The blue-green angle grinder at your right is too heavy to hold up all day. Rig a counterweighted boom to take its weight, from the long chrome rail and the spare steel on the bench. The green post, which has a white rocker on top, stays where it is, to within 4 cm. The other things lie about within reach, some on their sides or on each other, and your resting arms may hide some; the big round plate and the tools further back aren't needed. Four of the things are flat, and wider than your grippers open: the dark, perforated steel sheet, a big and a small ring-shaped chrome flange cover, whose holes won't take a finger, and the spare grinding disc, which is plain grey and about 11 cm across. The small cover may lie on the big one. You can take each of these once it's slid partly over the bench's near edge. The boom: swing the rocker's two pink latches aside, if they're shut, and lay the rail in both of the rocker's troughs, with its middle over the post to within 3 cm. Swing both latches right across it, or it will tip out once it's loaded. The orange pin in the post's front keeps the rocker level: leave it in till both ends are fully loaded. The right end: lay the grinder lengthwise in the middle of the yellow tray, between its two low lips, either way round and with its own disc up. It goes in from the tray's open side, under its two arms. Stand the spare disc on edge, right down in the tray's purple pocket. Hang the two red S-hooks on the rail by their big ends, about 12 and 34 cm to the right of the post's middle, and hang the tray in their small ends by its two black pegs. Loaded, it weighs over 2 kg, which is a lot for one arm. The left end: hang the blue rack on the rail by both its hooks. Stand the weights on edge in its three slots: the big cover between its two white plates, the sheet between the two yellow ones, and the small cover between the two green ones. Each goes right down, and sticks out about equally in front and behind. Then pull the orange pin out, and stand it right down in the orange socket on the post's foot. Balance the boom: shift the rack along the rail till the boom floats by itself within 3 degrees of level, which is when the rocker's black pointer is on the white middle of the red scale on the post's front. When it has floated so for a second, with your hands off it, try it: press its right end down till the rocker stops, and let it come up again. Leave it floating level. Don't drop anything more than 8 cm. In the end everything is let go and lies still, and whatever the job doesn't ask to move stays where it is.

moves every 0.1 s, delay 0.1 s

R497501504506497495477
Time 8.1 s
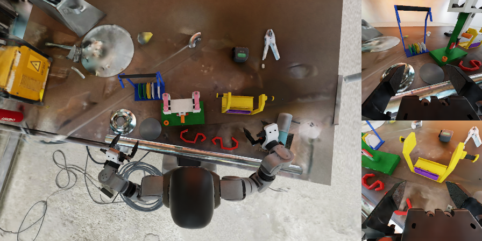C583 R578684268467559574593506537083e580680206 L440683253539526588592496460082e454691189

R494501509511494490477
R492500512516491486487
R491498513516490484500
R490498514517489484500e489509490
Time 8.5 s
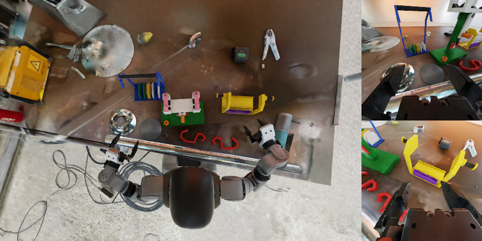C583 R576685270467552579590493542060e576685205 L440683253539526588592496460082e454691189

R490498514517489483500e491507488
R487498514517488485500
R487498514518489486500
R488498513517489485500
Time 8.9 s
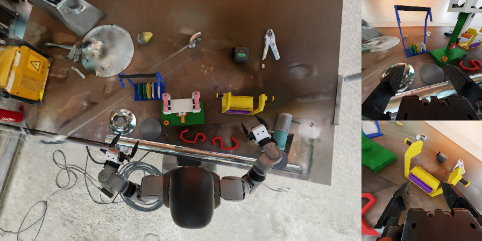C583 R574685275467543584582468548060e572688202 L440683253539526588592496460082e454691189

R489499513517489485500
R489499513517489485500
R488500513517489485500
R487499513518489485500
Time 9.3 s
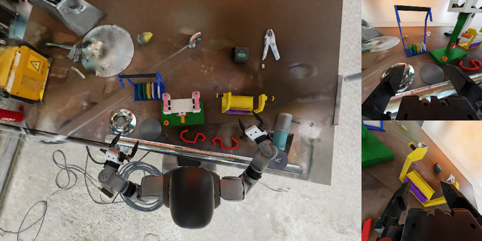C583 R572685279464534587571449549060e568690202 L440683253539526588592496460082e454691189

R486498513518489485500
R486498512518489486500
R487497512517489486500
R487498512517489486500
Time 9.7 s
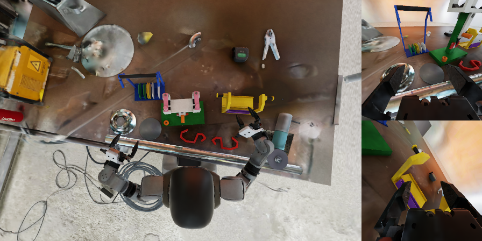C583 R568686284460524589554428544060e567691203 L440683253539526588592496460082e454691189

R486498512517489486500
R486498512518489486500
R486498511518489486500
R487499511517489486500
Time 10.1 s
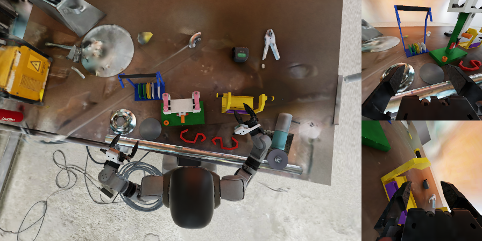C583 R565686289452513587534412532060e568691209 L440683253539526588592496460082e454691189

R487499511517489486500
R488498510516490487500
R489499507514491488500
R491498506512493491500
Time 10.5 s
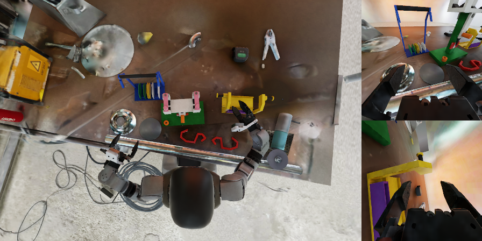C583 R561686292445507583517403519060e569690215 L440683253539526588592496460082e454691189

R494497504508495494500
R495497503507496496500
R495494504508496495500
R494494505509495495500
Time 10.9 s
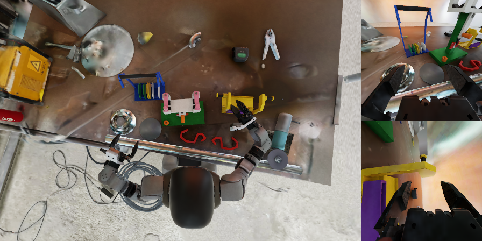C583 R559687294441505580507401511060e570688220 L440683253539526588592496460082e454691189

R494494506509495494500
R495495505508495495500
R496495503505497497500e506494503
R498494501504498499500e505496500
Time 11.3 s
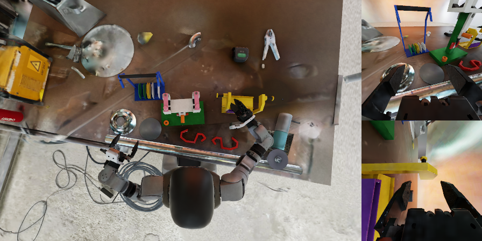C583 R558687296437502577500400503060e571686223 L440683253539526588592496460082e454691189

R497493501503499501500
R497491502504499501500
R497492502
R497493501
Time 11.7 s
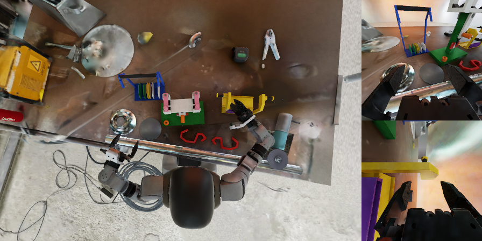C583 R558687295436502577499400502060e572686223 L440683253539526588592496460082e454691189

R497492501503499501500
R497492501502499501500
R497492501
R497491501503499501500
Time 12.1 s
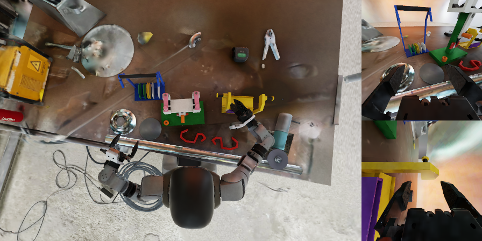C583 R558687295436503577498400502060e572686223 L440683253539526588592496460082e454691189

R497491501503499502500
R497492501503499501500
R497492501503499501500
R497492501503499501500
R497492501503499501500
R497492501503499501500
R498493501503499501500
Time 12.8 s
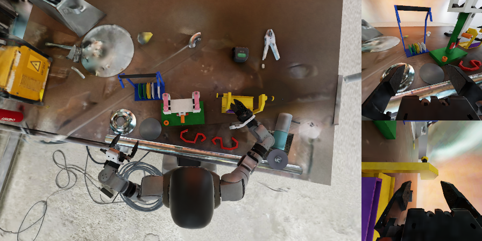C583 R558687295436503577498400502060e572686223 L440683253539526588592496460082e454691189

R498494501
R499497501
hold
hold
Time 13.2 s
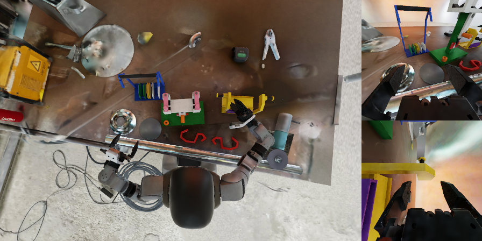C583 R557685296436500577499400500060e572686223 L440683253539526588592496460082e454691189

hold
R494500510
R488501518499500500500
R485503522
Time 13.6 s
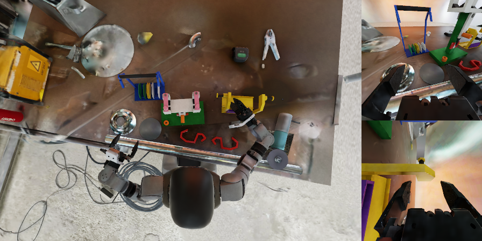C583 R556685297435500576499400499060e571685225 L440683253539526588592496460082e454691189

R485504519
R491504512
R494502508
R495502507
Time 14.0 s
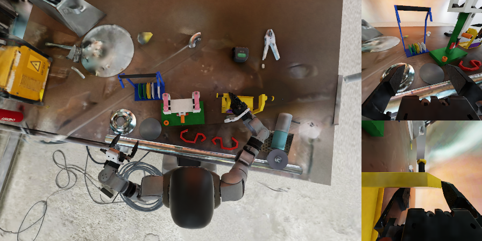C583 R552685303436500576499400500060e569685229 L440683253539526588592496460082e454691189

R496500506500500500460
R497500503499500500460
R498500501500500500460
R499502500499500500464
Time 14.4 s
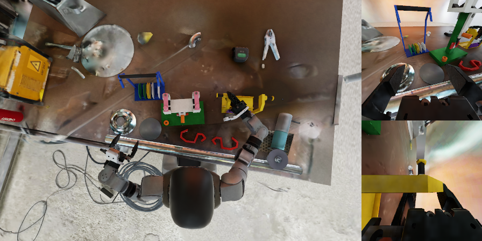C583 R550685305436500577499400500036e568685230 L440683253539526588592496460082e454691189

R499502500499500500464
R499502500499500500464
R499502500
R499502500
R499502500
R499502500
R499502500
R499502500
R499502500
R499502500
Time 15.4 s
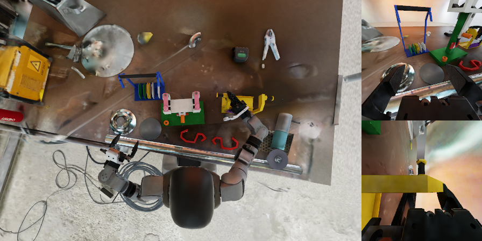C583 R550685305436500577499400500036e568685230 L440683253539526588592496460082e454691189

R499489499
R499477499
R500477499
R502478500504500501490e505497499
R502486501504500501490
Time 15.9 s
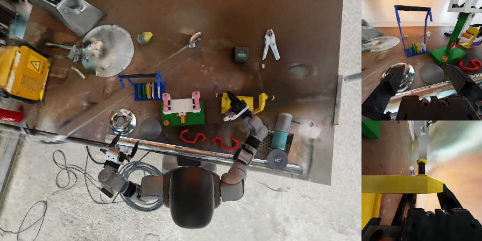C583 R550683305436504576499400505036e567685230 L440683253539526588592496460082e454691189

R501489500504500500490
R500489500504499501490
R501489500504500501490
R501489500504500501490
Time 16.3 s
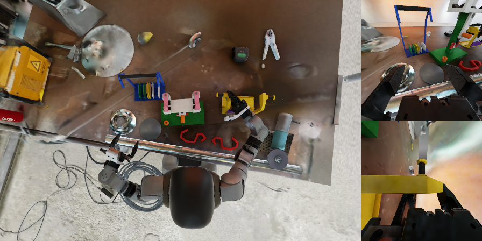C583 R550682305436505577498400505036e568685230 L440683253539526588592496460082e454691189

R501489501504500501490
R501490501504500501490
R501491500504500501490
R501491501504500501490
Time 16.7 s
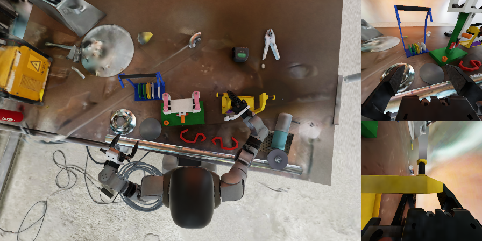C583 R550682305436504577498400504036e568685230 L440683253539526588592496460082e454691189

R501491501504500501490
R501491501503500500490
R501491501503500500490
R501491500503500500490
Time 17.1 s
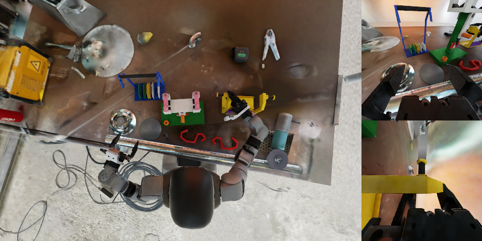C583 R550682305436504577499400504036e568685230 L440683253539526588592496460082e454691189

R501489500504499501490
R501489500504499501490
R501490501504500501490
R500489501504500501490
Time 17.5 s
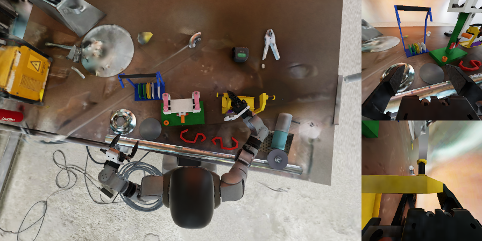C583 R550683305436505577498400505036e568685230 L440683253539526588592496460082e454691189

R501489501504500501490
R501489501504500501490
R501489501504500501490
R508488508504508500490
R514486514504516500490
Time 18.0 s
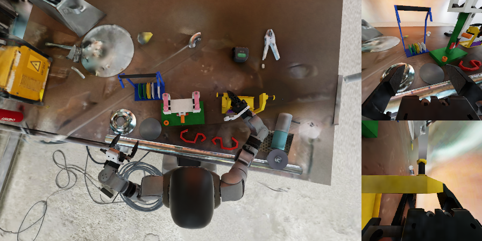C583 R550682305437504577499400505036e567686230 L440683253539526588592496460082e454691189

R520486519505522500490
R524487521504524499490
R526488521504524498490
R526490519503524498490
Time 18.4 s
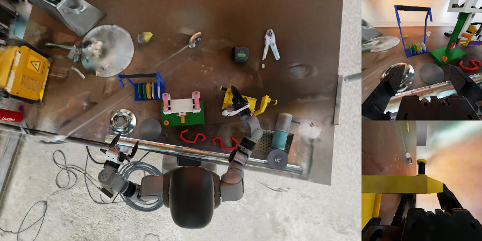C583 R556681311457503590501400504036e562689229 L440683253539526588592496460082e454691189

R526489517504524498490
R526487516504524498490
R526486514505524497490
R525486512504524497490
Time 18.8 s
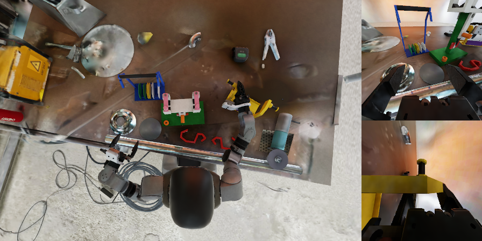C583 R564682316484505599502400506036e556691229 L440683253539526588592496460082e454691189

R525486509504524496490
R524485507504524496490
R525485504505524496490
R524484503505524496490
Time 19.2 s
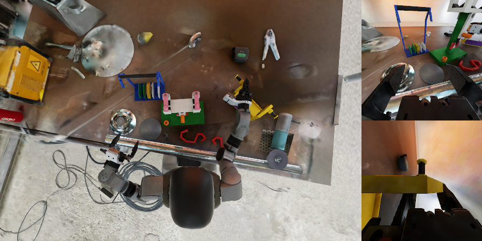C583 R572683319510506599503400506036e550692231 L440683253539526588592496460082e454691189

R523485500504523495490
R522486499503524495490e497495508
R522487496503524495490e500495508
R519484495503523495490
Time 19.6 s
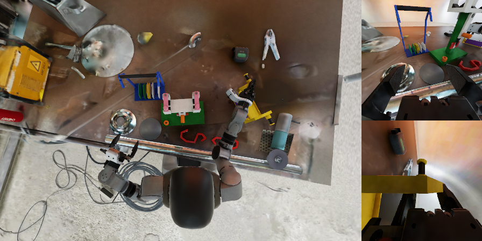C583 R582683318541506591505400505036e544691234 L440683253539526588592496460082e454691189

R515485492503522495490
R517484490503522494490
R517484486503523494490
R518483484503523494490e502489514
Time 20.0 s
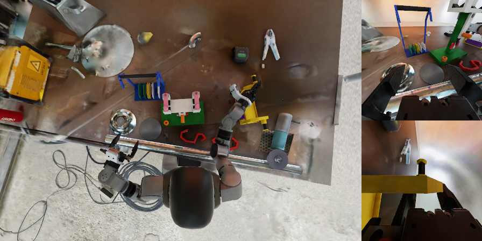C583 R588683315562508578506400505036e542689237 L440683253539526588592496460082e454691189

R516484481502523493490e504489513
R515482481503523493490
R509483480503522494490
R511483477502523493490
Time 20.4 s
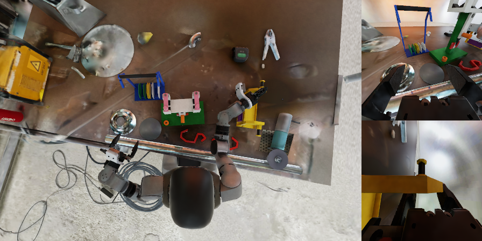C583 R595683307583508555507400504036e542685242 L440683253539526588592496460082e454691189

R512482472501524493490
R511482471501523493490e505484514
R508481469502522492490e506485512
R507481469502522492490
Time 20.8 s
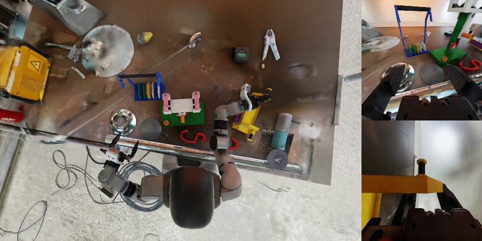C583 R600684296596509528508400503036e541680247 L440683253539526588592496460082e454691189

R501482482502514493490
R502482484501512493490
R503484483501511493490
R503483484502511493490
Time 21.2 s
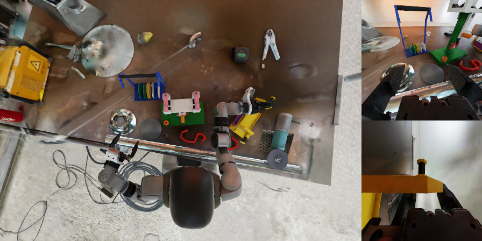C583 R601684288599508511508400503036e541677249 L440683253539526588592496460082e454691189

R502487492502506492490
R501491499502502493490
R500492503502500493490
R499493505502499494490
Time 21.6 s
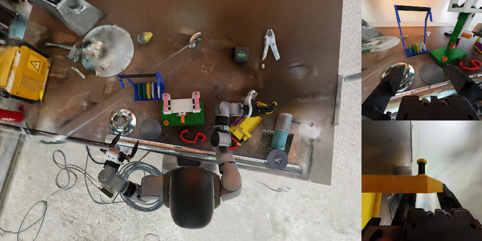C583 R602685282600506499506400502036e541675250 L440683253539526588592496460082e454691189

R499493506501499495490
R499495506501498497490
R499497506501498498490
R499498506501498498490
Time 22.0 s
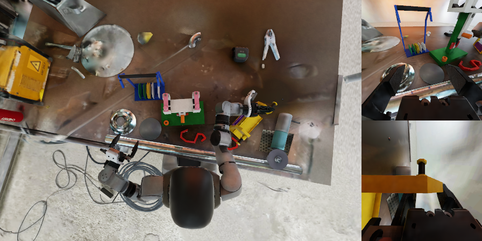C583 R602685282600503498503400502036e541674251 L440683253539526588592496460082e454691189

R499501506501498498490
R499501506
R500500505
R499499505500497500490
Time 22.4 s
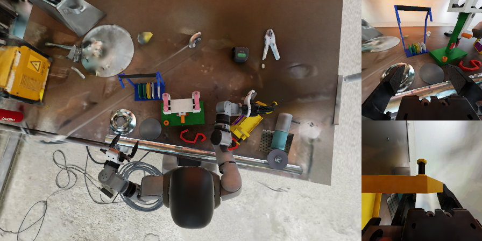C583 R602685283600501498501400501036e541673252 L440683253539526588592496460082e454691189

R499500505500497500490
R499500505
R499500505
R499500505
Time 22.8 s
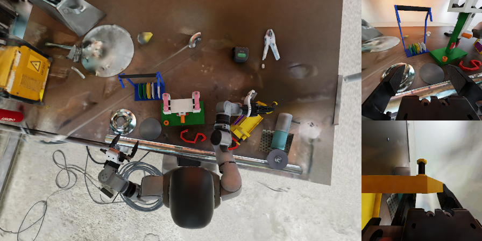C583 R602685283600501498501400501036e541674251 L440683253539526588592496460082e454691189

R499500505
R499500505
R499499505500497499517
R499498505500497499517
R499498505500498499515
R499492504501498497500 Le499496494
R493493504500497497500 Le498494491
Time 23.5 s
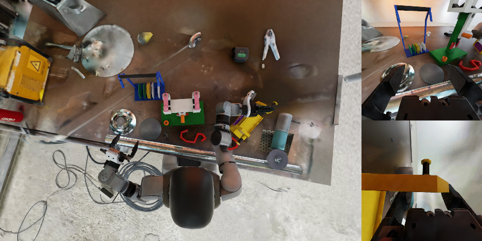C583 R602687283600504499504400502052e541674251 L440683253539526588592496460082e454691189

R488491505501495497500
R488491505500495497500 L501499501
R486491505501495497500
R484491504501494497500 Le497493491
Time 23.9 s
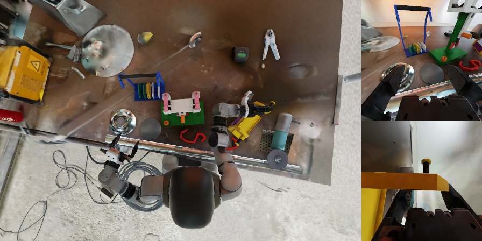C583 R599687283600504502504400501053e539677249 L440683253540526588592496460082e454690186

R481490504501494497500 Le496491489
R481489505502493497500
R483490505501494497500 L501498501
R488484506507494499500
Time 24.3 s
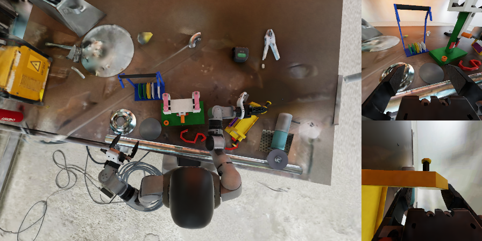C583 R594687283600505507505400501053e536680246 L440683253540526588592496460082e453688184

R492479506513493501500
R494476506514494500500
R495471507516494499500 Le497494494
R495467508517493499500 Le497494493
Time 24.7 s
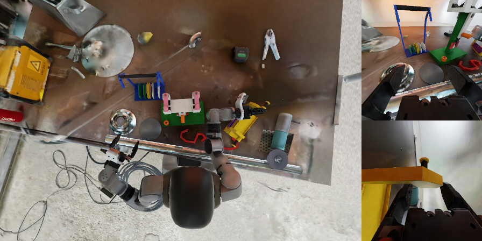C583 R593687282599511511512401493053e535683243 L440683253540526588592496460082e453688184

R496470507515493498500
R496467506516494497500
R495464507518493498500
R496467506516494498500
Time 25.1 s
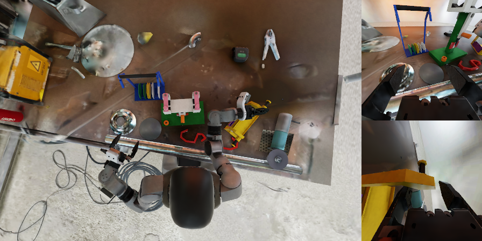C583 R592682283597516518520405475053e535684242 L440683253540526588591496460082e453686182

R497467505516493497500
R498467505516491498500
R498469504513492497500
R499468504513490496500
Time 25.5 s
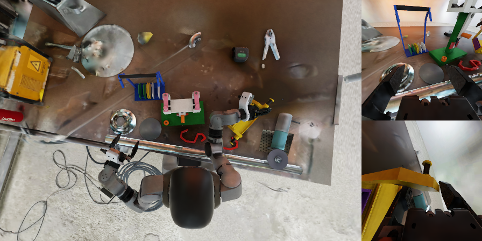C583 R592677284594518528528412462053e536686240 L440683253540526588591496460082e453686182

R500468504514488497500
R503467504515484497500
R503468505515481497500 Le498496496
R503471505513479496477 Le498496496
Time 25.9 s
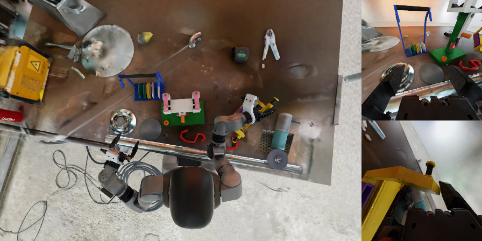C583 R594672285589516543537419454053e540688237 L440683253540526588592496460082e453686182

R503471505513478496477
R502472505513477497480
R503474504512478498483
R503475502512478498487
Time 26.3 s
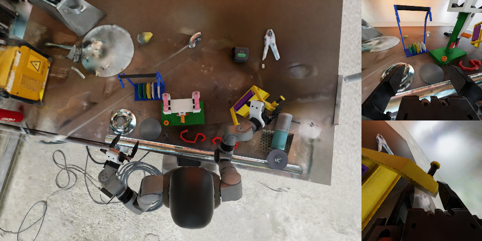C583 R597667286575510565549426455043e548692231 L440683253540526588592496460082e452685181

R502477501511478498488
R500478500510478499489
R500478499510479499489
R499479498509479499490
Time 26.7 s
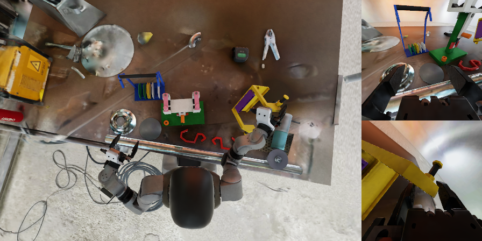C583 R599663286555504583562431462042e556693225 L440683253540526588592496460082e452685181

R498480496508479500490
R496481495507479500490
R495483494507479501490
R496488495505483500490 L504496502501501500460
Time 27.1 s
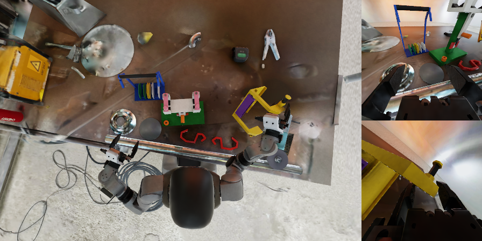C583 R598659286532499595573436475042e561693221 L440683253540526588592496460082e452685181

R497490496503488500490 L508492505501503499460
R498491496502491499490 L512489506502504499461
R498492497502492499490 L512488506502504499481
R498493497502492499490 L512488505502503499492
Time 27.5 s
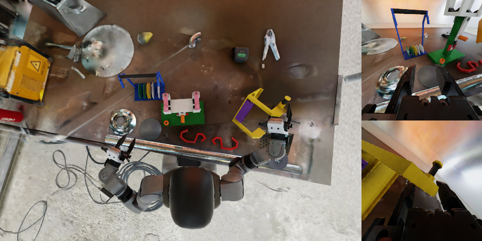C583 R597657285516497599578439486042e564692220 L443681255543524587590496457034e451685182

R498494496501492499490 L512488506502503499500
R498494496501492499490 L512488506502503499500
R498494496501492499490 L512488506502504499500
R497494496501493499490 L512488505501504500500
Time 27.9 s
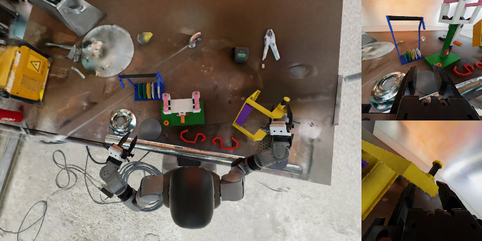C583 R595656284504497600581441495042e566691219 L447677257547521586588495453030e449685184

R497494496501493499490 L512488505501504499500e492496503
R499495497501496498490 L508492503
R500495497501495498490 L508492503502502499500
R498496497500494499490 L509492504502502499500
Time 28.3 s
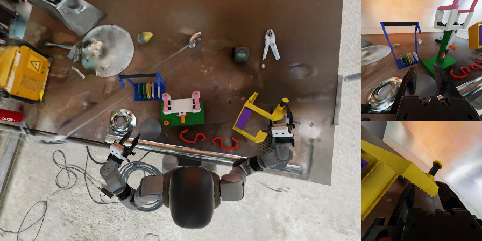C583 R594656283496496600581442501042e568690219 L450673259550519584586495449030e446685186

R497495497500493500490 L512489506502503500500
R497495496500492500490 L512489506501504500500
R498495496501492500490 L512489505501504499500
R500495497501495499490 L507493503
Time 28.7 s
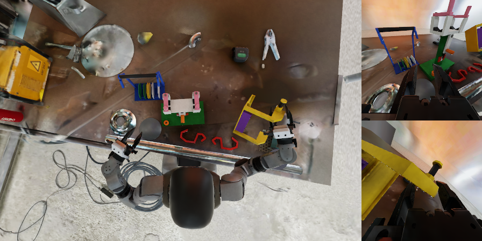C583 R592655282486497599582443510042e570689218 L454670261554517582584496446030e444684188

R499496498501496499490 L507493503501502499500e495495501
R498495497501495499490 L509491505502502499500e493494502
R497495497501493499490e510494493 L512488506503504499500
R497494496501492500490e512493491 L513488506502504498500
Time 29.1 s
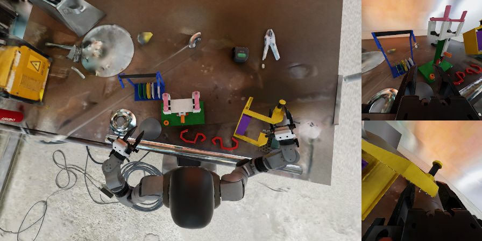C583 R591655281478497597581444517042e571688218 L457667262556515581582496444030e442683190

R497494497501492500490 L513489506501504499500
R498495499501495500490 L509494503
R498496498500495499490 L508494503501502499500
R497495497500494500490 L509492504501503499500
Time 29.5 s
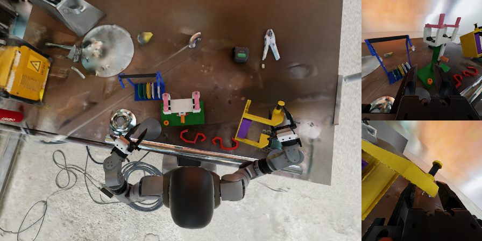C583 R589655280470497595580446524042e573686216 L460664264560514579580496440030e439682193

R496495497500493500490 L511490506502504499500
R496495497501493501490e510492491 L512490506501504498500
R496494497501493500490e511491489 L510490506501503498500e492494508
R498494498501495500490 L507494504e494493503
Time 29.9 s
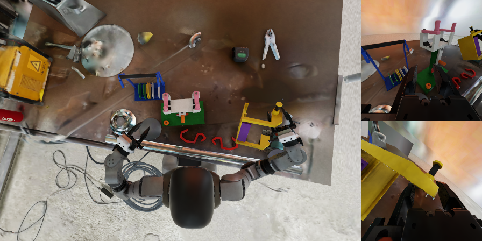C583 R587655279460498592578447533042e575685215 L465660266563511577577497437030e437681197

R496494499501496501490 L507493504501502498500
R495495498500496501490 L508490506502502498500
R492495498499494501490 L510488507502503498500
R491494498499493501490e508492492 L510489507502504498500
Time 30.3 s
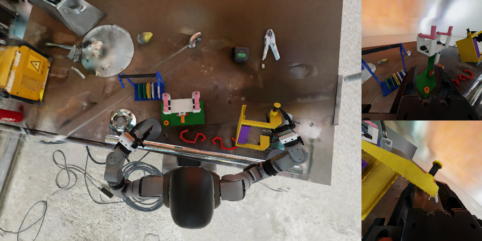C583 R585654278453497588577449539042e577683213 L468657267566509575575498434030e435679199

R491494498499493501490e509491490 L510490507501504498500
R495496499500496501490 L506493505
R494494499501497502490 L506492505501502498500
R492494499500497502490 L507490505501502498500
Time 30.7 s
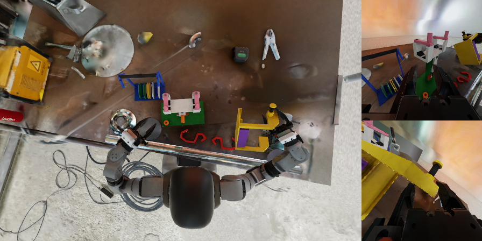C583 R581653278446497584574451546042e579681212 L472654269569508572572498430030e433677204

R488495499498496502490 L509487507502503498500
R486495499498496502490e505494494 L510488507502503498500
R486494499498496502490e505494493 L510488507502503498500
R491494499 L506492505
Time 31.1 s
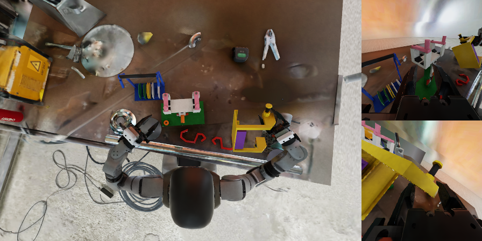C583 R576653277441498581573455552042e579681211 L475651271572505569569499428030e432676208

R491494500500498501490 L505492505501501498500
R490495500499498501490 L505491506501501498500
R487495500498498502490 L507489506502502498500
R486495500497498502490 L507489506502503498500
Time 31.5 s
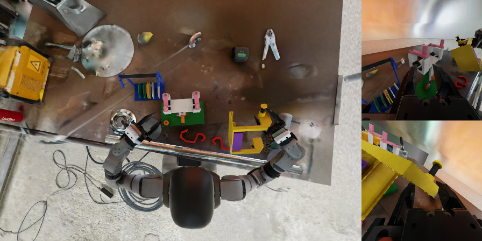C583 R572652277437497578571458556042e580681210 L478648272574504567567499426030e431674211

R486494500497498502490 L507489506502503498500
R486495500497498502490 L508489507502502498500
R491495501 L505492506
R490495501499499501490 L502495504
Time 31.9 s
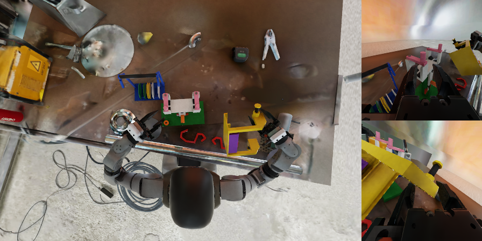C583 R567651277434498575570463561042e580680210 L481645274577501564564500423030e430672214

R489495502499499501490 L498496502
R486495501498499501490 L498496502
R486495501498499502490 L498496502
R486495501498499502490 L498496502
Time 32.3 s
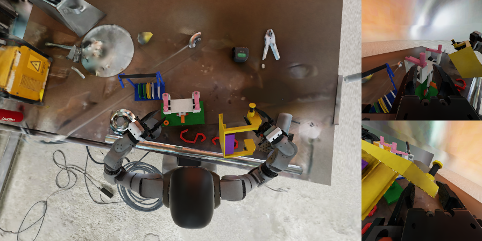C583 R562651277431499572568466565042e580680211 L482645274577501564564499423030e430671215

R486495502498499502490 L498496502
R486495502497500502490 L498496502
R489496502498500501490 L498496502
R489496502498500501490 L498497501
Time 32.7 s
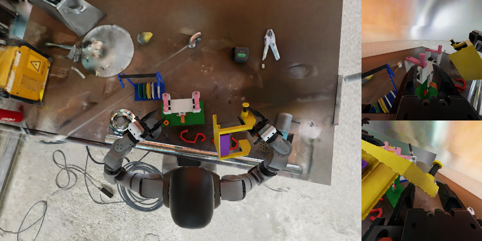C583 R555649277428499570567471568042e580680213 L482645274577501564564499423030e430671215

R489496502498500502490 L498498501
R487496502498500502490
R487496502498500502490
R487496502497500502490
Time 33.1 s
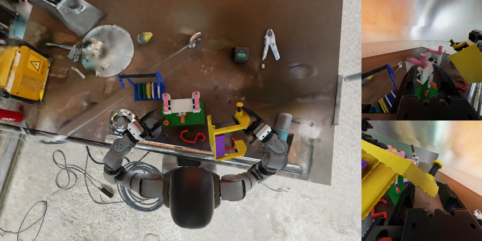C583 R549649277426500568566475571042e580679215 L482644274577500564564499423030e430671215

R487496502497499503490
R487497502497500503490
R488497503498500502490
R488497503497500502490
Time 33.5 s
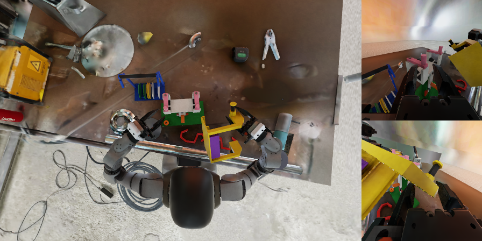C583 R544648277424500565564479574042e580679218 L482644274577500564564499423030e430671215

R488497503497500502490
R488497503497500503490
R487497503497500503490
R487496503497500503490
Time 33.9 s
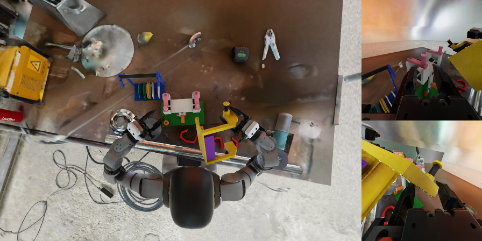C583 R537647277422500563562484577042e578679223 L482644275576500564564499424030e430671215

R487497503497500503490
R488497503497500503490e499497508
R488497504497500503490e500496505
R489496503498499503490
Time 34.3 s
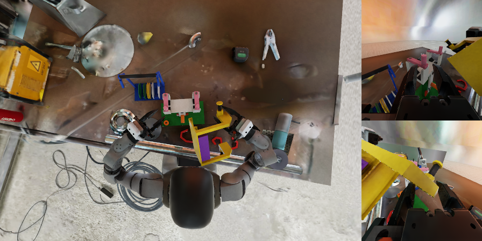C583 R532647277421501561561488579042e577678227 L482644275576500564564499424030e430671215

R490493504499500504490
R493493505499501504490
R494495504499501503490
R495496505499501503490e503496501
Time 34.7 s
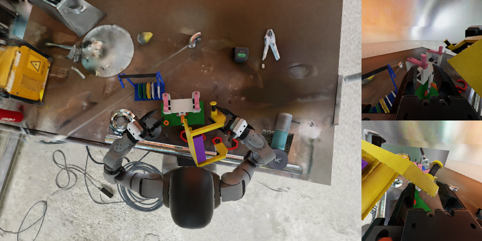C583 R527646276419501558558491581042e576677230 L482644275576500564564499424030e430671215

R496495505499501503490e504495500
R496493505499501504490
R497492505500501504490
R498492505500502503490
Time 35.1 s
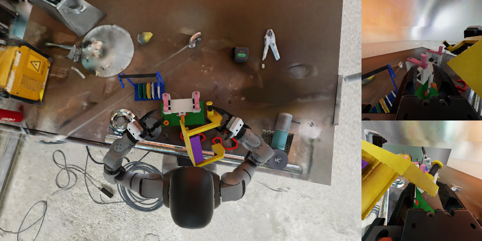C583 R523647276418502557557494582042e576676231 L482644275576500564564499424030e430671215

R499493505500502503490
R499493505500502504490
R499494505500502504490
R499493506500502504490
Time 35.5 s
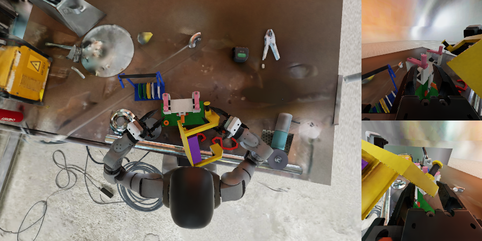C583 R521646276417502556556496583042e576676232 L482644275576500564564499424030e430671215

R499493505500501503490
R499492505500501503490
R499492505500502504490
R499493506500502504490
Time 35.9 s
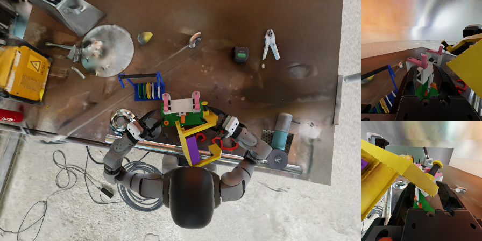C583 R519646276416502555555497584042e575676234 L482644275576500564564499424030e430671215

R499493506500502504490
R500492506501502503490
R502491505501502503490
R503492505501503503490
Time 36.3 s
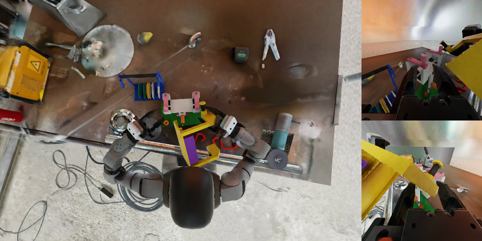C583 R518646276416502554554498584042e574676235 L482644275576500564564499424030e430671215

R504492506501503503490
R505492506501503503490
R505492505502503503490
R505492506502503503490
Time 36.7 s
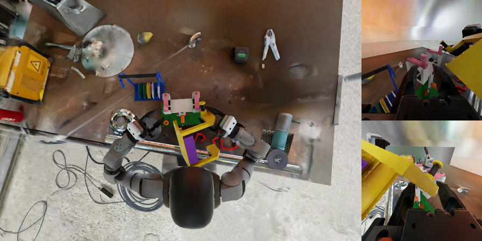C583 R517646276416503554554499584042e574675235 L482644275576500564564499424030e430671215

R505492506502503503490
R505492506501503503490
R505492506501503503490
R505492506502503503490
R505492506502503503490
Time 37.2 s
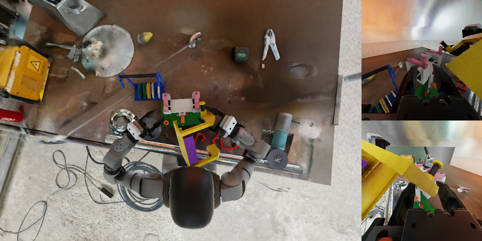C583 R517646276416503554554499584042e574675235 L482644275576500564564499424030e430671215

R505492506502503503490
R505492506502503503490
R505492506502503503490
R505492506501503503490
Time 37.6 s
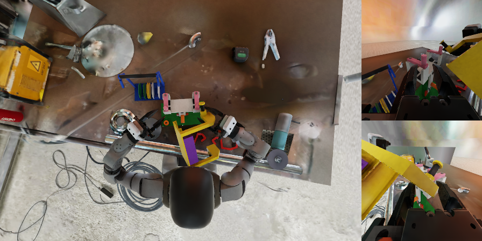C583 R517646276416502553553499585042e574675235 L482644275576500564564499424030e430671215

R506492507501504503490
R505492506501504503490
R505492506502503503490
R505492506502503503490
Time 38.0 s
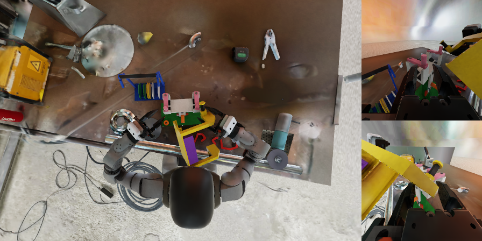C583 R517646276416503554554499584042e574675235 L482644275576500564564499424030e430671215

R505492506502503503490
R506492507502503503490
R505492506502503503490
R505492506502504503490
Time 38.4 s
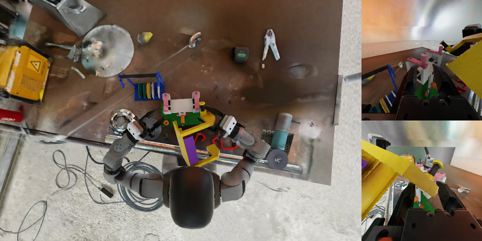C583 R517646276415502553553499585042e574675235 L482644275576500564564499424030e430671215

R506492506501504503490
R505492506501503503490
R505492505501502503490
R505492506502503503490
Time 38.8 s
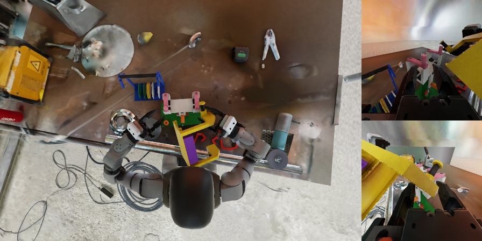C583 R517646276416502554554499584042e574675235 L482644275576500564564499424030e430671215

R505493506502503503490
R506492507502504503490
R506492507502504503490
R506493507501504503490
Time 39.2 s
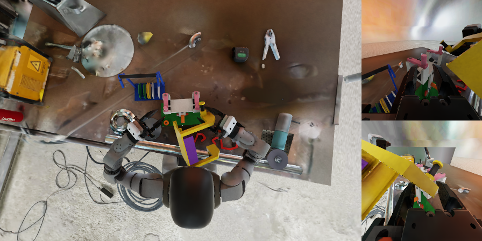C583 R517646276415502553553499585042e574676235 L482644275576500564564499424030e430671215

R512494507501504503490
R518494506502505503490
R522495507502505503490
R523495508502506502490
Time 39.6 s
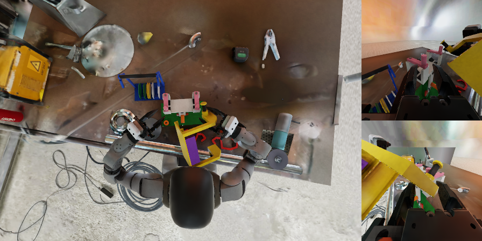C583 R519646276416502554554500584042e575676233 L482644275576500564564499424030e430671215

R522496507502505502490
R523496507502506502490
R524496507502506502490
R524495507502506502490
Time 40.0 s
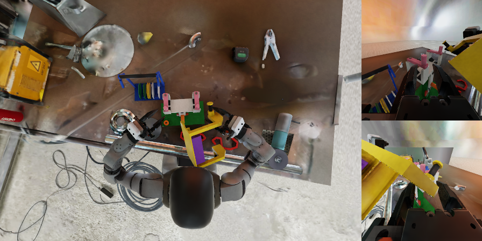C583 R525647276417501555555500583042e576677230 L482644275576500564564499424030e430671215

R524496507502505502490
R524495507502505502490
R524496507502506501490
R523495507502506501490
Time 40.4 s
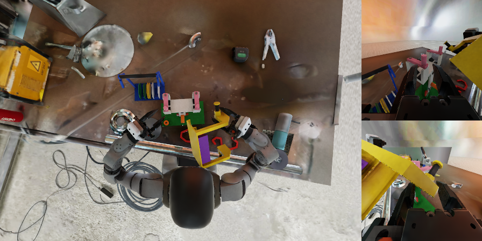C583 R531648276418502557557500582042e578677226 L482644275576500564564499424030e430671215

R523496506503505502490
R524496506503505502490
R524497506503506501490
R523496505502506500490
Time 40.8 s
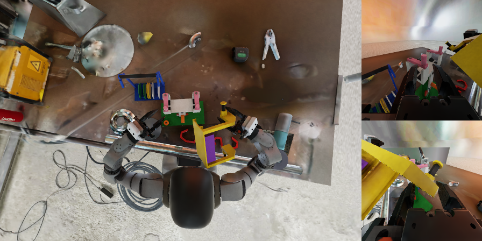C583 R536649276419501559559501581042e579678222 L482644275576500564564499424030e430671215

R523497505502506500490
R523498506502506501490
R524499507503507501490
R522499506503506500490
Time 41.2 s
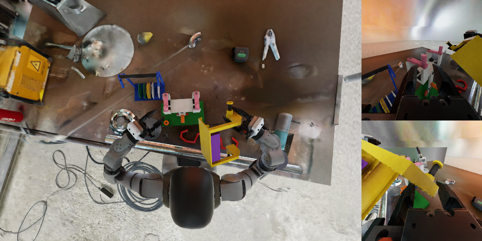C583 R542650277421501561561501579042e580678219 L482644275576500564564499424030e430671215

R521501506502508500490
R521502507502509500490
R522503508502510500490
R519502507502509500490
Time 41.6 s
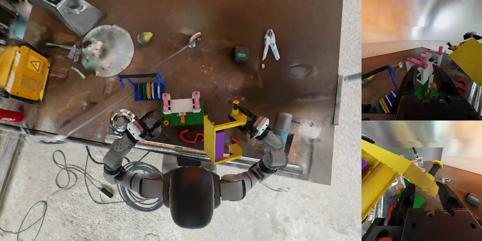C583 R547651278424500565565501576042e581678216 L482644275576500564564499424030e430671215

R517504509502510500490
R516506509502512499490
R517508510502514499490
R515507509502512498490
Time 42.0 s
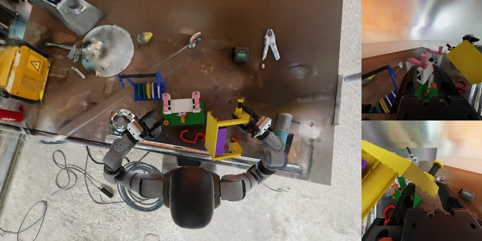C583 R551655280431500573573502569042e579681214 L482644275576500564564499424030e430671215

R514506509503512499490 L503502495501503502512
R513507509502512498490 L506503489502506505512
R512509509502513499490 L508505486503508506507
R512509509502513498490 L509505485503509506500e501503500
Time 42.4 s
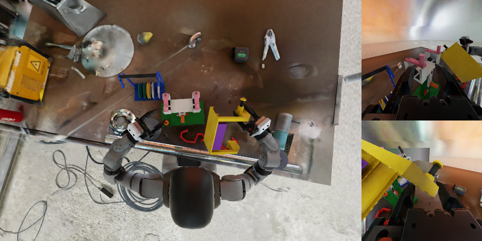C583 R555658282440500580580502560042e577684212 L482644273579501561561501421041e430671215

R511506508502510498490 L507504488503507505500
R510506507502510498490 L508506490503506505500
R509508507502511498490 L510507491503507506500
R509511508501512498490 L512509490503508507500
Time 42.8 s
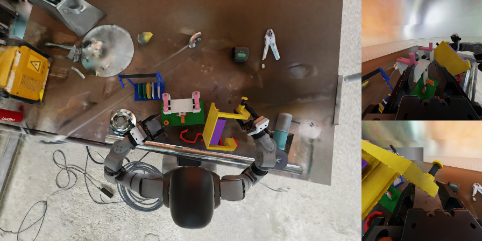C583 R557662284449500586586502551042e574686210 L485646269584504554554508416041e430672215

R509510508502512498490 L513510490502509507500
R508506506502510498490 L510507493502506505500
R506506505502509498490 L510508495502506505500
R505507506502510497490 L512509495502507506500
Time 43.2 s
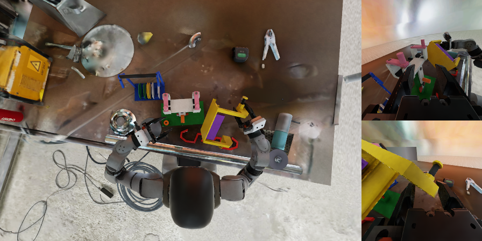C583 R558666286458500591591502542042e570689209 L489648266588508547545514412041e431672216

R505510507502511498490 L514511495502508507500
R505510507502511498490 L515512494503508507500
R505506505502509498490 L512510495502506506500
R505506504502509497490 L512510496502506506500
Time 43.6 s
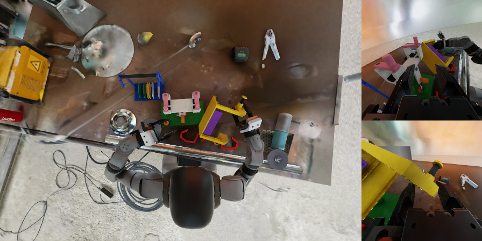C583 R559671288468501595595503532042e567692207 L493651264591514540537520409041e431671218

R504507504502509497490 L513510497502507507500
R503509505502510498490 L514512497503507507500
R503508506503510498490 L514513496503507508500
R503505505503509498490 L512511497502506506500e498492504
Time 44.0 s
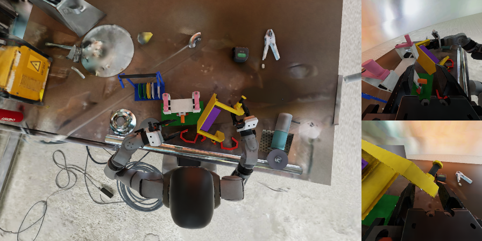C583 R559675290477502597597502523042e563693206 L497654263592520533528526408041e431670221

R503501503503506497490 L512510497502506506500e498490505
R503498501502503498490 L513510497502506506500
R503496500502502498490 L514511497503506507500
R503496500502502498490e505497497 L514513497503506508500
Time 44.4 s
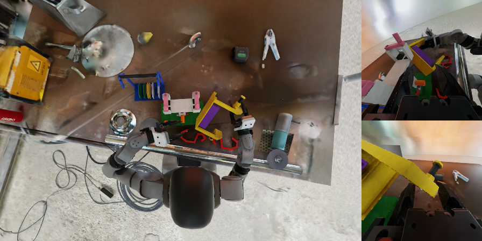C583 R559677291482502598598501518042e561694205 L501657262593526527519531407041e430667223

R503496500502502498490e506497497 L511511498502505507500
R502495499 L512511497502505507500
R501494500 L512512497502505507500
R502495500 L513514497502506508500
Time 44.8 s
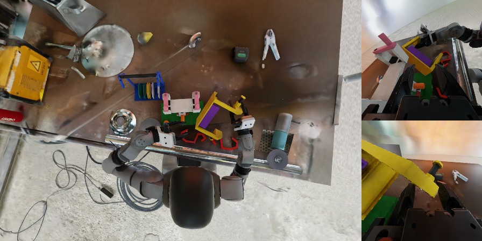C583 R559678291482502598598501518042e562694205 L506660261592533522510536407041e431665227

R502495500 L513515497502506508500
R502495500 L511512497502505507500
R503495500 L511512496502504507500e504493511
R503494500 L512512496503505507500e505492512
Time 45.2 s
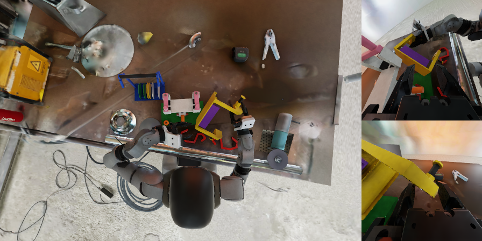C583 R559678291483502598598501517042e562694205 L510663260590540518500540408041e433663233

R502494499 L513513496503505508500
R502494499 L514513496503505508500
R502494499 L511511496503504506500
R502494500 L511512497503504506500
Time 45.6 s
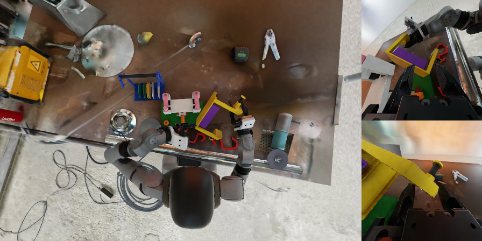C583 R559678291483502598598501517042e562694205 L514666259587547514491543410041e436660238

R502494500 L511511496504504506500
R502494499 L514511496505505507500
R502494499 L513512496505504508500
R502494500 L513512496505504507500
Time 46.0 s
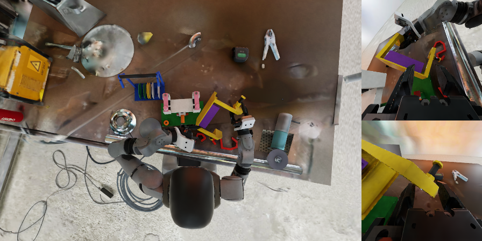C583 R559678291483502598598501517042e562694205 L518669258584552512484546413041e439660242

R502494500e506497497 L512512496505504507500
R502495500e506497497 L513512496504504506500
R502495499 L513511497505504506500
R502495499 L513511497505503505500e514493512
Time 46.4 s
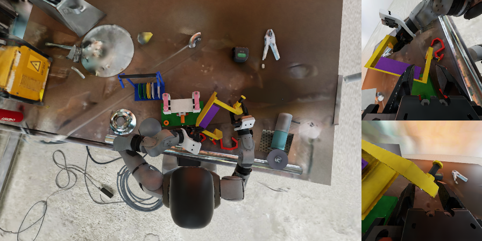C583 R560678291483502598598500517042e564693204 L522673256580559510475549416041e444659247

R503494500 L512510497506503505500e514492511
R503494500503501499490 L512510495504504505500
R503494500503501499490 L509508496503503503500
R503494500503501499490 L508506499503502502500
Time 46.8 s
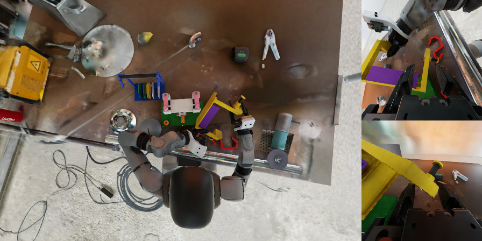C583 R559678291482502598598501517042e564693204 L527677254577564509467551421041e450656252

R502494500 L508505500504501502500
R502494500 L510504498504502502500
R502494500 L509504499504502502500
R502494500 L508504500504502501500
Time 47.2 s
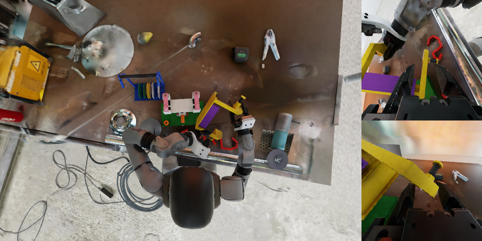C583 R560678291482502598598501518042e564693204 L529680253575566509464552423041e453656254

R502494500 L507503501504501501500
R502494500 L507502500504501501500e507492504
R502496499 L507501500503501501500e507491504
R501497499 L506502498502502501500
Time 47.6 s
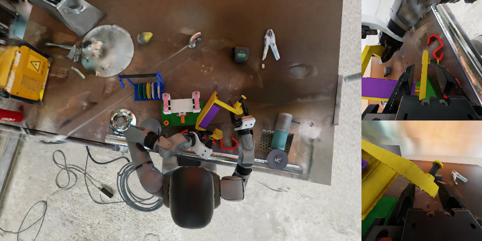C583 R560677291483501598598500517042e564693204 L531681253574567511462554425041e456656255

R501497499 L506502498
R501498500 L507501498502502500500
Re505497498 L507501499503502500500
Re505497498 L507500500504502500500
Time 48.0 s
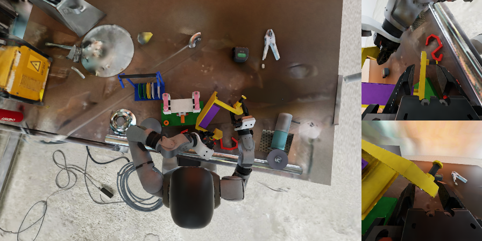C583 R560677291483500598598500517042e564693204 L532683252573568510460554426041e457655256

L507501500504502501500
L507500500503502501500
L507501500503501501500
L506500500503501500500
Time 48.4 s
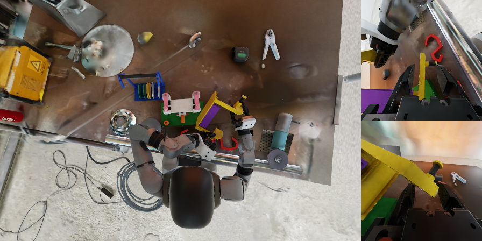C583 R560676291483500599599499517042e565692204 L534684252571569510457555428041e460654257

L505499500503501499500e505494502
L503498502e502493501
L503498499
L503498499
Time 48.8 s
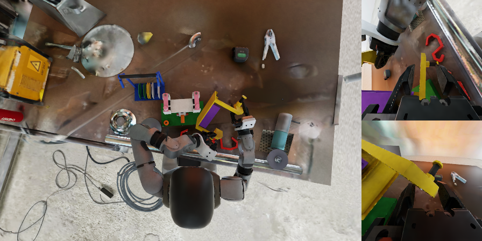C583 R560676291483500599599499517042e565692204 L535684252571569511457556429041e461653257

L503497499
L503497499
L503497499
L503497499
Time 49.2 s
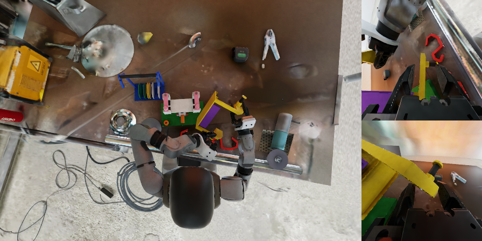C583 R560676291483500599599499517042e565692204 L535684252571569511457556429041e461653257

L503497499
L502498500
L501498500
hold
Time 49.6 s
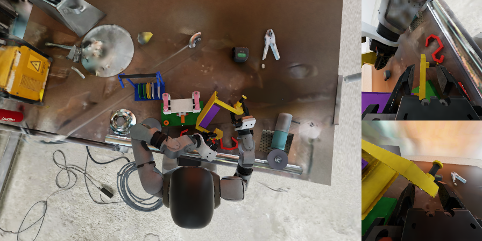C583 R560676291483500599599499517042e565692204 L535684252572569511457556430041e462653257

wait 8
L503503502501501501500
L505506504
L506509504502502502500
L505510504
L505509503501502502500
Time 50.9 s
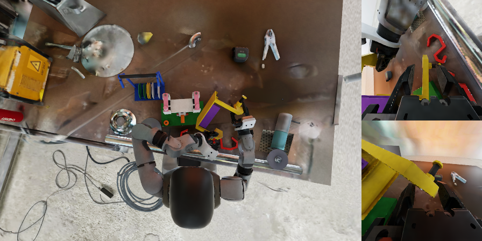C583 R560676291483500599599499517042e565692204 L537685253572569512456558432041e463653257

L504509503
L503507502
L503506501
L503506500
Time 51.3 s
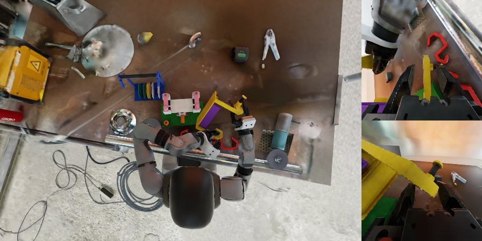C583 R560676291483500599599499517042e565692204 L539687254571569512454559433041e464653258

L503506500
L503506500
L504507500
L504507500
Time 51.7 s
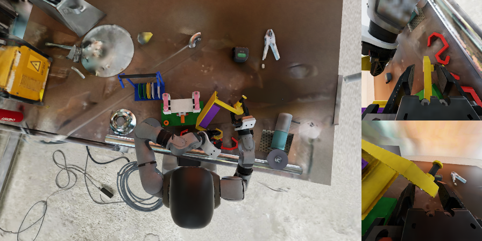C583 R560676291483500599599499517042e565692204 L540688254571569511454558433041e465654258

L503506501
L503506500
L502505499
L503505499
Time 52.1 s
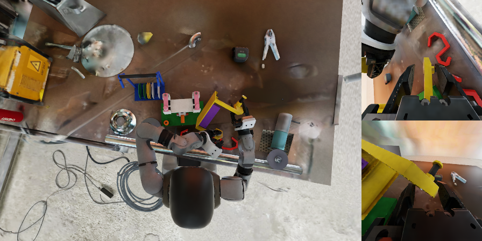C583 R560676291483500599599499517042e565692204 L542689255571569511454558433041e467654258

L503506500
L504506500
L502506500
L501504499500500501460
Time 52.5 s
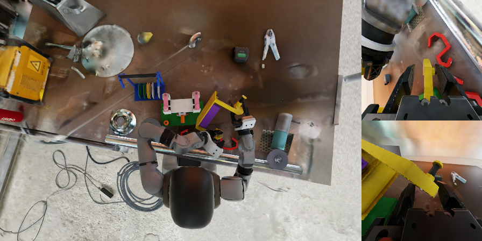C583 R560676291483500599599499517042e565692204 L543691255571569511454558433041e468655258

L500503499500500501460
L499502499500500501473
L499501500500500500488
L499502500500500500488
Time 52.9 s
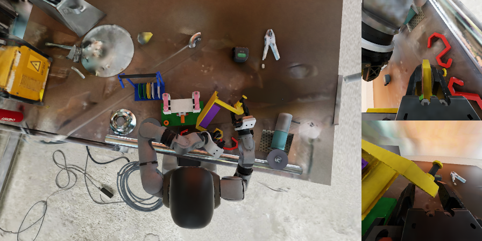C583 R560676291484500599599499516042e565692204 L543691254571569511454558433012e468655258

L499502501500500501488
L499502501
L499502501
L499502500
L499502500
L499502500
L499502500
L499502500
L499502500
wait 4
R500500500500500500525
R501501500500500500525
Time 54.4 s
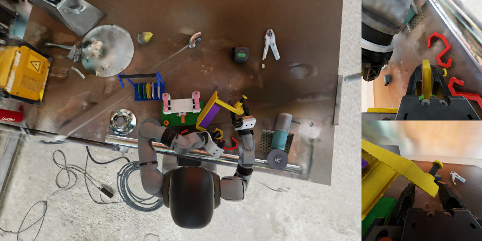C583 R560676291484500599599499516042e565692204 L543691254571569511454558433012e468655258

R504504500498502500517
R505508501497503500500 L503495501
R506508501497503500500 L502496500
R506507501497503500500 L502496500
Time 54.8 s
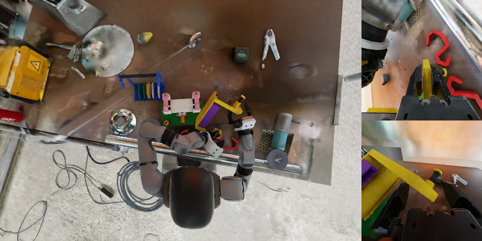C583 R559675291481498598598499519065e565692203 L542693255569571511453557432012e468655258

R508508494497501500500 L502496500
R511509487497500500500 L501497500
R513508477497498500500 L501497500
R514505474498497500500 L501497500
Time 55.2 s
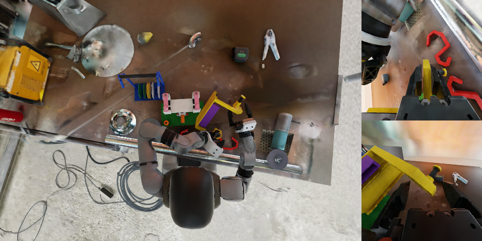C583 R560676288479499598598499521065e565692200 L542693255569571511453557432012e468655258

R514504476499497500500 L501497500
R511503486 L501497500
R511504488499500500500 L501497500
R511507488497500500500 L501497500
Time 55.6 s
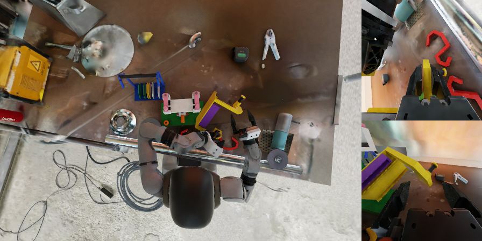C583 R562676280473498596596498527065e566689193 L542693255569571511453557432012e468655258

R512508488497501501500 L501497500
R511507490497501501500 L501497500
R511507492497502501500 L501498500
R511508493497502500500
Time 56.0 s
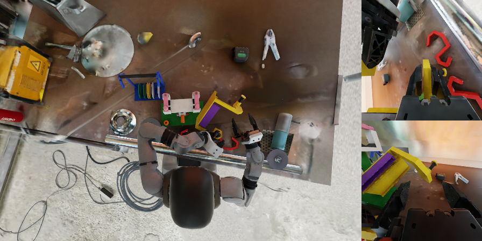C583 R563676276470498595595498530065e565688189 L543692255570570511453557433012e468655258

R511508494497502500500
R511508494497502501500
R511508494496502501500
R510508495497503501500e502494492
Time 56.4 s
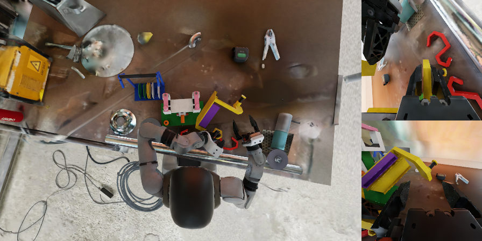C583 R563676274468497595595498532065e565687187 L543692255570570511453557433012e468655258

R509508497497503501500
R508507499497503501500
R508508500496504501500
R508508500496504501500
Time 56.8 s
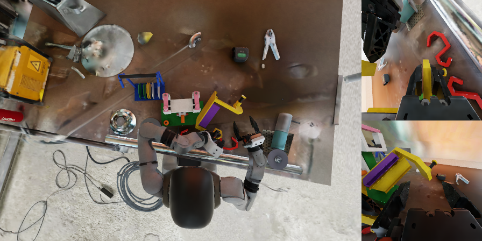C583 R564675273467497594594498533065e566686186 L543692255570570511453557433012e468655258

R508508500496504501500
R508508500496503501500
R508508500496503500500
R508509499496503500500
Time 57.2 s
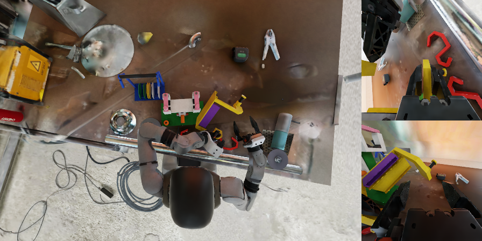C583 R564675273468497595595498532065e566686186 L543692255570570511453558433012e468655258

R508509499496504500500
R508509500496504500500
R509508500496504500500
R508508500496504500500
R508508500496504500500
R508508500497504501500
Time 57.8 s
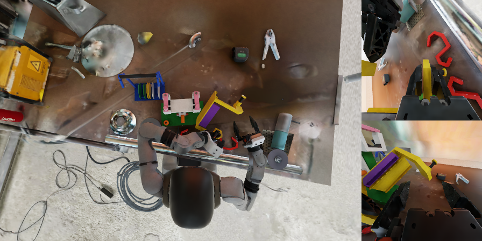C583 R564675273467497594595498533065e566686186 L543692255570570511453558433012e468655258

R508508500497504501500
R508509500496504500500
R509509500496503500500
R508509500496503500500
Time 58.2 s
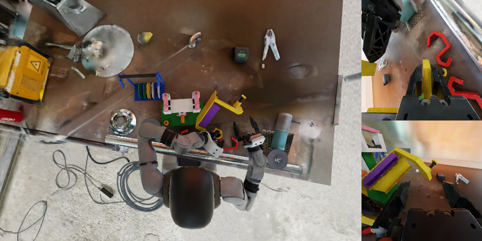C583 R564675273468497595595498532065e566686186 L543692255570570511453558433012e468655258

R509509500496504500500
R509509499496504500500
R509509499496504500500
R508508500496504500500
R508508500496504500500
R508508500497504500500
R508508500496504500500
R513508497499504498500 L501497498497500498490
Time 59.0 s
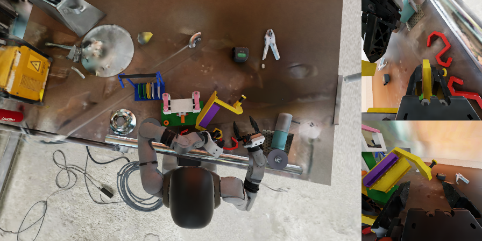C583 R564675273468497595595498532065e566686186 L543692255570570511453558433012e468655258

R518509493500504495500 L501494496494500497490
R524508491502504493500 L501492494492501496490
R525508491503504492500 L501493493491502496490
R524508491503505493500 L502493493491502496490
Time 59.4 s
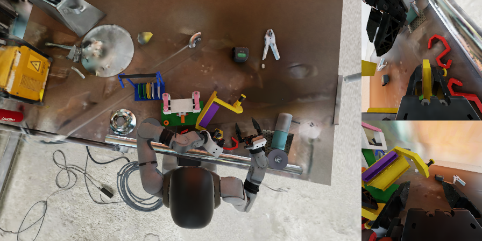C583 R567675271467494594594492533065e565686185 L543690254573568508456556430012e467656258

R523507490504505491500 L502491490489502495490
R522506490505504489500 L502488488486503494490
R521506491505504488500 L502487489486503494490
R519506492505504488500 L502486488486503493490
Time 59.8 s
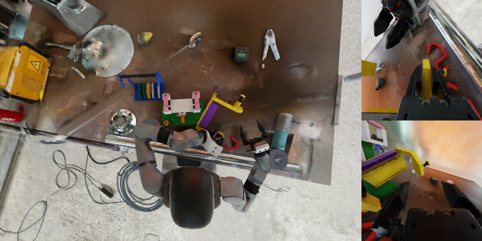C583 R571675268466490594593478531065e563687185 L544687252577564499458549424012e464658257

R516504493506504487500 L502485487485503493490
R514504494506504489500 L501487488486503494490
R513505493506504488500 L502486487485504494490
R513505493507503487500 L502485487484504493490
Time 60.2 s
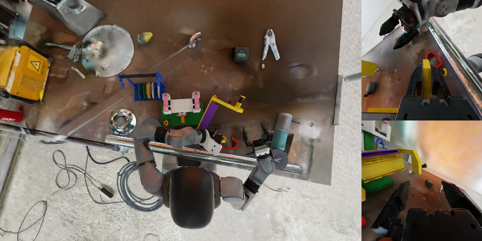C583 R574675266465485592588461527065e562688186 L544682250582557488460541418012e462660256

R513505494505503489500 L501486488485504493490
R512504493506504489500 L501485488485504493490
R511504492507504488500 L501484487484504493490
R511504493506504490500 L501486487485504494490e501513496
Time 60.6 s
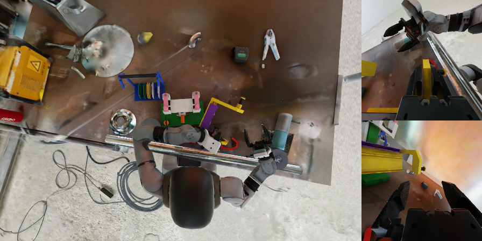C583 R575674264462481590581445523065e562689188 L545678247585547478461530413012e461663255

R511503492506503489500 L502484488484504493490e502514496
R510502491507503488500 L502482488483504492490
R510502493506503490500 L501485490486504493490
R509501492507502490500 L502483488485505492490
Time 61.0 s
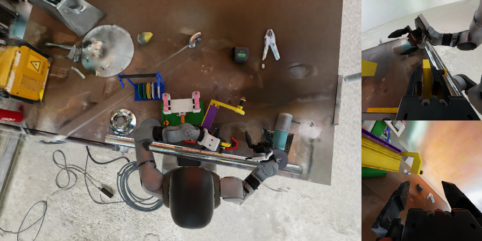C583 R576673261459477588571431516065e562690191 L545674246588537470462518409012e461667254

R508499492508502489500 L503481487484506491490
R508498493507502491500 L502484488486505492490
R506494493508501490500 L502482489484505492490
R504490492510500489500 L502480488482505491490
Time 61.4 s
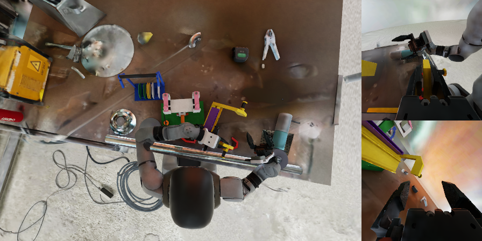C583 R576672259454475585559420509065e563691194 L546670244590525464461507408012e461670253

R505492494507500493500 L503477487480506489490
R506497496503501498500 L502477488481506489490
R507500499 L502480490484505491490
R507501500499502503500 L501482490486505492490
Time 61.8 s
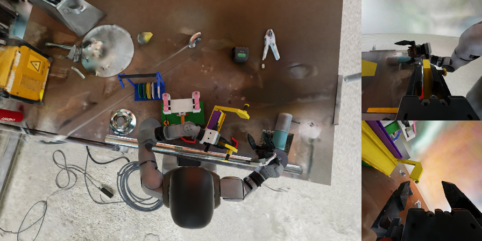C583 R575669258449473582550414503065e565690195 L547665243591508460460493409012e463674251

R507501500499503503500 L501483490487505492490
R507501500498503503500 L501483490487505492490
R507501500498502503500 L501484490488505493490
R506501500498502503500 L500485490489505493490
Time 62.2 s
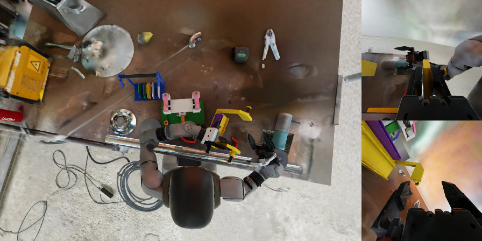C583 R575669258449473582550414502065e565690195 L548661242591497458458484410012e464676250

R506501500499502503500 L500485490490505494490
R506501500499502504500 L500486490490505494490
R506502500498502504500 L500486490491504494490e507509495
R507502500498502504500 L499488490491504494490e507510494
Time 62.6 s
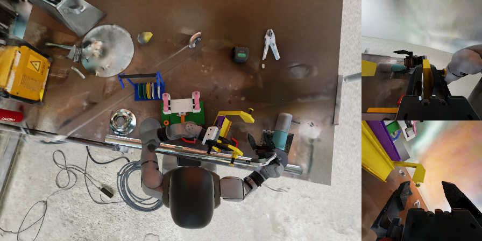C583 R575669258449473582550413503065e565690195 L549658242590489458457478412012e466678250

R507502500498502504500 L499488489492505494490
R506501500499502503500 L498490489494505496490
R506502500498502503500 L498489488494506495490
R506502500498502503500e503497495 L499489489493505495490
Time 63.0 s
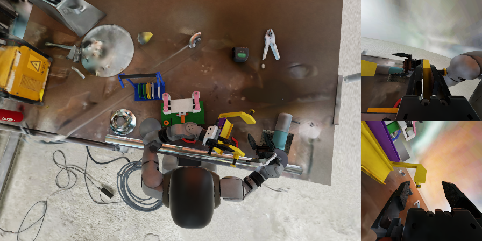C583 R575669258449473582550413503065e566690195 L550656242590484459457474414012e467680248

R506502500498502504500 L499488488492505494490
R506502500498502504500 L499488489492505494490
R507502500498502503500 L498487489493505494490
R507502500498503503500 L498487489493506494490
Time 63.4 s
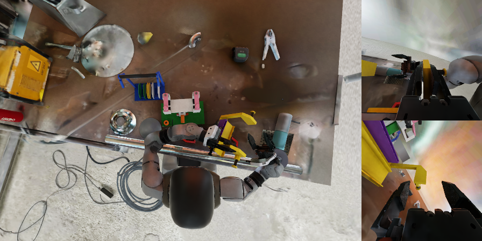C583 R575669258449472581550414502065e566690195 L550655241590480460456471415012e468681247

R507502500498503503500 L498487489492505494490
R507503500498503503500 L498488489493505494490
R507502500498502503500 L498490489495505495490
R507502500498502503500 L497491489497505496490
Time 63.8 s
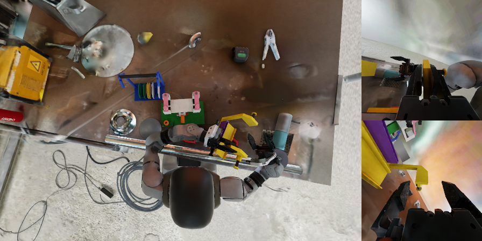C583 R575669258449473582550414502065e566690195 L550653241589475462455467417012e469682247

R507502500498502503500 L497492489497505496490
R507502500498502503500 L497493489497505497490
R507502500498502503500 L497493488497506497490
R507502500498502503500 L497492488498506496490
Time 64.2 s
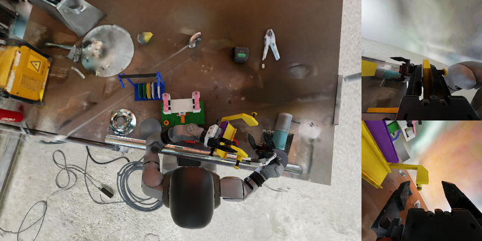C583 R575669258449473582550413502065e566690195 L551653241589474462455466417012e469682247

R506502500499502504500 L497493488498506496490
R506501500499502503500 L497493488498506496490
R505501500499502503500 L497493489498505497490
R505500499499502503500 L497493489498505497490
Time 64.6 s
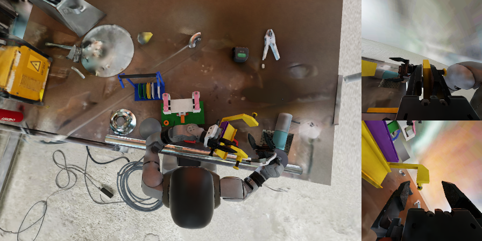C583 R576669258449473582551414503065e566690195 L550652241588473462454466418012e469682247

R505500500499502503500 L497493489498505497490
R505501500499502502500 L497493489498505497490
R504501500 L497493489498505497490
R504501500 L497493488498506497490
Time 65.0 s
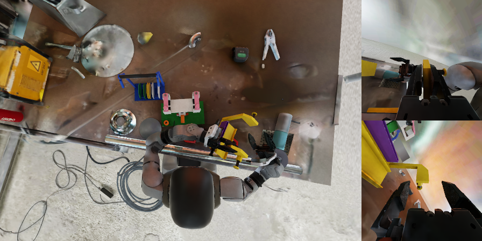C583 R576669258450473582551414503065e566690195 L551652241589474462455466417012e469682247

R504501500 L497493488498506497490
R504501500 L497493488498506497490
R504501500 L497493488498506496490
R504501500 L497494488498506496490
R504501500 L497494488498505497490
R504501500 L497494489498505497490
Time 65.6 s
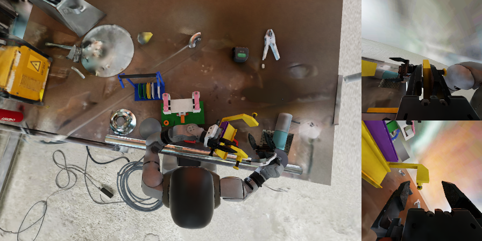C583 R576669258450473582551414502065e566690195 L550652241588473462454466418012e469682247

R503501499 L497494489498505497490
R502501499 L497494488498506497490
L497494488498506497490
L497494488498506497490
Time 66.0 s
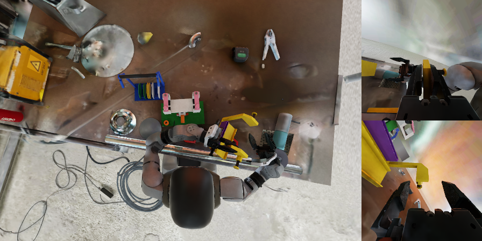C583 R577670258451473583552415502065e566690195 L550652241589473462455466418012e469682247

L497494489498505497490
R498501508499501501500 L497494489498505497490
R495501515497502502500 L498495490499505497490
R492502521496502501500 L498496491499504498490
R491502522496502500500 L498496492499504498490
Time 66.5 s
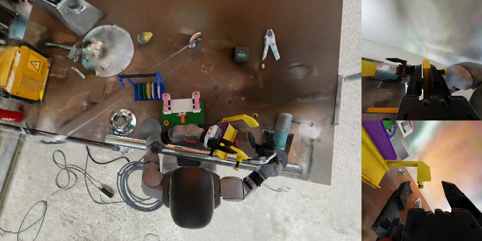C583 R576670260453473584554416503065e565691195 L550652240588472461453466418012e469682247

R491500520497501500500 L499496493499503498490
R491499517 L498496492499503498490
R493498511 L498496492499503498490
R493498510 L498496492499503498490
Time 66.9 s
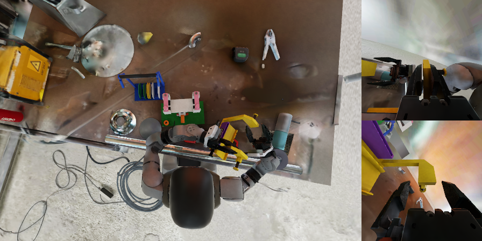C583 R574670267455476586555416505065e563692198 L550652240588472461453466418012e469682247

R493498509 L499497493498504498490
R493497509 L499497493498504498490
R494498508 L499497494499503498490
R494498507 L499498495
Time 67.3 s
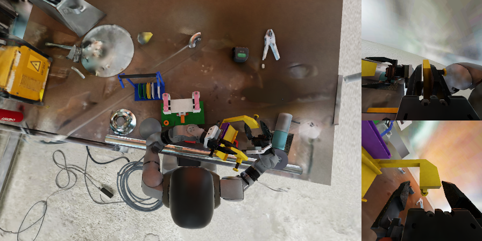C583 R573669269455476586555416505065e563693200 L550651240587472460452467419012e469682247

R494498507 L499498495
R493498507 L499498495
R494498506 L499498495
R495498504501499499460 L499498496
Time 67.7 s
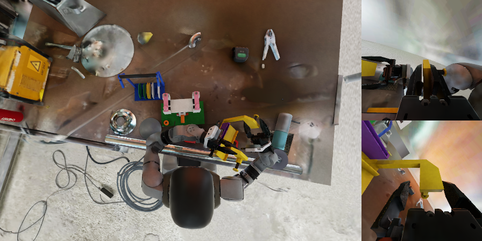C583 R572669271455476586555416505065e563693201 L550651240587471460452467419012e469682247

R496498502501499499460 L499499496
R496498502501499499460 L499499495
R493501501499497498465 L499496495499502498490
R494501501499498498464 L499496495499502498490
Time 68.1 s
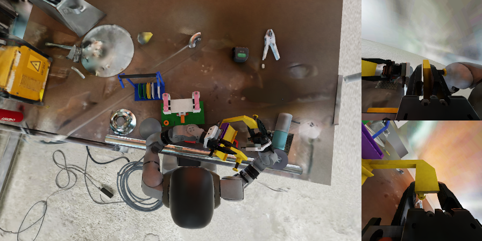C583 R573668272457475587556417504036e563693202 L550652240587472460452466419012e469683246

R494501501500498498464 L499496495499502498490
R494501501500498498490 L499496495499502498490
R494501500500497498490 L499496495499502498490
R494501500500498498490 L499496495499502498490
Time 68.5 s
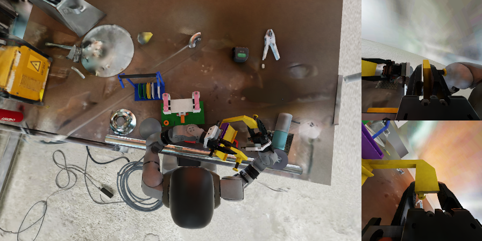C583 R573668272457475587556417504036e563693202 L550652240587472460452466419012e469683246

R494500501500498498490 L499496495499502498490
R494500501 L499496495499503498490
R494500501 L499496495499503498490
R494500501 L499496495499502498490
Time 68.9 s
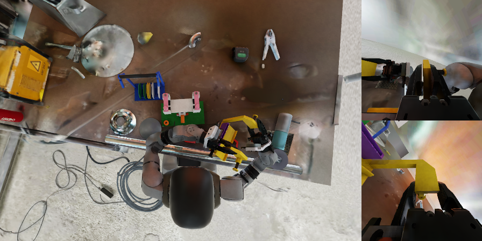C583 R573669272457476587556417504036e563693202 L550652240587472460452466419012e469683246

R494500501 L499496495499502498490
R494500501 L499496495499502498490
R494500500 L499496495500503498490
R494500500 L499496495500503498490
R494500500 L499497495500503498490
R494500500 L500497496
R495500500 L500497496
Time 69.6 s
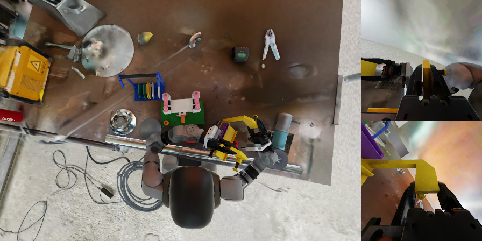C583 R572668272457476587555417504036e563693201 L550652240587472460452466419012e469683246

R495501501 L500497495
R495500500 L500497495
R495500500 L500497495
R495500500 L500497495500502499533
R495500500 L500497495500502499533
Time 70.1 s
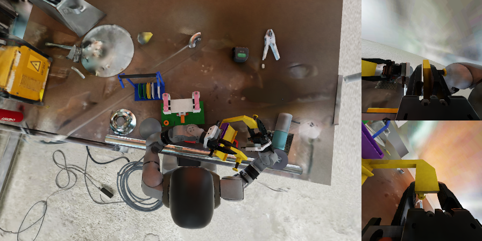C583 R572669272456477587555416505036e563693201 L550651240587471460451466419016e469683246

R497498501 L500502497500501501526
R500496501 L501506500500500503507
R500497501 L501506500
R501496501 L501506500499500503500
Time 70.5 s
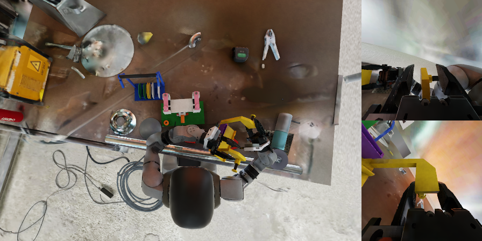C583 R571670272454478586553415507036e562693201 L549649238585468459449468420044e470683246

R501496501 L496508502
R501496501 L490509504
R501496501 L486510506
R501496501 L486510506
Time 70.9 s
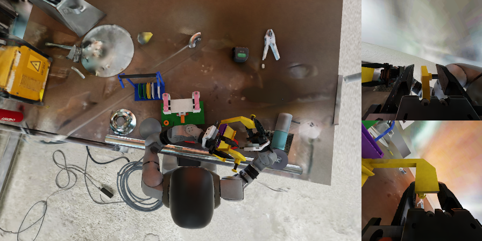C583 R571670272454478586553415507036e562693201 L547650240586469459450468420044e468683246

R501496501 L486510506
R501496501 L486510506
R501497500 L486510506
R501498500 L486510506
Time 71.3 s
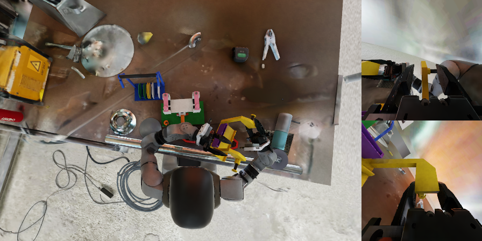C583 R571669272455477586553416506036e562693202 L542652242586468459450468420044e463683245

L487509506
L486508506
L486508507499499503500
L485508507499498503500
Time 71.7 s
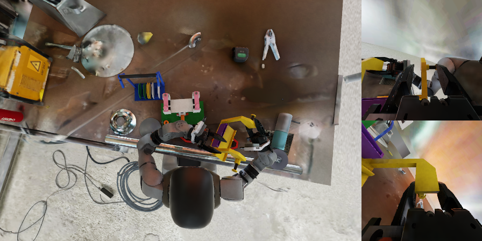C583 R571669272455477586553416506036e562693202 L537653244586469459450468420044e459683244

L485507507499498503500
L487507506499499503500
L488504507498497503500
L487501507498495503500
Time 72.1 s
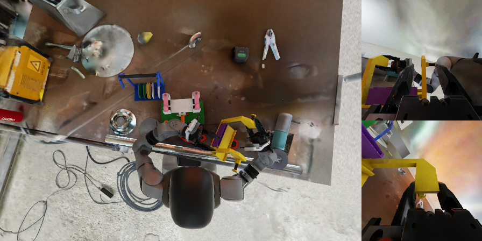C583 R571669272455477586554416505036e562693202 L532654246587469461452468418044e454682242

L486500508498492504500
L486499508498492504500
L489499506498494504500
R502501501500501499490 L489499507499493504500
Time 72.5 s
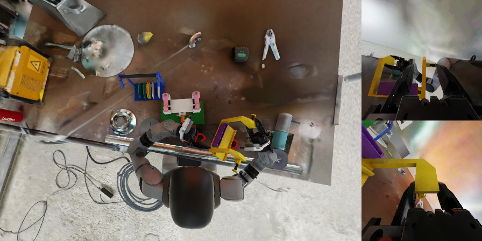C583 R571669272455476586554416505036e563693202 L528652249590470469460466415044e449681239

R504501503499503498490 L488499508499492505500e490498493
R506502504499505497490 L487499508500492505500
R507503504498506496490 L486499508500492506500
R505502503499504496490 L489501507500493505500
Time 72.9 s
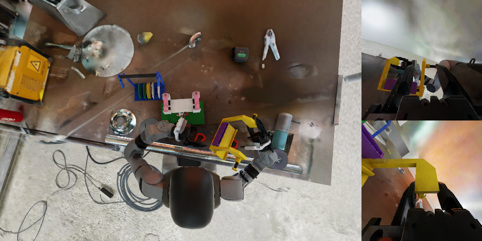C583 R572669273457478588553415504036e563693202 L523650251593472477468466411044e446680237

R507503504498506496490 L489500507500493505485
R510503505498507495490 L488500507501493505485
R512504506497509494490 L486499508501492507492
R512504506497509493490 L485499508501492506500
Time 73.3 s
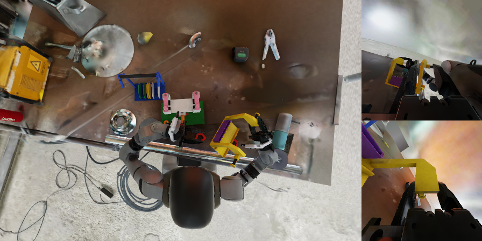C583 R575670274462481591549413502036e562694203 L519648253596476485477468408031e442677235

R509503505498507495490 L489501506500494505500
R509503505498507495490 L489501507501493505500
R510504506498508494490 L488501507502493506500
R512504506498510493490 L485500508503492507500e491493491
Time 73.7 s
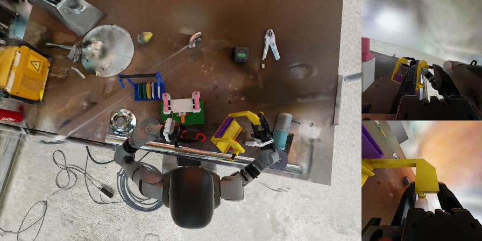C583 R578671276469485594544410500036e562694204 L515646255598480491485471406030e438674233

R512504506498510493490 L484500508503491506500e492494491
R508503504498507495490 L489502507501494505500
R508503505498507495490 L489502507501494505500
R510503506498508495490 L487502508502493506500
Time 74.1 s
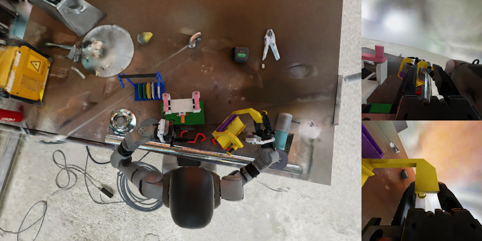C583 R582672278477489597539408499036e562694205 L511644256599484497493475403030e436672231

R512504507497509494490 L483501509503491506500
R513504506497509494490 L483500508504492506500
R512504506497509493490 L483500508504492506500
R513503507498510493490 L483501509504491506500
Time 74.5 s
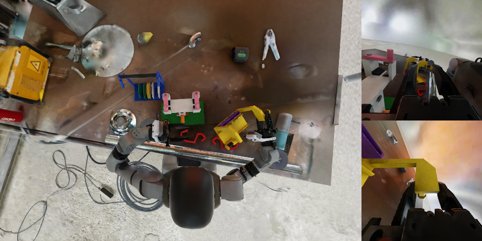C583 R585673280485493599534406498036e561694207 L507643257599488504501480402030e433669227

R513503507497510493490 L482502510504490506500e496499490
R512503506497510493490 L483502510504491506500e497500492
R512504506497510493490 L482502510504491506500
R512503507498510493490 L481504512503490506500
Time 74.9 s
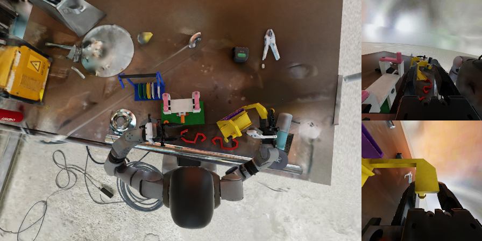C583 R590674282497497600525403497036e560695209 L501641259599491512511489401030e431669224

R513503507498510493490 L481504512503489505500
R512503507497509493490 L482503512503489505500
R512503507497509493490 L482503512502489505500
R512502507497510493490 L481504513502489505500
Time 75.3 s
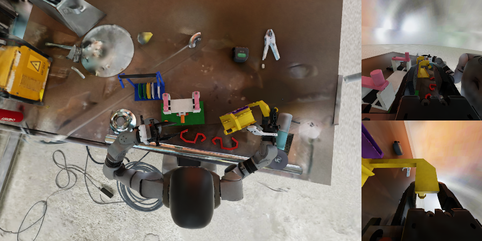C583 R595675284508499600518402498036e559695212 L496641261598493521521496402030e430669220

R512502507497510492490 L481505514502488504500
R511502507498509493490 L482505514501489504500
R510502507498509493490 L483506514500488503500
R509503508498508494490 L484507514499488504500
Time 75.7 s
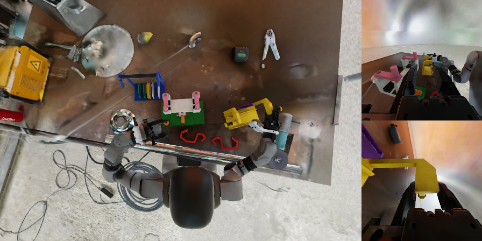C583 R599676286520501598511401499036e559695214 L491640263595494531531502405030e430669217

R509505507497508494490 L485507515498488503500
R508503507498507494490 L486507514498489503500
R505502505498505495490 L489507511497491503500
R502503505499503496490 L490508512496491502500
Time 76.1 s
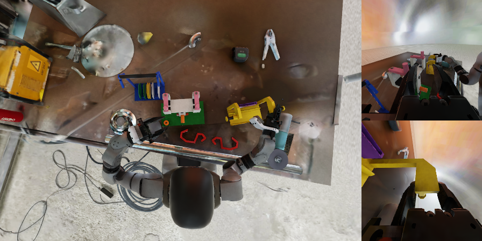C583 R603678288529502596505400501036e558695216 L487640266591494541541504409030e430670216

R501504504499502497490 L491508512496491502500
R500506505 L491509512496491502500
R500505505499501498490 L492509512495491502500
R499504505500501498490 L492509511495491502500
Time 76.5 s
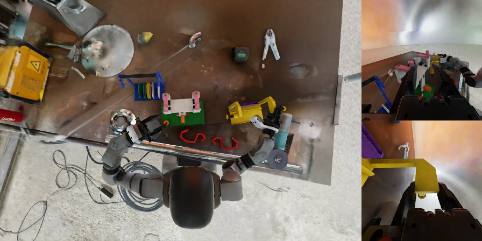C583 R604680288533503594503400502036e557695216 L485640269587494548549504413030e430670215

R499503504500501498490 L492509510495492502500
R498503504 L493508509496494502500
R498503504 L494508509495494502500
R497504503 L494509509495494502500
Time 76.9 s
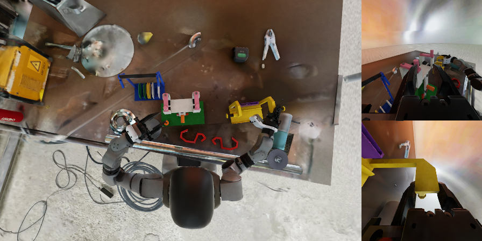C583 R605682289535503594502400502036e557695216 L483641271584495554554503416030e430670214

R497504503 L495509508495494502500
R496504503 L495509508495494502500
R496505502 L495509509495494501500
R496505502 L494509509495494502500
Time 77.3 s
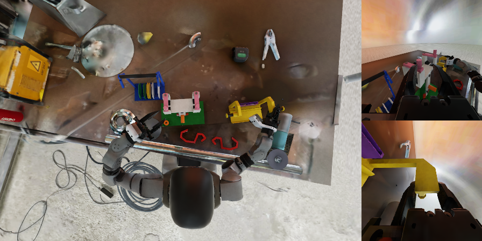C583 R605683289535502594502400501036e556696216 L482641272581495558559502419030e430670214

R496505502 L495509509495494502500
R496505503 L495510508494494502500
R496504503 L495510508494495502500
R496502502 L496510506495497502500
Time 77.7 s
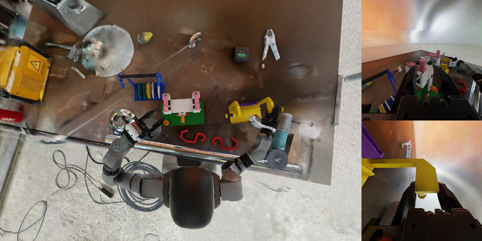C583 R605685289535502594502400501036e556696216 L482641274578495563563501422030e430670214

R496502502 L496509505495498502500
R496503502 L497510505495498502500
R496503502 L496509505495498502500e501501502
R496502502 L496509505496498502500
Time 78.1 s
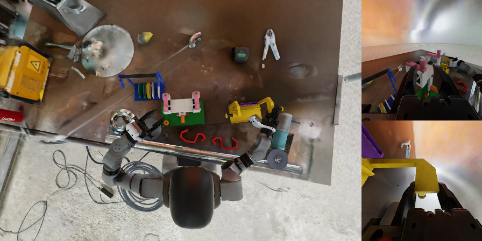C583 R605685289535501594502400500036e556696216 L482641274578496563563500422030e429670214

R496503502 L496509505496498502500
R496503502 L496510505496498502500
R496503502 L496509505496497502500
R496503502 L496509505496498502500
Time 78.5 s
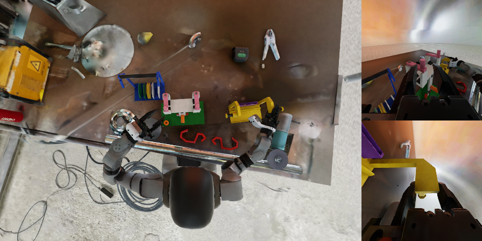C583 R605685289535501594502400500036e556696216 L482641274578496563563500422030e430671215

R496503502 L496509505496498502500
R496503502 L496509505495498502500
R497502501 L496509505496498502500
R498502501 L496509505496498502500
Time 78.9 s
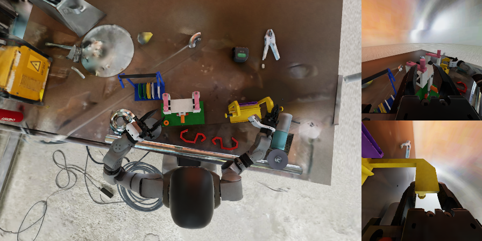C583 R605685289535501594501400501036e556696216 L482641274577496563563500422030e430671215

R498502501 L496509505496498502500
R498502500 L496509505496498502500
R498502500 L496508505496498502500
R498502500 L496509505496498502500
R499502500 L496509505495498502500
R499502500 L496509505496498502500
R499502500 L496509505496498502500
R499502500 L496509505496498502500
R499502500 L496508505496498502500
R499502500 L496508505496498502500
L496509505496498502500
L496509505496498502500
R500501500499500500523 L496509505496498502500
R500501500499500500523 L496508505495498502500
R500501500500500500520 L496508505495498502500
R502497500 L497508504496498502500
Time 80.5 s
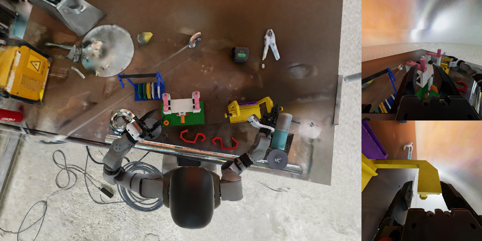C583 R604686290533503594501400503056e556696215 L482642274577497563563501423030e430671215

R500497491502499500500 L497506503497498501500
R498497482501497500500 L497506503497499501500
R495494471502493500500 L497506503497499501500
R494492464503491500500 L497506503497499501500
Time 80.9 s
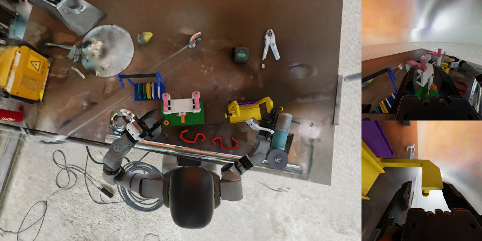C583 R603688286530505595500400505058e556696211 L482642274577498564564500423030e430670215

R494491465504491500500 L497506503497499501500
R489487469503489503500 L497506503497499501500
R484481473502487506500 L497506504497498501500
R477474482500485510500 L497506504497498501500
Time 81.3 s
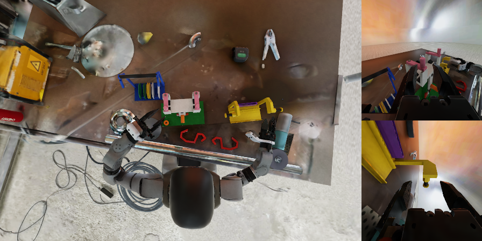C583 R599687274518507598502400507058e558695201 L482642274578498563563500422030e430670215

R473470491499485513500 L497506503497498501500
R471469498498485515500 L497506503497499501500
R471471500496485516500 L497505503497499501500
R471474501495486517472 L497505503
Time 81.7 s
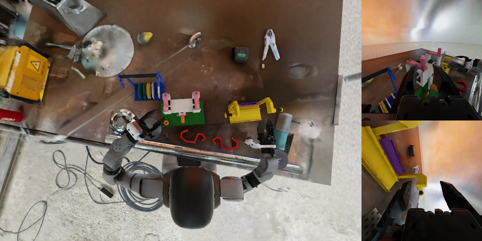C583 R589679272497513599513402513058e562693196 L482642274577498563563500423030e430670215

R471477501493486517472 L497505503497498501500
R471478502493487518483 L497505503498498501500
R471478502492488518500 L498505503
R471479503491489519500e517490507 L497505503
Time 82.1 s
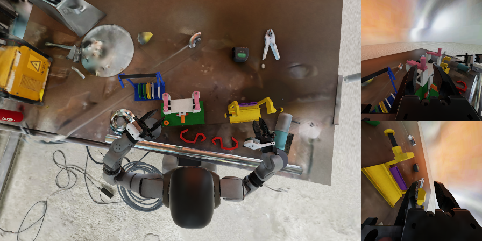C583 R578672273476519595527407526031e567690197 L482642274577498564564500423030e430670215

R470480503490489519500e518489509 L497505503497499501500
R470480504490490519500 L497505503497499501500
R470480504490491520500 L497505503497499501500
R471481503489492520500 L498505503
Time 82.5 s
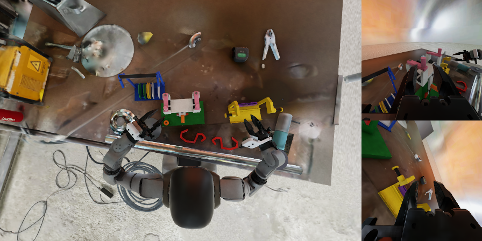C583 R566666274457523587540418541031e573687201 L482642274577498564564500423030e430671215

R471482503488493520500 L498505503498499501500
R471482502487494520500 L498505503498499501500
R471482502487495521500 L497505503498499501500
R472482503487496521500 L497505503498498502500
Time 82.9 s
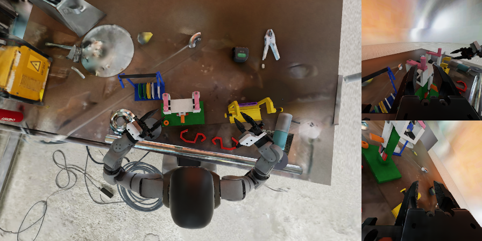C583 R553659275442523578549434556031e577683210 L482642274577497563563500423030e430671215

R472483503486496521500 L497505503498498501500
R472484503486497521500 L497504503497498501500
R472486503486497521500 L497504503497499501500
R472487503486497521500 L497504503497499501500
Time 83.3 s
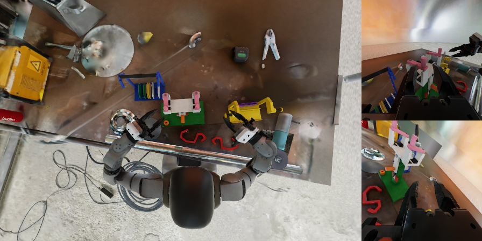C583 R540652275430518569557454569031e578679223 L482643274577498564564500423030e430671215

R472488504486496521500e482491540 L498504502
R484494504489499514500e490493522 L497505503
R485497503490498512500 L497505503
R486493504492498513500 L497505503
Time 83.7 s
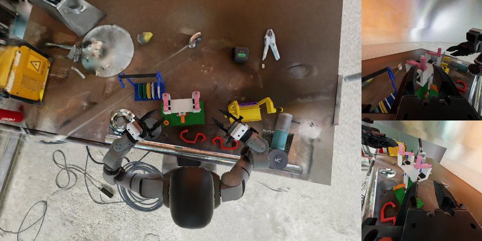C583 R530649276423512563559475576031e573677236 L482642274577498563563500423030e430671215

R483489503493496514500 L497505503
R490492503495498509500 L497504503
R492494503496499507500 L497504503
R493494504496499507500e502500498 L498504502
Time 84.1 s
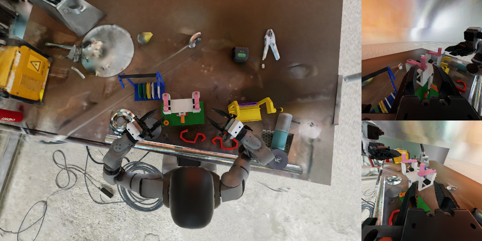C583 R524647276420506559558487580030e571676238 L482643274577498564564499423030e430671215

R493494504496498508500e504500496 L498503502
R495493504497499507500 L498503502
R496492504498500507500 L498503502
R497494504498500506500 L498503502
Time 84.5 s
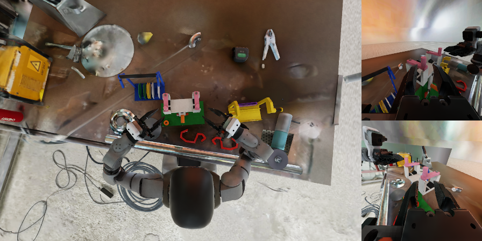C583 R521646276418504557556493582030e571676237 L482643274577498564564499423030e430670215

R497493505499500506500e507498494 L498503502
R497493505499501505500e510496493 L499503502
R498493505499501505500 L499502501
R500493504499501505500
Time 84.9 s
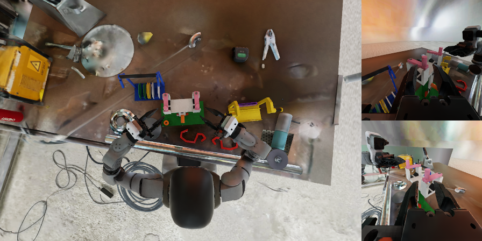C583 R518646276417501555555497583030e573676236 L481643275577499564564499423030e430670215

R504495505499502503500
R505496505
R505496505
R506496506
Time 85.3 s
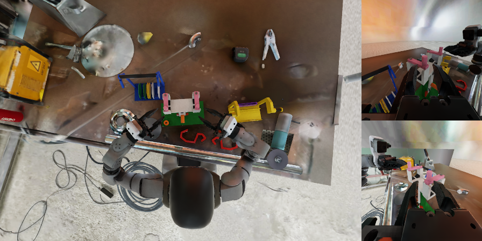C583 R517645276416500554554498584030e573676236 L481643275577500564564499423030e430670215

R506496506
R506495506
R506495506500503501500
R506496506500503501500
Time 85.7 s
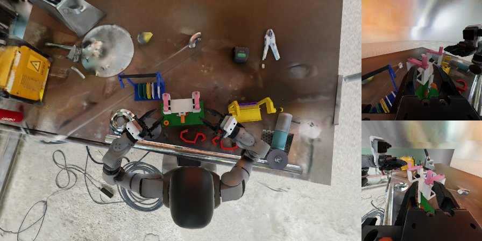C583 R517645276416500554554499584030e573676236 L481643275577500564564499423030e430670215

R505496505
R505495505
R505495505
R505495505
R506495505
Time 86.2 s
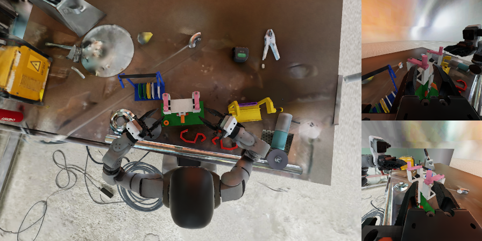C583 R517645276416500554554499584030e573676236 L481643275577500564564499423030e430670215

R506495505
R506495505501502502500
R506495505500502502500
R506495506500503502500
R506496506500504501500
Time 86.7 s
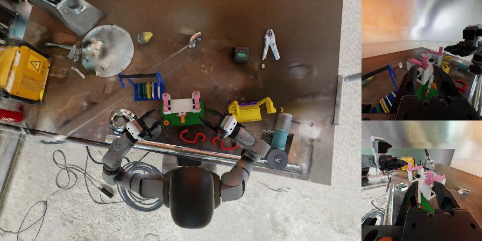C583 R517645276416500553553499584030e573676236 L481644275577500564564499423030e430670215

R506496506500503501500
R506496505
R506496505
R506496506500503501500
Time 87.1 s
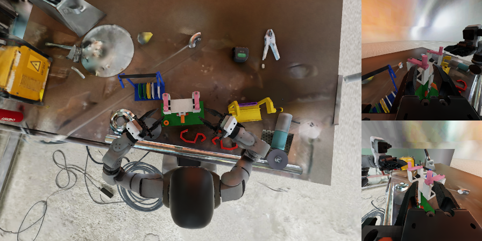C583 R517645276416500554554499584030e572676236 L481644275577500564564499423030e430670215

R506496506500503501500
R506496506500503501500
R502495510500503501500 L504500504
R498493515500503501500 L508500508
R496492519501504501500 L512500510
R499494516500504502500 L508501508
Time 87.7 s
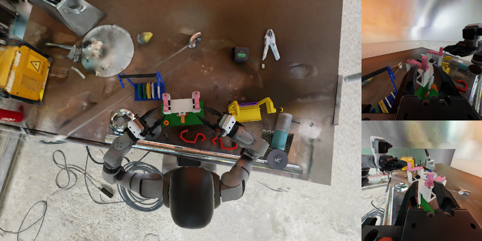C583 R516645277415500553553499585030e572676237 L482643276577500564564499423030e430670216

R498496514500504502500e499496504 L509501508
R495496514500503502500e498496505 L510500510
R492495516500503501500 L513499511
R496495514500503501500 L509501508
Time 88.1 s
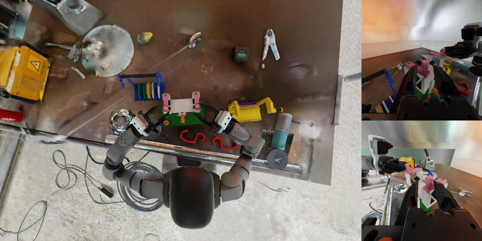C583 R512645280415500553553499585030e570675239 L486643279577500564564499423030e430668220

R502496513500504501500 L502501508
R507496514501504502500 L497500508
R511495514501503502500 L492499508
R516496514501503502500 L488498507
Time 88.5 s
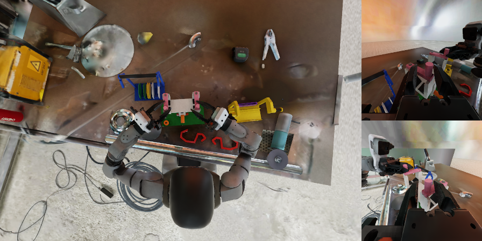C583 R511645282415500553553499585030e569675241 L487644282577501564564498423030e430668222

R516496512500504501500 L489498505
R518494512501504501500 L486497506
R520494514501505501500 L483497508502497500500
R518494513501505502500 L485497509502496500500
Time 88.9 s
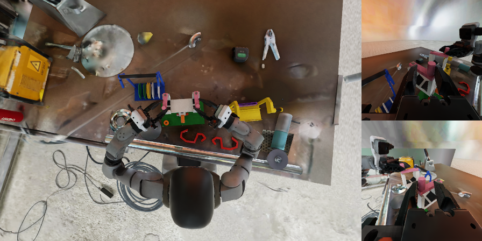C583 R513645284415500553553499585030e571674240 L485644282579501561561497421031e430668222

R518494516500505502500 L486497510502497500500
R520494518500506502500 L488497508
R521495520501507501500 L488498508
R521494522501509501500 L491498508
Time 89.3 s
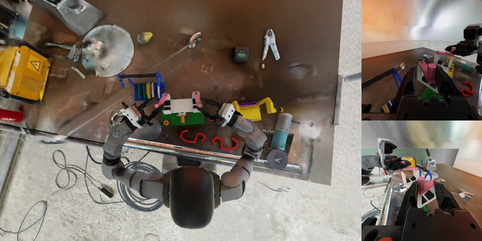C583 R515645284413500549549500587031e572674239 L480644285577500564564498423031e430667221

R519496522500508501500 L493498508
R517497520500507501500 L493498508
R515498518500506500500 L494498506
R513499516499505500500 L496498506
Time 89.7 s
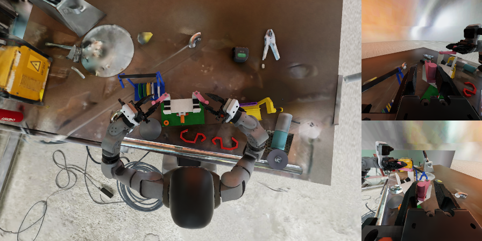C583 R519644289415498552552499585031e573673238 L477644288577500564564498423031e430667222

R511499514499505500500 L497497506
R511499514499505500500 L498497506
R510499513499504500500 L498497505
R510499513499504500500 L498497505
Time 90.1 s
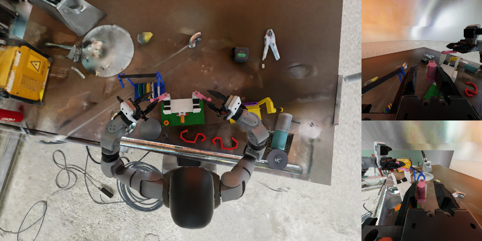C583 R521644292415498553553499585031e574672239 L476644291577500564564497423031e430666223

R509498512499504500500 L498497504
R509498512499504500500 L498497505
R508498512499504500500 L499497505
R508498512500504500500 L499497505
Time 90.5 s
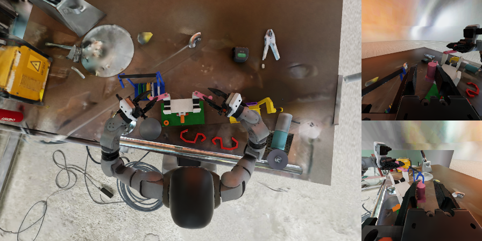C583 R521644294415498553553500585031e574671239 L475644292577500564564497423031e430666224

R508498512500504500500 L499497505
R508498512499504500500 L499497505
R508498512499504500500 L500496505
R508498510499503500500 L500496504
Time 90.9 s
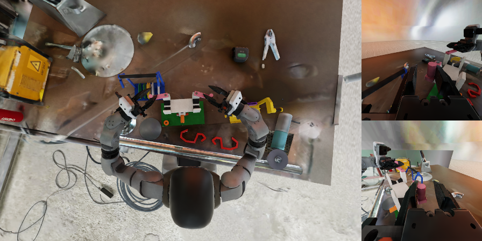C583 R522644296416498554554499584031e573671240 L474644294577500564564497423031e431665226

R508498508499503500500 L500496502
R507498507499503500500 L500496501
R507498506499504500500 L501496500
R507498506500504500500 L501496500
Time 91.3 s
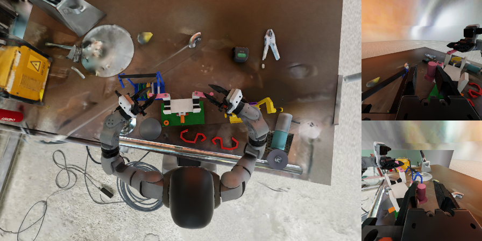C583 R522644297415498553553499585031e573670240 L474645295577501564564498423031e431665226

R507498506500504500500 L501496500
R507498506500504500500 L501496500
R507498505499504500500 L501496499
R507498505499503500500 L502496499
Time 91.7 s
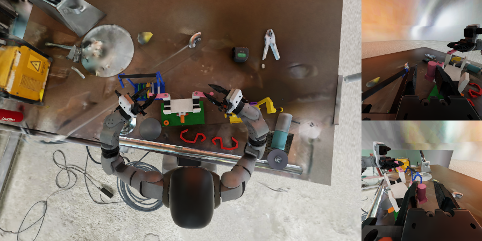C583 R522644297416498554554499584031e573670240 L474645295577501564564497423031e431665226

R507498505499503500500 L501496499
R507498505499503501500 L501496500
R507498505499503501500 L501496500
R507498505499503500500 L501496500
R507498505499503500500 L501496500
R507498505499504501500 L501496500
R507498505499504501500 L501496500
R507498505499503500500 L501496500
R507498505499503500500 L500496499
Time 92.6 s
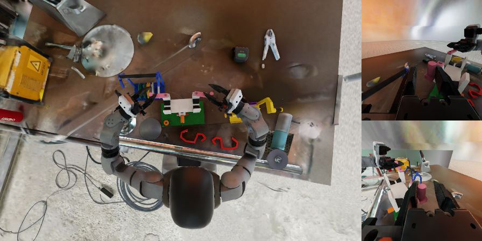C583 R522644297416498554554499584031e573670240 L474645295577500564564497423031e431665226

R507498505499503500500 L500497499
R507498505499503501500 L500497499
R507498505499503501500 L500497499
R507498505499503501500 L500497499
R507498505499503501500 L500497499
R507498505499503500500 L500497499
R506498505499503500500 L500498499
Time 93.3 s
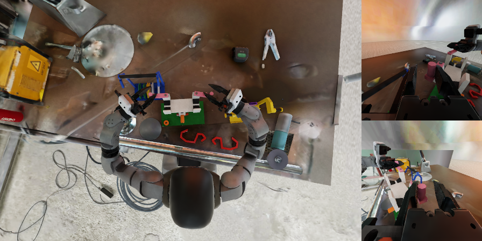C583 R522644297416498554554499584031e573670240 L474644295577500564564498423031e431665226

R505498504
R504498503
R504498503
R504498503
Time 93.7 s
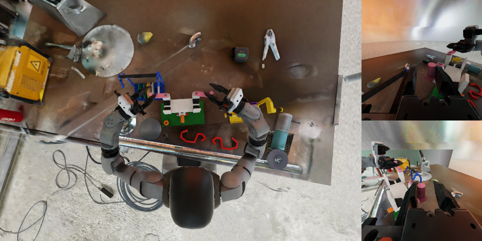C583 R523644298416499554554500584031e573670240 L473644295576499564564498424031e431665226

R505497505 L498500495
R505497507 L495500490
R505496509 L493500486
R504495507 L496498488
R503495505 L494497489
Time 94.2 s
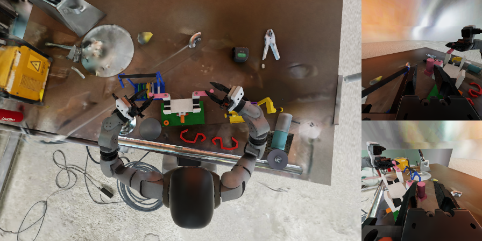C583 R523644299416500555554501584031e573669241 L471644293576500566566498424031e430665223

R503495503502502500500 L492498489
R503495503502503500500 L489499488
R503495503502503500500 L489498487500501501500
R503495503502503500500 L489498487
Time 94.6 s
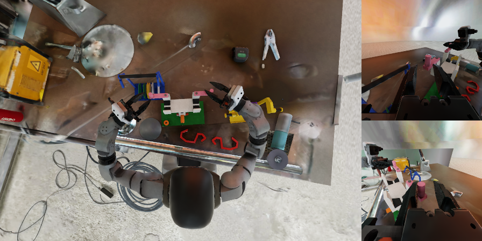C583 R523644299416500554554501584031e573669241 L468644289576499565565498424031e429666219

R504495503502502501500 L490499488
R504495501502502501500 L492504489500501504500
R505495499502502501500 L494508488501502507500
R506495497 L495511488501503508500
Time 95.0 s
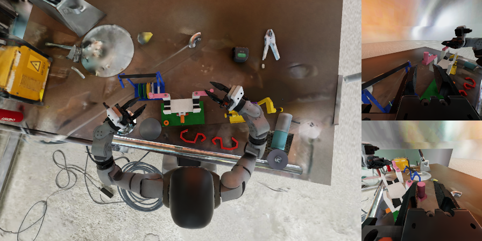C583 R523644299416499554554501584031e573669241 L464644286576500565565499424031e428666216

R506495496 L496509489501503508500
R509495494 L497508491500503507500
R512494492 L498509493500502506500
R515493490 L498509493500502506500
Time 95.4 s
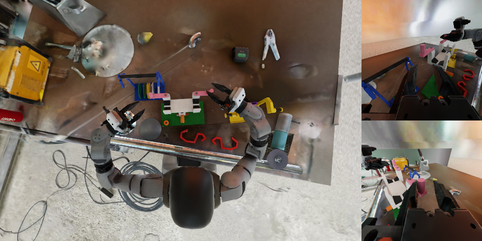C583 R525645298417500556556501583031e574670240 L463648282578507563562505422031e428666213

R516491490 L498509493500502506500
R516491489 L498510493500502506500
R515491490 L498509493500502506500
R513493488503500500500 L498509494499502506535
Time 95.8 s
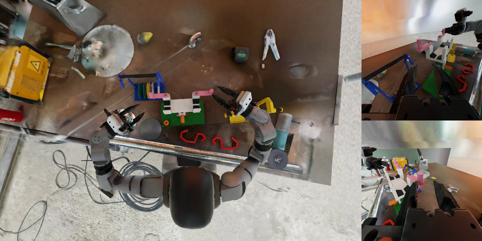C583 R531645295418500557557501582031e577670235 L462651279578512561560511421031e428666211

R513495488503500500500 L498509494499502506535
R513497488504500500500 L499509494499502506522
R512497488504499500500 L499509493500502506505
R512496488505500499500 L498509493500502505500
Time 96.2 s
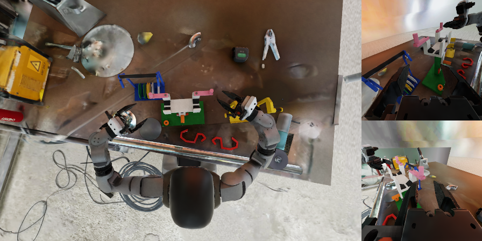C583 R535647291417501556556501583031e580671231 L461653277579518559557514419065e428666209

R514496489505500499500 L498509494500502505500
R512496490504500499500 L498508495499502504500
R511497490504501498500 L499508495499502504500
R510499489504501497500 L498508495499502504500
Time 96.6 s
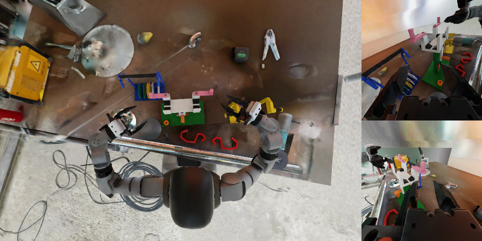C583 R539649287417501555555499583031e581672226 L461656275579522557554518418066e428666208

R510501489505501497500 L498508494499502505500
R510501489505501497500 L498508494499501505500
R510501489505501497500 L498508494499501504500
R510502489504501497500 L499508495499502504500
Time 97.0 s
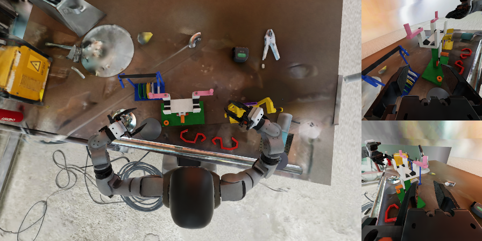C583 R542651283417503556556497583031e583673221 L460658274579526556552521417066e428666207

R511502489504501497500 L498508495499502504500
R510502489504501497500 L498509495499502504500
R510502489504501496500 L498509495499501504500
R510502489504501495500 L498508494499501504500
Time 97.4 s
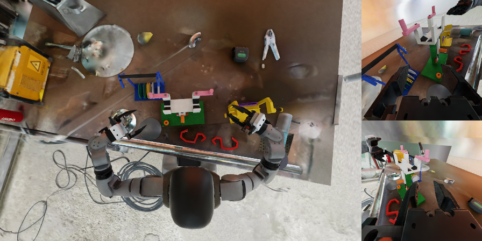C583 R545654280418506556556494583031e583674216 L459660272578530554549523416066e428666205

R510503489504501495500 L498508494499502505500
R509504489503501495500 L498508494499502505500
R509504489503501495500 L498509495499502504500
R510504489503501495500 L498509494499501504500
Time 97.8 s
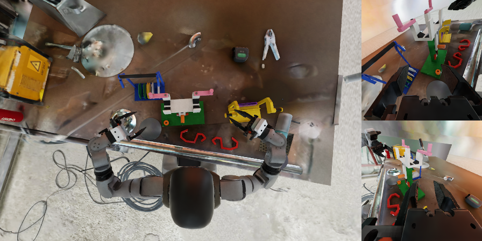C583 R548658276418510557556490582031e583675211 L459662270578534553546526415066e428666204

R510504489503502495500 L498509494499501504500
R510504489503502495500 L498509494499501504500
R509504489503501494536 L498508495499502504500
R509505489502501494536 L498509494499502505500
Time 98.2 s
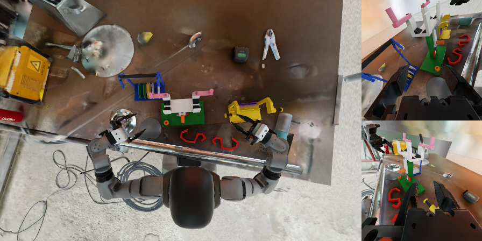C583 R551661271419514558556487582037e583675206 L458664269577538552544529415066e428667203

R509505489502501493523 L498509494499502505500
R509506488502502493505 L498509494499501505500e500494491
R509506488502502493500 L498509494499501504500e499493491
R509506488502502493500 L499507494499502504500
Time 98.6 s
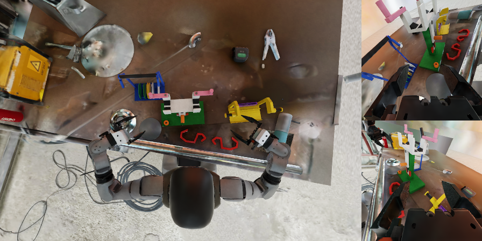C583 R553663268421519558556484581066e583675202 L457666267575542551541531414066e429666201

R510505489502501493500 L500505494500502504500
R509505491502501494500 L499506494499502504500
R508505491501501494500 L498508494499502504500
R509506489500502493500 L497509494499502504500
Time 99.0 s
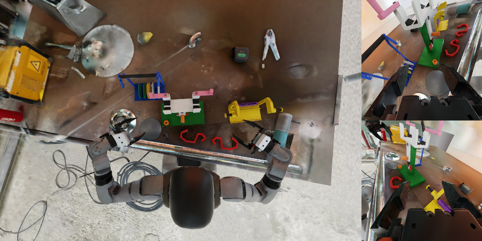C583 R556667263423525559555480581066e581676197 L457668265574546549537533413066e429665199

R509507488500501492500 L497510493499501504500
R509507488501501492500 L497510493499501505500e500493491
R509507489501501492500 L498510493499502505500e500491491
R510507488500501492500e498490482 L498509494499502505500
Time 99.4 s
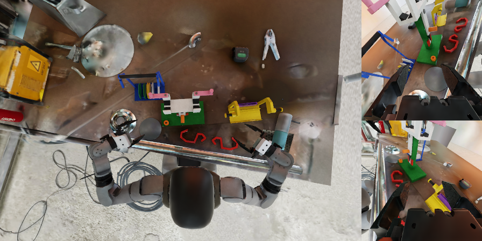C583 R559670259426531559554477581066e580675192 L456672263572551548533535413066e429665197

R508506490500501492500e499488483 L498505495500502503500
R508505490501501493500 L497508494500501504500
R508503491502501493500 L497510493499501505500
R509506489500501492500 L497511492499501506500e501493491
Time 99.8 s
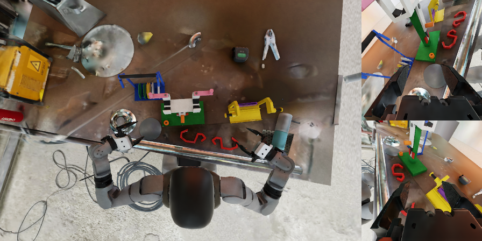C583 R561673256429538559553474581066e580672187 L455673261570554547529538412066e429663195

R510508488499501491500e498487484 L497510492499502506500e500491492
R510508488499501491500e497485483 L497509492499502505500
R510507489500500491500 L498507494500502505500
R509504490501500492500 L497510493499502506500
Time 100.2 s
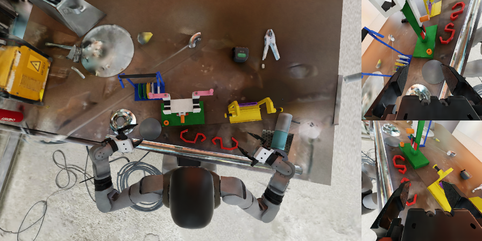C583 R564677251433546558551471581066e578669182 L454676259567559545525540412066e429662193

R510507488500501491500 L497511492499502506500
R511508487499501491500e496485485 L496512491499502506500
R510508488499500490500e497482485 L496512491499502506500e502492491
R510506489500499490500 L497512491499502506500e501490491
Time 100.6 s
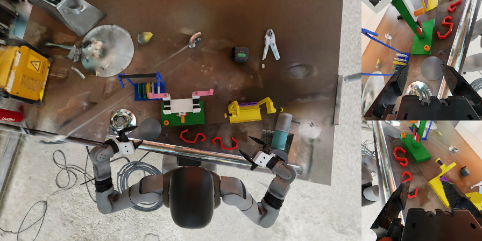C583 R567680247438554557548468582066e576668179 L454679257564563544519542411066e430662191

R508504492501500493500 L498509492499501505500
R510506490499501492500 L497507494500501504500
R511507488498500491500e496484489 L497509492499501505500
R512508487498500491500e496481489 L496511491499501506500
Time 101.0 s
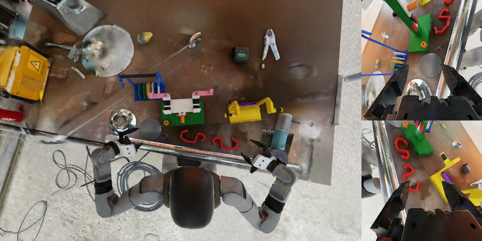C583 R569682244442558556545465582066e575665176 L453681255561567543515544411066e430660189

R511507488499499491500 L496512490499501506500
R510506489500500491500 L496512491499502506500e502493493
R509505490500500492500 L497510492498502504500e501490494
R510506489499500492500e496486493 L498509492498502504500
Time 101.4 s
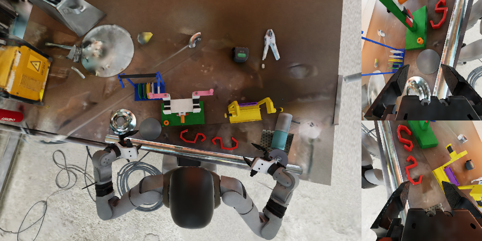C583 R572685239448566554540463584066e574660173 L452685252556572542508545411066e431660187

R511506488499499492500e497484493 L497509493499501505500
R512507487498499491500 L496511491499500506500
R511506489500499491500 L496511491499501506500
R512507487499499491500 L496511490499501505500
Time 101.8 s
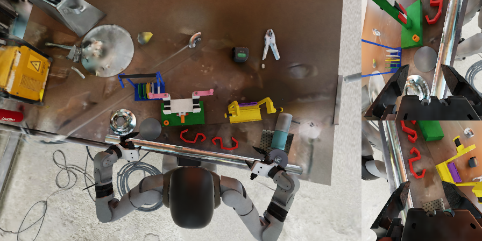C583 R575688236453571552535461585066e573657171 L451688250552575541503546411066e432659185

R511506488498500492500e496489495 L497510492499501505500
R511506487498499492500e497486495 L498510491498501504500
R511506487499499493500 L498510491498501504500
R512506488500498493500 L497511490498501504500
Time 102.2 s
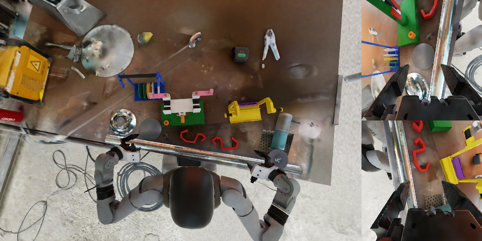C583 R577691232458576549530460587066e571655169 L450690248548578541498547412066e433659184

R512507486499499493500 L498512490498501504500e503495493
R512507486499499492500 L498512490497501504500e503495494
R512506486499499492500e496492496 L499511490497501504500
R510504488499499493500e498490497 L499509492498501503500
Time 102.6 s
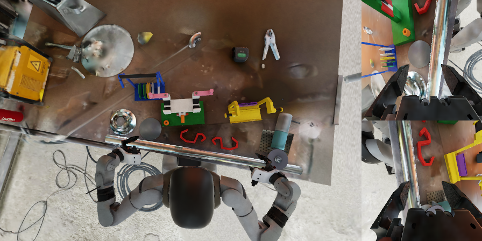C583 R581694228463580548525458587066e570656168 L449693246543581540494547412066e434658182

R510504488500499495500 L499509492498500503500
R509503490501500496500 L499509492498500502500
R510503489501500496500 L499508492498500502500
R509502490500500497500 L499508492497500502500
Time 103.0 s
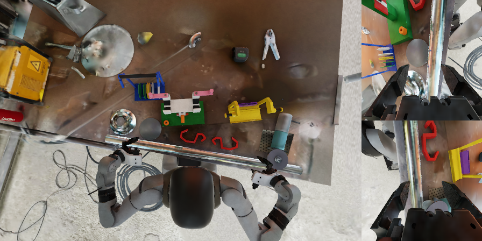C583 R583695225467581548521457588066e569655168 L448694245540582540491547412066e435659181

R508502490500500497500 L500507492497500502500
R507501491 L500507492
R507501491501500497500e499494498 L500507493498500500500
R507501492e500493499 L500506493498500500500
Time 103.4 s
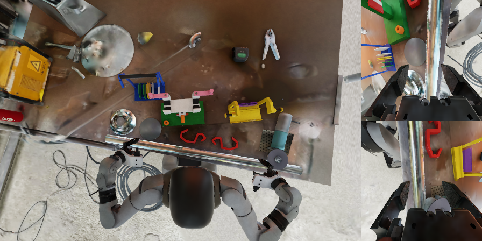C583 R585697222469582548519456588066e569656168 L448696244538584539488547412066e435659180

R506500492 L499506494
R506500494500501498500 L499506494497499501500
R506499493 L499506494497499501500
R506500493500501497500 L499506494497499500500
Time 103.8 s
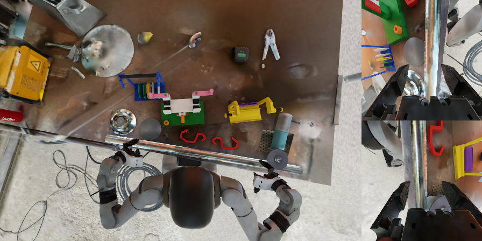C583 R586698220469582548518456588066e569655167 L448696243537584539486547413066e436659180

R506500493 L500506494
R506500494 L500506493497499500500
R507499494501500498500 L499506493497498500500
R506499493 L499506493497499501500
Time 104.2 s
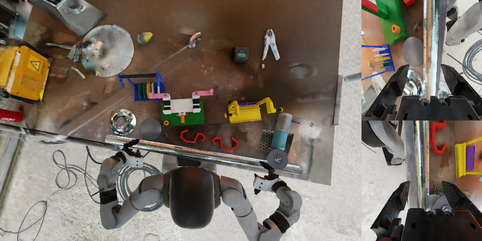C583 R587699219471583548517455588066e569656167 L448697243536585539485546413066e436660179

R506499493500500497500 L500505494
R506499493 L500505494
R505499494 L500505494
R505498496 L501505494
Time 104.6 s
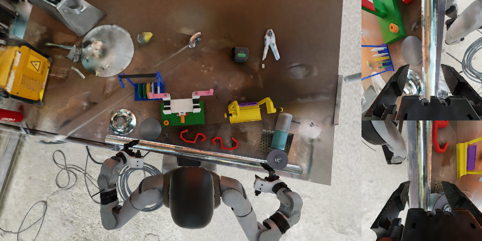C583 R588700217471583548516455588066e569657167 L447698242534586539484546413066e436660179

R504497497 L501505494
R503497497 L500504495
R503497497 L500504495
R503497497 L501503495
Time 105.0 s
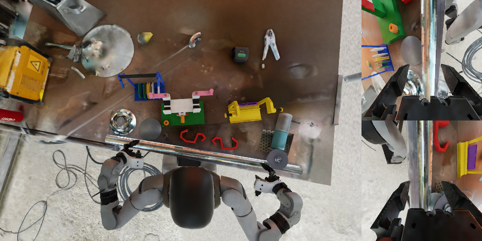C583 R588700217471583548515454588066e569657168 L447698242534586539483546413066e436660179

R503496498 L500504495
R503496498 L500504495
R503497498 L500503495
R503497498 L500503495
R503496498 L500504495
R503496498 L500503496
R503496498 L500503495
R503496498 L500503495
R503496498 L500503495
R503497498 L500503496
R502498499 L500503496
L501503497
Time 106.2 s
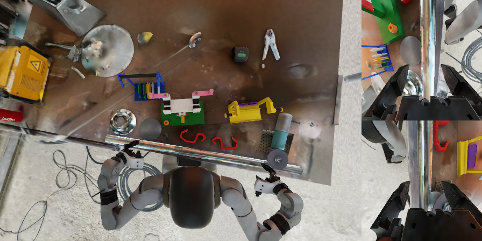C583 R589699216473583548515454588066e568656167 L447698242534586538484546412066e436660179

L501503497
L501503497
L501502497
L501502497
L501502497
L500502497
L501502497
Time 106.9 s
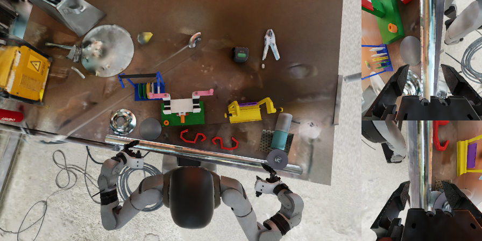C583 R589699216473583548516454588066e568656167 L447698242534586538484545412066e436660179

L501502498
L501502498
R498505503500500500491 L503507500499500500491
R496509505500500500491 L505511502499500500491
R495513507500500500495 L506514503499500500495
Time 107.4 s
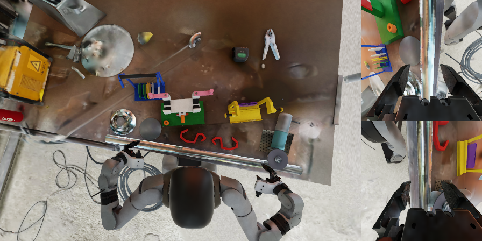C583 R589699217473583549516454587060e568657167 L448699242534586538484545412060e436660179

R495513506 L507514503
R496510504 L505511502
R496510504 L505510501
R496510505 L504510502
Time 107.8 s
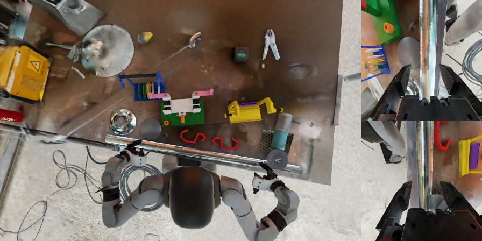C583 R588703219473583549516454587058e568660168 L449703243534586538485545412057e436662180

R496510505 L505510502
R496510504 L504509502
R496509504 L504509501
R496508504 L504508501
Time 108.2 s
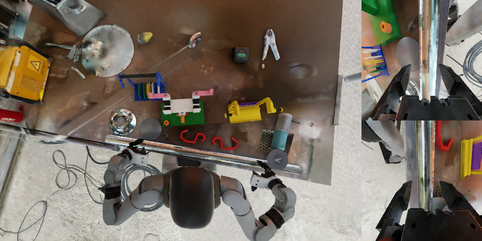C583 R587705220473583549516454587058e568662168 L450706244534586538485545412057e436663181

R497506504 L503507500
R497506504 L503506500
R497506504 L503506500
R496507504 L503506501
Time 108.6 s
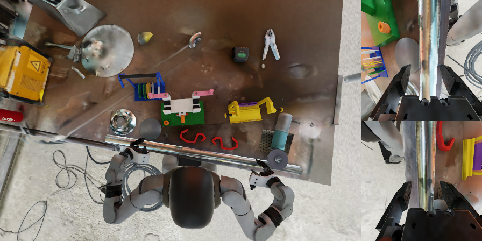C583 R587707221473583549516454587058e568663169 L451708245534586537485545412057e435664182

R496507503 L503506501
R497507504 L503507501
R497506504 L503507500
R497506504 L502507500
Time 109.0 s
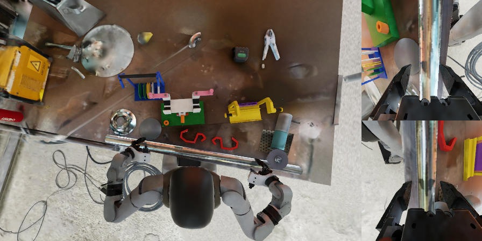C583 R586709222473583549516454587058e567665169 L452709246535586538484545412057e435665182

R497505503 L502506500
R496506504 L502506500
R496506504 L502506501
R496506504 L502506501
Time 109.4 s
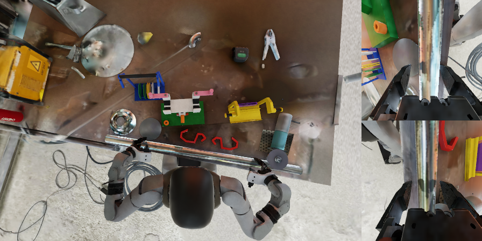C583 R586710222473583549516454587058e567666169 L453711246535586537485545412057e435666183

R497504503500499500460 L501504500499500500460
R498503503500499500460 L501503499499500500460
R498502502500499500460 L501502499500500500460
R498502502500499500461 L501501500500500499460
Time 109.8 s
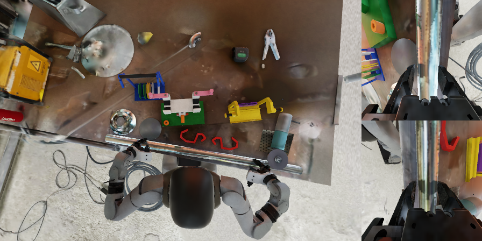C583 R586711223473583548516454587040e567667170 L453712247534586537484544411040e435666184

R498502502500499500461 L501501500500500499460
R498502502500499500460 L501501500500500500460
R498502502
R498502502
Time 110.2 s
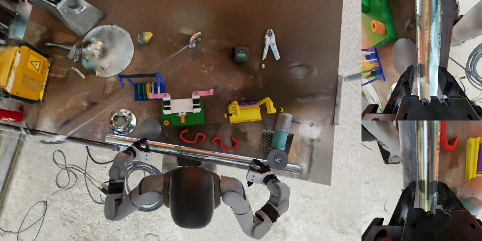C583 R586711223473583549516454587040e567667170 L453712247535586537484544412040e435666184

R498502502
R498501501
R498502501
R498502501
R498502501
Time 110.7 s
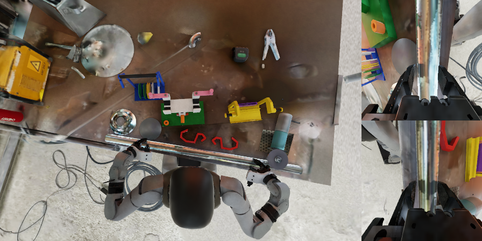C583 R586711223473583549516454587040e567667170 L453712247534586537484544412040e435666184

R498502501
R498502501
R498501501
R498501501
R498501501
R498502500
R498502500
R498502500499499500514 L500501499499501499514
R498501500499500500507 L500501499499501499506
R498503501500500500505 L501501499499500499505
R498503502 L501501500
R498503502
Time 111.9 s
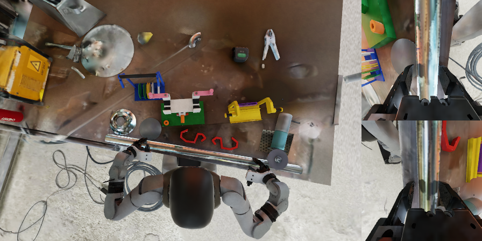C583 R585712224473583548516454588047e567667170 L453712247535586537484544412047e435666184

R499503501
R499502500
R499502499
R499502499
R499502499499500501460 L500501499500500500460
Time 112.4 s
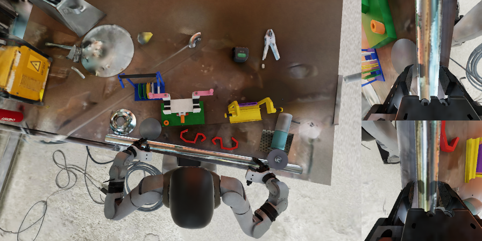C583 R585712224473583549516453587046e567668170 L453712247535586537484544412047e435666184

R499502499499500501460 L500501500500500500460
R499502500499500501461 L499500500500500501460
R499502500499500501460 L500500500500500500460
R499502500499500500460 L500500500500500500460
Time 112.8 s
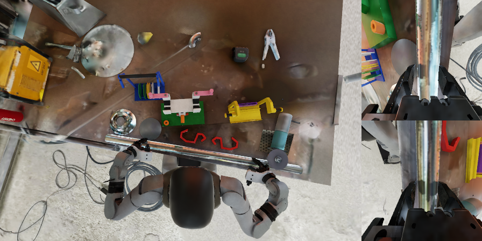C583 R585712224473583549516454587040e567668170 L454712247535586537485544412041e435666184

hold
hold
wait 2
R499494500 L499493499
R499487500 L499486499
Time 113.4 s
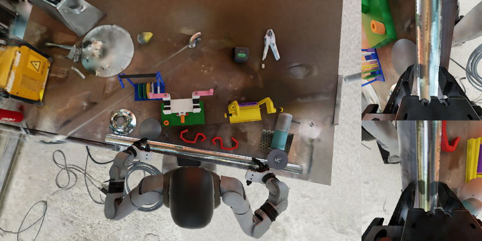C583 R585712224474583548516454587040e567667170 L453712247535586537485544412041e435666184

R499488500 L500487500
R500489505504500501490 L501488506503501500490
R501493506504500500490 L501492507504501500490
R501494505504500500490 L501494506503500500490
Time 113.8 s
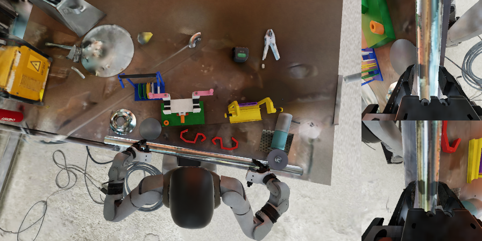C583 R585711222473585545516457589040e567666169 L453711245534588534485541410041e435665183

R501495505503500500490 L501494505503500500490
R501495505503500500490 L501494505503500500490
R500495505503500500490 L500495505503500500490
R500495505503500500490 L500495505503500500490
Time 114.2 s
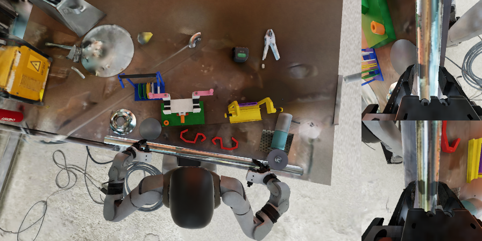C583 R585710222473585546516457589040e567666169 L453711245534588534485541410041e435665183

R499495499503501500490 L500494504503501499490
R498494493503502500490 L500494502503502499490
R498494491503503500490 L500494502503503499490
R498493491503502500490 L500493502504503499490
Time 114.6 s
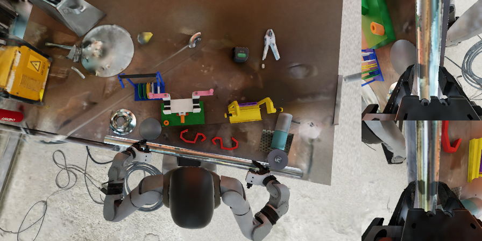C583 R584710220474585546517457589040e566665168 L453711245535588533483541410041e435665183

R498493490504503500490 L500493502504503499490
R498493490504503500490 L500493502504503499490
R498491491504503500490 L501490503504503499490
R498489493505502499490 L501488503505502499490
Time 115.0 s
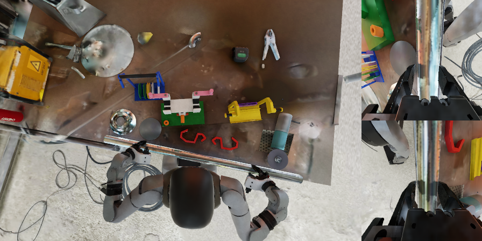C583 R583710215475585547519457588040e562663166 L453710243536587533481541411041e435664182

R499478497508502499490 L501477507508502498490
R499468501511502498490 L501467510511502497490
R499456507515502497490 L501455516515502496490
R498449509518502496490 L500448518518502496490
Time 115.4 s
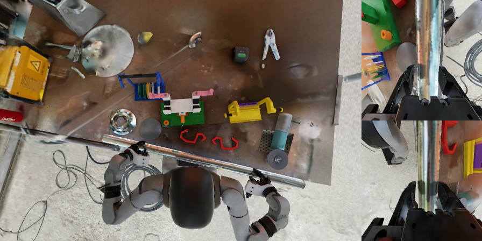C583 R582703212477582552521452585040e559660163 L453704244538585536479546414041e435663181

R497446517520501495490 L498443521520501495490
R496446523521500495490 L495442522521499495490
R494447533522498495490 L490443524522497495490
R492447539522497495490 L487444524522496495490
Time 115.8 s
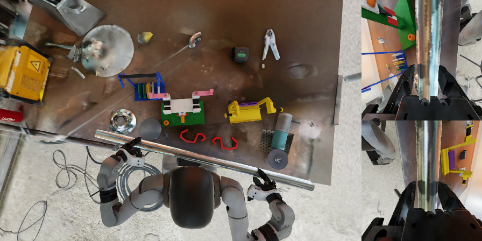C583 R581688217481572566519436575040e556654161 L452688249542575551481562424041e435661181

R490446545522496496490 L484445523522495495490
R489446547521495496490 L483445522521495496490
R489447547520494498490 L482445519520494497490
R489448547519495498490e523495509 L483445517519494498490e494500511
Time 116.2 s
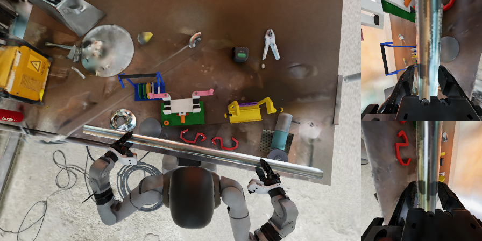C583 R578672231480558579511421561040e559650162 L447672256542561567488577437041e434661183

R490449546517495499490e527492513 L483445514517493498490
R490449546516494499490 L483445512516492499490
R490449546515494500490 L484446511515492499490
R490447546516494500490 L484446511516492499490
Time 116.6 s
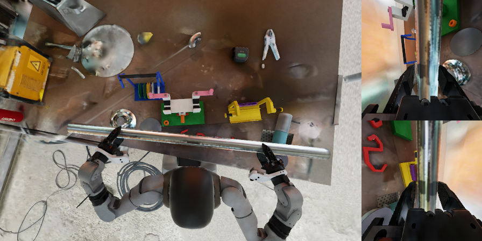C583 R574659245474548584505414551040e567647166 L441659260537551578494585447041e432660186

R489450547515494500490 L485450514515493499490
R489451548515495500490 L485452517514494499490
R493462537512497501490 L489462516512496499490
R496470525510499501490 L493471512510498500490
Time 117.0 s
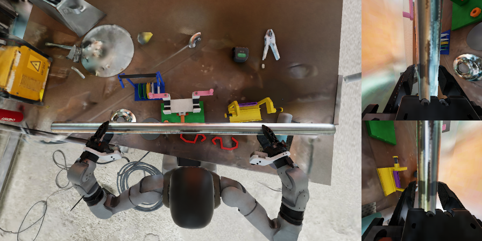C583 R569645263466539586499409541040e579640178 L435645265529542586499590457040e430656190

R499477516508500501490 L497478509508499500490
R500478516508500501490e508501514 L497478510508499500490
R500478516508500501490e508502514 L497478510508499500490
R500478516508500501490 L497478510508499500490
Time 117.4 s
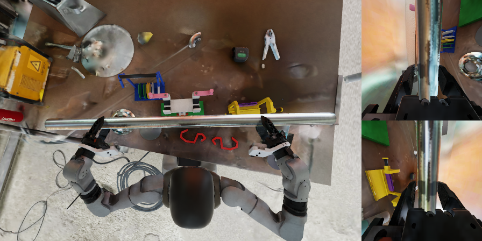C583 R567641269464537586498408539040e583637185 L433642268526540588500591459040e428654193

R501480516507501501490 L497480510507499500490
R502480512508501501490 L499481508508500500490
R502480512508501501490 L499482508508500500490
R501480514508501501490 L499481509508500500490
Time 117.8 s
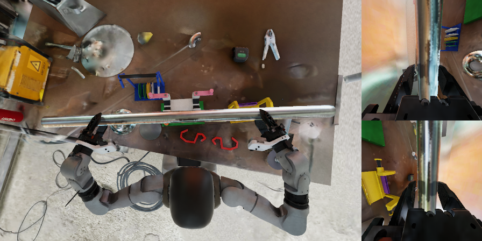C583 R565640274463537585498408539040e585637190 L432640271525539589501591460040e428652195

R501479517508501501490 L498481511507499500490
R501479516508501501490 L498480511508500500490
R502478514508501501490 L499480510508500500490
R502478513509501501490 L499481509508500500490
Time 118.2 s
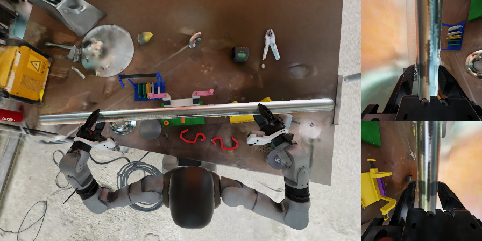C583 R564639279461536585498408538040e586636195 L430639274523538589501592460040e427651197

R503478512509501501490 L500481508508500500490
R503479511508501501490 L499481507507500500490
R503479510508501501490 L500481507507500500490
R503481509508501501490 L501483507507501500490
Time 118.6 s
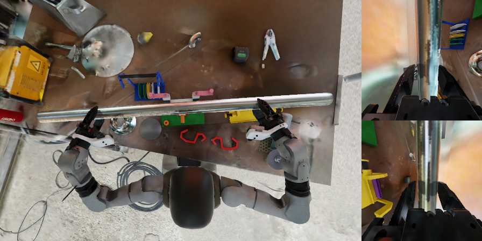C583 R563638283460536585497407538040e586635199 L429638276522538590501592461040e427649199

R504483508508502501490 L501486506507501499490
R504484507508502501490 L501487506507501500490
R505484507508502501490 L502487506507501500490
R505484507508502501490 L502486507507501500490
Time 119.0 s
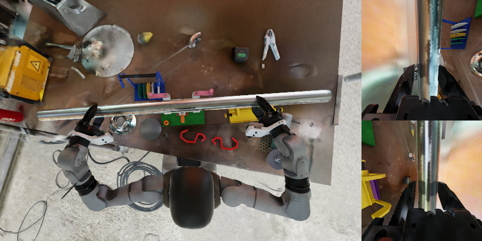C583 R562638285460536584497407538040e587635201 L429638278522538590502592461040e427648200

R505484507508502501490 L502486506507501500490
R505484507508502501490 L502487506507501500490
R505484507508502501490 L502487506507501500490
R505484507508502501490 L503486506507501500490
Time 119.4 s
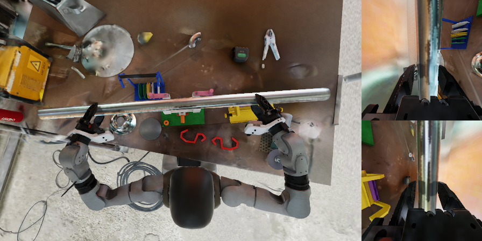C583 R562639287460535584497407537040e587634203 L429639279522538590502592461040e427648200

R505483507508502501490 L503486506507501500490
R505483507508502501490 L503486506507501500490
R505483507508502501490 L503486507507501500490
R505483507508502501490 L502486506507501500490
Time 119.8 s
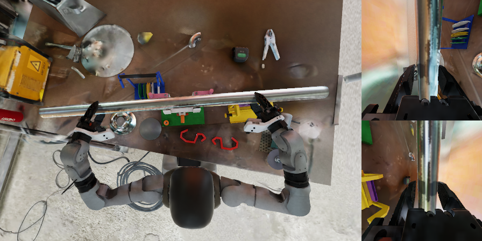C583 R562640289460536584497407538040e587634204 L429640281522538590502592461040e427648201

R505482505508501501490 L502485505508501500490
R505481503509501501490 L503484503508501500490
R505481502508502501490 L503483502507501500490
R505481502508502501490 L503483501507501500490
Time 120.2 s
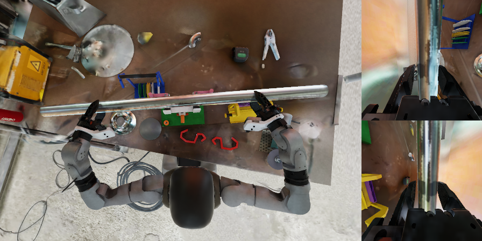C583 R562640290459535584497407537040e587634205 L429641282522537590502592462040e427647201

R505481502508502501490 L502483501507501500490
R505481502508502501490 L503483501507501500490
R505481501508502501490 L503483501507501500490
R505481502508502501490 L503483501507501500490
R505481502508502501490 L502483501507501500490
R505482502508502501490 L502485501507501500490
R505485501507502501490 L503487501506501500490
R505487501507502501490 L502489501506501500490
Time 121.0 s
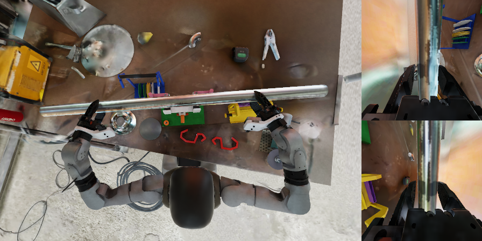C583 R562641290459535585497407537040e587634205 L429641282522537590502592462040e427647201

R505488501507502500490 L502492501506501499490
R505488501507502500490 L502493501505501499490
R505487501506502500490 L502492501505501499490
R505487502507502501490 L502491501505501499490
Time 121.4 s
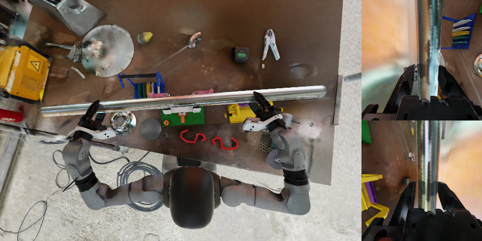C583 R562642290459534585497407537040e587634205 L428642282522537590502593462040e427648201

R505488502507502501490 L502492501506501499490
R504489502507501500490 L502493501506500499490
R505488502507502500490 L502493501506500499490
R505486501507502500490 L501491501506500499490
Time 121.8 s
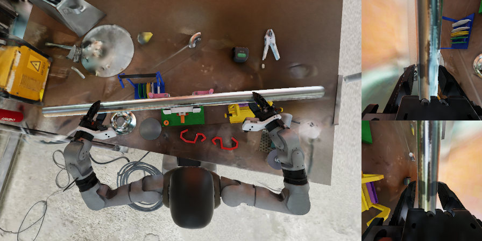C583 R562644290459535585497407537040e587634205 L429643282522537590502593462040e427648200

R505487501507502501490 L501491502505500500490
R505488502507501501490 L501492501505500499490
R504489502507501500490 L501493501505500499490
R504488502507501500490 L501493501505500499490
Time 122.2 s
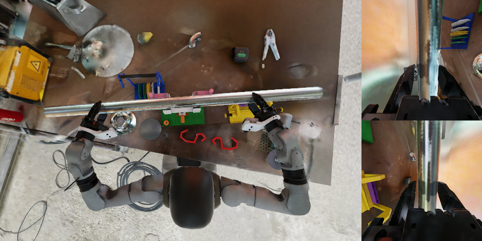C583 R562645290460535585497407537040e587634204 L429645282522537591501593462040e427649200

R504485502507501500490 L501491502506501499490
R504486502507501500490 L501492502506501499490
R503487502507501500490 L501493501505501499490
R503488502507501501490 L501493501505500500490
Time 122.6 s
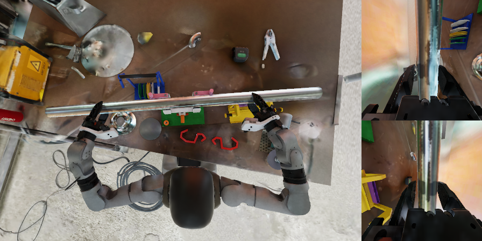C583 R562647290460535585497407537040e587634204 L429646282522536590502593462040e427649199

R503489501507501501490 L501493501505500500490
R503487501507501500490 L501492501505500500490
R504486502507502500490 L500492502505500499490
R503486502507501500490 L500492502506500499490
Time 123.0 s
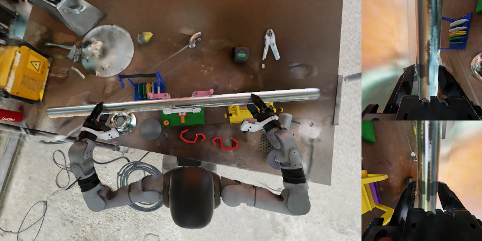C583 R562648290460535585497407537040e587634204 L429648282522537590501593462040e427650199

R504488502507501500490 L500494502505500499490
R503489502507501500490 L501494501505500499490
R503487502507501500490 L501492501505500500490
R503486502508501500490 L501492501506500499490
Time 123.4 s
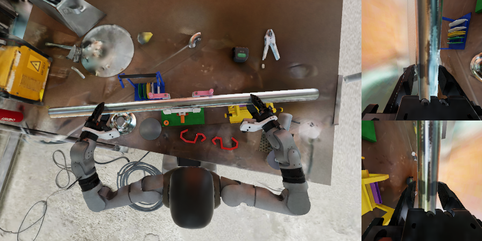C583 R562650290460535585497407537040e587634204 L429650282522537590501593462040e427650198

R504487502507501500490 L500492502505500499490
R504489502507501500490 L500494502505500499490
R503490502507501500490 L500494502505500499490
R503488502507501500490 L501493501505500499490
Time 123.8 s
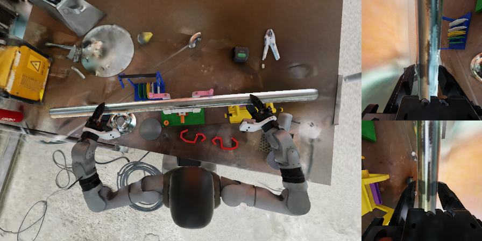C583 R562651290460534585497407536040e587634204 L429651282522536591501593463040e427650198

R503488502506501500490 L500494501504500499490
R503490502506501500490 L500495501504500499490
R503491502505501500490 L500496501503500499490
R503492502505501500490 L500497501504500499490
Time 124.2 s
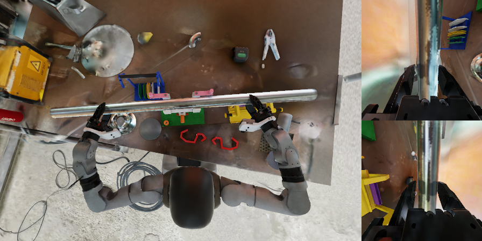C583 R562652290460534585497407536040e587634204 L429651282522535591501593464040e427651198

R503489502506501500490 L500494501504500499490
R503489502506501501490 L500494501504500499490
R503490502506501501490 L500494501504500499490
R503491502506501500490 L500496501504500499490
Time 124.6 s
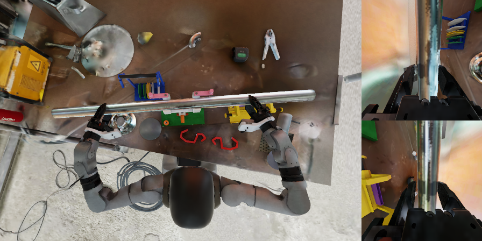C583 R562654290460534585497407536040e587634204 L429653282522536591501593463040e427651198

R503491502506501500490 L499496501504500499490
R503490502506501500490 L499496501504500499490
R503492501505501500490 L500497501503500499490
R503494501504501500490 L500499500
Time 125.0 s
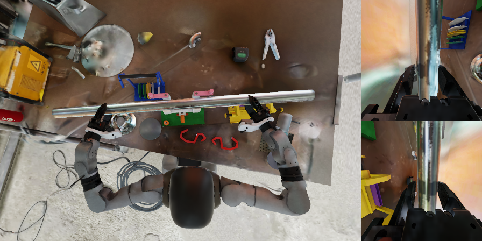C583 R562654290460532586497406534040e587634204 L429654282522534592501594465040e427651197

R503496501504501500490 L500501500
R503497501503501500490 L500502500
R503497501 L500502500
R503497501
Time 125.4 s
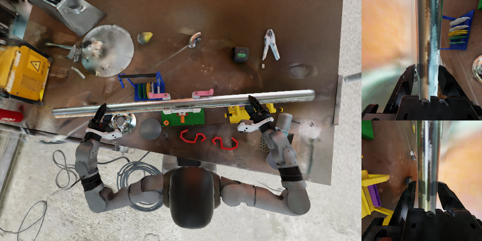C583 R562654290460530587498405532040e587634204 L429654282522531592502595468040e427652197

R503497501
R503497501
R503497501
R503497501
R500500500500500500490 L500500500
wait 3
R502499500500501500519 L500500500500500500518
R502498500500501500519 L499499500500500500518
R501498501500500500516 L499500500500500500516
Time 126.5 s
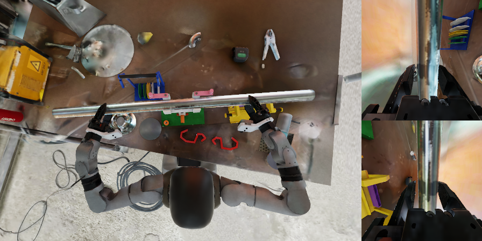C583 R562655290460531586498406533049e587634204 L429654282522531592502595468048e427652197

R503493502
R505491498503501500500 L498498495
R508490493503501500500 L497496491
R509490491503501500500 L497495489
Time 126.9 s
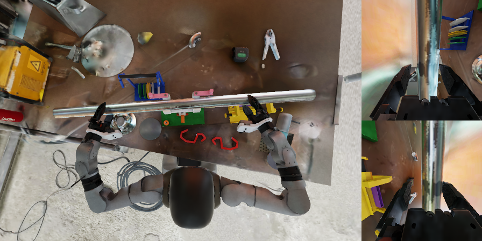C583 R562655289459531586498406533058e587634204 L429654282522531592502595468057e427652196

R506491491 L498493489
R506491492 L499494490
R505492492 L499494491
R505492493 L499495492
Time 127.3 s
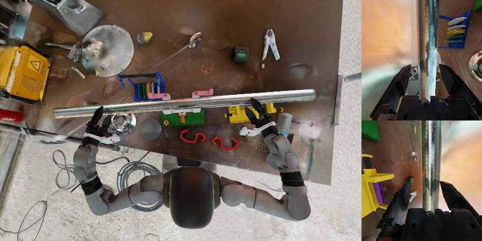C583 R564654286459531586498406533058e586634200 L427653278522531593502595468057e428654194

R505491494 L499495492
R505492495 L499495493
R505491495 L499496493
R504491496 L499496494
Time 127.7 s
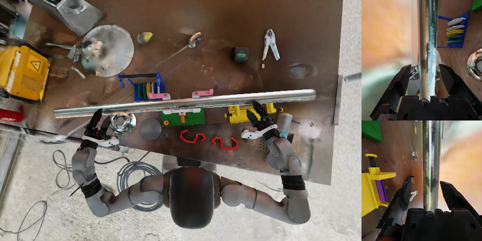C583 R565654283459531586498406533058e586634198 L427652276522531593502595468057e429654192

R504491496 L499496494
R504491496 L499496494
R505491496 L499497494
R504491496 L499497494
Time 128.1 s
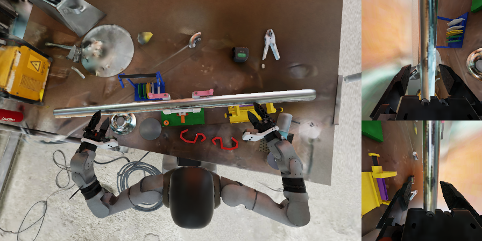C583 R566653282459531586498406533058e586634196 L426651274522530593502595469057e429655191

R504491496 L499497494
R505491496 L499496494
R504491495 L499497494
R504491496 L498497494
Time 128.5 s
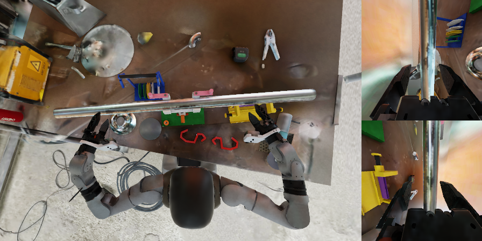C583 R566653280459531586498406533058e585634194 L426651272522530593502595469057e429655190

R504491498 L498498496
R502492500 L499498497
R503492500 L499498498
R503492501 L500498499
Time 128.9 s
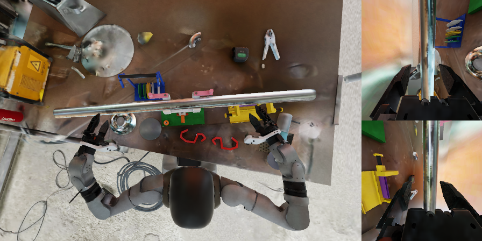C583 R566653279459531586498406534058e585634193 L426650271523530593501595469057e429655190

R503492501
R503492501
R503493501
R503493501
R503493501
R503493501
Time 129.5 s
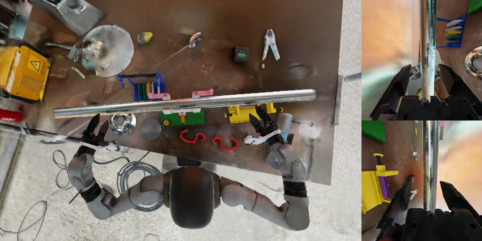C583 R566653279459531586498406533058e585634193 L426650271523530593502595469057e430655190

R503492501
R503494501
R502495501
R502496500
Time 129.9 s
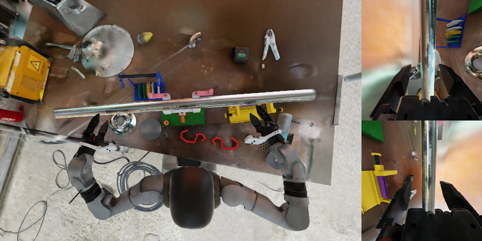C583 R567652279459530586498405532058e585635193 L426650271523530593502595469057e430655190

R502496500
R502497500
R501497500
R502497500
R502497500
R501497501
R502497501
R502497501
R502497501
R501497500
R501497501
R501497501e504515498
R501498500e507529499
R503503499e508539501
R505513499494502499500e506539504
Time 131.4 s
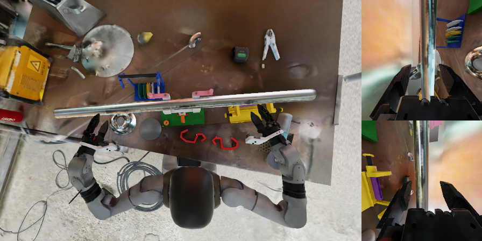C583 R566647279458525587498404527058e587641193 L426650271523530593502595469057e429655190

R503514500494502499500e504538509
R502514500494501499500e502537511
R501513500495501499500e501526510
R500511500496500498500
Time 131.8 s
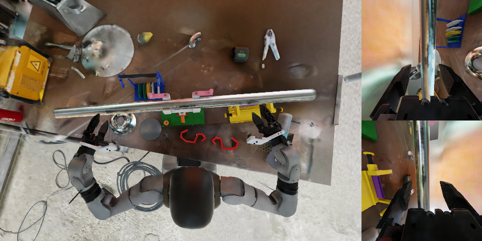C583 R568648279460526588500404528058e588655195 L426650271523530593502595469057e429655190

R499509500496500498500
R499503500
hold
R498500501
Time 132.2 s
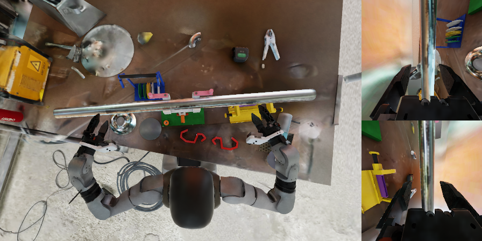C583 R568651279460529587500405532058e588657196 L426650271523530593502595469057e429655190

R498500501
R498500501
R498499501
R498499501
R498499501
R498499501
R498499501
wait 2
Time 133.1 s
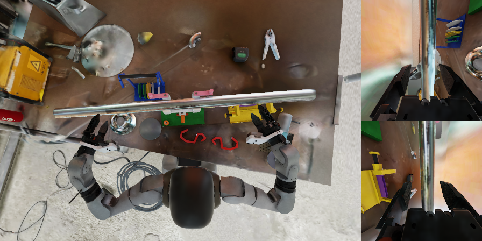C583 R568651279460529587500405532058e588657196 L426650271523530593502595469057e429656190

Le499514506
Le499527513
L499503500e500534520
L499510500496499500500e502532523
L499510500496499501500e503529526
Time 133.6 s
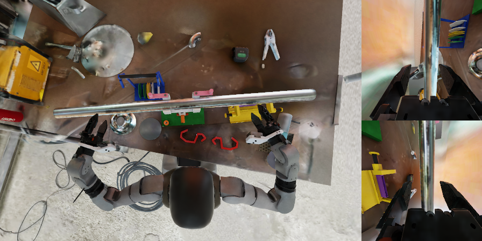C583 R568651279460530587499405532058e588657196 L426648271523527594503596472057e429663194

L500510500495499501500e504526529
L500510501495500501500e504517523
L501509501496500501500
L502509502496500502500
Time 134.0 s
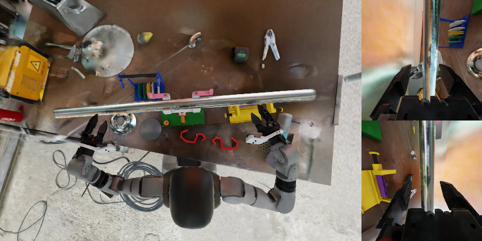C583 R568651279460530587499405532058e588657196 L426649270523528593504596471057e431672204

L502506502
L503504502
L503504502
L503503502
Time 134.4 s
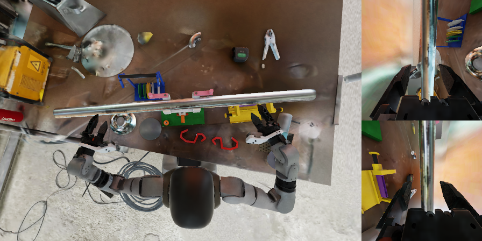C583 R568651279460530587499405532058e588657196 L425650270522529593503595469057e431673204

L503503502
L503504502
L503503502
L503503502
L502503502
L502503502
L502504502
L502503502
L502503502
L502503502
L503503502
L503503502
L502503502
L502502502
L502502502
L502502501
L502501501
L502501501
L502501501
R495502497502498505473 L507500503499502495473
R489503495503496510473 L512498505499503489473
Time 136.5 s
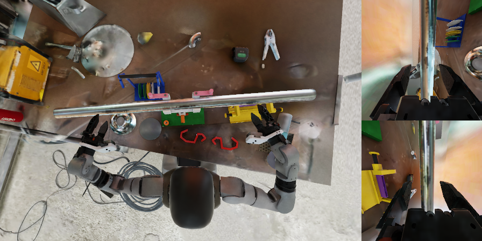C583 R568651279460530587499405532058e588657196 L426650271522530593503595469057e431673204

R486503494504495512484 L515497505499504486484
R483500495502493514500 L517496505499504484500e499496493
R483499496501492515500 L517496506499504483500e499496492
R486498498500493514500 L516497505499504485500
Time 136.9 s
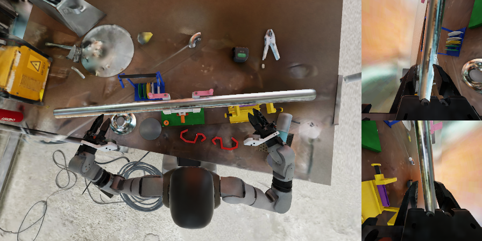C583 R564652278452520585510405529031e587661195 L430649272530527591518593467031e431673204

R489497500499493515500 L516494505501504485500
R489495501497493516500 L517495505500504484500
R491495501497494514500 L515496505500504485500
R491494502495493514500 L515496505499504484500
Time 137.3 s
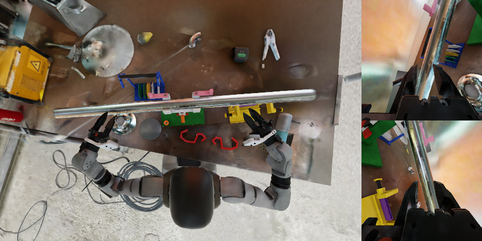C583 R560651278443513581522407530031e587662197 L434648274537522590531589466031e431673203

R491493504495492514500 L516496505499504483500
R492494504495493513500 L514496505499504485500
R494494505493493513500 L515496505498505486500
R494492506491492514500 L515496506497505485500
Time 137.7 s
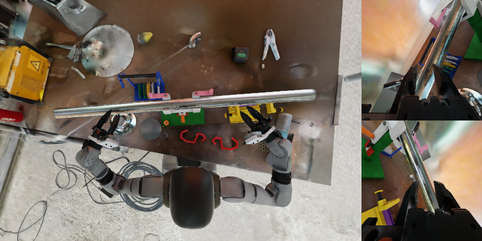C583 R556648279435508575533414538031e588660201 L439646275545515588547580463031e431674204

R495492506492493512500 L514497505497505487500
R496493507491494512500 L514497506496506488500
R495492508490493513500 L515496507495508487500
R496492507491494511500 L513496506496507489500
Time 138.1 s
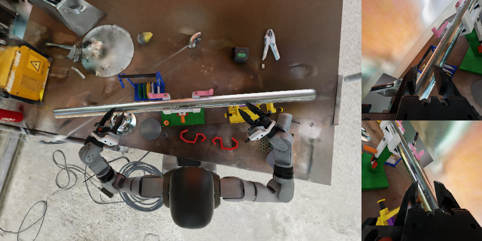C583 R554646282427506568540422549031e589658205 L444645277552510585556570457031e431673206

R497493508490495511500 L512498507494508489500
R497493510488495512500 L513498508493510489500
R497493509489495510500 L511498508494509490500
R497495509487496510500 L512499508492509490500
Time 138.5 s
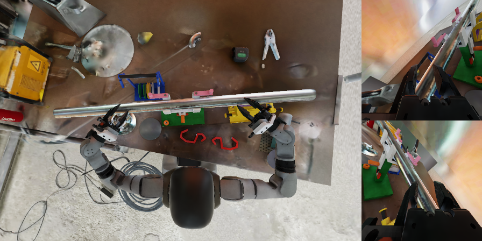C583 R552643285422504563545434560031e590654211 L448644280562508578560560447031e430671210

R496495509486496510500 L513499508491509490500
R496496508487497509500 L512498507492508491500
R495499508486498509500 L512500507491507491500
R492499508485499509500 L513499507490506491500
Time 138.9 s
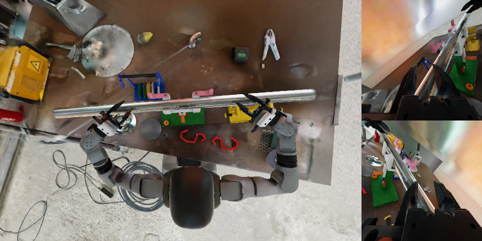C583 R550641288419505559547446570031e589651215 L452643282569507572560549437031e429669214

R492497507487499507500 L512499506490505492500
R490499506486500506500 L512499506490503493500
R489501506485500506500 L513499506489502493500
R487501505485501506500 L514499506488501493500
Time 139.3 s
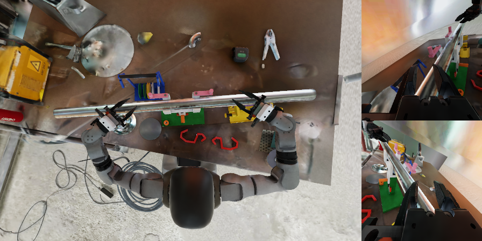C583 R547641291418508556550463578031e589648219 L457643284574509566560534428031e429666217

R486502503487501505500 L513499505489500494500
R486502501489501504500 L512500504490500496500
R486500500491501504500 L510499503492500497500
R488500500492501503500 L509499503493500497500
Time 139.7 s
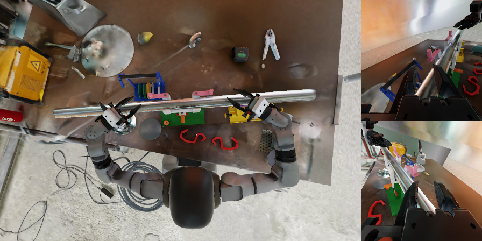C583 R542642292418512556553477582031e588647221 L461643286575513565562520424031e428663219

R489499500493500503500 L508499503494499497500
R490499499494500503500 L507499502495499498500
R490499499495500503500 L506499502496499498500
R491498499496500502500 L506498502496500499500
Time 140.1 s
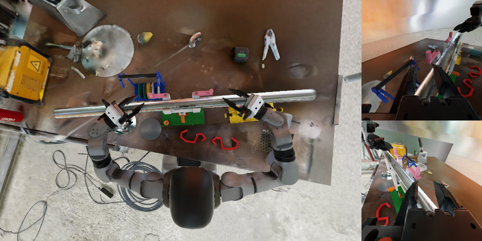C583 R539642292418515556554485583031e588647223 L463643287575516564563512423031e428661220

R491497499497500502500 L505497501497500499500
R492498499497500502500 L504498501497500499500
R493498499497500502500 L503498502497499498500
R493496499497500502500 L503497502
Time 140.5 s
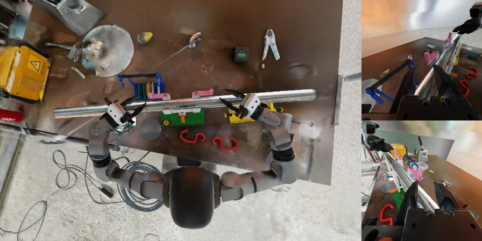C583 R536643292419517555555490583031e587646224 L465644287575518563563508423031e428659221

R493497499497500502500 L503497502498499499500
R492497499497500502500 L503497502498499499500
R493497499498500502500 L503497502498499498500
R493497499498500502500 L503498502498499498500
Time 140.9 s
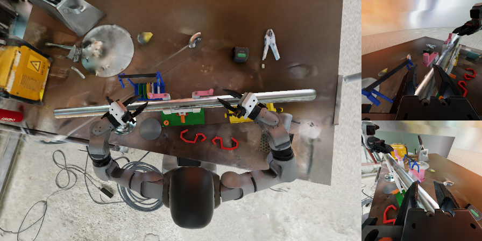C583 R534643291419519555555494583031e587646225 L466644287575519563564504423031e428658222

R493497499498500502500 L503497501498499498500
R492496499497500502500 L503497501497500499500
R492497499497500502500 L503497502497500499500
R494498499 L501497502
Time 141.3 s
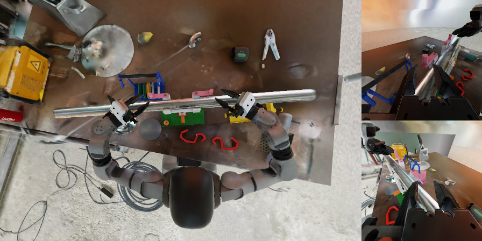C583 R532643291419520555556497583031e586646226 L468644288575521562564501423031e428658223

R497498499 L500498501
R498496499 L499497501
R498495499 L499497501
R498495499 L499497501
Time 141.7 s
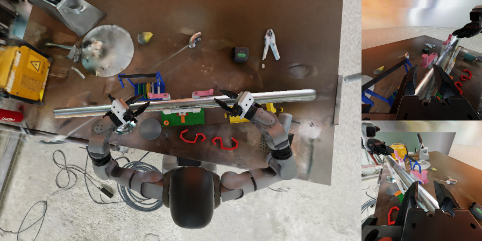C583 R532644291419521555556499583031e586646227 L468644288576522562564499423031e428657223

R498495499 L499496501
R498495500 L499496501
R498495500 L499496501
R499496500 L499496501
R499497499 L499496501
R499497499 L500497500
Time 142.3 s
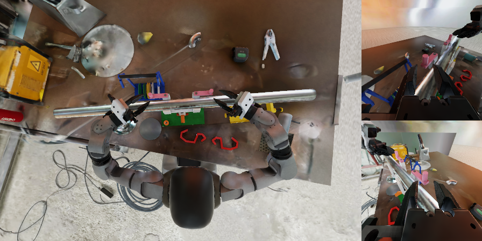C583 R531643291419520555556499583031e586646227 L468644288575521562564498423031e428657223

R499497499 L500497500
R499497500 L500497500
R499497500 L499497500
R499497500 L499497500
R499498500 L499497500
R499498500 L500498500
R499498500 L500498501
R500498500 L500498500
R500498500 L499498500
R499498500
R500498500 L499498500
R499498500 L500498501
R500498500 L500498501
R500498500 L500498500
R500498500
R500498500
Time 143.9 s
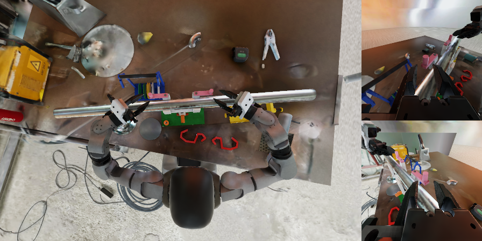C583 R531643291419520555556499583031e586647228 L468643288575521562564499423031e428657224

R495498503 L504500504
R490499506 L508501508
R487501509501499500500 L511502510500499499500
R493504509 L509505507
R493504509 L510505507
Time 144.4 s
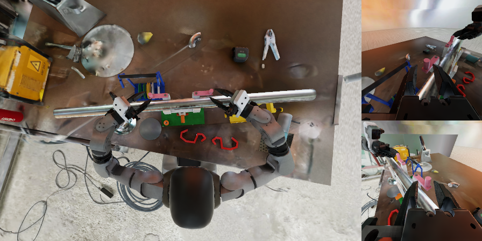C583 R527642292417519553554499584031e585648231 L470643291574520564565499424031e429657226

R492504510 L512505509
R488505510 L514505510
R492504509 L510506508
R494502501 L508505501
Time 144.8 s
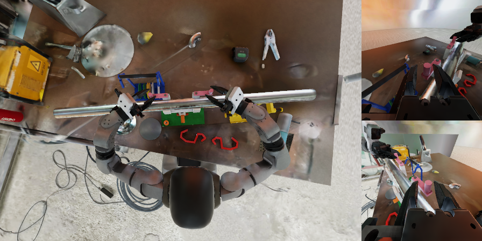C583 R523644295417519553554499584031e583649235 L473644293575520563565499424031e430658228

R494501495501501501500 L509503495501500500500
R493500488 L511501488
R492497484502499502500 L511498484502502498500
R494496487 L508499487
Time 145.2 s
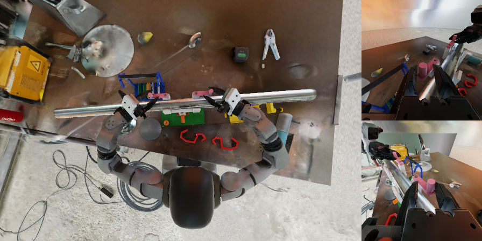C583 R522645295419519555556499583031e583650235 L475645292574520564566499425031e430659228

R492495485502498503500 L509497486502502498500
R491496484502498503500 L511497484502502498500
R492496486502498503500 L511497486502502498500
R491496487502498502500 L512498487502503498500
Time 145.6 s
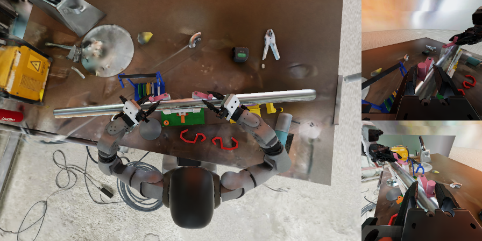C583 R521645290419517556557499582031e584651232 L477645288573518566567499426031e430661226

R488496485501497502500 L512499488501502498500
R486496483501496502500 L514498485501504498500
R484497482501494503500e499508503 L518499484501506498500
R481497480501492503500e498510504 L520498483501508498500
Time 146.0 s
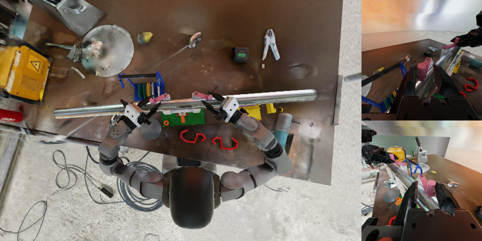C583 R521645290422516561561497579032e585651231 L477645287570516570571499429031e430663225

R480497480501491503500 L523499482501509498500
R479497478501490502500 L524499480501510498500
R476497477500488503500 L527499480501512498500
R475497476500487504500 L528499479500513498500
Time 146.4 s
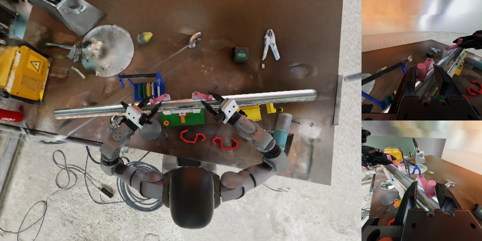C583 R521645290426514565566496575033e585653231 L477645287566514574575500434033e430664225

R473497475500486504500 L530499479500515498500
R472497474500485504500 L532499477500516498500
R471497473499484504506 L533499476501517497507
R469497471499483504500 L535499475501517497500
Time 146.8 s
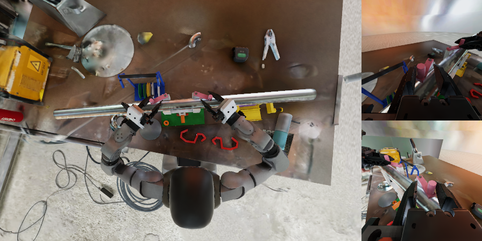C583 R521645291428513568568496573034e584654232 L477645288563514577577500437034e430665225

R470497470499483504500e494509509 L535498474500518497500
R468497469500482504500e494510510 L537499474500519498500
R467496468500481504500 L538498473500520498500
R466497468500480503500 L540498473500521497500
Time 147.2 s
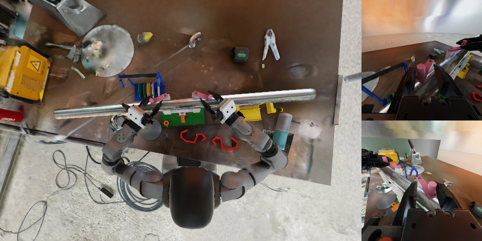C583 R521645291430513571571496571035e583655233 L477645288560513579580501439034e431665226

R464497467500479504500 L541499472500522497500e505505509
R462497466500479504500 L542499471500522497500e505506509
R461496465500478504500 L543500471500522497500
R500500500500500500500 L500500500500500500500
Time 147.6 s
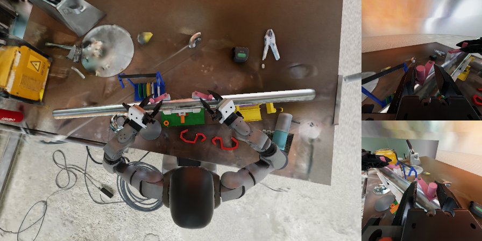C583 R520645292432512572572496569035e583656234 L478644289559511580580499441034e431666227

R500500500 L500500500500500500500
R498499498 L500501498
R496499498 L502501499
R495500497500497501500 L503501498
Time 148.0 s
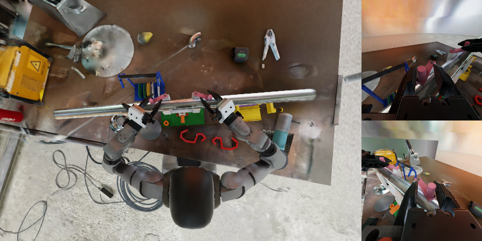C583 R520644292432512573573496569032e583655234 L477645289558512581581500442032e431666226

R495500497500497501500 L503501498
R495499497501497501500 L503501498
R497499497498490500500 L501501498498509501500
R499499497496484499500 L499501497495516503500
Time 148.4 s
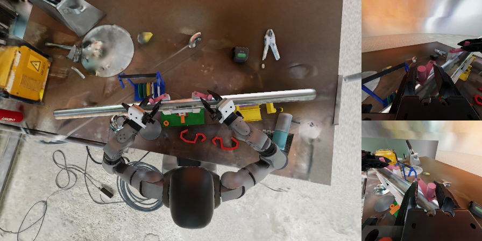C583 R520644292431512572572496569031e583655234 L477645289559512580580500440031e431665226

R501500498494481498500 L497501498494519504500
R503500499495482498500 L496501500494518504500
R503500501496488499500 L496501503496511502500
R504501505498495499500 L495503506498504501500
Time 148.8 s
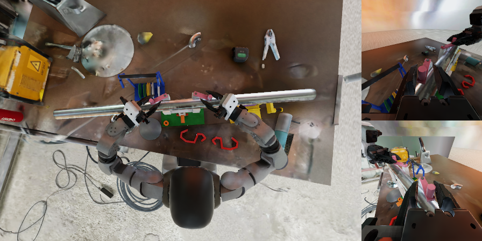C583 R519644291419516556557499582031e583653235 L477644288573518566567499425031e430661227

R504501506499499499514 L496503506498501501500
R502500505 L498501505
R502500505500499499494 L497501505
R502500505500499499487 L498501505
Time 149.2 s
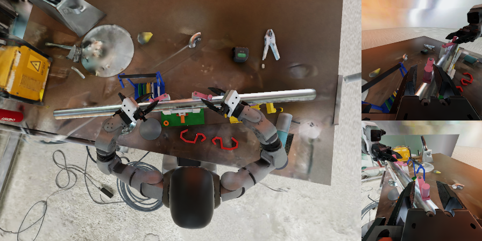C583 R521644293417518552553501585041e582652236 L476645290575521562564498423031e430659228

R502500506500500499492 L497500506
R502500505 L497500505
R501500505 L497500506
R501500506 L498500506
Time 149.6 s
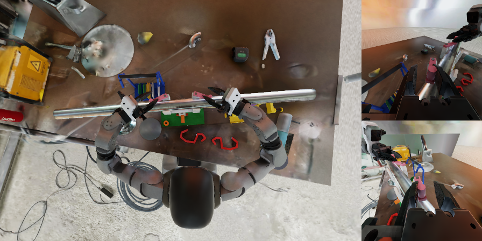C583 R521644294416519552553501585031e582652237 L475645291576521561563498423031e430658228

R501500507 L498500507500500501500
R501500507500500499500 L498500506
R501499504 L498500505
R501499502 L499501503
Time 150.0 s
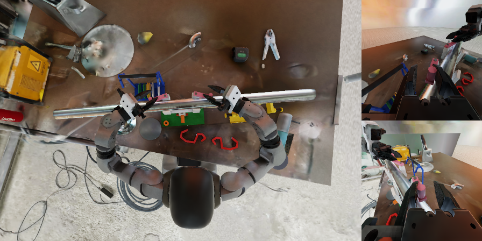C583 R522645296416519551552501585031e581652238 L475645292576521561563498422031e430658229

R500500501
hold
hold
R506497490
R513495480
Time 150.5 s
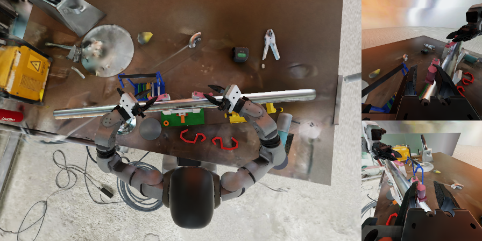C583 R522645296416519551553501585031e581651237 L475645293576521561563498422031e430658229

R522491473502501499500
R525487472504499499500
R522485477505499500500
R514491484510500497500
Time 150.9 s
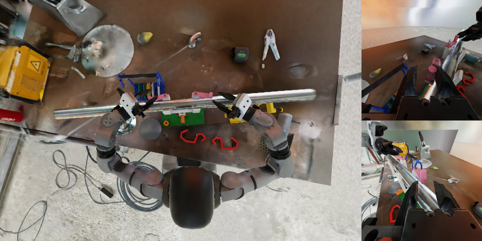C583 R532645289419523554556500583031e586649227 L474645293576522561563498422031e430658229

R508494489517501493500
R508497491521503489500
R510497491523504487500
R511496491524505487531
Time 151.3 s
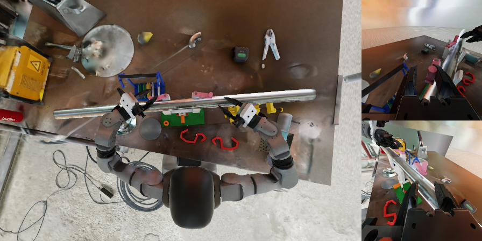C583 R536646285422521559557484580031e589651219 L474645293576522561563498422031e430658229

R513497492524505487531
R514499493523506487519
R515502493522506486500
R515504493521506486500
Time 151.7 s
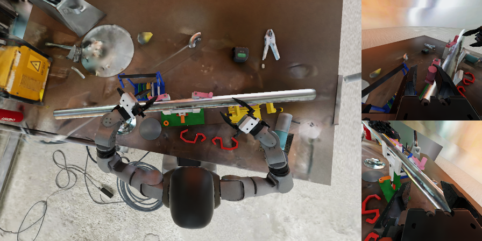C583 R541647282430516569558457569061e589659212 L474645293576522561563498422031e430658229

R515504493521506486500
R514505493520506486500
R513506494520506485500
R512507495519506485500
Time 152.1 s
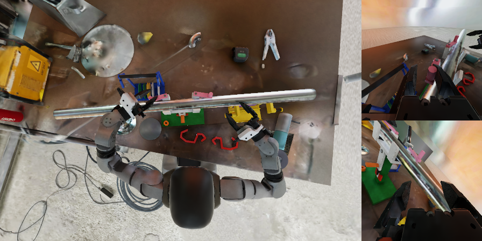C583 R547649280438508578556435551061e587667205 L474645293576522561563498422031e430658229

R512508495519506485500
R510509495518506485500
R510510496518506486500
R510510498518506486500
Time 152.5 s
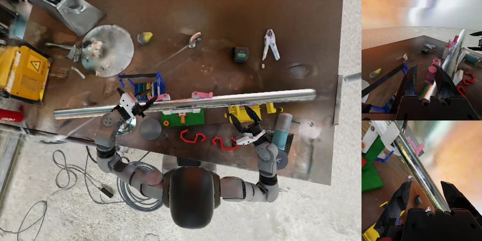C583 R552650278446498584548417529061e583674199 L474645293576522561563498422031e430658229

R510511498517506486500
R508511499516506485500
R507511499516507485500
R507512500515507485500
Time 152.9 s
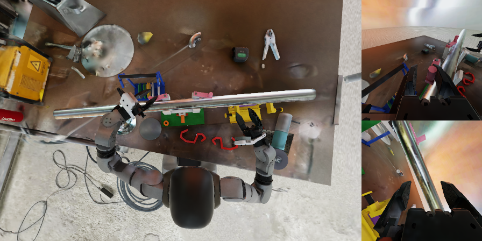C583 R557652278453487587535406505061e579679196 L474645293576522561563498422031e430658229

R507512500515506485500
R502509499509503490500
R501508499508502490500
R501506499508502491500
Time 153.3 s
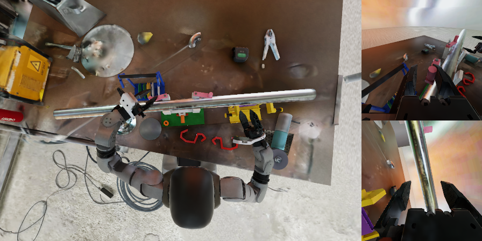C583 R560654278458480588520403487061e576682196 L474645293576522561563498422031e430658229

R502507500509503490500
R500505499505502494500
R500505499505501494500
R501504498505501494500
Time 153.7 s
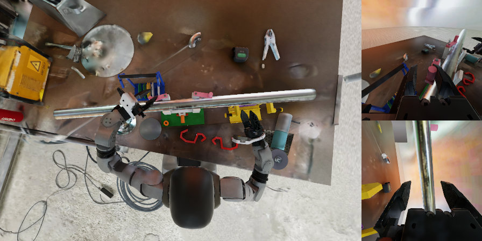C583 R562656279459476588511403479061e575684196 L474645293576522561563498422031e430658229

R502505499507502492500
R502505499507502492500
R500504499504501494500
R498503498
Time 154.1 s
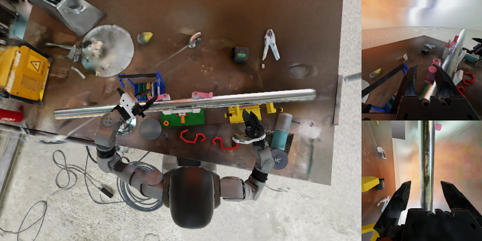C583 R563656279460472587502404471061e574685197 L474645293576522561563498422031e430658229

R496501498
R496501498
R496501498
R496501498
R496501497
R496501497
R496501498
R496501498
R496502498
R496501498
R496501498
R496502498
R496502498
R496502498
R496502498
R496502498
R496501498
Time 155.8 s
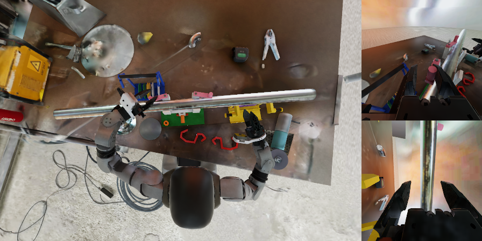C583 R564657279460473587499405469061e574685197 L474645293576522561563498422031e430658229

R496500498
R497500499
hold
hold
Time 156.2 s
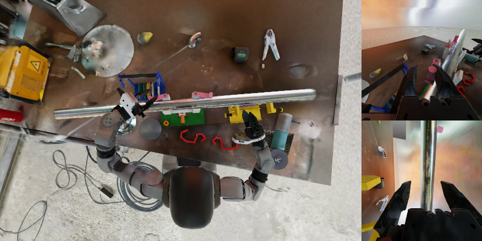C583 R563657278459473587499405470061e574685197 L474645293576522561563498422031e430658229

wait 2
R497495510502500502500
R495491520503500503500
R497493518
R497498518
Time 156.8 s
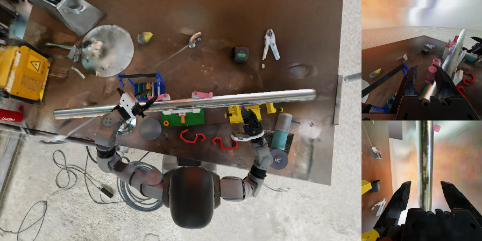C583 R561654282459468586502406466061e574686201 L474645293576522561563498422031e430658229

R495498516
R495497515
R496499513
R497498512
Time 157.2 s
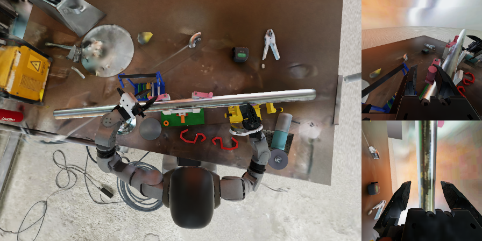C583 R560653286460468586502406466061e574686205 L474645293576522561563498422031e430658229

R497498511
R497498509
R498499508
R498499507
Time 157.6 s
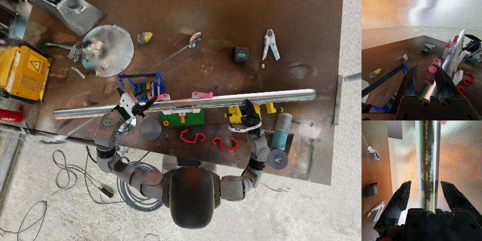C583 R558652290460469586503406467061e574686209 L474645293576522561563498422031e430658229

R499499505
R500500503
R500500501500500499460
R500499501500500499460
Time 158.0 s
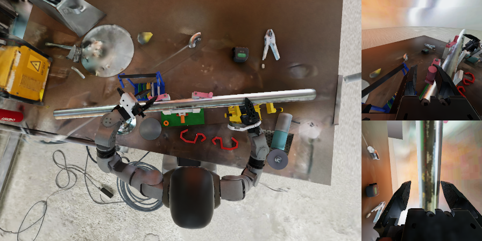C583 R558652291460469586503406467054e574686210 L474645293576522561563498422031e430658229

R500500501500500499460
R500501502499500499460
R500501502499500499460
R500501502499500499460
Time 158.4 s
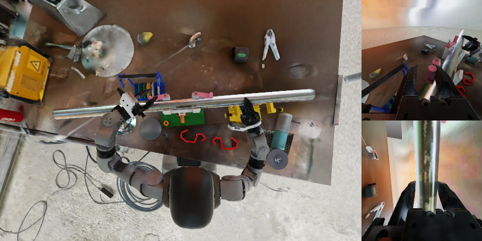C583 R558652291460468586503406466041e574686210 L475645293576522561563498422031e430658229

hold
hold
hold
hold
R500501500496500499490
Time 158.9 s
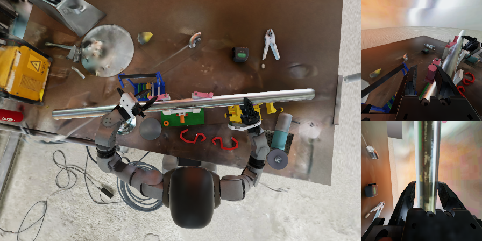C583 R558652291460469586502406467041e574686210 L475645293576522561563498422031e430658229

R500502500493500499490
R500503500486500499490
R500503500481500499490
R500504500477500499490
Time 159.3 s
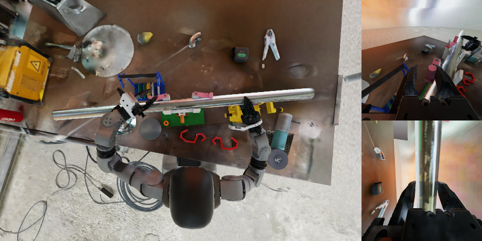C583 R558652292459479589501403477041e576684210 L475645293576521561563498422031e430658229

R500503499477500500490
R500504499477500500490
R501505499477501500490
R501504499477501500490
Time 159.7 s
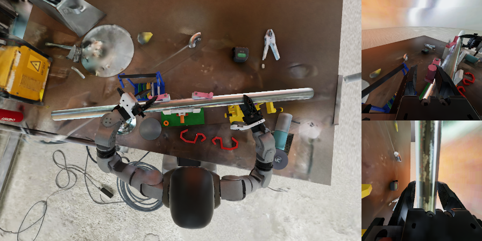C583 R558653292458505591499400505041e581678212 L475645293576521561563498422031e430658229

R501504498476501500490
R502505498476501500490
R502504499476501500490
R502503499485501501490e503487511
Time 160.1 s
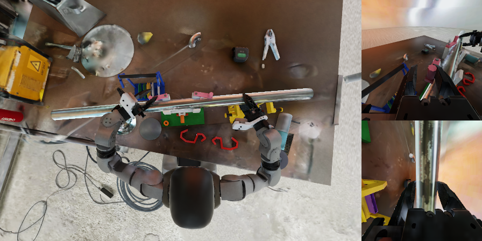C583 R557654292459528587497404529041e585670215 L474645293576522561563498422031e430658229

R502502500493501501490e500497506
R502502500
R503499501
R502499501
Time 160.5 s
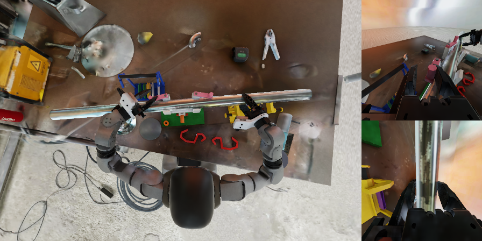C583 R557656291459540582497409542041e586667218 L475645293576522561563498422031e430658229

R502499501
R502499501
R502499501
R502499501
R502499501
R502499501
R502499501501500501518
R501499501501500501518
R501498500501500500516
R501498500
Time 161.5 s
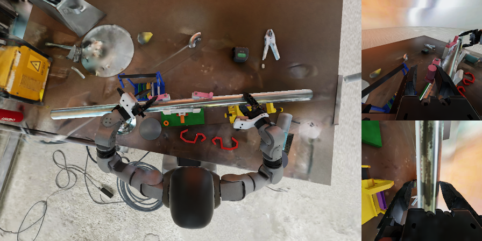C583 R557656292459540582498410543057e586667218 L475645293576522561563498422031e430658229

R501498500 L501500498
R501497500 L501500496
R501497500 L502499495
R501497500 L503498495
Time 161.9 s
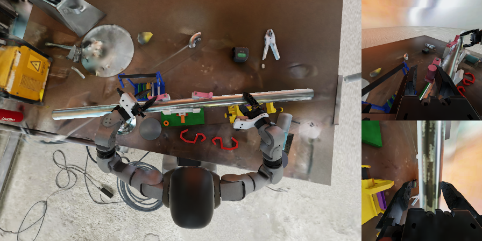C583 R557656292458540582497410543058e586667218 L474645293575522562564497423031e430658229

R501497500 L503498495
R501497500 L503499494
R501497500 L503498494
R501497500 L504498494501500500500
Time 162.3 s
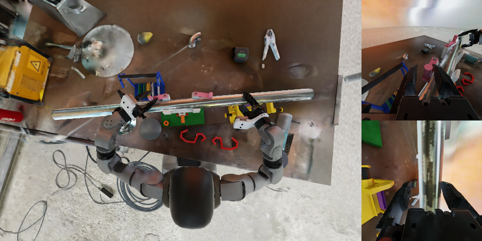C583 R557656292459540582497410543058e586667218 L475645292575522562564497423031e430658228

L504498494
L504499494
L504499494501500499500
L504499494
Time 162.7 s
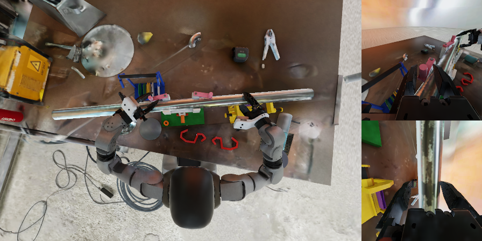C583 R558655292459539582497409542058e586667218 L476645290575521562564498423031e430659228

L504498493
L504499493
L505499493
L505499493
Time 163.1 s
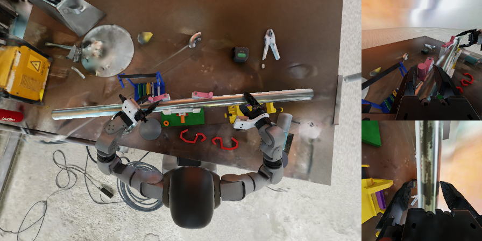C583 R558655292459539582497409542058e586667218 L476645288574521564565498424031e430660227

L505499493501502499500
L505499493
L505499494
L505499494
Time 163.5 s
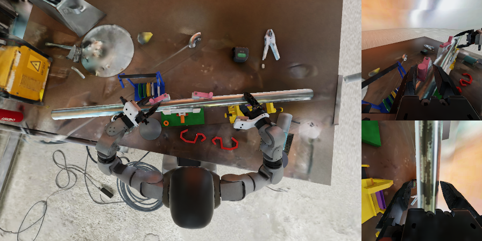C583 R558655292459539582497409542058e586667218 L477645287575520563565498424031e430661226

L505499494500501499500
L506500494
L506500494500501499500
L506500494
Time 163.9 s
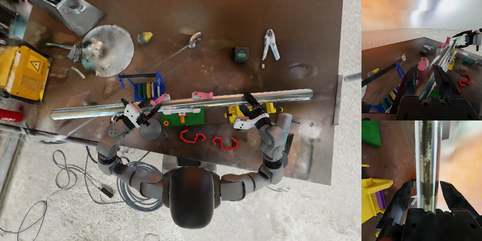C583 R558655292459539582497409542058e586667218 L479644285575519564565498424031e430661226

L505500494501501499500
L505501494
L506500494
L506500494
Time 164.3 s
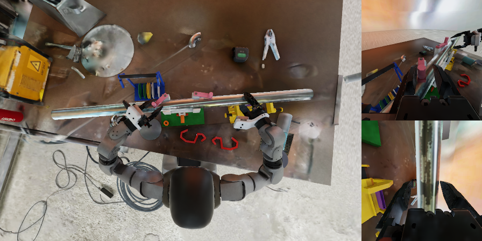C583 R558655292459539582497409542058e586667218 L480644284575518564565498424031e430662226

L506500495500501499500
L506500495
L506500495
L506500495500501499500
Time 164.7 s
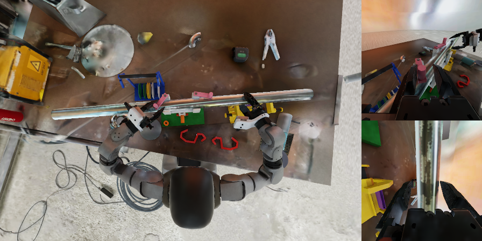C583 R558655292459539582497409542058e586667218 L481644283575517564565498424031e430663226

L507501496
L507501496
L507501496501501499500
L507501496
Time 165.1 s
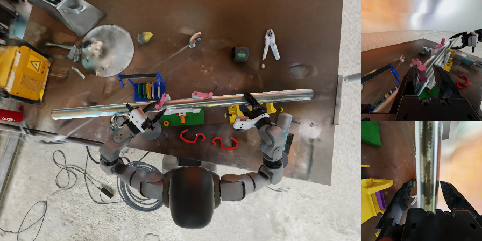C583 R558655292459539582497409542058e586667218 L483644282575516564565498424031e430663226

L507501497
L507500497
L508500497500501499500
L508501497e503505505
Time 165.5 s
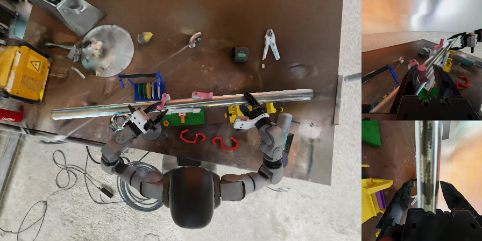C583 R558655292459539582497409542058e586667218 L485644281575515564565499424031e431664226

L507501497e503505505
L507502497500501499500
L507502498
L508502498
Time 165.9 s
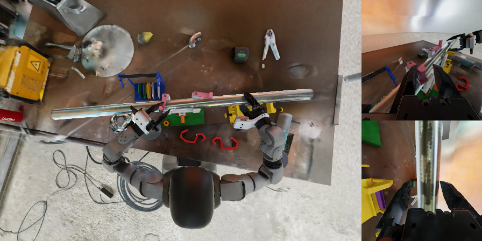C583 R558655292459539582497409542058e586667218 L486644280575513565565499424030e431665228

L508502498
L508502498
L508502498500502499500
L508501498
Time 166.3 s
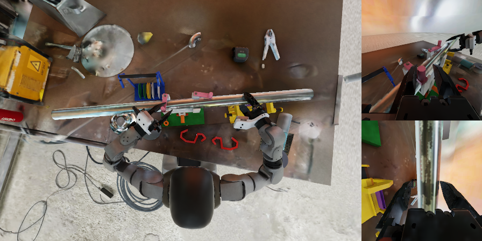C583 R558655292459539582497409542058e586667218 L488644280575513565565499424030e432665228

L506501499
L504502499
L503502499
L502502499
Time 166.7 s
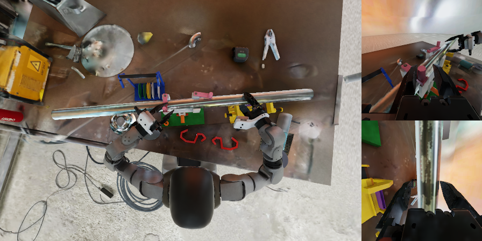C583 R558655292459539582497409542058e586667218 L490644280576512564565499424030e432665229

L502502499
L502502499
L502502499
L502502499
L502502499
L501502499
hold
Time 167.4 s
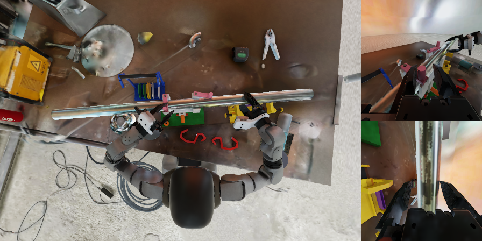C583 R558655292459539582497409542058e586667218 L490644280576512564565499424030e432666229

hold
R502498495 L497500497
R505496490 L493500495
R506494486 L489498493
R505492485 L488496493
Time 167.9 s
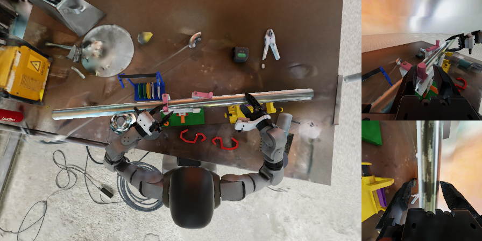C583 R559655290460539583497409542058e586667216 L489645279577513563564498423031e432666228

R505492485 L487495493
R505493485 L488496494
R505494485 L487496494
R505495486 L488496495
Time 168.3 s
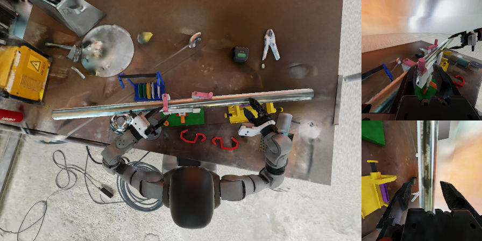C583 R561652285460539583497409541058e587668214 L485644276577513562563498422031e431667225

R502495488498499503500 L487498493
R500495490496499505500 L486500492499499501500
R498496491495499506500 L486502490499499502500e495497485
R498496492495500506500 L486502489498500503500e495496484
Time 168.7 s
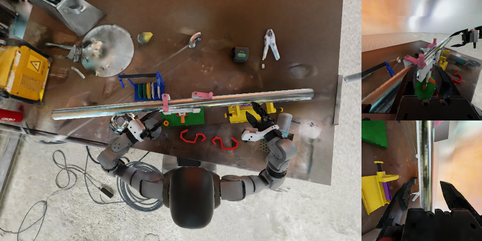C583 R562650281458539582499410543058e587668212 L482644273578514561562498422031e430667222

R498497493496500505500e503493494 L488500491
R495497497495500507500e504490495 L494502493499501503500
R492498500494499509500 L498509496497501504500
R489498503493499511500 L501515497496501505500
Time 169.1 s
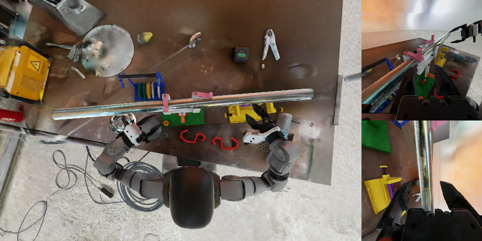C583 R562649279457541580504412547058e588666211 L479645269578517560561498421031e429667219

R489500503493499511500 L502515496496501506500e497495489
R490501503492500510472 L503516496496502506500e497495488
R491501503492500510472 L503514497497502505500
R491501503493500509484 L504512498498502504500
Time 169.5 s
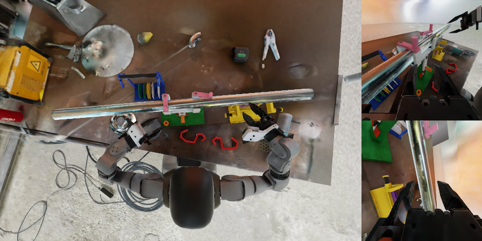C583 R558647280451540577514416553040e588663213 L480651267579526556558497419031e428666216

R491501503493500510500 L504516498496502505500
R493501503494500508500 L503514499497501504500
R493501502494500508500 L502515499497501504514
R493501502493500508500 L503516499496501504500
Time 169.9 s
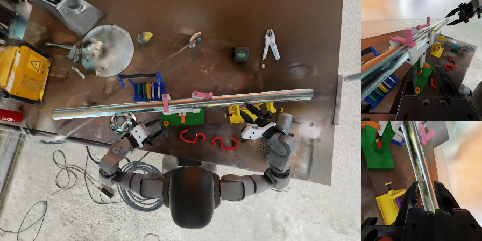C583 R555647281447540574522421558031e588661215 L482656266580531552556497417033e428666215

R492501503493500508500 L503518499496501505496e499497495
R492501503493500508500 L504518499496502505491e499497495
R493501503493500509500 L504517499497502505495
R496501502495500507500 L503510500499501503500
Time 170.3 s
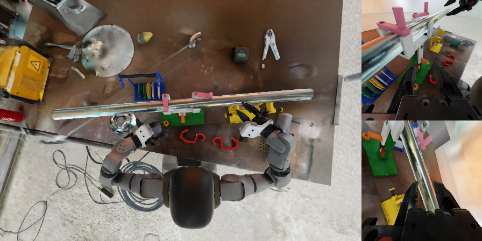C583 R552646281443540572527426562031e588660217 L484661265579537549554496416034e428666214

R496501503495500506500 L502511500498500504500
R495500503495501507500 L503513501498500504500
R493500503494501508500 L503517500497501505500
R493501503493500508500 L504517501497501505500
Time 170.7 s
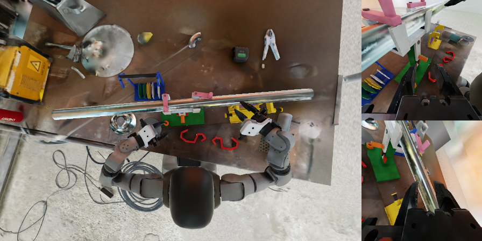C583 R550646282440539570533432566031e588659218 L485666264579542545551496414034e428666214

R493501503493500508500 L504517500497501505500
R496501503494500506500 L503513501498501503500
R496501502494500506500 L502513501499500504500
R495500503494500507500 L502514501499500504500
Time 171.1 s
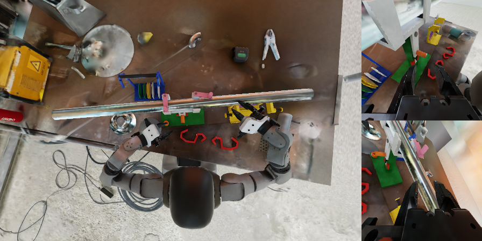C583 R548646282436538567537439570031e588658220 L487671264578547542550495413034e428666215

R493500503494500508500 L503516500498501505500
R493500503494501508500 L503516501498501504500
R493501503494501508500 L503517501498501505500
R495501503495500507500 L502513501498500504500
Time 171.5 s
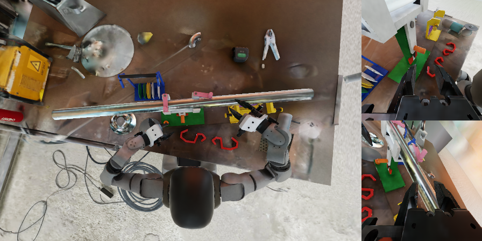C583 R545645283434536565542446573031e588657222 L488676263577552538548495412034e429667216

R495501503494500507500 L502513501498500504500
R495500503494500507500e499497503 L502514501498500504500
R493500503494500508500 L503517500498501505500e499495500
R493500503493500508500 L503517500499501505500e499495500
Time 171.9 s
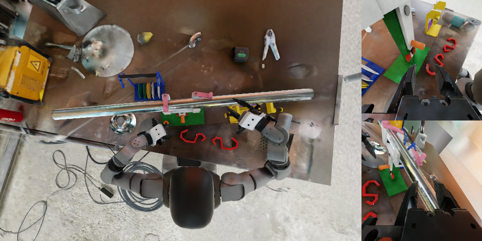C583 R543645284431535564545452575031e587657224 L489680263575555536547494412034e429667217

R492499503494500509500 L503517500499501505500
R495501502494500507500 L502512501499500503500
R494502502494500507500 L502513501499500503500
R494499503495500507500 L502514500499500503500
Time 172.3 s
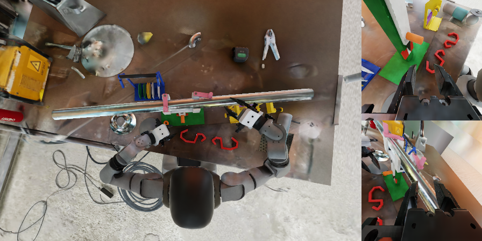C583 R541644285428533562549461578031e586656226 L491686262573560533545494411034e429666217

R492499503494500508500 L503516500499501504500
R493500503494500508500 L503517500499501505500
R492500503493499508500 L503517500499501505500
R494500502495499506500 L502514500499500504500
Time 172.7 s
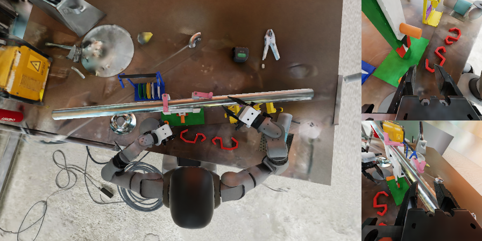C583 R538644285426530560552469580031e585657229 L492691262571564530544494410034e430668219

R494500502495500506500 L502514499500501503500
R494500502495500507500 L502514499500501503500e500499501
R492499502494499507500 L503515500500501503500e500499502
R493499502494499507500 L503514499500501503500
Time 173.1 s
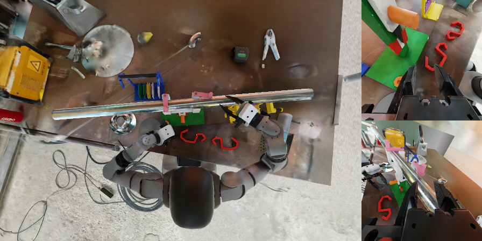C583 R536643286424527558554477581031e584658231 L493696261569567528542494410034e430669220

R493500502495499506500 L503513501
R494501502495499506500 L503512501501500503500
R494500502496499504500 L502509501
R495499501496500504500 L501509500
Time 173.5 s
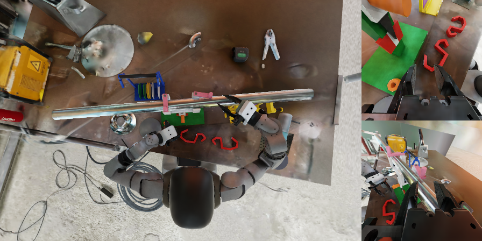C583 R535643287422525557555485582031e583659233 L495700260568568527541495409034e431670221

R495500501497499504500 L501509500500500502500
R495500501497499504500 L502508500
R495498501498499504500 L501507501
R495498500497499504500 L501506501501500501500e499497501
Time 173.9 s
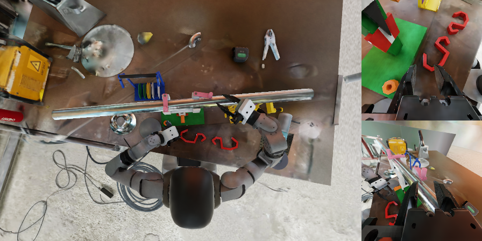C583 R533643287421524556556489582031e582659235 L496703260567570526541495409034e432671221

R495498500497499504500 L501505501e499497501
R496498500498499503500e501497499 L501505501502501501500
R496498500498499503500e502497498 L502505501
R495499500498499503500 L501505501
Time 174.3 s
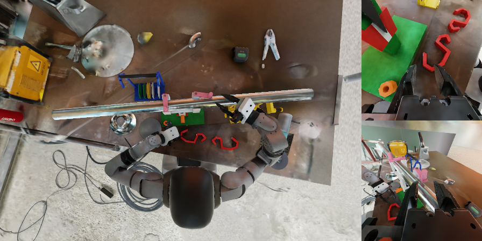C583 R533643287420522556556493582031e581659236 L496705260567570526540496408034e431671221

R494500501497499504500 L502505500
R495499501498499503500 L501505500501500501500
R495499500498499503500 L502505501
R495499500498498503500 L501506501
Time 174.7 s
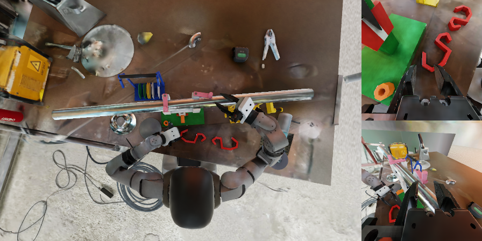C583 R532643288420521556557496582031e581659236 L497707259567570525539496408034e432672221

R495499500498498503500 L502505501
R496498500498499503500 L501504502501500501500e500497503
R496499500 L501502501e499496503
R497500499e502497498
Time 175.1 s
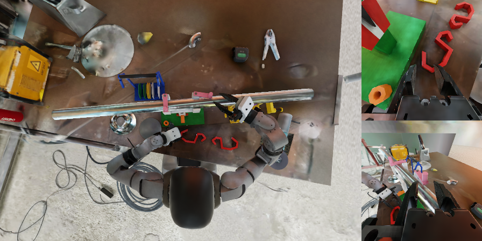C583 R531643288419520555556499583031e581660236 L497709259566571525539497408034e432673222

R498499499e502496497
R497499499
R496499500
R497500500
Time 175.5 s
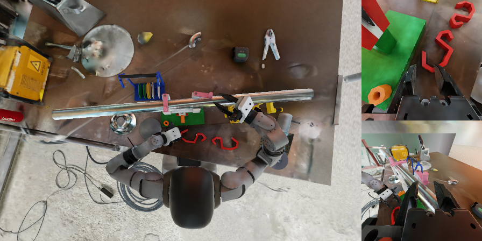C583 R531643288419520555556500583031e581659236 L497709259566571525539497408034e432672222

R498499500
R498498499
R498499499
R498499500
R498499500
R498499500
R498499500
R498499499
R498499499
R498499499
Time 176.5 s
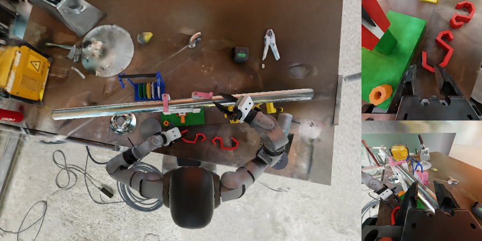C583 R531643288419520555556500583031e581659236 L497709259566571526539497408034e432672222

R498499499
R498499499
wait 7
R493501506
R485503512500499499500
R480506516
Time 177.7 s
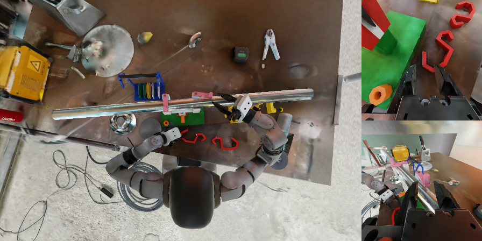C583 R529642288418519554555500583031e581659236 L497709259566571526539497408034e432672222

R481508518
R484507508500501500500
R489504499
R491501489502501501500
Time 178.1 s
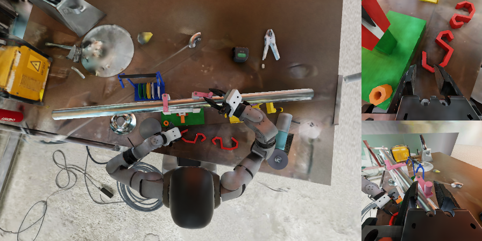C583 R522644293418519553555501584031e576660242 L497709259566571526539497408034e432672222

R491500484
R489500481502499502500
R489499481
R487499483502499502500e501505497
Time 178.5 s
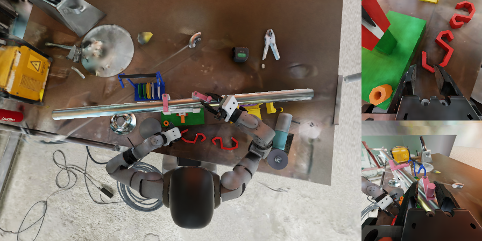C583 R519644288418517555556500583031e575663242 L497709259566571526539497408034e432672222

R486500484e501504497
R485500487501499503500
R485500489501498503500
R487501493
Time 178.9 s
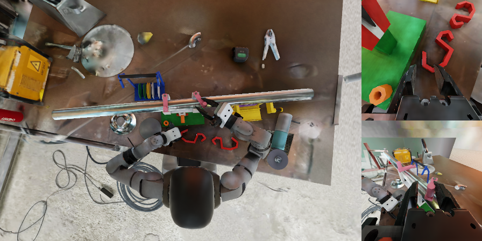C583 R514644284418514555556500583031e575664242 L497709259566571526539497408034e432672222

R493501496
R493501497
R493501497500500501500
R492501497
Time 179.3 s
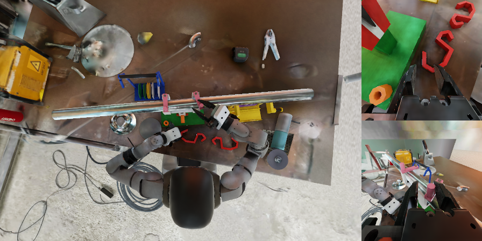C583 R512644283418513555556500583031e574665242 L497709259566571526539497408034e432672222

R492500497
R492500497501499501500
R493500497
R495500498
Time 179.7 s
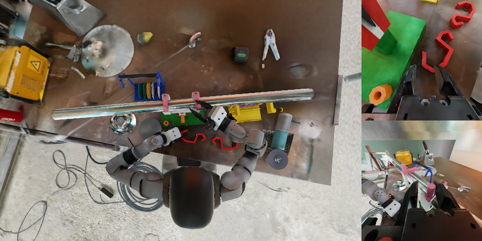C583 R509644282418511556556500583031e573666243 L497709259566571526539497408034e432672222

R497500498
R498500498
R498500499
hold
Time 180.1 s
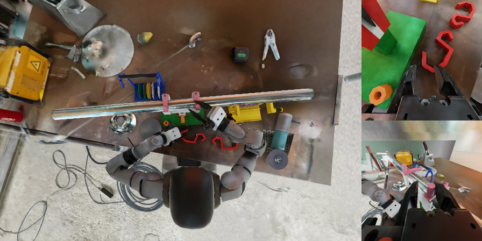C583 R509644282418511556556500583031e572666243 L497709259566571526539497408034e432672222

hold
hold
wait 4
L503504502
L507508504
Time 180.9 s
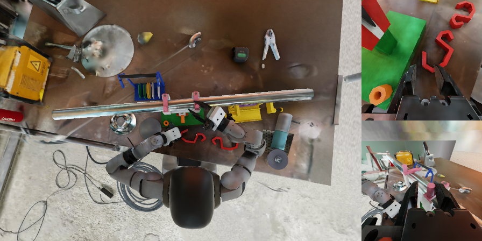C583 R509644282417511555556500583031e572666244 L497709259566571526539497408034e432672222

L510513506
L507513505500499502500
L507514504
L508514504
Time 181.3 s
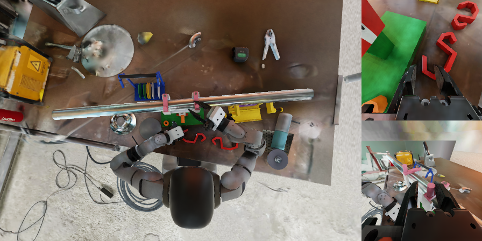C583 R509644282417511555556500583031e572666244 L501711261567570526539497408034e435675225

L506512503
L504508503
L502506502
L502504502500500500466
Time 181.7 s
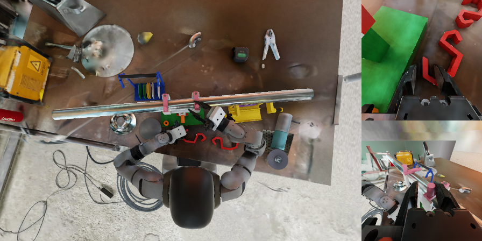C583 R509644282417511555556500583031e572666244 L503715262565571526539498408034e437678226

L501503501500500500466
L501501500500500500480
L499503499500500501491
L499503499500500501491
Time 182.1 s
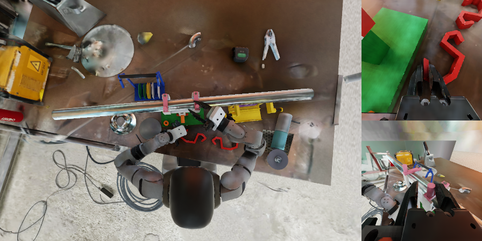C583 R509644282417511555556500583031e572666244 L504715262566570526539498408010e437678226

L499503499499500501491
L499503499
L499503499
L499503499
L499503499
L499503499
L499503499
L499492499
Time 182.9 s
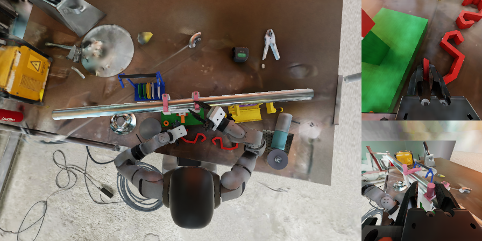C583 R508644282417511555556500583031e572666244 L504715262566570526539498408010e437678227

L499481499
L500467499
L502458501
L502470500
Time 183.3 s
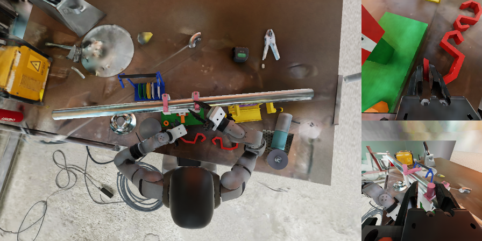C583 R508644282417511555556500583031e572666244 L503709262564573525539497408010e438677229

L504481502503500497491
L502493500
L502496501
L502496501
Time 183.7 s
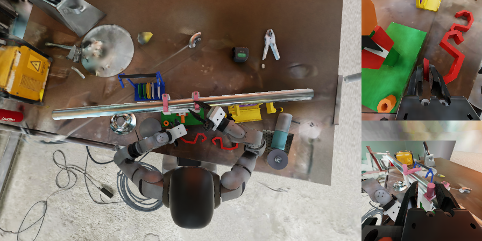C583 R508644282417511555556500583031e572666244 L503704262564572526539498408010e438676231

L502496501
L502496501
L502496501
L502496501
L502496501
L502496501
L502496501
L502497501
L502497501
L502497501
L502497501
L502497501
L502497501
L502497501
L502498501
L502498501
L501498501
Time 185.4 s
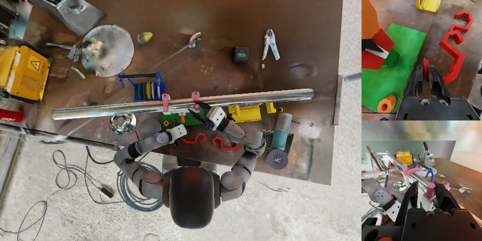C583 R508644282417511555556500583031e573666243 L503703262565572526539498408010e438676231

L501498501
L501498501
L501498501
R506500497 L501498501
R512499495 L501498501
R516498494 L501498501
R517498495 L501498501
R518498496 L501498501
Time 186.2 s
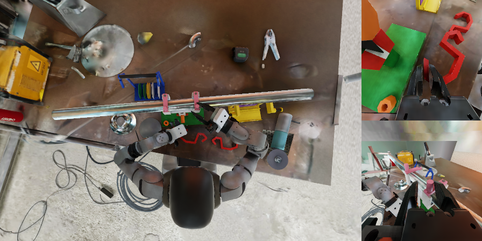C583 R512643280416510554554500584031e575666241 L503703262565571526539498408010e438676231

R517499497 L501498501
R517501497500503499500 L501498501
R517502496501503498500
R518504495502502497500
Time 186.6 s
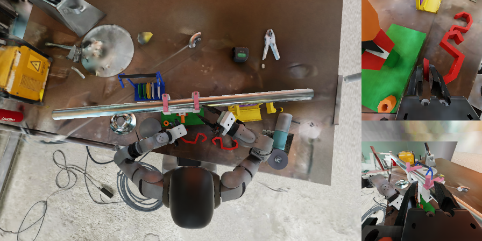C583 R516643277416510553553499584031e578666238 L503703262565571526539498408010e438675231

R518504494503502497500e512501481 Le497494500
R519504496503503497500e512501480 Le497494500
R517501498503503498500
R514502498505502498500 L500502499
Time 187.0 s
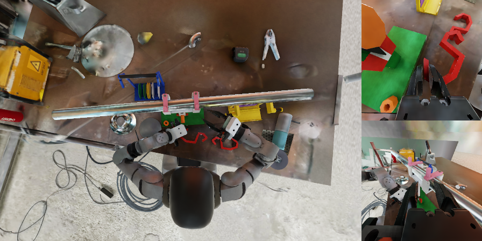C583 R521644273415512552552496585031e581667232 L504702262565571527539499408010e437674232

R514509499507503495500 L499502500
R515514500508503493500 L499502500
R516514501509503492500 L499501500
R513510503506504494500e504506483 L498501501
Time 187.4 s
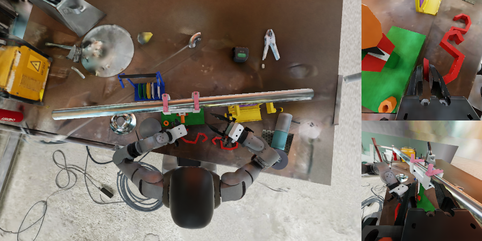C583 R524646270415511551549486586031e581671229 L504703262566571526539498408010e437674232

R513509502506504495500e506504481 L501502499498499499491
R513509500507502494500 L503502498497498498491
R515510499508502493500 L506503496497498498491
R515510500509502492500 L506503496497499498491
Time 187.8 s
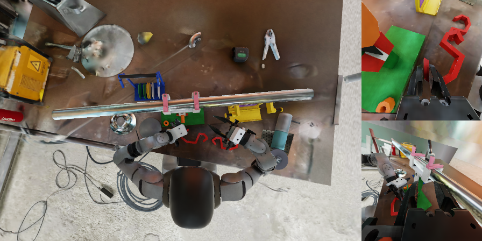C583 R527650269415513551548477585031e582673223 L505703262566570526540496408010e438675232

R513507501507503494500 L504503497497499499491
R513508500507503494509 L506503497496499498491
R514509499506502493509 L509504495496499498491
R515511498507502492506e503502473 L510504495496499498491
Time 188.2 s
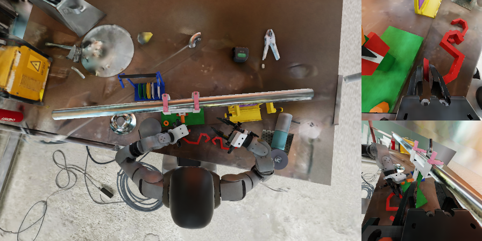C583 R530653267416515551545467583037e582676216 L507703261568569525541493409010e439677232

R515511498508502492500e502501473 L510504495497499498491e505503503
R512509499506502493500 L507503496497499499491e503501503
R512507499507502493500 L509502496497499498491
R513509497506502492500 L511502497497499498491
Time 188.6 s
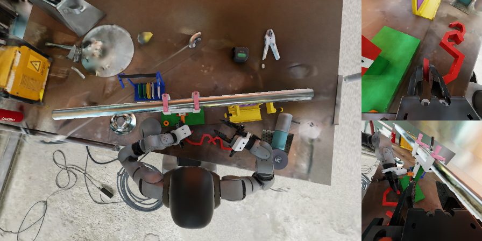C583 R533656265416518552541457581040e582677209 L510704260569568524542489410010e441678233

R515512496506502491500 L514502496498500498491
R516511496507502491500 L513502496498500498491
R513509498505503493500e499498482 L509503496
R513509498505503492500e499497481 L509503496497500499491
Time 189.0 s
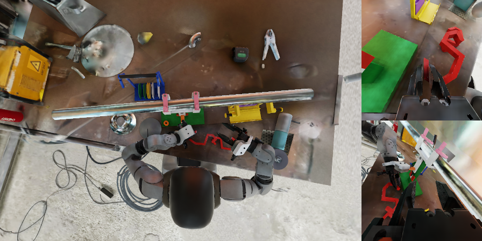C583 R537659262417521552536447577040e581679204 L515703260571566524543487411010e444681235

R512510496505502491500 L510504496497500499491
R514511495506502491500 L512504496497500499491
R514512494506502490500 L513502497497500499491
R514513493506502489500 L515500497498500498491
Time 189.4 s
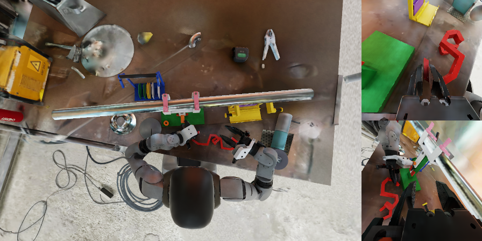C583 R540662260420525554530439573040e579679198 L518704259572565523543484411010e448683236

R513513493506502489500 L515500497498501498491
R513513492506502489500e495496478 L515500498498501498491
R513512493505502490500e497493478 L514500499
R512512492506502490500 L514499499498501498491
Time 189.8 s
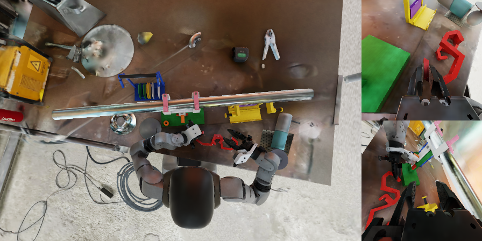C583 R543665257423529556524431568040e577680194 L523704259574564522542481411010e451684237

R511510493507502490500 L514498498497501498491
R511513491506502489500 L515497499497501497491
R510512492505501490500e496491482 L514498498498501498491
R510512492505501490500e496489480 L514497499498501498491
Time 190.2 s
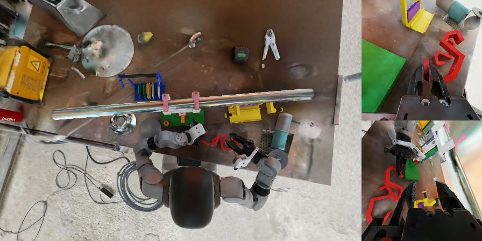C583 R547669254427534559514422561040e574681188 L528703259576562520542478412010e456685239

R509512491506501490500 L515496500498502498491
R509512491508501490500 L516495500497502497491
R508511492505501491500 L513497499497502498491
R509512492505501490500e495492485 L514496499497502498491
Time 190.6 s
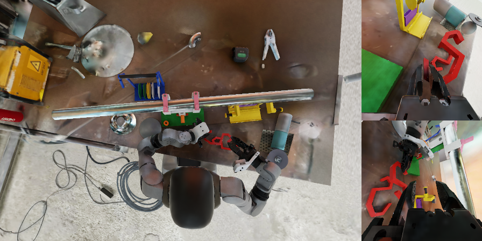C583 R549672251431536563505416554040e571680183 L533701260577561518540475412010e460685241

R509513491505501491500e494490483 L514495500497503498491
R508513491506501491500 L515494500497503497491
R506510493506501493500 L513495500497503498491
R506510493505501493500 L512495500497502498491
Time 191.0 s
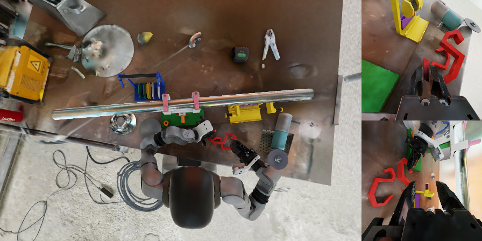C583 R551675249435539566496412548040e569679180 L537700261579559515538472412010e463684243

R507511494504501493500 L511495501497502498491
R507510494504501494500e495496492 L510495500497502498491
R506509494503501495500e496495492 L510495500498503498491
R505508494503501495500 L509495500498503499491
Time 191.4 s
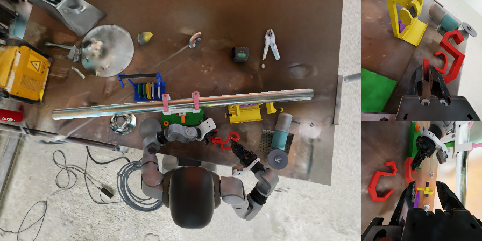C583 R553678247439539569488410541040e566681179 L541699262580558512536468413010e466683245

R504507495503501496500 L509496500
R504506496502501497500 L507497499
R504505497502501498500 L506497498499502499491
R504505497501501498500 L505497499
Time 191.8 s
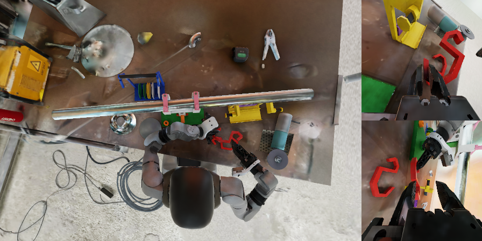C583 R555680246442539571483408537040e564681178 L543697262581558510535466413010e468682247

R504505496501501498500 L506496499498502499491
R504506496501500497500 L507496500
R504506496502500497500 L507496500499502499491
R504506496502501497500 L507496499499503499491
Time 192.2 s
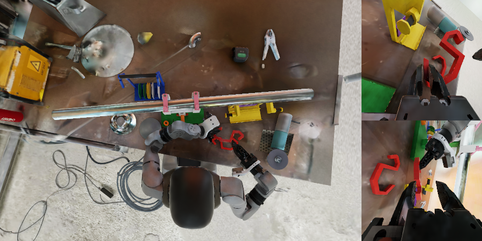C583 R555682245443538572481408534040e563682179 L544697263581558509535465413010e469681248

R504506495502501498500 L506496500
R504506495501501498500 L506496500499502500491
R504506496501500498500 L506496500
R504506496501501497500 L506496500499502499491
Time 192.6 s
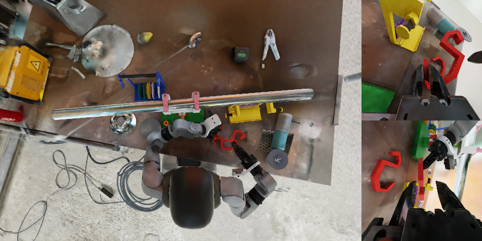C583 R557683245444537574478407530040e562684180 L545696264581558507533464413010e470680249

R503504496 L505497498
R502503496 L504497499
R501502497 L504497498
R501502497 L503497498
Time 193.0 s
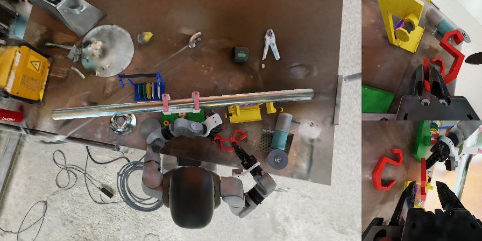C583 R557684245446537575475407528040e561684180 L546696264581558505532462413010e471679249

R500501497 L503497498
R500501497 L502498499
R500501497 L502498499
R500501497 L502498498
R500501497 L502498499
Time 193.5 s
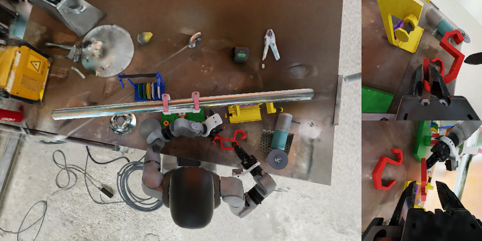C583 R558684245446537575475407528040e561684180 L547696264582558505532462413010e471679249

R500501497 L502498498
R500500498 L502498498
L502497498
L502498499
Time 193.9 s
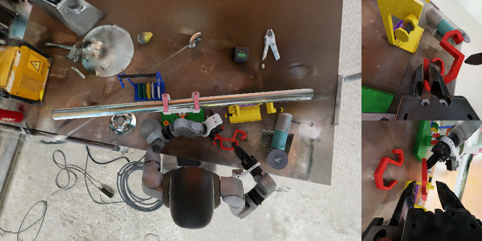C583 R558685244446538575475408529040e561684179 L547696264582558505532462413010e471679249

L502497498
L502497498
L502497498
L502498498
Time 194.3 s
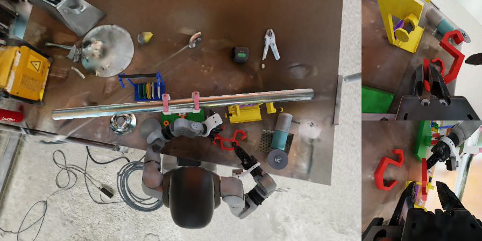C583 R558685244446538575475408529040e561684179 L547696264582558505532462413010e471679249

L502497498
L502497498
L502497498
L502497498
L502497498
L502498498
L502498498
L501499498
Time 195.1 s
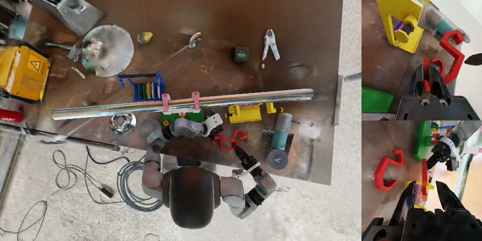C583 R558685244446538575475408529040e561684179 L547695264582558505532463413010e472679249

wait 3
R496504507500499499500
R493507513
R492508515499498499500
R493508512
R493507510
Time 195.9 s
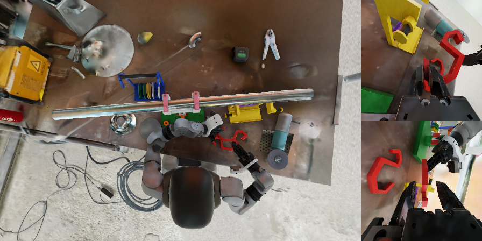C583 R555686248445538574474408528040e561686182 L547695264582557505531463413010e472679249

R493506509
R494505507e499502502
R495504506e500501501
R497502504
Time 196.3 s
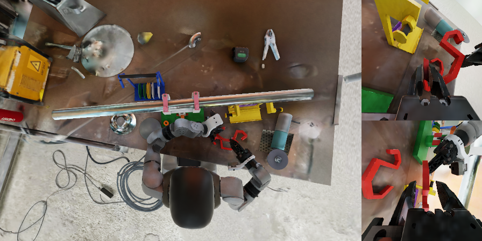C583 R553688250445539574474408529040e560688185 L547695264582557505531463413010e472679249

R497502505
R496502505
R495502506
R496501504
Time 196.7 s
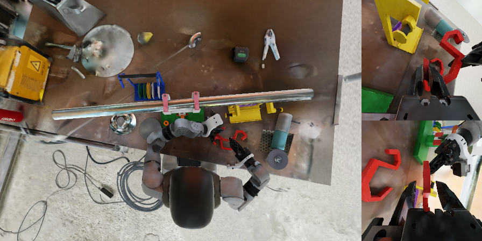C583 R553689252445540573474408530040e560688185 L547695264582557505531463413010e472679249

R498500503
R499500502
R499500502500500500460
R499500502500500500460
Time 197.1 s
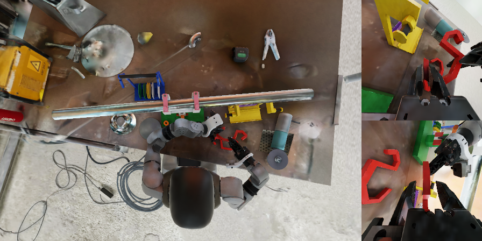C583 R552689252445539574474408530033e560689186 L547695264582557505531463413010e472679249

R499500501500500500474
R499501501500500499487
R499501501500500499487
R499501501500500500487
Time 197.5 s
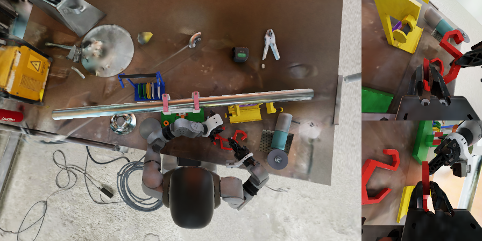C583 R552689253445539574474408530014e560689186 L547695263582557505531463413010e472679249

hold
hold
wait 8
L500500501500500500523
L500500501500500500523
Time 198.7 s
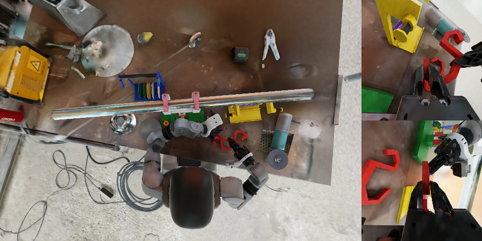C583 R552689253445540574474408530014e560689186 L547695264582557505532463413012e472679249

L499501502500500501517
R500498500 L497504503
R500498500 L492501503
R500498500 L486497502
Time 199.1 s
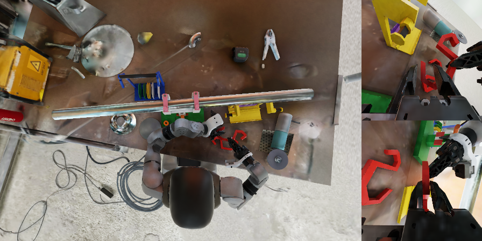C583 R552690253445540573474409531014e559689186 L548694263583556504530462413031e472679249

R500498500 L482495501
R500498500 L482494500
R500498500 L483494500
R500498500 L483494498
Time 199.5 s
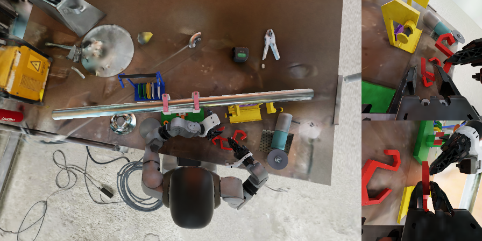C583 R552690253445540573474408530014e559689186 L544691263583556504530462413031e469678250

L483495497501501502500
L483495495502502502500
L483495495502502502500
L483495494502502502500
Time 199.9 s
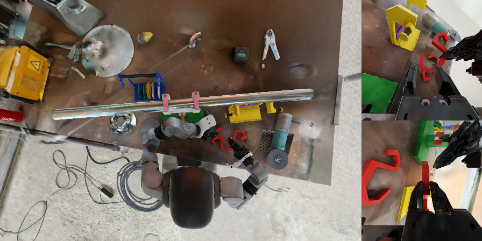C583 R552689253445540573474408530014e559689186 L539688261583556503528463412031e465677250

L486497496
L487500494503503502500
L486502492505504502500
L485503490507505502500e482496497
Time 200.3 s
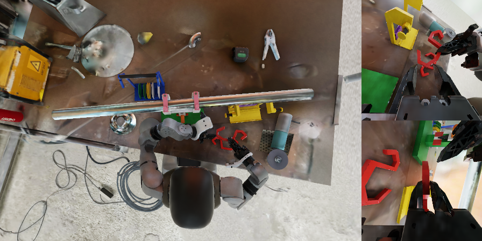C583 R552689253445539574474408530014e559689186 L536686259583555502526464410031e463677250

L485504490508505502500e481494497
L486504491508505503500
R501498499 L486503491507504502500
R502497499500500501490 L483504495506501503500
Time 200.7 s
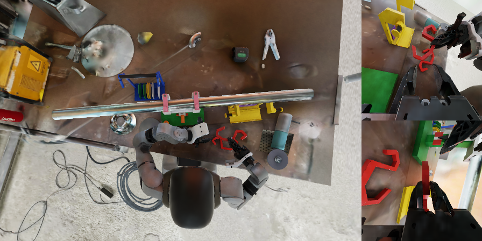C583 R552689253445539574474408530014e559689186 L532685255584555500519472406031e457675249

R502496498500500503490 L480503497506499503500
R502496498500500503490 L481501498506499503500e479491493
R503496498499500504490 L481501497506500503500e479490493
R503496499499500503490 L482501497505500503500
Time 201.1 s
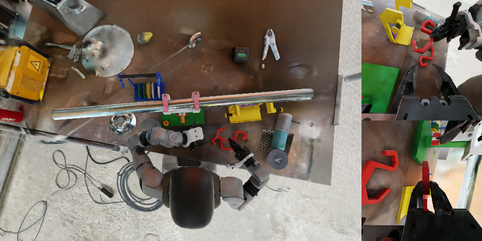C583 R552688252444538573476408529014e560688185 L526685252583555502517478404031e452674246

R503496499499500504490 L483501495505500502500
R502497499 L486502499504499502500
R502496498499500504490 L486503501503499502500
R503494497499500505490 L483505504502498504500
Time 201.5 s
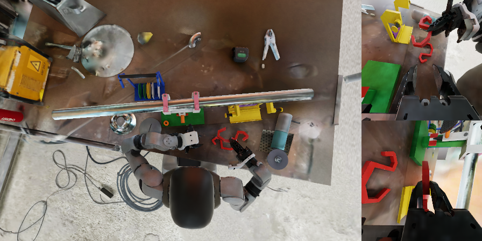C583 R553686252442536573479407530014e562687184 L521684249583555503514484402031e445672243

R504493497498500506490 L479507506503497505500e481491486
R504492497498500506490 L479507505503497504500e481491485
R504491497499500506490 L479506505503497503500
R504491497499500506490 L480504505503497503500
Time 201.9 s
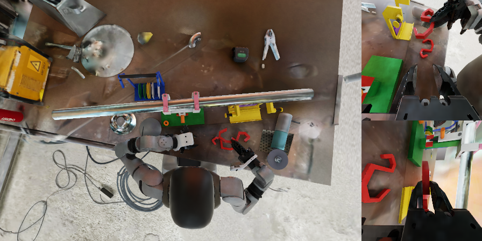C583 R554684250440534572485406532014e564685183 L516685249582557504515487402031e440670239

R505492497499500506490 L479504507503497504500
R505492497499501506490 L480504507503497504500
R505491497499501507490 L480507508503497504500
R506489496499501508490 L480509508503497505500
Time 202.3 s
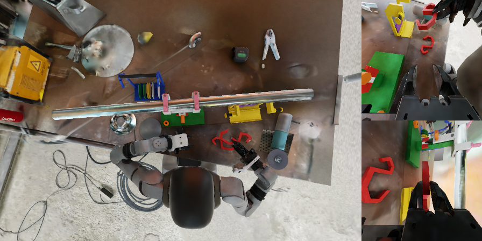C583 R555681249437531571491406533014e566683181 L510685249581558505515489402031e436670233

R506489496499500508490 L480510509503497505500
R506488496499500508490 L479510509503497505500
R506488497499500508490 L479510509503497505500
R506488497499500508490 L479510509503497505500
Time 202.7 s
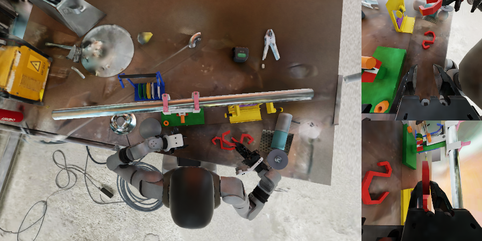C583 R556677248434526570500406534014e568680180 L505687249580560506515491402031e433669228

R505492498499501505490 L484507508503497504500
R505491497499501506490 L489506508502497504500
R506488496500500508490 L492504507501498503500e496490496
R507484496500500510490 L492506506500497504500e495489496
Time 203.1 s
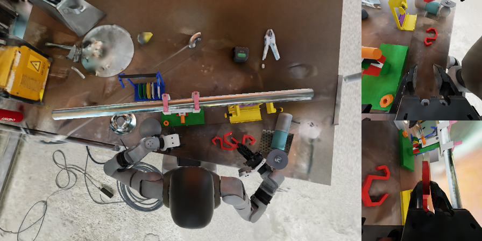C583 R557674247432521570507407535014e569678179 L502688250579561508515494401031e431668223

R507483496500500511490 L492507505499497504500
R506487497500500508490 L493507504499497503500
R506487497500500509490 L492507505499497503500
R506486497500500509490 L492507506499496503500
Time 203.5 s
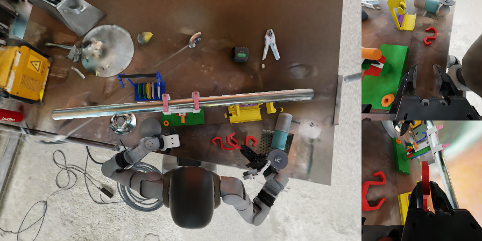C583 R559668245429512569518408535014e571674178 L501688250579561508513495401031e430666223

R505484497500499510490 L492506506499496503500
R505484497500499510490 L491507506499496504500
R505489498500500508490 L491507506499496504500e496490496
R504488499501500508490 L491507506500496504500e496489495
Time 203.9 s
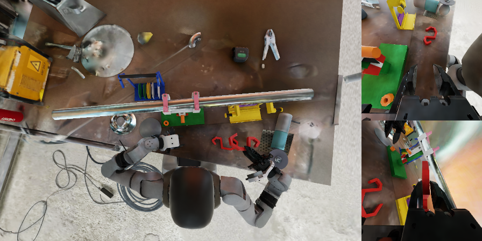C583 R560663244427503568528410534014e572672177 L501689250578562508513495401031e430666222

R504486499501499509490 L492507505499497503500
R503484499502499510490 L493507504498497502500
R503483499502499511490 L491507505499497503500
R503489500501500507490 L491508505499496504500
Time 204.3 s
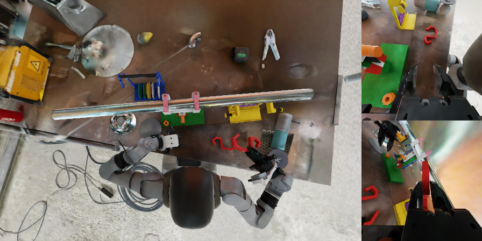C583 R561658244426493567538413533014e573671177 L500689250578561508513496401031e429664221

R501488501501499507490 L492507506500496504500
R500487502502498508490 L492506506500497504500
R499483503503497510490 L491507506499497504500e497490497
R499483503503497510490 L491507506499497504500e497489496
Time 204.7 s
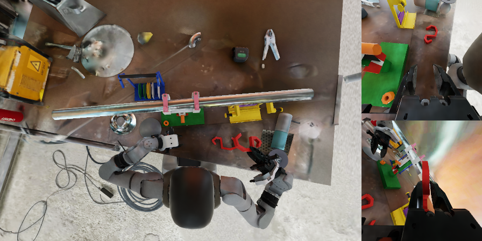C583 R561653244426484565546417532014e574670177 L500689250578562508513496401031e429664220

R497484505503497509490 L491507506499496503500
R495485506503497509490 L492506505499496502500
R494485507503497509490 L491507505500496503500
R494485507503497509490 L491506507501497504500
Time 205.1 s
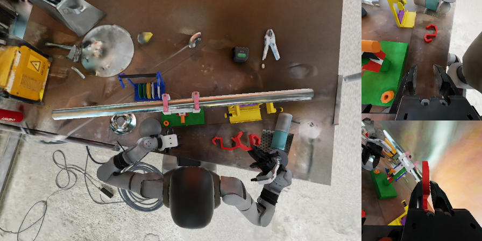C583 R560648246426472561555422531014e575671179 L499690250578562508514495401031e428662220

R496489506503498506490 L492506506500497504500
R495491507502498506490 L491506506500497504500
R493491508501499506490 L491507505499497504500
R490491510501498507490 L491507506499497504500
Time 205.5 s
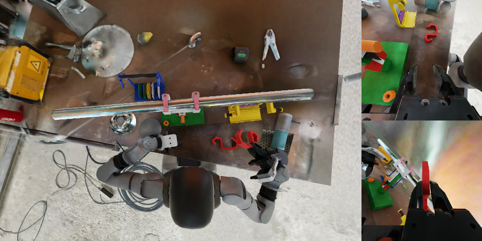C583 R558643248428463558562428531014e576672181 L499690250578562508513496401031e428661219

R489491510501498506490 L491507506500496504500e498489498
R490491510501498506490 L491507506500496504500e498488497
R492495507500498504490 L492507504499497503500
R491496508499499504490 L493506504498497502500
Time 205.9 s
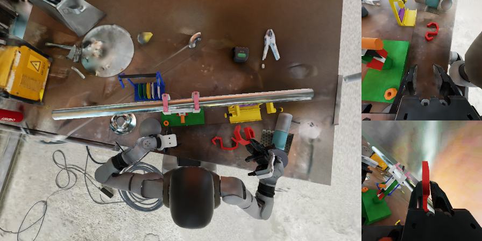C583 R555640251430455555568434532014e577673184 L498690251577563509513498401031e428659219

R490496510499500505490 L492507504499497503500
R487495511499499505490 L491508505499497504500
R487495511498499506490 L491507505499497504500
R487496511498500506490 L491507505499496504500
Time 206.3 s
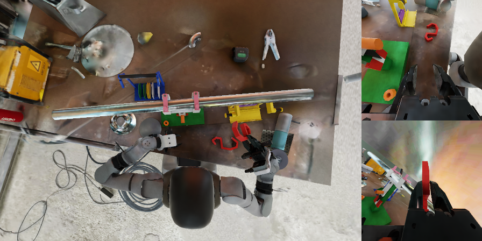C583 R552638254433451556572439533014e577674185 L498690250578562508513497401031e427659218

R489497509499500504490 L491507505499496504500
R488498509498501504490 L491507505500497504500
R487498510497502506490 L491506506500497504500e499490498
R485498510497502507490 L491507506500497504500e499489498
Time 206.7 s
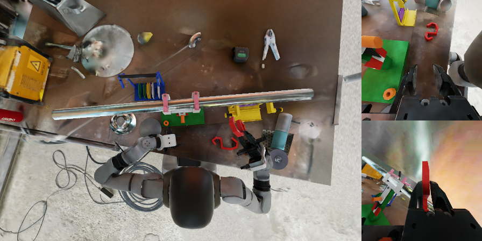C583 R548637258438446557578448535014e578676188 L497691250577563508513497401031e427659218

R485499510497502507490 L491508505499497504500
R487500509498502505490e503501508 L492507504499497503500
R487501508497503506490e502502507 L491507504499496504500
R486502508497504507490 L490507505499496504500
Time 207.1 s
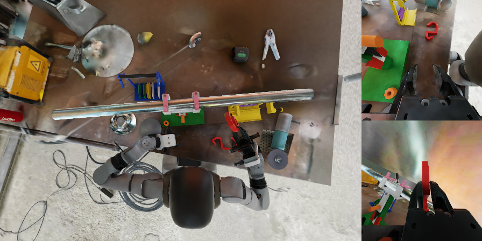C583 R544636262445443561584458535014e577678191 L497691251577563508513497401031e427657218

R485503508497505509490 L491507506500497504500
R486503507498505507490 L491507506500497504500
R486506506498506507490 L490507506500497504500
R485508505499507508490e491513508 L490507504499497503500
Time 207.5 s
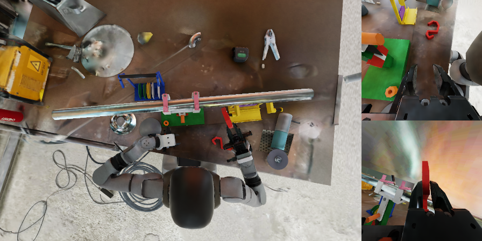C583 R541637264455440566589469533014e576681193 L496691251577564509513498401031e427656217

R484509505499507509490e488515509 L490507505500497504500
R486507502500505506490 L491506506501497504500
R489508500501505505490 L491506506501497504500e500490499
R490508499502505504490 L490507506500497504500e500489499
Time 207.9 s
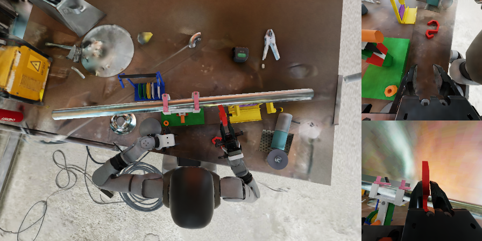C583 R537641267469438572595482525014e571686196 L496692251577564509513498401031e427656217

R490508499503505504490 L491507504499497504500
R490507498504505503490 L492507504499497503500
R491506498504504503490 L491507504499497504500
R491505498504504503490 L491507504499497504500
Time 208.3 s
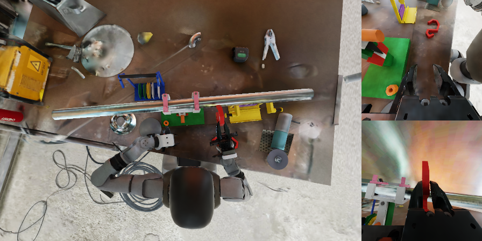C583 R535645267479436574598488518014e566690195 L495692251576564509513498401031e427654216

R491504497504503502490 L491507505499497504500
R492504497504502501490 L491507505500497504500
R493503496504501501490 L491507504500497504500
R493502496504501501490 L492507504499497504500
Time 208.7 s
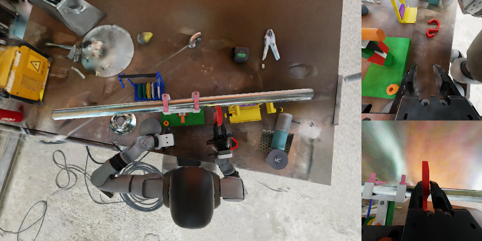C583 R534647268485434574599492513014e561692195 L495692251576564509513498401031e427654216

R493501496504502501490 L492506505500497504500
R493501497504502501490 L492506505500497504500
R493501497504501501490 L491508504499496504500
R493501496504501501490 L491507505499497504500
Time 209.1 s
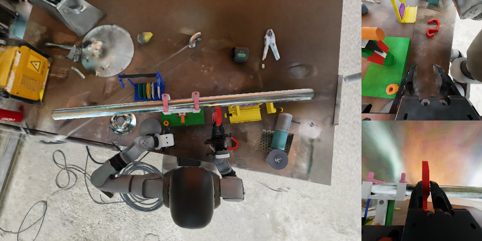C583 R533649267489433573599494510014e559693195 L495692251576564509513498401031e427654216

R493501496504501501490 L491507505499497504500
R493501496504501501490 L491506505500497504500e500491500
R492501496504501501490 L492507504499497504500e500490499
R492501496504501501490 L492507503499497503500
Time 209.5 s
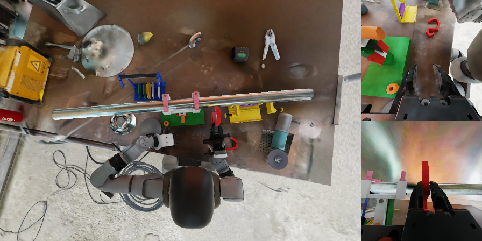C583 R533651267493432573600496506014e557694195 L494693251576565509513499401031e427653216

R492500496504500501490 L493506503499497503500
R493499496504499500490 L492507503499496503500
R494496496504499500490 L492506505499496504500
R494495497503499500490 L492506504499497503500
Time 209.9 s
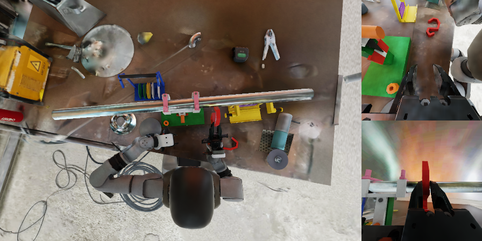C583 R532653267496430572600498504014e555694195 L494693251576564509513499401031e427651216

R494495497503499499490 L492506504499497504500
R494496497503498499490 L492507503499497503500
R494496497503498499490 L492506504499497504500
R494495497503498499490 L492506505499497504500
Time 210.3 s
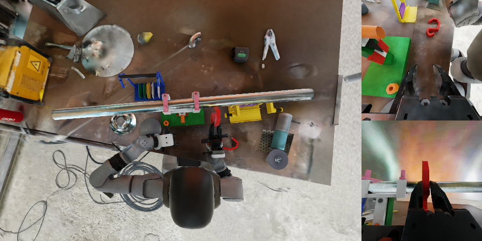C583 R532653267496430571600498504014e555695195 L494693251576564509513498401031e427651216

R494495497 L492506505500497504500
R494495496 L492507503499497504500
R494496496 L492507503499497504500
R494496497 L492506505499497504500
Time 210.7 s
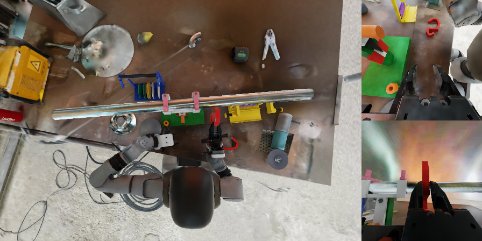C583 R532653267496430571600498504014e555695196 L494693251576564509513498401031e427651216

R495496497 L492506505499497504500
R495496497 L492507504499496504500
R495495496 L492507503499496504500
R494495496 L492507503499497503500
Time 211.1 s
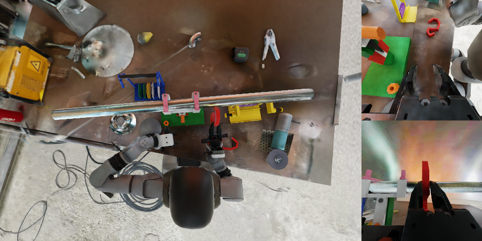C583 R532653267496430571600498504014e555695196 L494693252576565509513499401031e427651216

R494495496 L492505505499497503500
R494495497 L492505505500497503500
R495495497 L492506505500497504500
R495495497 L492506505500497504500
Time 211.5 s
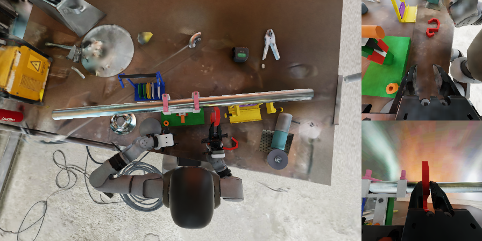C583 R532653267496430571600498504014e555695196 L494693251576564509513498401031e427651216

R495495496 L492506505500497504500
R494495496 L492507504499497504500
R494495496 L492507504499497504500
R495496497 L492506504499497504500
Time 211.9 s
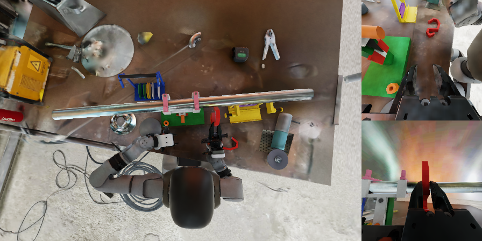C583 R532653267496430571600498504014e555695196 L494693251576564509513499401031e427651216

R495496497 L492507504499497504500
R495495497 L492507504499497504500
R494494502503499500490 L492507504499497504500
R493493507504499500490 L492507504499497504500
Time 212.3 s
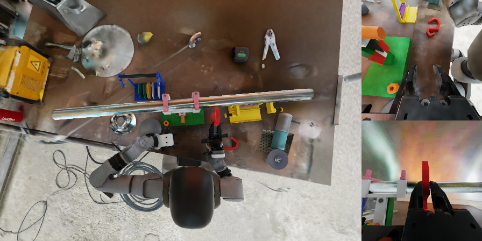C583 R532653267496430571600498504014e555695196 L494693252576564509513499401031e427651216

R493497513504499500490 L492506504499497504500
R494501516 L492507504499497503500
R495503516 L492507504499497503500
R495503516 L492506504499497503500
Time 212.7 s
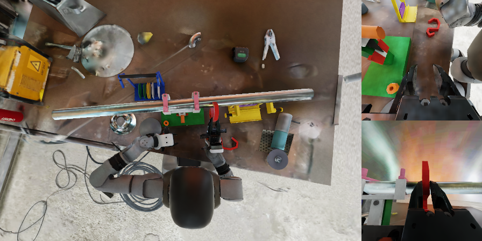C583 R531652272496428569600498504014e554696201 L494693251576564509513499401031e427651216

R495504516 L493506504500497504500
R495504514 L493506504499497504500
R495502509 L492506504499497504500
R495502506 L492507504499496504500
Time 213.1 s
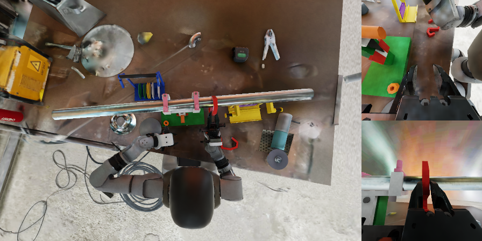C583 R531655278496428570600498504014e553697207 L494693252576564509513499401031e427651216

R495503504 L492507503499496504500
R495503503502498500490 L492506504499497503500
R495501502503498500490 L493506503499497503500
R495498501503498500490 L493505504500497503500
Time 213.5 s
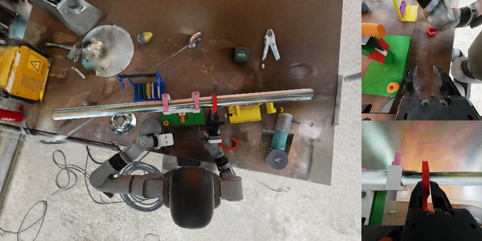C583 R531658281496429570600499504014e553697209 L494693252576565509514498401031e427651216

R495498500503498499490 L492506504500497504500
R494499498503498499490 L492505504500497504500
R494500498503498499490 L492505505500497504500
R494500499503499499490 L493506504499497504500
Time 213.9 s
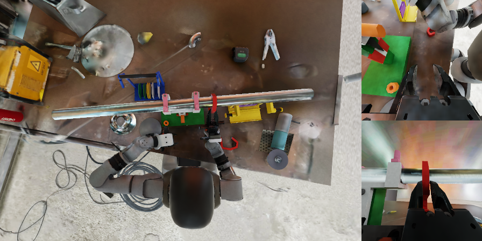C583 R531659281496429570600499504014e553697210 L494693252576565510514499401031e427651216

R494499499 L493506504499497503500
R493498499 L493507503499497503500
R493497499 L492507502498497503500
R493497499 L492506504499497504500
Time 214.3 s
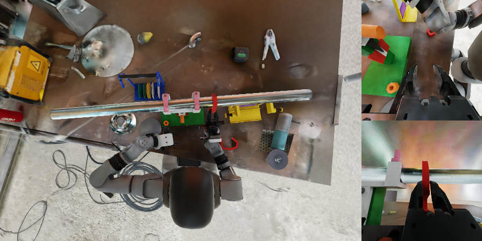C583 R531660281497428569600499504014e553697210 L494693252576564510514498401031e427651216

R493497499 L492506504499497504500
R493497499 L492506504500497504500
R493497499 L492506504499497504500
R494498499 L492506504499497504500
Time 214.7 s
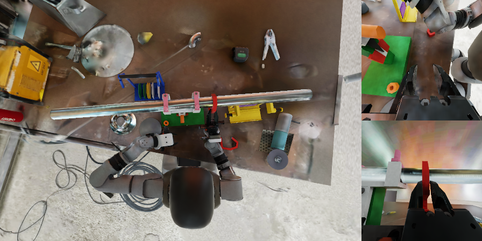C583 R531660281497428569600499504014e553697210 L494693252576564510514499401031e427651216

R495498499 L493506504499497504500
R496498499 L493507503499497503500
R496498499 L493506503499497503500
R496498499 L493506503499497503500
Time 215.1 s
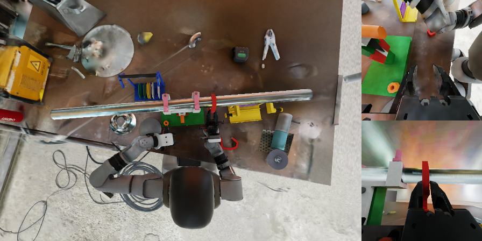C583 R531660281496428569600499504014e553697210 L494693252576565510514499401031e427651216

R496498499 L492506504499497504500
R496498499 L492506504499497504500
R496498499 L492506504499497504500
R496498499 L492506504499497504500
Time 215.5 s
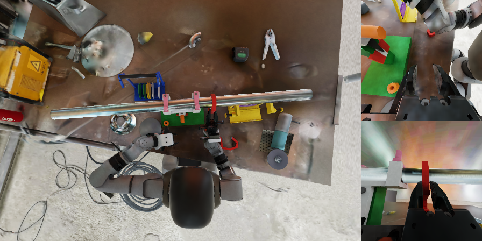C583 R531660281496428569600499504014e553697210 L494693252576564510514499401031e427651216

R497498499 L492506504499497504500
R499498499 L494505503499498503500
L495504502499498502500
L495504502
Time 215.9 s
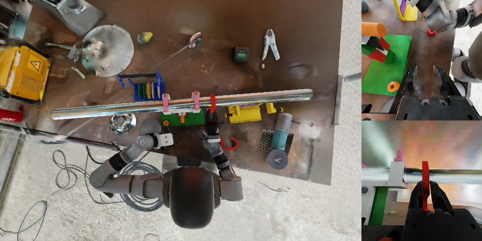C583 R530660281495427569600498505014e552697211 L493693252575565510514499401031e427651216

L495504502
L495503503
L495504503500498502500
L495504502500498502500
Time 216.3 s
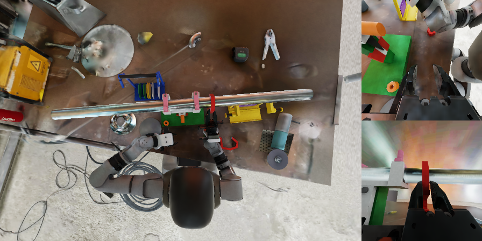C583 R530660281495427569600498505014e552697211 L493693252575565510514498401031e427651216

L495504502500498503500
L495503503500498503500
L495503504500498503500
L495504503
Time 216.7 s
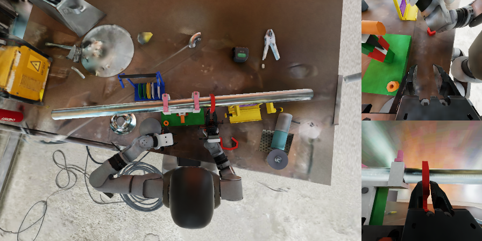C583 R530659281495427569600498505014e552697211 L493693252575566510514498401031e427651216

L495504503
L496504502
L496504502
R500500500500500501522 L496504502
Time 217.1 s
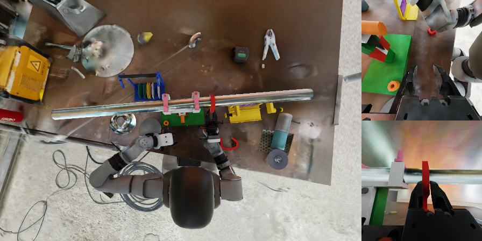C583 R530659281495427569600498505014e552697211 L493693252575566510515499401031e427651216

R500500500500500501522 L495504502
R500501501499500500517 L495504502
R500501502 L495504502
R500501502 L496503503
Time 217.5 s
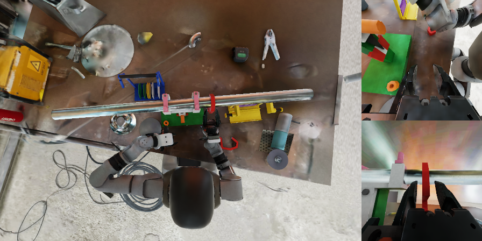C583 R530659281495427568600498506034e552697210 L493694252575566510515498401031e427651216

R500503502 L496503503
R501505496 L496503502
R501507490 L497503501
R501507486 L497503501
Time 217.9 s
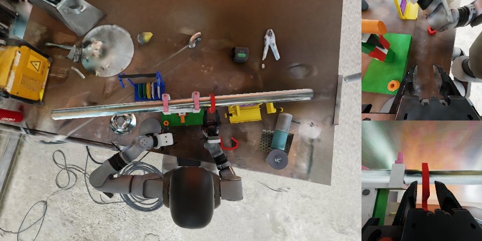C583 R530659280495427568600499506034e552697210 L493694252574566510515498401031e427651216

R500506485 L497502501
R500505488 L497503501
R503506488 L502504501499501500500
R505506487498500500500 L507506501498503499500
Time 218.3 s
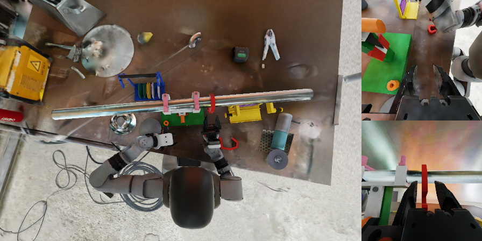C583 R530661275495427568600499506034e553697205 L493694252575566510515498401031e427652217

R506506485497499500500 L508509499496503500500
R505505486497499501500 L505512497495503502500
R509503492495499502500 L507512497495503501500
R513502497493499504500 L510512497496503500500
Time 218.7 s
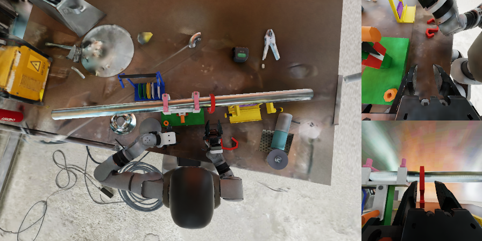C583 R532662270495428570600499506034e555695199 L497694252577564505510496401031e428658220

R516501500491498504500 L511512498496503500500
R516502501490498504500 L511512497496504501500
R517502502490498504500 L511512498496504500500
R516503502492498505500 L511512497497503501500
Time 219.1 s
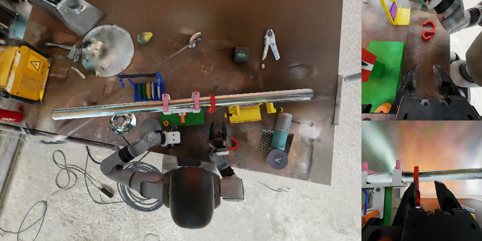C583 R537662269496434575599504509034e559693196 L503697251579561498503492400031e430665225

R516504501493498506500 L511511498498502501500
R516505500493498506500 L512509499499502501500
R516504499494498506500 L513509499499502501500
R516503499494499505500 L513509499500502501500
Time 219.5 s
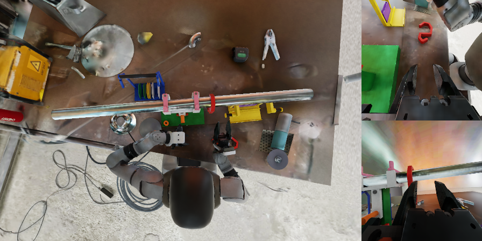C583 R541662269497439579599511512034e563691193 L507699250580560493499489401031e433669228

R514503500495499504500 L510509499
R513503499495499505500 L510509501501501503500
R514504499495498506500 L512508502502502503500
R515504498495498506500 L514507502503502504500
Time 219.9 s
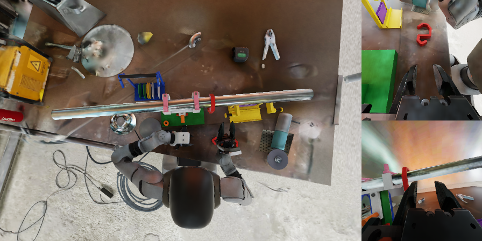C583 R546662268499443582597519514034e567688192 L513700250580560490495490401031e437673233

R515504498495498506500 L513508502502501505500
R515503497495498506500 L513508502502501505500
R513503498496499505500 L510508502502501504500
R514503497496499505500 L509508503503501505500
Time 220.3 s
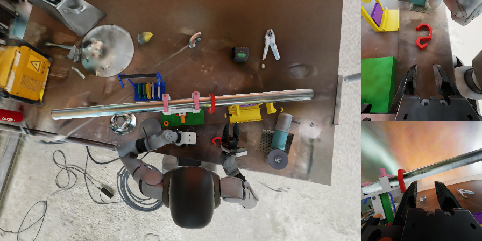C583 R550663268501447585595528517034e570685190 L519702250578562489493492401031e443675238

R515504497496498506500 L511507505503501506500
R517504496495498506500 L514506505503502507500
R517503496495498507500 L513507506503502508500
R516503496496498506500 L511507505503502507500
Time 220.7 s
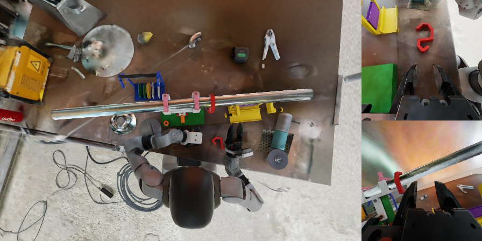C583 R555664266502451587591536518034e573681188 L524703251574566489490495401031e449676243

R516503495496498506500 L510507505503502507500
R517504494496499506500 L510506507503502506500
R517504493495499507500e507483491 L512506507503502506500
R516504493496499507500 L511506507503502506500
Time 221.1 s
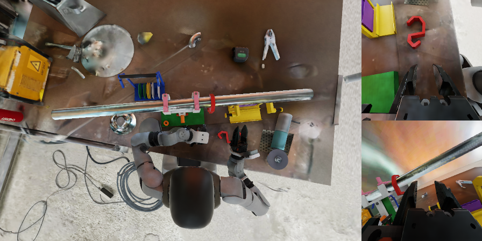C583 R560664264504455589587545519034e577676187 L528704252569571488486497401031e456675248

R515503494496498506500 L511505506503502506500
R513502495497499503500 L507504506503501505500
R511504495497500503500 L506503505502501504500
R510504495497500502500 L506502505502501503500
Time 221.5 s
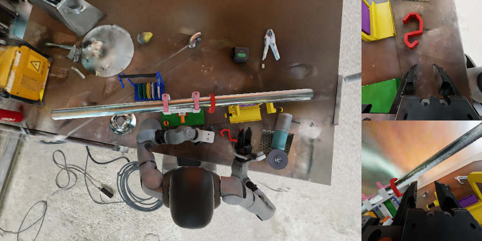C583 R564665263505458591583552520034e579671185 L532705253566574488483498401031e461674251

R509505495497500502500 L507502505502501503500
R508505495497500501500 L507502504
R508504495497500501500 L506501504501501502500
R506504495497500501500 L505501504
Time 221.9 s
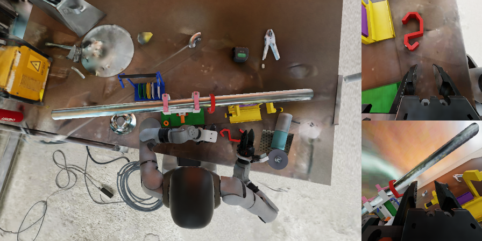C583 R567666261507460591581556518034e580668185 L534706253563576487482498402031e464673252

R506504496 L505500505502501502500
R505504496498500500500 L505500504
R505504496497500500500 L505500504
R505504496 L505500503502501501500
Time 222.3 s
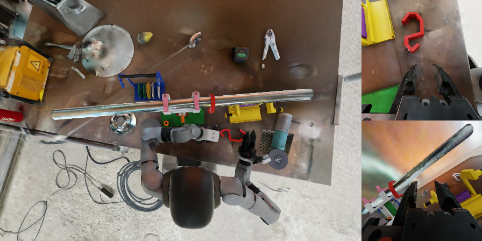C583 R569667259508462592579559517034e581666184 L536706254562577486481497402031e467672253

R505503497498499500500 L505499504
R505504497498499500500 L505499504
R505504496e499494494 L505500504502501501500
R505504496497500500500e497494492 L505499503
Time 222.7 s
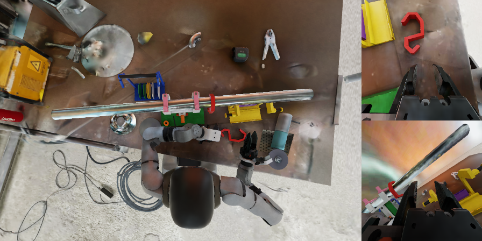C583 R570667259508463592578560517034e582663185 L537706254561578485480497402031e468672254

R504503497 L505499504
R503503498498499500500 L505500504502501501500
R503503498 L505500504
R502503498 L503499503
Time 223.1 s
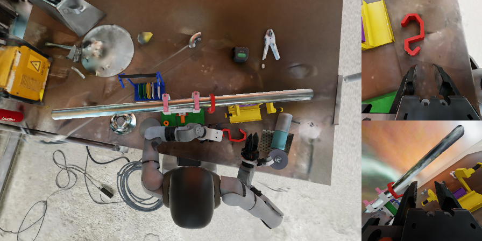C583 R572668257510465593576563516034e581662183 L539706254560578484478497402031e470671254

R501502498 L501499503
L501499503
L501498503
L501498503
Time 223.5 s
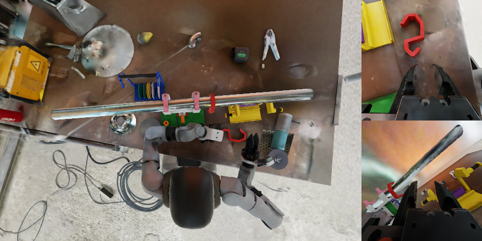C583 R572668257510465593576563516034e581662182 L540707254560578484478497403031e471671254

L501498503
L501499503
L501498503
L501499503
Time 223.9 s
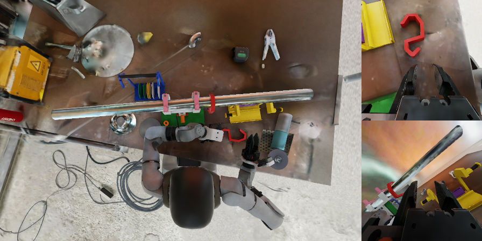C583 R573668257510465593577562515034e581661182 L540707254560578484478497403031e471671254

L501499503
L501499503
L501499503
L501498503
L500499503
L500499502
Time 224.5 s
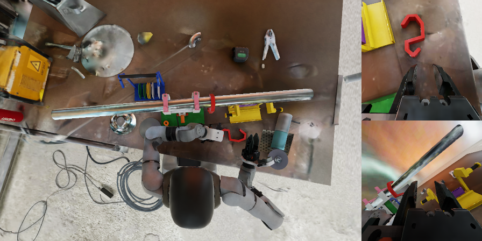C583 R573668257509466593577562515034e581661182 L540706254560579484477498403031e471671254

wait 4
L505501505501498500500
L510501508500496499500
L512502511500494499500
L513502512500493498500
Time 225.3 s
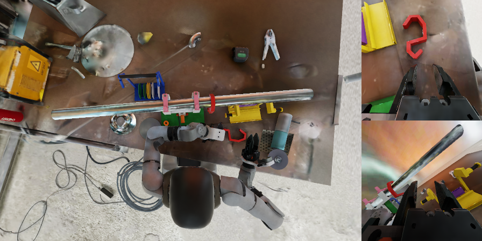C583 R573668257509466593577562515034e581661182 L542707255560579486480498402031e473671254

L514501512500493497500
L514501512500493497500
L514501512500493498500
L513502512500493498500
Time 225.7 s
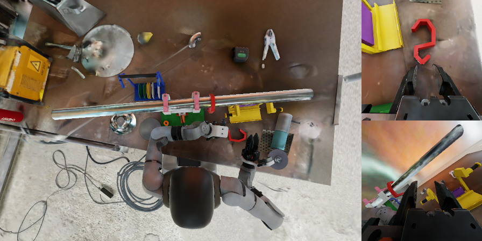C583 R573668257509466593577562515034e581661182 L547708259562578491487499401031e477672254

L513503511500494498500
L513505511500494498500
L513506508500495498500
L512509505500497498500
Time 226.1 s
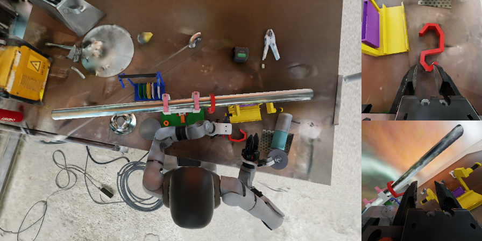C583 R573668257509466593577562515034e581661182 L551709262564577495493499400031e481672253

L510512503
L508511500
L507511499
L507510498
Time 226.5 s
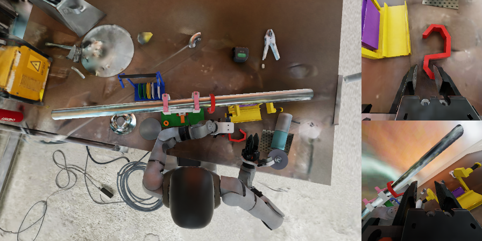C583 R573668257509466593577562515034e581661182 L555712264565576497497499400031e484674251

L506509498
L504506498
L502504498500501500469
L501502497500501500469
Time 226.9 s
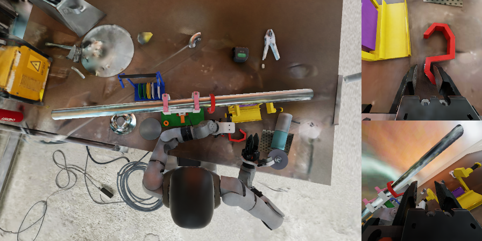C583 R573668257509466593577562515034e581661182 L556714264565576498497499400024e486674250

L501502497500501500482
L500503497499500501487
L500503497499500501487
L499503497499500501487
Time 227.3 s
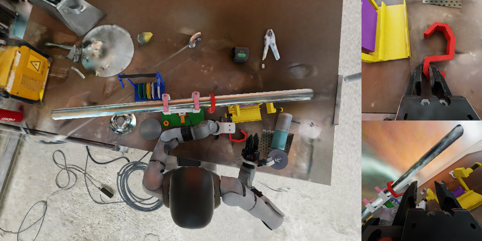C583 R573668257509466593577562515034e581661182 L557714264566575497496499400013e486674250

L499503498
L499503498
L499503498
L499503498
L497495493
L495487488
L493475481
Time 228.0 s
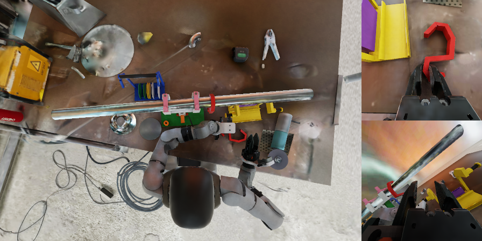C583 R573668257509466593577562515034e581661182 L556714263565576498497499400013e486674250

L493467476
L495476482
L498488490
L499497497
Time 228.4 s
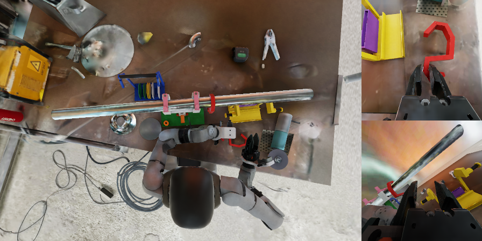C583 R573668257509466593577562515034e581661182 L554706258565576497497499400013e485674251

L500498498
L501498497
L501498498
L501498498
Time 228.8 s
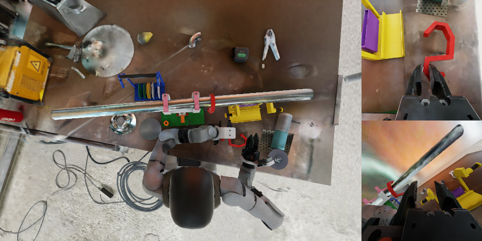C583 R573668257509466593577562515034e581661182 L554705258564576497497499400013e485674251

L501498497
L501498497
L501498497
L501499497
L501499497
L501499498
L501499498
L501499498
L501499498
L501499498
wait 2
L502492504499496493490
L503484510499491486490
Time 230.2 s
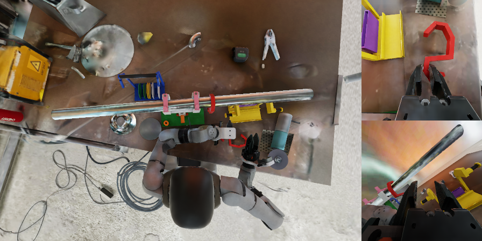C583 R573668257509466593577562515034e581661182 L554705257565576497497499400013e485674251

L505477514498488481490
L505474517499486481490
L505474516499487481490
L505474516499487481490
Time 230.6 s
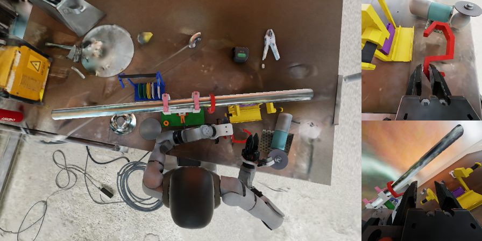C583 R573668257509466593577562515034e581661182 L555699262579561506512495401013e481680248

L505473515499488480490
L505474514499489479490
L507473511500491478490
L507473510501492478490
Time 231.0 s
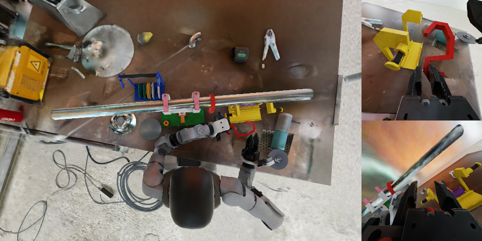C583 R573668257509466593577562515034e581661182 L557692267589542517525487404013e479685243

L508472509501493477490
L508473507501495477490
L508473506502496476490
L507475505501496477490
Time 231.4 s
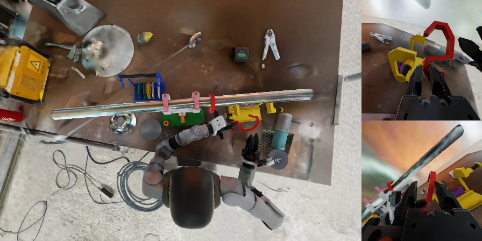C583 R573668257509466593577562515034e581661182 L559683271595517526529479407013e479690238

L506483502501498485490
L505491498502500493490
L503499496
L503499495
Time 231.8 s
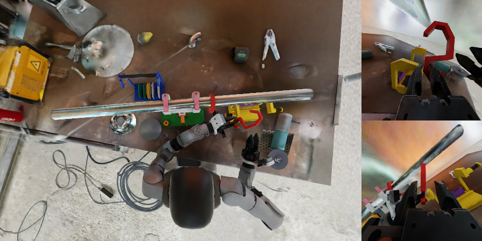C583 R573668257509466593577562516034e581661182 L560678273595501530530475408013e480692235

L503501493
L504501493
L504501493
L504501493
L504501493
L504501493
L503500495
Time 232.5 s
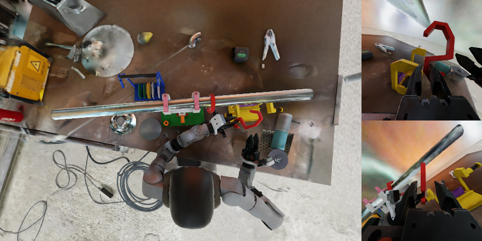C583 R572668257509466593577562516034e581661182 L560678273595501530530475408013e480692235

L501500497
hold
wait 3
R502492509
R503485518499499498500
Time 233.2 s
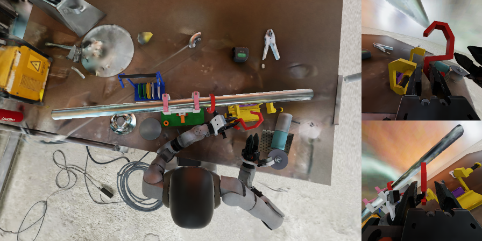C583 R573668257509466594577562515034e582661183 L561678272596501529529475407013e480692235

R503485520
R503490515
R503494511
R502496509
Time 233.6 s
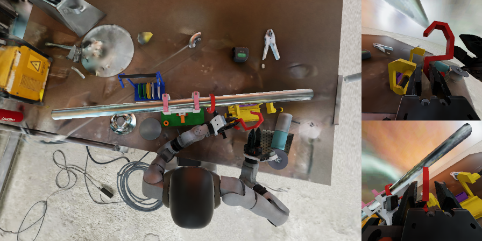C583 R573664263507467594578560516034e584659187 L561678272596501529528476407013e480692235

R501497508
R501497506
R501497506
R501497507
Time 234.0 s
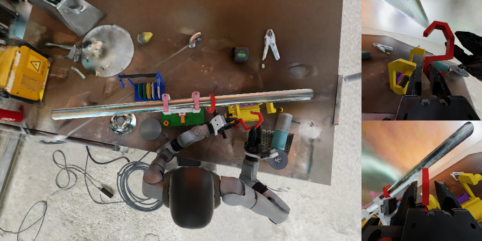C583 R574664265507467594578561515034e585659188 L561678272596501529529476407013e480692235

R501496507
R501497505501501500466
R501498502501501500466
R501498501501500500479
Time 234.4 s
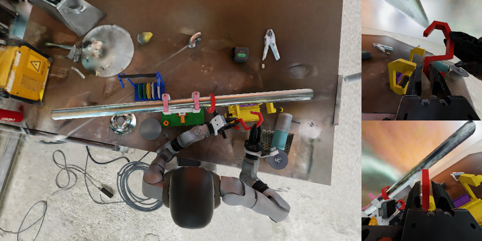C583 R574663266508467594578561515017e585659189 L561678272596501529529476407013e480692235

R500499500501500500487
R500498501501500500487
R500498501501500500487
R500498501
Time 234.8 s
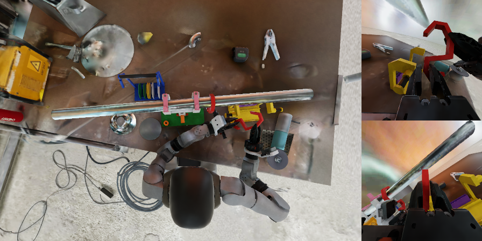C583 R574663266508467594578561515014e585659189 L561678272596501529528476407012e480692235

hold
R500498501
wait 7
L501500500500500500516
L500500500500500500516
L500500500500500500513
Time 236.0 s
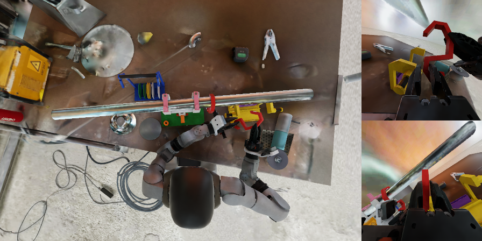C583 R574663267508467594578561515014e585659190 L561678272596500529529476407020e480692235

hold
L496500500
L493500498
L488501496
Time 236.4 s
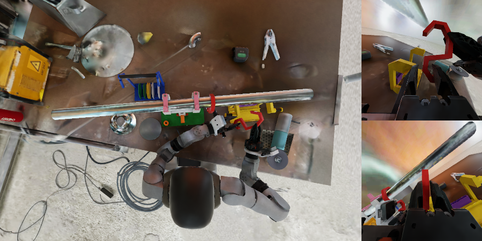C583 R574663267508466594578561515014e586659190 L560678272596500529528476407027e479692235

L485500495
L484500495
L485498496
L485498496
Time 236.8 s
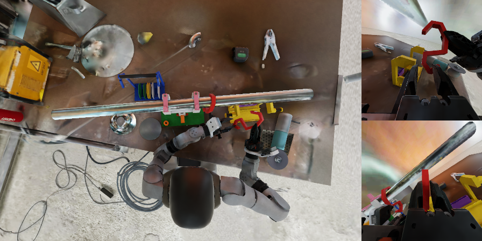C583 R574663267508466594578561515014e586659190 L555678269596501529528476407027e475693233

L484498496499499500500
L484498495
L484498495498498500500
L484497494497497500500
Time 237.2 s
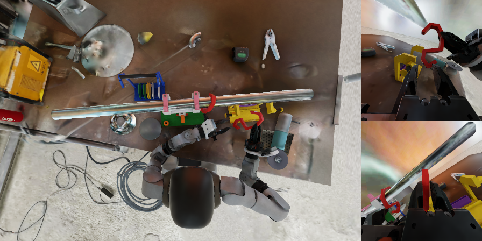C583 R574663267508466594578561515014e586659190 L550678267596501529529476407027e471694231

L484497494496496500500
L484497493495495500500
L484497493495495500500
L485497493495495501500
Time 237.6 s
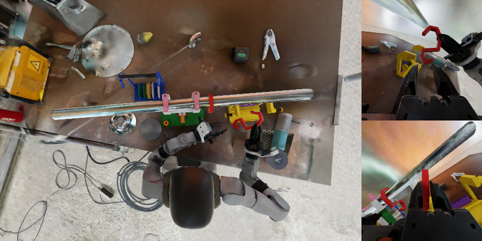C583 R574663267508466594578561515014e586659190 L545676265594502534533471410027e469696228

L485497493495495501500
L488499494496496501500
R501499499 L487503495496497502500
R501498499501500498490 L486508497495498504500
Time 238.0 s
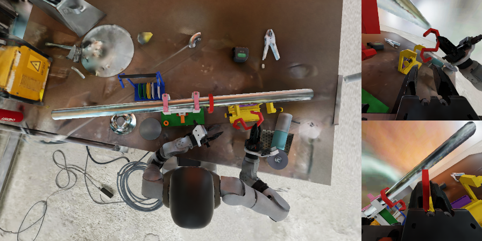C583 R574663267508466594578561515014e586659190 L540675262592504538537468413027e467697225

R502497500 L485510497494499505500
R503496500501501497490 L485511497494499505500
R503496500501501497490 L484511496494499505500
R504497500501501497490 L484511496494498504500
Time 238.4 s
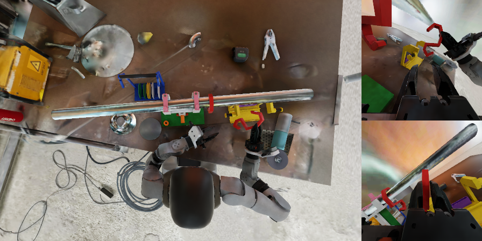C583 R574662267507465594579559516014e586659190 L536677261591510539540465415027e465697223

R503498500 L487509497494499504500
R504498500501501497490 L487511498495499504514
R505497500501501497490 L486512499495500505514
R505497500502501496490 L485513499495500506508
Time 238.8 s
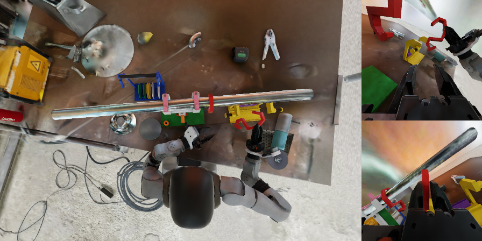C583 R575661267506464593581557516014e586658190 L531680260590516540543462418037e462697222

R505496500502501496490 L485512499494500505500
R506496500502501496490 L485512499494500505500
R506496500501501496490 L484512499494499505500e482494499
R506496500501501496490 L485512499495500505500e482493500
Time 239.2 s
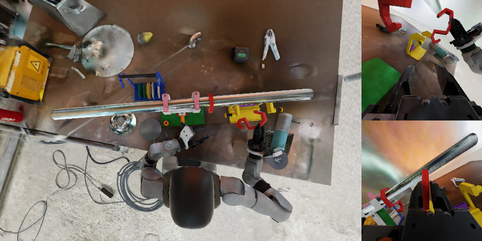C583 R576660267505462592583553517014e586657190 L526683259589524538545461420041e458696221

R506496500502501496490 L485510500495499505500
R506496500502502496490 L485508501495499504500
R506497501502502496490 L483510501494499505500
R505497501501501496490 L482511502494499506500
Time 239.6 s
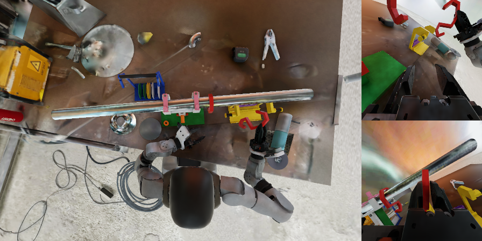C583 R577659266504461592585550517014e586655191 L521686259588530537547460421041e453693221

R505497501501501495490 L482511502494499506500
R506496501502501495490 L482511502494499506500
R507496500502502496490 L482510502494499505500
R506497500501501497490 L485509502495499504500
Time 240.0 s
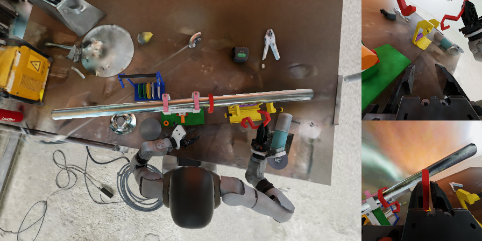C583 R579658267503459591587545518014e587655191 L516688259586537535549460423041e448691221

R505497500501501497490 L485507502496498504500
R505497501501502497490e499502496 L483507503496498504500
R506496501502502496490e499502496 L480507503495498505500
R505497501501501496490 L480507504495497505500
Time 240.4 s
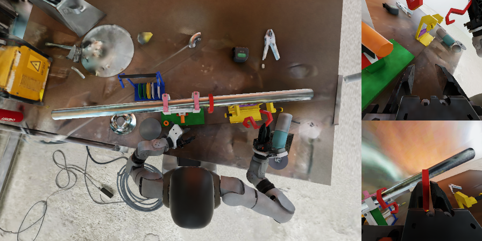C583 R580657267503458591589543517014e587654191 L512690259584541534551459424041e445689220

R504497501501500495490 L480506503495497505500
R505497501501501496490 L480506503495497504500
R506497502501502496490 L479506504495498505500
R506497501501502496490 L482505504496498504500e486486496
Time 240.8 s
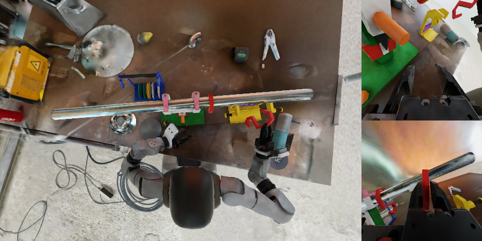C583 R581656267501456590591538518014e586654190 L506692259581548533554459426041e440685219

R506497501501502496490 L481505504496497504500e485484496
R506497501501502496490 L481503505496496503500
R506496501501501496490 L480503505496496504500
R506496501501501496490 L479502506497496504500
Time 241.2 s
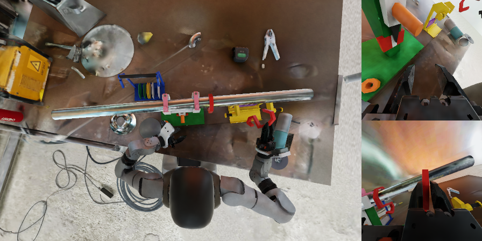C583 R582655267500456590592535517014e587654191 L501693259579553532557460428041e437681218

R507496501501502496490 L479503505497496505500
R506496501501502496490 L478503506497496505500
R506496501501502496490 L478502506496496505500e488482495
R506496500502502497490e499502497 L480502505496497504500e489482495
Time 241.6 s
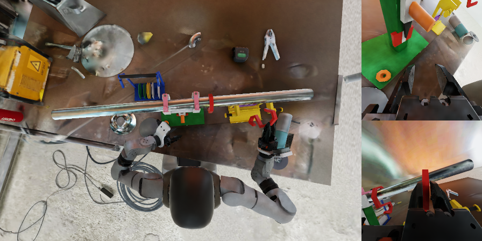C583 R583654267499455589593531517014e587653191 L495694260575558532560461430041e434678217

R506495500502502497490e499503496 L481501506497496504500
R505496501501502496490 L481501507498495503500
R503495502501501495490 L477502509499494505500
R505496501501502495490 L476503509499495506500
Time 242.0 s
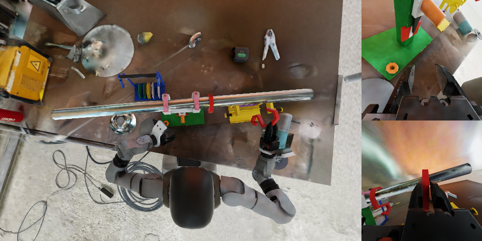C583 R584652267498453588595528517014e587653190 L490695260572562531563461433041e431673216

R505496501501502496490 L476502510499495507500
R504496501501502496490 L476502509498495507500e493483497
R504495501501502496490 L476502509498495506500e493482496
R505495501501502496490 L480501509499495505500
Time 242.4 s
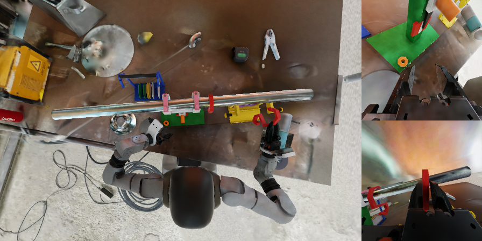C583 R585651268497453588596524516014e587653190 L483696261566568531567464435041e430670215

R505495501501502496490 L482502510500495504500
R505494501502503495490 L480502511501494506500
R505494501502503495490 L477504511501494507500
R505494500502503495490 L476504511500494508500
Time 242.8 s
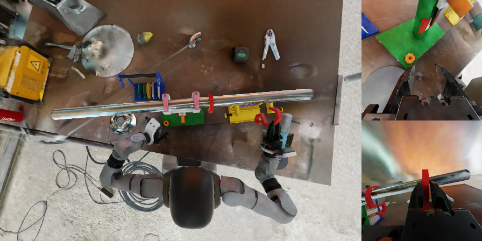C583 R585650268497452588597520515014e587652191 L479697263562571532570467437041e429667215

R505494501502503495490 L476505512500494508500
R505494501502503495490 L476505512500494508500
R504495501501502496490 L481504509500495506500e497489499
R504494501501502496490 L482505509501495507500e497489500
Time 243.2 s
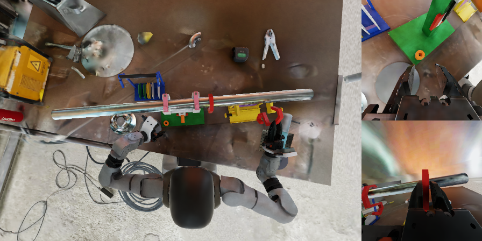C583 R586649268496452587598515513014e587652191 L474699265556576534575473439041e428665215

R504494501502503495490 L482506512502495508500
R505494501502503495490 L482508513502494508500
R504494501502503495490 L481507513502494508500
R504494501501503495490 L482507512501494508500
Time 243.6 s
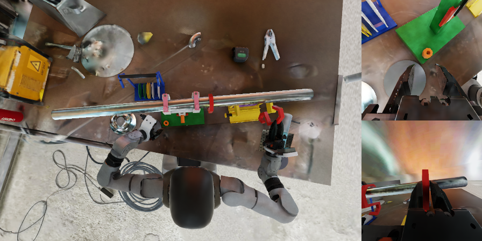C583 R586648268495451587599511512014e587651192 L471701267549579536578479441041e428663215

R504494501502503495490 L483506511502495507500
R504495501502503496490 L484505510501495506500
R504496501502503497490 L485506509501495506500
R504497501501502497490 L488505509501496505500
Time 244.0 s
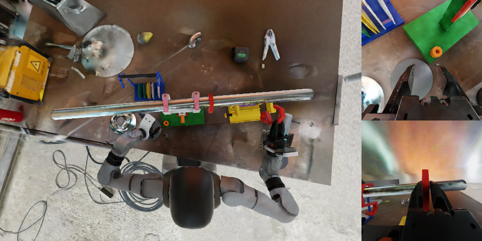C583 R587647269494450587599506510014e587650192 L467704270543582539581484443041e428664216

R504497501501502497490 L488506508501496505500
R504496501501502497490 L488505508502496505500
R503496501501502497490 L488504508502496505500
R503496501501502498490 L489502509502496505500
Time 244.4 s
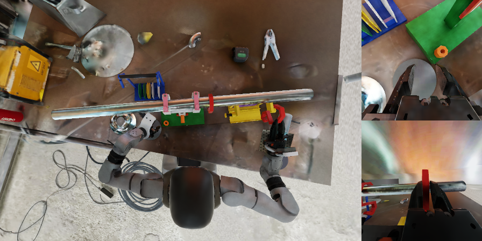C583 R587646269493450586599504510014e587650193 L466706271539583539582488444041e428665217

R504496500502503498490e499503498 L490502508502496504500
R504496500502503498490e499504497 L489503508502496504500
R504497501501503497490 L488503507501496504500
R504497502500502497490 L488503508501496504500
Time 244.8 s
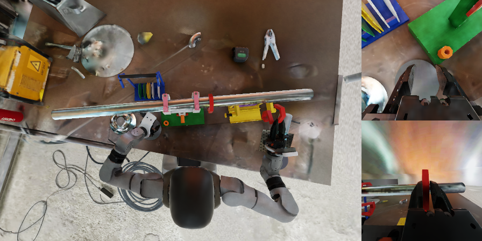C583 R587646269494449586600503509014e587651192 L466707272537584541583491444041e429665218

R504497501501502498490 L488502508502496504500
R504497501501502498490 L488503507502496505500
R504498501501502498490 L489503507502496505500
R504498501500503498490 L490503507502496504500
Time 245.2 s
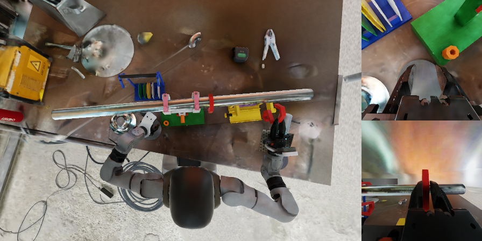C583 R587645269493449586600500508014e587651192 L465709273533584542584494445041e429666219

R504498501501502498490 L489502507501497504500
R503497501 L489500506501497503500
R504498500 L490499505501497502500
R504499500 L491499504501497502500
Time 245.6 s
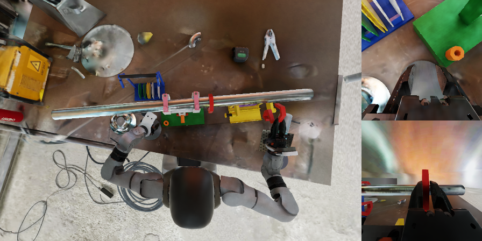C583 R587645270493449586600499508014e587651193 L464710274531585543584497446041e429667220

R504499500 L491498505501497502500
R505499500 L491498505501497502500
R504498500 L491498504501497502500
R505498500 L491498504501497502500
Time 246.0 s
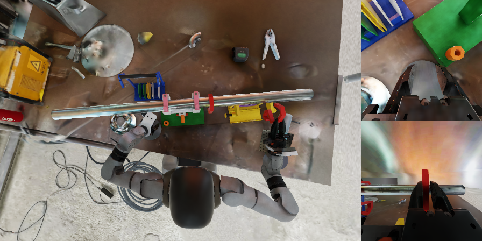C583 R587645270493449586600499508014e587651193 L464710274531585543584497446041e429667220

R505498500 L491498504501497501500
R505498500 L492498504501497501500
R505498500 L491498504501497502500
R505498500 L491497505501497502500
R504498500 L492497505501497501500
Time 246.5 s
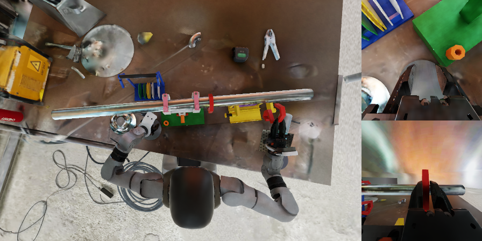C583 R587645270492449586600498508014e587651193 L464710274531585542584497446041e429667219

R504498500 L492497504501497501500
R504498500 L491498504501497501500
R503498500 L492498504501497501500
R503499500 L492497505502497502500
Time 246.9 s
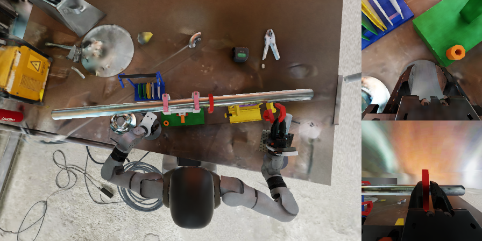C583 R587645270493449586600498508014e587651193 L464710274531585542584496446041e429667220

R503499500 L491497505501497502500
R503499500 L492497505501497502500
R503499500 L492497504501497501500
R503499500 L492498503501497501500
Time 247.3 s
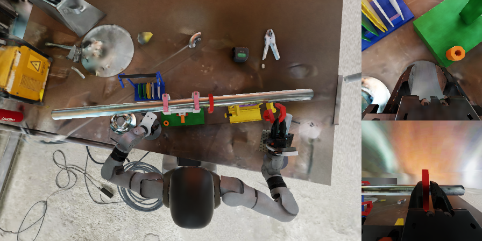C583 R587645270493449586600498507014e587651193 L464710274531585543584497446041e429667220

R503499500 L492498503501497501500
R503499500 L492496505502497501500
R503499500 L492496505502497501500
R503499500 L492496505501497501500
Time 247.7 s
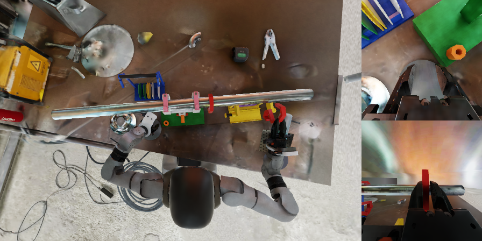C583 R587645270493449586600498507014e587651193 L464711274531585542584497446041e429667219

R503499500 L492496505501497502500
R503499500 L492496505501497502500
R503499500 L491498504501497501500
R502499500 L492498504
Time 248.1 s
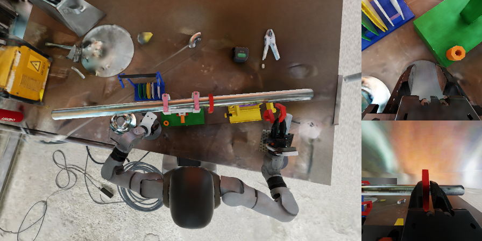C583 R587645270493449586600498507014e587651193 L464710274530585543584497446041e429667220

R502499500 L492497504501497501500
L491497505501497502500
L491497505501497502500
L491497505501497502500
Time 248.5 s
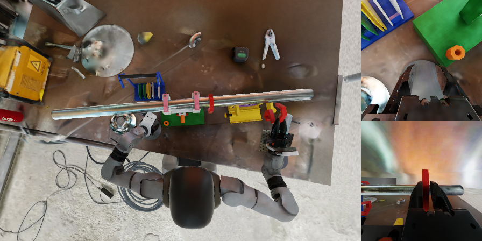C583 R587645270493449586600498507014e587651193 L464710274531585543584497446041e429667220

L491498504501497502500
L491498504501497501500
L492498504501497501500
L492497504501497501500
L491497505501497502500
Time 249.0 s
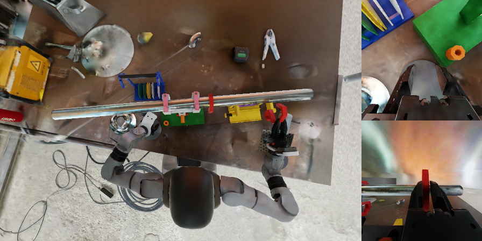C583 R588645270494449586600498506014e587651193 L464710274531585543584497446041e429667220

L491497505501497502500
R499501506 L492499506501497502500
R498501512 L493502507501497501500
R498504512 L493502507501497501500
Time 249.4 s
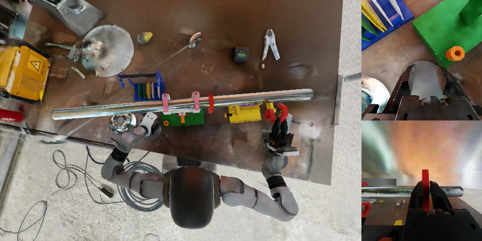C583 R588644271494447585600499506014e588651193 L464710274531585543584497446041e430667220

R497507513 L493502508501497502500
R497507514 L494501509501497502500
R496506513 L493501508501497502500
R497508512 L491502507501497502500
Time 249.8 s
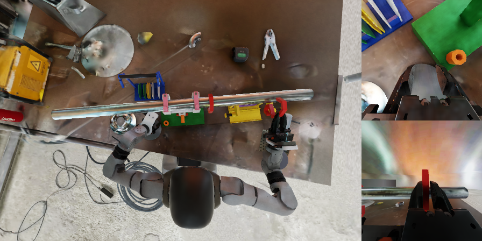C583 R587644274494447584600499506014e588653197 L465711276532585543584496445041e430668221

R497508511 L492502507501497502500
R496507512 L493501508501497501500
R497506508 L493500507501497501500
R498507507 L492499505501497501500
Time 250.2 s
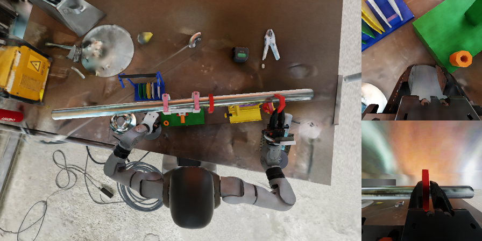C583 R587645278494447585600499506014e589655200 L465713277530585543584497446041e431669222

R498506507 L492498505501497501500
R498505508 L493498505501497501500
R498506508 L493498505501497501500
R498506507 L493498505501497501500
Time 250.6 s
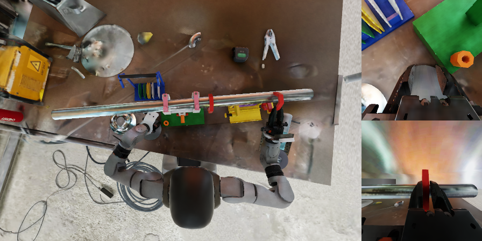C583 R587647281495448585600499506014e589658201 L465713277530585543584497446041e431669222

R497506506 L493497504
R497506505 L493497504
R497506504 L493497504
R497506504 L493497504
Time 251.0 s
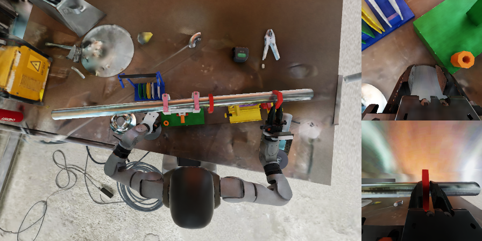C583 R587649283495448585600500505014e589660203 L465713277530585543584497446041e431669222

R496505504 L493497504
R497505504 L493497504
R497504503 L493497504
R497504502 L493497504
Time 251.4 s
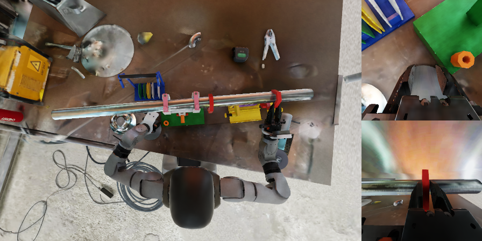C583 R587650284495448586600500505014e588662203 L465713277530585543584497446041e431669222

R496504502 L493497504
R496505502 L494498504
R496505502 L494498504
R496504501 L493497504
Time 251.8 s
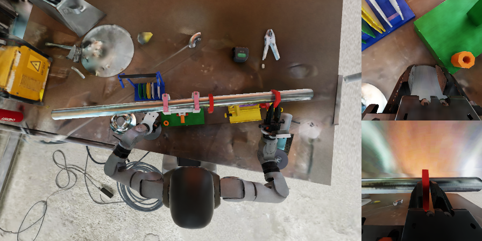C583 R587652284496448585600500505014e588663204 L465713277530585543585497447041e431669222

R496502501 L494497503
R496501501 L494498503
R496500501 L494498503
R496500501 L494498503
R496500501 L494498503
R496500501 L494498503
R496500501 L494498503
R496500501 L494498503
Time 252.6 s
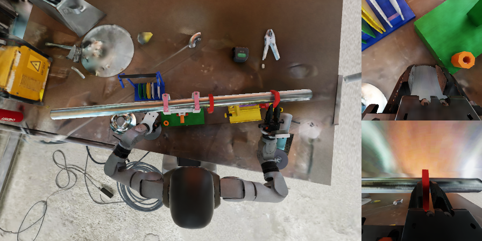C583 R587653284495448586600500505014e588664204 L465713277530585543585497447041e431669222

R497500501 L494498503
L496499502
L498499501
hold
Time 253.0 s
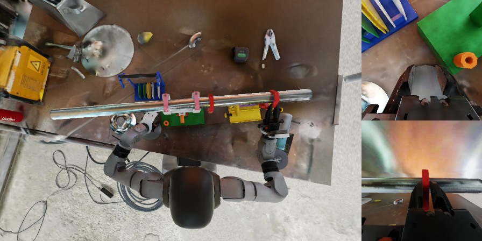C583 R586653284494448586600499506014e588664204 L464713278529585544585498448041e431669222

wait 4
R500500500500500500521 L499502501
R501500500500500500521 L500504501
R501500500500500500517 L500506502
L502506501
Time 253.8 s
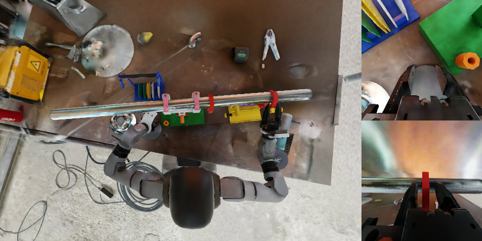C583 R586652285494449586600499506033e588664204 L463713278528585544586498448041e431669222

L502506501
L502505501
L501505501
L501506500
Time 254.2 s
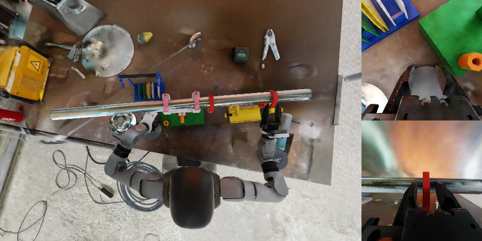C583 R586653285493449586600498507034e588664204 L463715279528585544586499448041e431670222

L501506500
L502506499
L502506499
L501508498
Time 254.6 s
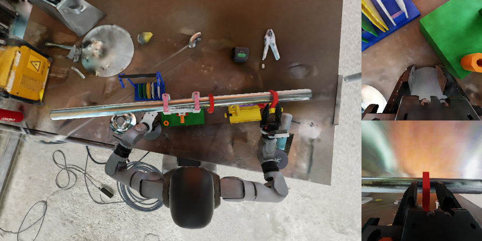C583 R586653284493449586600498507034e588664204 L463716279528585545586499449041e431670222

R500500500 L500500500500500500500
L500500500
hold
hold
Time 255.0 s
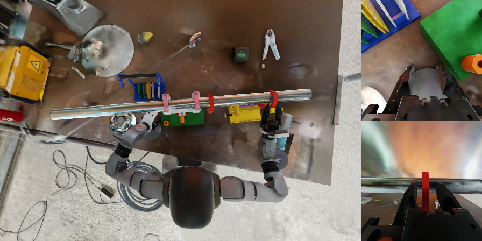C583 R586653285494449586600499507034e588664204 L463716280528584546586499448041e432671222

hold
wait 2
R499502494 L501501499
R500503488 L501502499
R500504484 L501503500
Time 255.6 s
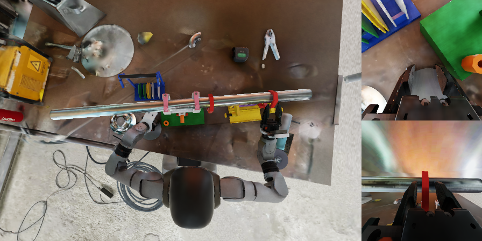C583 R586654284494450586600499506034e588664203 L463716280528584546586499449041e432671222

R500499483 L501503500
R499499483 L500503499
R499500483502499499500 L499503497
R499501482 L499503497
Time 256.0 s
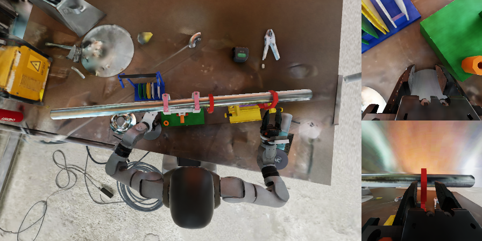C583 R587655278495450587600499505034e588663199 L464716280529584546586499449041e432671222

R499500485 L499503497
R501501490500501492500 L496504491
R502502494498502485500 L494504486
R504505496497504480500 L492503483
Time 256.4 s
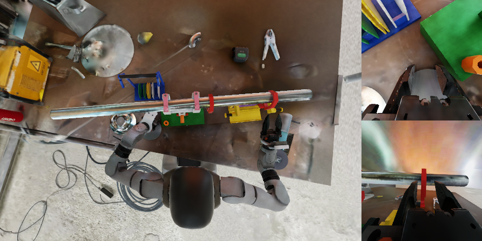C583 R587656274492451587600494505034e587661197 L463716280529583547586499449041e431670221

R505506498497505479500 L492503482
R506507499497505478526 L492503481
R506509500497505477526 L493502482
R507511500497505477515 L492503482
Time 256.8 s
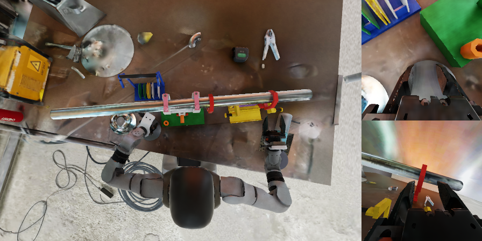C583 R589658274486457589595469501052e588660196 L461715275529583548586500449041e429668215

R508512500497506477500 L492503482
R508513499496506478500 L492503482
R508514499496506478500 L492503482498501501500
R509516499496506478500e498506497 L492503482497501501500
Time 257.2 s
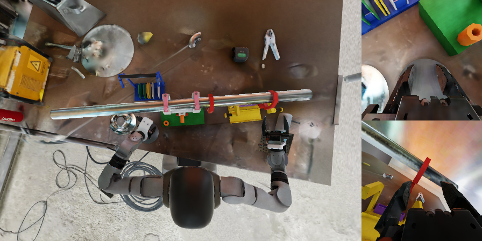C583 R591662274481465592583445497060e588660196 L458715270529583548586499449041e428665210

R510517499496506478500 L491503482497501501500
R507511500497504485500 L493504487497501502500
R506510500497503486500 L493503487
R507512499497504485500 L493505484497500502500
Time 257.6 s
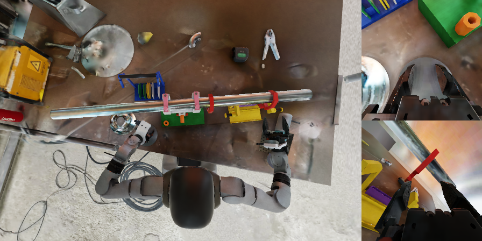C583 R593666274479474594570428496060e587661196 L457715266530583548586499448041e427662206

R507511499498504486500 L493504486
R507512499497504486500 L494504486
R508513500497504485500 L493504486
R508512500497503487500 L494504486
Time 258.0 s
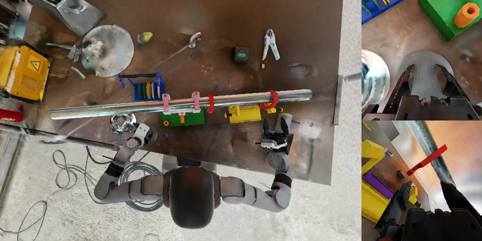C583 R595670274478481596555416496060e587662196 L455715263529583548585500448041e427661202

R508512500497503487500 L494504486
R507512500497504487500 L494504486
R507513500497504487500 L494504486
R505509500498503491500 L495504489
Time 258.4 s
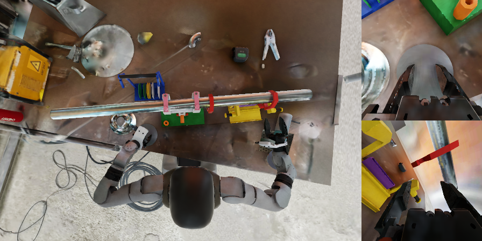C583 R597675274479488597540408498060e587663196 L453715259529583548585500448041e428659199

R505508500498502492500 L496504491
R506507500498503492500 L496504491497500501500
R506508501498503491500 L496504491497500500500
R505507501499503491500 L496504491
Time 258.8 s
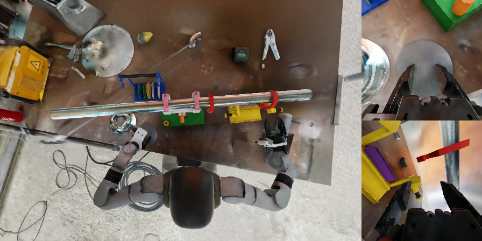C583 R598678274480493598531405499060e587663196 L452715258529583547585500448041e428659197

R504507500499502493500 L496504491
R503505501499502493500 L496505491
R503504501499502494500 L496505492
R503504502499502494500 L496505492
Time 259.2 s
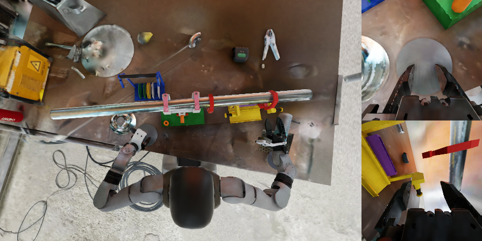C583 R599680275482497598521402501060e587664196 L452715257530583547585499447041e428659195

R503505501499502494500 L496505492497499501500
R503505501499502494500 L497504492497499501500
R503504501499502495500 L497505492497499501500
R502503501499501496500 L497504492
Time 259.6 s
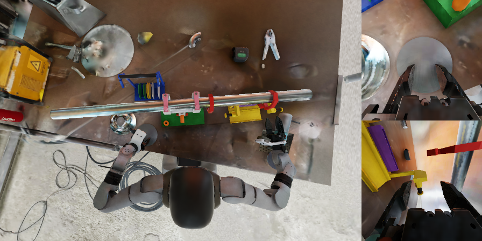C583 R600682276484500599512401502060e586664196 L451715256530583547585499447041e428658194

R503503502498502495500 L497504492
R503503502497502493500 L496504491
R503503503496502492500 L497505491
R503504503495502492500 L497505491
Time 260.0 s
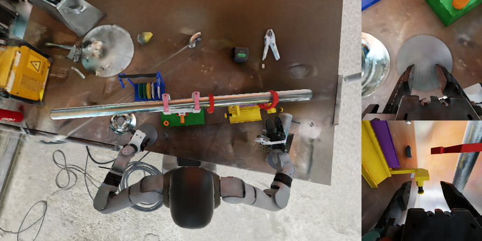C583 R601684276487504599505400504060e586664196 L451715255529583547585499448041e429658194

R502503503495502493500e499500498 L497505491
R502502501497501496500e499502497 L497504492
L498504493
L498505494
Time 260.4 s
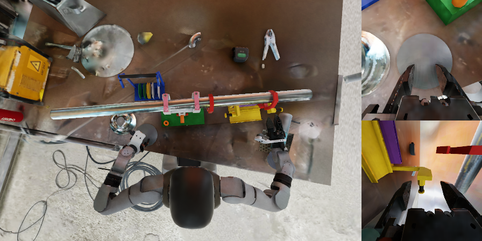C583 R601685277488509599498400509060e586664195 L450715254529583547585500448041e429658193

L498505494
L498505494
L498505494
L498505494
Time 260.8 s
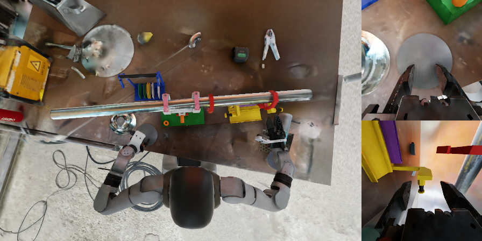C583 R601685277488509599497400509060e586664195 L450715254529583547585500447041e429658193

L498505494
L498505493
L498505494
L498504494
L498504494
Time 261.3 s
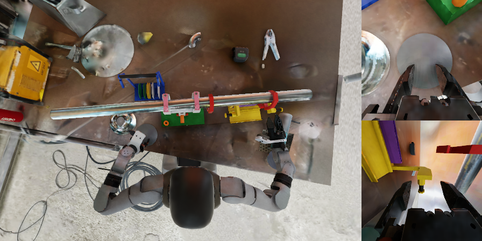C583 R601685277489509599498400509060e586664195 L450715254529583547585500447041e429658193

L498504494
L498504494
L498504494
L498504494
L499504494
L499504495
L499504495
R499501506501500500500 L499500496
R499502512502501500500 L499497496
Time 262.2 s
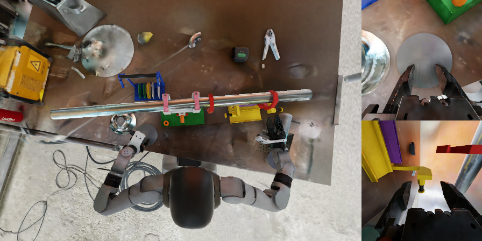C583 R601684277489509599498400509060e586664196 L450715254529583547585500447041e429658192

R498504516502501500500 L499493497
R499506511 L501493499
R499506510500500499500 L505493508500501501500
R498504511501500499500 L508494514500502501500
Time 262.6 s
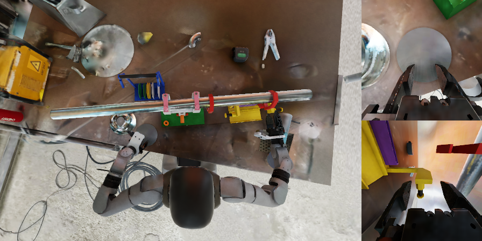C583 R601684282489505599499400505060e586666199 L449714252528586543586498449041e429657193

R498503513502500499500 L510496517498502502500
R498503510 L508500510496500501500
R498503509 L507501510496500501500
R498502509501500499500 L507502510495499501500
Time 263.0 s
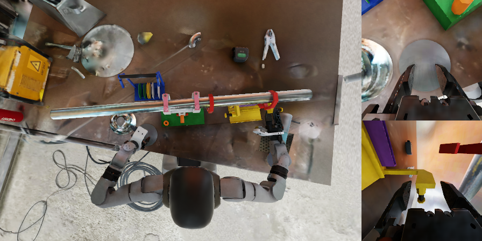C583 R601685286490503599499400503060e586668202 L452713257526587541584500446041e427656201

R498502510 L508501513496500501500
R498502509 L508502510495499501500
R498502506 L507504508494499501519
R498502504 L505504507494499501519
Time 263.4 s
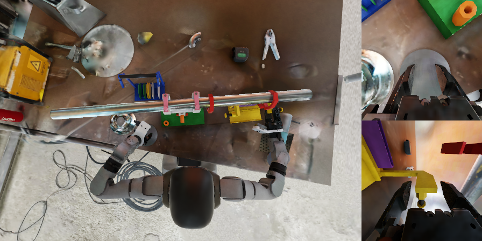C583 R600685288490502600499400502060e586670204 L455712262525589538584500446041e426654209

R498501503 L504505504494499501510
R497500504 L503505503495499502500
R497500504 L503503505496499502500
R498500503 L503501506497499501500
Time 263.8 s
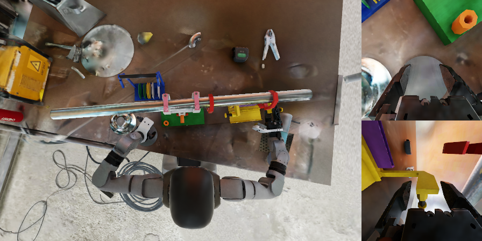C583 R600686289491502600499400502060e586670205 L457713265524591533583498445059e427657216

R498500502500499499460 L502501506497499501500
R498500502500499499460 L502501507
R497499502501498499460 L502500507499500501500
R497502502499498499465 L502500507
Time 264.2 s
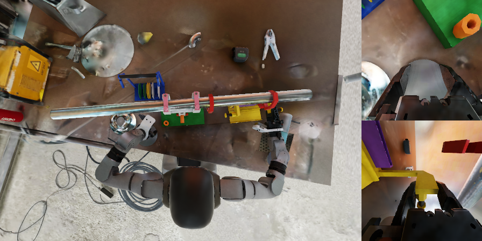C583 R601685289491501600499400501036e586670205 L459714266523593529584497445059e428659220

R497502502499499499465 L502499508
R497502501499499499465 L502499508500499501500
R497501501 L501499507
R496502501 L501501505
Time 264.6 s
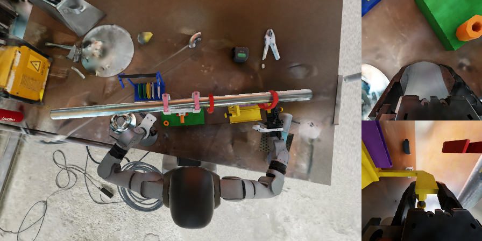C583 R601685290491501600499400501036e586670206 L459715268521594527584497446059e429661222

R497502501 L500502504
R497502501 L501502505e499497500
R497501501 L501503504e499497500
R497501501 L501505502
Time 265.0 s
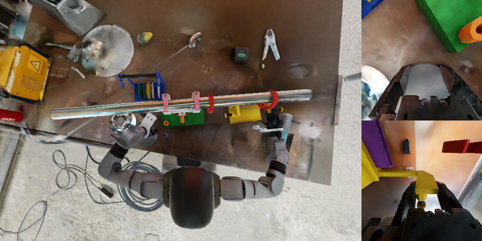C583 R601685290491501600499400501036e586670206 L459715269520594528584498446059e429662223

R497502501 L501506500
R497501501 L501506499
R497501501 L500505498
R497502501 L500505497
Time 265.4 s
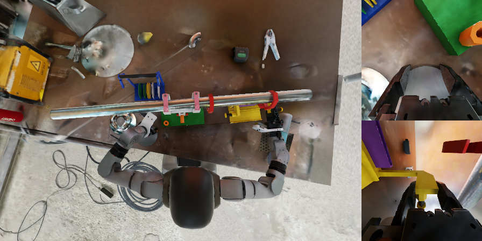C583 R601685290491501600499400501036e586670206 L459715270521593530584499445059e429661223

R497502501 L501505497
R497501501 L500505497
R497502501 L501505496
R497501501 L501505497
R497502501 L501505496
R497501501 L501505496
R497502501 L501505497
R497502501 L501505496
R497502501 L501505496
R497501501 L501505497
R497501501 L501505496
R497501501 L501505496
R497502501 L501505496
R497501501 L501505496
R497501501 L501505496
R497501501 L501505496
R498501501 L501505496
R498501501 L501505496
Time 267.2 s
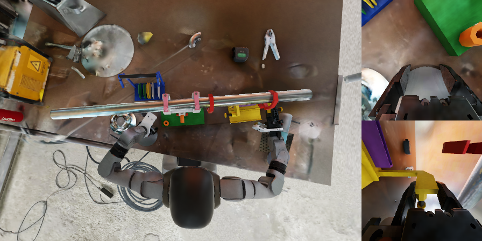C583 R601685290491501600499400501036e586670206 L459716270521593531584499445059e429661223

R498502500 L501505496
R498502500 L501505496
R498501500 L501505496
R498501500 L501505496
R498501500 L498505492500501499500
R498502500 L495505489501501498500
R498502500 L492504485
R498501500 L490504482499501500500
R498501501 L490504480
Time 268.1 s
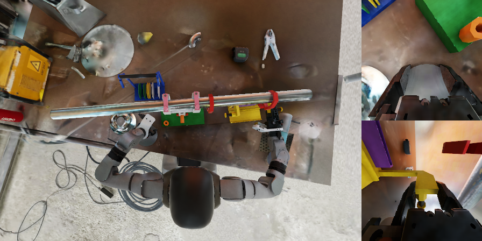C583 R601685290491501600499400501036e586670206 L458716269524591535584499445059e428658219

R498501501 L492504485
R498502500 L493504485
R498502500 L491505484
R498501500 L490505482497500501500
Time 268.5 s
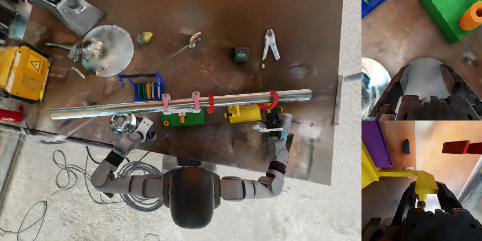C583 R601685290491501600499400501036e586670206 L456716265524590535583499445059e427653215

R498501500 L491504484
R498501500 L493504488
R498501500 L494504488
R498501500 L494504487
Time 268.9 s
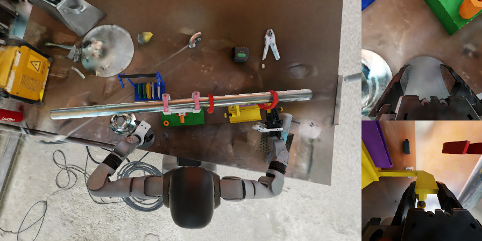C583 R600685290491501600499400501036e586670206 L453715262525590536583499444059e427647213

R499501500 L493505486497499501500
R499501500 L494503489e497507486
L500500500500500500500
L500500500
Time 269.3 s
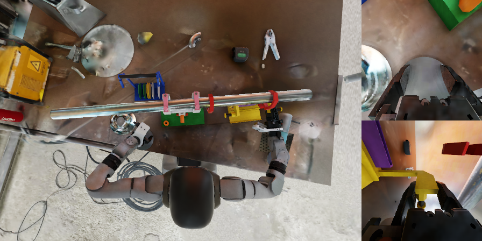C583 R600685290490502600499400501036e586670206 L453715260525590536583499445059e428643213

L502502500496501501500
L502501502
hold
L498506492497498500500
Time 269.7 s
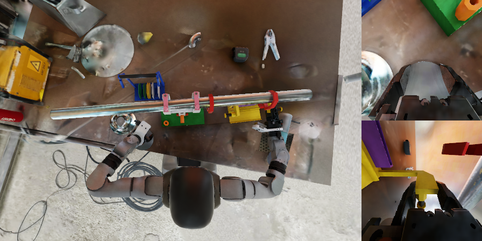C583 R600685290490502599499400501036e586670206 L454715261525590535582499443059e427645213

L499501498
L499501498
L498501499
hold
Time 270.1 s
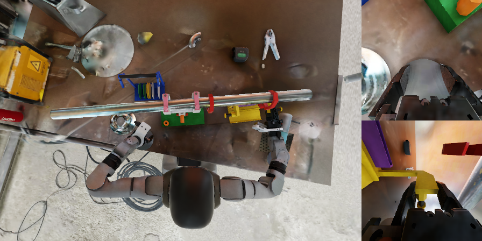C583 R600685290490502599499400501036e586670206 L454715260525590535583499444059e428644213

L499501499
hold
L500497500
L500493502
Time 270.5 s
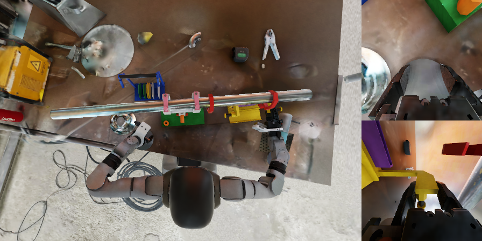C583 R600685290490502599499400501036e586670206 L453715260525591534583499444059e427644213

L499494505499497500500e500500501
L500494510501495499500e497511497
L499497509501495500500
L494501503498494502500
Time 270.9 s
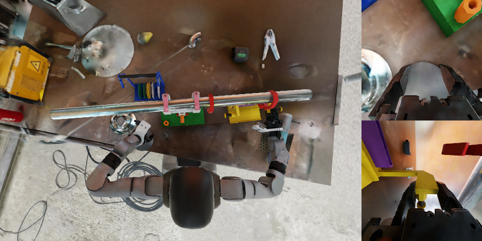C583 R600685290490502599499400501036e586670206 L454714262525590534584497445059e427645214

L496501504499495501500
L496500505500495500500
L496500506501495500500
L496499508501494500500
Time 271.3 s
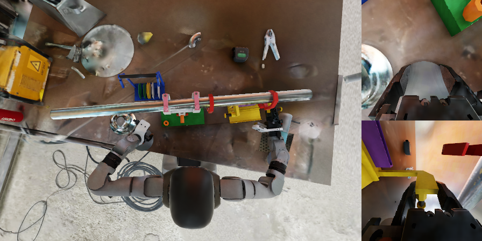C583 R600685290490502599498400501036e586670206 L453715262522592533587497450059e427648214

L497498510501494500500
L497498508501494500500
L497499505501496500500
L499498504
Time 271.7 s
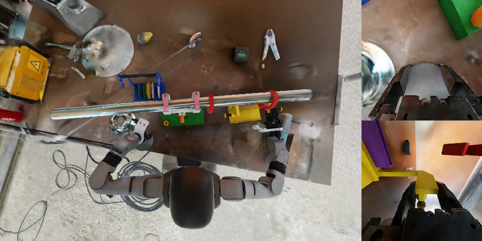C583 R600685290490502599498400501036e586670206 L452715263519592534589497455059e427650214

L500497505
L500497505
L500497505
L500496505
L500496506
L500496506
L500496506
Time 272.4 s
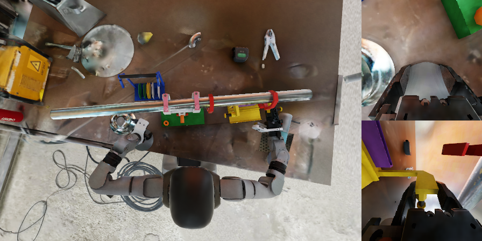C583 R600685290490502599498400501036e586670206 L451715263519592533590498457059e427650214

L500496505
L500496505
L501496506
L500496506
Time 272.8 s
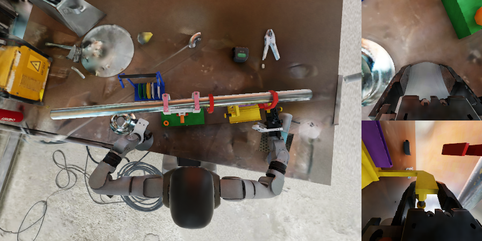C583 R600685290490502599498400501036e586670206 L451715263519592533590497457059e427650214

L501496506
L500497505
L500496505
L500497505
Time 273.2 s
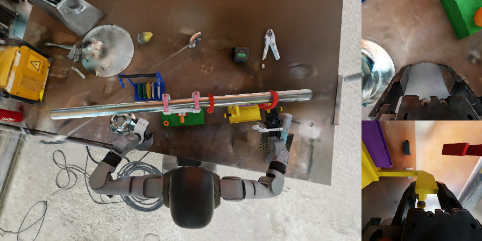C583 R600685290490502599498400501036e586670206 L452715263519592533590497457059e427650214

L500496506
L500496506
L500496506
L500496506
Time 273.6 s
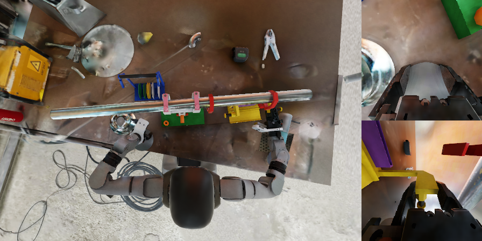C583 R600685290490502599498400501036e586670206 L451715263519592533590497457059e427650214

L501496506
L501496506
L501496506
L500497505
L501497505
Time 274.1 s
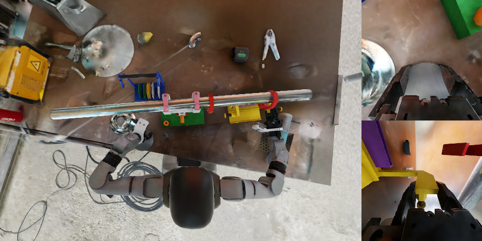C583 R600685290490502599498400501036e586670206 L452715263519592533590497457059e427651214

L501496505e499514497
L501496506e500529495
L498496506e502539494
L495496504e505539497
L495497502
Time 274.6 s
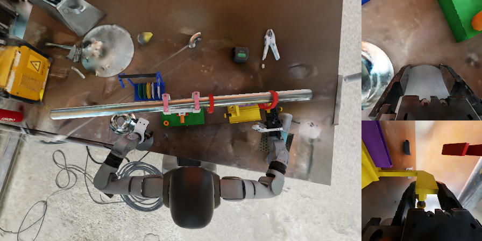C583 R600685290490502599498400501036e586670206 L453715264520592535590496458059e427660212

L495497502501500503500
L496497502
L499496504
L500496504
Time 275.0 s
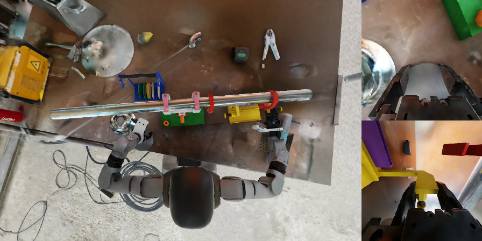C583 R600685290490502599498400501036e586670206 L451715263518592534591497458059e428665212

L500496504
L501496505
L501496505
L501496505
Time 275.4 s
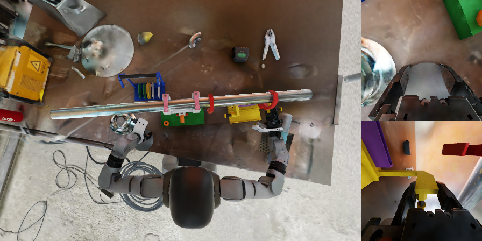C583 R600685290490502599498400501036e586670206 L451715263518592533591498458059e428665212

L501496505
L501496505
L501496505
L501496505
L501496505
L501496505
L501496505
L501496505
L501496505
L501496505
L501496505
L501496505
L501497504
L501497504
L501497505
L501496505
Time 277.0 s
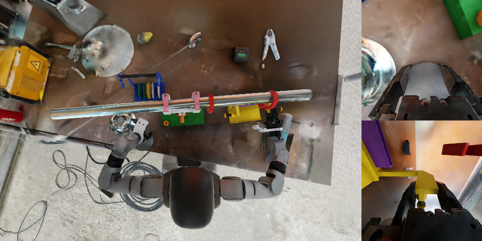C583 R600685290490502599498400501036e586670206 L451715263518592534591498458059e428665212

L501496504
L501497503
L501497503
L501497504
L501497504
L501497504
L501498505
L501500505
L502501505
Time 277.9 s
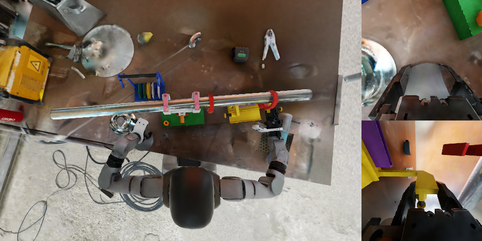C583 R600685290490502599498400501036e586670206 L451715264518592534591498458059e428665212

L501502503
L499502499
L498502495
L497502492e498491493
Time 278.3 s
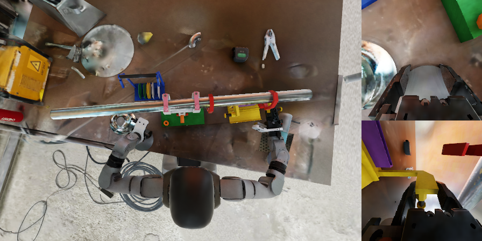C583 R600685290490502599498400501036e586670206 L451715265518591537591499458059e428665211

L497502490e498491493
L497501490
L498501490
L497502489
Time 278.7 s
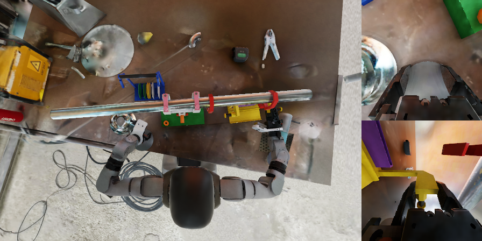C583 R600685290490502599498400501036e586670206 L450716263518591538591499458059e427663208

L498501493
L498501494
L498502493
L497502492
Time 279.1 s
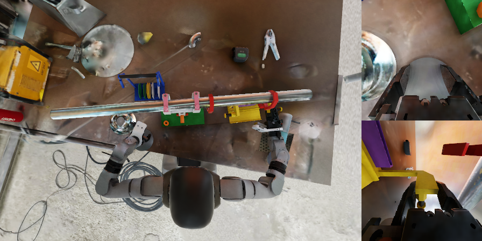C583 R600685290490502599498400501036e586670206 L449715261519591537591499458059e427662206

L497502492
L497502493
L498502494
L498502494
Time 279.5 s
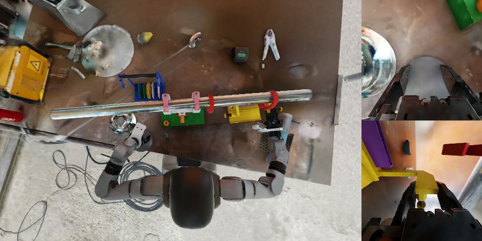C583 R600685290490502599498400501036e586670206 L449716259519591537591499458059e427662204

L497503493
L497503492
L497503492
L497503491
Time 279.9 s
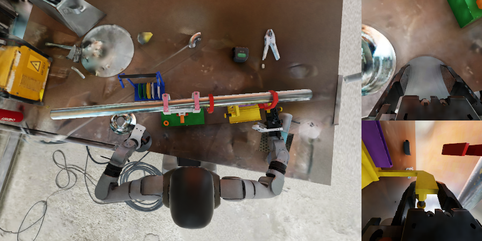C583 R600685290490502599498400501036e586670206 L448716258519590538590499457059e427662203

L497503491
L497503492
L498504494
L499504495
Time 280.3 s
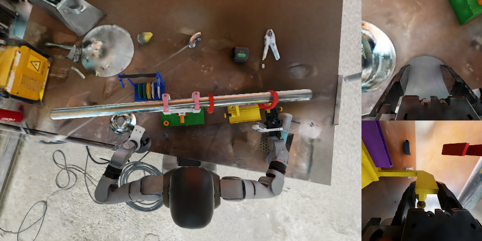C583 R600685290490502599498400501036e586670206 L448716257519590538590499457059e427661201

L499504496
L500500500500500500500
L500500500
hold
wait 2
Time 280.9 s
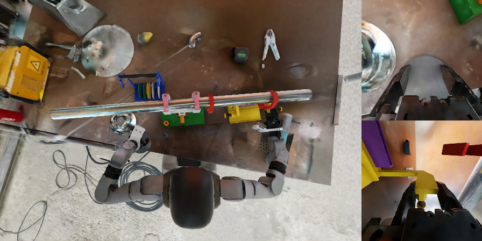C583 R600685290490502599498400501036e586670206 L448716257519591538590499457059e427661201

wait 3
R500499498 L500495499
R499497497 L500489500
R499495495 L500483501
R499494495 L501480504
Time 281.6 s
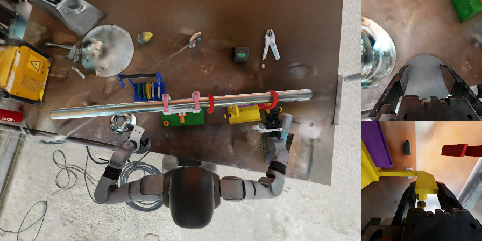C583 R600685289490502599498400502036e586670205 L447714255518591536591498458059e427661201

R499494491 L502482502504499497500
R499494488 L502485500505497494500
R499494487502501500490 L502487500506496493500
R499494487 L502489500507495491500
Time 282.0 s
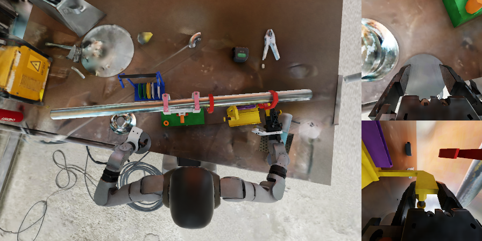C583 R599685285489503599498400503036e586668201 L447710254521590538592495461059e428660198

R499494486502502500490 L502492498508493490500
R499493487 L500493498508493490500
R499493486502502500490 L500492498508494490471
R499494486503502500490 L500492497508494490471
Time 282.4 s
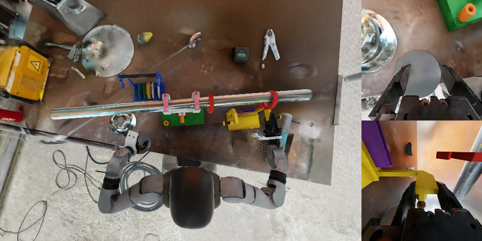C583 R598685280490504599498400504036e585667196 L448709251529585545594485469053e431663190

R499494486503502500490 L500492497508493490483
R498493487503502500490 L500492496508493490500
R497493485502502500490 L500492494508493489500
R497494486503502500490 L499493494507494490500
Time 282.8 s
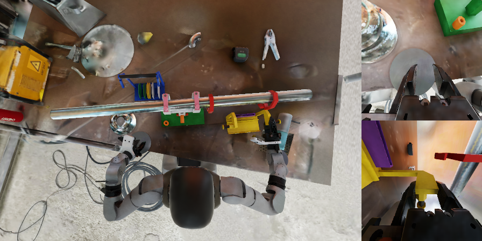C583 R597685275492504600498400504036e584666190 L448708249535577553594473477031e435666183

R496493487503502500490 L499492494507493490500
R495493487503502500490 L498493492506492489500
R495493487503502500490 L498494491506492490500
R494493488503502500490 L497494492506493490500
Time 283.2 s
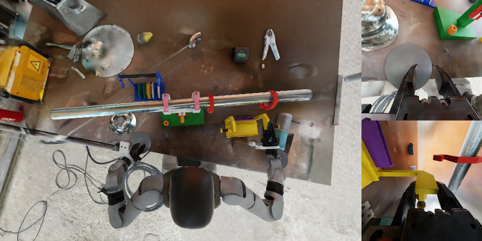C583 R595685270494504600499400504036e582665185 L448707245540568561591461485031e441667176

R493493488503502500490 L497494491506493490500
R492493488503502500490 L497495491505493490500
R491492488503502500490 L497495490505492490500
R491492488503502500490 L497495489505491490500
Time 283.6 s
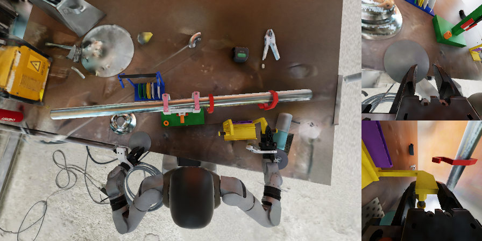C583 R593685266496505600499400504036e580664181 L448706242542561567587451490031e446667172

R491492489503502500490 L497496489505492490500
R490492490504503500490 L498496490505492490500
R489492489504503500490 L498497489505492489500
R489492489503502499490 L498498489505491490500
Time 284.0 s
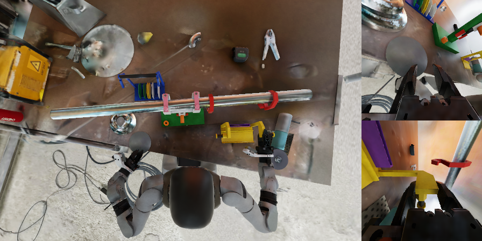C583 R590685261499505600499400505036e576664176 L447705237541551576579439497031e452668168

R488491490503502499490 L497498490505491489500
R488491490504502500490 L497498489505491489500
R488492491504503500490 L497498489504492489500
R487492492504503500490 L497499490504491490500
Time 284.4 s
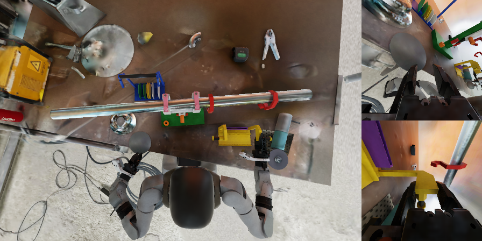C583 R586685257502506600499400506036e571663171 L446705234539541582571429502031e456669166

R486491492504503500490 L497500490505490489500
R486491493504503500490 L497500491505490490500
R485491494504503500490 L497501491504491490500
R484491494504503500490 L497501492505491489500
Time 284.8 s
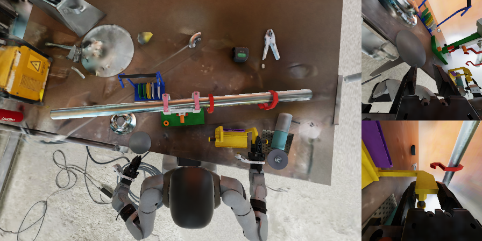C583 R582685254506506600499400506036e567663168 L445706231534533588560421506031e460670165

R484492494504503500490 L497502492505491489500
R484492494505503500490 L497502493505490489500
R483492494505503500490 L497503493505490489500
R484492494504503500490 L497503494504491490500
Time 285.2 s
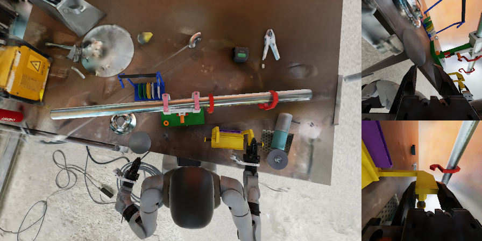C583 R577685252510506599499400506036e561664165 L444708228528524593548413508031e463672165

R483491495504503500490 L497504494504491490500
R483491495504503500490 L497503494505491490500
R483492495504503500490e474502494 L497504494505491489500
R484492495504503500490e475502495 L497504495504491490500
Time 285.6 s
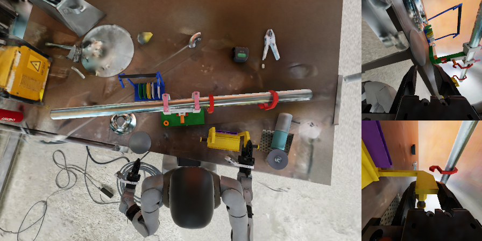C583 R572685250515506599499400506036e555664163 L443710227520516597536407508031e465674166

R484491496504502500490 L498504496504492491500
R484491496504501500490 L498503496504493492500
R486492497504501500490 L498502496503494492500
R490492498504501500490 L499501497502495495500
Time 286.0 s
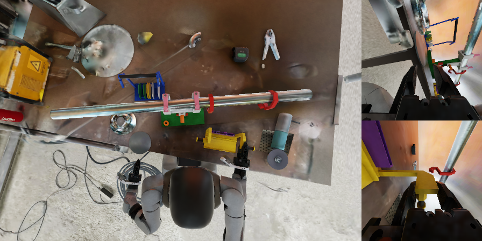C583 R568685248518505598499400506036e548665162 L443712226514510599525403507031e466676167

R491493498504501500490 L499502497503494493500
R492494498503502500490 L499504497504493491500
R492494498503502500490 L498505497504492489500
R494494499503501500490 L499503497503494493500
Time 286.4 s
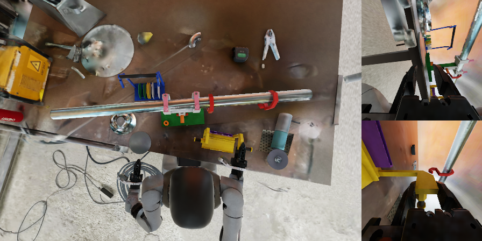C583 R566685248519505598499400505036e545664162 L443713226509506599517402505031e467677168

R496496499503500500490 L499502498503495494500
R498497499 L499502498503495493500
R498498499e493502501 L499503499503494492500
R498499499e492502501 L499503498503494493500
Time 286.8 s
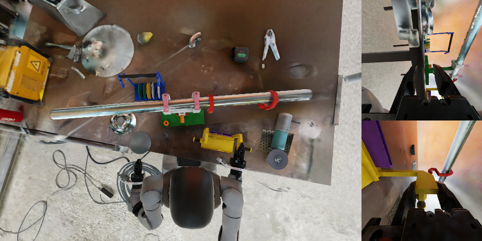C583 R565685247520504598499400504036e543665162 L442715226502502600506400502031e468679169

R498499500 L500502500502496496500
R499498500 L500501502501498498500
R499499499 L500501503
R499499499 L500501504
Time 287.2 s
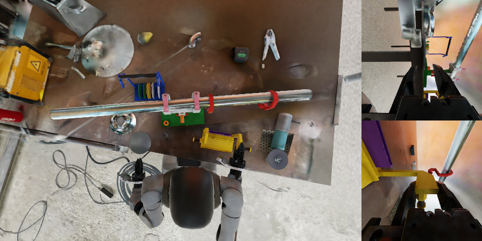C583 R565685247519503598499400503036e542666162 L442716227499500600501400500031e468681170

R499500499 L499501503500498499500
L499501503
R499501499 L499500504
hold
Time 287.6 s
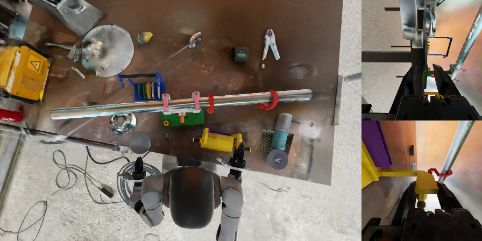C583 R565685248519502598499400502036e542666162 L442716228498500600499400500031e468682171

hold
L500498499
L500498499
L500499499
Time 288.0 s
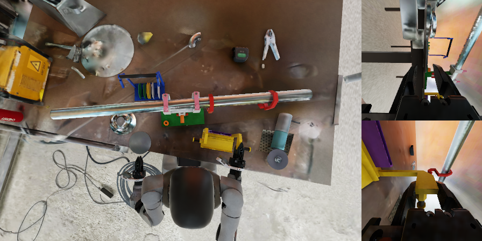C583 R565685248519501598499400502036e542666162 L442717229498500600499400500031e469682171

hold
L500499498
L500499498
hold
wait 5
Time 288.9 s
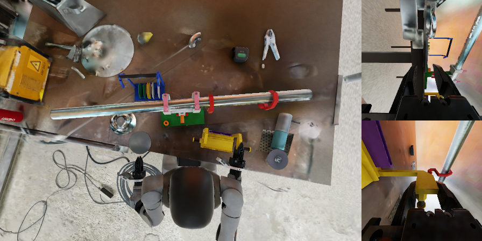C583 R565685248519501598499400502036e542666162 L442717228497500600499400500031e469682171

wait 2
L500500505500500500493
L500500510500500500493
L500500513
L500499510
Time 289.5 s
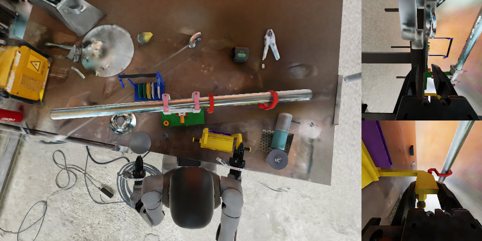C583 R565685248519501598499400502036e542666162 L442716230497500600499400500025e469682171

L499499509
L499499509
L499499510501499501500
L499499509
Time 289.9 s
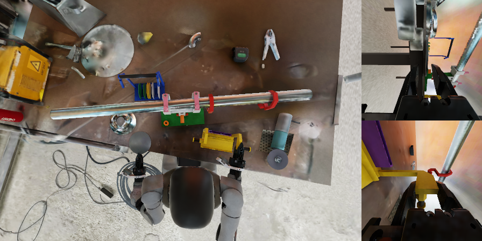C583 R565685248519501598499400502036e542666162 L442716233497500600499400500024e469683172

L498499509
L498499508
L498499507
L499500504
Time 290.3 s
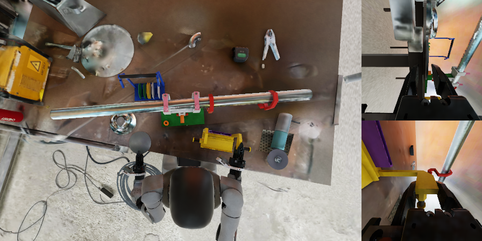C583 R565685248519501598499400502036e542666162 L443716236497499600500400499024e469684173

L499500502
L499499502500500500475
L499499502500500500475
L499499502500500500489
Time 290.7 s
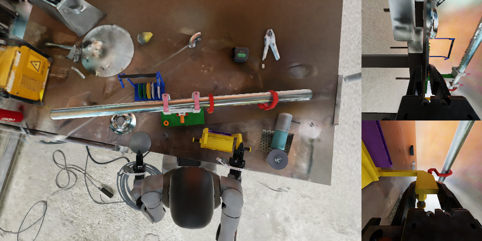C583 R565685248519501598499400502036e542666162 L442716236497500600500400499011e469684173

hold
hold
hold
hold
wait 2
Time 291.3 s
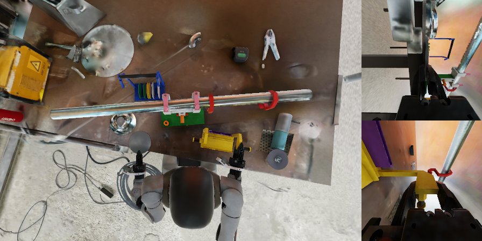C583 R565685248519501598499400502036e542666162 L442716237497499600500400499002e469684173

hold
L500500498
L499500497
L499500495
L499500493
L499500493
L499500493
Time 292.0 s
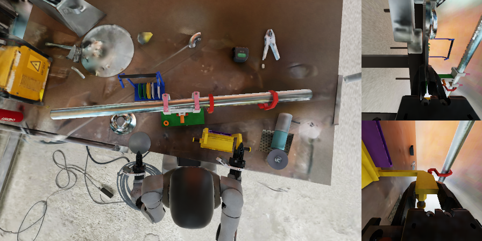C583 R565685248519501598499400502036e542666162 L442716236496499600500400499002e469684173

L499500493
L499500493
L499500493
L499500493
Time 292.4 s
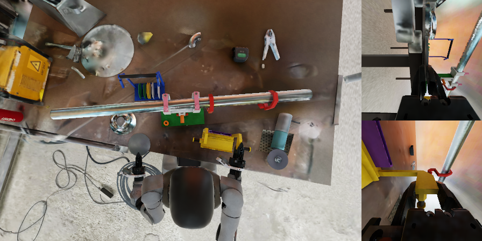C583 R565685248519501598499400502036e542666162 L441716234496499600500400499002e469683172

L500501495
L500501497
L500501498
hold
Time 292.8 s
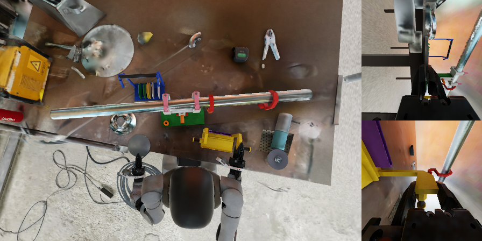C583 R565685248519501598499400502036e542666162 L441716233496499600500400499002e469683172

hold
hold
hold
hold
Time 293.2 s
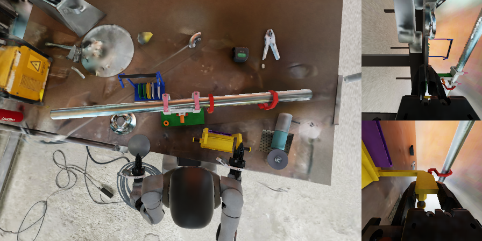C583 R565685248519501598499400502036e542666162 L441716233496499600500400499002e469683172

L500500499500500500517
L500500499500500500517
L500500499500500500512
hold
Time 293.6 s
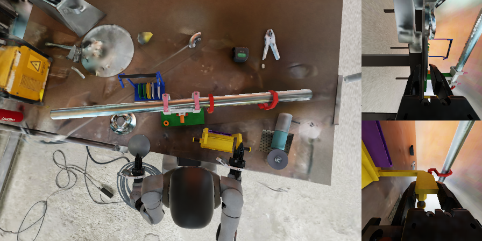C583 R565685248519501598499400502036e542666162 L441716232496499600500400499017e469683172

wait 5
L500500501
L500500503
L499501506
L498500509
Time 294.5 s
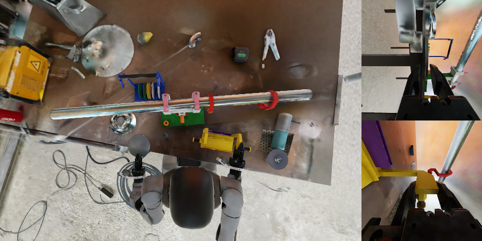C583 R565685248519501598499400502036e542666162 L441716232496500600500400500017e468683172

L497499511
L496498512501501500500
L497497509
L497497505
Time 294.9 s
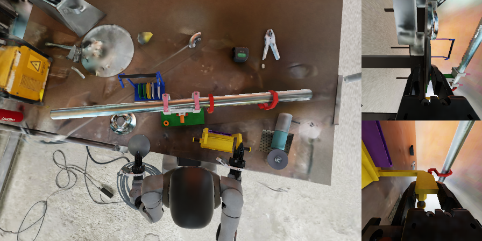C583 R565685248519501598499400502036e542666162 L441717236498500600500400500017e468684173

L498498502
L498498502
L498498502501499500482
L498498501501499500482
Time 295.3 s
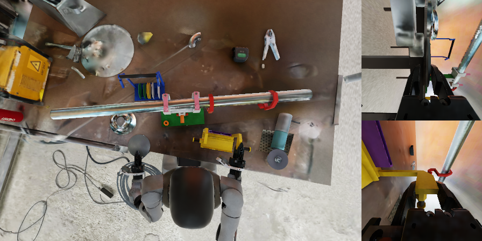C583 R565685248519501598499400502036e542666162 L441717236498500600500400500012e467684174

L498498501501499500494
hold
hold
hold
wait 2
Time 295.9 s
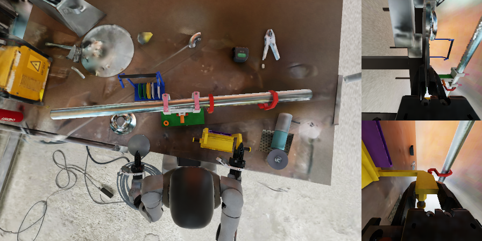C583 R565685248519501598499400502036e542666162 L440716236498499600499400499002e467684174

hold
hold
L500494502
L500487503
L501475505
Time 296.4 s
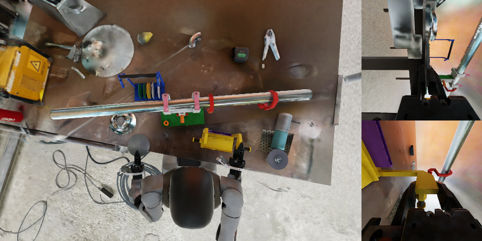C583 R565685248519501598499400502036e542666162 L440716237497500600500400500002e468684173

L501463507
L501470507503501499498
L501481504503501499498
L501492502
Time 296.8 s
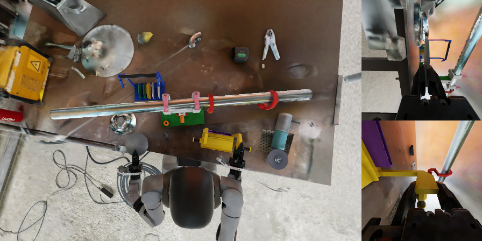C583 R565685248519501598499400502036e542666162 L440708238497501600500400501002e469682171

L501495500
L501496500
L501496500
L501496500
L501496500
L501496500
L501496500
L501496500
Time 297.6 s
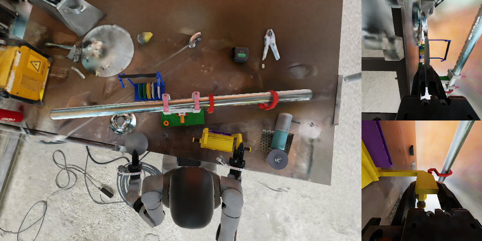C583 R565685248519501598499400502036e542666162 L440707238497501600499400501002e469682171

L501497500
hold
hold
hold
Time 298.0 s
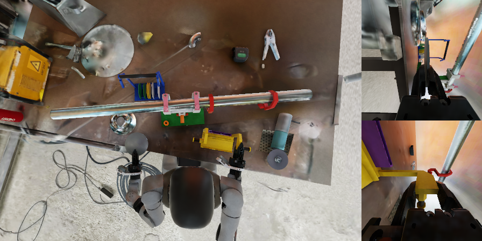C583 R565685248519501598499400502036e542666162 L440706238497500600499400500002e469681171

hold
L508493502504505506498
L517486504508510511498
L523483505510514515498
L526483506510515516498
L526483506510515516498
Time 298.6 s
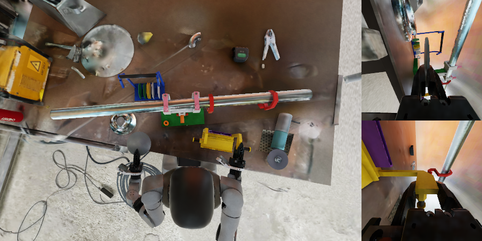C583 R565685248519501598499400502036e542666162 L444702239506492599509401491002e469681171

L526483506510515516498
L526482506510515516498
L527482506510515516498
L527482506511515516498
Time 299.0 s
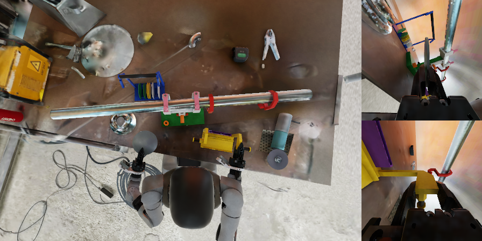C583 R565685248519501598499400502036e542666162 L453695241527481594526407474002e468681171

L527482506511515516498
L526482506511515516498
L526482506511515516498
L527482505511515516498
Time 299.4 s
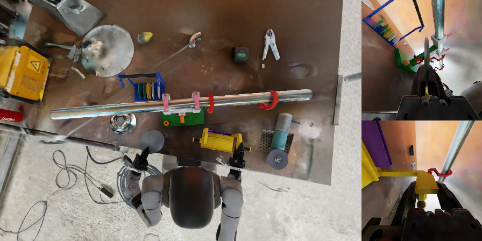C583 R565685248519501598499400502036e542666162 L461688243547477585537417457002e466682171

L527482505511515516498
L528482505511515516498
L528482506511515516498
L530482506511514516498
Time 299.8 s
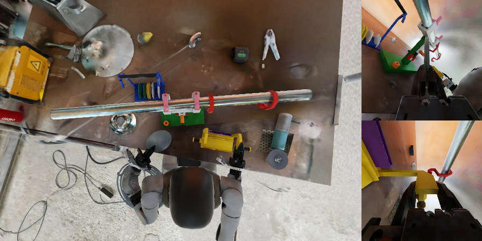C583 R565685248519501598499400502036e542666162 L470682245565477572542431441002e462682173

L530483506510514516498
L532483506509514516498
L533483506509515516498
L527486505507512512498
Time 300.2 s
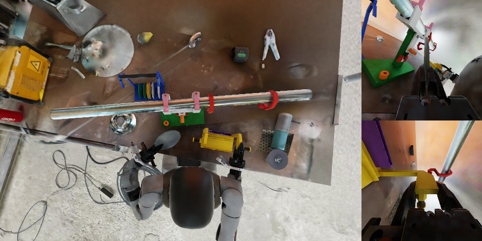C583 R565685248519501598499400502036e542666162 L480675247580484557543448426002e456684177

L521489504505509509498
L516492504504506507498
L516492504504506507498
L513494503503505506498e484496511
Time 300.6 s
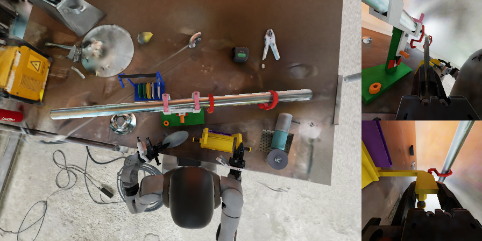C583 R565685248519501598499400502036e542666162 L487671249588491547540458418002e449684183

L513494503503505505498e482494512
L514493503503505505498
L515491504504506505498
L516491504504506506498
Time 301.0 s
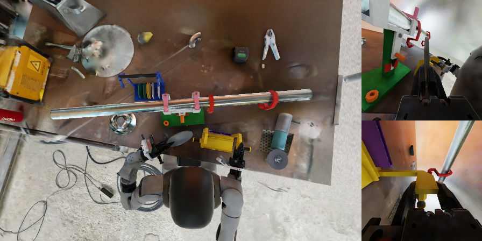C583 R565685248519501598499400502036e542666162 L491670249591497541537463415002e443683188

L514494504503505506498
L514494504502505506498
L514494504502505506498
L515493504502505506498
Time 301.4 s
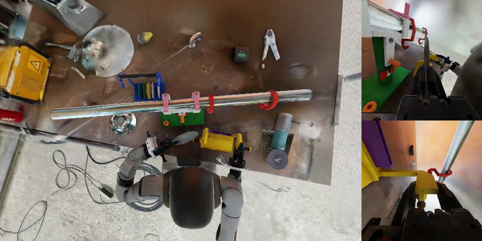C583 R565685248519501598499400502036e542666162 L497667250594503535534470411002e438681196

L515494504502505506498
L515494505502505506498
L514494506502505506498
L513494507502504506498e489480529
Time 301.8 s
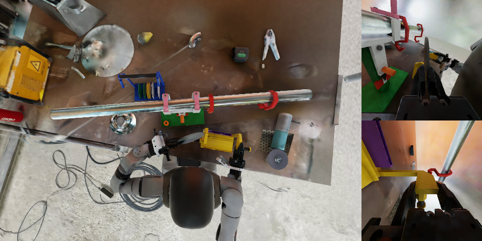C583 R565685248519501598499400502036e542666162 L502665251596509527529476407002e433678207

L513494508501503506498e491478529
L514492508502503505498
L514491509502503504498
L508495508501501503498
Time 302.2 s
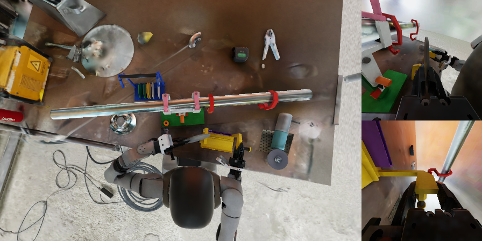C583 R565685248519501598499400502036e542666162 L508662251596517520523482404002e431671217

L508495509500501504498
L510493510502502505498
L512492511503503506498
L512495511501502506498
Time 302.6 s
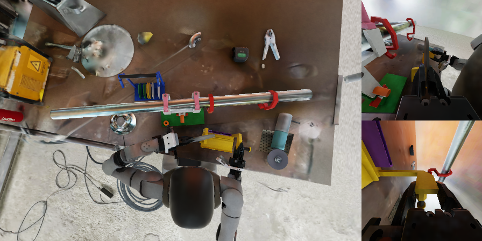C583 R565685248519501598499400502036e542666162 L512660251596522515518486403002e431666226

L512495511501502506498
L508496510501500505498
L509496510501501505498
L511494511502501505498
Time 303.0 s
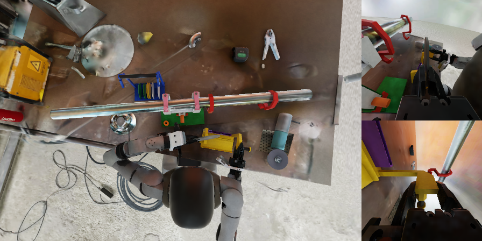C583 R565685248519501598499400502036e542666162 L516659252595529510513488402002e434661235

L514491512503502506498
L513493512502502507498e515480522
L513493512502502507498
L509494512502500504498
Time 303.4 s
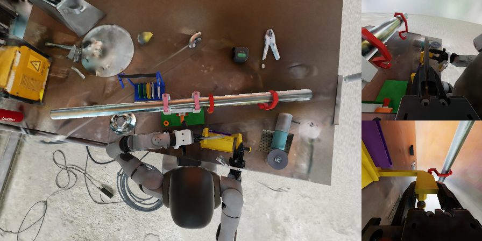C583 R565685248519501598499400502036e542666162 L521658253593536504508492401002e439656243

L510495511502500504498
L512495511503500505498
L516495510504502507498
L516496510504502507498
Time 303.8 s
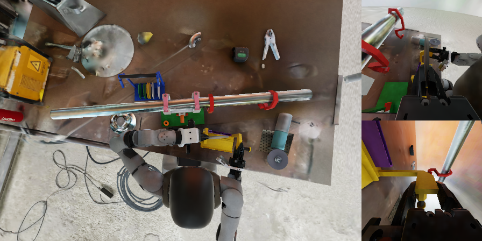C583 R565685248519501598499400502036e542666162 L525658253591541500504493400002e443653248

L514496511504501507498
L513498512504500506498
L514499511504500506498
L515501511504500507498
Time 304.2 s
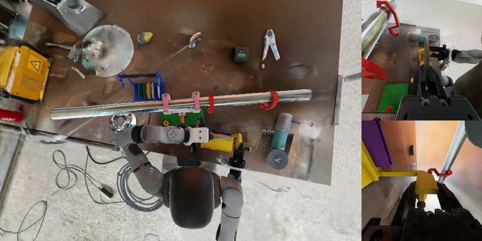C583 R565685248519501598499400502036e542666162 L530659253586551495497494400002e451648253

L516500510505500507498
L516500510505500507498
L511497510504499504498
L511498511504499504498
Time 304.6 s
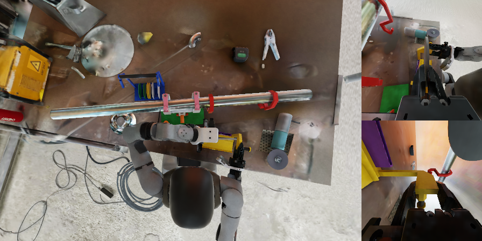C583 R565685248519501598499400502036e542666162 L535662253580559492493495400002e459645256

L512499510505500505498
L516501509505501506498
L515502510505500507498
L514501511505500506498
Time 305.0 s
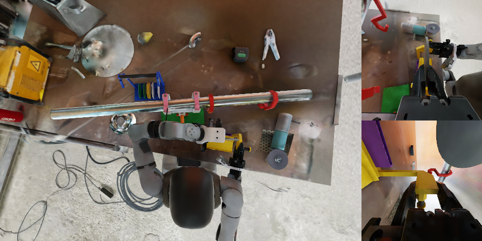C583 R565685248519501598499400502036e542666162 L539665252575565489490495401002e465643257

L511502512506500506498e520493501
L508505514506499506498e517495501
L507506513506499507498
L506506515506498506498
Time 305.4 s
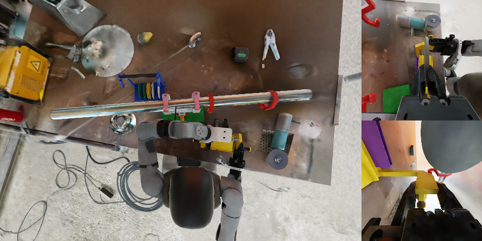C583 R565685248519501598499400502036e542666162 L542669253568572487486495401002e471642258

L505501512506498504498
L504501512506498503498
L504500512506499503498
L505502512505499504498
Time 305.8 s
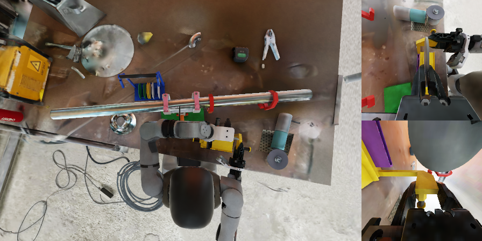C583 R565685248519501598499400502036e542666162 L542673254562577488485496401002e474642258

L505501513506499504498
L505501512506499503498
L504500512506499502498
L504498511505498501498
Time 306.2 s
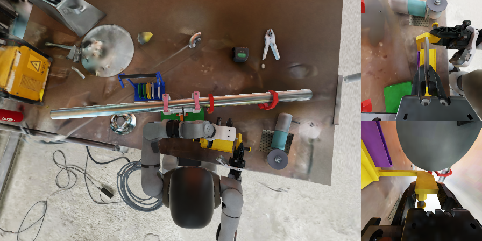C583 R565685248519501598499400502036e542666162 L543677255557581487484496401002e476641258

L505496511506498501498e504488497
L505496511506499501498e505487497
L505496511505499501498
L505496511504499501498
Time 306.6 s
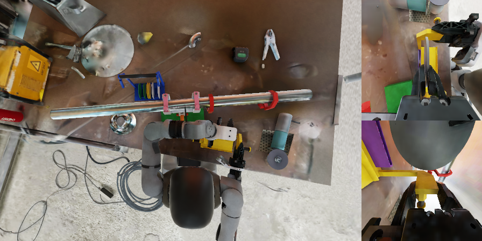C583 R565685248519501598499400502036e542666162 L543679255554583488483496401002e478640258

L505495511506498501498
L505495512506498500498
L504496512506499500498
L504496512506499501498
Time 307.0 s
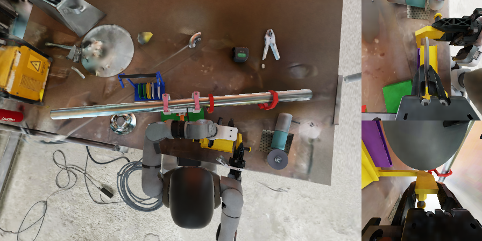C583 R565685248519501598499400502036e542666162 L543681255551585487483495402002e479640257

L505496511506499501498
L506495511506499501498
L505495512506498501498
L505495512506498500498
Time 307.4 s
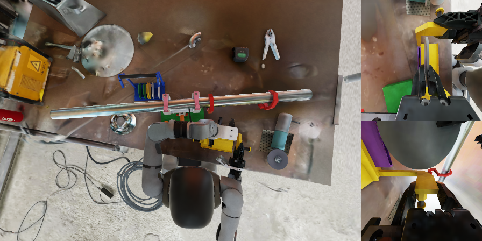C583 R565685248519501598499400502036e542666162 L543683256548587487482495402002e481640257

L504493512506498499498
L504492512505498499498
L504491511505498498498
L505490511505498498498
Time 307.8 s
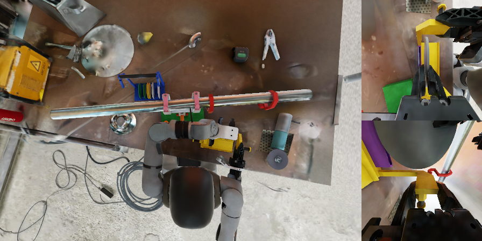C583 R565685248519501598499400502036e542666162 L543684256546588487482495402002e482640257

L505490510506499498498
L505490510506499498498
L505490510506499498498
L505490510505498498498
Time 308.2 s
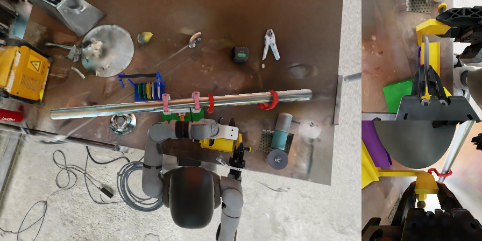C583 R565685248519501598499400502036e542666162 L543684256546588487482495402002e482640257

L504490510505498498498
L504490510505498498498
L504489510506499498498
L504490510506499498498
L504490510506498498498
L504490510505498498498
L504490509505498498498
L504489509505499498498
L504489509505499498498
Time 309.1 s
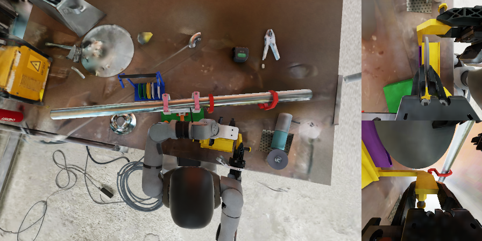C583 R565685248519501598499400502036e542666162 L543684256546588488482496402002e482639257

L504489509505499498498
L504490510505498497498
L505490510506498497498
L504492508504498498498
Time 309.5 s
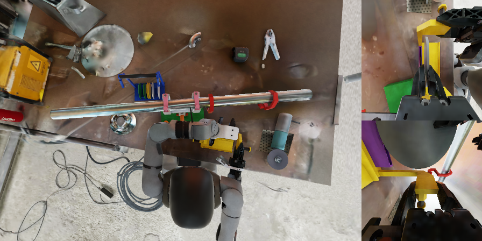C583 R565685248519501598499400502036e542666162 L543684257546588488482497402002e482639257

L504492506503499498498
L503492505503499498498
L503492506503499498498
L503493506503499498498
L503493505503499498498
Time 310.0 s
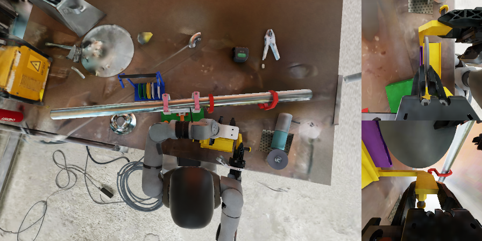C583 R565685248519501598499400502036e542666162 L544683257547588489482497402002e482639257

L503493506503499498498
L503493505503499498498
L503493505503499498498
L503493505503499498498
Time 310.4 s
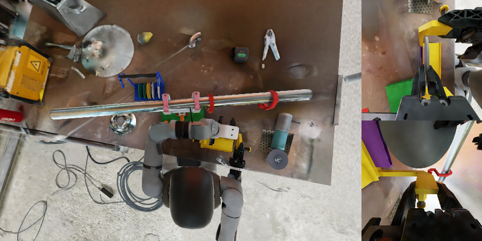C583 R565685248519501598499400502036e542666162 L544683257547588489482498402002e482639257

L503493505
L503493505
L503494504
L502494504
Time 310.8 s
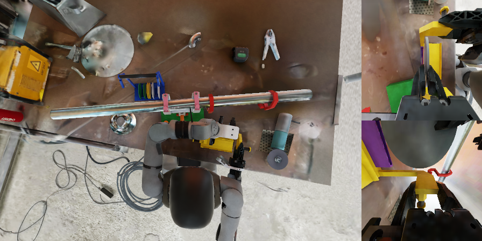C583 R565685248519501598499400502036e542666162 L544683258548587490483498402002e482639257

L502495504
L502495504
L502495504
L502495504
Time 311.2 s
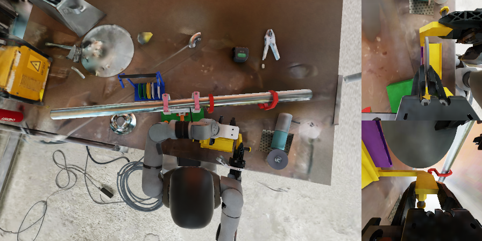C583 R565685248519501598499400502036e542666162 L544683258548587490483498402002e482639257

L502495504
L502495504
L502495504
L502496504
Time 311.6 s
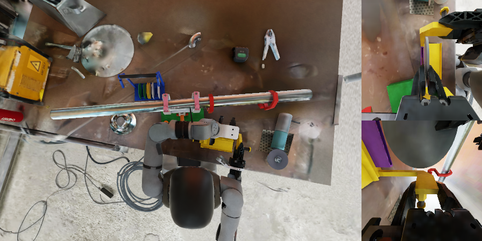C583 R565685248519501598499400502036e542666162 L544683258548587491483499402002e482639257

L502496504
L502496504
L502496504
L502496503
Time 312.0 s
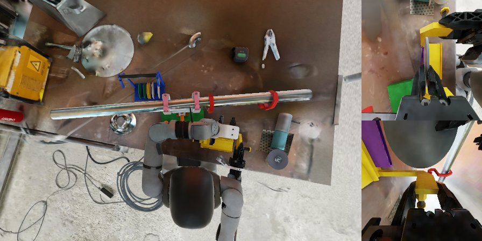C583 R565685248519501598499400502036e542666162 L544682258548587491483499401002e482639257

L502496503
L501497503
L501497503
L501497502
L501497502
L500498503
L499500504
L499501505
L499501505
L499501504
L500500504
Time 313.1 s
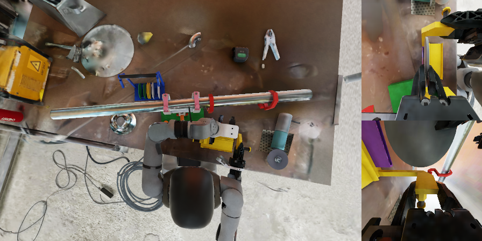C583 R565685248519501598499400502036e542666162 L544683259549587491483500401002e481639257

L500500503
L500500503
L500502503
L500503503
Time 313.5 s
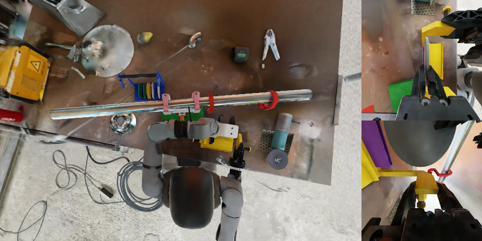C583 R565685248519501598499400502036e542666162 L544683259549587491483500401002e481639257

L500505503
L501505503
L501505503
L501505502
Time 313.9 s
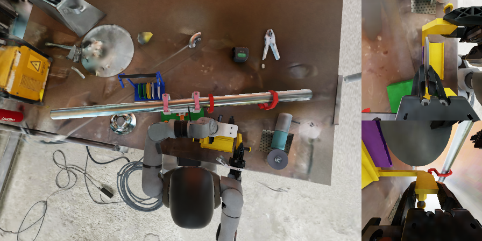C583 R565685248519501598499400502036e542666162 L543684259549587491484499401002e481640257

L501505502
L501505502
L501505502
L501505501
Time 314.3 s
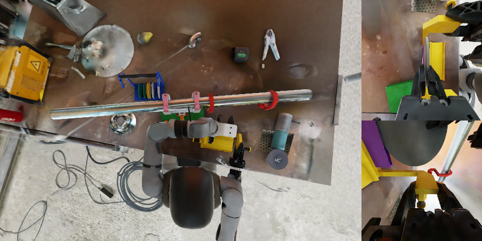C583 R565685248519501598499400502036e542666162 L543686259549587491484499401002e481641257

L501505501
L501505502
L501505502
L501505502
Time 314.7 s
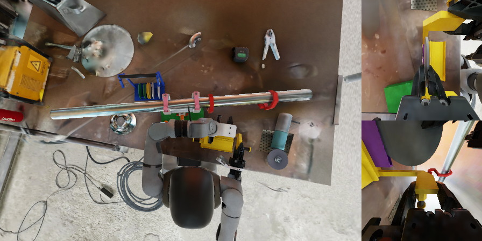C583 R565685248519501598499400502036e542666162 L543688259549587491484499401002e480643258

L502505501
L502505501
L501505501
L501505502
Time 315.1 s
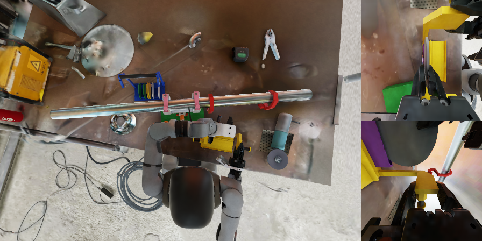C583 R565685248519501598499400502036e542666162 L544690259549587491484499401002e481644258

L501505501
L501505502
L501505501
L501505501
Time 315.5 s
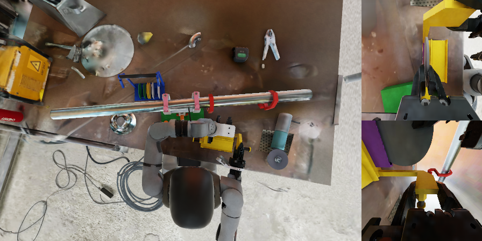C583 R565685248519501598499400502036e542666162 L543692259549587491484499401002e480645258

L501505501
L501505501
L501505501
L501505501
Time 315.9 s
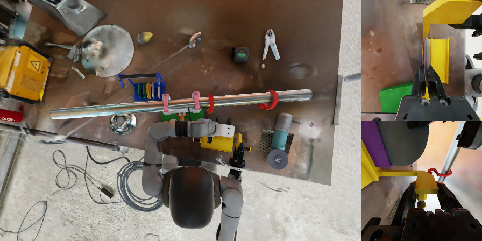C583 R565685248519501598499400502036e542666162 L543694259549587491484499401002e480647258

L501505501
L501505500
L500500500500500500498
hold
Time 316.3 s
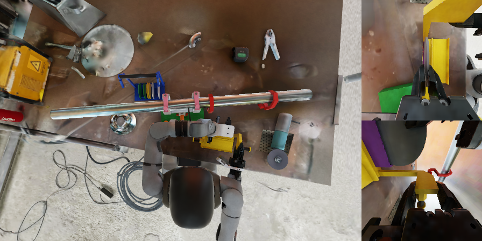C583 R565685248519501598499400501036e542666162 L543695260549587492484499401002e480647258

L500499500
hold
L500500501500500500516
L500499501501500500516
L500499501501500500512
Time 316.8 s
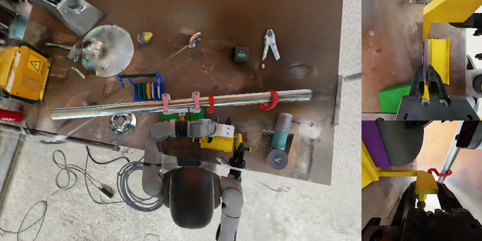C583 R565685247519501598499400501036e542666162 L544694260549587491484499401010e480647258

hold
L499494501501500499500
L498488501502499498500
L499486500
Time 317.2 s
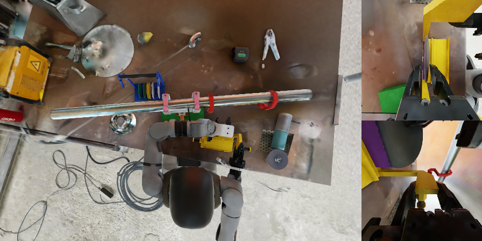C583 R565685247519501598499400501036e542666162 L543694260549587492484500401017e480647258

L500484499
L500483500502499498500
L499481500503499497500
L499485500502499497500
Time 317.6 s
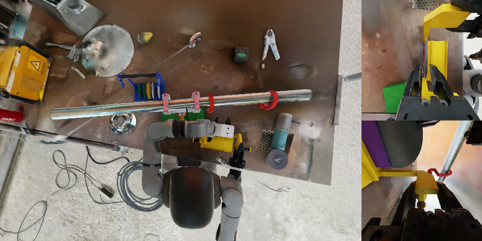C583 R565685247519501598499400501036e542666162 L542689260551586494486501401017e478645258

L498485498501500496500
L496484498501499494500
L495482496501499492500
L496485495500500493500
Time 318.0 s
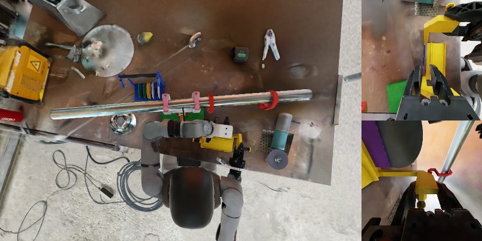C583 R565685247519501598499400501036e542666162 L541684259556583496487503401017e474644258

L496486494500501491500
L494486494500500490500
Re494501501 L493484494499499488500
Re494501501 L493483492499500488500
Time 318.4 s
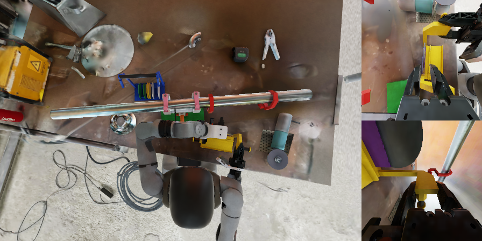C583 R565685247520501598499400501036e542666162 L538681258564577496489503401017e468646258

L497487494500501491500
L495490495500499492500
L492491495499498492500
L488490496499496490500
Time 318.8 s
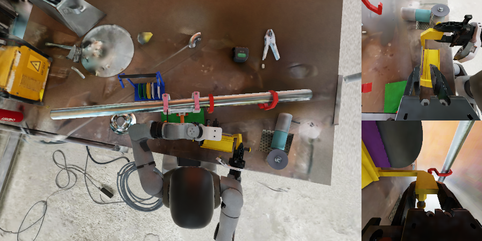C583 R565685247520501598499400502036e540666162 L535677256571570495491503400017e461648257

L488489495499497489500
L494491496500498492500
L493493497500497493500
L490495497499496494500e486513492
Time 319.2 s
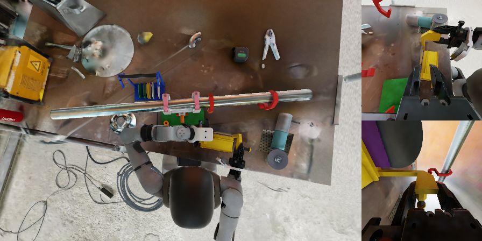C583 R565685247520501598499400502036e540666162 L531675255578562498496501400017e453652254

L486497498498495493500e480515488
L486496497499495493500
L486495499500495493500
L488495496499496492500
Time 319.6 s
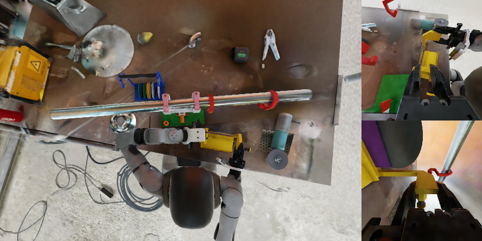C583 R565685247520501598499400502036e540666162 L526676255582557501502499400017e447656250

L487495497499495492500
L486496498499495493500
L486495499500495493500
L487495499500495493500
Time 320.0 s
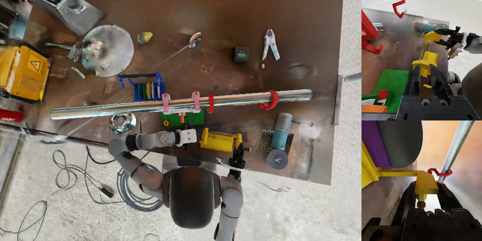C583 R565685247520501598499400502036e540666162 L521675254586551506510495401017e440658243

Re495502501 L487496498499495493500
Re494502501 L487498499499494494500
L486499500499494494500
L486499500500494494500
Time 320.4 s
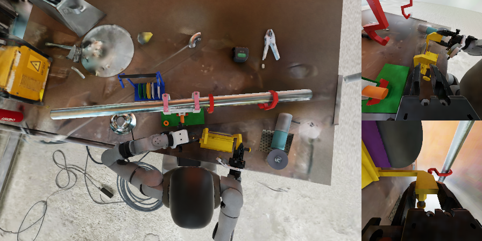C583 R565685247520502598499400502036e539667163 L515676254589545512518490402017e433659233

L486499500500495494500
L492497500501497496500e494500484
R502498501 L493499500500497497500e496500486
R503496502 L491503501499496498500
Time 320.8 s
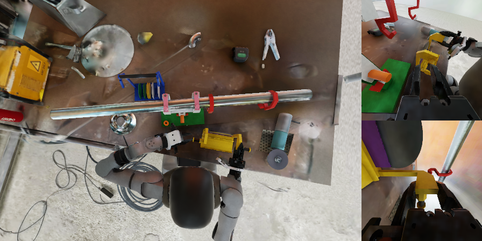C583 R565685247520502598499400502036e539667163 L510677254590541517524487404017e429658224

R504493503 L486508501498494499500
R505491503 L487505502499494499500
R506490503 L487504501499494499500
R506489503503501500490 L489503501499495498500
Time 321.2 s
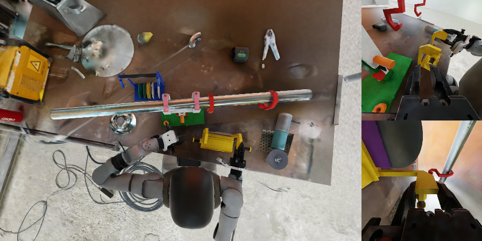C583 R565685248518504598499400505036e540666163 L505680254588541522532483407017e427655217

R507488504503502500490 L489504501500495498500
R507486505504501500490 L489504503500495499500
R506485505504501499490 L487506504499494500500
R505484505505500499490e502505502 L487506504499494500500
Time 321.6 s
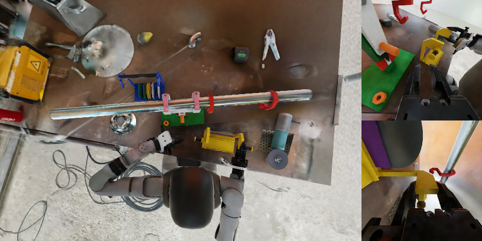C583 R567685248519508598500400508036e542667162 L500682254587541527538479410017e426652212

R505482506506500499490 L487508503498494500500
R504481507507499499490 L487508504499494501500
R502481506507499499490 L490506503499496501500
R501481506508499500490 L489507501498496501500
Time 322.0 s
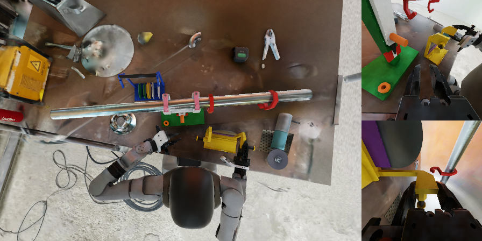C583 R569684249519510598500400510036e543667163 L496685255585541533544477413017e426653207

R502482507508499500490 L488508501497495501500
R502482508508498500490 L485511502496493501500
R502482508507498499490 L485510502497493501500
R502483508507498499490 L485511502497493501500
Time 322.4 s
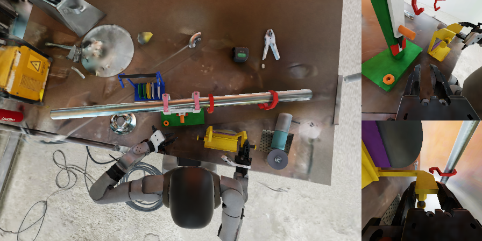C583 R570683251517509598500400510036e545668163 L492687255582543537550475417017e426654203

R502482508507498499490e504508504 L485510501497493502500
R502482508507498500490e504509504 L485510502496493502500
R502483508507498500490 L484509502496493502500
R502483508507498500490 L484509502497493501500
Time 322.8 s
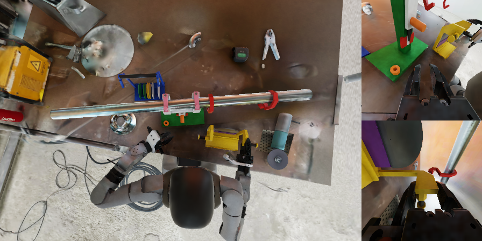C583 R571682252516510598500400510036e547670164 L487690256579545542557473422017e427655200

R502483508507498500490 L483509502497492501500
R503484507506498500490 L484509502497492501500e501496492
R503484507507499499490 L486508501497494502500e501494495
R503484507507499499490 L486506503498494502500
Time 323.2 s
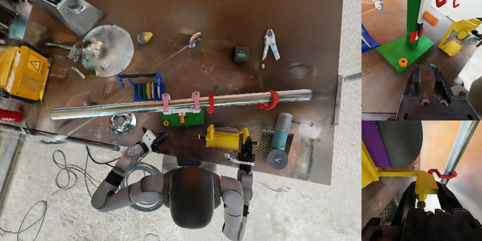C583 R571681254512510599500401510036e550671165 L481693257574548548564472429017e428656196

R503484507507499500490 L485504504498493502500
R503484508506498500490 L483505504498491501500
R503484508507498500490e505509506 L482506503497491501500
R504484508507499500490e504509506 L482506503497491501500
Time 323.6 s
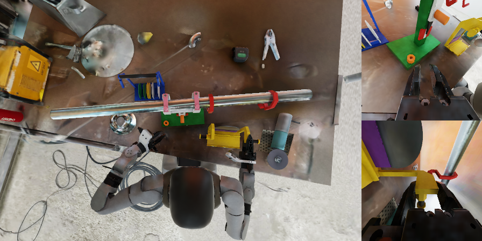C583 R572680256510511599499401511036e553672166 L476694259568550553571473435017e428655194

R503484506507499500490 L486505502497493502500
R501484507506498500490 L486505502498493502500
R502484507506498500490 L484504502498492502500
R502483508507498500490 L482505503497491502500
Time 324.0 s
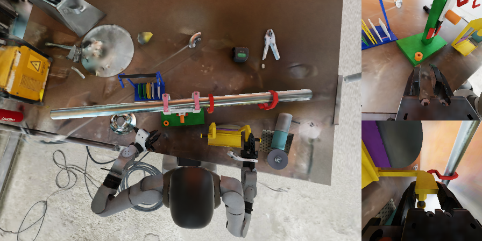C583 R573680258509511599500401511036e555673167 L471695260563552558576474441017e429655192

R503484508507499499490 L482504503497491502500
R503483508507499500490e504509507 L482504504498491502500
R503484507507499500490 L485504502498493501500
R503484507507499500490 L485504502498493501540
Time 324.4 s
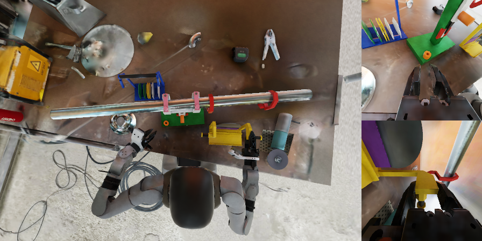C583 R574679259507511599500401511036e557674169 L465695262555554563582475449017e429654191

R501485507506499499490 L484505503497492502540
R502484508506499500490 L482504503497491502529
R503483508507499500490 L482504503497491502510
R502482509507498500490 L481504503497491502500
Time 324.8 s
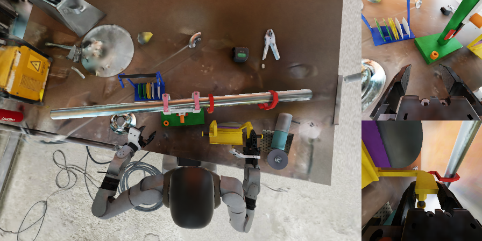C583 R574678261505512599499401512036e559676171 L460695264549556567587477456058e429654190

R503484507507499500490 L485505502497492502500
R502484507507500500490 L485505502497492502500
R503483508507500500490e503508508 L484504503497492503500
R502483509507499500490 L482504503497491503500
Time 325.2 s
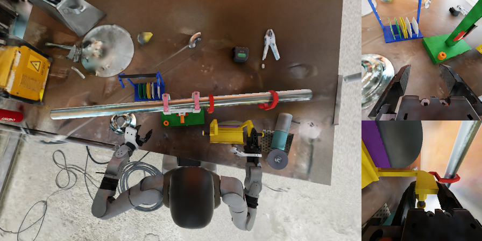C583 R575678263504513599500401513036e561676172 L456696265542558570591478463060e429654190

R502483509507499500490 L482504504497491503500
R502483508506499500490 L482505503497491503500
R502484506506499500490 L486504502497493502500
R503483507507500500490 L486503502497493502500
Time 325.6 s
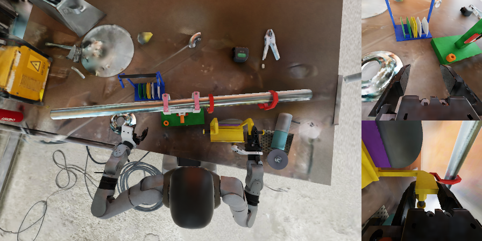C583 R575677265503514599500401514036e563678174 L450696267533560573594481473060e429654191

R502483508507500500490 L485503503497493502500
R502482509507499500490 L482503504497492503500
R502483509507499500490 L481504505497491503500
R502483509507499500490e504508511 L482504505497491503500
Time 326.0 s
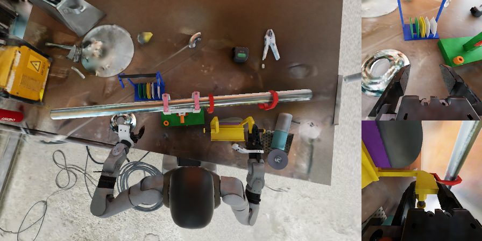C583 R576677266502514599500401514036e565678176 L445697269526563574597483481060e429653192

R503482510507500500490e503509511 L482504504496490503500
R502482509507500500490 L482505503495490503500
R502483509507500500490 L482505503495490503500
R502483509507500500490 L481504504496491504500
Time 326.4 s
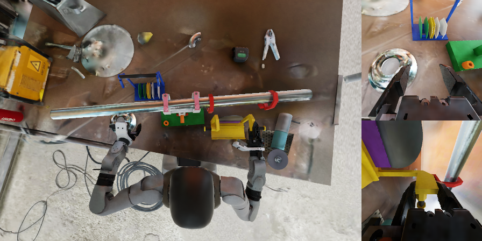C583 R576676269500515599500401515036e566680179 L440697271515566574599487492060e428652195

R502483510507500500490 L482504504496491503500
R501483510507499500490 L482505504496491503500
R501483510507499501490 L482505503495491503500
R501482510507499501490 L481505503495490503500
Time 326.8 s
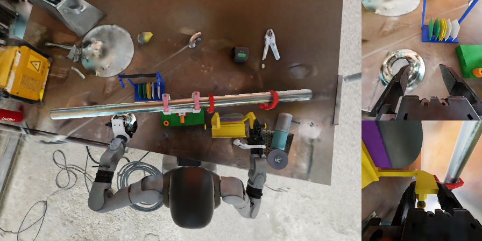C583 R577675271500515599500401515036e568681181 L435697274505568573600491502060e427651198

R501482510507500501490 L481504503496490503500e499503508
R501482509507500500490 L482505503496491503500e499504508
R501483509507500500490 L483506503495492503500
R501483509507500500490 L482510501493491502500
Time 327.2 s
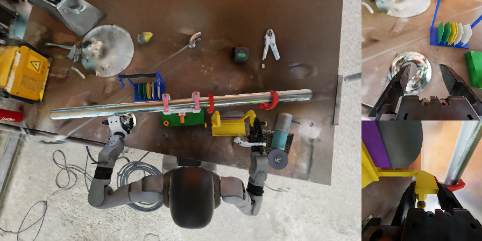C583 R577674274499515599501401515036e570681184 L429697277496570571599494512060e427651201

R502482509507500500490 L482507503495491501500
R502482509507500500490 L482505505496491501500
R502482509507500501490e502505511 L482505504496492501500
R501482508507500501490e501506511 L483505504496493501500e500503509
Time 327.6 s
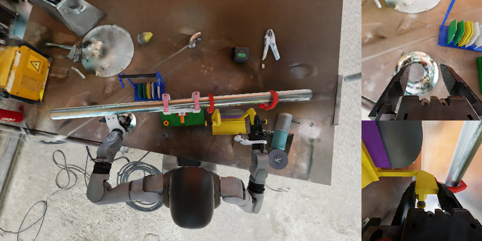C583 R577674276498516599501401516036e572681186 L424698279489574567598497520060e426649205

R501482506508500500490 L488504501497494501500e499509504
R501482505508500499490 L489509497496495500500
R502481506508500500490 L487512495494496501500
R502480506508500500490 L487506501496496501500
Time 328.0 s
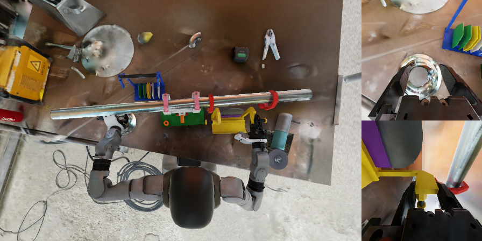C583 R577674277498517599502401517036e572682188 L422698280486574566597496525060e426650208

R501481506508500500490 L489504503497496501500e500505508
R501481505508500500490 L490505501497495500500e500511505
R502481506508500499490 L490506499496496500500
R501481506508500499490 L489509496494497502500
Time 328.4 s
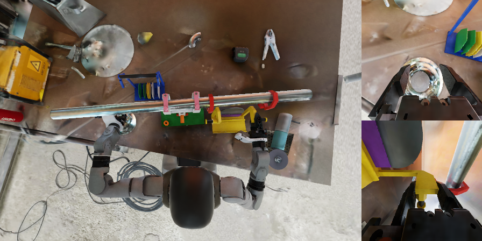C583 R577674278497517599502401517036e572682189 L420698283484575565596495529060e426652211

R501481505508500500490 L490506498496497501500
R501481505508500500490 L491504499497497501500e500512504
R501481505508500500490 L491504499497497501500e500516503
R501481505508500500490 L491503499497497502500
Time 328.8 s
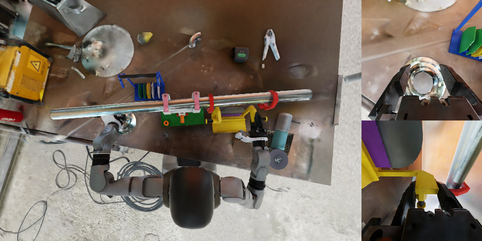C583 R577674278497517598501401517036e573682189 L418700283483577561595496532060e426654213

R501481505508500500490 L489501499497497503500
R501481505508500500490 L490502500498497502500
R501481506508500500490 L491504500497497501500e502511506
R501481506508500500490 L492504499497498501500e502513506
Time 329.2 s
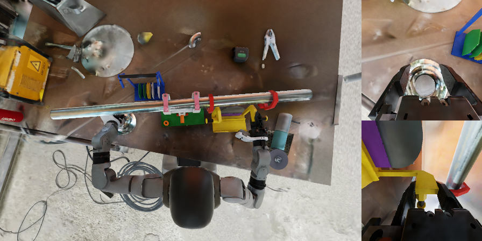C583 R578673279497517598501402517036e573682190 L416700285480578560594497535060e427657215

R500481505508500500490 L491502499497498501500
R500482505508501500490 L490500499498498502500
R500481504508501500490 L494500500
R500481504508500500490 L496503498
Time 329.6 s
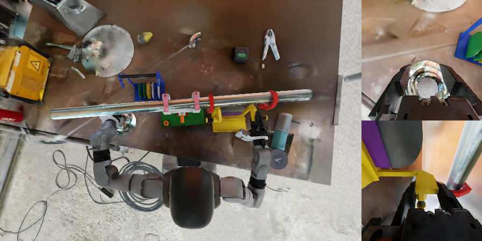C583 R578674280497518598502402518036e574682191 L413701285479579558593497537060e427660217

R500481503509500499490 L498501498
R500480504509500499490 L498501498
R501480504509500499490 L499500498
R501481503509500499490 L499500499
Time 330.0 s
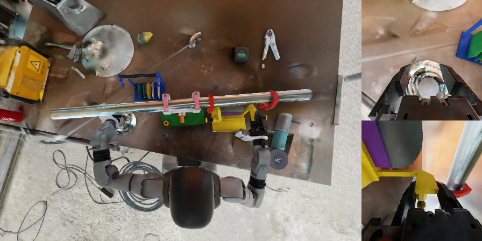C583 R577674280497518598502402518036e574682191 L413701285479579557593498538060e427660217

R501481503508500499490
R501480503509501499490
R502480503509501500490
R502480503509501500490
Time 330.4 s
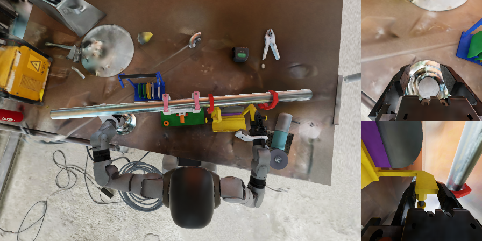C583 R577674280497518598502402518036e574682191 L413701285479579557593498538060e427660217

R501480503508500499490
R501480503508500499490
R500477506510500499490
R500473508512500499490
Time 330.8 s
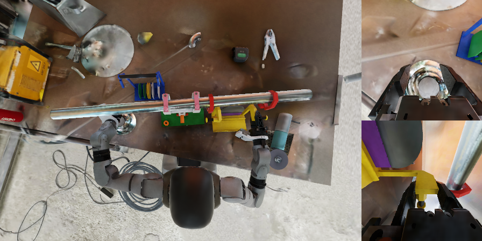C583 R578673280497518598502402518036e574682191 L413701285479579557593498538060e427660217

R501471509514500498490
R502471509514501498490
R502471509514501497490
R500470509514500497490
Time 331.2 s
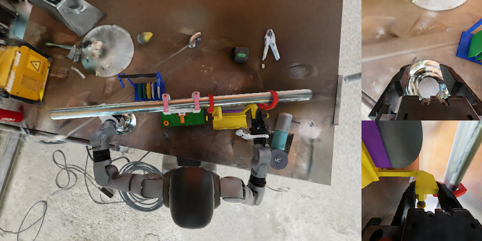C583 R577670282496512599501401513036e574683193 L413701285479579557593498538060e427660217

R502473507512500498490
R501477505511500499490
R501479503510500499490
R500479502510500499490
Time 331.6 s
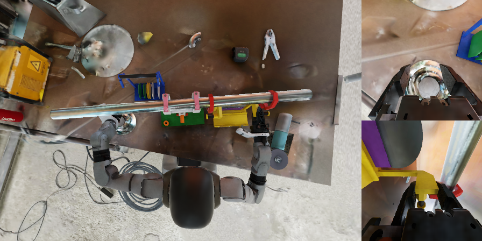C583 R578669283496509599500400509036e575683194 L413701285478579557593498538060e427660217

R501479502509501499490
R501479502509501499490
R501479502509501500490
R499479502509500500490
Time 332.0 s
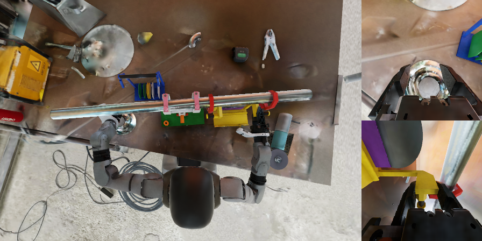C583 R578668283497509600499400509036e575683195 L413701285478579557593498538060e427660217

R499479502509500500490
R498479506509500500490
R497478511509499500490
R498478514510499499490
R501481514509500499490
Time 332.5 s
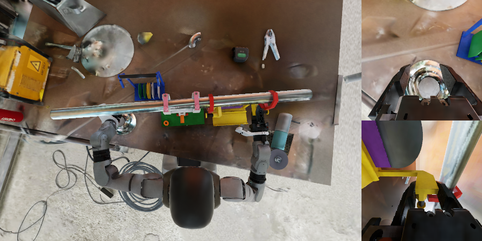C583 R577668285495508600500400508036e575684196 L413701285478579557593498538060e427660217

R501482514508501499490
R501480515509501499490
R501481515509501499490
R501483514508501499490
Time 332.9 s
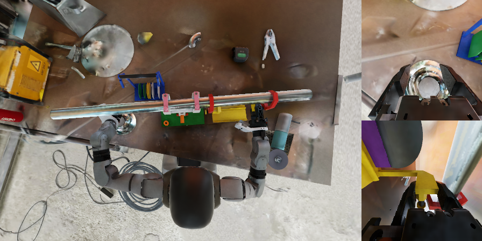C583 R576668290495508600500400508036e576684201 L413701285478579557593498538060e427660217

R501482514509501499490
R501482514510501499490
R502484511510501500490
R502486508509501500490
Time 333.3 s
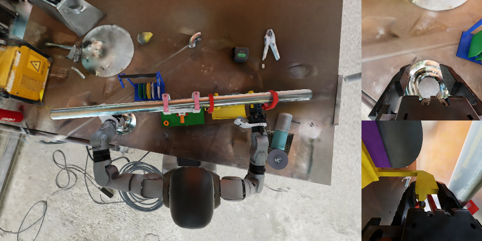C583 R576670294495509599500400509036e576684204 L413701285478579557593498538060e427660217

R501487504508501499490
R501487503508500499490
R500484503508500499490
R501487503506500500490
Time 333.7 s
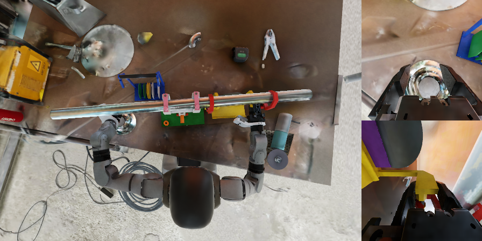C583 R576673294495509600499400509036e576685204 L413701285478579557593498538060e427660217

R501489502505501500490
R501491502504501500490
R502493502504501499490
R502494502503501499490
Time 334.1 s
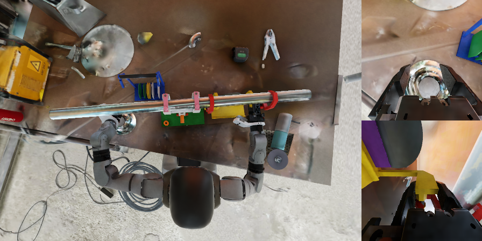C583 R576673294495509600500400509036e575685204 L413701285478579557593498538060e427660217

R502496502
R503496501502501499490
R503496501
R503496501
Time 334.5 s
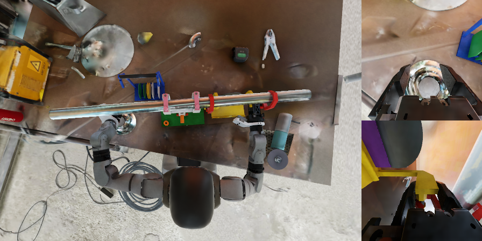C583 R576673294495507600500400507036e575685204 L413701285478579557593498537060e427660217

R503495501
R503495501
R503496501
R503495501
R503495501
R503496501
R502495501501501499523 L499504501
R502494501502500499523 L498507502499499500500
R502494501502500499520 L498510503
R502486503505500499500 L498512502
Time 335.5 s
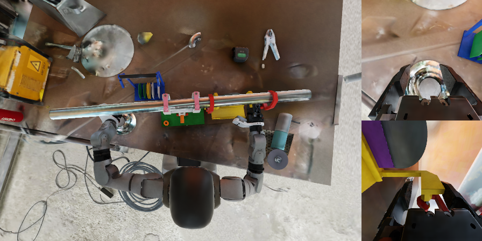C583 R576676294495511599500401511056e575685204 L412702285478579556593499538060e427660217

R502485503506501499500 L497513502498499499500
R502485503506501499500 L497511503e503510507
R502485503506501499500 L498512503e504510507
R501485503506501499500 L498513501498500499500
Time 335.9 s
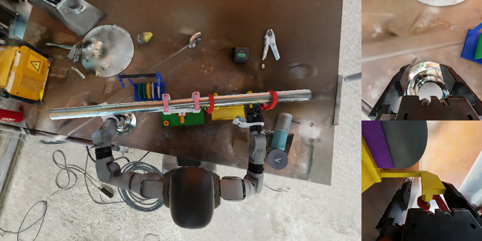C583 R576676294495512599499401512058e575685203 L412706286478581555592499538060e428662219

R501485497506500500500 L497505503
R501485491506500500500 L499505501
R501485486505500500500 L501503500
R501485489505500500500 L501502500
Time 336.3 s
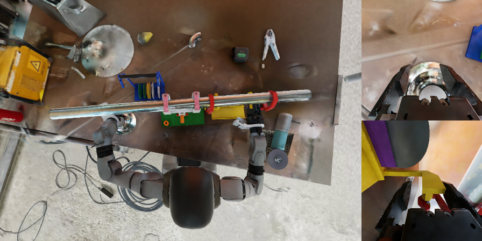C583 R576676292495512599499401512059e575684201 L411708286478581554592499538060e429664220

R500486490505500500500 L501502500
R501486491506500500500 L502502500
R501487490505500500500 L501502500
R501487491505500500500 L502502500
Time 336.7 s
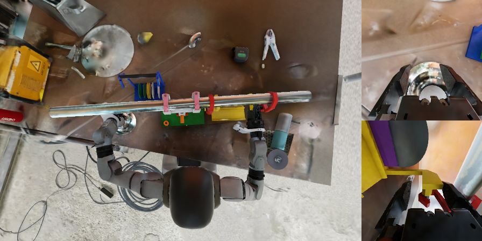C583 R576676288495512599499401511059e575684197 L411708286478581554592499538060e429664220

R501488492505501500500 L502502500
R500488493505501500500 L502502500
R501488495505500500500 L502502500
R501488495505500500500 L502502500
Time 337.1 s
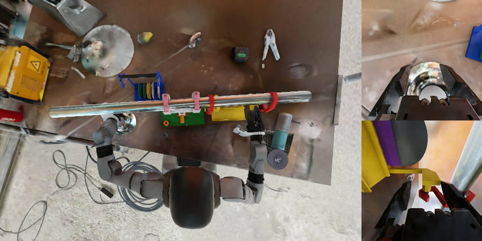C583 R576675285495511599500401511059e574684194 L411708286478581554592499538060e429664220

R501489496504500500500 L502502500
R501489496504500500500 L502502500
R501489496504500500500 L502502500
R501489495504500500500 L502502500
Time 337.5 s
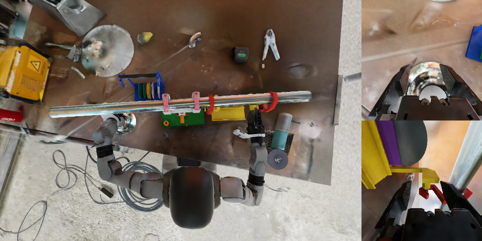C583 R576676282495512599500401512059e573683192 L411708286478581554592499538060e429664220

R501485496506500500500 L502502500
R500485497507500499500 L502502500
R500485497507500500500 L502502500
R500484497507500499500
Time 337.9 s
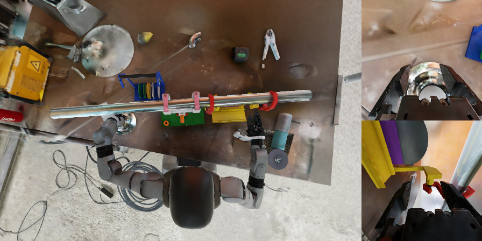C583 R576677280495514599500401514059e573682189 L411708287478581555592499538060e429664220

R501484497507500499500
R500485497507500500500
R500485497506500500500
R500484499506500500500
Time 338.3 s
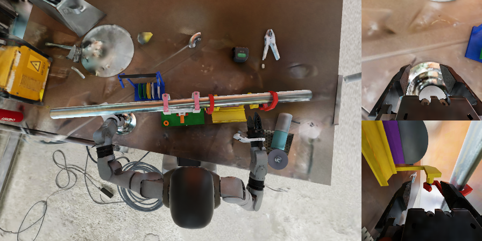C583 R576677278495513599500401514059e572682188 L411708287478581555592499538060e429664220

R501484501506500499500
R501486502506500499500
R500486502506500499500
R501487502506501499500
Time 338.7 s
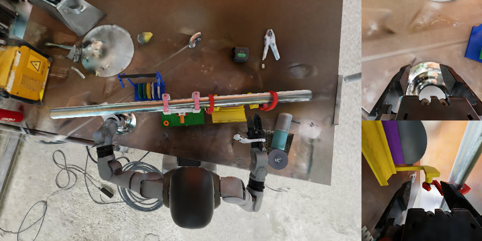C583 R576676278494513599500401513059e572682187 L411708287479581555592499538060e429664220

R501487502506501499500
R501487502506501499500
R501487502506500499500
R501487502506500499500
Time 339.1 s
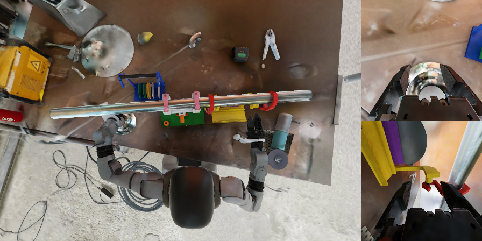C583 R576676277495513599500401513059e572682187 L411708287479581555592499538060e429664221

R501487503506500499500
R502487503506501499500
R502487502505501499500
R501487502505501499500
R501487502505500499500
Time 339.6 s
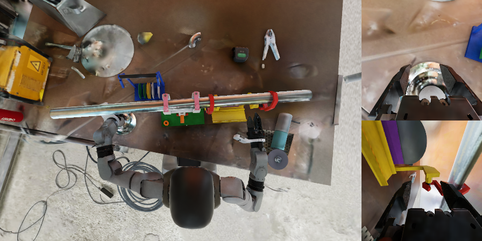C583 R576676277495513599500401513059e572682187 L411708287479581555592499538060e429664221

R501487502506500499500
R501488502506500499500
R502487503506501500500
R502487502506501500500
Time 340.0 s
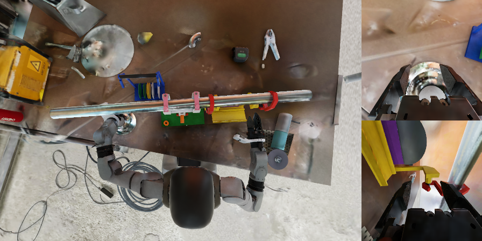C583 R576676278494513599500401513059e572682187 L411708287479581555592499538060e429664221

R502488502505501500500
R501488502505500499500
R501487502505500499500
R501487502506500499500
R501487502506501500500
R501487502506501500500
R502487502506501499500
R501487502505500499500
R501487503505500499500
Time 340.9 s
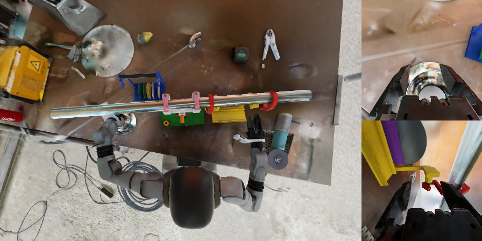C583 R576676277495513599501401513059e571682187 L411708287479581555592499538060e429664221

R504490498504502503523 L501500500499498500500
R507492492503505506523 L503500501498497500500
R509492489502507509514 L505500501497496499500
R508490491502506508500 L504499501498496499500
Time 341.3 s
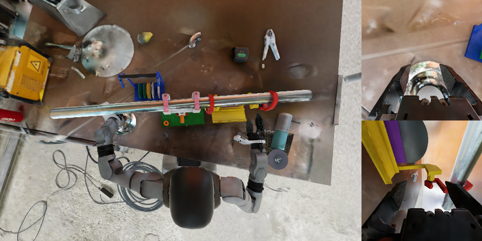C583 R577678275497515599506401515081e570682185 L412709287478582552592500540060e429665221

R509491492502506508500 L503498500
R511493492502507509500 L503497499
R513494491501508510500 L505496498501500500500
R511492493502507508500 L505496498
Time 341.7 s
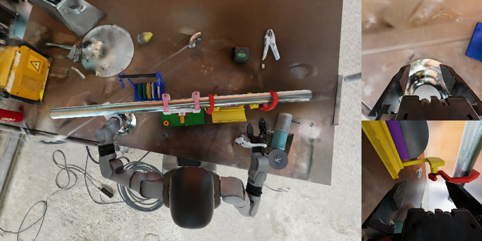C583 R580679271503519598518403519082e568682182 L414710286476584549590500543060e430666222

R512493495501506508500 L505496497501502499500
R514494495501507508500 L505496497
R516495494500508509500 L506497496e501507495
R514494496501507507500 L505497497501502499500e502509497
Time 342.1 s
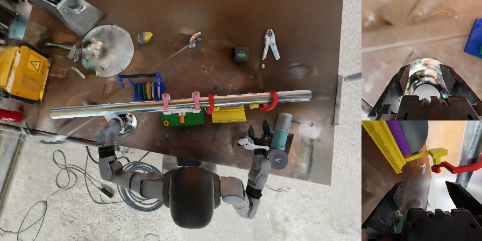C583 R584681269507525597530407522082e567681181 L415709284477584550591500542060e429666220

R514494497501507507500 L505497497
R516495497500508508500 L504497495
R518496496499509509500 L505497495501502500500
R515494498500507507500 L505497497
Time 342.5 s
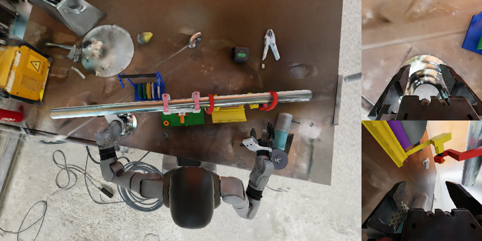C583 R588684266512531594542412524082e567681180 L417709282479584550592500540060e430668218

R515493499501507507500 L505497497
R517493499500509508500 L506498496501502500500
R520495498499510509500 L507498495e502509495
R516494499501508506500 L505498497e503510498
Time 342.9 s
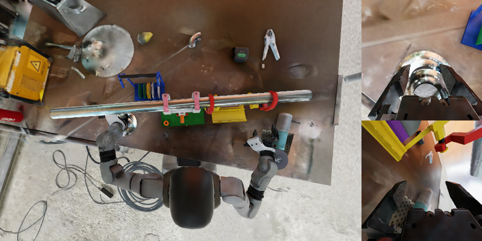C583 R592685264515538591553419525082e568681181 L418709280479584550592500539060e429669216

R515493499501508506500 L504497497501502500500
R517494498500510508500 L504498495
R519495498498511509500 L505498494501502500500
R520495497498511510500 L507498494
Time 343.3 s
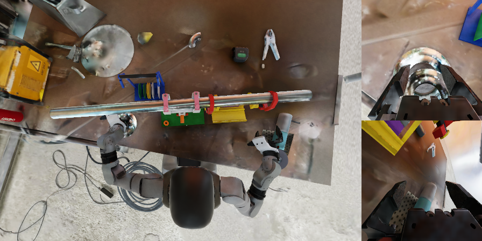C583 R596687263518545588564427524082e569681183 L420709278480584550593500537060e430671215

R521495496498512511500 L507498494501503499500
R520495496499511510500 L507498495
R520495496498512510500 L507498494500503499500e502506495
R521496496497513511500 L508498493e502506495
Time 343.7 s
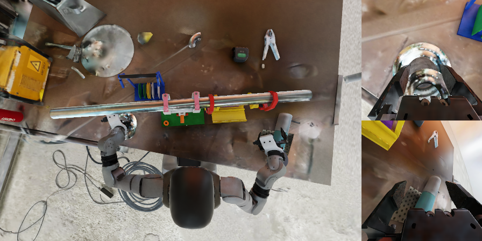C583 R601689261519553582576439522082e573680185 L422709276481584551594500535060e430672212

R518494497499512508500 L506498494
R519496496498513509500 L507498494501503500500
R519496495497514511500 L507498494501503500500
R518494496499512508500 L506498496
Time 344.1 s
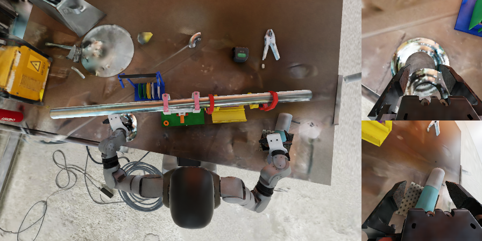C583 R605691259520562576586452517082e576678188 L424709273483585551595500532060e431673211

R517496494498513509500 L507498495501502499500
R518496494498514510500 L507498494501502499500
R516494497499512508500 L506498495
R516495496499512508500 L506498496501502499500
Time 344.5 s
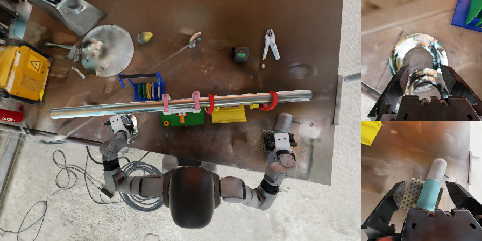C583 R609692256520570569593465509082e580675191 L426709271484585551595500530060e431674208

R516495496498512508500 L506498496501502499500
R516495496498512507500 L506498496501502499500
R515496496499512507500 L506498496501502499500
R514496497499512506500 L505498496501502500500
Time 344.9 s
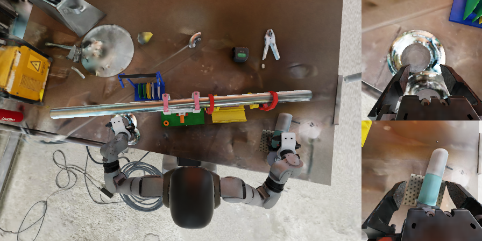C583 R611694253518576562597477500082e582673194 L427709269486585551596500528060e431674207

R513494499499511506500 L505498496
R512495499499510505500 L504498497501502500500
R511496499499509504500 L504498497
R511496499500509503500 L503498497e498495493
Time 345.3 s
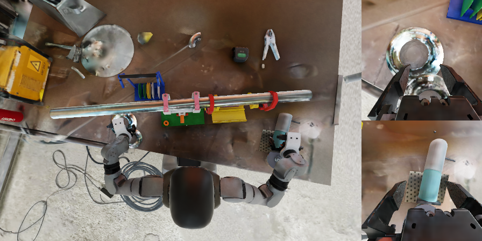C583 R613695252516580557599486492082e584670196 L428709268486585551597500526060e431674205

R510495500500508502500 L503498498502501499500e498495493
R510495501500508502500 L503498499
R510495501500507502500 L504498500
R510495501500507502500 L503498499501501500500
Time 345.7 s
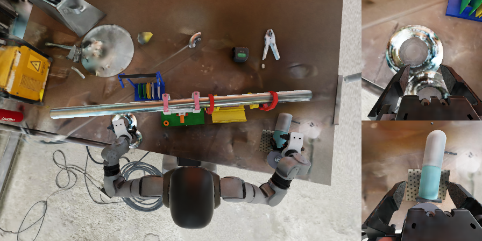C583 R615696250515584553598493484082e585669198 L429709266487585552597500525060e431673203

R510495501500507502500 L503498499
R509495502500507501500 L503498498501501499500
R509495501500507501500 L503498498
R509495501499507502500 L503498498
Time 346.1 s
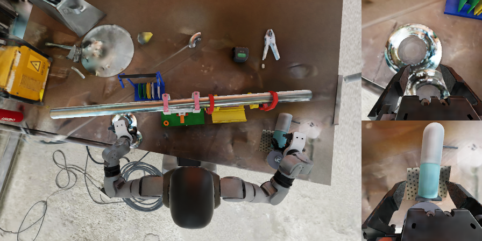C583 R616697249513586549598498478082e586667200 L430709265487585552597500524060e431673202

R510495501499508502500 L504498498501501499500
R510496502500508502500 L504498498
R508495502501506500500 L503498499
R507493503501503498500 L501498500
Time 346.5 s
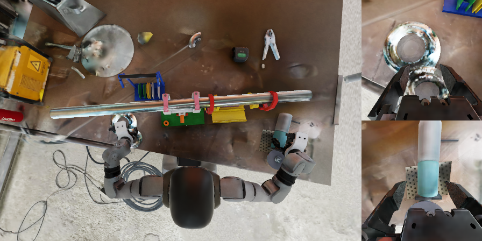C583 R617698248511589545596503472082e587666201 L431709264488585552597500523060e431673201

R506492504502502497500 L501498501
R506492505502501497500 L500498501
R506492505503501497500 L500498501
R506492505503501496500 L500498501
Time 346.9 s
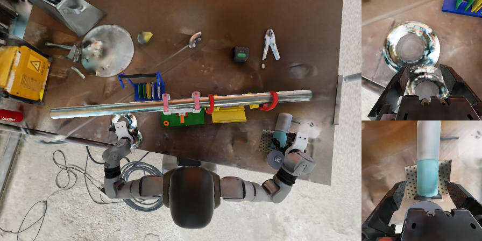C583 R617699248510589544596503471082e587666202 L431709264488585552597500522060e431673201

R506491505503501496500 L500498501
R506491504503502496500 L500498501
R507491504502502496500 L500498501
R507491504502502496500 L500498502
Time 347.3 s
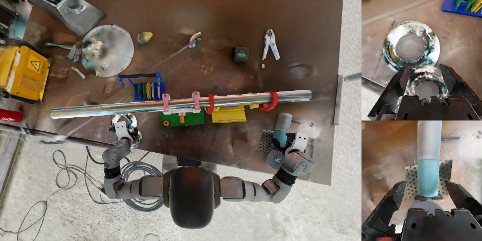C583 R617699248510589545596504471082e587666202 L431709264489585552597499522060e431673201

R507491504502502496500 L500498502
R507491504502502496500 L500498502
R507491504502502496500 L500498502
R507491504502502496500 L500498502
R507491505503502496500 L500498502
R507491505503501496500 L500499502
R507491505503501496500
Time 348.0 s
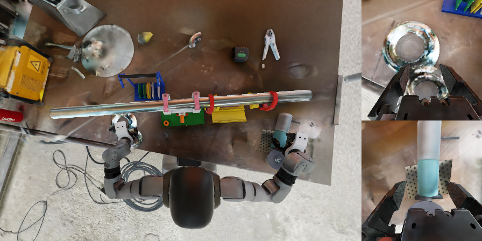C583 R617699248510589544596504471082e587666202 L431709264489585552597499523060e431673201

R507491505502501496500
R507492504502502496500
R507492504502502496500
R506491504503502496500
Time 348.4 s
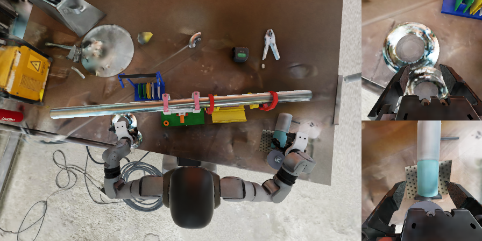C583 R617699248510589544596504471082e587666202 L431709264489584552597499523060e431673201

R506491504503502496500
R507491505503502496500
R507492504502502496500
R507492504502502496500
R509496506501502497500 L501500498
R511500508501503497500 L502500496
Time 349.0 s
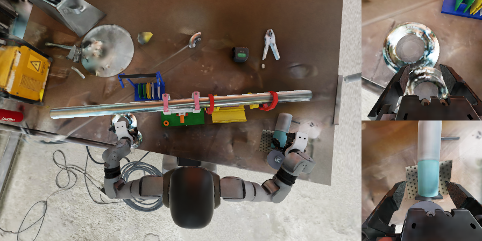C583 R617699248510589545596504471082e587666202 L431709264489584552597499523060e431673201

R511501508501503497500 L503500496
R510501508501503496500 L503499496
R510501507500503496500 L503499496
R511501508500503496500 L503500496
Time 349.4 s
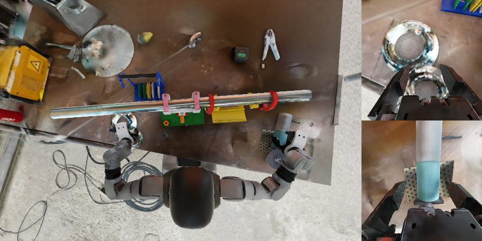C583 R618702250509590544595505470082e587667204 L432709263489584552597499522060e432673200

R511499506500502496500 L502500497501501500500
R510498506500502496500 L503500497e499495495
R510498506500502496500 L502500496e499494495
R510497507500502496500 L502500497
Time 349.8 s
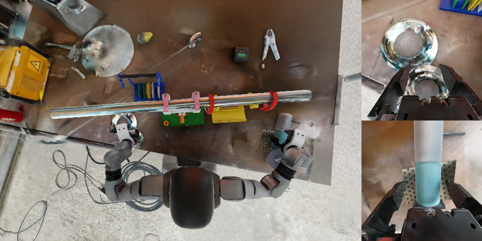C583 R618704251509591542595505469082e587667206 L433709262489584553598499522060e432673198

R510497506500502495500 L503501498
R509496506500501495500 L503501497
R509496506500501495500 L502502496
R509497506500502496500 L502502496
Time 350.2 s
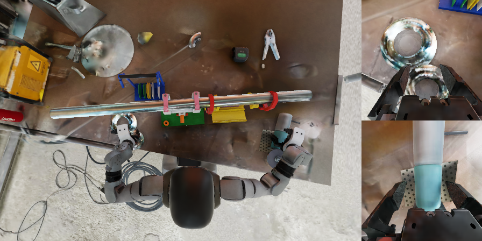C583 R619706251509591540595504469082e587668208 L434709261489584553598499522060e432673197

R509496507501502496500 L502502496499501499500
R509496506501502496500 L502502496
R509496506500501496500 L502502495
R509496506500501496500 L502502495
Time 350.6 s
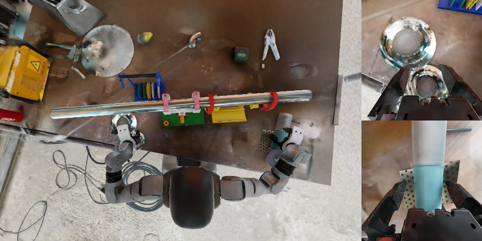C583 R619708252508592538595505469082e587668209 L434709261489584554598499521060e432673197

R509497506500501496500 L502503494
R510496507501502496500 L503503494
R510495507501502496500 L503503494
R509493506501502495500 L502503495e499496496
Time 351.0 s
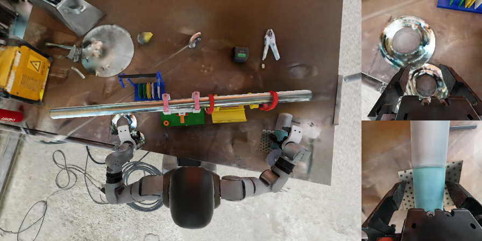C583 R619710253507593537595505469082e587668210 L435709260489583554598499521060e432673196

R508492505501501495500 L501503497e499495497
R508490505502501495500 L501502498
R508490505502501495500 L501503497
R508490506502501495500 L501503496
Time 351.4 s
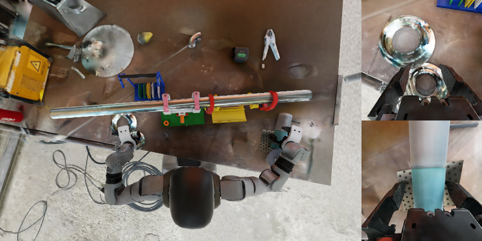C583 R619711252507593536595505468082e587668211 L435709260489583554598499521060e432672195

R508490506502501495500 L500503496
R508491505502501496500 L501503497
R508490505502501496500 L501503497
R508490505502501495500 L501503497
R508490506502501495500 L501503496
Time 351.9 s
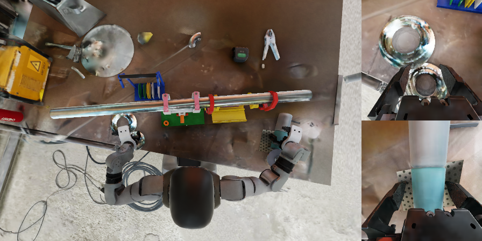C583 R619711252507593535595505469082e587668211 L435709260489583554598499521060e432672195

R508490506502501495500 L501503496
R508491505502502496500 L500503496
R508491505502502496500 L501503497
R508490506502502496500 L501503497
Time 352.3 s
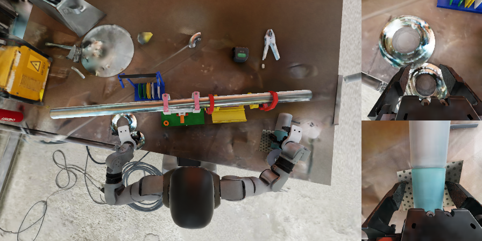C583 R619711252507593535595504469082e587668211 L435709260489583554598499521060e432672195

R508490506503501495500 L501503497
R508490506502501495500 L500503496
R508490506503501495500 L500503496
R508490505502502496500 L500503496
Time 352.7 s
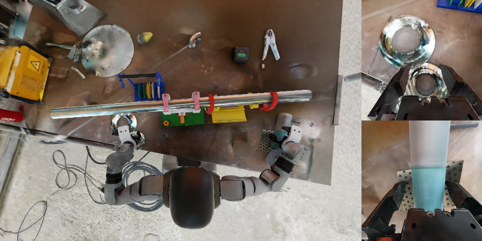C583 R619711252507593535595505469082e587668211 L435709260489583554598499521060e432672195

R508490505502502496500 L501503497
R508490505502502496500 L501503497
R508490506502501495500 L501503497
R508490506503501495500 L501503496
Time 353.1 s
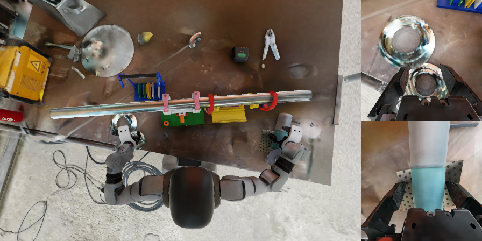C583 R620710253508593536595504468082e587668211 L435709260489583554598499521060e432672195

R506493504502501496500 L501503496
R505493504502501497500 L500503496
R505495503501501497500 L500503497
R505495503501501497500 L501503497
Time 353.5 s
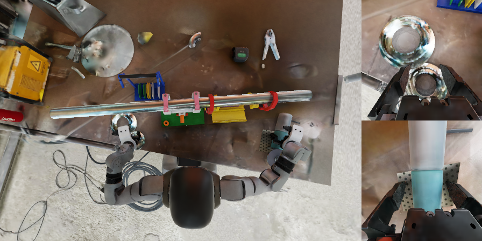C583 R620709253509593536595503468082e587668211 L435709260489583554598499521060e432672195

R506498504502501496500 L503500501499503500460
R506501506502502495500 L505498506498505500460
R506500507502502495500 L507497508498508500473
R506496506502501496500 L508499508497509499492
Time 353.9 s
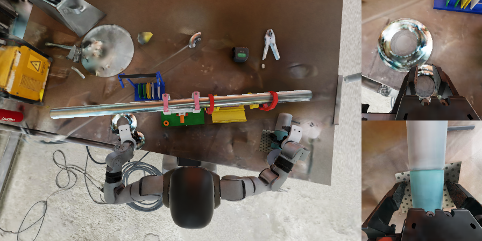C583 R620711253510593536595502467082e586669211 L436708262491583554599500517024e431671197

R506495504502501497460 L509502505497510499500
R505495504502500497460 L507503505497511500500
R504495503501501497460 L507504505497511500500
R505495503501501497460 L506504505496510501500
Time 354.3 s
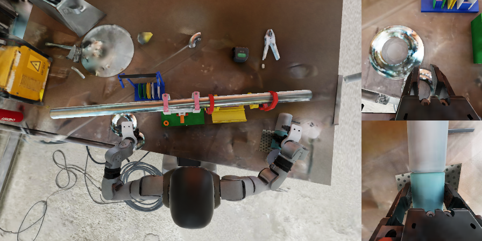C583 R620711254511592537595502468051e586669212 L439708265499584554600499504020e430669201

R505495503501501497460 L503509502497506501500
R505495503501501497460 L501513499497503500500
R505495503501501497490 L499514498
R505495503501501497490 L499514499
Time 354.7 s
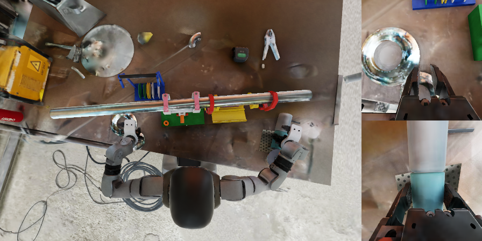C583 R620711254511592537595502467051e586669212 L441710266503586552600499496020e429669204

R505495503501501497490 L498510496
R505495503501501497490 L498505493
R505489502501501497490 L498501491
R504483501 L499499492
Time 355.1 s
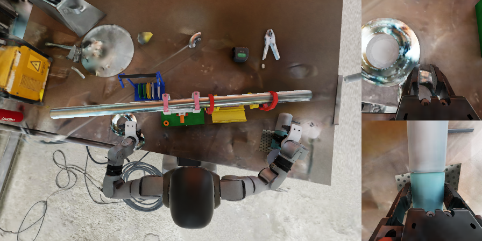C583 R621711254511592536594501467050e586669212 L441714264503586550600499496020e430671202

R504482501 L499499493
R504476502502499498490 L499500494
R504472505504498497490 L499501494
R504468507504497496490 L499501494
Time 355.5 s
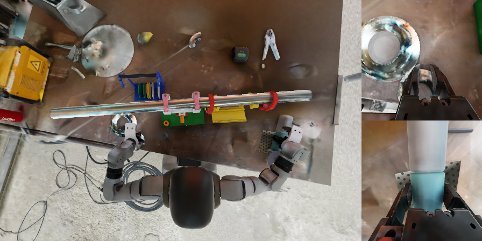C583 R620710251511594533593502464050e587668211 L441713262503586551600499496020e430671200

R505466510506497495490 L499501494
R505465513506496495490 L499501494
R505469512506496495490 L499501495
R505471510505497496490 L499502495
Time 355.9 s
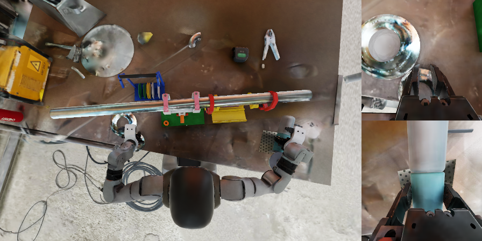C583 R620706250511594533593502464050e588665210 L440713261503586552600499496020e431671198

R504473509505497496490 L499502495
R505471510505497496490 L499502495
R505472510505497495490 L499502495
R505473511506497495490 L499502495
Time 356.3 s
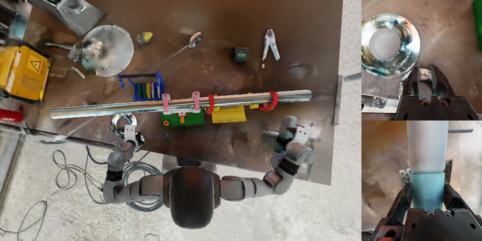C583 R620703250511594532593502464050e588663210 L440713261503585552600499496020e431671197

R504475510505497496490 L499502495
R504475510505497496490 L499502495
R504474511505497495490 L499502495
R504476510505497496490 L499502495
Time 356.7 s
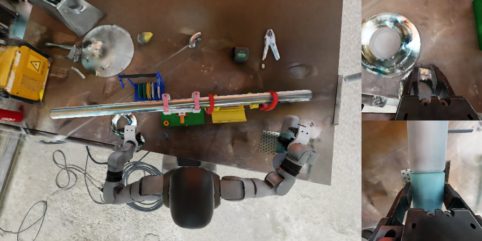C583 R620700250511594533593502464050e589661210 L440713260503585552600499496020e431671197

R504476509505497496490 L499502495
R505474510506497495490 L499502495
R505475510506497495490 L499503495
R504477511505497495490 L499503493
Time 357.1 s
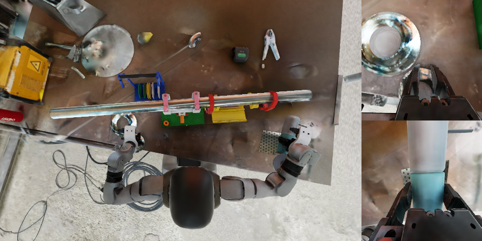C583 R620699249510594533593502464050e589660209 L440713260503585552600499496020e431670196

R504478512505497495490 L499503492
R504480512505497496490 L499502491
R503481511505497496490 L499502492
R504481511505497496490 L499502493
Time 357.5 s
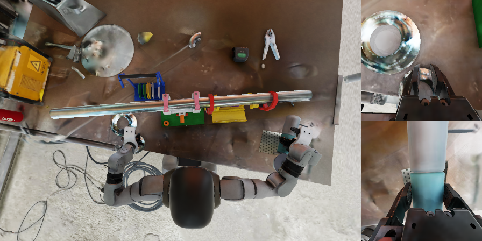C583 R621698249511594533593502464050e589659209 L440713259503585552600499496020e432671195

R504481511505497495490e501488500 L499502495
R504481511505497495490 L499502495
R503480512505497496490 L499502496
R503480513506497496490 L499503496
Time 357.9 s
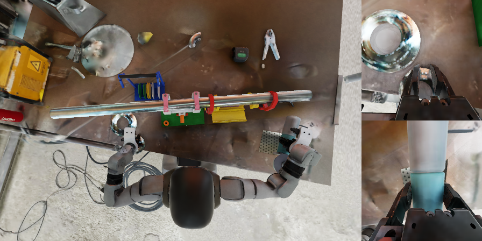C583 R620698249511594532593502464050e589658209 L440713258503585552600499496020e432670194

R504480512506497495490 L499503496
R504481512505497495490 L499503496
R504481512505497495490 L499502496
R504482511505497496490 L499502496
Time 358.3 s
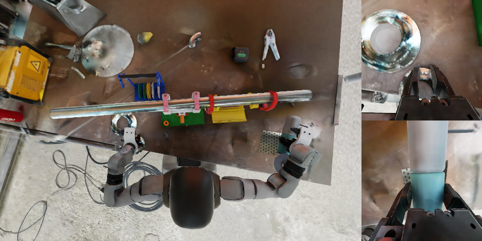C583 R620698249511594532593502464050e589658209 L440713258503585553600499496020e432670194

R504481511505497496490 L499502496
R504481511505497496490 L499502496
R504481512505497496490 L499503496
R504482512505496495490 L499503497
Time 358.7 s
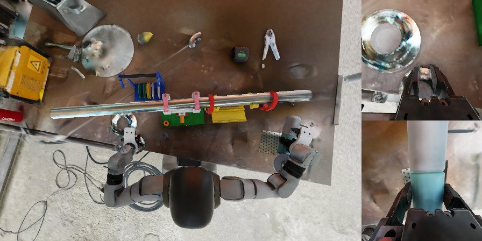C583 R620698249511594532593502463050e589658209 L440713258503585552600499496020e432670194

R504482512505496495490 L499502497
R504481512506496495490 L499503496
R504481512505497495490 L499503495
R504481511505497495490 L499503496
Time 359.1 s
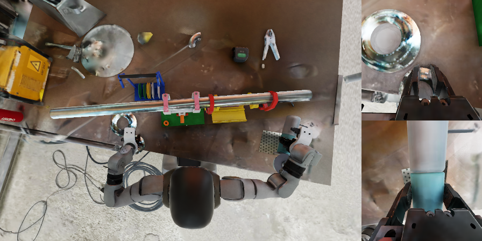C583 R620698249511594532593502464050e589658209 L440713258503585552600499496020e432670194

R504482512505497496490 L499503496
R504482511505497496490 L499503496
R504482511505497496490 L499503496
R504481512506496495490 L499503496
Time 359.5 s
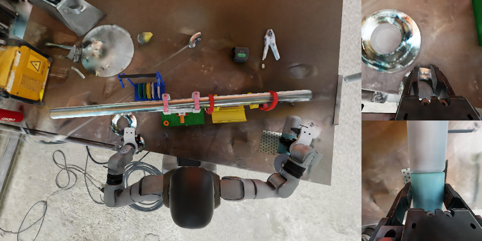C583 R621698249511594532593502463050e589658209 L440713258503585552600499496020e432670194

R504481512506496495490 L499503496
R504481512506496495490 L499503496
R503482512505496495490 L499503496
R503482512505497496490 L499503496
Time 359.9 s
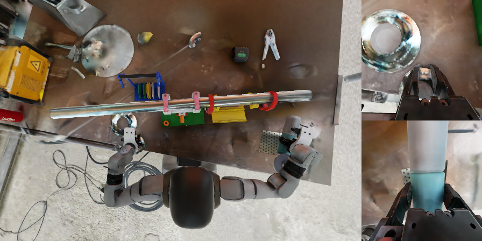C583 R621697249511594533593502464050e589658209 L440713258503585552600499496020e432670194

R503482511505497496490 L499502496
R504483511505497496490 L499502497
R504483511505497496490 L500502496
R498482510507491495490 L499503495
R492481509509486494490 L500504492
R489480510511484494490 L500503492
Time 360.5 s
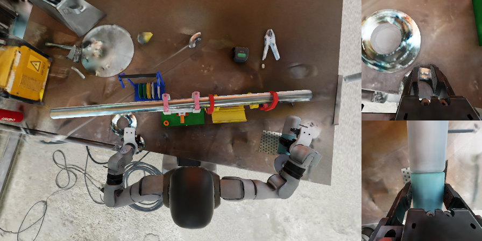C583 R620698248510594533594502466050e589658207 L440713258503585553600499496020e432670194

R488475515513482493490 L499503492
R488473515514481492490 L499504491
R489475513512482492490 L499504491
R488476514512482492490 L499504493
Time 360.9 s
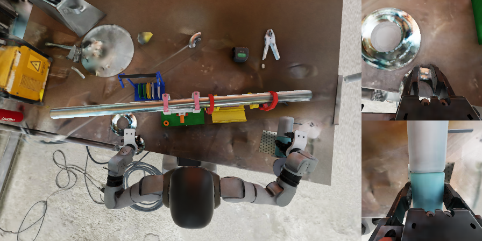C583 R615697247506591541598502482050e588661200 L440713257503585553600499496020e432670192

R488476514512482491490 L500504493
R488477513511482491490 L500504494
R487477512511482491490 L500504494
R487477512511482491490 L499504494
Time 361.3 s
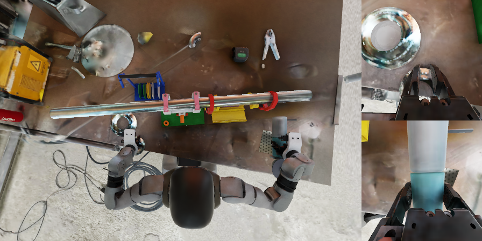C583 R610695248502588547600499499050e587662195 L440713256503585553600499496020e433670192

R487478511510483491490 L499504494
R487478512510483491490 L499504494
R487478512509483491490 L499504494
R487479511509483491490 L499504494
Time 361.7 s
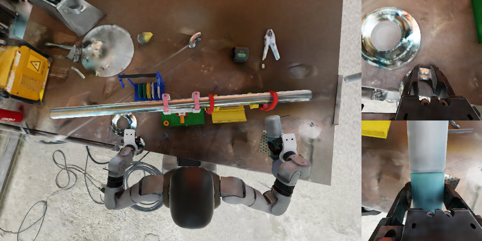C583 R605693249497585552599494516050e585663192 L440713256503585553600499496020e433670192

R486479510509483490490 L499504494
R486480510509483490490 L499504494
R487480510508484490490 L499504494
R487480511508484490490e500494495 L499504494
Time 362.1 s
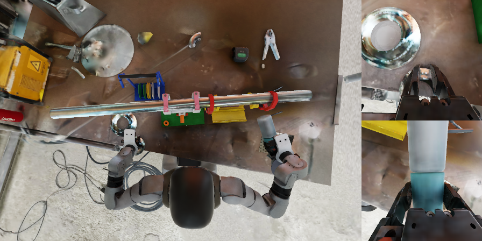C583 R600691250493583555595488530050e584664189 L440713256503585553600499496020e433670192

R487481510508484491490e500493495 L500504495
R486482511508484492490 L500503496
R490482512508488493490 L500502497
R491482511508488492490 L501502498
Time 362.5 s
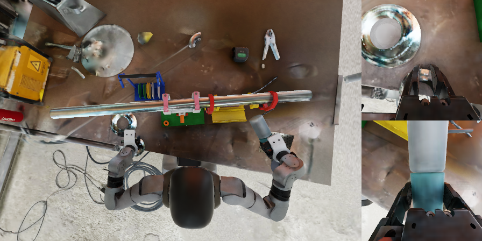C583 R594689251488582556586481547050e584662188 L440713255503585552600499496020e433670191

R490483510507488492490 L500502498
R486483510508485492490 L500501499
R491484509507489493490 L500501499
R492485509507489493490 L500502498
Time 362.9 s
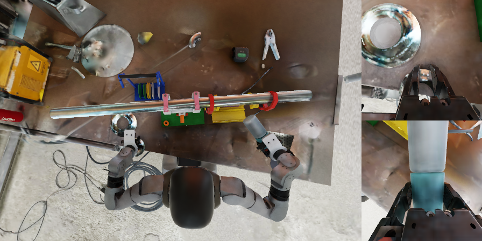C583 R589687253484581556578476557050e584662188 L440713255503585552600499496020e433670191

R491485509507488493490
R487484510507485492490
R490486509507489493490e502492500 L500501499
R491486509507489493490e502492500
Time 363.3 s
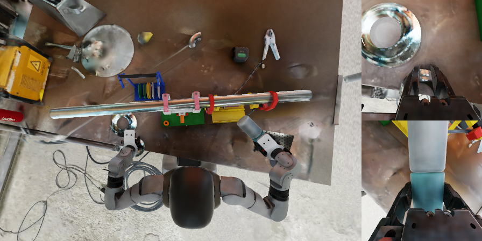C583 R585686254480581555569472567050e584661188 L440714255503585552600499496020e433670191

R489486510507489494490
R486483513509485493490
R490485511508489495490
R490487510507489496490
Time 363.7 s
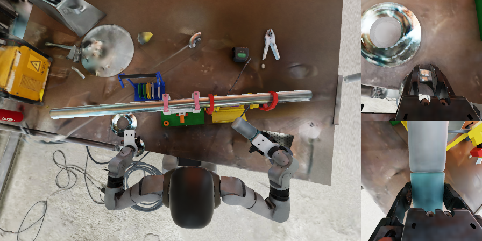C583 R581684255477582553558468575050e585659188 L440714255503585552600499496020e433670191

R488488510507489496490
R484487511508485495490
R489487510507489496490
R489488509507489496490e503492503
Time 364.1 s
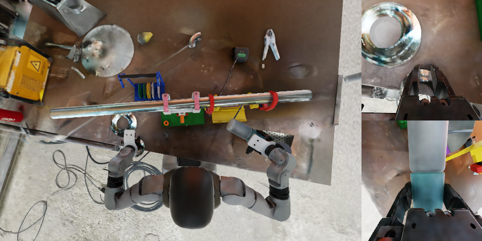C583 R576684256473582550546466582050e586658189 L440714255503586552600499496020e433670191

R488488510507489496490e503491503
R484487511508487497490
R487486512509490498490
R488487511509490498490
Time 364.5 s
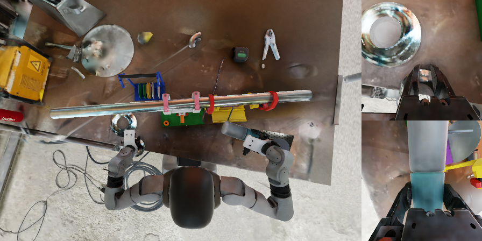C583 R571683257469583546533464587050e587656191 L440714255503586552600499496020e433670192

R487488511508489498490
R485487511509487497490
R487487510508489498490
R488488510508491499490
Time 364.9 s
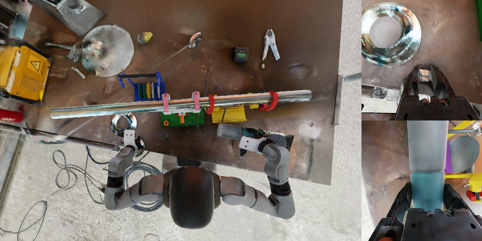C583 R567683258466584543521462590050e587655193 L440714255503586552600499496020e433670192

R488487511508492500490
R488488510508492501490
R489487511509493501490
R490487511509493500490
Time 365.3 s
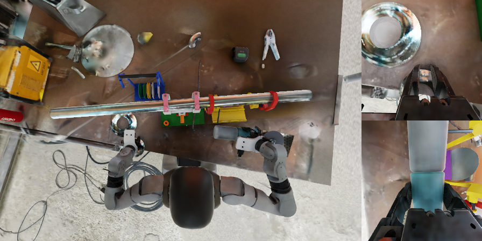C583 R563683258463584540511461592050e588654195 L440714255503586552600499496020e433670192

R490487511509494500490
R493487510508496501490
R493488510508496502490
R493487510508496502490
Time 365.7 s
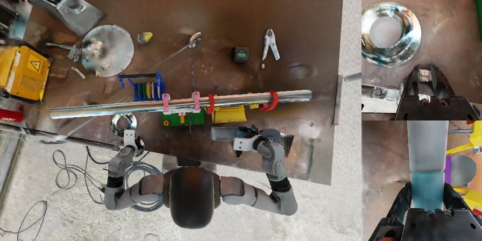C583 R560682259461584538504460592050e588653196 L440714255503586552600499496020e433670192

R493487511508496502490e501494502
R494487511508497502490e501494502
R494486511509497502490
R493485512510497502490
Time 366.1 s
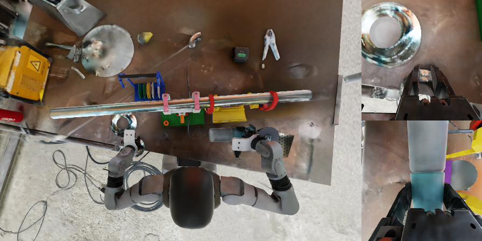C583 R558683258460584535498461592050e589651197 L440714255503586552600499496020e433670192

R493485512509497502490
R492485512509496502490
R492486511508496502490
R492486511509497502490
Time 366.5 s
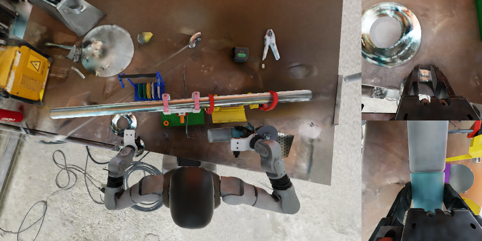C583 R556682259459584535494459591050e589650198 L440714255503586552600499496020e433670192

R493486512509497503490
R494486511509498503490
R495487510508499503490
R497487511508501503490
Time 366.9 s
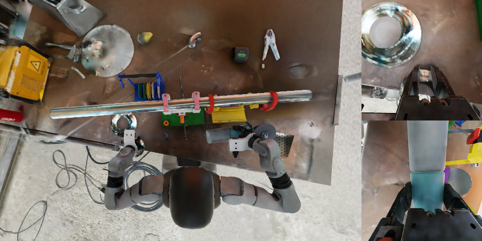C583 R555682259458584534490458590050e589650199 L440714255503586552600499496020e433670192

R498487511508501503490
R498487510507500503490
R498486510507500503490
R498486510508501503490
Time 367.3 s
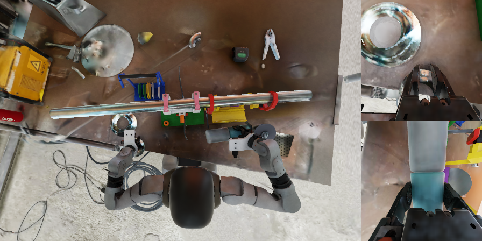C583 R555682259458584534490458590050e589650200 L440714255503586552600499496020e433670192

R498486510508501503490
R498487510508501503490
R498486510508501503490
R498486510508501503490
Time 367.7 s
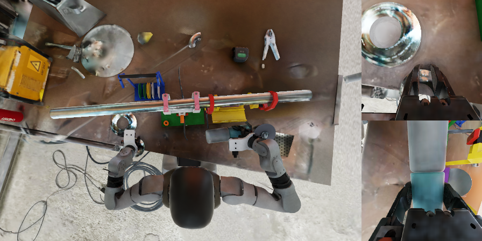C583 R555682259458584534490459590050e589651200 L440714255503586552600499496020e433670192

R499486510508501503490e500516504
R499486511508501503490e500530509
R499488510507501503490e498539514
R501494507504501501490e495537517
R501496504503501501490e493536518
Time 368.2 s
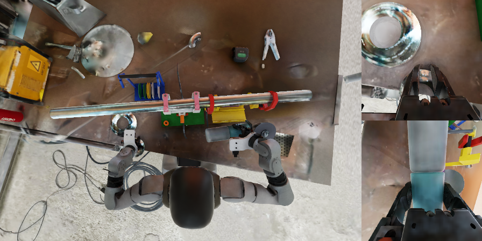C583 R554680261456582537490455589050e589659203 L440714255503586552600499496020e433670192

R501495506504502500490e492529517
R502494507504502500490
R502493507505502500490
R501492507505501501490
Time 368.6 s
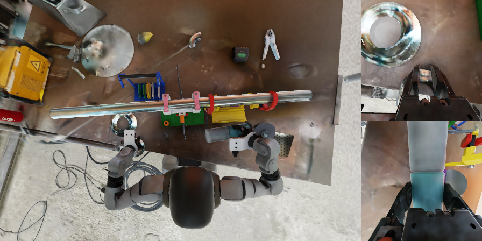C583 R554681261456582536490456589050e587669208 L440714255503586552600499496020e433670192

R500492506505501502490
R500491506505501502490
R500491506505501501490
R500491506505501501490
R500491506505501501490
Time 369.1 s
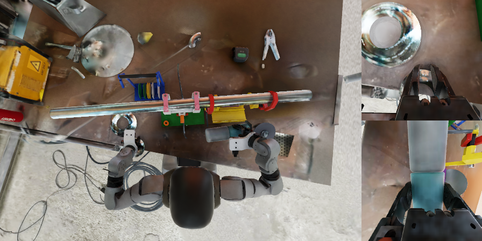C583 R554681261456582536491456589050e586669208 L440714255503586552600499496020e433670192

R500493511505501501490 L500499500
R499494516505501501490 L499498500
R499495519505502501490 L499497500
R499494521507503501490e506482503 L499497501
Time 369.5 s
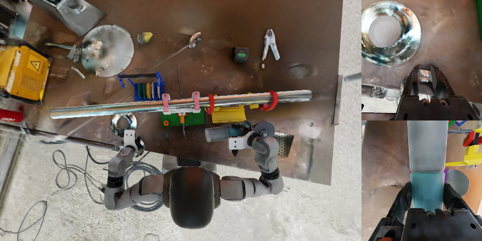C583 R554682262456583534490458590050e587668208 L440714255503586551600499496020e433670192

R499493521507503501490e506479501 L499497502
R498492519506502501490 L499497503
R495490518507501503490 L499497503
R497490518508502502490 L499497503
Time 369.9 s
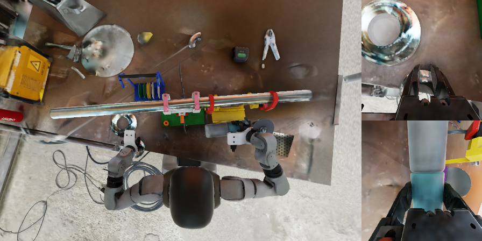C583 R554684265459585534491459591050e589662209 L440714254503586550600499496020e432670191

R498489518508502502490e502486503 L499497503
R499489517508502502490e503485503 L499497503
R498488517508501502490 L499497503
R496488516508501503490 L499497503
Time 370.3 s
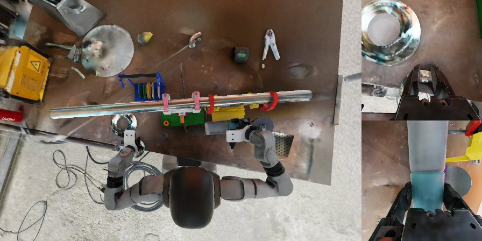C583 R554685267461585535492459591050e589659210 L440714254503586550600499496020e432670191

R497487517508500502490 L499497503
R497486516508501502490 L499497503
R498486516508501502490 L499497503
R497485516509501502490 L499497503
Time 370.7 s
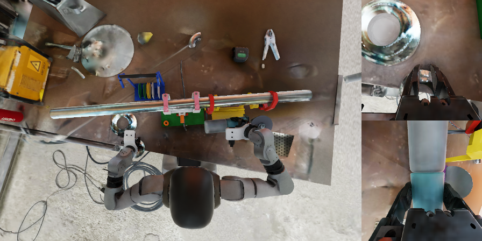C583 R554686269461585535493460591050e589657212 L440714254503587550600499496020e432670191

R497486517509501502490 L499497503
R497485518509501502490 L499498503
R498485518509501502490 L500498502
R498485517508501502490 L500499502
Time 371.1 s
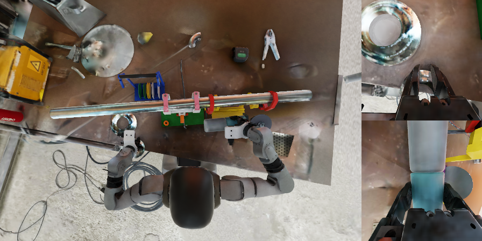C583 R553686271461585535493460591050e589657213 L440714254503586550600499496020e432670191

R497485517509501502490
R497484516509500502490
R497483515509500502490
R498483513509500501490
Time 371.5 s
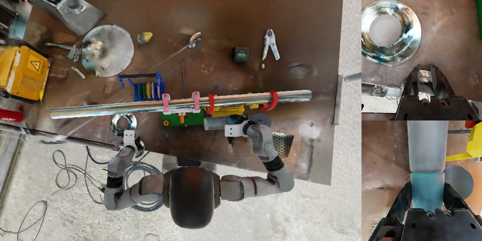C583 R553687272461585535494460592050e589656214 L440714254503586551600499496020e432670191

R498482513510500501490
R497482513510500502490
R497482513510500502490
R497482513509500502490
R497482512509500502490
R497482512509500502490
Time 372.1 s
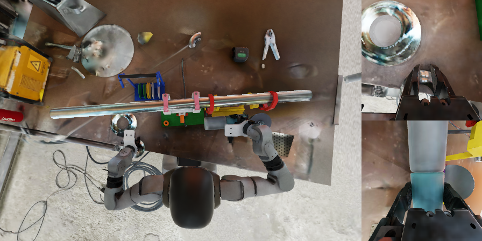C583 R554687272462586534494461592050e589656214 L440713255503586551600499496020e432670191

R497481516510500502490 L500498500
R496481520510499502490 L500497500
R496482523511500502490 L500496500
R496483523511500502490 L500495501
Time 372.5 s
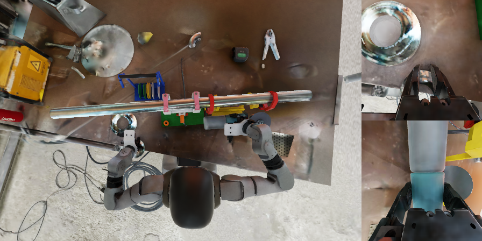C583 R553687274461585535494460591050e589656216 L440713254503586551600499496020e432669192

R496483522510500502490 L499495501
R496482522510500502490 L500495501
R497481520511500502490 L499496501
R497482519510500502490 L499498500
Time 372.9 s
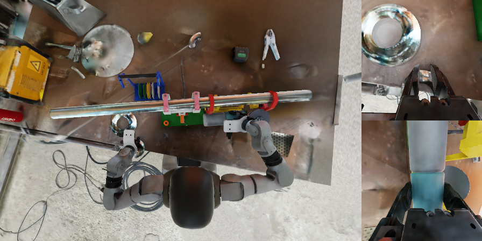C583 R553688277461585535494459591050e589656218 L440712255503586551600499496020e432669192

R496482519510499502490
R495481520511499502490
R496482518510499502490
R497483517508500502490
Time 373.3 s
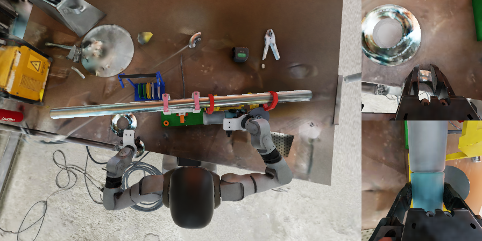C583 R553689279461585535494459591050e588657220 L440712255503586551600499496020e432669192

R497482518508500502490
R497482517509499502490
R496483516508499502490
R496483516507499502490
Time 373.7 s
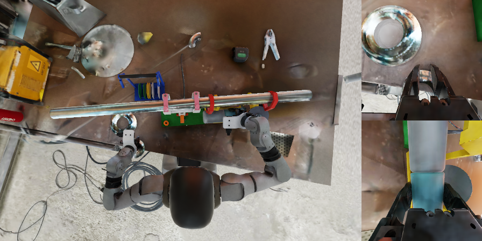C583 R553690280461586534495461592050e588658222 L439711255503586551600499496020e432669192

R495483516507499502490
R497483516507500502490
R497484514505500501490
R496484514503499502490
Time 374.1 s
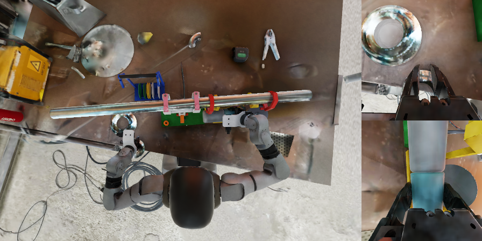C583 R553691281461587531495464593050e587658223 L439711255503586551600499496020e432669192

R496484515502499502490
R497484514502500502490
R496483513505500502490
R496481512507499502490
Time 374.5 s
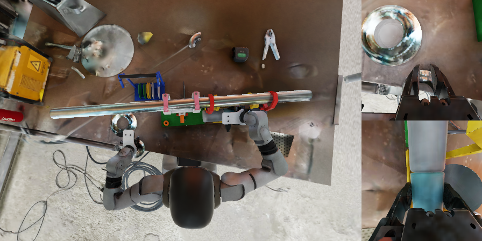C583 R552693281462589525494471596050e586659227 L439711255503586551600499496020e432669192

R496480513509499502490
R496479513509499502490
R495478514510499502490
R495478513509499503490
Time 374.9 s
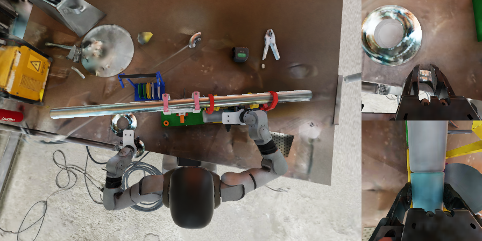C583 R553693281462590523495473596050e586659227 L439711255503586551600499496020e432669192

R495478513510499503490
R495477514510499503490
R494477511507499502490
R493477508505498502490
R494477508505499503490
R494479507504499503490
R494479506503499503490e500486504
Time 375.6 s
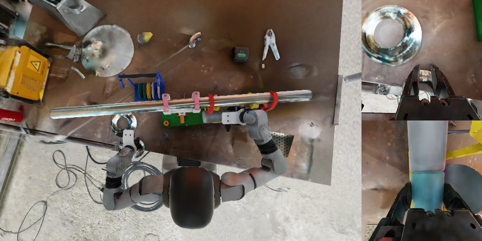C583 R552693280462590520494476597050e586658228 L439711255503586551600499496020e432669192

R494482508504499503490e500486504
R494485510505499503490
R493487512507499504490
R493483512508498503490
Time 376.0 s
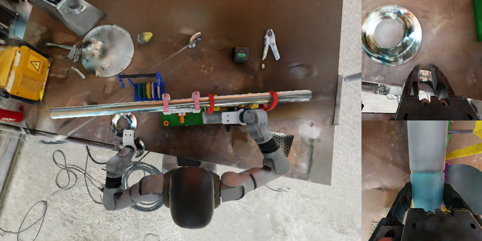C583 R553693279463591516494480598050e586656228 L439711255503586551600499496020e432669192

R493482511508498503490
R494482511507498503490
R494482511507499503490
R494482511507499503490
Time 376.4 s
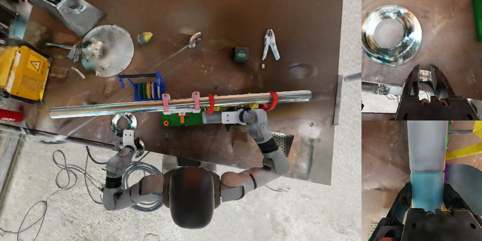C583 R552694280462591517494480598050e586656228 L439711255503586551600499496020e432669192

R494481510508499503490
R494481510508498503490
R494481510508498503490
R494481510507498503490
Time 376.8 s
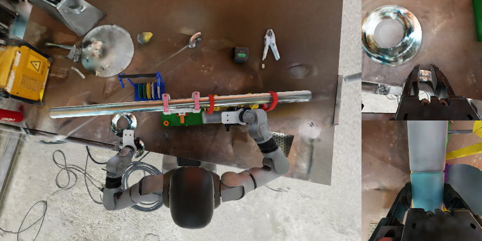C583 R552694280462591517494479598050e586656228 L439711255503586551600499496020e432669192

R494481510507499503490
R494483513511499503490
R494485517514498504490
R494486519517498504490
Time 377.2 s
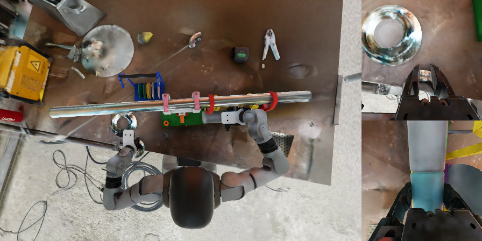C583 R552694280462591519494477597050e586656228 L439711255503586551600499496020e432669192

R494486520517497503490
R494485520516498503490
R494484518514498503490
R494484516513498503490
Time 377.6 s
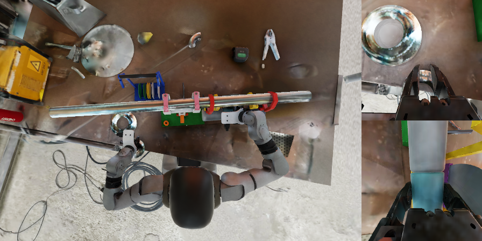C583 R552695283461588528494467594050e586658227 L439711255503586551600499496020e432669192

R495485517512498502490
R495485517512499502490
R495485517512499502490
R495485515510499503490
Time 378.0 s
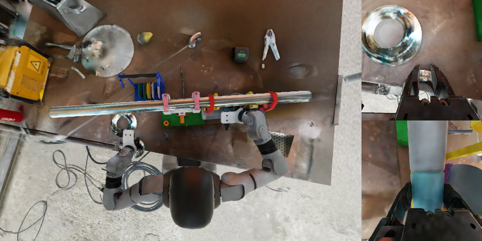C583 R552695285460586532493462592050e586658226 L439711255503586551600499496020e432669192

R495485512508499502490
R495485510507499502490
R495485509507499502490
R495485510507499502490
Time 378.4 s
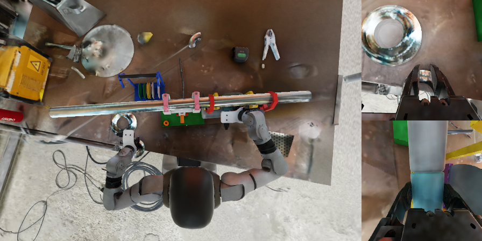C583 R552695287460585535494459591050e586659226 L439711255503586551600499496020e432669192

R495485510507499502490
R495485509507499502490
R495485509507499502490
R495485509507499502490
R495485509506499502490
R496485509506499502490
R496487507505499502490
R496489506504499502490
R496488507505499502490
R496490505504499502490
R497492504503499502490
R496492504503499502490
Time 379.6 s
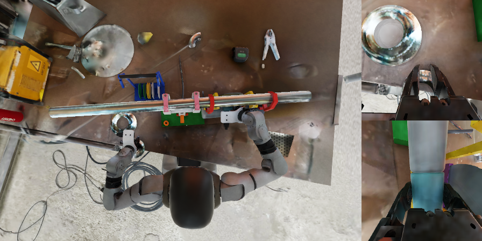C583 R552695287460585536494459591050e586659226 L439711255503586551600499496020e432669192

R497494503502499502490
R497496502
R497495502
R497495502
R497495502
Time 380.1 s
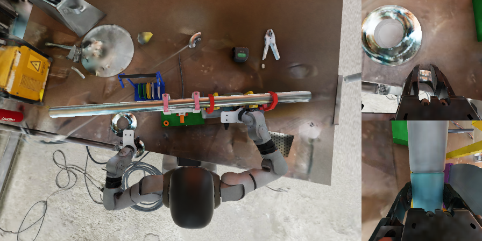C583 R552696287460584536494458591050e586659226 L439711255503586551600499496020e432669192

R497495502
R497495502
R497495502
R497495502
R497495502
R497495502
R497495502
R497495502
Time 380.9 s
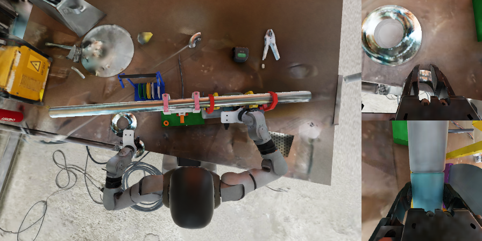C583 R552696287460584536494458591050e586659226 L439711255503586551600499496020e432669192

R497496502501500501523
R497497501500500501523
R497497501500500501519
hold
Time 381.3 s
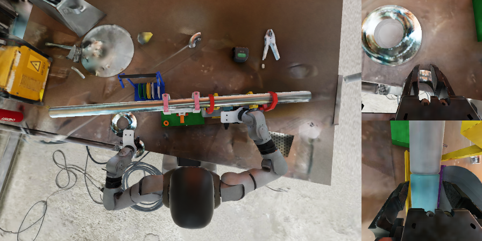C583 R551694287459583537493457590070e586659226 L439711255503586551600499496020e432669192

hold
hold
hold
hold
R501500499
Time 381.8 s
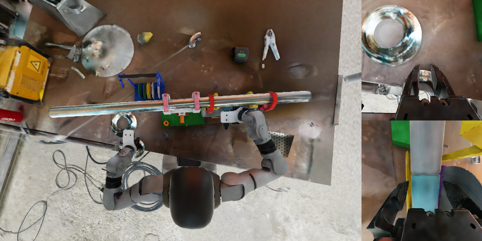C583 R551694287459584536493457590071e586659226 L439711255503586551600499496020e432669192

R501499499
R504494497
R506489496
R506485497504500500500
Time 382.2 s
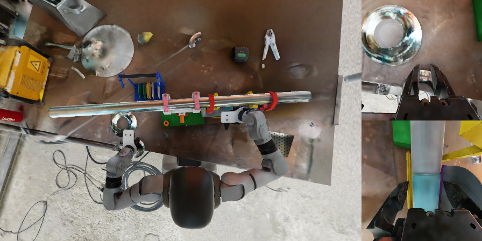C583 R551693287459584536494458591071e586658226 L439711255503586551600499496020e432669192

R505485499507500500500
R503485504514501500500
R502483508519502500500
R500486504515501500500
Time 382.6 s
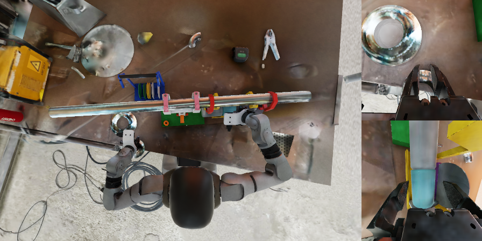C583 R553690286459581542494452588071e588656223 L439711255503586551600499496020e432669192

R500489500510500500500
R499492497506500500500
R500496498503500500500
R500497500
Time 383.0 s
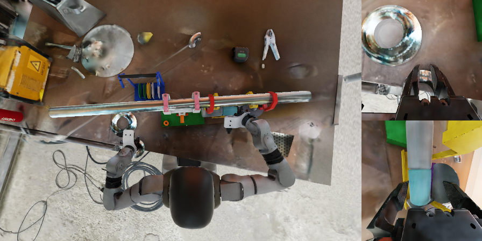C583 R553686286460575552495441581071e589654218 L439711255503586551600499496020e432669192

R501499501
hold
hold
R502499501
R502499501
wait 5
R501502499
R500504498
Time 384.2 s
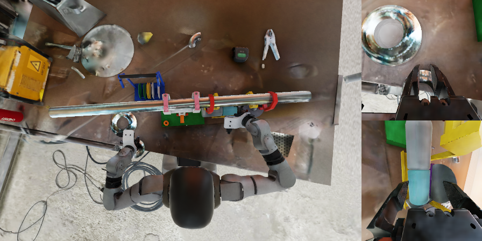C583 R553686286460574553495440580071e589654218 L439711255503586551600499496020e432669192

R500504498
R500505499
R500505498
R500505498
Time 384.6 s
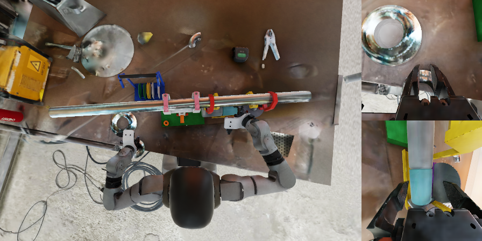C583 R554687285460575553496441580071e589654217 L439711255503586551600499496020e432669192

R499502499
hold
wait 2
R499502500
R500505500
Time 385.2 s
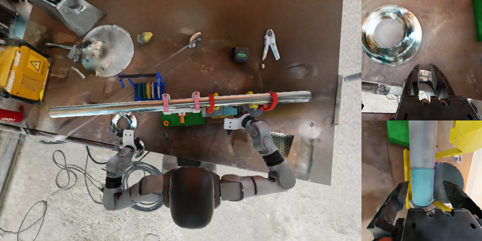C583 R554688285460575553496440580071e589654216 L439711255503586551600499496020e432669192

R500506500
R500508499
R501509499
R501508499
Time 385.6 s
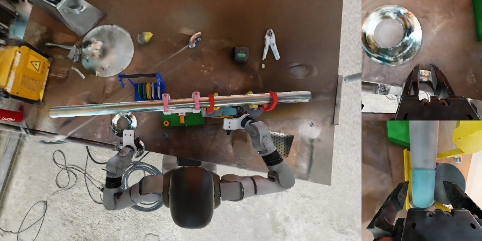C583 R553690285460574554495440580071e589655216 L439711255503586551600499496020e432669192

R501508499
R501508499
R501508499
R501508499
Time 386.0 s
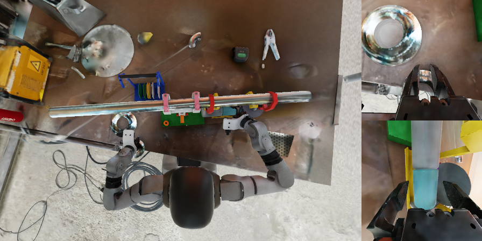C583 R553691285460574554495440580071e589656216 L439711255503586551600499496020e432669192

R501509499
R501509498
R501511497
R501513496497500500500
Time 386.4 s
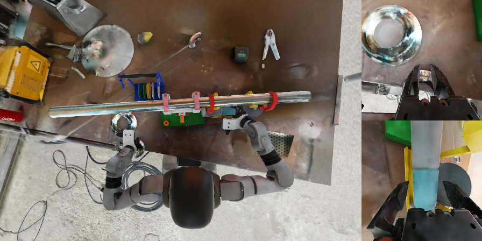C583 R553692286460573556495438578071e589657216 L439711255503586551600499496020e432669192

R500500500500500500500
R500500500500500500500
hold
hold
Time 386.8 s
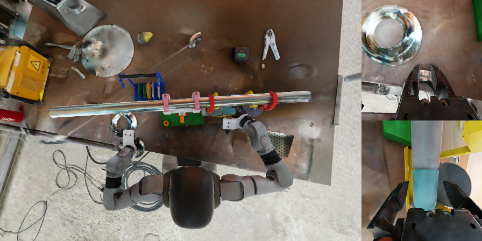C583 R553692287459572557495436577072e589657216 L439711255503586551600499496020e432669192

hold
R500496494 L500491504
R500490489 L500481507
R498490484501500501500 L500480506501500499500
R496490485504499501500 L501484504
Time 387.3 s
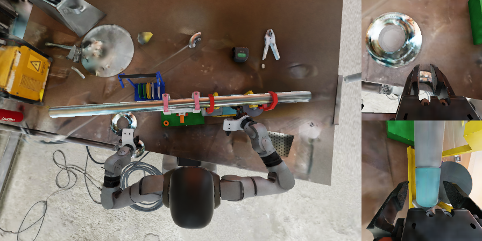C583 R554691284461573556495438578072e589655214 L439708256503586551600499495020e431667193

R496492486506499501500 L500488503501499498500e496486500
R495489488508498501500 L499489502e496484500
R496490492507499501500 L499490504
R497491492508499500500 L499492502503497496500
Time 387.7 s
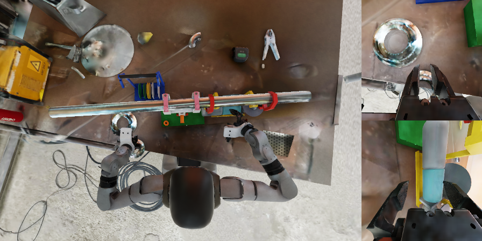C583 R554690278460571558497435576072e590654207 L439704256503586551600499496020e429663194

R498493489507499499500 L498495498503496494500
R499496485507499499500 L497496496504496492500
R498495485507499499500 L495496495503496493500
R497496485507499500500 L494496495503496494500e504498488
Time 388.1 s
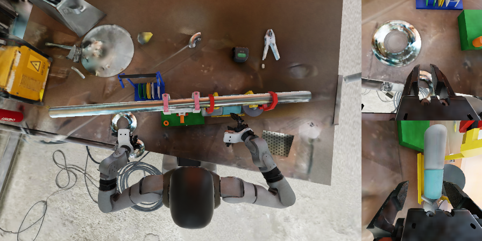C583 R554689273460566563498430572072e589657200 L440702256508584554600491499020e430664191

R500499486505501500500 L494497494503496493500e505498486
R504502487503503501500 L494495494505495492500
R506505487501505501500 L494494494506494491500
R505505488501505502500 L494495493505495492500
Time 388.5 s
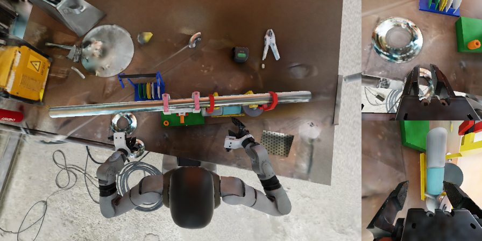C583 R556689269462563568501427568072e586660192 L438702253513580558598481504020e433664187

R506506491500506502500 L494496492504496492532
R509508493498507503500 L494497490504496492532
R511510494497509503500 L494497489504495492520
R512512494496510504500 L495497489505495492500
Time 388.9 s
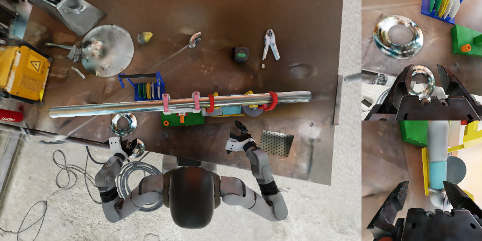C583 R558690266466561571507426567072e584661188 L437700251518576563595471507048e436666183

R513513495496511504495 L496496489505496492500
R513514495495510505495 L495496488505496492500
R513514495495511505500 L495496487505495491500
R512513495495510504500 L496496489505496492500
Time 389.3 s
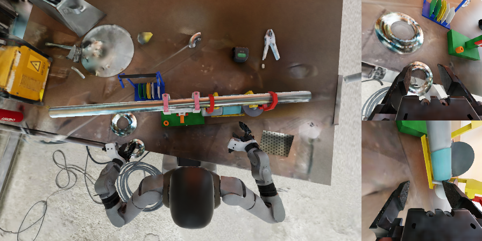C583 R564693265473562573520429568067e583663185 L436699246523569569591459511051e440668177

R511513495495510505500 L497496488506496492500
R512512496495510505500 L498496487506496492500
R513513497495511506500 L498496484506495491500
R511511497495510505500 L498496487505496492500
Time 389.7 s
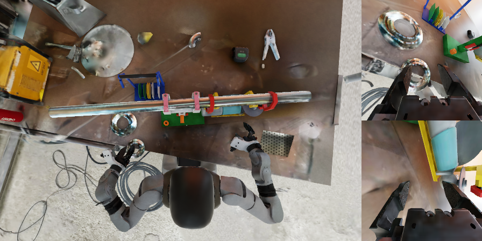C583 R569697265479564574531433567067e582664184 L436698242526561575585448512051e445669173

R512510498496510506500 L499497486505496492500
R512510498496511506500 L500497485506496492500
R513511498496511506500 L501498483506496490500
R511510498496509505500e501499501 L501499486505497492500
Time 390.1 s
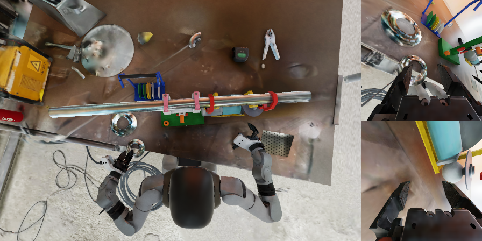C583 R574699265485566574543437565067e581665185 L436697238528552581578439512051e450669169

R512509498496509506500e501499502 L502500486504497491500
R512508498496510506500 L504500484505496491500
R515508499496512506500 L505501482505496490500
R512506499497510505500 L504501485504497491500
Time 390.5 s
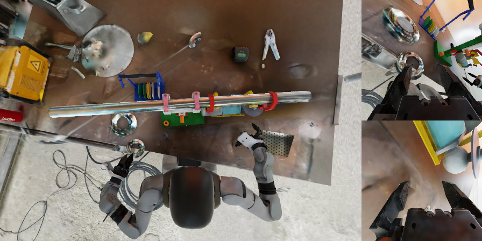C583 R579702265490568573554442561067e582666186 L436697233530543585571430510051e455669167

R513506499496510505500 L504502486504497491500
R514505498496510506500 L505502485504496490500
R516506498496511506500 L506503483504495489500
R513505498497509505500 L505503486503496491500
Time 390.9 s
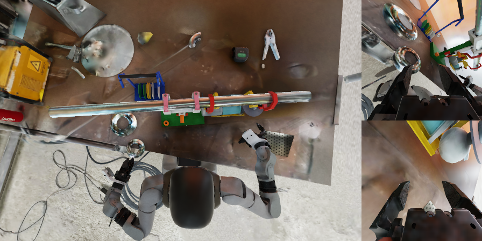C583 R584703265495569572565448555067e582667187 L438697228530534589562422508051e459669165

R513505498497510506500 L505504487503495491500
R514504498497510506500 L505505487503495491500
R516505498496511507500 L506506486503494489500
R513505498497509506500 L505505488502496491500
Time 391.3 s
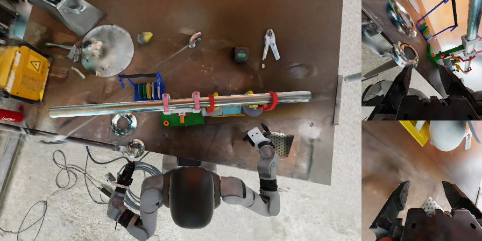C583 R589704266499571571574453548067e582669189 L440698225528525593552415507051e463670165

R513504498497509506500 L505506489502495491500
R514503498497509506500 L504507489503495490500
R516504497496511506500 L504508488503493489500
R514503498497509505500 L503507490502495491500
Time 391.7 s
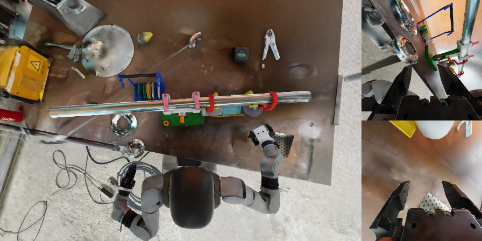C583 R595705265502573569583460540067e583670191 L441700222525518595542410506051e466671165

R514503497497509505500 L503508492502494491500
R515503497497509506500 L502509493502494490500
R516502498497510507500 L501510492503493489500
R513502498497509506500 L501508493502495490500
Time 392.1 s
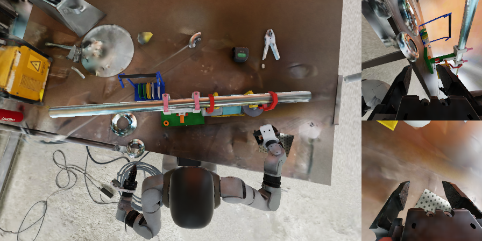C583 R599705265504574567589466532067e583670193 L441702220520513597533406506051e467672165

R513503497497509506500 L500509494502494490500e498499500
R514503497497509506500 L498510494502494490500e497500500
R517503497497510506500 L496511495503493489500
R514502497497508505500 L496509495502494491500
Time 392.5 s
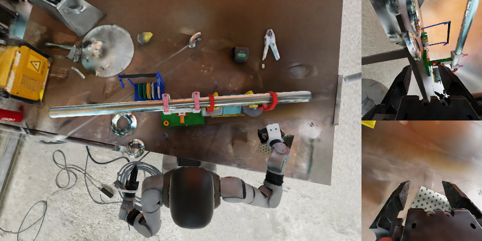C583 R604706265506576564594474522067e584670195 L441706219515508599522403504051e467673166

R514503496497508505500 L495510496502494491500
R514502497497509506500 L494510496502494490500
R515503497498509506500 L493511497502493489500
R514503497498509506500 L493510496501494490500
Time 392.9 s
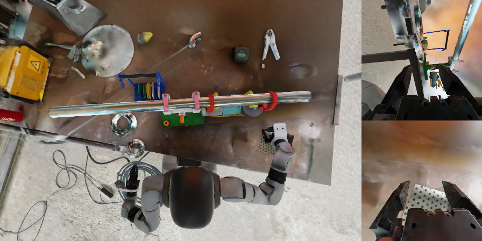C583 R610707264508579561598482510067e585670198 L439710218508502600510401501051e465677168

R512503496497508505500 L495508497501496493500
R511502497497507505500 L497506499500497495500
R510503497497506504500 L499504500500498496500
R509504497498505504500 L499504500500499497500e495497499
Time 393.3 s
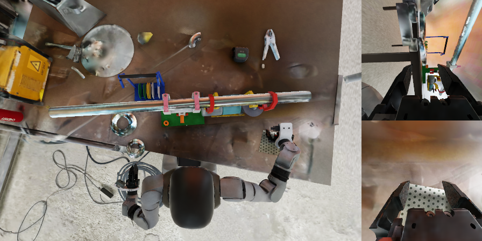C583 R614708263509580559599489500067e586669201 L437712219503500600503400500051e463679170

R507504497498504504500 L499504500500499497500e494496499
R507503497498504503500 L500504500500499497500
R505502499498502502500 L500503498499498497500
R504502499498502502500 L500502499
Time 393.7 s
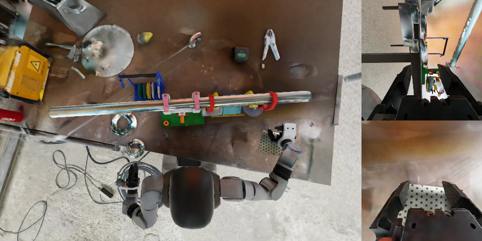C583 R617709262509582557600494494067e586669203 L436714220502498600501400498051e462679170

R504502499498502502500 L501501500
R504502498498502502500 L501501501
R505502498498502502500 L502501501
R505501498498502502500 L501501501
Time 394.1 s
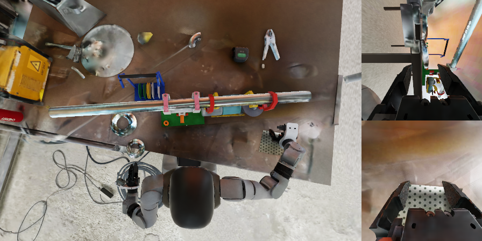C583 R619710262508582556599497490067e587668205 L436714220501499600500400499051e462679170

R505501499498502501500 L501500501
R505501499498502501500 L501500501
R505502499498502501500 L501500501
R506502498498503501500 L501500501
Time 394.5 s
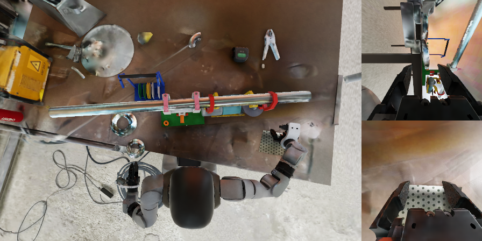C583 R620710262508583555599499487067e587668206 L436715221501499600500400499051e462680171

R505502498498502501500 L501500501
R505501498498502501500 L501500501
R504500498
R502500499
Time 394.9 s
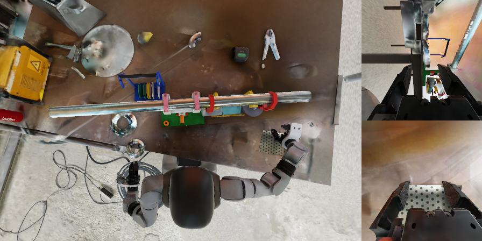C583 R622711261507584554598503482067e587667208 L436715223502499600500400499051e462680171

L501499498
L501499498
L501499498
L501500497
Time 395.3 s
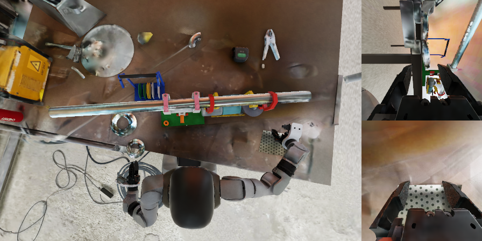C583 R622711261507584554598503482067e587667208 L436715223501499600500400499051e462680171

L501500497
L501500497
L501500497
L501500497
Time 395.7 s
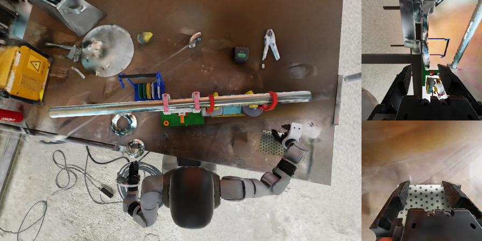C583 R622711261508584553598502483067e587667208 L436715223501499600499400499051e462680171

L501500497
L501500497
hold
hold
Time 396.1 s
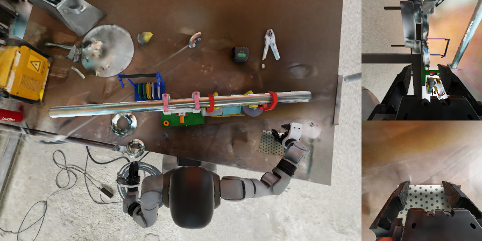C583 R622711261508584553599502483067e587667208 L436715222501500600499400500051e462680171

hold
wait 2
L500500506
L500500512
L500500515
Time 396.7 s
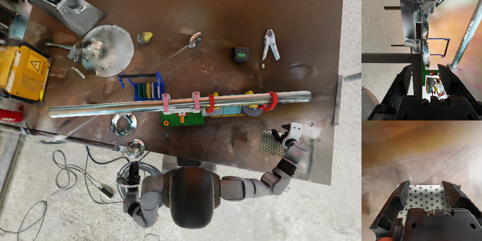C583 R622711261508584553599502483067e587667208 L437715223501500600499400500051e462680171

L499499516
L499499517
L499499516
L499499516
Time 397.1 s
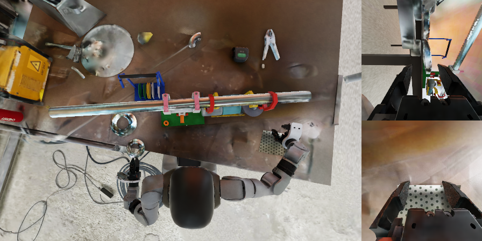C583 R622711261508584553599502483067e587667208 L437715228501500600499400500051e463682172

L499499517
L499498516
L499498514
L499498513
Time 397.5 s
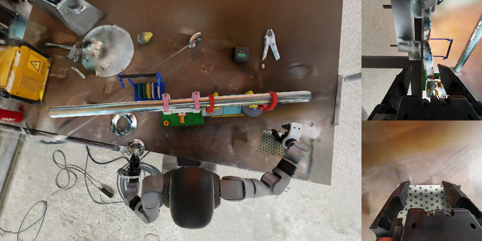C583 R622711261508584553599502483067e587667208 L437715233501500600499400500051e463683174

L499499509
L499498505
L499499502501500501460
L499498502501500501460
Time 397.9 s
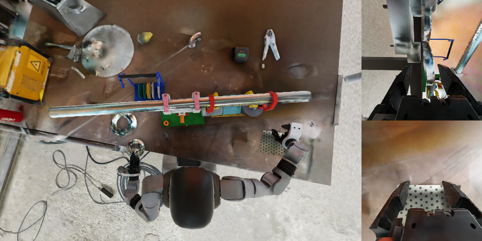C583 R622711261508584553599502483067e587667208 L437715235501500600499400500045e464684174

L499499502501500501462
L500501502500500501481
L500502502499500501482
L500502502499500500482
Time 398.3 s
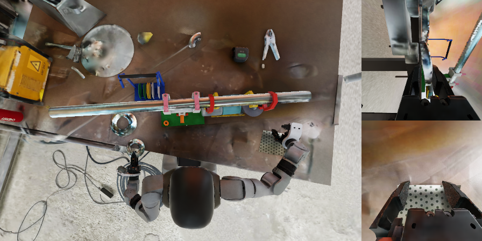C583 R622711261508584553599502483067e587667208 L437714236501498600499400498018e464684174

L500502502499500500482
L500502502
L500502502
L500502502
L500502502
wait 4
L501489507
L502476514
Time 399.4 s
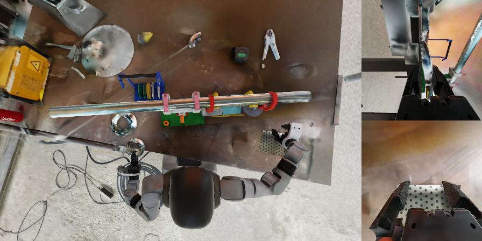C583 R622711261508584553599502483067e587667208 L437714236501498600499400498018e464685175

L503464520
L503455523504500500490
L501462517506500501490
L500476508506500501490
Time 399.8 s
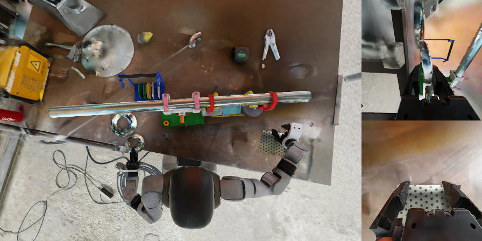C583 R622711261508584553599502483067e587667208 L438708241501505600499400505018e467684173

L499487502505500500490
L499490501505500500490
L499490501505500500490
L499490501505500500490
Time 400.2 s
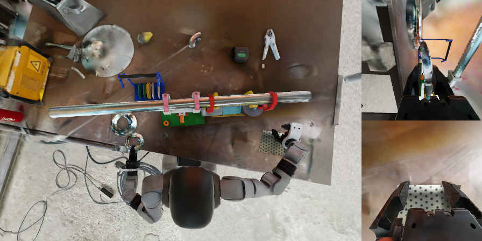C583 R622711261508584553599502483067e587667208 L438705243501504600499400504018e467684173

L499490501505500500490
L499490501505500500490
L499490501505500500490
L499490501505500500490
L499492501504500501490
L499495501
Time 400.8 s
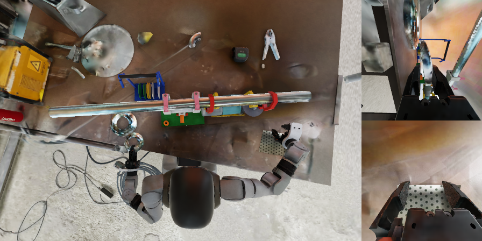C583 R622711261508584553599502483067e587667208 L438703243501501600499400501018e467684173

L500497501
L500498501
L500498501
hold
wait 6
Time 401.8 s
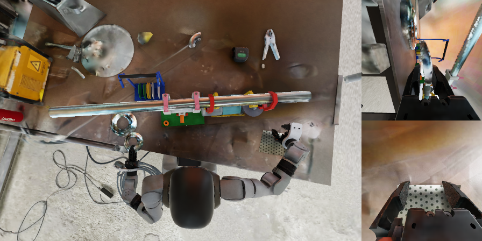C583 R622711261508584553599502483067e587667208 L438702243501500600500400500018e467684173

R500501500 L501497505500500504490
R500502500 L502495511500500508490
R500503500 L503495515499500511490
R500504500 L503497513498500511490
R500504500 L502497513498500511490
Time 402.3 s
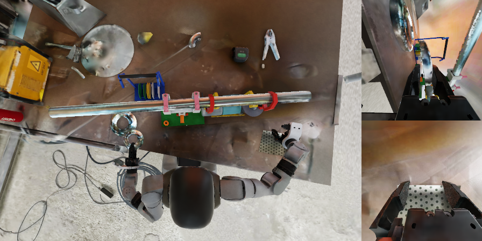C583 R622711261508584553599501484067e587667208 L439700247501499600509400499018e468685174

R500505501 L502497514498500512490e506510509
R500503501e499502501 L502498510499499508490e504506506
R500503501 L502498509499499508490
R500503501501499500500 L502499509498500508490
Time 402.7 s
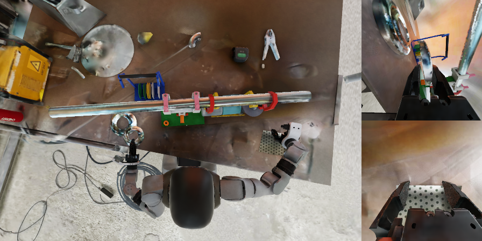C583 R622712261508585553599501483067e587667209 L439699251501500600520402500018e469687177

R499504501 L504497514499501510490
R499504501 L504496516499501511490
R499504500 L504496517499500512490
R499503500 L504497515498500511490
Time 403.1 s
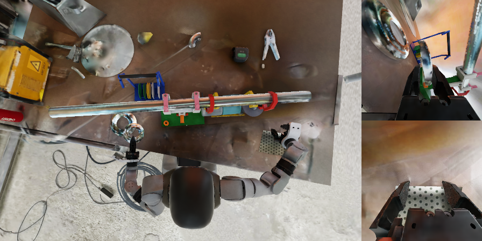C583 R622712262508584554599501484067e587668209 L440697255501501600532405501018e469689178

R499503500 L504497515498500511490
R499503500 L504496516499501511490
R499503500 L505495517499501512490
R499503500 L504496515499501512490
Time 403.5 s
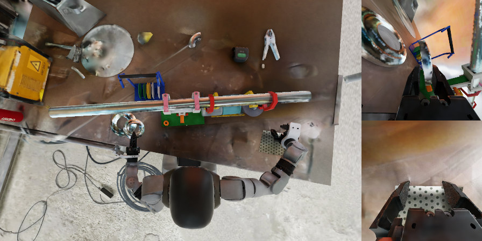C583 R622713262508584554599501484067e587668209 L440696260501503600544410502018e468690181

R500503500 L504497515499500512490
R500503500 L504496517500500512490
R500503500 L505495518500500512490
R499502501 L504495516500500511490
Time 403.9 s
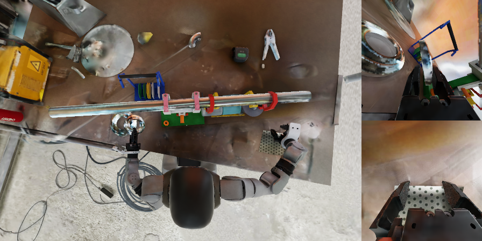C583 R622713261508584554599501484067e587668209 L441695265501504600556417503018e467692183

R499502501 L504496516499500512490
R499503501 L504495517499500512490
R499503501 L505494518500501513490
R499503501 L504495516500501512490
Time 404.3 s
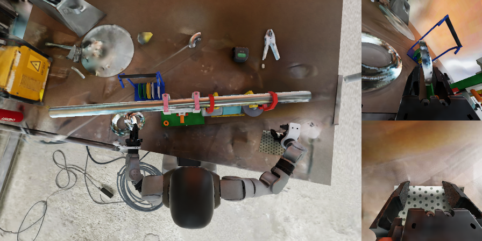C583 R622714261508584554599501484067e587668209 L442693270501505600565424503018e466694186

R499502501 L504495517500500512490
R499502501 L505495518500500512490
R499502501 L505494519501500513490
R499503501 L504494517501500512490
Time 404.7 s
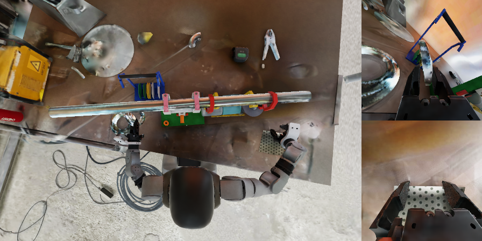C583 R622714261507584554599501484067e587668209 L443692275501506600576435503018e464695191

R499503501 L504494517501500512490
R500503500 L504494517500500512490
R500502500 L505494519500500513490
R499502501 L504494517500499512490
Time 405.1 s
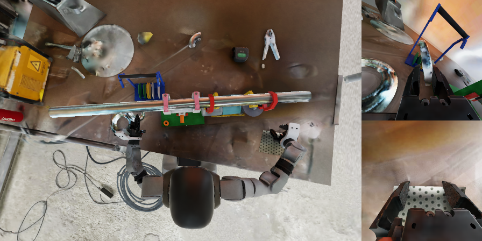C583 R622715261508584554599501484067e587668209 L444691281502507600584446502018e462696194

R499503501 L504494517501499512490
R499503500 L503494518501499512490
R499503500 L503493519501500513490
R499502500 L503494518501500512490
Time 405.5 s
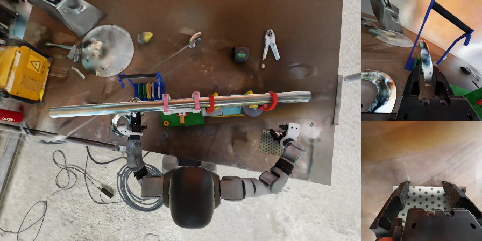C583 R622715262507584554599501484067e587669209 L445689286501508600590457502018e460697199

R500502500 L503495518501499512490
R500502500 L503494519501499512490
R500503500 L502493519501499513490
R499503501 L502493518502499513490
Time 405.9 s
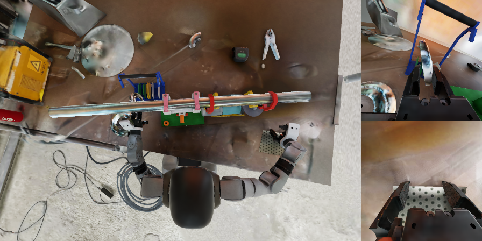C583 R622715261508584554599501484067e586669209 L445689291501509600595469502018e457697203

R499503501 L502493518502499513490
R499503500 L502492519502499513490
R499503500 L502491519502499513490
R498504500 L502492517502499512490
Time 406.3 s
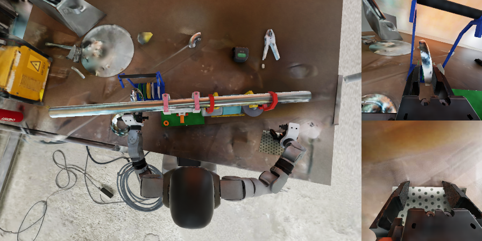C583 R622715262508584554599501485067e586669209 L446688297500509600598482502018e455696208

R498504500 L501493513502499509490
R498504500 L501493512502499507490
R498504499 L500491513502499506490
R498504499 L500491514502499506490
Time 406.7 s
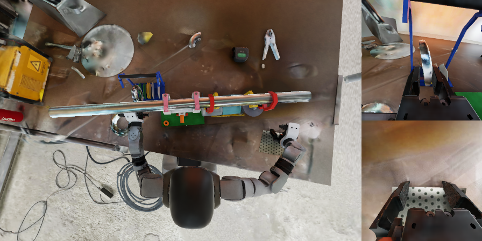C583 R622715262508584554599501485067e586669209 L446688300500511599600491501018e453695211

R498504499 L500492513502499506490
R498505499 L500494512501499506490
R498505499 L500492511501499506490
R498505499 L500491511502499506490
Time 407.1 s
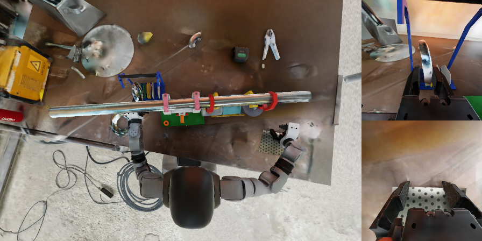C583 R622715262508584554599500485067e586669209 L446688303500512599600494501018e452695214

R498505499 L500492510502499504490
R498505498 L500493510502499503490
R498505498 L500491510502499503490
R498505498 L500491510502498503490
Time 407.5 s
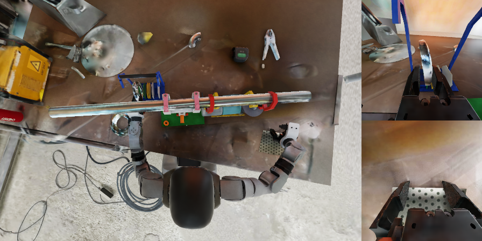C583 R622715262508584554599500485067e586669209 L446689305500513599600497500018e452694216

R498506498 L500492509501498503490
R498506498 L500492509501499503490
R498506498 L500492510
R498506498 L499492510502499502490
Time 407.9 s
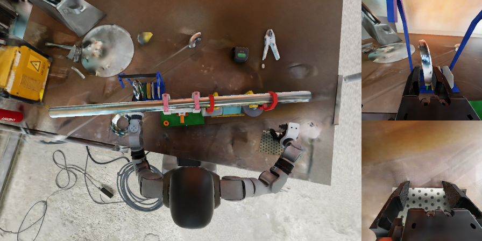C583 R622715262508583555599500485067e586669209 L446689307500515599600497501018e452694218

R498506498 L500491510502499502490
R498506498 L500490510502499503490
R498506497 L500491508502499503490
R498506497 L500491506503499503490
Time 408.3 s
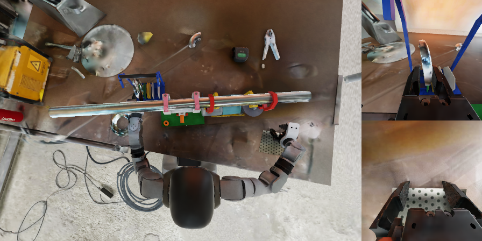C583 R622715262508583555599500485067e586669209 L446690309500517599600497501018e451693220

R498506498 L500490505503499503490
R498506497 L500488505504499503490
R498506497 L500488505504499503490
R498506497 L500488505504499502490
R498506497 L500489505504499502490
R498506497 L500489505504499503490
R498506497 L500488505504499503490
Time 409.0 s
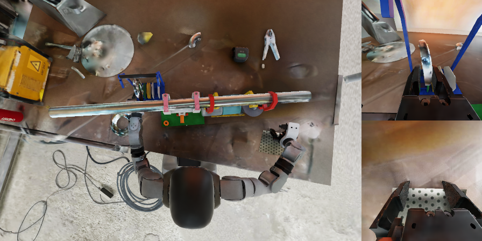C583 R622715262508583555599500485067e586669209 L446690309500518598600497501018e451693220

R498506497 L500488504503499503490
R498506497 L500489504503499502490
R498506497 L500488504504499502490
R498506497 L500488505504499502490
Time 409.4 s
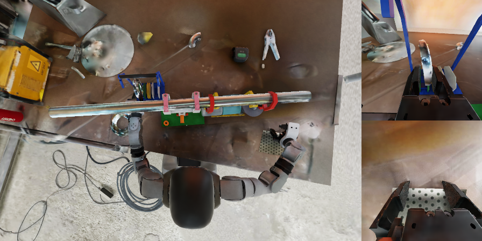C583 R622715262508583555599500485067e586669209 L446690309500518598600498501018e451693220

R498506497 L500488505504499502490
R498506497 L500488505504499502490
R498506497 L500488505504499502490
R498506497 L500488505504499502490
R498506497 L500491503503499502490
R498506497 L501495502
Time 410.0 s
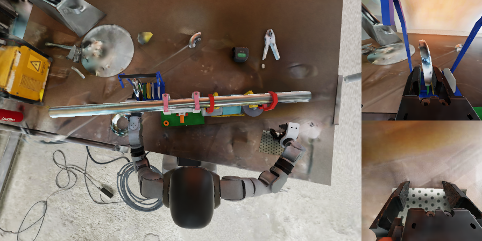C583 R622715262508583555599500485067e586669209 L446688310500516599600498501018e451693221

R498506497 L501498501
R498506497 L501498501
R498506497 L501497501
R498506497 L500497501
R498506497 L501497501
R498506497 L501498500
R498506497 L500498500
R498506497 L501498500
R499506497 L501498500
R498506497 L501498500
R498506497 L501498500
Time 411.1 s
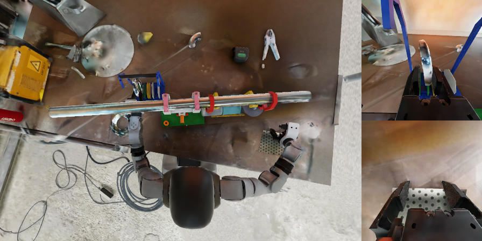C583 R622715263508583555599501485067e586669209 L446688310499515599600499501018e451693221

R498506497 L501498500
R498506497
R498506497
R498506497
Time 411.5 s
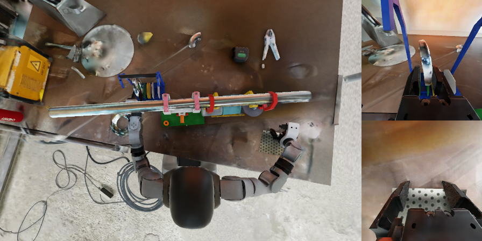C583 R623715263508583555599501485067e586669209 L446687310499515599600499501018e451693221

R498506497
R498506497 L499500502
R498506497 L499501504500499500490
R498506497 L498502506500498500490
R498506497 L498502504
R498506497 L498502503
R498506497 L499502502
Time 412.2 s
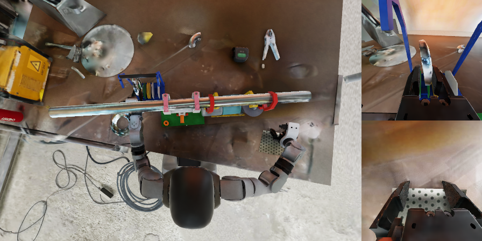C583 R623715263508583555599501485067e586669209 L446688311498515599600500503018e452693222

R498506497 L500503501
R498506497 L500504501
R498506497 L500505501499500500490
R498506497 L499507501
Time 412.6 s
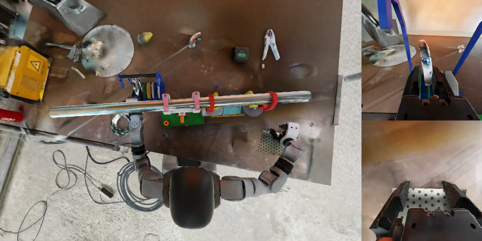C583 R623715263508583555599501485067e586669209 L446688312497514599600500503018e452693222

R498506497 L500507500
R498506497 L500507500498500500490
R498506497 L500507500
R498506497 L499508500497500500490
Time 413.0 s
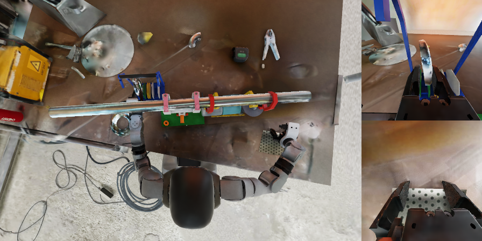C583 R623715263508583555599501485067e586669209 L446690312497516599600500503018e452693222

R498506497 L499507500
R498506497 L499507501497500500490
R498506497 L499508501496500499490
R498506497 L499508501495500499490
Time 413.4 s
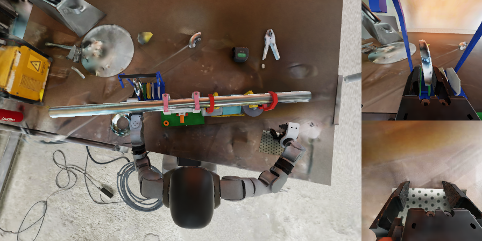C583 R623715263508583555599501485067e586669209 L446692312497518598600500503018e452693222

R498506497 L499507501495500500490
R498506497 L499506501495500500490
R498506497 L500507501494500499490
R498506497 L500507501494500499490
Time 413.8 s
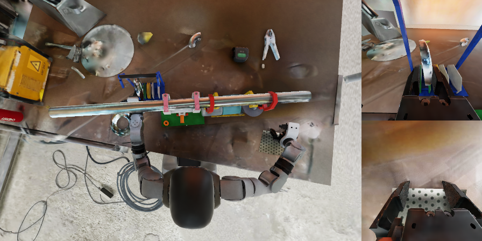C583 R623715263508583555599501485067e586669209 L446694312497524597600500503018e452692223

R498506497 L500507501494500499490
R498506497 L499507501494500500490
R498506497 L499507501494500500490
R498506497 L500508501494500499490
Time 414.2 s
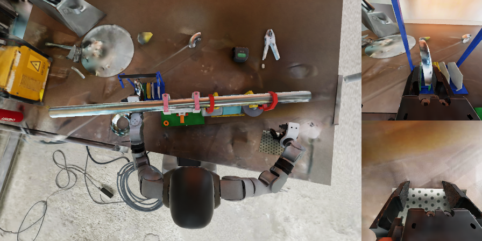C583 R623715263508583555599501485067e586669209 L446696312497530595600500503018e451692225

R498506497 L499508501494500499490
R498506497 L499507501495500499490
R498506497 L500508500496500499490
R498506497 L500507500497500499490
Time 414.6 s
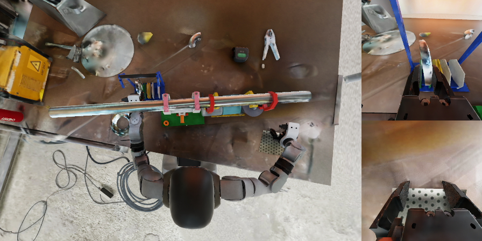C583 R623715263508583555599501485067e586669209 L446698312497535594600500503018e451691226

R498506497 L499506501
R498506497 L500507501
R498506497 L500506501
R498506497 L500505501
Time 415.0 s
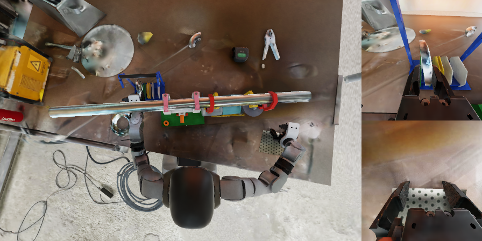C583 R623715263508583555599501485067e586669209 L446700312497537593600499503018e451691226

R498506497 L499507500
R498506497 L499508500
R498506497 L500507500
R498506497 L500509500
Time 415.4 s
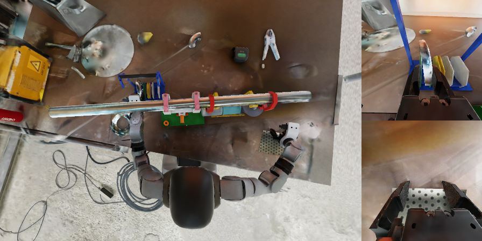C583 R623715263508583555599501485067e586669209 L446701312497536593600499504018e451691226

R498506497 L500510499
R498506497 L500510499
R498506497 L500510498496500500490
R498506497 L500510498496500500490
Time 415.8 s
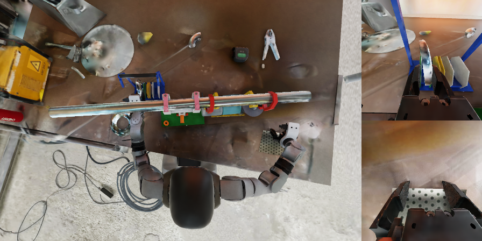C583 R623715263508583555599501485067e586669209 L446701313497534594600500503018e452692225

R498506497 L500510498496500500490
R498506497 L500500500500500500490
R498506497
R498506497
R498506497
R498506494 L500501500499500500514
R498507492 L500502500499500500512
R497507490 L500502500499500500510
R497507488 L499504499
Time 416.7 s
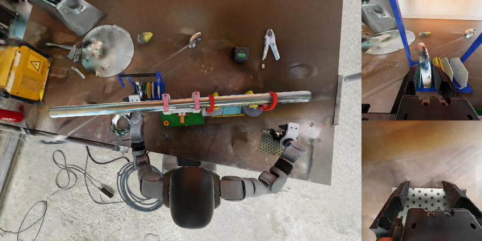C583 R622715262508583556599500486067e586669208 L446700313497533594600500503029e452691226

R496507486498502502500 L499504494
R496507485498502502500 L499504490
R496507486498502502500 L499503485
R496507487498502502500 L499502483
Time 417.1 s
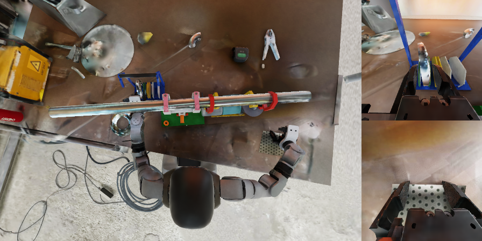C583 R622715260508582556599499486067e586670206 L446700312497533594600501503029e451692225

R497507488497502502500 L499502482
R497507488497502503500 L499502483
R497508488497502503500 L499502482
R497508487497502502500 L499502482
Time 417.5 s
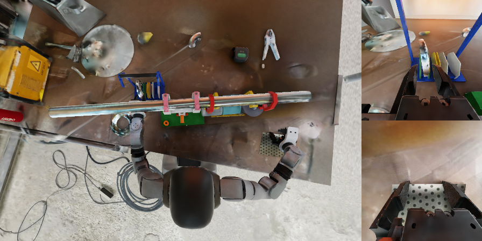C583 R621715258508582556599500486067e586670203 L446699306497533594600501503029e451693219

R497507487498502502500 L499503481
R498507487498502502500 L499503483498499498500
R498508486497502503500 L498505483496499496500
R497508485497502503500 L496506483494499494500
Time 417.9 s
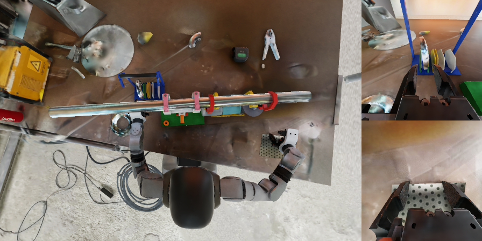C583 R621715256508582556599499487067e585670201 L446698300497533594600500503029e450694215

R497508485497502502500 L495508485493498494500
R496507484498502502500 L493508485492497493500
R496508483497503502500 L490507484490497493500
R497508485497503503500 L492508487491498494500
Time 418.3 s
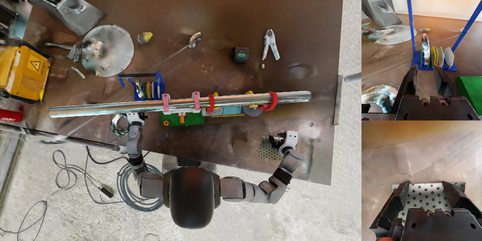C583 R621715254508582556599499487067e585670199 L445698296498538593600494505029e450694213

R497508485497503503500 L490506489491497495531
R497508483497503503500 L487505489491496494531
R497508484497503503500 L489505490492496495518
R497508485497502503500 L487506491491496496500
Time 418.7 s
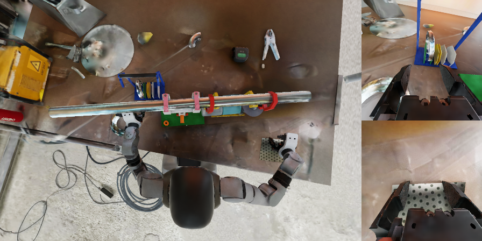C583 R620715251509582556599499487067e584670197 L442697293497544590599489509058e449693215

R497508484497502503500 L486506492490496496500
R497508484497503503500 L487507492490497496500
R497508483497503503500 L485509491489496496500
R496508483497503503500 L484508492489496496500
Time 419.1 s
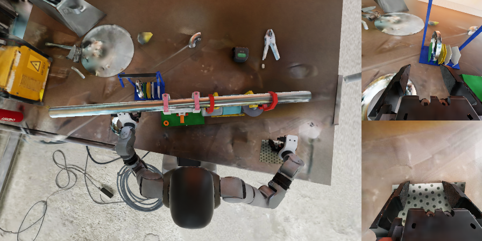C583 R620715249508582556599499487067e584670195 L438696292495549587598487513059e448692218

R497508483497503503500 L485508493489496496500e486489504
R497508484497503503500 L484510493489496497500e484487502
R497508483497503503500 L486509495489497497500
R497508482497503503500 L486509496490497496500
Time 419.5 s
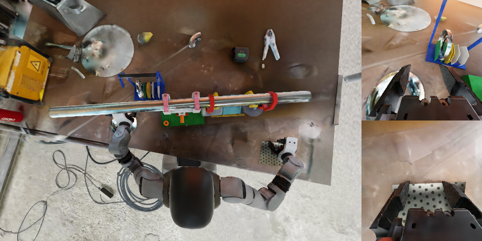C583 R620715247508582556599499487067e583670193 L432696291491558581597487520059e443687221

R497508482497503503500 L485510495489497497500
R497508482497503503500 L483511495489497498500
R497508482497503503500 L483510496489497499500e485483500
R497508482497503503500 L483512496489497499500e484482497
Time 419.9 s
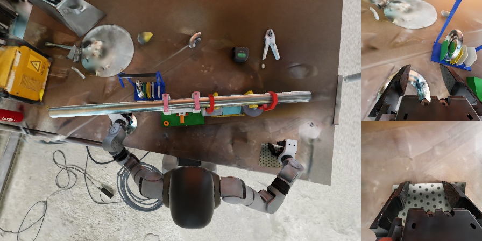C583 R619715245508582556599499487067e582670191 L428696291490563577596487524059e441684224

R497508483497503503500 L487512497490498498500
R497508483497503503500 L489514497491498498500
R497508484497503503500 L490511497492498499500
R497508484497503503500 L489510498493498500500
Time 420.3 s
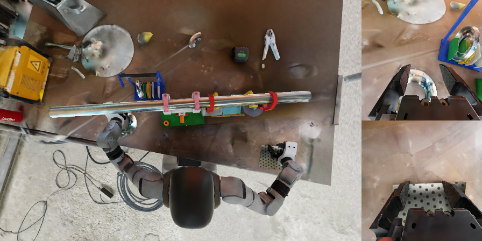C583 R619715242508582557599499487067e582670189 L422698291487570570596490527059e436678224

R497508485496503503500 L489509498493497500500e491486497
R498508484496503503500 L488510497494497500500e490485496
R498508485496503503500 L493512497494498498500
R498508485497504503500 L493511498495498498500
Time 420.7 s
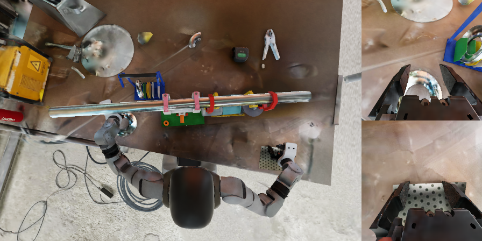C583 R618715241508582557599499488067e581670187 L419699292484574566595494530059e434674224

R498508485497504503500 L492509497495498499500
R498508486497504503500 L491506497496498500500
R498508486496503503500 L492506496496497500500
R498508486496503503500 L492506497496497500500
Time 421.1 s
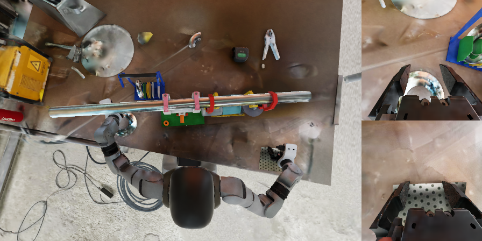C583 R618715240508582557599499487067e581670187 L417701292484576563595494531059e433672225

R498508486497503503500 L492507497496497500500e496492499
R498508486497503503500 L491508497496497500500e496491498
R498508486497504503500 L492506497497497500500
R498508485496504503500 L494509497497497499500
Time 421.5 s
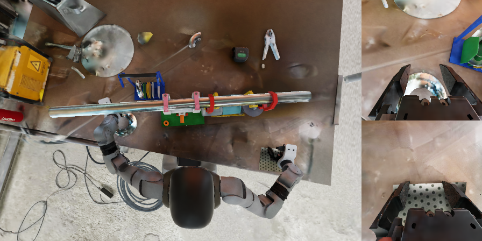C583 R618715239508582557599499488067e580670186 L416702293482577561595496532059e432670226

R498508485496504503500 L492506497497497500500
R498508485496503503500 L491506498497497500500
R498508486497503503500 L491506497496497500500
R498508486497503503500 L490506497497496501500
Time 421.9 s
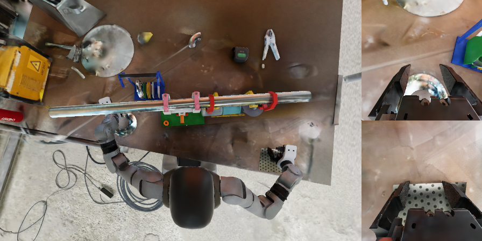C583 R618715239508582557599499488067e580670186 L415703294481578560594497534059e433670227

R498508486497504503500 L491506496497497501500
R499508486496504503500 L492504496498497500500
R499508487496504503500 L495504495497498499500
R499508487496504503500 L495503496498498499500
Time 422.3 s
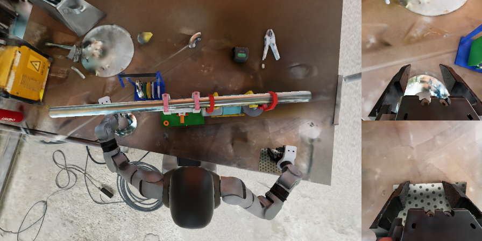C583 R618715238508582557599499488067e580670185 L414704294479578559594499535059e433669228

R499508487496504503500 L496503495
R499508487496504503500 L495503495
R499508487496504503500 L496502495
R499508487496504503500 L496502495
R498508487496504503500 L496502495
R498508487496504503500 L496502495
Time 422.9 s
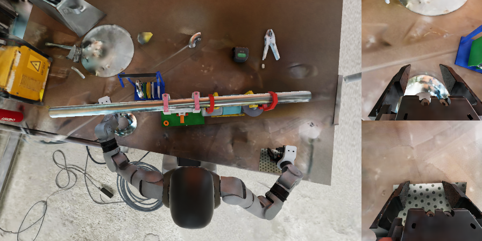C583 R618715238508582557599499488067e580670185 L413704294479578558594499535059e433669228

R499508487496503503500 L496502495
R499508488496503503500 L496502496
R499508488496503503500 L496501496
R498508488497503503500 L496501496
R499508488497503503500 L496501497
R499508488497503503500 L496501497
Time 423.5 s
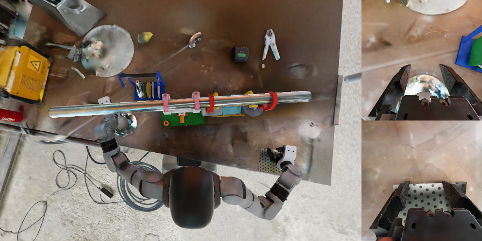C583 R618715238508582557599499488067e580670185 L413705294479579558593499536059e433669228

R499508488496504503500 L497501497
R498508488496504503500 L497501497
R498508488496504503500 L497501497
R499508488496504503500 L497501497
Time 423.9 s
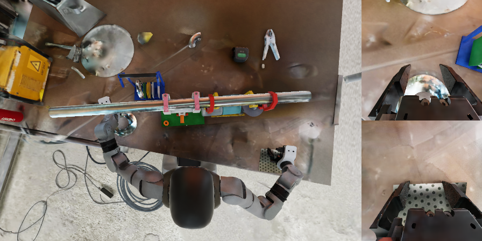C583 R618715238508582557599499488067e580670185 L413705294479579558593499536059e433669228

R499508488496503503500 L497501497
R499508488496503503500 L497501497
R499508488497503503500 L497501497
R498508488497503503500 L497501497
R499508488497503502500 L497501497
R499508488496504502500 L497501497
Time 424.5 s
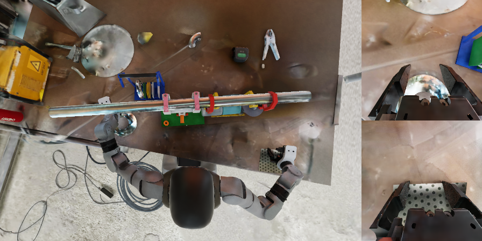C583 R618715238508582557599499488067e580670185 L413705294479579558593499536059e433669228

R499508488496504503500 L497501497
R499508488496504503500 L496507497497498499500
R499507488497503504500 L494513497496496498500
R499507488497503504500 L493516497495496498500
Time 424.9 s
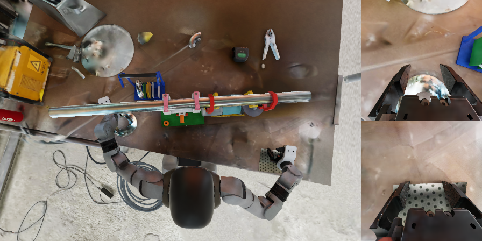C583 R618715238508582557599499488067e580670185 L413705293479579557593499537059e433669228

R499507488497503505500 L495517497496496498500
R498507488497503505500 L496518497496497499500
R498507486497503505500 L499516495497498499500
R497507485497504504500 L501514494
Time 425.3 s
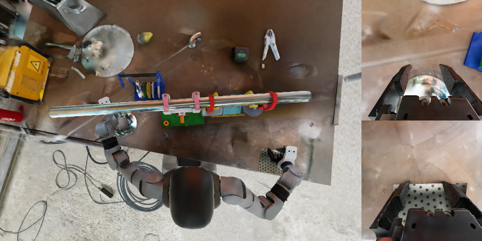C583 R618715238506582557599500488067e580669185 L411710293478582553592499540059e434670229

R497507484497504504500 L505509490
R497507484497504504500 L509504489500502500500
R498507485497503504500 L510499490
R497507485497503504500 L511498490500503499500
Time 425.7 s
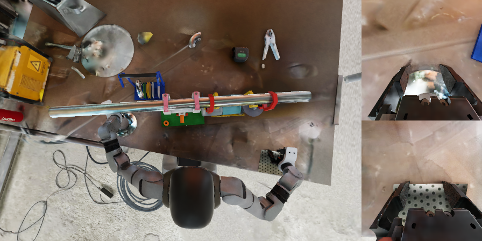C583 R618715236506582557599501488067e580669184 L413714289478583552592500540059e434673226

R497507484497504503500 L512499489500503498500
R497507485498504503500 L512500488499503498500
R497508484497504503500 L513501488499502498500
R497508484497503503500 L513502486499502498500
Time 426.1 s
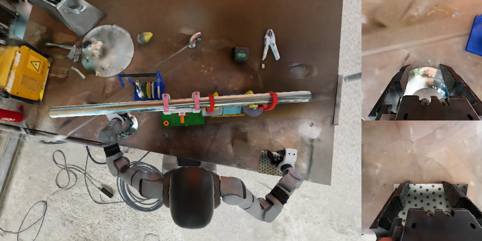C583 R617715235506582557599501488067e579669183 L416713286479582553593500537060e433674222

R497507484497503503500 L511503486499502498500
R498507484497504504500 L512503486498503498500
R498508483496504504500 L513505485498503498500
R498508484496504504500 L511505486498503498500e497499486
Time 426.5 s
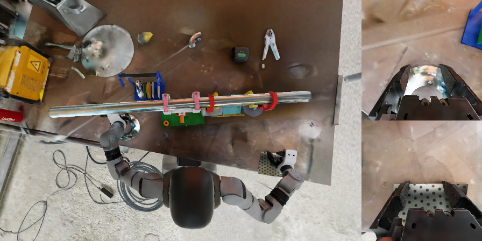C583 R617715234506582558599501488067e579669182 L418712283480582554594500535060e433676219

R497507484497504503500 L512505485498503498500e496498485
R497507483497504503500 L512505485498503498500
R498508482496504503500 L512505487498503498500
R498508483496504503500 L511504486498502498500
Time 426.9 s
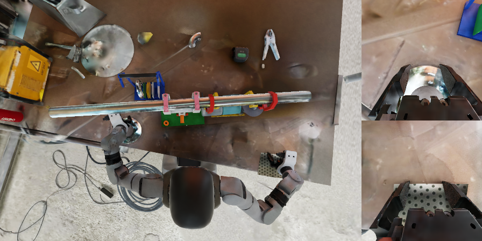C583 R617715233506582558599501488067e578669181 L422712278481582554595500532060e432676214

R498508483497504503500 L511504486498502498500
R498508483497504503500 L510505486498502498500
R497508483496504503500 L509505486498502498500
R497508483496504504500 L509505486498502498500e499498488
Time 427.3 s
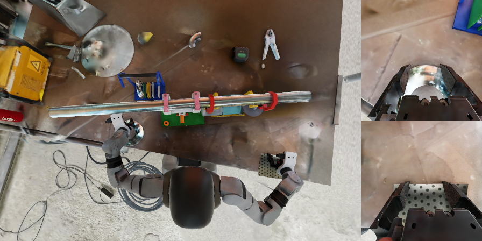C583 R617715232506581558599501488067e577669181 L425712275483582555595500530060e433677210

R498508482496504504500 L509505487497502498500e499498489
R498508483496504504500 L508505488497502498500
R498507484496504503500 L507505489498502498500
R498508484496504503500 L506505489498501498500
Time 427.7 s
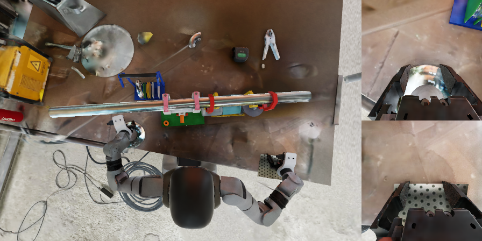C583 R617715231505581558599501489067e577668180 L427712273484582555596500528060e432677207

R498508483496504503500 L506506489498501498500
R498508483496504503500 L505506490497501498500
R498508483496504503500 L505506490497501498500
R498508484496504503500 L505506489497501498500
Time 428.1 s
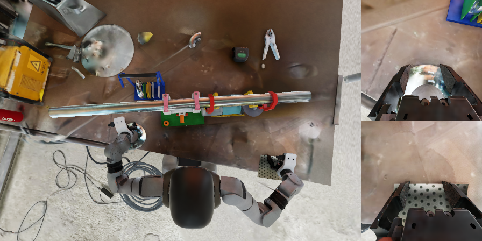C583 R616715230505581558599501489067e577668180 L428712271485582556597500526060e433677205

R498508484496504503500 L504506490497500499500
R498508484496505503500 L504506490497500499500
R498508484496505503500 L504506490497500498500
R498508484496504503500 L504506489497501498500
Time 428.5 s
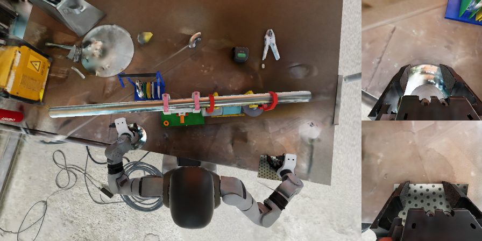C583 R616715230506581558599501489067e577668179 L430712270485582556597500526060e433677204

R498508483496504504500 L504506489497501498500
R498508483496504504500 L505506489497501498500
R498508484496504503500 L505506489497501498500
R498508484496504503500 L505506489497501498500
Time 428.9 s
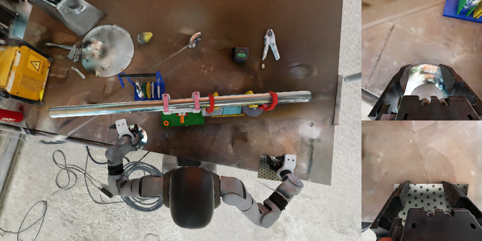C583 R616715229505581558599501489067e576668179 L431712268486582556597500524060e433677203

R498508484496504503500 L503506491
R499508484495505503500 L502506492
R499508484495505503500 L501506493
R499508484495505504500 L501506493
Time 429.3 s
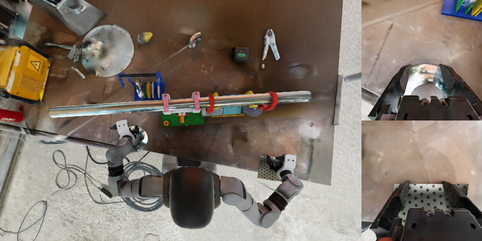C583 R616715229505581558599501489067e576668179 L431712267487582556597499523060e433677202

R499508484496505504500 L501506493
R499508485496504503500 L501506493
R498508485496504503500 L501506494
R498508485496504503500 L501506494
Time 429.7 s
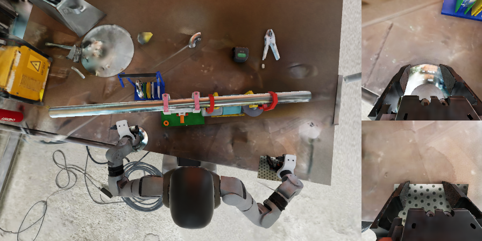C583 R616715229505581558599501489067e576668179 L432712267487582556597499523060e433677202

R498508485496504503500 L501506494
R499508485496505503500 L501506494
R499508485496505503500 L501506494
R499508485496505503500 L501506494
R499508485496505504500 L500506495
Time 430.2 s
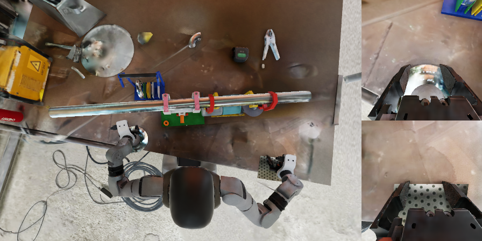C583 R616715229505581558599501489067e576668179 L432712267487582556597499523060e433677202

R499508485496504504500 L500504496
R499508485496504504500 L499503497
R498508485496504503500 L499503497
R498508486495505503500 L499503497
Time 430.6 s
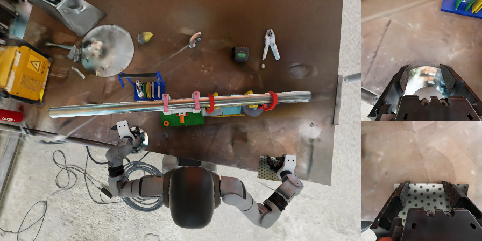C583 R616715229505581558599502489067e576668179 L432713267489583555597498523060e433677202

R498508486495505503500 L499503497
R499508485495505503500 L499503497
R499508485496504503500 L498502497
R499508485496504503500 L499502497
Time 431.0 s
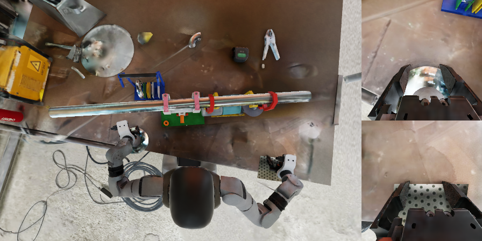C583 R616715229506581558599501489067e576668179 L432713267489583555597498523060e434677202

R499508485496504503500 L499502498
R498508485496504503500 L499501499
R498507485496504503500 L500501497
R498507485496504503500 L500502494499501501500
R499507484496504503500 L501501495
R499507484496504503500 L500500495500502501500
R499507483496504503500 L500500495500502501500
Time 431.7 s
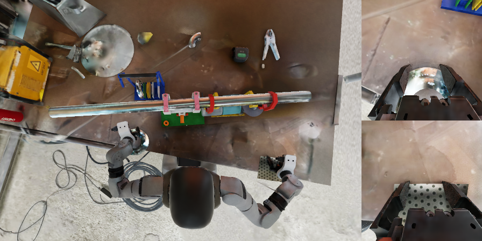C583 R616715228505581558599501489067e576668178 L433713265489583555597498523060e434677201

R498507484497504503500 L499499496
R498507484497504503500 L499499496500502501500
R498507484496504503500 L499500495
R498507484496504503500 L499499496500502501500
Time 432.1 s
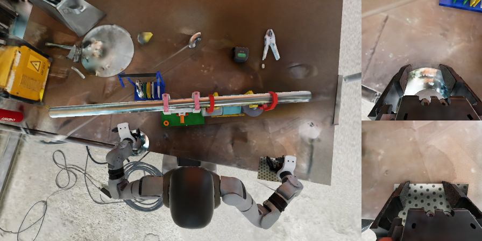C583 R616715228505581558599501489067e576668178 L433713264491583555598497520060e434677199

R499507485496504503500 L499499495e498494494
R499507485496505503500 L499499495500503502500e498493493
R499507485496505503500 L499499496
R499507486496504503500 L499498499
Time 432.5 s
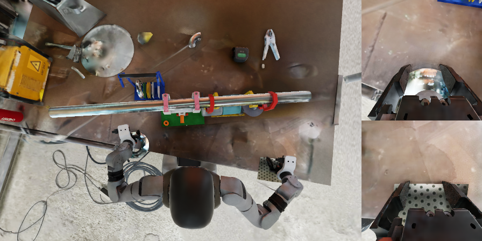C583 R616715227505581558599501489067e576668178 L434713262493584554598497517060e434676197

R499507485496504503500 L498498501
R499507485496504503500 L497498501
R499507486496504503500 L497498501
R499507486496504503500 L497499500
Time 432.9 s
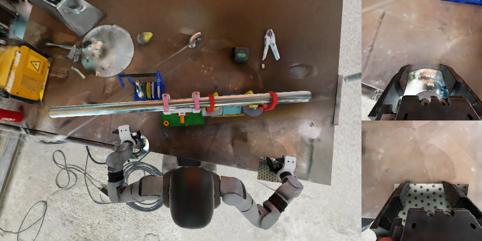C583 R616715227505581558599501489067e575668178 L434713261493584554599497516060e434675196

R499507486496504503500 L497499501
R499507486496504503500 L497498501
R499507486496504503500 L497498501
R498507486496504503500 L497499500
R499507486496504503500 L497499500
R499507486496504503500 L497498501
R499507486496504503500 L497498501
R499507486496504503500 L497498501
R499507486496504503500 L497498501
R499507486496504503500 L497498501
R499507486496504503500 L497498501
R498507486496504503500 L497498501
R498507486496504503500 L497498501
R499507486496504503500 L497498501
R499507486496505503500 L497498501
R499507486496504503500 L498498502
R499507486496504503500 L499498502
R499507486496504503500 L499498502
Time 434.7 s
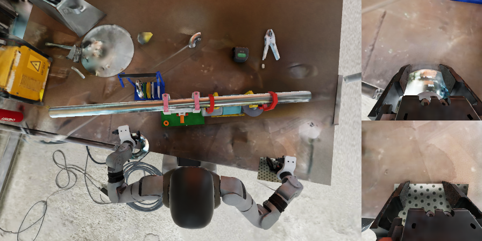C583 R616715227505581558599501489067e575668178 L434714261492584554599498517060e434675196

R499507486496504503500 L500498502
R499507486496504503500 L500498502
R499506492496504503500 L499497507
R500505497497504503500 L498496512
R501505500497504503500 L500493514
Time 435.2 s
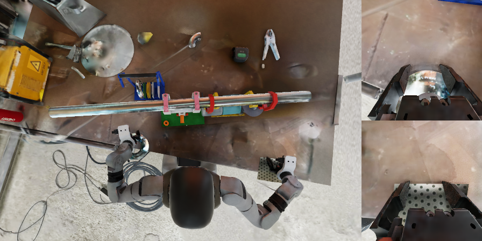C583 R616715227505582557599502488067e576668178 L433713262491583555599500517060e433675197

R501505502498503502500 L501491512
R500505502498503502500 L502490510
R499499502498503503500 L503486512
R499493503498502503500 L504482514501500498500
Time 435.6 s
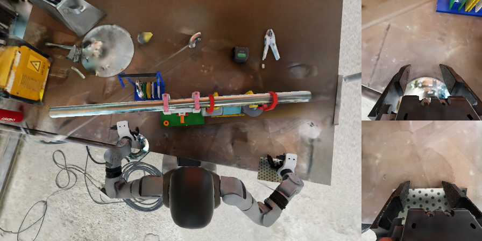C583 R617715230506582556599501487067e577668180 L433710266491583555599500517060e431674202

R498487502499502502500 L505487513503500499500
R499482502 L505494509504500498500
R500481501 L505498508505500499500
R501481501 L504497509505501500500
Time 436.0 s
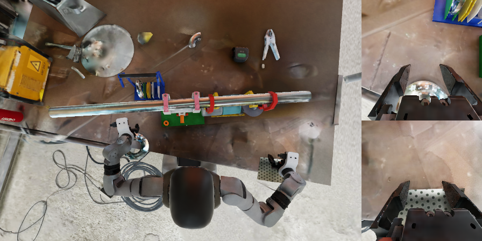C583 R616712231506584554599503485067e578666180 L434706269492582556599499517060e430672205

R499484496501500497500 L505497510505501500500
R497487490501499493500 L505497510506502500500
R496488487501498489500 L506498510506502500500
R498490491501499490500 L504497508505501501500
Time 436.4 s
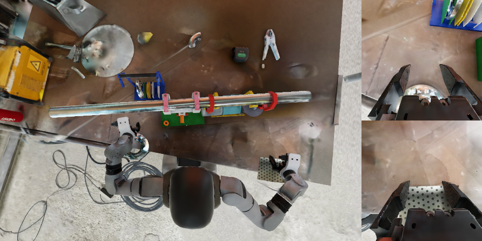C583 R615707229509583555599499486067e577665178 L435706272492580560599498515060e431674205

R500490490501499489500 L504497509505501501522
R500492487501500488500 L505497509505501500522
R499492482500500486500 L505497510506501500512
R500492486500499487500 L505497509506501500500
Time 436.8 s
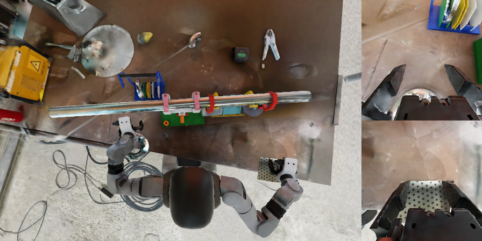C583 R614705225518581556598487487067e572665172 L436706274492577564599498514081e432676205

R501492486499499487467 L505497509506501500500
R502493484499500487467 L506497509506501501500
R501494481499500486480 L506497510506502501500
R501494484499500487500 L505497509505502500500
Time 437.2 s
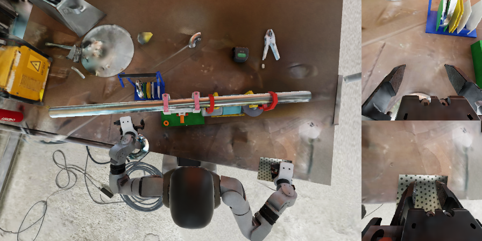C583 R613704220529578556596474488036e565665168 L437707276492573567599498514081e433678205

R501495484498499487500 L505497509505501500500
R501496483497500487500 L506497510506501500500
R502497480497500486500 L507496510507502500500
R501497484498500488500 L505496509506502501500
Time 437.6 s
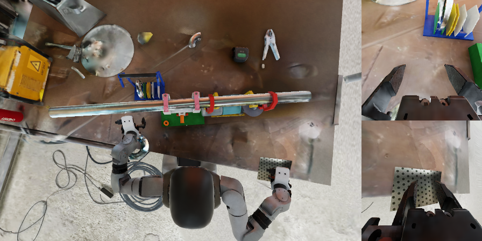C583 R613702216538574555591461488035e559665165 L439707277492571570599498513081e434679205

R501497483497499488500 L505496509505502501500
R501497482497499487500 L506497509505501500500
R502498480496499486500 L507497510506502500500
R502498483497500489500 L506497509506502500500
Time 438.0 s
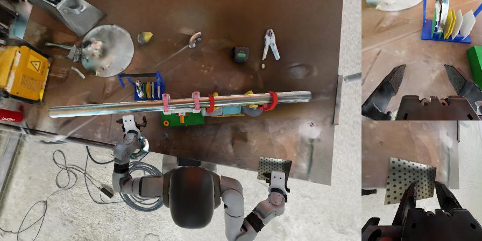C583 R613702211550568554584447490035e551665163 L440707280493567574599498511081e435681205

R502499482496500489500 L506496509506502501500
R502500480496499487500 L506496509506501500500
R502501477495499486500 L507496510506502500500
R501500482496499489500 L506496509506502500500
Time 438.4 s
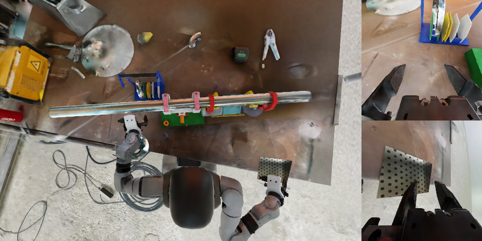C583 R614701206558561553575435492035e545666162 L441707282493563577599498510081e436682205

R501500482496499489500 L506496509506502501500
R501500481496499488500 L507497509506501500500
R500502477496498486500 L508497510506502500500
R500501483497499490500 L506496508505502500500
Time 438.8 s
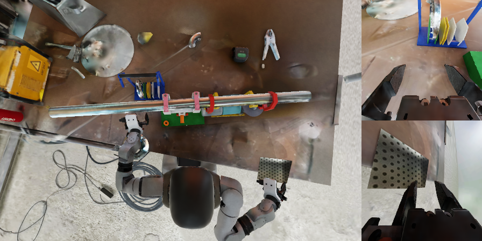C583 R614702201565554553565424496035e541667162 L443707284494559580600498509081e437683205

R500501482497498490500 L505496509506502501500
R500501482497498488500 L506496510506501500500
R499503479497497486500 L507497510507501500500
R498504480497496485500 L508497511507502500500
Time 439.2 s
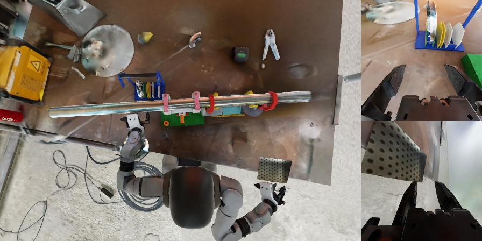C583 R615703197571546554554416501035e539668163 L444707286495555583600498508081e438684205

R499505479497496484500 L508497511508502501500
R499504480497497486500 L507497510507502501500
R498505480498496485500 L508495511507502501500
R498505481498495484500 L508495512508503501500
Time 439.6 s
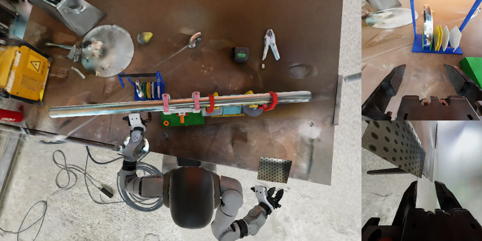C583 R614705193574534558538408505035e539670164 L445707289495549587600498507081e440686205

R498505483498495487500 L508496511507502500500
R497506485499496488500 L507496510507502500500
R497507487500496488500 L508495510507502500500
R496509487501497488500 L508495510507502501500
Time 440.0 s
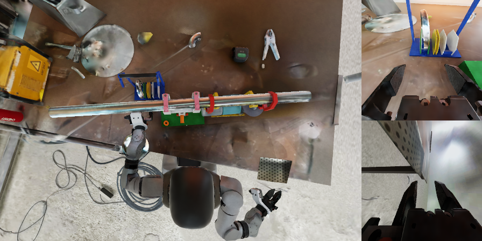C583 R614707190574521564521403507035e544673165 L447707292496544590600498506081e441687206

R496507487500498492500 L507495508505502501500
R496507490500499494500 L507495507504502500500
R497506494500500495500 L507496506504502500500
R497507495501500496500 L506495506505502500500
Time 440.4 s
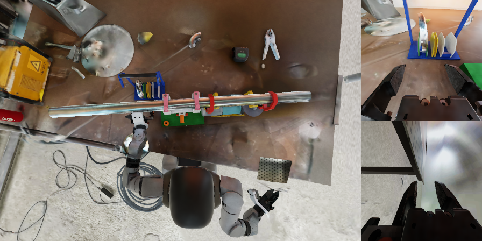C583 R613710190573511568510401506035e549675167 L448707293496540591600499505081e442688207

R498506494500501496500 L506495506504502500500
R498506494500501497500 L506495506504502500500
R497506494500501497500 L506495506504502500500
R498505495500500497500 L506495506504502500500
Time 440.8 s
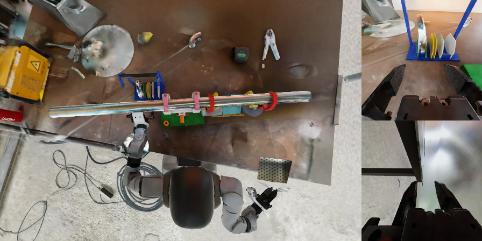C583 R612712191572506569504400503035e551677169 L449707294497538592600499504081e443689207

R498505494 L506495506504502500500
R497505493500501498500 L506495505504502500500
R498505495 L506495505504502500500
R499505496 L507495506504502500500
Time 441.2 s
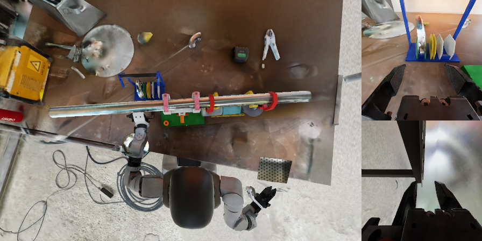C583 R612713192571501570501400501035e554679171 L449707295497536593600499503081e443689207

R499504497 L507495507504502500500
R499503497 L508495507505502500500
R499503498 L507495507505502500500
R499504498 L508495507505502500500
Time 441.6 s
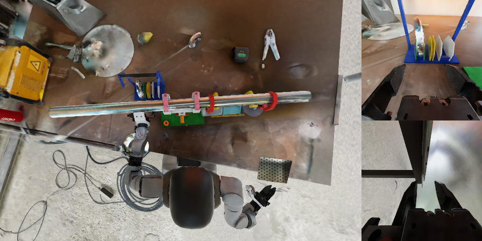C583 R612714193571501570500400501035e554680172 L450707296498534594600499503081e444690208

R500502497 L507494506504502500500
R500501495 L506494504503502500500
R499501494 L505494503503502500500
R499500494 L505494503
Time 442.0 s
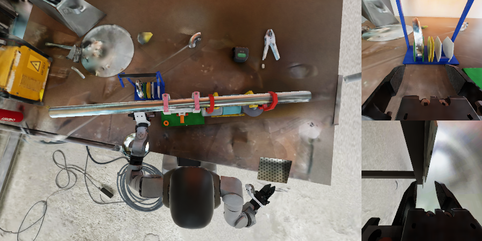C583 R612715194571501570500400502035e554680172 L450707297498532595600499502081e445690208

R499500494 L505495503
R499500493 L505496503
R500500493 L505496502
R500500492 L505495502
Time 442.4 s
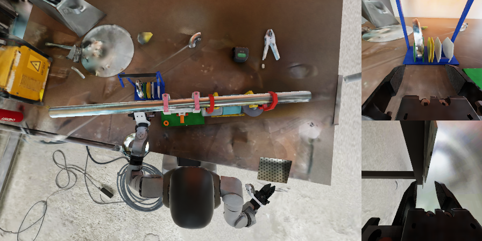C583 R612715194571501570500400502035e554680172 L450707297498531595600499502081e445690208

R500500493 L506495503
R499500493 L506495503
R499500493 L505495503
R499500493 L505494503
R499500493 L505494503
R499500493 L505494503
R499500493 L505494503
R499500493 L505494503
R499500493 L505494503
R499500493 L505494503
R499500493 L505495502
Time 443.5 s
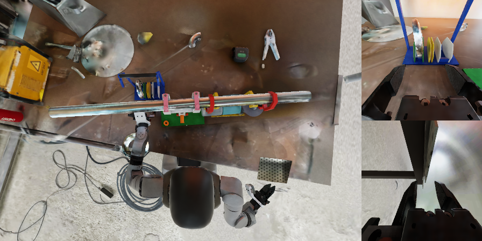C583 R612715194571502570500400502035e554680172 L450707297498531595600499502081e445690208

R500500494 L504496501
R500500495 L502498501
R500500497 L502498501
R500499498 L501499501
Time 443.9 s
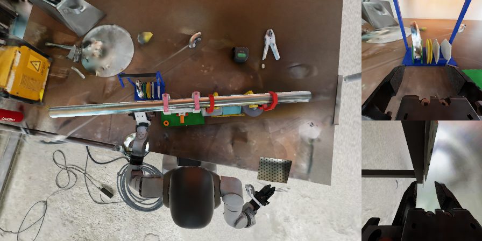C583 R612715193572502569501400502035e554680172 L451706298499530595600499501081e445690208

R500499498
hold
hold
hold
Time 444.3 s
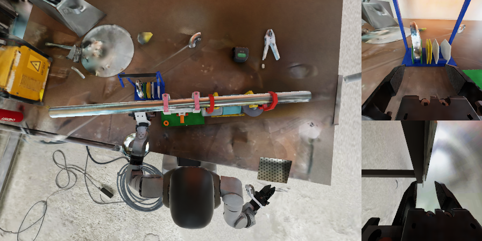C583 R612715193572502569501400502035e554680172 L451706298499530595600499501081e445690209

hold
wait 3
R499500505 L500500503
R498501511 L500500507501500500500
R498499513 L500501507
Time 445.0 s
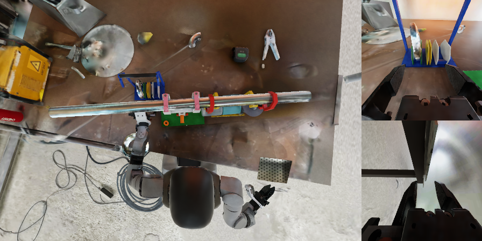C583 R612715193572503569502400503035e553680172 L451706299499529596600499501081e445690209

R500497515 L500502507502499500500
R500497516 L500501508
R500498514 L500501507502500500500
R500497515 L499501508502500501500
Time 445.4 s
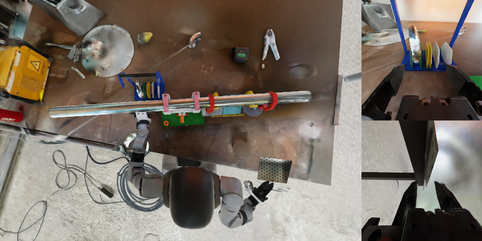C583 R611715198572503569502400503035e549681172 L452706302499527596600499501081e446691212

R500498517 L500502509502500501500
R500498515 L500501508
R501497511 L499501510502500500500
R501498508 L500501512503500500500
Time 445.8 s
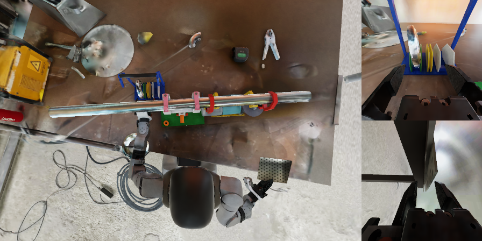C583 R610715202572503569501400503035e546682172 L452706305499525597600499501081e447692214

R501499507 L500502515504500500500
R501499506 L499502515504500501500
R501499506 L499502516504500501500
R501499507 L499502516504500500500
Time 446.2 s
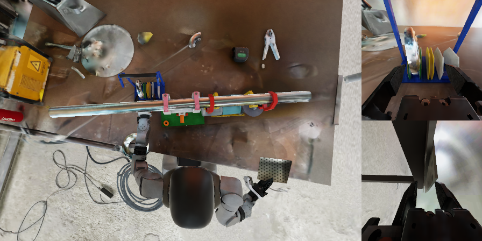C583 R611715203572503569501400504035e546682172 L451707310499520598600499502081e449692219

R501499506 L500502513503500500500
R501499506 L500502510
R501499505 L500501506
R500499504 L501500503
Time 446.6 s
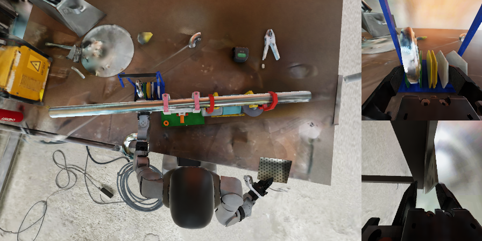C583 R611715204573503569501400504035e546682172 L451707314498517599600499502081e451692223

R500499504501500499466 L501500501501501500460
R500499504501500499466 L502498501501501500460
R500499504501500500480 L502499501501500500460
R500502504 L501499501501500500460
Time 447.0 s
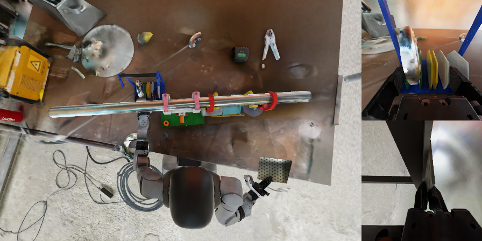C583 R611714204573501568500400502002e545682172 L451708315499517599600499501073e451692223

R500502503 L502499501501500500460
R499502503 L502499501
R499502503 L502499501
R499502502 L502499501
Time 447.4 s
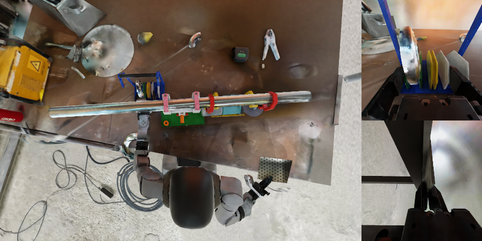C583 R611714204573501568500400502002e545682172 L451708315499516599600499501073e452692223

R499503502 L502499501
R499503502 L502499501
R500500503500498501499 L502496501
R501497503499497501499 L502494502
R504485504499492501499 L501483504
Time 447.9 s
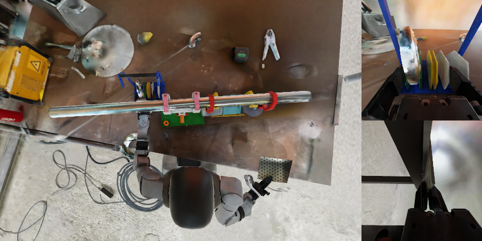C583 R611714205573502569500400503002e546682172 L451708315498516599600499502073e451692223

R506474506500488501499 L499472507
R508464509502486500499 L498462509
R509458510505486498499 L497453510504500500490
R507468508505491497499 L498456509507500500490
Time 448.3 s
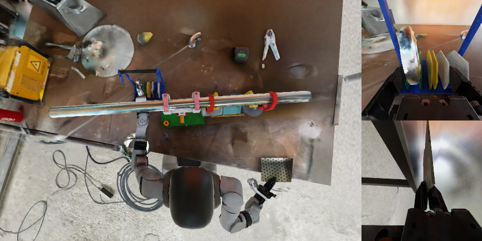C583 R613707205563507577503400507002e549677169 L451706315499525597600500501073e450691224

R504481504504496498499 L498459509511500499490
R502491501503500498499 L498461509513500499490
R503491500503500498499 L498462509513500499490
R503491501503500497499 L498462509513500500490
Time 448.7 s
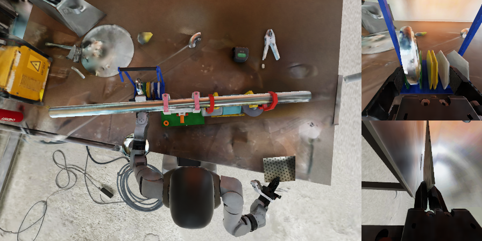C583 R614703207558507581503400506002e552675167 L451705315499528596600500501073e448690225

R503491501503500497499 L498462509513500500490
R503491501503500497499 L498462509513500500490
R503491501503500497499 L498462509513500500490
R503491501503500497499 L494453508516500500490
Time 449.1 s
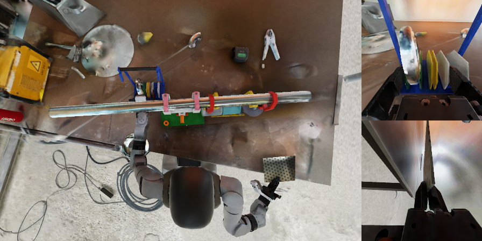C583 R614703207558507581503400506002e552674167 L451705315499528596600500501073e448690225

R503491501503500497499 L490447506519499499490
R503491501503500497499 L484453499517499499490
R502493500503500498499 L481463494513499500490
R502495501 L481475491508499500490
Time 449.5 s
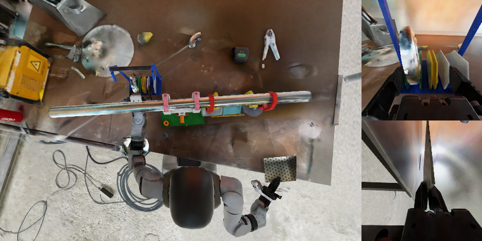C583 R614702207558504581501400505002e552674167 L448692316498513599600500502073e447689224

R501497500 L483480492506499500490
R501498501 L485481492505499500490
L484482492505499500490
L486484494504499500490
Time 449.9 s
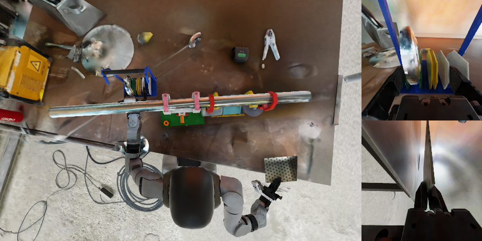C583 R614701207558503581501400503002e552674167 L442689313497510599600500503073e444688221

L486486494504500500490
L486486493504500501490
L483485492504499501490
L483483492504499501490
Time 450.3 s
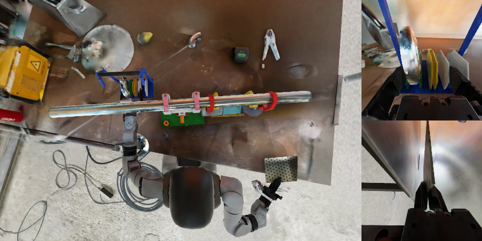C583 R614701207558503581501400503002e552674167 L439688311498510599600500502073e442687219

L485483494505499500490
L486484493504499500490
L485485492504499500490
L482484491504499501490
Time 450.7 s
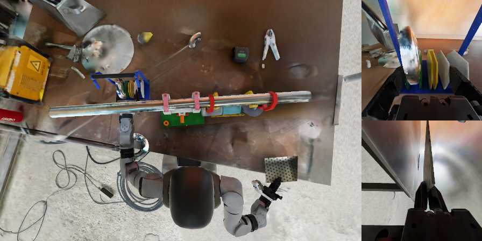C583 R614701207558503581501400503002e552674167 L435686308498509600600500502073e440686217

L481485491504499501490
L484485493504499501490
L484485493504498501490
L483486493504498501490
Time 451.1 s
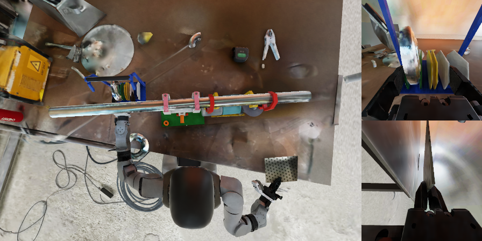C583 R614701207558503581501400503002e552674167 L431685306497509600600501503073e439685214

L483486493504498501490
L484485493504499501490
L484486494504499501490
L484487494503498500490
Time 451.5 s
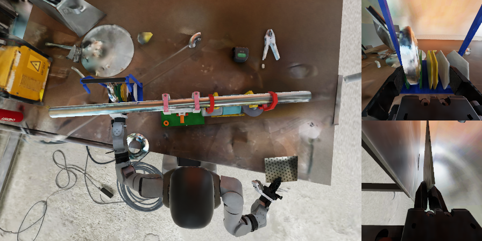C583 R614701207558503581501400503002e552674167 L428683304497508600600501503073e438684213

L486489495503498500490
L487489495503498501490
L488489495503498501490
L487489495503498501490
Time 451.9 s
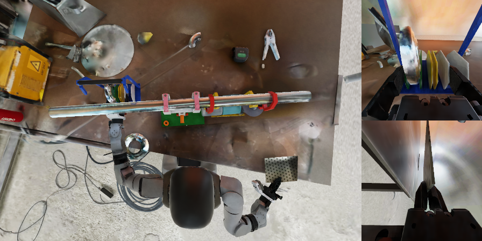C583 R614701207558503581501400503002e552674167 L425683303497508600600501503073e437683211

L486488495503498501490
L487488495503498501490
L487489495503498501490
L488489495503498501490
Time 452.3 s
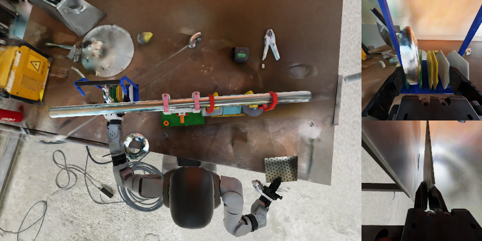C583 R614701207558503581501400503002e552674167 L423682301497508600600501503073e436682211

L487488495503498501490
L487488495503498501490
L487488495503498501490
L487489495503498501490
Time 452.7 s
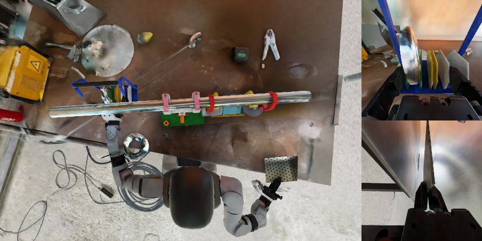C583 R614701207558503581501400503002e552674167 L422681300496508600600502503073e436682210

L487489495503498501490
L488489496503498501490
L489489497503498501490
L491489497503498501490
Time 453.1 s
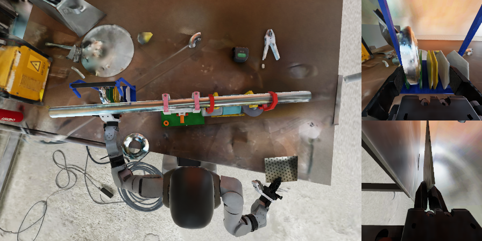C583 R614701207558503581501400503002e552674167 L420681300496508600600502504073e435681209

L491490497503498501490
L492490498503498500490
L493490498503499501490
L493489498503499501490
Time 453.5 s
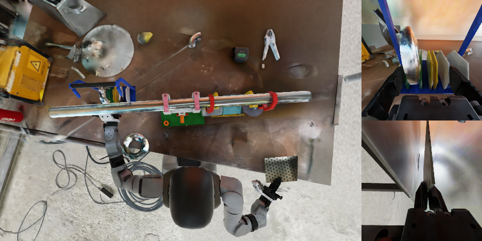C583 R614701207558503581501400503002e552674167 L420681299496508600600501503073e435681209

L492489498503498501490
L492489498503498501490
L492490498503498501490
L493490498503498501490
L492490492503498501490
L491489486503497501490
L491488485503497501490
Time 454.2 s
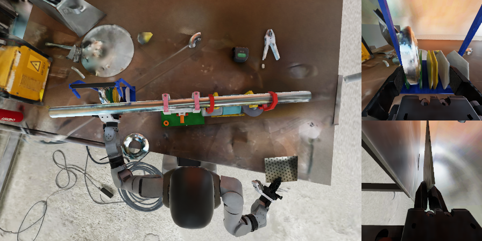C583 R614701207558503581501400503002e552674167 L419681298496508600600502504073e435681208

L493485485504498501490
L494484484503498501490
L494486485503498501490
L495486485502498500490
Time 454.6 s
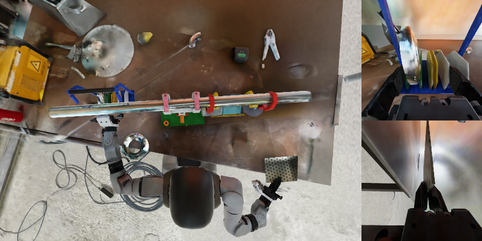C583 R614701207558503581501400503002e552674167 L419680293495508600600503505073e435680203

L495486484
L495487484
L495490484501498500490
L494492483
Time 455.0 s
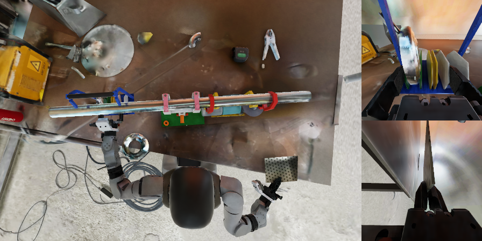C583 R614701207558503581501400503002e552674167 L419679288495509599600502505073e435679198

L494493484
L494496484501498501490
L495498484500499501490
L495499486
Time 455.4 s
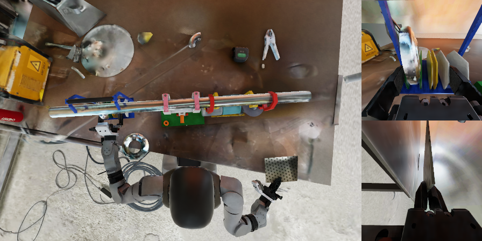C583 R614701207558503581501400503002e552674167 L419679283494511599600502506073e436678194

L494500488
L494501489
L493502489501498502490
L493504491
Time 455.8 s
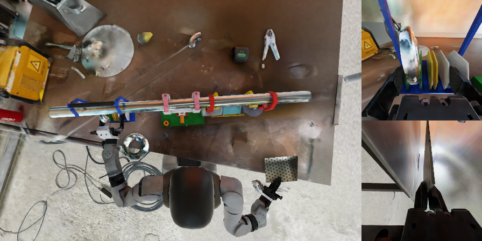C583 R614701207558503581501400503002e552674167 L420681280495511599600502505073e438679191

L494506492
L494505493500498501490
L493507494
L492507494
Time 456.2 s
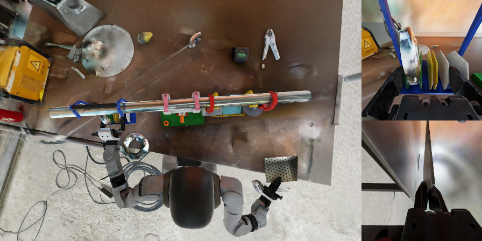C583 R614701207558503581501400503002e552674167 L420684279495512599600503504073e439680190

L492506494
L493505495499498500490
L493505495
L493505495
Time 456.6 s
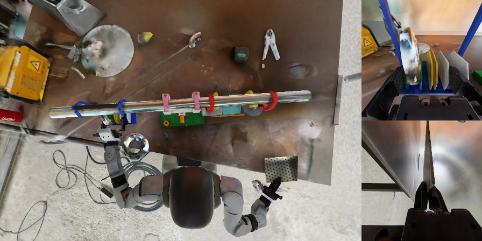C583 R614701207558503581501400503002e552674167 L420686278495513599600502505073e440680189

L494505495
L494503496
L495505496499499500490
L495506496
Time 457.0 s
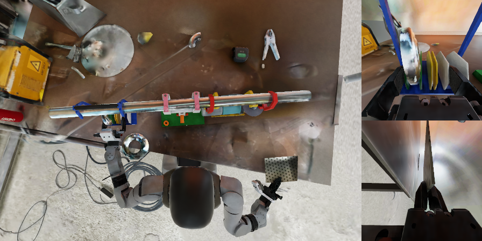C583 R614701207558503581501400503002e552674167 L420687278495513599600502505073e440681189

L495508496
L495509496497498500490
L495509496497499500490
L495509495497499500490
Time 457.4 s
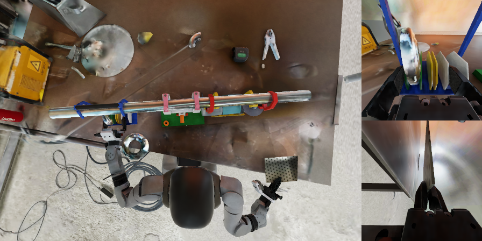C583 R614701207558503581501400503002e552674167 L420688278495513599600502504073e440681190

L496511495496499500490
L495511495496498501490
L495510495496498501490
L495510495496499500490
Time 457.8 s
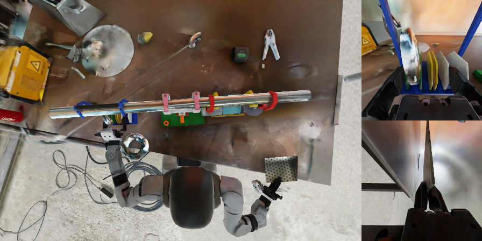C583 R614701207558503581501400503002e552674167 L420688279495512599600502504073e440681190

L495510494495499500490
L495511494495499500490
L495510494495499500490
L495510494495499500490
L495510494496498500490
L495510494495498500490
L496510495496499500514
L497509495496499500510
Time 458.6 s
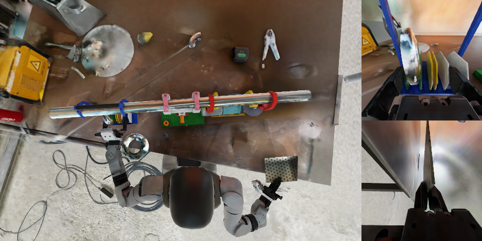C583 R614701207558503581501400503002e552674167 L420688279496511599600502504073e440681190

L498508496497499500509
L495519493492498498500
L495520487492497498500
L495521480491497497500
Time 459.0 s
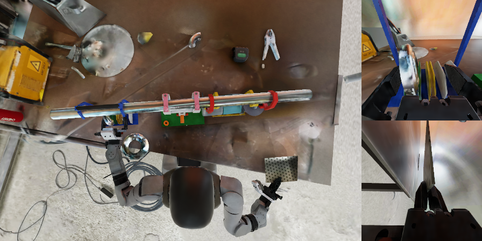C583 R614701207558503581501400503002e552674167 L422684280497505600600504502081e440682190

L495519476492497497500
L494519481492498497500
L493518481492497497500
L493520478491497497500
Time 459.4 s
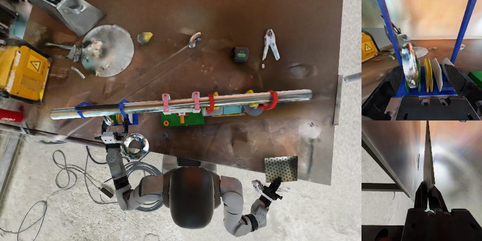C583 R614701207558503581501400503002e552674167 L422684276497505600600504503082e442681187

L493519475491497497500
L493519475492497497500
L493517476492497497500
L493518475492497497500
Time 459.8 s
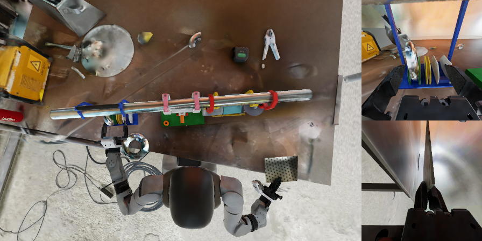C583 R614701207558503581501400503002e552674167 L423683271497505600600505502082e444679182

L493517475491497496500
L493517474491496496500
L494517474491496496500
L493517476492496496500
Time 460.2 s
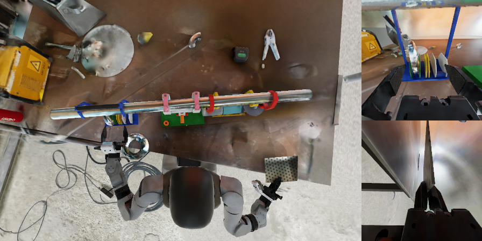C583 R614701207558503581501400503002e552674167 L423683265497506600600504503082e446677178

L493516476492496492500
L493515475491495488500
L493514473491494486500
L493515476491494487500
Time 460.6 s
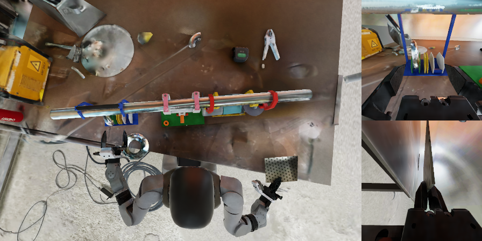C583 R614701207558503581501400503002e552674167 L423682260496505600600498504082e449675174

L494515476491493486500
L495516475491493484500
L496516473491493483500
L495516477491494486500
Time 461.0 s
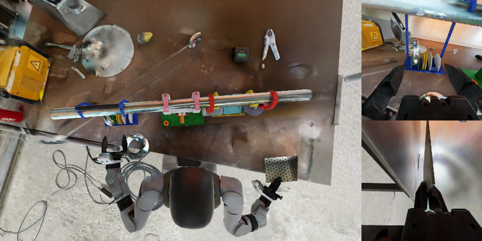C583 R614701207558503581501400503002e552674167 L424681255493506600599485508082e452672170

L497516477492495486468
L498517475492495484468
L499518473492494482481
L499517477492495486500
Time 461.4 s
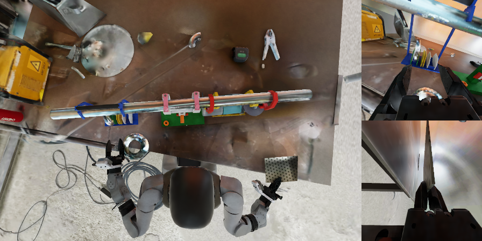C583 R614701207558503581501400503002e552674167 L424680251491507599596474510053e456670167

L500517477492495486500
L501518476492495485500
L502519473493495483500
L502519477493496485500
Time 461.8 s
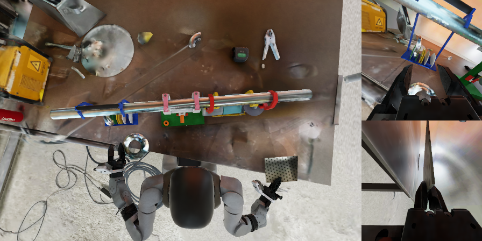C583 R614701207558503581501400503002e552674167 L426680245489507599591460513051e460667164

L503520477493496485500
L505521476492497484500
L505522473492496482500
L505521476493497483500
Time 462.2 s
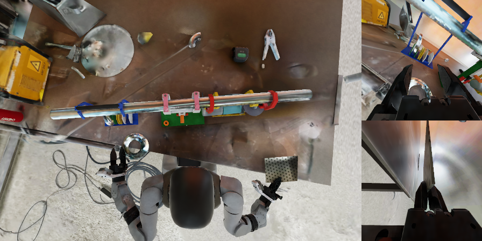C583 R614701207558503581501400503002e552674167 L428681241488507599585449514051e464665163

L505521476493496484500
L505521475493496484500
L506523472493496483500
L506522473493496483500
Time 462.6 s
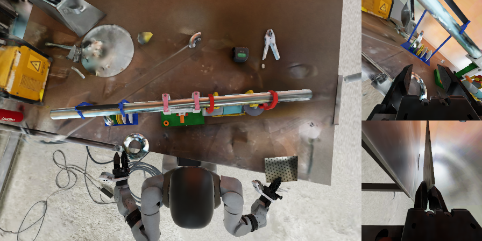C583 R614701207558503581501400503002e552674167 L430683237488508599579440514051e468663162

L506523474493496483500
L506523474493497482500
L506523473493497482500
L507523472493496482500
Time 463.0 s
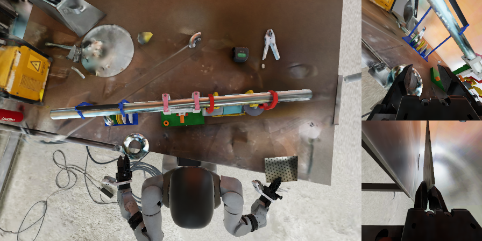C583 R614701207558503581501400503002e552674167 L433686233489508599569429514051e471662161

L505519477493496486500
L505520477493496486500
L506521476494497485500
L506523473494496483500
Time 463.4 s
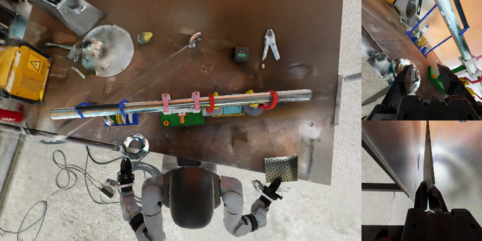C583 R614701207558503581501400503002e552674167 L435688229489509599561422514051e472661160

L507523473494496482500
L505519477493497486500
L505519477493497486500
L506521476494497485500
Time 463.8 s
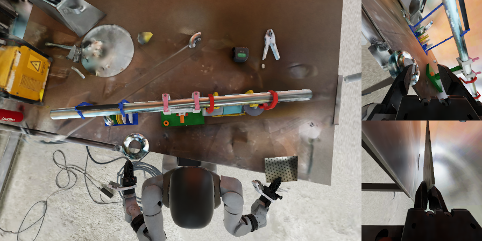C583 R614701207558503581501400503002e552674167 L436692226490509599552415513051e473660160

L507523474494497482500
L507523475495497482500
L506523477496497482500
L506524478496497481500
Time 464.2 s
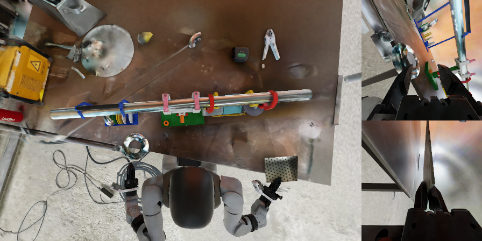C583 R614701207558503581501400503002e552674167 L438696223491509599543410512051e473661161

L506525478496497481500
L506523479496497483500
L504522481496497484500
L503521483496498485500
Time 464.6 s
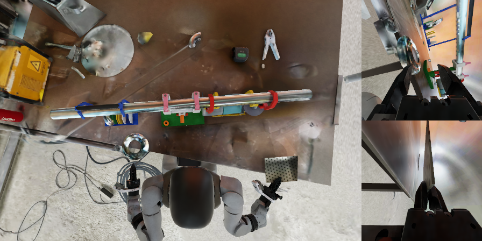C583 R614701207558503581501400503002e552674167 L439701222493506600529405508051e470664162

L503520484496498485500
L503519483496498486500
L503518483496498486500
L502517483496498487500
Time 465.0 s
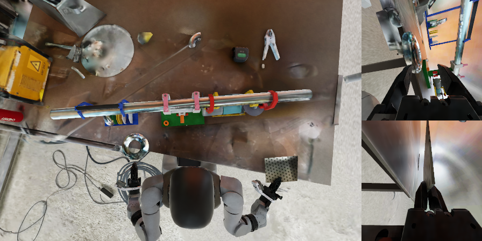C583 R614701207558503581501400503002e552674167 L439705222495503600521402504051e468668163

L502515484496497488500
L502514484495497489500e503502500
L502513485495498490500
L501513484495498490500
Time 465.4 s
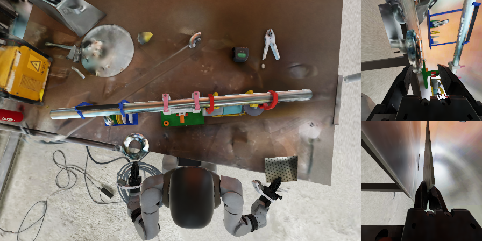C583 R614701207558503581501400503002e552674167 L439707223496499600514401500051e466671165

L501513484495498491500
L501513484495498491500
L502513485495499491500
L502513485495499490500
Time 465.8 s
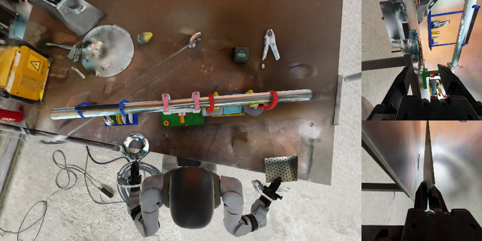C583 R614701207558503581501400503002e552674167 L439709224496497600511401497051e465673166

L503514485495498490500
L503514485495498490500
L502514485495498490500
L503514485494499490500
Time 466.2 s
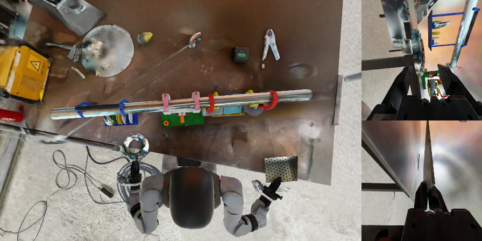C583 R614701207558503581501400503002e552674167 L439710225497494600508400494051e464675168

L503512483494499491500
L503511482493499492500
L503510482493498492500
L504509483493498493500
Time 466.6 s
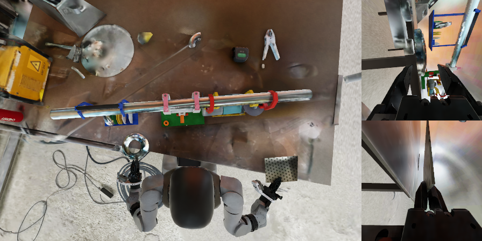C583 R614701207558503581501400503002e552674167 L438711226498493600506400494051e462676168

L504509483493498493500
L504509483493498493500
L504509483493498493500
L504509483493498493500
L504509483493498493500
L502507487495498494500
L501504491497498496500
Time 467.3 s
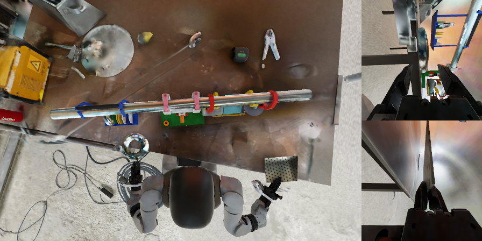C583 R614701207558503581501400503002e552674167 L439713223497498600502400498051e463676168

L500502495
L500501496
L500501496
L500501496
L500501496
L500501496
L500501496
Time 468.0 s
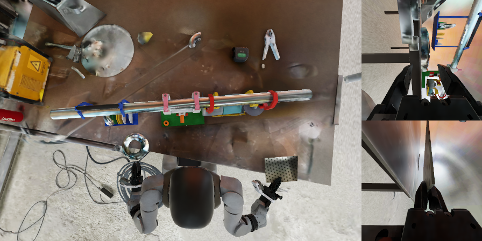C583 R614701207558503581501400503002e552674167 L439713222496499600500400499051e463675167

L499500498
hold
hold
hold
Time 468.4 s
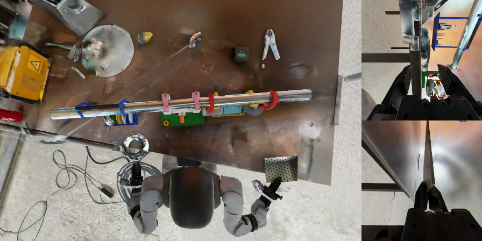C583 R614701207558503581501400503002e552674167 L439714222495499600499400499051e463675167

hold
L500500505
L500500512
L500499517
L499498515
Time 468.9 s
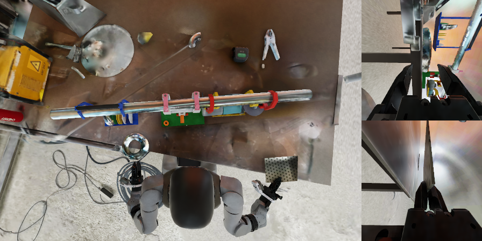C583 R614701207558503581501400503002e552674167 L439714223495501600499400501051e463675167

L499498514
L499497516
L499497519
L499497515
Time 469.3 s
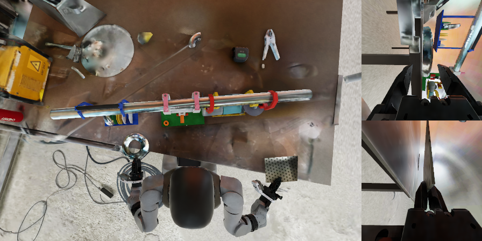C583 R614701207558503581501400503002e552674167 L439714228495501600499400501051e463677168

L499497515
L499497516e505510506
L499497514e505510506
L500498510
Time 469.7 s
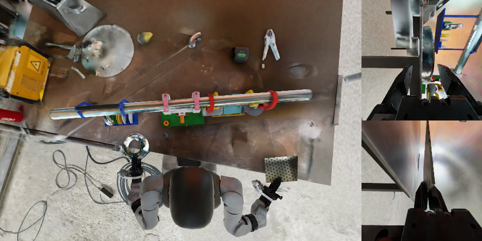C583 R614701207558503581501400503002e552674167 L439714233495500600498400500051e464679170

L500498507
L500498506501501501460
L500497505502501501460
L500497503502501501463
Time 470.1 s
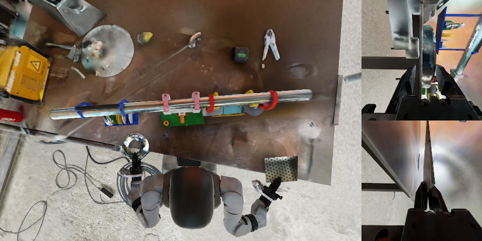C583 R614701207558503581501400503002e552674167 L439714235495500600499400500031e465680170

L500501502500501501476
L500501502499501501476
L501501502499501501475
L501501502
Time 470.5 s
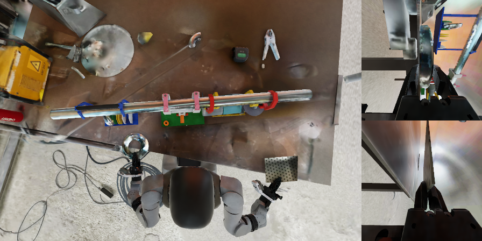C583 R614701207558503581501400503002e552674167 L439713235495498600499400498025e464680171

L501501502
L501501502
L501501502
L501501502
L501501502
L500488502
L499475502
L498462501
L496452503505499500490e512489491
L497462505506499500490e510496496
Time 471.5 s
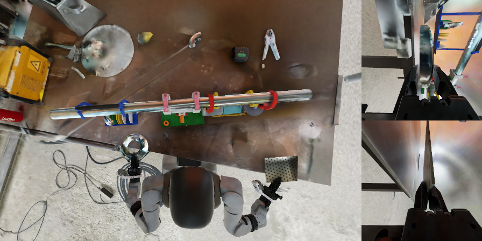C583 R614701207558503581501400503002e552674167 L439708234496505600500400505025e466676168

L499476504506500500490
L499487502504501500490
L499490501504500500490
L498491502504500501490
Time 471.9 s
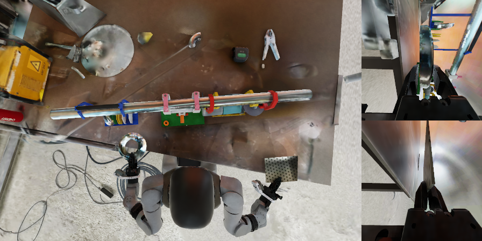C583 R614701207558503581501400503002e552674167 L438702235496504600499400503025e468675167

L499491502505500501490
L499491502505500501490
L499491502505500501490
L498492502504500501490
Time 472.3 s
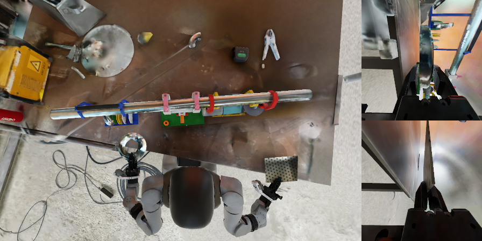C583 R614701207558503581501400503002e552674167 L438702235496503600499400503025e468675167

L498492502504499500490
L498492502504499500490
L498492502504499500490
L499491502505500501490
L499491502505500501490
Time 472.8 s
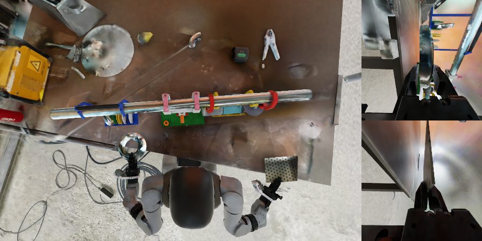C583 R614701207558503581501400503002e552674167 L438702235496504600499400504025e468675167

L499491502505500501490
L499492502504500501490
L499491502504500500490
L499491502504500500490
L499491502505500501490
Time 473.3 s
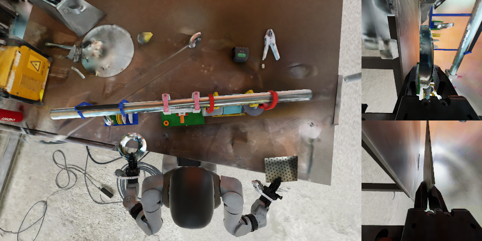C583 R614701207558503581501400503002e552674167 L438702235496504600499400504025e468675167

L499491502505500501490
L499491502505500501490
L498492502504500501490
L498492502504500500490
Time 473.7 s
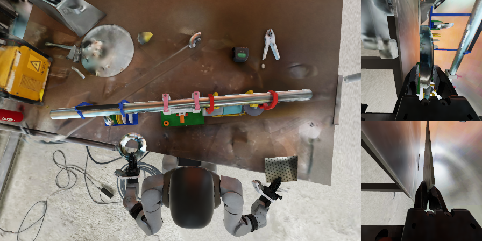C583 R614701207558503581501400503002e552674167 L438702235496503600499400503025e468675167

L498492502504500500490
L498492502504499500490
L498492501504499500490
L498491501505499501490
L498491502505500501490
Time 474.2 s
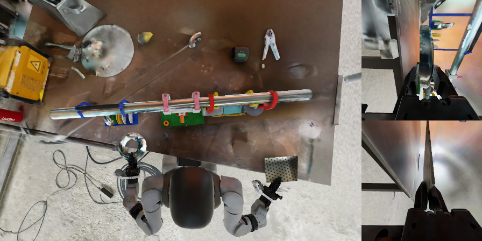C583 R614701207558503581501400503002e552674167 L438702235496504600499400504025e468675167

L499491502505500501490
L499492502504500501490
L499492501504500500490
L499492501504499500490
L498491502503500508490
L497490503503500516490
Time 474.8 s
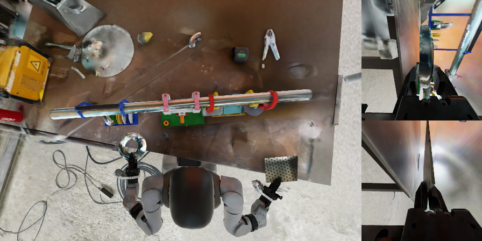C583 R614701207558503581501400503002e552674167 L438702235496503600499400503025e468675167

L497488504502501522490
L497487505502501524490
L496484506503502524490
L496482506503502524490
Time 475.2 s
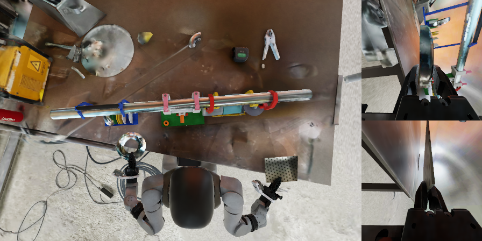C583 R614701207558503581501400503002e552674167 L438701236496505600519402506025e470676167

L495479506503502524490e505504502
L496477506503501524490e506504502
L495476505503501525490
L496475505503502525490
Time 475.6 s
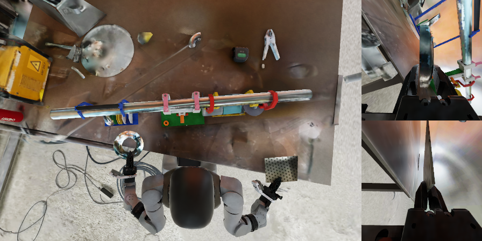C583 R614701207558503581501400503002e552674167 L436697237496505600547412507025e471677167

L497474506503502525490
L498473506503502524490
L499472506503502524490
L499473506502501525490
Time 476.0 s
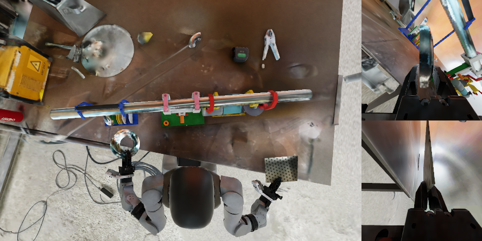C583 R614701207558503581501400503002e552674167 L434691239496504600569427506025e472676167

L501474507502501525490
L502474508502501525490
L503475509501502525490
L504476510501502525490
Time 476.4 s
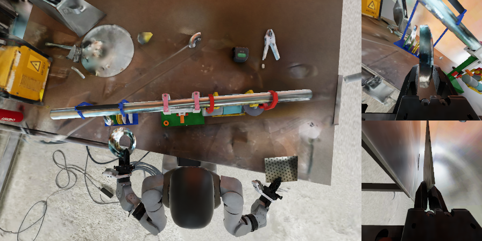C583 R614701207558503581501400503002e552674167 L434684241495505600585448507025e472676167

L505477512502502525490
L506478514502502525490
L505479516502502525490
L505480517501501525490
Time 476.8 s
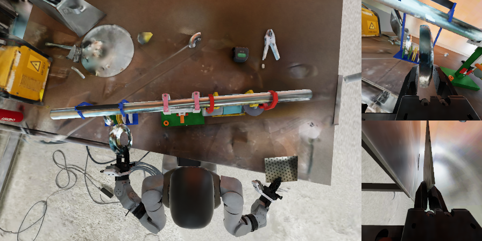C583 R614701207558503581501400503002e552674167 L434679244494505600596473507025e472677168

L504484514502501518490
L504488510502501512490
L503491507502502507490e492497499
L504492507502502505490e491496498
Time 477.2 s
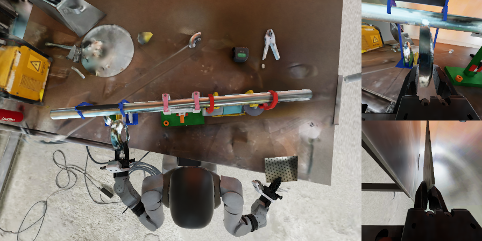C583 R614701207558503581501400503002e552674167 L434676248493505600599490507025e470679169

L505492508503503504490
L503492508504502503490
L503492508503502504490
L503492507503501505490
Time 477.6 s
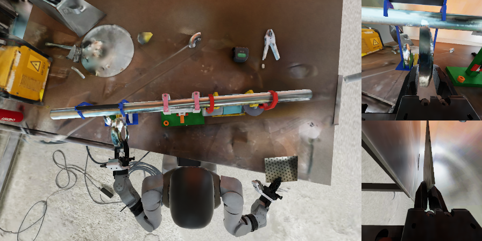C583 R614701207558503581501400503002e552674167 L434675250494505600600494506025e467678168

L503493507502501505490
L505493508502502504490e492497500
L505493508502503504490e490496499
L505492506503502503490
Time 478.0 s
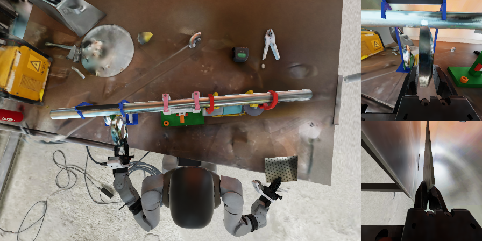C583 R614701207558503581501400503002e552674167 L434675252494506600600498506025e465678169

L503492504504501502490
L503493502503501502490
L504493502503502502490
L504493502503502502490
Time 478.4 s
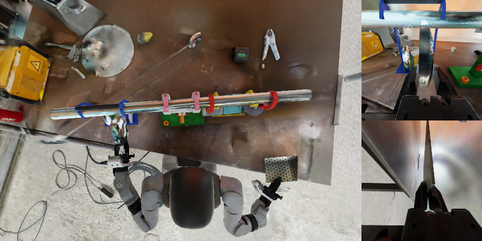C583 R614701207558503581501400503002e552674167 L434675253493506600600499507025e463677169

L504493502503502502490
L504493502503502502490
L504493502503502501490
L504493502503502501490
L504494502503502501490
L503494502503502501490
L503494502503502501490
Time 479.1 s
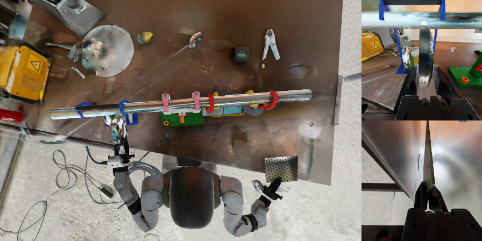C583 R614701207558503581501400503002e552674167 L434674253494505600600500506025e463677169

L503495501
L502496501
L502496501
L502496501
L502496501
L502496501
L502496501
L502496501
L502496501
L501497501
L501498501
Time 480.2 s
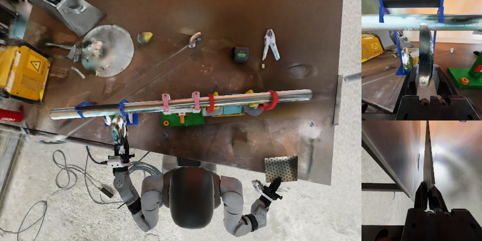C583 R614701207558503581501400503002e552674167 L435674253494503600600500506025e463678169

hold
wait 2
L500500502
L500501504
L500502505
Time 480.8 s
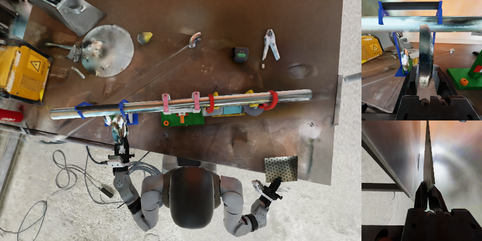C583 R614701207558503581501400503002e552674167 L435673254496502600600501504025e463678169

L499503505
L499503505
L499503505e492496500
L499504505e492496499
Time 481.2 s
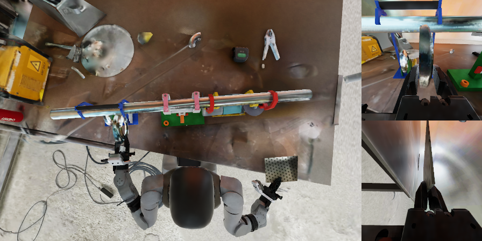C583 R614701207558503581501400503002e552674167 L435673256496502600600501504025e462679170

L499503504
L498502504
L498502505
L499502506
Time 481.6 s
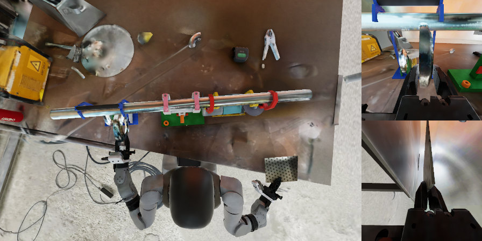C583 R614701207558503581501400503002e552674167 L435674257496502600600500504025e459678171

L499503505
L499504505
L498504505e492496501
L498504505e491496501
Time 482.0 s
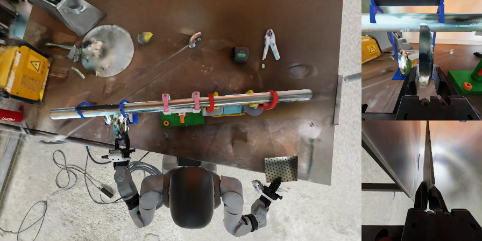C583 R614701207558503581501400503002e552674167 L435674259496501600600501504025e458679172

L498505505
L498505505
L498506505
L498506505
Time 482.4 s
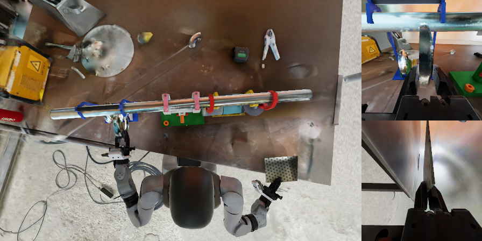C583 R614701207558503581501400503002e552674167 L435674261496501600600501504025e456679172

L500500500500500500490
L500500500
hold
hold
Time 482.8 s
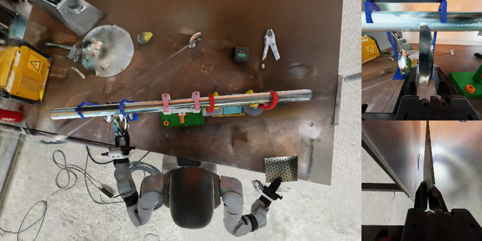C583 R614701207558503581501400503002e552674167 L435674262496500600600501504025e455679173

hold
L498500500
L496500500
L497500500
L497500500
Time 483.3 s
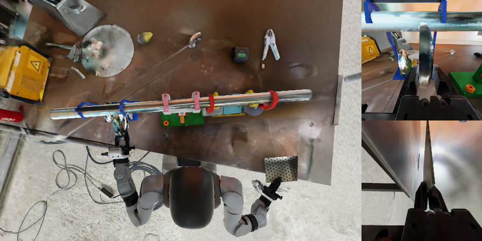C583 R614701207558503581501400503002e552674167 L435674262496501600600501504025e455679173

L498500500
hold
hold
hold
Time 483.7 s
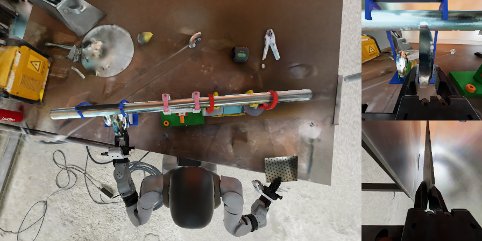C583 R614701207558503581501400503002e552674167 L434674262496501600600501504025e455679173

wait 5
L500501501
L500502503
L499504504
L500505504
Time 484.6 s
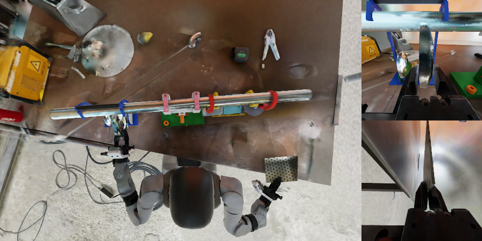C583 R614701207558503581501400503002e552674167 L434674262496500600600500504025e455679174

L500506504
L500506504498499500490
L499506504e494497501
L499506504e494496501
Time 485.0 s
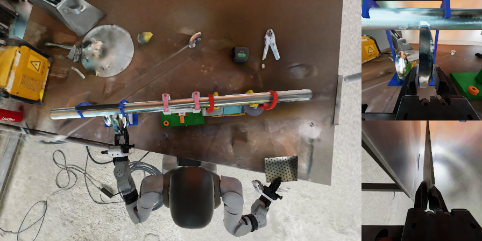C583 R614701207558503581501400503002e552674167 L434675264496500600600501504025e454680175

L499506504
L499505504
L499505505
L499504505
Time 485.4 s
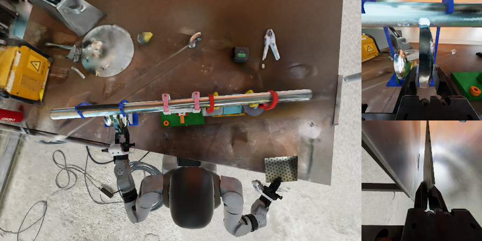C583 R614701207558503581501400503002e552674167 L434676265496501600600500504025e452680176

L499504505
L499505505
L499505505
L499505504
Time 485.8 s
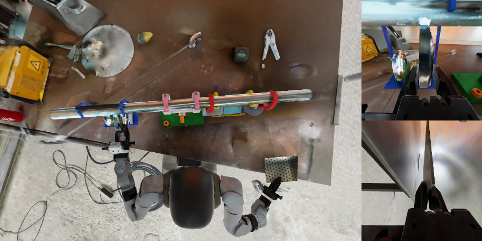C583 R614701207558503581501400503002e552674167 L434677267496501600600500504025e451681177

L499505504
L499505505e494498503
L499505506e494498503
L499504505
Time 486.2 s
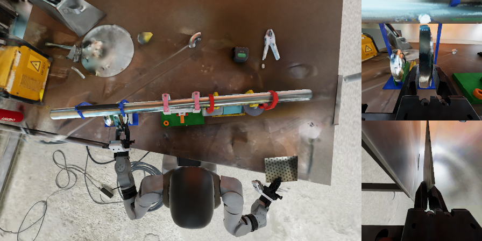C583 R614701207558503581501400503002e552674167 L434678268496502600600501504025e450681178

L499503505
L499503505
L499503505
L499504505
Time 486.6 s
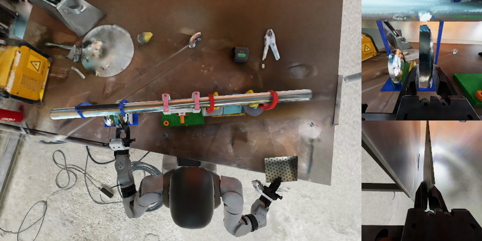C583 R614701207558503581501400503002e552674167 L434678270496502600600500504025e449681179

L499504505
L499505505
L499505505
L499505504
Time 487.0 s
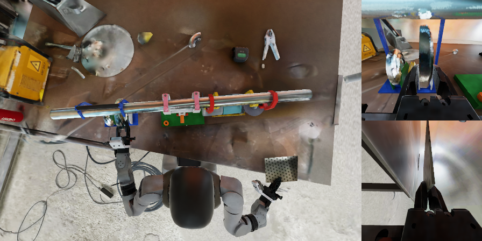C583 R614701207558503581501400503002e552674167 L433679272496502600600500504025e448682181

L499506503
L499507502
L499507501
L499506501
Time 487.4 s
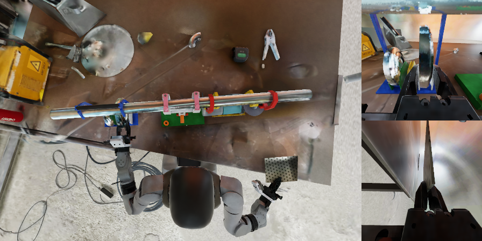C583 R614701207558503581501400503002e552674167 L433680273496502600600500504025e448683182

L499506500
L499507500
L499507500
L499507500
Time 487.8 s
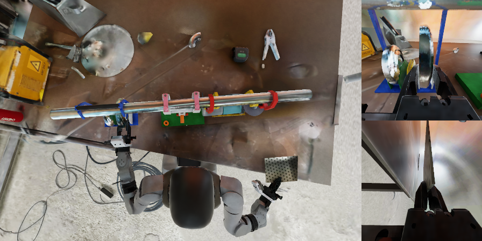C583 R614701207558503581501400503002e552674167 L433682273496502600600500504025e449683182

L499509500
L499511500
L499512500
L499513500497499500490
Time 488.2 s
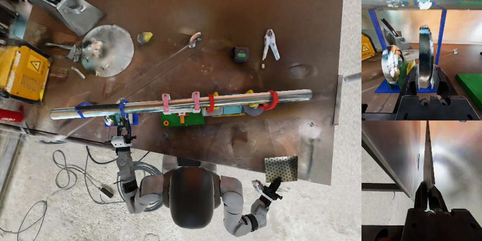C583 R614701207558503581501400503002e552674167 L433682273496499600600501504025e449684183

L499512500496499500490
L499511500496499500490
L499511499495499499490
L500500500500500500490
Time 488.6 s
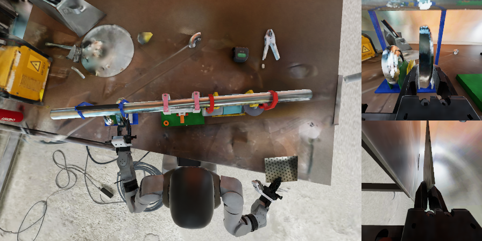C583 R614701207558503581501400503002e552674167 L433682273496498600600501504025e450685183

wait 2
L500502500
R494499501498499504499 L500502500499500500514
R489497503497498507499 L499502500499500500509
R484495505497496510499 L499503499499500500508
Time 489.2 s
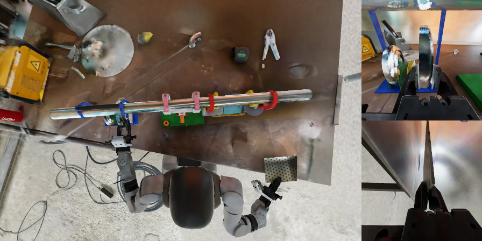C583 R614701207558506581503400505002e551674167 L433682273496497600600502504030e450685183

R485495507498496510499 L500504500
R484496507498496510499 L501504500
R484495507498496510499 L501505500
R483495507498495511499 L501505500
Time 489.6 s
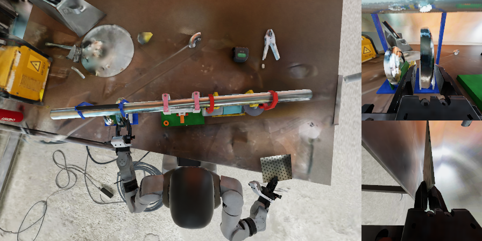C583 R609700208553515583514401509002e548670164 L433681273496497600600502504034e450685183

R484495507498496511499 L501504500
R483495507499496511499 L501505496
R483495507499496511499 L501504491
R483495507499496511499 L502503487
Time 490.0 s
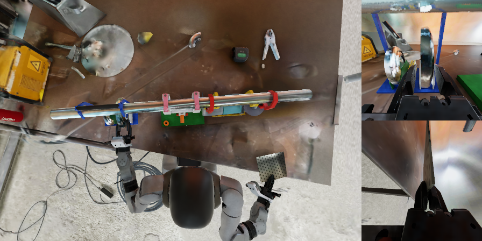C583 R604698210547524585525404514002e546666162 L433682272496497600600502504034e450685182

R483496507499496511499 L503501487
R488496506500497508499 L503501492
R489497505500497507499 L503501490
R488497504499497508499 L503502487
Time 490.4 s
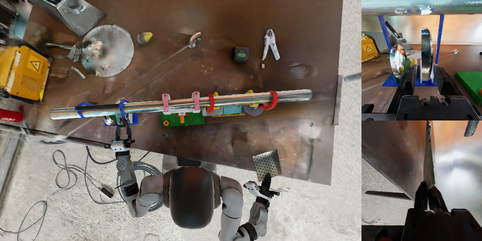C583 R599697212540530586534408516002e545661161 L433681268496497600600502504034e452683179

R485496505499497509499 L503502484
R484496506499496509499 L503501484
R486496506499497509499 L503501484
R485497505499496509499 L503501484
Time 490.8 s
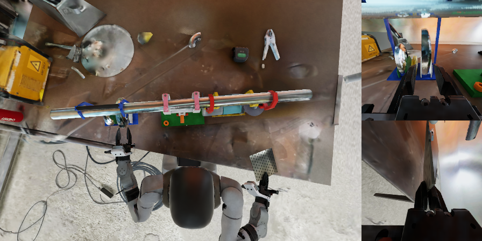C583 R595696214533535587542411520002e545658160 L433682263495497600600502505034e455681175

R485496506500497510499 L504501484
R484496506500496510499 L504502484
R483496507500496511499 L504502484498501499500
R486497505500497509499 L503502487
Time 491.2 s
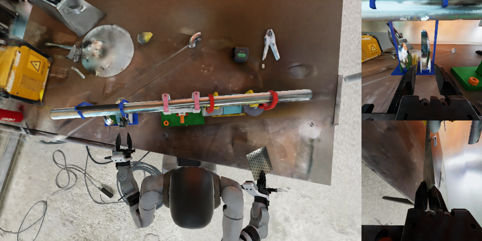C583 R591694216527539588549416523002e545654159 L434681258495497600600502505034e459679171

R485497505499497509499 L505502491498503497500
R484497505499496510499 L507504494498504495500
R482497506499495511499 L509505495497505494500
R482496506500495512499 L509505495497505494500
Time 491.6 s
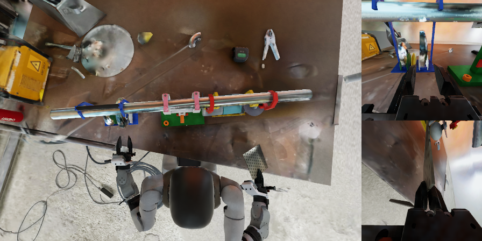C583 R586693218517543588557422527002e546649159 L435681254499498600600500501034e460676169

R481496506500496512499 L510506496497506494500
R480496506499495512499 L510506497496506494500
R480496507499495512499 L510507497496507493500
R482497506499495512499 L510507497495506493500
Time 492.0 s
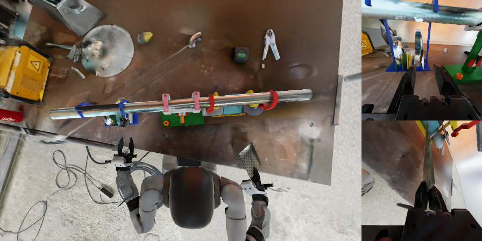C583 R580692220506546588564430532002e548645159 L438681253505499600600495495034e460675168

R482497506500496512499 L510507497496506493500
R481497505499496512499 L510508497495506492500
R481497505499495512499 L511506497496507492500
R482497505499495511499 L509507497496506493500
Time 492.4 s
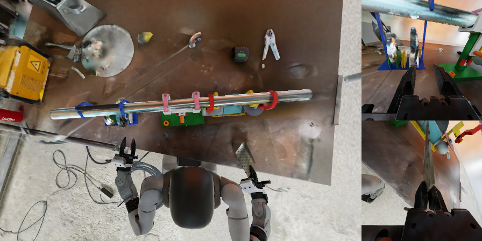C583 R575691222495548588570439537002e551641160 L441682252512501599599489488034e459673167

R482497505499495512499 L509507497496507493500
R481497505499495512499 L509507496495507492500
R480498505498495513499 L509508496495507492500
R483498504499496511499 L507507496495505493500
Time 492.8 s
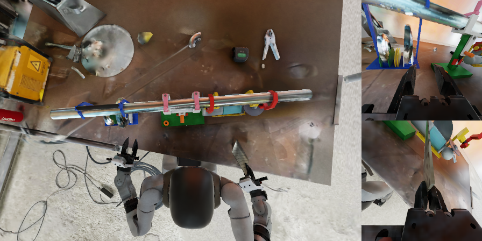C583 R570690225484548586575449543002e555638162 L444682252521501598596483480034e457671167

R483498503498496512499 L507507496495505493500
R482498504498495512499 L508507496495506492500
R480498504498494514499 L509507496495507492500
R484498503499495511499 L507507496495505493500
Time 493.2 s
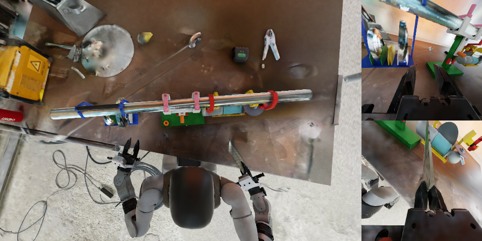C583 R565690227473548583578460549002e559636164 L446682251528502596593476474034e456670167

R484498503498495511499 L507508496495505493500
R482498503498495512499 L507507496495506492500
R478498504497493514499e509501504 L509507495495507491500
R484498502498496511499 L506507496495505493500
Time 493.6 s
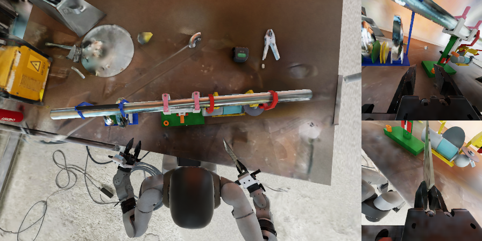C583 R560690228462547580579471554002e563635166 L449682251535502594590470467034e454669167

R484498503498495511499 L507507495495505493500
R482498503498494512499 L508507495495506493500
R478498504497492514499 L509507495495507491500
R484497503499495510499 L506507496495505493500
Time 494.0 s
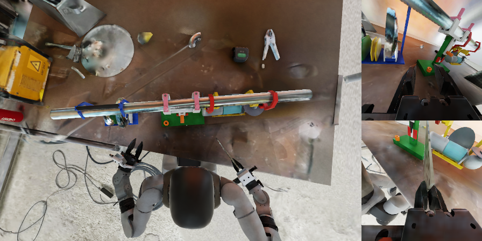C583 R555690230452545575578483560002e566636168 L451683250541502591585464462034e453668168

R484498502498495511499 L506507496495505493500
R482498503498495512499 L507506496495505492500
R478498503497492514499 L509507495495507491500
R484497502498495510499 L506506496495505493500
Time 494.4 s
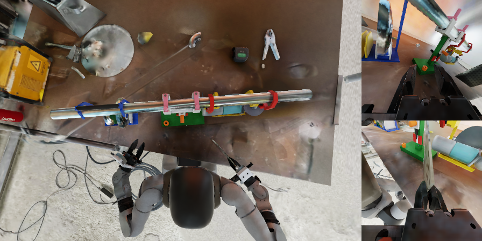C583 R551690232443541571576494565002e571637170 L453683249547501588580458457034e451667168

R484497501497495511499 L506507496495505493500
R482497502497494512499 L508506495495506492500
R478497503496492514499 L509507495495507491500
R479497503496492515499 L510506495495507491500
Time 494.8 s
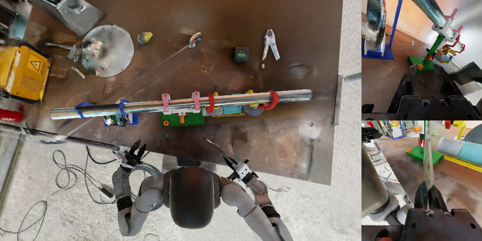C583 R546691233434537565572505569002e575638174 L456684248554500584574452453034e449667169

R479497503495492515499 L510506495495507491500
R479497502495492515499 L510506495494508491500
R479497502494492514499 L509507495494508491500
R479496502495492515499 L509507495495508491500
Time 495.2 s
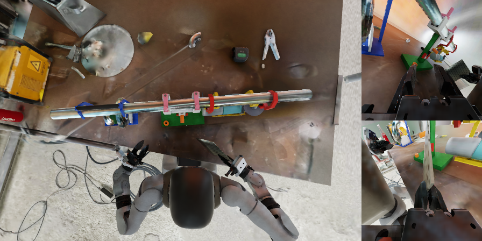C583 R540691235424531558564520574002e580642179 L459684247561497579565445448034e447667171

R479496501494492515499 L509507494495507490500
R479496501494492515499 L510507494494507490500
R480497500493491514499 L510506494494507491500
R480497501493491514499 L510506495494508491500
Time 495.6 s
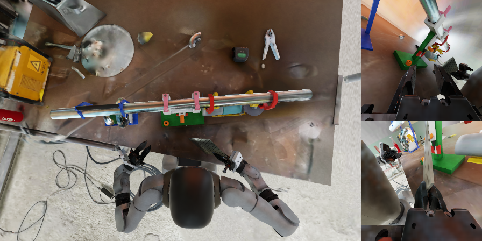C583 R534691238416523549554534577002e584646185 L462685246567494574555438444034e445668172

R486498498495494510499 L507505496495505493500
R486498498494494510499 L507506496495505493500
R484496498494493511499 L508506495495506493500
R480495501494491513499 L510506495495507491500
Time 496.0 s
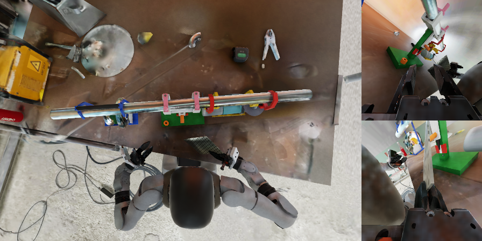C583 R529691239411517543546545577002e586651189 L464686246572491569547433442034e444668174

R485496498495493510499 L507506496495505493500
R485497498494492509499 L507506496495505493500
R484496499494492510499 L508506496495506493500
R481494501493491512499 L510506495494507492500
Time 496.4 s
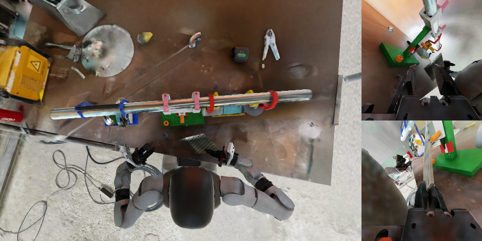C583 R525691241408512538538553576002e587655193 L466686245575488565540430441034e443669175

R485495498494493510499 L508505495495506493500
R485495498494492510499 L508505496495506493500
R484493500494492510499 L509505496495506493500
R482492502494491511499 L510506496494506492500
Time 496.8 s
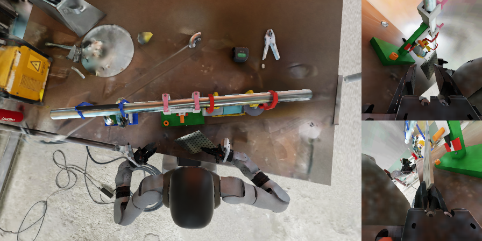C583 R520691243405506531527563573002e587662197 L469687245579484559530426440034e442671177

R484493499493492509499 L508506495494506493500
R486494500494492509499 L507505496495505493500
R487493500495493508499 L507505496495505494500
R487492501496493508499 L507504496495505494500
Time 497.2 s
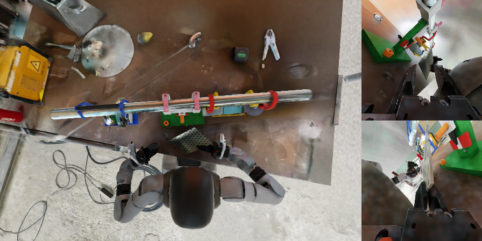C583 R515690244403501524518571568002e586667201 L472688244581480555522423440034e441672179

R487492500496493507499 L507504496495504495500
R488492501497494507499 L506504497496504495500
R490492500497495507499 L506504497496504495500
R492492499498495506499 L505504497496503496500
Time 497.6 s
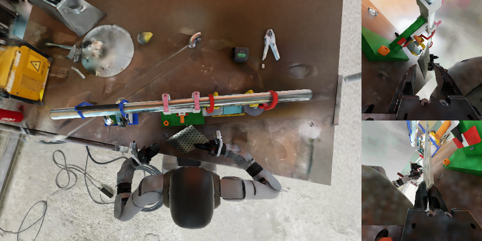C583 R512690246402497520511576564002e585671205 L474688244583478552516422440034e441673180

R492491499499495506499 L505504496495503496500
R492491500500495506499 L505504497496503496500
R491490500500495506499 L505504497496503496500
R492491500500495506499 L504504497496503496500
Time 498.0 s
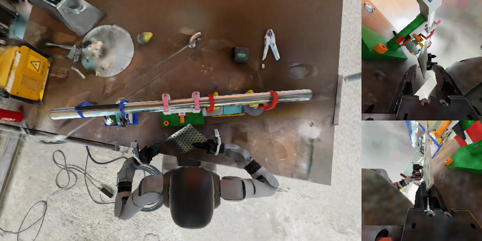C583 R510690246402495518508579561002e584673207 L475688244583476550513421441034e441674181

R492490499500495506499 L505504496496503496500
R492491500500495506499 L505503497496503497500
R492490500500495506499 L505503497496503497500
R492490500499496506499 L505503497496503497500
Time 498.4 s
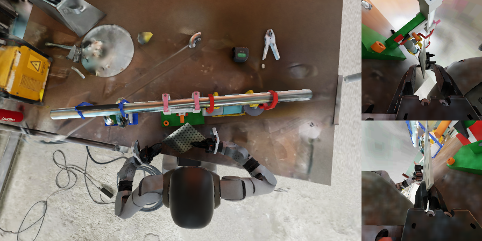C583 R508690247401493516504581559002e583675209 L476689243584475549510420441034e441675182

R492490500499496506499 L505504497496504496500
R492490500500495507499 L505504497496504496500
R492490500500495507499 L505504496496503496500
R493490499501495506499 L504504496496503497500
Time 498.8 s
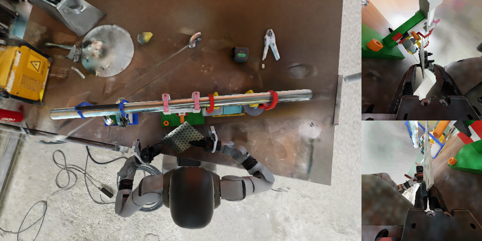C583 R507689248401492515502583556002e582676211 L477689243584473547506419442034e441676183

R495489498502496505499 L503503497497502498500
R496489498503496505499 L502503497497502499500
R497489498503497505499 L502503497497501499500
R497490497503497505499 L502503497497501499500
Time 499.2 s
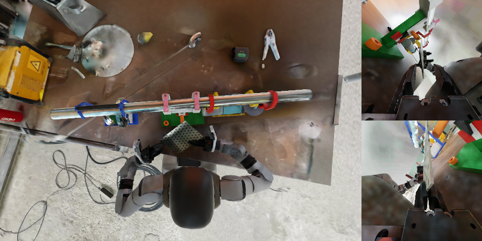C583 R506689248401491514500584554002e582677212 L477689243584472546505419442034e441676183

R497489497503497505499 L502503497497501499500
R497489497503497505499 L502503497497501499500
R497489497503497505499 L502503497497501499500
R497489497503497505499 L502502498498501499500
R497489497503497505499 L502501499
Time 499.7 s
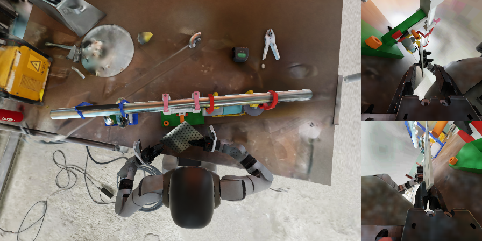C583 R506689248401491514499584554002e582677212 L477690243584473546504418443034e441676183

R497490498503497504499
R498493499502498502499
R499497499
R499498499
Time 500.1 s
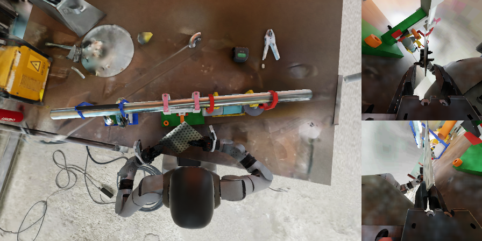C583 R505687248401487511496583556002e582677212 L477690243584473546504418444034e441676183

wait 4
L505499502
L509497504499500499500
L512496505
L511496505
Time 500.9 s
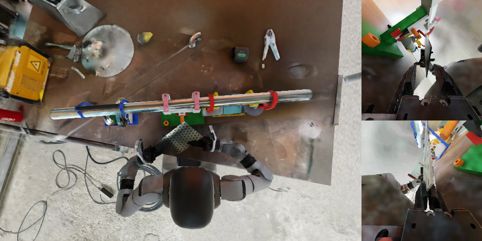C583 R505687248401487511495583556002e582677213 L479690243585473546504417444034e441677183

L510496504
L507497503
L506497503
L506497504
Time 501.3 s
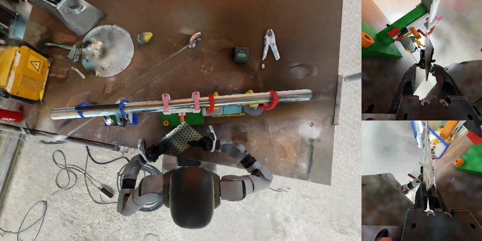C583 R505687248401487511495583556002e582677213 L483689245585473546503417445034e442678183

L507496504
L506496503
L506496503
L505497503
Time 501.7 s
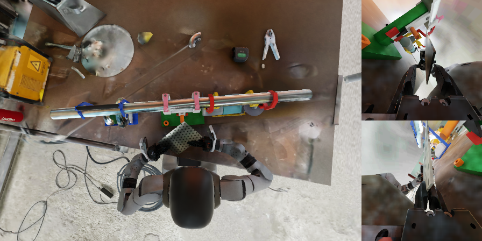C583 R505687248401487511495583556002e582677213 L485688246585473546504417445034e442678184

L505497503
L505497503
L504497502
L504497502
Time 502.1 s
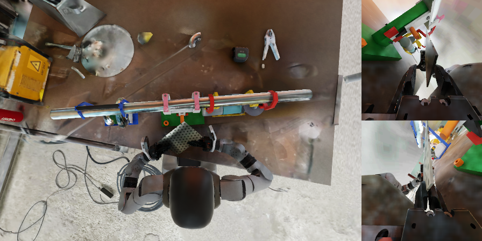C583 R505687248401487511495583556002e582677213 L486687247585473546504417445034e442679185

L504497502
L505497502
L505497502
L505497503
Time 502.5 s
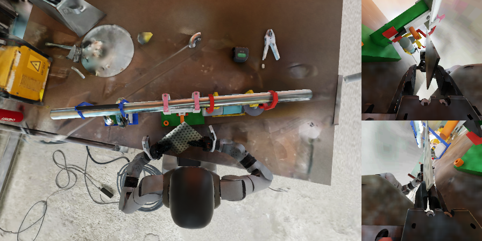C583 R505687248401487511495583556002e582677213 L488687248585473546504417445034e442680185

L504497502
L504497502
L503497501
L503497501500500498466
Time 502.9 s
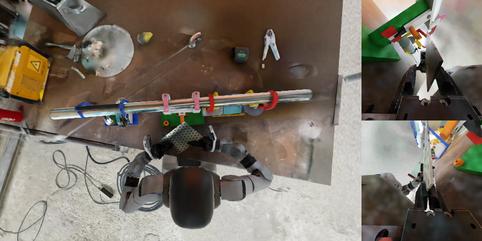C583 R505687248401487511495583556002e582677213 L489687248584473546504416445034e443681185

L501498500500500498466
L501498500500500499480
R500498499
hold
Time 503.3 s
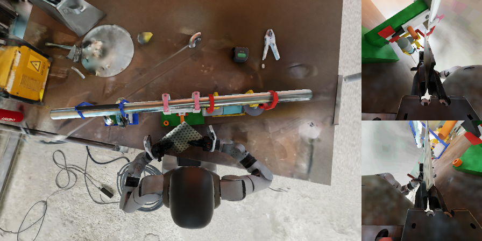C583 R505687248401488511496583556002e582677213 L489686248584472546502417445002e443681185

hold
hold
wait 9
R500500500500500501519
R500500500501500500519
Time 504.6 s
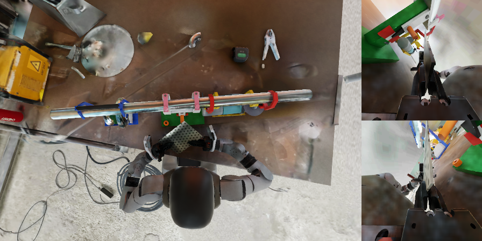C583 R505687248401487511496583556005e582677213 L490686248584472546502417445002e443681185

R500501501500500500513
R500503502
R506504501
R513506500
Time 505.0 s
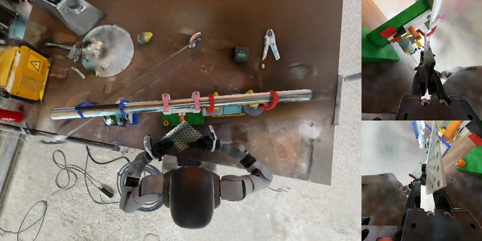C583 R505686248402485510493582557020e582677213 L490686249584473547503416446002e443681185

R518507500500502497500
R519508501500502497500
R518508501500502497500
R518508501500502497500
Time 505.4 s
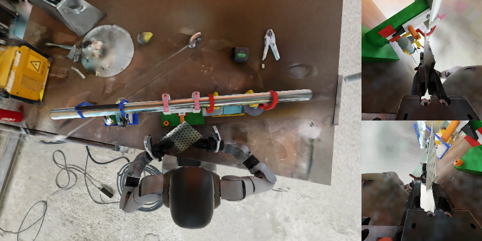C583 R510686247402484510492582557021e583674211 L490686248584472546502416445002e443681185

R518508501501502496500
R519509501502502496500
R519509501502501496500
R513508504508502495500 L496498499500498502498
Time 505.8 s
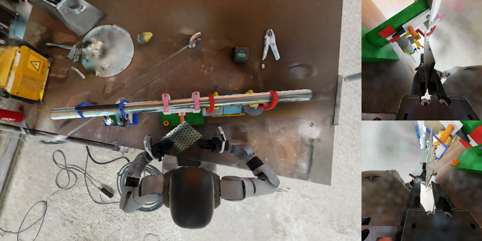C583 R516686246402483510492581558021e585672209 L490686249584473547503416445002e443680185

R506509508515504491500 L494493495501498503498
R502508509517505491500 L491489494501497506498
R500507507515504492500 L490485494502496507498
R500507507514504492500 L489484495502495508498
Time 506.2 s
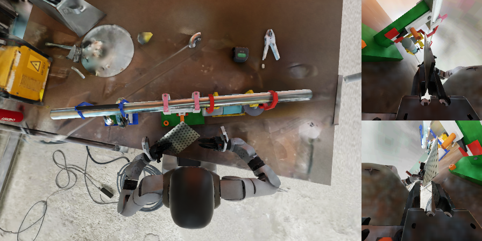C583 R517686248401485508495570571021e585671209 L487686247584480550511416447002e442677182

R500508506510504493500 L492486497502497505498
R500508507510504493517 L491488497502497505498
R500508508511504493517 L489489495502496506498
R500507508513504493510 L487489494502494508498
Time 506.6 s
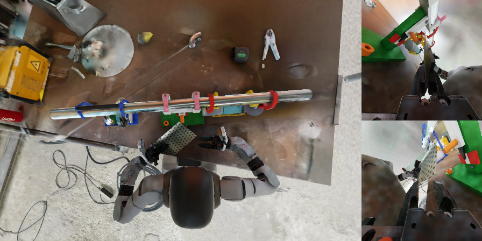C583 R517686249401488508499560580032e585672209 L483683246583487554521417448002e441671178

R501507508510504494500 L491490496502496506498
R500507508510504494500 L491491497502496506498
R500507509512504493500 L489492496502495506498
R500506510514505493500 L486492494502494508498
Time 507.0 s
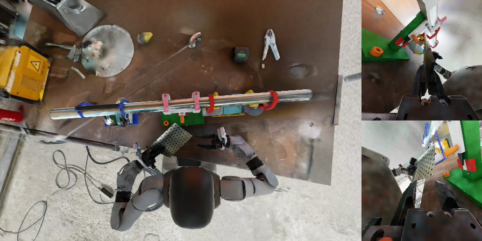C583 R516686250401489508501549587037e584674209 L479681244580495559532420449002e442665174

R501506508510505494500 L489493496502496505498
R500505508510505494500 L489494496502496505498
R500506508511504494500 L488495495502495506498
R500506509513504494500 L485495493502493508498
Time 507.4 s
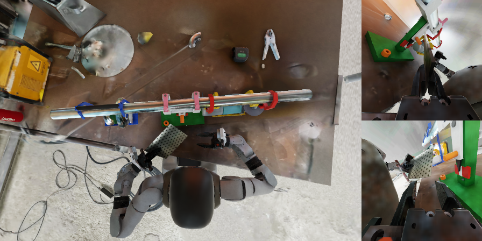C583 R515685252401492508505536593037e584675209 L475680242577501564541423451002e444660171

R501506509510504494500 L489496495502496506498
R502507510510505494500 L489497495502496506498
R501506510511506494500 L487498494502495507498
R500505511514506494500 L483500493501493508498
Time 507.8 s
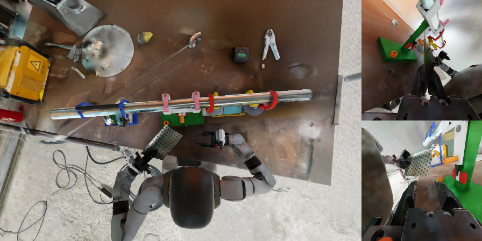C583 R514685253401494508506523597037e583676209 L471679240572506569550427453002e447656168

R501505509510505494500 L488499495501495506498
R501505509511504495500 L488500495501495506498
R501505509512505495500 L485501494501493507498
R500504511514505494500 L482501493501492508498
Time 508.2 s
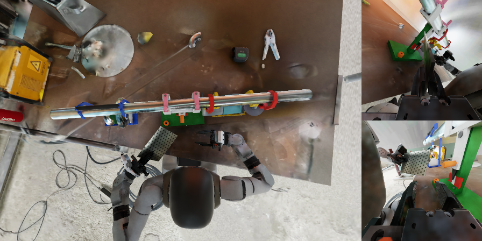C583 R514685254400496509508511599037e582677209 L467679239568510573557431455002e450654166

R502505510510505495500 L485502495501494507498
R501505510510505495500 L486502495501494507498
R501505511511505495500 L484502493501493507498
R501505511514506494500 L481502492500492508498
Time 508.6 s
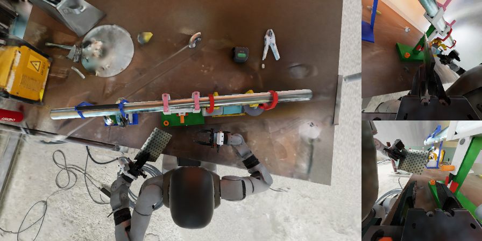C583 R513684255400497509509495599037e581678210 L462679237561514578567438459002e454653163

R502504510510505495500 L486502494500494506498
R502504510510505496500 L486502494500494507498
R501504511511505496500 L484502493501493507498
R501504512514506495500 L480503492501491509498
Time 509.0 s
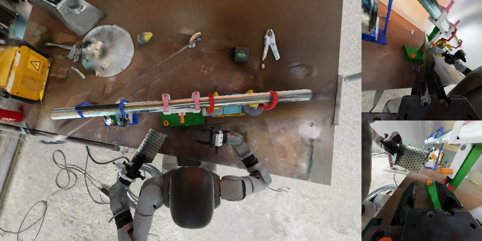C583 R512684257401499510510481598037e581679211 L458680235554517583574444463002e458652162

R501504510510506496500 L485502494500493506498
R501504510511505496500 L485502494500493507498
R501503511512505496500 L484502493500493508498
R501503512514505495500 L480502492501491509498
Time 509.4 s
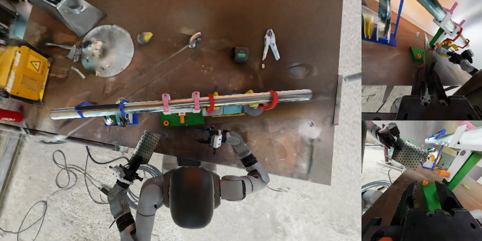C583 R511684258401501512511469594037e580680211 L454680234548519586579449467002e460652161

R502503510510505496500 L485502494500494506498
R502503510510505497500 L485502494500494507498
R501502511512506497500 L484501494500493508498
R500502512514506496500 L480501493501491510498
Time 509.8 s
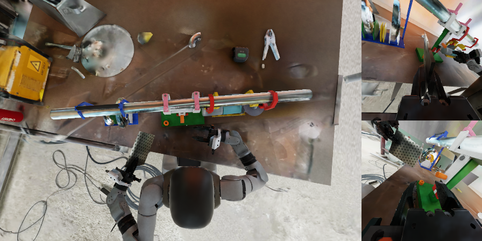C583 R511683260401502514511454588037e579682212 L449681232538521590586457473002e463653160

R500502512515506495500 L479501493501490510498
R501502512516505495500 L478501493501490510498
R501502511515505496500 L479500493501491510498
R501502511515505496500e493507501 L479499493501491511498
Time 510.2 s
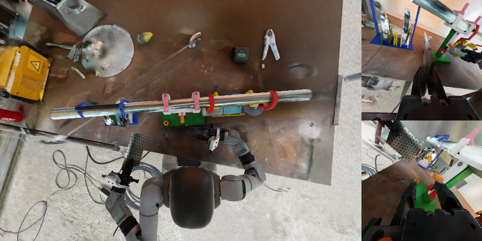C583 R510683262401504517511438578037e577683213 L444681230528522594592466481002e466655160

R500501511516505496500 L478499493501490511498
R501501511515505496500 L480499494501490510498
R501502511515505496500 L479498495502491510498
R500501511516505497500 L479497495502491511498
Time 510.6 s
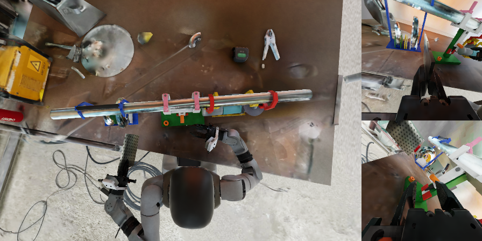C583 R509682263402505519509425565037e575685214 L438680229517521596596476488002e468657160

R500501511515504497500 L479497495501491511498
R500500510515504497500 L479497496501491511498
R501500510514504497500 L479496497502491511498
R500500510514504497500 L479495497502491511498
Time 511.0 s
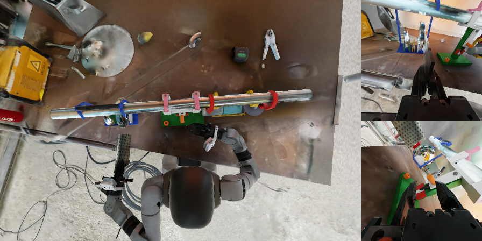C583 R508682265402505522507415552037e573686215 L434679229508519598599486494002e469659160

R501501508509504498500 L485496496501493508498
R501500508510504499500 L487497499500494507498
R501500508511504499500 L488497502501495506498
R500500508513503498500 L487496503501495507498
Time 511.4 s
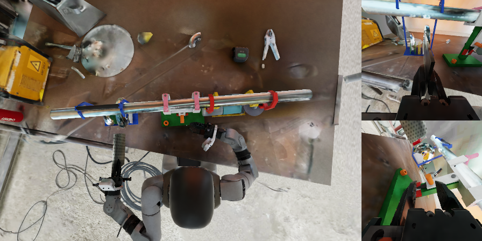C583 R507681267403505524505408539037e572687216 L430678230501517599600494500002e469661161

R501500508510503499500 L489496502500496506498
R501500507508503499500 L492498502499496504498
R501499507507503500500 L494498504499497503498
R501499507508503499500 L496499505
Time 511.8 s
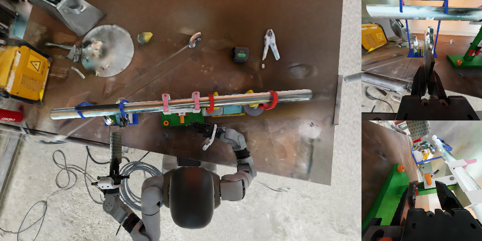C583 R507681268404505526502403526037e571688217 L427678232497515599600499504002e468663161

R500499506508503500500 L497499505
R501500506507503500500 L497500504
R501499506506502500500 L498500504
R501500505504502500500 L497500503
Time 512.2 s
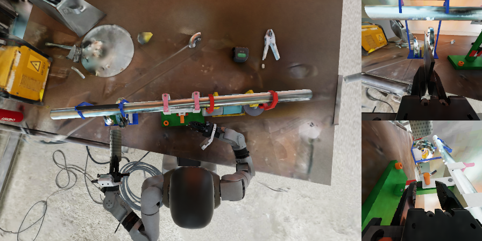C583 R506681269404505528500401517037e570689218 L427678234496515599600499504002e467663162

R501499505504502501500 L497500502
R501499505505502501500 L497500503
R501499505506502500500 L497500503
R501499505506502500500 L498500504
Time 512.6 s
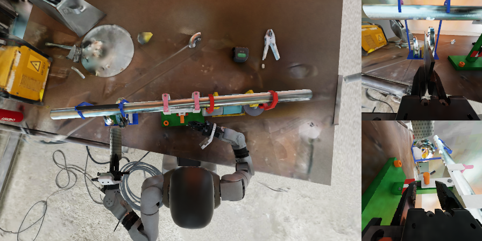C583 R506681270404504528499401511037e569689218 L427678236496515599600499504002e466664162

R500499505506502500500 L498500504
R500498505506502501500 L498500504
R500499505506502501500 L497500504
R501499505505502501500 L497500503
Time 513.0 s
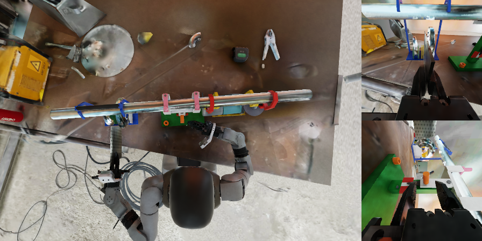C583 R506680270404504529497400504037e568689219 L427678238496515599600499504002e465664162

R501499504503502501500 L497500502
R501499503 L497499500
R501499502 L497499499
R501499502 L497499498
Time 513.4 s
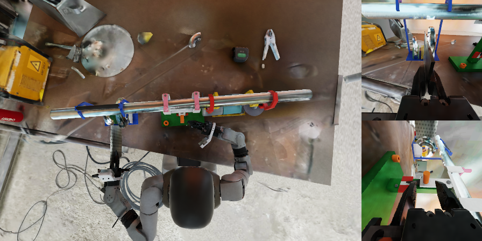C583 R506680271405504530496400500037e568690219 L427678239496515599600499504002e464664162

R501498502 L497499498
R501499502 L497499498
R501499502 L497499498
R501499502 L497499498
R501499502 L497499498
R501499502 L498499499
R501499502 L498499499
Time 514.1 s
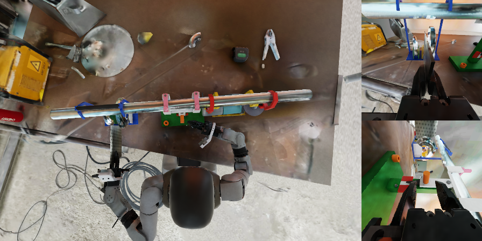C583 R506680271405504530496400500037e568690219 L427678238496516599600500504002e464664162

R501498502
R501499502
hold
hold
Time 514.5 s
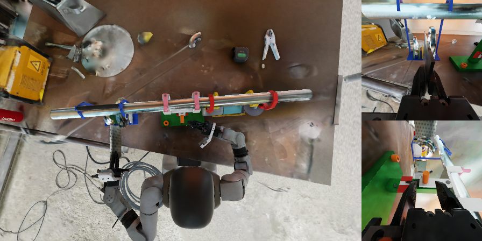C583 R506680271405503530497400499037e568690219 L426678238495516599600500505002e464664162

hold
hold
hold
hold
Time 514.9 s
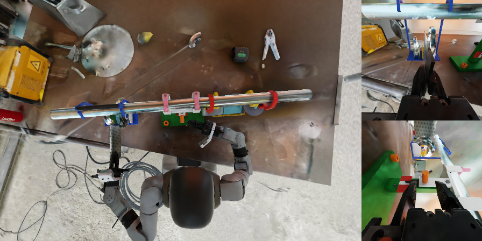C583 R506680271405502531498400499037e568690219 L426678238495516599600500505002e464664162

hold
hold
L499500503
L499500506
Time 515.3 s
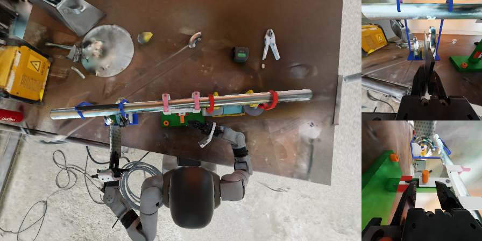C583 R506680271405502531498400500037e568690219 L426678238495516599600500505002e464664162

L499500506
L501500507
L502499508
L502499509
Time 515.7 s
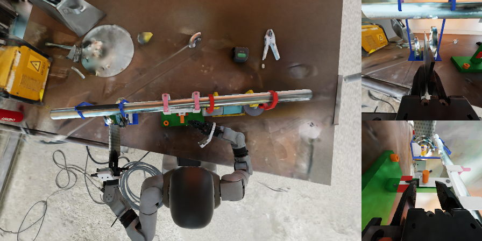C583 R506680271405502531498400500037e568690219 L425678240494516598600501506002e462664163

L502500508
L502500508
L502499508
L502499508
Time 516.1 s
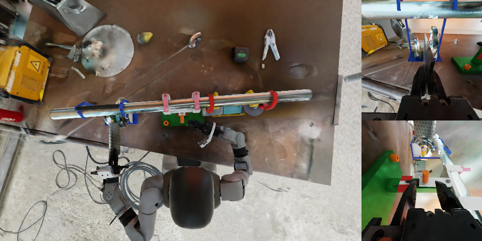C583 R506680271405502531498400500037e568690219 L425678242494517598600501506002e461665163

L502499508
L503499508
L503500508
L503500508
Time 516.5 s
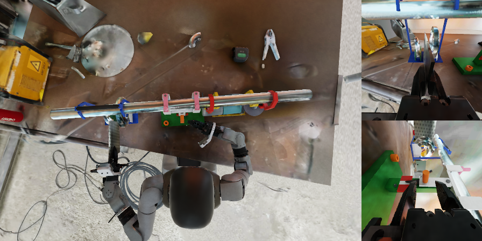C583 R506680271405502531498400500037e568690219 L425678244494517598600501506002e459665164

L503500508
L503500508
L503500508
L504500506
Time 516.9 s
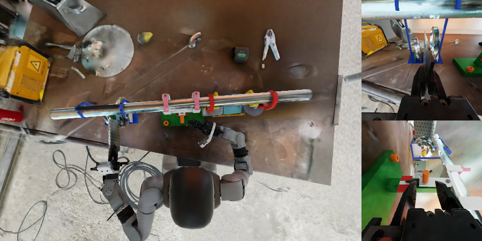C583 R506680271405502531498400500037e568690219 L425678245494517598600502506002e458666164

L504500504
L504499503
L504499503
L504499503
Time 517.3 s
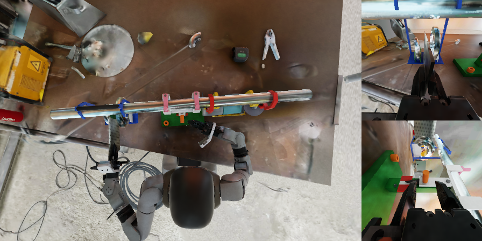C583 R506680271405502531498400500037e568690219 L425678246493517598600501506002e457666165

L504500503
L504500502
L504499502
L503499502
L503500502
L503500502
L503500502
L503500502
L503500502
L503499502
L503499502
L503499502
L502499502
L502499502
L502499501
L502499501
L502499501
L502499501
L502499501
L502500501
L503500498
L503500496
L503500494
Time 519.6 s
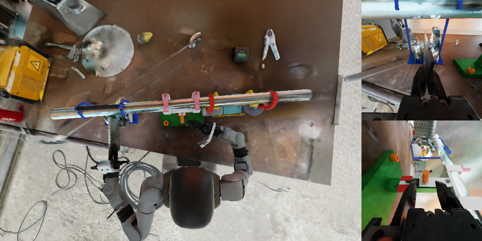C583 R506680271405502531498400500037e568690219 L425678246493516598600501507002e458666165

L503500494
L503500494
L503500494
L503501494
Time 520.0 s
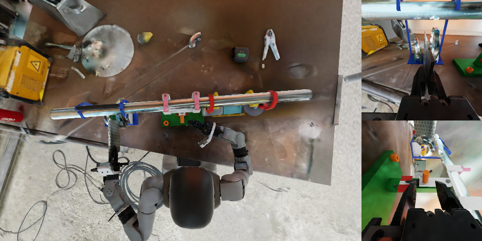C583 R506680271405502531498400500037e568690219 L425678244493516599600500507002e459665164

L502501494
L503501495
L503501494
L503501494
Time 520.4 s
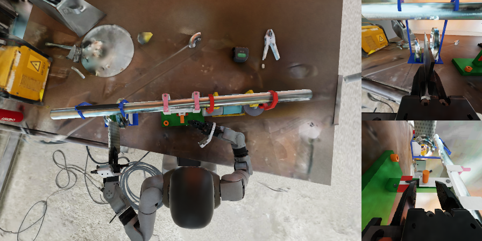C583 R506680271405502531498400500037e568690219 L425678242493515599600500507002e461665163

L503501494
L503501494
L503501494
L503501496
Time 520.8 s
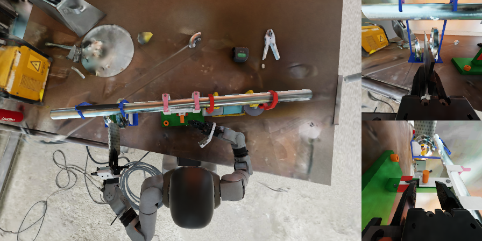C583 R506680271405502531498400500037e568690219 L425678241493515599600500507002e462665163

L502501497
L502501498
L502501499
L502501499
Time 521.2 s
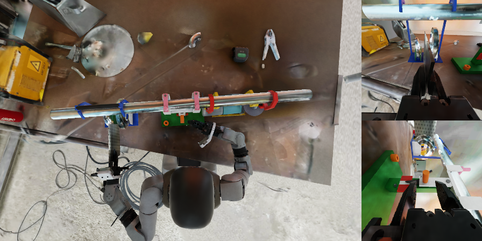C583 R506680271405502531498400500037e568690219 L425677240493515599600500507002e463665163

L502501499
L502501499
L502501499
L502501499
L502501499
L502501500
L502501500
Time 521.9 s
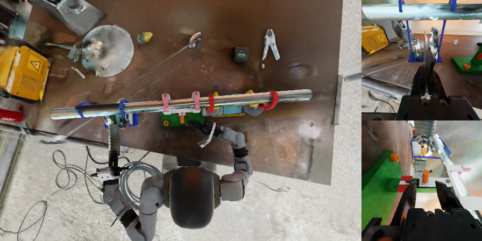C583 R506680271405502531498400500037e568690219 L425677240493515599600501507002e462664163

L500501500
L498501499
L497501499
L496501499
L496500499
L491499497501497500498
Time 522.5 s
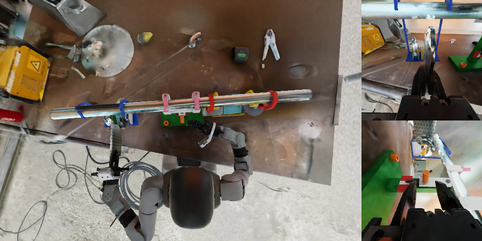C583 R506680271405502531498400500037e568690219 L426678240498517599600500502002e462664163

L492499497501497500498
L493498496501497501498
L494498497501497501498
L495498497501496501498
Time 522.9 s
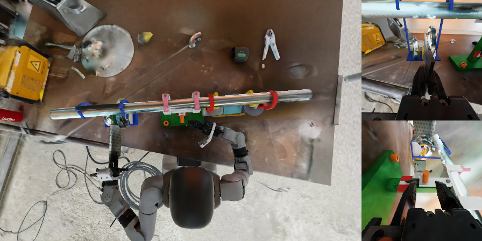C583 R506680271405502531498400500037e568690219 L426678239498516599600500502002e462664163

L496499498501496501498
L498499498500496501498
L500499500
L500500500
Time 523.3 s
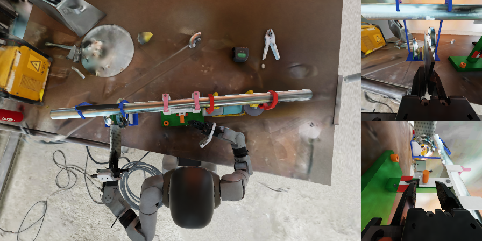C583 R506680271405502531498400500037e568690219 L426678239498516599600500502002e463664163

hold
L497501500
L496501499
L496501499
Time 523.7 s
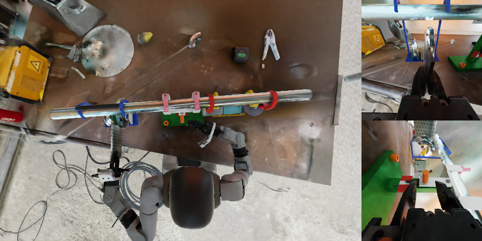C583 R506680271405502531498400500037e568690219 L427677239498516599600501502002e463664162

L496501499
L496501499
L495501499
L495501499
L495501499
L495501499
L495501499
L496501499
L498501499
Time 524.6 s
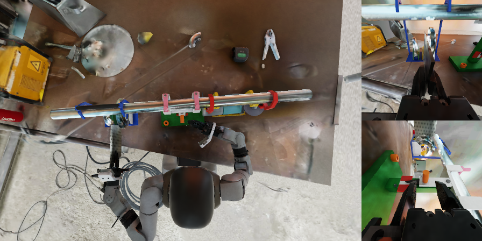C583 R506680271405502531498400500037e568690219 L427677239496516599600501504002e463664162

hold
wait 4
L501500501
hold
L502500501
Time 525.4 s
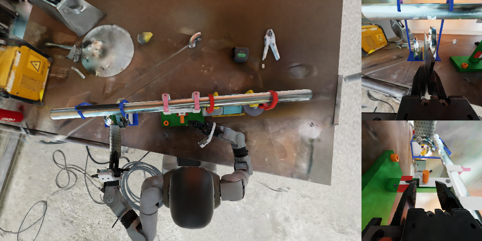C583 R506680271405502531498400500037e568690219 L426678239495516599600501505002e464664162

L502500502
L501500503
L501500504
L501499505
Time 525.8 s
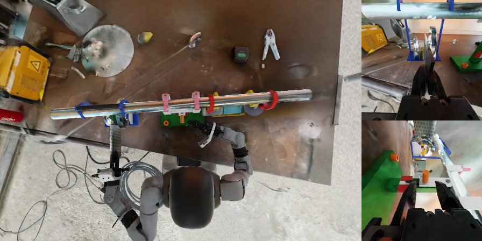C583 R506680271405502531498400500037e568690219 L426678239494516598600501506002e464664162

L502499505
L501499505
L501499505
L501499506
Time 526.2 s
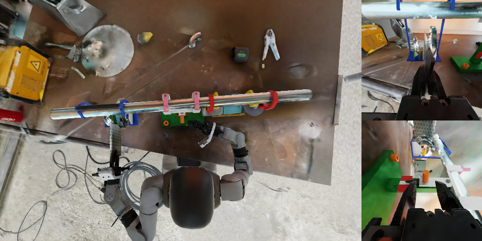C583 R506680271405502531498400500037e568690219 L426678240494516598600501506002e463664163

L501499505
L501499506
L501499505
L501499506
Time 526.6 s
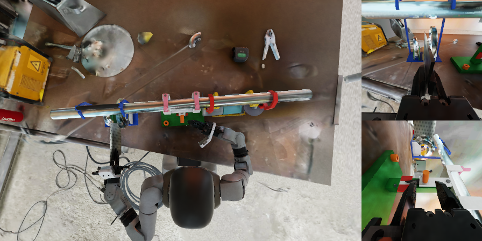C583 R506680271405502531498400500037e568690219 L426678241494516598600500506002e462665163

L501499505
L501498505
L501499504
L501498503
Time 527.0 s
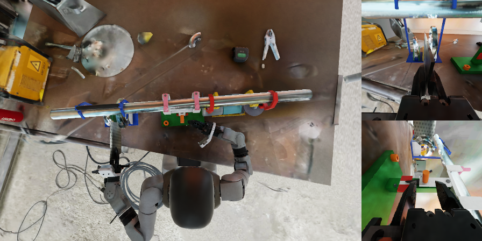C583 R506680271405502531498400500037e568690219 L426678242494517598600500506002e461665163

L502498502
L502498502
L501498502
L501499502
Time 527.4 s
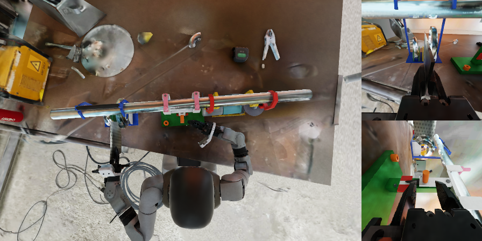C583 R506680271405502531498400500037e568690219 L426678243494517598600501506002e461665163

L501499502
hold
L501499501
L501499501
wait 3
L500499503
L500499505501501500498
L500499505
L500500504
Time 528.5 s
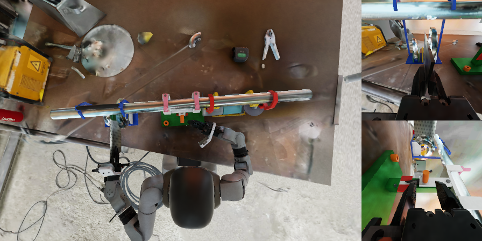C583 R506680271405502531498400500037e568690219 L426678244495516599600501505002e460665164

L499500504
L500500504
L500500505
L500500506500501499498
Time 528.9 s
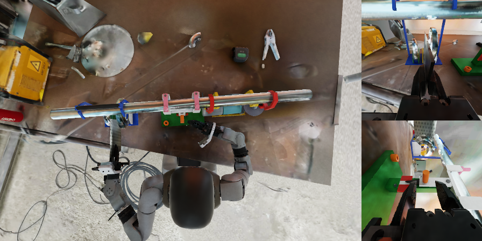C583 R506680271405502531498400500037e568690219 L426678245495516599600501505002e459666164

L500499506
L500499506
L500499505
L500499506
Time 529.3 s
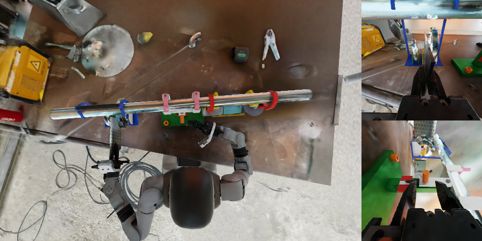C583 R506680271405502531498400500037e568690219 L426678247496516599600501504002e457666165

L500499505
L501499505
L501499505
L501499506
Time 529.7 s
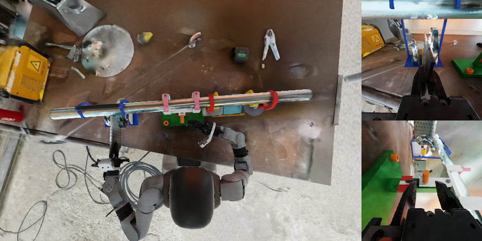C583 R506680271405502531498400500037e568690219 L426678249496516599600501504002e456666166

L501499506
L501499506
L501499506
L501499506
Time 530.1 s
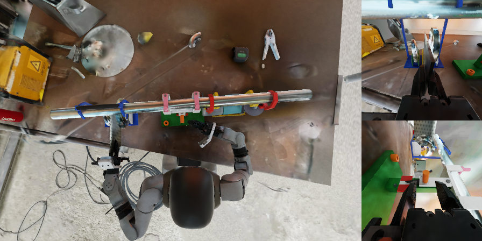C583 R506680271405502531498400500037e568690219 L426678250496516599600501504002e454667166

L501499505
L501499505
L501499506
L501499507
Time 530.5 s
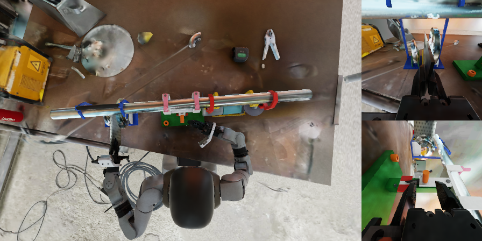C583 R506680271405502531498400500037e568690219 L426678252496516599600501504002e453667167

L501499505
L501499505
L501499506
L501498507
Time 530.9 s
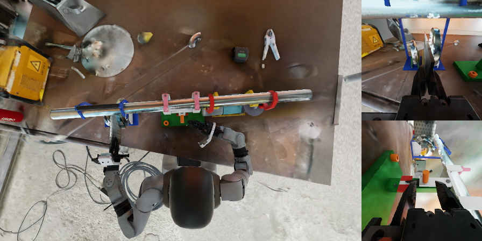C583 R506680271405502531498400500037e568690219 L425678254496516599600500504002e452668168

L501499505
L501499505
L501499506
L501499507
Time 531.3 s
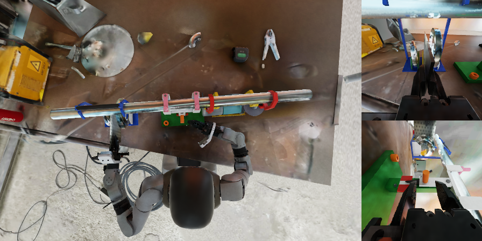C583 R506680271405502531498400500037e568690219 L425678255496516599600500504002e450668169

L501499505
L500499505
L500499506
L500499507
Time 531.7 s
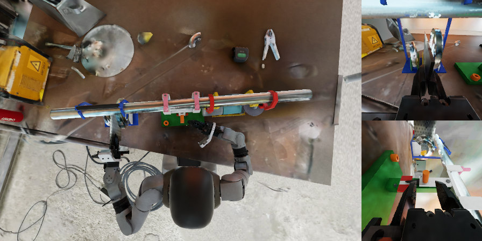C583 R506680271405502531498400500037e568690219 L425678257496516599600501504002e449669170

L500499505
L500499505
L500499506
L500499507
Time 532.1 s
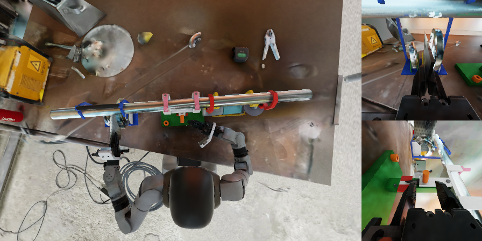C583 R506680271405502531498400500037e568690219 L425678259496516599600500504002e448669171

L500499506
L500499506
L500499506
L500499507
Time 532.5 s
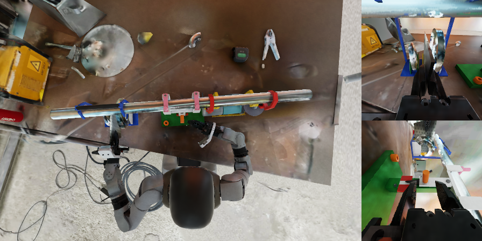C583 R506680271405502531498400500037e568690219 L425678261496516599600500504002e446670173

L500499506
L500499506
L500498506
L500498507
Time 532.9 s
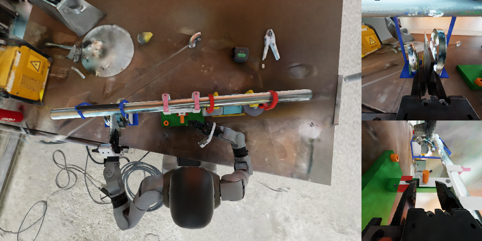C583 R506680271405502531498400500037e568690219 L425678262496517599600500504002e445670174

L500498507
L500499507
L500499507
L500499507
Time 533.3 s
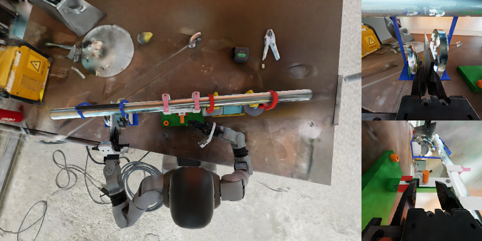C583 R506680271405502531498400500037e568690219 L425678264496517599600500504002e444671175

L500498506
L500498506
L500498507
L500498507
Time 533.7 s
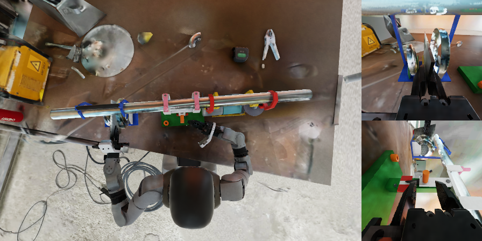C583 R506680271405502531498400500037e568690219 L425679266496517598600500504002e443671177

L500498507
L500498507
L499498507
L499498507
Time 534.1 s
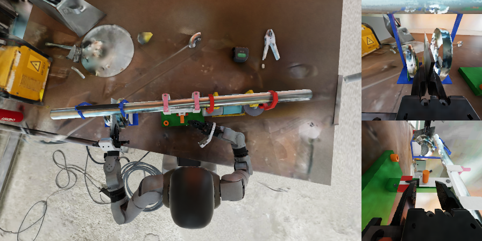C583 R506680271405502531498400500037e568690219 L425679268496517598600500504002e441671178

L499498507
L500498507
L500499506
L500499506
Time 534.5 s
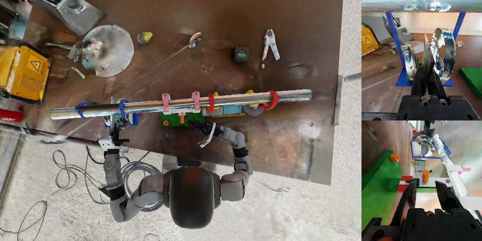C583 R506680271405502531498400500037e568690219 L425679270496517598600500504002e440672180

L500500505
L500502504
L500503502
L500504501
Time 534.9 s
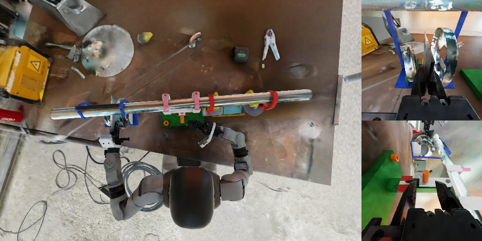C583 R506680271405502531498400500037e568690219 L424680271496517599600499504002e440673181

L500505501
L500507501
L500508500
L500508500
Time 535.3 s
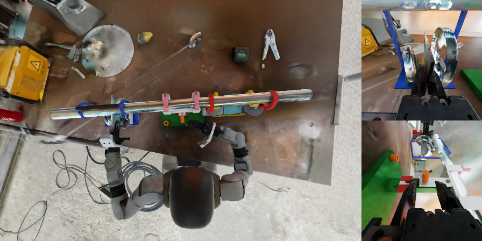C583 R506680271405502531498400500037e568690219 L425680271496515599600500504002e440674181

L500508500
L499509500
L499509500
L499509500
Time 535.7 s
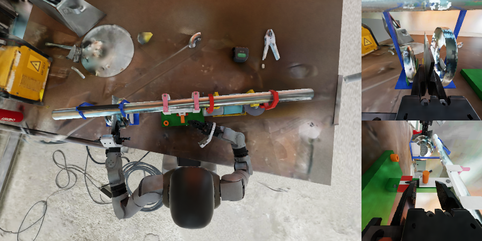C583 R506680271405502531498400500037e568690219 L425681272496514599600500504002e441675182

L499508499
L499508499
L499508499
L499508499
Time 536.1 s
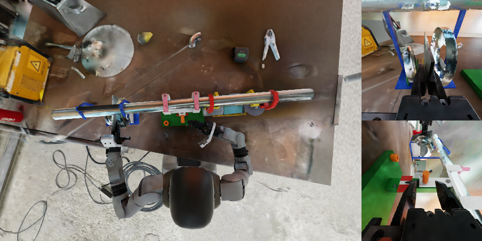C583 R506680271405502531498400500037e568690219 L425681272496513599600500504002e441675182

L499508499
L499508499
L500500500500500500498
hold
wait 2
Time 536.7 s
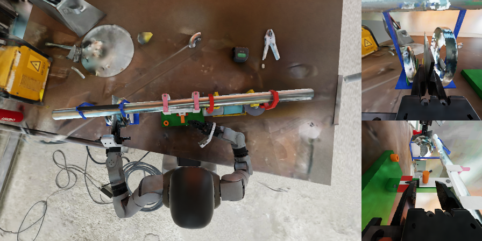C583 R506680271405502531498400500037e568690219 L425682272496513599600501504002e441676182

hold
R495500502 L500500500500500500514
R489500504 L500499500500500500512
R487501504 L500497501501500501508
R486502505 L500495501
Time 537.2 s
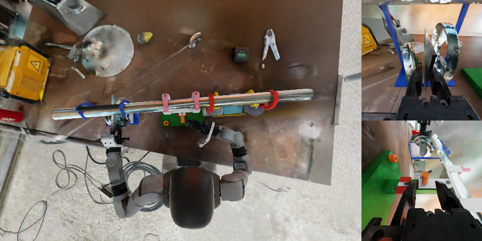C583 R504680272405501531499400500037e566690220 L425683271496515599600500504013e441676182

R485502506 L500494501
R486501505 L500494501
R488502505 L500493497
R489502504 L500493493
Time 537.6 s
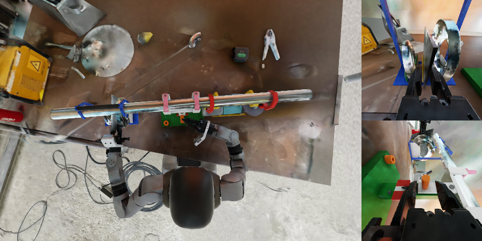C583 R499680273405501531499400500037e563691222 L425683271496515599600500504013e442675181

R492501503 L501491488503500501500
R495502502 L502490487504501501500
R497501501 L502489486504501501500
R498500501 L502489489504501501500
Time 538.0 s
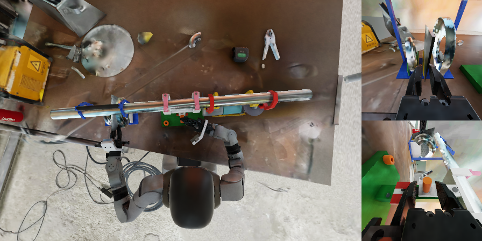C583 R497680274405502531498400500037e562692223 L424684266496516599600500504013e444674178

R498499500500500499463 L502489489503501501500
R498499500500500499463 L502490488503501501500
R498499500500499500477 L502490487503501501500
R498502500500499499485 L502490488504501501500
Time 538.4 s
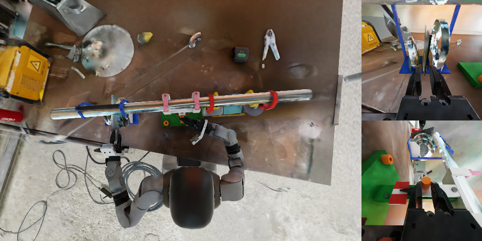C583 R497680275405501532499400500016e562692223 L425683262496516599600500504013e446673174

R498502500500499499485 L502490490504501501500
R498502500500500499485 L502491490504500501500
R498502500 L502491491503500502500
R498502500 L502492492503501502500
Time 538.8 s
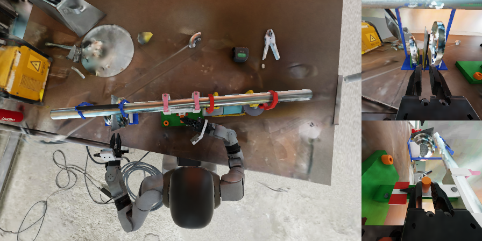C583 R497680275405501531499400500016e562692223 L425682257496515599600499504013e450671171

R498502500 L502492493502501502500
R498502500 L501493493
R498502500 L500493495
R498502500 L501493496503501501500
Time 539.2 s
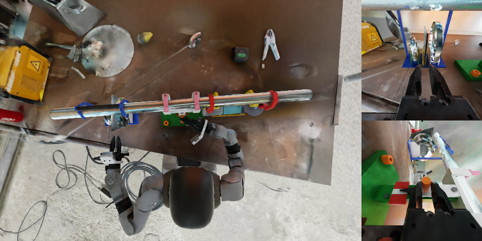C583 R497680275405501531499400500016e562692223 L425682254496516599600500504013e452670169

R498502500 L501493496503500501500
R498502500 L500494495
R498502500 L500494495
R498502500 L501493495
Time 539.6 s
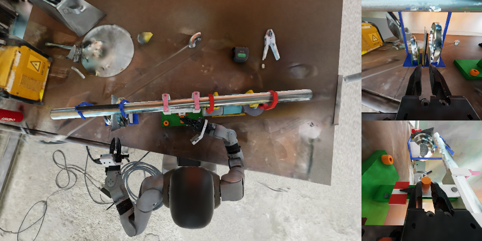C583 R497680275405501531499400500016e562692223 L425682252496515599600499504013e453670168

R498502500 L501493495
R498502500 L501493495
R498502500 L501494495
R498502500 L501494495
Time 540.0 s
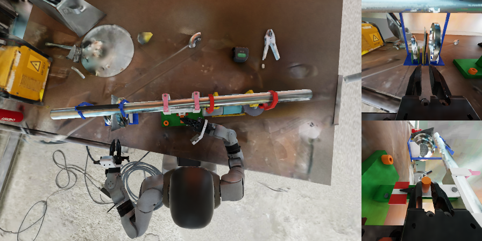C583 R497680275405501531499400500016e562692223 L425681250496515599600500504013e455669167

R498502500 L500494495
R498502500 L500494496
R498502500 L499494498
R499502500 L499495499
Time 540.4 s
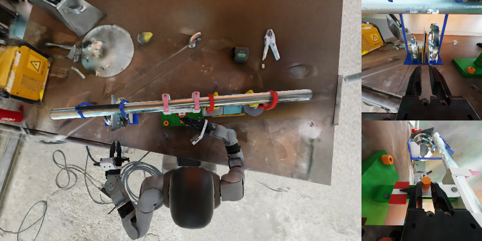C583 R497680275405501531499400500016e562692223 L426681249496515599600500504013e456669166

R498502500 L499495499
R498502500 L499495499
R498502500 L499495499
R498502500 L499495500
R498502500 L499495500
R499502500 L499495500
R499502500 L499495500
R499502500 L499495500
R498502500 L499495500
R498502500 L499495500
R499502500 L499495500
R499502500 L499496500
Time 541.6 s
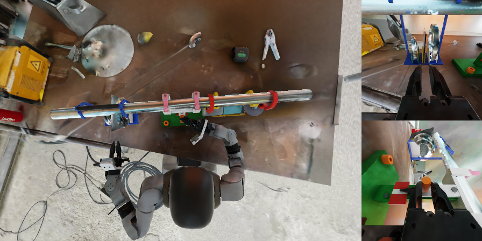C583 R497680274405501531499400500016e562692223 L426681249496514599600500504013e456668166

R499502500 L500497500
R499502500
R498502500
R498502500
R499502500
R499502496
R499501493
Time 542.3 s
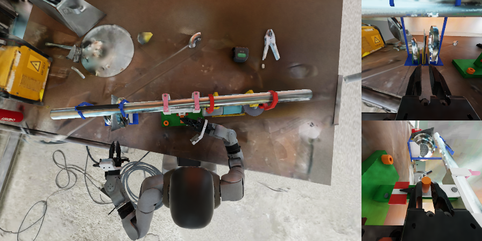C583 R497680274405501531499400500016e562692223 L426680249496513599600500504013e456668166

R500501490
R501501487
R501501484
R501501483
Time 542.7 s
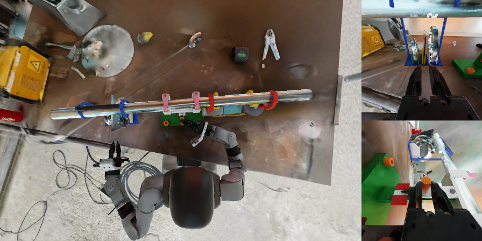C583 R497680272405501532499400500016e562692220 L426680249496513599600501504013e456668166

R501501484
R501501486
R500501488
R500501492
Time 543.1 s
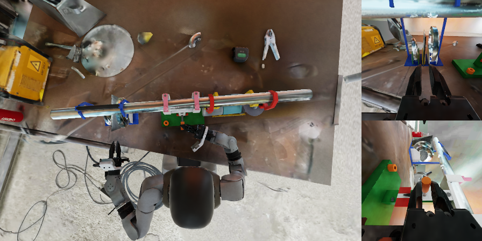C583 R498680266405501531499400500016e563693216 L426680249496513599600501504013e456668166

R500500494
R500499494
R500500493
R500500493
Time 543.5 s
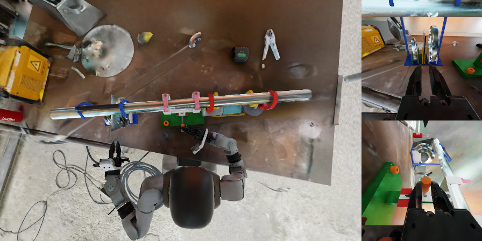C583 R498680264405502531498400500016e563693214 L426680249496513599600501504013e456668166

R501500493
R500499495
R500499497
R500499498
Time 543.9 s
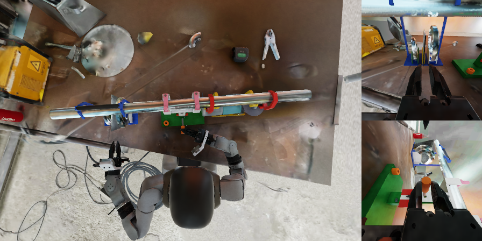C583 R498680263405502531498400500016e563693212 L426680249496513599600501504013e456668166

hold
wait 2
R500499498492497503490
R500498498485496505490
R499496497479494508490
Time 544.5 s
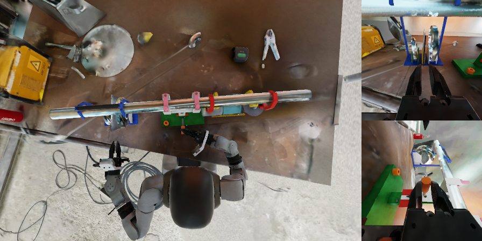C583 R498680262405503530498400504016e564693212 L426680249496513599600501504013e456668166

R499496498478494509490
R500496498478494510490
R500496498478494510490
R500496498478494509490
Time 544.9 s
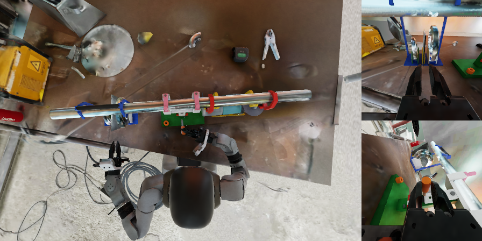C583 R498679262403501525506404526016e565692213 L426680249496513599600501504013e456668166

R500496498478494509490
R500496498478494509490
R500496499478494509490
R500495499478494509490
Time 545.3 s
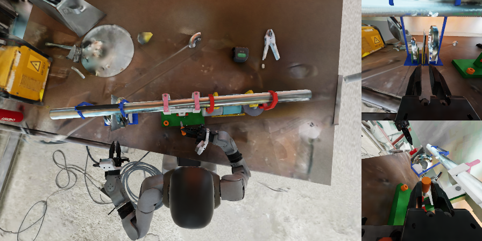C583 R498679261402496518513415550016e566692214 L426680249496513599600501504013e456668166

R500496499478495509490
R499496499478495508490
R498496500478496507490
R496497501478496505490
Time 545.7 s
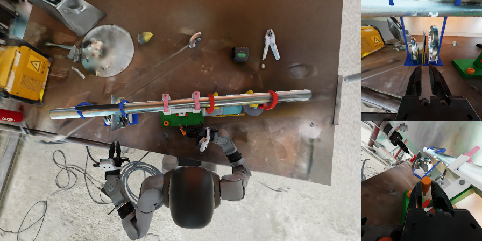C583 R498678261402490514517432571016e566691215 L426680249496513599600501504013e456668166

R494496501479497505490
R491498502478499503490
R489498503478500502490
R485498505478501500490
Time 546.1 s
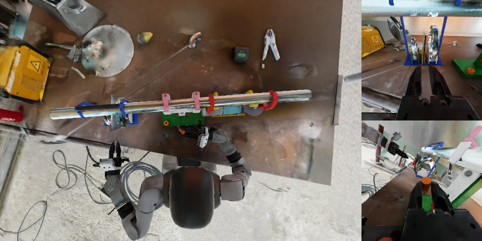C583 R496678262402489515518458589016e566691216 L426680249496513599600501504013e456668166

R483499506478501499490
R482501507479503497490
R483503507479505496490
R483505507481507495490e484505510
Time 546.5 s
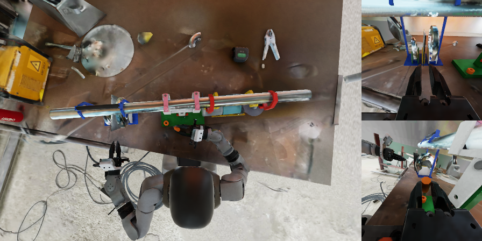C583 R491678264402494519520479596016e564692219 L426680249496513599600501504013e456668166

R483506508483509494490e481505510
R485508510486511492490
R486509510488513491490
R486511509490515489490
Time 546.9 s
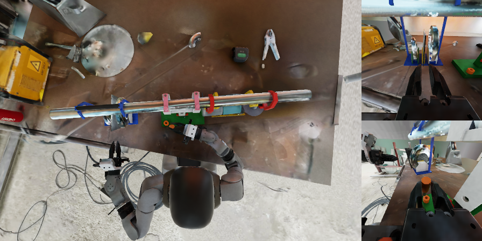C583 R485680267405507531531499595016e557693223 L426680249496513599600501504013e456668166

R486512509492516488490
R487513510494517487490
R488514511495517487490
R493510508497512490490
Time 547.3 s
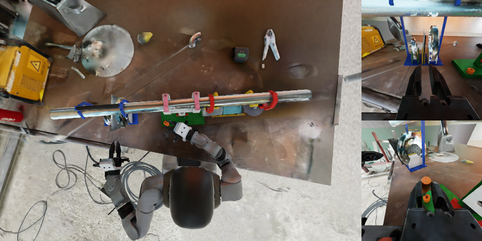C583 R481683270413520545546504589016e549694226 L426680249496513599600501504013e456668166

R495510507498510491490
R496510507498510492490
R493508506498509493490
R496506505499506495490
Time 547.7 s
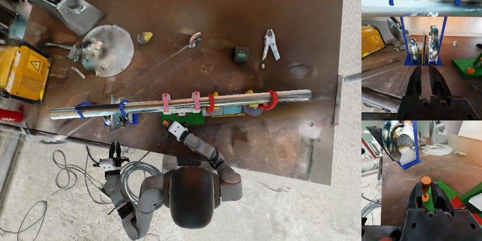C583 R479687272423531555559503581016e540694227 L426680249496513599600501504013e456668166

R497505503500503496490
R498505502501502498490
R496505502501502498490
R496504502
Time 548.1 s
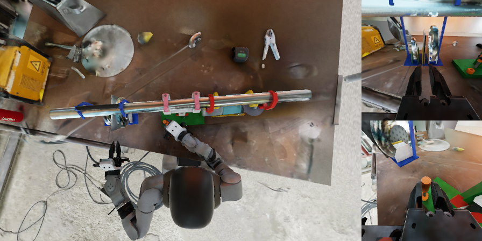C583 R478690273428536559563501577016e537694227 L426680249496513599600501504013e456668166

R497504502500502499490
R497502501
R497500501e502499503
R497499500e503499503
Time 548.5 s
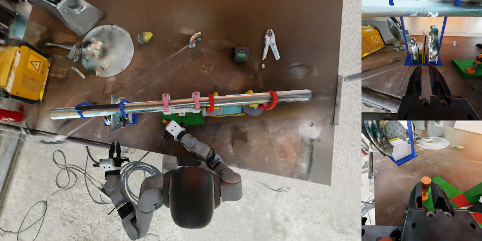C583 R478692274430538560565501576016e537694226 L426680249496513599600501504013e456668166

R496498498
R496497499
R497497499
R497497499
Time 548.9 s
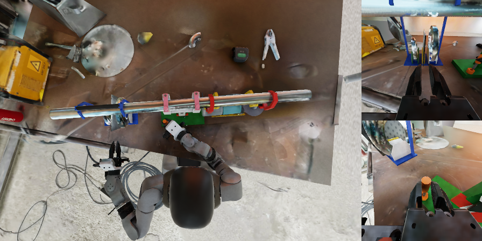C583 R478692274430538560565501576016e538694227 L426680249496513599600501504013e456668166

R497497499
R497497499
R497497499
R497497499
R497497499
R497497499
R497497500
R498497500
R499498501
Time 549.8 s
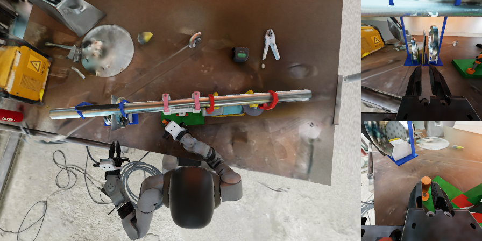C583 R478692274429538560565501576016e537694227 L426680249496513599600501504013e456668166

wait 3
R499500501
hold
R499501501
R499502501
R499504500
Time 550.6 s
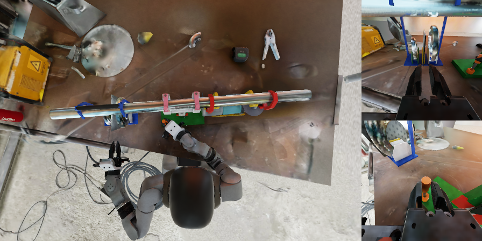C583 R477691274429537560565501576016e537694227 L426680249496513599600501504013e456668166

R500505500
R500506500
R501507500
R501508500
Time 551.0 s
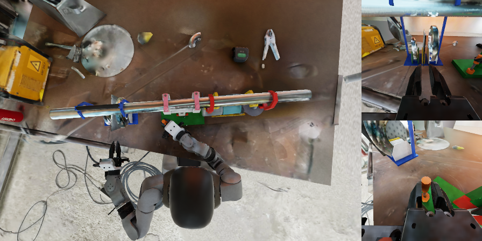C583 R477693274429537560565500576016e538694227 L426680249496513599600501504013e456668166

R501508500
R500508500
R500510499
R501511499
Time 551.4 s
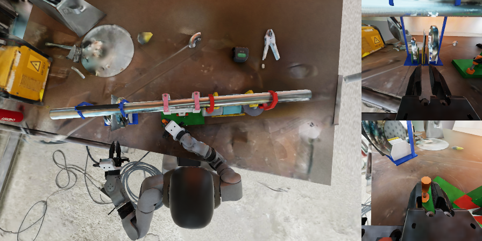C583 R477693275429535561565501576016e539694226 L426680249496513599600501504013e456668166

R500500500500500500490
hold
hold
hold
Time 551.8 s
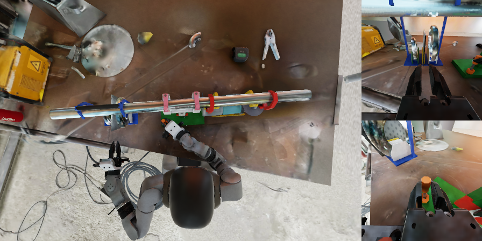C583 R476693275429534561565500576016e540695226 L426680249496513599600501504013e456668166

hold
hold
hold
hold
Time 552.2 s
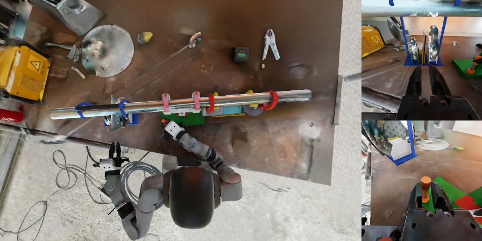C583 R477694275429535561565500576016e540695226 L426680249496513599600501504013e456668166

hold
R501500500
R501500499
R502500499
R502501500
hold
R502503500
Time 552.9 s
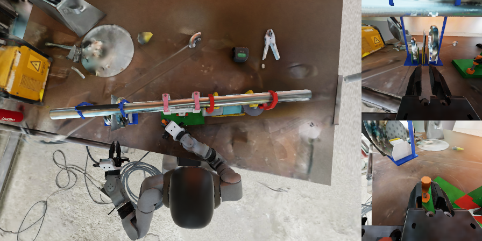C583 R477693274428534561565501576016e540695226 L426680249496513599600501504013e456668166

R502504500
R501505500
R501506500
R500508500
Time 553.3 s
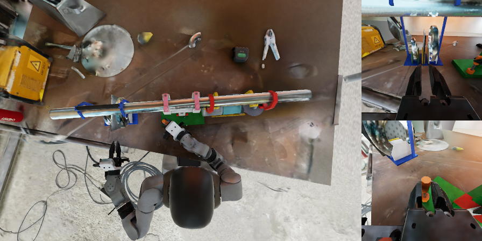C583 R477693274428534561565501576016e540695225 L426680249496513599600501504013e456668166

R501510500
R501511499
R500508499
R500509499
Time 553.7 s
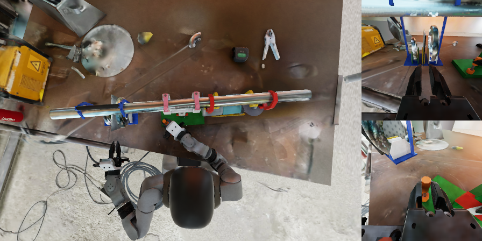C583 R477695275429534561566501576016e541695224 L426680249496513599600501504013e456668166

R500510499
R501510499
R501508499
R501508499
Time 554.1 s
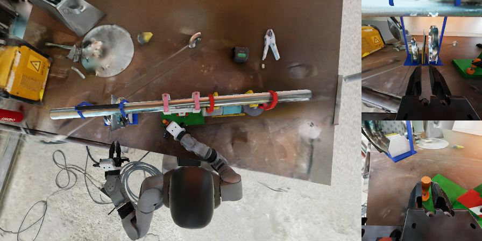C583 R477697275429534562566501575016e542695224 L426680249496513599600501504013e456668166

R501510499
R500511499
R501510499
R501510499
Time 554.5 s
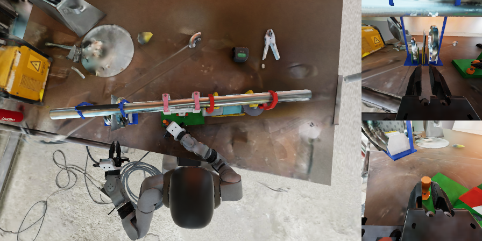C583 R477699275429534562566501575016e543696223 L426680249496513599600501504013e456668166

R501510499
R501511499
R501510499
R501511499
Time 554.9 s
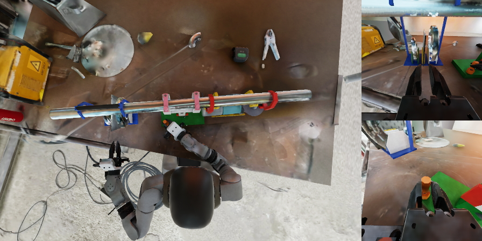C583 R477700274429533562566501575016e544696222 L426680249496513599600501504013e456668166

R500500500500500500490
R500500500
hold
hold
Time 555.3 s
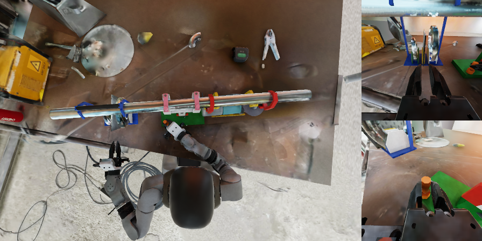C583 R477701274429533562566501575016e544696222 L426680249496513599600501504013e456668166

hold
R500500499500500500519
R500501500500500500519
R500500500500500500516
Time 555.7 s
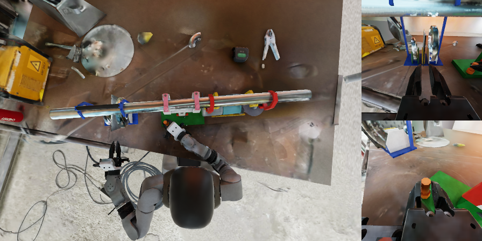C583 R477701274429533562566501576018e544696222 L426680249496513599600501504013e456668166

hold
R503498498
R506497496
R515491488
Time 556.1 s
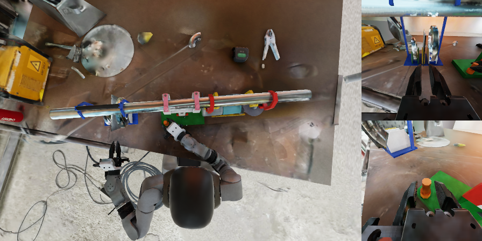C583 R477701274428533561565501576034e544696222 L426680249496513599600501504013e456668166

R524487482
R531485481502498498500
R533486484504494497500
R537489489506492497500
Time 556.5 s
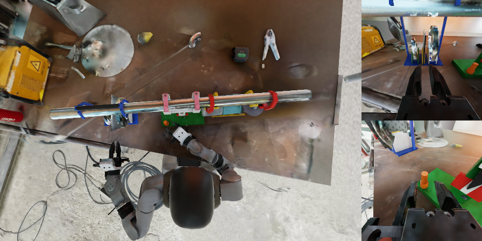C583 R486697268428534560564499577034e551696218 L426680249496513599600501504013e456668166

R539489492507491498500
R535488495507491499500
R535484496507494501500
R536481496507496504500
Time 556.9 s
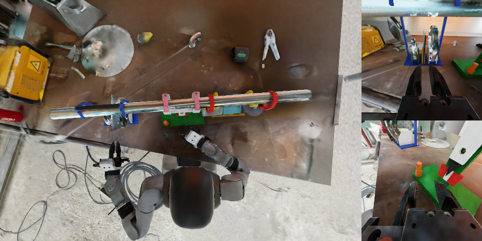C583 R499695265423533554555491583034e566691214 L426680249496513599600501504013e456668166

R539480496508497504500
R526481500507498504500
R527482500507500504496
R532482498506501504500e518474473
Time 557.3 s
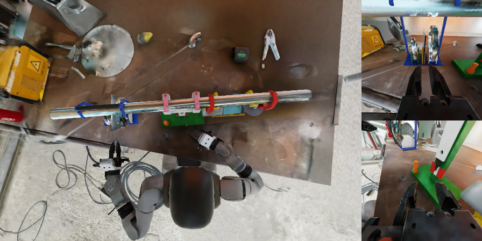C583 R510690262419527552551489585033e576684204 L426680249496513599600501504013e456668166

R540482496506501504500e519468467
R529484500505501503500
R529482501506502505500
R534483499505503504500
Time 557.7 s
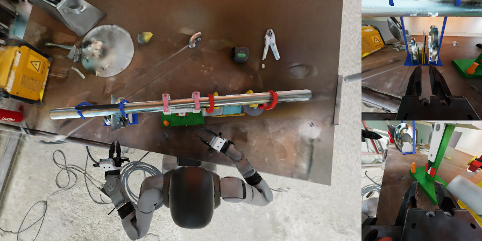C583 R520685260418521553552488584031e580676195 L426680249496513599600501504013e456668166

R542483498505504505500
R531485501505503503500
R531485501504504504500
R535485499503504505500
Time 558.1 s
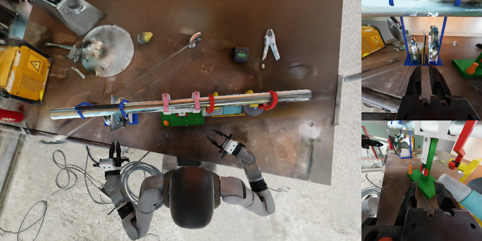C583 R530681259419514556555488583031e580672187 L426680249496513599600501504013e456668166

R543483498502506506500e498484483
R532486499502505504500e500487490
R533486500502506504500
R537485500502507505500
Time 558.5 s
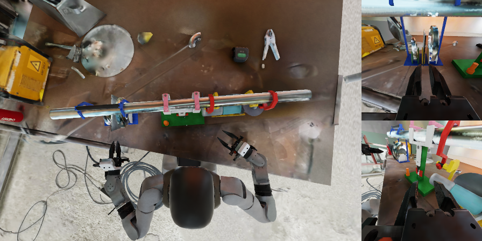C583 R541676257420507560559491580031e579669182 L426680249496513599600501504013e456668166

R545483500502509506500
R534487500502507504500
R535486501501508504500
R539485502500509505500
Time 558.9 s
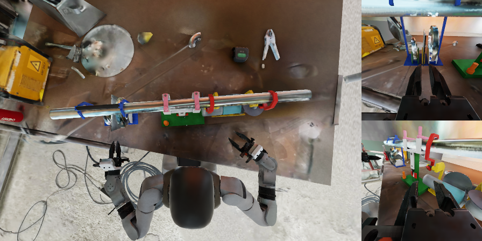C583 R552672256424500565565494576031e578667180 L426680249496513599600501504013e456668166

R546483502500511507500
R535487502500508505500
R535487503500509505500
R539486505499511505500
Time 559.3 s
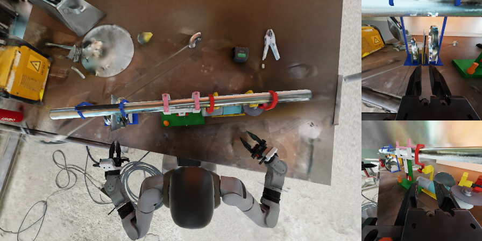C583 R563667257430494571571500570031e578666180 L426680249496513599600501504013e456668166

R546483506499514506500
R534487504499510503500
R534487506499511503500
R538485510499513504500
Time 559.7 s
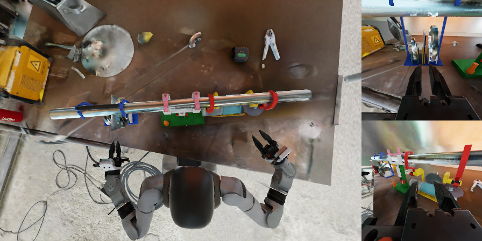C583 R574664258438490578578506562031e579664180 L426680249496513599600501504013e456668166

R544483512499515505500
R544481517499517504500
R544480520499518503500
R539480521500517502500
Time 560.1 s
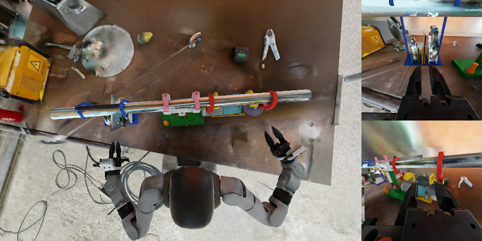C583 R585660262451489587586513550031e582662183 L426680249496513599600501504013e456668166

R536480524501517501500
R534480528501518499500
R532479531501518498500
R527479534502516496500
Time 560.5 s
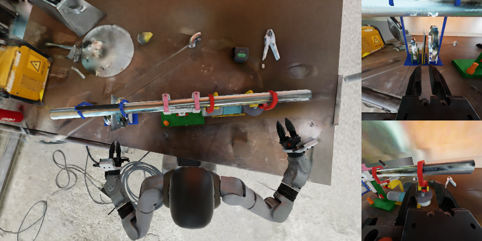C583 R595656271468489594593515534031e585660188 L426680249496513599600501504013e456668166

R521479536503515494500
R518480536503514493500e508497527
R515484525503511494500e505498520
R514488521502509494500
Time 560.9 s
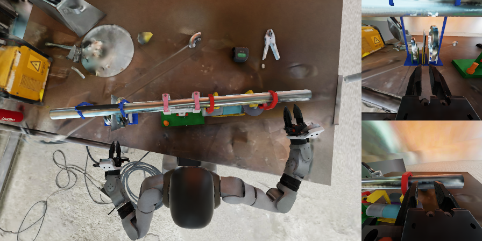C583 R600650283481487597597511521031e588659196 L426680249496513599600501504013e456668166

R512489519502508493500
R511484519503507493500
R510486515503507494500
R509486512503506495500
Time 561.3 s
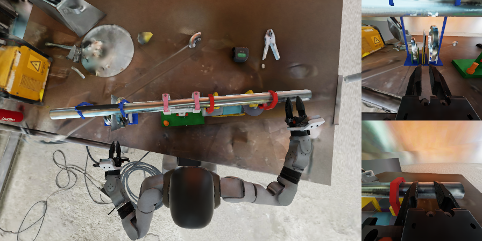C583 R602649290486488598599506515031e589659202 L426680249496513599600501504013e456668166

R508488509503505495500
R508488508502505495500
R508487506502505496500
R508486506503504496500
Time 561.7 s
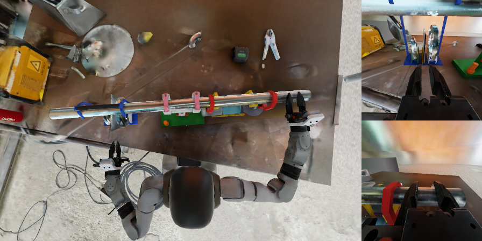C583 R602648294489488599599503512031e589658205 L426680249496513599600501504013e456668166

R508485505503504496500
R508485505503504496500
R507486504503504496500
R507487502503503497500
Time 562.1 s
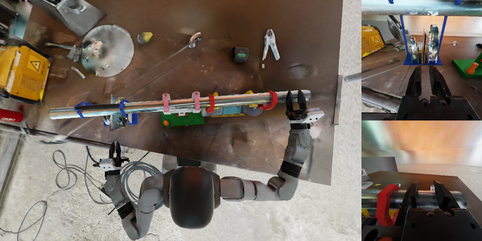C583 R603648296490488599599501510031e589657207 L426680249496513599600501504013e456668166

R507487500503503497500
R507487499503503497500
R506486499503503497500
R506486499503503498500
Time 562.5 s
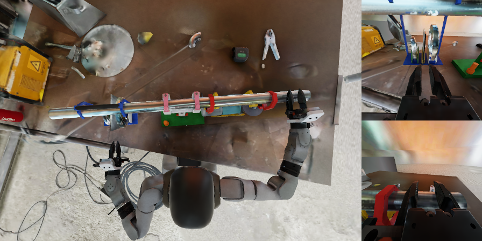C583 R603648296490488599600501510031e589657207 L426680249496513599600501504013e456668166

R506487499503502498500
R506487499503502498500
R506487499503502498500
R506487499503503498500
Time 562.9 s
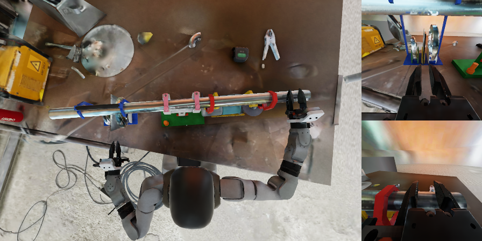C583 R603648296490487599600501510031e589657207 L426680249496513599600501504013e456668166

R506487499503502498500
R506486499503502498500
R506487499503502498500
R506487499503503498500
R506487499503503498500
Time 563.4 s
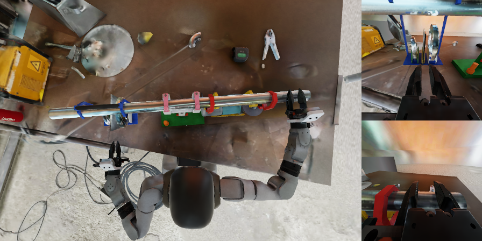C583 R603648296490487599600501510031e589657207 L426680249496513599600501504013e456668166

R505486499503502497500
R506487499503502498500
R506487499503502498500
R506487499503503498500
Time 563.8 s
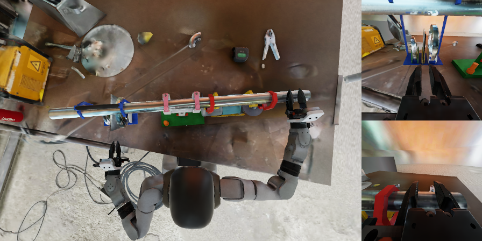C583 R603648296491487599600501510031e589657207 L426680249496513599600501504013e456668166

R506487499503503498500
R506486499503502497500
R506487498503502497500
R506487498503502498500
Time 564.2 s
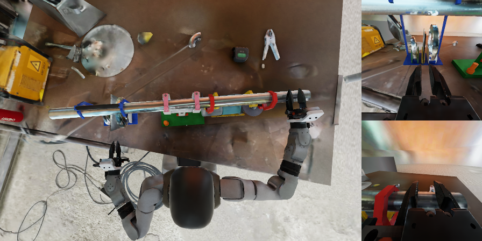C583 R603648296491487599600501510031e589657208 L426680249496513599600501504013e456668166

R506486499503503498500
R506486499503502498500
R506486499503502498500
R506487499503502498500
R506487499503503498500
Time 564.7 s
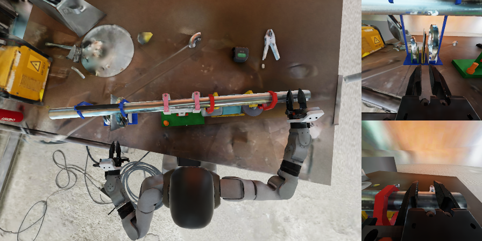C583 R603648296490487599600501510031e589657208 L426680249496513599600501504013e456668166

R506487499503503498500
R506489499503502498500
R506491498502502498500
R506494498502502498500
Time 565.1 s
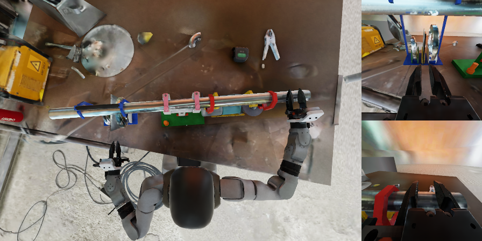C583 R603648296491487599600501510031e589657207 L426680249496513599600501504013e456668166

R506493499502503498500
R506494499503503497500
R506494499503502497500
R506495499503502497500
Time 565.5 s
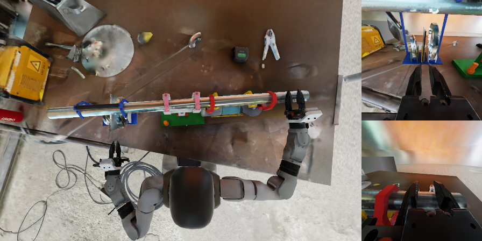C583 R603650296491487599600501509031e589658207 L426680249496513599600501504013e456668166

R506494499502502498500
R506494499502503498500
R506494499502503498500
R506496499502502498500
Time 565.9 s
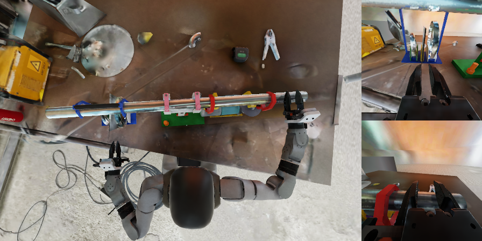C583 R603651296491487599600501510031e589659207 L426680249496513599600501504013e456668166

R506495499502502498500
R506496499502502498500
R507496499502502498500
R507496499502502497500
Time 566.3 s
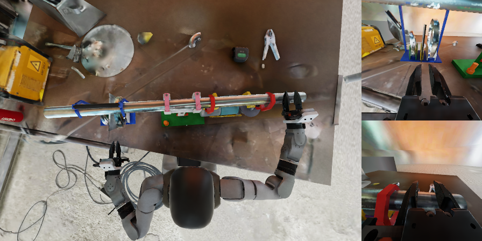C583 R603653296491487599600501509031e589660207 L426680249496513599600501504013e456668166

R507495499502503497500
R507496499502503498500
R507496499502503498500
R506498499501502498500
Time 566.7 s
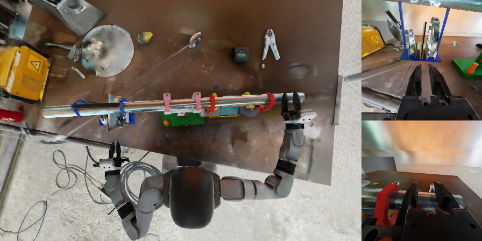C583 R603654296491486599600500509031e589662207 L426680249496513599600501504013e456668166

R506499499501502498500
R507501500500502498500
R507503500499502498500
R507505499498502498500
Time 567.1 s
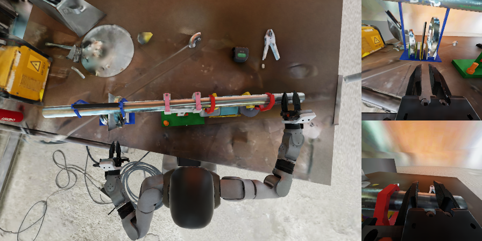C583 R603654296490483598600500510030e588663208 L426680249496513599600501504013e456668166

R507506499498503498500
R507508499497503499500
R507511499497503499500
R507513499496502499500
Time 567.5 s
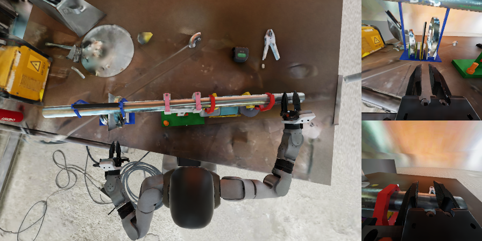C583 R603654296491481598600499509030e588663208 L426680249496513599600501504013e456668166

R507513500496502499500
R500500500500500500500
R500500500
R500502500
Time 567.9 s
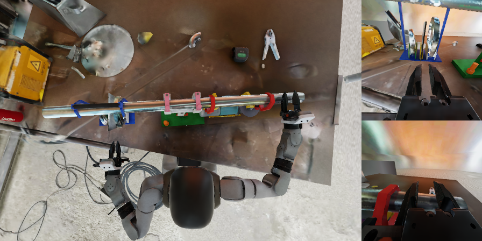C583 R602654296491478597600499509030e588664208 L426680249496513599600501504013e456668166

R503503500
R504503500
R505503500
R505503500497501499500
R505497499497501498500
R506492499497502498500
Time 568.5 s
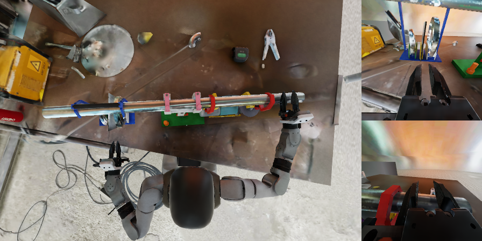C583 R601653296490478597599499510030e588665208 L426680249496513599600501504013e456668166

R506487499498502498500
R507484499499503499500
R508479499500503499500
R508475499501503499500
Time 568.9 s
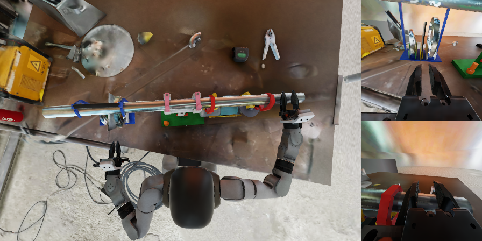C583 R601653297489483598599500511030e588663208 L426680249496513599600501504013e456668166

R508473499502503498500
R508473499502503498500
R507474499502503498500
R507474498502503499500
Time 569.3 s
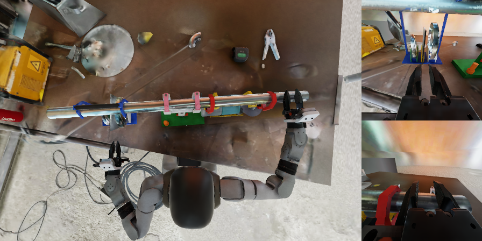C583 R601649297490484598599499510030e589659208 L426680249496513599600501504013e456668166

R507474498502504498500
R507473498502503498500
R509477488503504498500
R512482478504504499500
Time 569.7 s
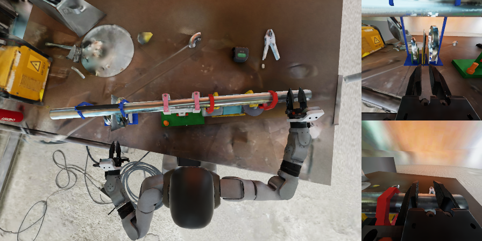C583 R602645297491486599600499509030e589657207 L426680249496513599600501504013e456668166

R512484468505504499500
R512481465506504498500
R510482465506504497520
R508481470506503496520
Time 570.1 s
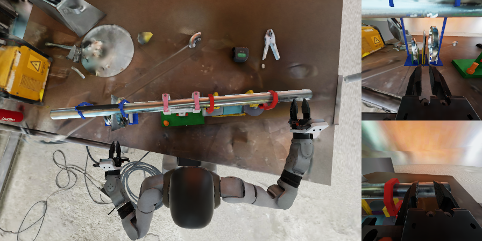C583 R606647285496486599600501504034e588659198 L426680249496513599600501504013e456668166

R507484476505503496512
R506485485504502496500
R506487488504502497500
R507489488503502497500
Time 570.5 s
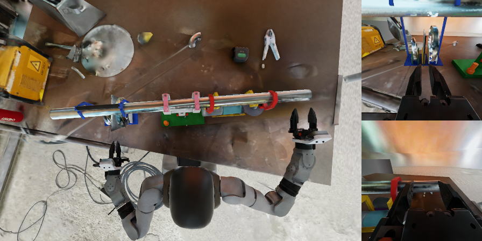C583 R607645278497483599600500503050e586661192 L426680249496513599600501504013e456668166

R507490487502503497500
R506490489502503497500
R505490491502502497500
R506491492502502497500
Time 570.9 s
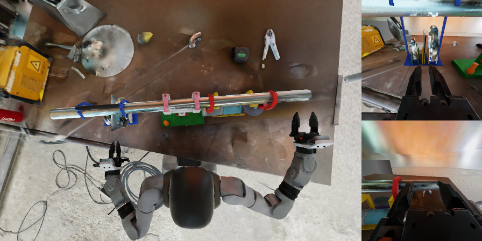C583 R608645274498482598600500502050e585661189 L426680249496513599600501504013e456668166

R506491492502502497500
R506491492502503498500
R506491493502503498500
R505491495502502497500
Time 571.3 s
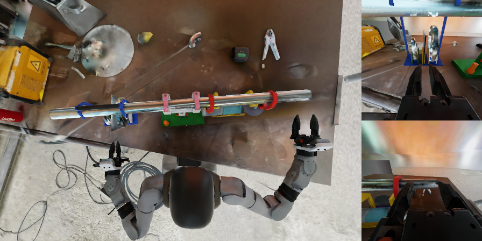C583 R609645272499482598600500501050e584662188 L426680249496513599600501504013e456668166

R505491497502502497500
R505491498501502497500
R506490498501502498500
R506491498501502498500
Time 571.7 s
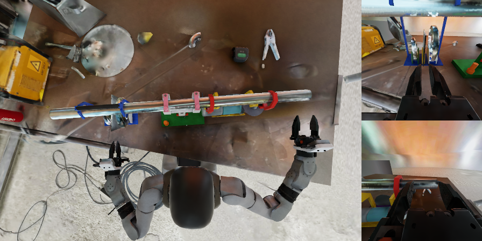C583 R609645272499481598600500501050e584662188 L426680249496513599600501504013e456668166

R505491498502502498500e501500502
R505491498502502498500
R505491498501502497500
R504491499501502497500
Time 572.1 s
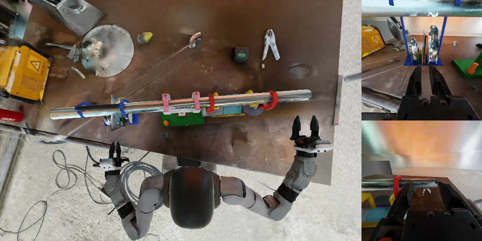C583 R609645271499481598600500501050e584663188 L426680249496513599600501504013e456668166

R504490499501502497500
R504491499501502497500
R505491499501502497500
R505490499502502497500
R505490499502502497500
R505491498501502498500
R505491498501502498500
R505491498501502498500
R505490499502502498500
R504490499502502498500
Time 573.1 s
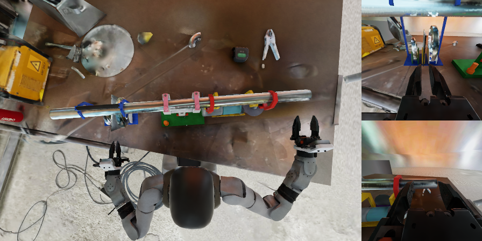C583 R609645271499482598600500501050e584663188 L426680249496513599600501504013e456668166

R504491499502502498500
R504492498501502498500
R505492498501502498500
R505491498501502498500
R505491499502502498500
R505491499502502498500
R506491498502502498500
R506491498501502498500
R506491498501502498500
R505491498502502498500
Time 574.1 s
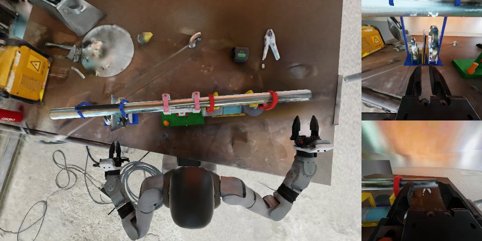C583 R609645271498482598600500502050e584663188 L426680249496513599600501504013e456668166

R505490499502502498500
R505491499502502498500
R505491499501502498500
R505491499501502497500
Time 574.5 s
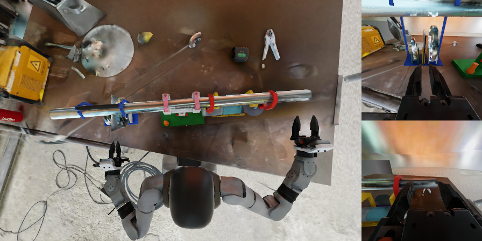C583 R609645271498482598600500501050e584663188 L426680249496513599600501504013e456668166

R505491498501502498500
R505490498502502498500
R505490498502502498500
R505491499502502498500
R505491499502502498500
R505491498501502498500
R505491498501503498500
R505491498502502498500
R505490499502502498500
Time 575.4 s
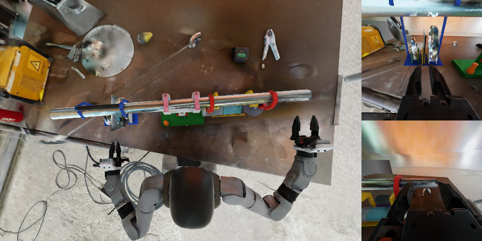C583 R609645272498482598600500501050e584663188 L426680249496513599600501504013e456668166

R506491498502502498500
R506492498501502498500
R505491498501502498500
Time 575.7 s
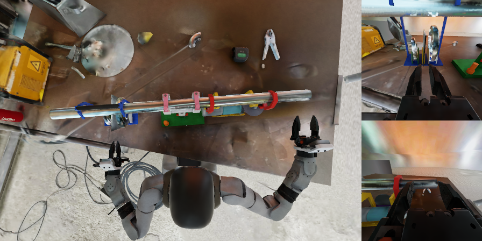C583 R609645271499482598600500501050e584663188 L426680249496513599600501504013e456668166

done
